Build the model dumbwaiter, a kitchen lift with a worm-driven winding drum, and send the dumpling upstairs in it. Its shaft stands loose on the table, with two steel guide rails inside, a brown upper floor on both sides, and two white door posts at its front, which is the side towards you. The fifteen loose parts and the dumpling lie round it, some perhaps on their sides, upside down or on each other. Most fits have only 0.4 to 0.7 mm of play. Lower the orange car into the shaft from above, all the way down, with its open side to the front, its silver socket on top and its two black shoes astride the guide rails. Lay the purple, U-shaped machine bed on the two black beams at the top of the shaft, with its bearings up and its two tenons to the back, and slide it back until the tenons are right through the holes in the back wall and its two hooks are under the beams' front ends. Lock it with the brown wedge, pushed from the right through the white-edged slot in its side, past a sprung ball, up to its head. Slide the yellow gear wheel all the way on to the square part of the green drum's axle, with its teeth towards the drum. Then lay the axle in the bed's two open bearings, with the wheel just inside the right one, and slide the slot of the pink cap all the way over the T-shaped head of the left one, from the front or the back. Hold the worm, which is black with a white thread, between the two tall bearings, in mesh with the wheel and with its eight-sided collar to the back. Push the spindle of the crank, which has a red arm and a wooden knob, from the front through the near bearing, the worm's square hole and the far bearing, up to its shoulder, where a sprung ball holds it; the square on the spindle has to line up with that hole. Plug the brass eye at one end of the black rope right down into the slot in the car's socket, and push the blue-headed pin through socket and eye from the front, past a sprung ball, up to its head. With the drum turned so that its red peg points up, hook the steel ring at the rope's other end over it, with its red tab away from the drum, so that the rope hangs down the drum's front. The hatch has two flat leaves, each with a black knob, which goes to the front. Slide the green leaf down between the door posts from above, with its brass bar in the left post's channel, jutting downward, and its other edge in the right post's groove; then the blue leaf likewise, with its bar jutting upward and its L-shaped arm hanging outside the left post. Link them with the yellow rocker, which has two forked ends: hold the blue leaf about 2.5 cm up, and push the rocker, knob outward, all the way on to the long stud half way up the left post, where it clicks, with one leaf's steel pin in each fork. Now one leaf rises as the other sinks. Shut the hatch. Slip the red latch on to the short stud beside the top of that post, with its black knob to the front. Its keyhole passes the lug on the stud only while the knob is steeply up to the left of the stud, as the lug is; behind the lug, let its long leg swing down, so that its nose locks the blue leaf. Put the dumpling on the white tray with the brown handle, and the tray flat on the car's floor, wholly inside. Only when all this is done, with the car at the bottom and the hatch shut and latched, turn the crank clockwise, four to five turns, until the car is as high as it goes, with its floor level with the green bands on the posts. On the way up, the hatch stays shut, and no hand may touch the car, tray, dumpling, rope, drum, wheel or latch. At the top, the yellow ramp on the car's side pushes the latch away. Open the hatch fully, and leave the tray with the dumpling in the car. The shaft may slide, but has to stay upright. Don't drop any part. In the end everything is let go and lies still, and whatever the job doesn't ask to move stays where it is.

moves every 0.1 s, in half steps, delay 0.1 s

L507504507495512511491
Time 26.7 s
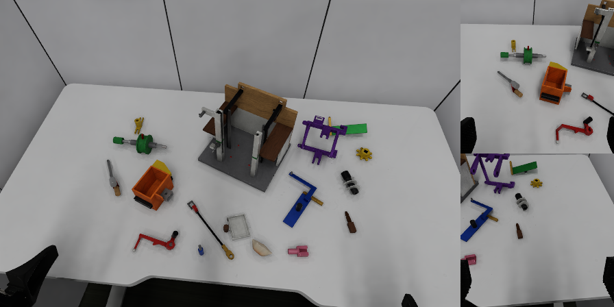C555 R572609264518554582598494483100 L426605285524548584597491478101

L514508514491524521491
L521512522488534530486
L523508523488536534490
L523504525490538533486
L523504525492538533490
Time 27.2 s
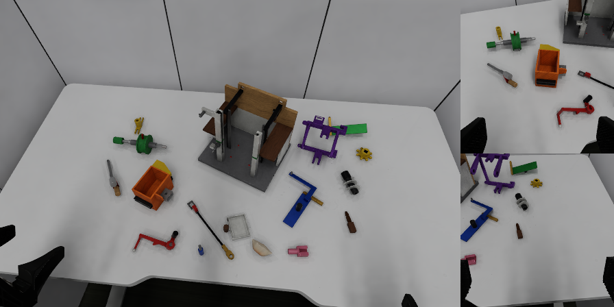C555 R572609264518554582598494483100 L429609287529560574592503461082

L527504527492540529485
L525506527494540531490
L525506527494540531486
L524508529494538531490
L526508529494540531486
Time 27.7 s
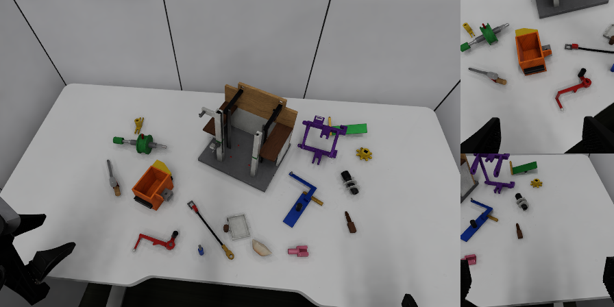C555 R572609264518554582598494483100 L433612291533573560576517437060

L526510531494540531490
L530510531492540529485
L532512530492540529490
L528512533492540531486
L526514535492540531490
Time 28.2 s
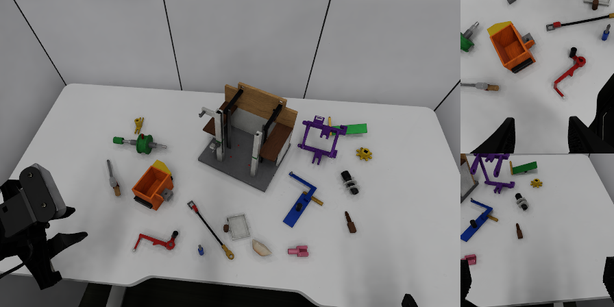C555 R572609264518554582598494483100 L438616296531584544551525418037

L527518539492540531485
L529520537492540531490
L529524539490540531495
L529524541490540533500
L529528543488540534500
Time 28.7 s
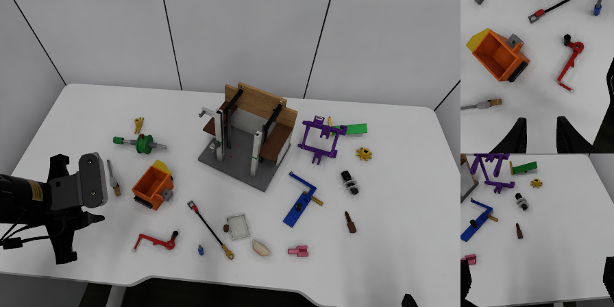C555 R572609264518554582598494483100 L444620304522592531522527406021

L531532542488540534500
L532536546488542534500
L534540546488542534500
L536544548488542532500
L538548548488542532500
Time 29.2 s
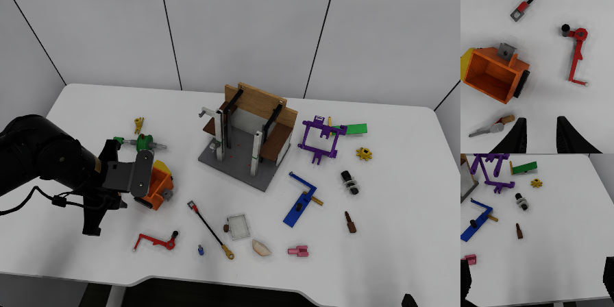C555 R572609264518554582598494483100 L451628314507598519490519402021

L536550544488538530500
L531546537489534526500
L526540529491528521500
L516526518494520515500
L514522512496516513500
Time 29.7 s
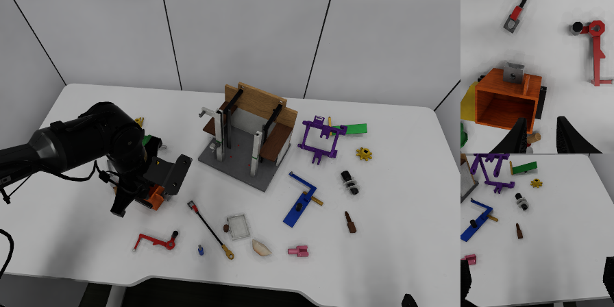C555 R572609264518554582598494483100 L457638322495599512466509406021

L511520509496514513500
L511518509495514511500
L509516507495512511500
L507514507495510509500
L507514505495510509500
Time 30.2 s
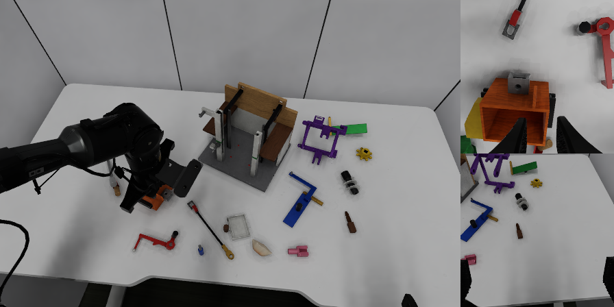C555 R572609264518554582598494483100 L460642325490599510458505409021

L507512505495510509500
L507512505497510508500
L504506501497508506500
L500502500499506504500
hold
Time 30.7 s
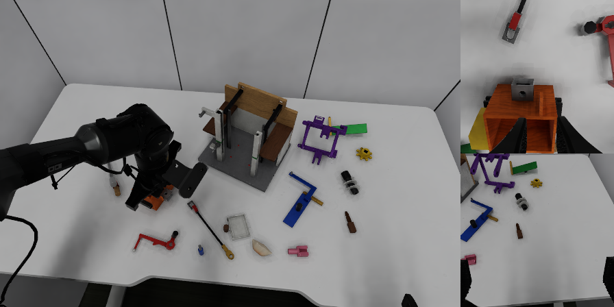C555 R572609264518554582598494483100 L461644326488599509454502411021

hold
L496518500
L494534501499502504500
L494532501
L494536503
L494532503
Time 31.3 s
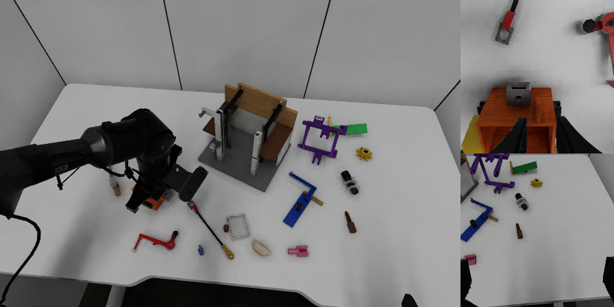C555 R572609264518554582598494483100 L460647326486599508453500412021

L492532503
L492530503
L492526503
L492524503
L492522503
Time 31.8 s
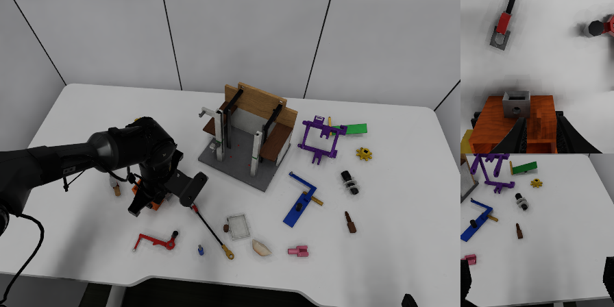C555 R572609264518554582598494483100 L460652326486599508451500413021

L494522503
L494522503
L494516503
L494510501
L494508501
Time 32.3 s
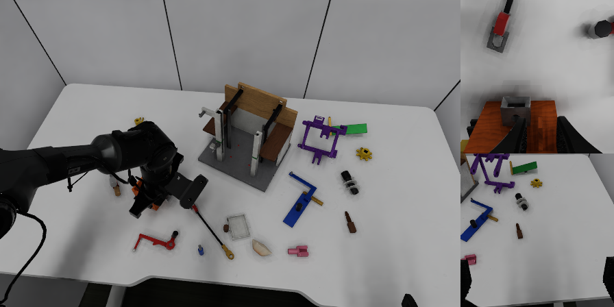C555 R572609264518554582598494483100 L460655327486599508451500413021

L494506501
L494506501
L494506501
L496506500
L498504500
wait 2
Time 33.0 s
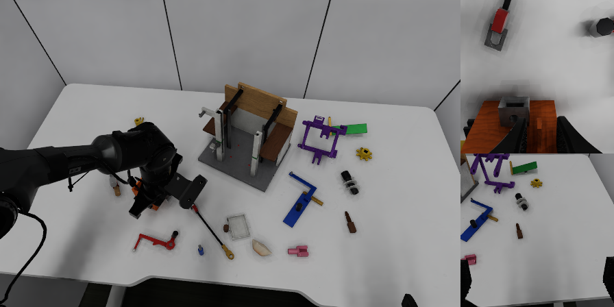C555 R572609264518554582598494483100 L459656327486599508452500412021

L500500500498500500479
L500500500498500500479
L500500500500502500492
hold
hold
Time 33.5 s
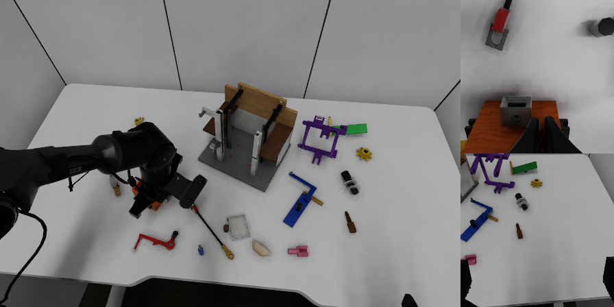C555 R572609264518554582598494483100 L459656327486599508452500412003

hold
L500484498
L502468498
L502454498
L502442500
L504454501
L504470500
L504482500
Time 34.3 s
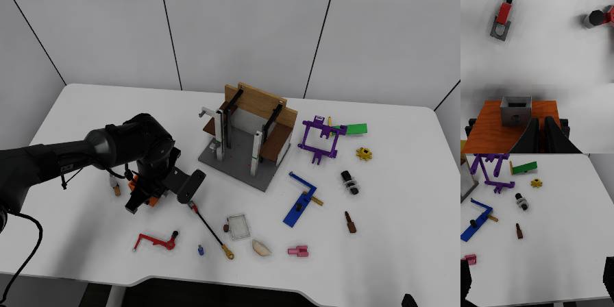C555 R572609264518554582598494483100 L459651327485598508452500412003

L504484500
L506484499
L506484499
L504486500
L504492500
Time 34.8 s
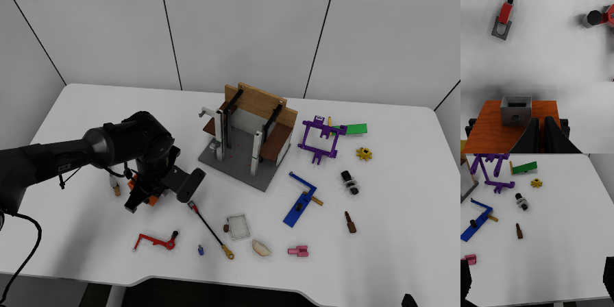C555 R572609264518554582598494483100 L459649327485599508452500412003

L502496500
hold
hold
L522484495503492488498
L539466491507484477498
L557450489510476465498
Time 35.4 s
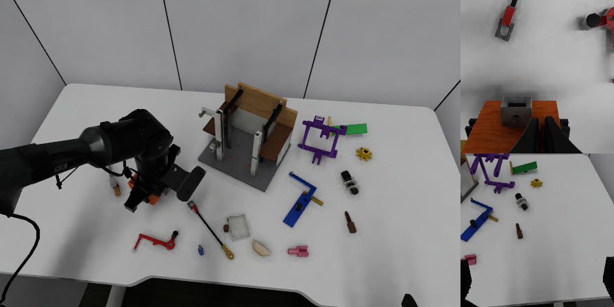C555 R572609264518554582598494483100 L460647326488599509453502412003

L565444490513472458498
L569442491513472456498
L569442491511472454498
L567444492509472455498
L566444494509472455498
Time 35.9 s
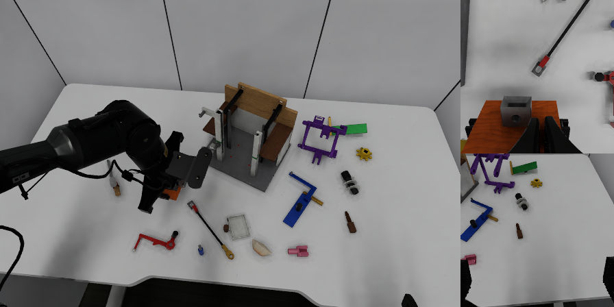C555 R572609264518554582598494483100 L472635324512598516472519406003

L566442498506474453498
L566442500506474453498
L567440506506476451498
L568438510506476451498
L568436516506476449498
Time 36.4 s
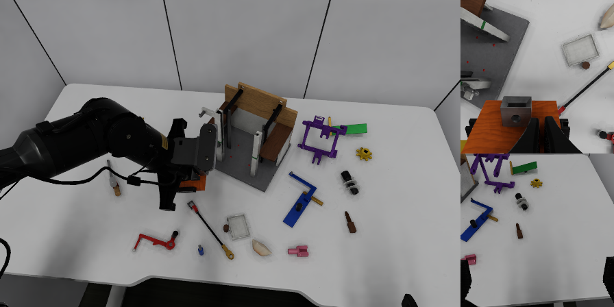C555 R572609264518554582598494483100 L485623323538589524494528404003

L569436520506474449498
L566436526506474449498
L564436532506474449498
L559438539508472451498
L558436543508472451498
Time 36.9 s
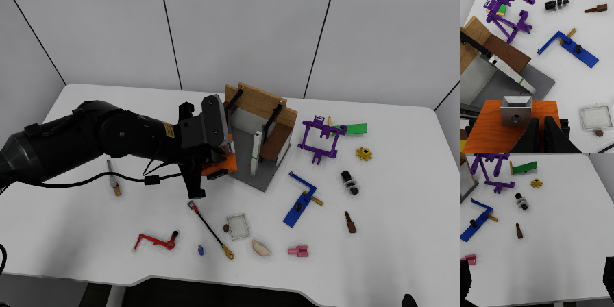C555 R572609264518554582598494483100 L498611326560573534518529406003

L554440550508470451498
L551444556506470451498
L546450563506468453498
L540452566506466453498
L533456571509462455498
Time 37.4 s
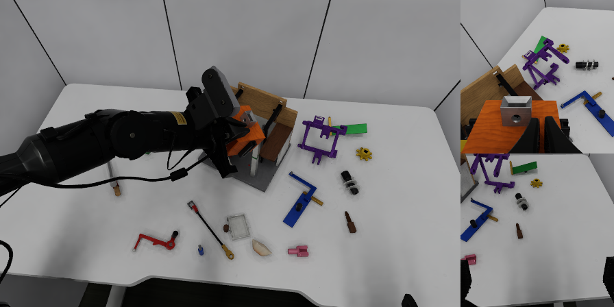C555 R572609264518554582598494483100 L508601335571551548542524412003

L527460573509460455498
L519472574507458459498
L515480573507456461498
L505494572506454463498
L498504569506452467498
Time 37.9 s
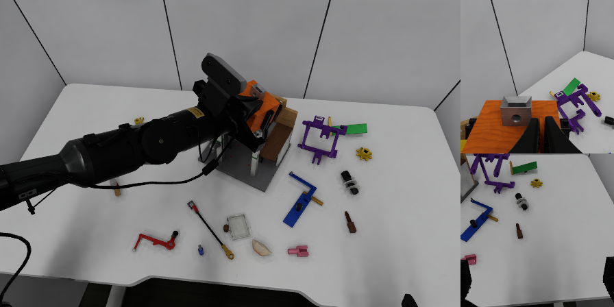C555 R572609264518554582598494483100 L514597347567531567568511427003

L491520560507454471498
L488528550505458475498
L487526538504466481498
L489526524504476487498
L492522515503486492498
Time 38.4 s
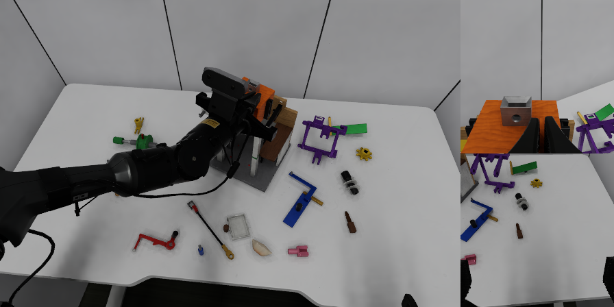C555 R572609264518554582598494483100 L514603356552521583584501446003

L493520509503490496498
L495516507504494498498
L495516505506496499498
L495516505506496499498
L495518505506496501498
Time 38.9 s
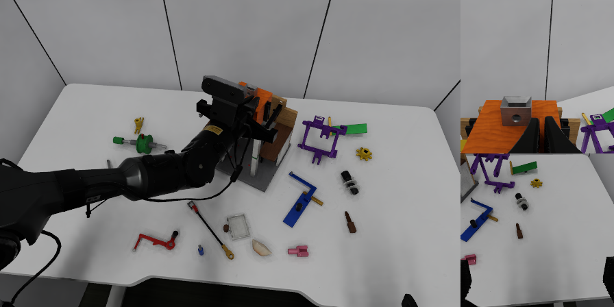C555 R572609264518554582598494483100 L514606357549520585587498450003

L493518507506496501498
L495516507506498501498
L495510505
L493504507506496499498
L491500507506496499498
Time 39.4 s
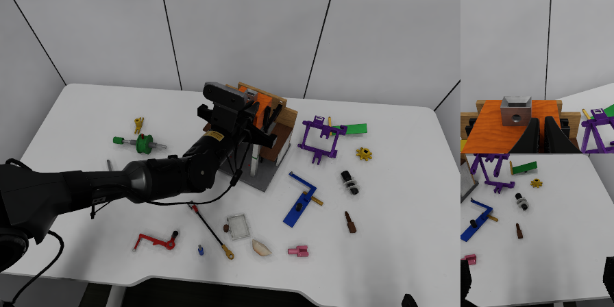C555 R572609264518554582598494483100 L514609357550521584586498450003

L491500507504496500498
L493502507504496500498
L493502507504496500498
L493502507
L495500505
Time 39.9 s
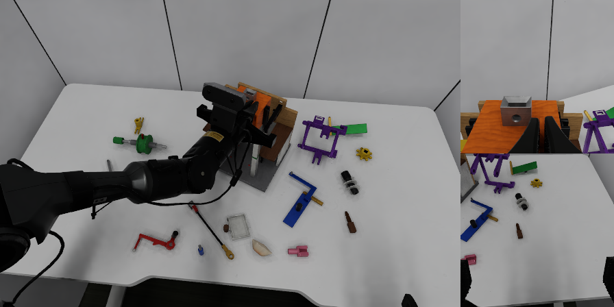C555 R572609264518554582598494483100 L514609357549519585587498451003

L496500502
L496500502
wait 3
L502502500
L502502498502500502498
L502504498
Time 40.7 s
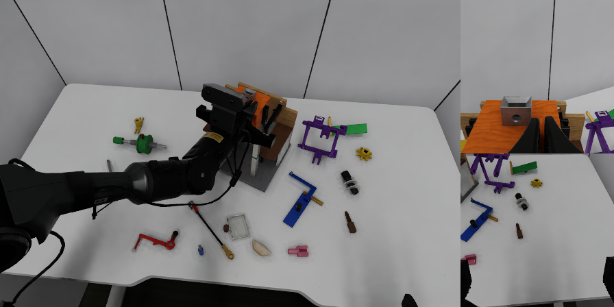C555 R572609264518554582598494483100 L513609357548519586587499451003

L500504500
L500504500
L502504500
L500504500
hold
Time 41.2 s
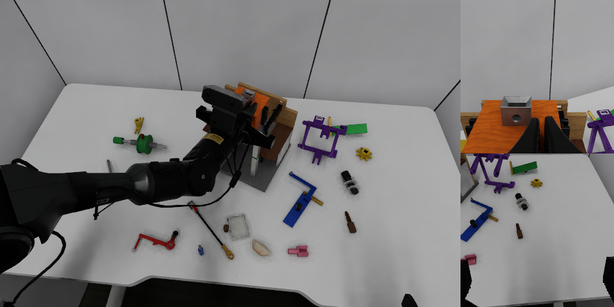C555 R572609264518554582598494483100 L513610357548518586587500451003

hold
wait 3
L500502500
L498504500
L498506502
L498506502
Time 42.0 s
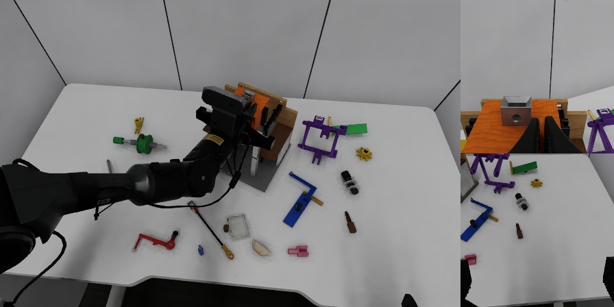C555 R572609264518554582598494483100 L513611357548518586587500451003

L498506502
L498506500
L500506500
L500508500
L500510500
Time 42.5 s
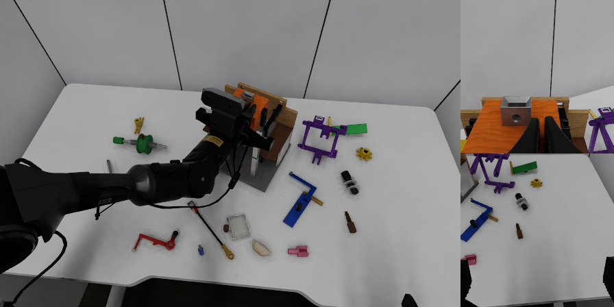C555 R572609264518554582598494483100 L513612358548518586587500451003

L500510500
L500512500
L500510500
L500508500
L500508500
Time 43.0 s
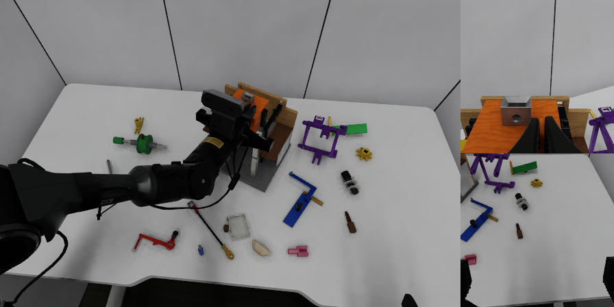C555 R572609264518554582598494483100 L513613358548517586587500451003

L500510500
L500510500
L500508500
L500508500
L500508500
L500508500
L502506498
L502506498
L500506500
L500506500
L500506500
L502506498
L500506500
L500504500
L500504500
L502504498
L500504500
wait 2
L500498500
L500494500
L500490500
L500486500500500500498
L502484500
L502482500
L502486498
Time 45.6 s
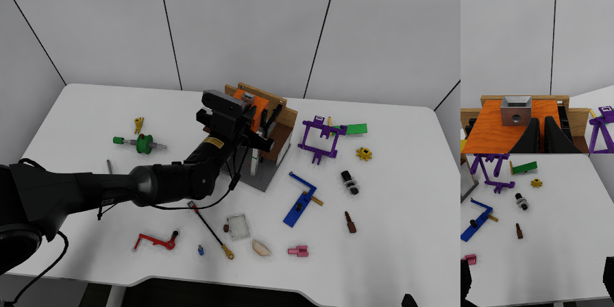C555 R572609264518554582598494483100 L513613358548518586587500451003

L502486500
L502486498
L503484496
L501476494
L501474494
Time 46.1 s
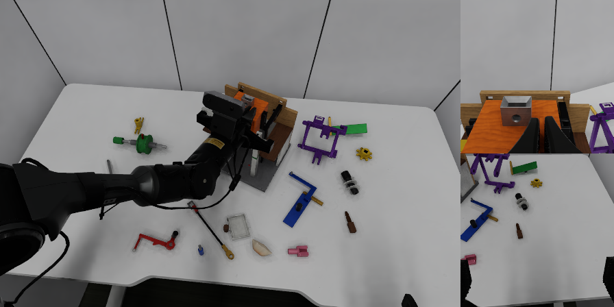C555 R572609264518554582598494483100 L513615358548519586587499452003

L499474494
L495474495
L496474497
L494476499
L494476499
L494476501
L498476500
L500476500
L502476498
L503476496
L501476496
L500478496
L500480496
L500482498
L500484498
L500486498
L500486498
L498484498
L498482498506500499498
L498482498508500499498
L498482498506500499498
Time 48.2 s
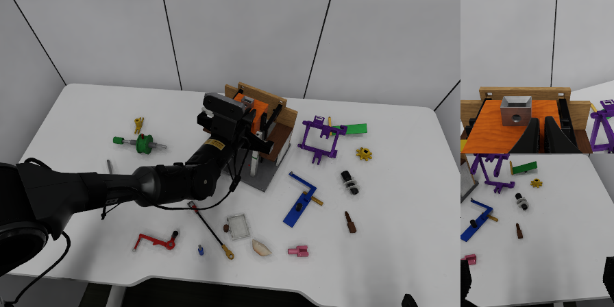C555 R572609264518554582598494483100 L513616358548520586587499452003

L498482498506500499498
L498482498506500497498
L498482498506500497498
L498482498506500499498
L500482498
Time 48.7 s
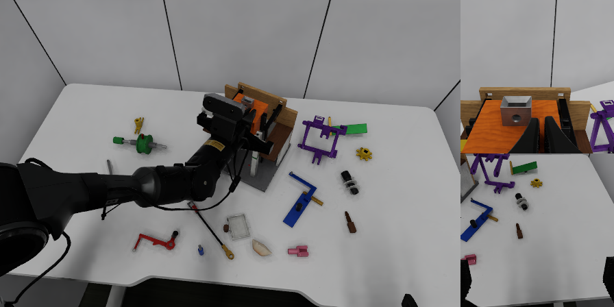C555 R572609264518554582598494483100 L513616358548519586587499451003

L500484498
L500484498
L500484498
L500486498
L500486498
L500488498
L500486498
L500486498
L500488500
L500488500
L500486498
L500488500
L500488500
L498488500
L498488500
L500494500
L500498500
L500502500
L500506500
L500512500
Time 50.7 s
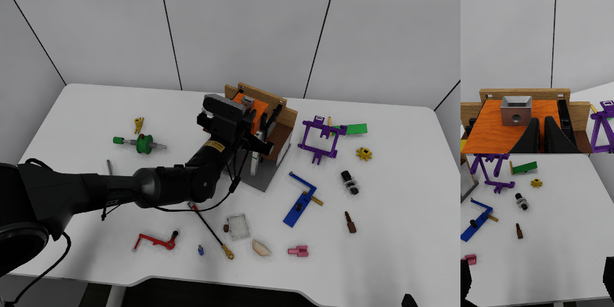C555 R572609264518554582598494483100 L513616358548518586587501451003

L500516500
L500520502
L500524502
L500528502
L500532502
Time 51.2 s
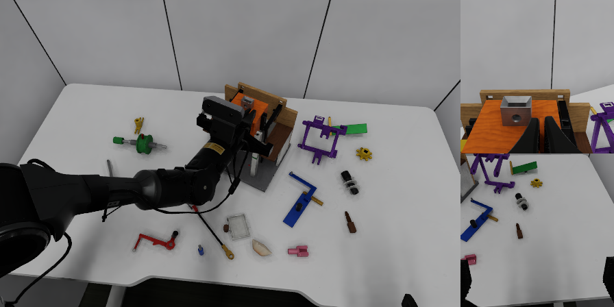C555 R572609264518554582598494483100 L513616357548516586587501451003

L500532502
L500530504
L500530504494500501498
L502530504492500501498
L500530504492500501498
L500530504492500501498
L500528504494500503498
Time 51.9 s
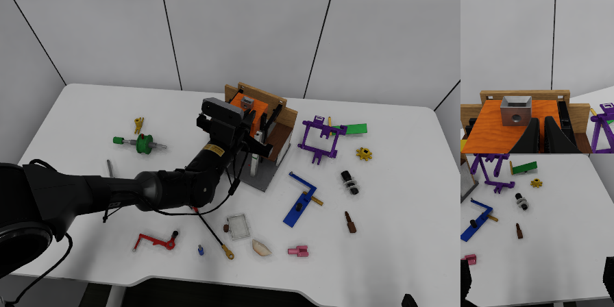C555 R572609264518554582598494483100 L513616357548515587587501451003

L502526502
L502510502
hold
hold
hold
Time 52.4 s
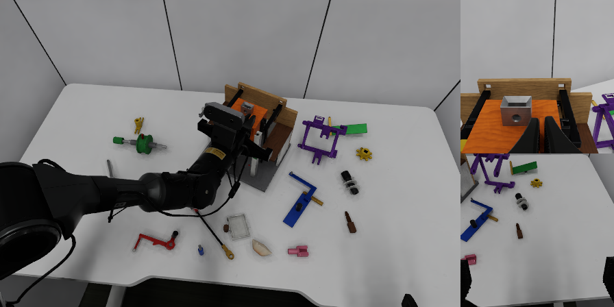C555 R572609264518554582598494483100 L513620357548517586587501452003

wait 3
L500496500
L500496500
L500496500
hold
L498506500
L498516502
L498526502
L500534500
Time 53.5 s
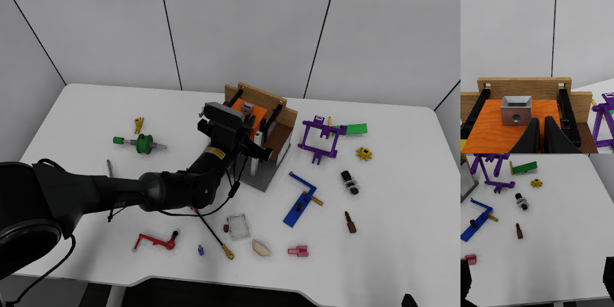C555 R572609264518554582598494483100 L513621358548518586587500451003

L500540500
L500540500
L498548502
L500556500
L500562500
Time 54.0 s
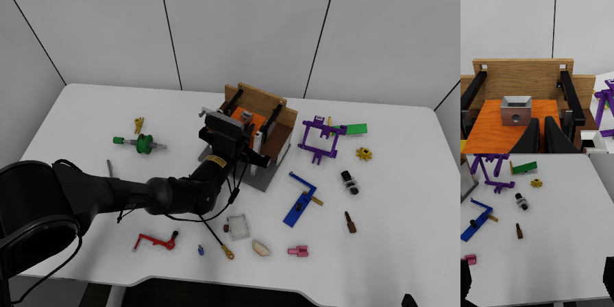C555 R572609264518554582598494483100 L513628358548519586587500451003

L500562500
L500560500
L500554500
L498540500
L498530500
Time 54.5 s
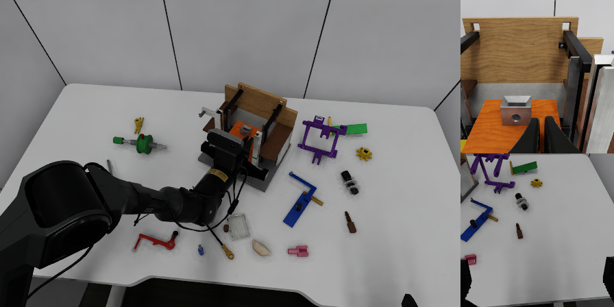C555 R572609264518554582598494483100 L513640358548519586587501451003

L498524500
L500522500
L500520502
L498518502
L498518502
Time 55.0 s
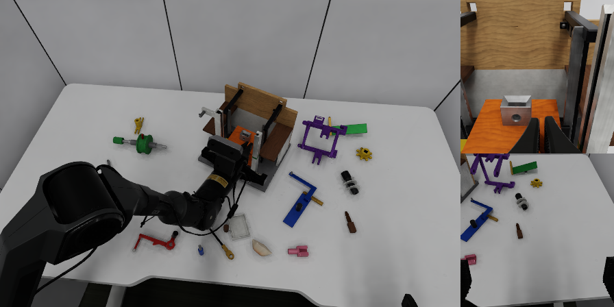C555 R572609264518554582598494483100 L513645358548519586587501451003

L500516500
L500516500
L500512500
L500508502
L498504502
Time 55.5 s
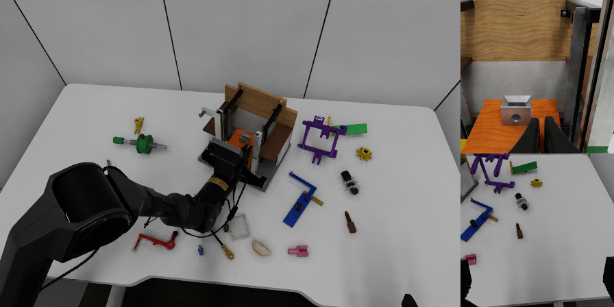C555 R572609264518554582598494483100 L513648358548519586587501451003

L498502502
hold
hold
hold
hold
hold
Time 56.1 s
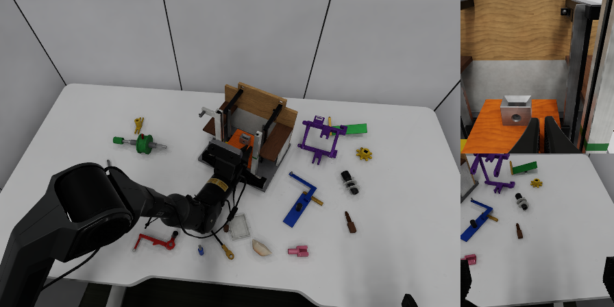C555 R572609264518554582598494483100 L513648358548518586587501451003

hold
L500498500500500500514
L500496500498500502508
hold
hold
L494494487
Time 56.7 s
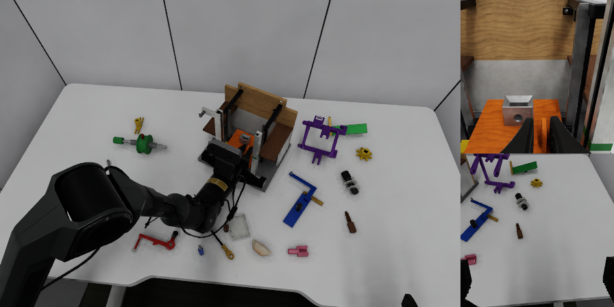C555 R572609264518554582598494483100 L513648358547518586588501452011

L491492475
L488492469
L493494473
L493490477
L491490479
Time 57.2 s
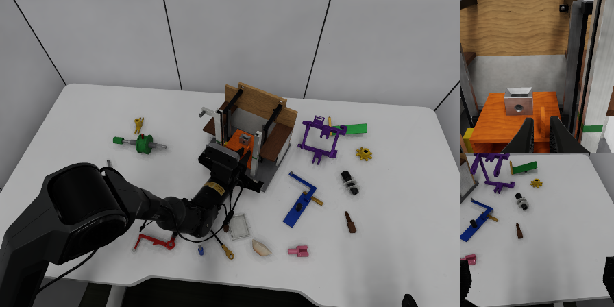C555 R572609264518554582598494483100 L511648355548520586587502451011

L489488477
L489488477
L491488477
L492490481
L494492485
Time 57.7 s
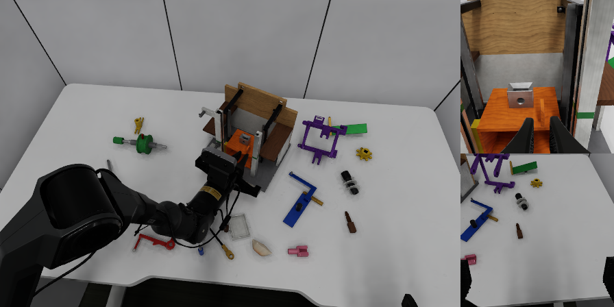C555 R572609264518554582598494483100 L509648352548520586587503451011

L497492490
L499492492
L499492492
L499492492
L499494494
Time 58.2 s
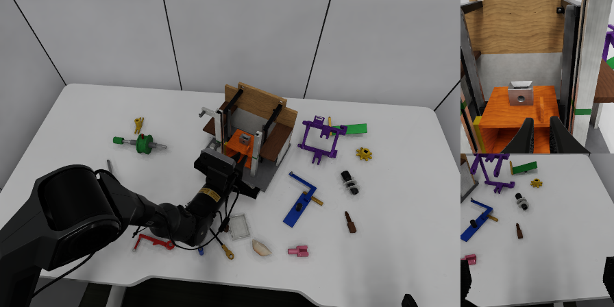C555 R572609264518554582598494483100 L509647351548520586587502451011

L500496496
hold
hold
hold
hold
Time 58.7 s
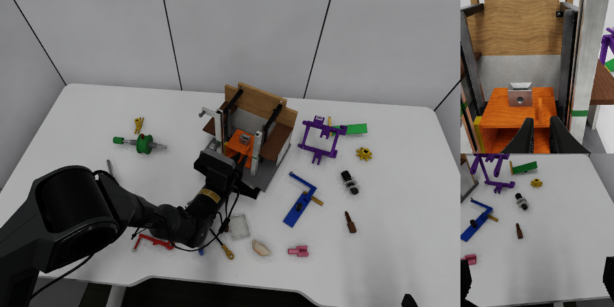C555 R572609264518554582598494483100 L509646350547519586587501451011

R501500526496498502486 L478482489500508500513
R501500554493498507486 L459466477502516498513
R503500556493498507492 L461466479502516498507
R498504565493498507485 L455462479506516497515
R493508573491498505485 L446460474506516499514
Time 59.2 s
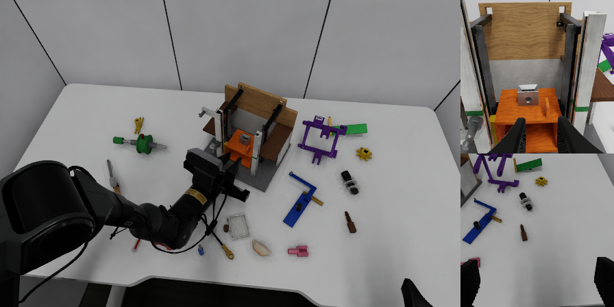C555 R572609271514558580599497485083 L503642346553519583584500446026

R488510584489496505492 L440456467506518499508
R481514589489496505485 L444460471504516500515
R473516588489494507485 L451468478504512498514
R470516586491496507492 L457474481502510498508
R472514586492500503485 L472484489500506498500
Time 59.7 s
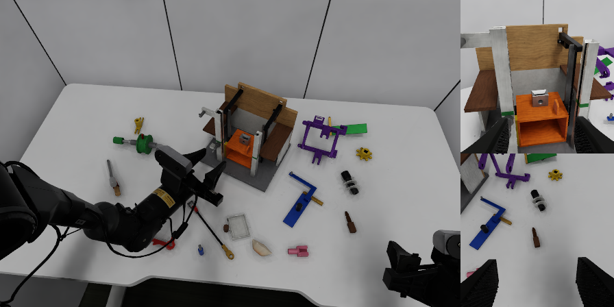C555 R568613286509567574599500488058 L492634341561516578579501439049

R473516588492500503486 L487494496
R470516586492502503492 L496500500
R474518586492504503485 L498504500
R477520588490506503485 L498504502
R478522587490506501492
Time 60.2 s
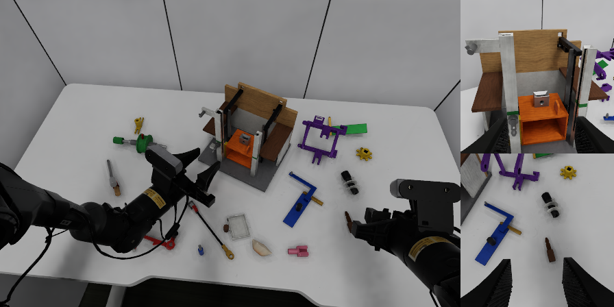C555 R563618302509573568599501486034 L489632339562515577578500437050

R482524587492508501494
R487526588494512499494
R491528588494514499500
R495528589496514497500
R497528589496514497500
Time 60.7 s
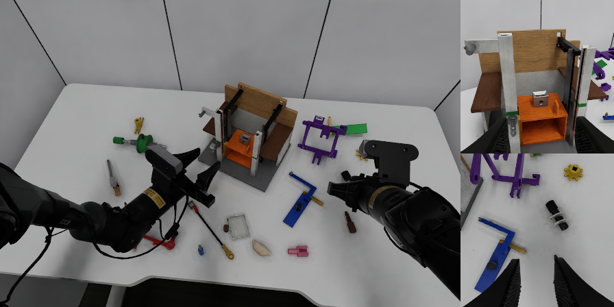C555 R561625319514579560598499478024 L489632339563515577577500437050

R497530587497514494500
R496530585499514494500
R495528577501514494500
R498526565501512494500
R498522553501510494500
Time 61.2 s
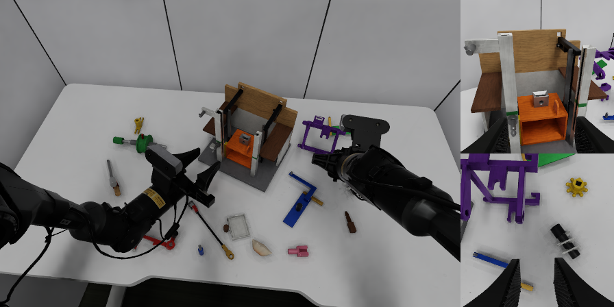C555 R560631336522579557595496469024 L489632339562515577578500437050

R502516536499508494500
R501512528499508494500
R501510524501506494500
R503512522501506494500
R502510520499504494500
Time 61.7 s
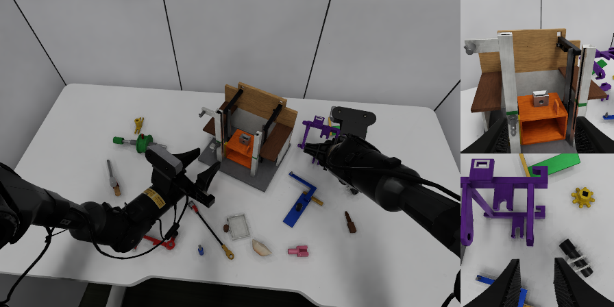C555 R559634343526578557593495465024 L489632339562515577578500437050

R502508518500504496500
R502508516500504496500
R502510516501504496500
R502508514499504494500
R503504510
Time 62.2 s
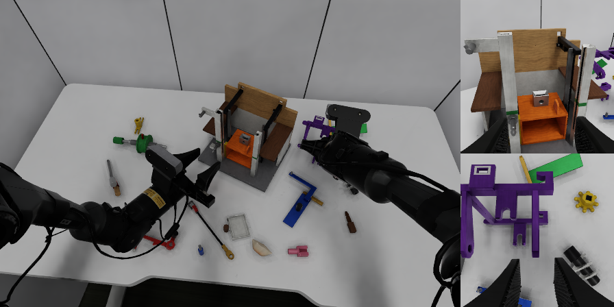C555 R558637347528577557593494463024 L489632339562515577577500437050

R502500504
R504500501
R504500500
R504500500
R504502500
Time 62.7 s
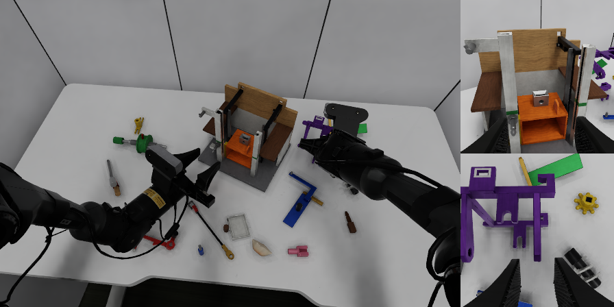C555 R558637348529577556592493462024 L489632339562515577577500437050

hold
hold
hold
hold
R506510513502500502500
R511520525
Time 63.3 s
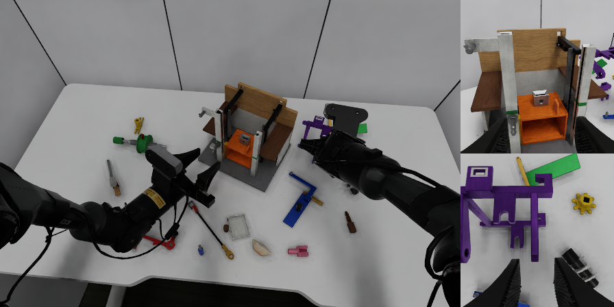C555 R559637348530577556592492462024 L489632339562515577577500437050

R509518523
R509518523
R507518523504498501500
R507516523
R506516519
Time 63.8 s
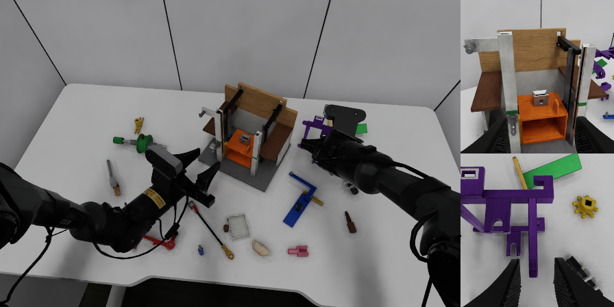C555 R561641351532577556592490461024 L489632339562515577577500437050

R504512518
R504512516
R504510516
R504510514
R504510514
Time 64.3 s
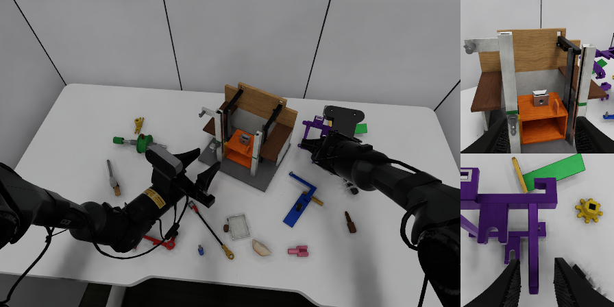C555 R562644353532576556592490461024 L489632339562515577577500437050

R501506510
R501502508
R501500506
R501498506
R499500504
R499500504
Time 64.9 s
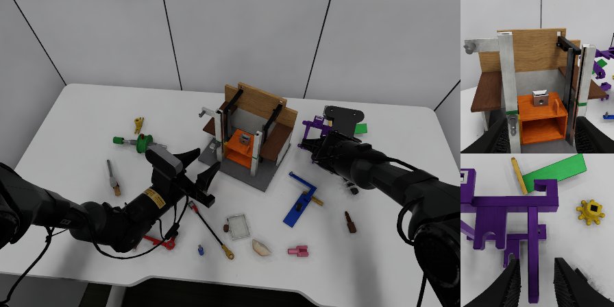C555 R563645355532576556592491461024 L489632340562515577577500437050

hold
R500500502502500502476
R500500500500500502476
R500500498500500500489
R502500498500500500493
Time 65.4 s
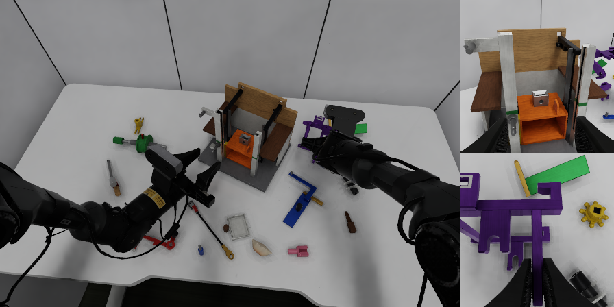C555 R562645355530576557592492462007 L489632340562515577577500437050

R500500498500502500493
R500500498500500500493
R500484498
R500468498
R500454498
R500442500
R500448502
R500460502
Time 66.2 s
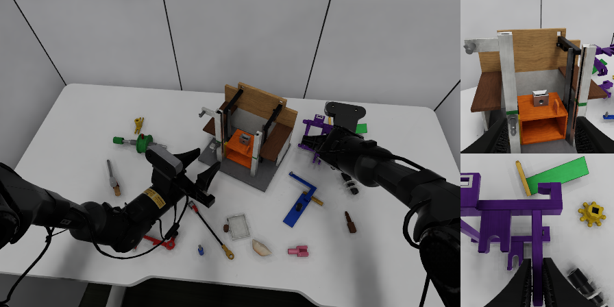C555 R562642355530577556592492463007 L489632340562515577577500437050

R500472502
R500476502
R500476504
R500476504
R500478504
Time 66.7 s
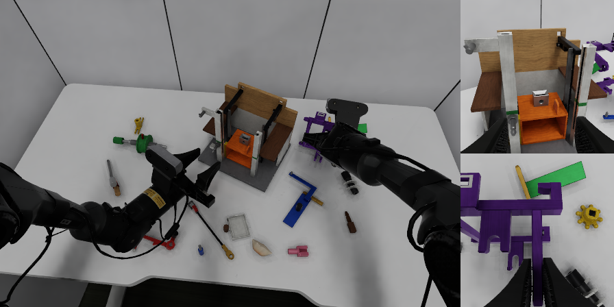C555 R562640355530577556592492462007 L489632340562515577577500437050

R498486502
R498494500
R500498500
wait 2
R509484505501514510493
R519468510504526518493
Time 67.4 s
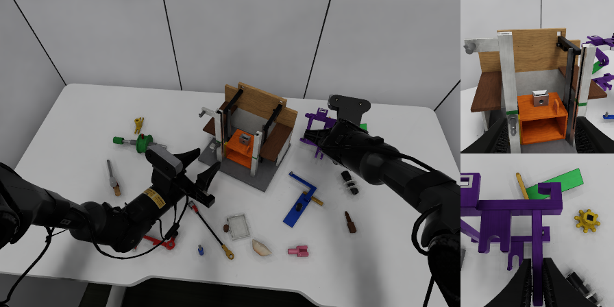C555 R562638355530576557592493461007 L489632340562515577577500437050

R524458511505534526493
R525456509504536530493
R519456506502536534493
R515456504502534536493
R508454503503532538493
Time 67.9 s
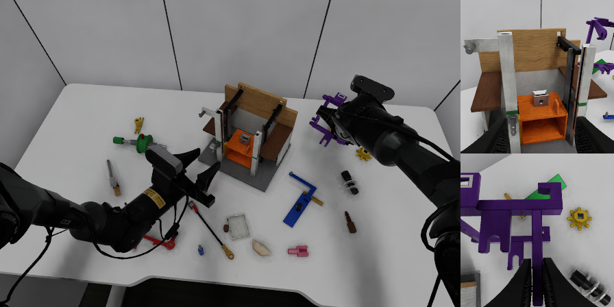C555 R566629358529580552579510440007 L489632340562515577577500437050

R504454501503530538493
R496454499503528540493
R492454497503528542493
R485452496503526542493
R481452494503526544493
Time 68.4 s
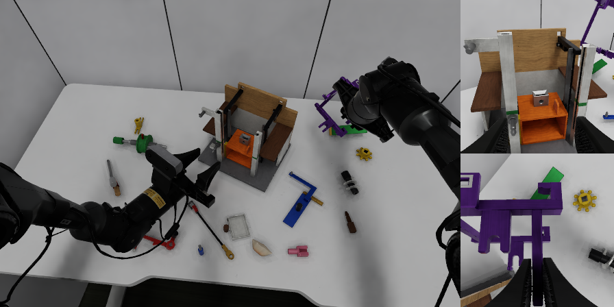C555 R566619358517586549559530425007 L489632340562515577577500437050

R475452493504524546493
R473454493504524546493
R467454492504524546493
R463456492502522546493
R457458493500522548493
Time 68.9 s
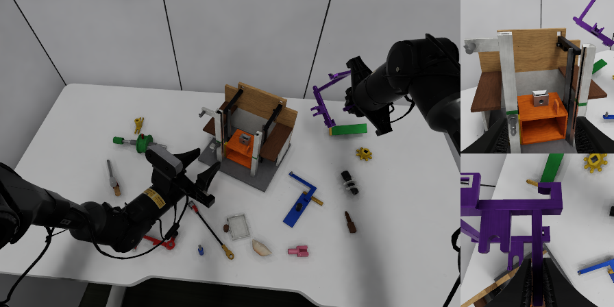C555 R562610357502588548537544418007 L489632340562515577577500437050

R455460493500520548493
R449464494498520549493
R447466494496518549493
R441472495494518549493
R439476495492518549493
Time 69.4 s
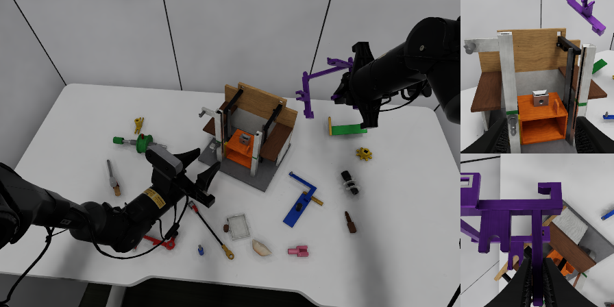C555 R553602355481586548509550414007 L489632340562515577577500437050

R435482498490518550493
R432482500488516550493
R428488503486516550493
R428494505484516548493
R425506509482514549493
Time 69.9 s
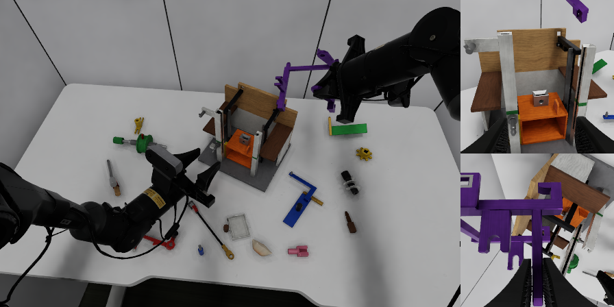C555 R541596354460579547482543412007 L489632340562515577577500437050

R423512512480514549493
R423518515478514549493
R424524519476516547493
R426532523475516545493
R432536522475514541493
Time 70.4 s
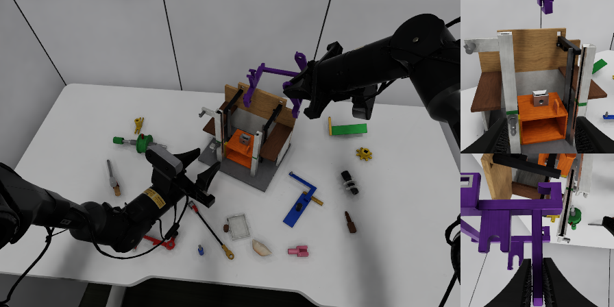C555 R527596354441569542464524410007 L489632340562515577577500437050

R446534521480512533493
R462536517485510524493
R472538516488508516493
R480540515492508513493
R484536514493506509493
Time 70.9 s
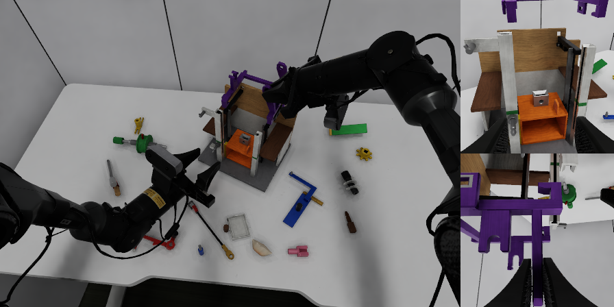C555 R518601356431562538455505411007 L489632340562515577577500437050

R489534511495506507493
R491532511497504504493
R493534509
R495534509
R495532509
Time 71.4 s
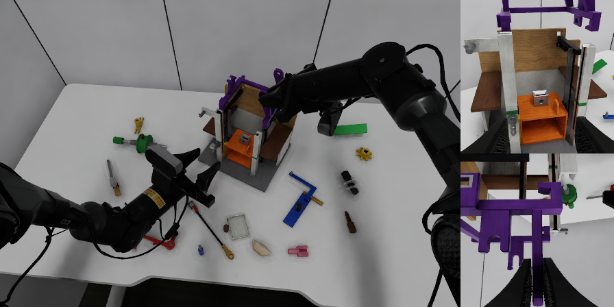C555 R516604357430561538453502412007 L489632340562515577577500437050

R495526509
R495522507
R495520507
R495518507
R495516507
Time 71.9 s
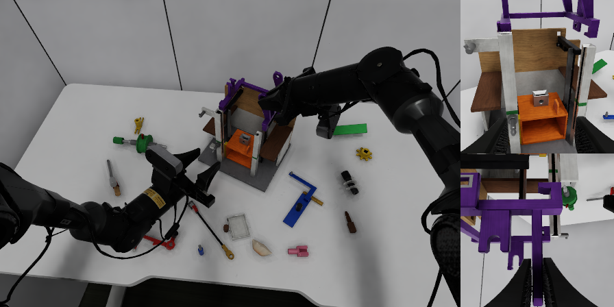C555 R516606357430561538453502412007 L489632340562515577577500437050

R495516507
R497514506
R499510504
R498504502
hold
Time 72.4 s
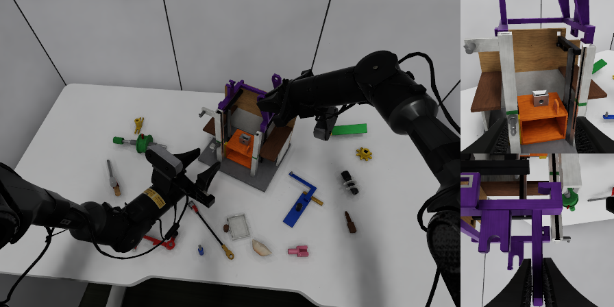C555 R516608358430560538452501412007 L489632340562515577577500437050

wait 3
R502504502
R504506501
R504510501
R504512501
R504514503
R504514503
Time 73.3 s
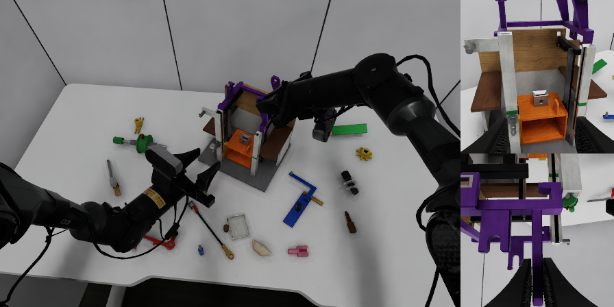C555 R516609358430560538453501412007 L489632340562515577577500437050

R504512501
R502512502
R500510502
R498510502
R498508502
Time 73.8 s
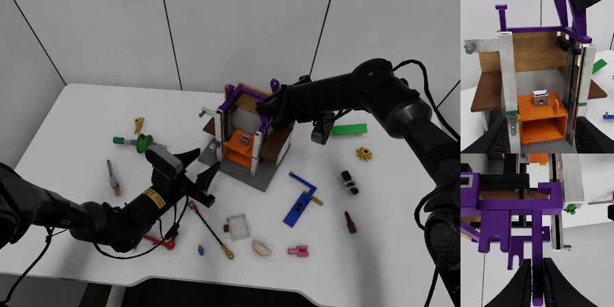C555 R516612358430560538453501412007 L489632340562515577577500437050

R498508502
R498510500
R500510500
R500512500
R500510500
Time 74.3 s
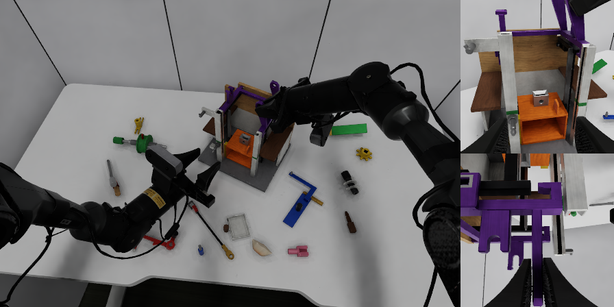C555 R516613358430560539452501412007 L489632340562515577577500437050

R500510500
R500510500
R500508500
R500506500
hold
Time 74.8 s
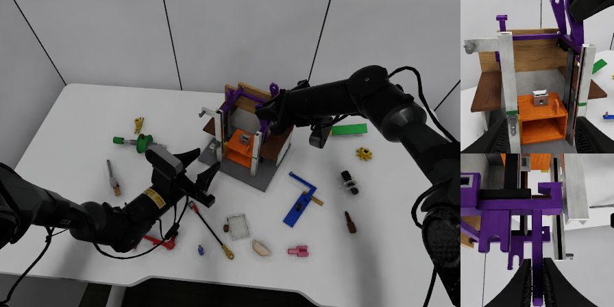C555 R516615358430560539452501412007 L489632340562515577577500437050

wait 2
R502502502
R506502503
R507502505
R507500507
R507500507
R505500507
R505500507
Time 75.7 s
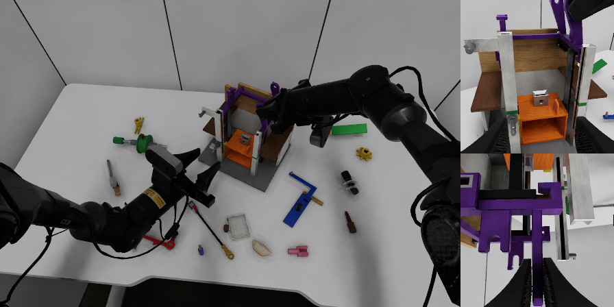C555 R516615359430560539452501412007 L489632340562515577577500437050

R505500505
R507500507
R509500509500502498493
R509500511
R510500513
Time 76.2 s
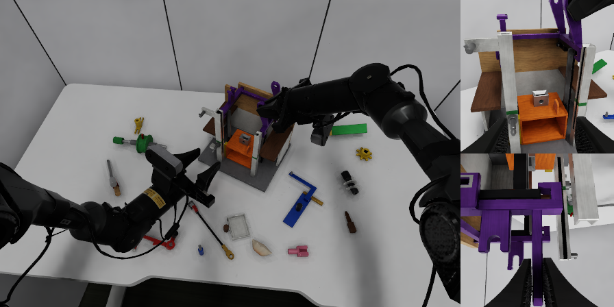C555 R517615360430560538453501412007 L489632340562515577577500437050

R510500515
R510500513
R509500509
R507500507
R507500507
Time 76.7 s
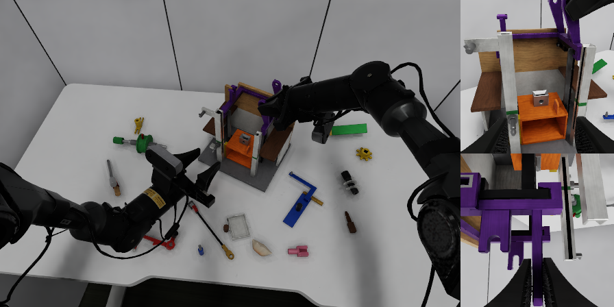C555 R517615361430560538452501412007 L489632340562515577577500437050

R507500505
R507500505
R505500505
R505500505
R505500505
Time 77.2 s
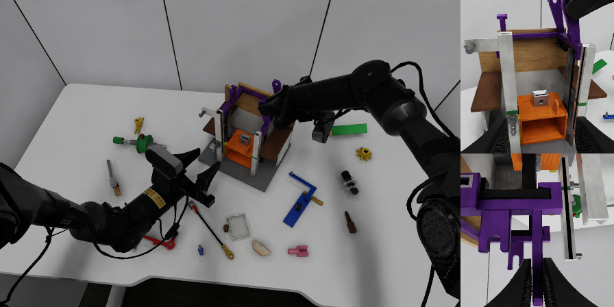C555 R517615361430560538453501412007 L489632340562515577577500437050

R504500503
R504500503
R504500503
R504500503
R504500503
R504500503
R502500504
R502500504
R502500504
R502500504
R502500504
R498498500
R494498497500498500493
R494498497500498500515
R494496497500498500515
R494498497500498502512
R490504487496496502500
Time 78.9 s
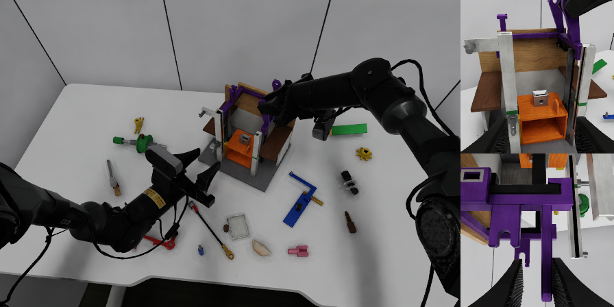C555 R518614363431560540451503413021 L489632340562515577577500437050

R490504485496496502500
R490504485494496503500
R490504485494496503500
R490502487496496502500
R490502487496496500500
R506490481
R523478477
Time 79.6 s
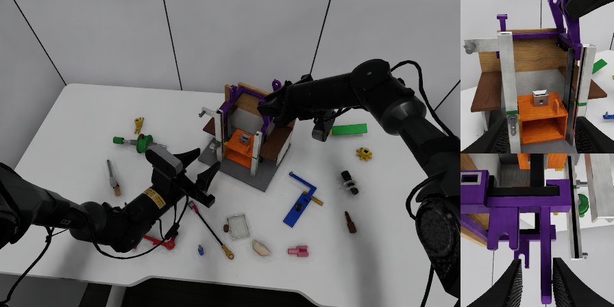C555 R518615363431560540451502413021 L489632340562515577577500437050

R531468474
R539460473
R526472479
R514484484
R505494489
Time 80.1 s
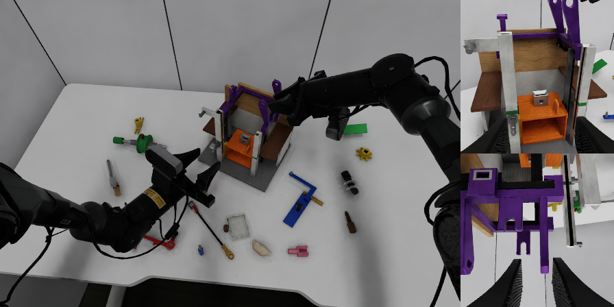C555 R523610360430559540451501413021 L489632340562515577577500437050

R501498492
R501498492
R501498492
R501496492
R501496496
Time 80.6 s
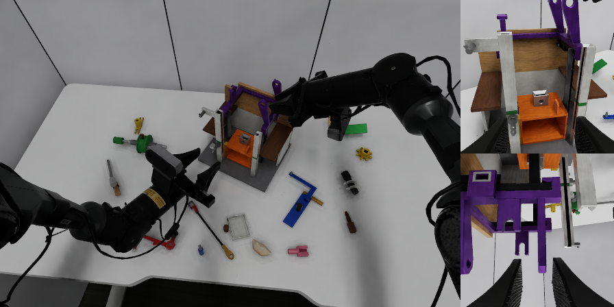C555 R523609359430560539452501412021 L489632340562515577577500437050

R500498498
hold
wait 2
R505516489506494487500 L497498510493510493500
R509532477513486474500 L495496521486518484500
R516546470518480466500 L491498523477524479500
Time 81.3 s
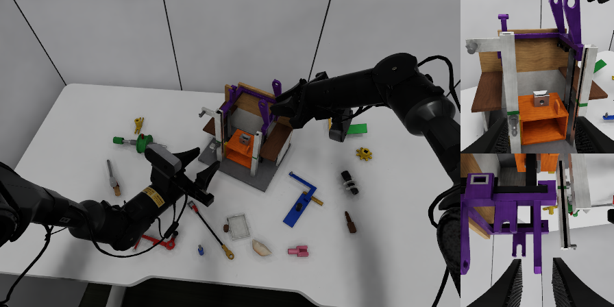C555 R523610358431561538453501412021 L489632340563515576577499436050

R520550469521476461500 L492500517473528479500
R522550469523476459500 L493504511470532482500
R522550469523474459500 L493506509468532484500
R522548469523474459500 L493506509470534486500
R525546471523472459500 L491506511470534486500
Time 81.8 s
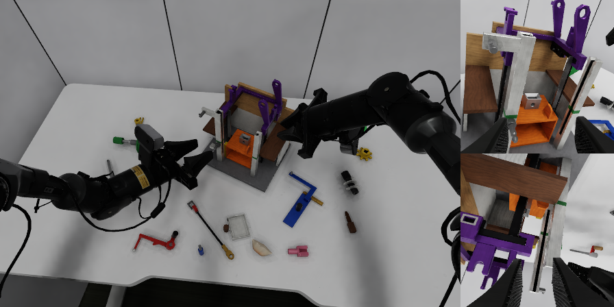C555 R528620348442574534473522406021 L486631345579517559561474425050

R527544471523472459500 L493504507481524490500
R527544473523470459500 L498502498489514493500
R529542472521470459500 L503498494498506496500
R529540472521468459500 L505494495
R529538474521468461505 L504494498
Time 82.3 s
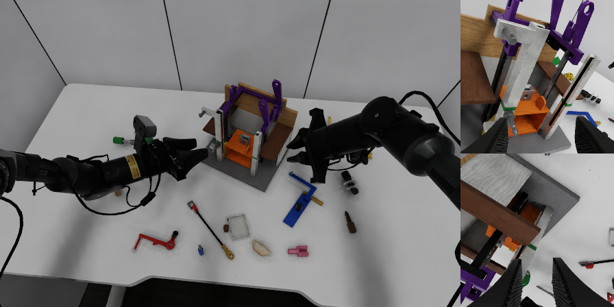C555 R533629340456583533499537407021 L484632347586519548551462423050

R531538474521468461505 L504494498
R531536476521468461500 L502494498
R532534478521466461500 L502496498
R532532482521466461500
R534530482521464461500
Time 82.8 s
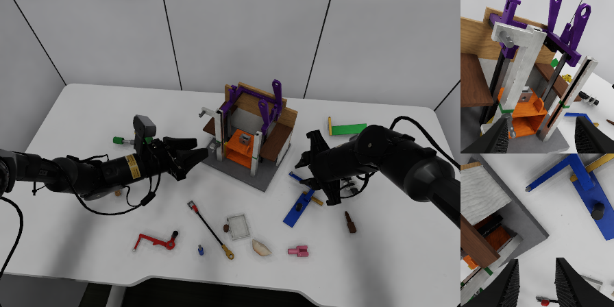C555 R539637333470589534529543414026 L485632347586518547550462422050

R534528484523464461500
R535528486523464461500
R537526487524464463500
R537524489522464463500
R539520489522464463500
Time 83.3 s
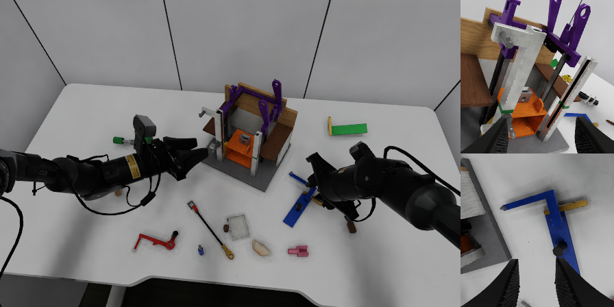C555 R545644327483591539555542428026 L485632347586518547550462422050

R539520491524464463500
R539518491524462465500
R539518493524462465500
R541516493524462465500
R541514491524462465500
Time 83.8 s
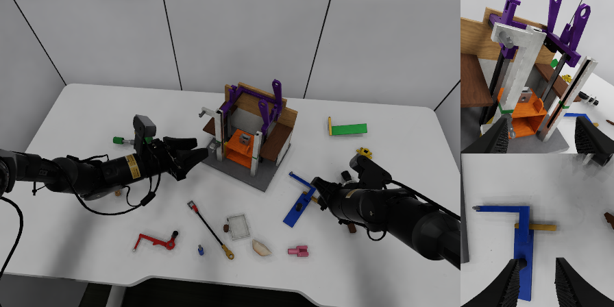C555 R554650322494588547581532451026 L485632347586518547550462422050

R543514489522460465500
R543514487522460467500
R542514483522458467500
R542514479522458467500
R539514475521458471500
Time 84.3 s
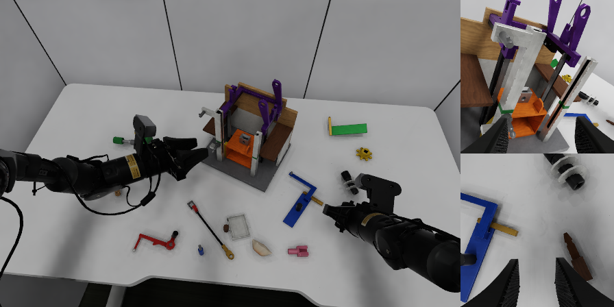C555 R564654317500583556596517476026 L485632347586518547550462422050

R533512474519462475500
R525510477516468480500
R511504489512478486500
R505500489511482491500
R503502488511484493500
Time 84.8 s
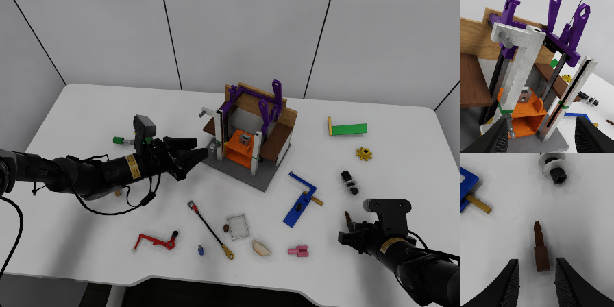C555 R570657311499578562600505495026 L485632347586518547550462422050

R504502485509484493500
R501502488509484493500
R501500490507486495500
R499500490507486495500
R499502490507486495500
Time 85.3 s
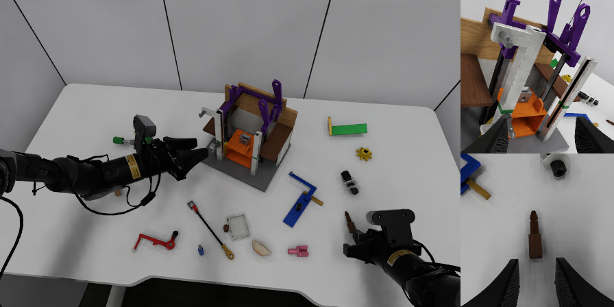C555 R572658307498576565600500503026 L485632347586518547550462422050

R499502492508488497500
R498500496506492497500
R494500501504494500500
R494502501
R494500503
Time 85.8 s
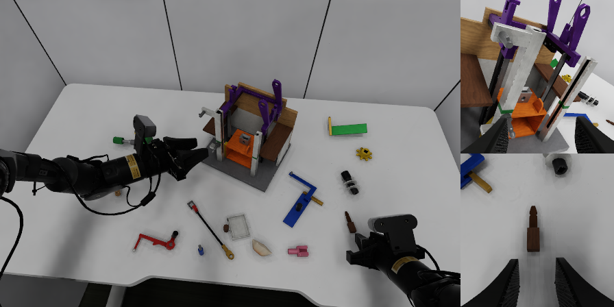C555 R573658305496574567600498508026 L485632347586518547550462422050

R494500503
R494502503
R494502503
R496502500
hold
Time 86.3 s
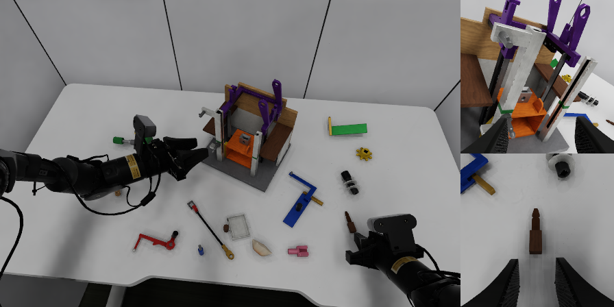C555 R572658306495573568600498510026 L485632347586518547550462422050

hold
hold
R497514512498500500500
R495524527496502500500
R497518527
R502512532
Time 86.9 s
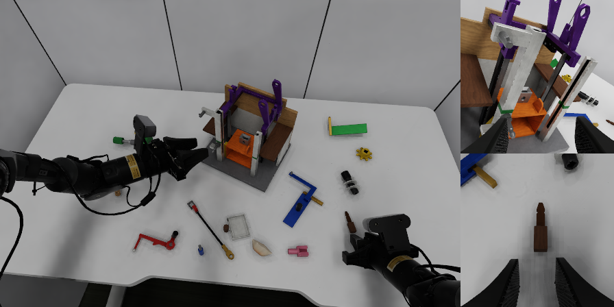C555 R571661306494575566599499511026 L485632347586518547550462422050

R504512532502502498500
R502512530
R503510528
R503508524
R503506524
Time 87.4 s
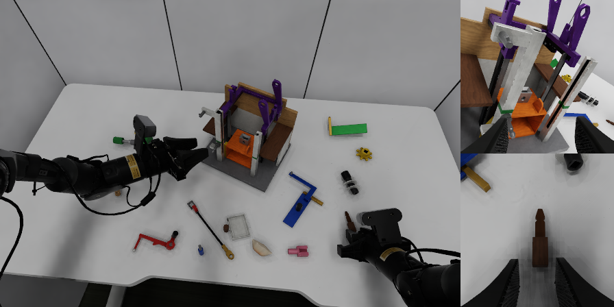C555 R571665310495576565599498510026 L485632347586518547550462422050

R501506522
R501506522
R502506520
R504500518
R504496514
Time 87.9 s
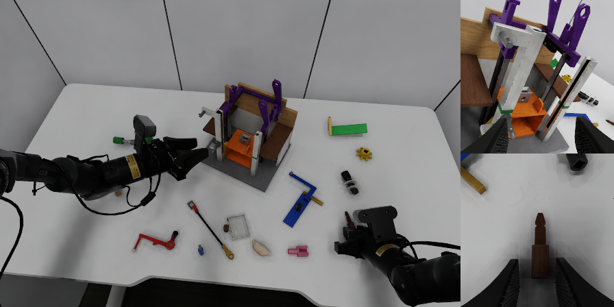C555 R571668312495576565599498510026 L485632347586518547550462422050

R501494512
R501494510
R503494510
R503496508
R501498506
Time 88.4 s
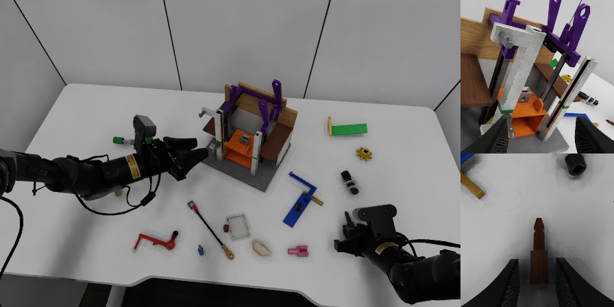C555 R571668314495575565600498510026 L485632347586518547550462422050

R500498502
hold
R500500500500500500474
R500500500500500500474
R500500500500500500487
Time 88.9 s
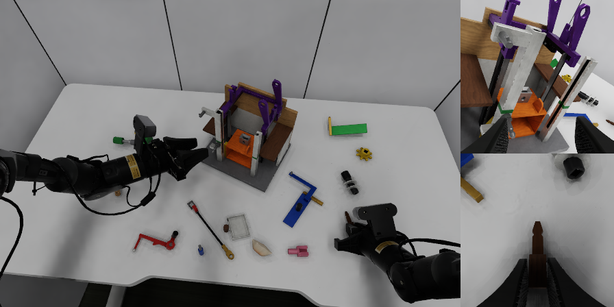C555 R571667314496575566600498509012 L485632347586518547550462422050

R500500500500500500488
R500500500500500500489
R500500500500500500489
R500484500
R500468500
R500456498
R498454496
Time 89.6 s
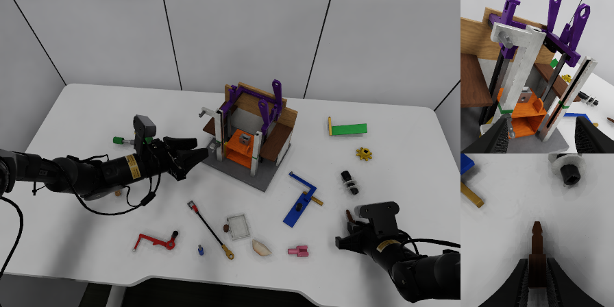C555 R572666314496575566600498509012 L485632347586518547550462422050

R500470496
R500486496
R500494496
R502496498
R502496498
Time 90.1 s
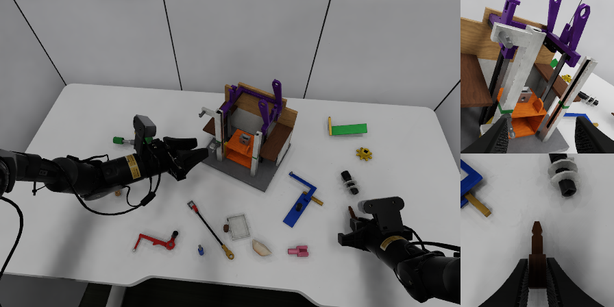C555 R571660314496575566600498509012 L485632347586518547550462422050

R502496498
hold
hold
hold
hold
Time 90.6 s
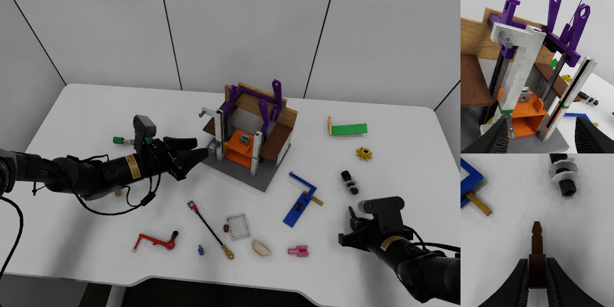C555 R571660314496575566600498509012 L485632347586518547550462422050

hold
R493486521496494486490
R485474542491488475490
R460458555488478469490
R439450558485474474490
R418442552484466482490
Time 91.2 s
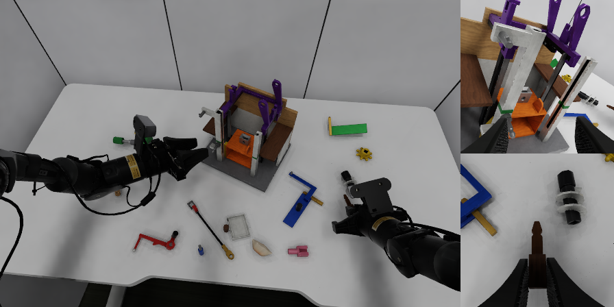C555 R568655321500578563597485518012 L485632347586518547550462422050

R408438552482462488490
R405438550483458496490
R405438550484454504490
R422446552487454508490
R434456554487452510490
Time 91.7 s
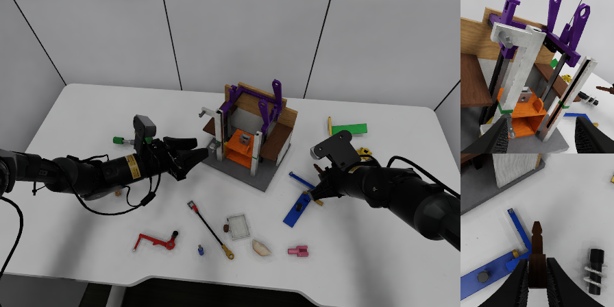C555 R551640334489582555588482545012 L485632347586518547550462422050

R453466558489452511490
R465472561492452515490
R481482561496454519490
R489488560501454522490
R499494557505456526490
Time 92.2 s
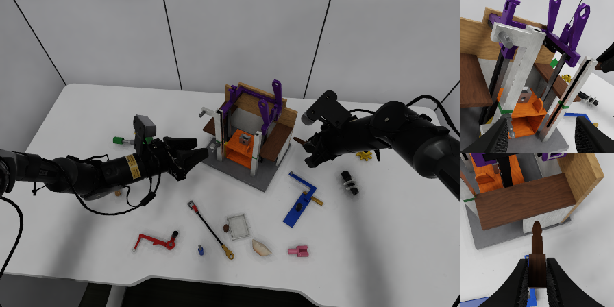C555 R543631347468583546572490569012 L485632347586518547550462422050

R502496550505460528490
R502500534505470522490
R495502527504476520490
R491504525504480520490
R489504526504482518490
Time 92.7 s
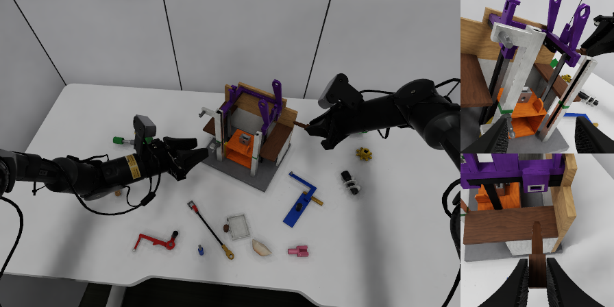C555 R545629358445574540554495584012 L485632347586518547550462422050

R490506517502488514490
R487506512501494510490
R483506508499496508490
R479506509499498506490
R479508509
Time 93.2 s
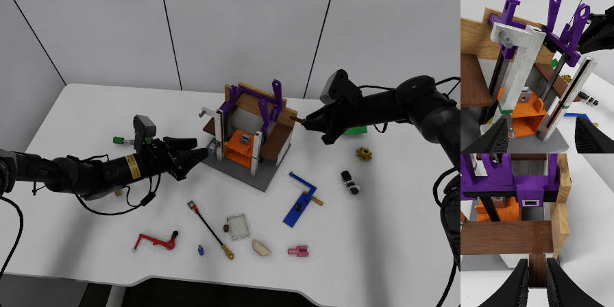C555 R544629361439570538550496587012 L485632347586518547550462422050

R475508507
R480508504
R486508504
R491508505
R493508505
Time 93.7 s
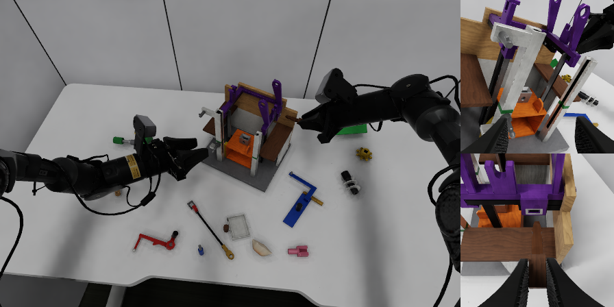C555 R542629362439569537548496587012 L485632347586518547550462422050

R493508505
R494506503
R496504502
hold
hold
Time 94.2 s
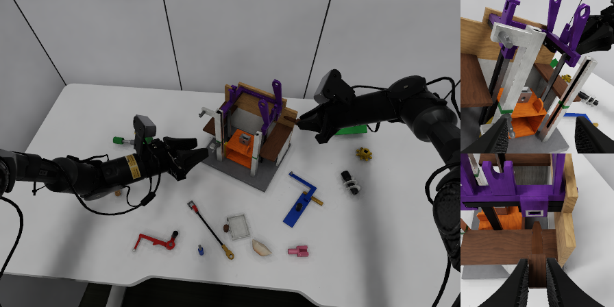C555 R541630362437569537549497587012 L485632347586518547550462422050

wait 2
R498500500
R496500500502498500490
R494500501
R494500503
R494500503
R494500503
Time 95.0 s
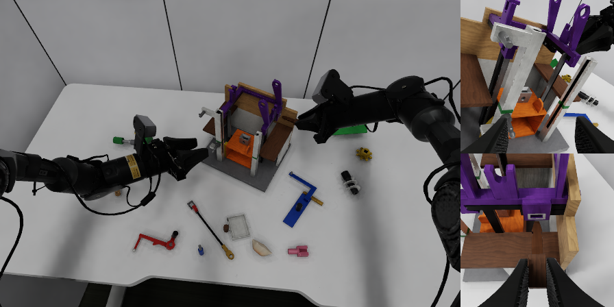C555 R540630362437568537548498588012 L485632347586518547550462422050

hold
hold
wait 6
R498500502
hold
R496500500
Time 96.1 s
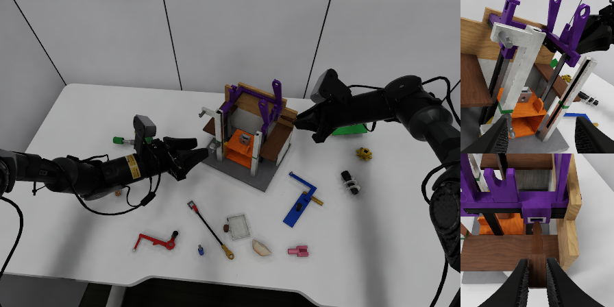C555 R539630363437568537548497588012 L485632347586518547550462422050

R496502500
R494500501500498502490
R494502501
R494500501
R492500501
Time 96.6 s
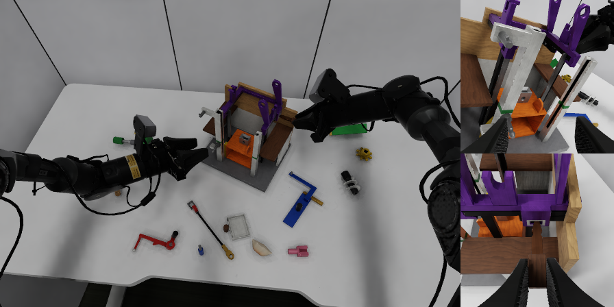C555 R539630363436568537548497588012 L485632347586518547550462422050

R492498501
R494498501
hold
hold
hold
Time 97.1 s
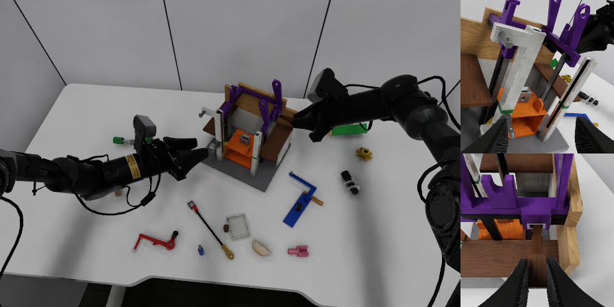C555 R538630364436568537547497588012 L485632347586518547550462422050

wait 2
R494498503
R491498505
R487500508
R487498506
R489498505
R491498507
R489498507
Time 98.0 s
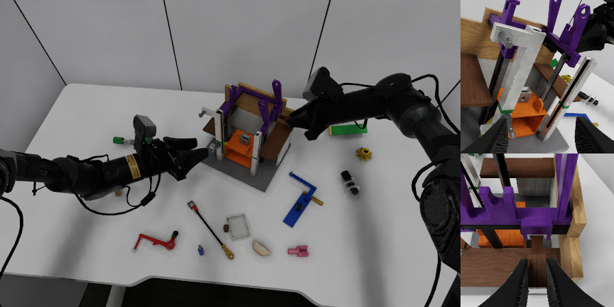C555 R535630365436567536547498588012 L485632347586518547550462422050

R489498505
R489498505500500500490
R489496505
R488496503
R488494503
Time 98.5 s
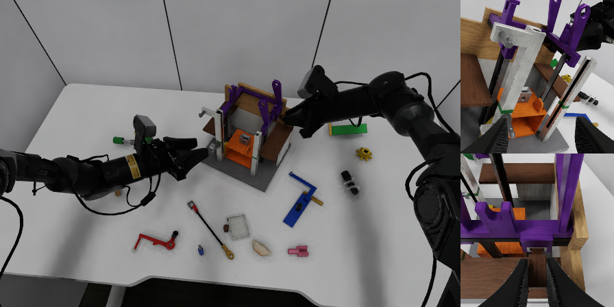C555 R533630366435567536548499588012 L485632347586518547550462422050

R488494503502500502490
R487494506
R488494503
R490494503
R492494501
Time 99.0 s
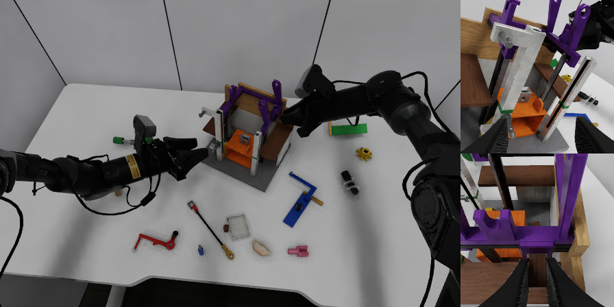C555 R532630367435567536548498588012 L485632347586518547550462422050

R492494501
R492494501
R492494501
R492496501
R494496501
R494496501
R494496501
R494496501
R494496501
R494496501
R494496501
R494496501
R496496500
R496498500
R496498500
R496498500
R496498500
R496498500
R502500500
R508502499498500498490
R506502499498500498515
R506502499498500498515
R506502499500500498512
R512506499
R512506499
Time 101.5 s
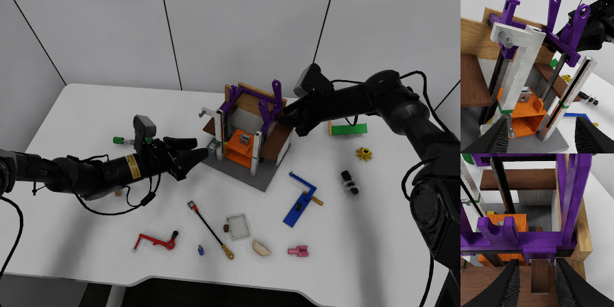C555 R531630367435567536548499588025 L485632347586518547550462422050

R514506498
R512506499
R512506499
R512504499
R523492493
R533480486
R540470479
R547468476
R536480477
R520494479496496499500
R510504485494496499500
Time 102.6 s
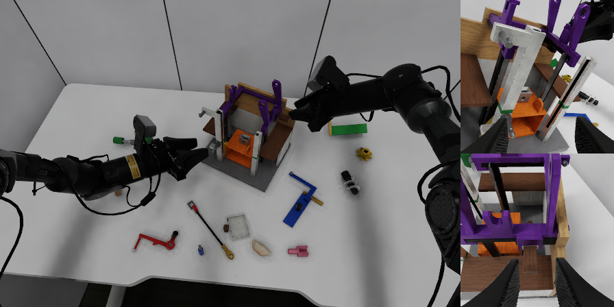C555 R537624366436566540550496587026 L485632347586518547550462422050

R508506485494496499500
R506506487494496499500
R506504487
R505504491
R505502495
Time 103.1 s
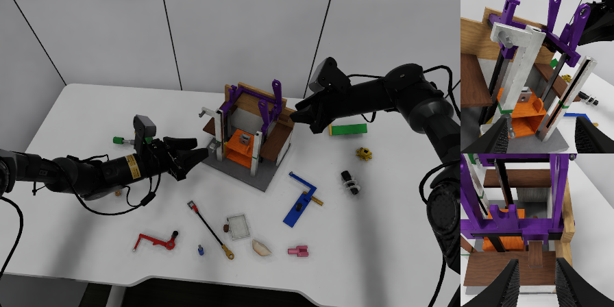C555 R537624364436567537548498588026 L485632347586518547550462422050

R504500500
hold
hold
hold
hold
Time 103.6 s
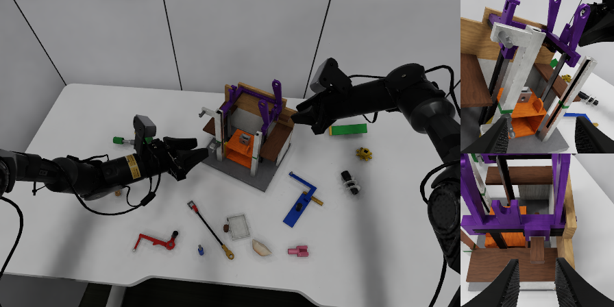C555 R537624364436567536548499588026 L485632347586518547550462422050

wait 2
R529514503493512495500 L507500511492488503500
R557526503487524492500 L515498520484474504500
R551524504489522491500 L513500521484476504500
R561528505487526492505 L505502522482472502500
R569530506486530488505 L500502520478470503500
R559526505489528489500 L500500518480474502500
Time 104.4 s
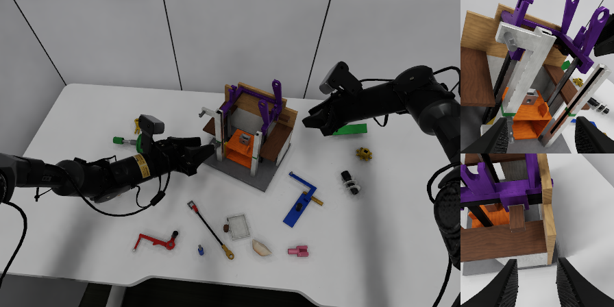C555 R546628363443573537558503582029 L488632349580524556560458432050

R567530506487532490500 L496502515478472501495
R573532507486534488500 L496500513476470501495
R563528506489530489500 L495498511480474500500
R567534506487532490505 L491498507478472499500
R571540505484534488505 L487496506475470497500
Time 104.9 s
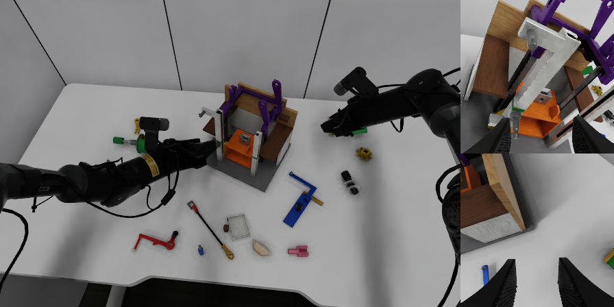C555 R559633364457581539573506568031 L488632350568534564571450451046

R559536505487528490500 L489496505480476498500
R565544506485532490500 L484496504477476497500
R570548510484534488500 L482494500473474497500
R558540509487528490500 L486494500477478497500
R563542508487530490500 L480494498475476497495
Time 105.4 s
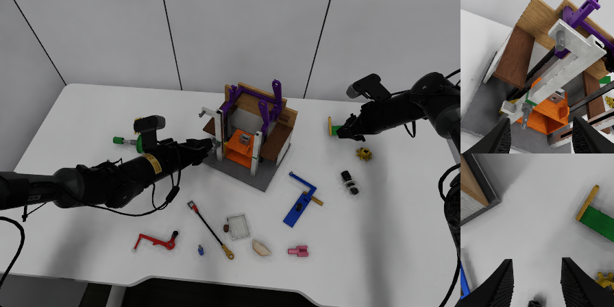C555 R570639364469588537585507553035 L485632350558543569577443470046

R569546506484534488500 L473494497473476495495
R555538505489528489500 L479492496479482496500
R559544503486530488500 L471490497475480495500
R565548502484532486500 L465490496471478495500
R551538504489526489500 L472490499477482495500
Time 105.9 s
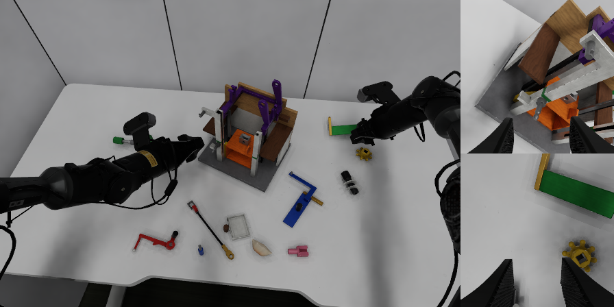C555 R582647364485594532595505532035 L480631349548554569578438494042

R556540499487528490500 L462490503475482493500
R560542495486530488500 L448488506471480492495
R544534495489524491500 L429484515464476488494
R526524495493514495500 L420484520462476483500
R508514499496504499500 L442488517474484487500
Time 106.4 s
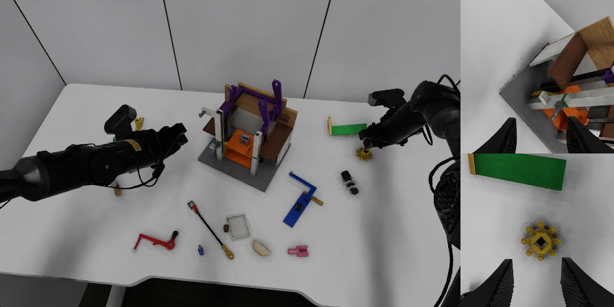C555 R593653364497597526599499513035 L470629350541566563574435519037

R502510502 L446496521478490485500
R500510500 L443502527480490484500
R500510500 L431504533478490485500
R500508500 L430514537478490483500
R500506500 L430524537480492482500
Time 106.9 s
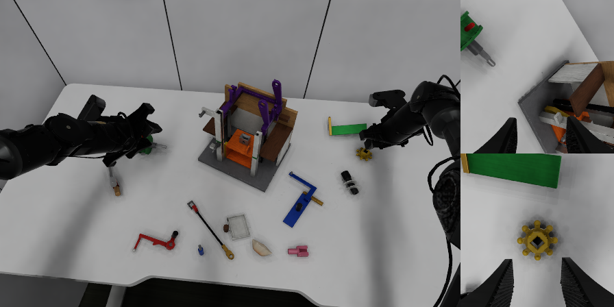C555 R593653364498597525599499512035 L458629355542570558564432536036

L430530537479492480500
L432534535481492478500
L433538532483490476500
L435540530483490474500
L439544528484490472500
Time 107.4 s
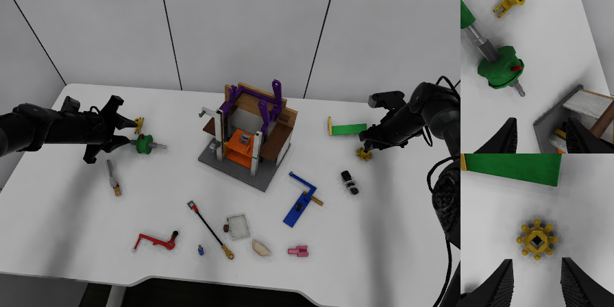C555 R593654363498597524599499512035 L442635362545573552552431551036

L439544526486490471500
L442542523488490471500
L444540519490490471500
L450536516493490473500
L457530513495492474500
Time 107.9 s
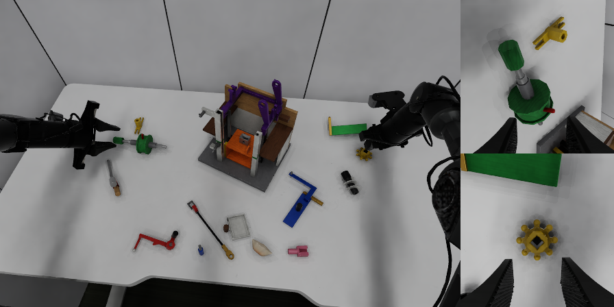C555 R593654363498597525599499512035 L427646367553569549532430564036

L465524512497494478500
L479512511500498484500
L483508508500498486500
L485504508501498488500
L485506506501496488500
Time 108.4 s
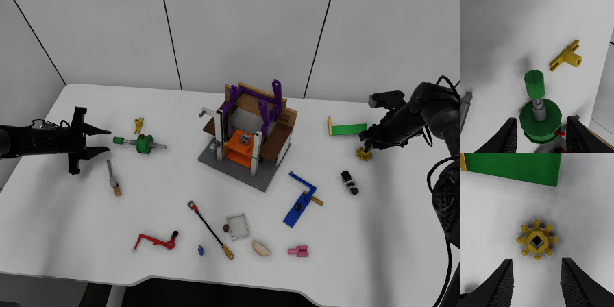C555 R593654363498597525599499512035 L420652369557565550521430568036

L485504506501496488500
L487504506503498488500
L487504506503498488500
L489504507503498490500
L491500507503498490500
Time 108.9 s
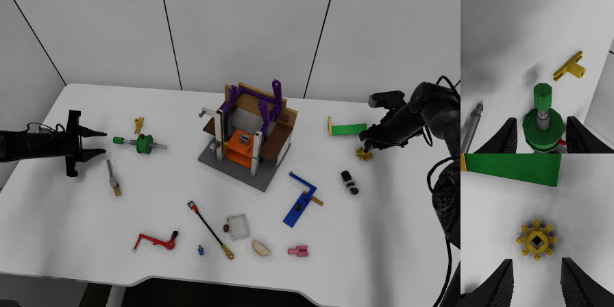C555 R593654363498597525599499512035 L417654369558563551515430570036

L495496507503500492500
L499494504503502494500
L500492504503502496500
L500492504503502496500
L500494504503502496500
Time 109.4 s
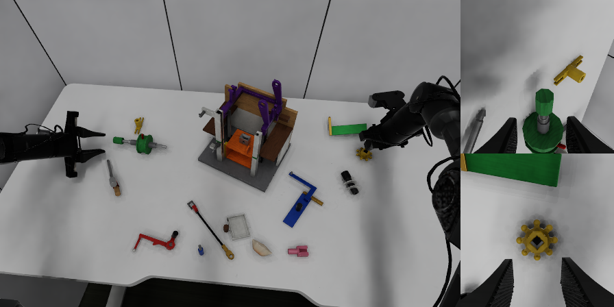C555 R593654363498597525599499512035 L416655370559562552513430570036

L500494502
hold
hold
hold
hold
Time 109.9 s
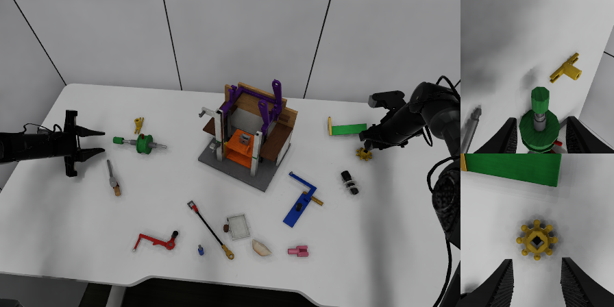C555 R593654363498597525599499512035 L416654370560560552512429569036

hold
R499518506 L511512511
R496532513 L523520519498500500500
R497530512 L522520517
R497530512 L524520517
R496526515 L520520518
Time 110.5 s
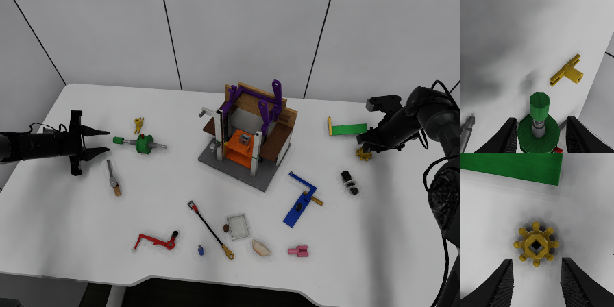C555 R593658364498597523599499512035 L418656372561560552511429569036

R496524515 L516520518
R496522513 L516518514
R495518511 L514516512
R495516511 L514516512
R496514513 L512514513
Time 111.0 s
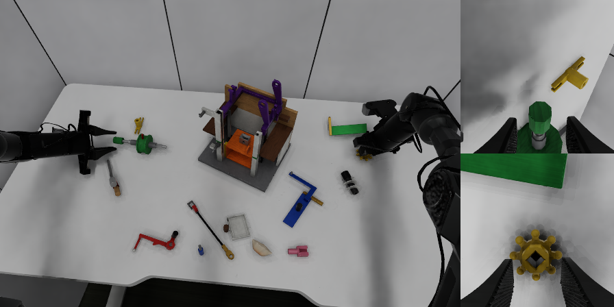C555 R593664365498597523599499512035 L421659375561560552511429569036

R495514511 L511514511
R495514511 L511514509
R497508508 L507510507
R497504506 L504508503
R497500506 L502504502
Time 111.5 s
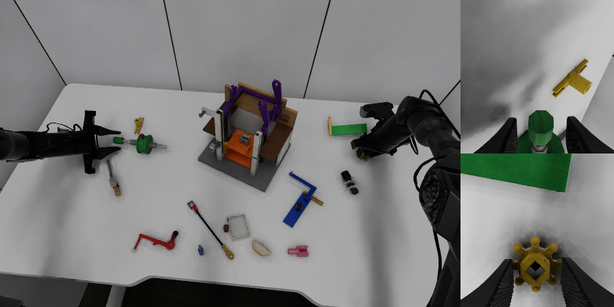C555 R593666366498597523599499512035 L423661376561560552511429569036

R497498506 L502504502
R497498506 L502504502
R497498504 L502504502
R497500504 L502504502
R496500502
hold
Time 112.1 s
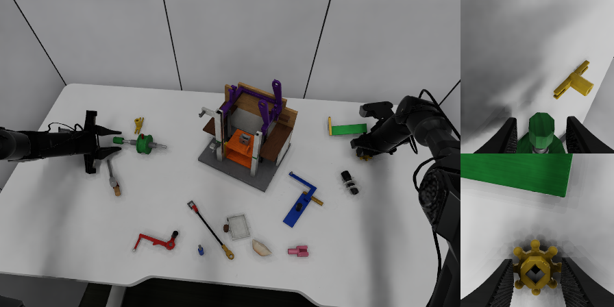C555 R593666367498597524599499512035 L423662376560561552512429570036

hold
R500500500500500500465 L500500500498502500464
R500500500500500500465 L500500500500502500464
R500500498500500500479 L500500498498500498479
R500500500500500500480 L502500498498500498483
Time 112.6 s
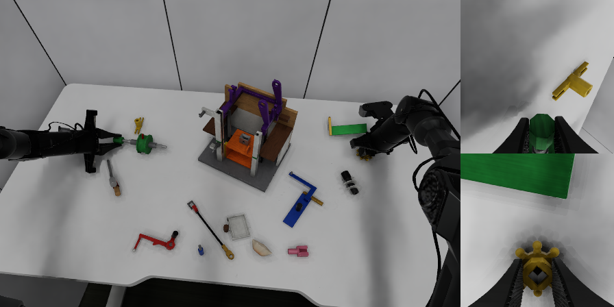C555 R593666367498597525599499512020 L423662377560561552512429569018

R500500500500500500480 L502500498498500498483
R500500498500500500480 L502500498500502500483
R500484498 L500484498
R500468498 L500468498
R500456496 L500454498
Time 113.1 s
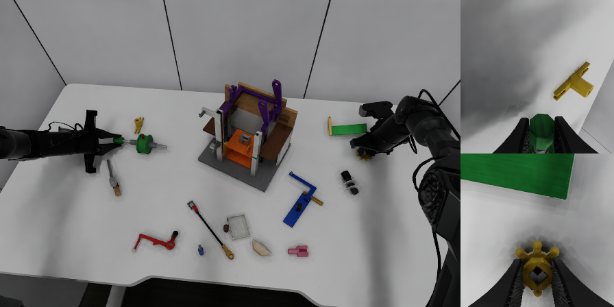C555 R593666367498597525599499512020 L423662376560562551512430570018

R500442496 L500444500
R500450500 L500454502
R500464500 L500468502
R500478498 L500480502
R500484498 L500484502
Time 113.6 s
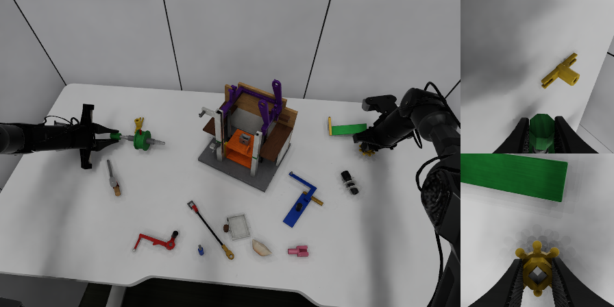C555 R593661367498597525599499512020 L423656376560562550513430571018

R500484498 L500484502
R502484498 L500486502
R502484498 L500490502
R502488500 L500494502
R500494500
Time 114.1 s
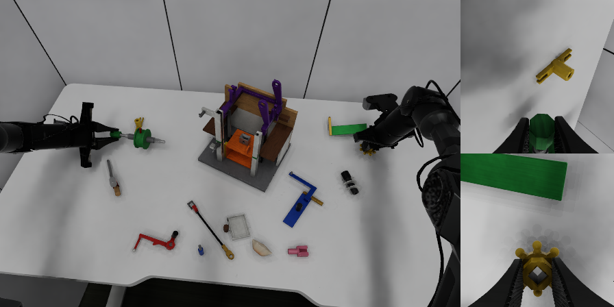C555 R593660367498597525599499512020 L424655376561561551513429570018

hold
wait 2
R472490505508504499490 L518486484494502497490
R445480513518508496490 L538472467489504493490
R447480515520508496490 L538474465489504493490
R439478516524508497490 L549476454487508492490
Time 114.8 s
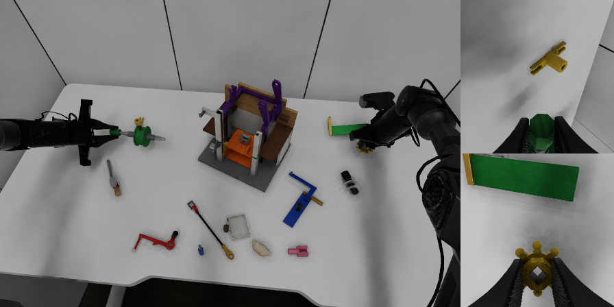C555 R588657367500596528600497510020 L425650375562561550512430571018

R435476510526510497490 L552478447483508492490
R428472507530512498490 L557472441481508492490
R443478509526508499490 L546480452485506494490
R442478501527506503490 L546480450485508496490
R437476492527506505490 L548478446483508496490
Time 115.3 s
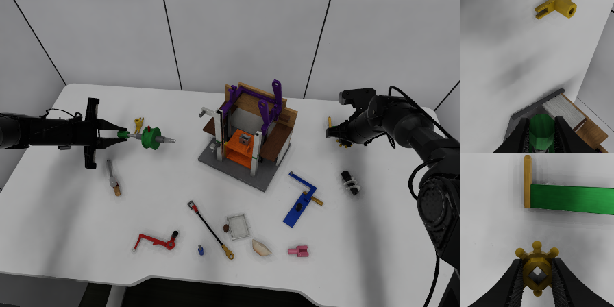C555 R575652368504591542600494504020 L434644367566561543511435575018

R430474486531508508490 L555472437481508494490
R445478493525506507490 L542482450485506496490
R446480488525504509490 L544480450485506496490
R443480481526504513490 L548476446485506496490
R436476474530504516490 L555470439483508496490
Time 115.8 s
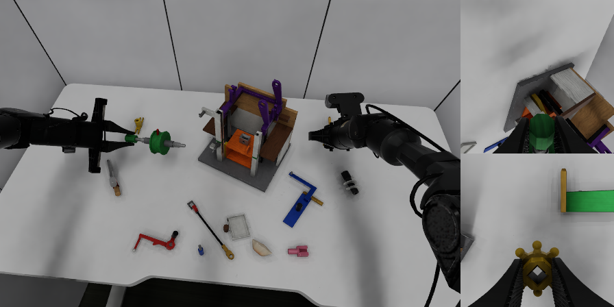C555 R563648365502583555600498499020 L442637359570562535513441579018

R432474472529502521490 L558466434483508496490
R436474472529500525490 L558466434483508496490
R440474469527498525490 L558466434483508496490
R459482481518498518490 L541482455488506497490
R462480483517498522490 L541482455490506497490
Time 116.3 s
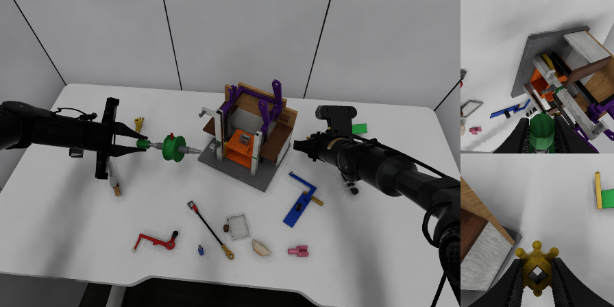C555 R550643358493571570599511499020 L454627347574562526515448584018

R459478479515496526490 L544480452490504497490
R450476472518492530490 L551472443488506497490
R437468463519486536490 L553470443488506497490
R428462458519484540490 L549472444488506497490
R446470468514488531490 L533484460492502497490
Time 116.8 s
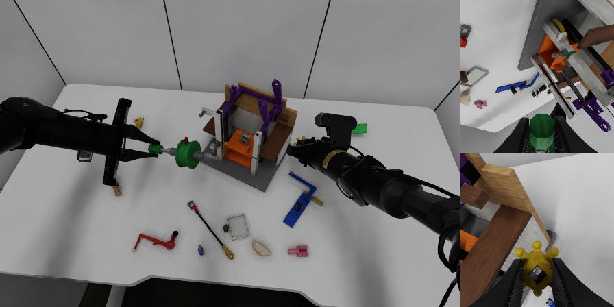C555 R541638352479561576596529503020 L464620338576561519517451586018

R445468466512486531490 L517498476494500499490
R443464461510482535490 L505508489
R451472466508484529490 L501510496
R447466460508482531490 L501510496
R444462454506480534490 L501510496
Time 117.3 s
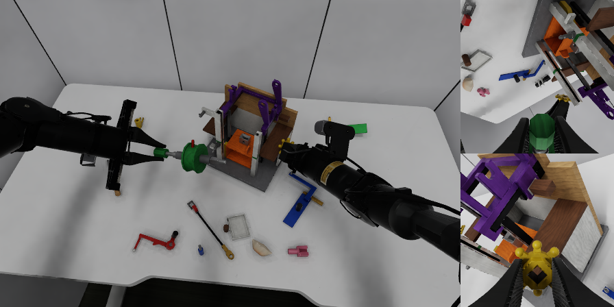C555 R532631346462550578587547512020 L467617334577561517518453587018

R451468460506482530490 L500508498
R448464454504480530490 L500506502
R447462448504476532490 L499504504
R454466453503480528490 L499504504
R451462450502478530490 L498502502
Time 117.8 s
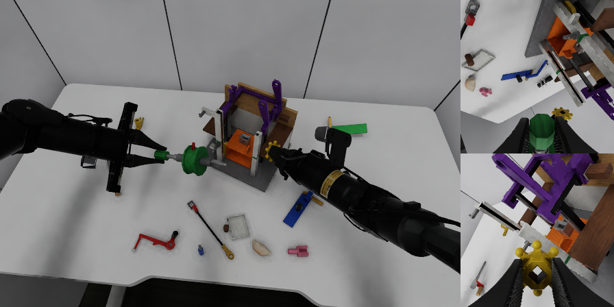C555 R522623338444537574573564524020 L467618334577561517518454587018

R453460443502476530490
R457462449501478528490
R455462445501476528490
R457462445501476526490
R459462445499476526490
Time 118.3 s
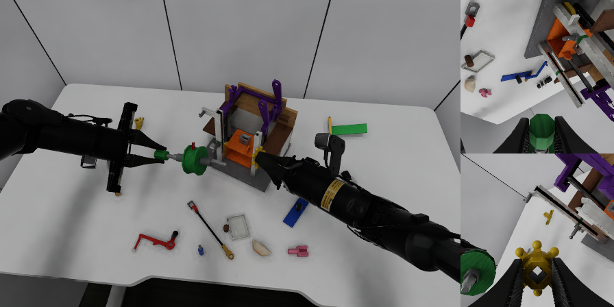C555 R514615328429525565557575533020 L467618334577561517518454587018

R471474461500482518490
R474480467500486516490
R476482471500488514490
R474482471500488514490
R479482476500490514490
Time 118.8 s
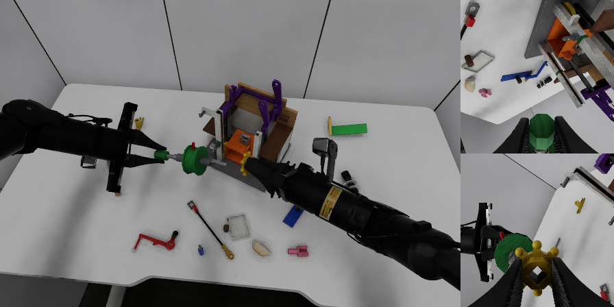C555 R508610322420517558545581538020 L467619334577561517518454587018

R481486480501490512490
R482494488501494508490
R483498494501496506490
R482504500
R485506506
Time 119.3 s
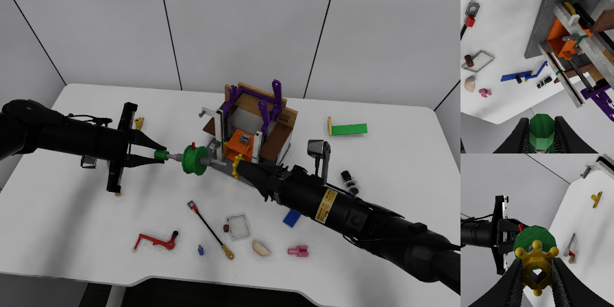C555 R504608319417513554539582541020 L467619334577561517518454587018

R489508507
R495508509
R499506506
R499506506
R499506506
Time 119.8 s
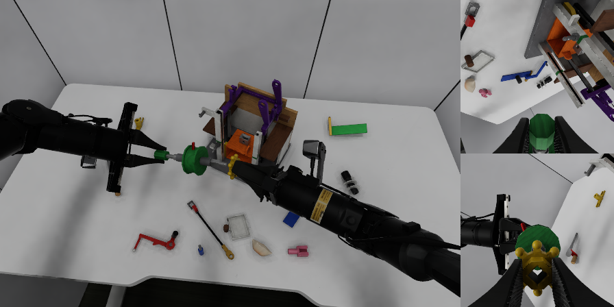C555 R503608319416512554538583541020 L467619334577561517518454587018

R499506506
R499504504
hold
hold
hold
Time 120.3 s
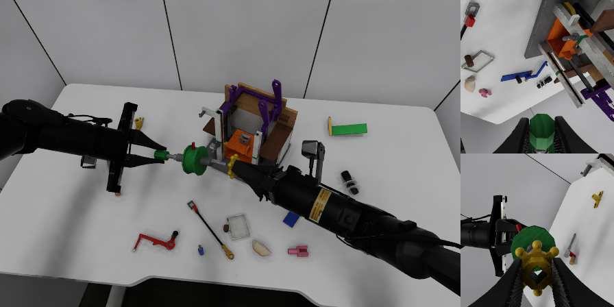C555 R503609320417512554539583540020 L467619334577561517518454587018

hold
hold
hold
R496500500498498498490
R492500503
R494500503
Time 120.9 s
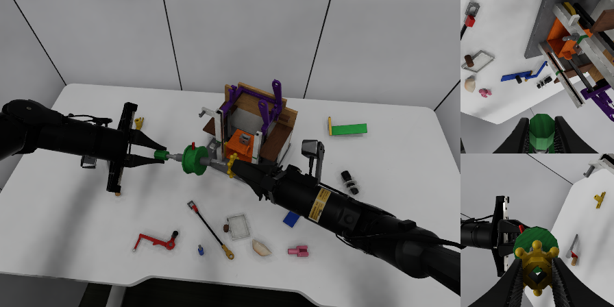C555 R502608320416511554538583541020 L467619334577561517518454587018

R498506500
R500510498
R500510498
R500510500
R502510500
R502508500
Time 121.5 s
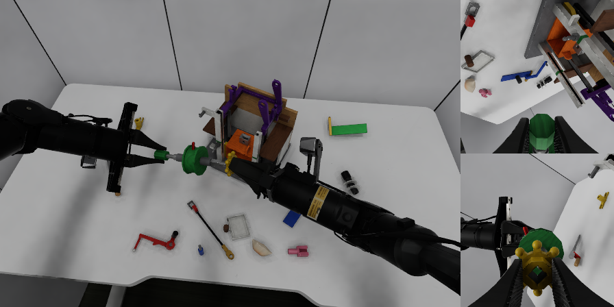C555 R502607320416511553537583541020 L467619334577561517518454587018

R502506500
hold
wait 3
R498500500
R496500500498500500490
R494500501
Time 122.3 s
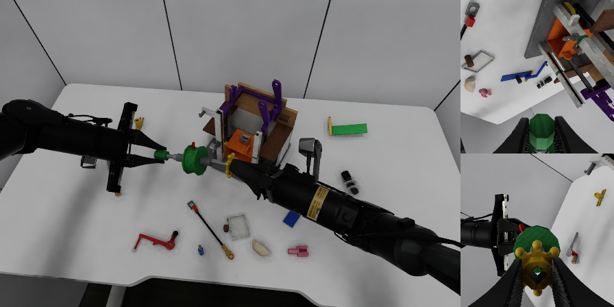C555 R502608320416513553538583540020 L467619334577561517518454587018

R494500503
R494498503
R496498502
R496498502
hold
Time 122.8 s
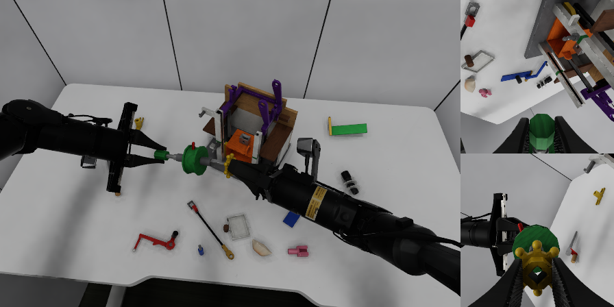C555 R501609320416513553538583540020 L467619334577561517518454587018

hold
hold
hold
hold
hold
hold
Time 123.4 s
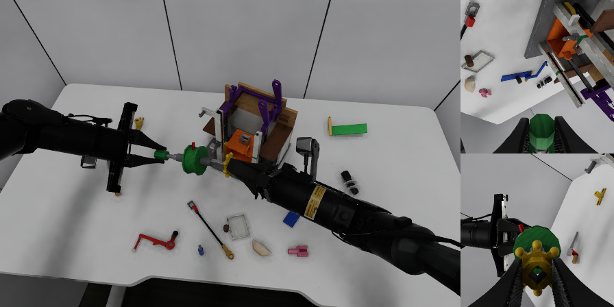C555 R501609320416513553538584540020 L467619334577561517518454587018

hold
R498500500
R496500500
R496502500
R496502500
hold
R496502500
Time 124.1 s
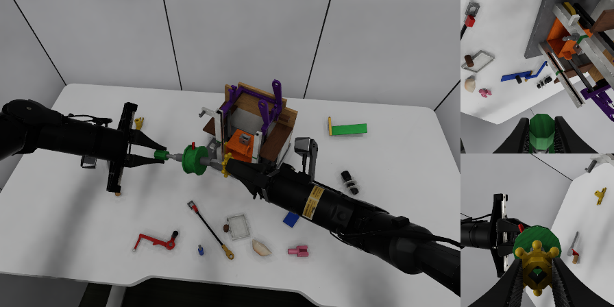C555 R500609320416513553538584539020 L467619334577561517518454587018

R496502502
R494502503
R494500503
R494500501
R498500500
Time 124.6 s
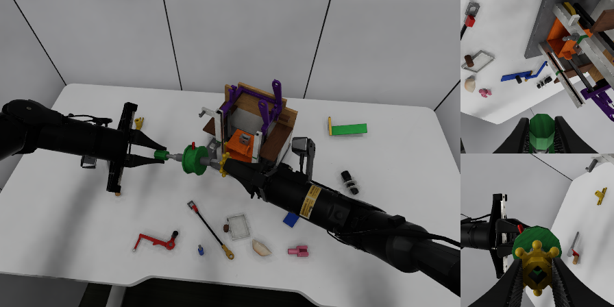C555 R499609321416513553538584539020 L467619334577561517518454587018

hold
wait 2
R496500500
R494502503
R492502503500498500490
R492502503
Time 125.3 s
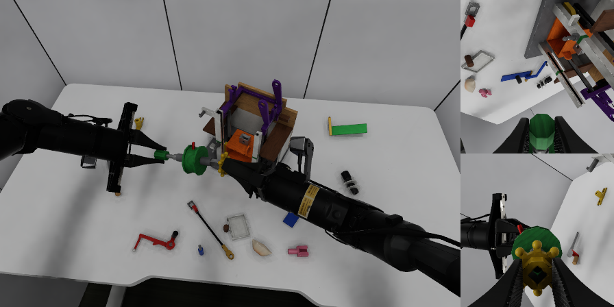C555 R498609321416513553538583540020 L467619334577561517518454587018

R492502503
R492502501
R492502499
R494502501
R494502501
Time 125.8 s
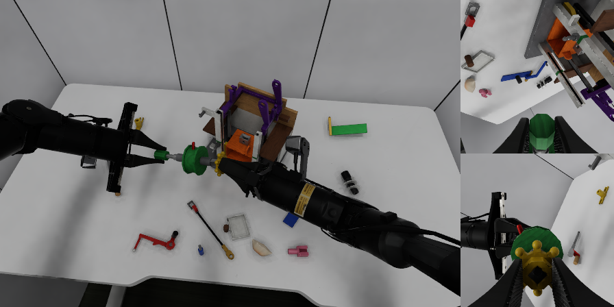C555 R497610322416513552538584540020 L467619334577561517518454587018

R492502499500498500490
R490504499
R490504497
R488506497500496498490
R488506497
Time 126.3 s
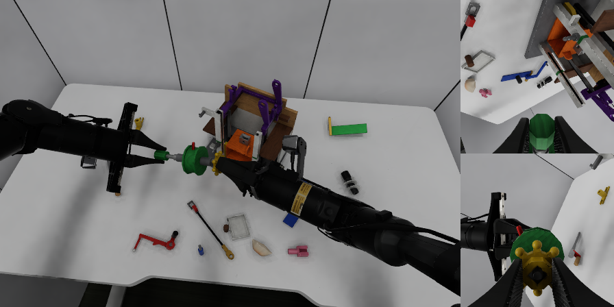C555 R496610322416513552538584540020 L467619334577562517518454587018

R485506496
R485508494
R485508494
R485508494498496498490
R483508492500494498490
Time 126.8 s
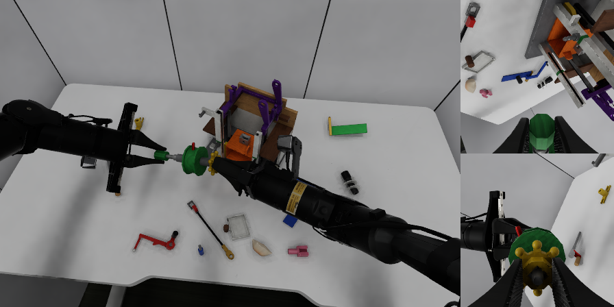C555 R494611323416513552538583540020 L467619334577562517518454587018

R483508492500494498490
R485508490
R487508490
R489506489 L504498500
R488506487 L504498500
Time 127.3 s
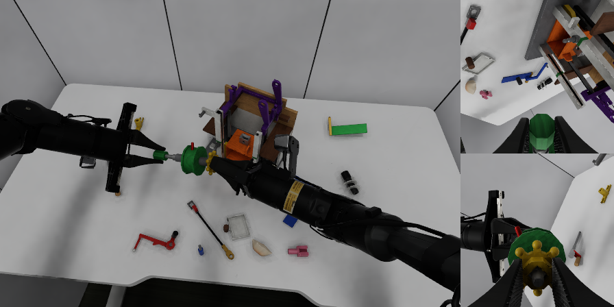C555 R493611323416514552538583540020 L466619334577562517518454587018

R488506487 L504498500
R488506487 L504498500
R489504489 L504498500
R491504489 L504498500
R491504491 L504498500
R491502491 L504498500
R493502491 L504498500
R493500491 L504496500
R493500491 L504496500
R493500491 L504496500
R493500491 L504496500
R493500491 L504496500
R493500491 L504496500
R493500491 L504496500
R493500491 L504496500
R500500498500500500490 L504496500
R505498505500504502490 L504496500
R505498505500502502522 L504496500
R504498503500502502522 L504496500
R504498503500502500518 L504496498
R509496507 L501500496
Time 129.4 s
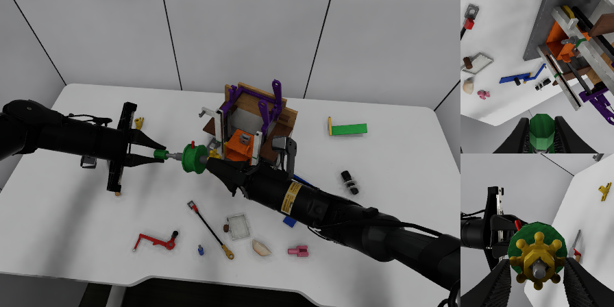C555 R492612323415514551538583540040 L467619334577562518516454587018

R511496509 L501500496
R511496511 L501500496
R511496511 L501500496
R511496509 L500500496
R511496509 L500500496
R520496500 L500500496
R527494493 L500500496
R533494488
R525496489 L494502501
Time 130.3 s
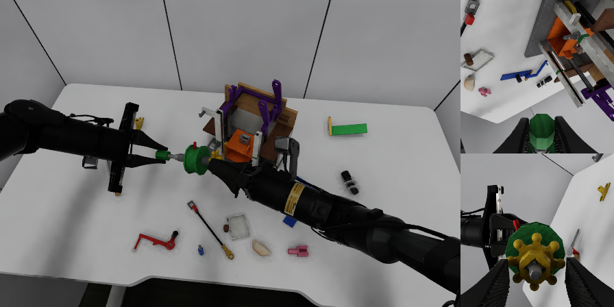C555 R494612322416515551539583540041 L468619333578561516518455587018

R519492488 L491504509
R516490486 L491504511
R516488486 L491502509
R516488486 L491502509
R516488486 L493502507
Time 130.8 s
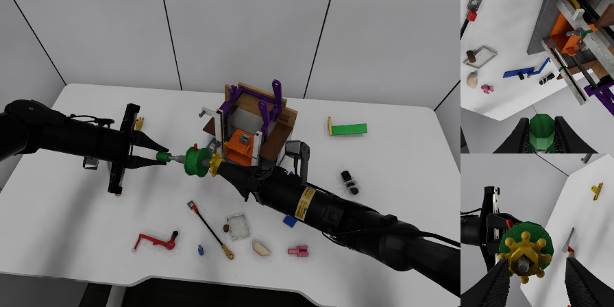C555 R498612320416516552540583539041 L468618333578561515519455587018

R514488486 L495502507
R509488489 L496502502
R505490491
R503490494
R503490494
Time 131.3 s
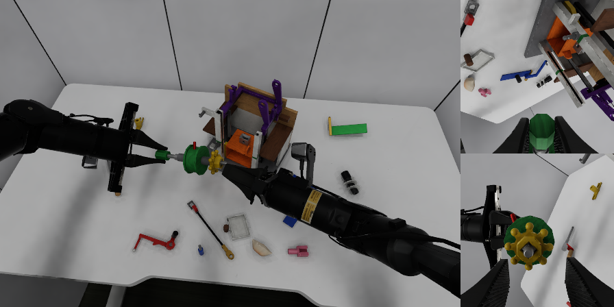C555 R500612319416516552540583539041 L467619334577561517517454587018

R501490494
R501490494
R501492496
R502494498
hold
hold
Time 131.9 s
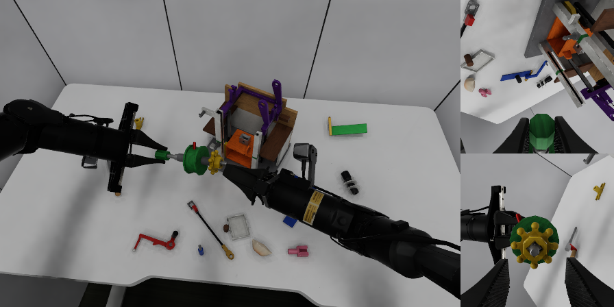C555 R500611318416514552538583540041 L467619334577561517518454587018

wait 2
L511488527508502501490
L520478552519504504490
L521476554519504504490
L527474559523504503490
L534470564524504501490
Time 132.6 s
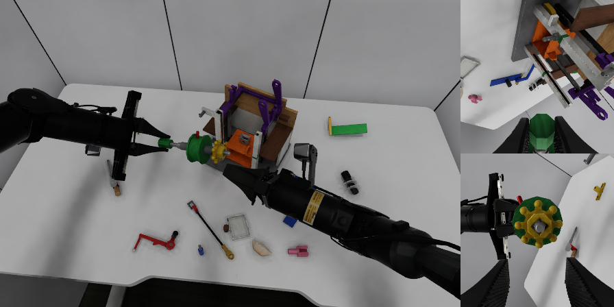C555 R500611318416514552538583540041 L469616339577561520519449584018

L539464572526504501490
L531474555520504502490
L529470555520502500490
L534468560522502499490
L539460572526500501490
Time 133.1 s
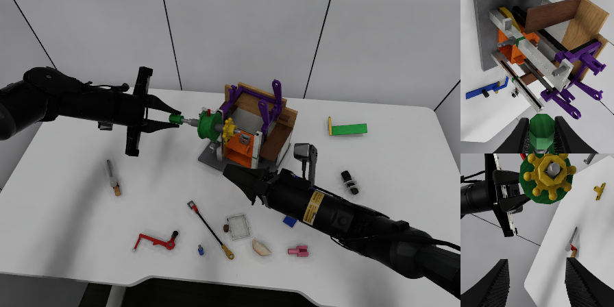C555 R500611318416514552538583540041 L474610351577558528521437575018

L531470555520500500490
L529470555520500500490
L532468563522500499490
L537460574528498499490
L531468555520498500490
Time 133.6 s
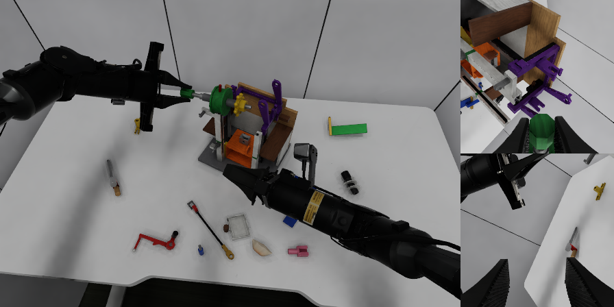C555 R500611318416514552538583540041 L480604364576553537520426565018

L533474554520500502490
L540476562522502501490
L549474575527502503490
L537480554520502502490
L543502537519508506490
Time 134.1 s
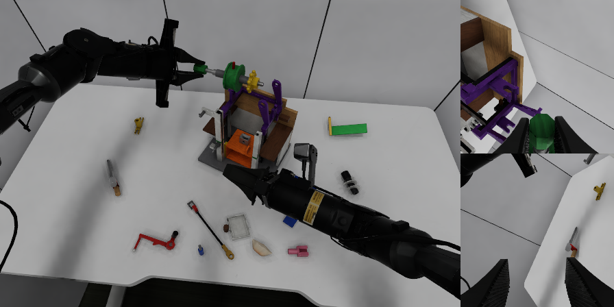C555 R500611318416514552538583540041 L486599376576548544521418553018

L548520526515512510490
L554526526516514512490
L545522521513512510490
L532522512511508507490
L521520505506506503490
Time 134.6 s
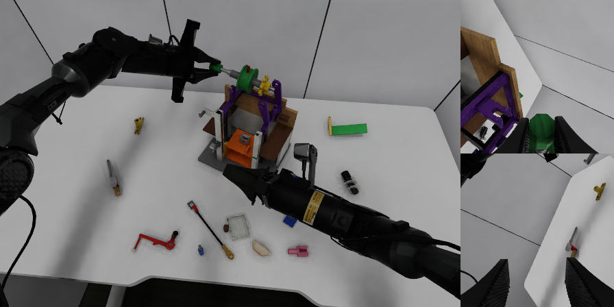C555 R500611318416514552538583540041 L493603381576549542529416545018

L517518504504504503490
L514516502
L512514501
L512514501
L512518501
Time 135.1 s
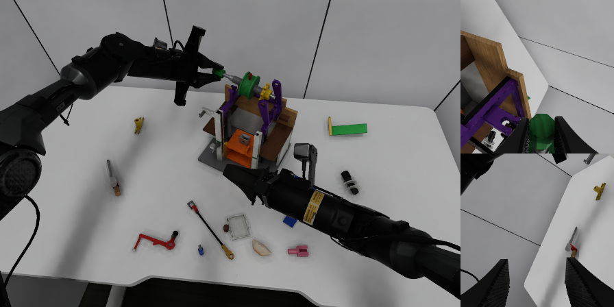C555 R500610318416514552538583540041 L495607382576550542533416542018

L510518501
L510516501
L510510501
L510504501
L510502501
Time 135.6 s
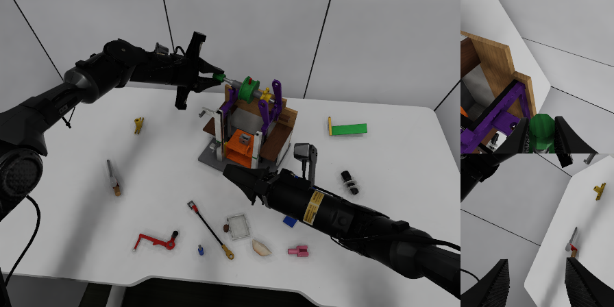C555 R500610318416514552538583540041 L495610382576550542533416542018

L510502501
L510500501
L508502499
L506500499
hold
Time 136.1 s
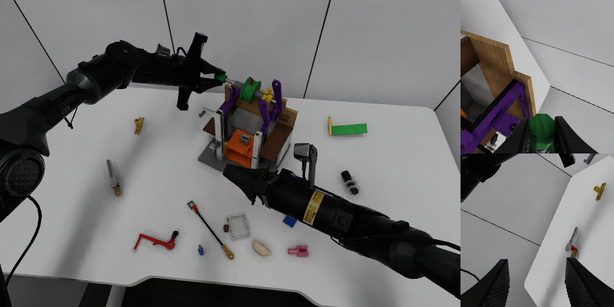C555 R500610318416514552538583540041 L496611382576550542532415542018

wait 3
L500502500
L500506500502500502490
L500508500502500504490
L500510500
L500512500503500506490
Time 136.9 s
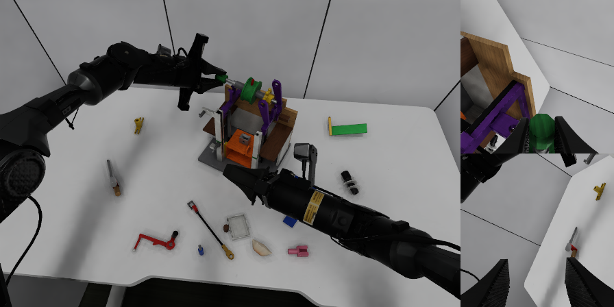C555 R500610318416514552538583540041 L496611382576550542533415541018

L500514500503500506490
L498512498503500506490
L498510498
L498506498
hold
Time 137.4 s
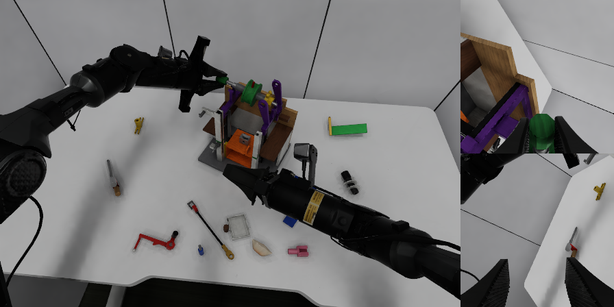C555 R500610318416514552538583540041 L496612382575550543534415541018

hold
hold
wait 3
L502500498
L504500498
L505498495
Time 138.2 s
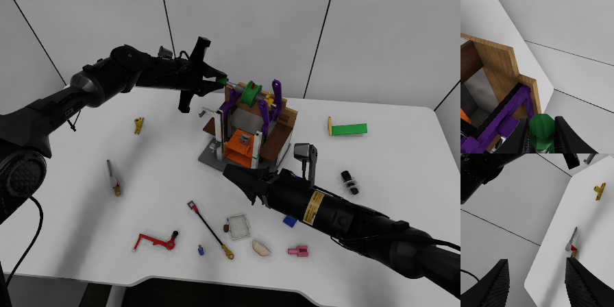C555 R500610318416514552538583540041 L496613382575551543535415540018

L505496495
L506498497
L506498499
L502500500498500496490
L498500502497500494490
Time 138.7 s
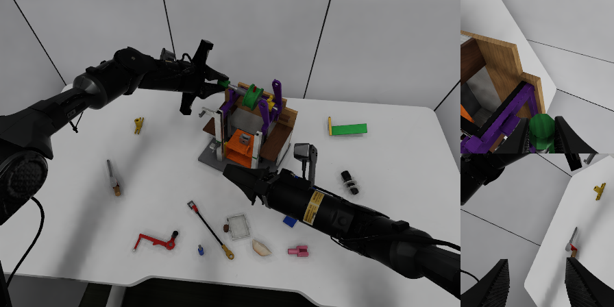C555 R500610318416514552538583540041 L497614381574552543536416540018

L498504502495500493490
L498506502495500491490
L498508502493500491490
L498510502493500491490
L498512500493500491490
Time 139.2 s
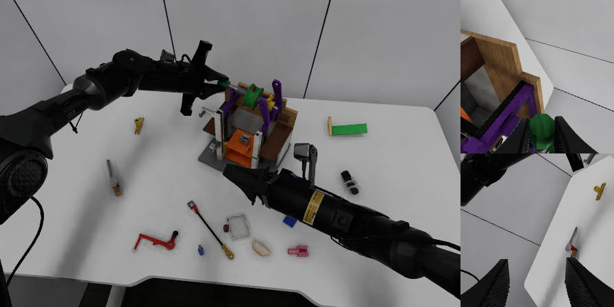C555 R500610318416514552538583540041 L497614381575550543534415540018

L498512500493500491490
L498512502493500491490
L498512502493502493490
L498512502493502493490
L498512502493500493490
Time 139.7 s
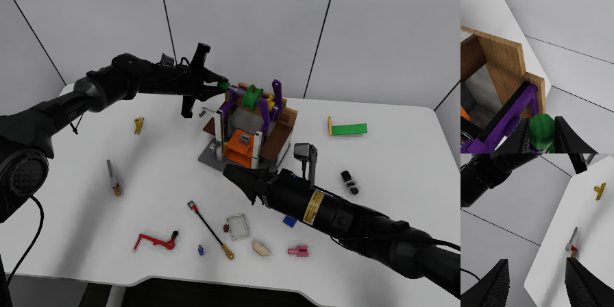C555 R500610318416514552538583540041 L497616381577548542531415542018

L498512502495500493490
L496512502495500493490
L496512502495500493490
L496512502493500493490
L496512502495500493490
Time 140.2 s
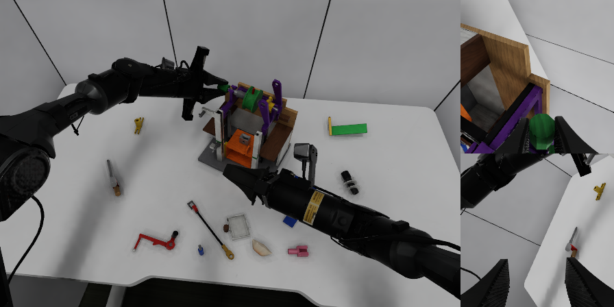C555 R500610318416514552538583540041 L497618381578547541529414543018

L496512502495500493490
L496510502495500495490
L496508502495500495490
L496508502496500497490
L498508502496500497490
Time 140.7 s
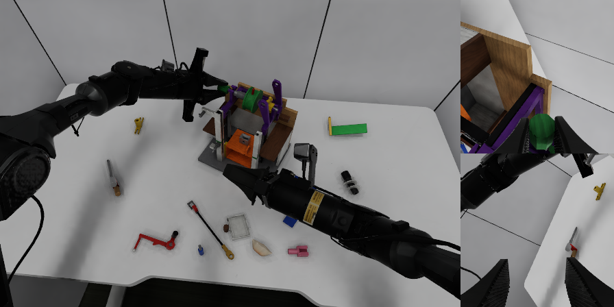C555 R500610318416514552538583540041 L497618381579546541527414543018

L498506502496500497490
L498506502
L498504502
hold
hold
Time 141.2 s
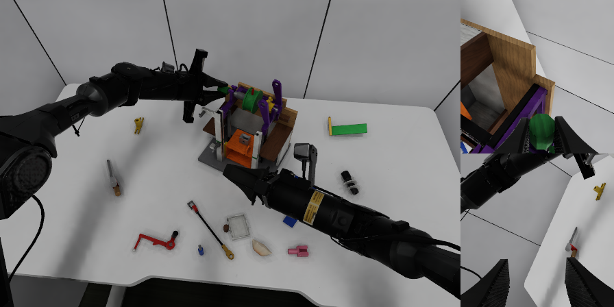C555 R500610318416514552538583540041 L497619381580545540526415545018

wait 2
L500498500500500500514
L504496498500500498509
L504496498500500498507
L503502496
L491498491
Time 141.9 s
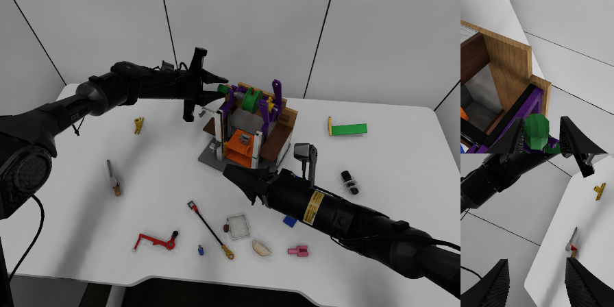C555 R500610318416514552538583540041 L497618382580544540525414545026

L482492486
L476490483
L484488482
L488482483
L490480483
L492480481
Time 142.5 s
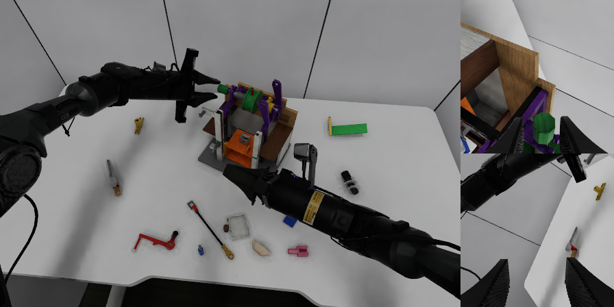C555 R500610318416514552538583540041 L492619381579545541525415546026

L492480481
L490482481
L492482483
L496486486
L501488488
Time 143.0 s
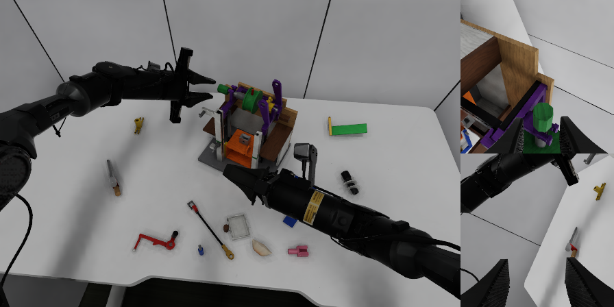C555 R500610318416514552538583540041 L490617379580545540525415546026

L503490490
L505490489
L505488489
L505488489
L503490492
L503494494
L501498496
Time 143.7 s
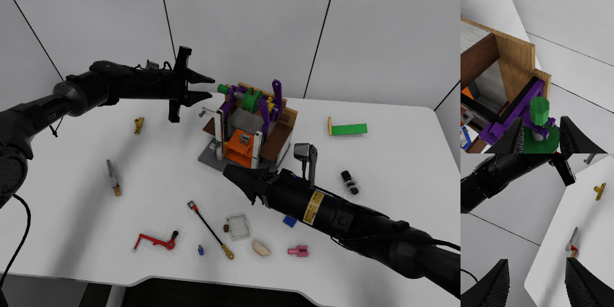C555 R500610318416514552538583540041 L489615378580544540525414546026

hold
hold
hold
R481520490503498488500
R462540483507498475500
R452560472509496463500
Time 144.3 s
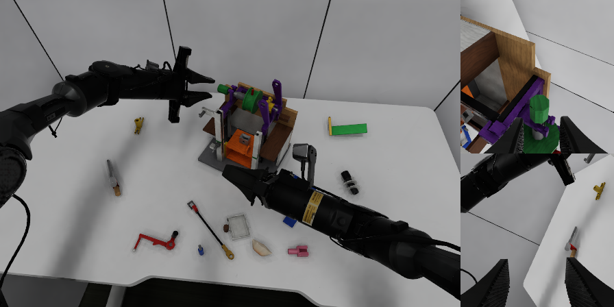C555 R499611318416516551540582541041 L489615378580544540525414546026

R451570466511496456500
R469556476508498465500
R473558473508496463500
R472562465507494461500
R471568457509490455500
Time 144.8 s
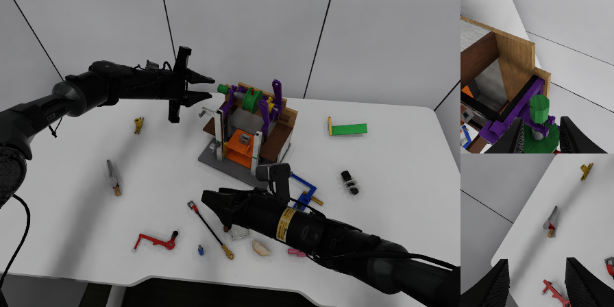C555 R490622311419532550556567548041 L489615378580544540525414546026

R474570453510488450500
R482568452510488450500
R490564453510488450500
R496560454510486450500
R502556453510484450500
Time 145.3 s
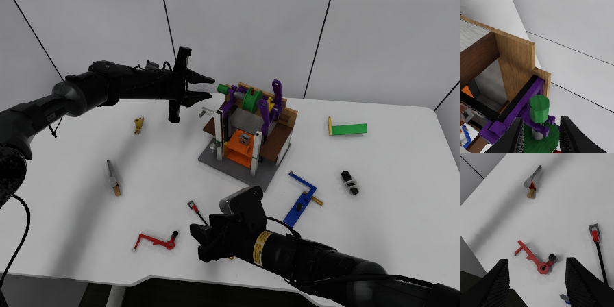C555 R486634301429553546569543558041 L489615378580544540525414546026

R509548455508482451500
R511540458508482453500
R518534464506480453500
R520530465504478453500
R527524471503476455500
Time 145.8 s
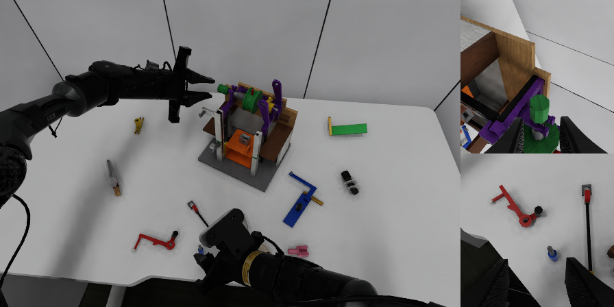C555 R489644292444572540571516569041 L489615378580544540525414546026

R531520474503474455500
R536516483499472456500
R541512487497472458500
R548510498497468458500
R555510507495468460500
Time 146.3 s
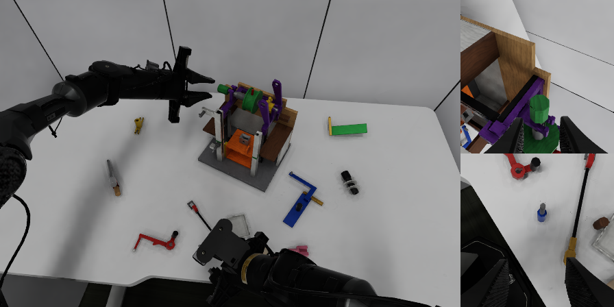C555 R496648288462587532559496581041 L489615378580544540525414546026

R565510518495464460500
R571510521493464463500
R578514527492464465500
R580520526490464465500
R561520519491474473500
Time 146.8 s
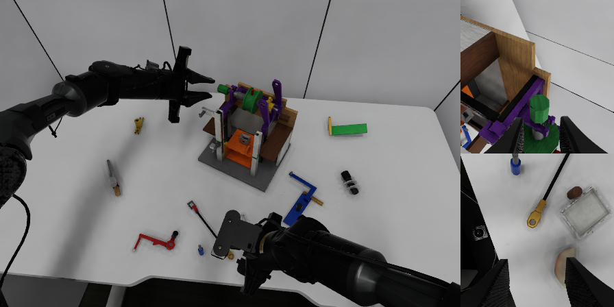C555 R510648293477595523536486592041 L489615378580544540525414546026

R562522516489474475500
R571524518487474475500
R566524516487474477500
R568524512485474478500
R565522508485474480500
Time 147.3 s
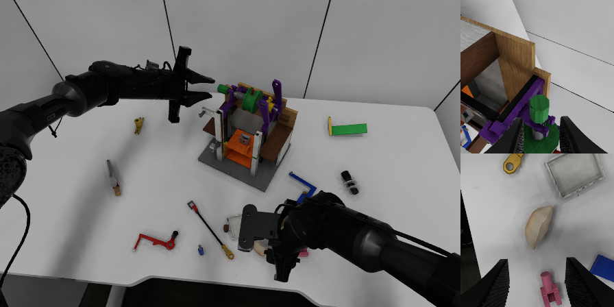C555 R524651298489598515518488598041 L489615378580544540525414546026

R563522506486476482500
R553520504488480483500
R544518501488482485500
R538514499489486489500
R534512498489488491500
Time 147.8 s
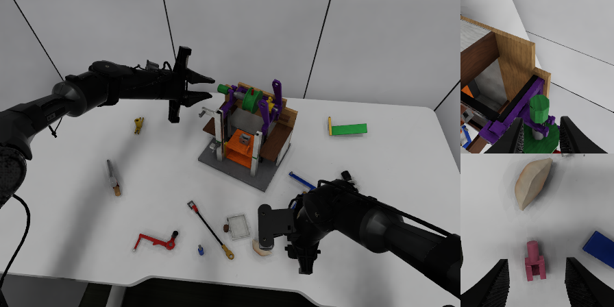C555 R534654300495600508505492600041 L489615378580544540525414546026

R528512497491490491500
R524512495491490491500
R522512495491490493500
R524512497491490493500
R522510497491492493500
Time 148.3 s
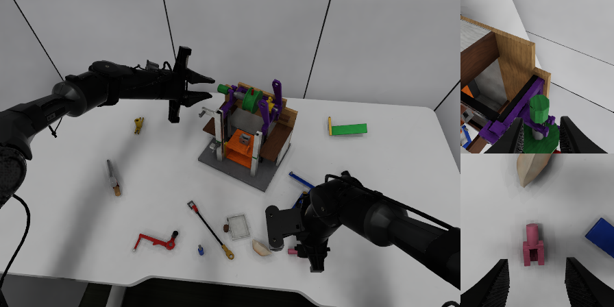C555 R538655300498600505500495600041 L489615378580544540525414546026

R516508496491494493500
R511508495493496495500
R507506495493496495500
R507506495494498497500
R505506493494498497500
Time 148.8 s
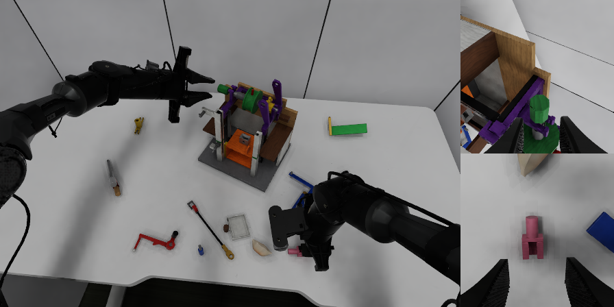C555 R540655301499600504497496600041 L489615378580544540525414546026

R505508493494498497500
R503506496
R502502498
hold
hold
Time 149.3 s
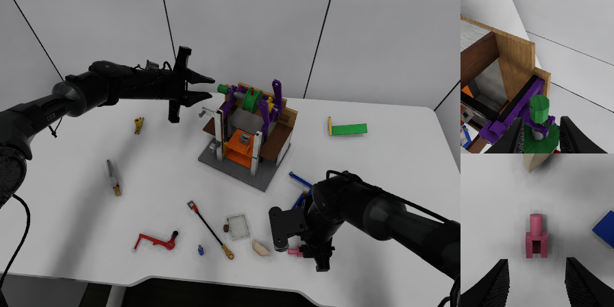C555 R541656300500600501496499600041 L489615378580544540525414546026

hold
hold
R500520500
R502536500
R500534500
R500534502
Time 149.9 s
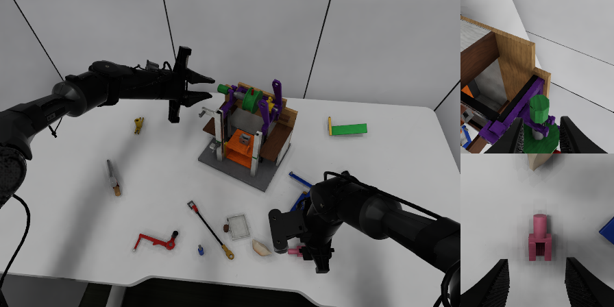C555 R541659299501600499496501600041 L489615378580544540525414546026

R500532502
R500530502
R500526502
R500524502
R500522500
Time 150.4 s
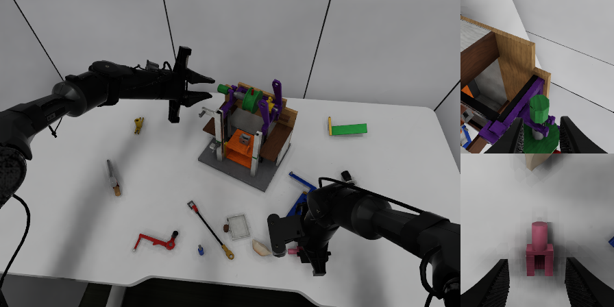C555 R541664299501600499496501600041 L489615378580544540525414546026

R500522500
R500520500
R500518500
R500514500
R500508500
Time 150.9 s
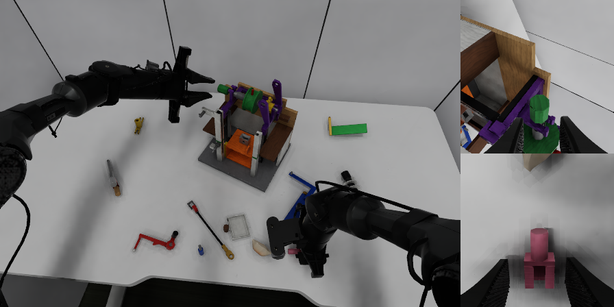C555 R541668299501600499496501600041 L489615378580544540525414546026

R500506500
hold
R500504500
hold
hold
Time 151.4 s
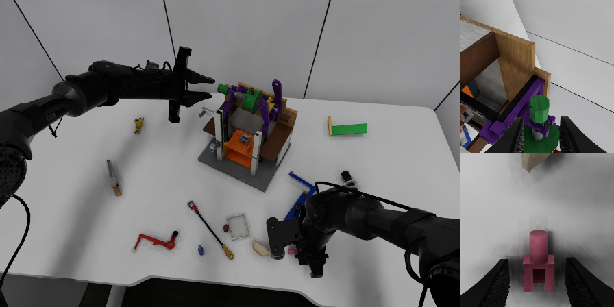C555 R541668299501600500496500600041 L489615378580544540525414546026

R500502500502498500460
R500500500502498500460
R500500500502500500473
R500500500500500500479
R500500500500500500479
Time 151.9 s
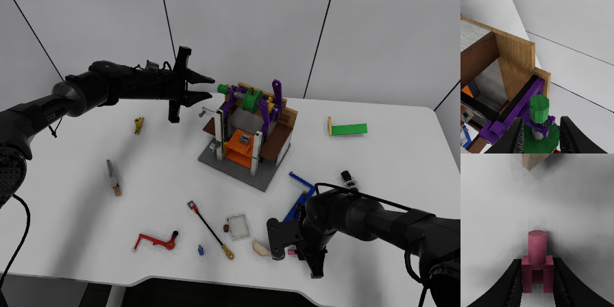C555 R541668299501600500495500600021 L489615378580544540525414546026

R500500500500500500479
R500484500
R500468500
R500454498
R498446500
R498458502
R498472502
R498484502
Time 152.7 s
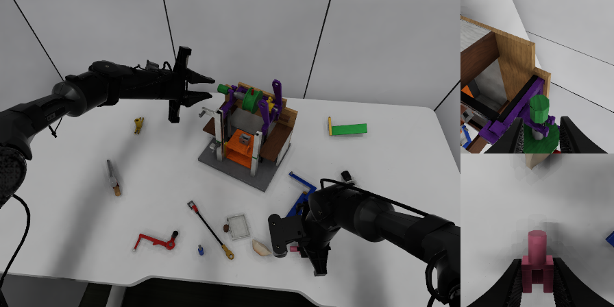C555 R541663299501600501495499600021 L489615378580544540525414546026

R498486502
R499486504
R499486504
R499490504
R498494502
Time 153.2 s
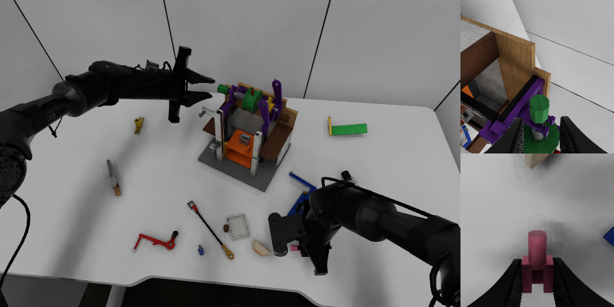C555 R541662300501600501495499600021 L489615378580544540525414546026

hold
hold
hold
hold
R480490517513500506490 L494480481502500500500
R460482533524500515490 L489458459506498499500
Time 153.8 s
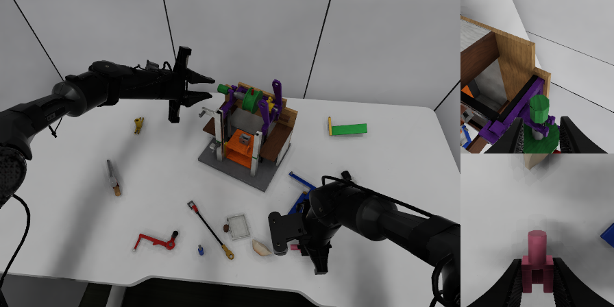C555 R541661300501600501495499600021 L489615378580544540525414546026

R460482533524500515490 L489458463506498499500
R460482533526500515490 L496472450504504500500
R460480531526500515490 L502492435498510500500
R456476534528500519490 L506502419496516502500
R465482526520502516490 L508500435496514500500
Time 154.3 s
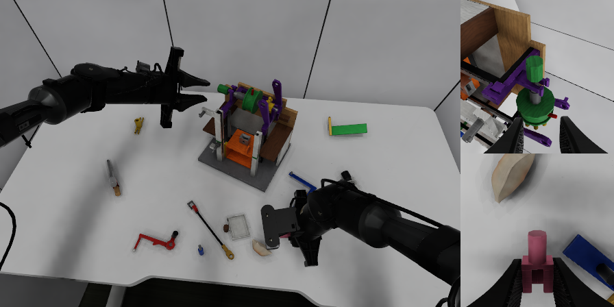C555 R534657306492598517494483598021 L487609367581544539526414543026

R465480526520502516490 L510504430496516499500
R463476527522500515490 L509510424494518499500
R458470533528500517490 L511514412492522497500
R467478526522500513490 L512510432494518499500
R467474526522502515490 L507508429492518497500
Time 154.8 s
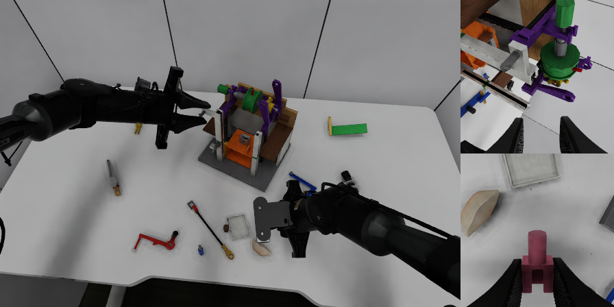C555 R527652312483594531497468595021 L488610352585545527530415544026

R465470526524502517490 L505506423489516495500
R460464531528502519490 L503508409487520494500
R469472524522502515490 L504506431491516493500
R463462531527502519490 L500504432491514491500
R456450536533502522490 L497502426491512491500
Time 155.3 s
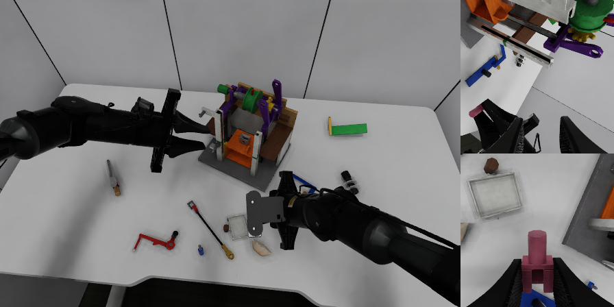C555 R521646317475586545501454589021 L488611338589543515532417546026

R463458531528502519490 L497500442491508493500
R462450533533502520490 L498498468495506495500
R458444535537502524490 L501498488
R467456526528502519490 L501500496
R465448528533502520490
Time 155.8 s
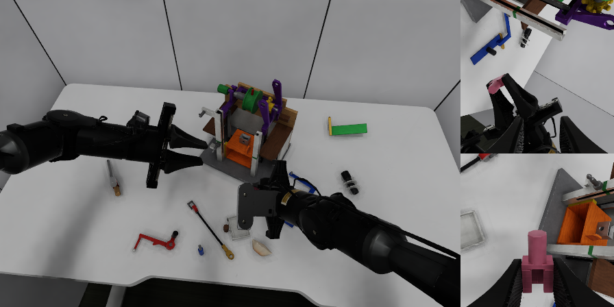C555 R513638323465571561508438578021 L488611330591540510531417547026

R463446529535502522490
R471454524530502518490
R472454522530502518490
R476458517528502519490
R476460517527502519490
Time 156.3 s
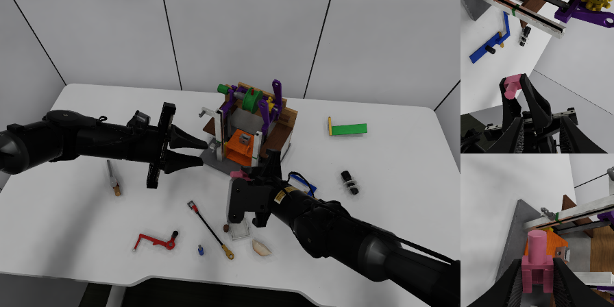C555 R507629328457554573516425564021 L488611329591540510531417547026

R482470514520502514490
R485478510518502512490
R487484506515502510490
R489486505513502508490
R491488505513502508490
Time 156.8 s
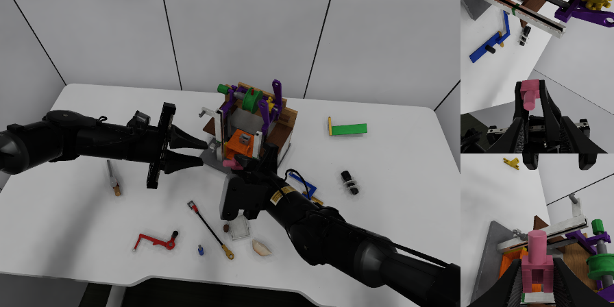C555 R503622330454539579523419554021 L488611329591540510531417547026

R493490507511502507490
R493492507511502507490
R493490505511502509490
R495496505509500507490
R496500502505500505490
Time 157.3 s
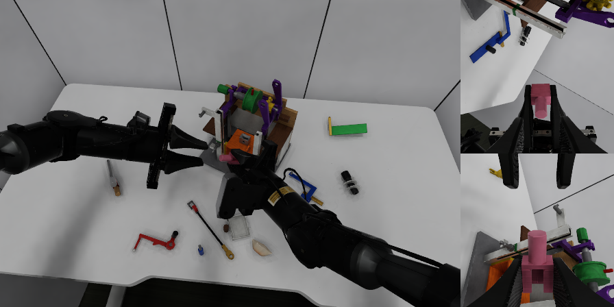C555 R502619331452532582526417548021 L488611329591540509531417547026

R498506502
R498508502
R498508502
R498508502
R500506500
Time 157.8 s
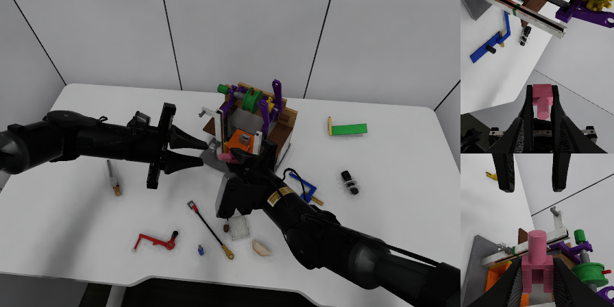C555 R501618332452530582529416547021 L488611329591540509531417547026

hold
hold
hold
hold
L510504501
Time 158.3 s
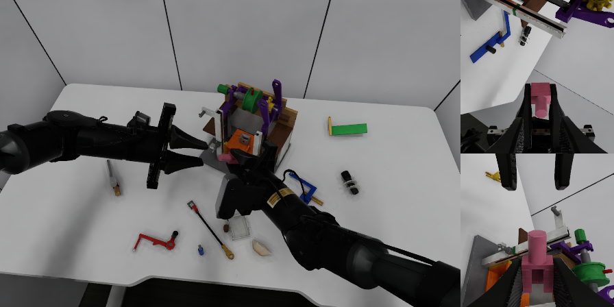C555 R501619332452529583529416547021 L488611329591540509531418547026

L520510502498498500500
L527512505
L529512507
L527510509
L526506511
L519500510
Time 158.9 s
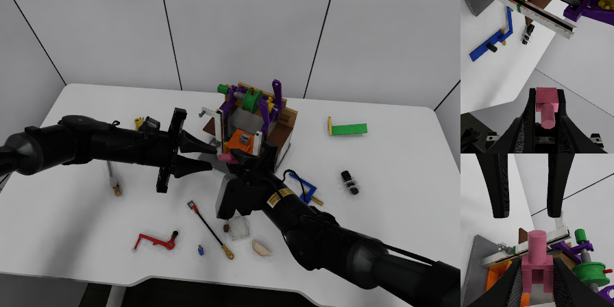C555 R501619332452529583529416547021 L493614329591540508531419550026

L517498510
L517500510
L518500512
L519500510
L519498510
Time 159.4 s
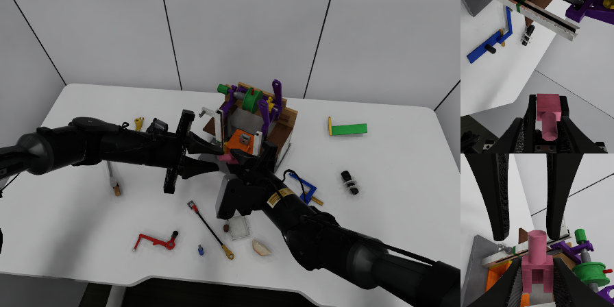C555 R501619332452529583529416547021 L495616329591540508531419550026

L513496508
L509496509
L505494509
L505494507
L505494507
L505494507
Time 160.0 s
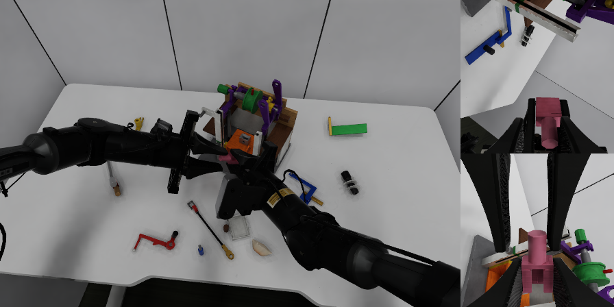C555 R501619332452529583529416547021 L497616330591540509531419549026

L503494506
L502496504
hold
hold
hold
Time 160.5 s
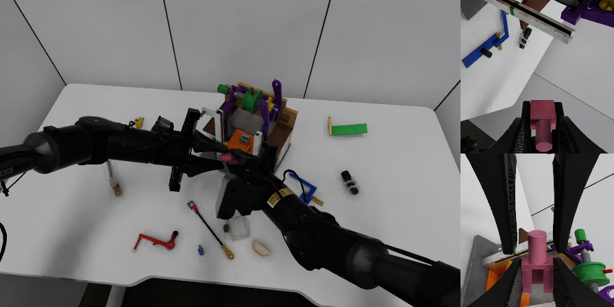C555 R501619332452529583529416547021 L498615330591540510531418548026

hold
L500500500500500500474
L500500500500500500474
L500500500500500500487
L500500500500500500490
L500500500500500500490
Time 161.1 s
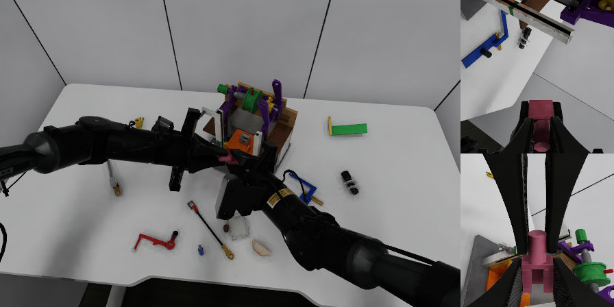C555 R501619331452530582529416547021 L498615330591540510531418548011

L500500500500500500490
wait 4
R500500502500502500514
R502500502500502500510
R504500501500500500508
hold
R507496489
R511494478
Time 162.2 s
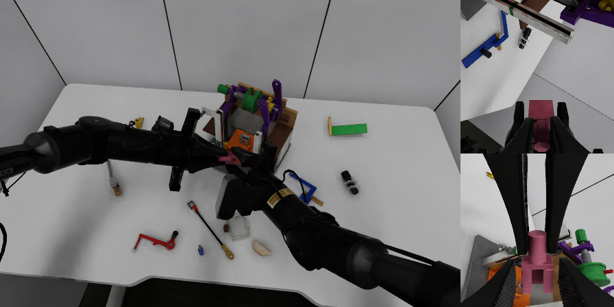C555 R501619331452530582529416547031 L498615331591540510531418548011

R515490474
R512486480
R510488483
R510490483
R512492480
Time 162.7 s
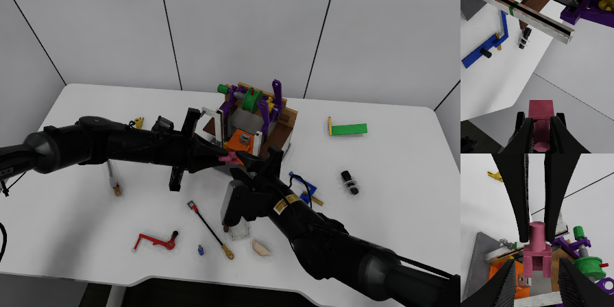C555 R504618328452529583529416546031 L498615331591540510531418548011

R512492480
R509494479
R508494481
R506496487
R503498492
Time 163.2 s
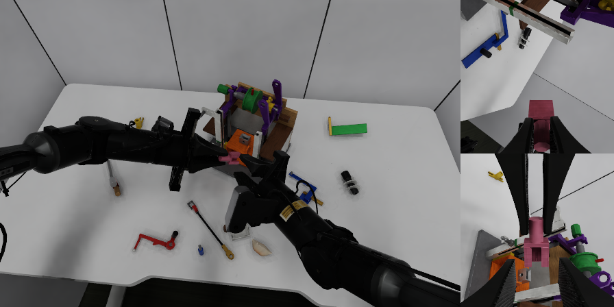C555 R505617325452529583529416546031 L498615331591540510531418548011

R503500494
R501500494
R501498496
R501498496
hold
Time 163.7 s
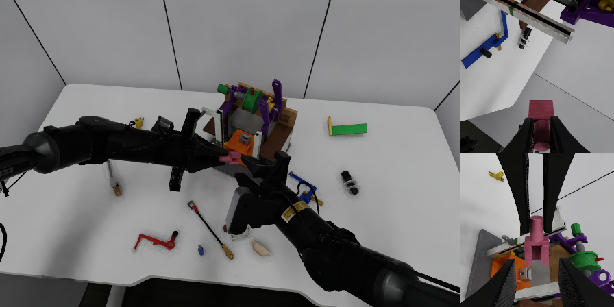C555 R506617325452529583529416546031 L498615331591540510531418548011

hold
hold
hold
L494498517513502510490
L486496534525504519490
L482492547535504526490
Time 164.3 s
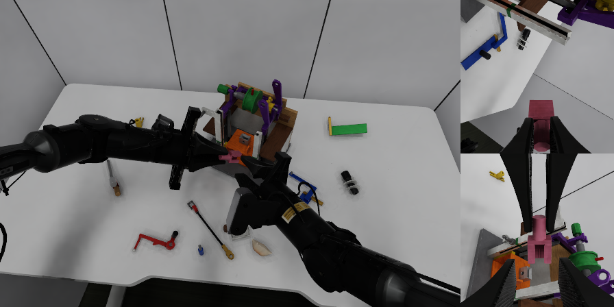C555 R506616324452529582529416547031 L498615332590541511533417545011

L478492551540504527490
L477490555540500527490
L479486555542500527490
L477482557542496527490
L477478559544494527490
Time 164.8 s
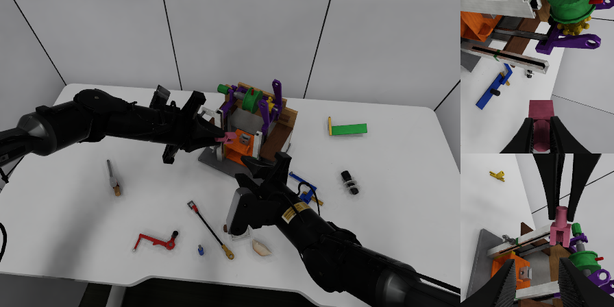C555 R506616324452529582529416547031 L495611341583552520548415520011

L479476557543494525490
L483470557545492523490
L486466552547492522490
L486464552549492522490
L488462550549492522490
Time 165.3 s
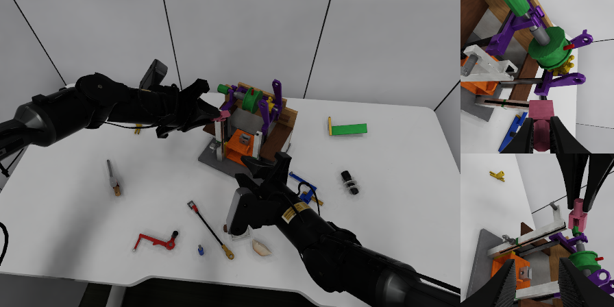C555 R506616324452529582529416547031 L493607351573556538561421498011

L488464550549492522490
L489466546549492522490
L491470543549492522490
L493474539549492522490
L492478535549492522490
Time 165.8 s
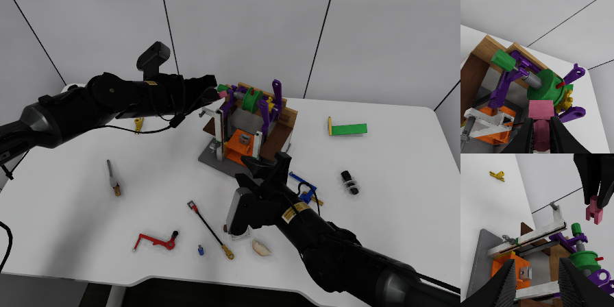C555 R506616324452529582529416547031 L493603359564551558572434478011

L495488529549494524490
L497500525548494526490
L498510518546496529490
L500518514546496529490
L501526508544496531490
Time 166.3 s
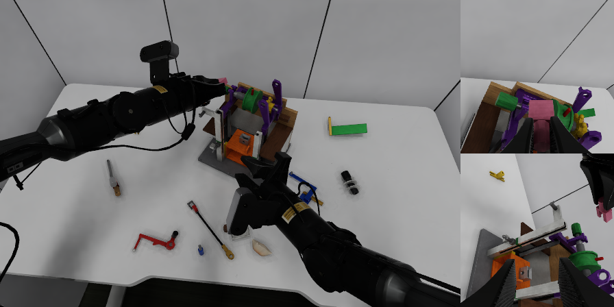C555 R506616324452529582529416547031 L493601364555540574582455463011

L502530502544498531490
L501540496542500533490
L501544492540502531490
L501532494529502525490
L504526498523502519490
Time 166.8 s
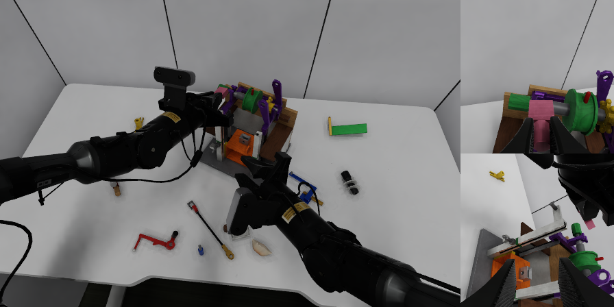C555 R506616324452529582529416547031 L494610363548530582588484455011

L504522501518502516490
L504522501518502516490
L504522500514502514490
L502512504511502509490
L503504510507500505490
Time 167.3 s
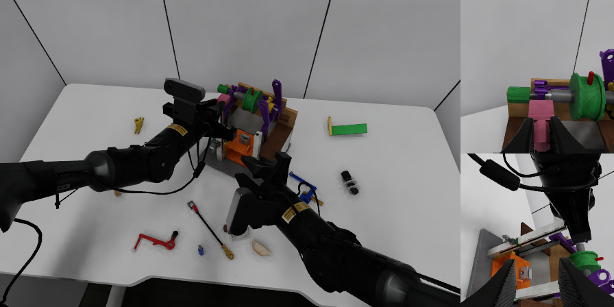C555 R506616324452529582529416547031 L495614363546527584588497453011

L504500514
L504494520
L502494518
L498496514
L495498509
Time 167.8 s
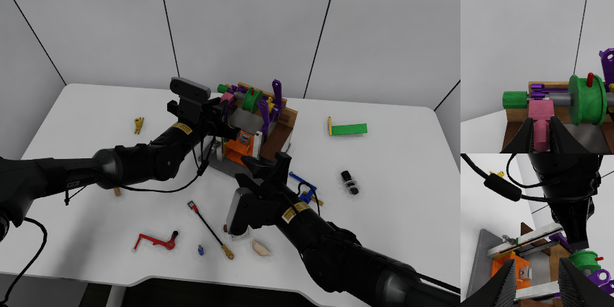C555 R506616324452529582529416547031 L497615365547525585588500452011

L495498507
L495498507
L493498507
L495500505
L496500502
hold
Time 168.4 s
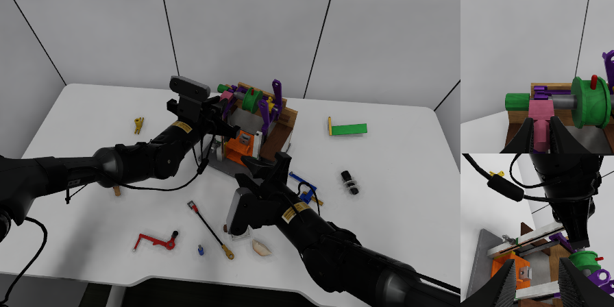C555 R506616324452529582529416547031 L497615366546525585588500452011

hold
hold
L502500502
hold
L502500504
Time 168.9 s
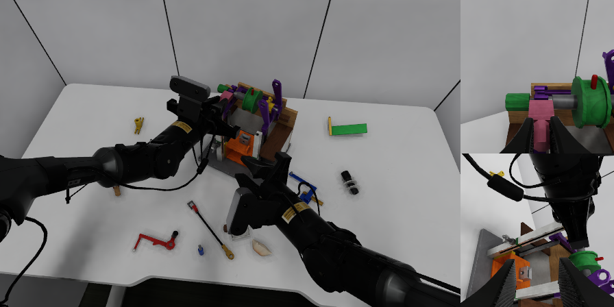C555 R506616324452529582529416547031 L497615366546525585588500452011

L503498506
L503498506
L503498506
L504500503
L504500503
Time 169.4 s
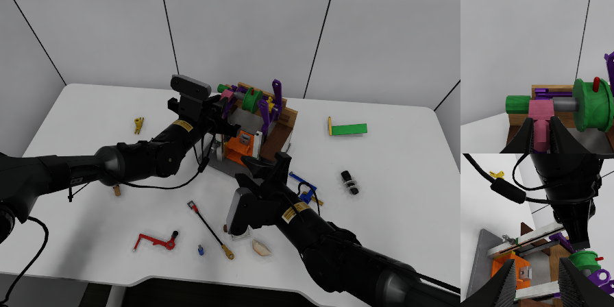C555 R506616324452529582529416547031 L497615367546525585588500452011

L504500503
L502500504
L502500504
L502500504
L502500504
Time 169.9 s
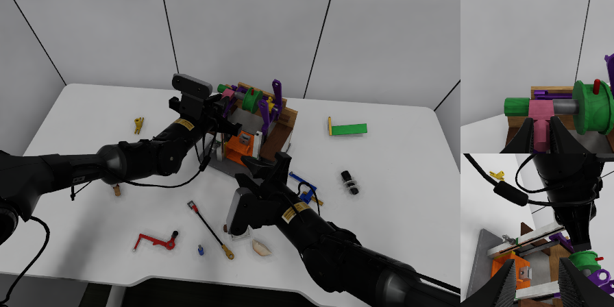C555 R506616324452529582529416547031 L498615368546525585588500452011

L503500506
L505500505
L505500505
L502500504
hold
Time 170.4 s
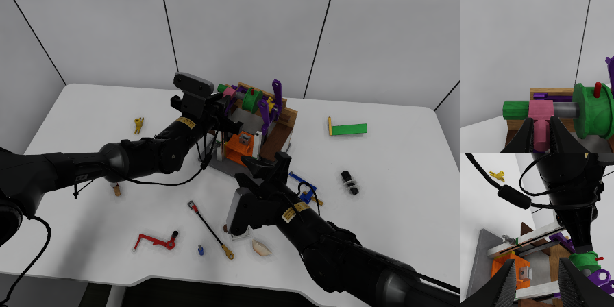C555 R506616324452529582529416547031 L499615369546525585588500452011

hold
hold
L501498506
L503496508502500500490
L503496510
L503494512
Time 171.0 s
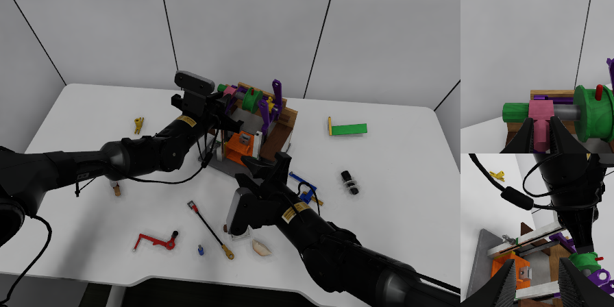C555 R506616324452529582529416547031 L499615369546525585588500452011

L501492512504498500490
L501492512
L501490512
L502488514504498498490
L500486514503498496490
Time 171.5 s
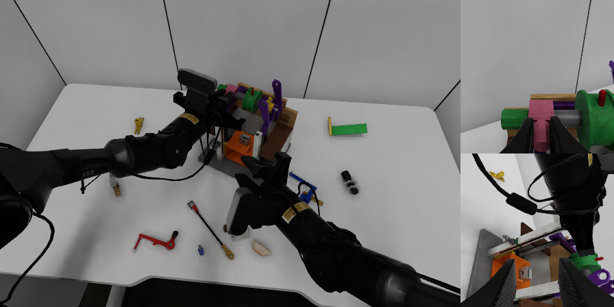C555 R506616324452529582529416547031 L500615371546525585588502452011

L500484514505498495490
L497486512504498498490
L497486510
L497486508504498498490
L497486508503496496490
L497486508503496496490
L497486510503498496490
L497486508503498496490
L497486508503498496490
L497486508
L497486508
L497486508
L497486508
L497486508
L500492502502500498490
L503500496500502500490
L503500496500502500515
L504498498500502500515
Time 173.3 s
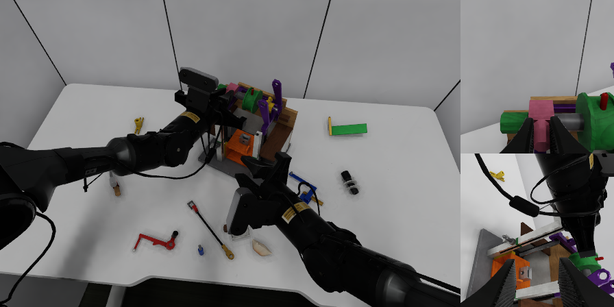C555 R506616324452529582529416547031 L500615372546524585588502452012

L504498498500502500512
hold
L501504496
L501504496
L500504496
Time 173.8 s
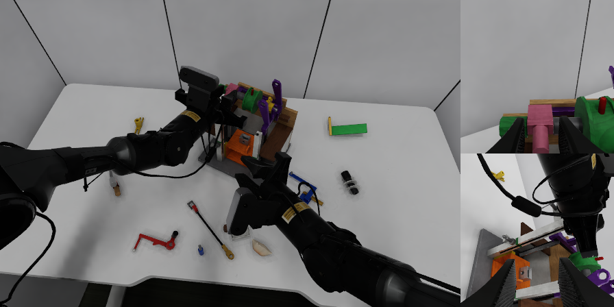C555 R506616324452529582529416547031 L501614372547524585587502451025

L500504496
L500504496
L492500485
L485498478
L483494474
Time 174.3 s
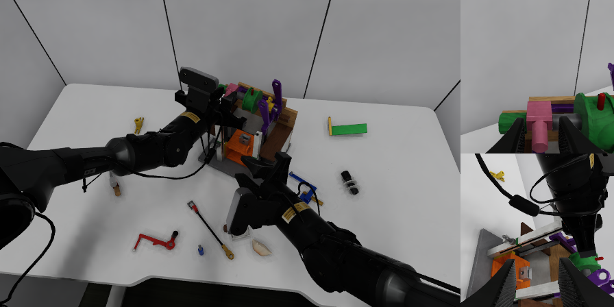C555 R506616324452529582529416547031 L500615371547525585587502451025

L488488481
L492486485
L494486485
L494486483
L494484481
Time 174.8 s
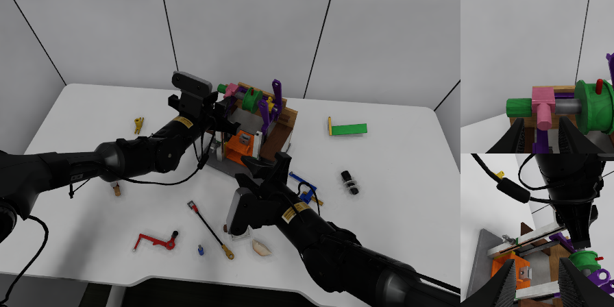C555 R506616324452529582529416547031 L497615368547526584587502451025

L494484481
L496484482
L499486488
L501488492
L501490496
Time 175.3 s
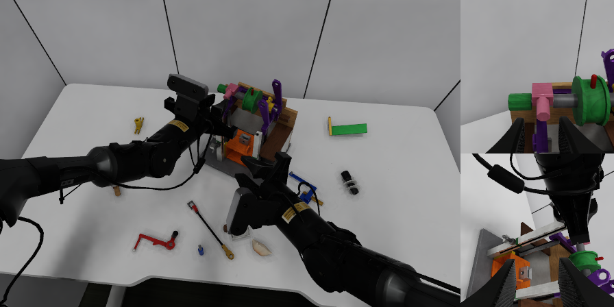C555 R506616324452529582529416547031 L496614365547526584587502451025

L501490496
L501490496
L501490496
L502490498
L500494500
hold
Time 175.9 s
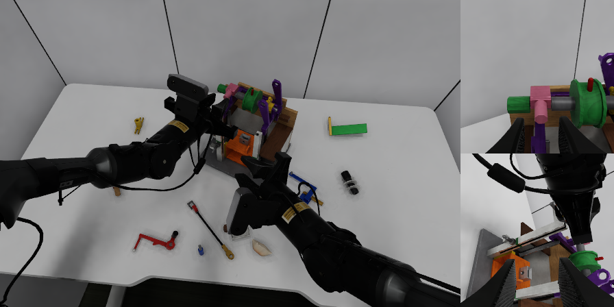C555 R506616324452529582529416547031 L496613365547524585587502451025

hold
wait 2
R518512512490508501500 L476494483501490496500
R535522522482516504500 L450486468501480492500
R537522522481516506500 L450486468501480492500
R539522525481518508504 L442502473497476494500
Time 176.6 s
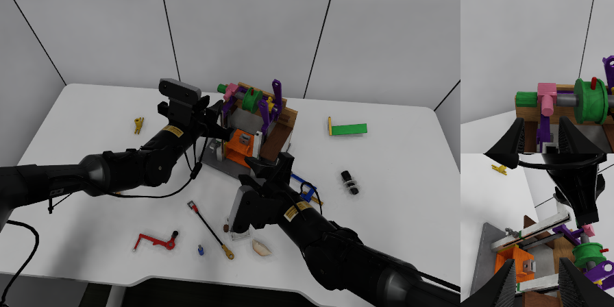C555 R509619325455533583530419550031 L492611362543523588590499457025

R539522525479520509500 L434522474493474495500
R544526527477520509500 L426536471492472497500
R545530525475522509500 L424546475488472497505
R545532523475522509500 L431552476488472499505
R543534521477520509500 L433558478486472500500
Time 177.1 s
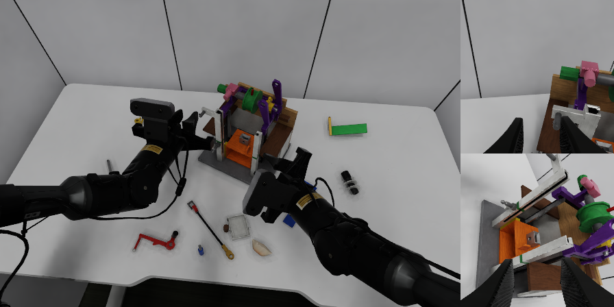C555 R517622329464542583542428555034 L478616356526526593596493475028

R530528516483516506500 L452544484490480499500
R530528514481516506506 L454548486488482501500
R534528514481516506506 L452554484486480502500
R540532517477518507500 L443564479484476500500
R532528514483514506500 L456554483486480500500
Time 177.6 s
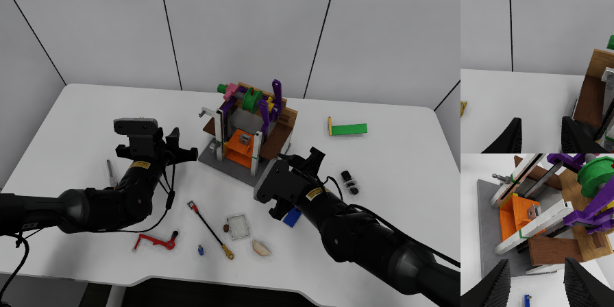C555 R523626331470550581551436558039 L468624353513533594599492489029

R530528512481516508500 L455558481486480502500
R534530512479518509500 L451562478486478502500
R540532513477518509500 L442572473484474502500
R531526510483514506500 L455558479486480502500
R531528510483514506505 L453554476486480504500
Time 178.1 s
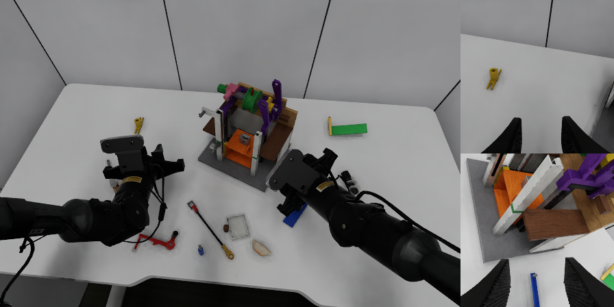C555 R531631333477560577562448559040 L457636348496542591599491508029

R533530510481514506505 L448556472486478504500
R540534511477518509500 L439564465485474506500
R531526508481514506500 L454552473488480503500
R531528508481516508500 L452548472491478505500
R537530509479518509500 L445548466489476505500
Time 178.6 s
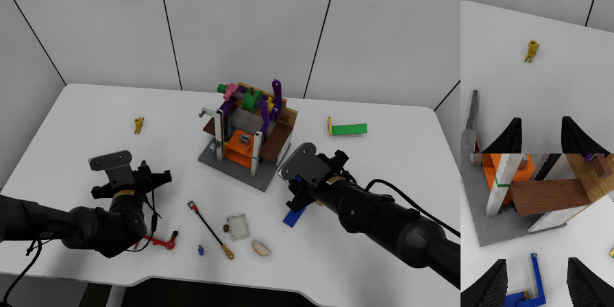C555 R537635334481567572569457558044 L447644343482549586597494524029

R544534511475520509500 L436556457487472506500
R531526508481514506500 L452542470491480505500
R541532507477516507500 L451540466491478507500
R554538510473520509500 L445538460491476507500
R547534508477516507500 L456532467493480507500
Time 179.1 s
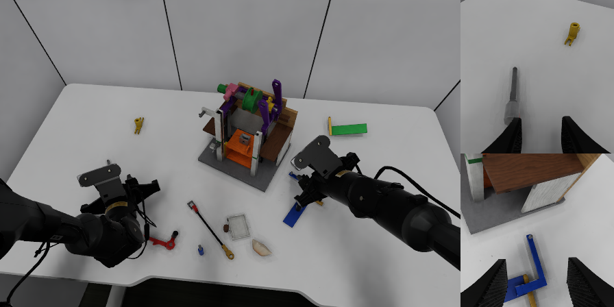C555 R544639335485575564578469554044 L437651337468552579592498539029

R553536508475518509500 L469522480495488505500
R563540508471522512500 L489512491
R551532508475518509500 L496510497
R557534505475518509500 L496510497
R565536506473520509500 L496510497
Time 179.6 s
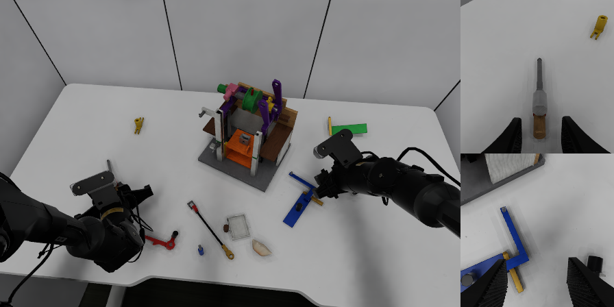C555 R555645336488584553587483547044 L433654334461553575589500546029

R561534505475518509500 L498508496
R563534500475518509500 L498504498
R560532499477516507500
R560530497479514507500
R552526496481512506500
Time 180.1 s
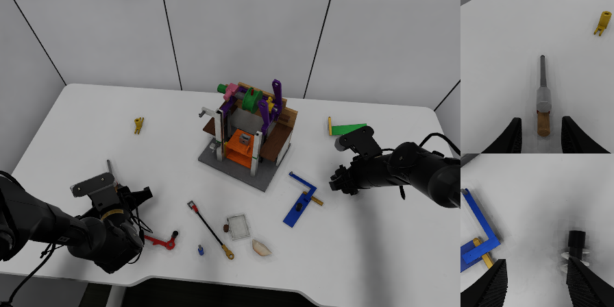C555 R566649337488589543593494538044 L432655333461554575589501546029

R544522495485510506500
R536520496486508504500
R530518496488506503500
R526518495488504501500
R524516495490504501500
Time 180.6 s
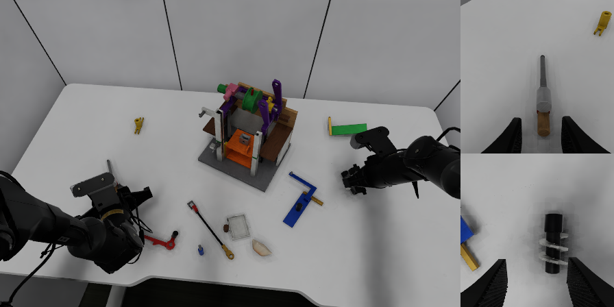C555 R574652337488592536595500531044 L432655333461554575589501546029

R524516495490504501500
R524516495490504503500
R522514495490504503500
R515514494492502501500
R509512495
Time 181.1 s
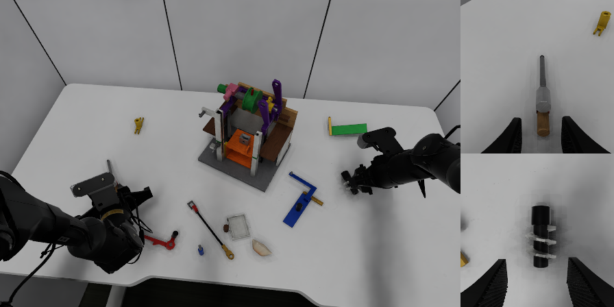C555 R578653337487594533596503528044 L432655333461554575589502546029

R506510497
R506510497
R506510497
R506508497
R504504498
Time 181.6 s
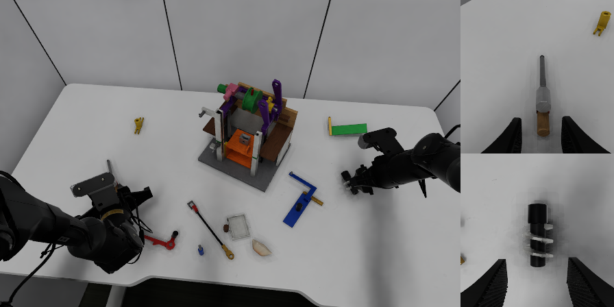C555 R578654337488594532596503527044 L432655333461554575589502546029

hold
hold
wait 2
R495518505 L494510515
R491532509502500498500 L489518528502500498500
R491530509 L491516527
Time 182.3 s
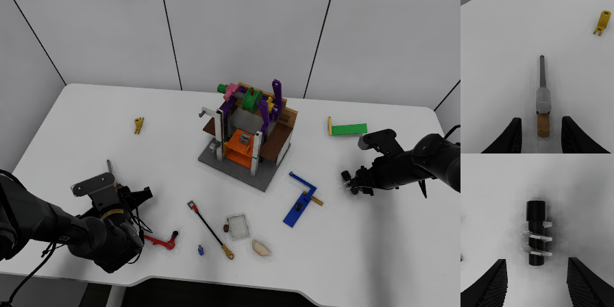C555 R579656336488595530596504527044 L431656334460554575589502545029

R491530511 L495516529
R491528511 L497516529
R491528511 L501516528
R491524511 L501514524
R491520509 L503512522
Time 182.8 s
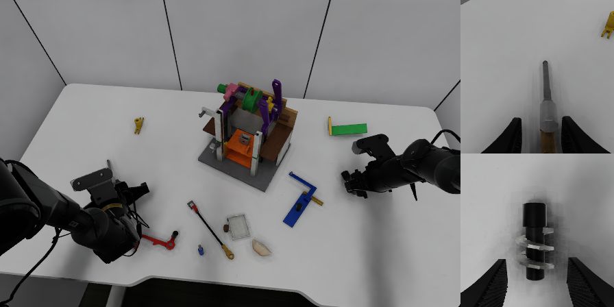C555 R578661338489595530596503527044 L428659338460553575589502546029

R493518511 L502510520
R493516511 L502510520
R493516511 L504510518
R493514511 L504510518
R493508511 L506508513
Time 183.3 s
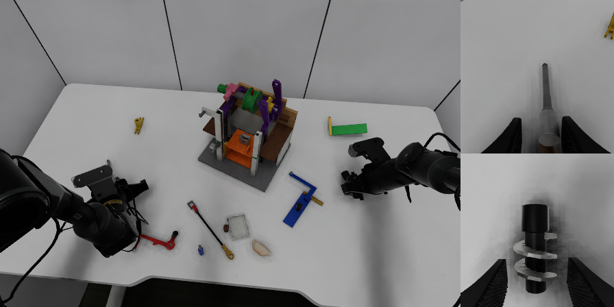C555 R578665339489595529596503527044 L427661342460553575589502545029

R495502509 L505504509
R495498509 L507502507
R495498509 L507502505
R495498509 L509502505
R495498509 L509502505
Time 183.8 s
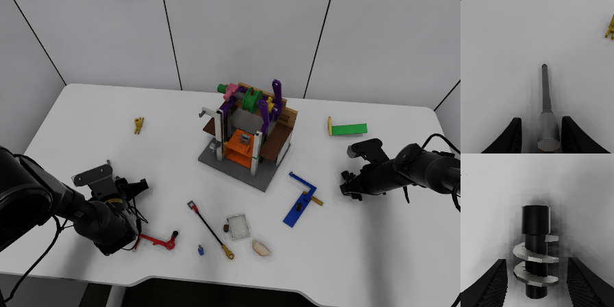C555 R577666339489595529596503527044 L427661342461553575589502545029

R497498506 L507502505
L504502501
L502500502
hold
R500500498500500498460 L500500500500500500471
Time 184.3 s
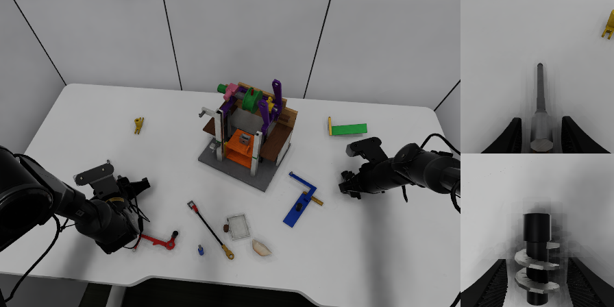C555 R577666340489594531596503527044 L428662343462554575589500545029

R500500498500500498460 L498500500500500500471
R500500498500500500469 L498500498500500500484
R502500498498500500469 L498500498500500500487
R502500498498500500469 L498500498500500500487
L498500500500500502487
R502484498 L500484498
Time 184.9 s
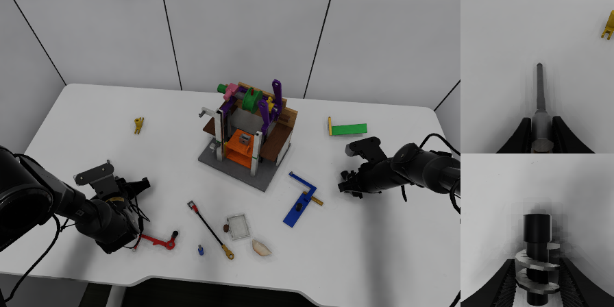C555 R577666340489594531596502527031 L428662343462554575589500545015

R502468498 L500468498
R500456498 L500456498
R500444500 L498450498
R500454504 L498464498
R500470504 L500480498
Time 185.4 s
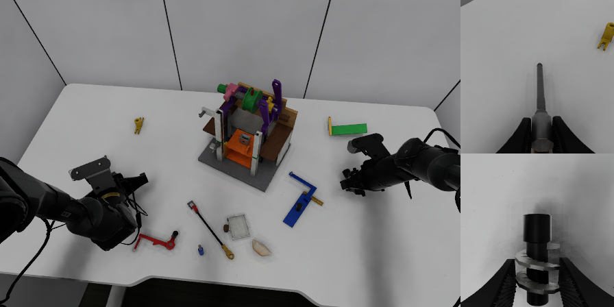C555 R576662339489595529596503527031 L428657343462554575589500545015

R500482504 L502490500
R500486502 L502492500
R500486502 L502492500
R500486504 L502492500
R500488502 L502494500
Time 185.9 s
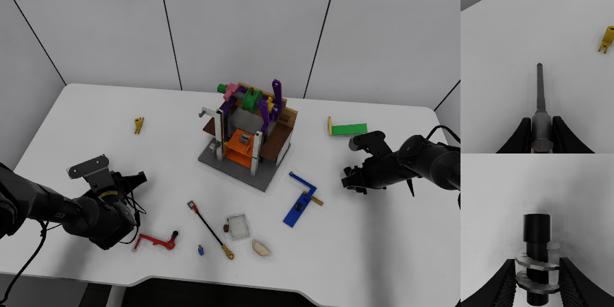C555 R577660339489595530596503527031 L427655343461554575589501546015

R502492502 L504496500
R500494502
hold
hold
hold
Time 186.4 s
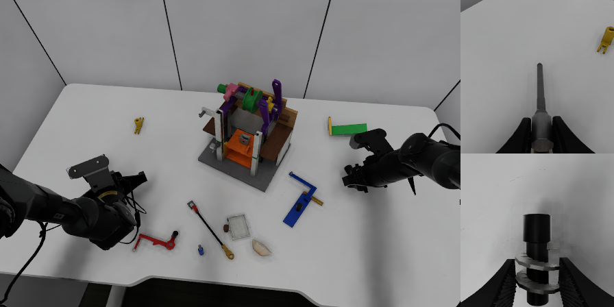C555 R577659340489595530596503527031 L428654343461554575589501546015

hold
R476486501497506506490 L527486509505510495490
R450472502492510513490 L554474513509520491490
R450472502492510513490 L554474513509520491490
R442466503490512515490 L564472512509524489490
R440458505490514515490 L572470509508524487490
R431448511490518517490 L584464510510528485490
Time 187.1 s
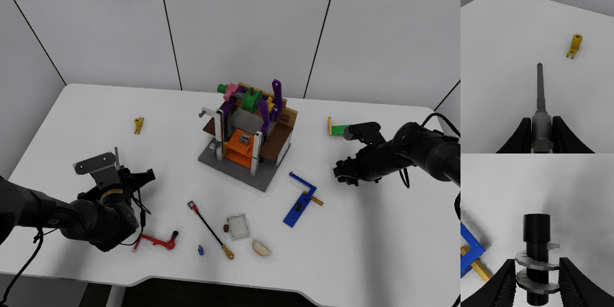C555 R570654340484595527597510522031 L435650344470552580593496537015

R450462506494514513490 L563474506506520487490
R457458513497516512490 L565472502506522487490
R460452521501520512490 L570468497506524487490
R456436534503524512490 L584460494508528485490
R465452524503518508490 L562470496507520489490
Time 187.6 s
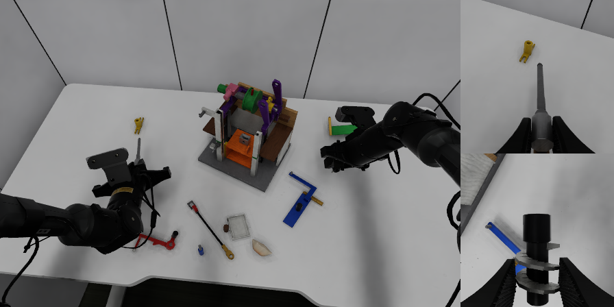C555 R559643344479594527598520508031 L449643344489548587597486520015

R471452528507518509490 L561470490506520487490
R474450533509520509490 L567468484506522485490
R471438544513522510490 L582460480508528483490
R478452533509516509490 L563472484504522487490
R480452533511516509490 L562472480504522485490
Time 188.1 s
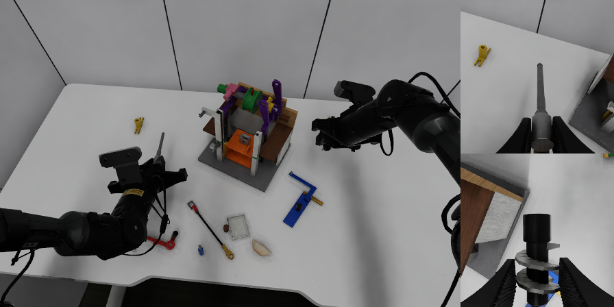C555 R553632352478591536596526495031 L462636342506544590597477505015

R478448537511518511490 L565468474504524483490
R473436546516522512490 L577462468506528481490
R480454533511516509490 L558474477503520488490
R480454533511516509490 L557476475502520486490
R476448537513516510490 L563472472502522484490
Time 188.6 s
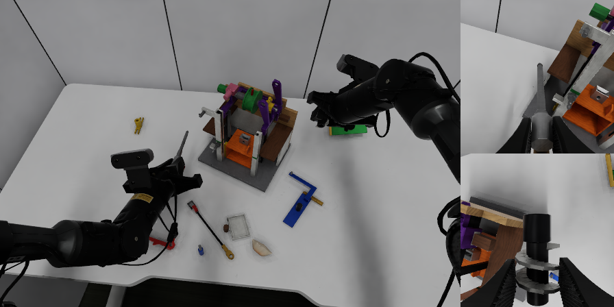C555 R549621359477586546593533485031 L474630337523540589594468490015

R471434546516520514490 L574464465502528480490
R478458535509514511490 L557474475500522486490
R472462532508514513490 L557474489500520486490
R464462533506514515490 L563474502502522486490
R454454536506516517490 L576468509502526484490
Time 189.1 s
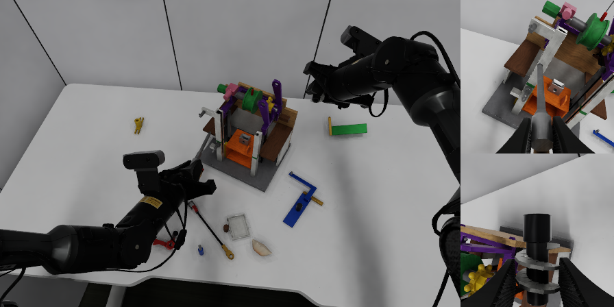C555 R544608366476579556588542478031 L485625332539536585588459477015

R465470526504512514490 L556480509501518490490
R456478516496512515490 L537492524500512496490
R441484509490512515490 L525498539500508500490
R425482509488514520490 L522498550502508502490
R425498495484510516490 L516500534502506500490
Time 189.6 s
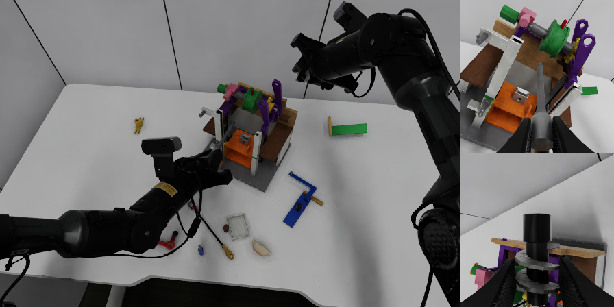C555 R535599371474576560580552470031 L494620336550532581582454467015

R434516488479506511490 L510504519
R447530482478504505490 L505508507
R458532485480504502490 L502508504
R464528488482502502490 L500506504
R475524493488502501490 L501506506
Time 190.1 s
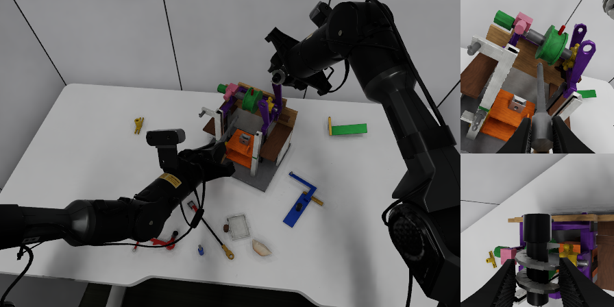C555 R524598368471580553575553461031 L496620339551531580582454466015

R481526496490500499490 L502504504
R486528498494500499490 L500504502
R488532499494500499490
R488534499494500499490
R488532499494500499490
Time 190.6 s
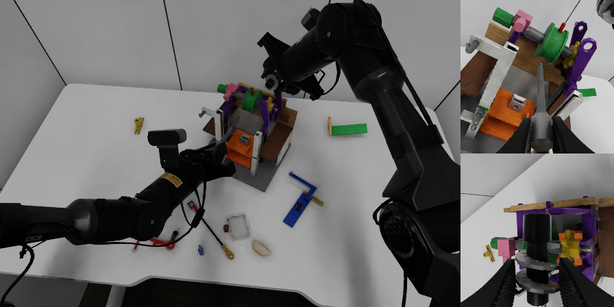C555 R520601366471583548574551456031 L496621339552531580582454465015

R488528501
R490524503
R495520505
R495516507
R495514507
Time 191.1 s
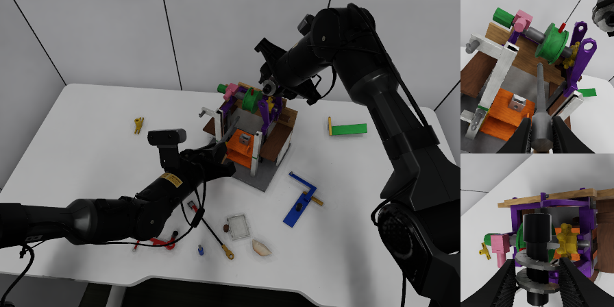C555 R519603365471584546574550455031 L496621339552531580582454465015

R495514507
R495512507
R497510504
R498508502
hold
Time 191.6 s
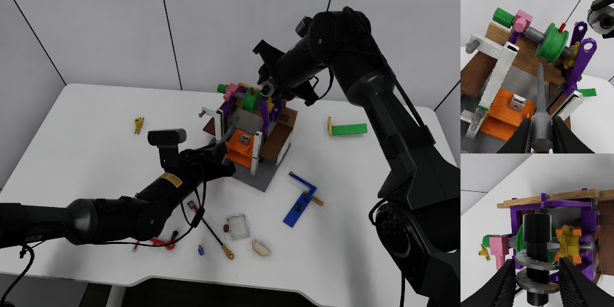C555 R519605365472584546574550455031 L496621339552531580582454465015

hold
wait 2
R500502500
R500508500498498498490
R502510500
R502512502
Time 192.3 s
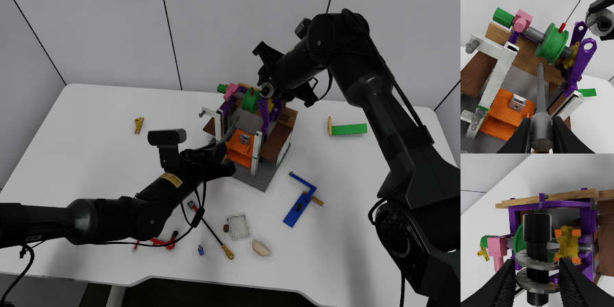C555 R519606366472584546574550455031 L496621339552531580582454465015

R502510500
R504510501498500500490
R504508503
R505506505
R505504505
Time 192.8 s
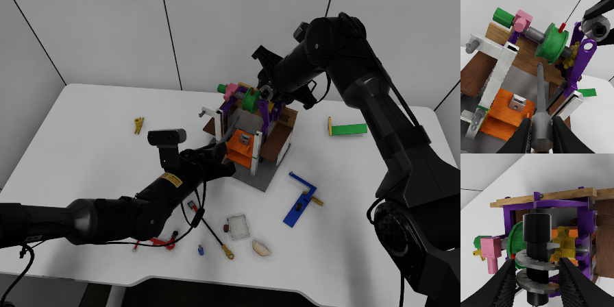C555 R519608366472585545575549455031 L496621339552531580582454465015

R507502507
R505498507
R503498506502500502490
R502500504506500499490
R502504502508500497490
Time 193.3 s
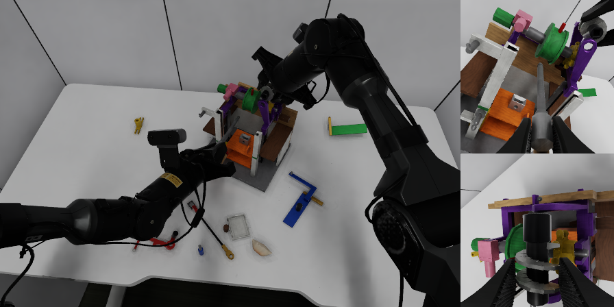C555 R519609366472585545575548455031 L496621339552531580582454465015

R502504500508500497490
R502496500510500497490
R504492500508500497490
R504490500506500497490
R504488500
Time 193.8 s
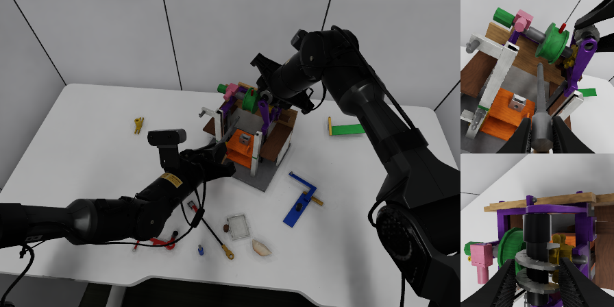C555 R519612367474584548576548456031 L496621339552531580582454465015

R504486500
R504484500
R504486500
R504488500
R502492500
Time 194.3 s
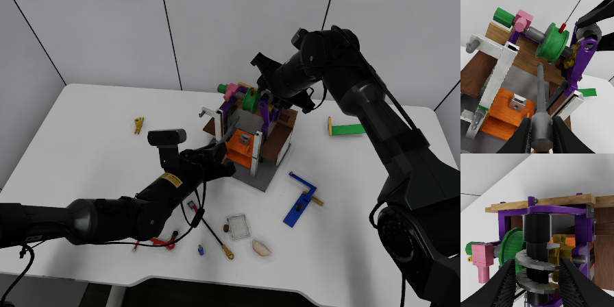C555 R519611366474584548576548457031 L496621339552531580582454465015

hold
hold
hold
R500504500502500500490
R498506498504500498490
R498508498
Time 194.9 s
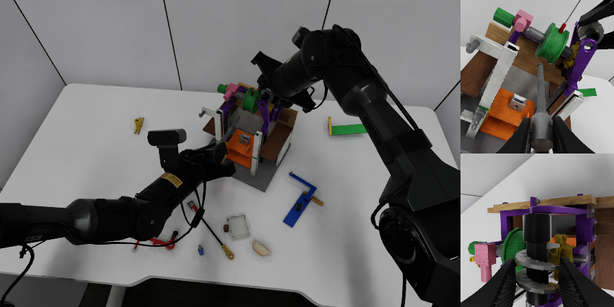C555 R519610366474583549576549457031 L496621339552531580582454465015

R498508500504500498490
R498508500
R498508500
R498508500
R498510500
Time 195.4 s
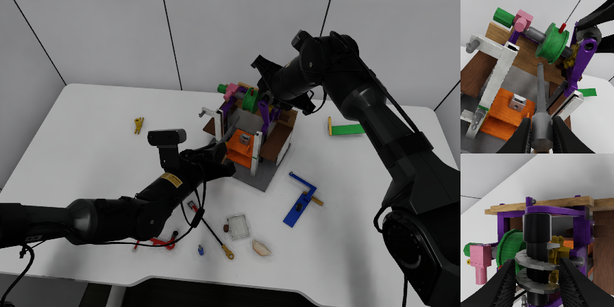C555 R520611366475582551577549458031 L496621339552531580582454465015

R498508500
R498504500
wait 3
L519478488503506496490
L539456473507510491490
L548444466508512487490
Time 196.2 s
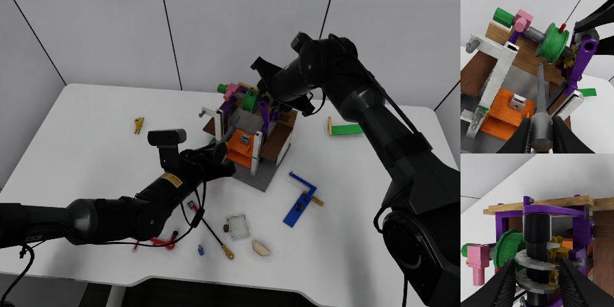C555 R520612366476582551577549458031 L496620339552531580581454465015

L556432463510512485490
L540446483508506487490
L524460501505502491490
L514472512505500493490
L510482517
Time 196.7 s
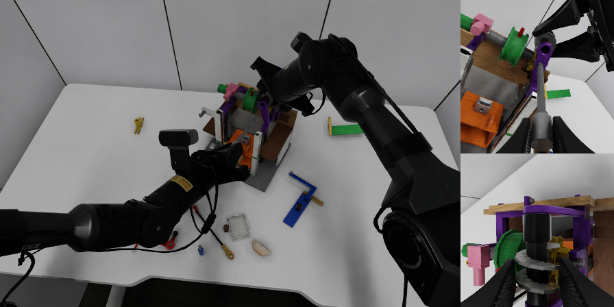C555 R520612366476582551577549458031 L504614334559525577576450458015

L510488515
L507490511
L507490505
L506490503
L506490503
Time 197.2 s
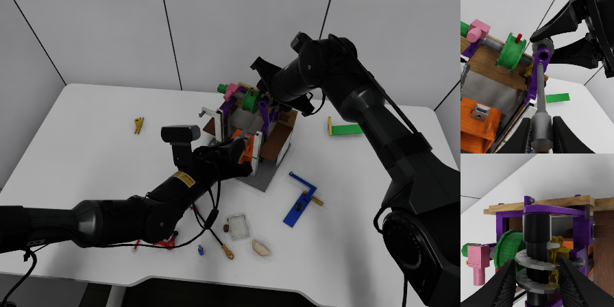C555 R519612366476582551577549459031 L505613336559524577576450458015

L504490503
L504492501
L502496500
hold
hold
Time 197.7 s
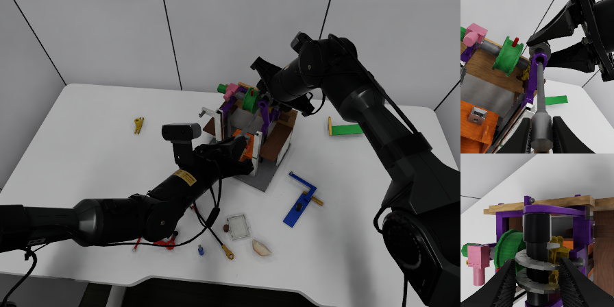C555 R519612366476582551577549459031 L505612336559523577575450457015

hold
L502500502
L503500506498500502490
L505500507
L505500507
L503502510
L501504510
L501504510
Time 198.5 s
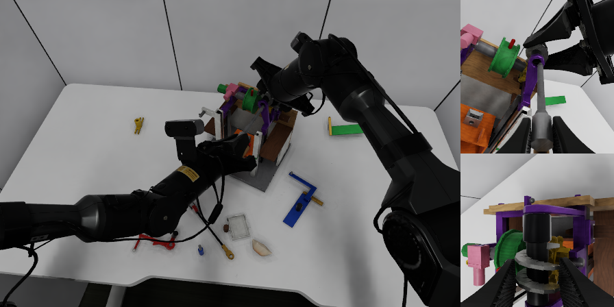C555 R519612366476582551577549458031 L507611337560523577575449457015

L503504510
L503504508
L503502508
L503502506
L503502506
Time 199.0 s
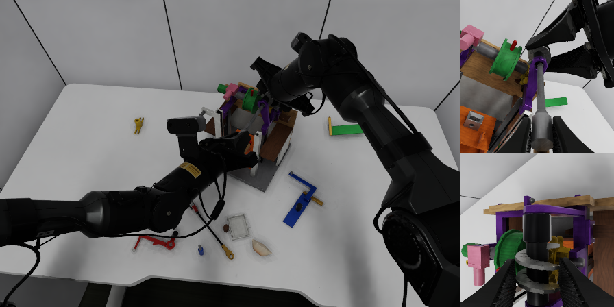C555 R519612366476582551577549458031 L507611339559524577575449458015

L503502506
L501502506
L500502504
L502502504
L502502504
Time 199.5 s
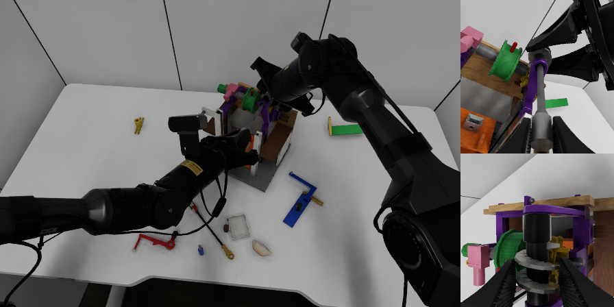C555 R519612366476582551577549458031 L508611340559524577575449458015

L503502506
L503502508
L505502509
L507502509
L507502509
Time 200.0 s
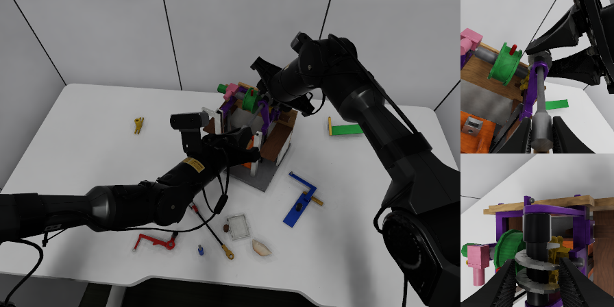C555 R519612366476582551577549458031 L509611342559524577575449458015

L505502505
hold
hold
hold
L503502506
L505502511
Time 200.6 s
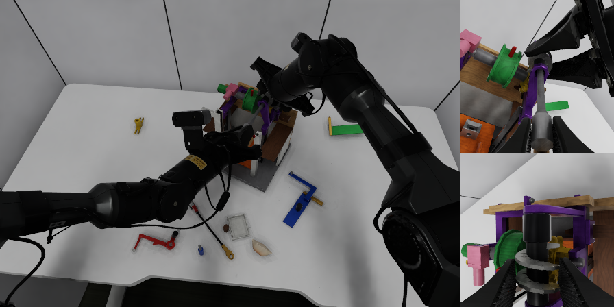C555 R519612366476582551577549458031 L509611343559524577575449458015

L510500515
L510500517
L510500517
L510500517
L510500517
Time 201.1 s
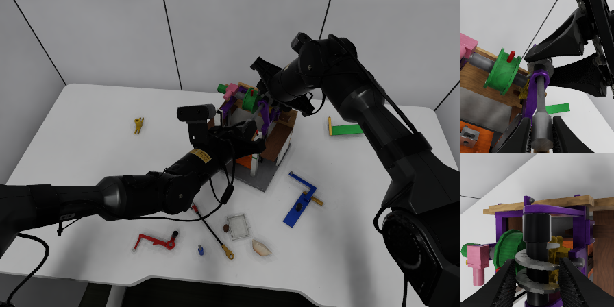C555 R519612366476582551577549458031 L511611346559524577576450458015

L510500517
L510500517
L510498517
L508498517
L508498517
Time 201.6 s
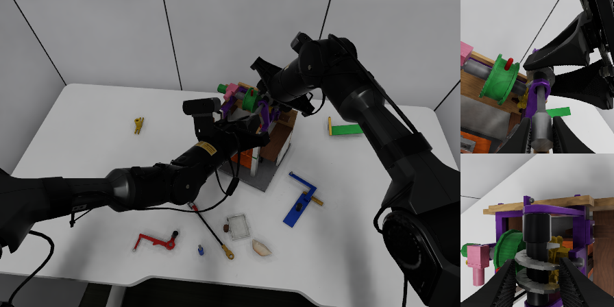C555 R520612366476582551577549458031 L513611350559524577576449458015

L508498515
L505498511
L505500509
L505498507
L503498508
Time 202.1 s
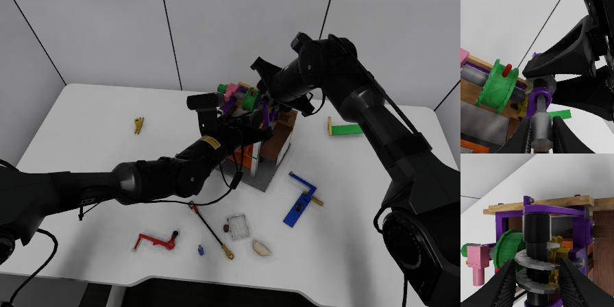C555 R520612366476582551577549458031 L515611353559524577575449459015

L503500506
L503500506
L503498506
L503498506
L503498506
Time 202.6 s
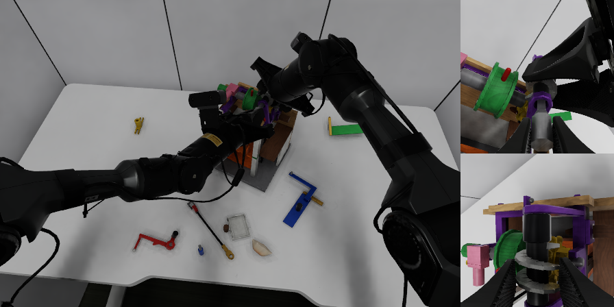C555 R520612366476582551577549458031 L515611354559524577576449459015

L503498506
L502498504
L502498504
L503498506
L503498506
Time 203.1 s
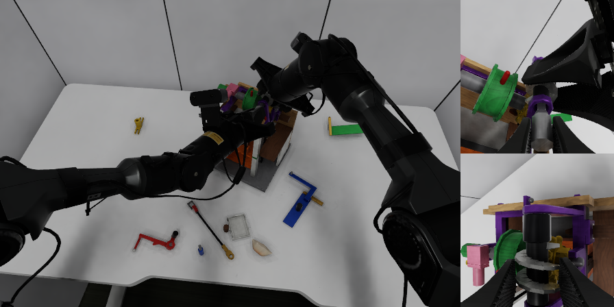C555 R520612366476582551577549458031 L516611355559525577576449459015

L503498506
L503498508
L503496508502500500490
L501494508
L501494510504498500490
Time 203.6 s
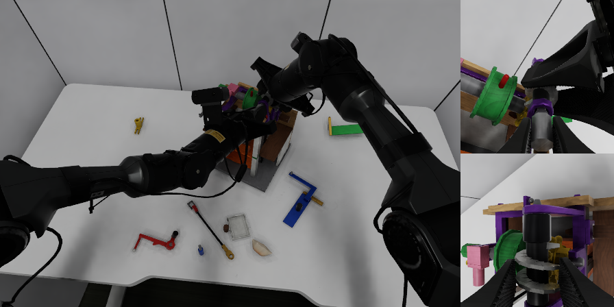C555 R520612366476582551577549458031 L517611356559524577575449458015

L499492510
L499492512
L499492512
L498490514504496498490
L498488514
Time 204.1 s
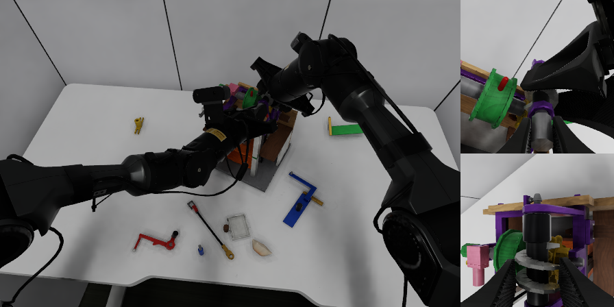C555 R520612366476582551577549458031 L517612357559524577576449458015

L498488518504496498490
L498488516504496498490
L496486517504496498490
L493488511
L495488511
L493488511
L493488511
L493488511
L493488511
L493488511
L493488511
L493488511
L493488511
L495488511
R500500500500500500515 L499494504502500498490
R500500500500500500515 L503502496500502500490
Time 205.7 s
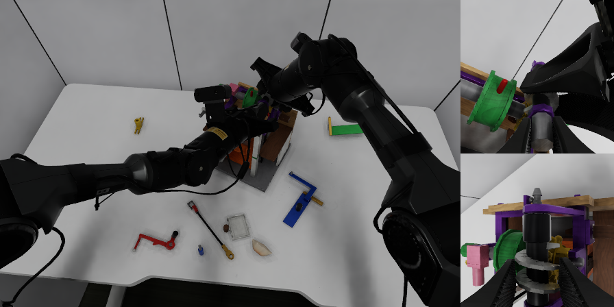C555 R520612366476582551577548458031 L518612358559524577576449458015

R500502500500500500513 L504500498500500498516
L502500498500500500516
L500500500500500500512
hold
hold
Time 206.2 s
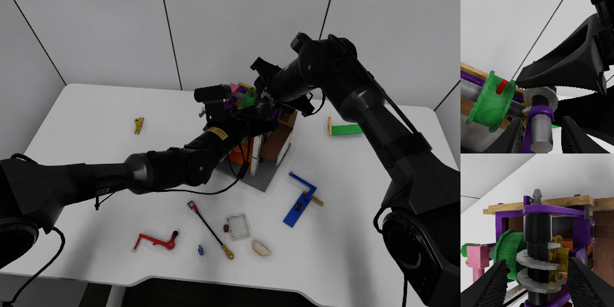C555 R520612366476582551577548459044 L518612358559524577575449459029

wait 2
R507486491
R512472482
R512474482
R513476478 L491496489
R513482476 L483494480
R513484476494500499500 L481492476
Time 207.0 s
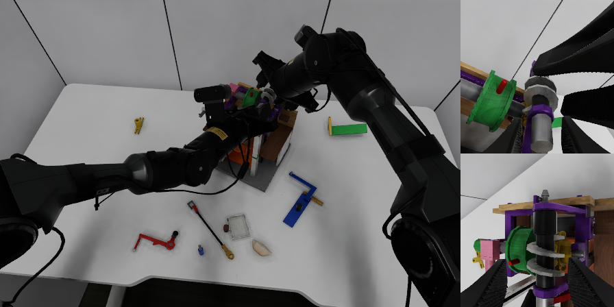C555 R520607364475581553577550460044 L517612357559524577575449459029

R512490482 L485490480
R508496487 L490490481
R507498493 L489490479
R507498495 L489490479
R508498497 L489490479
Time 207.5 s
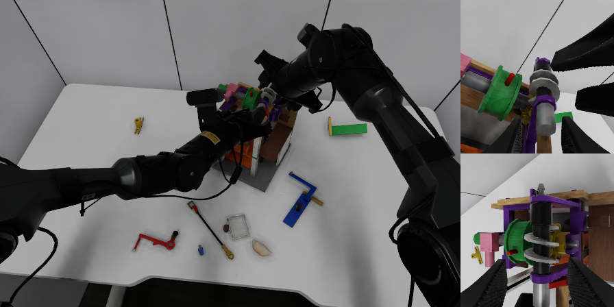C555 R521606362475582552577549459044 L514611354559525577576449459029

R508498497 L489490479
R506498497 L492492481
R504498498 L494492485
L497494490
L499494492
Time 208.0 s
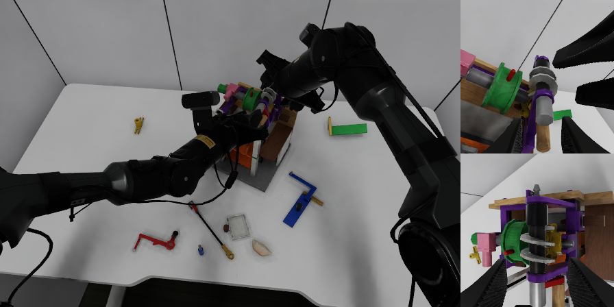C555 R522605362476583551577548459044 L512610352559525577576450458029

L499494492
L499494492
L499496494
hold
hold
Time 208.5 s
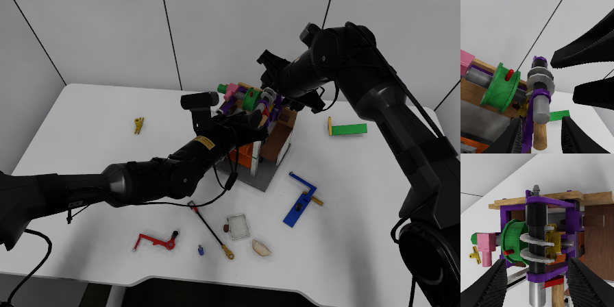C555 R522605362476583551577548459044 L512609351559524577575449458029

hold
hold
R507492473505500489500 L474516501488498501500
R515484446510498481500 L448532500476498503500
R516484448510500481500 L448534502474498503500
R517486445513498478500 L444542501472498503500
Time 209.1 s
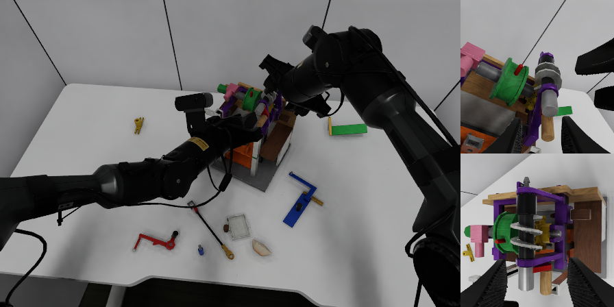C555 R523604358479583551579545459044 L510610350559527577576448460029

R523492439515498476500 L443546495470498504500
R527494428515496472500 L436550490466498506500
R520494451514496480500 L453538494474498505500
R518500449514496480500 L451540492474496505500
R519508441515494476500 L444546491470496506500
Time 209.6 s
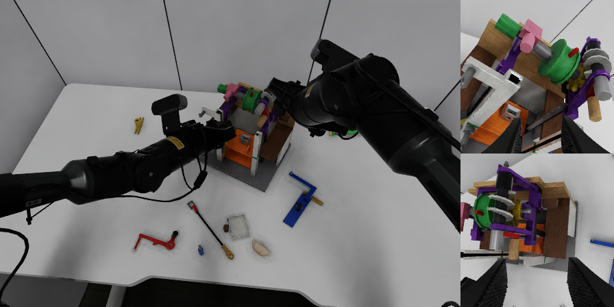C555 R528601344490581558587535465044 L498617350556542572577442474029

R520512431517492474500 L438552485466494506500
R514520430521490471500 L434558486463492509500
R507526429522486469500 L436560484461490511500
R503526441519488473500 L446552485467492510500
R489532447521484475500 L452554486463490511500
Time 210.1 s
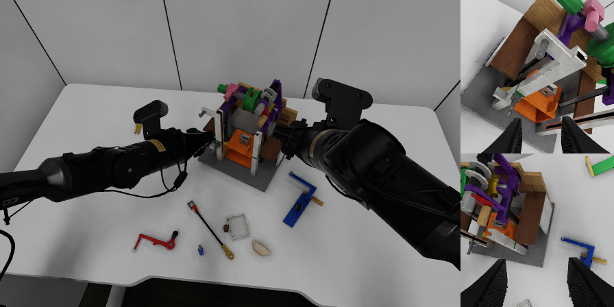C555 R532604327502575566595520475044 L486626347550559564580441491029

R476540449523480475500 L454558486461486511500
R473536461520482479500 L464548488467488510500
R460536467518478480505 L471546492467486514500
R446536468517476478505 L477548493465486514500
R448534472516478480500 L479544495469486512500
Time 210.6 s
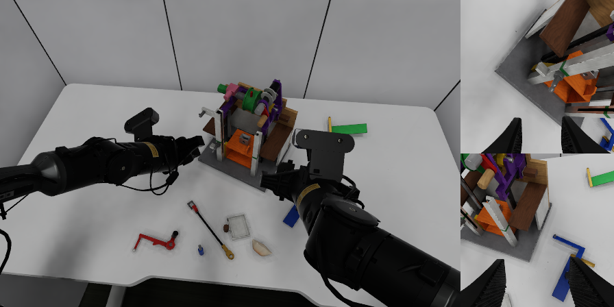C555 R528611318504565576599507489048 L479634344542574552584446509029

R442534475515478478500 L485546490467486514500
R435540478515478472500 L488548487464486517500
R445538481513482474500 L491542489468486516500
R443536479514482470500 L493544479466486516500
R437534478518480466500 L497546472464484519500
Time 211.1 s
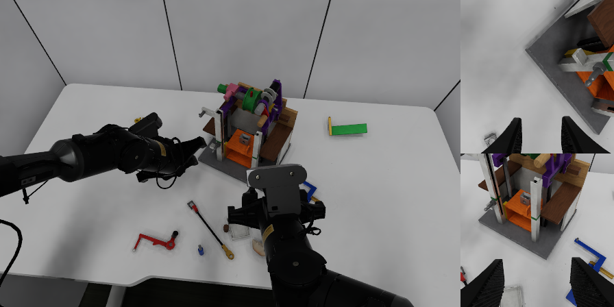C555 R516615313499557582600495505049 L478641343533586540585455526029

R450530484515484472500 L497536476472486516500
R451526482516486470500 L498536470468484518500
R451524480516486470500 L498536468468484520500
R460520483515490474500 L499530472472486518500
R477512493510494485500 L496530466472486520500
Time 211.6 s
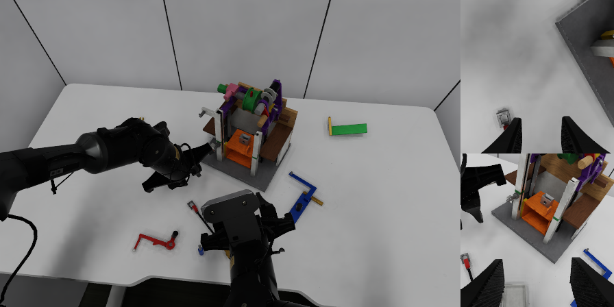C555 R505620308498549587595474516049 L479648337521595523585471543029

R492504499507498493500 L498526464472486520500
R496504502503500496500 L498526464472486522500
R498504502 L495520474480490517500
R498506502 L493516477484492514500
R500508500 L491512479486492514500
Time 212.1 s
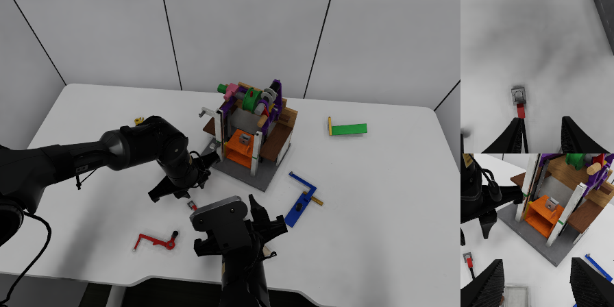C555 R503621307498547588594471517049 L480651332511599510583486553029

R500506500 L493512479486492514500
L493512479484492516500
L493514479486492516500
L493512479486492514500
L492510481487494512500
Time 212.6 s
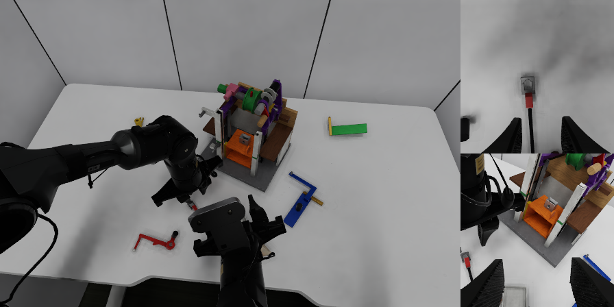C555 R503621307499546589594469517049 L481652329505600504582493557029

L491508489491496509500
L491508493493496509500
L493506495495498507500
L493506495495498507500
L491506495495498505500
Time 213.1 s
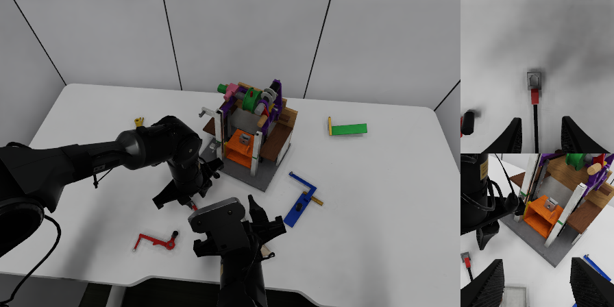C555 R502621307499546589594469517049 L481653327502600501581498559029

L494506497497498504500
L496504499
hold
hold
hold
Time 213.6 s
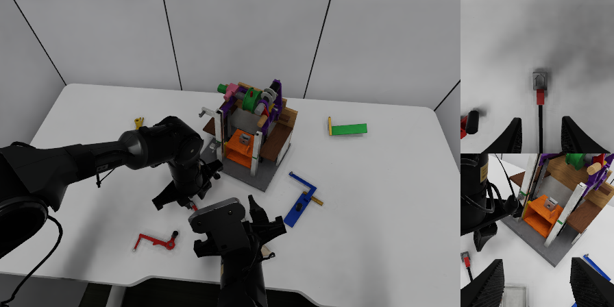C555 R503621307499546589594469517049 L480654326500600499580501560029

hold
L498518502500498500500
L498534502502496500500
L500532502
L498536502
L498534502
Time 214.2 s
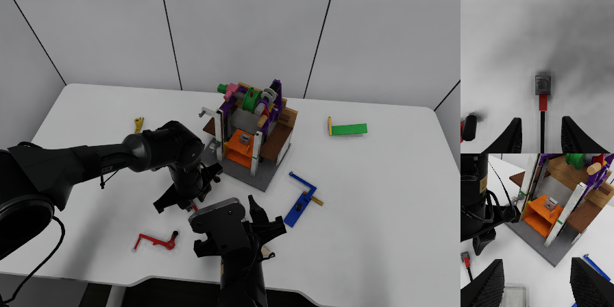C555 R503621307499546589594469517049 L480657326499600498579502561029

L498532502
L498528502
L498526502
L498524502
L496524502
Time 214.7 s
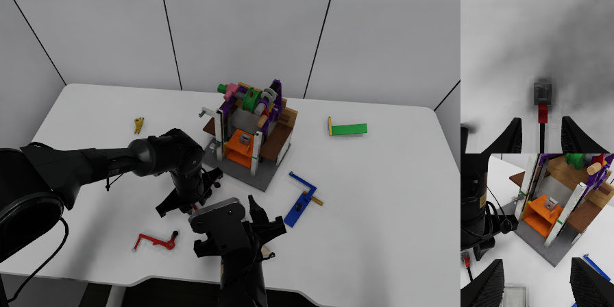C555 R503621307499546589594469517049 L480662326499600498579501561029

L496522502
L496520502500498500500
L496516502
L496510502
L497506504
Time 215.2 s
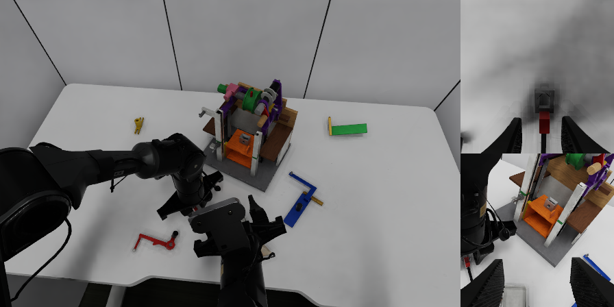C555 R503621307499546589594469517049 L480666326499600498579502561029

L497504504
L499504504
L499504504
L498504502
L496504500
L496502500
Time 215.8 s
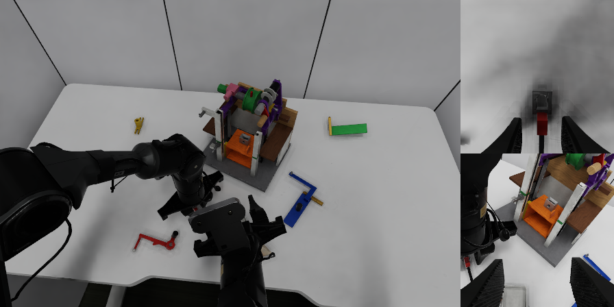C555 R503621307499546589594469517049 L480666326499600499579501561029

hold
hold
hold
L500500500500500500472
L500500500502500500472
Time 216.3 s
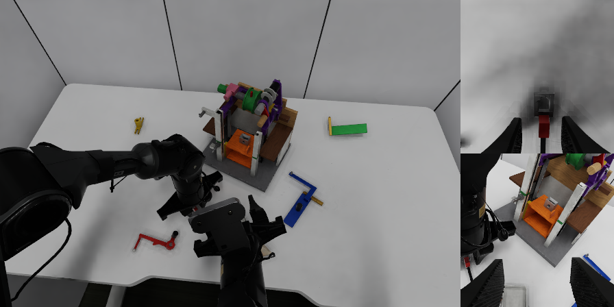C555 R503621307499546589594469517049 L480666326499600498579501562029

L500500500502500500485
L500500500500500500494
L500500500500500500494
L500500500500500500494
L500484500
L502468498
L502454498
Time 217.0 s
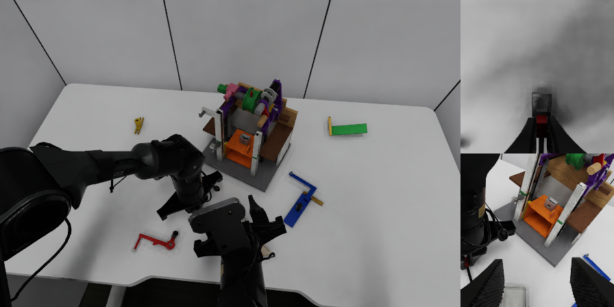C555 R503621307499546589594469517049 L479666326500600499579501562007

L502444500
L504456500
L504470500
L504482500
L506484499
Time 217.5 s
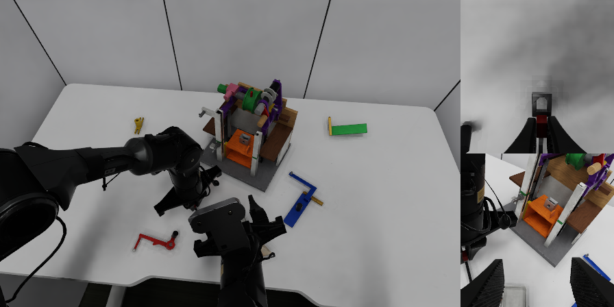C555 R503621307499546589594469517049 L479660326499600499579501562007

L506486501
L506486501
L506488499
L504492500
L504496498
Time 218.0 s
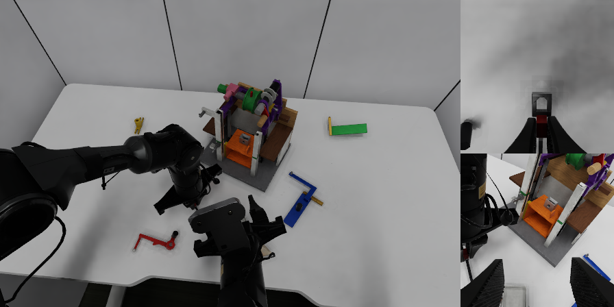C555 R503621307499546589594469517049 L479659327500600499578501562007

hold
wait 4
L505472493508508501494
L510444485514516500494
L515420478522524501494
L513410474525528505494
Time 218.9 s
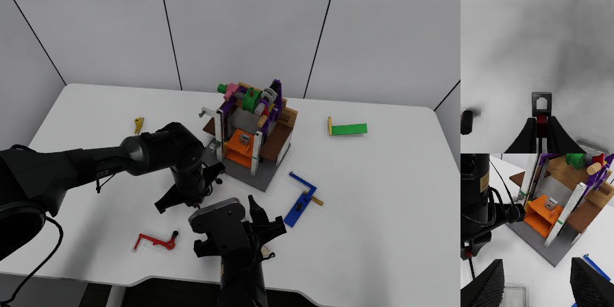C555 R503621307499546589594469517049 L481655326501600503581498559007

L509410473527530507494
L507410473527530507494
L509406477527530507494
L511406478527528507494
L519420504531532506494
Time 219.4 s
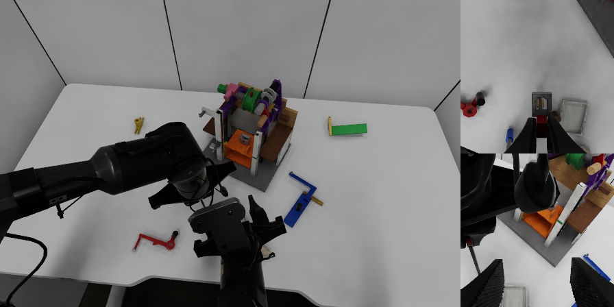C555 R503621307499546589594469517049 L486633319502597522592489538007

L524436529535534504494
L525454557535536504494
L529464573537538504494
L534464582539540503494
L537466588539540503494
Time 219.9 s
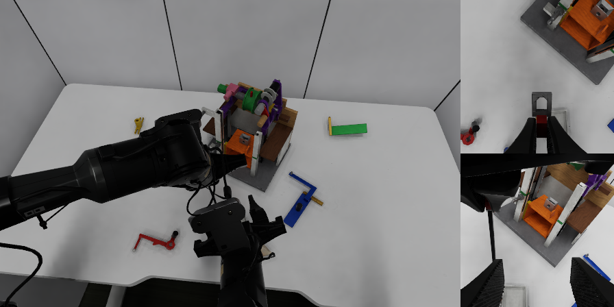C555 R503621307499546589594469517049 L490621324507591541598486515007

L536466592539540503494
L536464592539540503494
L535460590539540503494
L537458588539542503494
L539458584539542503494
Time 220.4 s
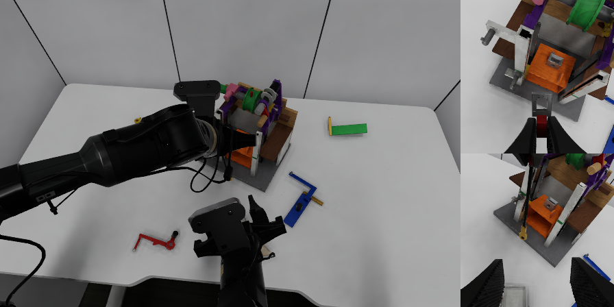C555 R503621307499546589594469517049 L497614340519579558598487486007

L540458580539540505494
L544460575539540505494
L543464569539536505494
L535474552529528505494
L530482545523522503494
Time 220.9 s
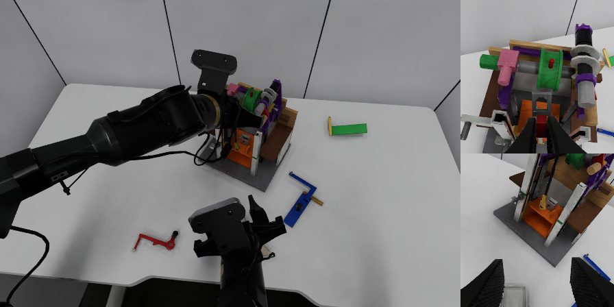C555 R503621307499546589594469517049 L503607354533565568592495460007

L527486541516516502494
L524492533514512500494
L520496530508508499494
L516500528506506499494
L516500528504504500494
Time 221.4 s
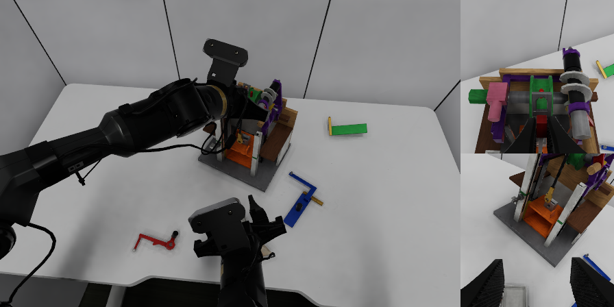C555 R503621307499546589594469517049 L508605359537560570588500453007

L513502527
L511502523
L509504523
L509504523
L509504521
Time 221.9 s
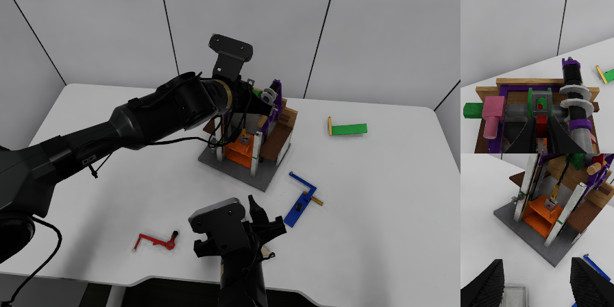C555 R503621307499546589594469517049 L510605362538560571588500452007

L504504516
L501504512
L499504510
L499504510
L499502510
L499502510
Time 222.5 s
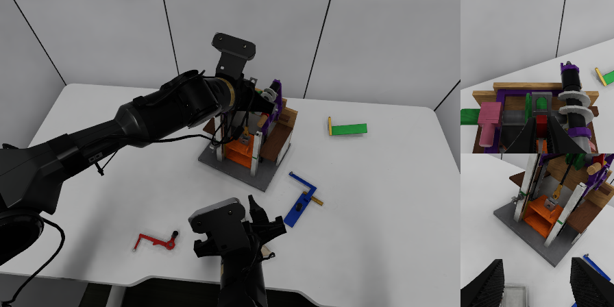C555 R503621307499546589594469517049 L511606364539559571588500452007

L499502508
L499502504
hold
hold
hold
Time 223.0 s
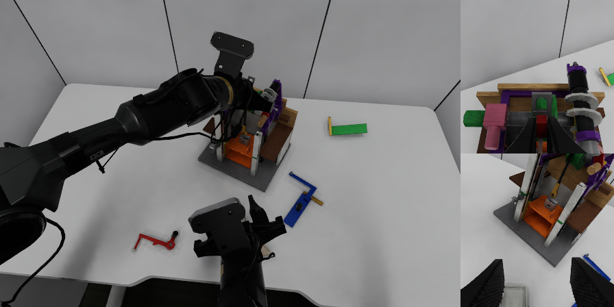C555 R503621307499546589594469517049 L510606365538560571588501452007

hold
hold
hold
hold
hold
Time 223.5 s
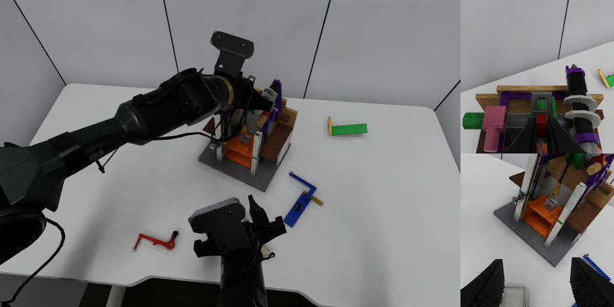C555 R503621307499546589594469517049 L511606365539559571588501452007

L502502498
L502500498496502500494
hold
hold
hold
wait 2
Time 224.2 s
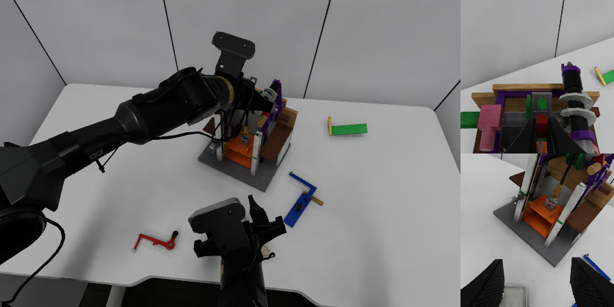C555 R503621307499546589594469517049 L511606365540560570587500450007

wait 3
L500504500
L500508500
L500512500
L500514500
L502516500
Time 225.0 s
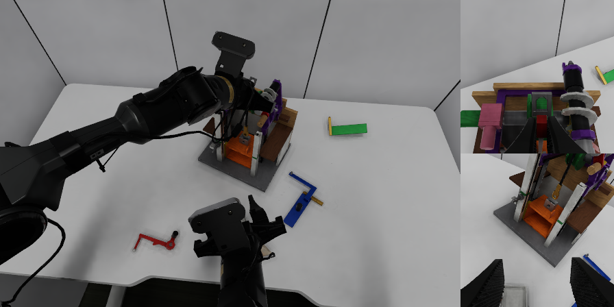C555 R503621307499546589594469517049 L511606364539561569587500451007

L502516502
L500512502
L498508502
L500508500
L504508500
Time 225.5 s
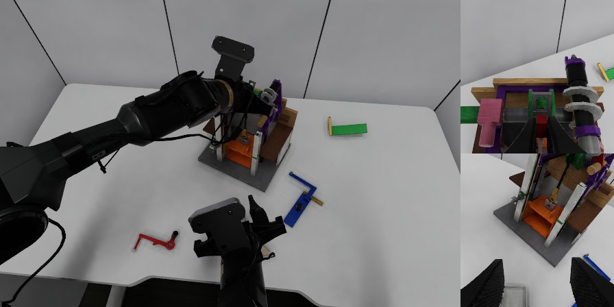C555 R503621307499546589594469517049 L511609365539561569587500451007

L508506497
L510506497
L509506495
L511508495
L507506495
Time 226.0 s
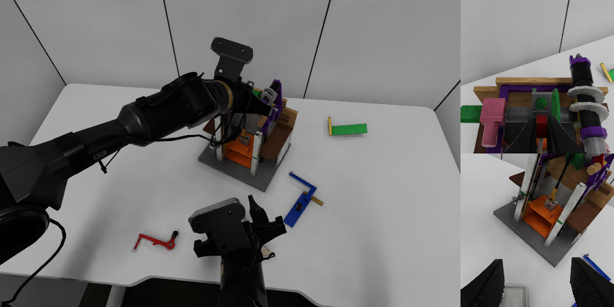C555 R503621307499546589594469517049 L510609365538561570588500452007

L504506498
L504508498
L502508498
L502508498
L504508498
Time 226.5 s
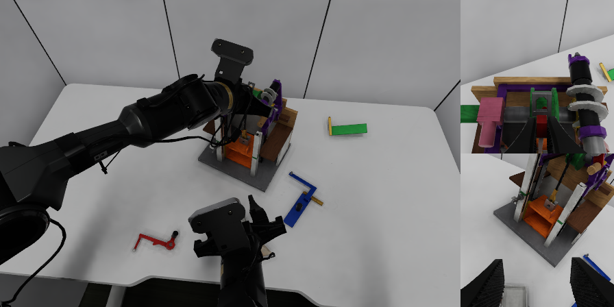C555 R503621307499546589594469517049 L510610365539561569587500451007

L505508495
L505510495
L503508496
L502508498
L502508498
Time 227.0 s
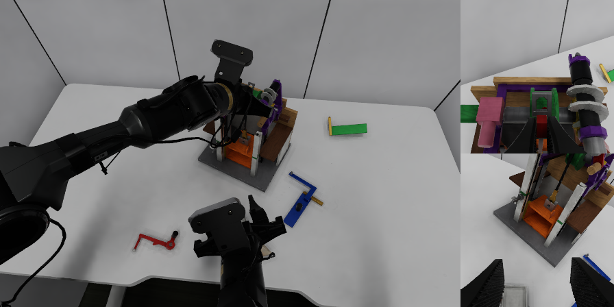C555 R503621307499546589594469517049 L510610365539560570588500452007

L502506498
L502506498
L504506498
L502506498
L502506498
L502504498
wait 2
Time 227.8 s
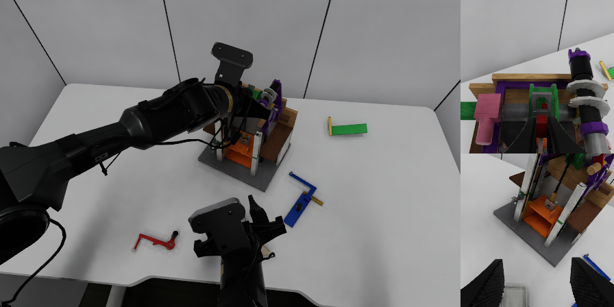C555 R503621307499546589594469517049 L511612365539561569587500451007

hold
L502502498
L502504498496500500494
L502504498494500503494
L500504498490498503494
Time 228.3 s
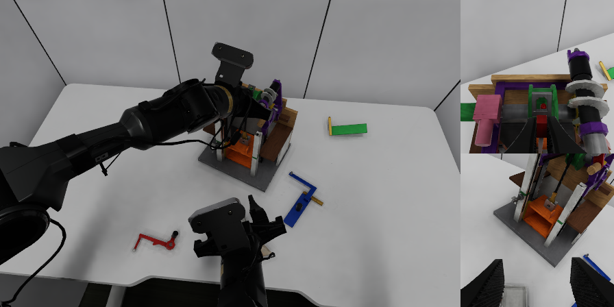C555 R503621307499546589594469517049 L511612365539561569587500451007

L498504498489498505494
L498502496489498505494
L498502498487498506494
L496502499487498506494
L496502500487498506494
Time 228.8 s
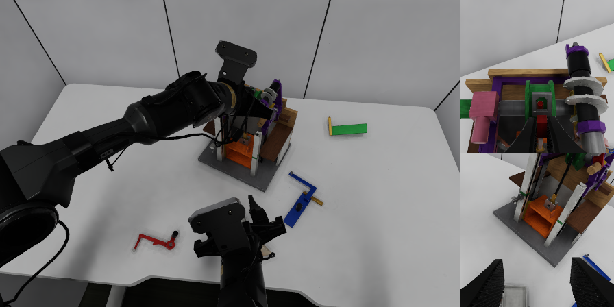C555 R503621307499546589594469517049 L511612365537566566587501450007

L498504498487498506494
L498504500486498504494
L498504498486498504494
L498502498487498506494
L498504498487498506494
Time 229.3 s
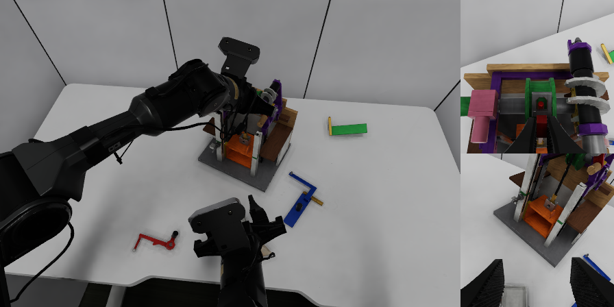C555 R503621307499546589594469517049 L511613365534571561587500451007

L498504496487498506494
L498506496487498506494
L496506497487498506494
L495508495487500506494
L495508495487500506494
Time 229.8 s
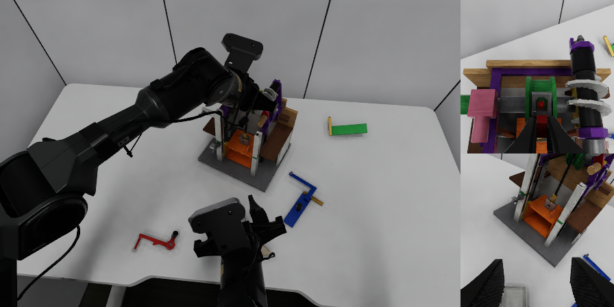C555 R503621307499546589594469517049 L511613365531576557587501451007

L497510494485500506494
L497510494486498504494
L497510492490498503494
L495510493492500503494
L497508494494500501494
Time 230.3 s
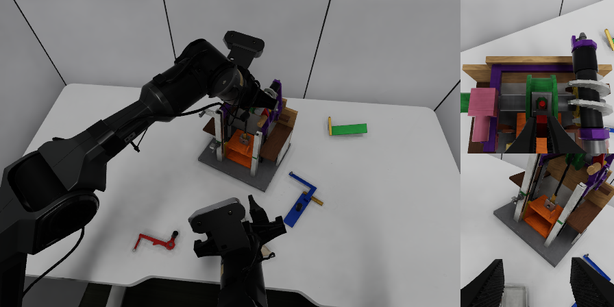C555 R503621307499546589594469517049 L511613365530579553587500451007

L497508494
L500504496
hold
hold
hold
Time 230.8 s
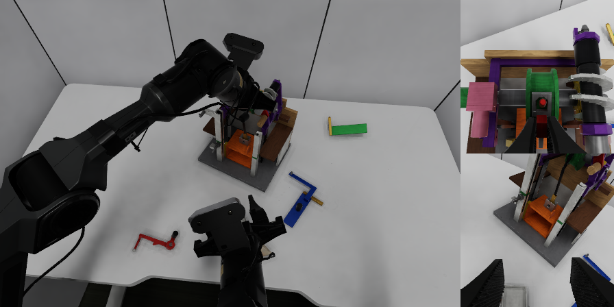C555 R503621307499546589594469517049 L511614365529581551587500451007

hold
L500498502500500500514
L498496502502498500510
L498498502502498500507
hold
L493484491
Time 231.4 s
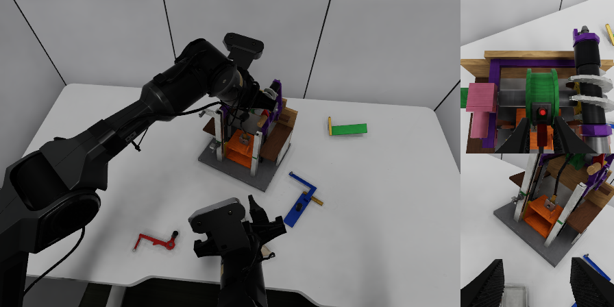C555 R503621307499546589594469517049 L511614365529581551587500451017

L489470479
L484458472
L484452468
L489466475
L494482483
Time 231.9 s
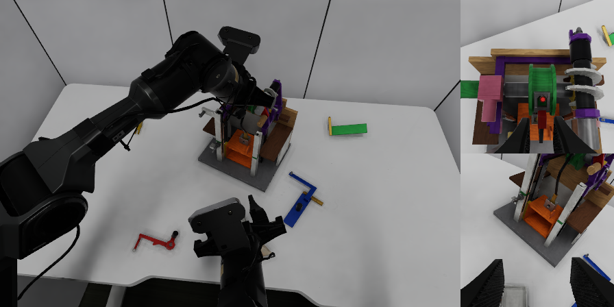C555 R503621307499546589594469517049 L509609362529581551588499452017

L497494490
L497500492
L497498494
L497498494
L500496496
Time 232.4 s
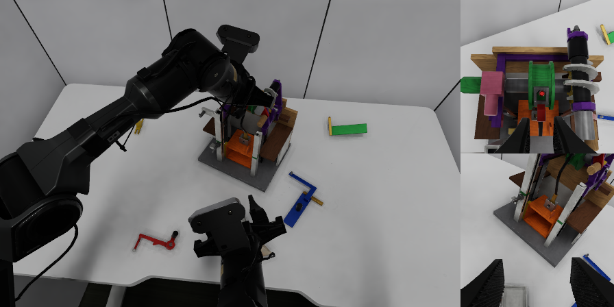C555 R503621307499546589594469517049 L508607361529581551588499452017

L500496496
hold
hold
hold
hold
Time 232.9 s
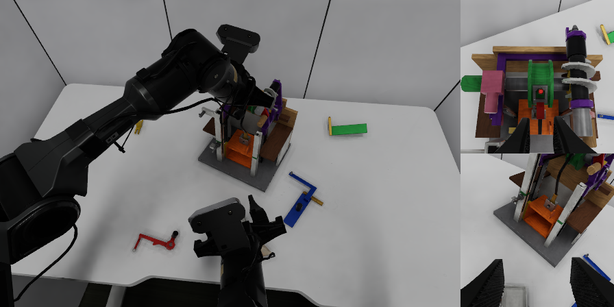C555 R503621307499546589594469517049 L508607360529581552588500452017

R518508480491496505500 L485502474495510507500
R537516457481492508500 L469506447492520513500
R531512460481494510500 L476504453493518511500
R533518456477492513500 L484518450489522511505
R538524449474488515500 L489536445488526514505
R536524451476488515500 L491540447488524514500
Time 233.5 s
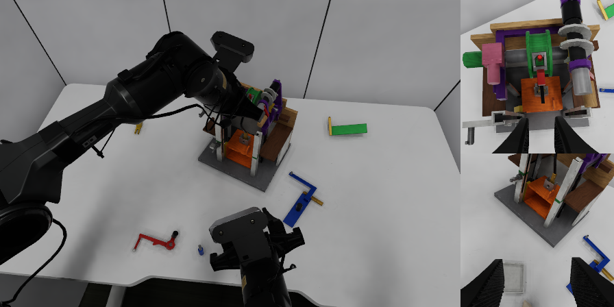C555 R509624301495555584594475522049 L503608352527585546583504444019

R536532449474488517500 L497550444488526516500
R538538445472488518500 L503556443488528516500
R534536449474488517500 L504552449488526514500
R529536454478490517500 L506558451487528512505
R523534457480490517500 L506562451487528512505
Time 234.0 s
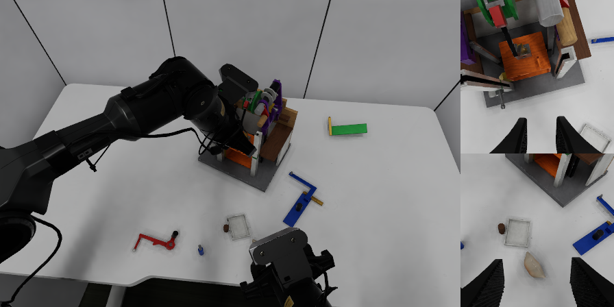C555 R518631290483567572594488533049 L501619341523591533571507430022

R517530462482492514500 L509558455489528511500
R507518475487494512500 L510560452489528511500
R498506486493496509500 L508566451487530512500
R495498493497498506500 L507566455487526512500
R494496497 L504570453487528512500
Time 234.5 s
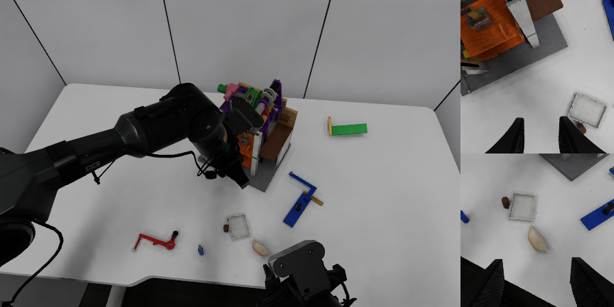C555 R522636285478572566593496536049 L500630331519596522557507418025

R496496497 L504574449487528512500
R494496497 L504568453489528511500
R496496497 L500568454487526512500
R496498499 L499562456489526511500
L497558460489522509500
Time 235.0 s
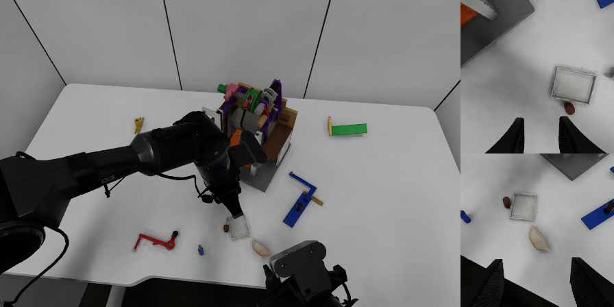C555 R522636285477572565593497536049 L499642322512599511541505409025

L500548466491520507500
L501540472493516507500
L501534476493514505500
L502532480495510505500
L500528482494510503500
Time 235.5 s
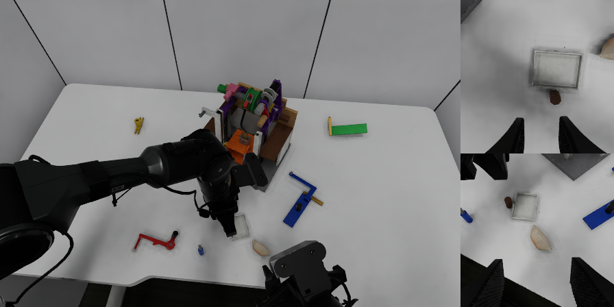C555 R522636285476572565593498536049 L497649316507600506530503405025

L502526484494508503500
L500524484494508503500
L502524484494508503500
L502524484494508503500
L503520488496506500500
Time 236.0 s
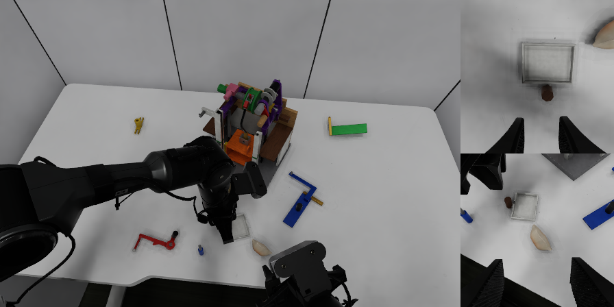C555 R522636285476572565593498536049 L496652313504600503525502403025

L503516492
L505512495
L505510495
L505510495
L506510497
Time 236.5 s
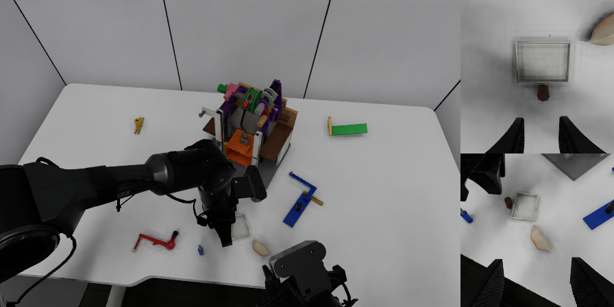C555 R522636285476572565593498536049 L496653312504600503523501403025

L502506498
hold
hold
hold
L502518500
L502534502498498502500
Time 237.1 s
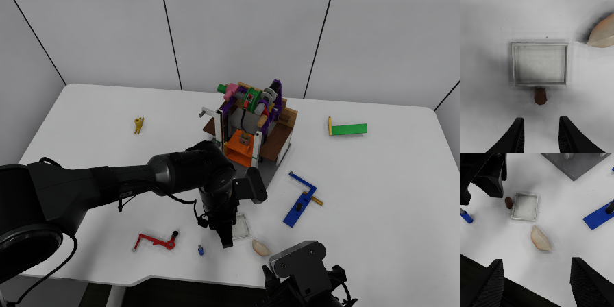C555 R522636285476572565593498536049 L497654312505600502523501403025

L502532502
L502532500
L502528502
L502526502
L502524500
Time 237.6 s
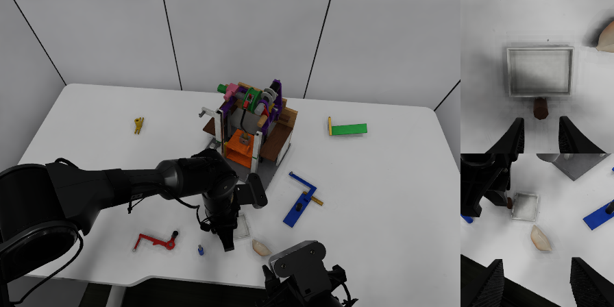C555 R522636285476572565593498536049 L497661312504600501523500403025

L502520500
L502518502
L500516502
L500516500
L500516500
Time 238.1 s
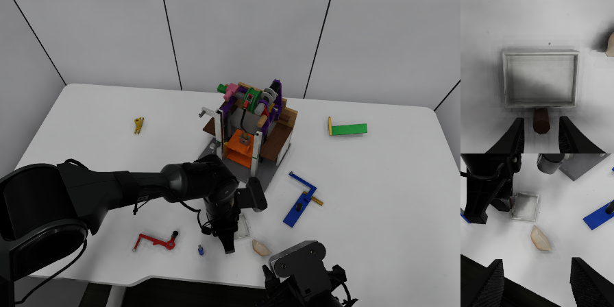C555 R522636285476572565593498536049 L497665312504600501523500403025

L500512500
L500506500
hold
hold
L500500500500500500475
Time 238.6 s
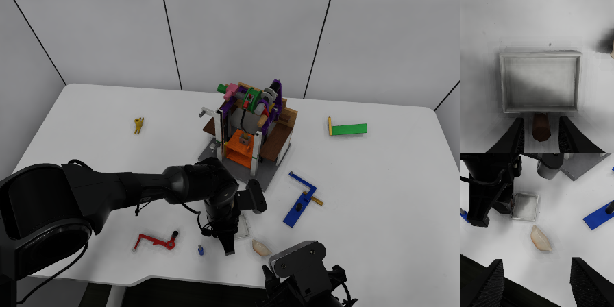C555 R522636285476572565593498536049 L497667312504600501523500403025

L500500500500500500475
L500500500500498500488
L500500500500500500489
L500500500500500500489
L500500500500500500489
L500484500
L500468500
L498454500
L500442502
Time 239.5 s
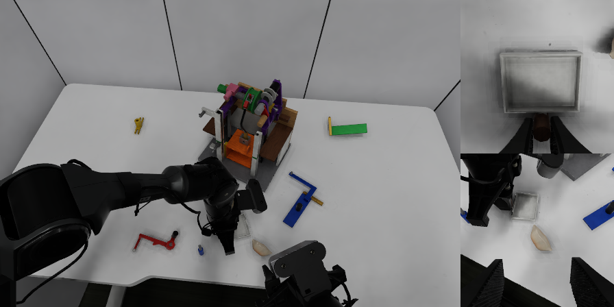C555 R522636285476572565593498536049 L497666312504600501523500403012

L502454502
L502468502
L502480502
L502484502
L504484501
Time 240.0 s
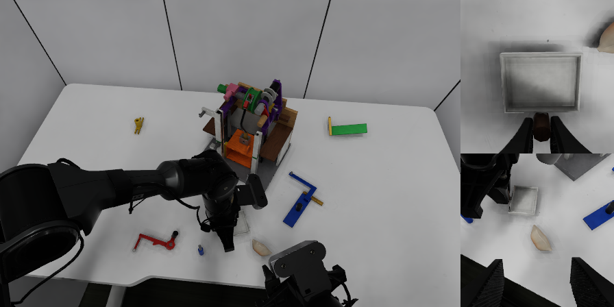C555 R522636285476572565593498536049 L497661312503600501523500403012

L504484501
L504486501
L502492502
L500496500
hold
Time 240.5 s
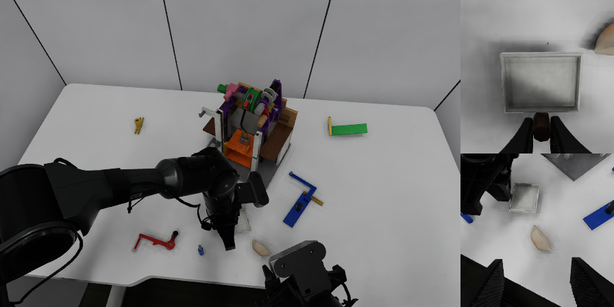C555 R522636285476572565593498536049 L498659312504600501523500403012

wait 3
L502500514500516502490
L505498526498532502490
L513504539500546502490
L517516542500550504490
L510518531500534504490
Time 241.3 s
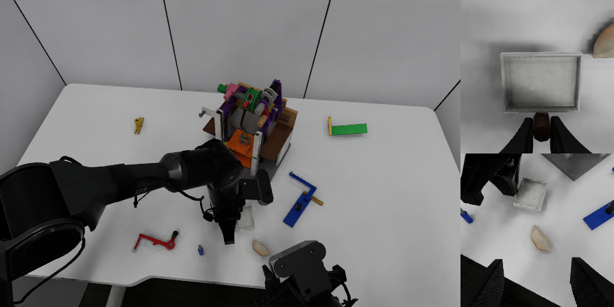C555 R522636285476572565593498536049 L500657315505600501510501401012

L507524525500528504490
L505526522500522502490
L505528524500522502490
L500530518498516502490
L499528512498508502490
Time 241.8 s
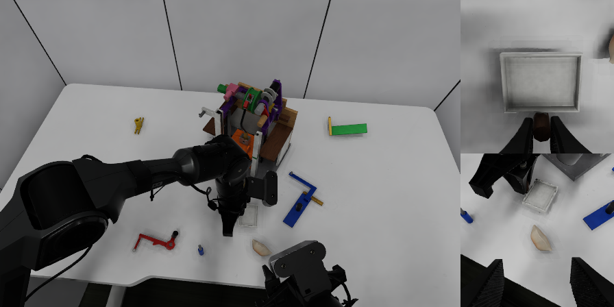C555 R522636285476572565593498536049 L503661320504600501488501401012

L497528506
L497528506
L497522506
L497522506
L497522506
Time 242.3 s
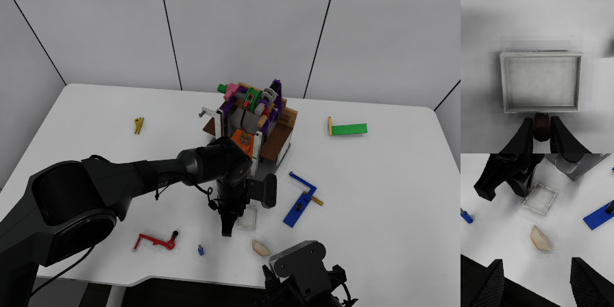C555 R521636285476572565593498536049 L502664320503600499487500401012

L497522506
L495520507
L495516505
L495516505
L495516505
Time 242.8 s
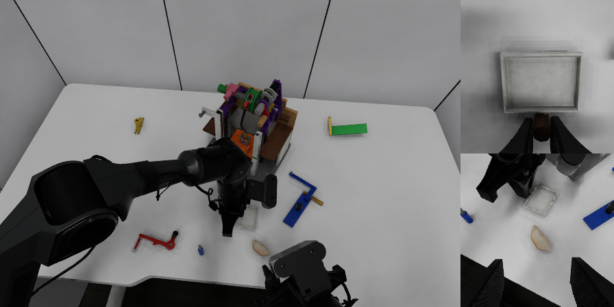C555 R521636285476572565593498536049 L503665320503600500486500401012

L495516505
L495512505
L496508502
L498504502
hold
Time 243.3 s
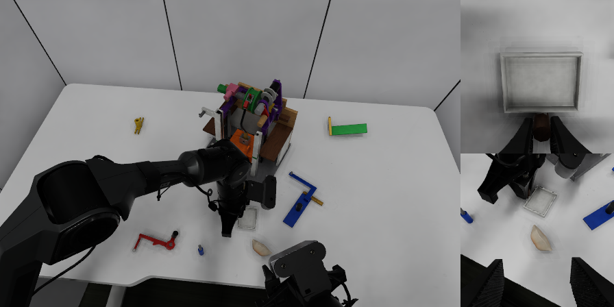C555 R521636285476572565593498536049 L502666321503600499486500401012

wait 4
L500500500500500500514
L500500500500500500513
L500500500500500500511
L502494500
L502478502
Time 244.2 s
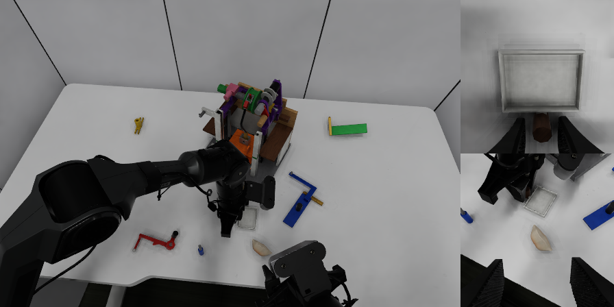C555 R521636285476572565593498536049 L502667321503600499486499401024

L502462502
L502448500
L502436502
L502434502
L500436502
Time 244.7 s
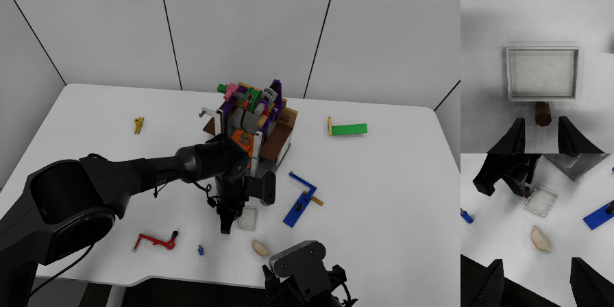C555 R521636285476572565593498536049 L502662321503600499486500401024

L500454500
L500468500
L502480500
L502482502
L502482502
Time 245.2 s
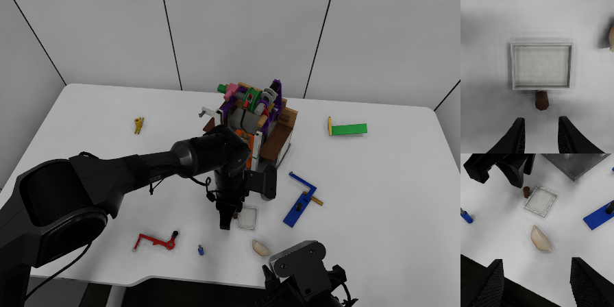C555 R521636285476572565593498536049 L501657321503600499486500401024

L502484502
L502486502
L502490500
L502496500
hold
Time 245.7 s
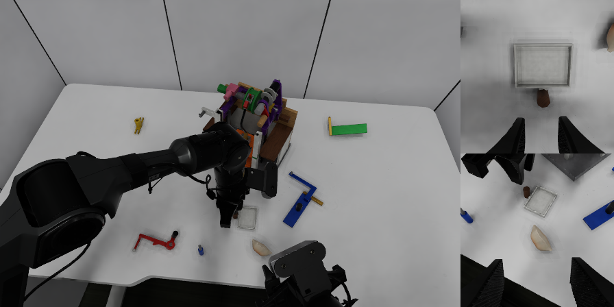C555 R521636285476572565593498536049 L502655322504600500486500401024

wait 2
R486512504493488495500 L509476495497500490505
R472526505487476492500 L521452489495500478505
R458532505485466492492 L529428486494500470509
R452536504485462496492 L530418484494500466507
R462528503490470499495 L521438487493500473500
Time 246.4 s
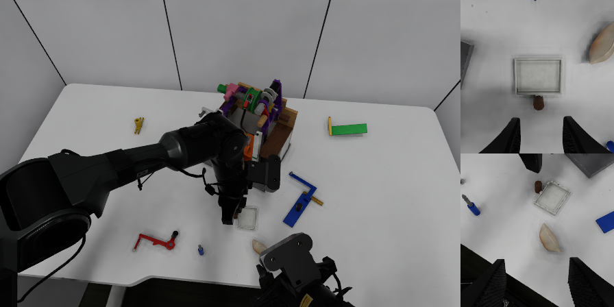C555 R518639286472577558588497547044 L505647320515599498486500401033

R458528505492470503495 L518440486493500473506
R452528506493470505495 L518436486495500472506
R456524505495472507500 L517444488495500476500
R450524504497472510500 L517436488497502474506
R446526507498474514500 L519430488498502470505
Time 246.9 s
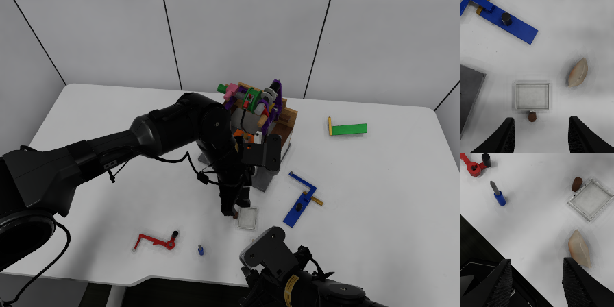C555 R511645287462580547578501562037 L509633318532595494486499401040

R450524506498476514500 L515436488499502472500
R444526507504474518491 L515438490499500474506
R442528507509476521492 L513444492499500476506
R455520510510484517500 L510462497500500482500
R465518510512490515500 L506482499501498490500
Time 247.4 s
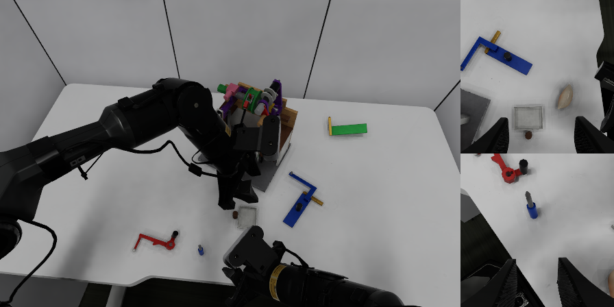C555 R499651288445575538565509576029 L512619314549587492484500401049

R471520510513492510500 L504498503
R473522507513494510500 L502506504
R478518505513496508500 L501506506
R484516504513498504500 L501506506
R491516505514498502500 L502504504
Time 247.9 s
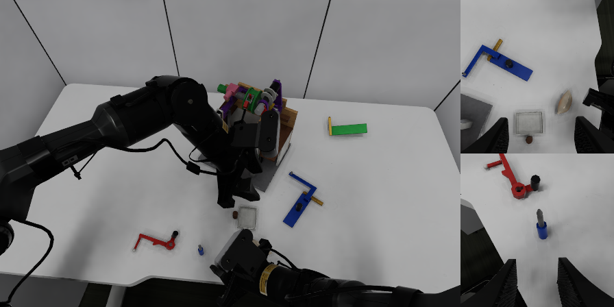C555 R494655291438567541560507580029 L512617314551586492484501401050

R495516507514500500500
R497516506514500500500
R497514506514502500500
R497514504514502500500
R498508502510500501500
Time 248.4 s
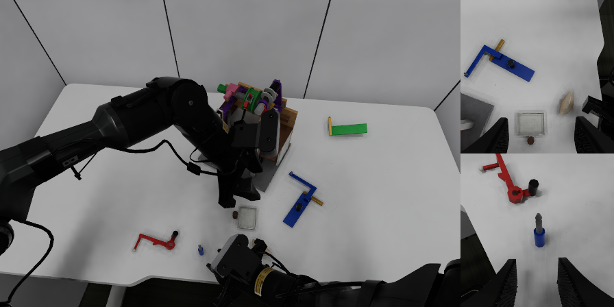C555 R492658293438563546560500580029 L513617315552585493484501401050

R502504500
R504502498
R506504497
R505504495
R503504496
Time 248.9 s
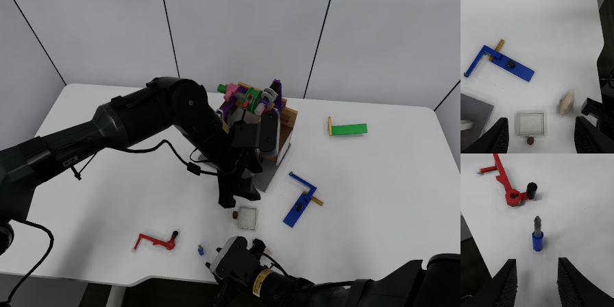C555 R491659293437561548560498580029 L513617315552585493484501401050

R503502496
R502502498
hold
hold
hold
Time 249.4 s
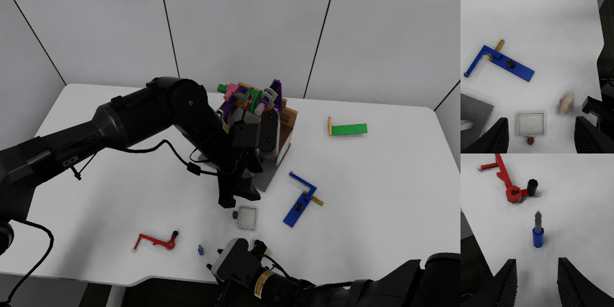C555 R492659293437561548559498580029 L513617315552585493484501401050

hold
R489510511
R480520521500498498500
R479516523
R477510523
R476510521
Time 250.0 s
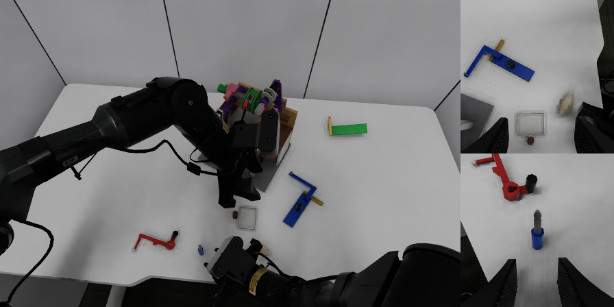C555 R490662295438563548560498580029 L513617315552585493484501401050

R478510519
R478508517
R480506515
R480504515
R481504512
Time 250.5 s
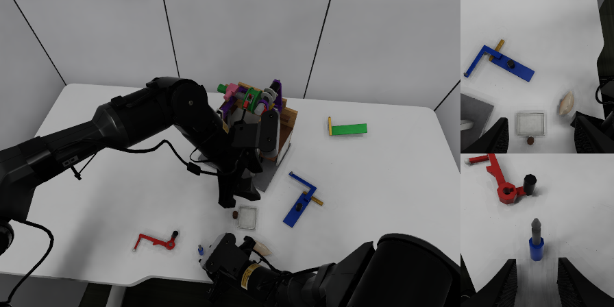C555 R487666297438563547559498580029 L513617315552585493484501401050

R481502512
R483502512
R487500510
R491498507
R491494505
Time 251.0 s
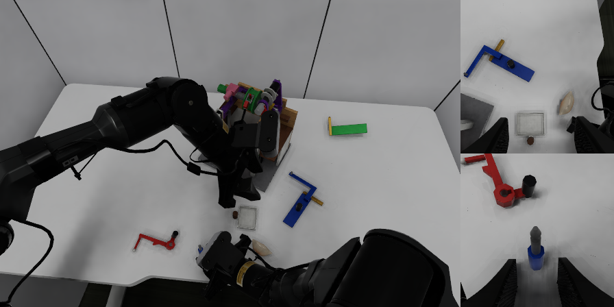C555 R485667299438563547559498580029 L513617315552585493484501401050

R491492505
R493494505
R494496503
R496496502
hold
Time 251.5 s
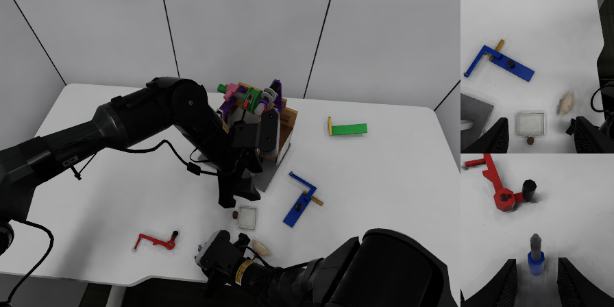C555 R484667299438562548559497580029 L513617315552585493484501401050

hold
hold
R500500500498498500470
R500500500498498500470
R500500500498498500484
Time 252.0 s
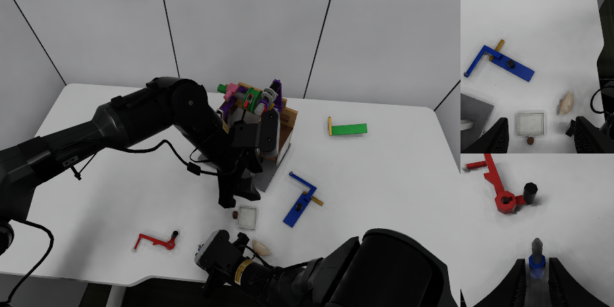C555 R484667299437562548559497581016 L513617315552585493484501401050

R502502500498500500490
R504502501498502498490
R502502500500502498490
R502484500
R504470500
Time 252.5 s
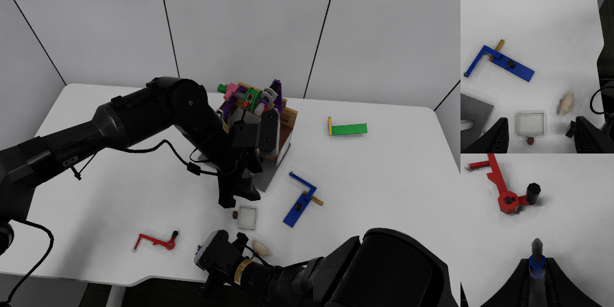C555 R484666299437562547558497582010 L513617315552585493484501401050

R502456500
R502450500
R500466500
R500480500
R498490500
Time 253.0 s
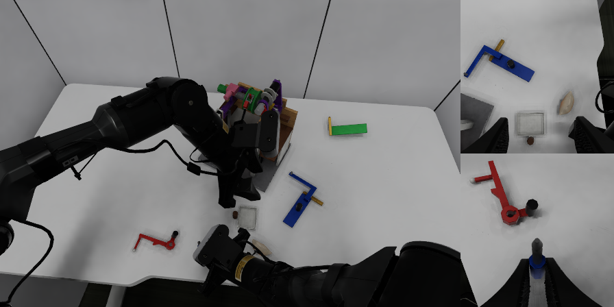C555 R484660299438563547558497581010 L513617315552585493484501401050

R498492500
R498492500
R498492500
R498492502
R498494500
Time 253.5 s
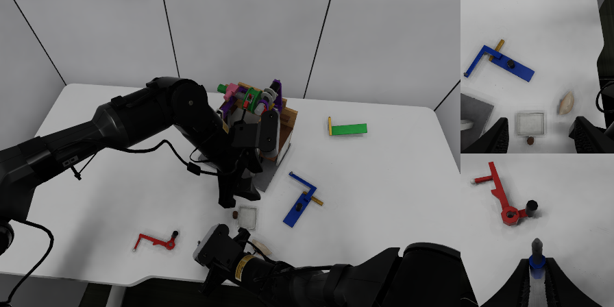C555 R484660299438563547558497581010 L513617315552585493484501401050

hold
hold
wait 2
R525488493492512501490
R553476485486522502490
R550482484488520501490
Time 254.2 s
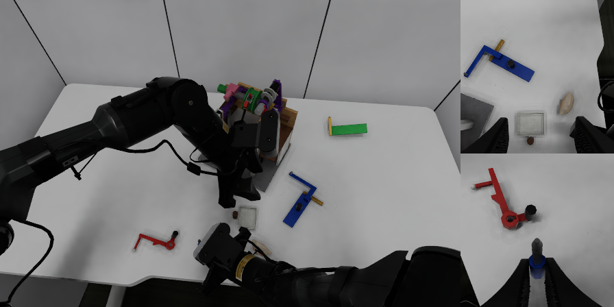C555 R484658299438562548559497581010 L513617315552585493484501401050

R560488479484524502490
R570488475480530502490
R562492478480526502490
R564496480476530503490
R568498480474534503490
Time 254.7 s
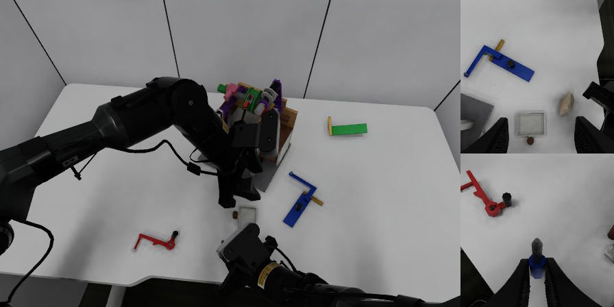C555 R497652295446566552574508567010 L513617315552585493484501401050

R572500481470538506490
R572504481467540508490
R565506484467540510490
R559508485467540510490
R551510490465540510490
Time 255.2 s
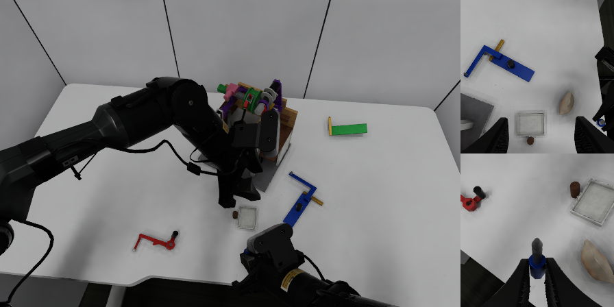C555 R507650292453572552586522546010 L513617315552585493484501401050

R545512490465538512490
R539510493465538512490
R534508496467538514490
R530506498467538514490
R527504503467538514490
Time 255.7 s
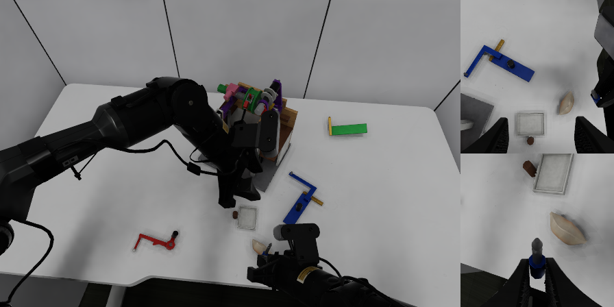C555 R516651291461579546592539511010 L513617315552585493484501401050

R523502505467536514490
R521502505468536516490
R521502507468536516490
R519502510468536516490
R518502512468536516490
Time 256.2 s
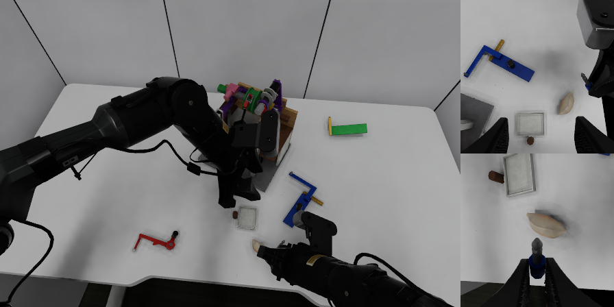C555 R520650293463584539585548478010 L513617315552585493484501401050

R518506512466536516490
R520510514466536516490
R520512514464536517490
R520512516464536517490
R520512516464536517490
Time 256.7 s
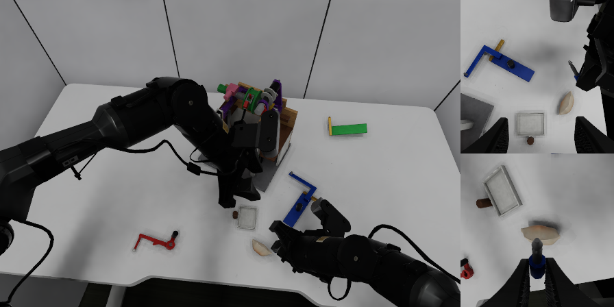C555 R523649296461586533571550450010 L513617315552585493484501401050

R522514517464536517490
R525514519464536517490
R528516519462534519490
R528518519462534519490
R530520518462534519490
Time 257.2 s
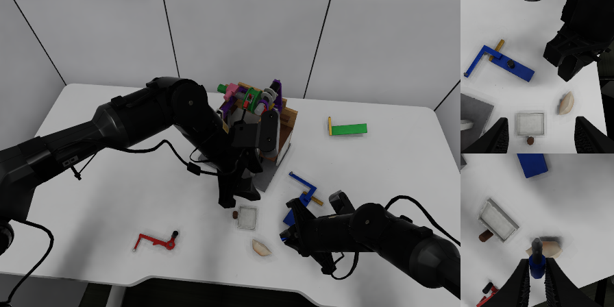C555 R528649302459588525548544424010 L513617315552585493484501401050

R532522518464534519490
R536524518464536521490
R538526517462534521490
R540528515462534523490
R542530513462534523490
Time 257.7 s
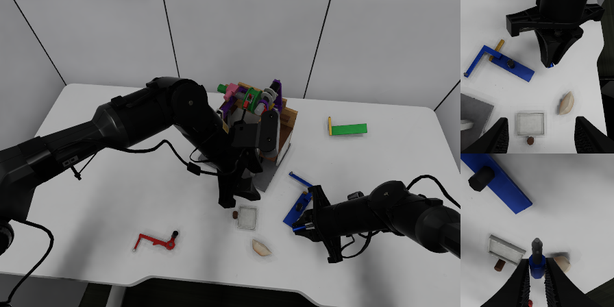C555 R536652309452586517519529406010 L513617315552585493484501401050

R545536509463534525490
R545538505465532524490
R530530500474522517490
R520530496478516515490
R513532494481512512490
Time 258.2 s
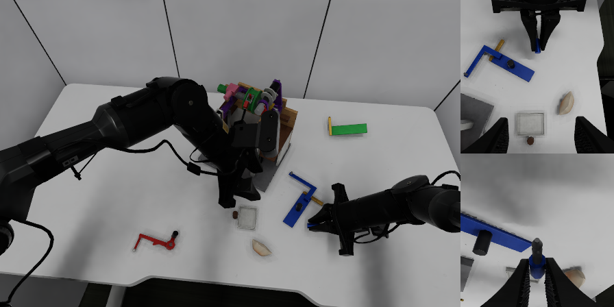C555 R545657312445583512496512401010 L513617315552585493484501401050

R513536492481510512490
R511528493485508510490
R503526492491504507490
R499524492493502507490
R497526490495500505490
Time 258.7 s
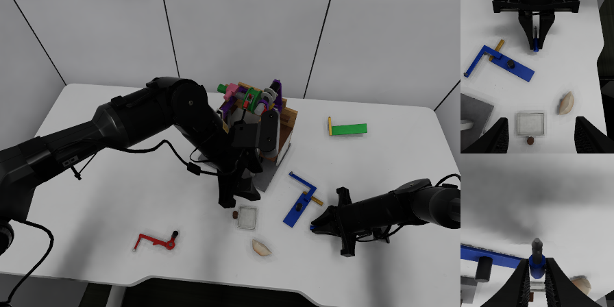C555 R548662313442581510488504401010 L513617315552585493484501401050

R499528490495500505490
R499522492
R501524490
R501524490
R501522490
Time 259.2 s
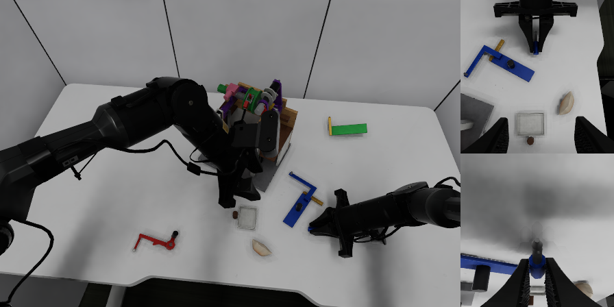C555 R548664313440580510489503401010 L513617315552585493484501401050

R501518490
R501514488
R501514488
R501514488
R501514488
R501510490
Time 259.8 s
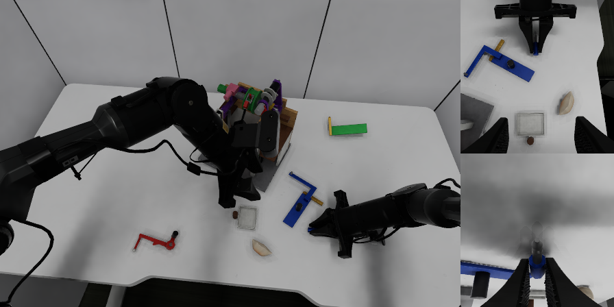C555 R548666313440580510488503401010 L513617315552585493484501401050

R499506494
R500502496
R500502496
R500502496
R500502496
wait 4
R500500498500500500515
R500500500500500500515
R500500500500500500512
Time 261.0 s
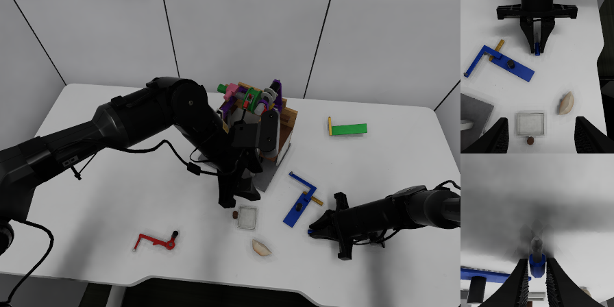C555 R548667312440579509488502401017 L513617315552585493484501401050

hold
R508488499
R518476498
R526464497
R528452499
R527446503
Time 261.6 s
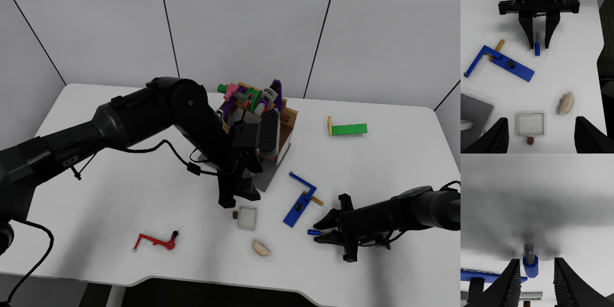C555 R550665310440579507488500401024 L513617315552585493484501401050

R527444507
R519456510
R511468511
R503476512
R501478512
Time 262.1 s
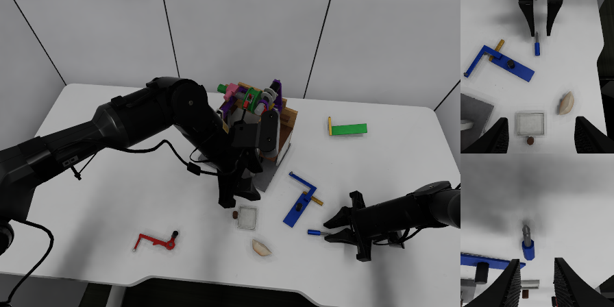C555 R554660309440579507488499401024 L513617315552585493485501401050

R501482510
R501490506
R500496502
hold
hold
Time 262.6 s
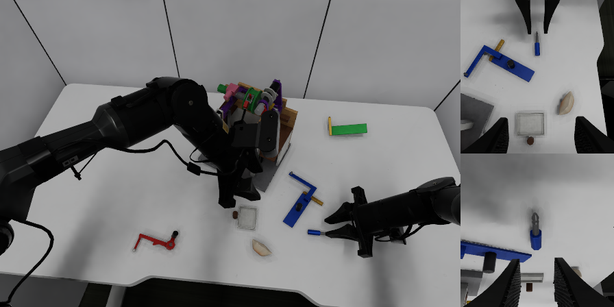C555 R554658311439579509488502401024 L513617315552585493485501401050

hold
L518518486506490499500
L537536471512478501500
L533530476512482501500
L543528473517480494493
L549528472521476489493
L541520477519478490495
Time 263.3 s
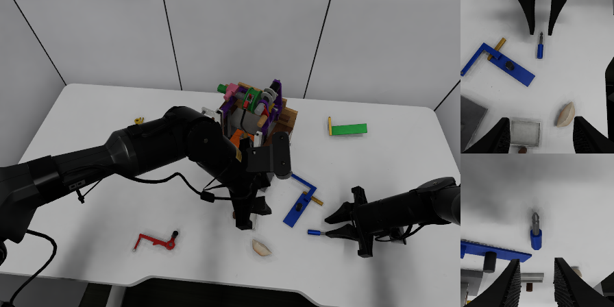C555 R554658311439579509488502401024 L518625310551586504496507400046

L550520478520480483494
L558522481521482475495
L572526479522484465493
L580530478521490461495
L583536484515498458493
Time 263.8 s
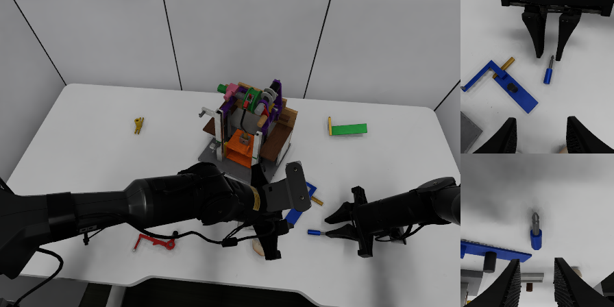C555 R554658311439579509488502401024 L529632305560577523513519403036

L583538486511504456495
L570536497507508459500
L550526496502512469500
L548530496498518468500
L539544503492528469500
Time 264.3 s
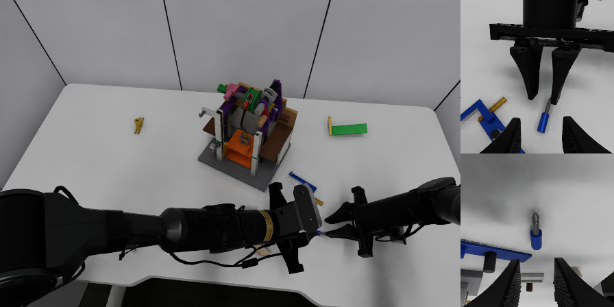C555 R554658311439579509488502401024 L542641304577559526517520404030

L530560514488532467500
L508564519484534472500
L496552517485532478500
L492534513487528479500
L495516507492522485500
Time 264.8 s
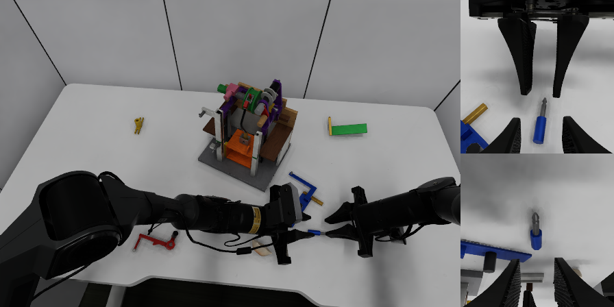C555 R554658311439579509488502401024 L543655309588546507503509400030

L494510501493518489500
L494508497495516491500
L492508499495514493500
L492506499495512493500
L494504499495512495500
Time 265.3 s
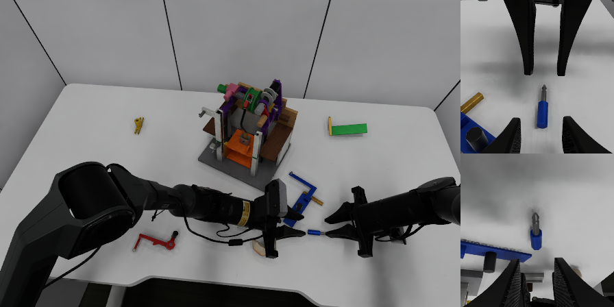C555 R554658311439579509488502401024 L541659311591542497495504400030

L494504499495512495500
L494504499495510495500
L494504499497510494500
L498500496497508494500
L501496496500506496500
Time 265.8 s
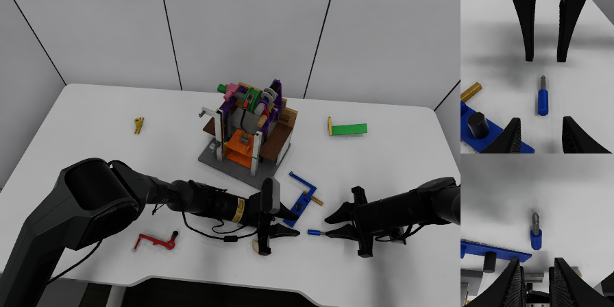C555 R554658311439579509488502401024 L538661312591540491490500400030

L503494496500504496500
L503492496
L503492496
L503492496
L503494496
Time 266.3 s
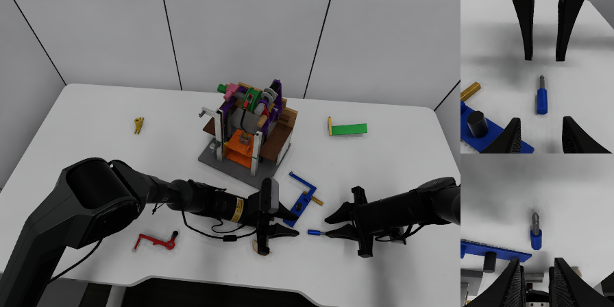C555 R554658311439579509488502401024 L538661312592539490489499401030

L502496498
hold
hold
hold
hold
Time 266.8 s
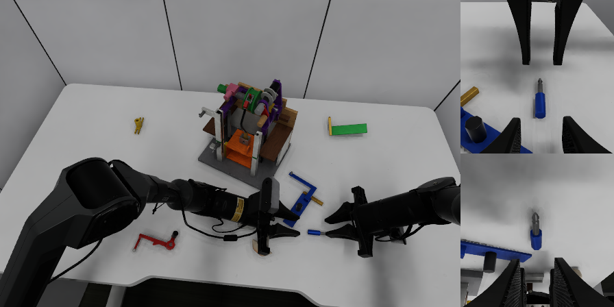C555 R554658311439579509488502401024 L538661311592538489488500401030

L518508496
L534514494500502502500
L531512492
L531514490
L529516492
L527516493
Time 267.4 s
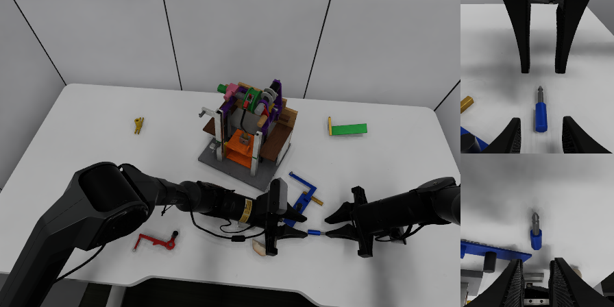C555 R554658311439579509488502401024 L543662311592537487487499401030

L523514493
L521514493
L520512496
L520512496
L518510496
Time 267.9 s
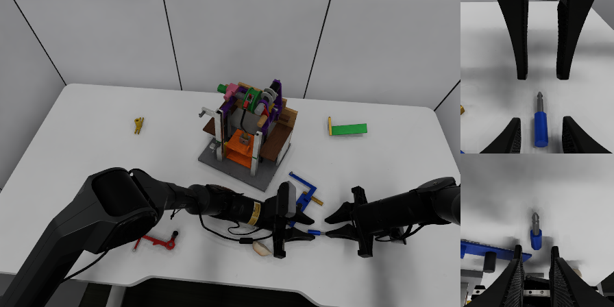C555 R554658311439579509488502401024 L548664310592537487486500401030

L518510496
L512508497
L508506497
L504506498
L504504500
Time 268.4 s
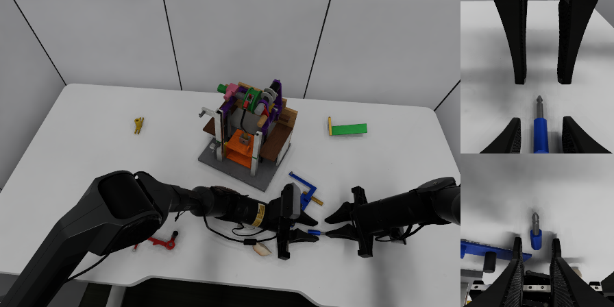C555 R554658311439579509488502401024 L550665310592537487486500401030

L504504500
L504504498
L502504498
hold
hold
L500500502500498500470
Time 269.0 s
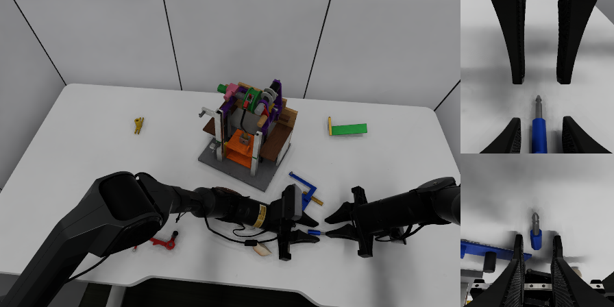C555 R554658311439579509488502401024 L550665309591538487487500401030

L500500500500498500470
L500500500502500500484
L500500498502500500491
L498500498500500500491
L498500498500500502491
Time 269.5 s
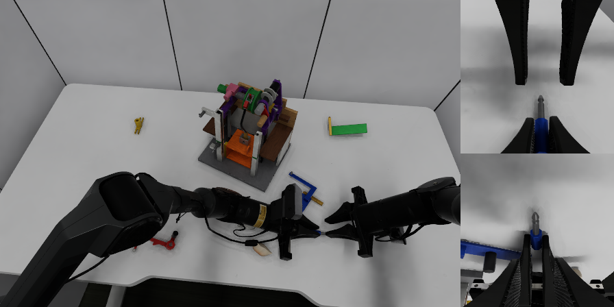C555 R554658311439579509488502401024 L550665310592538489488500401010

L498484498
L498470498
L498456498
L500448498
L500462496
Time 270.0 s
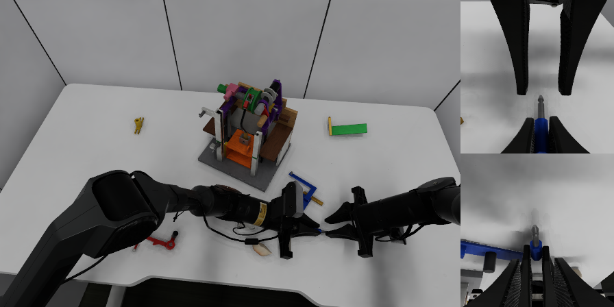C555 R554658311439579509488502401024 L550662310591539489488500401010

L500480498
L498494498
hold
hold
hold
hold
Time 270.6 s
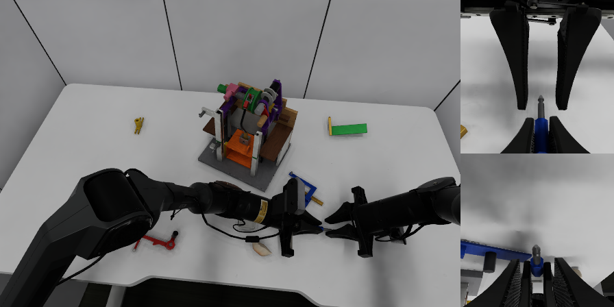C555 R554658311439579509488502401024 L550658310591539489488500401010

L500496500
hold
hold
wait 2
L476504505492490497491
L453510510483478494491
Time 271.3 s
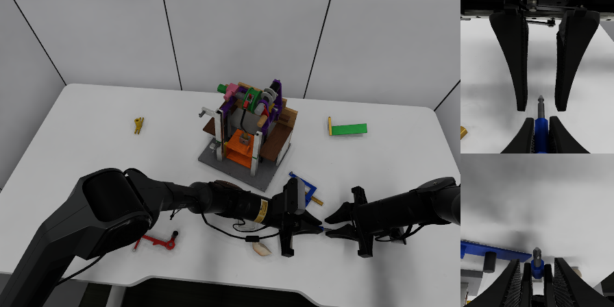C555 R554658311439579509488502401024 L550658310591539489488500401010

L436508520479466493491
L429500529481460490491
L426486541489456489491
L425478546493454491491
L424472552499452492491
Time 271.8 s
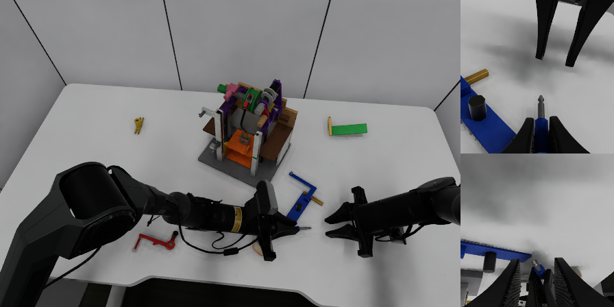C555 R554658311439579509488502401024 L536661312592539505511486402010

L424470554503450494491
L426466557509452495491
L429462559512452499491
L431460563512452501491
L433460565512452501491
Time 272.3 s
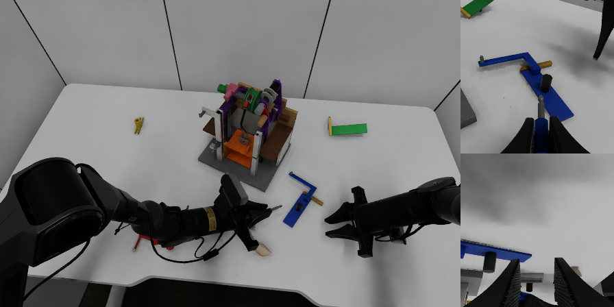C555 R554658311439579509488502401024 L521656321585538536543488410010

L438466566512454503491
L440470566513454504491
L444474567511454505491
L446476569509452507491
L452486570505454507491
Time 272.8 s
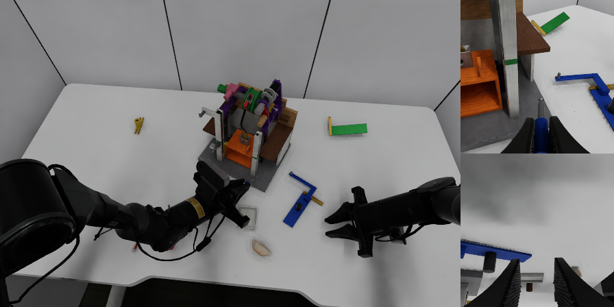C555 R554658311439579509488502401024 L509649334568536563569495428010

L462490569505458505491
L477492557504468503491
L488496548502476504491
L495504541500482504491
L500508536500486504491
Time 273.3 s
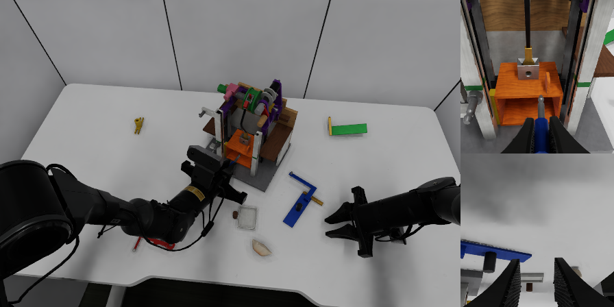C555 R554658311439579509488502401024 L502646345551536578584499446010

L500508532500488502491
L499508526500492502491
L501506524
L503506524
L507504525
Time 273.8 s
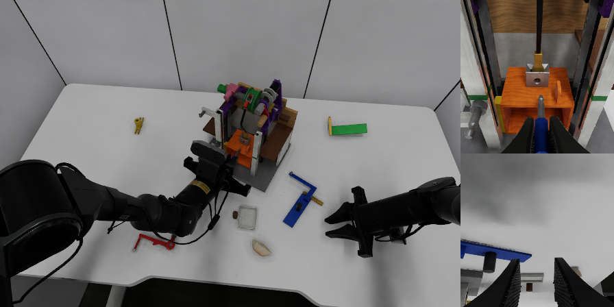C555 R554658311439579509488502401024 L503647349546537581587499451010

L507504525
L505504522
L500506516
L497506512
L497506510
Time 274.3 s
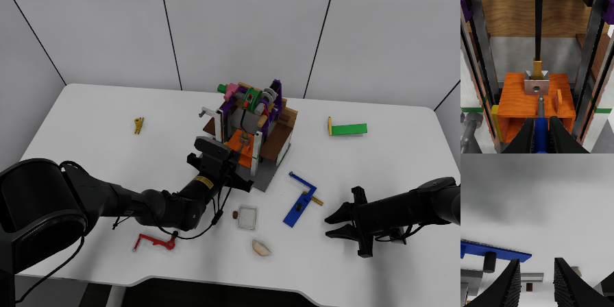C555 R554658311439579509488502401024 L505647352546537581587499451010

L497506510
L497504510
L497504508
L499500506
hold
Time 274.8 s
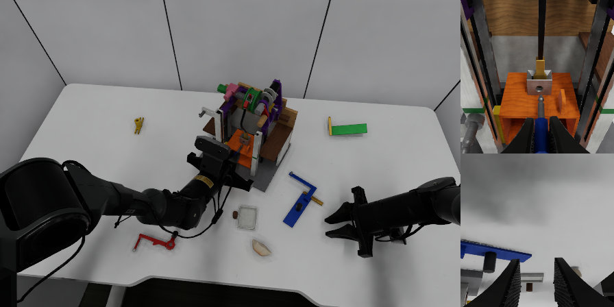C555 R554658311439579509488502401024 L504648353545537581588500452010

hold
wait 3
L500500502
L502500504
L502500504
L502500504
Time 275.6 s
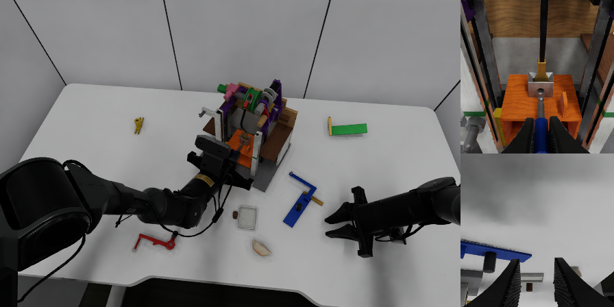C555 R554658311439579509488502401024 L505647353545537582588500452010

L502502504
L502502504
L502502504
hold
L502500504
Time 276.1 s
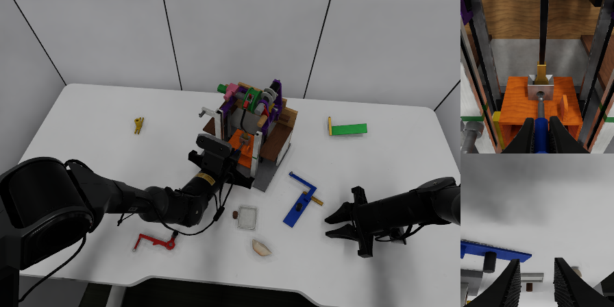C555 R554658311439579509488502401024 L505647354545537582588500452010

hold
L502500504
hold
L502502504
L502502504
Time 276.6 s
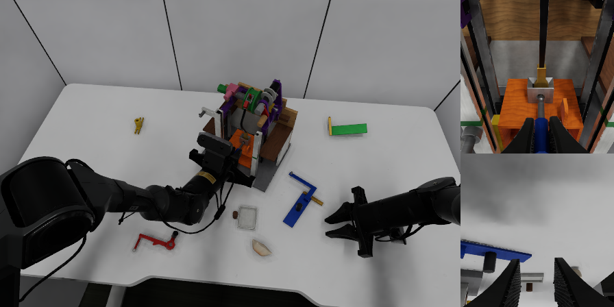C555 R554658311439579509488502401024 L506647355545537582588500452010

L503500506
L503500506
L502500504
hold
hold
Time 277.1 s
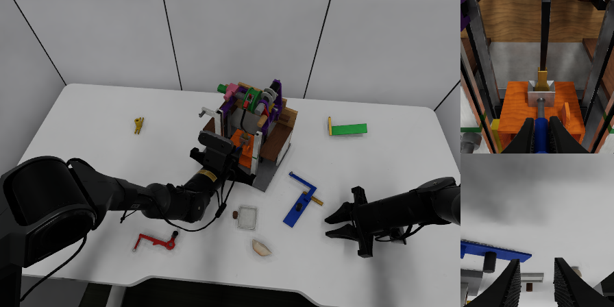C555 R554658311439579509488502401024 L506647356545537582588500452010

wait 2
L500500504
L503498508
L505498511
L505496511
L505496511502500500491
L505496511
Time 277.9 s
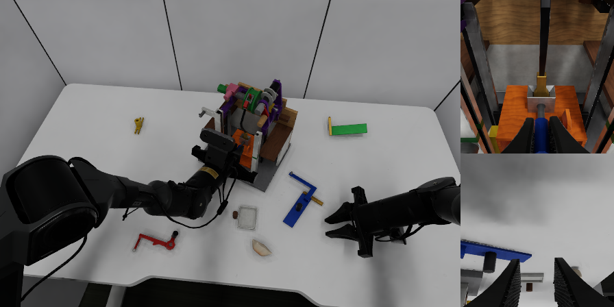C555 R554658311439579509488502401024 L507647357545537581588500452010

L505494511
L506492513
L506492513502498498491
L506490513
L506490513
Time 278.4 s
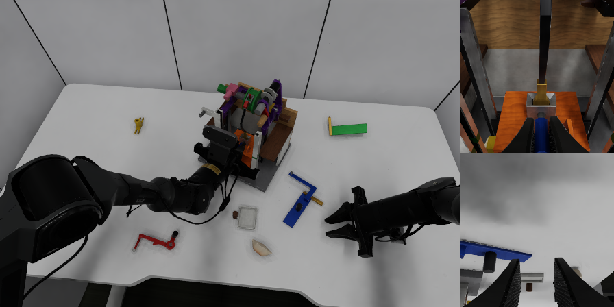C555 R554658311439579509488502401024 L508647360545537582588500452010

L506488513504500500491
L503490512
L503490508
L501490506
L501490506
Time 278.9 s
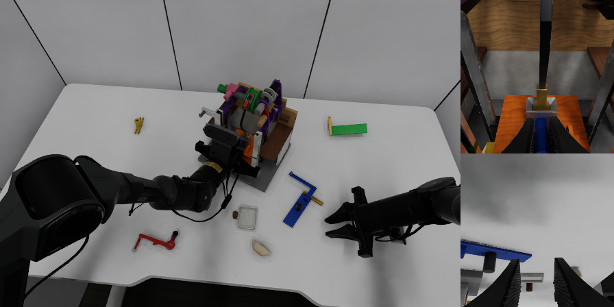C555 R554658311439579509488502401024 L509647361544537582588500452010

L501490506
L501490506
L501490506
L501490506
L501490506
L501490506
L501492506
L501492506
L501492506
L501492506
L502496500
L503502496500500500491
L503502496500502500514
L503500496500502500509
L503500496500500500506
L501506492
L499508492
L499510490
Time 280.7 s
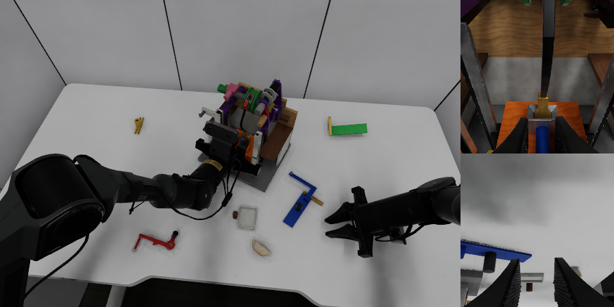C555 R554658311439579509488502401024 L509646362544536582588500452019

L499510490
L499510490
L494504481
L489498473
L486488471
L492482481
L494482485
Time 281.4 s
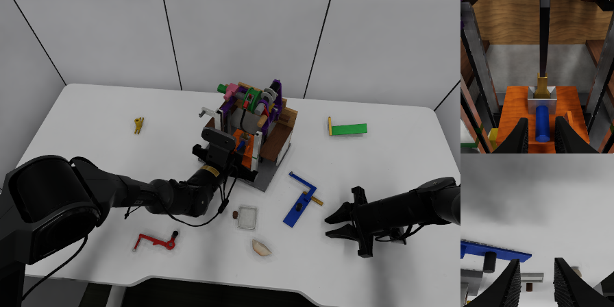C555 R554658311439579509488502401024 L507647358544538582588501452019

L494484487
L494486485
L494484483
L494484483
L494486485
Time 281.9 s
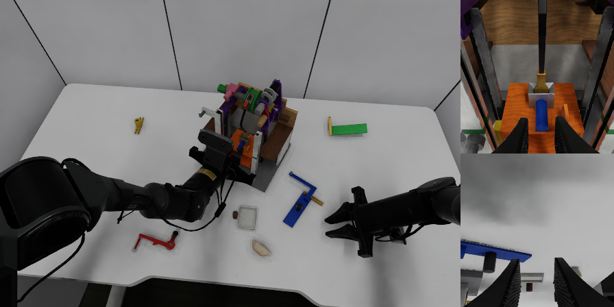C555 R554658311439579509488502401024 L505646355544537582588502452019

L497488490
L498490496
L500490498
L500490498
L500490500
L500492500
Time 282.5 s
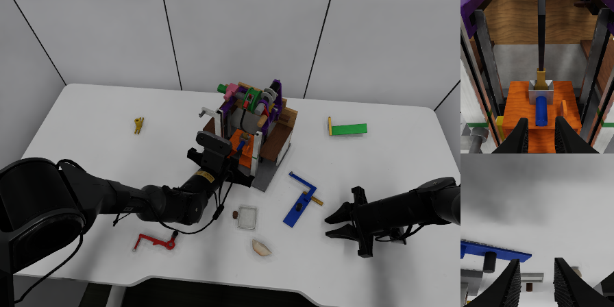C555 R554658311439579509488502401024 L505645354544537582588502452019

L500494500
hold
hold
hold
hold
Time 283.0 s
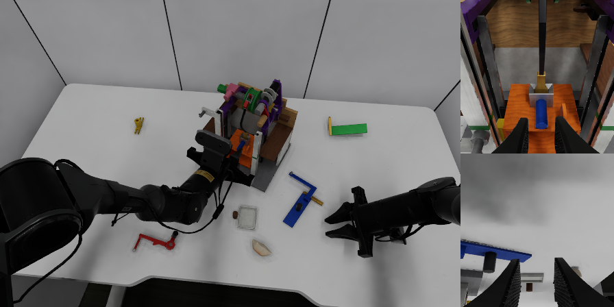C555 R554658311439579509488502401024 L505644354544537582588501452019

hold
R512500529503498496505 L490482483495506505505
R525502557509496491505 L480464468489510511505
R523502556507496491500 L482468470489510511500
R525506559507496489500 L480470466490512513507
R526506565507496489500 L475472461488512516506
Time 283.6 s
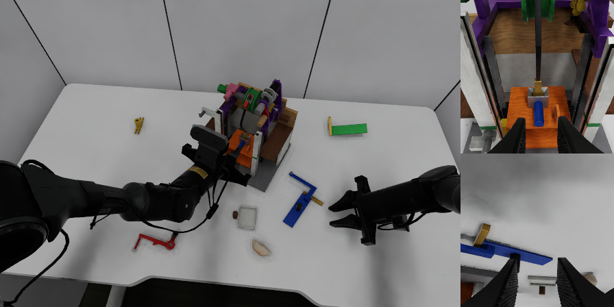C555 R558657318443581512489507401028 L503638350546540579586501449024

R532506579508496487500 L470466453486516516500
R524506562507496489500 L476474465490512513500
R524506562507496489507 L475474463491514511507
R525506570509498489507 L475472459491516509507
R530504583510498487500 L470464453491518509500
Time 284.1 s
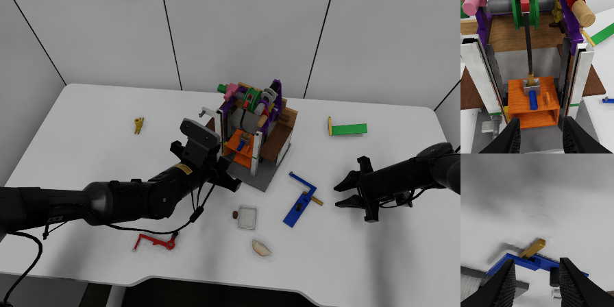C555 R563657329449584515493513401031 L499630342550547573582503442031

R522504564509498489500 L479472464493514507500
R522504564509498489500 L477472464493514505506
R525504570510498487500 L475468461495516505506
R530502583512498484500 L472460453494520503500
R522502566509498489500 L479470464496516502500
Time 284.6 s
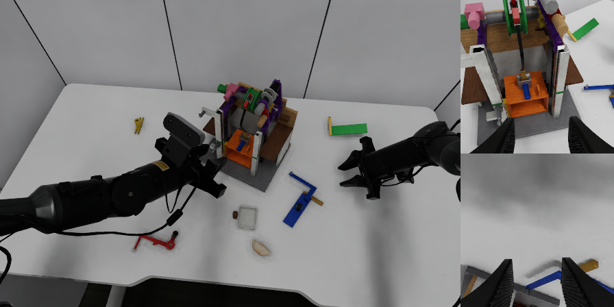C555 R570657345456587521496521402035 L493620333557550565575503433040

R522500566511500489508 L481470464496516500506
R523500572512500486508 L479466460498518500506
R526498583514500484500 L474456453498522498500
R518500566510500487500 L481468464500518500500
R520498566510500487500 L483468462502520498505
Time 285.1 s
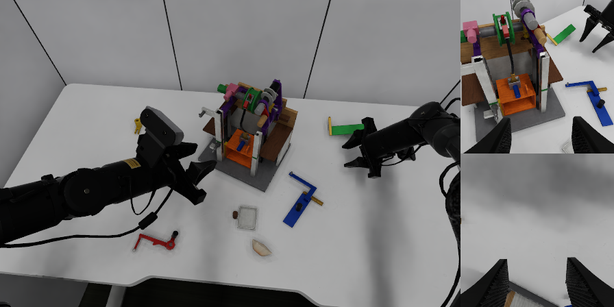C555 R575656359464589528499530404042 L489610326564549559567501426045

R520496568512500486500 L481470460501518496505
R521494570514500486500 L482466456501520496500
R518494562513500488500 L485468460501518496500
R509498543509500493500 L492482471500514498500
R507498537507500493500 L493488477500512500500
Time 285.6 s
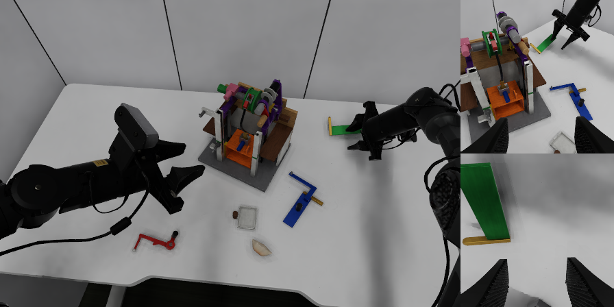C555 R580654371472589535501537407042 L485602319572545553560499420050

R506498534507500493500 L495492478502512500500
R506498534507500493500 L495490478502512498500
R504500530505500495500 L498492480502510500500
R503500526505500495500 L498492484500510500500
R501500524505500495500 L498494484498508498500
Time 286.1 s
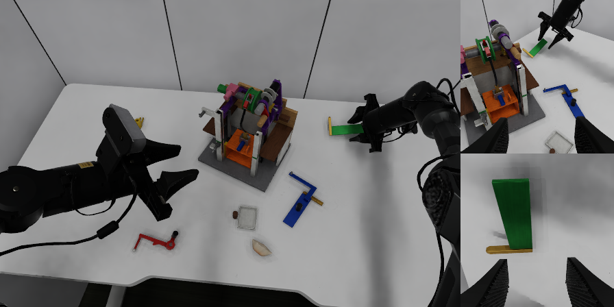C555 R582653377475589539503541409042 L483599315575542551556501417050

R501500522503500496500 L498494484500508498500
R501500524505500495500 L500494484500508500500
R500502518 L501496488500508500500
R497502512 L501500492498506500500
R495502511 L501502494
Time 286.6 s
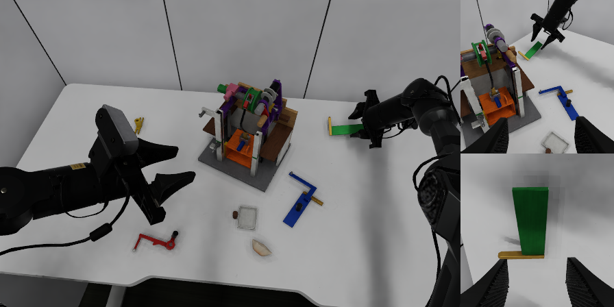C555 R583653380478588541503543410042 L482598314577541549553500415050

R495504509 L503502494
R495504507 L503502494
R495504507 L503502496
R497502506 L501502496
R499502504
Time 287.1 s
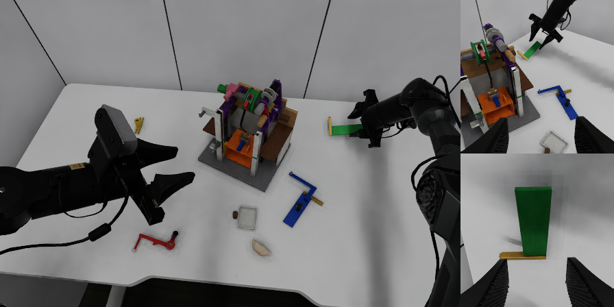C555 R582653381478588542504543410042 L482598313577541548553500415050

hold
hold
hold
hold
R497516508
R494530517
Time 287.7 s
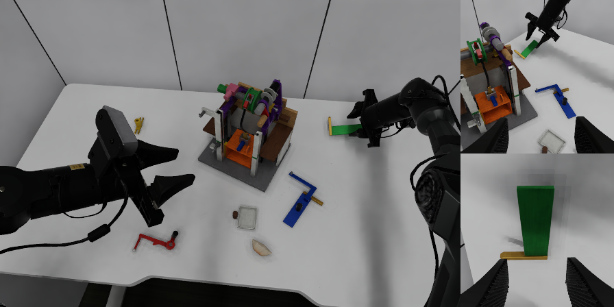C555 R582654381478588542504544410042 L482598313578542547552500414050

R494528515
R492526515
R494522515
R496518517
R496518515
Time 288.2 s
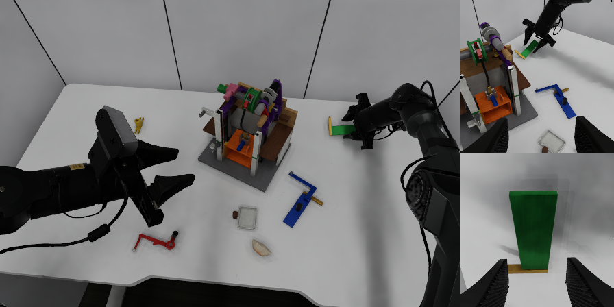C555 R581660384478588541504543410042 L482598313578542547552500414050

R497516512
R497512510
R497512510
R497512510
R497510508
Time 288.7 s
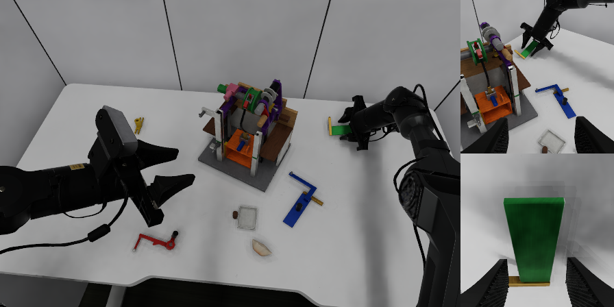C555 R580663386478588541504543410042 L482598313578542547552500414050

R499506506
R500500504
R500498504
hold
R500498502502500500460
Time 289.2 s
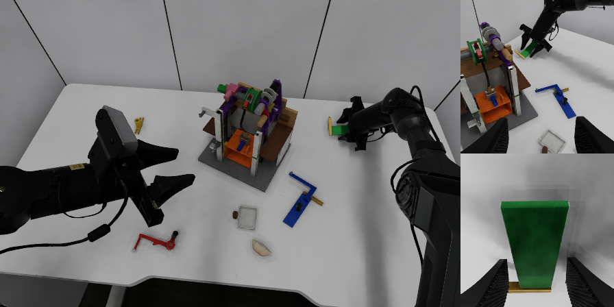C555 R580665386478588541504543410042 L482598313578542547552500414050

R500498500502500500460
R500498500502500500471
R500500498500500500474
R500500498500500500474
R500500498500500500474
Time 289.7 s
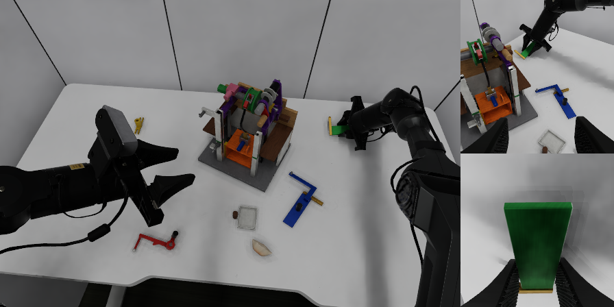C555 R580665387478588542504544410026 L482598313578542547552500414050

R500482498
R500466498
R500454496
R500440498
R500446502
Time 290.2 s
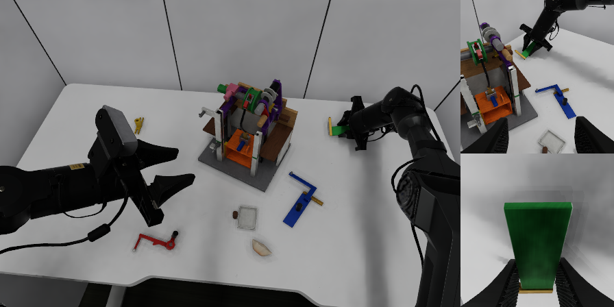C555 R580663386478589541504543410026 L482598313578542547552500414050

R500458504
R500472504
R500478502
R500478502
R500480502
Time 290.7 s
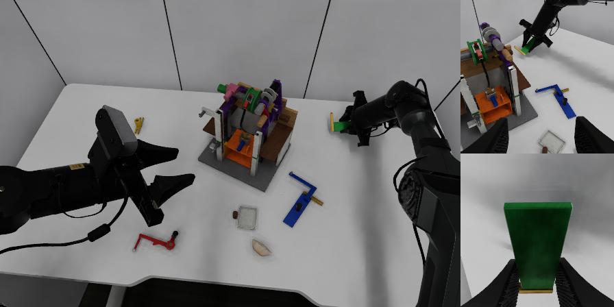C555 R580660386478588542504543410026 L482598313578542547552500414050

R500482502
R500486502
R500492502
hold
hold
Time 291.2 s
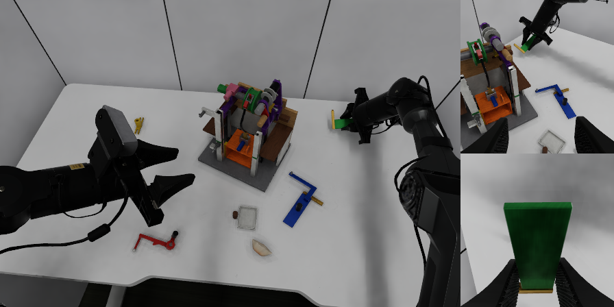C555 R580657387478588542503544410026 L482598313578542547552500414050

hold
hold
R487486506507490489490
R475470511514482480490
R462454519519472472490
R457446523524470467490
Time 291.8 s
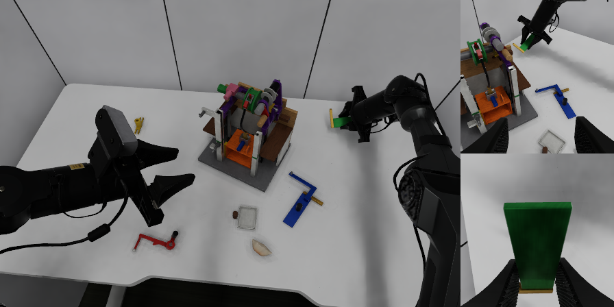C555 R577654387481588544511546412026 L482598313578542547552500414050

R456442521526468465490
R456442521526470465490
R456440520526470465490
R456438518528470464490
R456436516528468464490
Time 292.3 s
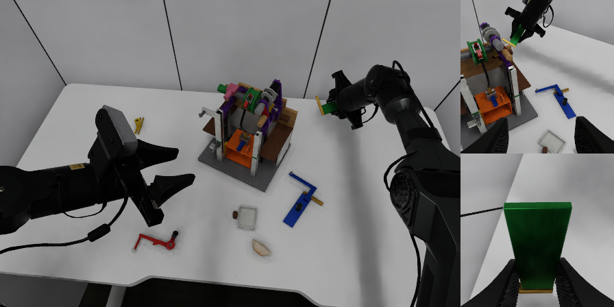C555 R568644390488584553537553424026 L482598313578542547552500414050

R453436514528468464490
R451434512530468464490
R451432508530468466490
R448430506530468466490
R448428504530470466490
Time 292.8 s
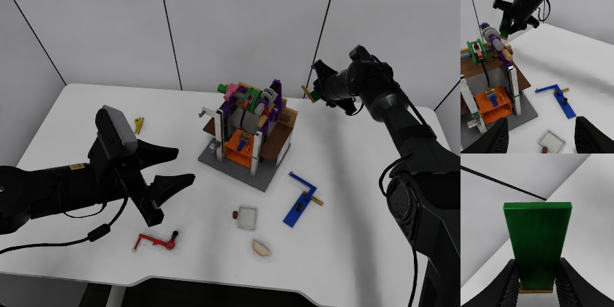C555 R557630391493575566566552446026 L482598313578542547552500414050

R446430503532470466490
R445430499532470466490
R443430497532468468490
R443430493532468468490
R442430491534468468490
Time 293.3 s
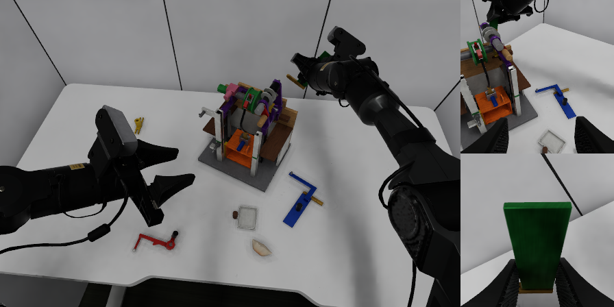C555 R545617390493563577585544472026 L482598313578542547552500414050

R442432487534470468490
R444434485534470468490
R441436481534468468490
R443438479534468468490
R443442477534468468490
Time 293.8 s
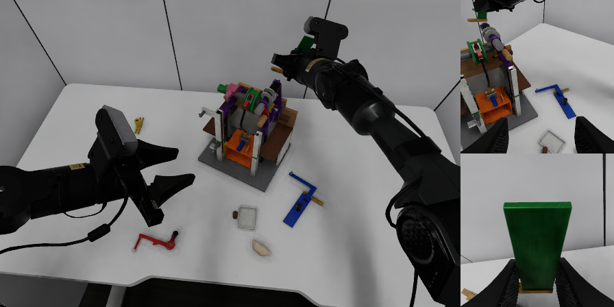C555 R534605386487549586596528498026 L482598313578542547552500414050

R442446475535468470490
R442450473535468470490
R442456469534468468490
R444460467535470470490
R444464467535470470490
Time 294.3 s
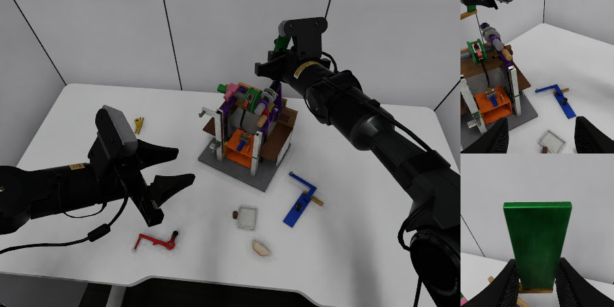C555 R523597380477536590597505523026 L482598313578542547552500414050

R445468466535470470490
R445474466532468468490
R445478464532468468490
R445486462531468470490
R445490462531468470490
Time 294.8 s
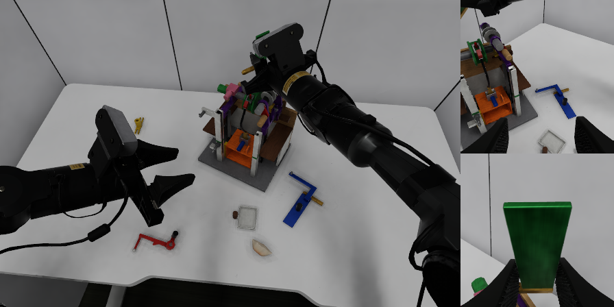C555 R514592374465524590588477541026 L482598313578542547552500414050

R445496460530468468490
R447500460530468468490
R447506460530468468490
R447508460530468468490
R449514460530468468490
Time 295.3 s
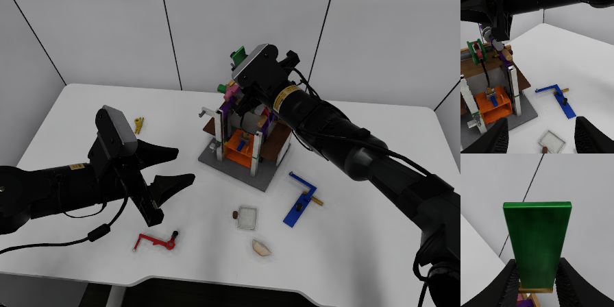C555 R504593367451518585571451551026 L482598313578542547552500414050

R448518458530468468490
R448522458528468468490
R450524458528466468490
R450530458529466470490
R452536456527466471490
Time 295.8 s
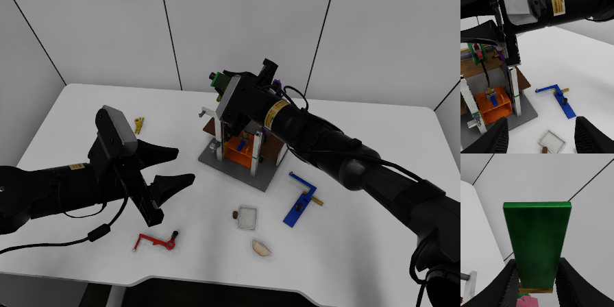C555 R496597360438516576545428552026 L482598313578542547552500414050

R454540457525468473490
R459544463521470475490
R466542470516474480490
R475534479508482487490
R480530482507486491490
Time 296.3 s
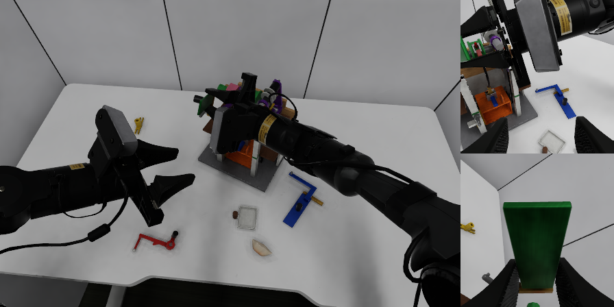C555 R489601353427517566521413546026 L482598313578542547552500414050

R482528482505488493490
R482530482505486493490
R482530484505486493490
R484530484505486493490
R484530484503488494490
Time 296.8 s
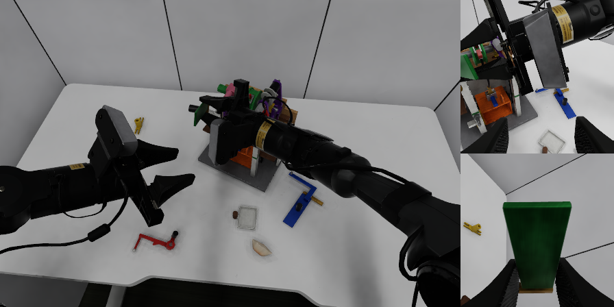C555 R487604350424518562512410542026 L482598313578542547552500414050

R486528484503488494490
R489524489501492496490
R489522491500494498490
R491520495
R493518495496496502490
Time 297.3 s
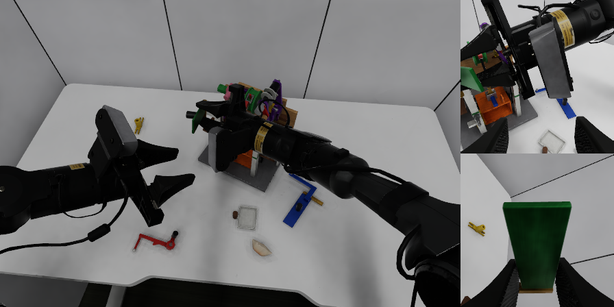C555 R486605349422519560507408539026 L482598313578542547552500414050

R496518497496496502490
R496518497496496502490
R496514499
R498508498
hold
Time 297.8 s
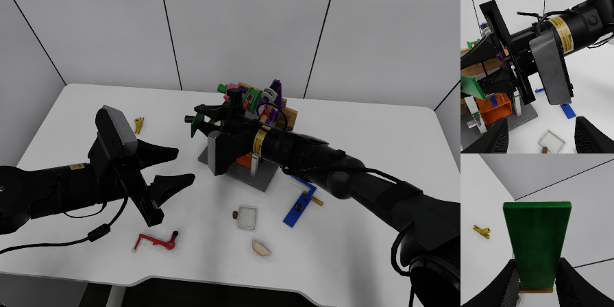C555 R485608348421520558506409540026 L482598313578542547552500414050

hold
hold
hold
R490514487507490493490
R480530472516480484490
R473542459523470475490
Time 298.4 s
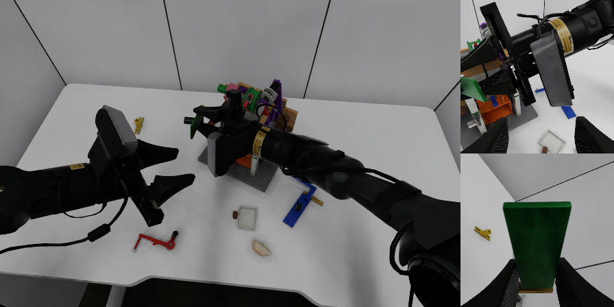C555 R484608347420519556505408539026 L482598313578542547552500414050

R470550451527466473490
R469552445527464473490
R469554441527462475490
R471554441527460475490
R473554441529460476490
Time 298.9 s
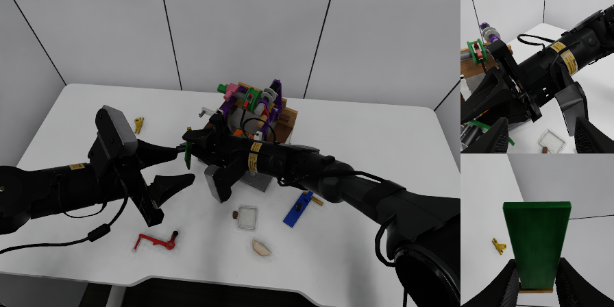C555 R479618338412525541482404521026 L482598313578542547552500414050

R476556438527460476490
R480556436528458478490
R484554437526460481490
R486550439524460483490
R491534457517474488490 L484504502505494505500
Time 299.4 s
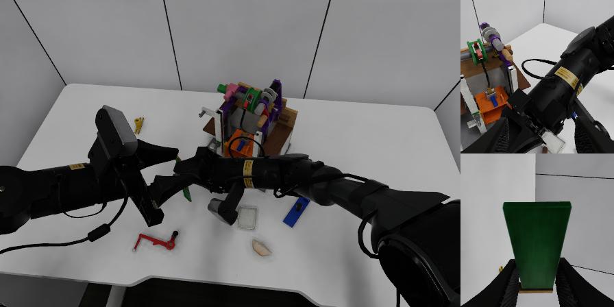C555 R475627327408532521467406496026 L482598313578542547552500414050

R495520474509484493490 L468510504509486511500
R499510488503494496490 L453516510512480513493
R499506492 L447522511514478512493
R499506494 L447530513511478509491
R499506494 L449536512511476507495
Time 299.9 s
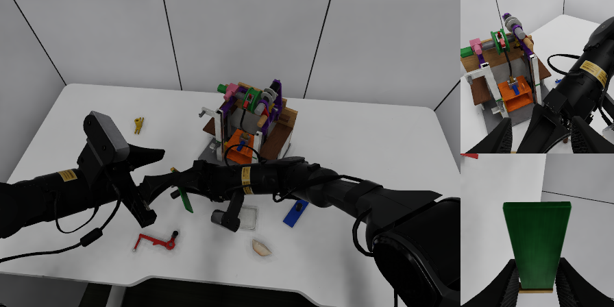C555 R474630324407534515465407489026 L475601315569544557560509420043

R500504496 L449544512511478505493
R500504498 L451546514511478505495
L457550509508484503493
L461552507508486501495
L468554502506494499493
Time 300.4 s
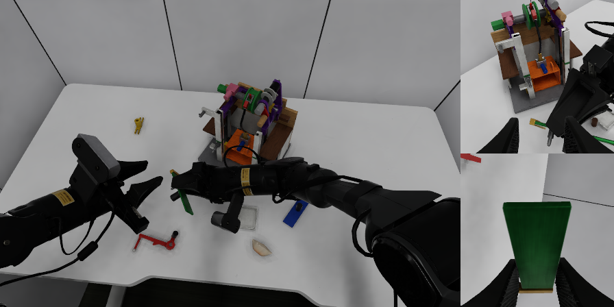C555 R474631323407534514464407488026 L466612317558545568570515430033

L478554499505500495495
L489554491501508494495
L500554484499514492500
L508538481497514492500
L513528478495516493500
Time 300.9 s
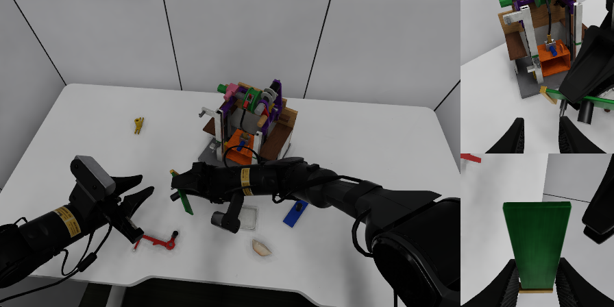C555 R474631323407534514464407488026 L462622317558543569571516431025

L514524480493518491500
L514526480493516491500
L517524478491520491500
L518518480491520491500
L518514480491522491500
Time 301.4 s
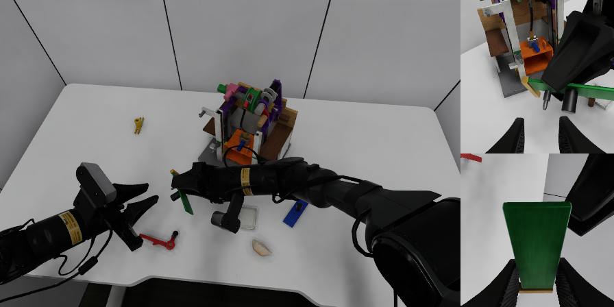C555 R474631323407535514464408488026 L463627315566542562565510425025

L516510482493518493500
L518506484491524491500
L519502488488530487500
L515496488486538486500
L508492487484544484500
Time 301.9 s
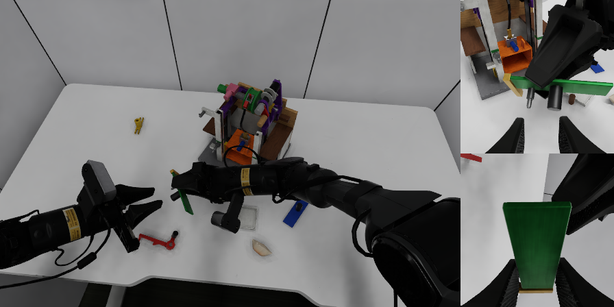C555 R474631323407535514464408488026 L465628314576542550554502416025

L506492487488532487500
L506496485493520493500
L506498485496510497500
L503498492
L503498492
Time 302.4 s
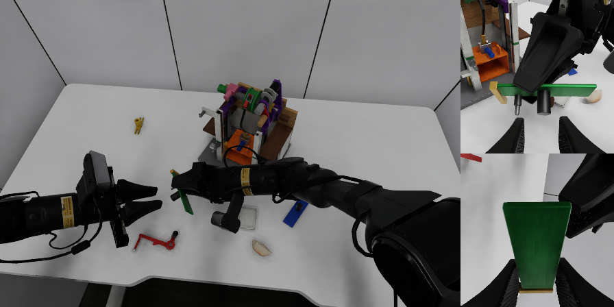C555 R474631323407535514464408488026 L466627313585540535540495409025

L503498494
L503500494
L501500496
hold
hold
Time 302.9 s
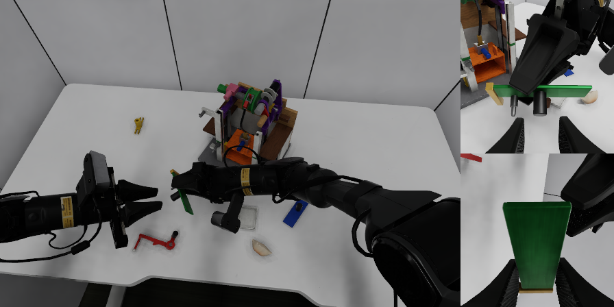C555 R474631323407535514464408488026 L466627313586539534539493408025

hold
hold
L508506503
L517510508502498500500
L522512511
L522512515
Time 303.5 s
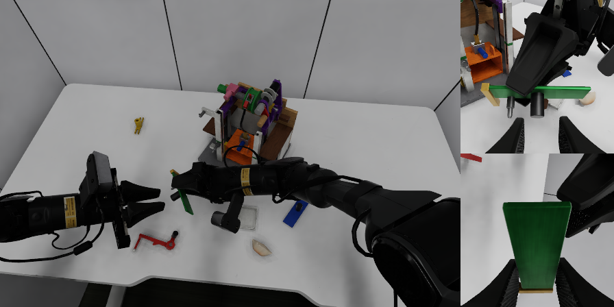C555 R474631323407535514464408488026 L468628313586539533539492408025

L520514514
L520512514
L514508512
L512506513
L512508513
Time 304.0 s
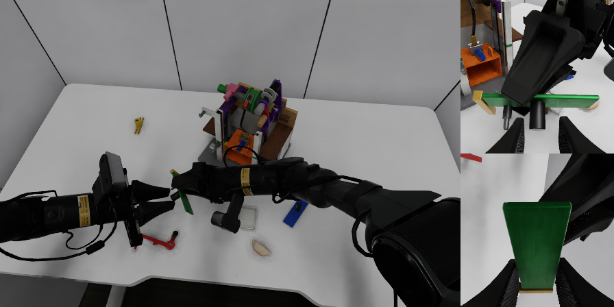C555 R474631323407535514464408488026 L472630314586538533539492408025

L514508512
L513508510
L513506510
L509506509
L505504507
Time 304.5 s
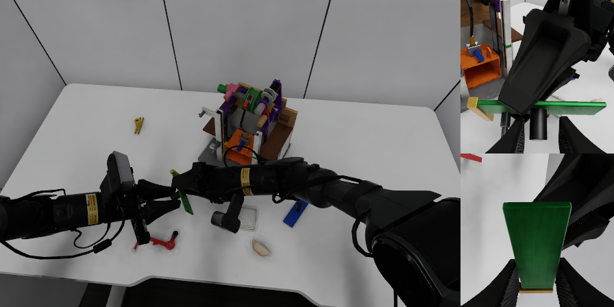C555 R474631323407535514464408488026 L474631315586538534539492408025

L501502506
L500502504
L500502504
L500502504
L500500504
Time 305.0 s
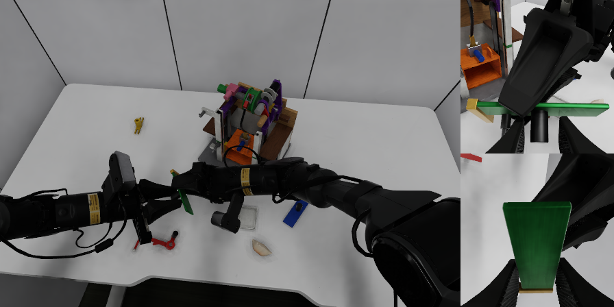C555 R474631323407535514464408488026 L475631316586539534540492409025

hold
hold
hold
hold
L500500500500500500476
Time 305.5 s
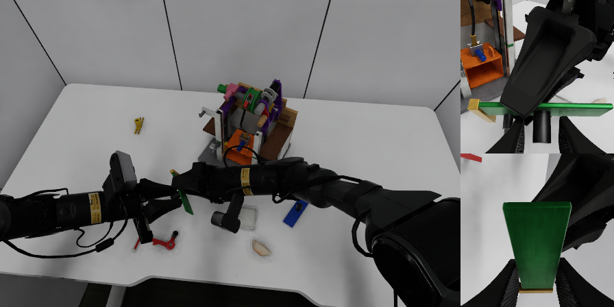C555 R474631323407535514464408488026 L475632316585539534540493409025

L500500500500500500476
L500498500500500500488
L500500500500500498489
L500500500500500498489
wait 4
R500498500500500500514
R500498502500500500510
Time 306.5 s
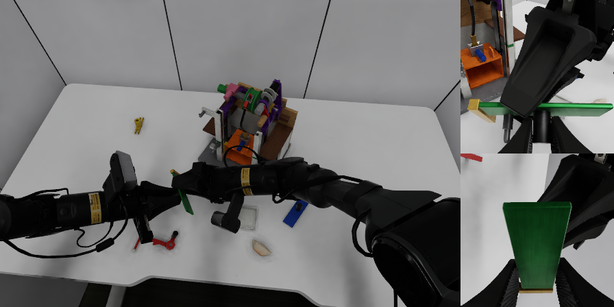C555 R474631323407535515464408488027 L475632316585539534540493409013

R500498502500500500508
hold
R514492500
R524490499
R530486496
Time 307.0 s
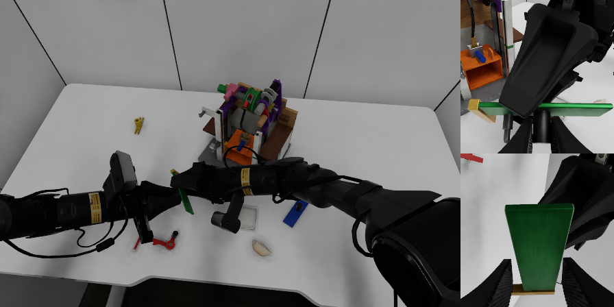C555 R474631323407535514463408489036 L475632316586539534540493408013

R526484497
R522484495
R519484494
R521484491
R521484491
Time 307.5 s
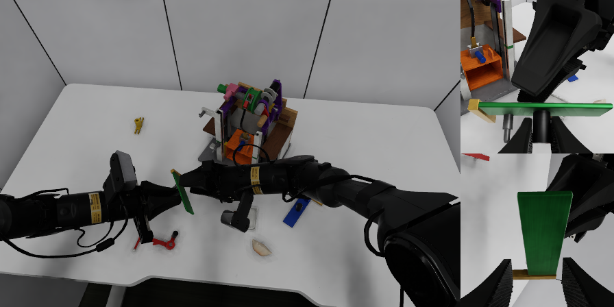C555 R479630323408536515463408489036 L475631316586539534540493408013

R521484493
R517486494
R511488495
R507490495
R505490495
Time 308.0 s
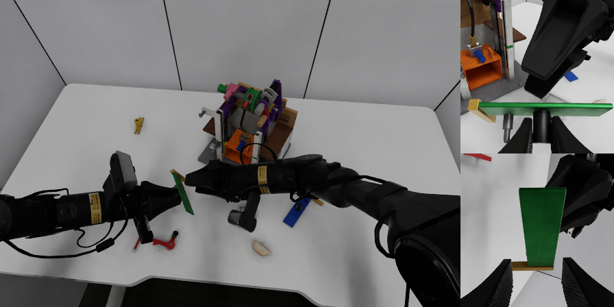C555 R481629323408535515463408488036 L475632316586539534540493408013

R505492495
R503492496
R502496498
hold
hold
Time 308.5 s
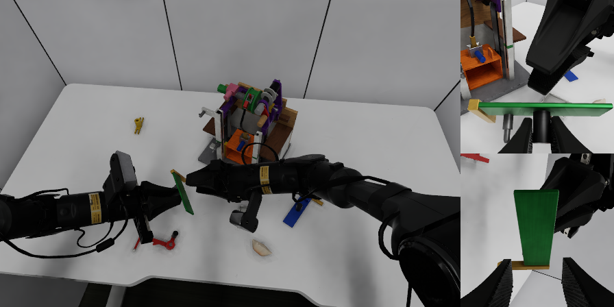C555 R482628322407535514464408488036 L475632316586539534540493408013

hold
R517494508488508503500
R536490516475516507500
R549486520465522512500
R553484522461524513500
R553482522460524515506 L514488518501490506490
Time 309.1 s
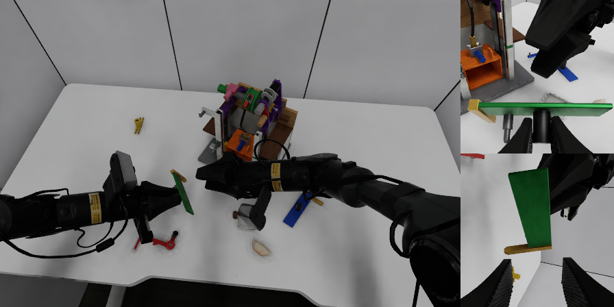C555 R487626324407533517466406500036 L475632316586539534540493408013

R555482521460524515506 L526478535499478510490
R555482519460524515506 L539460552495466511490
R555484517460524515500 L542446561493458507490
R552484516462522515500 L544438559488458503490
R552486514462522515500 L543434555488458501490
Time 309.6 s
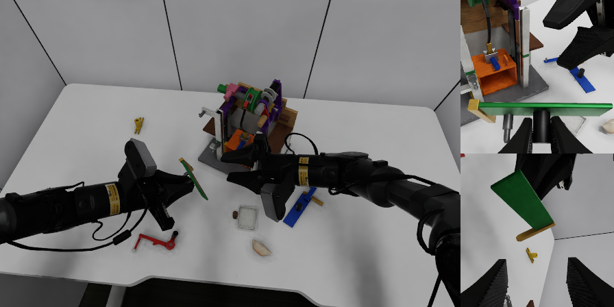C555 R499623329408530526480408534044 L482627322577545545553494416013

R537490509473516511500 L529446541490468499490
R535490510473514509500 L529446541490470499490
R539490509471516512500 L534444546488470501490
R533490508475514509500 L531448540490474501490
R537490509473516511506 L532454544489472505490
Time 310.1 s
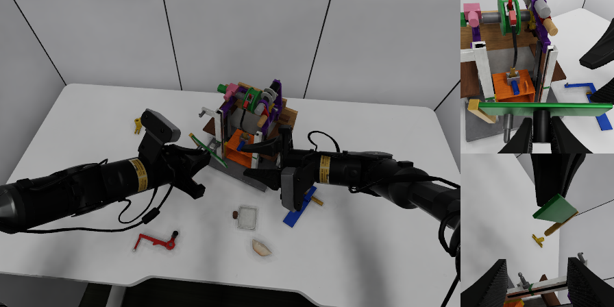C555 R508620331410528532493416554044 L490616331566549558570490429013

R544490511469518512506 L534456548487472510490
R535494508475514509500 L527466539489478509490
R537494508473516511500 L523468536488478514490
R541494509469518514500 L523470538488478520490
R550492510464522517500 L523470538485478528490
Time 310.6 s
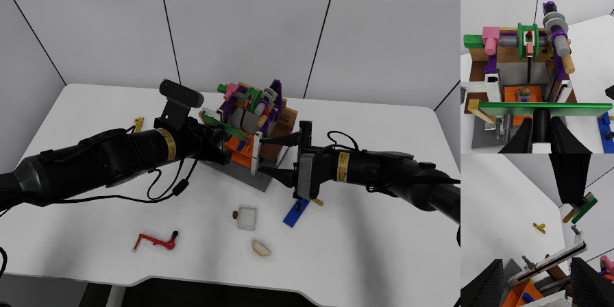C555 R516618332412528537506428569049 L496609340553557563581489443013

R552492512462524517500 L520474532484480532490
R552492510462524517500 L518484530485486528490
R547494508464522515500 L516490528491492521490
R535496506473516511500 L511494523494496513490
R529498505477512511500 L508494519497498506490
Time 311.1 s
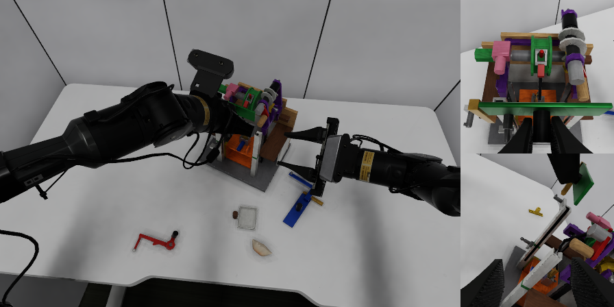C555 R526617334416529545526449582049 L501606348535569563588498452013

R525498505481510508500 L506492517
R523498503483510508500 L504492518
R519498504487510506500 L504492518
R517496504489508505500 L502490516
R510498503492504503500 L499496510
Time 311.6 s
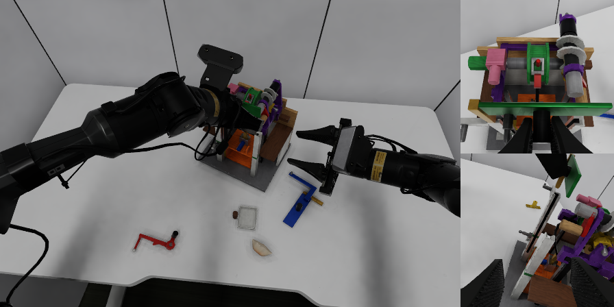C555 R531616335417530547534460585049 L504606351535571562588499452013

R506500503 L497502506
L497504504
R500498504 L496502502
R500498504 L496498502
R500498504 L496496502
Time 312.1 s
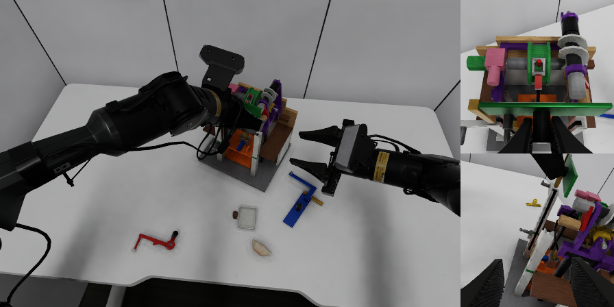C555 R532617335418531548537465586049 L504608352534571561588500452013

R500498504 L499494504
R500498504 L499494504
L499494504
L498494502
L498494502
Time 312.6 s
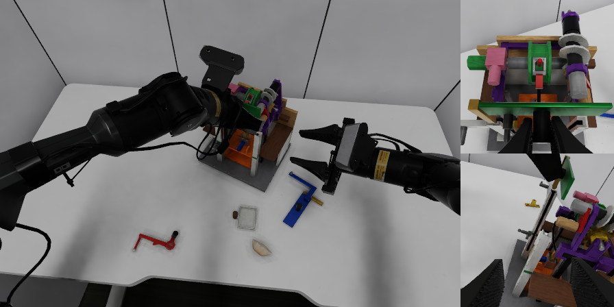C555 R532616335418531548536464586049 L504608352534571561588500452013

L498494502
L500496500
L500496500
L500496500
L500496500
L500496500
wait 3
L500502500
L500504500
L500506500
L500508500
L500510498
L500512498
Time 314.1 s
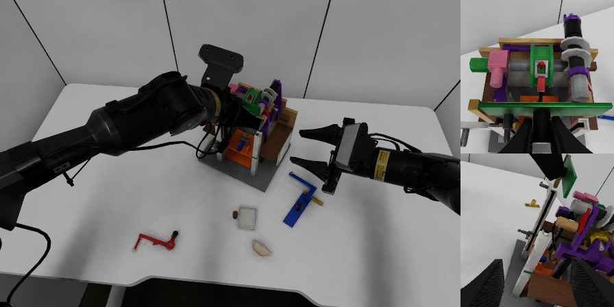C555 R532616335418531548536464586049 L504607352534571562588500452013

L500514498
L500516498
L500516498
L500516498
L500520498
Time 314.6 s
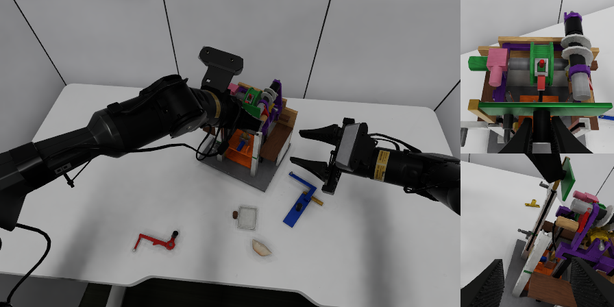C555 R532616335418531548536464586049 L504608352534570562588500452013

L500526498
L500532498
L500534498
L500534498498502502490
L500534498
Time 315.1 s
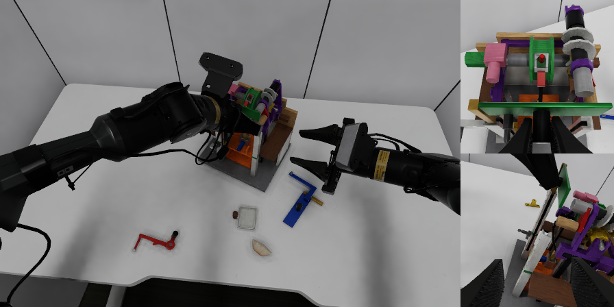C555 R532616335418531548536464586049 L504611352534570563588500452013

L500530498
L502530498
L500530498
L500532498496502502490
L500532498
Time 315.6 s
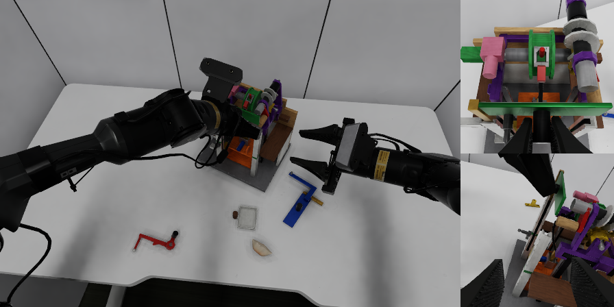C555 R532616335418531548536464586049 L504614352534570563588500452013

L500528498
L500524498
L500520498
L500518498
L500516498
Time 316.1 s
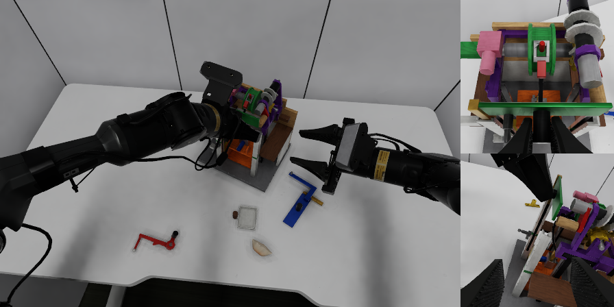C555 R532616335418531548536464586049 L504616352535571562587500451013

L500510498
L500504498
hold
hold
L500506498500502500509
L500512498
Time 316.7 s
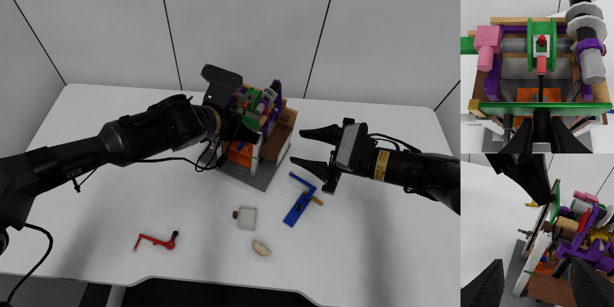C555 R532616335418531548536464586049 L504618352534571561587500451013

L500516498
L500516500
L500514500
L500514500
L498512500
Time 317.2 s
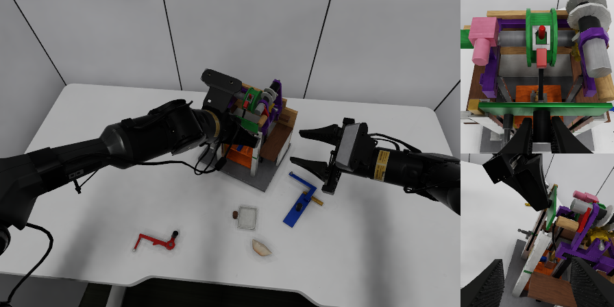C555 R532616335418531548536464586049 L504620352535571561587500450013

L498510502
L500512500
L502514500498498502500
L502516500
L502520500
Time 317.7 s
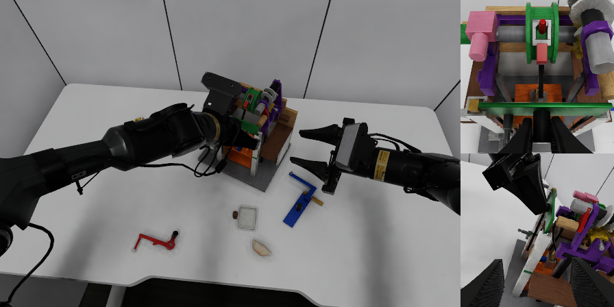C555 R532616335418531548536464586049 L504622352535571561587499451013

L502518500
L502510500
hold
hold
hold
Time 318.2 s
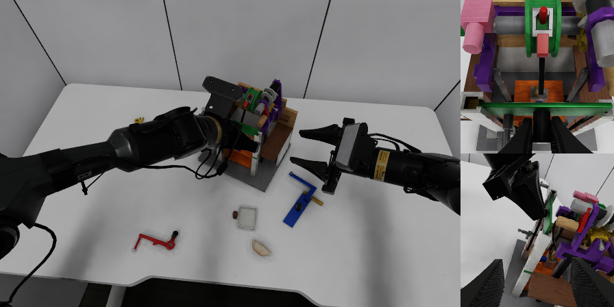C555 R532616335418531548536464586049 L504624352534572560587500451013

L500518500
L498536502
L498550502
L498554502
L498554502
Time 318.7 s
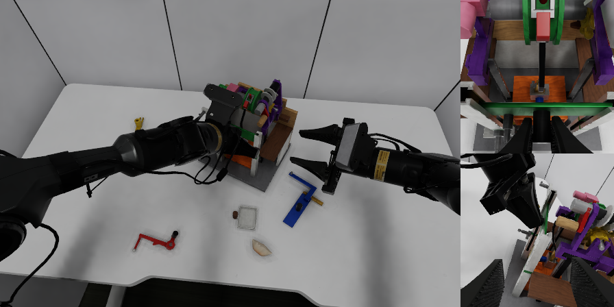C555 R532616335418531548536464586049 L504629352534572561587500451013

L498554502
L498554502
L498548502
L498536502
L498528502
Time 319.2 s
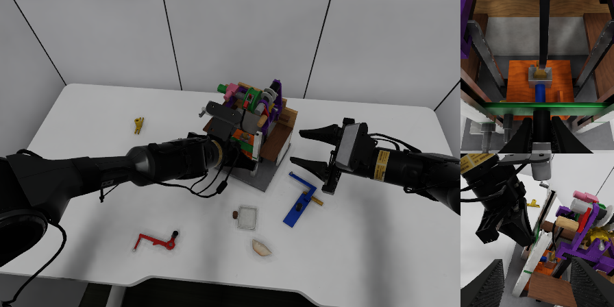C555 R532616335418531548536464586049 L504641352534572561587500451013

L498522502
L499522504
L499518504
L496516502
L496514502
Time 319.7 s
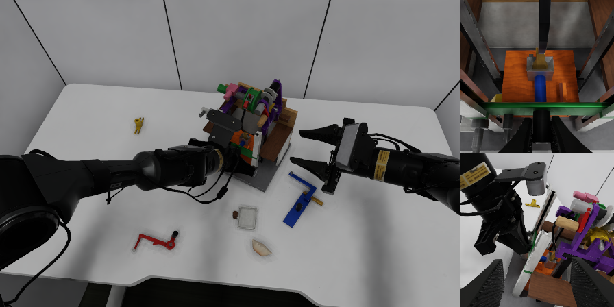C555 R532616335418531548536464586049 L504646352534572561587500451013

L496512502
L498512502
L496510502
L496504502
L496504502
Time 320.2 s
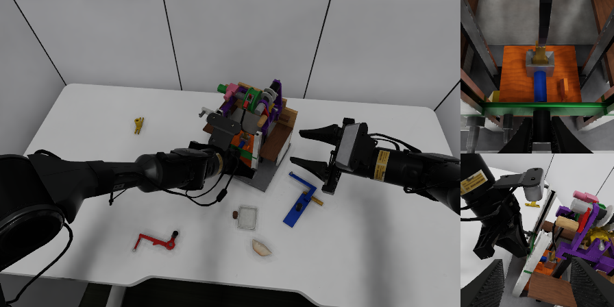C555 R532616335418531548536464586049 L504648352534571561587500451013

L496504502
L496504502
L496504502
L496502502
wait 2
L500500500500498500516
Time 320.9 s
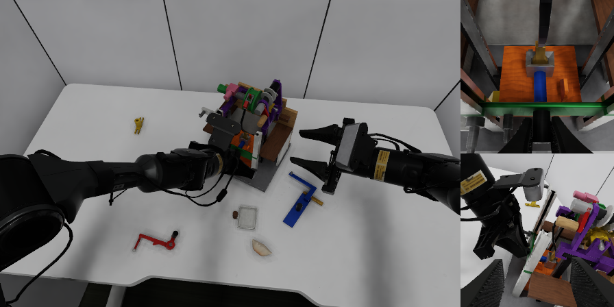C555 R532616335418531548536464586049 L504648352534571561587500451013

L500498500500500500516
L500496500500500500509
L500494500
L497482488
L491470477
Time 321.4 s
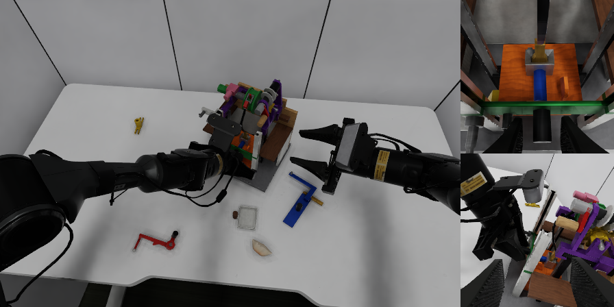C555 R532616335418531548536464586049 L504648352534572561587501450028

L482460470
L484452466
L491464473
L494476483
L497488490
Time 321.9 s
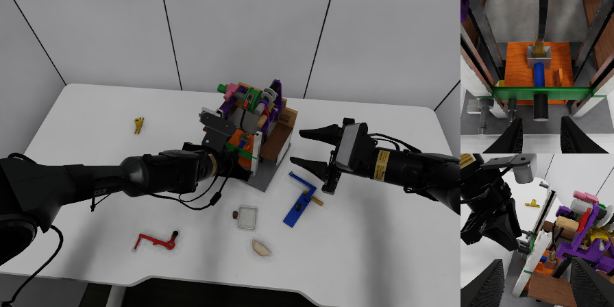C555 R532616335418531548536464586049 L502643348535571561587499450028

L499490494
L499490494
L499490494
L500490496
L500494498
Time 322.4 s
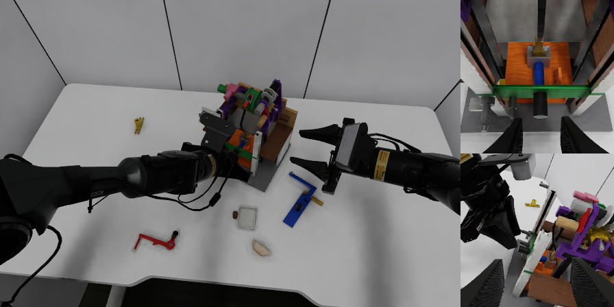C555 R532616335418531548536464586049 L501642347535571561587500450028

hold
hold
hold
R525514489500508502500 L514492486501512496500
R550528480498516502500 L531484472501524494500
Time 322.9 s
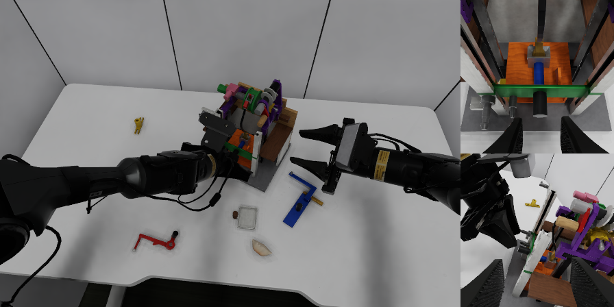C555 R533616335418531548537464586049 L501642347535571561587500451028

R550530478498516502500 L533484472501526494500
R553526473498520500500 L539482471503528492500
R557524469500522500500 L535482472503528490500
R566530464500526500500 L535482472504528487500
R551522474500520500500 L530484478505524489500
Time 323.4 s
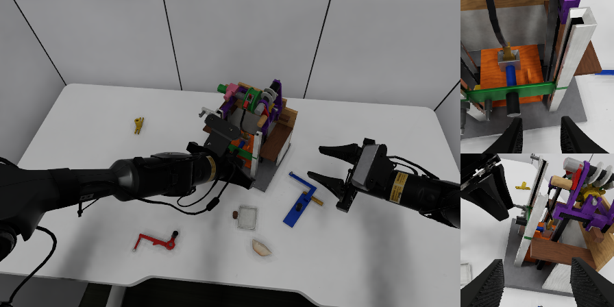C555 R544624330425532557548467581049 L506639342546569556578498438028

R551524474500522498500 L528488482503522490500
R559526473500524496500 L528490482505524489500
R569534469499528494500 L530492482504526487500
R554526477499522494500 L525492487505522489500
R554528477497520494500 L525500491505522489500
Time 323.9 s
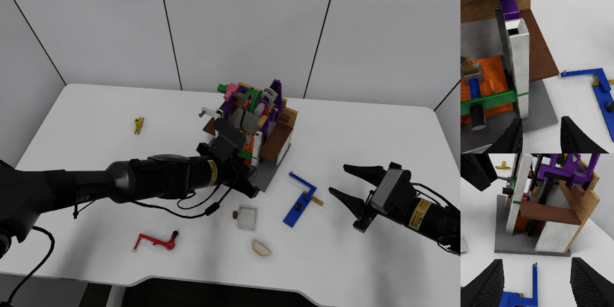C555 R556631325435534568560468573049 L511637337559565549567495426028

R561530474497522494500 L527508493504522487500
R573538469495526495500 L532516494504526487500
R553532475495520495500 L524518497505520489500
R553534473495520495500 L532530494504524487500
R557540469493520495500 L541544491508532485500
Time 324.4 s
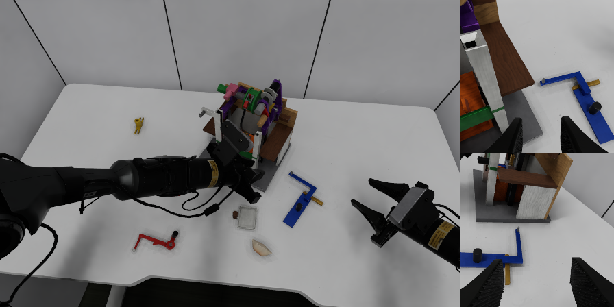C555 R568636320447537576569467564049 L516638336569559542555494417028

R545534474496516497500 L535538492506526487500
R524522483496508499500 L538542485508528485500
R505512491 L544546482510530483500
R497508492 L537536487508526485500
R495508493 L534534484510524483500
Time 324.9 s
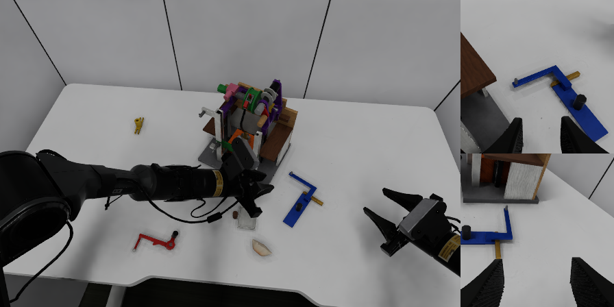C555 R575639317454539580573466559049 L523649332580553529537496407028

R495506493 L534526482510522483500
R495506495 L536524479512522482500
R498504496 L528520484508516485500
L524514485506514485500
L522510485506512485500
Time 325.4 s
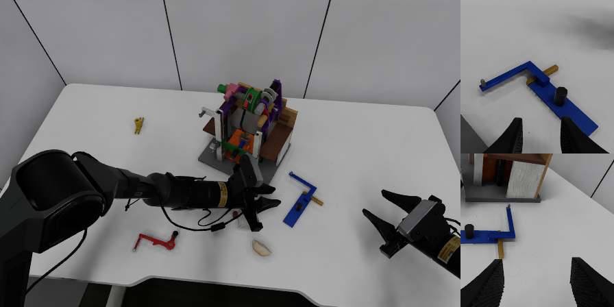C555 R574640317454540579573467559049 L527656327587546520523499403028

L521508487504512487500
L519506488504510487500
L517504490504508487500
L517504488505508489500
L517504488503508490500
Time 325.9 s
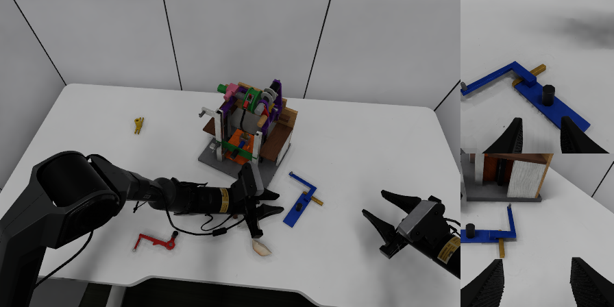C555 R574640317454540579573467560049 L530659325590541516517501401028

L515502492503508490500
L514498496501504492500
L510494497501504492500
L508494499501502494500
L508494499501502494500
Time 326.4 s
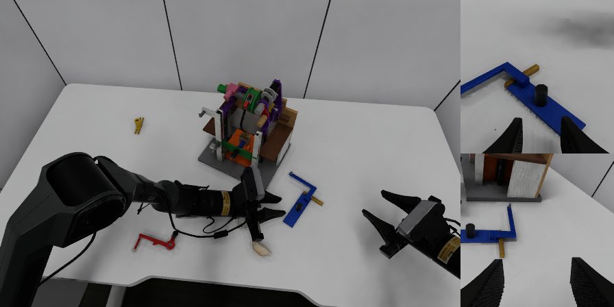C555 R574640317454540579573467560049 L531660323591539514515501401028

L508494499501502494500
L506494499
L504496500
hold
hold
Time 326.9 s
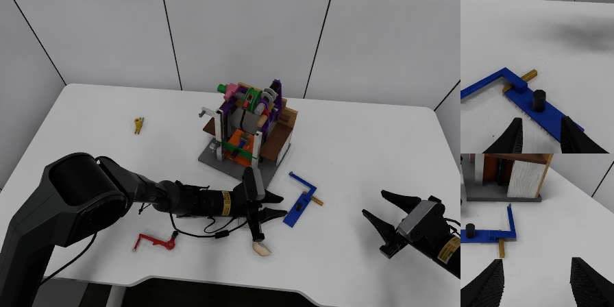C555 R574640317454540579573467560049 L532660323592537513513502401028

hold
hold
L517506504
L531512506
L529512505
L525516505
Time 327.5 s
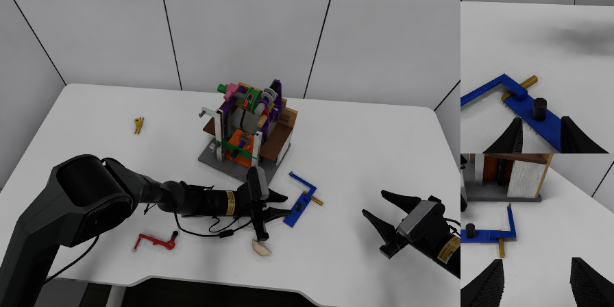C555 R574640317454540579573467560049 L535660324593535513513503401028

L523518507497496504500
L521518507497496506500
L519516506497496504500
L515514506
L513514506
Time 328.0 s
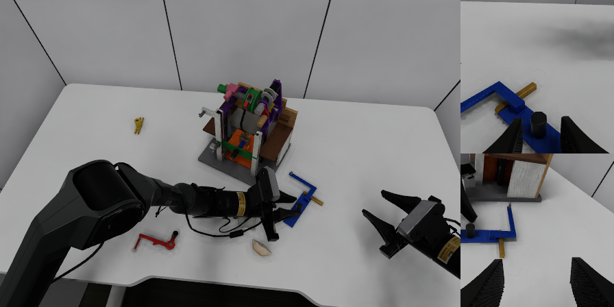C555 R574640317454540579573467560049 L540662324593535513513503401028

L513514506
L511514505
L511514505
L507512505
L500508504
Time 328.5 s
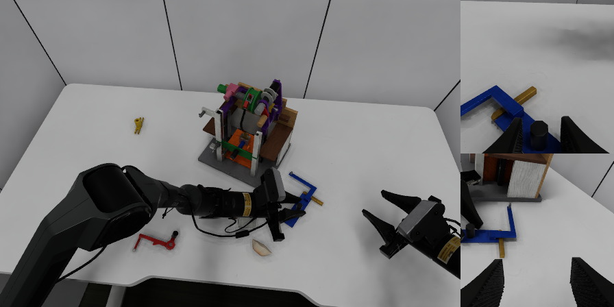C555 R574640317454540579573467560049 L543663324593535513513503401028

L499508504
L497506504
L497506504
L496506502
L496506502
hold
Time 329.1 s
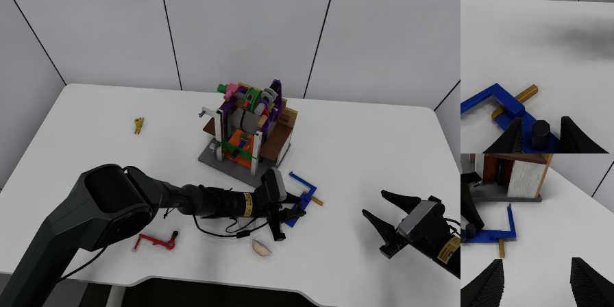C555 R574640317454540579573467560049 L544664325592536514514502401028

hold
L500500500500500502473
L500500500500500502473
L500498500500500500486
L500498500502500500489
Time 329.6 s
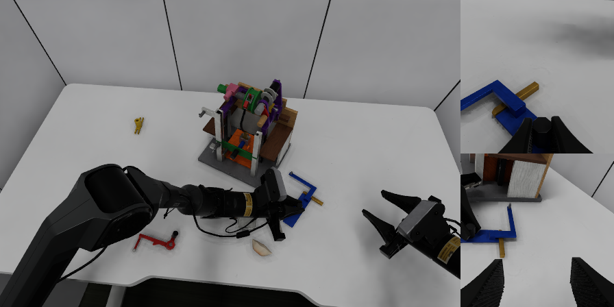C555 R574640317454540579573467560049 L543665325592537514514502401013

L500498500502500500489
L500498500502500500489
L500482500
L500466498
L500454498
L500446496
L501462494
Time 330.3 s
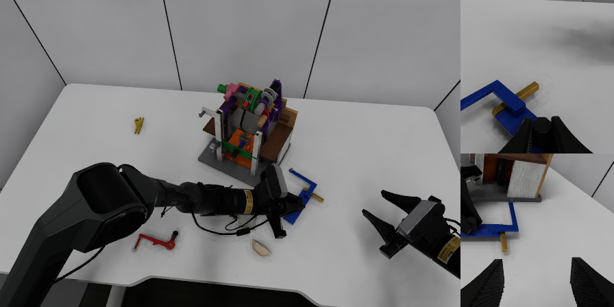C555 R574640317454540579573467560049 L543661326591538515515503401013

L501480494
L499492494
L499496494
L499496494
L499494494
L501494496
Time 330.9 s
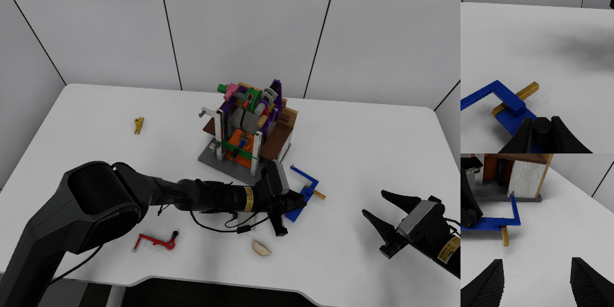C555 R574640317454540579573467560049 L543658325591538515515503401013

L501492496
L502494498
L502496498
hold
hold
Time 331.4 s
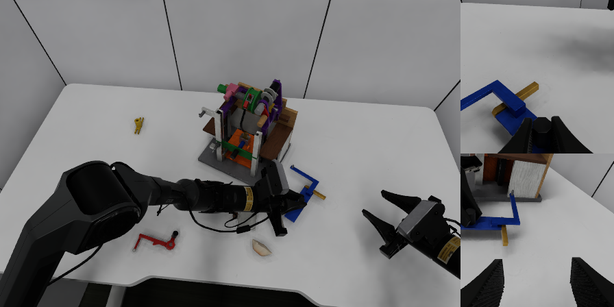C555 R574640317454540579573467560049 L543657325591538515515503401013

hold
hold
hold
hold
L530502494497490504490
L559502489491480507490
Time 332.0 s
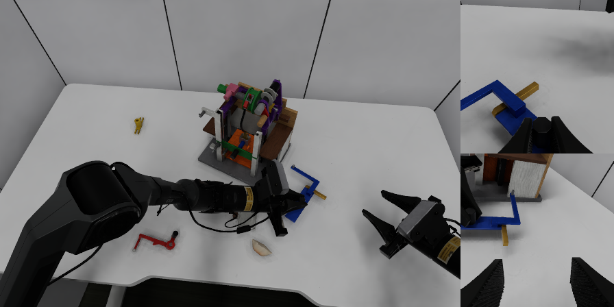C555 R574640317454540579573467560049 L543657325592537514514503401013

L553502491493480507490
L559502505493476507490
L563504522497472508490
L556506527497474508490
L556506527500478502490
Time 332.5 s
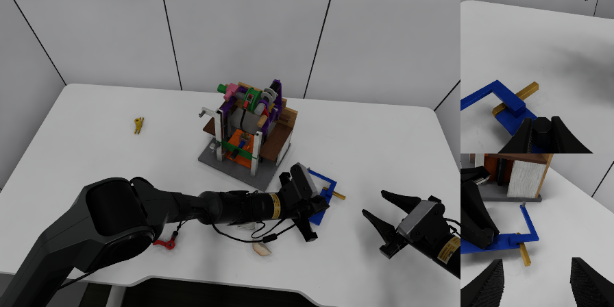C555 R574640317454540579573467560049 L555655323589540524526499403013

L554510532504482498490
L553512534506484497490
L537512526504488500490
L524520515502492500490
L517526508
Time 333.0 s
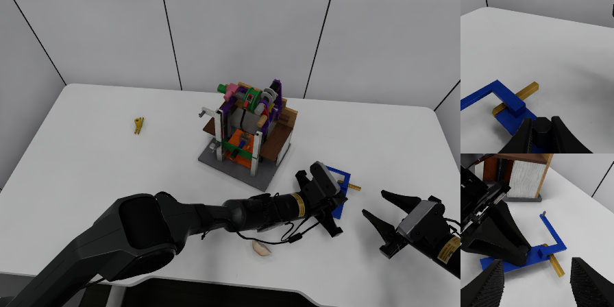C555 R574640317454540579573467560049 L567656328586537535537501407013

L515532506500496498490
L509524505
L506518503
L505512505
L505510505
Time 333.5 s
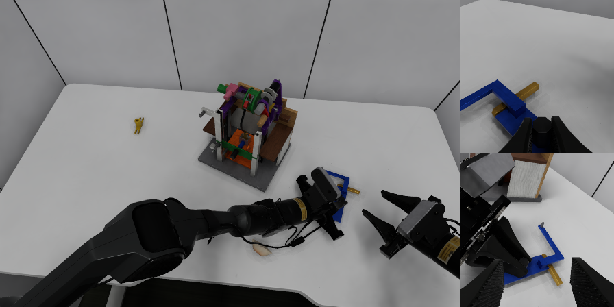C555 R574640317454540579573467560049 L568662328585538536539501408013

L505510505
L503510506
L503510508
L503506508
L503502508
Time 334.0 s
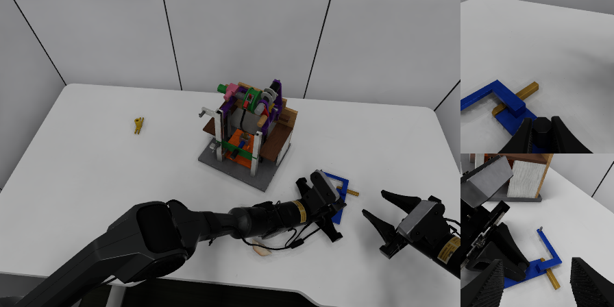C555 R574640317454540579573467560049 L569664328585537536539500408013

L501500508
L501500506
L501500506
L501500506
L499500504
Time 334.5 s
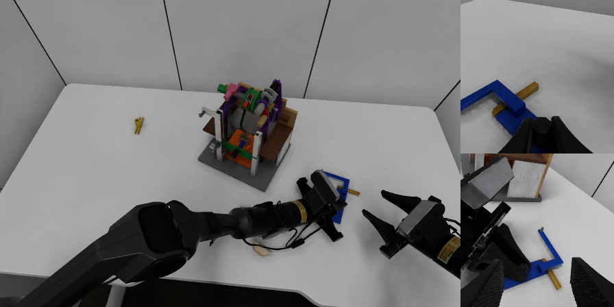C555 R574640317454540579573467560049 L569665328586537536539501408013

hold
L499500504
hold
L500500500500500500514
L502500498500500500511
L501500496500500500509
hold
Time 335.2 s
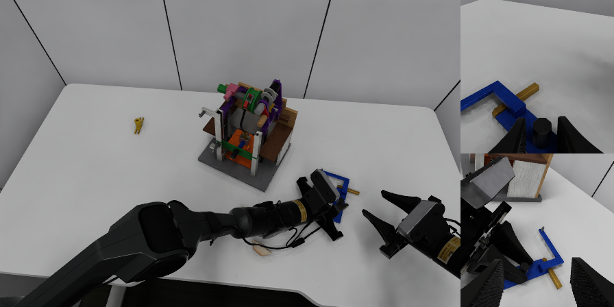C555 R574640317454540579573467560049 L569664329586536537539501408023

L487496494
L474492489
L466490484
L466488486
L470490490
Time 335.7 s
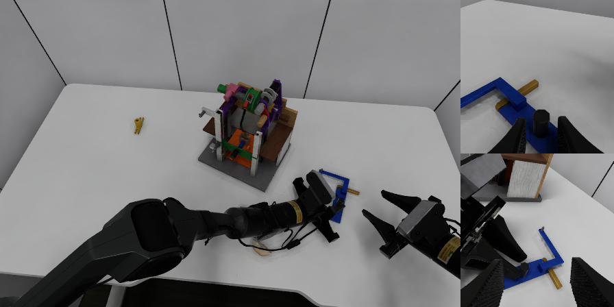C555 R574640317454540579573467560049 L566663327586536537539501408023

L479494493
L481498492
L481498492
L479498491
L479498493
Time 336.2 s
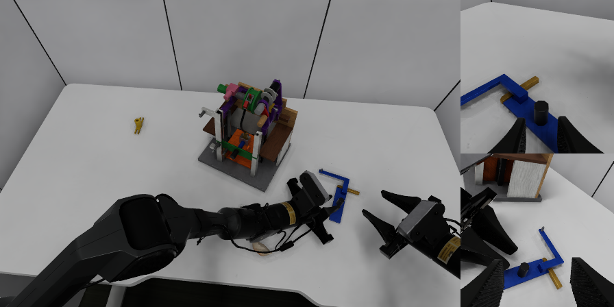C555 R574640317454540579573467560049 L563661326586536537539501408023

L481498492
L487500494
L491502495
L494502497
L496502497
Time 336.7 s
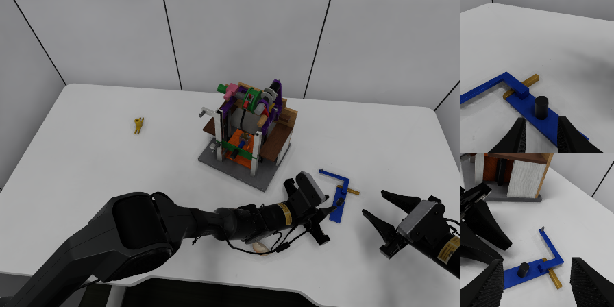C555 R574640317454540579573467560049 L560660325586535537539501408023

L496504497
L496504499
L498504498
hold
hold
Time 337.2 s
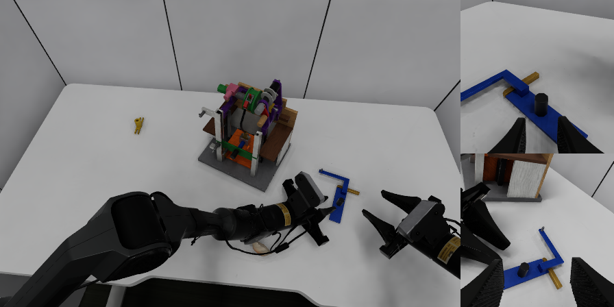C555 R574640317454540579573467560049 L560660325586536537539501408023

hold
R499500508495512511500 L472492505498500502505
R498502514488524520500 L447484511496500502505
R500502518485530524500 L427474511494498501509
R502500516487530524500 L421468514494498497506
R502496516489528522500 L421466512491498495500
R502496514489526522500 L422466508491498495506
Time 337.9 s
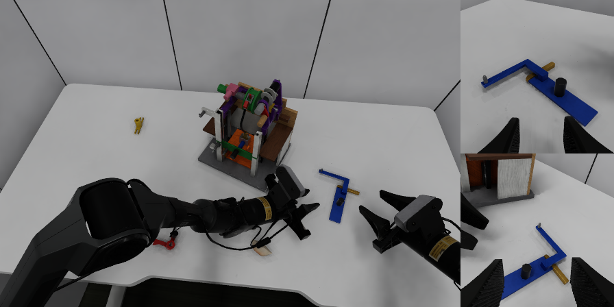C555 R574641318460542582584481551049 L547656327584539537541498409032

R502496514489526522500 L422466504491498493506
R503498512491526521500 L422466504491498493500
R503498510491526521495 L422466504491498491506
R503498510491526521495 L422464504491496491505
R503498510491526521500 L424464503491496489500
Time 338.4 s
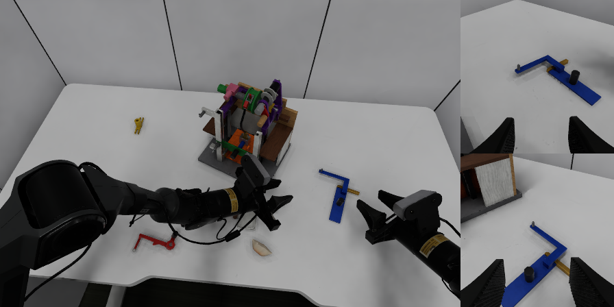C555 R573642320468544584593498537046 L530649329585538538544491411041

R503498508491526523500 L424464503491494489506
R503498508491528523500 L424464503490492487506
R503498508491528521500 L424466503490492487500
R503498506491526521500 L422466504492490485500
R505498505491526521500 L422466504492490485500
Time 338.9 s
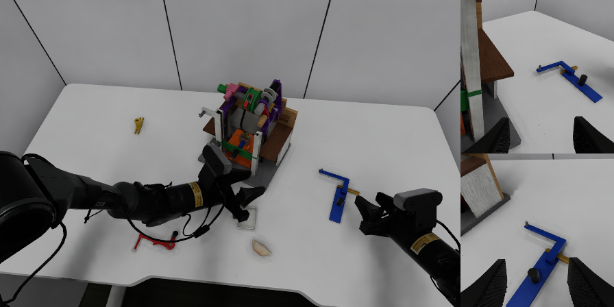C555 R573643321475546585597513521045 L515642330585534541548483414048

R505498505491526521500 L422464506492488485500
R503498506493526523495 L422464506494488483500
R503498506493528523495 L422464506494486483500
R502498504493526523500 L424466505494486483500
R504498503493528521500 L424466505496486482500
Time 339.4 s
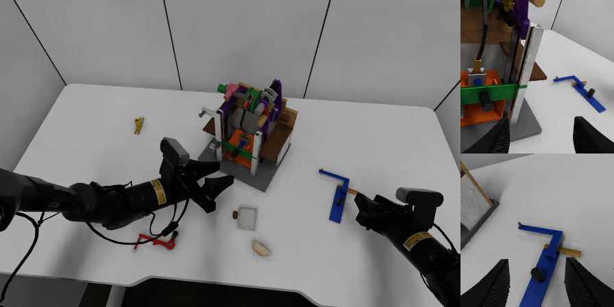C555 R573644322483550585596529501040 L496634332583527549555473421048

R502498504493526523500 L422466506496484482500
R502498504493526523500 L422466504498484482500
R503496506493530525500 L424466501498484482500
R503496506492534529500 L428468501498484482500
R503494506495526521500 L453480498498490486500
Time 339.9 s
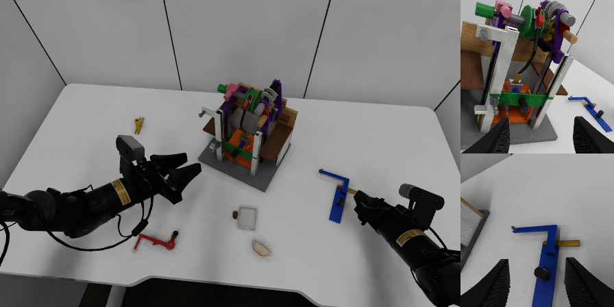C555 R573645323491554584588543482040 L480626334578518560562465430048

R503494506495528523500 L479490496499496492500
R501492508495530525500 L496498497
R501492508494536531495
R503492510494538533495 L502502498
R503492512494538535495 L503502496
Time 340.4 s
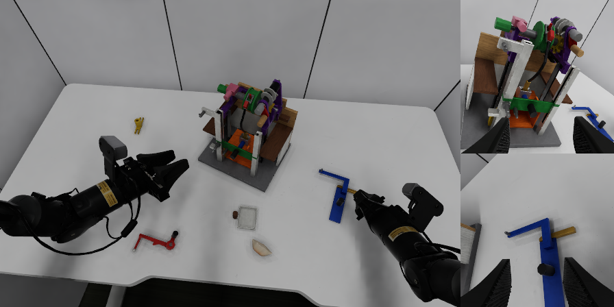C555 R573647323498559581574555461037 L475624334576515563563462432048

R501490512494538535500 L502502498
R499490510494538535500
R499492508494538535500
R499494506492538535500
R499496506492538535500
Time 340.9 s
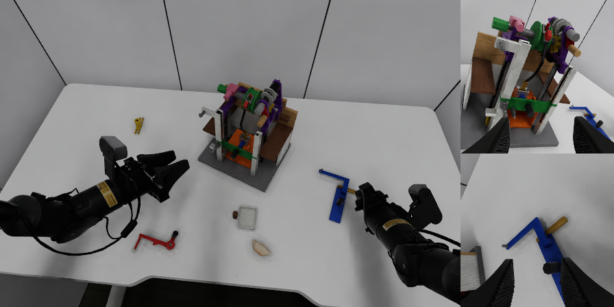C555 R573647323505565576547565440034 L475624334577514562562462432048

R499498506492536537500
R497500504492536537500
R495502505492536537500
R494504503490536535500
R494506501490536535500
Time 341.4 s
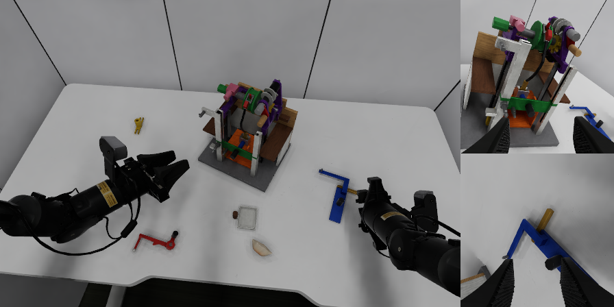C555 R573649323507572569514568428034 L475624334577514562562462432048

R494508499488536536500
R494510499489536538500
R494514499489536538500
R494514499489534538500
R494514499489534538500
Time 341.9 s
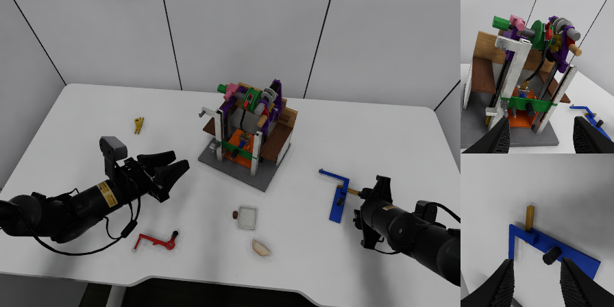C555 R573651323506579561479561424034 L475624334577515562562462432048

R494514499489536538500
R494514499489536538500
R494512501489536540500
R492510503489536540500
R490510503489534540500
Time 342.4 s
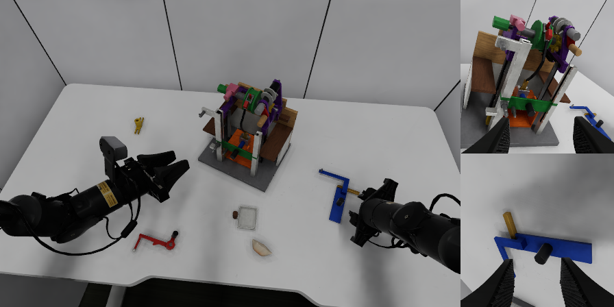C555 R572653322501584555451548427034 L475624334577515562562462432048

R490508503489534540500
R491506505491534539500
R491504507491536539500
R489504509493536541500
R489502511493536541500
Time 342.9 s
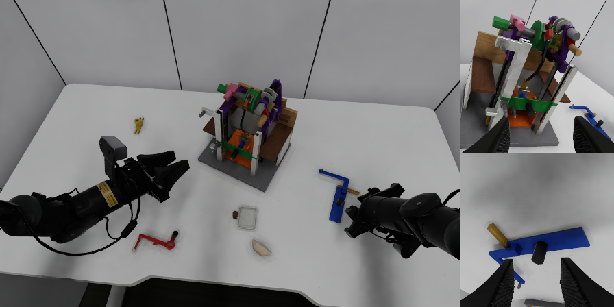C555 R572655323491587549423526441034 L475624334577515562562462432048

R491500509495524529500
R493498509498512516500
R495498507499506508500
R495498505501502506500
R495498505
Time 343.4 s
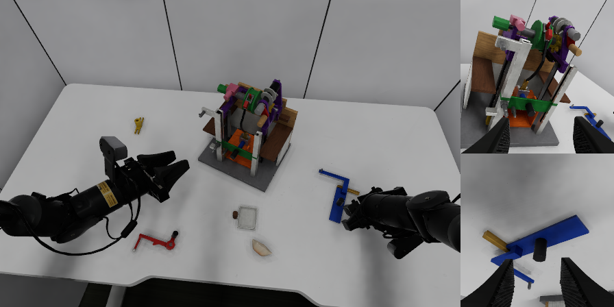C555 R571655323486586549414514451034 L475624334577515562562462432048

R497498504
R496498502
hold
R497498506497510512500
R495498511497522525500 L500498500
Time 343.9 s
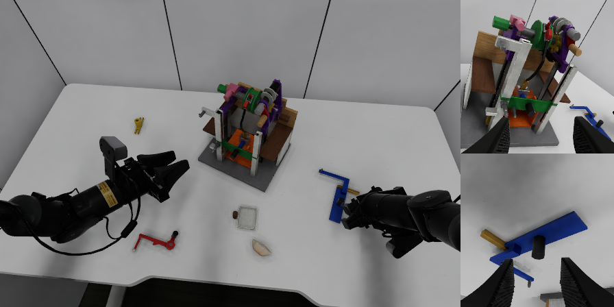C555 R571655324485586549413512452034 L475624334577515562562462432048

R497498508497520523500
R496498502498512514500
R498498500499504506500
hold
hold
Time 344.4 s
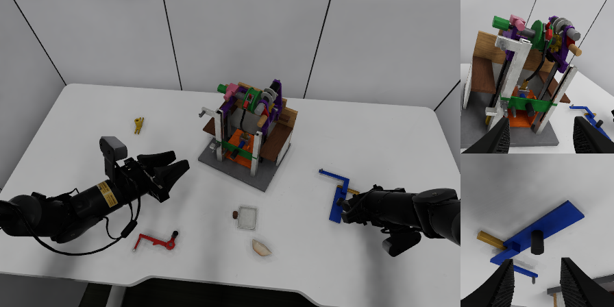C555 R570655325480585549409502459034 L475624334577515562562461432048

hold
hold
R495516509
R492530517
R494526517
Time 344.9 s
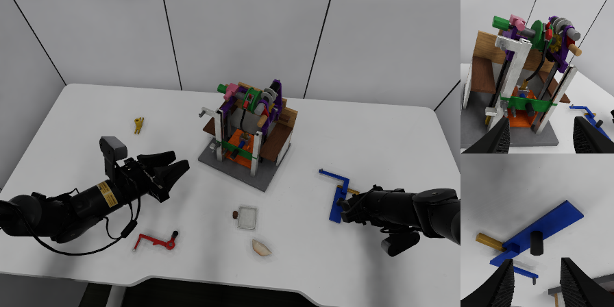C555 R570656325479585549408500460034 L475624334577515562562461432048

R494524519
R498522518501500494500
R498522516501498494500
R498520514501498494500
R500518514
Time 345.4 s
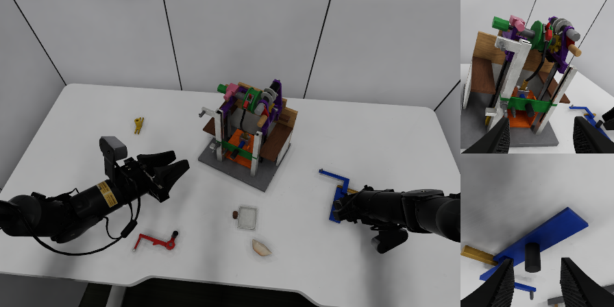C555 R568661328478585548408499461034 L475624334577514562562461432048

R499516512
R499514512
R499514510
R501514510
R503510506
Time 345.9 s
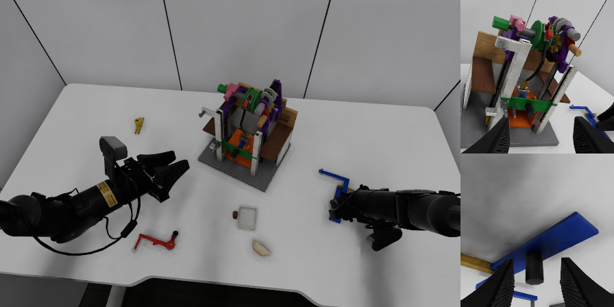C555 R567664330479585548408500461034 L475624334577515562562461432048

R502504504
hold
hold
R502502502501500496466
R502502502501500496466
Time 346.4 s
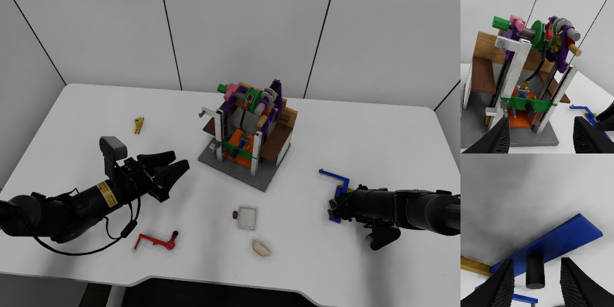C555 R567665331479585549408500461027 L475624334577515562562461432048

R502502500500498496480
R502502498500498498488
R502502498500500498488
R502502498500500498488
R502486498
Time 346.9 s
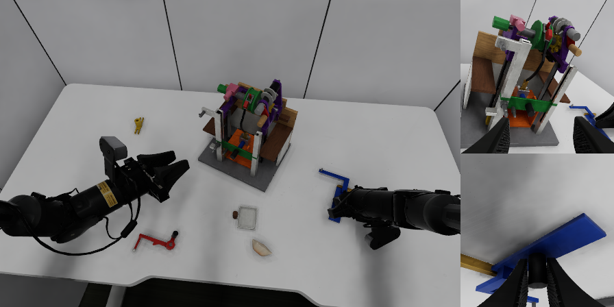C555 R567665332480585549408501461012 L475624334577515562562461432048

R500470496
R500456498
R500444502
R497454506
R495468505
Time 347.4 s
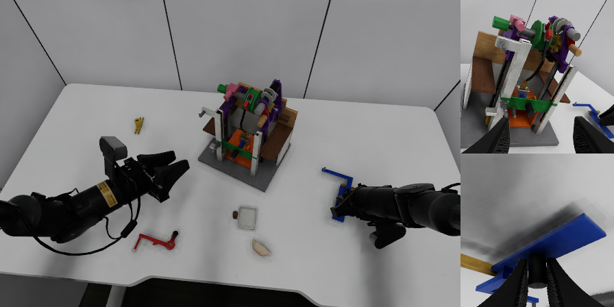C555 R568661330482586548408502461012 L475624334577515562562461432048

R495480505
R495482505
R495482505
R495482505
R497486504
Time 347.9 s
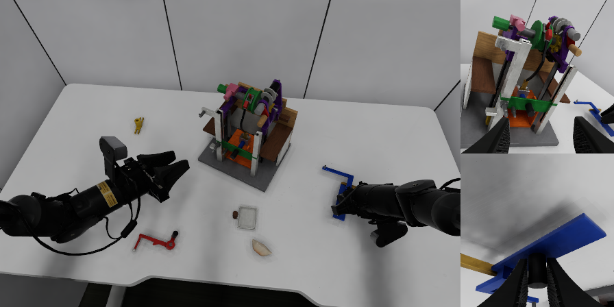C555 R568659331481586548408502461013 L475624334577515562562461432048

R498492502
hold
hold
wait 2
R504486518509494491490 L487516524499492506500
R506472534516490484490 L476532547497484512500
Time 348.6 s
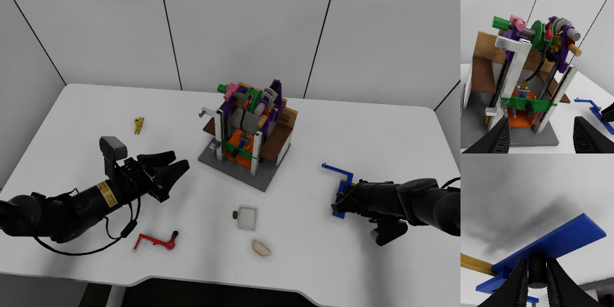C555 R568658331480585549408502460013 L475624334577515562562462432048

R506472535518490482490 L474534550496484513500
R508468535520490479490 L467542556494480517496
R511468537519490477490 L461548561492478519500
R509462539521490477490 L454554568493474521500
R508470531516494482490 L462544553494480515500
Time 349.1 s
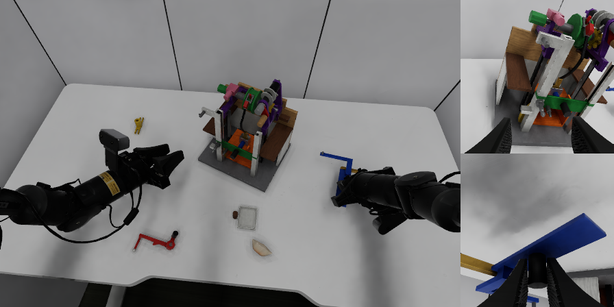C555 R567652337484581557413516453013 L470630344568523570573466440045

R508468531516494480490 L460542551494480515500
R508466533517494478490 L458546555492478517500
R509458537519490475490 L451552562491476521500
R510468529516492480490 L459542547492480517500
R508464529516494480490 L457542548492480517493
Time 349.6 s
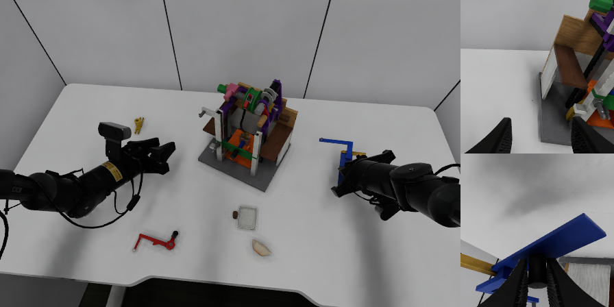C555 R568645343490576564420532450013 L462638355554534577584473453044

R504460532517494478490 L454544554492478519493
R502452536519492473490 L447550563491476521500
R505464528515494478490 L459540545494482515500
R505462528515494476490 L457538546492482517495
R504456530517492474490 L454540552492480519495
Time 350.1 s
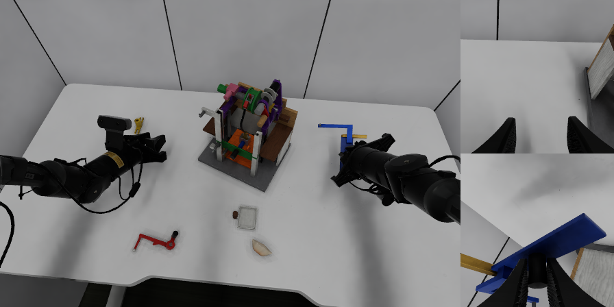C555 R567639349494570571427545450013 L455645365540543581592481465037

R500446534521490471490 L445542561491476521500
R496440535520490469490 L437544562489474522500
R494440535520490467490 L433542561487474522500
R494440535520492467490 L431540559485474522500
R499456524513496476490 L450530538488482516500
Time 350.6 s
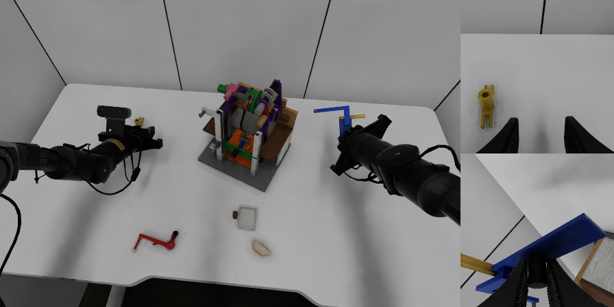C555 R565629355499562579440563450013 L444652378520552583598493481034

R493448525515496474490 L448530533485484512500
R486436530518494470490 L442534535483482512500
R487442526517494472490 L449530530485486510500
R481438527516494470490 L468522516489490505500
R475434527518494466490 L486516502494496503500
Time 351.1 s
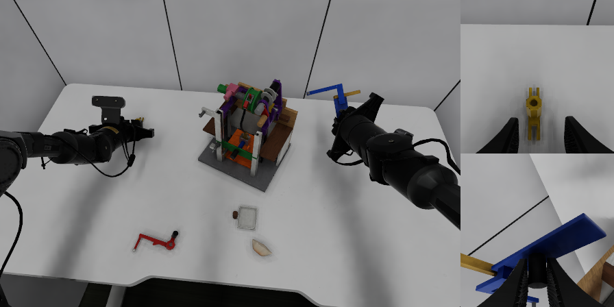C555 R561619361502552585455577454013 L434656385506560580600500492034

R479444523514494470490 L496512499
R470444522514494468490 L498510498
R464444521514494466490 L498510498
R466450518512494470490 L498510498
R458456515512494468490 L500508498
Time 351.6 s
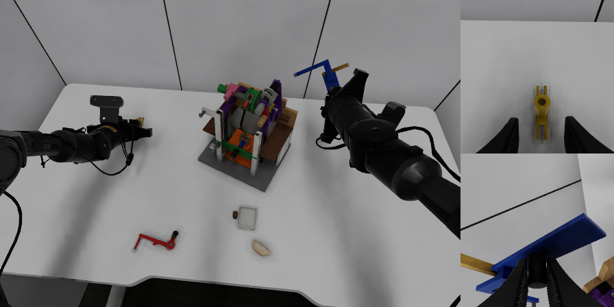C555 R553606365505541591474588461013 L433657386505561579600500493034

R449460514510494467490 L500506500
R451466514508496467490
R445472511506494465490
R438478508506494465490
R438482506506494465490
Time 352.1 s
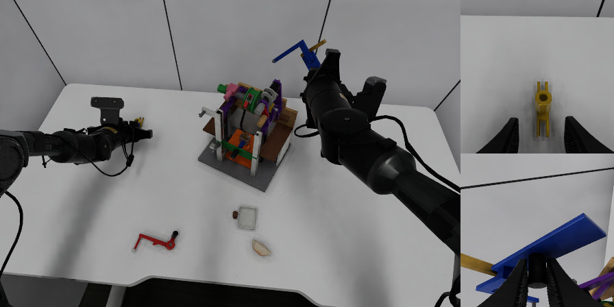C555 R541596368505532594495595468013 L433658385505562579600501493034

R432488502504494465490
R429494499502496464490
R429498497500496464490
R428506491498496464490
R426514485497496462490
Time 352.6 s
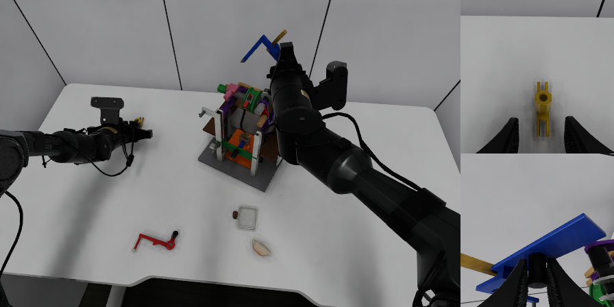C555 R524592367504528596517594472013 L433658385505561579600501493034

R429518482498496464490
R429522481495496462490
R437524480496496464490
R445526479494498468490
R455524481495500472490
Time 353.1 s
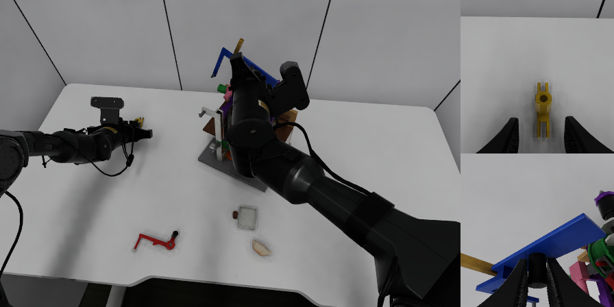C555 R508594363504527596539588473013 L433658385505561579600501494034

R476520489496502480490
R485518492496502482490
R487518492498502484490
R485520492498502484490
R485520490498502484490
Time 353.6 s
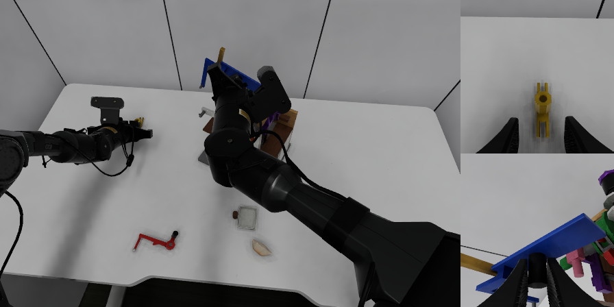C555 R502596360504528596548584473013 L433658385505561579600501493034

R487516492498502486490
R489516493496502486490
R489514493496502486490
R489516493496502486490
R495516495499502488490
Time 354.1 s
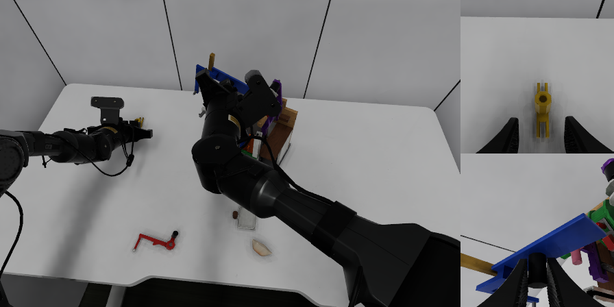C555 R498597359504529596552581473013 L433658385505561579600501493034

R500514498499502492490
R504514500499504492490
R504514501499504492490
R504514501499504492490
R504512501499504494490
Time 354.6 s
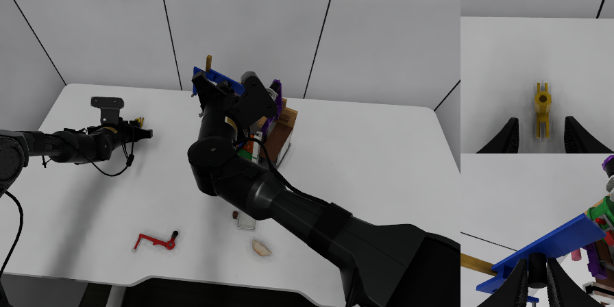C555 R497597358505529596554580473013 L433658385505561579600501493034

R504510501499502494490
R502504500
hold
hold
hold
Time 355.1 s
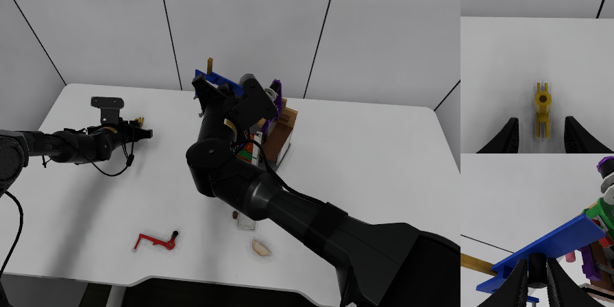C555 R498599358507530595555578472013 L433658385505561579600501493034

hold
L502508514
L505518528
L505518524
L505520522
L502520520500502498500
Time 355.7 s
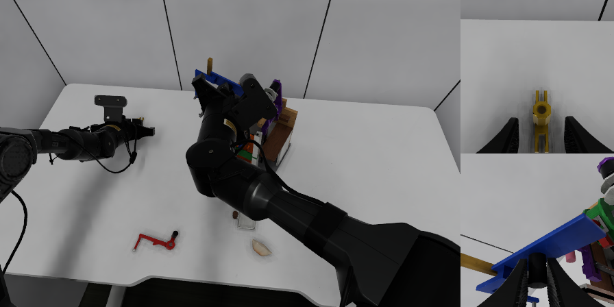C555 R498599358507529595556578472013 L434660389505561579600501493034

L502518518
L500516516
L498512514
L496510515
L496512513
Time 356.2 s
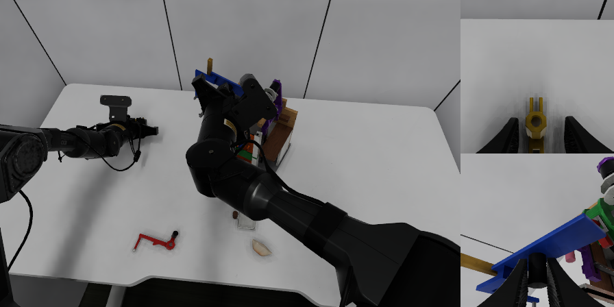C555 R498599358507529595556578472013 L435663393506560580600500492034

L494512513
L493512511
L495510507
L494508501
L494506499
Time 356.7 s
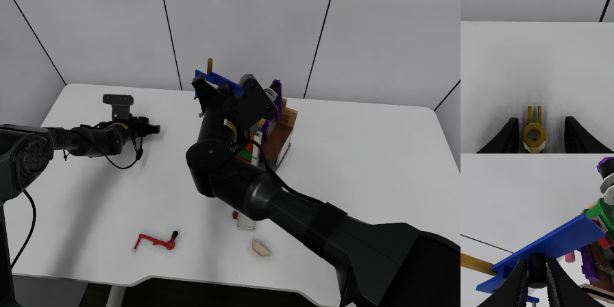C555 R498599358507529595556578472013 L436664395506559580600500492034

L492504497
L494504499
L494504497
L494504499
L496502499
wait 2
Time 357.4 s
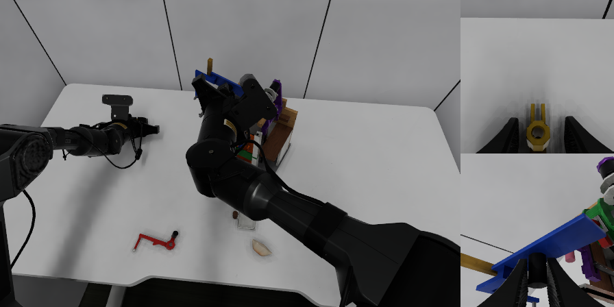C555 R498599358507529595556578472013 L435665395506561579600500492034

hold
L500500500500500502467
L500500500500500502467
L500500500500500500481
L500498500500500500486
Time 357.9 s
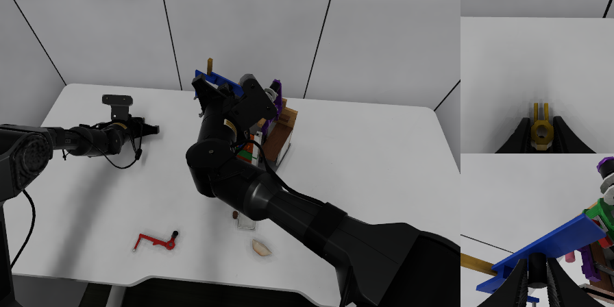C555 R498599358507529595556578472013 L435665395506561579600500492016

L500500500500500500486
L500500500500500500486
L500482500
L500466500
L500454500
L500446502
L500460502
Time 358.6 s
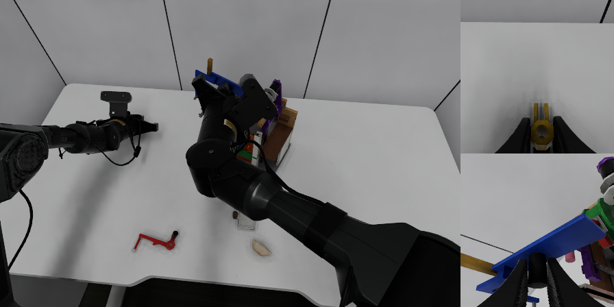C555 R498599358507529595556578472013 L435661395506561579600500492016

L500476502
L500488500
L500494500
L498492500
L498492502
L500494500
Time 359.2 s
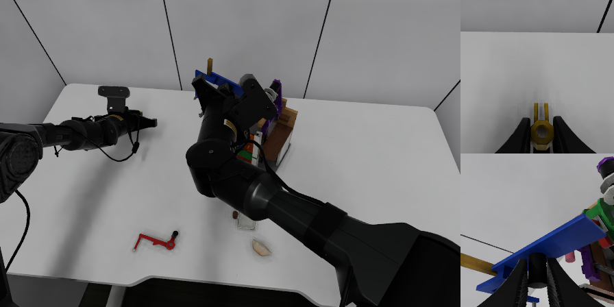C555 R498599358507529595556578472013 L435658395506561579600500492016

hold
hold
hold
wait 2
R491504473498494498490 L505498495505510511490
R481508444496490497490 L511494493511520523490
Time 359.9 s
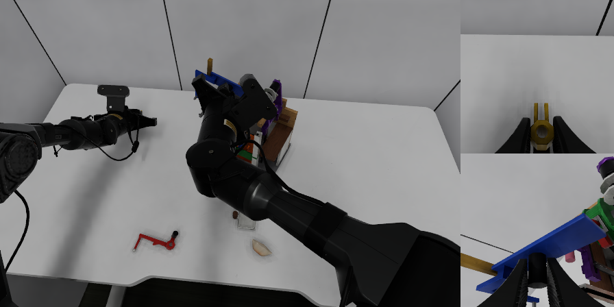C555 R498599358507530595556578472013 L435657395506561579600500492016

R479504446498490498490 L509494493511520521490
R493518457496496497490 L515492492513522523490
R508542467491504493490 L519490492513524523490
R518556470489510489490 L521490491515524522490
R530546496491512491490 L529488488517530526490
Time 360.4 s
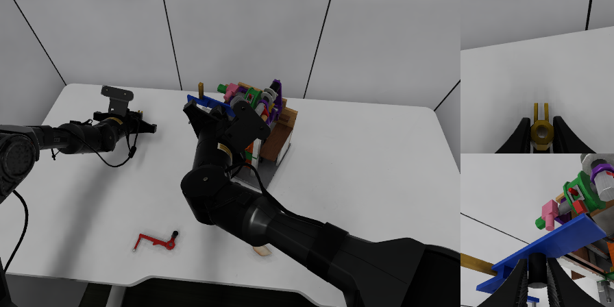C555 R495606348504534594563572471013 L436656394508557582597514480016

R535538520493512495490 L534486484518536528490
R537526536496510497490 L542486479520540530490
R537514542498508498490 L545484476520542530490
R522512532 L547484474522542530490
R509512521 L551484470522544528490
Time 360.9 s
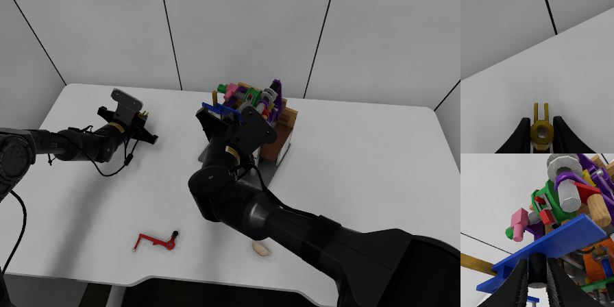C555 R501612352511538592564568464013 L441654390518550585586535462016

R501510512 L552486467521544526490
R499506508 L552486463521544526490
R501502506 L552486461521544526490
R503502506 L551488459521544524490
R502502504 L551488457521544524490
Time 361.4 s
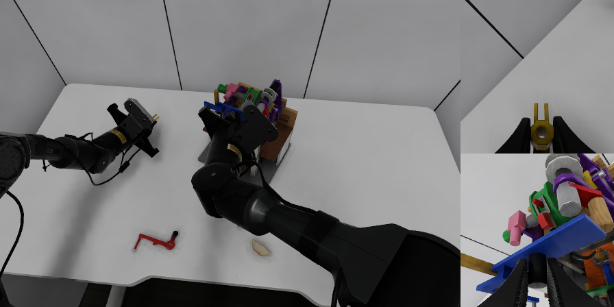C555 R501614353511537592565568465013 L448652384534544583563555446016

R502502504 L551490455521544524490
L551492453521544524490
L551492453521544522490
L552494451521546522490
L552494449521546522490
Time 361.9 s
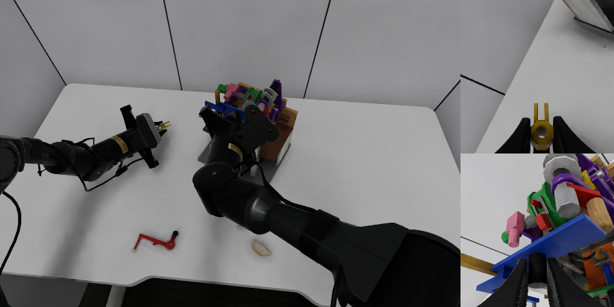C555 R502614354511537592564568465013 L457650376551540577536571439016

L550496448521544522490
L548498448521544522490
L550500448523544521490
L550500446523546521490
L549502444523546521490
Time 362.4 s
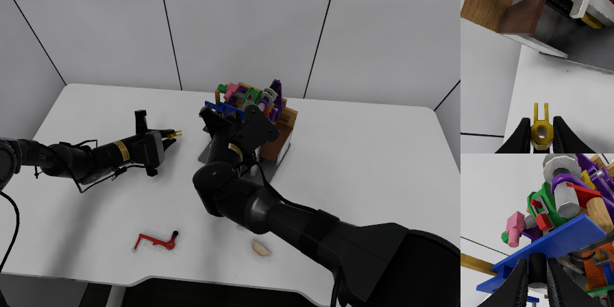C555 R502614354511537592564569465013 L465649367565539566506583445016

L547502444523544519490
L547506442523544519490
L547506442525544519490
L545508442525544519490
L543506442524544517490
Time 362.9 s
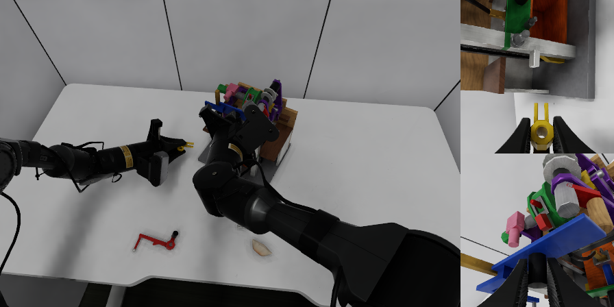C555 R502614354511537592564569465013 L472649359576539552480590461016

L541508441524544517490
L539508441524546515490
L537510441524546515490
L535512443524546515490
L527508458517532510490
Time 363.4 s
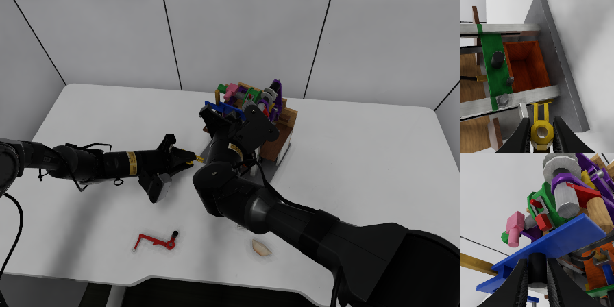C555 R502614354511537592564569465013 L478651349583542536460591486016

L524506463517530508490
L522506465515528506490
L522506465515528506490
L519506473511522505490
L517504476508518503490
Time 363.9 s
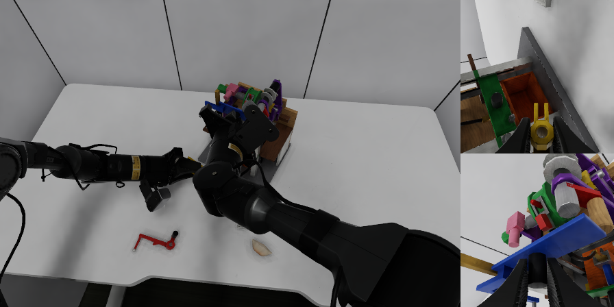C555 R502614354511537592564569465013 L481652344586544525453588505016

L515504476508518503490
L515506474508520503490
L515506474508520503490
L517506474508520503490
L515506478506516501490
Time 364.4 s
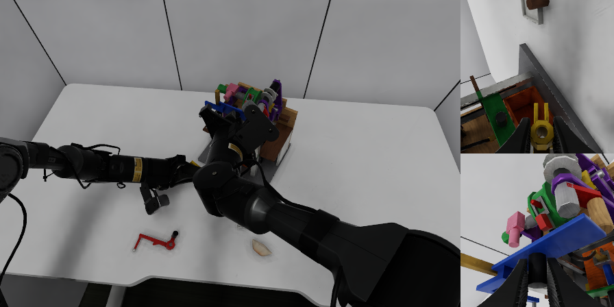C555 R502614354511537592564569465013 L482652341587546520451586515016

L512504482504512500490
L508504487500508500490
L509504489
L509504491
L507504493
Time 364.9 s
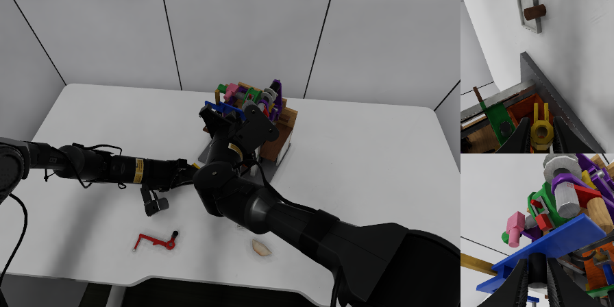C555 R502614354511537592564569465013 L483653339587546517451585520016

L505504493
L503504494
L501504496
hold
hold
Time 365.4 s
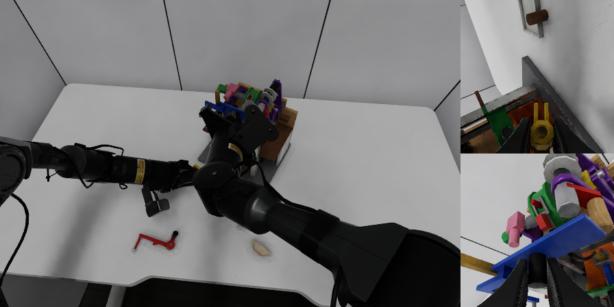C555 R502614354511537592564569465013 L484653338588546515452585520016

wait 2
R500502500
R500504500
R500506500
R500508500
R502510500
R502510500
R502512500
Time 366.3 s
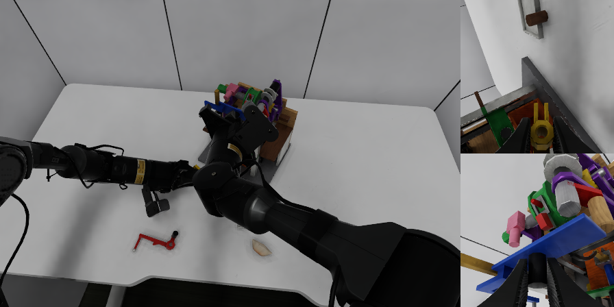C555 R501614354511537592563569465013 L484653338588546515452585520016

R502514498
R502516498
R502516498
R502516498
R502516498
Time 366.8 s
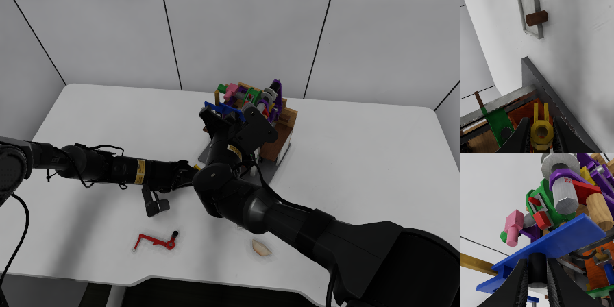C555 R501615354511537592563569465013 L484653338588546515452585520016

R501518496
R500520496500502500490
R500518496
R501514496
R502512498
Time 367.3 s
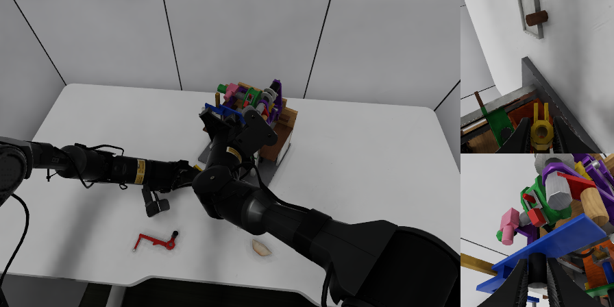C555 R501617354511536592562570465013 L484653338588546515452585520016

R504510498
R502512498
R502512498
R504510498
R502510498
R502508498
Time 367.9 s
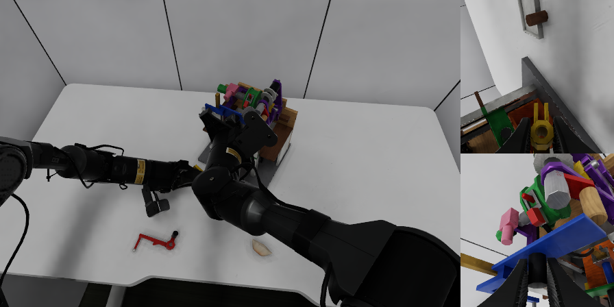C555 R501617354511536593562570465013 L484653338588546515452585520016

R502506498
R502504500
R500502500
R500492500
R500490500
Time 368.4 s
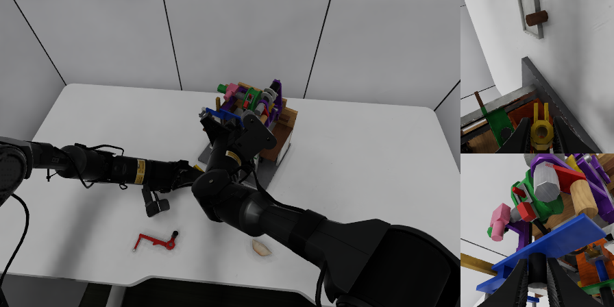C555 R502620354512537592563569464013 L484653338588546515452585520016

R500490500
R498496500500500502504
R498502500
R498506500
R498508500
R498512500
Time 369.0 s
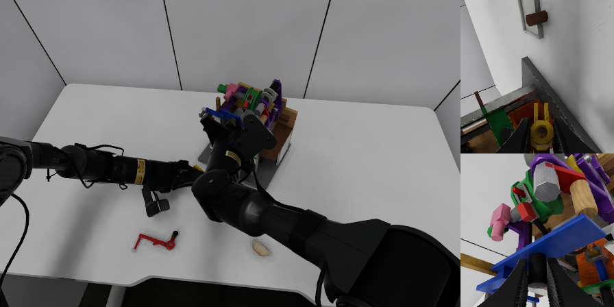C555 R502620354512537592563569464013 L484653338588546515452585520016

R498514500
R500516502
R502518502
R502520502500496500500
R500524502
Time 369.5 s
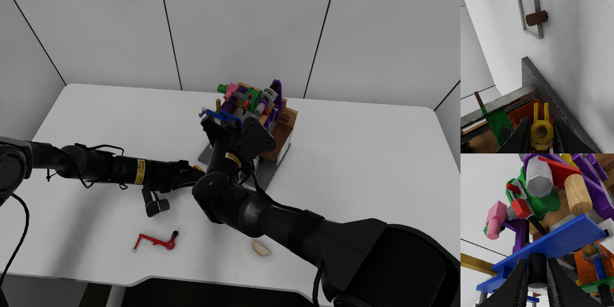C555 R502621354512537592563569464013 L484653338588546515452585520016

R500522502
R500516502
R500512500
R500510500
R500510500
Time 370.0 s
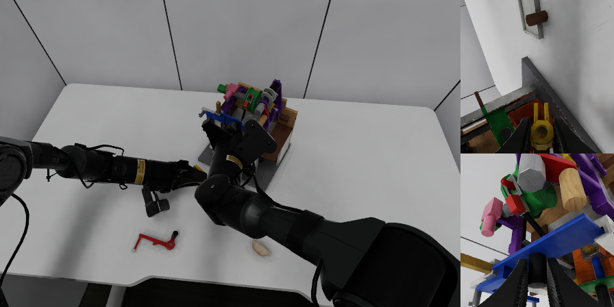C555 R502623354510537592563569465013 L484653338588546515452585520016

R500510500
R500508500
R500506500
hold
hold
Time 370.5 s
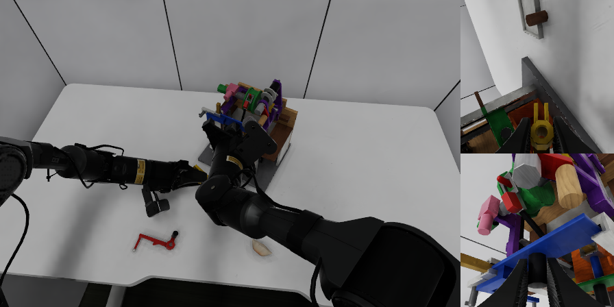C555 R502624354510537592563569465013 L484653338588546515452585520016

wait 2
R500506500500500500509
R500510500
R500514500
R500514500
R500514502
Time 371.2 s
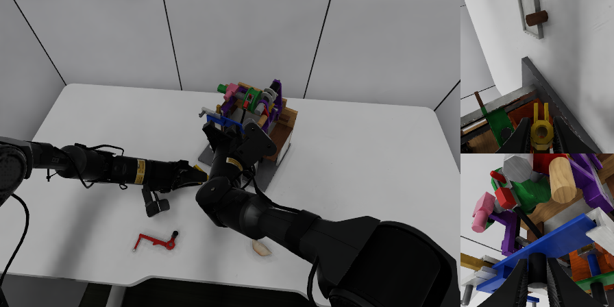C555 R502625354510537592563569465013 L484653338588546515452585520016

R500514502
R502508502
hold
R502496500
R500496500
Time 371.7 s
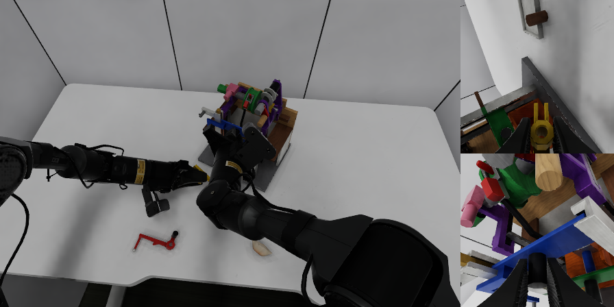C555 R502628354510538592563569465013 L484653338588546515452585520016

R500496500
R502496500
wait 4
L504484520507498495490
L507468539513498492490
L512466545513498490490
L513472539509498493490
L510482529505498495490
L509486521
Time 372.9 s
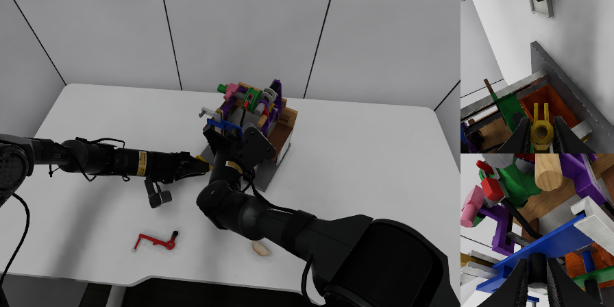C555 R502628354510538592563569465013 L486649343589542517455586526016

L509490521
L509494521
L509496521
L508498517
L507500511
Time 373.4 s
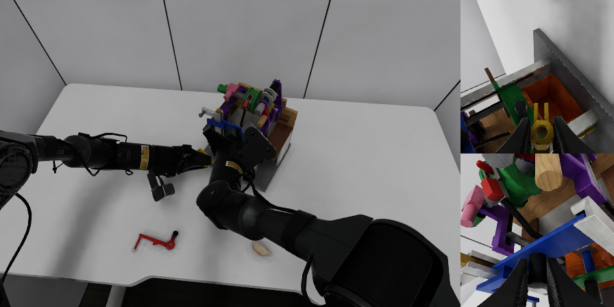C555 R502628354510538592563569465013 L487648347590540519456586526016

L505500507
L504500503
L504500503
L504500503
L504500503
L504500501
hold
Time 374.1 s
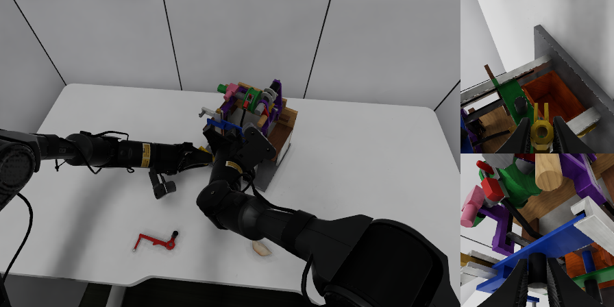C555 R502628354510538592563569465013 L487648348590540519456586526016

hold
hold
hold
hold
L500498502
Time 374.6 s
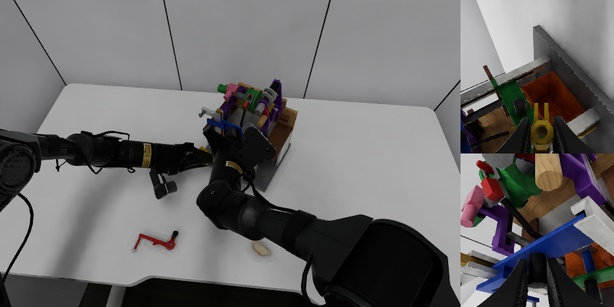C555 R502628354510538592563569465013 L488648348589541519456586525016

L502498504
L502498504
L502500504
L502502504
L502502504
L502502504
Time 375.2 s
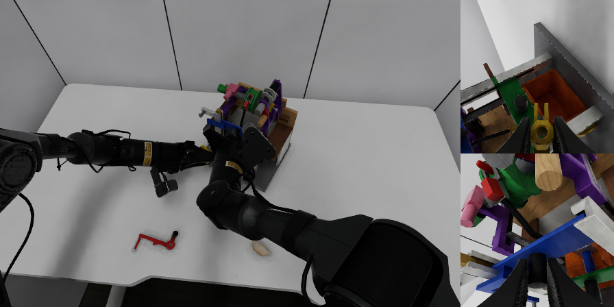C555 R502628354510538592563569465013 L488648349590540519456586526016

L502500504
hold
L502500504
hold
L502502504
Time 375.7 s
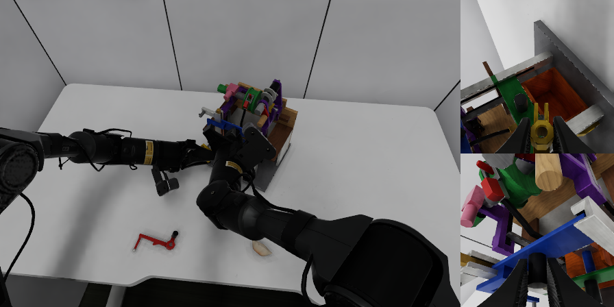C555 R502628354510538592563569465013 L489648350590540519456586526016

L502502504
L502500504
L502500504
L503500506
L503500506
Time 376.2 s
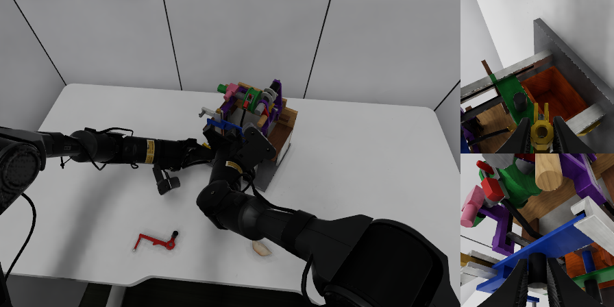C555 R502628354510538592563569465013 L489648351589541519456586525016

hold
hold
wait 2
L500500502
L502498504
L503498506
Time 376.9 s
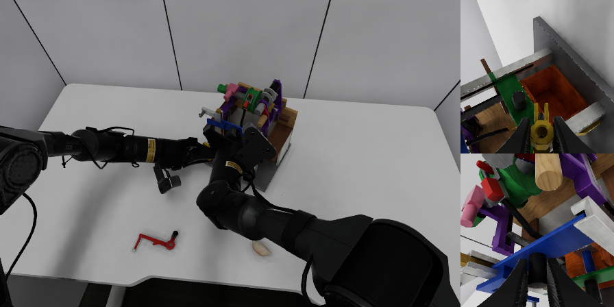C555 R502628354510538592563569465013 L490648352589541519456586525016

L503498508
L503498508
L503498508
L503498510
L503498510502498498490
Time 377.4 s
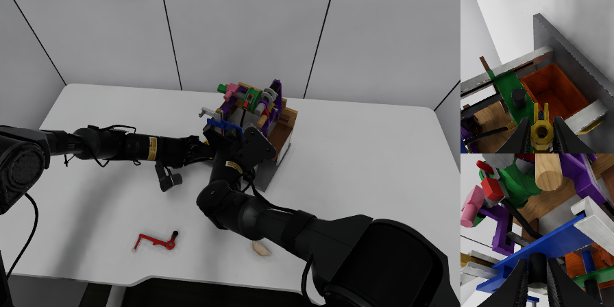C555 R502628354510538592563569465013 L490648353589541518456586525016

L501498510
L501496510
L501496510
L501496512
L501496512
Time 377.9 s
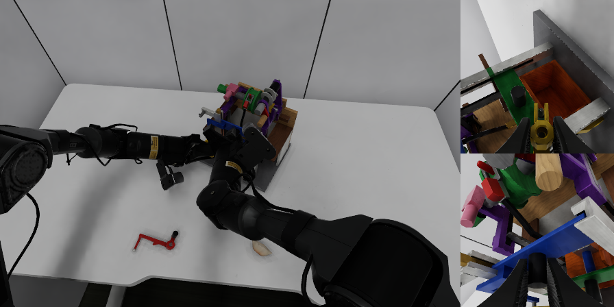C555 R502628354510537592564569465013 L491648354590540519456586526016

L502496514
L501496512
L501494512
L499494510
L499494510
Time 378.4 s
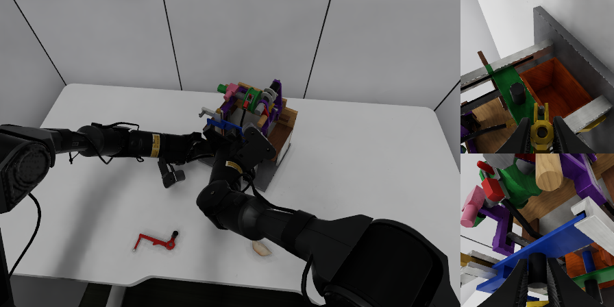C555 R502628354510537592564569465013 L491648355590540518456586526016

L499494510
L499494510
L499494510
L499494510
L499496508
L499496508
L499496508
L499496508
L499496508
L499496508
L499496508
L500498502
L501502496500502500490
L501502496500502500515
L502500498500502500515
L501500496500502500513
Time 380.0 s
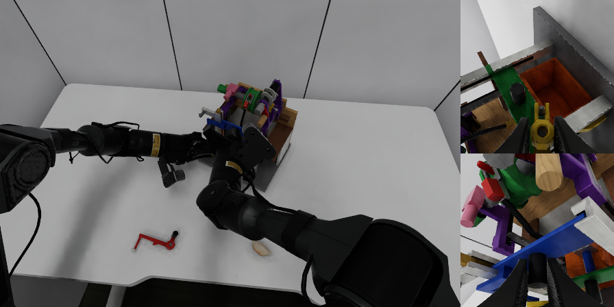C555 R502628354510537592564569465013 L492648355590540518456586526023

L499504492
L499508490
L499508488
L499506490
L499506490
L499506490
L487498492
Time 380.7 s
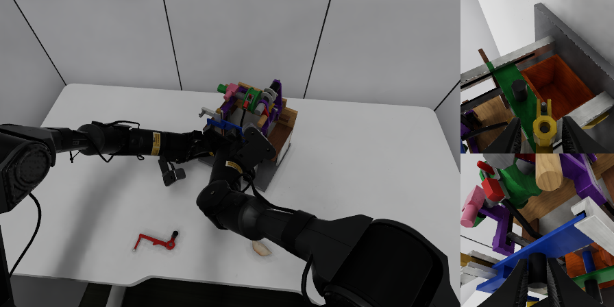C555 R502628354510537592564569465013 L492647356590540518456586526030

L477492493
L471484493
L475480497
L480480498
L481482496
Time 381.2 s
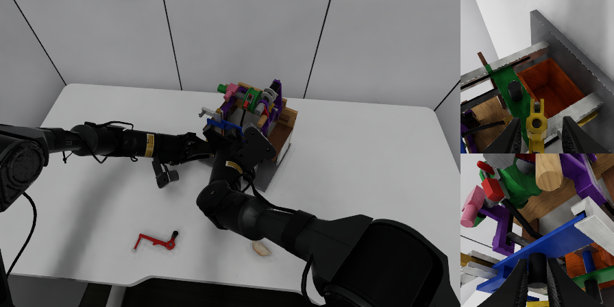C555 R502628354510537592564569465013 L488647354589541517455586525030

L481482496
L481482496
L481482496
L483482496
L490484497
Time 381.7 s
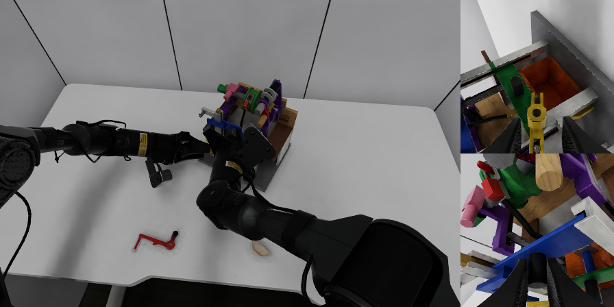C555 R502628354510537592564569465013 L485646354590541517456586526030

L494486499
L496488499
L498490498
L498490498
L498492500
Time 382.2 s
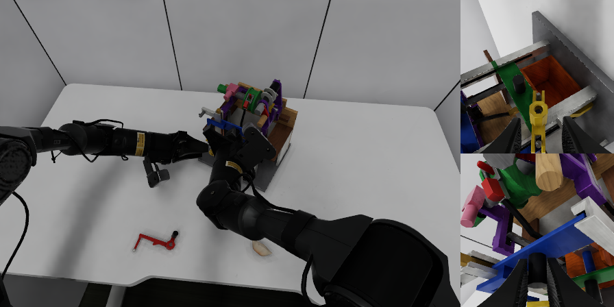C555 R502628354510537592564569465013 L484645353590541517456586526030

L498494500
hold
hold
R500508500
R498516500
R500524500
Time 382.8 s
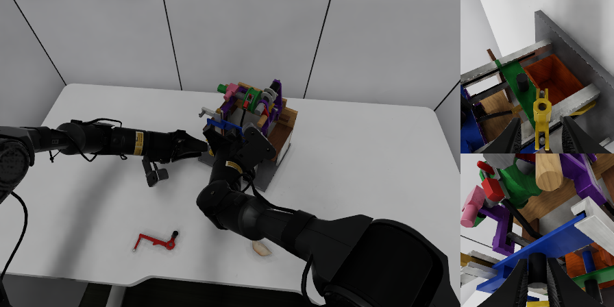C555 R502628354510537592563569465013 L484644353590540517456586526030

R500530500
R500528500
R498534500
R498540500
R500542500
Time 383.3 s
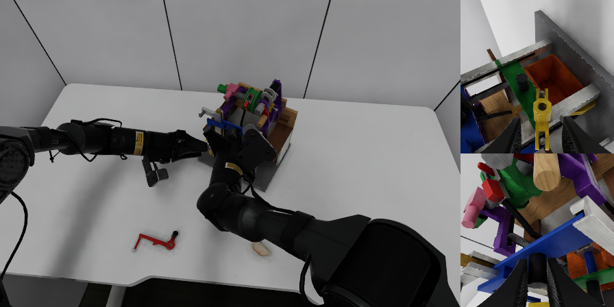C555 R502628354510535593563571467013 L484644353590540517456586526030

R500546498494500497500
R500548498492500497500
R500552498492498497500
R500552498492498497500
R500550498491498495500
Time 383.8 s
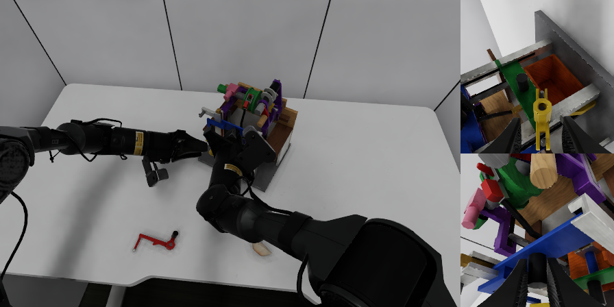C555 R502628354510534594562572468013 L484644353590540517456586526030

R500550498489498495500
R500550498489498495500
R500550498489498495500
R500550498489498495500
R500548498489498495500
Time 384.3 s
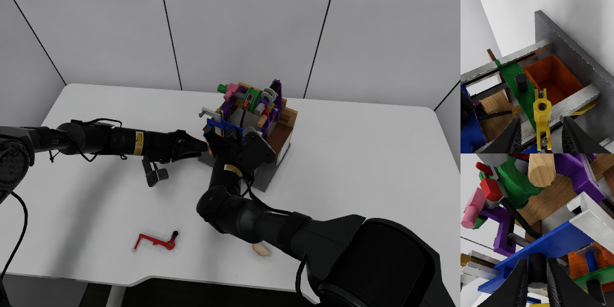C555 R502629354510533594562572468013 L484644353590540517456586526030

R500544498489498495500
R500528498492500499500
hold
hold
hold
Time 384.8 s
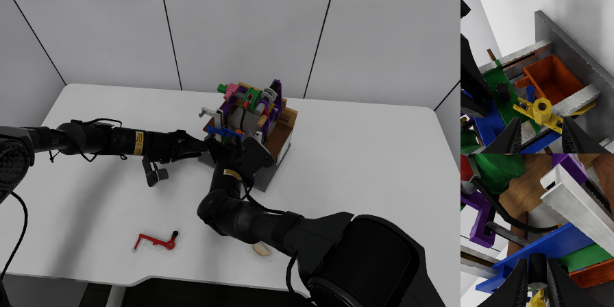C555 R502634354510537593564569466013 L484644353590540517456586526030

R498496500500498500514
R498494502504498498514
R496492502504498500508
R492486503506498499500
R491480491506498499500
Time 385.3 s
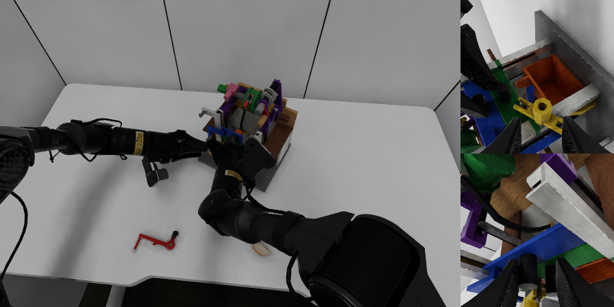C555 R503636354511538592564568464026 L484644353590540517456586526030

R489476479506496499500
R489474473506498499500
R491474475506498499500
R491474477506500501500
R493472479506500501500
R493470479506500501500
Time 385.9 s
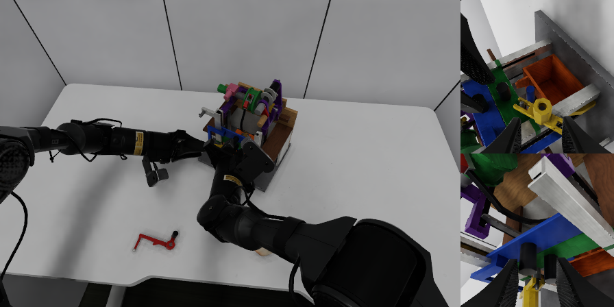C555 R502635351510539592565567465027 L484644353590540517456586526030

R495470478506500501500
R493466479508500501500
R490456485512500501500
R489452493512498503500
R490454499512498503500
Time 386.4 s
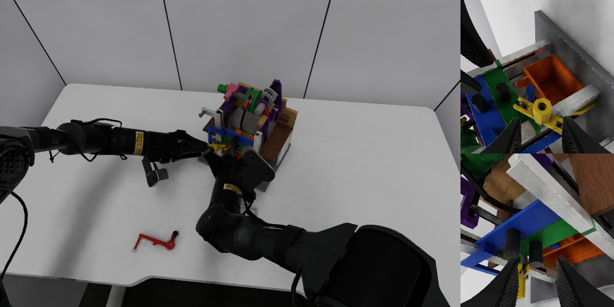C555 R502637346511541590565566462027 L484644353590540517456586526030

R492456503512498503500
R490456503512498503500
R490456503512498503500
R490462503510498503500
R490472503508498501500
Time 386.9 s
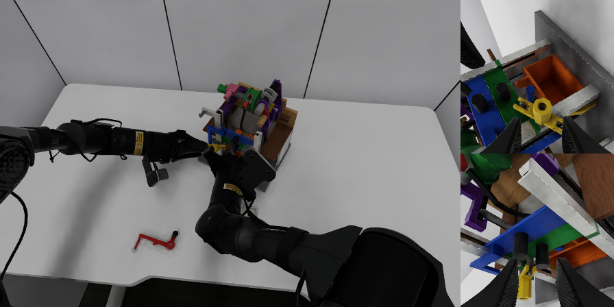C555 R502634346511539591565567464027 L484644353590540517456586526030

R492484503
R494490503
R498496502
hold
hold
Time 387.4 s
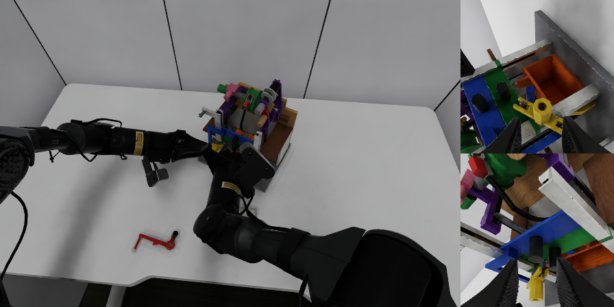C555 R501632346510536593565568466027 L484644353590540517456586526030

hold
R485504496501486494500 L494490503492484497500
R469506492503472488500 L489478505483472494500
R458514483504460481500 L481472506477460493505
R453524478501454478500 L477472509473456491505
R452530474499454476500 L475476507473454491505
R454532471497454476500 L474476505470454490500
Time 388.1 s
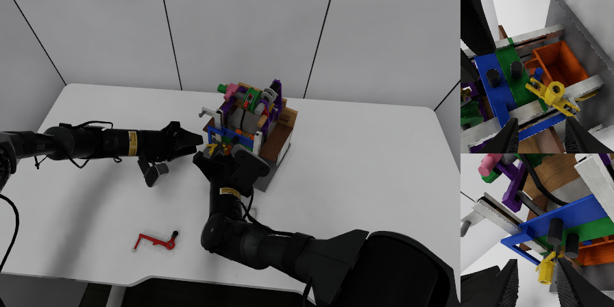C555 R495632344495532594577562483027 L481638354587539530457590508035

R458534471497454476500 L474478503472456489500
R462536468497454476500 L476476499472456487500
R466540468497454476494 L475476497474456487505
R470540467497456474494 L477474495474456487505
R472542469497456474500 L479472493474454485505
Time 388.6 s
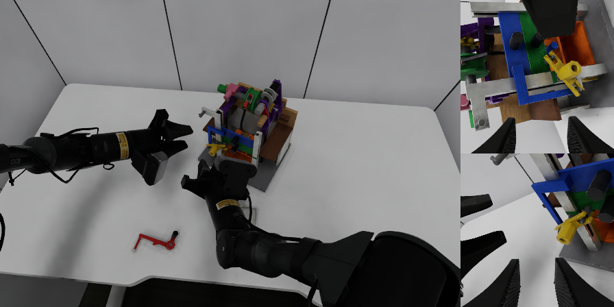C555 R486637338470534589587549511023 L476632353579538548467592481039

R476542469497456474500 L479468493476454485500
R480544468497456474500 L481464490476454483500
R482546466497456474500 L484458488478454483500
R484544466497456476500 L490448485477456481506
R486544465497456476500 L494440483477456481506
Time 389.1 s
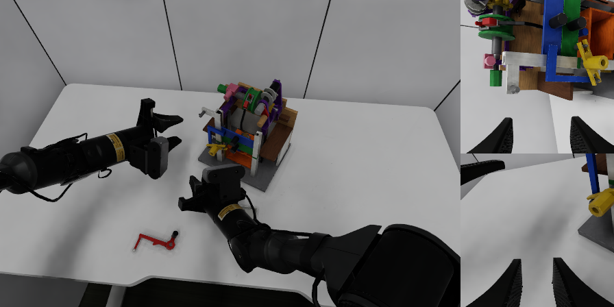C555 R481643332449540576586535539022 L473622352566537565487591461044

R488542465497458476500 L500434480475458481505
R490542465497458476500 L503430477473462481500
R497536472496470482500 L504444483478472485500
R498536470498470482500 L506442483474478485500
R498538466498466480500 L509438479468478484500
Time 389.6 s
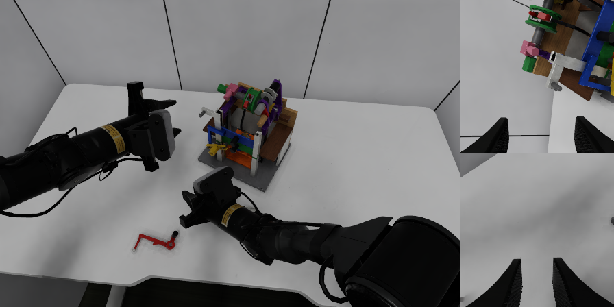C555 R477647326435545560574524563022 L474608348553540575509585449050

R497540458499460476500 L507436477458482483500
R496542454499458474500 L505438475452486484500
R498538454501458474500 L503452477450496484500
R499534456501458476500 L500460482448498484500
R503532455503458475500 L489464491449502482500
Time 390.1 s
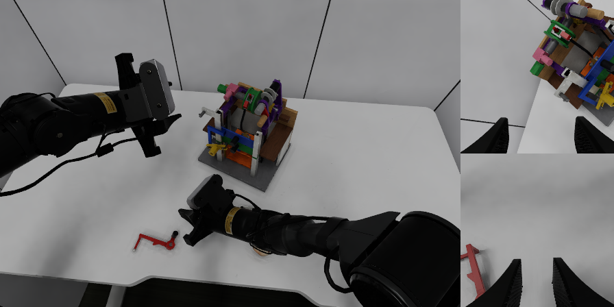C555 R475651317426554541555513583022 L475594345550553569526566430050

R507530455503458475500 L482468498451504480500
R511530458505464475500 L474468505457508479500
R512526466505470477500 L473470509465510478500
R513522476504478479500 L475472509471510479500
R511514489502486486500 L486484504480510486500
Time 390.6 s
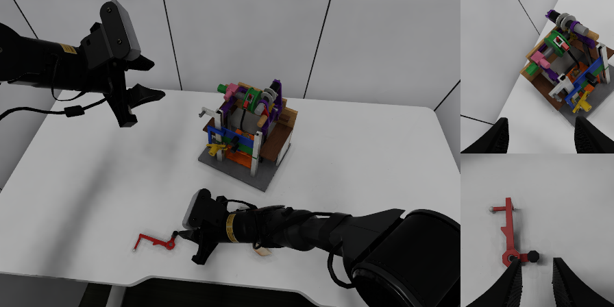C555 R475656308425563520529504595022 L469584347559561553534540415050

R510508499501496490500 L490488501487508490500
R509506505 L492490501489508491500
R509504509500506496500 L492490503491508491500
R507504509 L492490503493508493500
R507504507 L494492501493508493500
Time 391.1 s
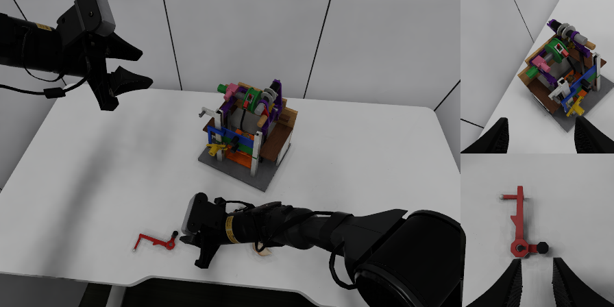C555 R476656306427566517524502597022 L465579349564560547536531412050

R505504507 L496492500493508493500
R505502505 L496494500495508493500
R502500504 L496494500495506495500
L500498500496506497500
L504500498496506499500
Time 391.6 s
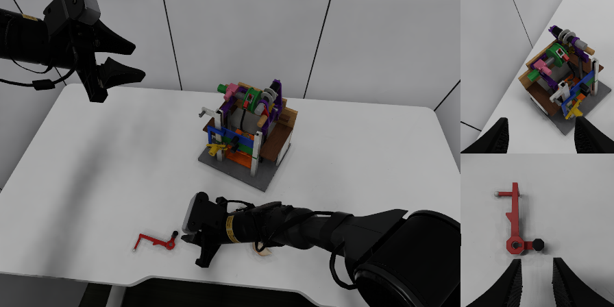C555 R476657307428567518525502597022 L463577349568558545536527411050

L506504497498506498500
L506506497498506498500
L506506497
L506506497
L504506498
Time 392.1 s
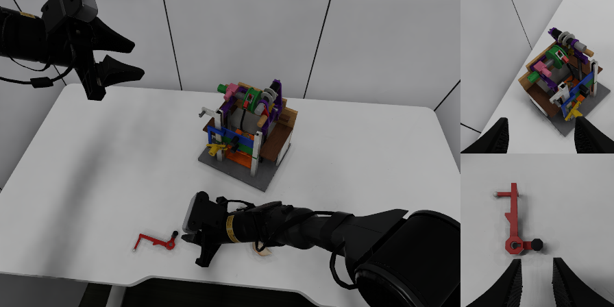C555 R476657307428567518526502597022 L463577350569558544535527410050

L502504498
hold
hold
hold
hold
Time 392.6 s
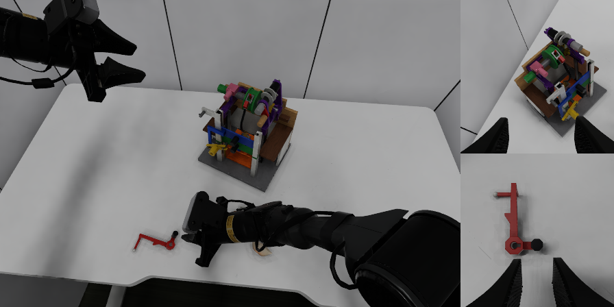C555 R476657307428567518526502597022 L463577349569558542534526409050

R486514502500498502500
R472524503
R472524501
R471530497
R473530497
R476530499
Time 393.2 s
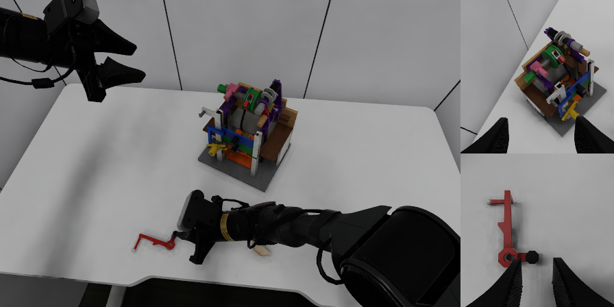C555 R473659309427566519527502596022 L463577349569558542534526409050

R479528496
R481528496
R483526496
R483526496
R485526496
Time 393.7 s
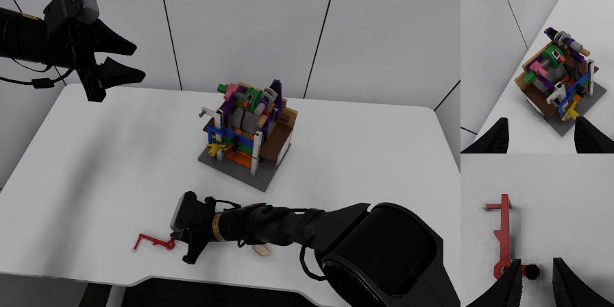C555 R469662310427566519527502596022 L463577349569558542534526409050

R485524496
R491522493
R495518493
R497516492
R497516492
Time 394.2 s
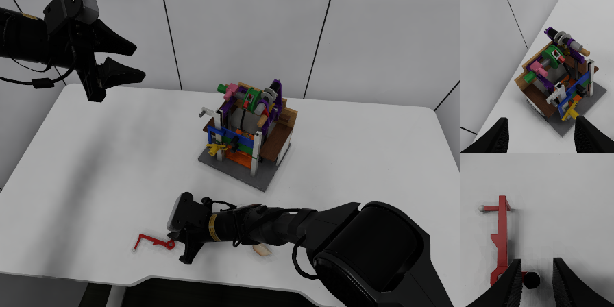C555 R468663310427566519527502596022 L463577349569558542534526409050

R497516492
R497514492
R497512494
R498506496
hold
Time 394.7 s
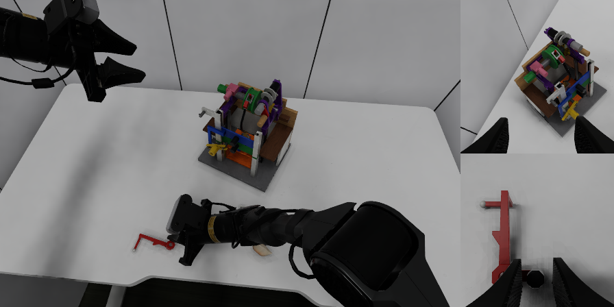C555 R467665309427566518526502596022 L463577349569558542534526409050

hold
R500502500498500500478
R500502500498500500478
R500500500498500500489
R502500498498500500489
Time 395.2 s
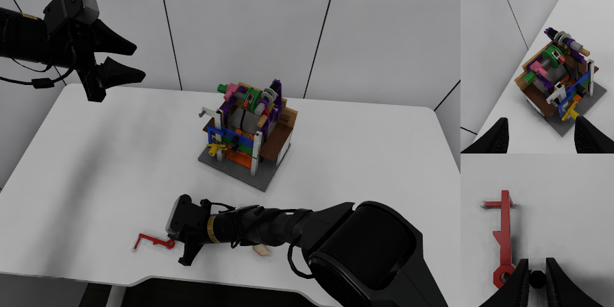C555 R467665310427566518526502597011 L463577349569558542534526409050

R502500498500500500489
R502484498
R502468498
R502456498
R502446500
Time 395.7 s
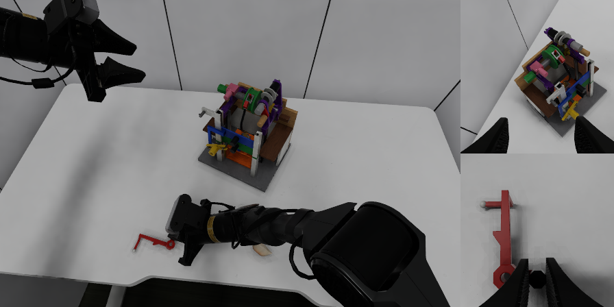C555 R467664309428567517526503597011 L463577349569558542534526409050

R500456502
R500470504
R499480504
R499484506
R499482506
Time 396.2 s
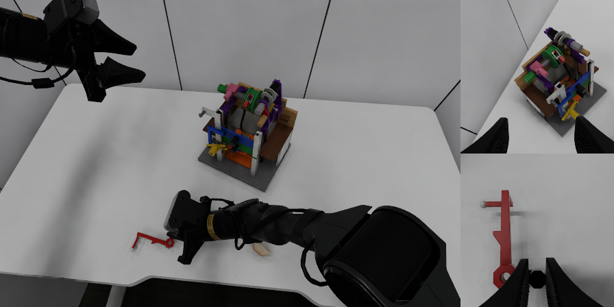C555 R467660308428567516525503597011 L463577349569558542534526409050

R499482506
R499486504
R498492502
hold
hold
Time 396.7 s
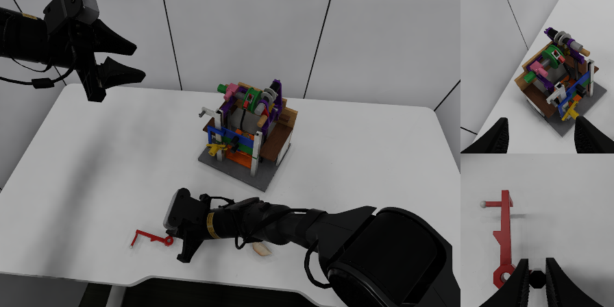C555 R467658309428567518526502597011 L463577349569558542534526409050

hold
R503492506513500492490
R505484511526500485490
R508478515535500476490
R512478517539500473490
R516478516539502469490
R518476518540500467490
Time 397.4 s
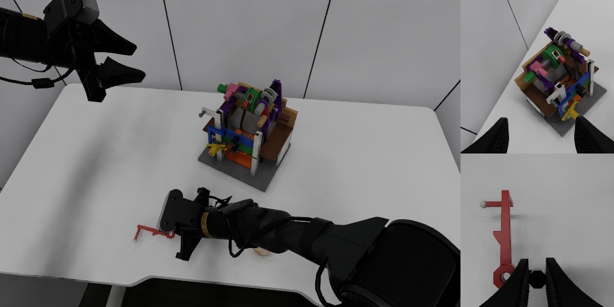C555 R469654312436570531524480595011 L463577349569558542534526409050

R520474518538502467490
R521472522538502467490
R519472526538502465490
R520472528536502463490
R518474534536504461490
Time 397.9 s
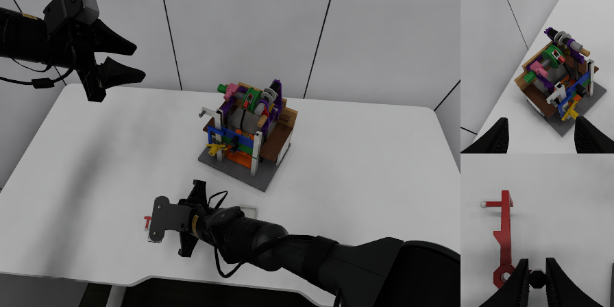C555 R472648316452572550517451586011 L463577349569558542534526409050

R517474538534506462490
R512472545534506464490
R508476549534504464490
R507480554534502462490
R505482556535502459490
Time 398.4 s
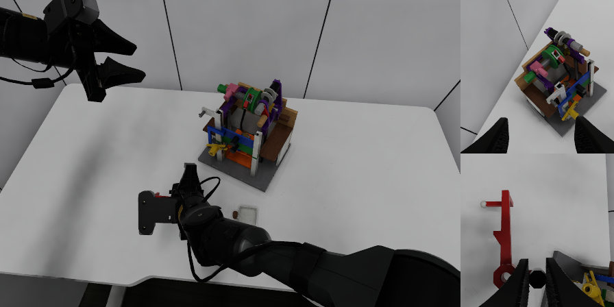C555 R474639326470566569506429570011 L463577349569558542534526409050

R503478558537502459490
R501474558537502459490
R501468558535502459490
R501466558535502459490
R505462560535504457490
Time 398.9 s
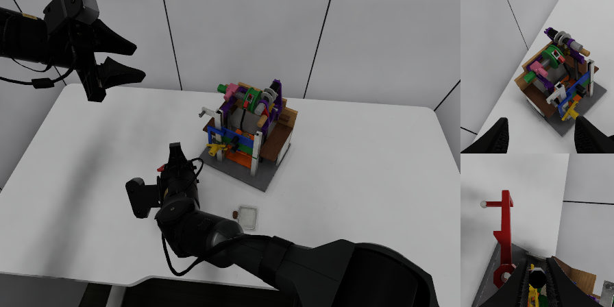C555 R473631338485552584488415551011 L463577349569558542534526409050

R507460560535506457490
R511456557535508457490
R513454555535508457490
R519458554529508460490
R523462554526508465490
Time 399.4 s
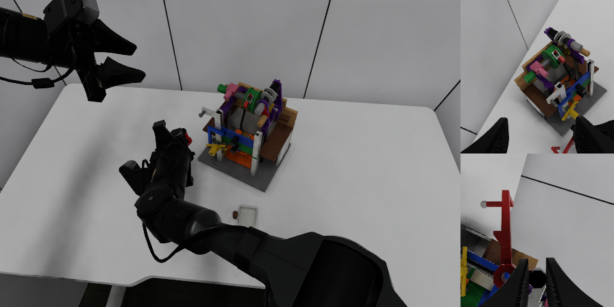C555 R474622348497534594469411532011 L463577349569558542534526409050

R523480543515506476490
R520496534508504485490
R515506524503502492490
R511512521501500494490
R508512517501500494490
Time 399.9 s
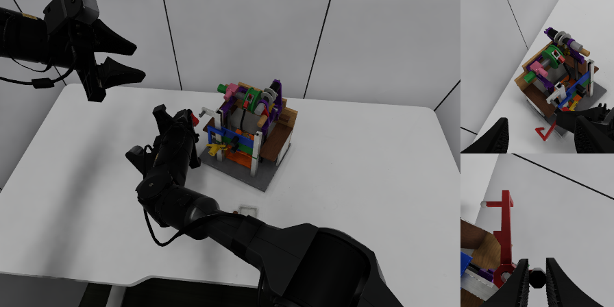C555 R477615356504524597458412523011 L463577349569558542534526409050

R501514512501498494490
R499514508
R497514504
R497516504
R497516504
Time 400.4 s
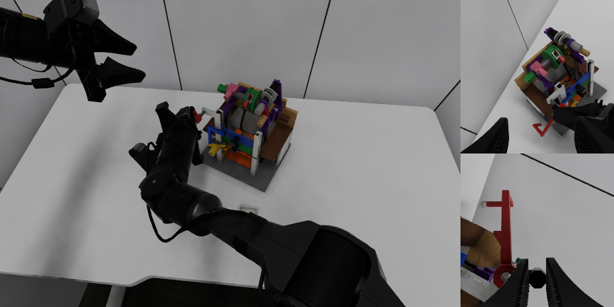C555 R478615357505523597457412523011 L463577349569558542534526409050

R497516504
R499514504
R498510502
R500504502
hold
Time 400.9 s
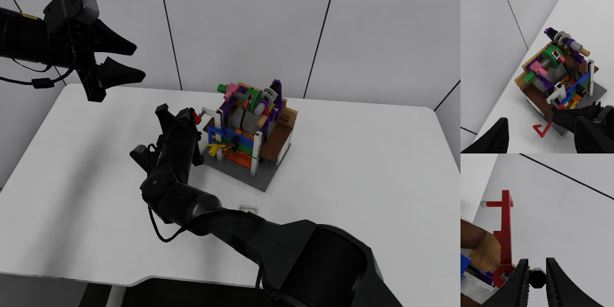C555 R478617358504523597456413523011 L463577349569558542534526409050

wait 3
R502502502498500498490
R502502504
R502502504
R504502503
R502500504
hold
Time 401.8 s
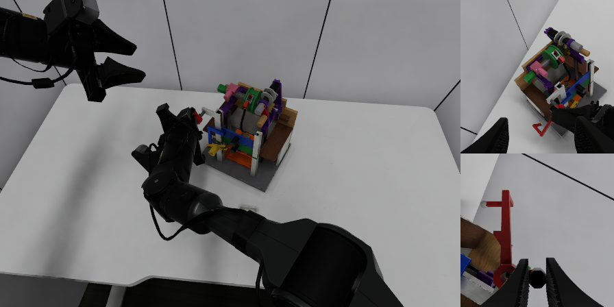C555 R479617359504524597454414523011 L463577349569558542534526409050

hold
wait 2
R500500502
R502500502
R502502504
R502500504
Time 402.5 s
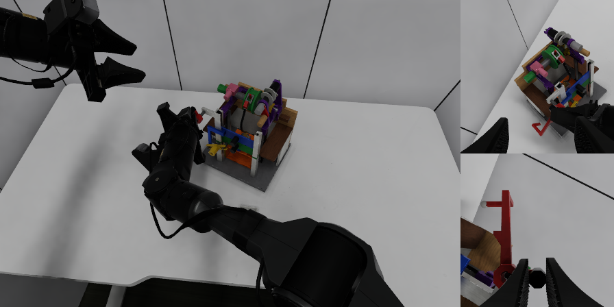C555 R479617359504524597454414523011 L463577349569558542534526409050

R502500504
R502500504
R502500504
R503500506
R505500505
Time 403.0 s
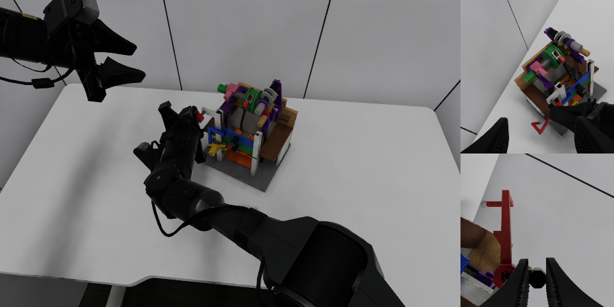C555 R479617360504524597455414523011 L463577349569558542534526409050

R505500505
R503500506
R502500504
hold
hold
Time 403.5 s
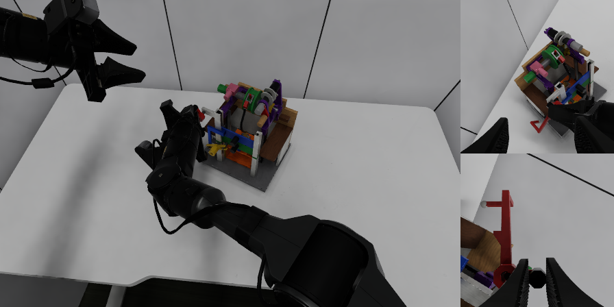C555 R480617361504524597455414524011 L463577349569558542534526409050

hold
R502500504
R503498506
R505498507
R505498507
R505498507
R507498507
R507498509
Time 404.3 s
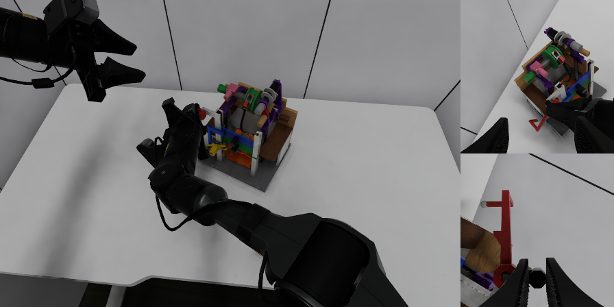C555 R481617362504525597455414524011 L463577349569558542534526409050

R507498509502502498490
R507498509
R507496507
R507498505
R504498503
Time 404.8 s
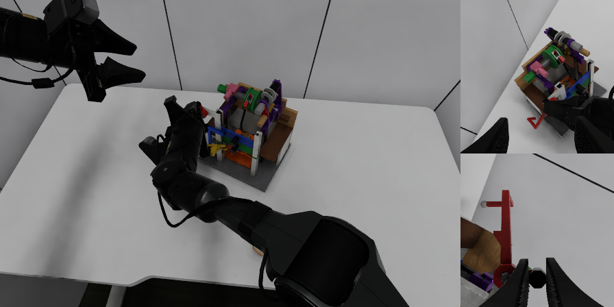C555 R481617363504524597455414524011 L463577349569558542534526409050

R504498503
R504498503
R504498503
R504498503
R504498503
R504498503
R504498503
R504498503
R504498501
R504498501
R504498501
R502498502499500494507
R498500500495500489500
R498502500492500485500
R498502500490500485500
R498502500490500485500
R496502500490500485500
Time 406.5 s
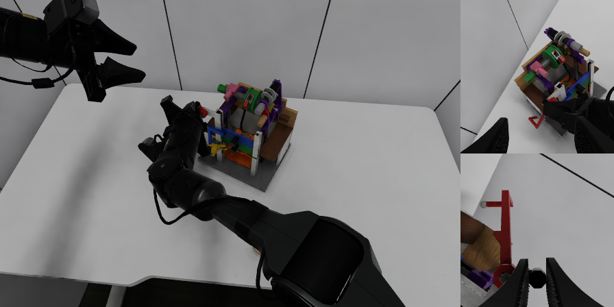C555 R481617363506527596448419526011 L463577349569558542534526409050

R496502500488500483500
R496502500488500481500
R494504499485500476500
R492506499482498470500
R494504499485498480500
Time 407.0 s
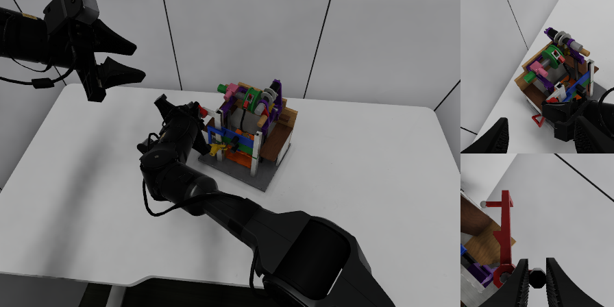C555 R480618364512533594437430533011 L463577349569558542534526409050

R494502499491498489500
R496500499
R496500497
R496500497
R496500497
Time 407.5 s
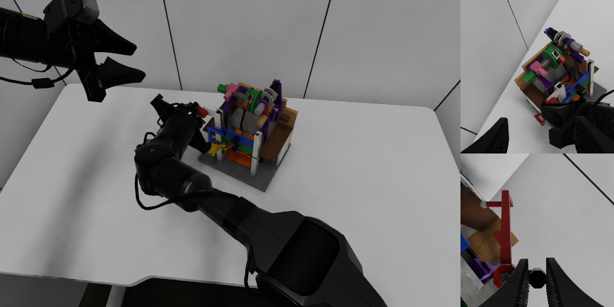C555 R480618364514537592432437536011 L463577349569558542534526409050

R496500497
R496500499
R496498499
R496500499
R496500499
R496500499
hold
R502500500500500500514
R504500503500502500508
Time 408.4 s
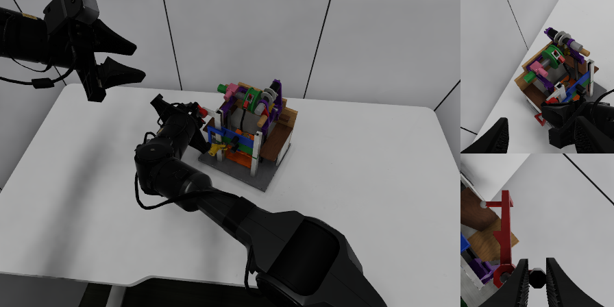C555 R480619364514537592432437536011 L463577349569558542534526409050

R504500501
R504502498
R500496486
R499492474
R496488466
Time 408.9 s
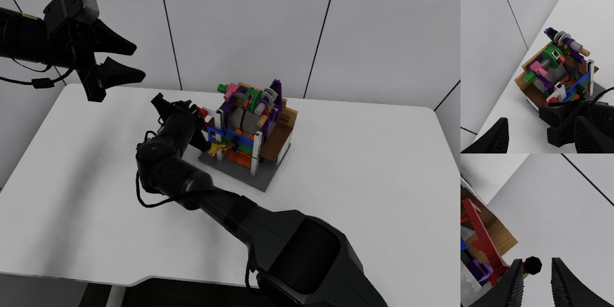C555 R480618364513537592432436536020 L463577349569558542534526409050

R498488470
R496488470
R494488470
R492490471
R492488471
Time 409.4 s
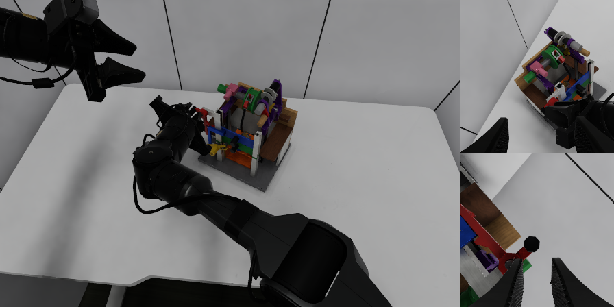C555 R480617361515538592432437537020 L463577349569558542534526409050

R492488471
R493490473
R493492479
R496494482
R496494486
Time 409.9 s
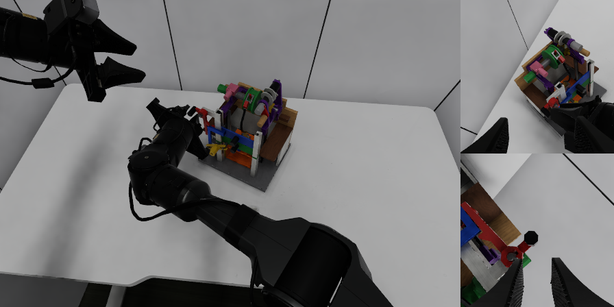C555 R480616358515538592432437537020 L463577349569558542534526409050

R496494486
R496494486
R496494486
R497496488
R497498494
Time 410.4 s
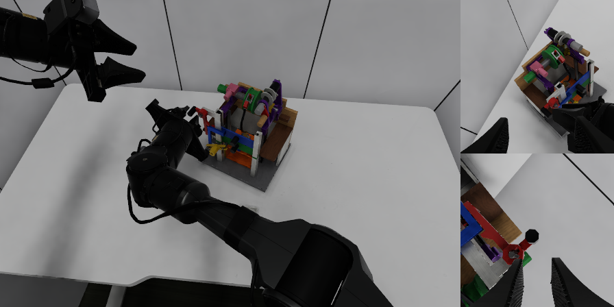C555 R480615357515538592432437537020 L463577349569558542534526409050

hold
hold
hold
R517516490491508509500
R534534478482516518500
R546548464475524525505
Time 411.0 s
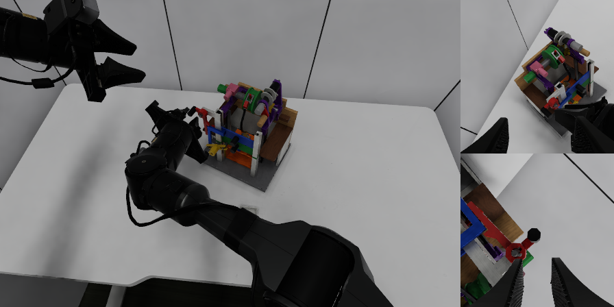C555 R480615356515538591433436537020 L463577349569558542534526409050

R551554457471530530505
R553554455469532530506
R555554455469534530500
R555552453469534530505
R552552449469534530500
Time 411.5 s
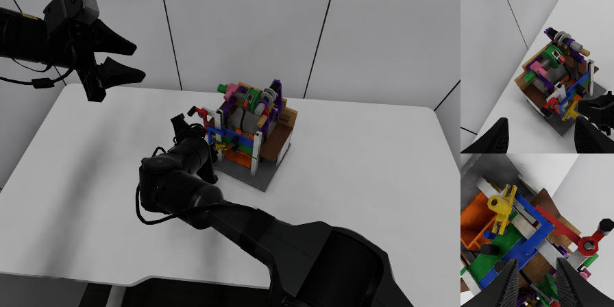C555 R490625346523558578456435562027 L463577349569558542534526409050

R550550448469534530505
R550548446469534530500
R548548446469534530505
R546546444469534530500
R541546443469534530505
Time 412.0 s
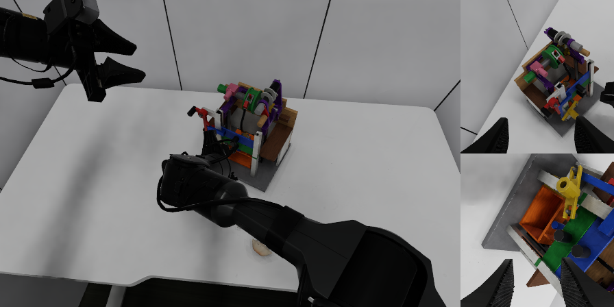C555 R500634335527576559484443581035 L463577349569558542534526409050

R537546441469532530500
R533544442469532530500
R531544442470534532500
R525544441472534532500
R521542441474534533500
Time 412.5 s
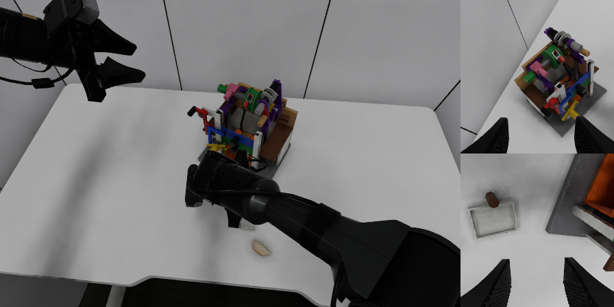C555 R509641323526589537510459591039 L463577349569558542534526409050

R517542440474534531500
R515540442476534531500
R506528463483524524500
R504524467485524522500
R503522471486522520500
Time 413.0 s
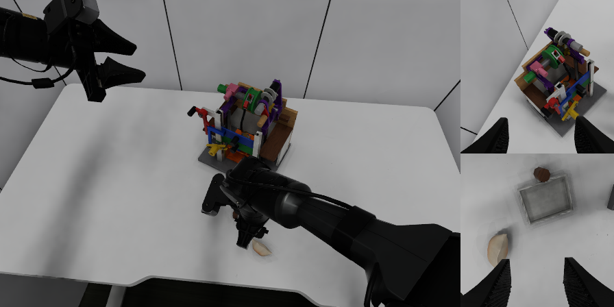C555 R515649310516598515538480590039 L463577349569558542534526409050

R502522469486522520500
R499516478490518517500
R496514482494516515500
R496512486494514513500
R497512488494514513500
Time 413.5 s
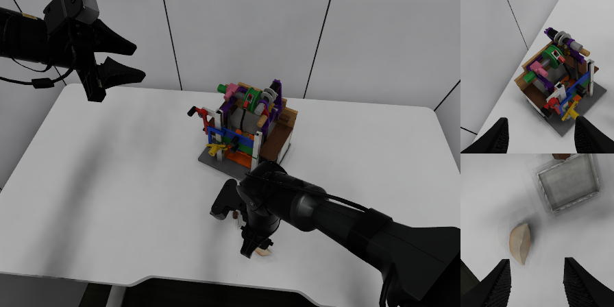C555 R517652304510599506550490586039 L463577349569558542534526409050

R497512488496514513500
R497510488496512513500
R497510488496512513500
R495510493495512511500
R494506497497508508500
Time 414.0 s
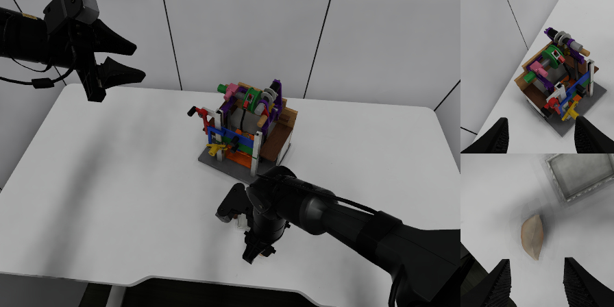C555 R519653300505600501557497582039 L463577349569558542534526409050

R492504503499506508500
R493504505501504506500
R493504505501502506500
R493502505503502506500
R494502503
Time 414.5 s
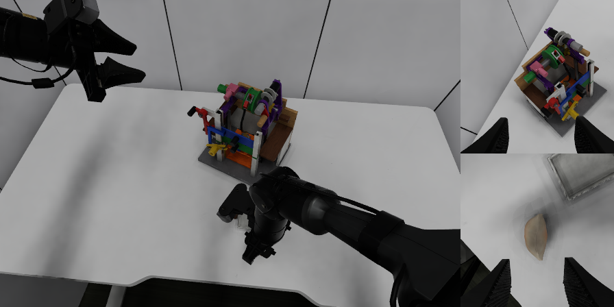C555 R518654300503600499559498581039 L463577349569558542534526409050

R496502502
hold
hold
hold
hold
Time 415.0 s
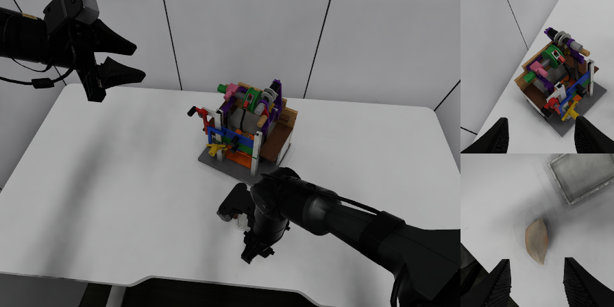C555 R518654300502600500559499580039 L463577349569558542534526409050

R502510502487500508500
R505520505476498517500
R505530507469498524500
R503534506465496526500
R500536500467496524500
R498536496470496520500
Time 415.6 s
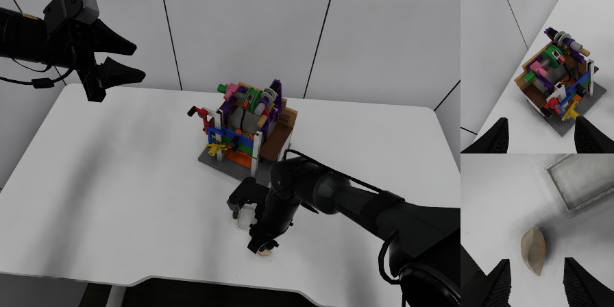C555 R518657303489599488560516579039 L463577349569558542534526409050

R497526492479496513500
R495522489489496505500
R495520489492496501500
R495522489494496499500
R495526489
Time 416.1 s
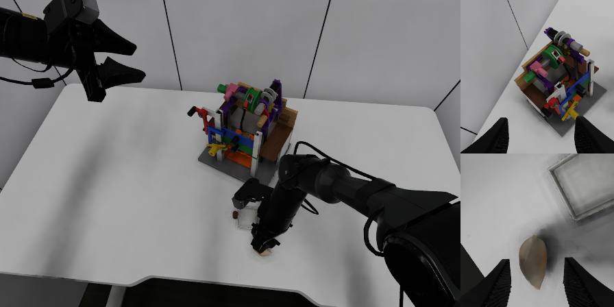C555 R518662302480595477557530576039 L463577349569558542534526409050

R495522491
R495522489
R495524489
R495520489
R497516488
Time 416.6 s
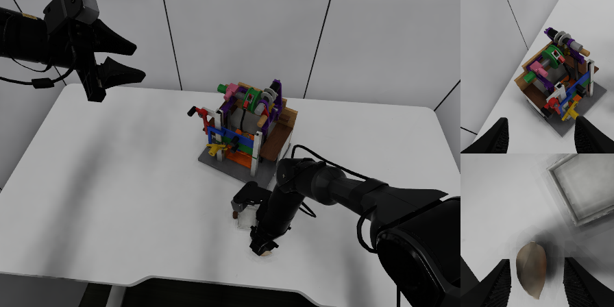C555 R518665302481595477557530576039 L463577349569558542534526409050

R497512490
R497510490
R497510490
R497510490
R499508492
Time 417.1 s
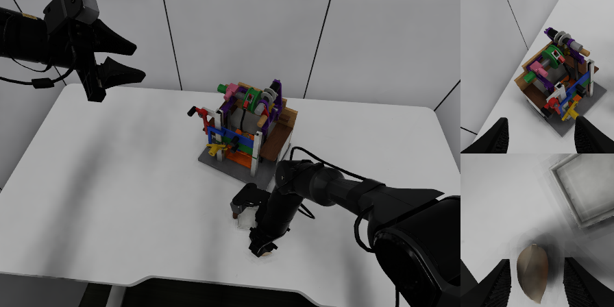C555 R517665302481595477557530576039 L463577349569558542534526409050

R500504496
hold
hold
R500500498500500500495
R500500500500500500495
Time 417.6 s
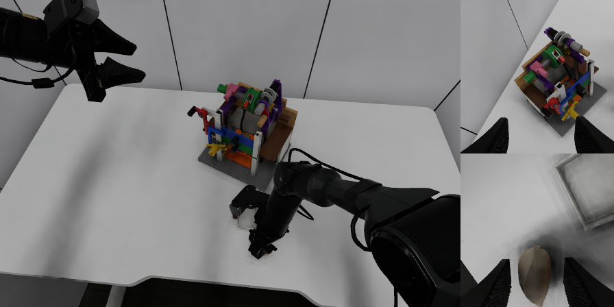C555 R517666301481595476557531577038 L463577349569558542534526409050

R500500500500500500495
R500500500500500500495
R500500500500500500495
R500500500500500500495
R500500500500500500495
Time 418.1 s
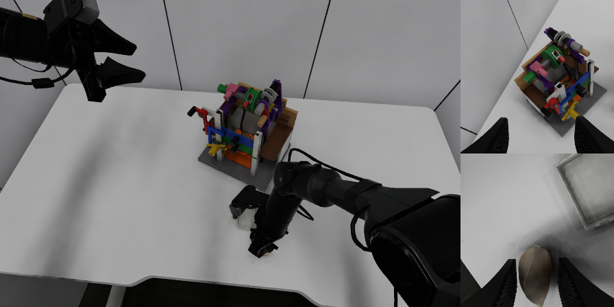C555 R517666301481595475556531577029 L463577349569558542534526409050

R500500500500500500495
R502500500500500500495
R502500502500500500495
R502500502500500500495
R502500500500500500495
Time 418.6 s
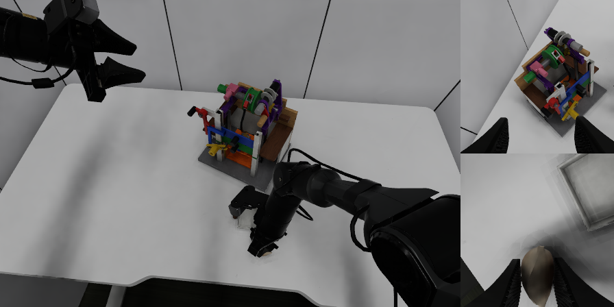C555 R517666301481595475556531577023 L463577349569558542534526409050

R502500500500500500495
R502484500500500500508
R502468500
R502454500
R502444502
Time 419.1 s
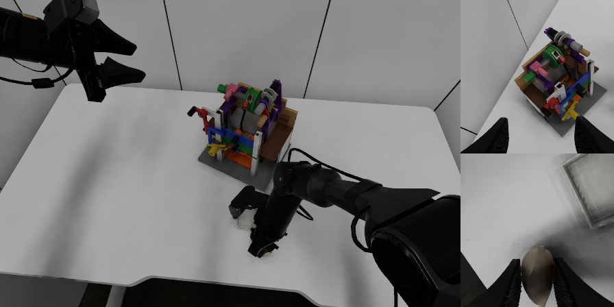C555 R517665300481595474556532577023 L463577349569558542534526409050

R500456504
R500470504
R502482504
R501486506
R501486506
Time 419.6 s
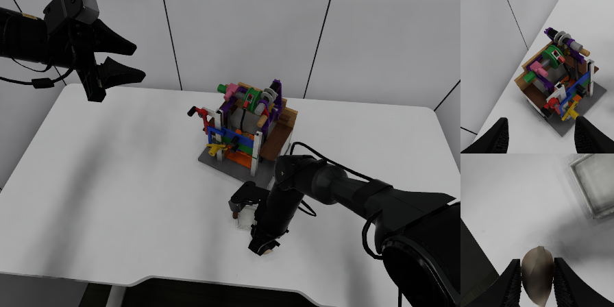C555 R517660300481595474556532576023 L463577349569558542534526409050

R501486506
R500488504
R500492502
R502496502
hold
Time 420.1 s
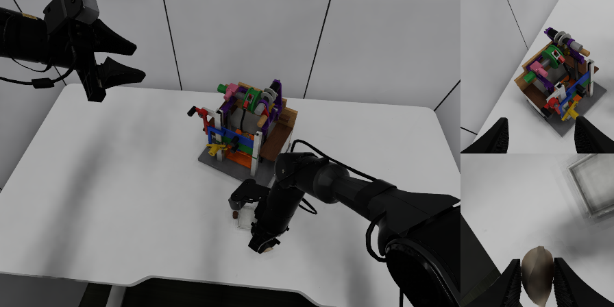C555 R517659300481595475556532577023 L463577349569558542534526409050

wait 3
R495500511501516496500
R491498521503530490500
R488496530504542487500
R484496534504546485500
R484498534504548485500
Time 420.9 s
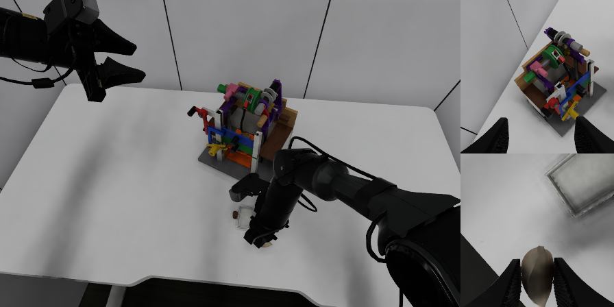C555 R516657303482596478569528566023 L463577349569558542534526409050

R484500532504548485500
R484504530504548485500
R485506528504548485500
R486508530504548485500
R488508532504548483500
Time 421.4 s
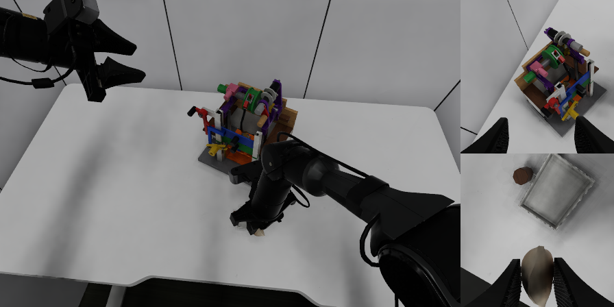C555 R513655309487598486590517540023 L463577349569558542534526409050

R488510532506548483500
R490510530506548483500
R492514529506548485500
R492516531506548485500
R493524527504540487500
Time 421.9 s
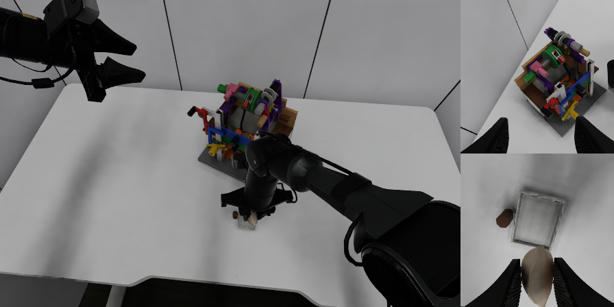C555 R511655316495600495600506508023 L463577349569558542534526409050

R495530521505532489500
R496532515503524492500
R495526511503514496500
R495526507502508498500
R493526505
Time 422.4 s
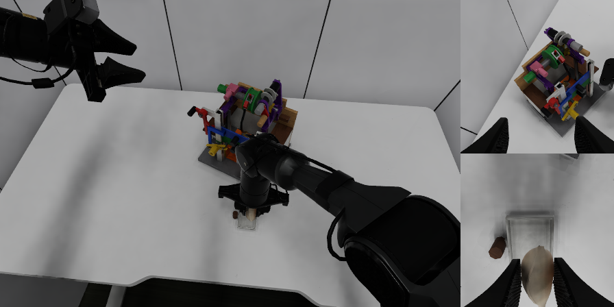C555 R511658320501600497599499488023 L463577349569558542534526409050

R492530503
R494532501
R496532499
R496528497
R498522496
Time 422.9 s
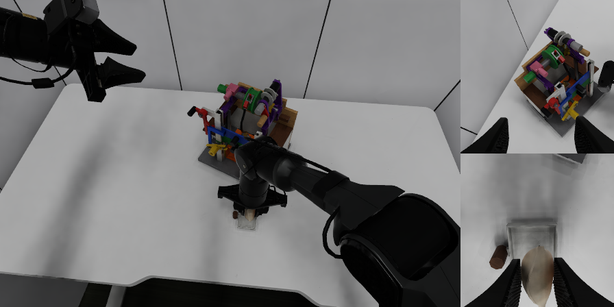C555 R511661321500600498599500487023 L463577349569558542534526409050

R498520496
R498518496
R498518496
R498518496
R498514496
R498510498
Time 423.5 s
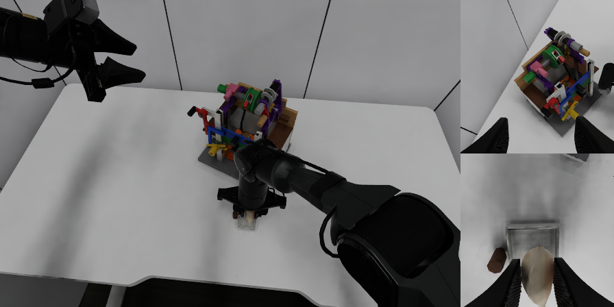C555 R511662320500600498599499487023 L463577349569558542534526409050

R498504500
hold
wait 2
R500504500
R500510500
R500514500
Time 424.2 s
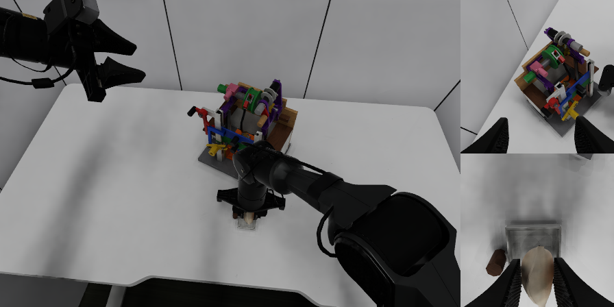C555 R511664320501600498599499487023 L463577349569558542534526409050

R500516500
R500514500
R500510500
R500506500
R500506500
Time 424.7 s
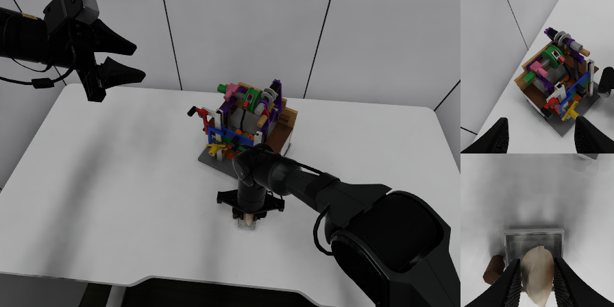C555 R510666320501600498599499487023 L463577349569558542534526409050

R500506500
R500506500
R500506500
R500506500
R500504500
R500504500
R500504500
R500504500
R500504500
R500504498
R502504498
R500500498500500500514
R500498498500500500509
R500494498
R500490498
R500472498
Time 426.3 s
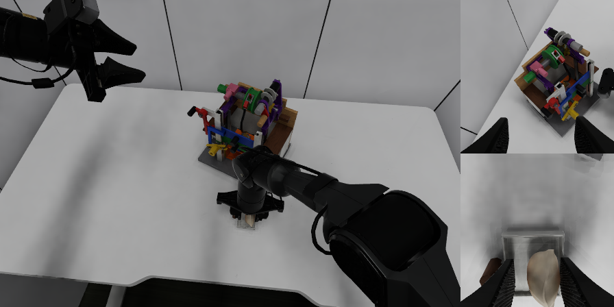C555 R510667320501600499599499488033 L463577349569558542534526409050

R500454498
R502438498
R500424500
R498432500
R498446500
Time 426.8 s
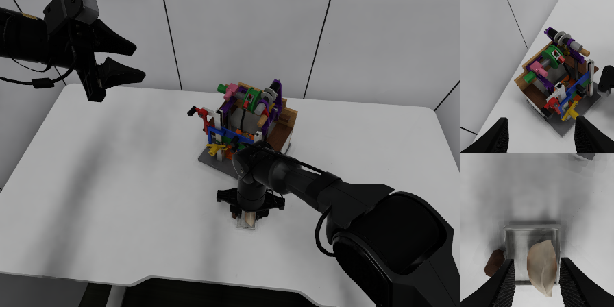C555 R510663320501600498599499488032 L463577349569558542534526409050

R500460500
R500464500
R498464502
R498464502
R498470502
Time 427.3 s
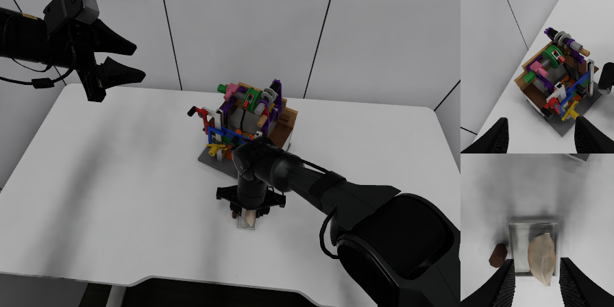C555 R510660320501600498599499488032 L463577349569558542534526409050

R500484500
R500494500
hold
hold
hold
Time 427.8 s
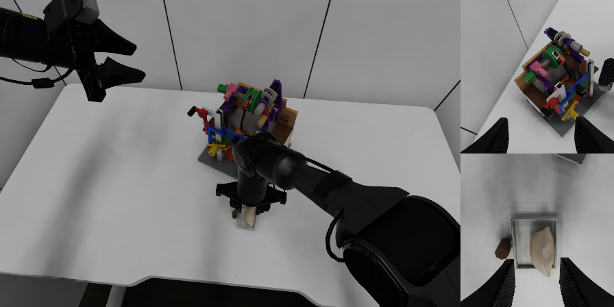C555 R510657321500600499599499488032 L463577349569558542534526409050

R505472509510498501500 L504522503496486502500
R508444517522496501500 L509542507495472507500
R508446517522496501500 L509540507495472507500
R510442519524496499507 L509544507499470506495
R512436519528496499507 L509546505500468504495
R513428521530496500500 L510552503502466504500
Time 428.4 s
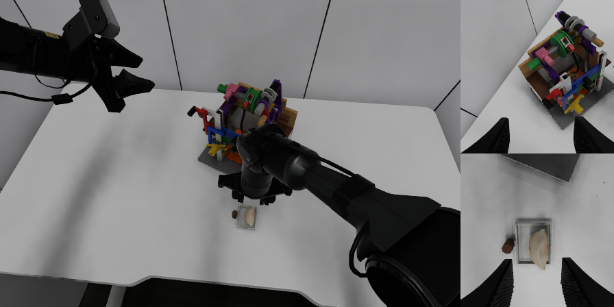C555 R512647323500599510599501489037 L465585350560562550545525414047

R513420521534496502500 L514556500506470503500
R515420520534496502500 L520558496510474503500
R514420518532496502500 L521556493512478501500
R516420516532496502507 L529558486514484498494
R516418512534496502507 L534560482516490498494
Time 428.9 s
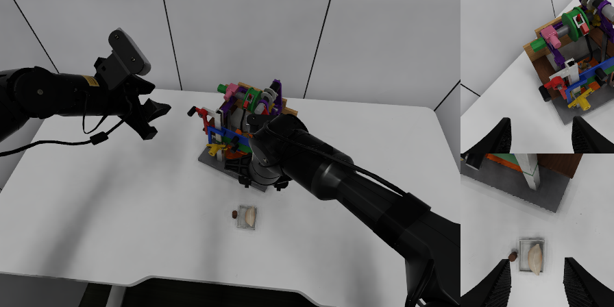C555 R515630326499595531600504491040 L469599349548563561559529424044

R515418510534496502500 L540560479516496498500
R513428508531496502500 L543558473516504496500
R511438509527496503500 L547556470515510494500
R511448507522496501500 L550560466513514492500
R507464505516496502500 L541546473509510493500
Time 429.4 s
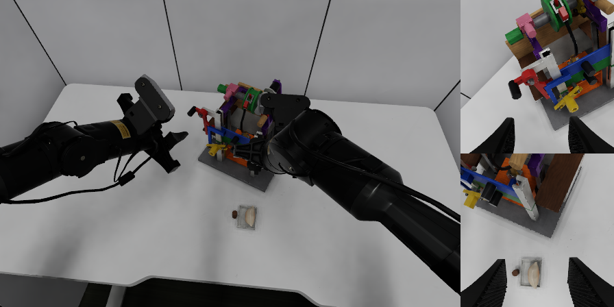C555 R518615328497588548600507494045 L475611344548558566560534427040

R500480504510498501500 L541546471507514493493
R497494504506498501500 L546548464507520491493
R497500504 L553556457505526491500
R497502504 L545546460503524494500
R497502504 L547546456501526492500
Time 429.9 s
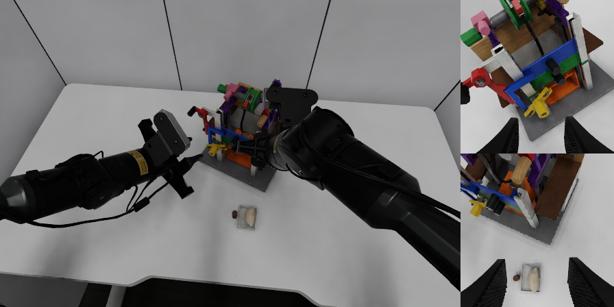C555 R519611328496585553599508494045 L483622338556553564554536424034

R497502504 L548548452499528490500
R497500504 L554554447497534488500
L555560443492540487500
L555562441488542485500
L541548453489534489500
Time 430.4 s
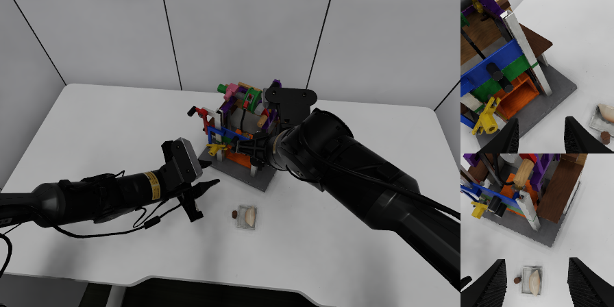C555 R519611328496584555600508495045 L493634329571550549538532413034

L533550458486534488500
L530554462484538486500
L524562469478544483500
L519560473476546483500
L502554484476544483500
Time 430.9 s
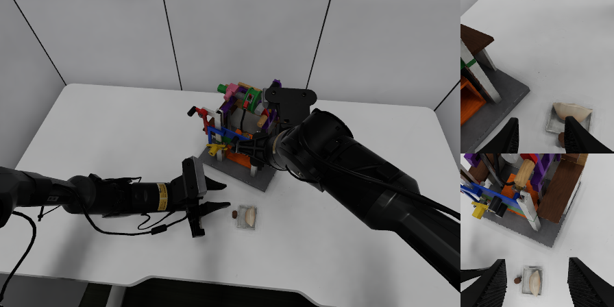C555 R519611328495584555600508495045 L498645323583549528520521404034

L491548489478538485500
L483540492480532486500
L489522489485522490500
L489514489487516492500
L489510489489514493500
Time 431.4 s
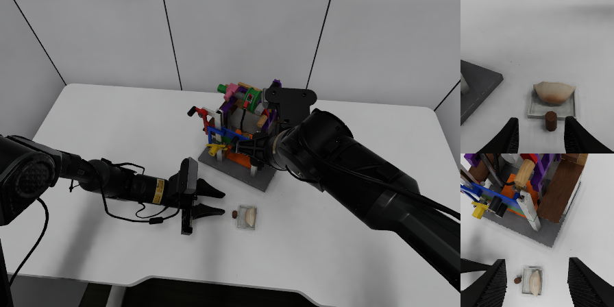C555 R519611328495584555600508495045 L496656323590543502499507400034

L487512492489514493500
L487512492491512495500
L487510492491510495500
L489510491491510495500
L489508491491510495500
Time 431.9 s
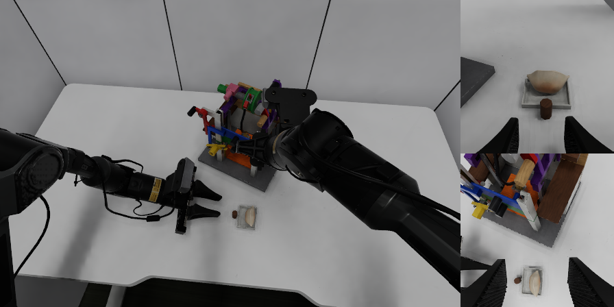C555 R519611328495584555600508495045 L494659323591541493492502400034

L489508491491510495500
L493504491494508497500
L497500490494506497500
L499496490496504497500
L501496492496502497500
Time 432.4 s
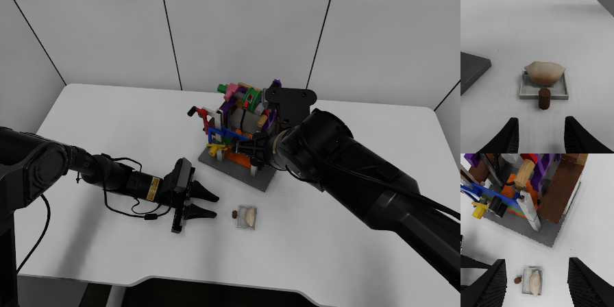C555 R519611328495584555600508495045 L492661323591539489488500401034

L501496490
L501496490
L501498492
L499500494
L499500494
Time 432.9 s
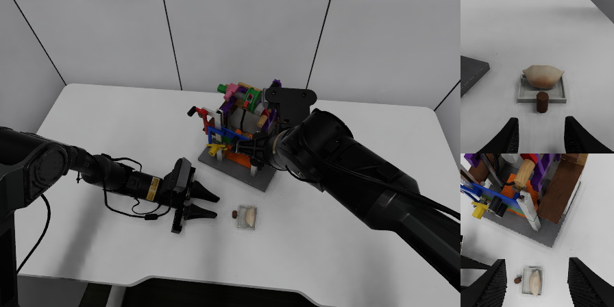C555 R519611328495584555600508495045 L492660323592538488488499401034

L500500496
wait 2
L516508496
L532514494
L532512496
L536512500
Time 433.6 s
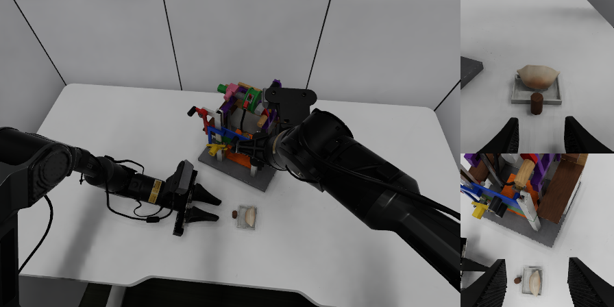C555 R519611328495584555600508495045 L494661321592537487487496401034

L533512508
L531512508506500501500
L527512509506500501500
L525510509506498501500
L525510509506498501500
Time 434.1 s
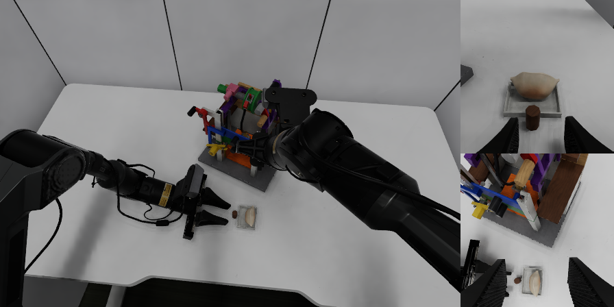C555 R519611328495584555600508495045 L499663320592537485486496401034

L523510509506498501500
L523508509506498501500
L521508509506498501500
L517506510506498501500
L511504509506498501500
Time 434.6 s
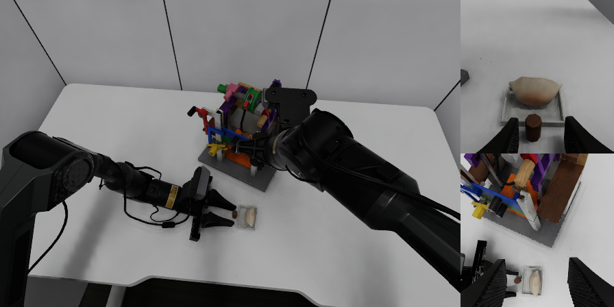C555 R519611328495584555600508495045 L502664319592537486486496401034

L507502509506498501500
L507502509506498501500
L507502509
L507502509
L505502507
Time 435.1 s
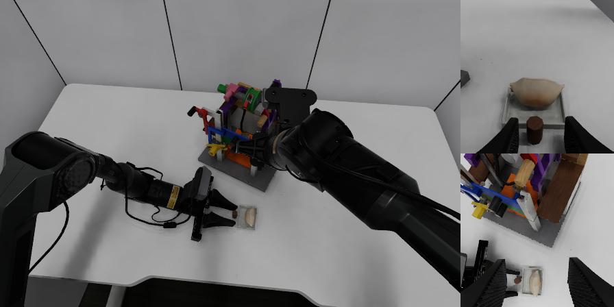C555 R519611328495584555600508495045 L503665320592537486487496401034

L503500506
hold
hold
L500500500500500500467
L500500500500500500467
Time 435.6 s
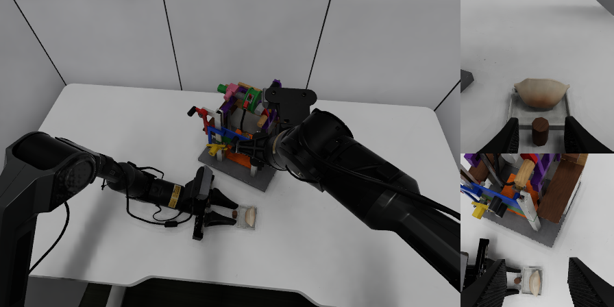C555 R519611328495584555600508495045 L503665321592538488487498401034

L500500500500500500481
L500500500500500500490
L500500500500500500490
L500500500500500500490
L500486500
L500470498
L500456498
L499448494
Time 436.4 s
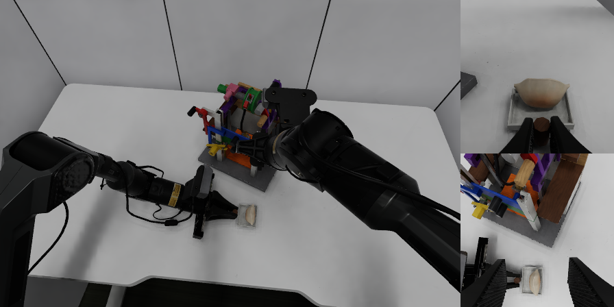C555 R519611328495584555600508495045 L504663321592538489488500401012

L497466490
L497484490
L497496490
L497498490
L497496490
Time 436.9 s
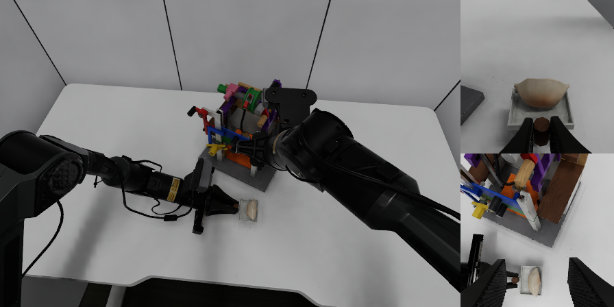C555 R519611328495584555600508495045 L504658322592537489488500401012

L497496490
L497496492
L497498494
hold
hold
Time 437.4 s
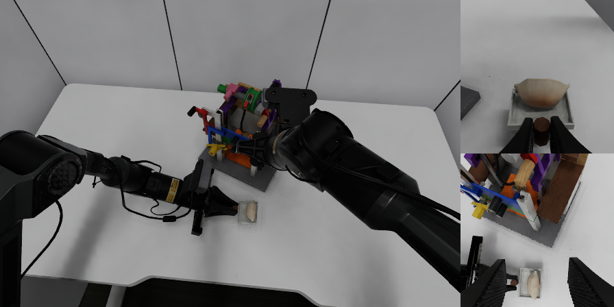C555 R519611328495584555600508495045 L503658321592538488487499401012

hold
hold
L511490511500486496490
L523480521501472494490
L526476531501458494490
L523478538501452494490
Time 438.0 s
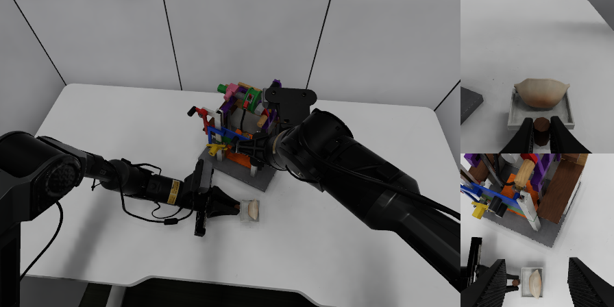C555 R519611328495584555600508495045 L505656321593536495495498400012

L511484537500450498490
L502490534500450500490
L492494531498450502490
L486498530496450502490
L479502529496450502490
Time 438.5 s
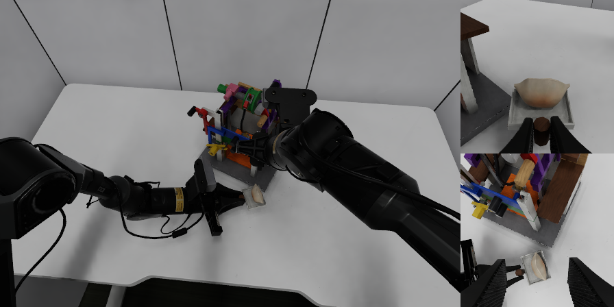C555 R519611328495584555600508495045 L507653326590536524528496404012

L475504529496452502490
L471506530497452504490
L470508532499450504490
L470510534500450504490
L468512536500450504490
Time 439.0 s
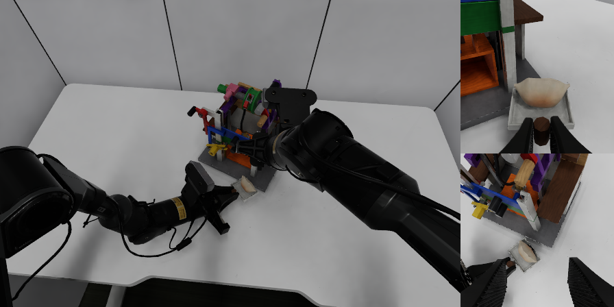C555 R519611328495584555600508495045 L503654330577539551557494418012

L471512542502450504490
L473514546504450503490
L484516546506456503490
L494510547508464501490
L499506542508472501490
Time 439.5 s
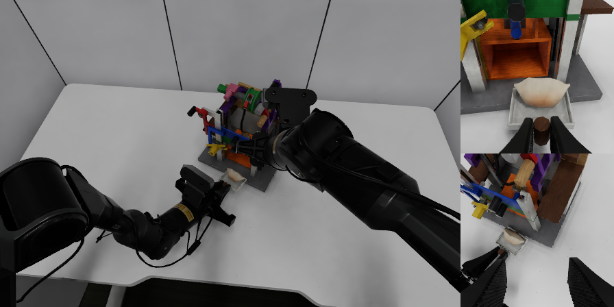C555 R519611328495584555600508495045 L498657336557541571579497439012

L500504536506480499490
L504504530506488499490
L507502525504494500490
L509502523
L509502525
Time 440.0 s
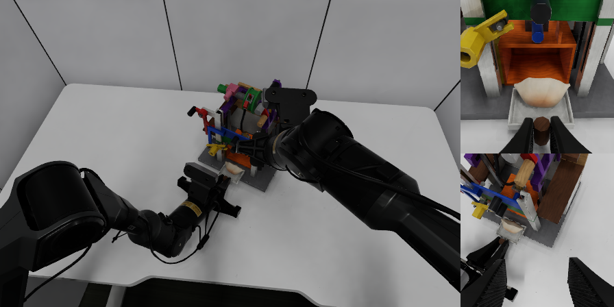C555 R519611328495584555600508495045 L499659342548539579586498449012

L505506524
L502506518
L500506514
L501506510
L501506510
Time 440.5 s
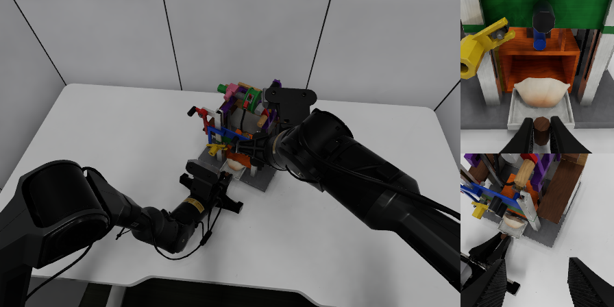C555 R519611328495584555600508495045 L500659344547538579586498450012

L501506508
L501504508
L501504506
L500502504
hold
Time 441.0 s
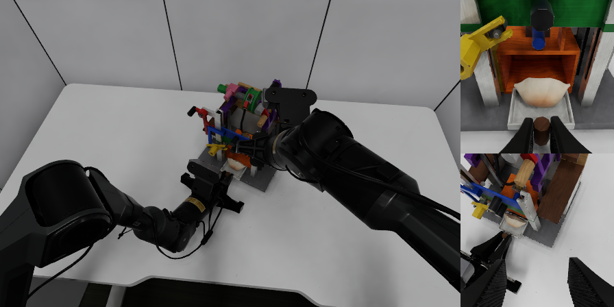C555 R519611328495584555600508495045 L500659345547538579586499450012

hold
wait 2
L505498509504498500490
L510498519506498497490
L513496527508498497490
L512494531509498495490
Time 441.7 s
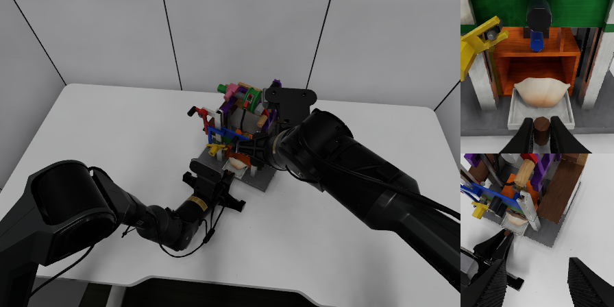C555 R519611328495584555600508495045 L501660346547538580586500449012

L512492531511498495490
L514492531511498495490
L516490528511500495490
L515490526511500495490
L515490524511500493490
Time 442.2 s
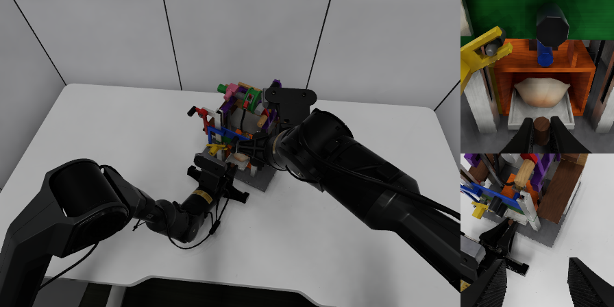C555 R519611328495584555600508495045 L504661353546533582587500451012

L513490525511500493490
L510490517507500495490
L508490515507500495490
L508490515507500495490
L508492515507500495490
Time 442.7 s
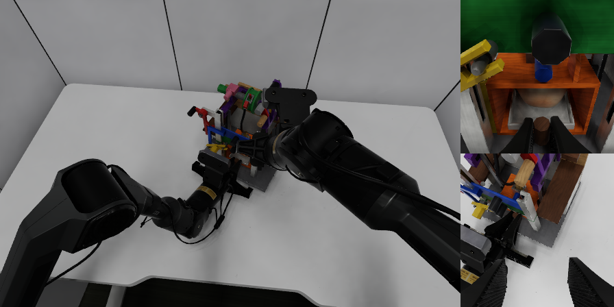C555 R519611328495584555600508495045 L506661356547528583587500451012

L508492513506500497490
L507494511
L505496511
L505498509
L505500505
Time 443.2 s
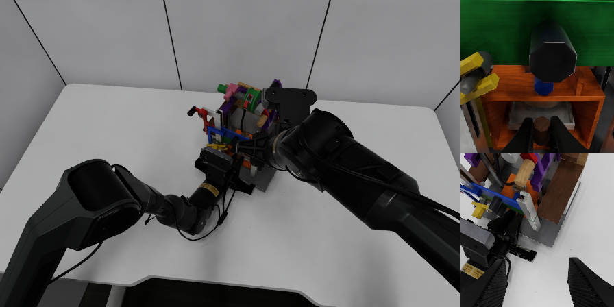C555 R519611328495584555600508495045 L507660359548526584587500451012

L502500504
hold
hold
L502498500500500500516
L502498498500500500516
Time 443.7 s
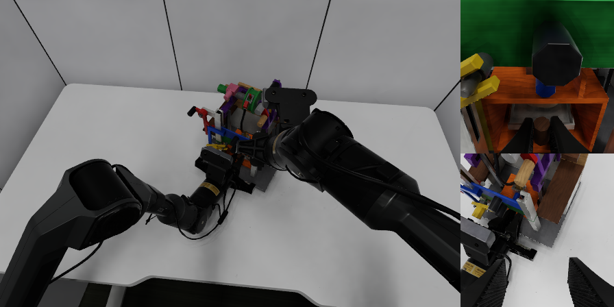C555 R519611328495584555600508495045 L508660359547525584587500451012

L502500498500500500512
hold
L492498487
L485494474
L479492464
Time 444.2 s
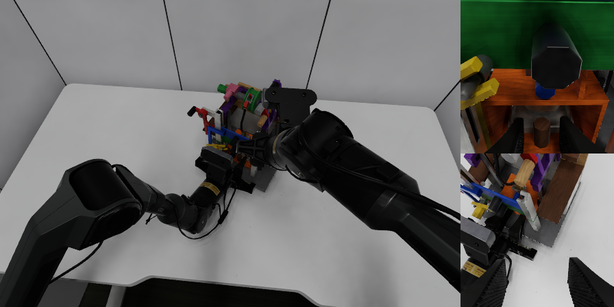C555 R519611328495584555600508495045 L507661359547526584587500451026

L481484462
L486480467
L489482475
L489484479
L488486481
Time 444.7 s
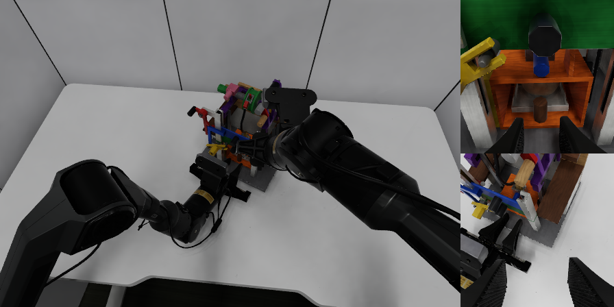C555 R519611328495584555600508495045 L505660354548527584587502450026

L487486479
L487486479
L489486479
L492488485
L495488489
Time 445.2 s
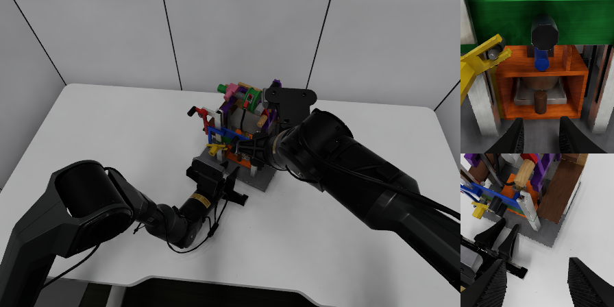C555 R519611328495584555600508495045 L503659351548527584587502450026

L497488492
L497490492
L497490494
L497490494
L497492494
L498494496
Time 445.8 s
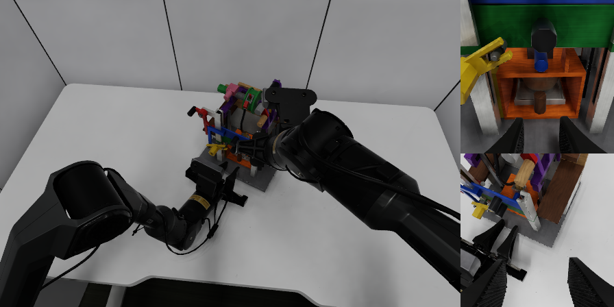C555 R519611328495584555600508495045 L503658350548526584587501451026

hold
hold
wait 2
R497492472505496493500 L502478484499496504500
R495482444512490486500 L504454465499494508500
R495480442512490486500 L504456463499494510500
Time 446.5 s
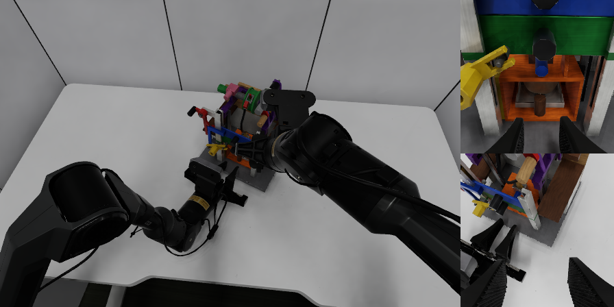C555 R518610326496583556600507497045 L502655349546525585588500452026

R498476436517492488500 L504452463497494512500
R499476430519492490500 L500448466494492513500
R498476420523490489500 L501436462494492515500
R501480443517492492500 L501456472494494513500
R503480443518492496500 L506454485493498511500
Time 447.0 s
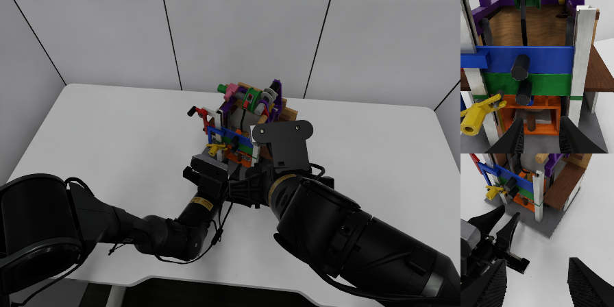C555 R516605312496575566600499507045 L503641342540527588590505458026

R504478437520490498500 L516446498491500507500
R503474423524488499500 L525428503490500503500
R505478443518492500500 L525440503494502503500
R512480454516494502500 L531442506494504501500
R515484460514494502500 L535446510492508501500
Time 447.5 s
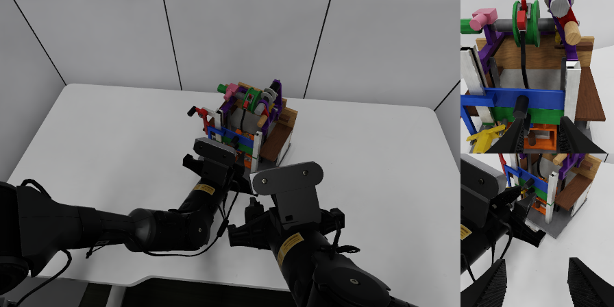C555 R515601299489565575599498517045 L505629341537531588591505460026

R517484460514494502500 L540442511492508499500
R516486466512496503500 L535448510494508499500
R513490478508498501500 L523464509496506500500
R511494491 L521472507496508500500
R510498497 L521476507496508500500
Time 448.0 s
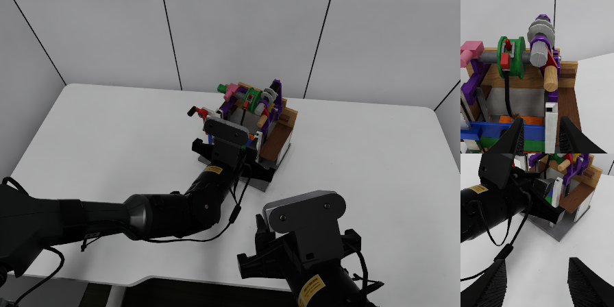C555 R516598291483559579598499522045 L511619343540534585590502457026

R508500501 L523474505498508498500
R508500501 L519476506498508498500
R508500501 L517478506498506498500
R508500501 L517480506498506498500
R506500501 L517478506500506498500
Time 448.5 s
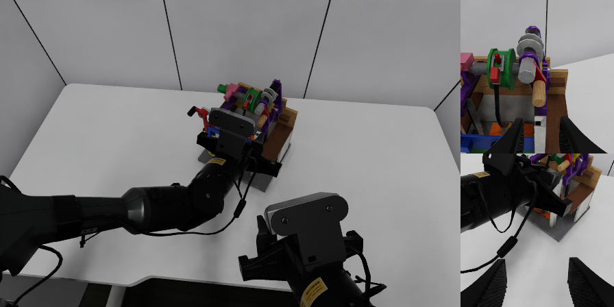C555 R516598291483559579598498522045 L514615343542535584589500455026

R504500501 L517478504500508498500
L515482504500506500500
L511488505
L508492503
L508494503
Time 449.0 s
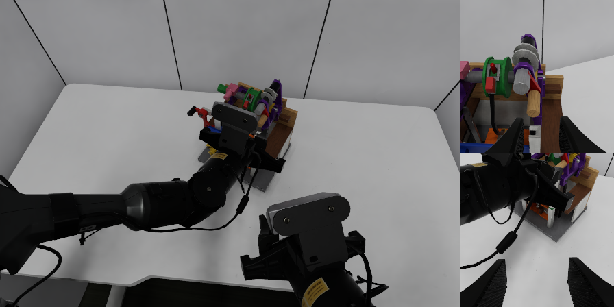C555 R517598291484559579598498521045 L515613343543535583589500454026

L508494503
L507494505
L506496503
L504498501
hold
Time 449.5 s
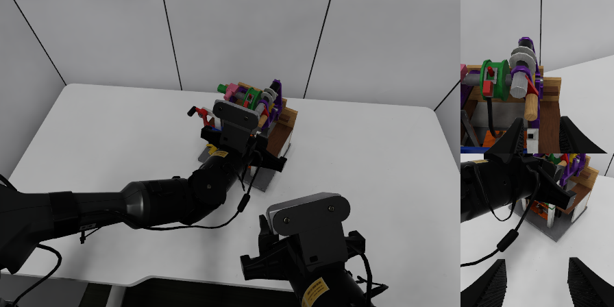C555 R517598291484559579598498521045 L516612344544535582588499453026

hold
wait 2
L499510510
L498520520
L501526526
L501528528
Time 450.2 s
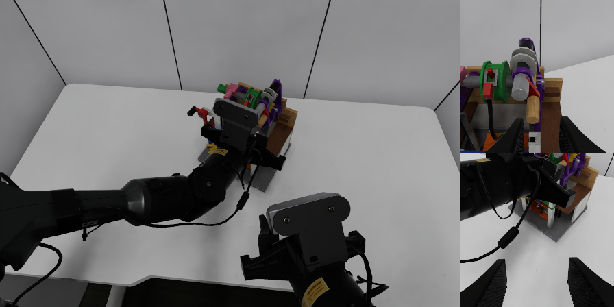C555 R517598291484559579598498521045 L516613345545535582588500452026

L502520520
L506514515
L510510513
L512510515
L507510511
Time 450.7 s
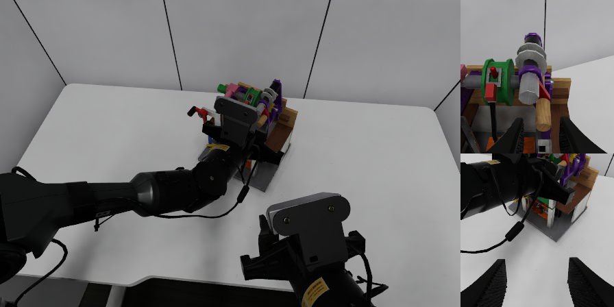C555 R517598291484559579598498521045 L516616349544535582588500452026

L507510511
L507510511
L507508511
L505508507
L502506504
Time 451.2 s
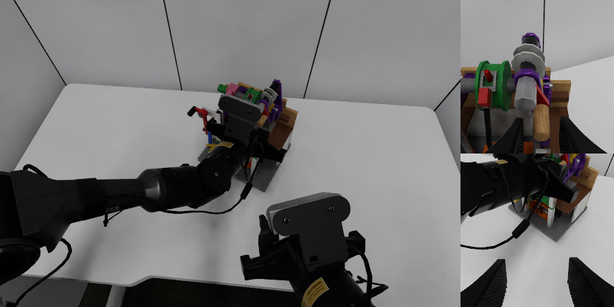C555 R517598291484559579598498521045 L518617352545535582588500452026

L502506502
L502504500
L502504500
hold
hold
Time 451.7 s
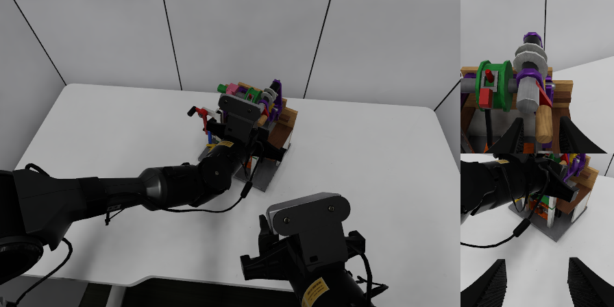C555 R517598291484559579598498521045 L518618352545535582588500452026

L502502500500502500475
L500500500500502500475
L500500500500502500487
L498502500500500500489
L500502498500500502489
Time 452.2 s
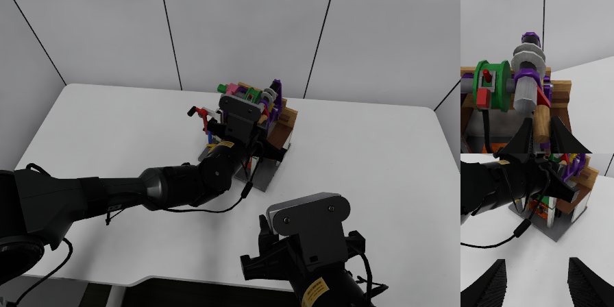C555 R517598291484559579598498521045 L518618352545535582588500452012

L500502498500500502489
L498502500
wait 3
L490502503
L485504508
L477504511
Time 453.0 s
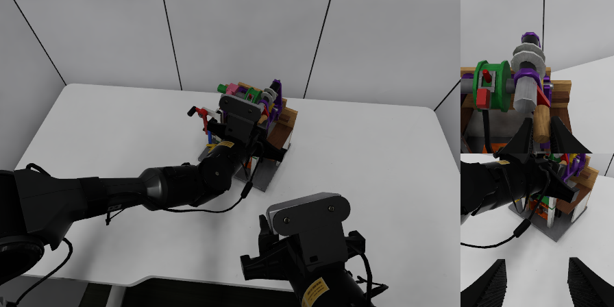C555 R517598291484559579598498521045 L518618353545535582588500452012

L475502511
L475496511
L477492511
L477486511
L477480511
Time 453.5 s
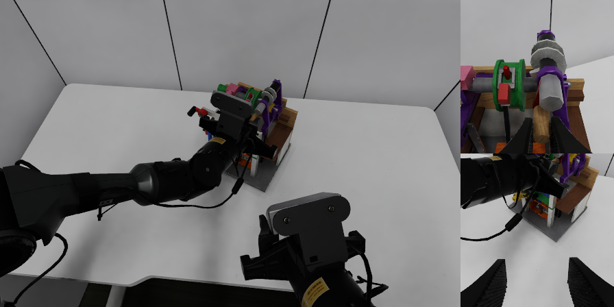C555 R517598291484559579598498521045 L514618355545535582587501451012

L481474508
L483470506
L488466503
L492464501
L496470500
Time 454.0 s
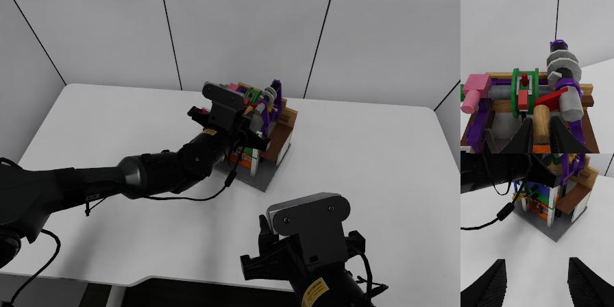C555 R517598291484559579598498521045 L510615356545536582587501452012

L498476500
L500482500
L500484500
L500484500
L500484500
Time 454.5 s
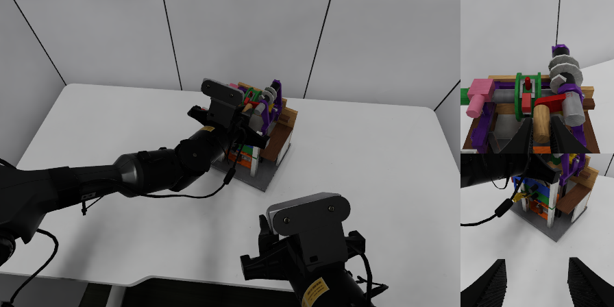C555 R517598291484559579598498521045 L510613357545536582588501452012

L500486500
L500490502
L500494502
hold
L504490498
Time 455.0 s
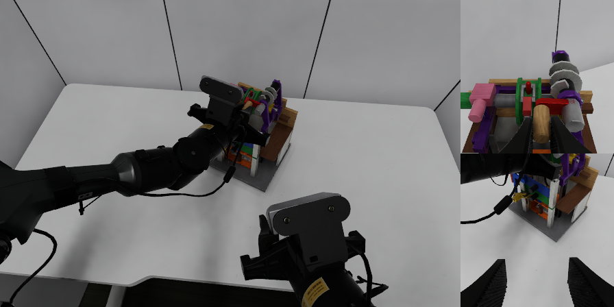C555 R517598291484559579598498521045 L510612357545535582588500452012

L507482495
L511476493
L515474490
L520480485
L522486485
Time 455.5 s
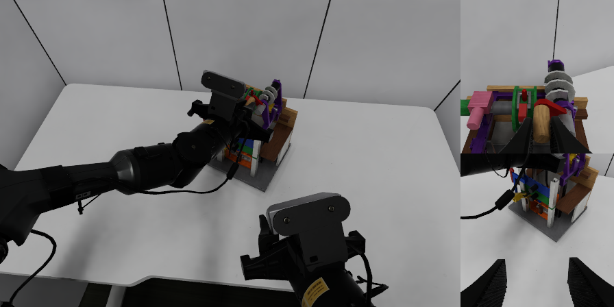C555 R517598291484559579598498521045 L511608356545535582588499452012

L524490483
L526494483
L521498487
L522502485
L524504485
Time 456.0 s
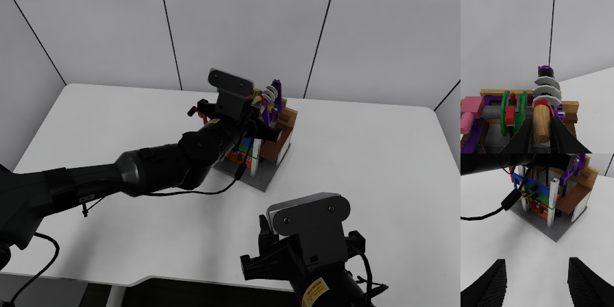C555 R517598291484559579598498521045 L514606355544535582588499453012

L528504482
L528508482
L526512483
L528514482
L524514485
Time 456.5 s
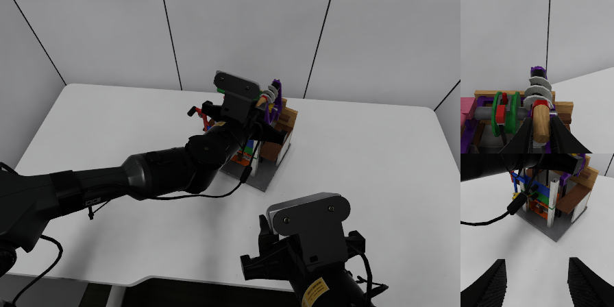C555 R517598291484559579598498521045 L516606353544535583588500453012

L521512487
L517512488
L517512488
L517512490
L517512490
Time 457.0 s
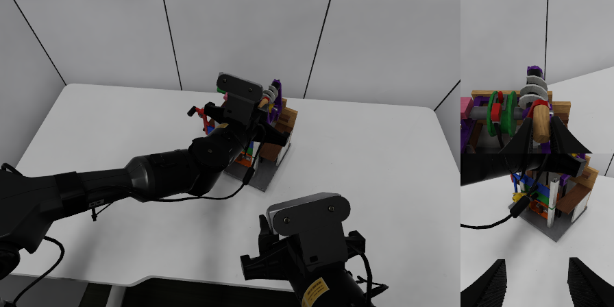C555 R517598291484559579598498521045 L517606353544535583588500453012

L513510490
L505506495
L503506496
L503504496
L502504498
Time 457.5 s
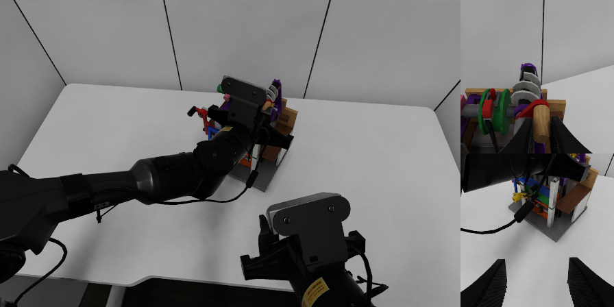C555 R517598291484559579598498521045 L519607352544535583588500453012

L502504498
L502502498
hold
L505510495
L509518493
L511524493
L509530493
L504534498
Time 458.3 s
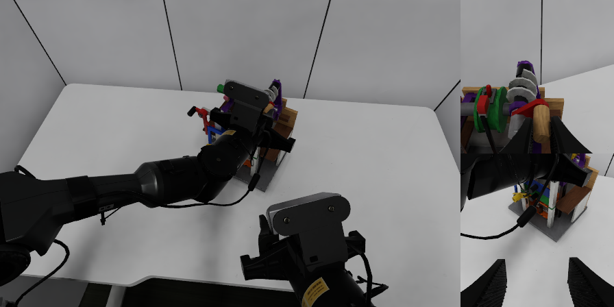C555 R517598291484559579598498521045 L520609351544534583588500453012

L498532502
L495532505
L491538507
L491536507
L485528508
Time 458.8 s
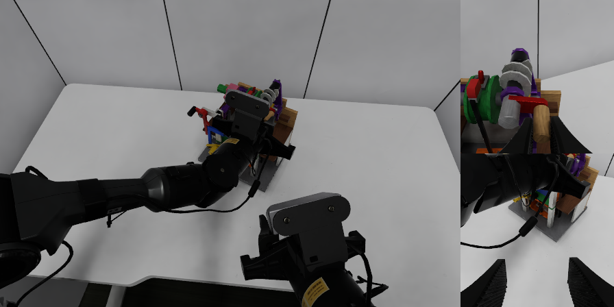C555 R517598291484559579598498521045 L521613351546534582588499452012

L483528510
L481528512
L477526513
L474526515
L470524518
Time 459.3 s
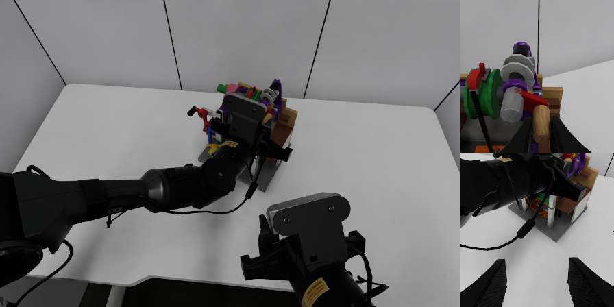C555 R517598291484559579598498521045 L520615351546533582587499451012

L474518517
L478516515
L479512513
L481510512
L481510512
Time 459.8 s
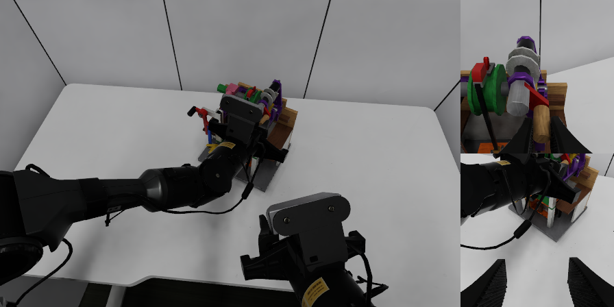C555 R517598291484559579598498521045 L519617352546533582587500451012

L481510512
L485508508
L489506505
L493502505
L494502503
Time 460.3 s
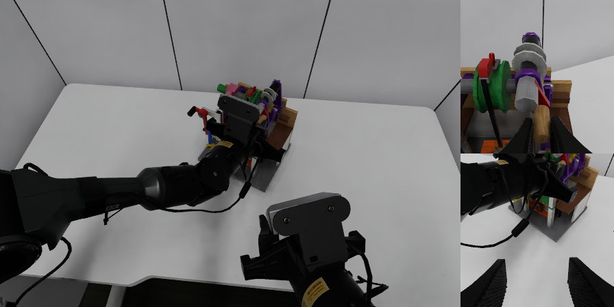C555 R517598291484559579598498521045 L517618352546535582587500451012

L494502503
L496502502
L496502502
L496502502
L496502502
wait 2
L491500505
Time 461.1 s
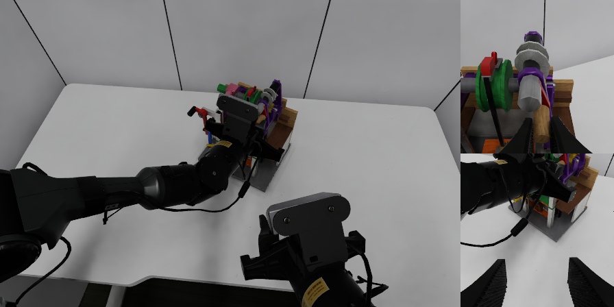C555 R517598291484559579598498521045 L517618353546535582587500451012

L483500510
L479498513
L477492513
L479486511
L479482511
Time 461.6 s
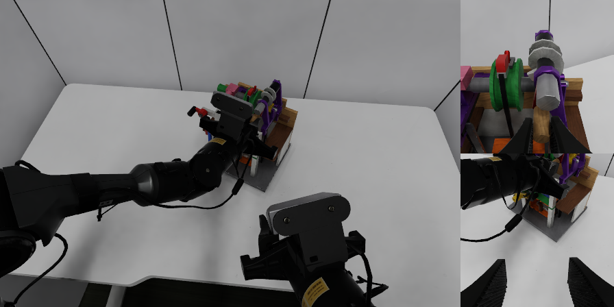C555 R517598291484559579598498521045 L514618354545535582587502451012

L483476510
L485472508
L489464507
L491458505
L498454500
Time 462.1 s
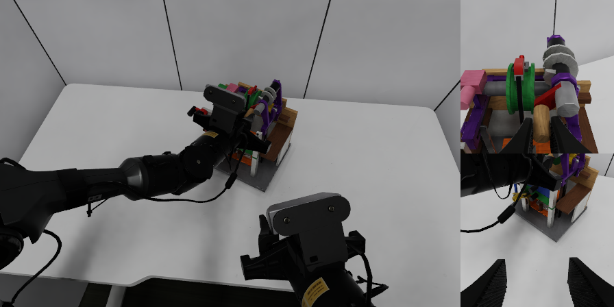C555 R517598291484559579598498521045 L511616356545536581587501451012

L506452497
L508456497503500494490
L506458497505500493490
L506460499505500491490
L506462499505500493490
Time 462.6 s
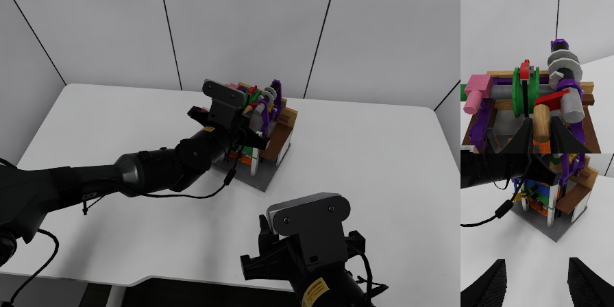C555 R517598291484559579598498521045 L510615356544538581587502452012

L506462499505500493490
L506462499505500493490
L506464499505500493490
L506468499505500495490
L506478499
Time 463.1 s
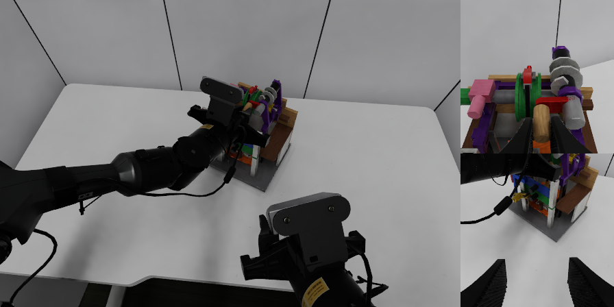C555 R517598291484559579598498521045 L510612356545537582588500452012

L506490499
L506492499
L506492499
L506494499
L504498500
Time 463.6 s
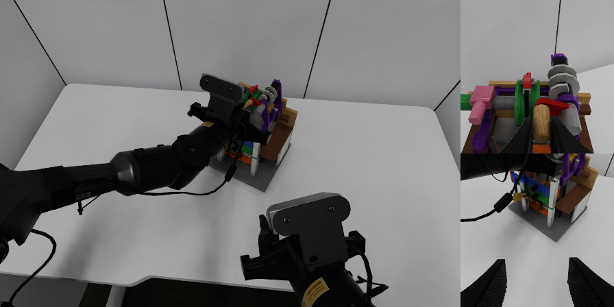C555 R517598291484559579598498521045 L510610356545536582588499452012

hold
L500504500
L500504500
L500504500
L500504500
L500504500
L500504500
L500504500
L500504500
L504496498
L507488495
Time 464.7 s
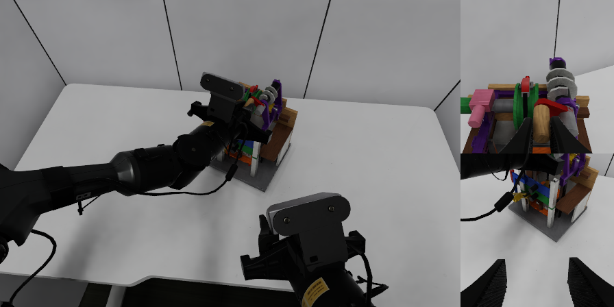C555 R517598291484559579598498521045 L511609356545535582588500452012

L515486490
L521484487
L522488485
L524494485
L522502485
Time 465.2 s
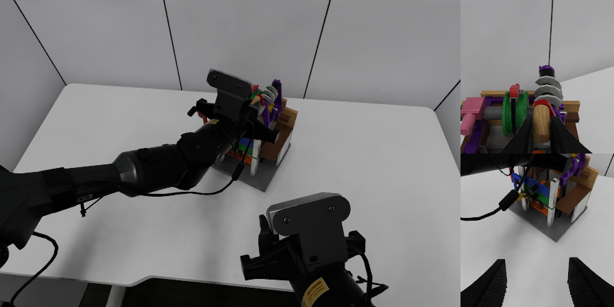C555 R517598291484559579598498521045 L514606355545534582588500452012

L524504485
L519504488
L517508490
L519512488
L521512487
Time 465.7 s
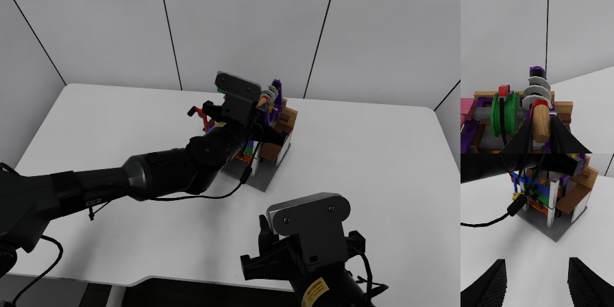C555 R517598291484559579598498521045 L517606353544534583588501452012

L519516488
L519518488
L517520490
L515518490
L513518490
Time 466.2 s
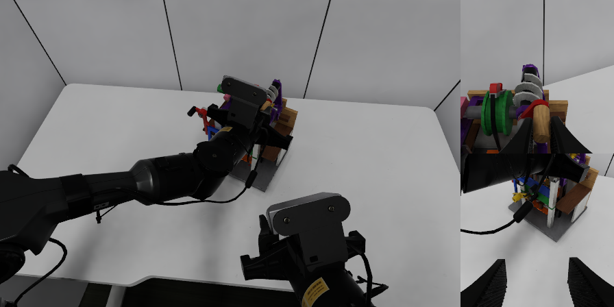C555 R517598291484559579598498521045 L519607352544534583588502453012

L511516493
L509514493
L509514493
L509514493
L507514493
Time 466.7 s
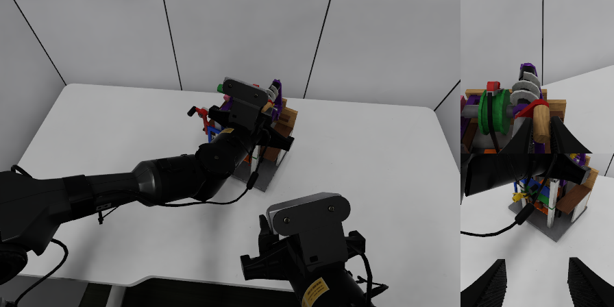C555 R517598291484559579598498521045 L519608352544534583588501453012

L505512495
L505510495
L503508496
L502504498
hold
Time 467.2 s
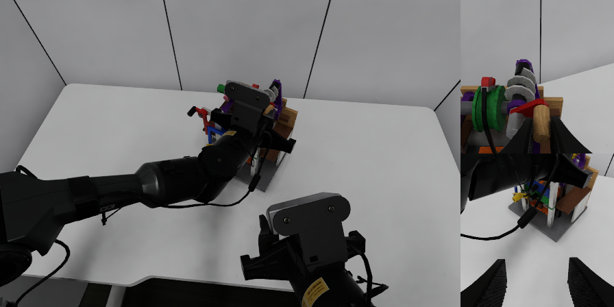C555 R517598291484559579598498521045 L520609351544534583588501452012

L502510498
L504518498
L504526498
L502532498
L496536500
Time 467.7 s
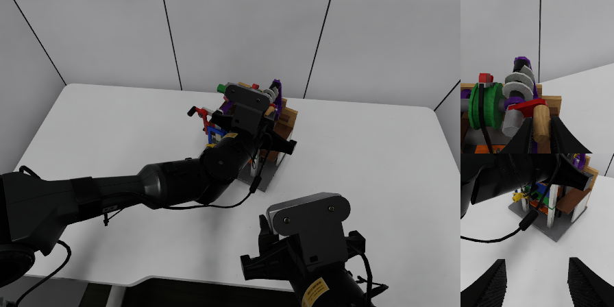C555 R517598291484559579598498521045 L521610351545534583588499453012

L493540505
L487540508
L481538510
L481532510
L477532513
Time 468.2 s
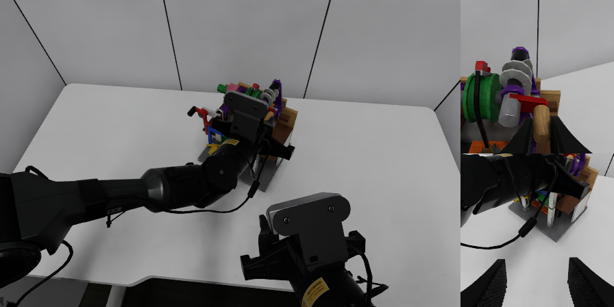C555 R517598291484559579598498521045 L521613351546533582588498452012

L474528515
L472526516
L470524518
L468520520
L466518520
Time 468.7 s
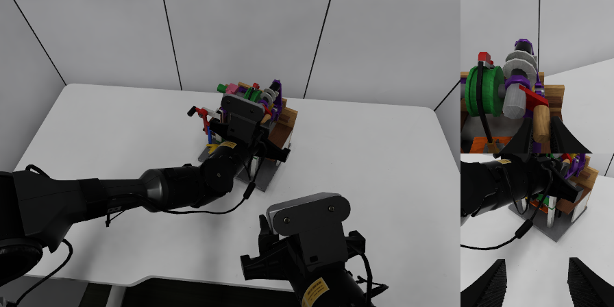C555 R517598291484559579598498521045 L519616351547533582587499451012

L468514518
L474510515
L475510513
L475510513
L475508513
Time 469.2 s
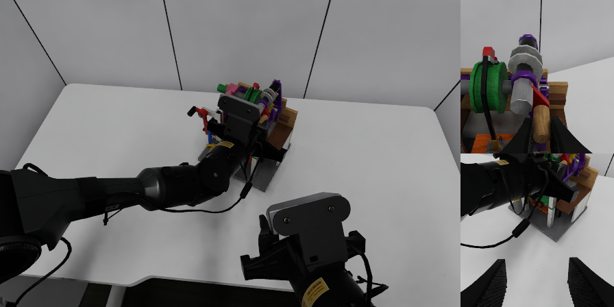C555 R517598291484559579598498521045 L518617352547534581587498450012

L475508513
L479506513
L485504508
L489502507
L494500503
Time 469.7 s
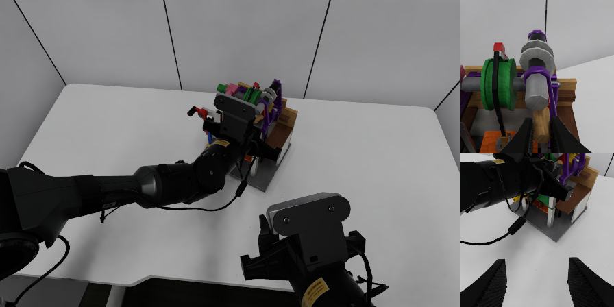C555 R517598291484559579598498521045 L516618353546535582587500451012

hold
L491498505
L483496510
L479490513
L479486513
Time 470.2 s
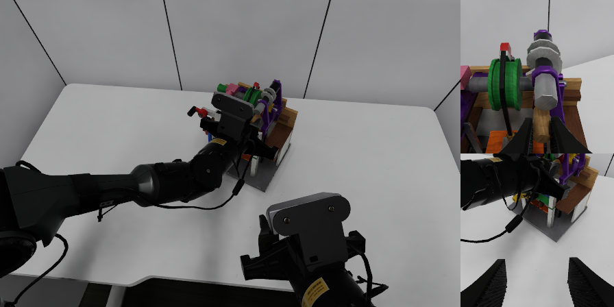C555 R517598291484559579598498521045 L514618354545535582587501451012

L481480510
L485474510
L487470508
L491464505
L496458502
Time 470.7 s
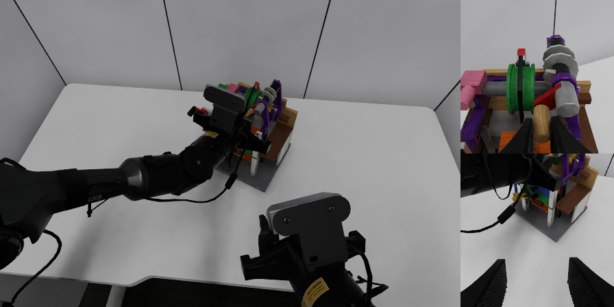C555 R517598291484559579598498521045 L511616356545536582587501451012

L506458497
L511456495
L513452492503500494490
L511454495503500494490
L511456495505500491490
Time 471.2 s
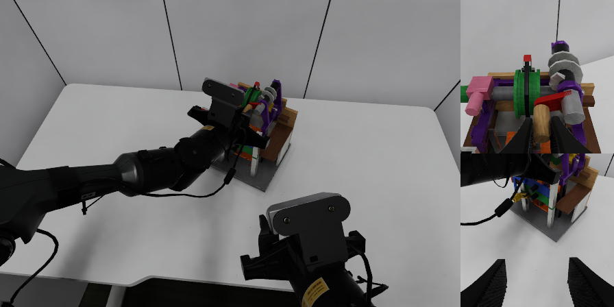C555 R517598291484559579598498521045 L510614356544538581588502452012

L513462494505502491490
L513466494505502493490
L513468494505502493490
L513468494505502493490
L513472494505502495490
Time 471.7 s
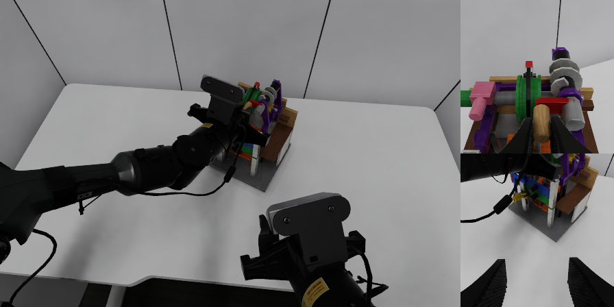C555 R517598291484559579598498521045 L510612356544537582588501452012

L514478496
L512484497
L508490497
L504496500
hold
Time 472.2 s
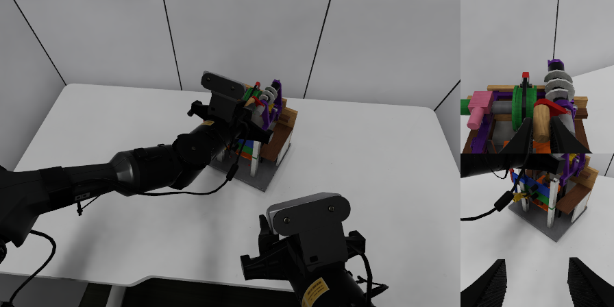C555 R517598291484559579598498521045 L511608356545535582588500452012

hold
hold
L508496497
L513492492
L519492490
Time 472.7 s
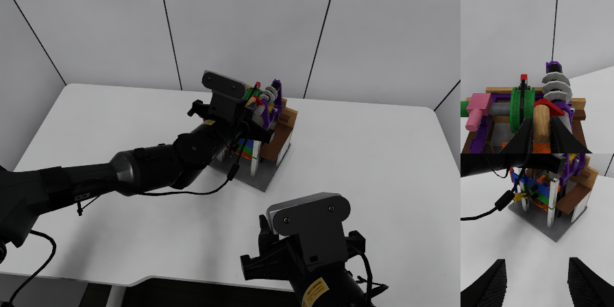C555 R517598291484559579598498521045 L512607355546534582588500452012

L519496490
L519502490
L521504489
L519508490
L521512487
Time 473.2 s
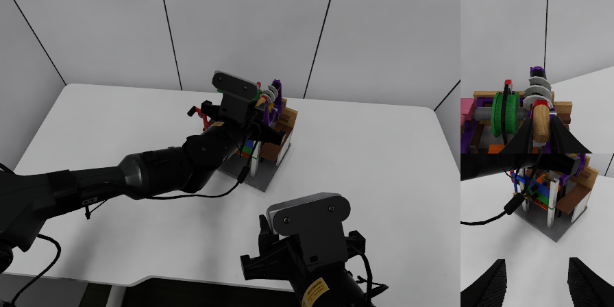C555 R517598291484559579598498521045 L516606353546534582587500452012

L521516487
L519518490
L517518490
L513522490
L513524492
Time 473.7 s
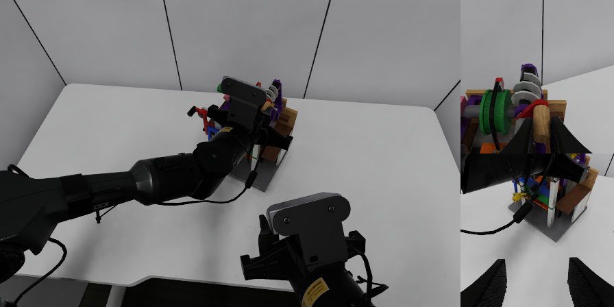C555 R517598291484559579598498521045 L519607352545534583588501452012

L513528492
L511526493
L509524493
L507522493
L505520495
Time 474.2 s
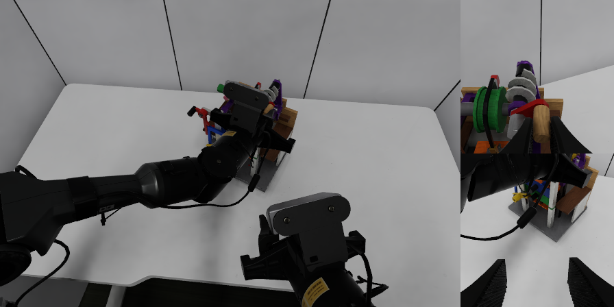C555 R517598291484559579598498521045 L520608351545533583588500453012

L505520495
L505518495
L503516496
L501514496
L500510498
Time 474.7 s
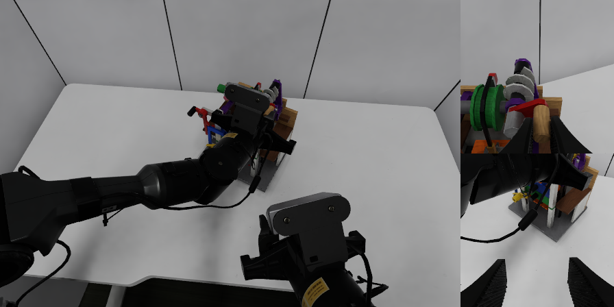C555 R517598291484559579598498521045 L520609351545533583588500452012

L500508498
L500508498
L500508498
L500508498
L500506498
L498506500
L498504500
L498504500
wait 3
L500512500
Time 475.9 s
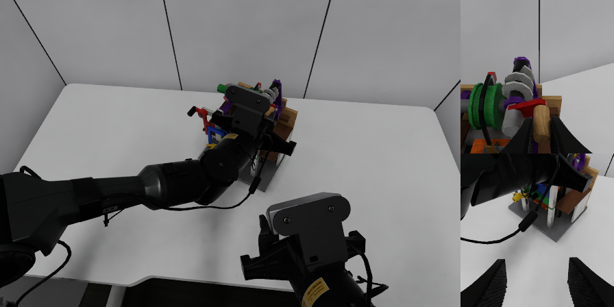C555 R517598291484559579598498521045 L521610351545534583588501452012

L500520500
L496526502
L493530507
L487526510
L483528512
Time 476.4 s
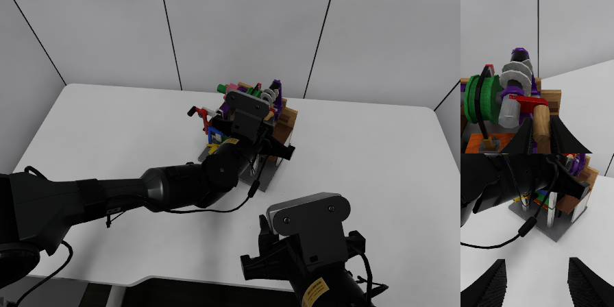C555 R517598291484559579598498521045 L521614351545534582588500452012

L480522515
L476518517
L474514519
L472512522
L474506519
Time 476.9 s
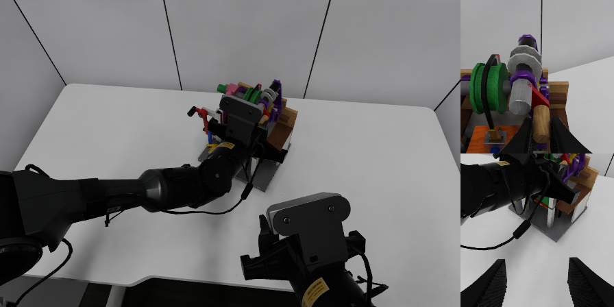C555 R517598291484559579598498521045 L518617352546534582587501451012

L474500519
L472498520
L470498520
L472496518
L476498515
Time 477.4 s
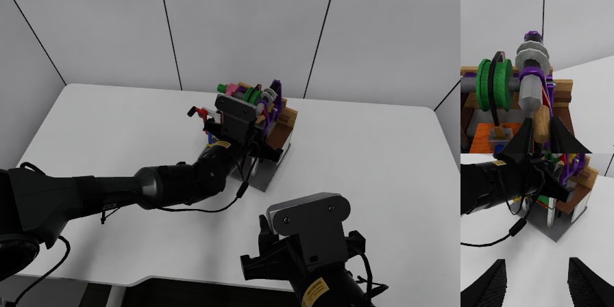C555 R517598291484559579598498521045 L517618353547534581587499450012

L480496515
L481496512
L483496512
L483496512
L485496510
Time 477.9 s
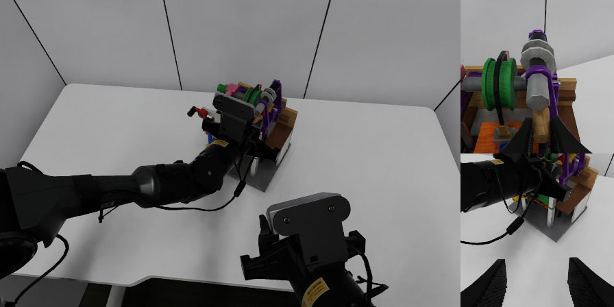C555 R517598291484559579598498521045 L516618353547535581587500450012

L489496509
L493496507
L495496505
L497496504
L497496504
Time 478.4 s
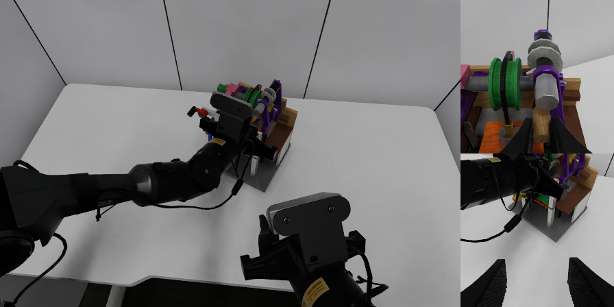C555 R517598291484559579598498521045 L514618354546535581587500450012

L497496504
L497496504
L497496504
L496496502
L496498502
L498496502
L498498502
hold
L493492505
L487488510
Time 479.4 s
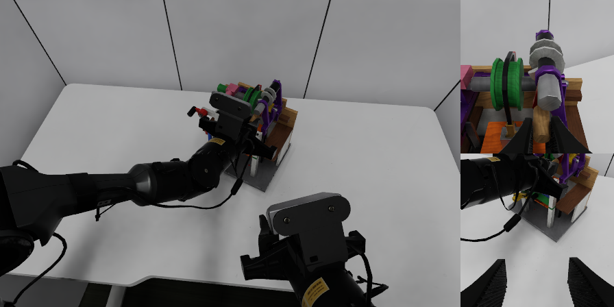C555 R517598291484559579598498521045 L514618354546535582587500451012

L483482510
L487478508
L491474505
L491468505
L498464500
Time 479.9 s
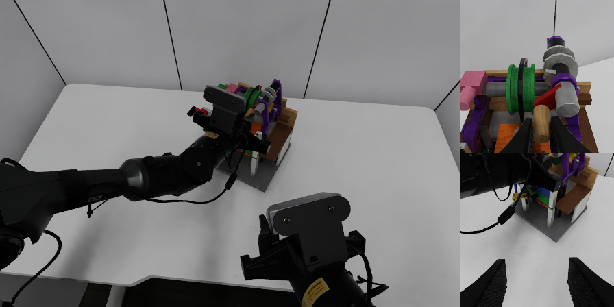C555 R517598291484559579598498521045 L511616356545535582587501451012

L506462497
L511462495
L513456492
L519452490501502494490
L525450487501502492490
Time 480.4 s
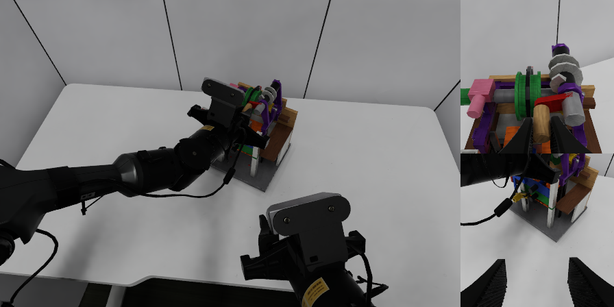C555 R517598291484559579598498521045 L510613357544537582588503452012

L525460487501502494490
L523466487503502494490
L521468489503504494490
L521468489503504492490
L521468489503504492490
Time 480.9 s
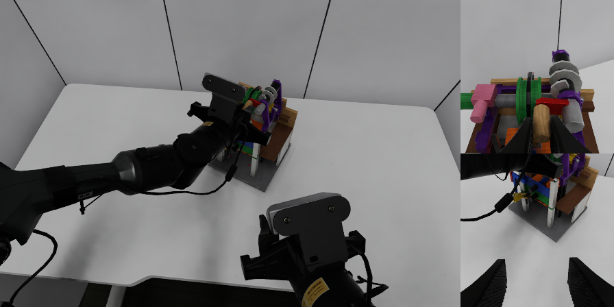C555 R517598291484559579598498521045 L510611356543538582588503453012

L521470489503504492490
L521472489503504492490
L517480490503504494490
L509494495
L506498497
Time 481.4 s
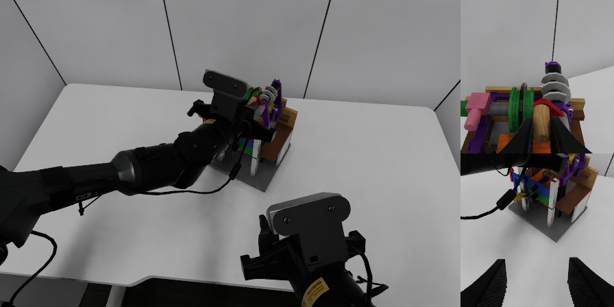C555 R517598291484559579598498521045 L512608356545535582588499453012

L504498498
L504500498
L509498495
L517496490
L523496487
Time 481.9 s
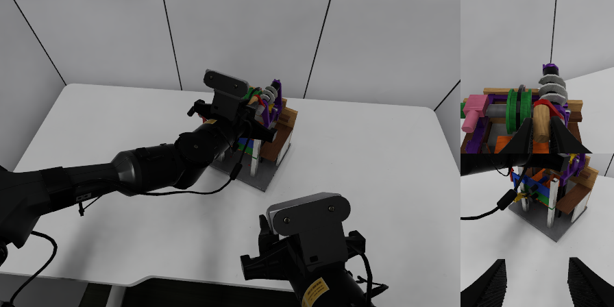C555 R517598291484559579598498521045 L513607355545535582588499452012

L526498485
L526504485
L525510487
L523514487
L525518487
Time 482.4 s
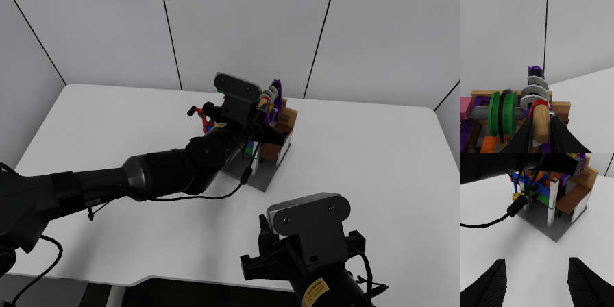C555 R517598291484559579598498521045 L517606353545534582588499452012

L521524487
L517526492
L515526492
L513530492
L511534493
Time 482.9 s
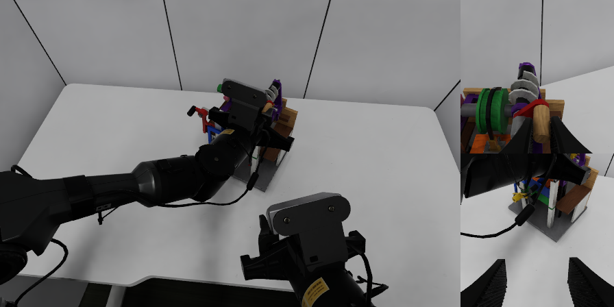C555 R517598291484559579598498521045 L519608351545533583588499453012

L511538493
L509534495497502504490
L505530495497502504490
L503528496497502506490
L503528496497502506490
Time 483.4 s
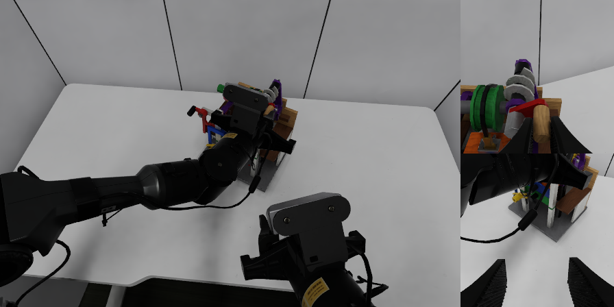C555 R517598291484559579598498521045 L520609351545533583588498453012

L503526496497502506490
L503526496497502504490
L503524496
L502522498
L502518498
L500514498
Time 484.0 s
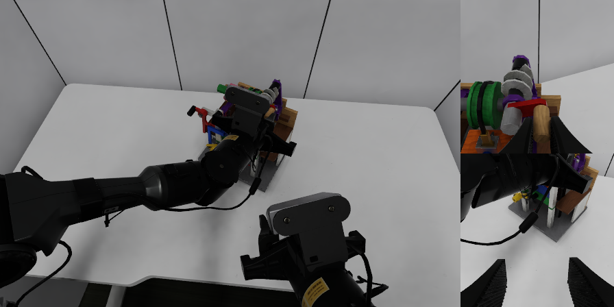C555 R517598291484559579598498521045 L521611351545533583588500452012

L500512498
L500510498
L498506500
L498504500
hold
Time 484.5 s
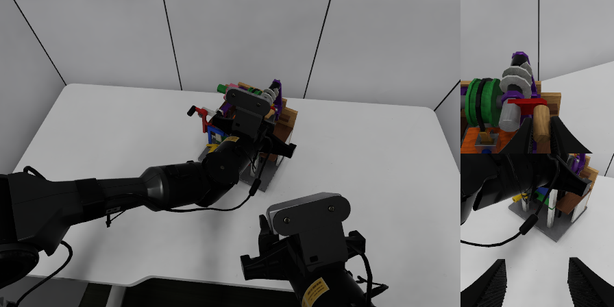C555 R517598291484559579598498521045 L521612351545534583588500452012

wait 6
L496508502
L495516507
L491520507
L489522509
L485522512
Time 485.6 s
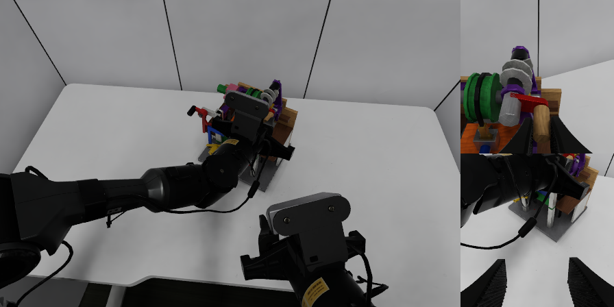C555 R517598291484559579598498521045 L520614351545534582588500452012

L484518514
L480516517
L478512517
L478508517
L478504517
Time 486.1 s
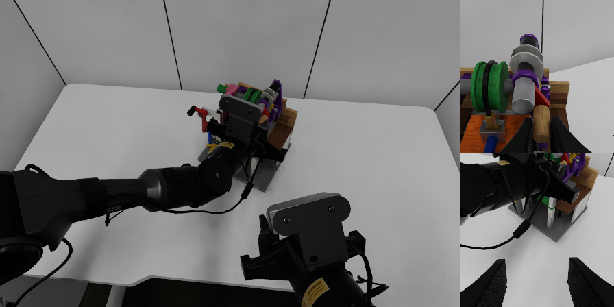C555 R517598291484559579598498521045 L518617352545534582588500452012

L480500515
L480498515
L478496515
L478496515
L481496512
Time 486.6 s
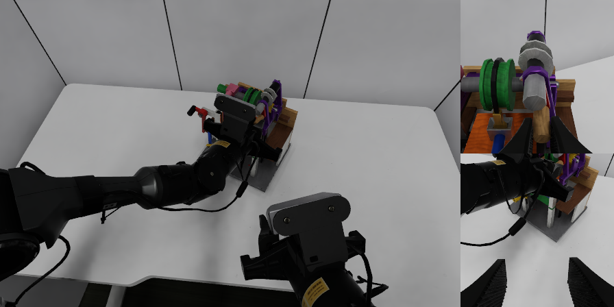C555 R517598291484559579598498521045 L516618353546535582587499451012

L483496510
L485496510
L487496510
L487496510
L487496510
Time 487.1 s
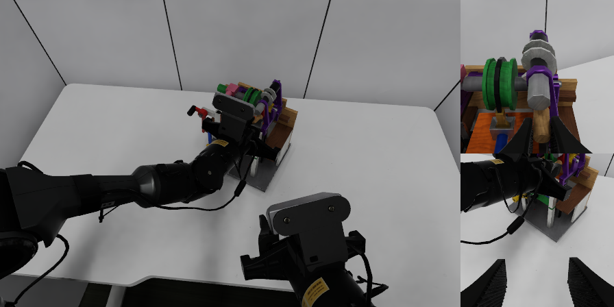C555 R517598291484559579598498521045 L515618353547535581587499451012

L489496507
L491496507
L495496505
L495496505
L496496502
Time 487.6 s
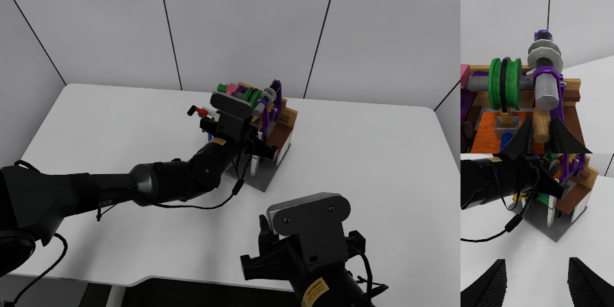C555 R517598291484559579598498521045 L514618354546535581587499451012

L496496502
L498496502
L498496502
L498498502
L498496502
L498496502
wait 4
L493494505
L487490508
L483486510
L485482510
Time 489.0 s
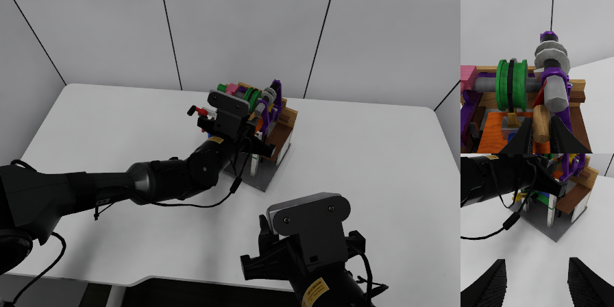C555 R517598291484559579598498521045 L513618355545535582588500452012

L491480505
L491476505
L493470505
L496468502
L502468500
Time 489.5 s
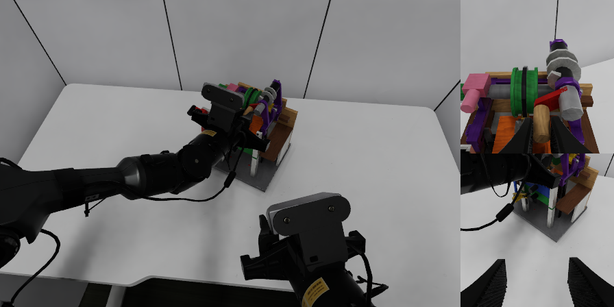C555 R517598291484559579598498521045 L510615356545536582587501451012

L508464497
L511460495
L513456492
L513456492503502494490
L511458495505502493490
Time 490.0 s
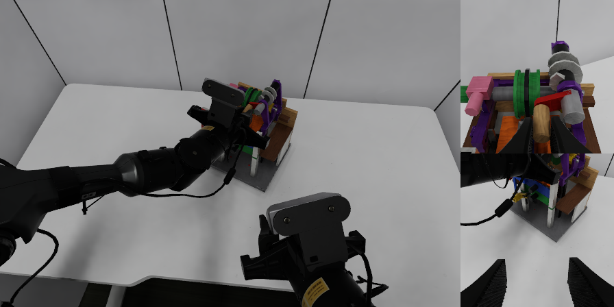C555 R517598291484559579598498521045 L510614356544538581588502452012

L511462495505502491490
L513470494503502494490
L513472494503502494490
L513472494503502494490
L514474496503502496490
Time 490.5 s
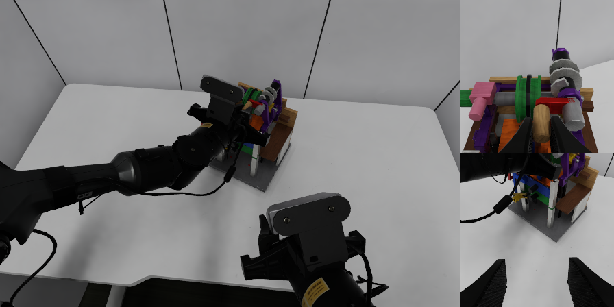C555 R517598291484559579598498521045 L510612356544537582588501452012

L512480497
L510486497
L508492497
L506496497
L506496497
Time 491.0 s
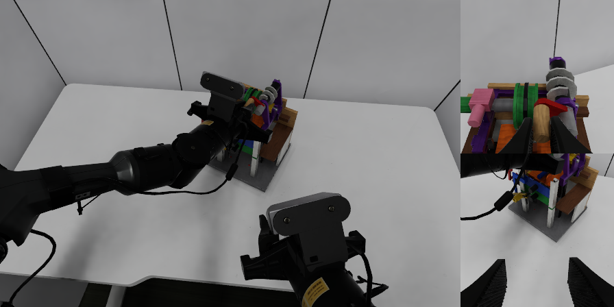C555 R517598291484559579598498521045 L511609356545536582588499452012

L504498500
hold
hold
hold
hold
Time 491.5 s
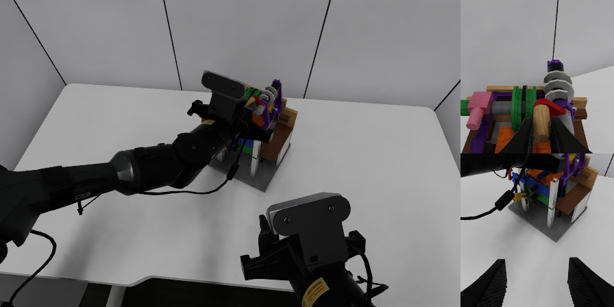C555 R517598291484559579598498521045 L511608356545535582588500452012

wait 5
L504498498
L509492495
L515490490
L519492488
L519496488
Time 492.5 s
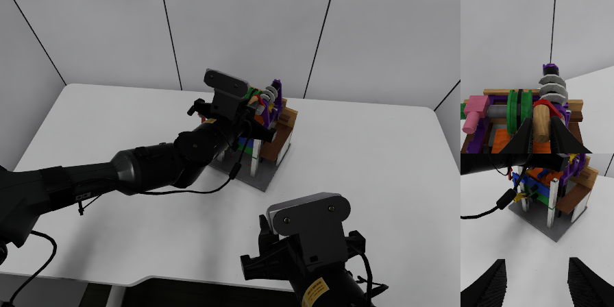C555 R517598291484559579598498521045 L513607355546535582587500451012

L521498487
L523500487
L524504485
L519506488
L515508490
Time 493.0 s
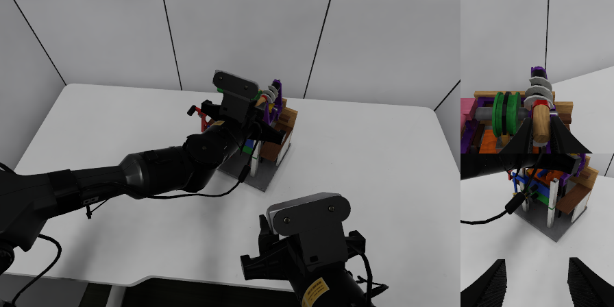C555 R517598291484559579598498521045 L516606353545535582588500452012

L517510490
L519510488
L521514487
L524518485
L526520485496502497490
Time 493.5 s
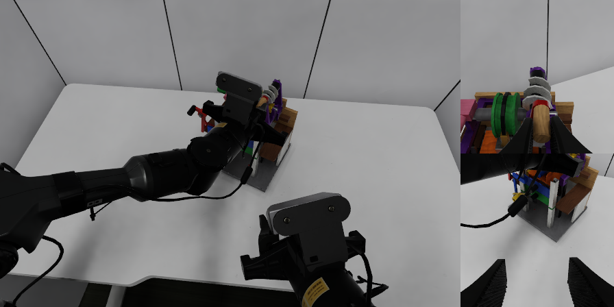C555 R517598291484559579598498521045 L517606353544534583588503453012

L524520485496504497490
L522520485496504497490
L521520487494504497490
L521520487496504499490
L521520487496506499490
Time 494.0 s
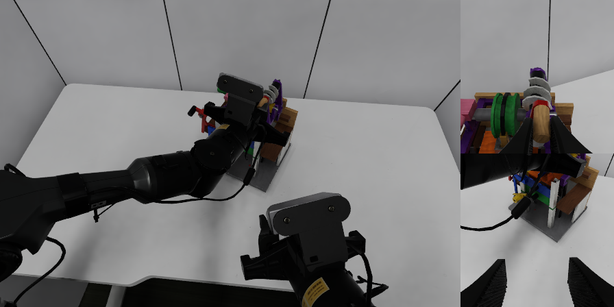C555 R517598291484559580598498521045 L517606353543533584589502454012

L520520485494506499490
L520520485494506499490
L519520488496506499490
L518520486496506500490
L519518488496506500490
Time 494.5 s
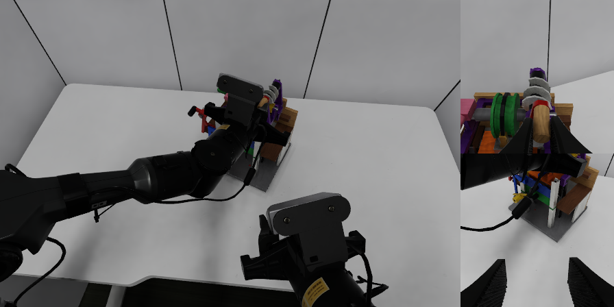C555 R517598291484559580598498521045 L517606353543533584589501455012

L517518488496506502490
L517518488496506502490
L517518488496506502490
L517518488496506500490
L517518488496506500490
L517520488496506502490
L520514485496506502490
L522506483496506500490
L520506483496506500490
L520508485496506500490
L520508483496506499490
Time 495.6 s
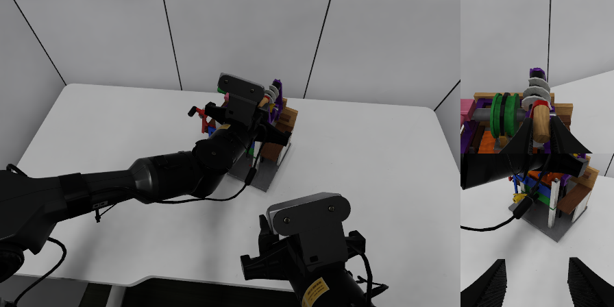C555 R517598291484559580598498521045 L517606353542533584589501455012

L520508483496506499490
L520508483496506499490
L520508483496506499490
L520508483496506499490
L520508483496506499490
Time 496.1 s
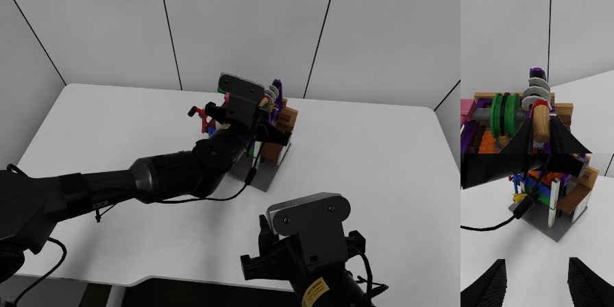C555 R517598291484559580598498521045 L517606353542533584589502455012

L520508483496506499490
L520508483496506499490
L520508483496506499490
L520508483496506499490
L520508483496506499490
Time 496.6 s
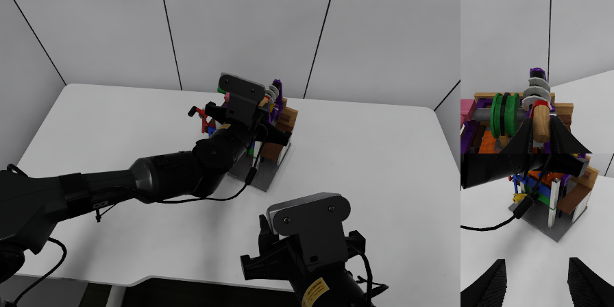C555 R517598291484559580598498521045 L517606353542534584589502455012

L511506491496504499490
L500504498496502499490
L502504498
L502506498
L502506498496502497516
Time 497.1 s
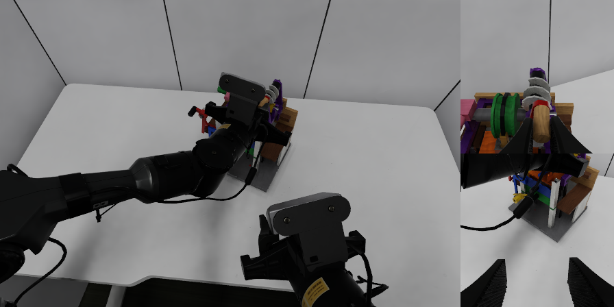C555 R517598291484559580598498521045 L517606353542534584589502455012

L502506498496502497516
L502506498496502497513
L496508500
L494506501
L492506503
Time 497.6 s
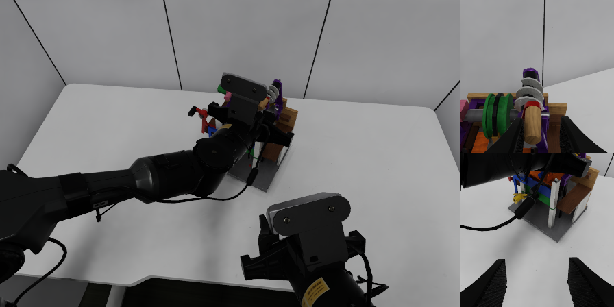C555 R517598291484559580598498521045 L519606352544534583588500453027

L492506503
L492506503
L494506501
L491500489
L487492479
L489490473
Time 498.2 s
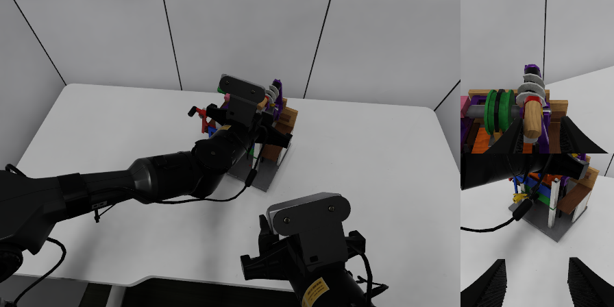C555 R517598291484559580598498521045 L518606352544535583588500453027

L493490477
L492492481
L490492483
L490492483
L490492483
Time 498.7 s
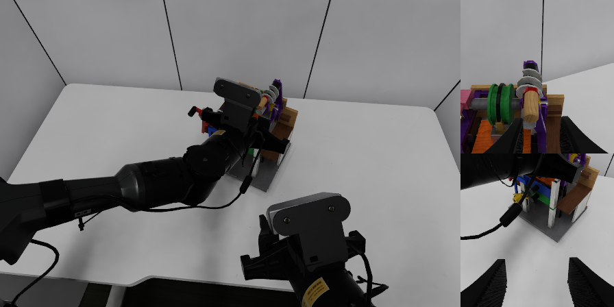C555 R517598291484559580598498521045 L516605348545535582588500452027

L490492483
L490494485
L493494491
L497496494
L498498498
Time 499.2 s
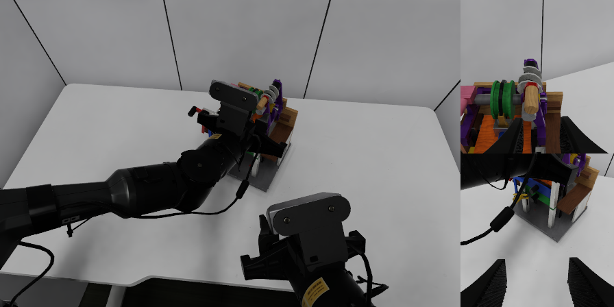C555 R517598291484559580598498521045 L515604345545535582588500452027

hold
hold
hold
hold
hold
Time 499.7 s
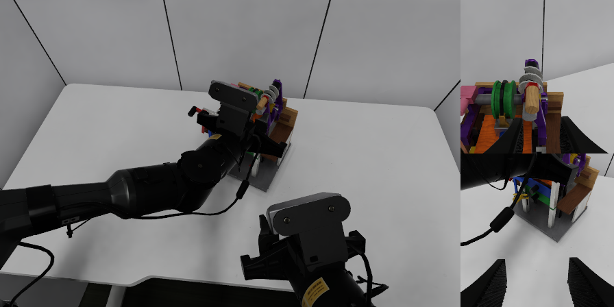C555 R517598291484559580598498521045 L515604345544535583588500453027

hold
hold
hold
R510516517497500506500 L488520497496500502500
R523534536496498513500 L473542497492498503500
R527540541496494519500 L463564496488496503500
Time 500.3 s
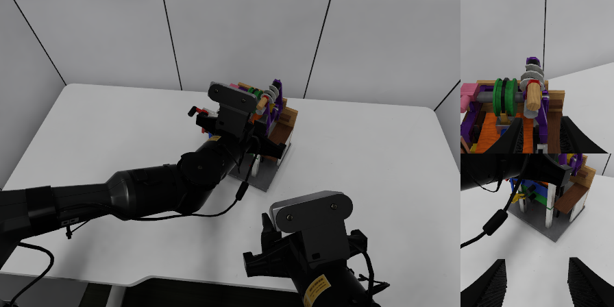C555 R519599293485559579598499519045 L514605344543536583589500454027

R525540537497492523500 L458572499489498505500
R517528526498492520500 L464562500491498505500
R517520520502494520500 L468556502491502505500
R516514516504494520500 L474550501493504505500
R516512514504496518500 L478548501493506505500
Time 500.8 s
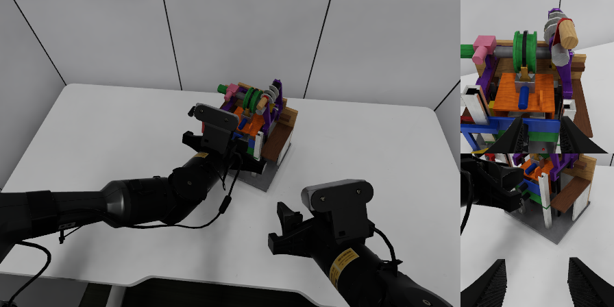C555 R526607300477558578597511521045 L506618344539544581590500456027

R512508513504496516500 L482542500495506505500
R505504507503496512500 L486530502495504505500
R507500505505496511500 L488526499494504503500
R509498505506498513500 L490524499494504503500
R509498505508498513500 L490524499494504503500
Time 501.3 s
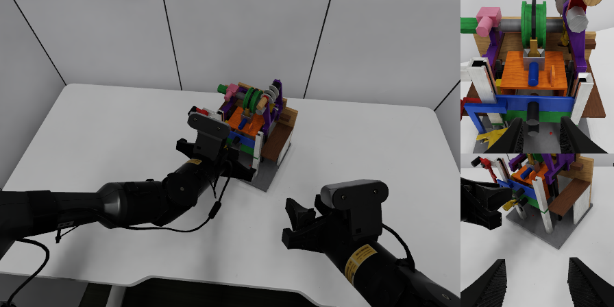C555 R529609303472554580596519521045 L502625343540547579589500455027

R509498505508498513500 L490520499
R509498505507498511500 L490520501
R509496505507498511500 L490520501496502502500
R504496503507498509500 L492518501
R500496502505498507500 L494516501
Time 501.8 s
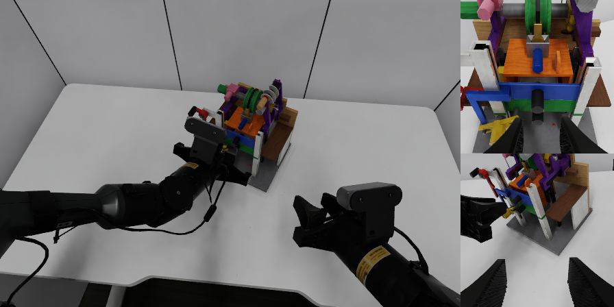C555 R532610304469549582595524521045 L500628343540549577589500454027

R498494500503498506500 L496512500
R496492500 L498510500
R496494500 L498508500
R494494501 L498508502
R494494501 L498508502
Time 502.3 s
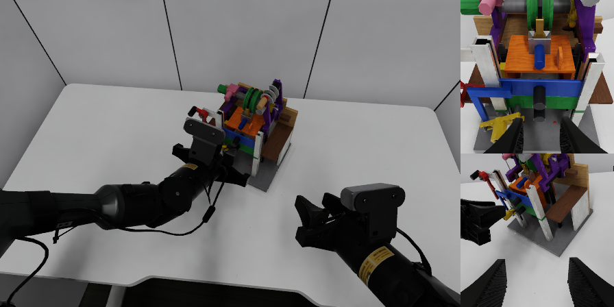C555 R533610304469548582594525521045 L500629343540549577589500454027

R496494499 L498508502
R498496500 L500506500
L502504500
hold
hold
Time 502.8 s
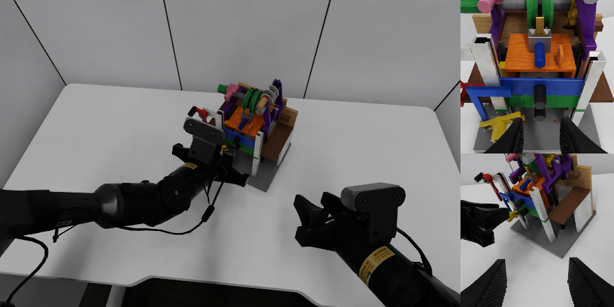C555 R532609304467546582594527522045 L500629343540550577588500453027

hold
hold
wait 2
L506506515
L514514529
L513512527
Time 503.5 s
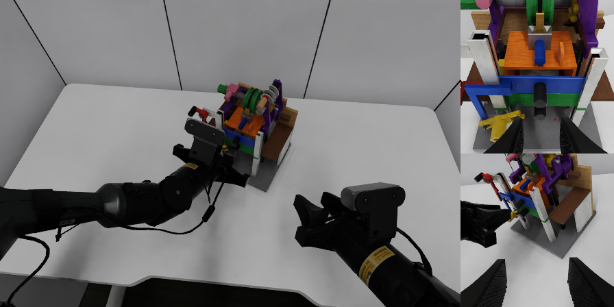C555 R532609304467546582594527523045 L500631344540551576588501453027

L515508524502502502500
L515506524
L515506522
L515504520
L512502519
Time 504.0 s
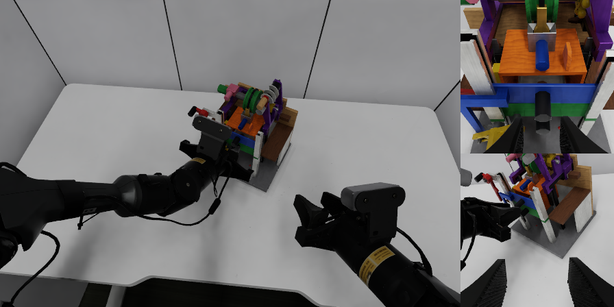C555 R532609304467546582594527523045 L502634348539552576588502453027

L512500517
L510500517
L510500515
L510500513
L507498509
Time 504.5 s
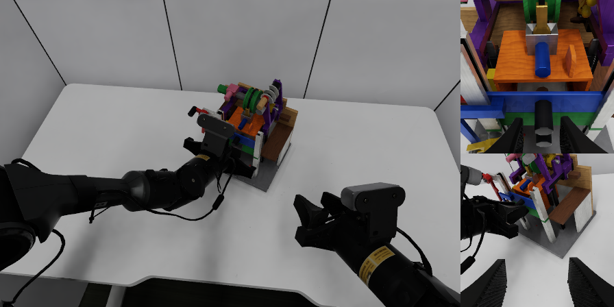C555 R532609304467546582594527523045 L504636351539552576588502453027

L507494505
L506492503
L504492503
L504494503
L502494504
L502494502
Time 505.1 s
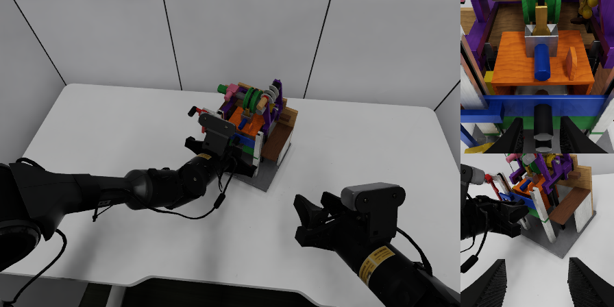C555 R532609304467546582594527523045 L504636352539552576588502453027

L502496502
hold
hold
L500498500500500500495
L500500500500500500495
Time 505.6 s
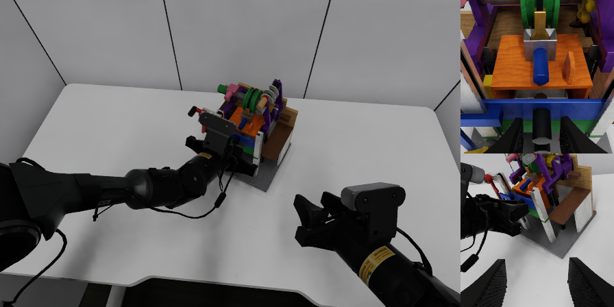C555 R532609304467546582594527523045 L505636352540551576588502453026

L500500500500500500495
L500500500500500500495
L500500500500500500495
L500500500500500500495
L500500500500500500495
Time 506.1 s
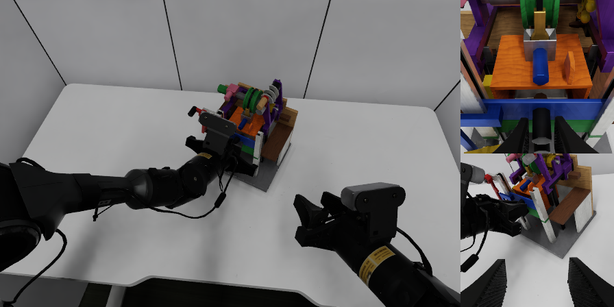C555 R532609304467546582594527523045 L505636352540551576588502453017

L500500500500500500495
L500500500500500500495
L500500500500500500495
L500500500500500500495
L500500500500500500495
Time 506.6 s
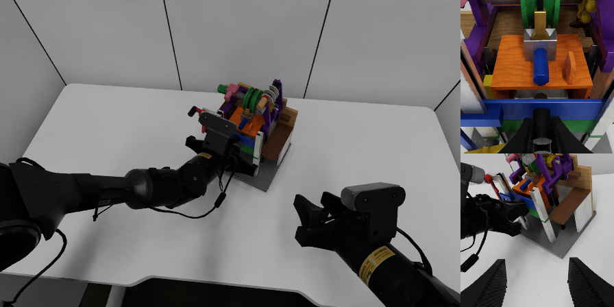C555 R532609304467546582594527523045 L505636352540551576588502453013

L500500500500500500507
hold
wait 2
L500492500
L500484500500500498500
L500478500
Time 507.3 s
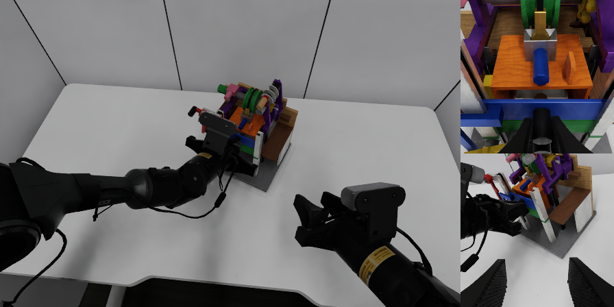C555 R532609304467546582594527523045 L505636352540551576588502453013

L500472500
L500468500
L500462500501500496500
L498460500
L498460500
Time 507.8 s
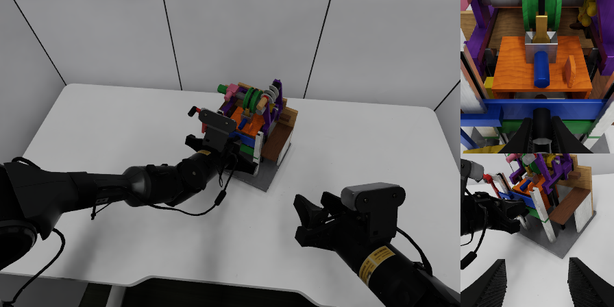C555 R532609304467546582594527523045 L505635352540553575588501453013

L498470502
L498478502
L500480500
L500482500
L498484502
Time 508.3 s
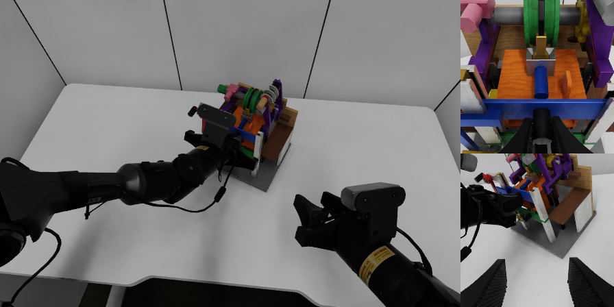C555 R532609304467546582594527523045 L505631352540552576588500453013

L498486502
L498486502
L500486500
L500488500
L498490502
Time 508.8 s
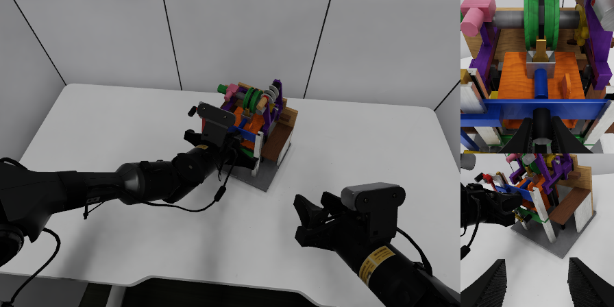C555 R532609304467546582594527523045 L505630352541551576588500453013

L498494502
L498494502
L500496502
L498496502
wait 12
L500502500500500500515
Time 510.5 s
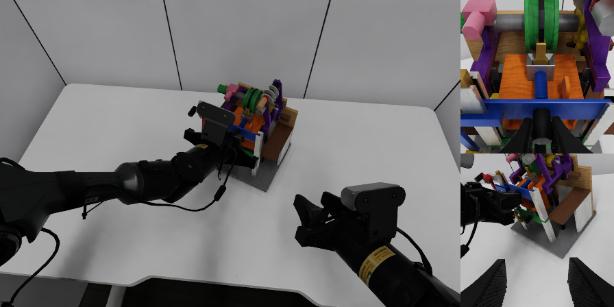C555 R532609304467546582594527523045 L505629352541551576588500453013

L500506500498500500515
L500508498498500500510
L501518496
L496512480
L490504467494502503500
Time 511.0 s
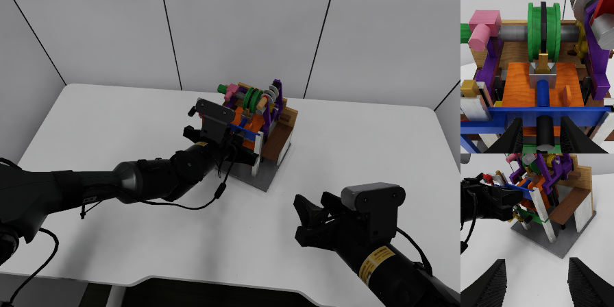C555 R532609304467546582594527523045 L505627353541549577589500453027

L490506469494502503500
L489512463492504503500
L491518461492504503500
L491518461493504505500
L496520466493502505500
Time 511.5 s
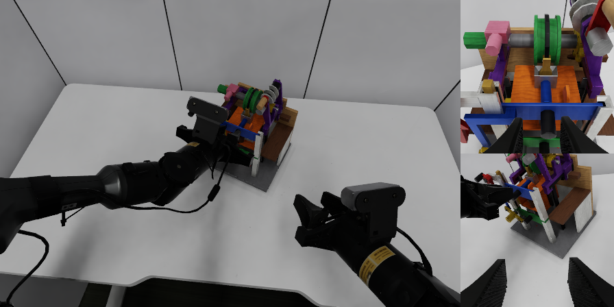C555 R532609304467546582594527523045 L502622350541548578589499454027

L496522470493502505500
L494522470492502503500
L494522470492504503500
L494522470492504503500
L496522470492504503500
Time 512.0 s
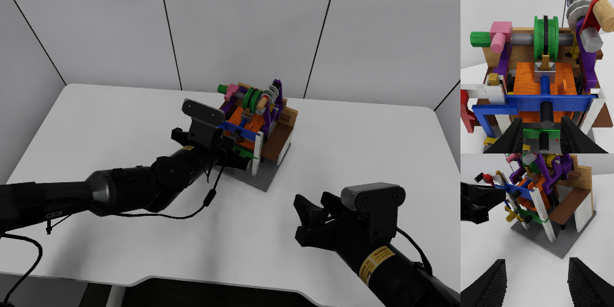C555 R532609304467546582594527523045 L500620347541548578589500454027

L499524474492504503500
L501526478493502505500
L502528482493502505500
L502530484493502505500
L504528485492504503500
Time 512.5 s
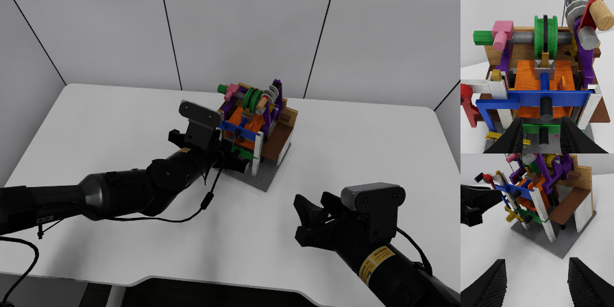C555 R532609304467546582594527523045 L499620345540548578589500454027

L504528485492504503500
L504526485492504503500
L506520487494504501500
L505516491
L503510496
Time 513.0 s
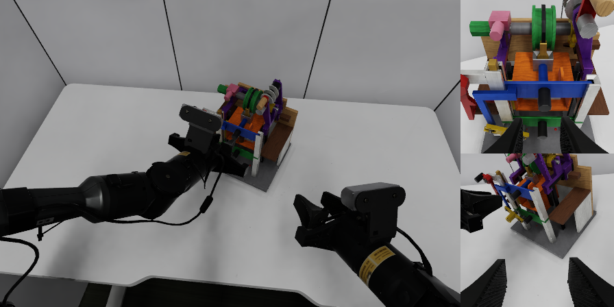C555 R532609304467546582594527523045 L499622343540550576588500453027

L504506500
hold
hold
hold
hold
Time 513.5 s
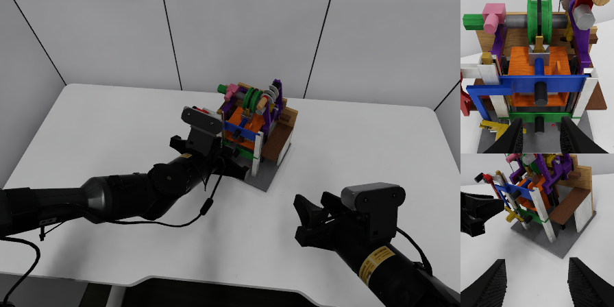C555 R532609304467546582594527523045 L500623343541551575588500452027

hold
hold
hold
hold
hold
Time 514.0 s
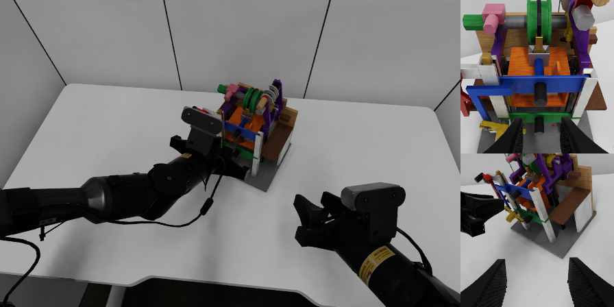C555 R532609304467546582594527523045 L500623343541551575588500452027

hold
hold
hold
hold
hold
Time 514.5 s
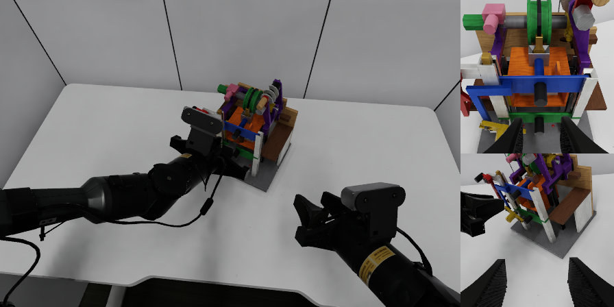C555 R532609304467546582594527523045 L500623343541551575588500452027

hold
hold
hold
hold
hold
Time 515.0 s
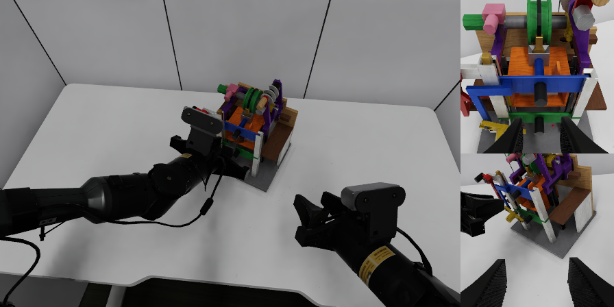C555 R532609304467546582594527523045 L500623343541551575588500452027

done
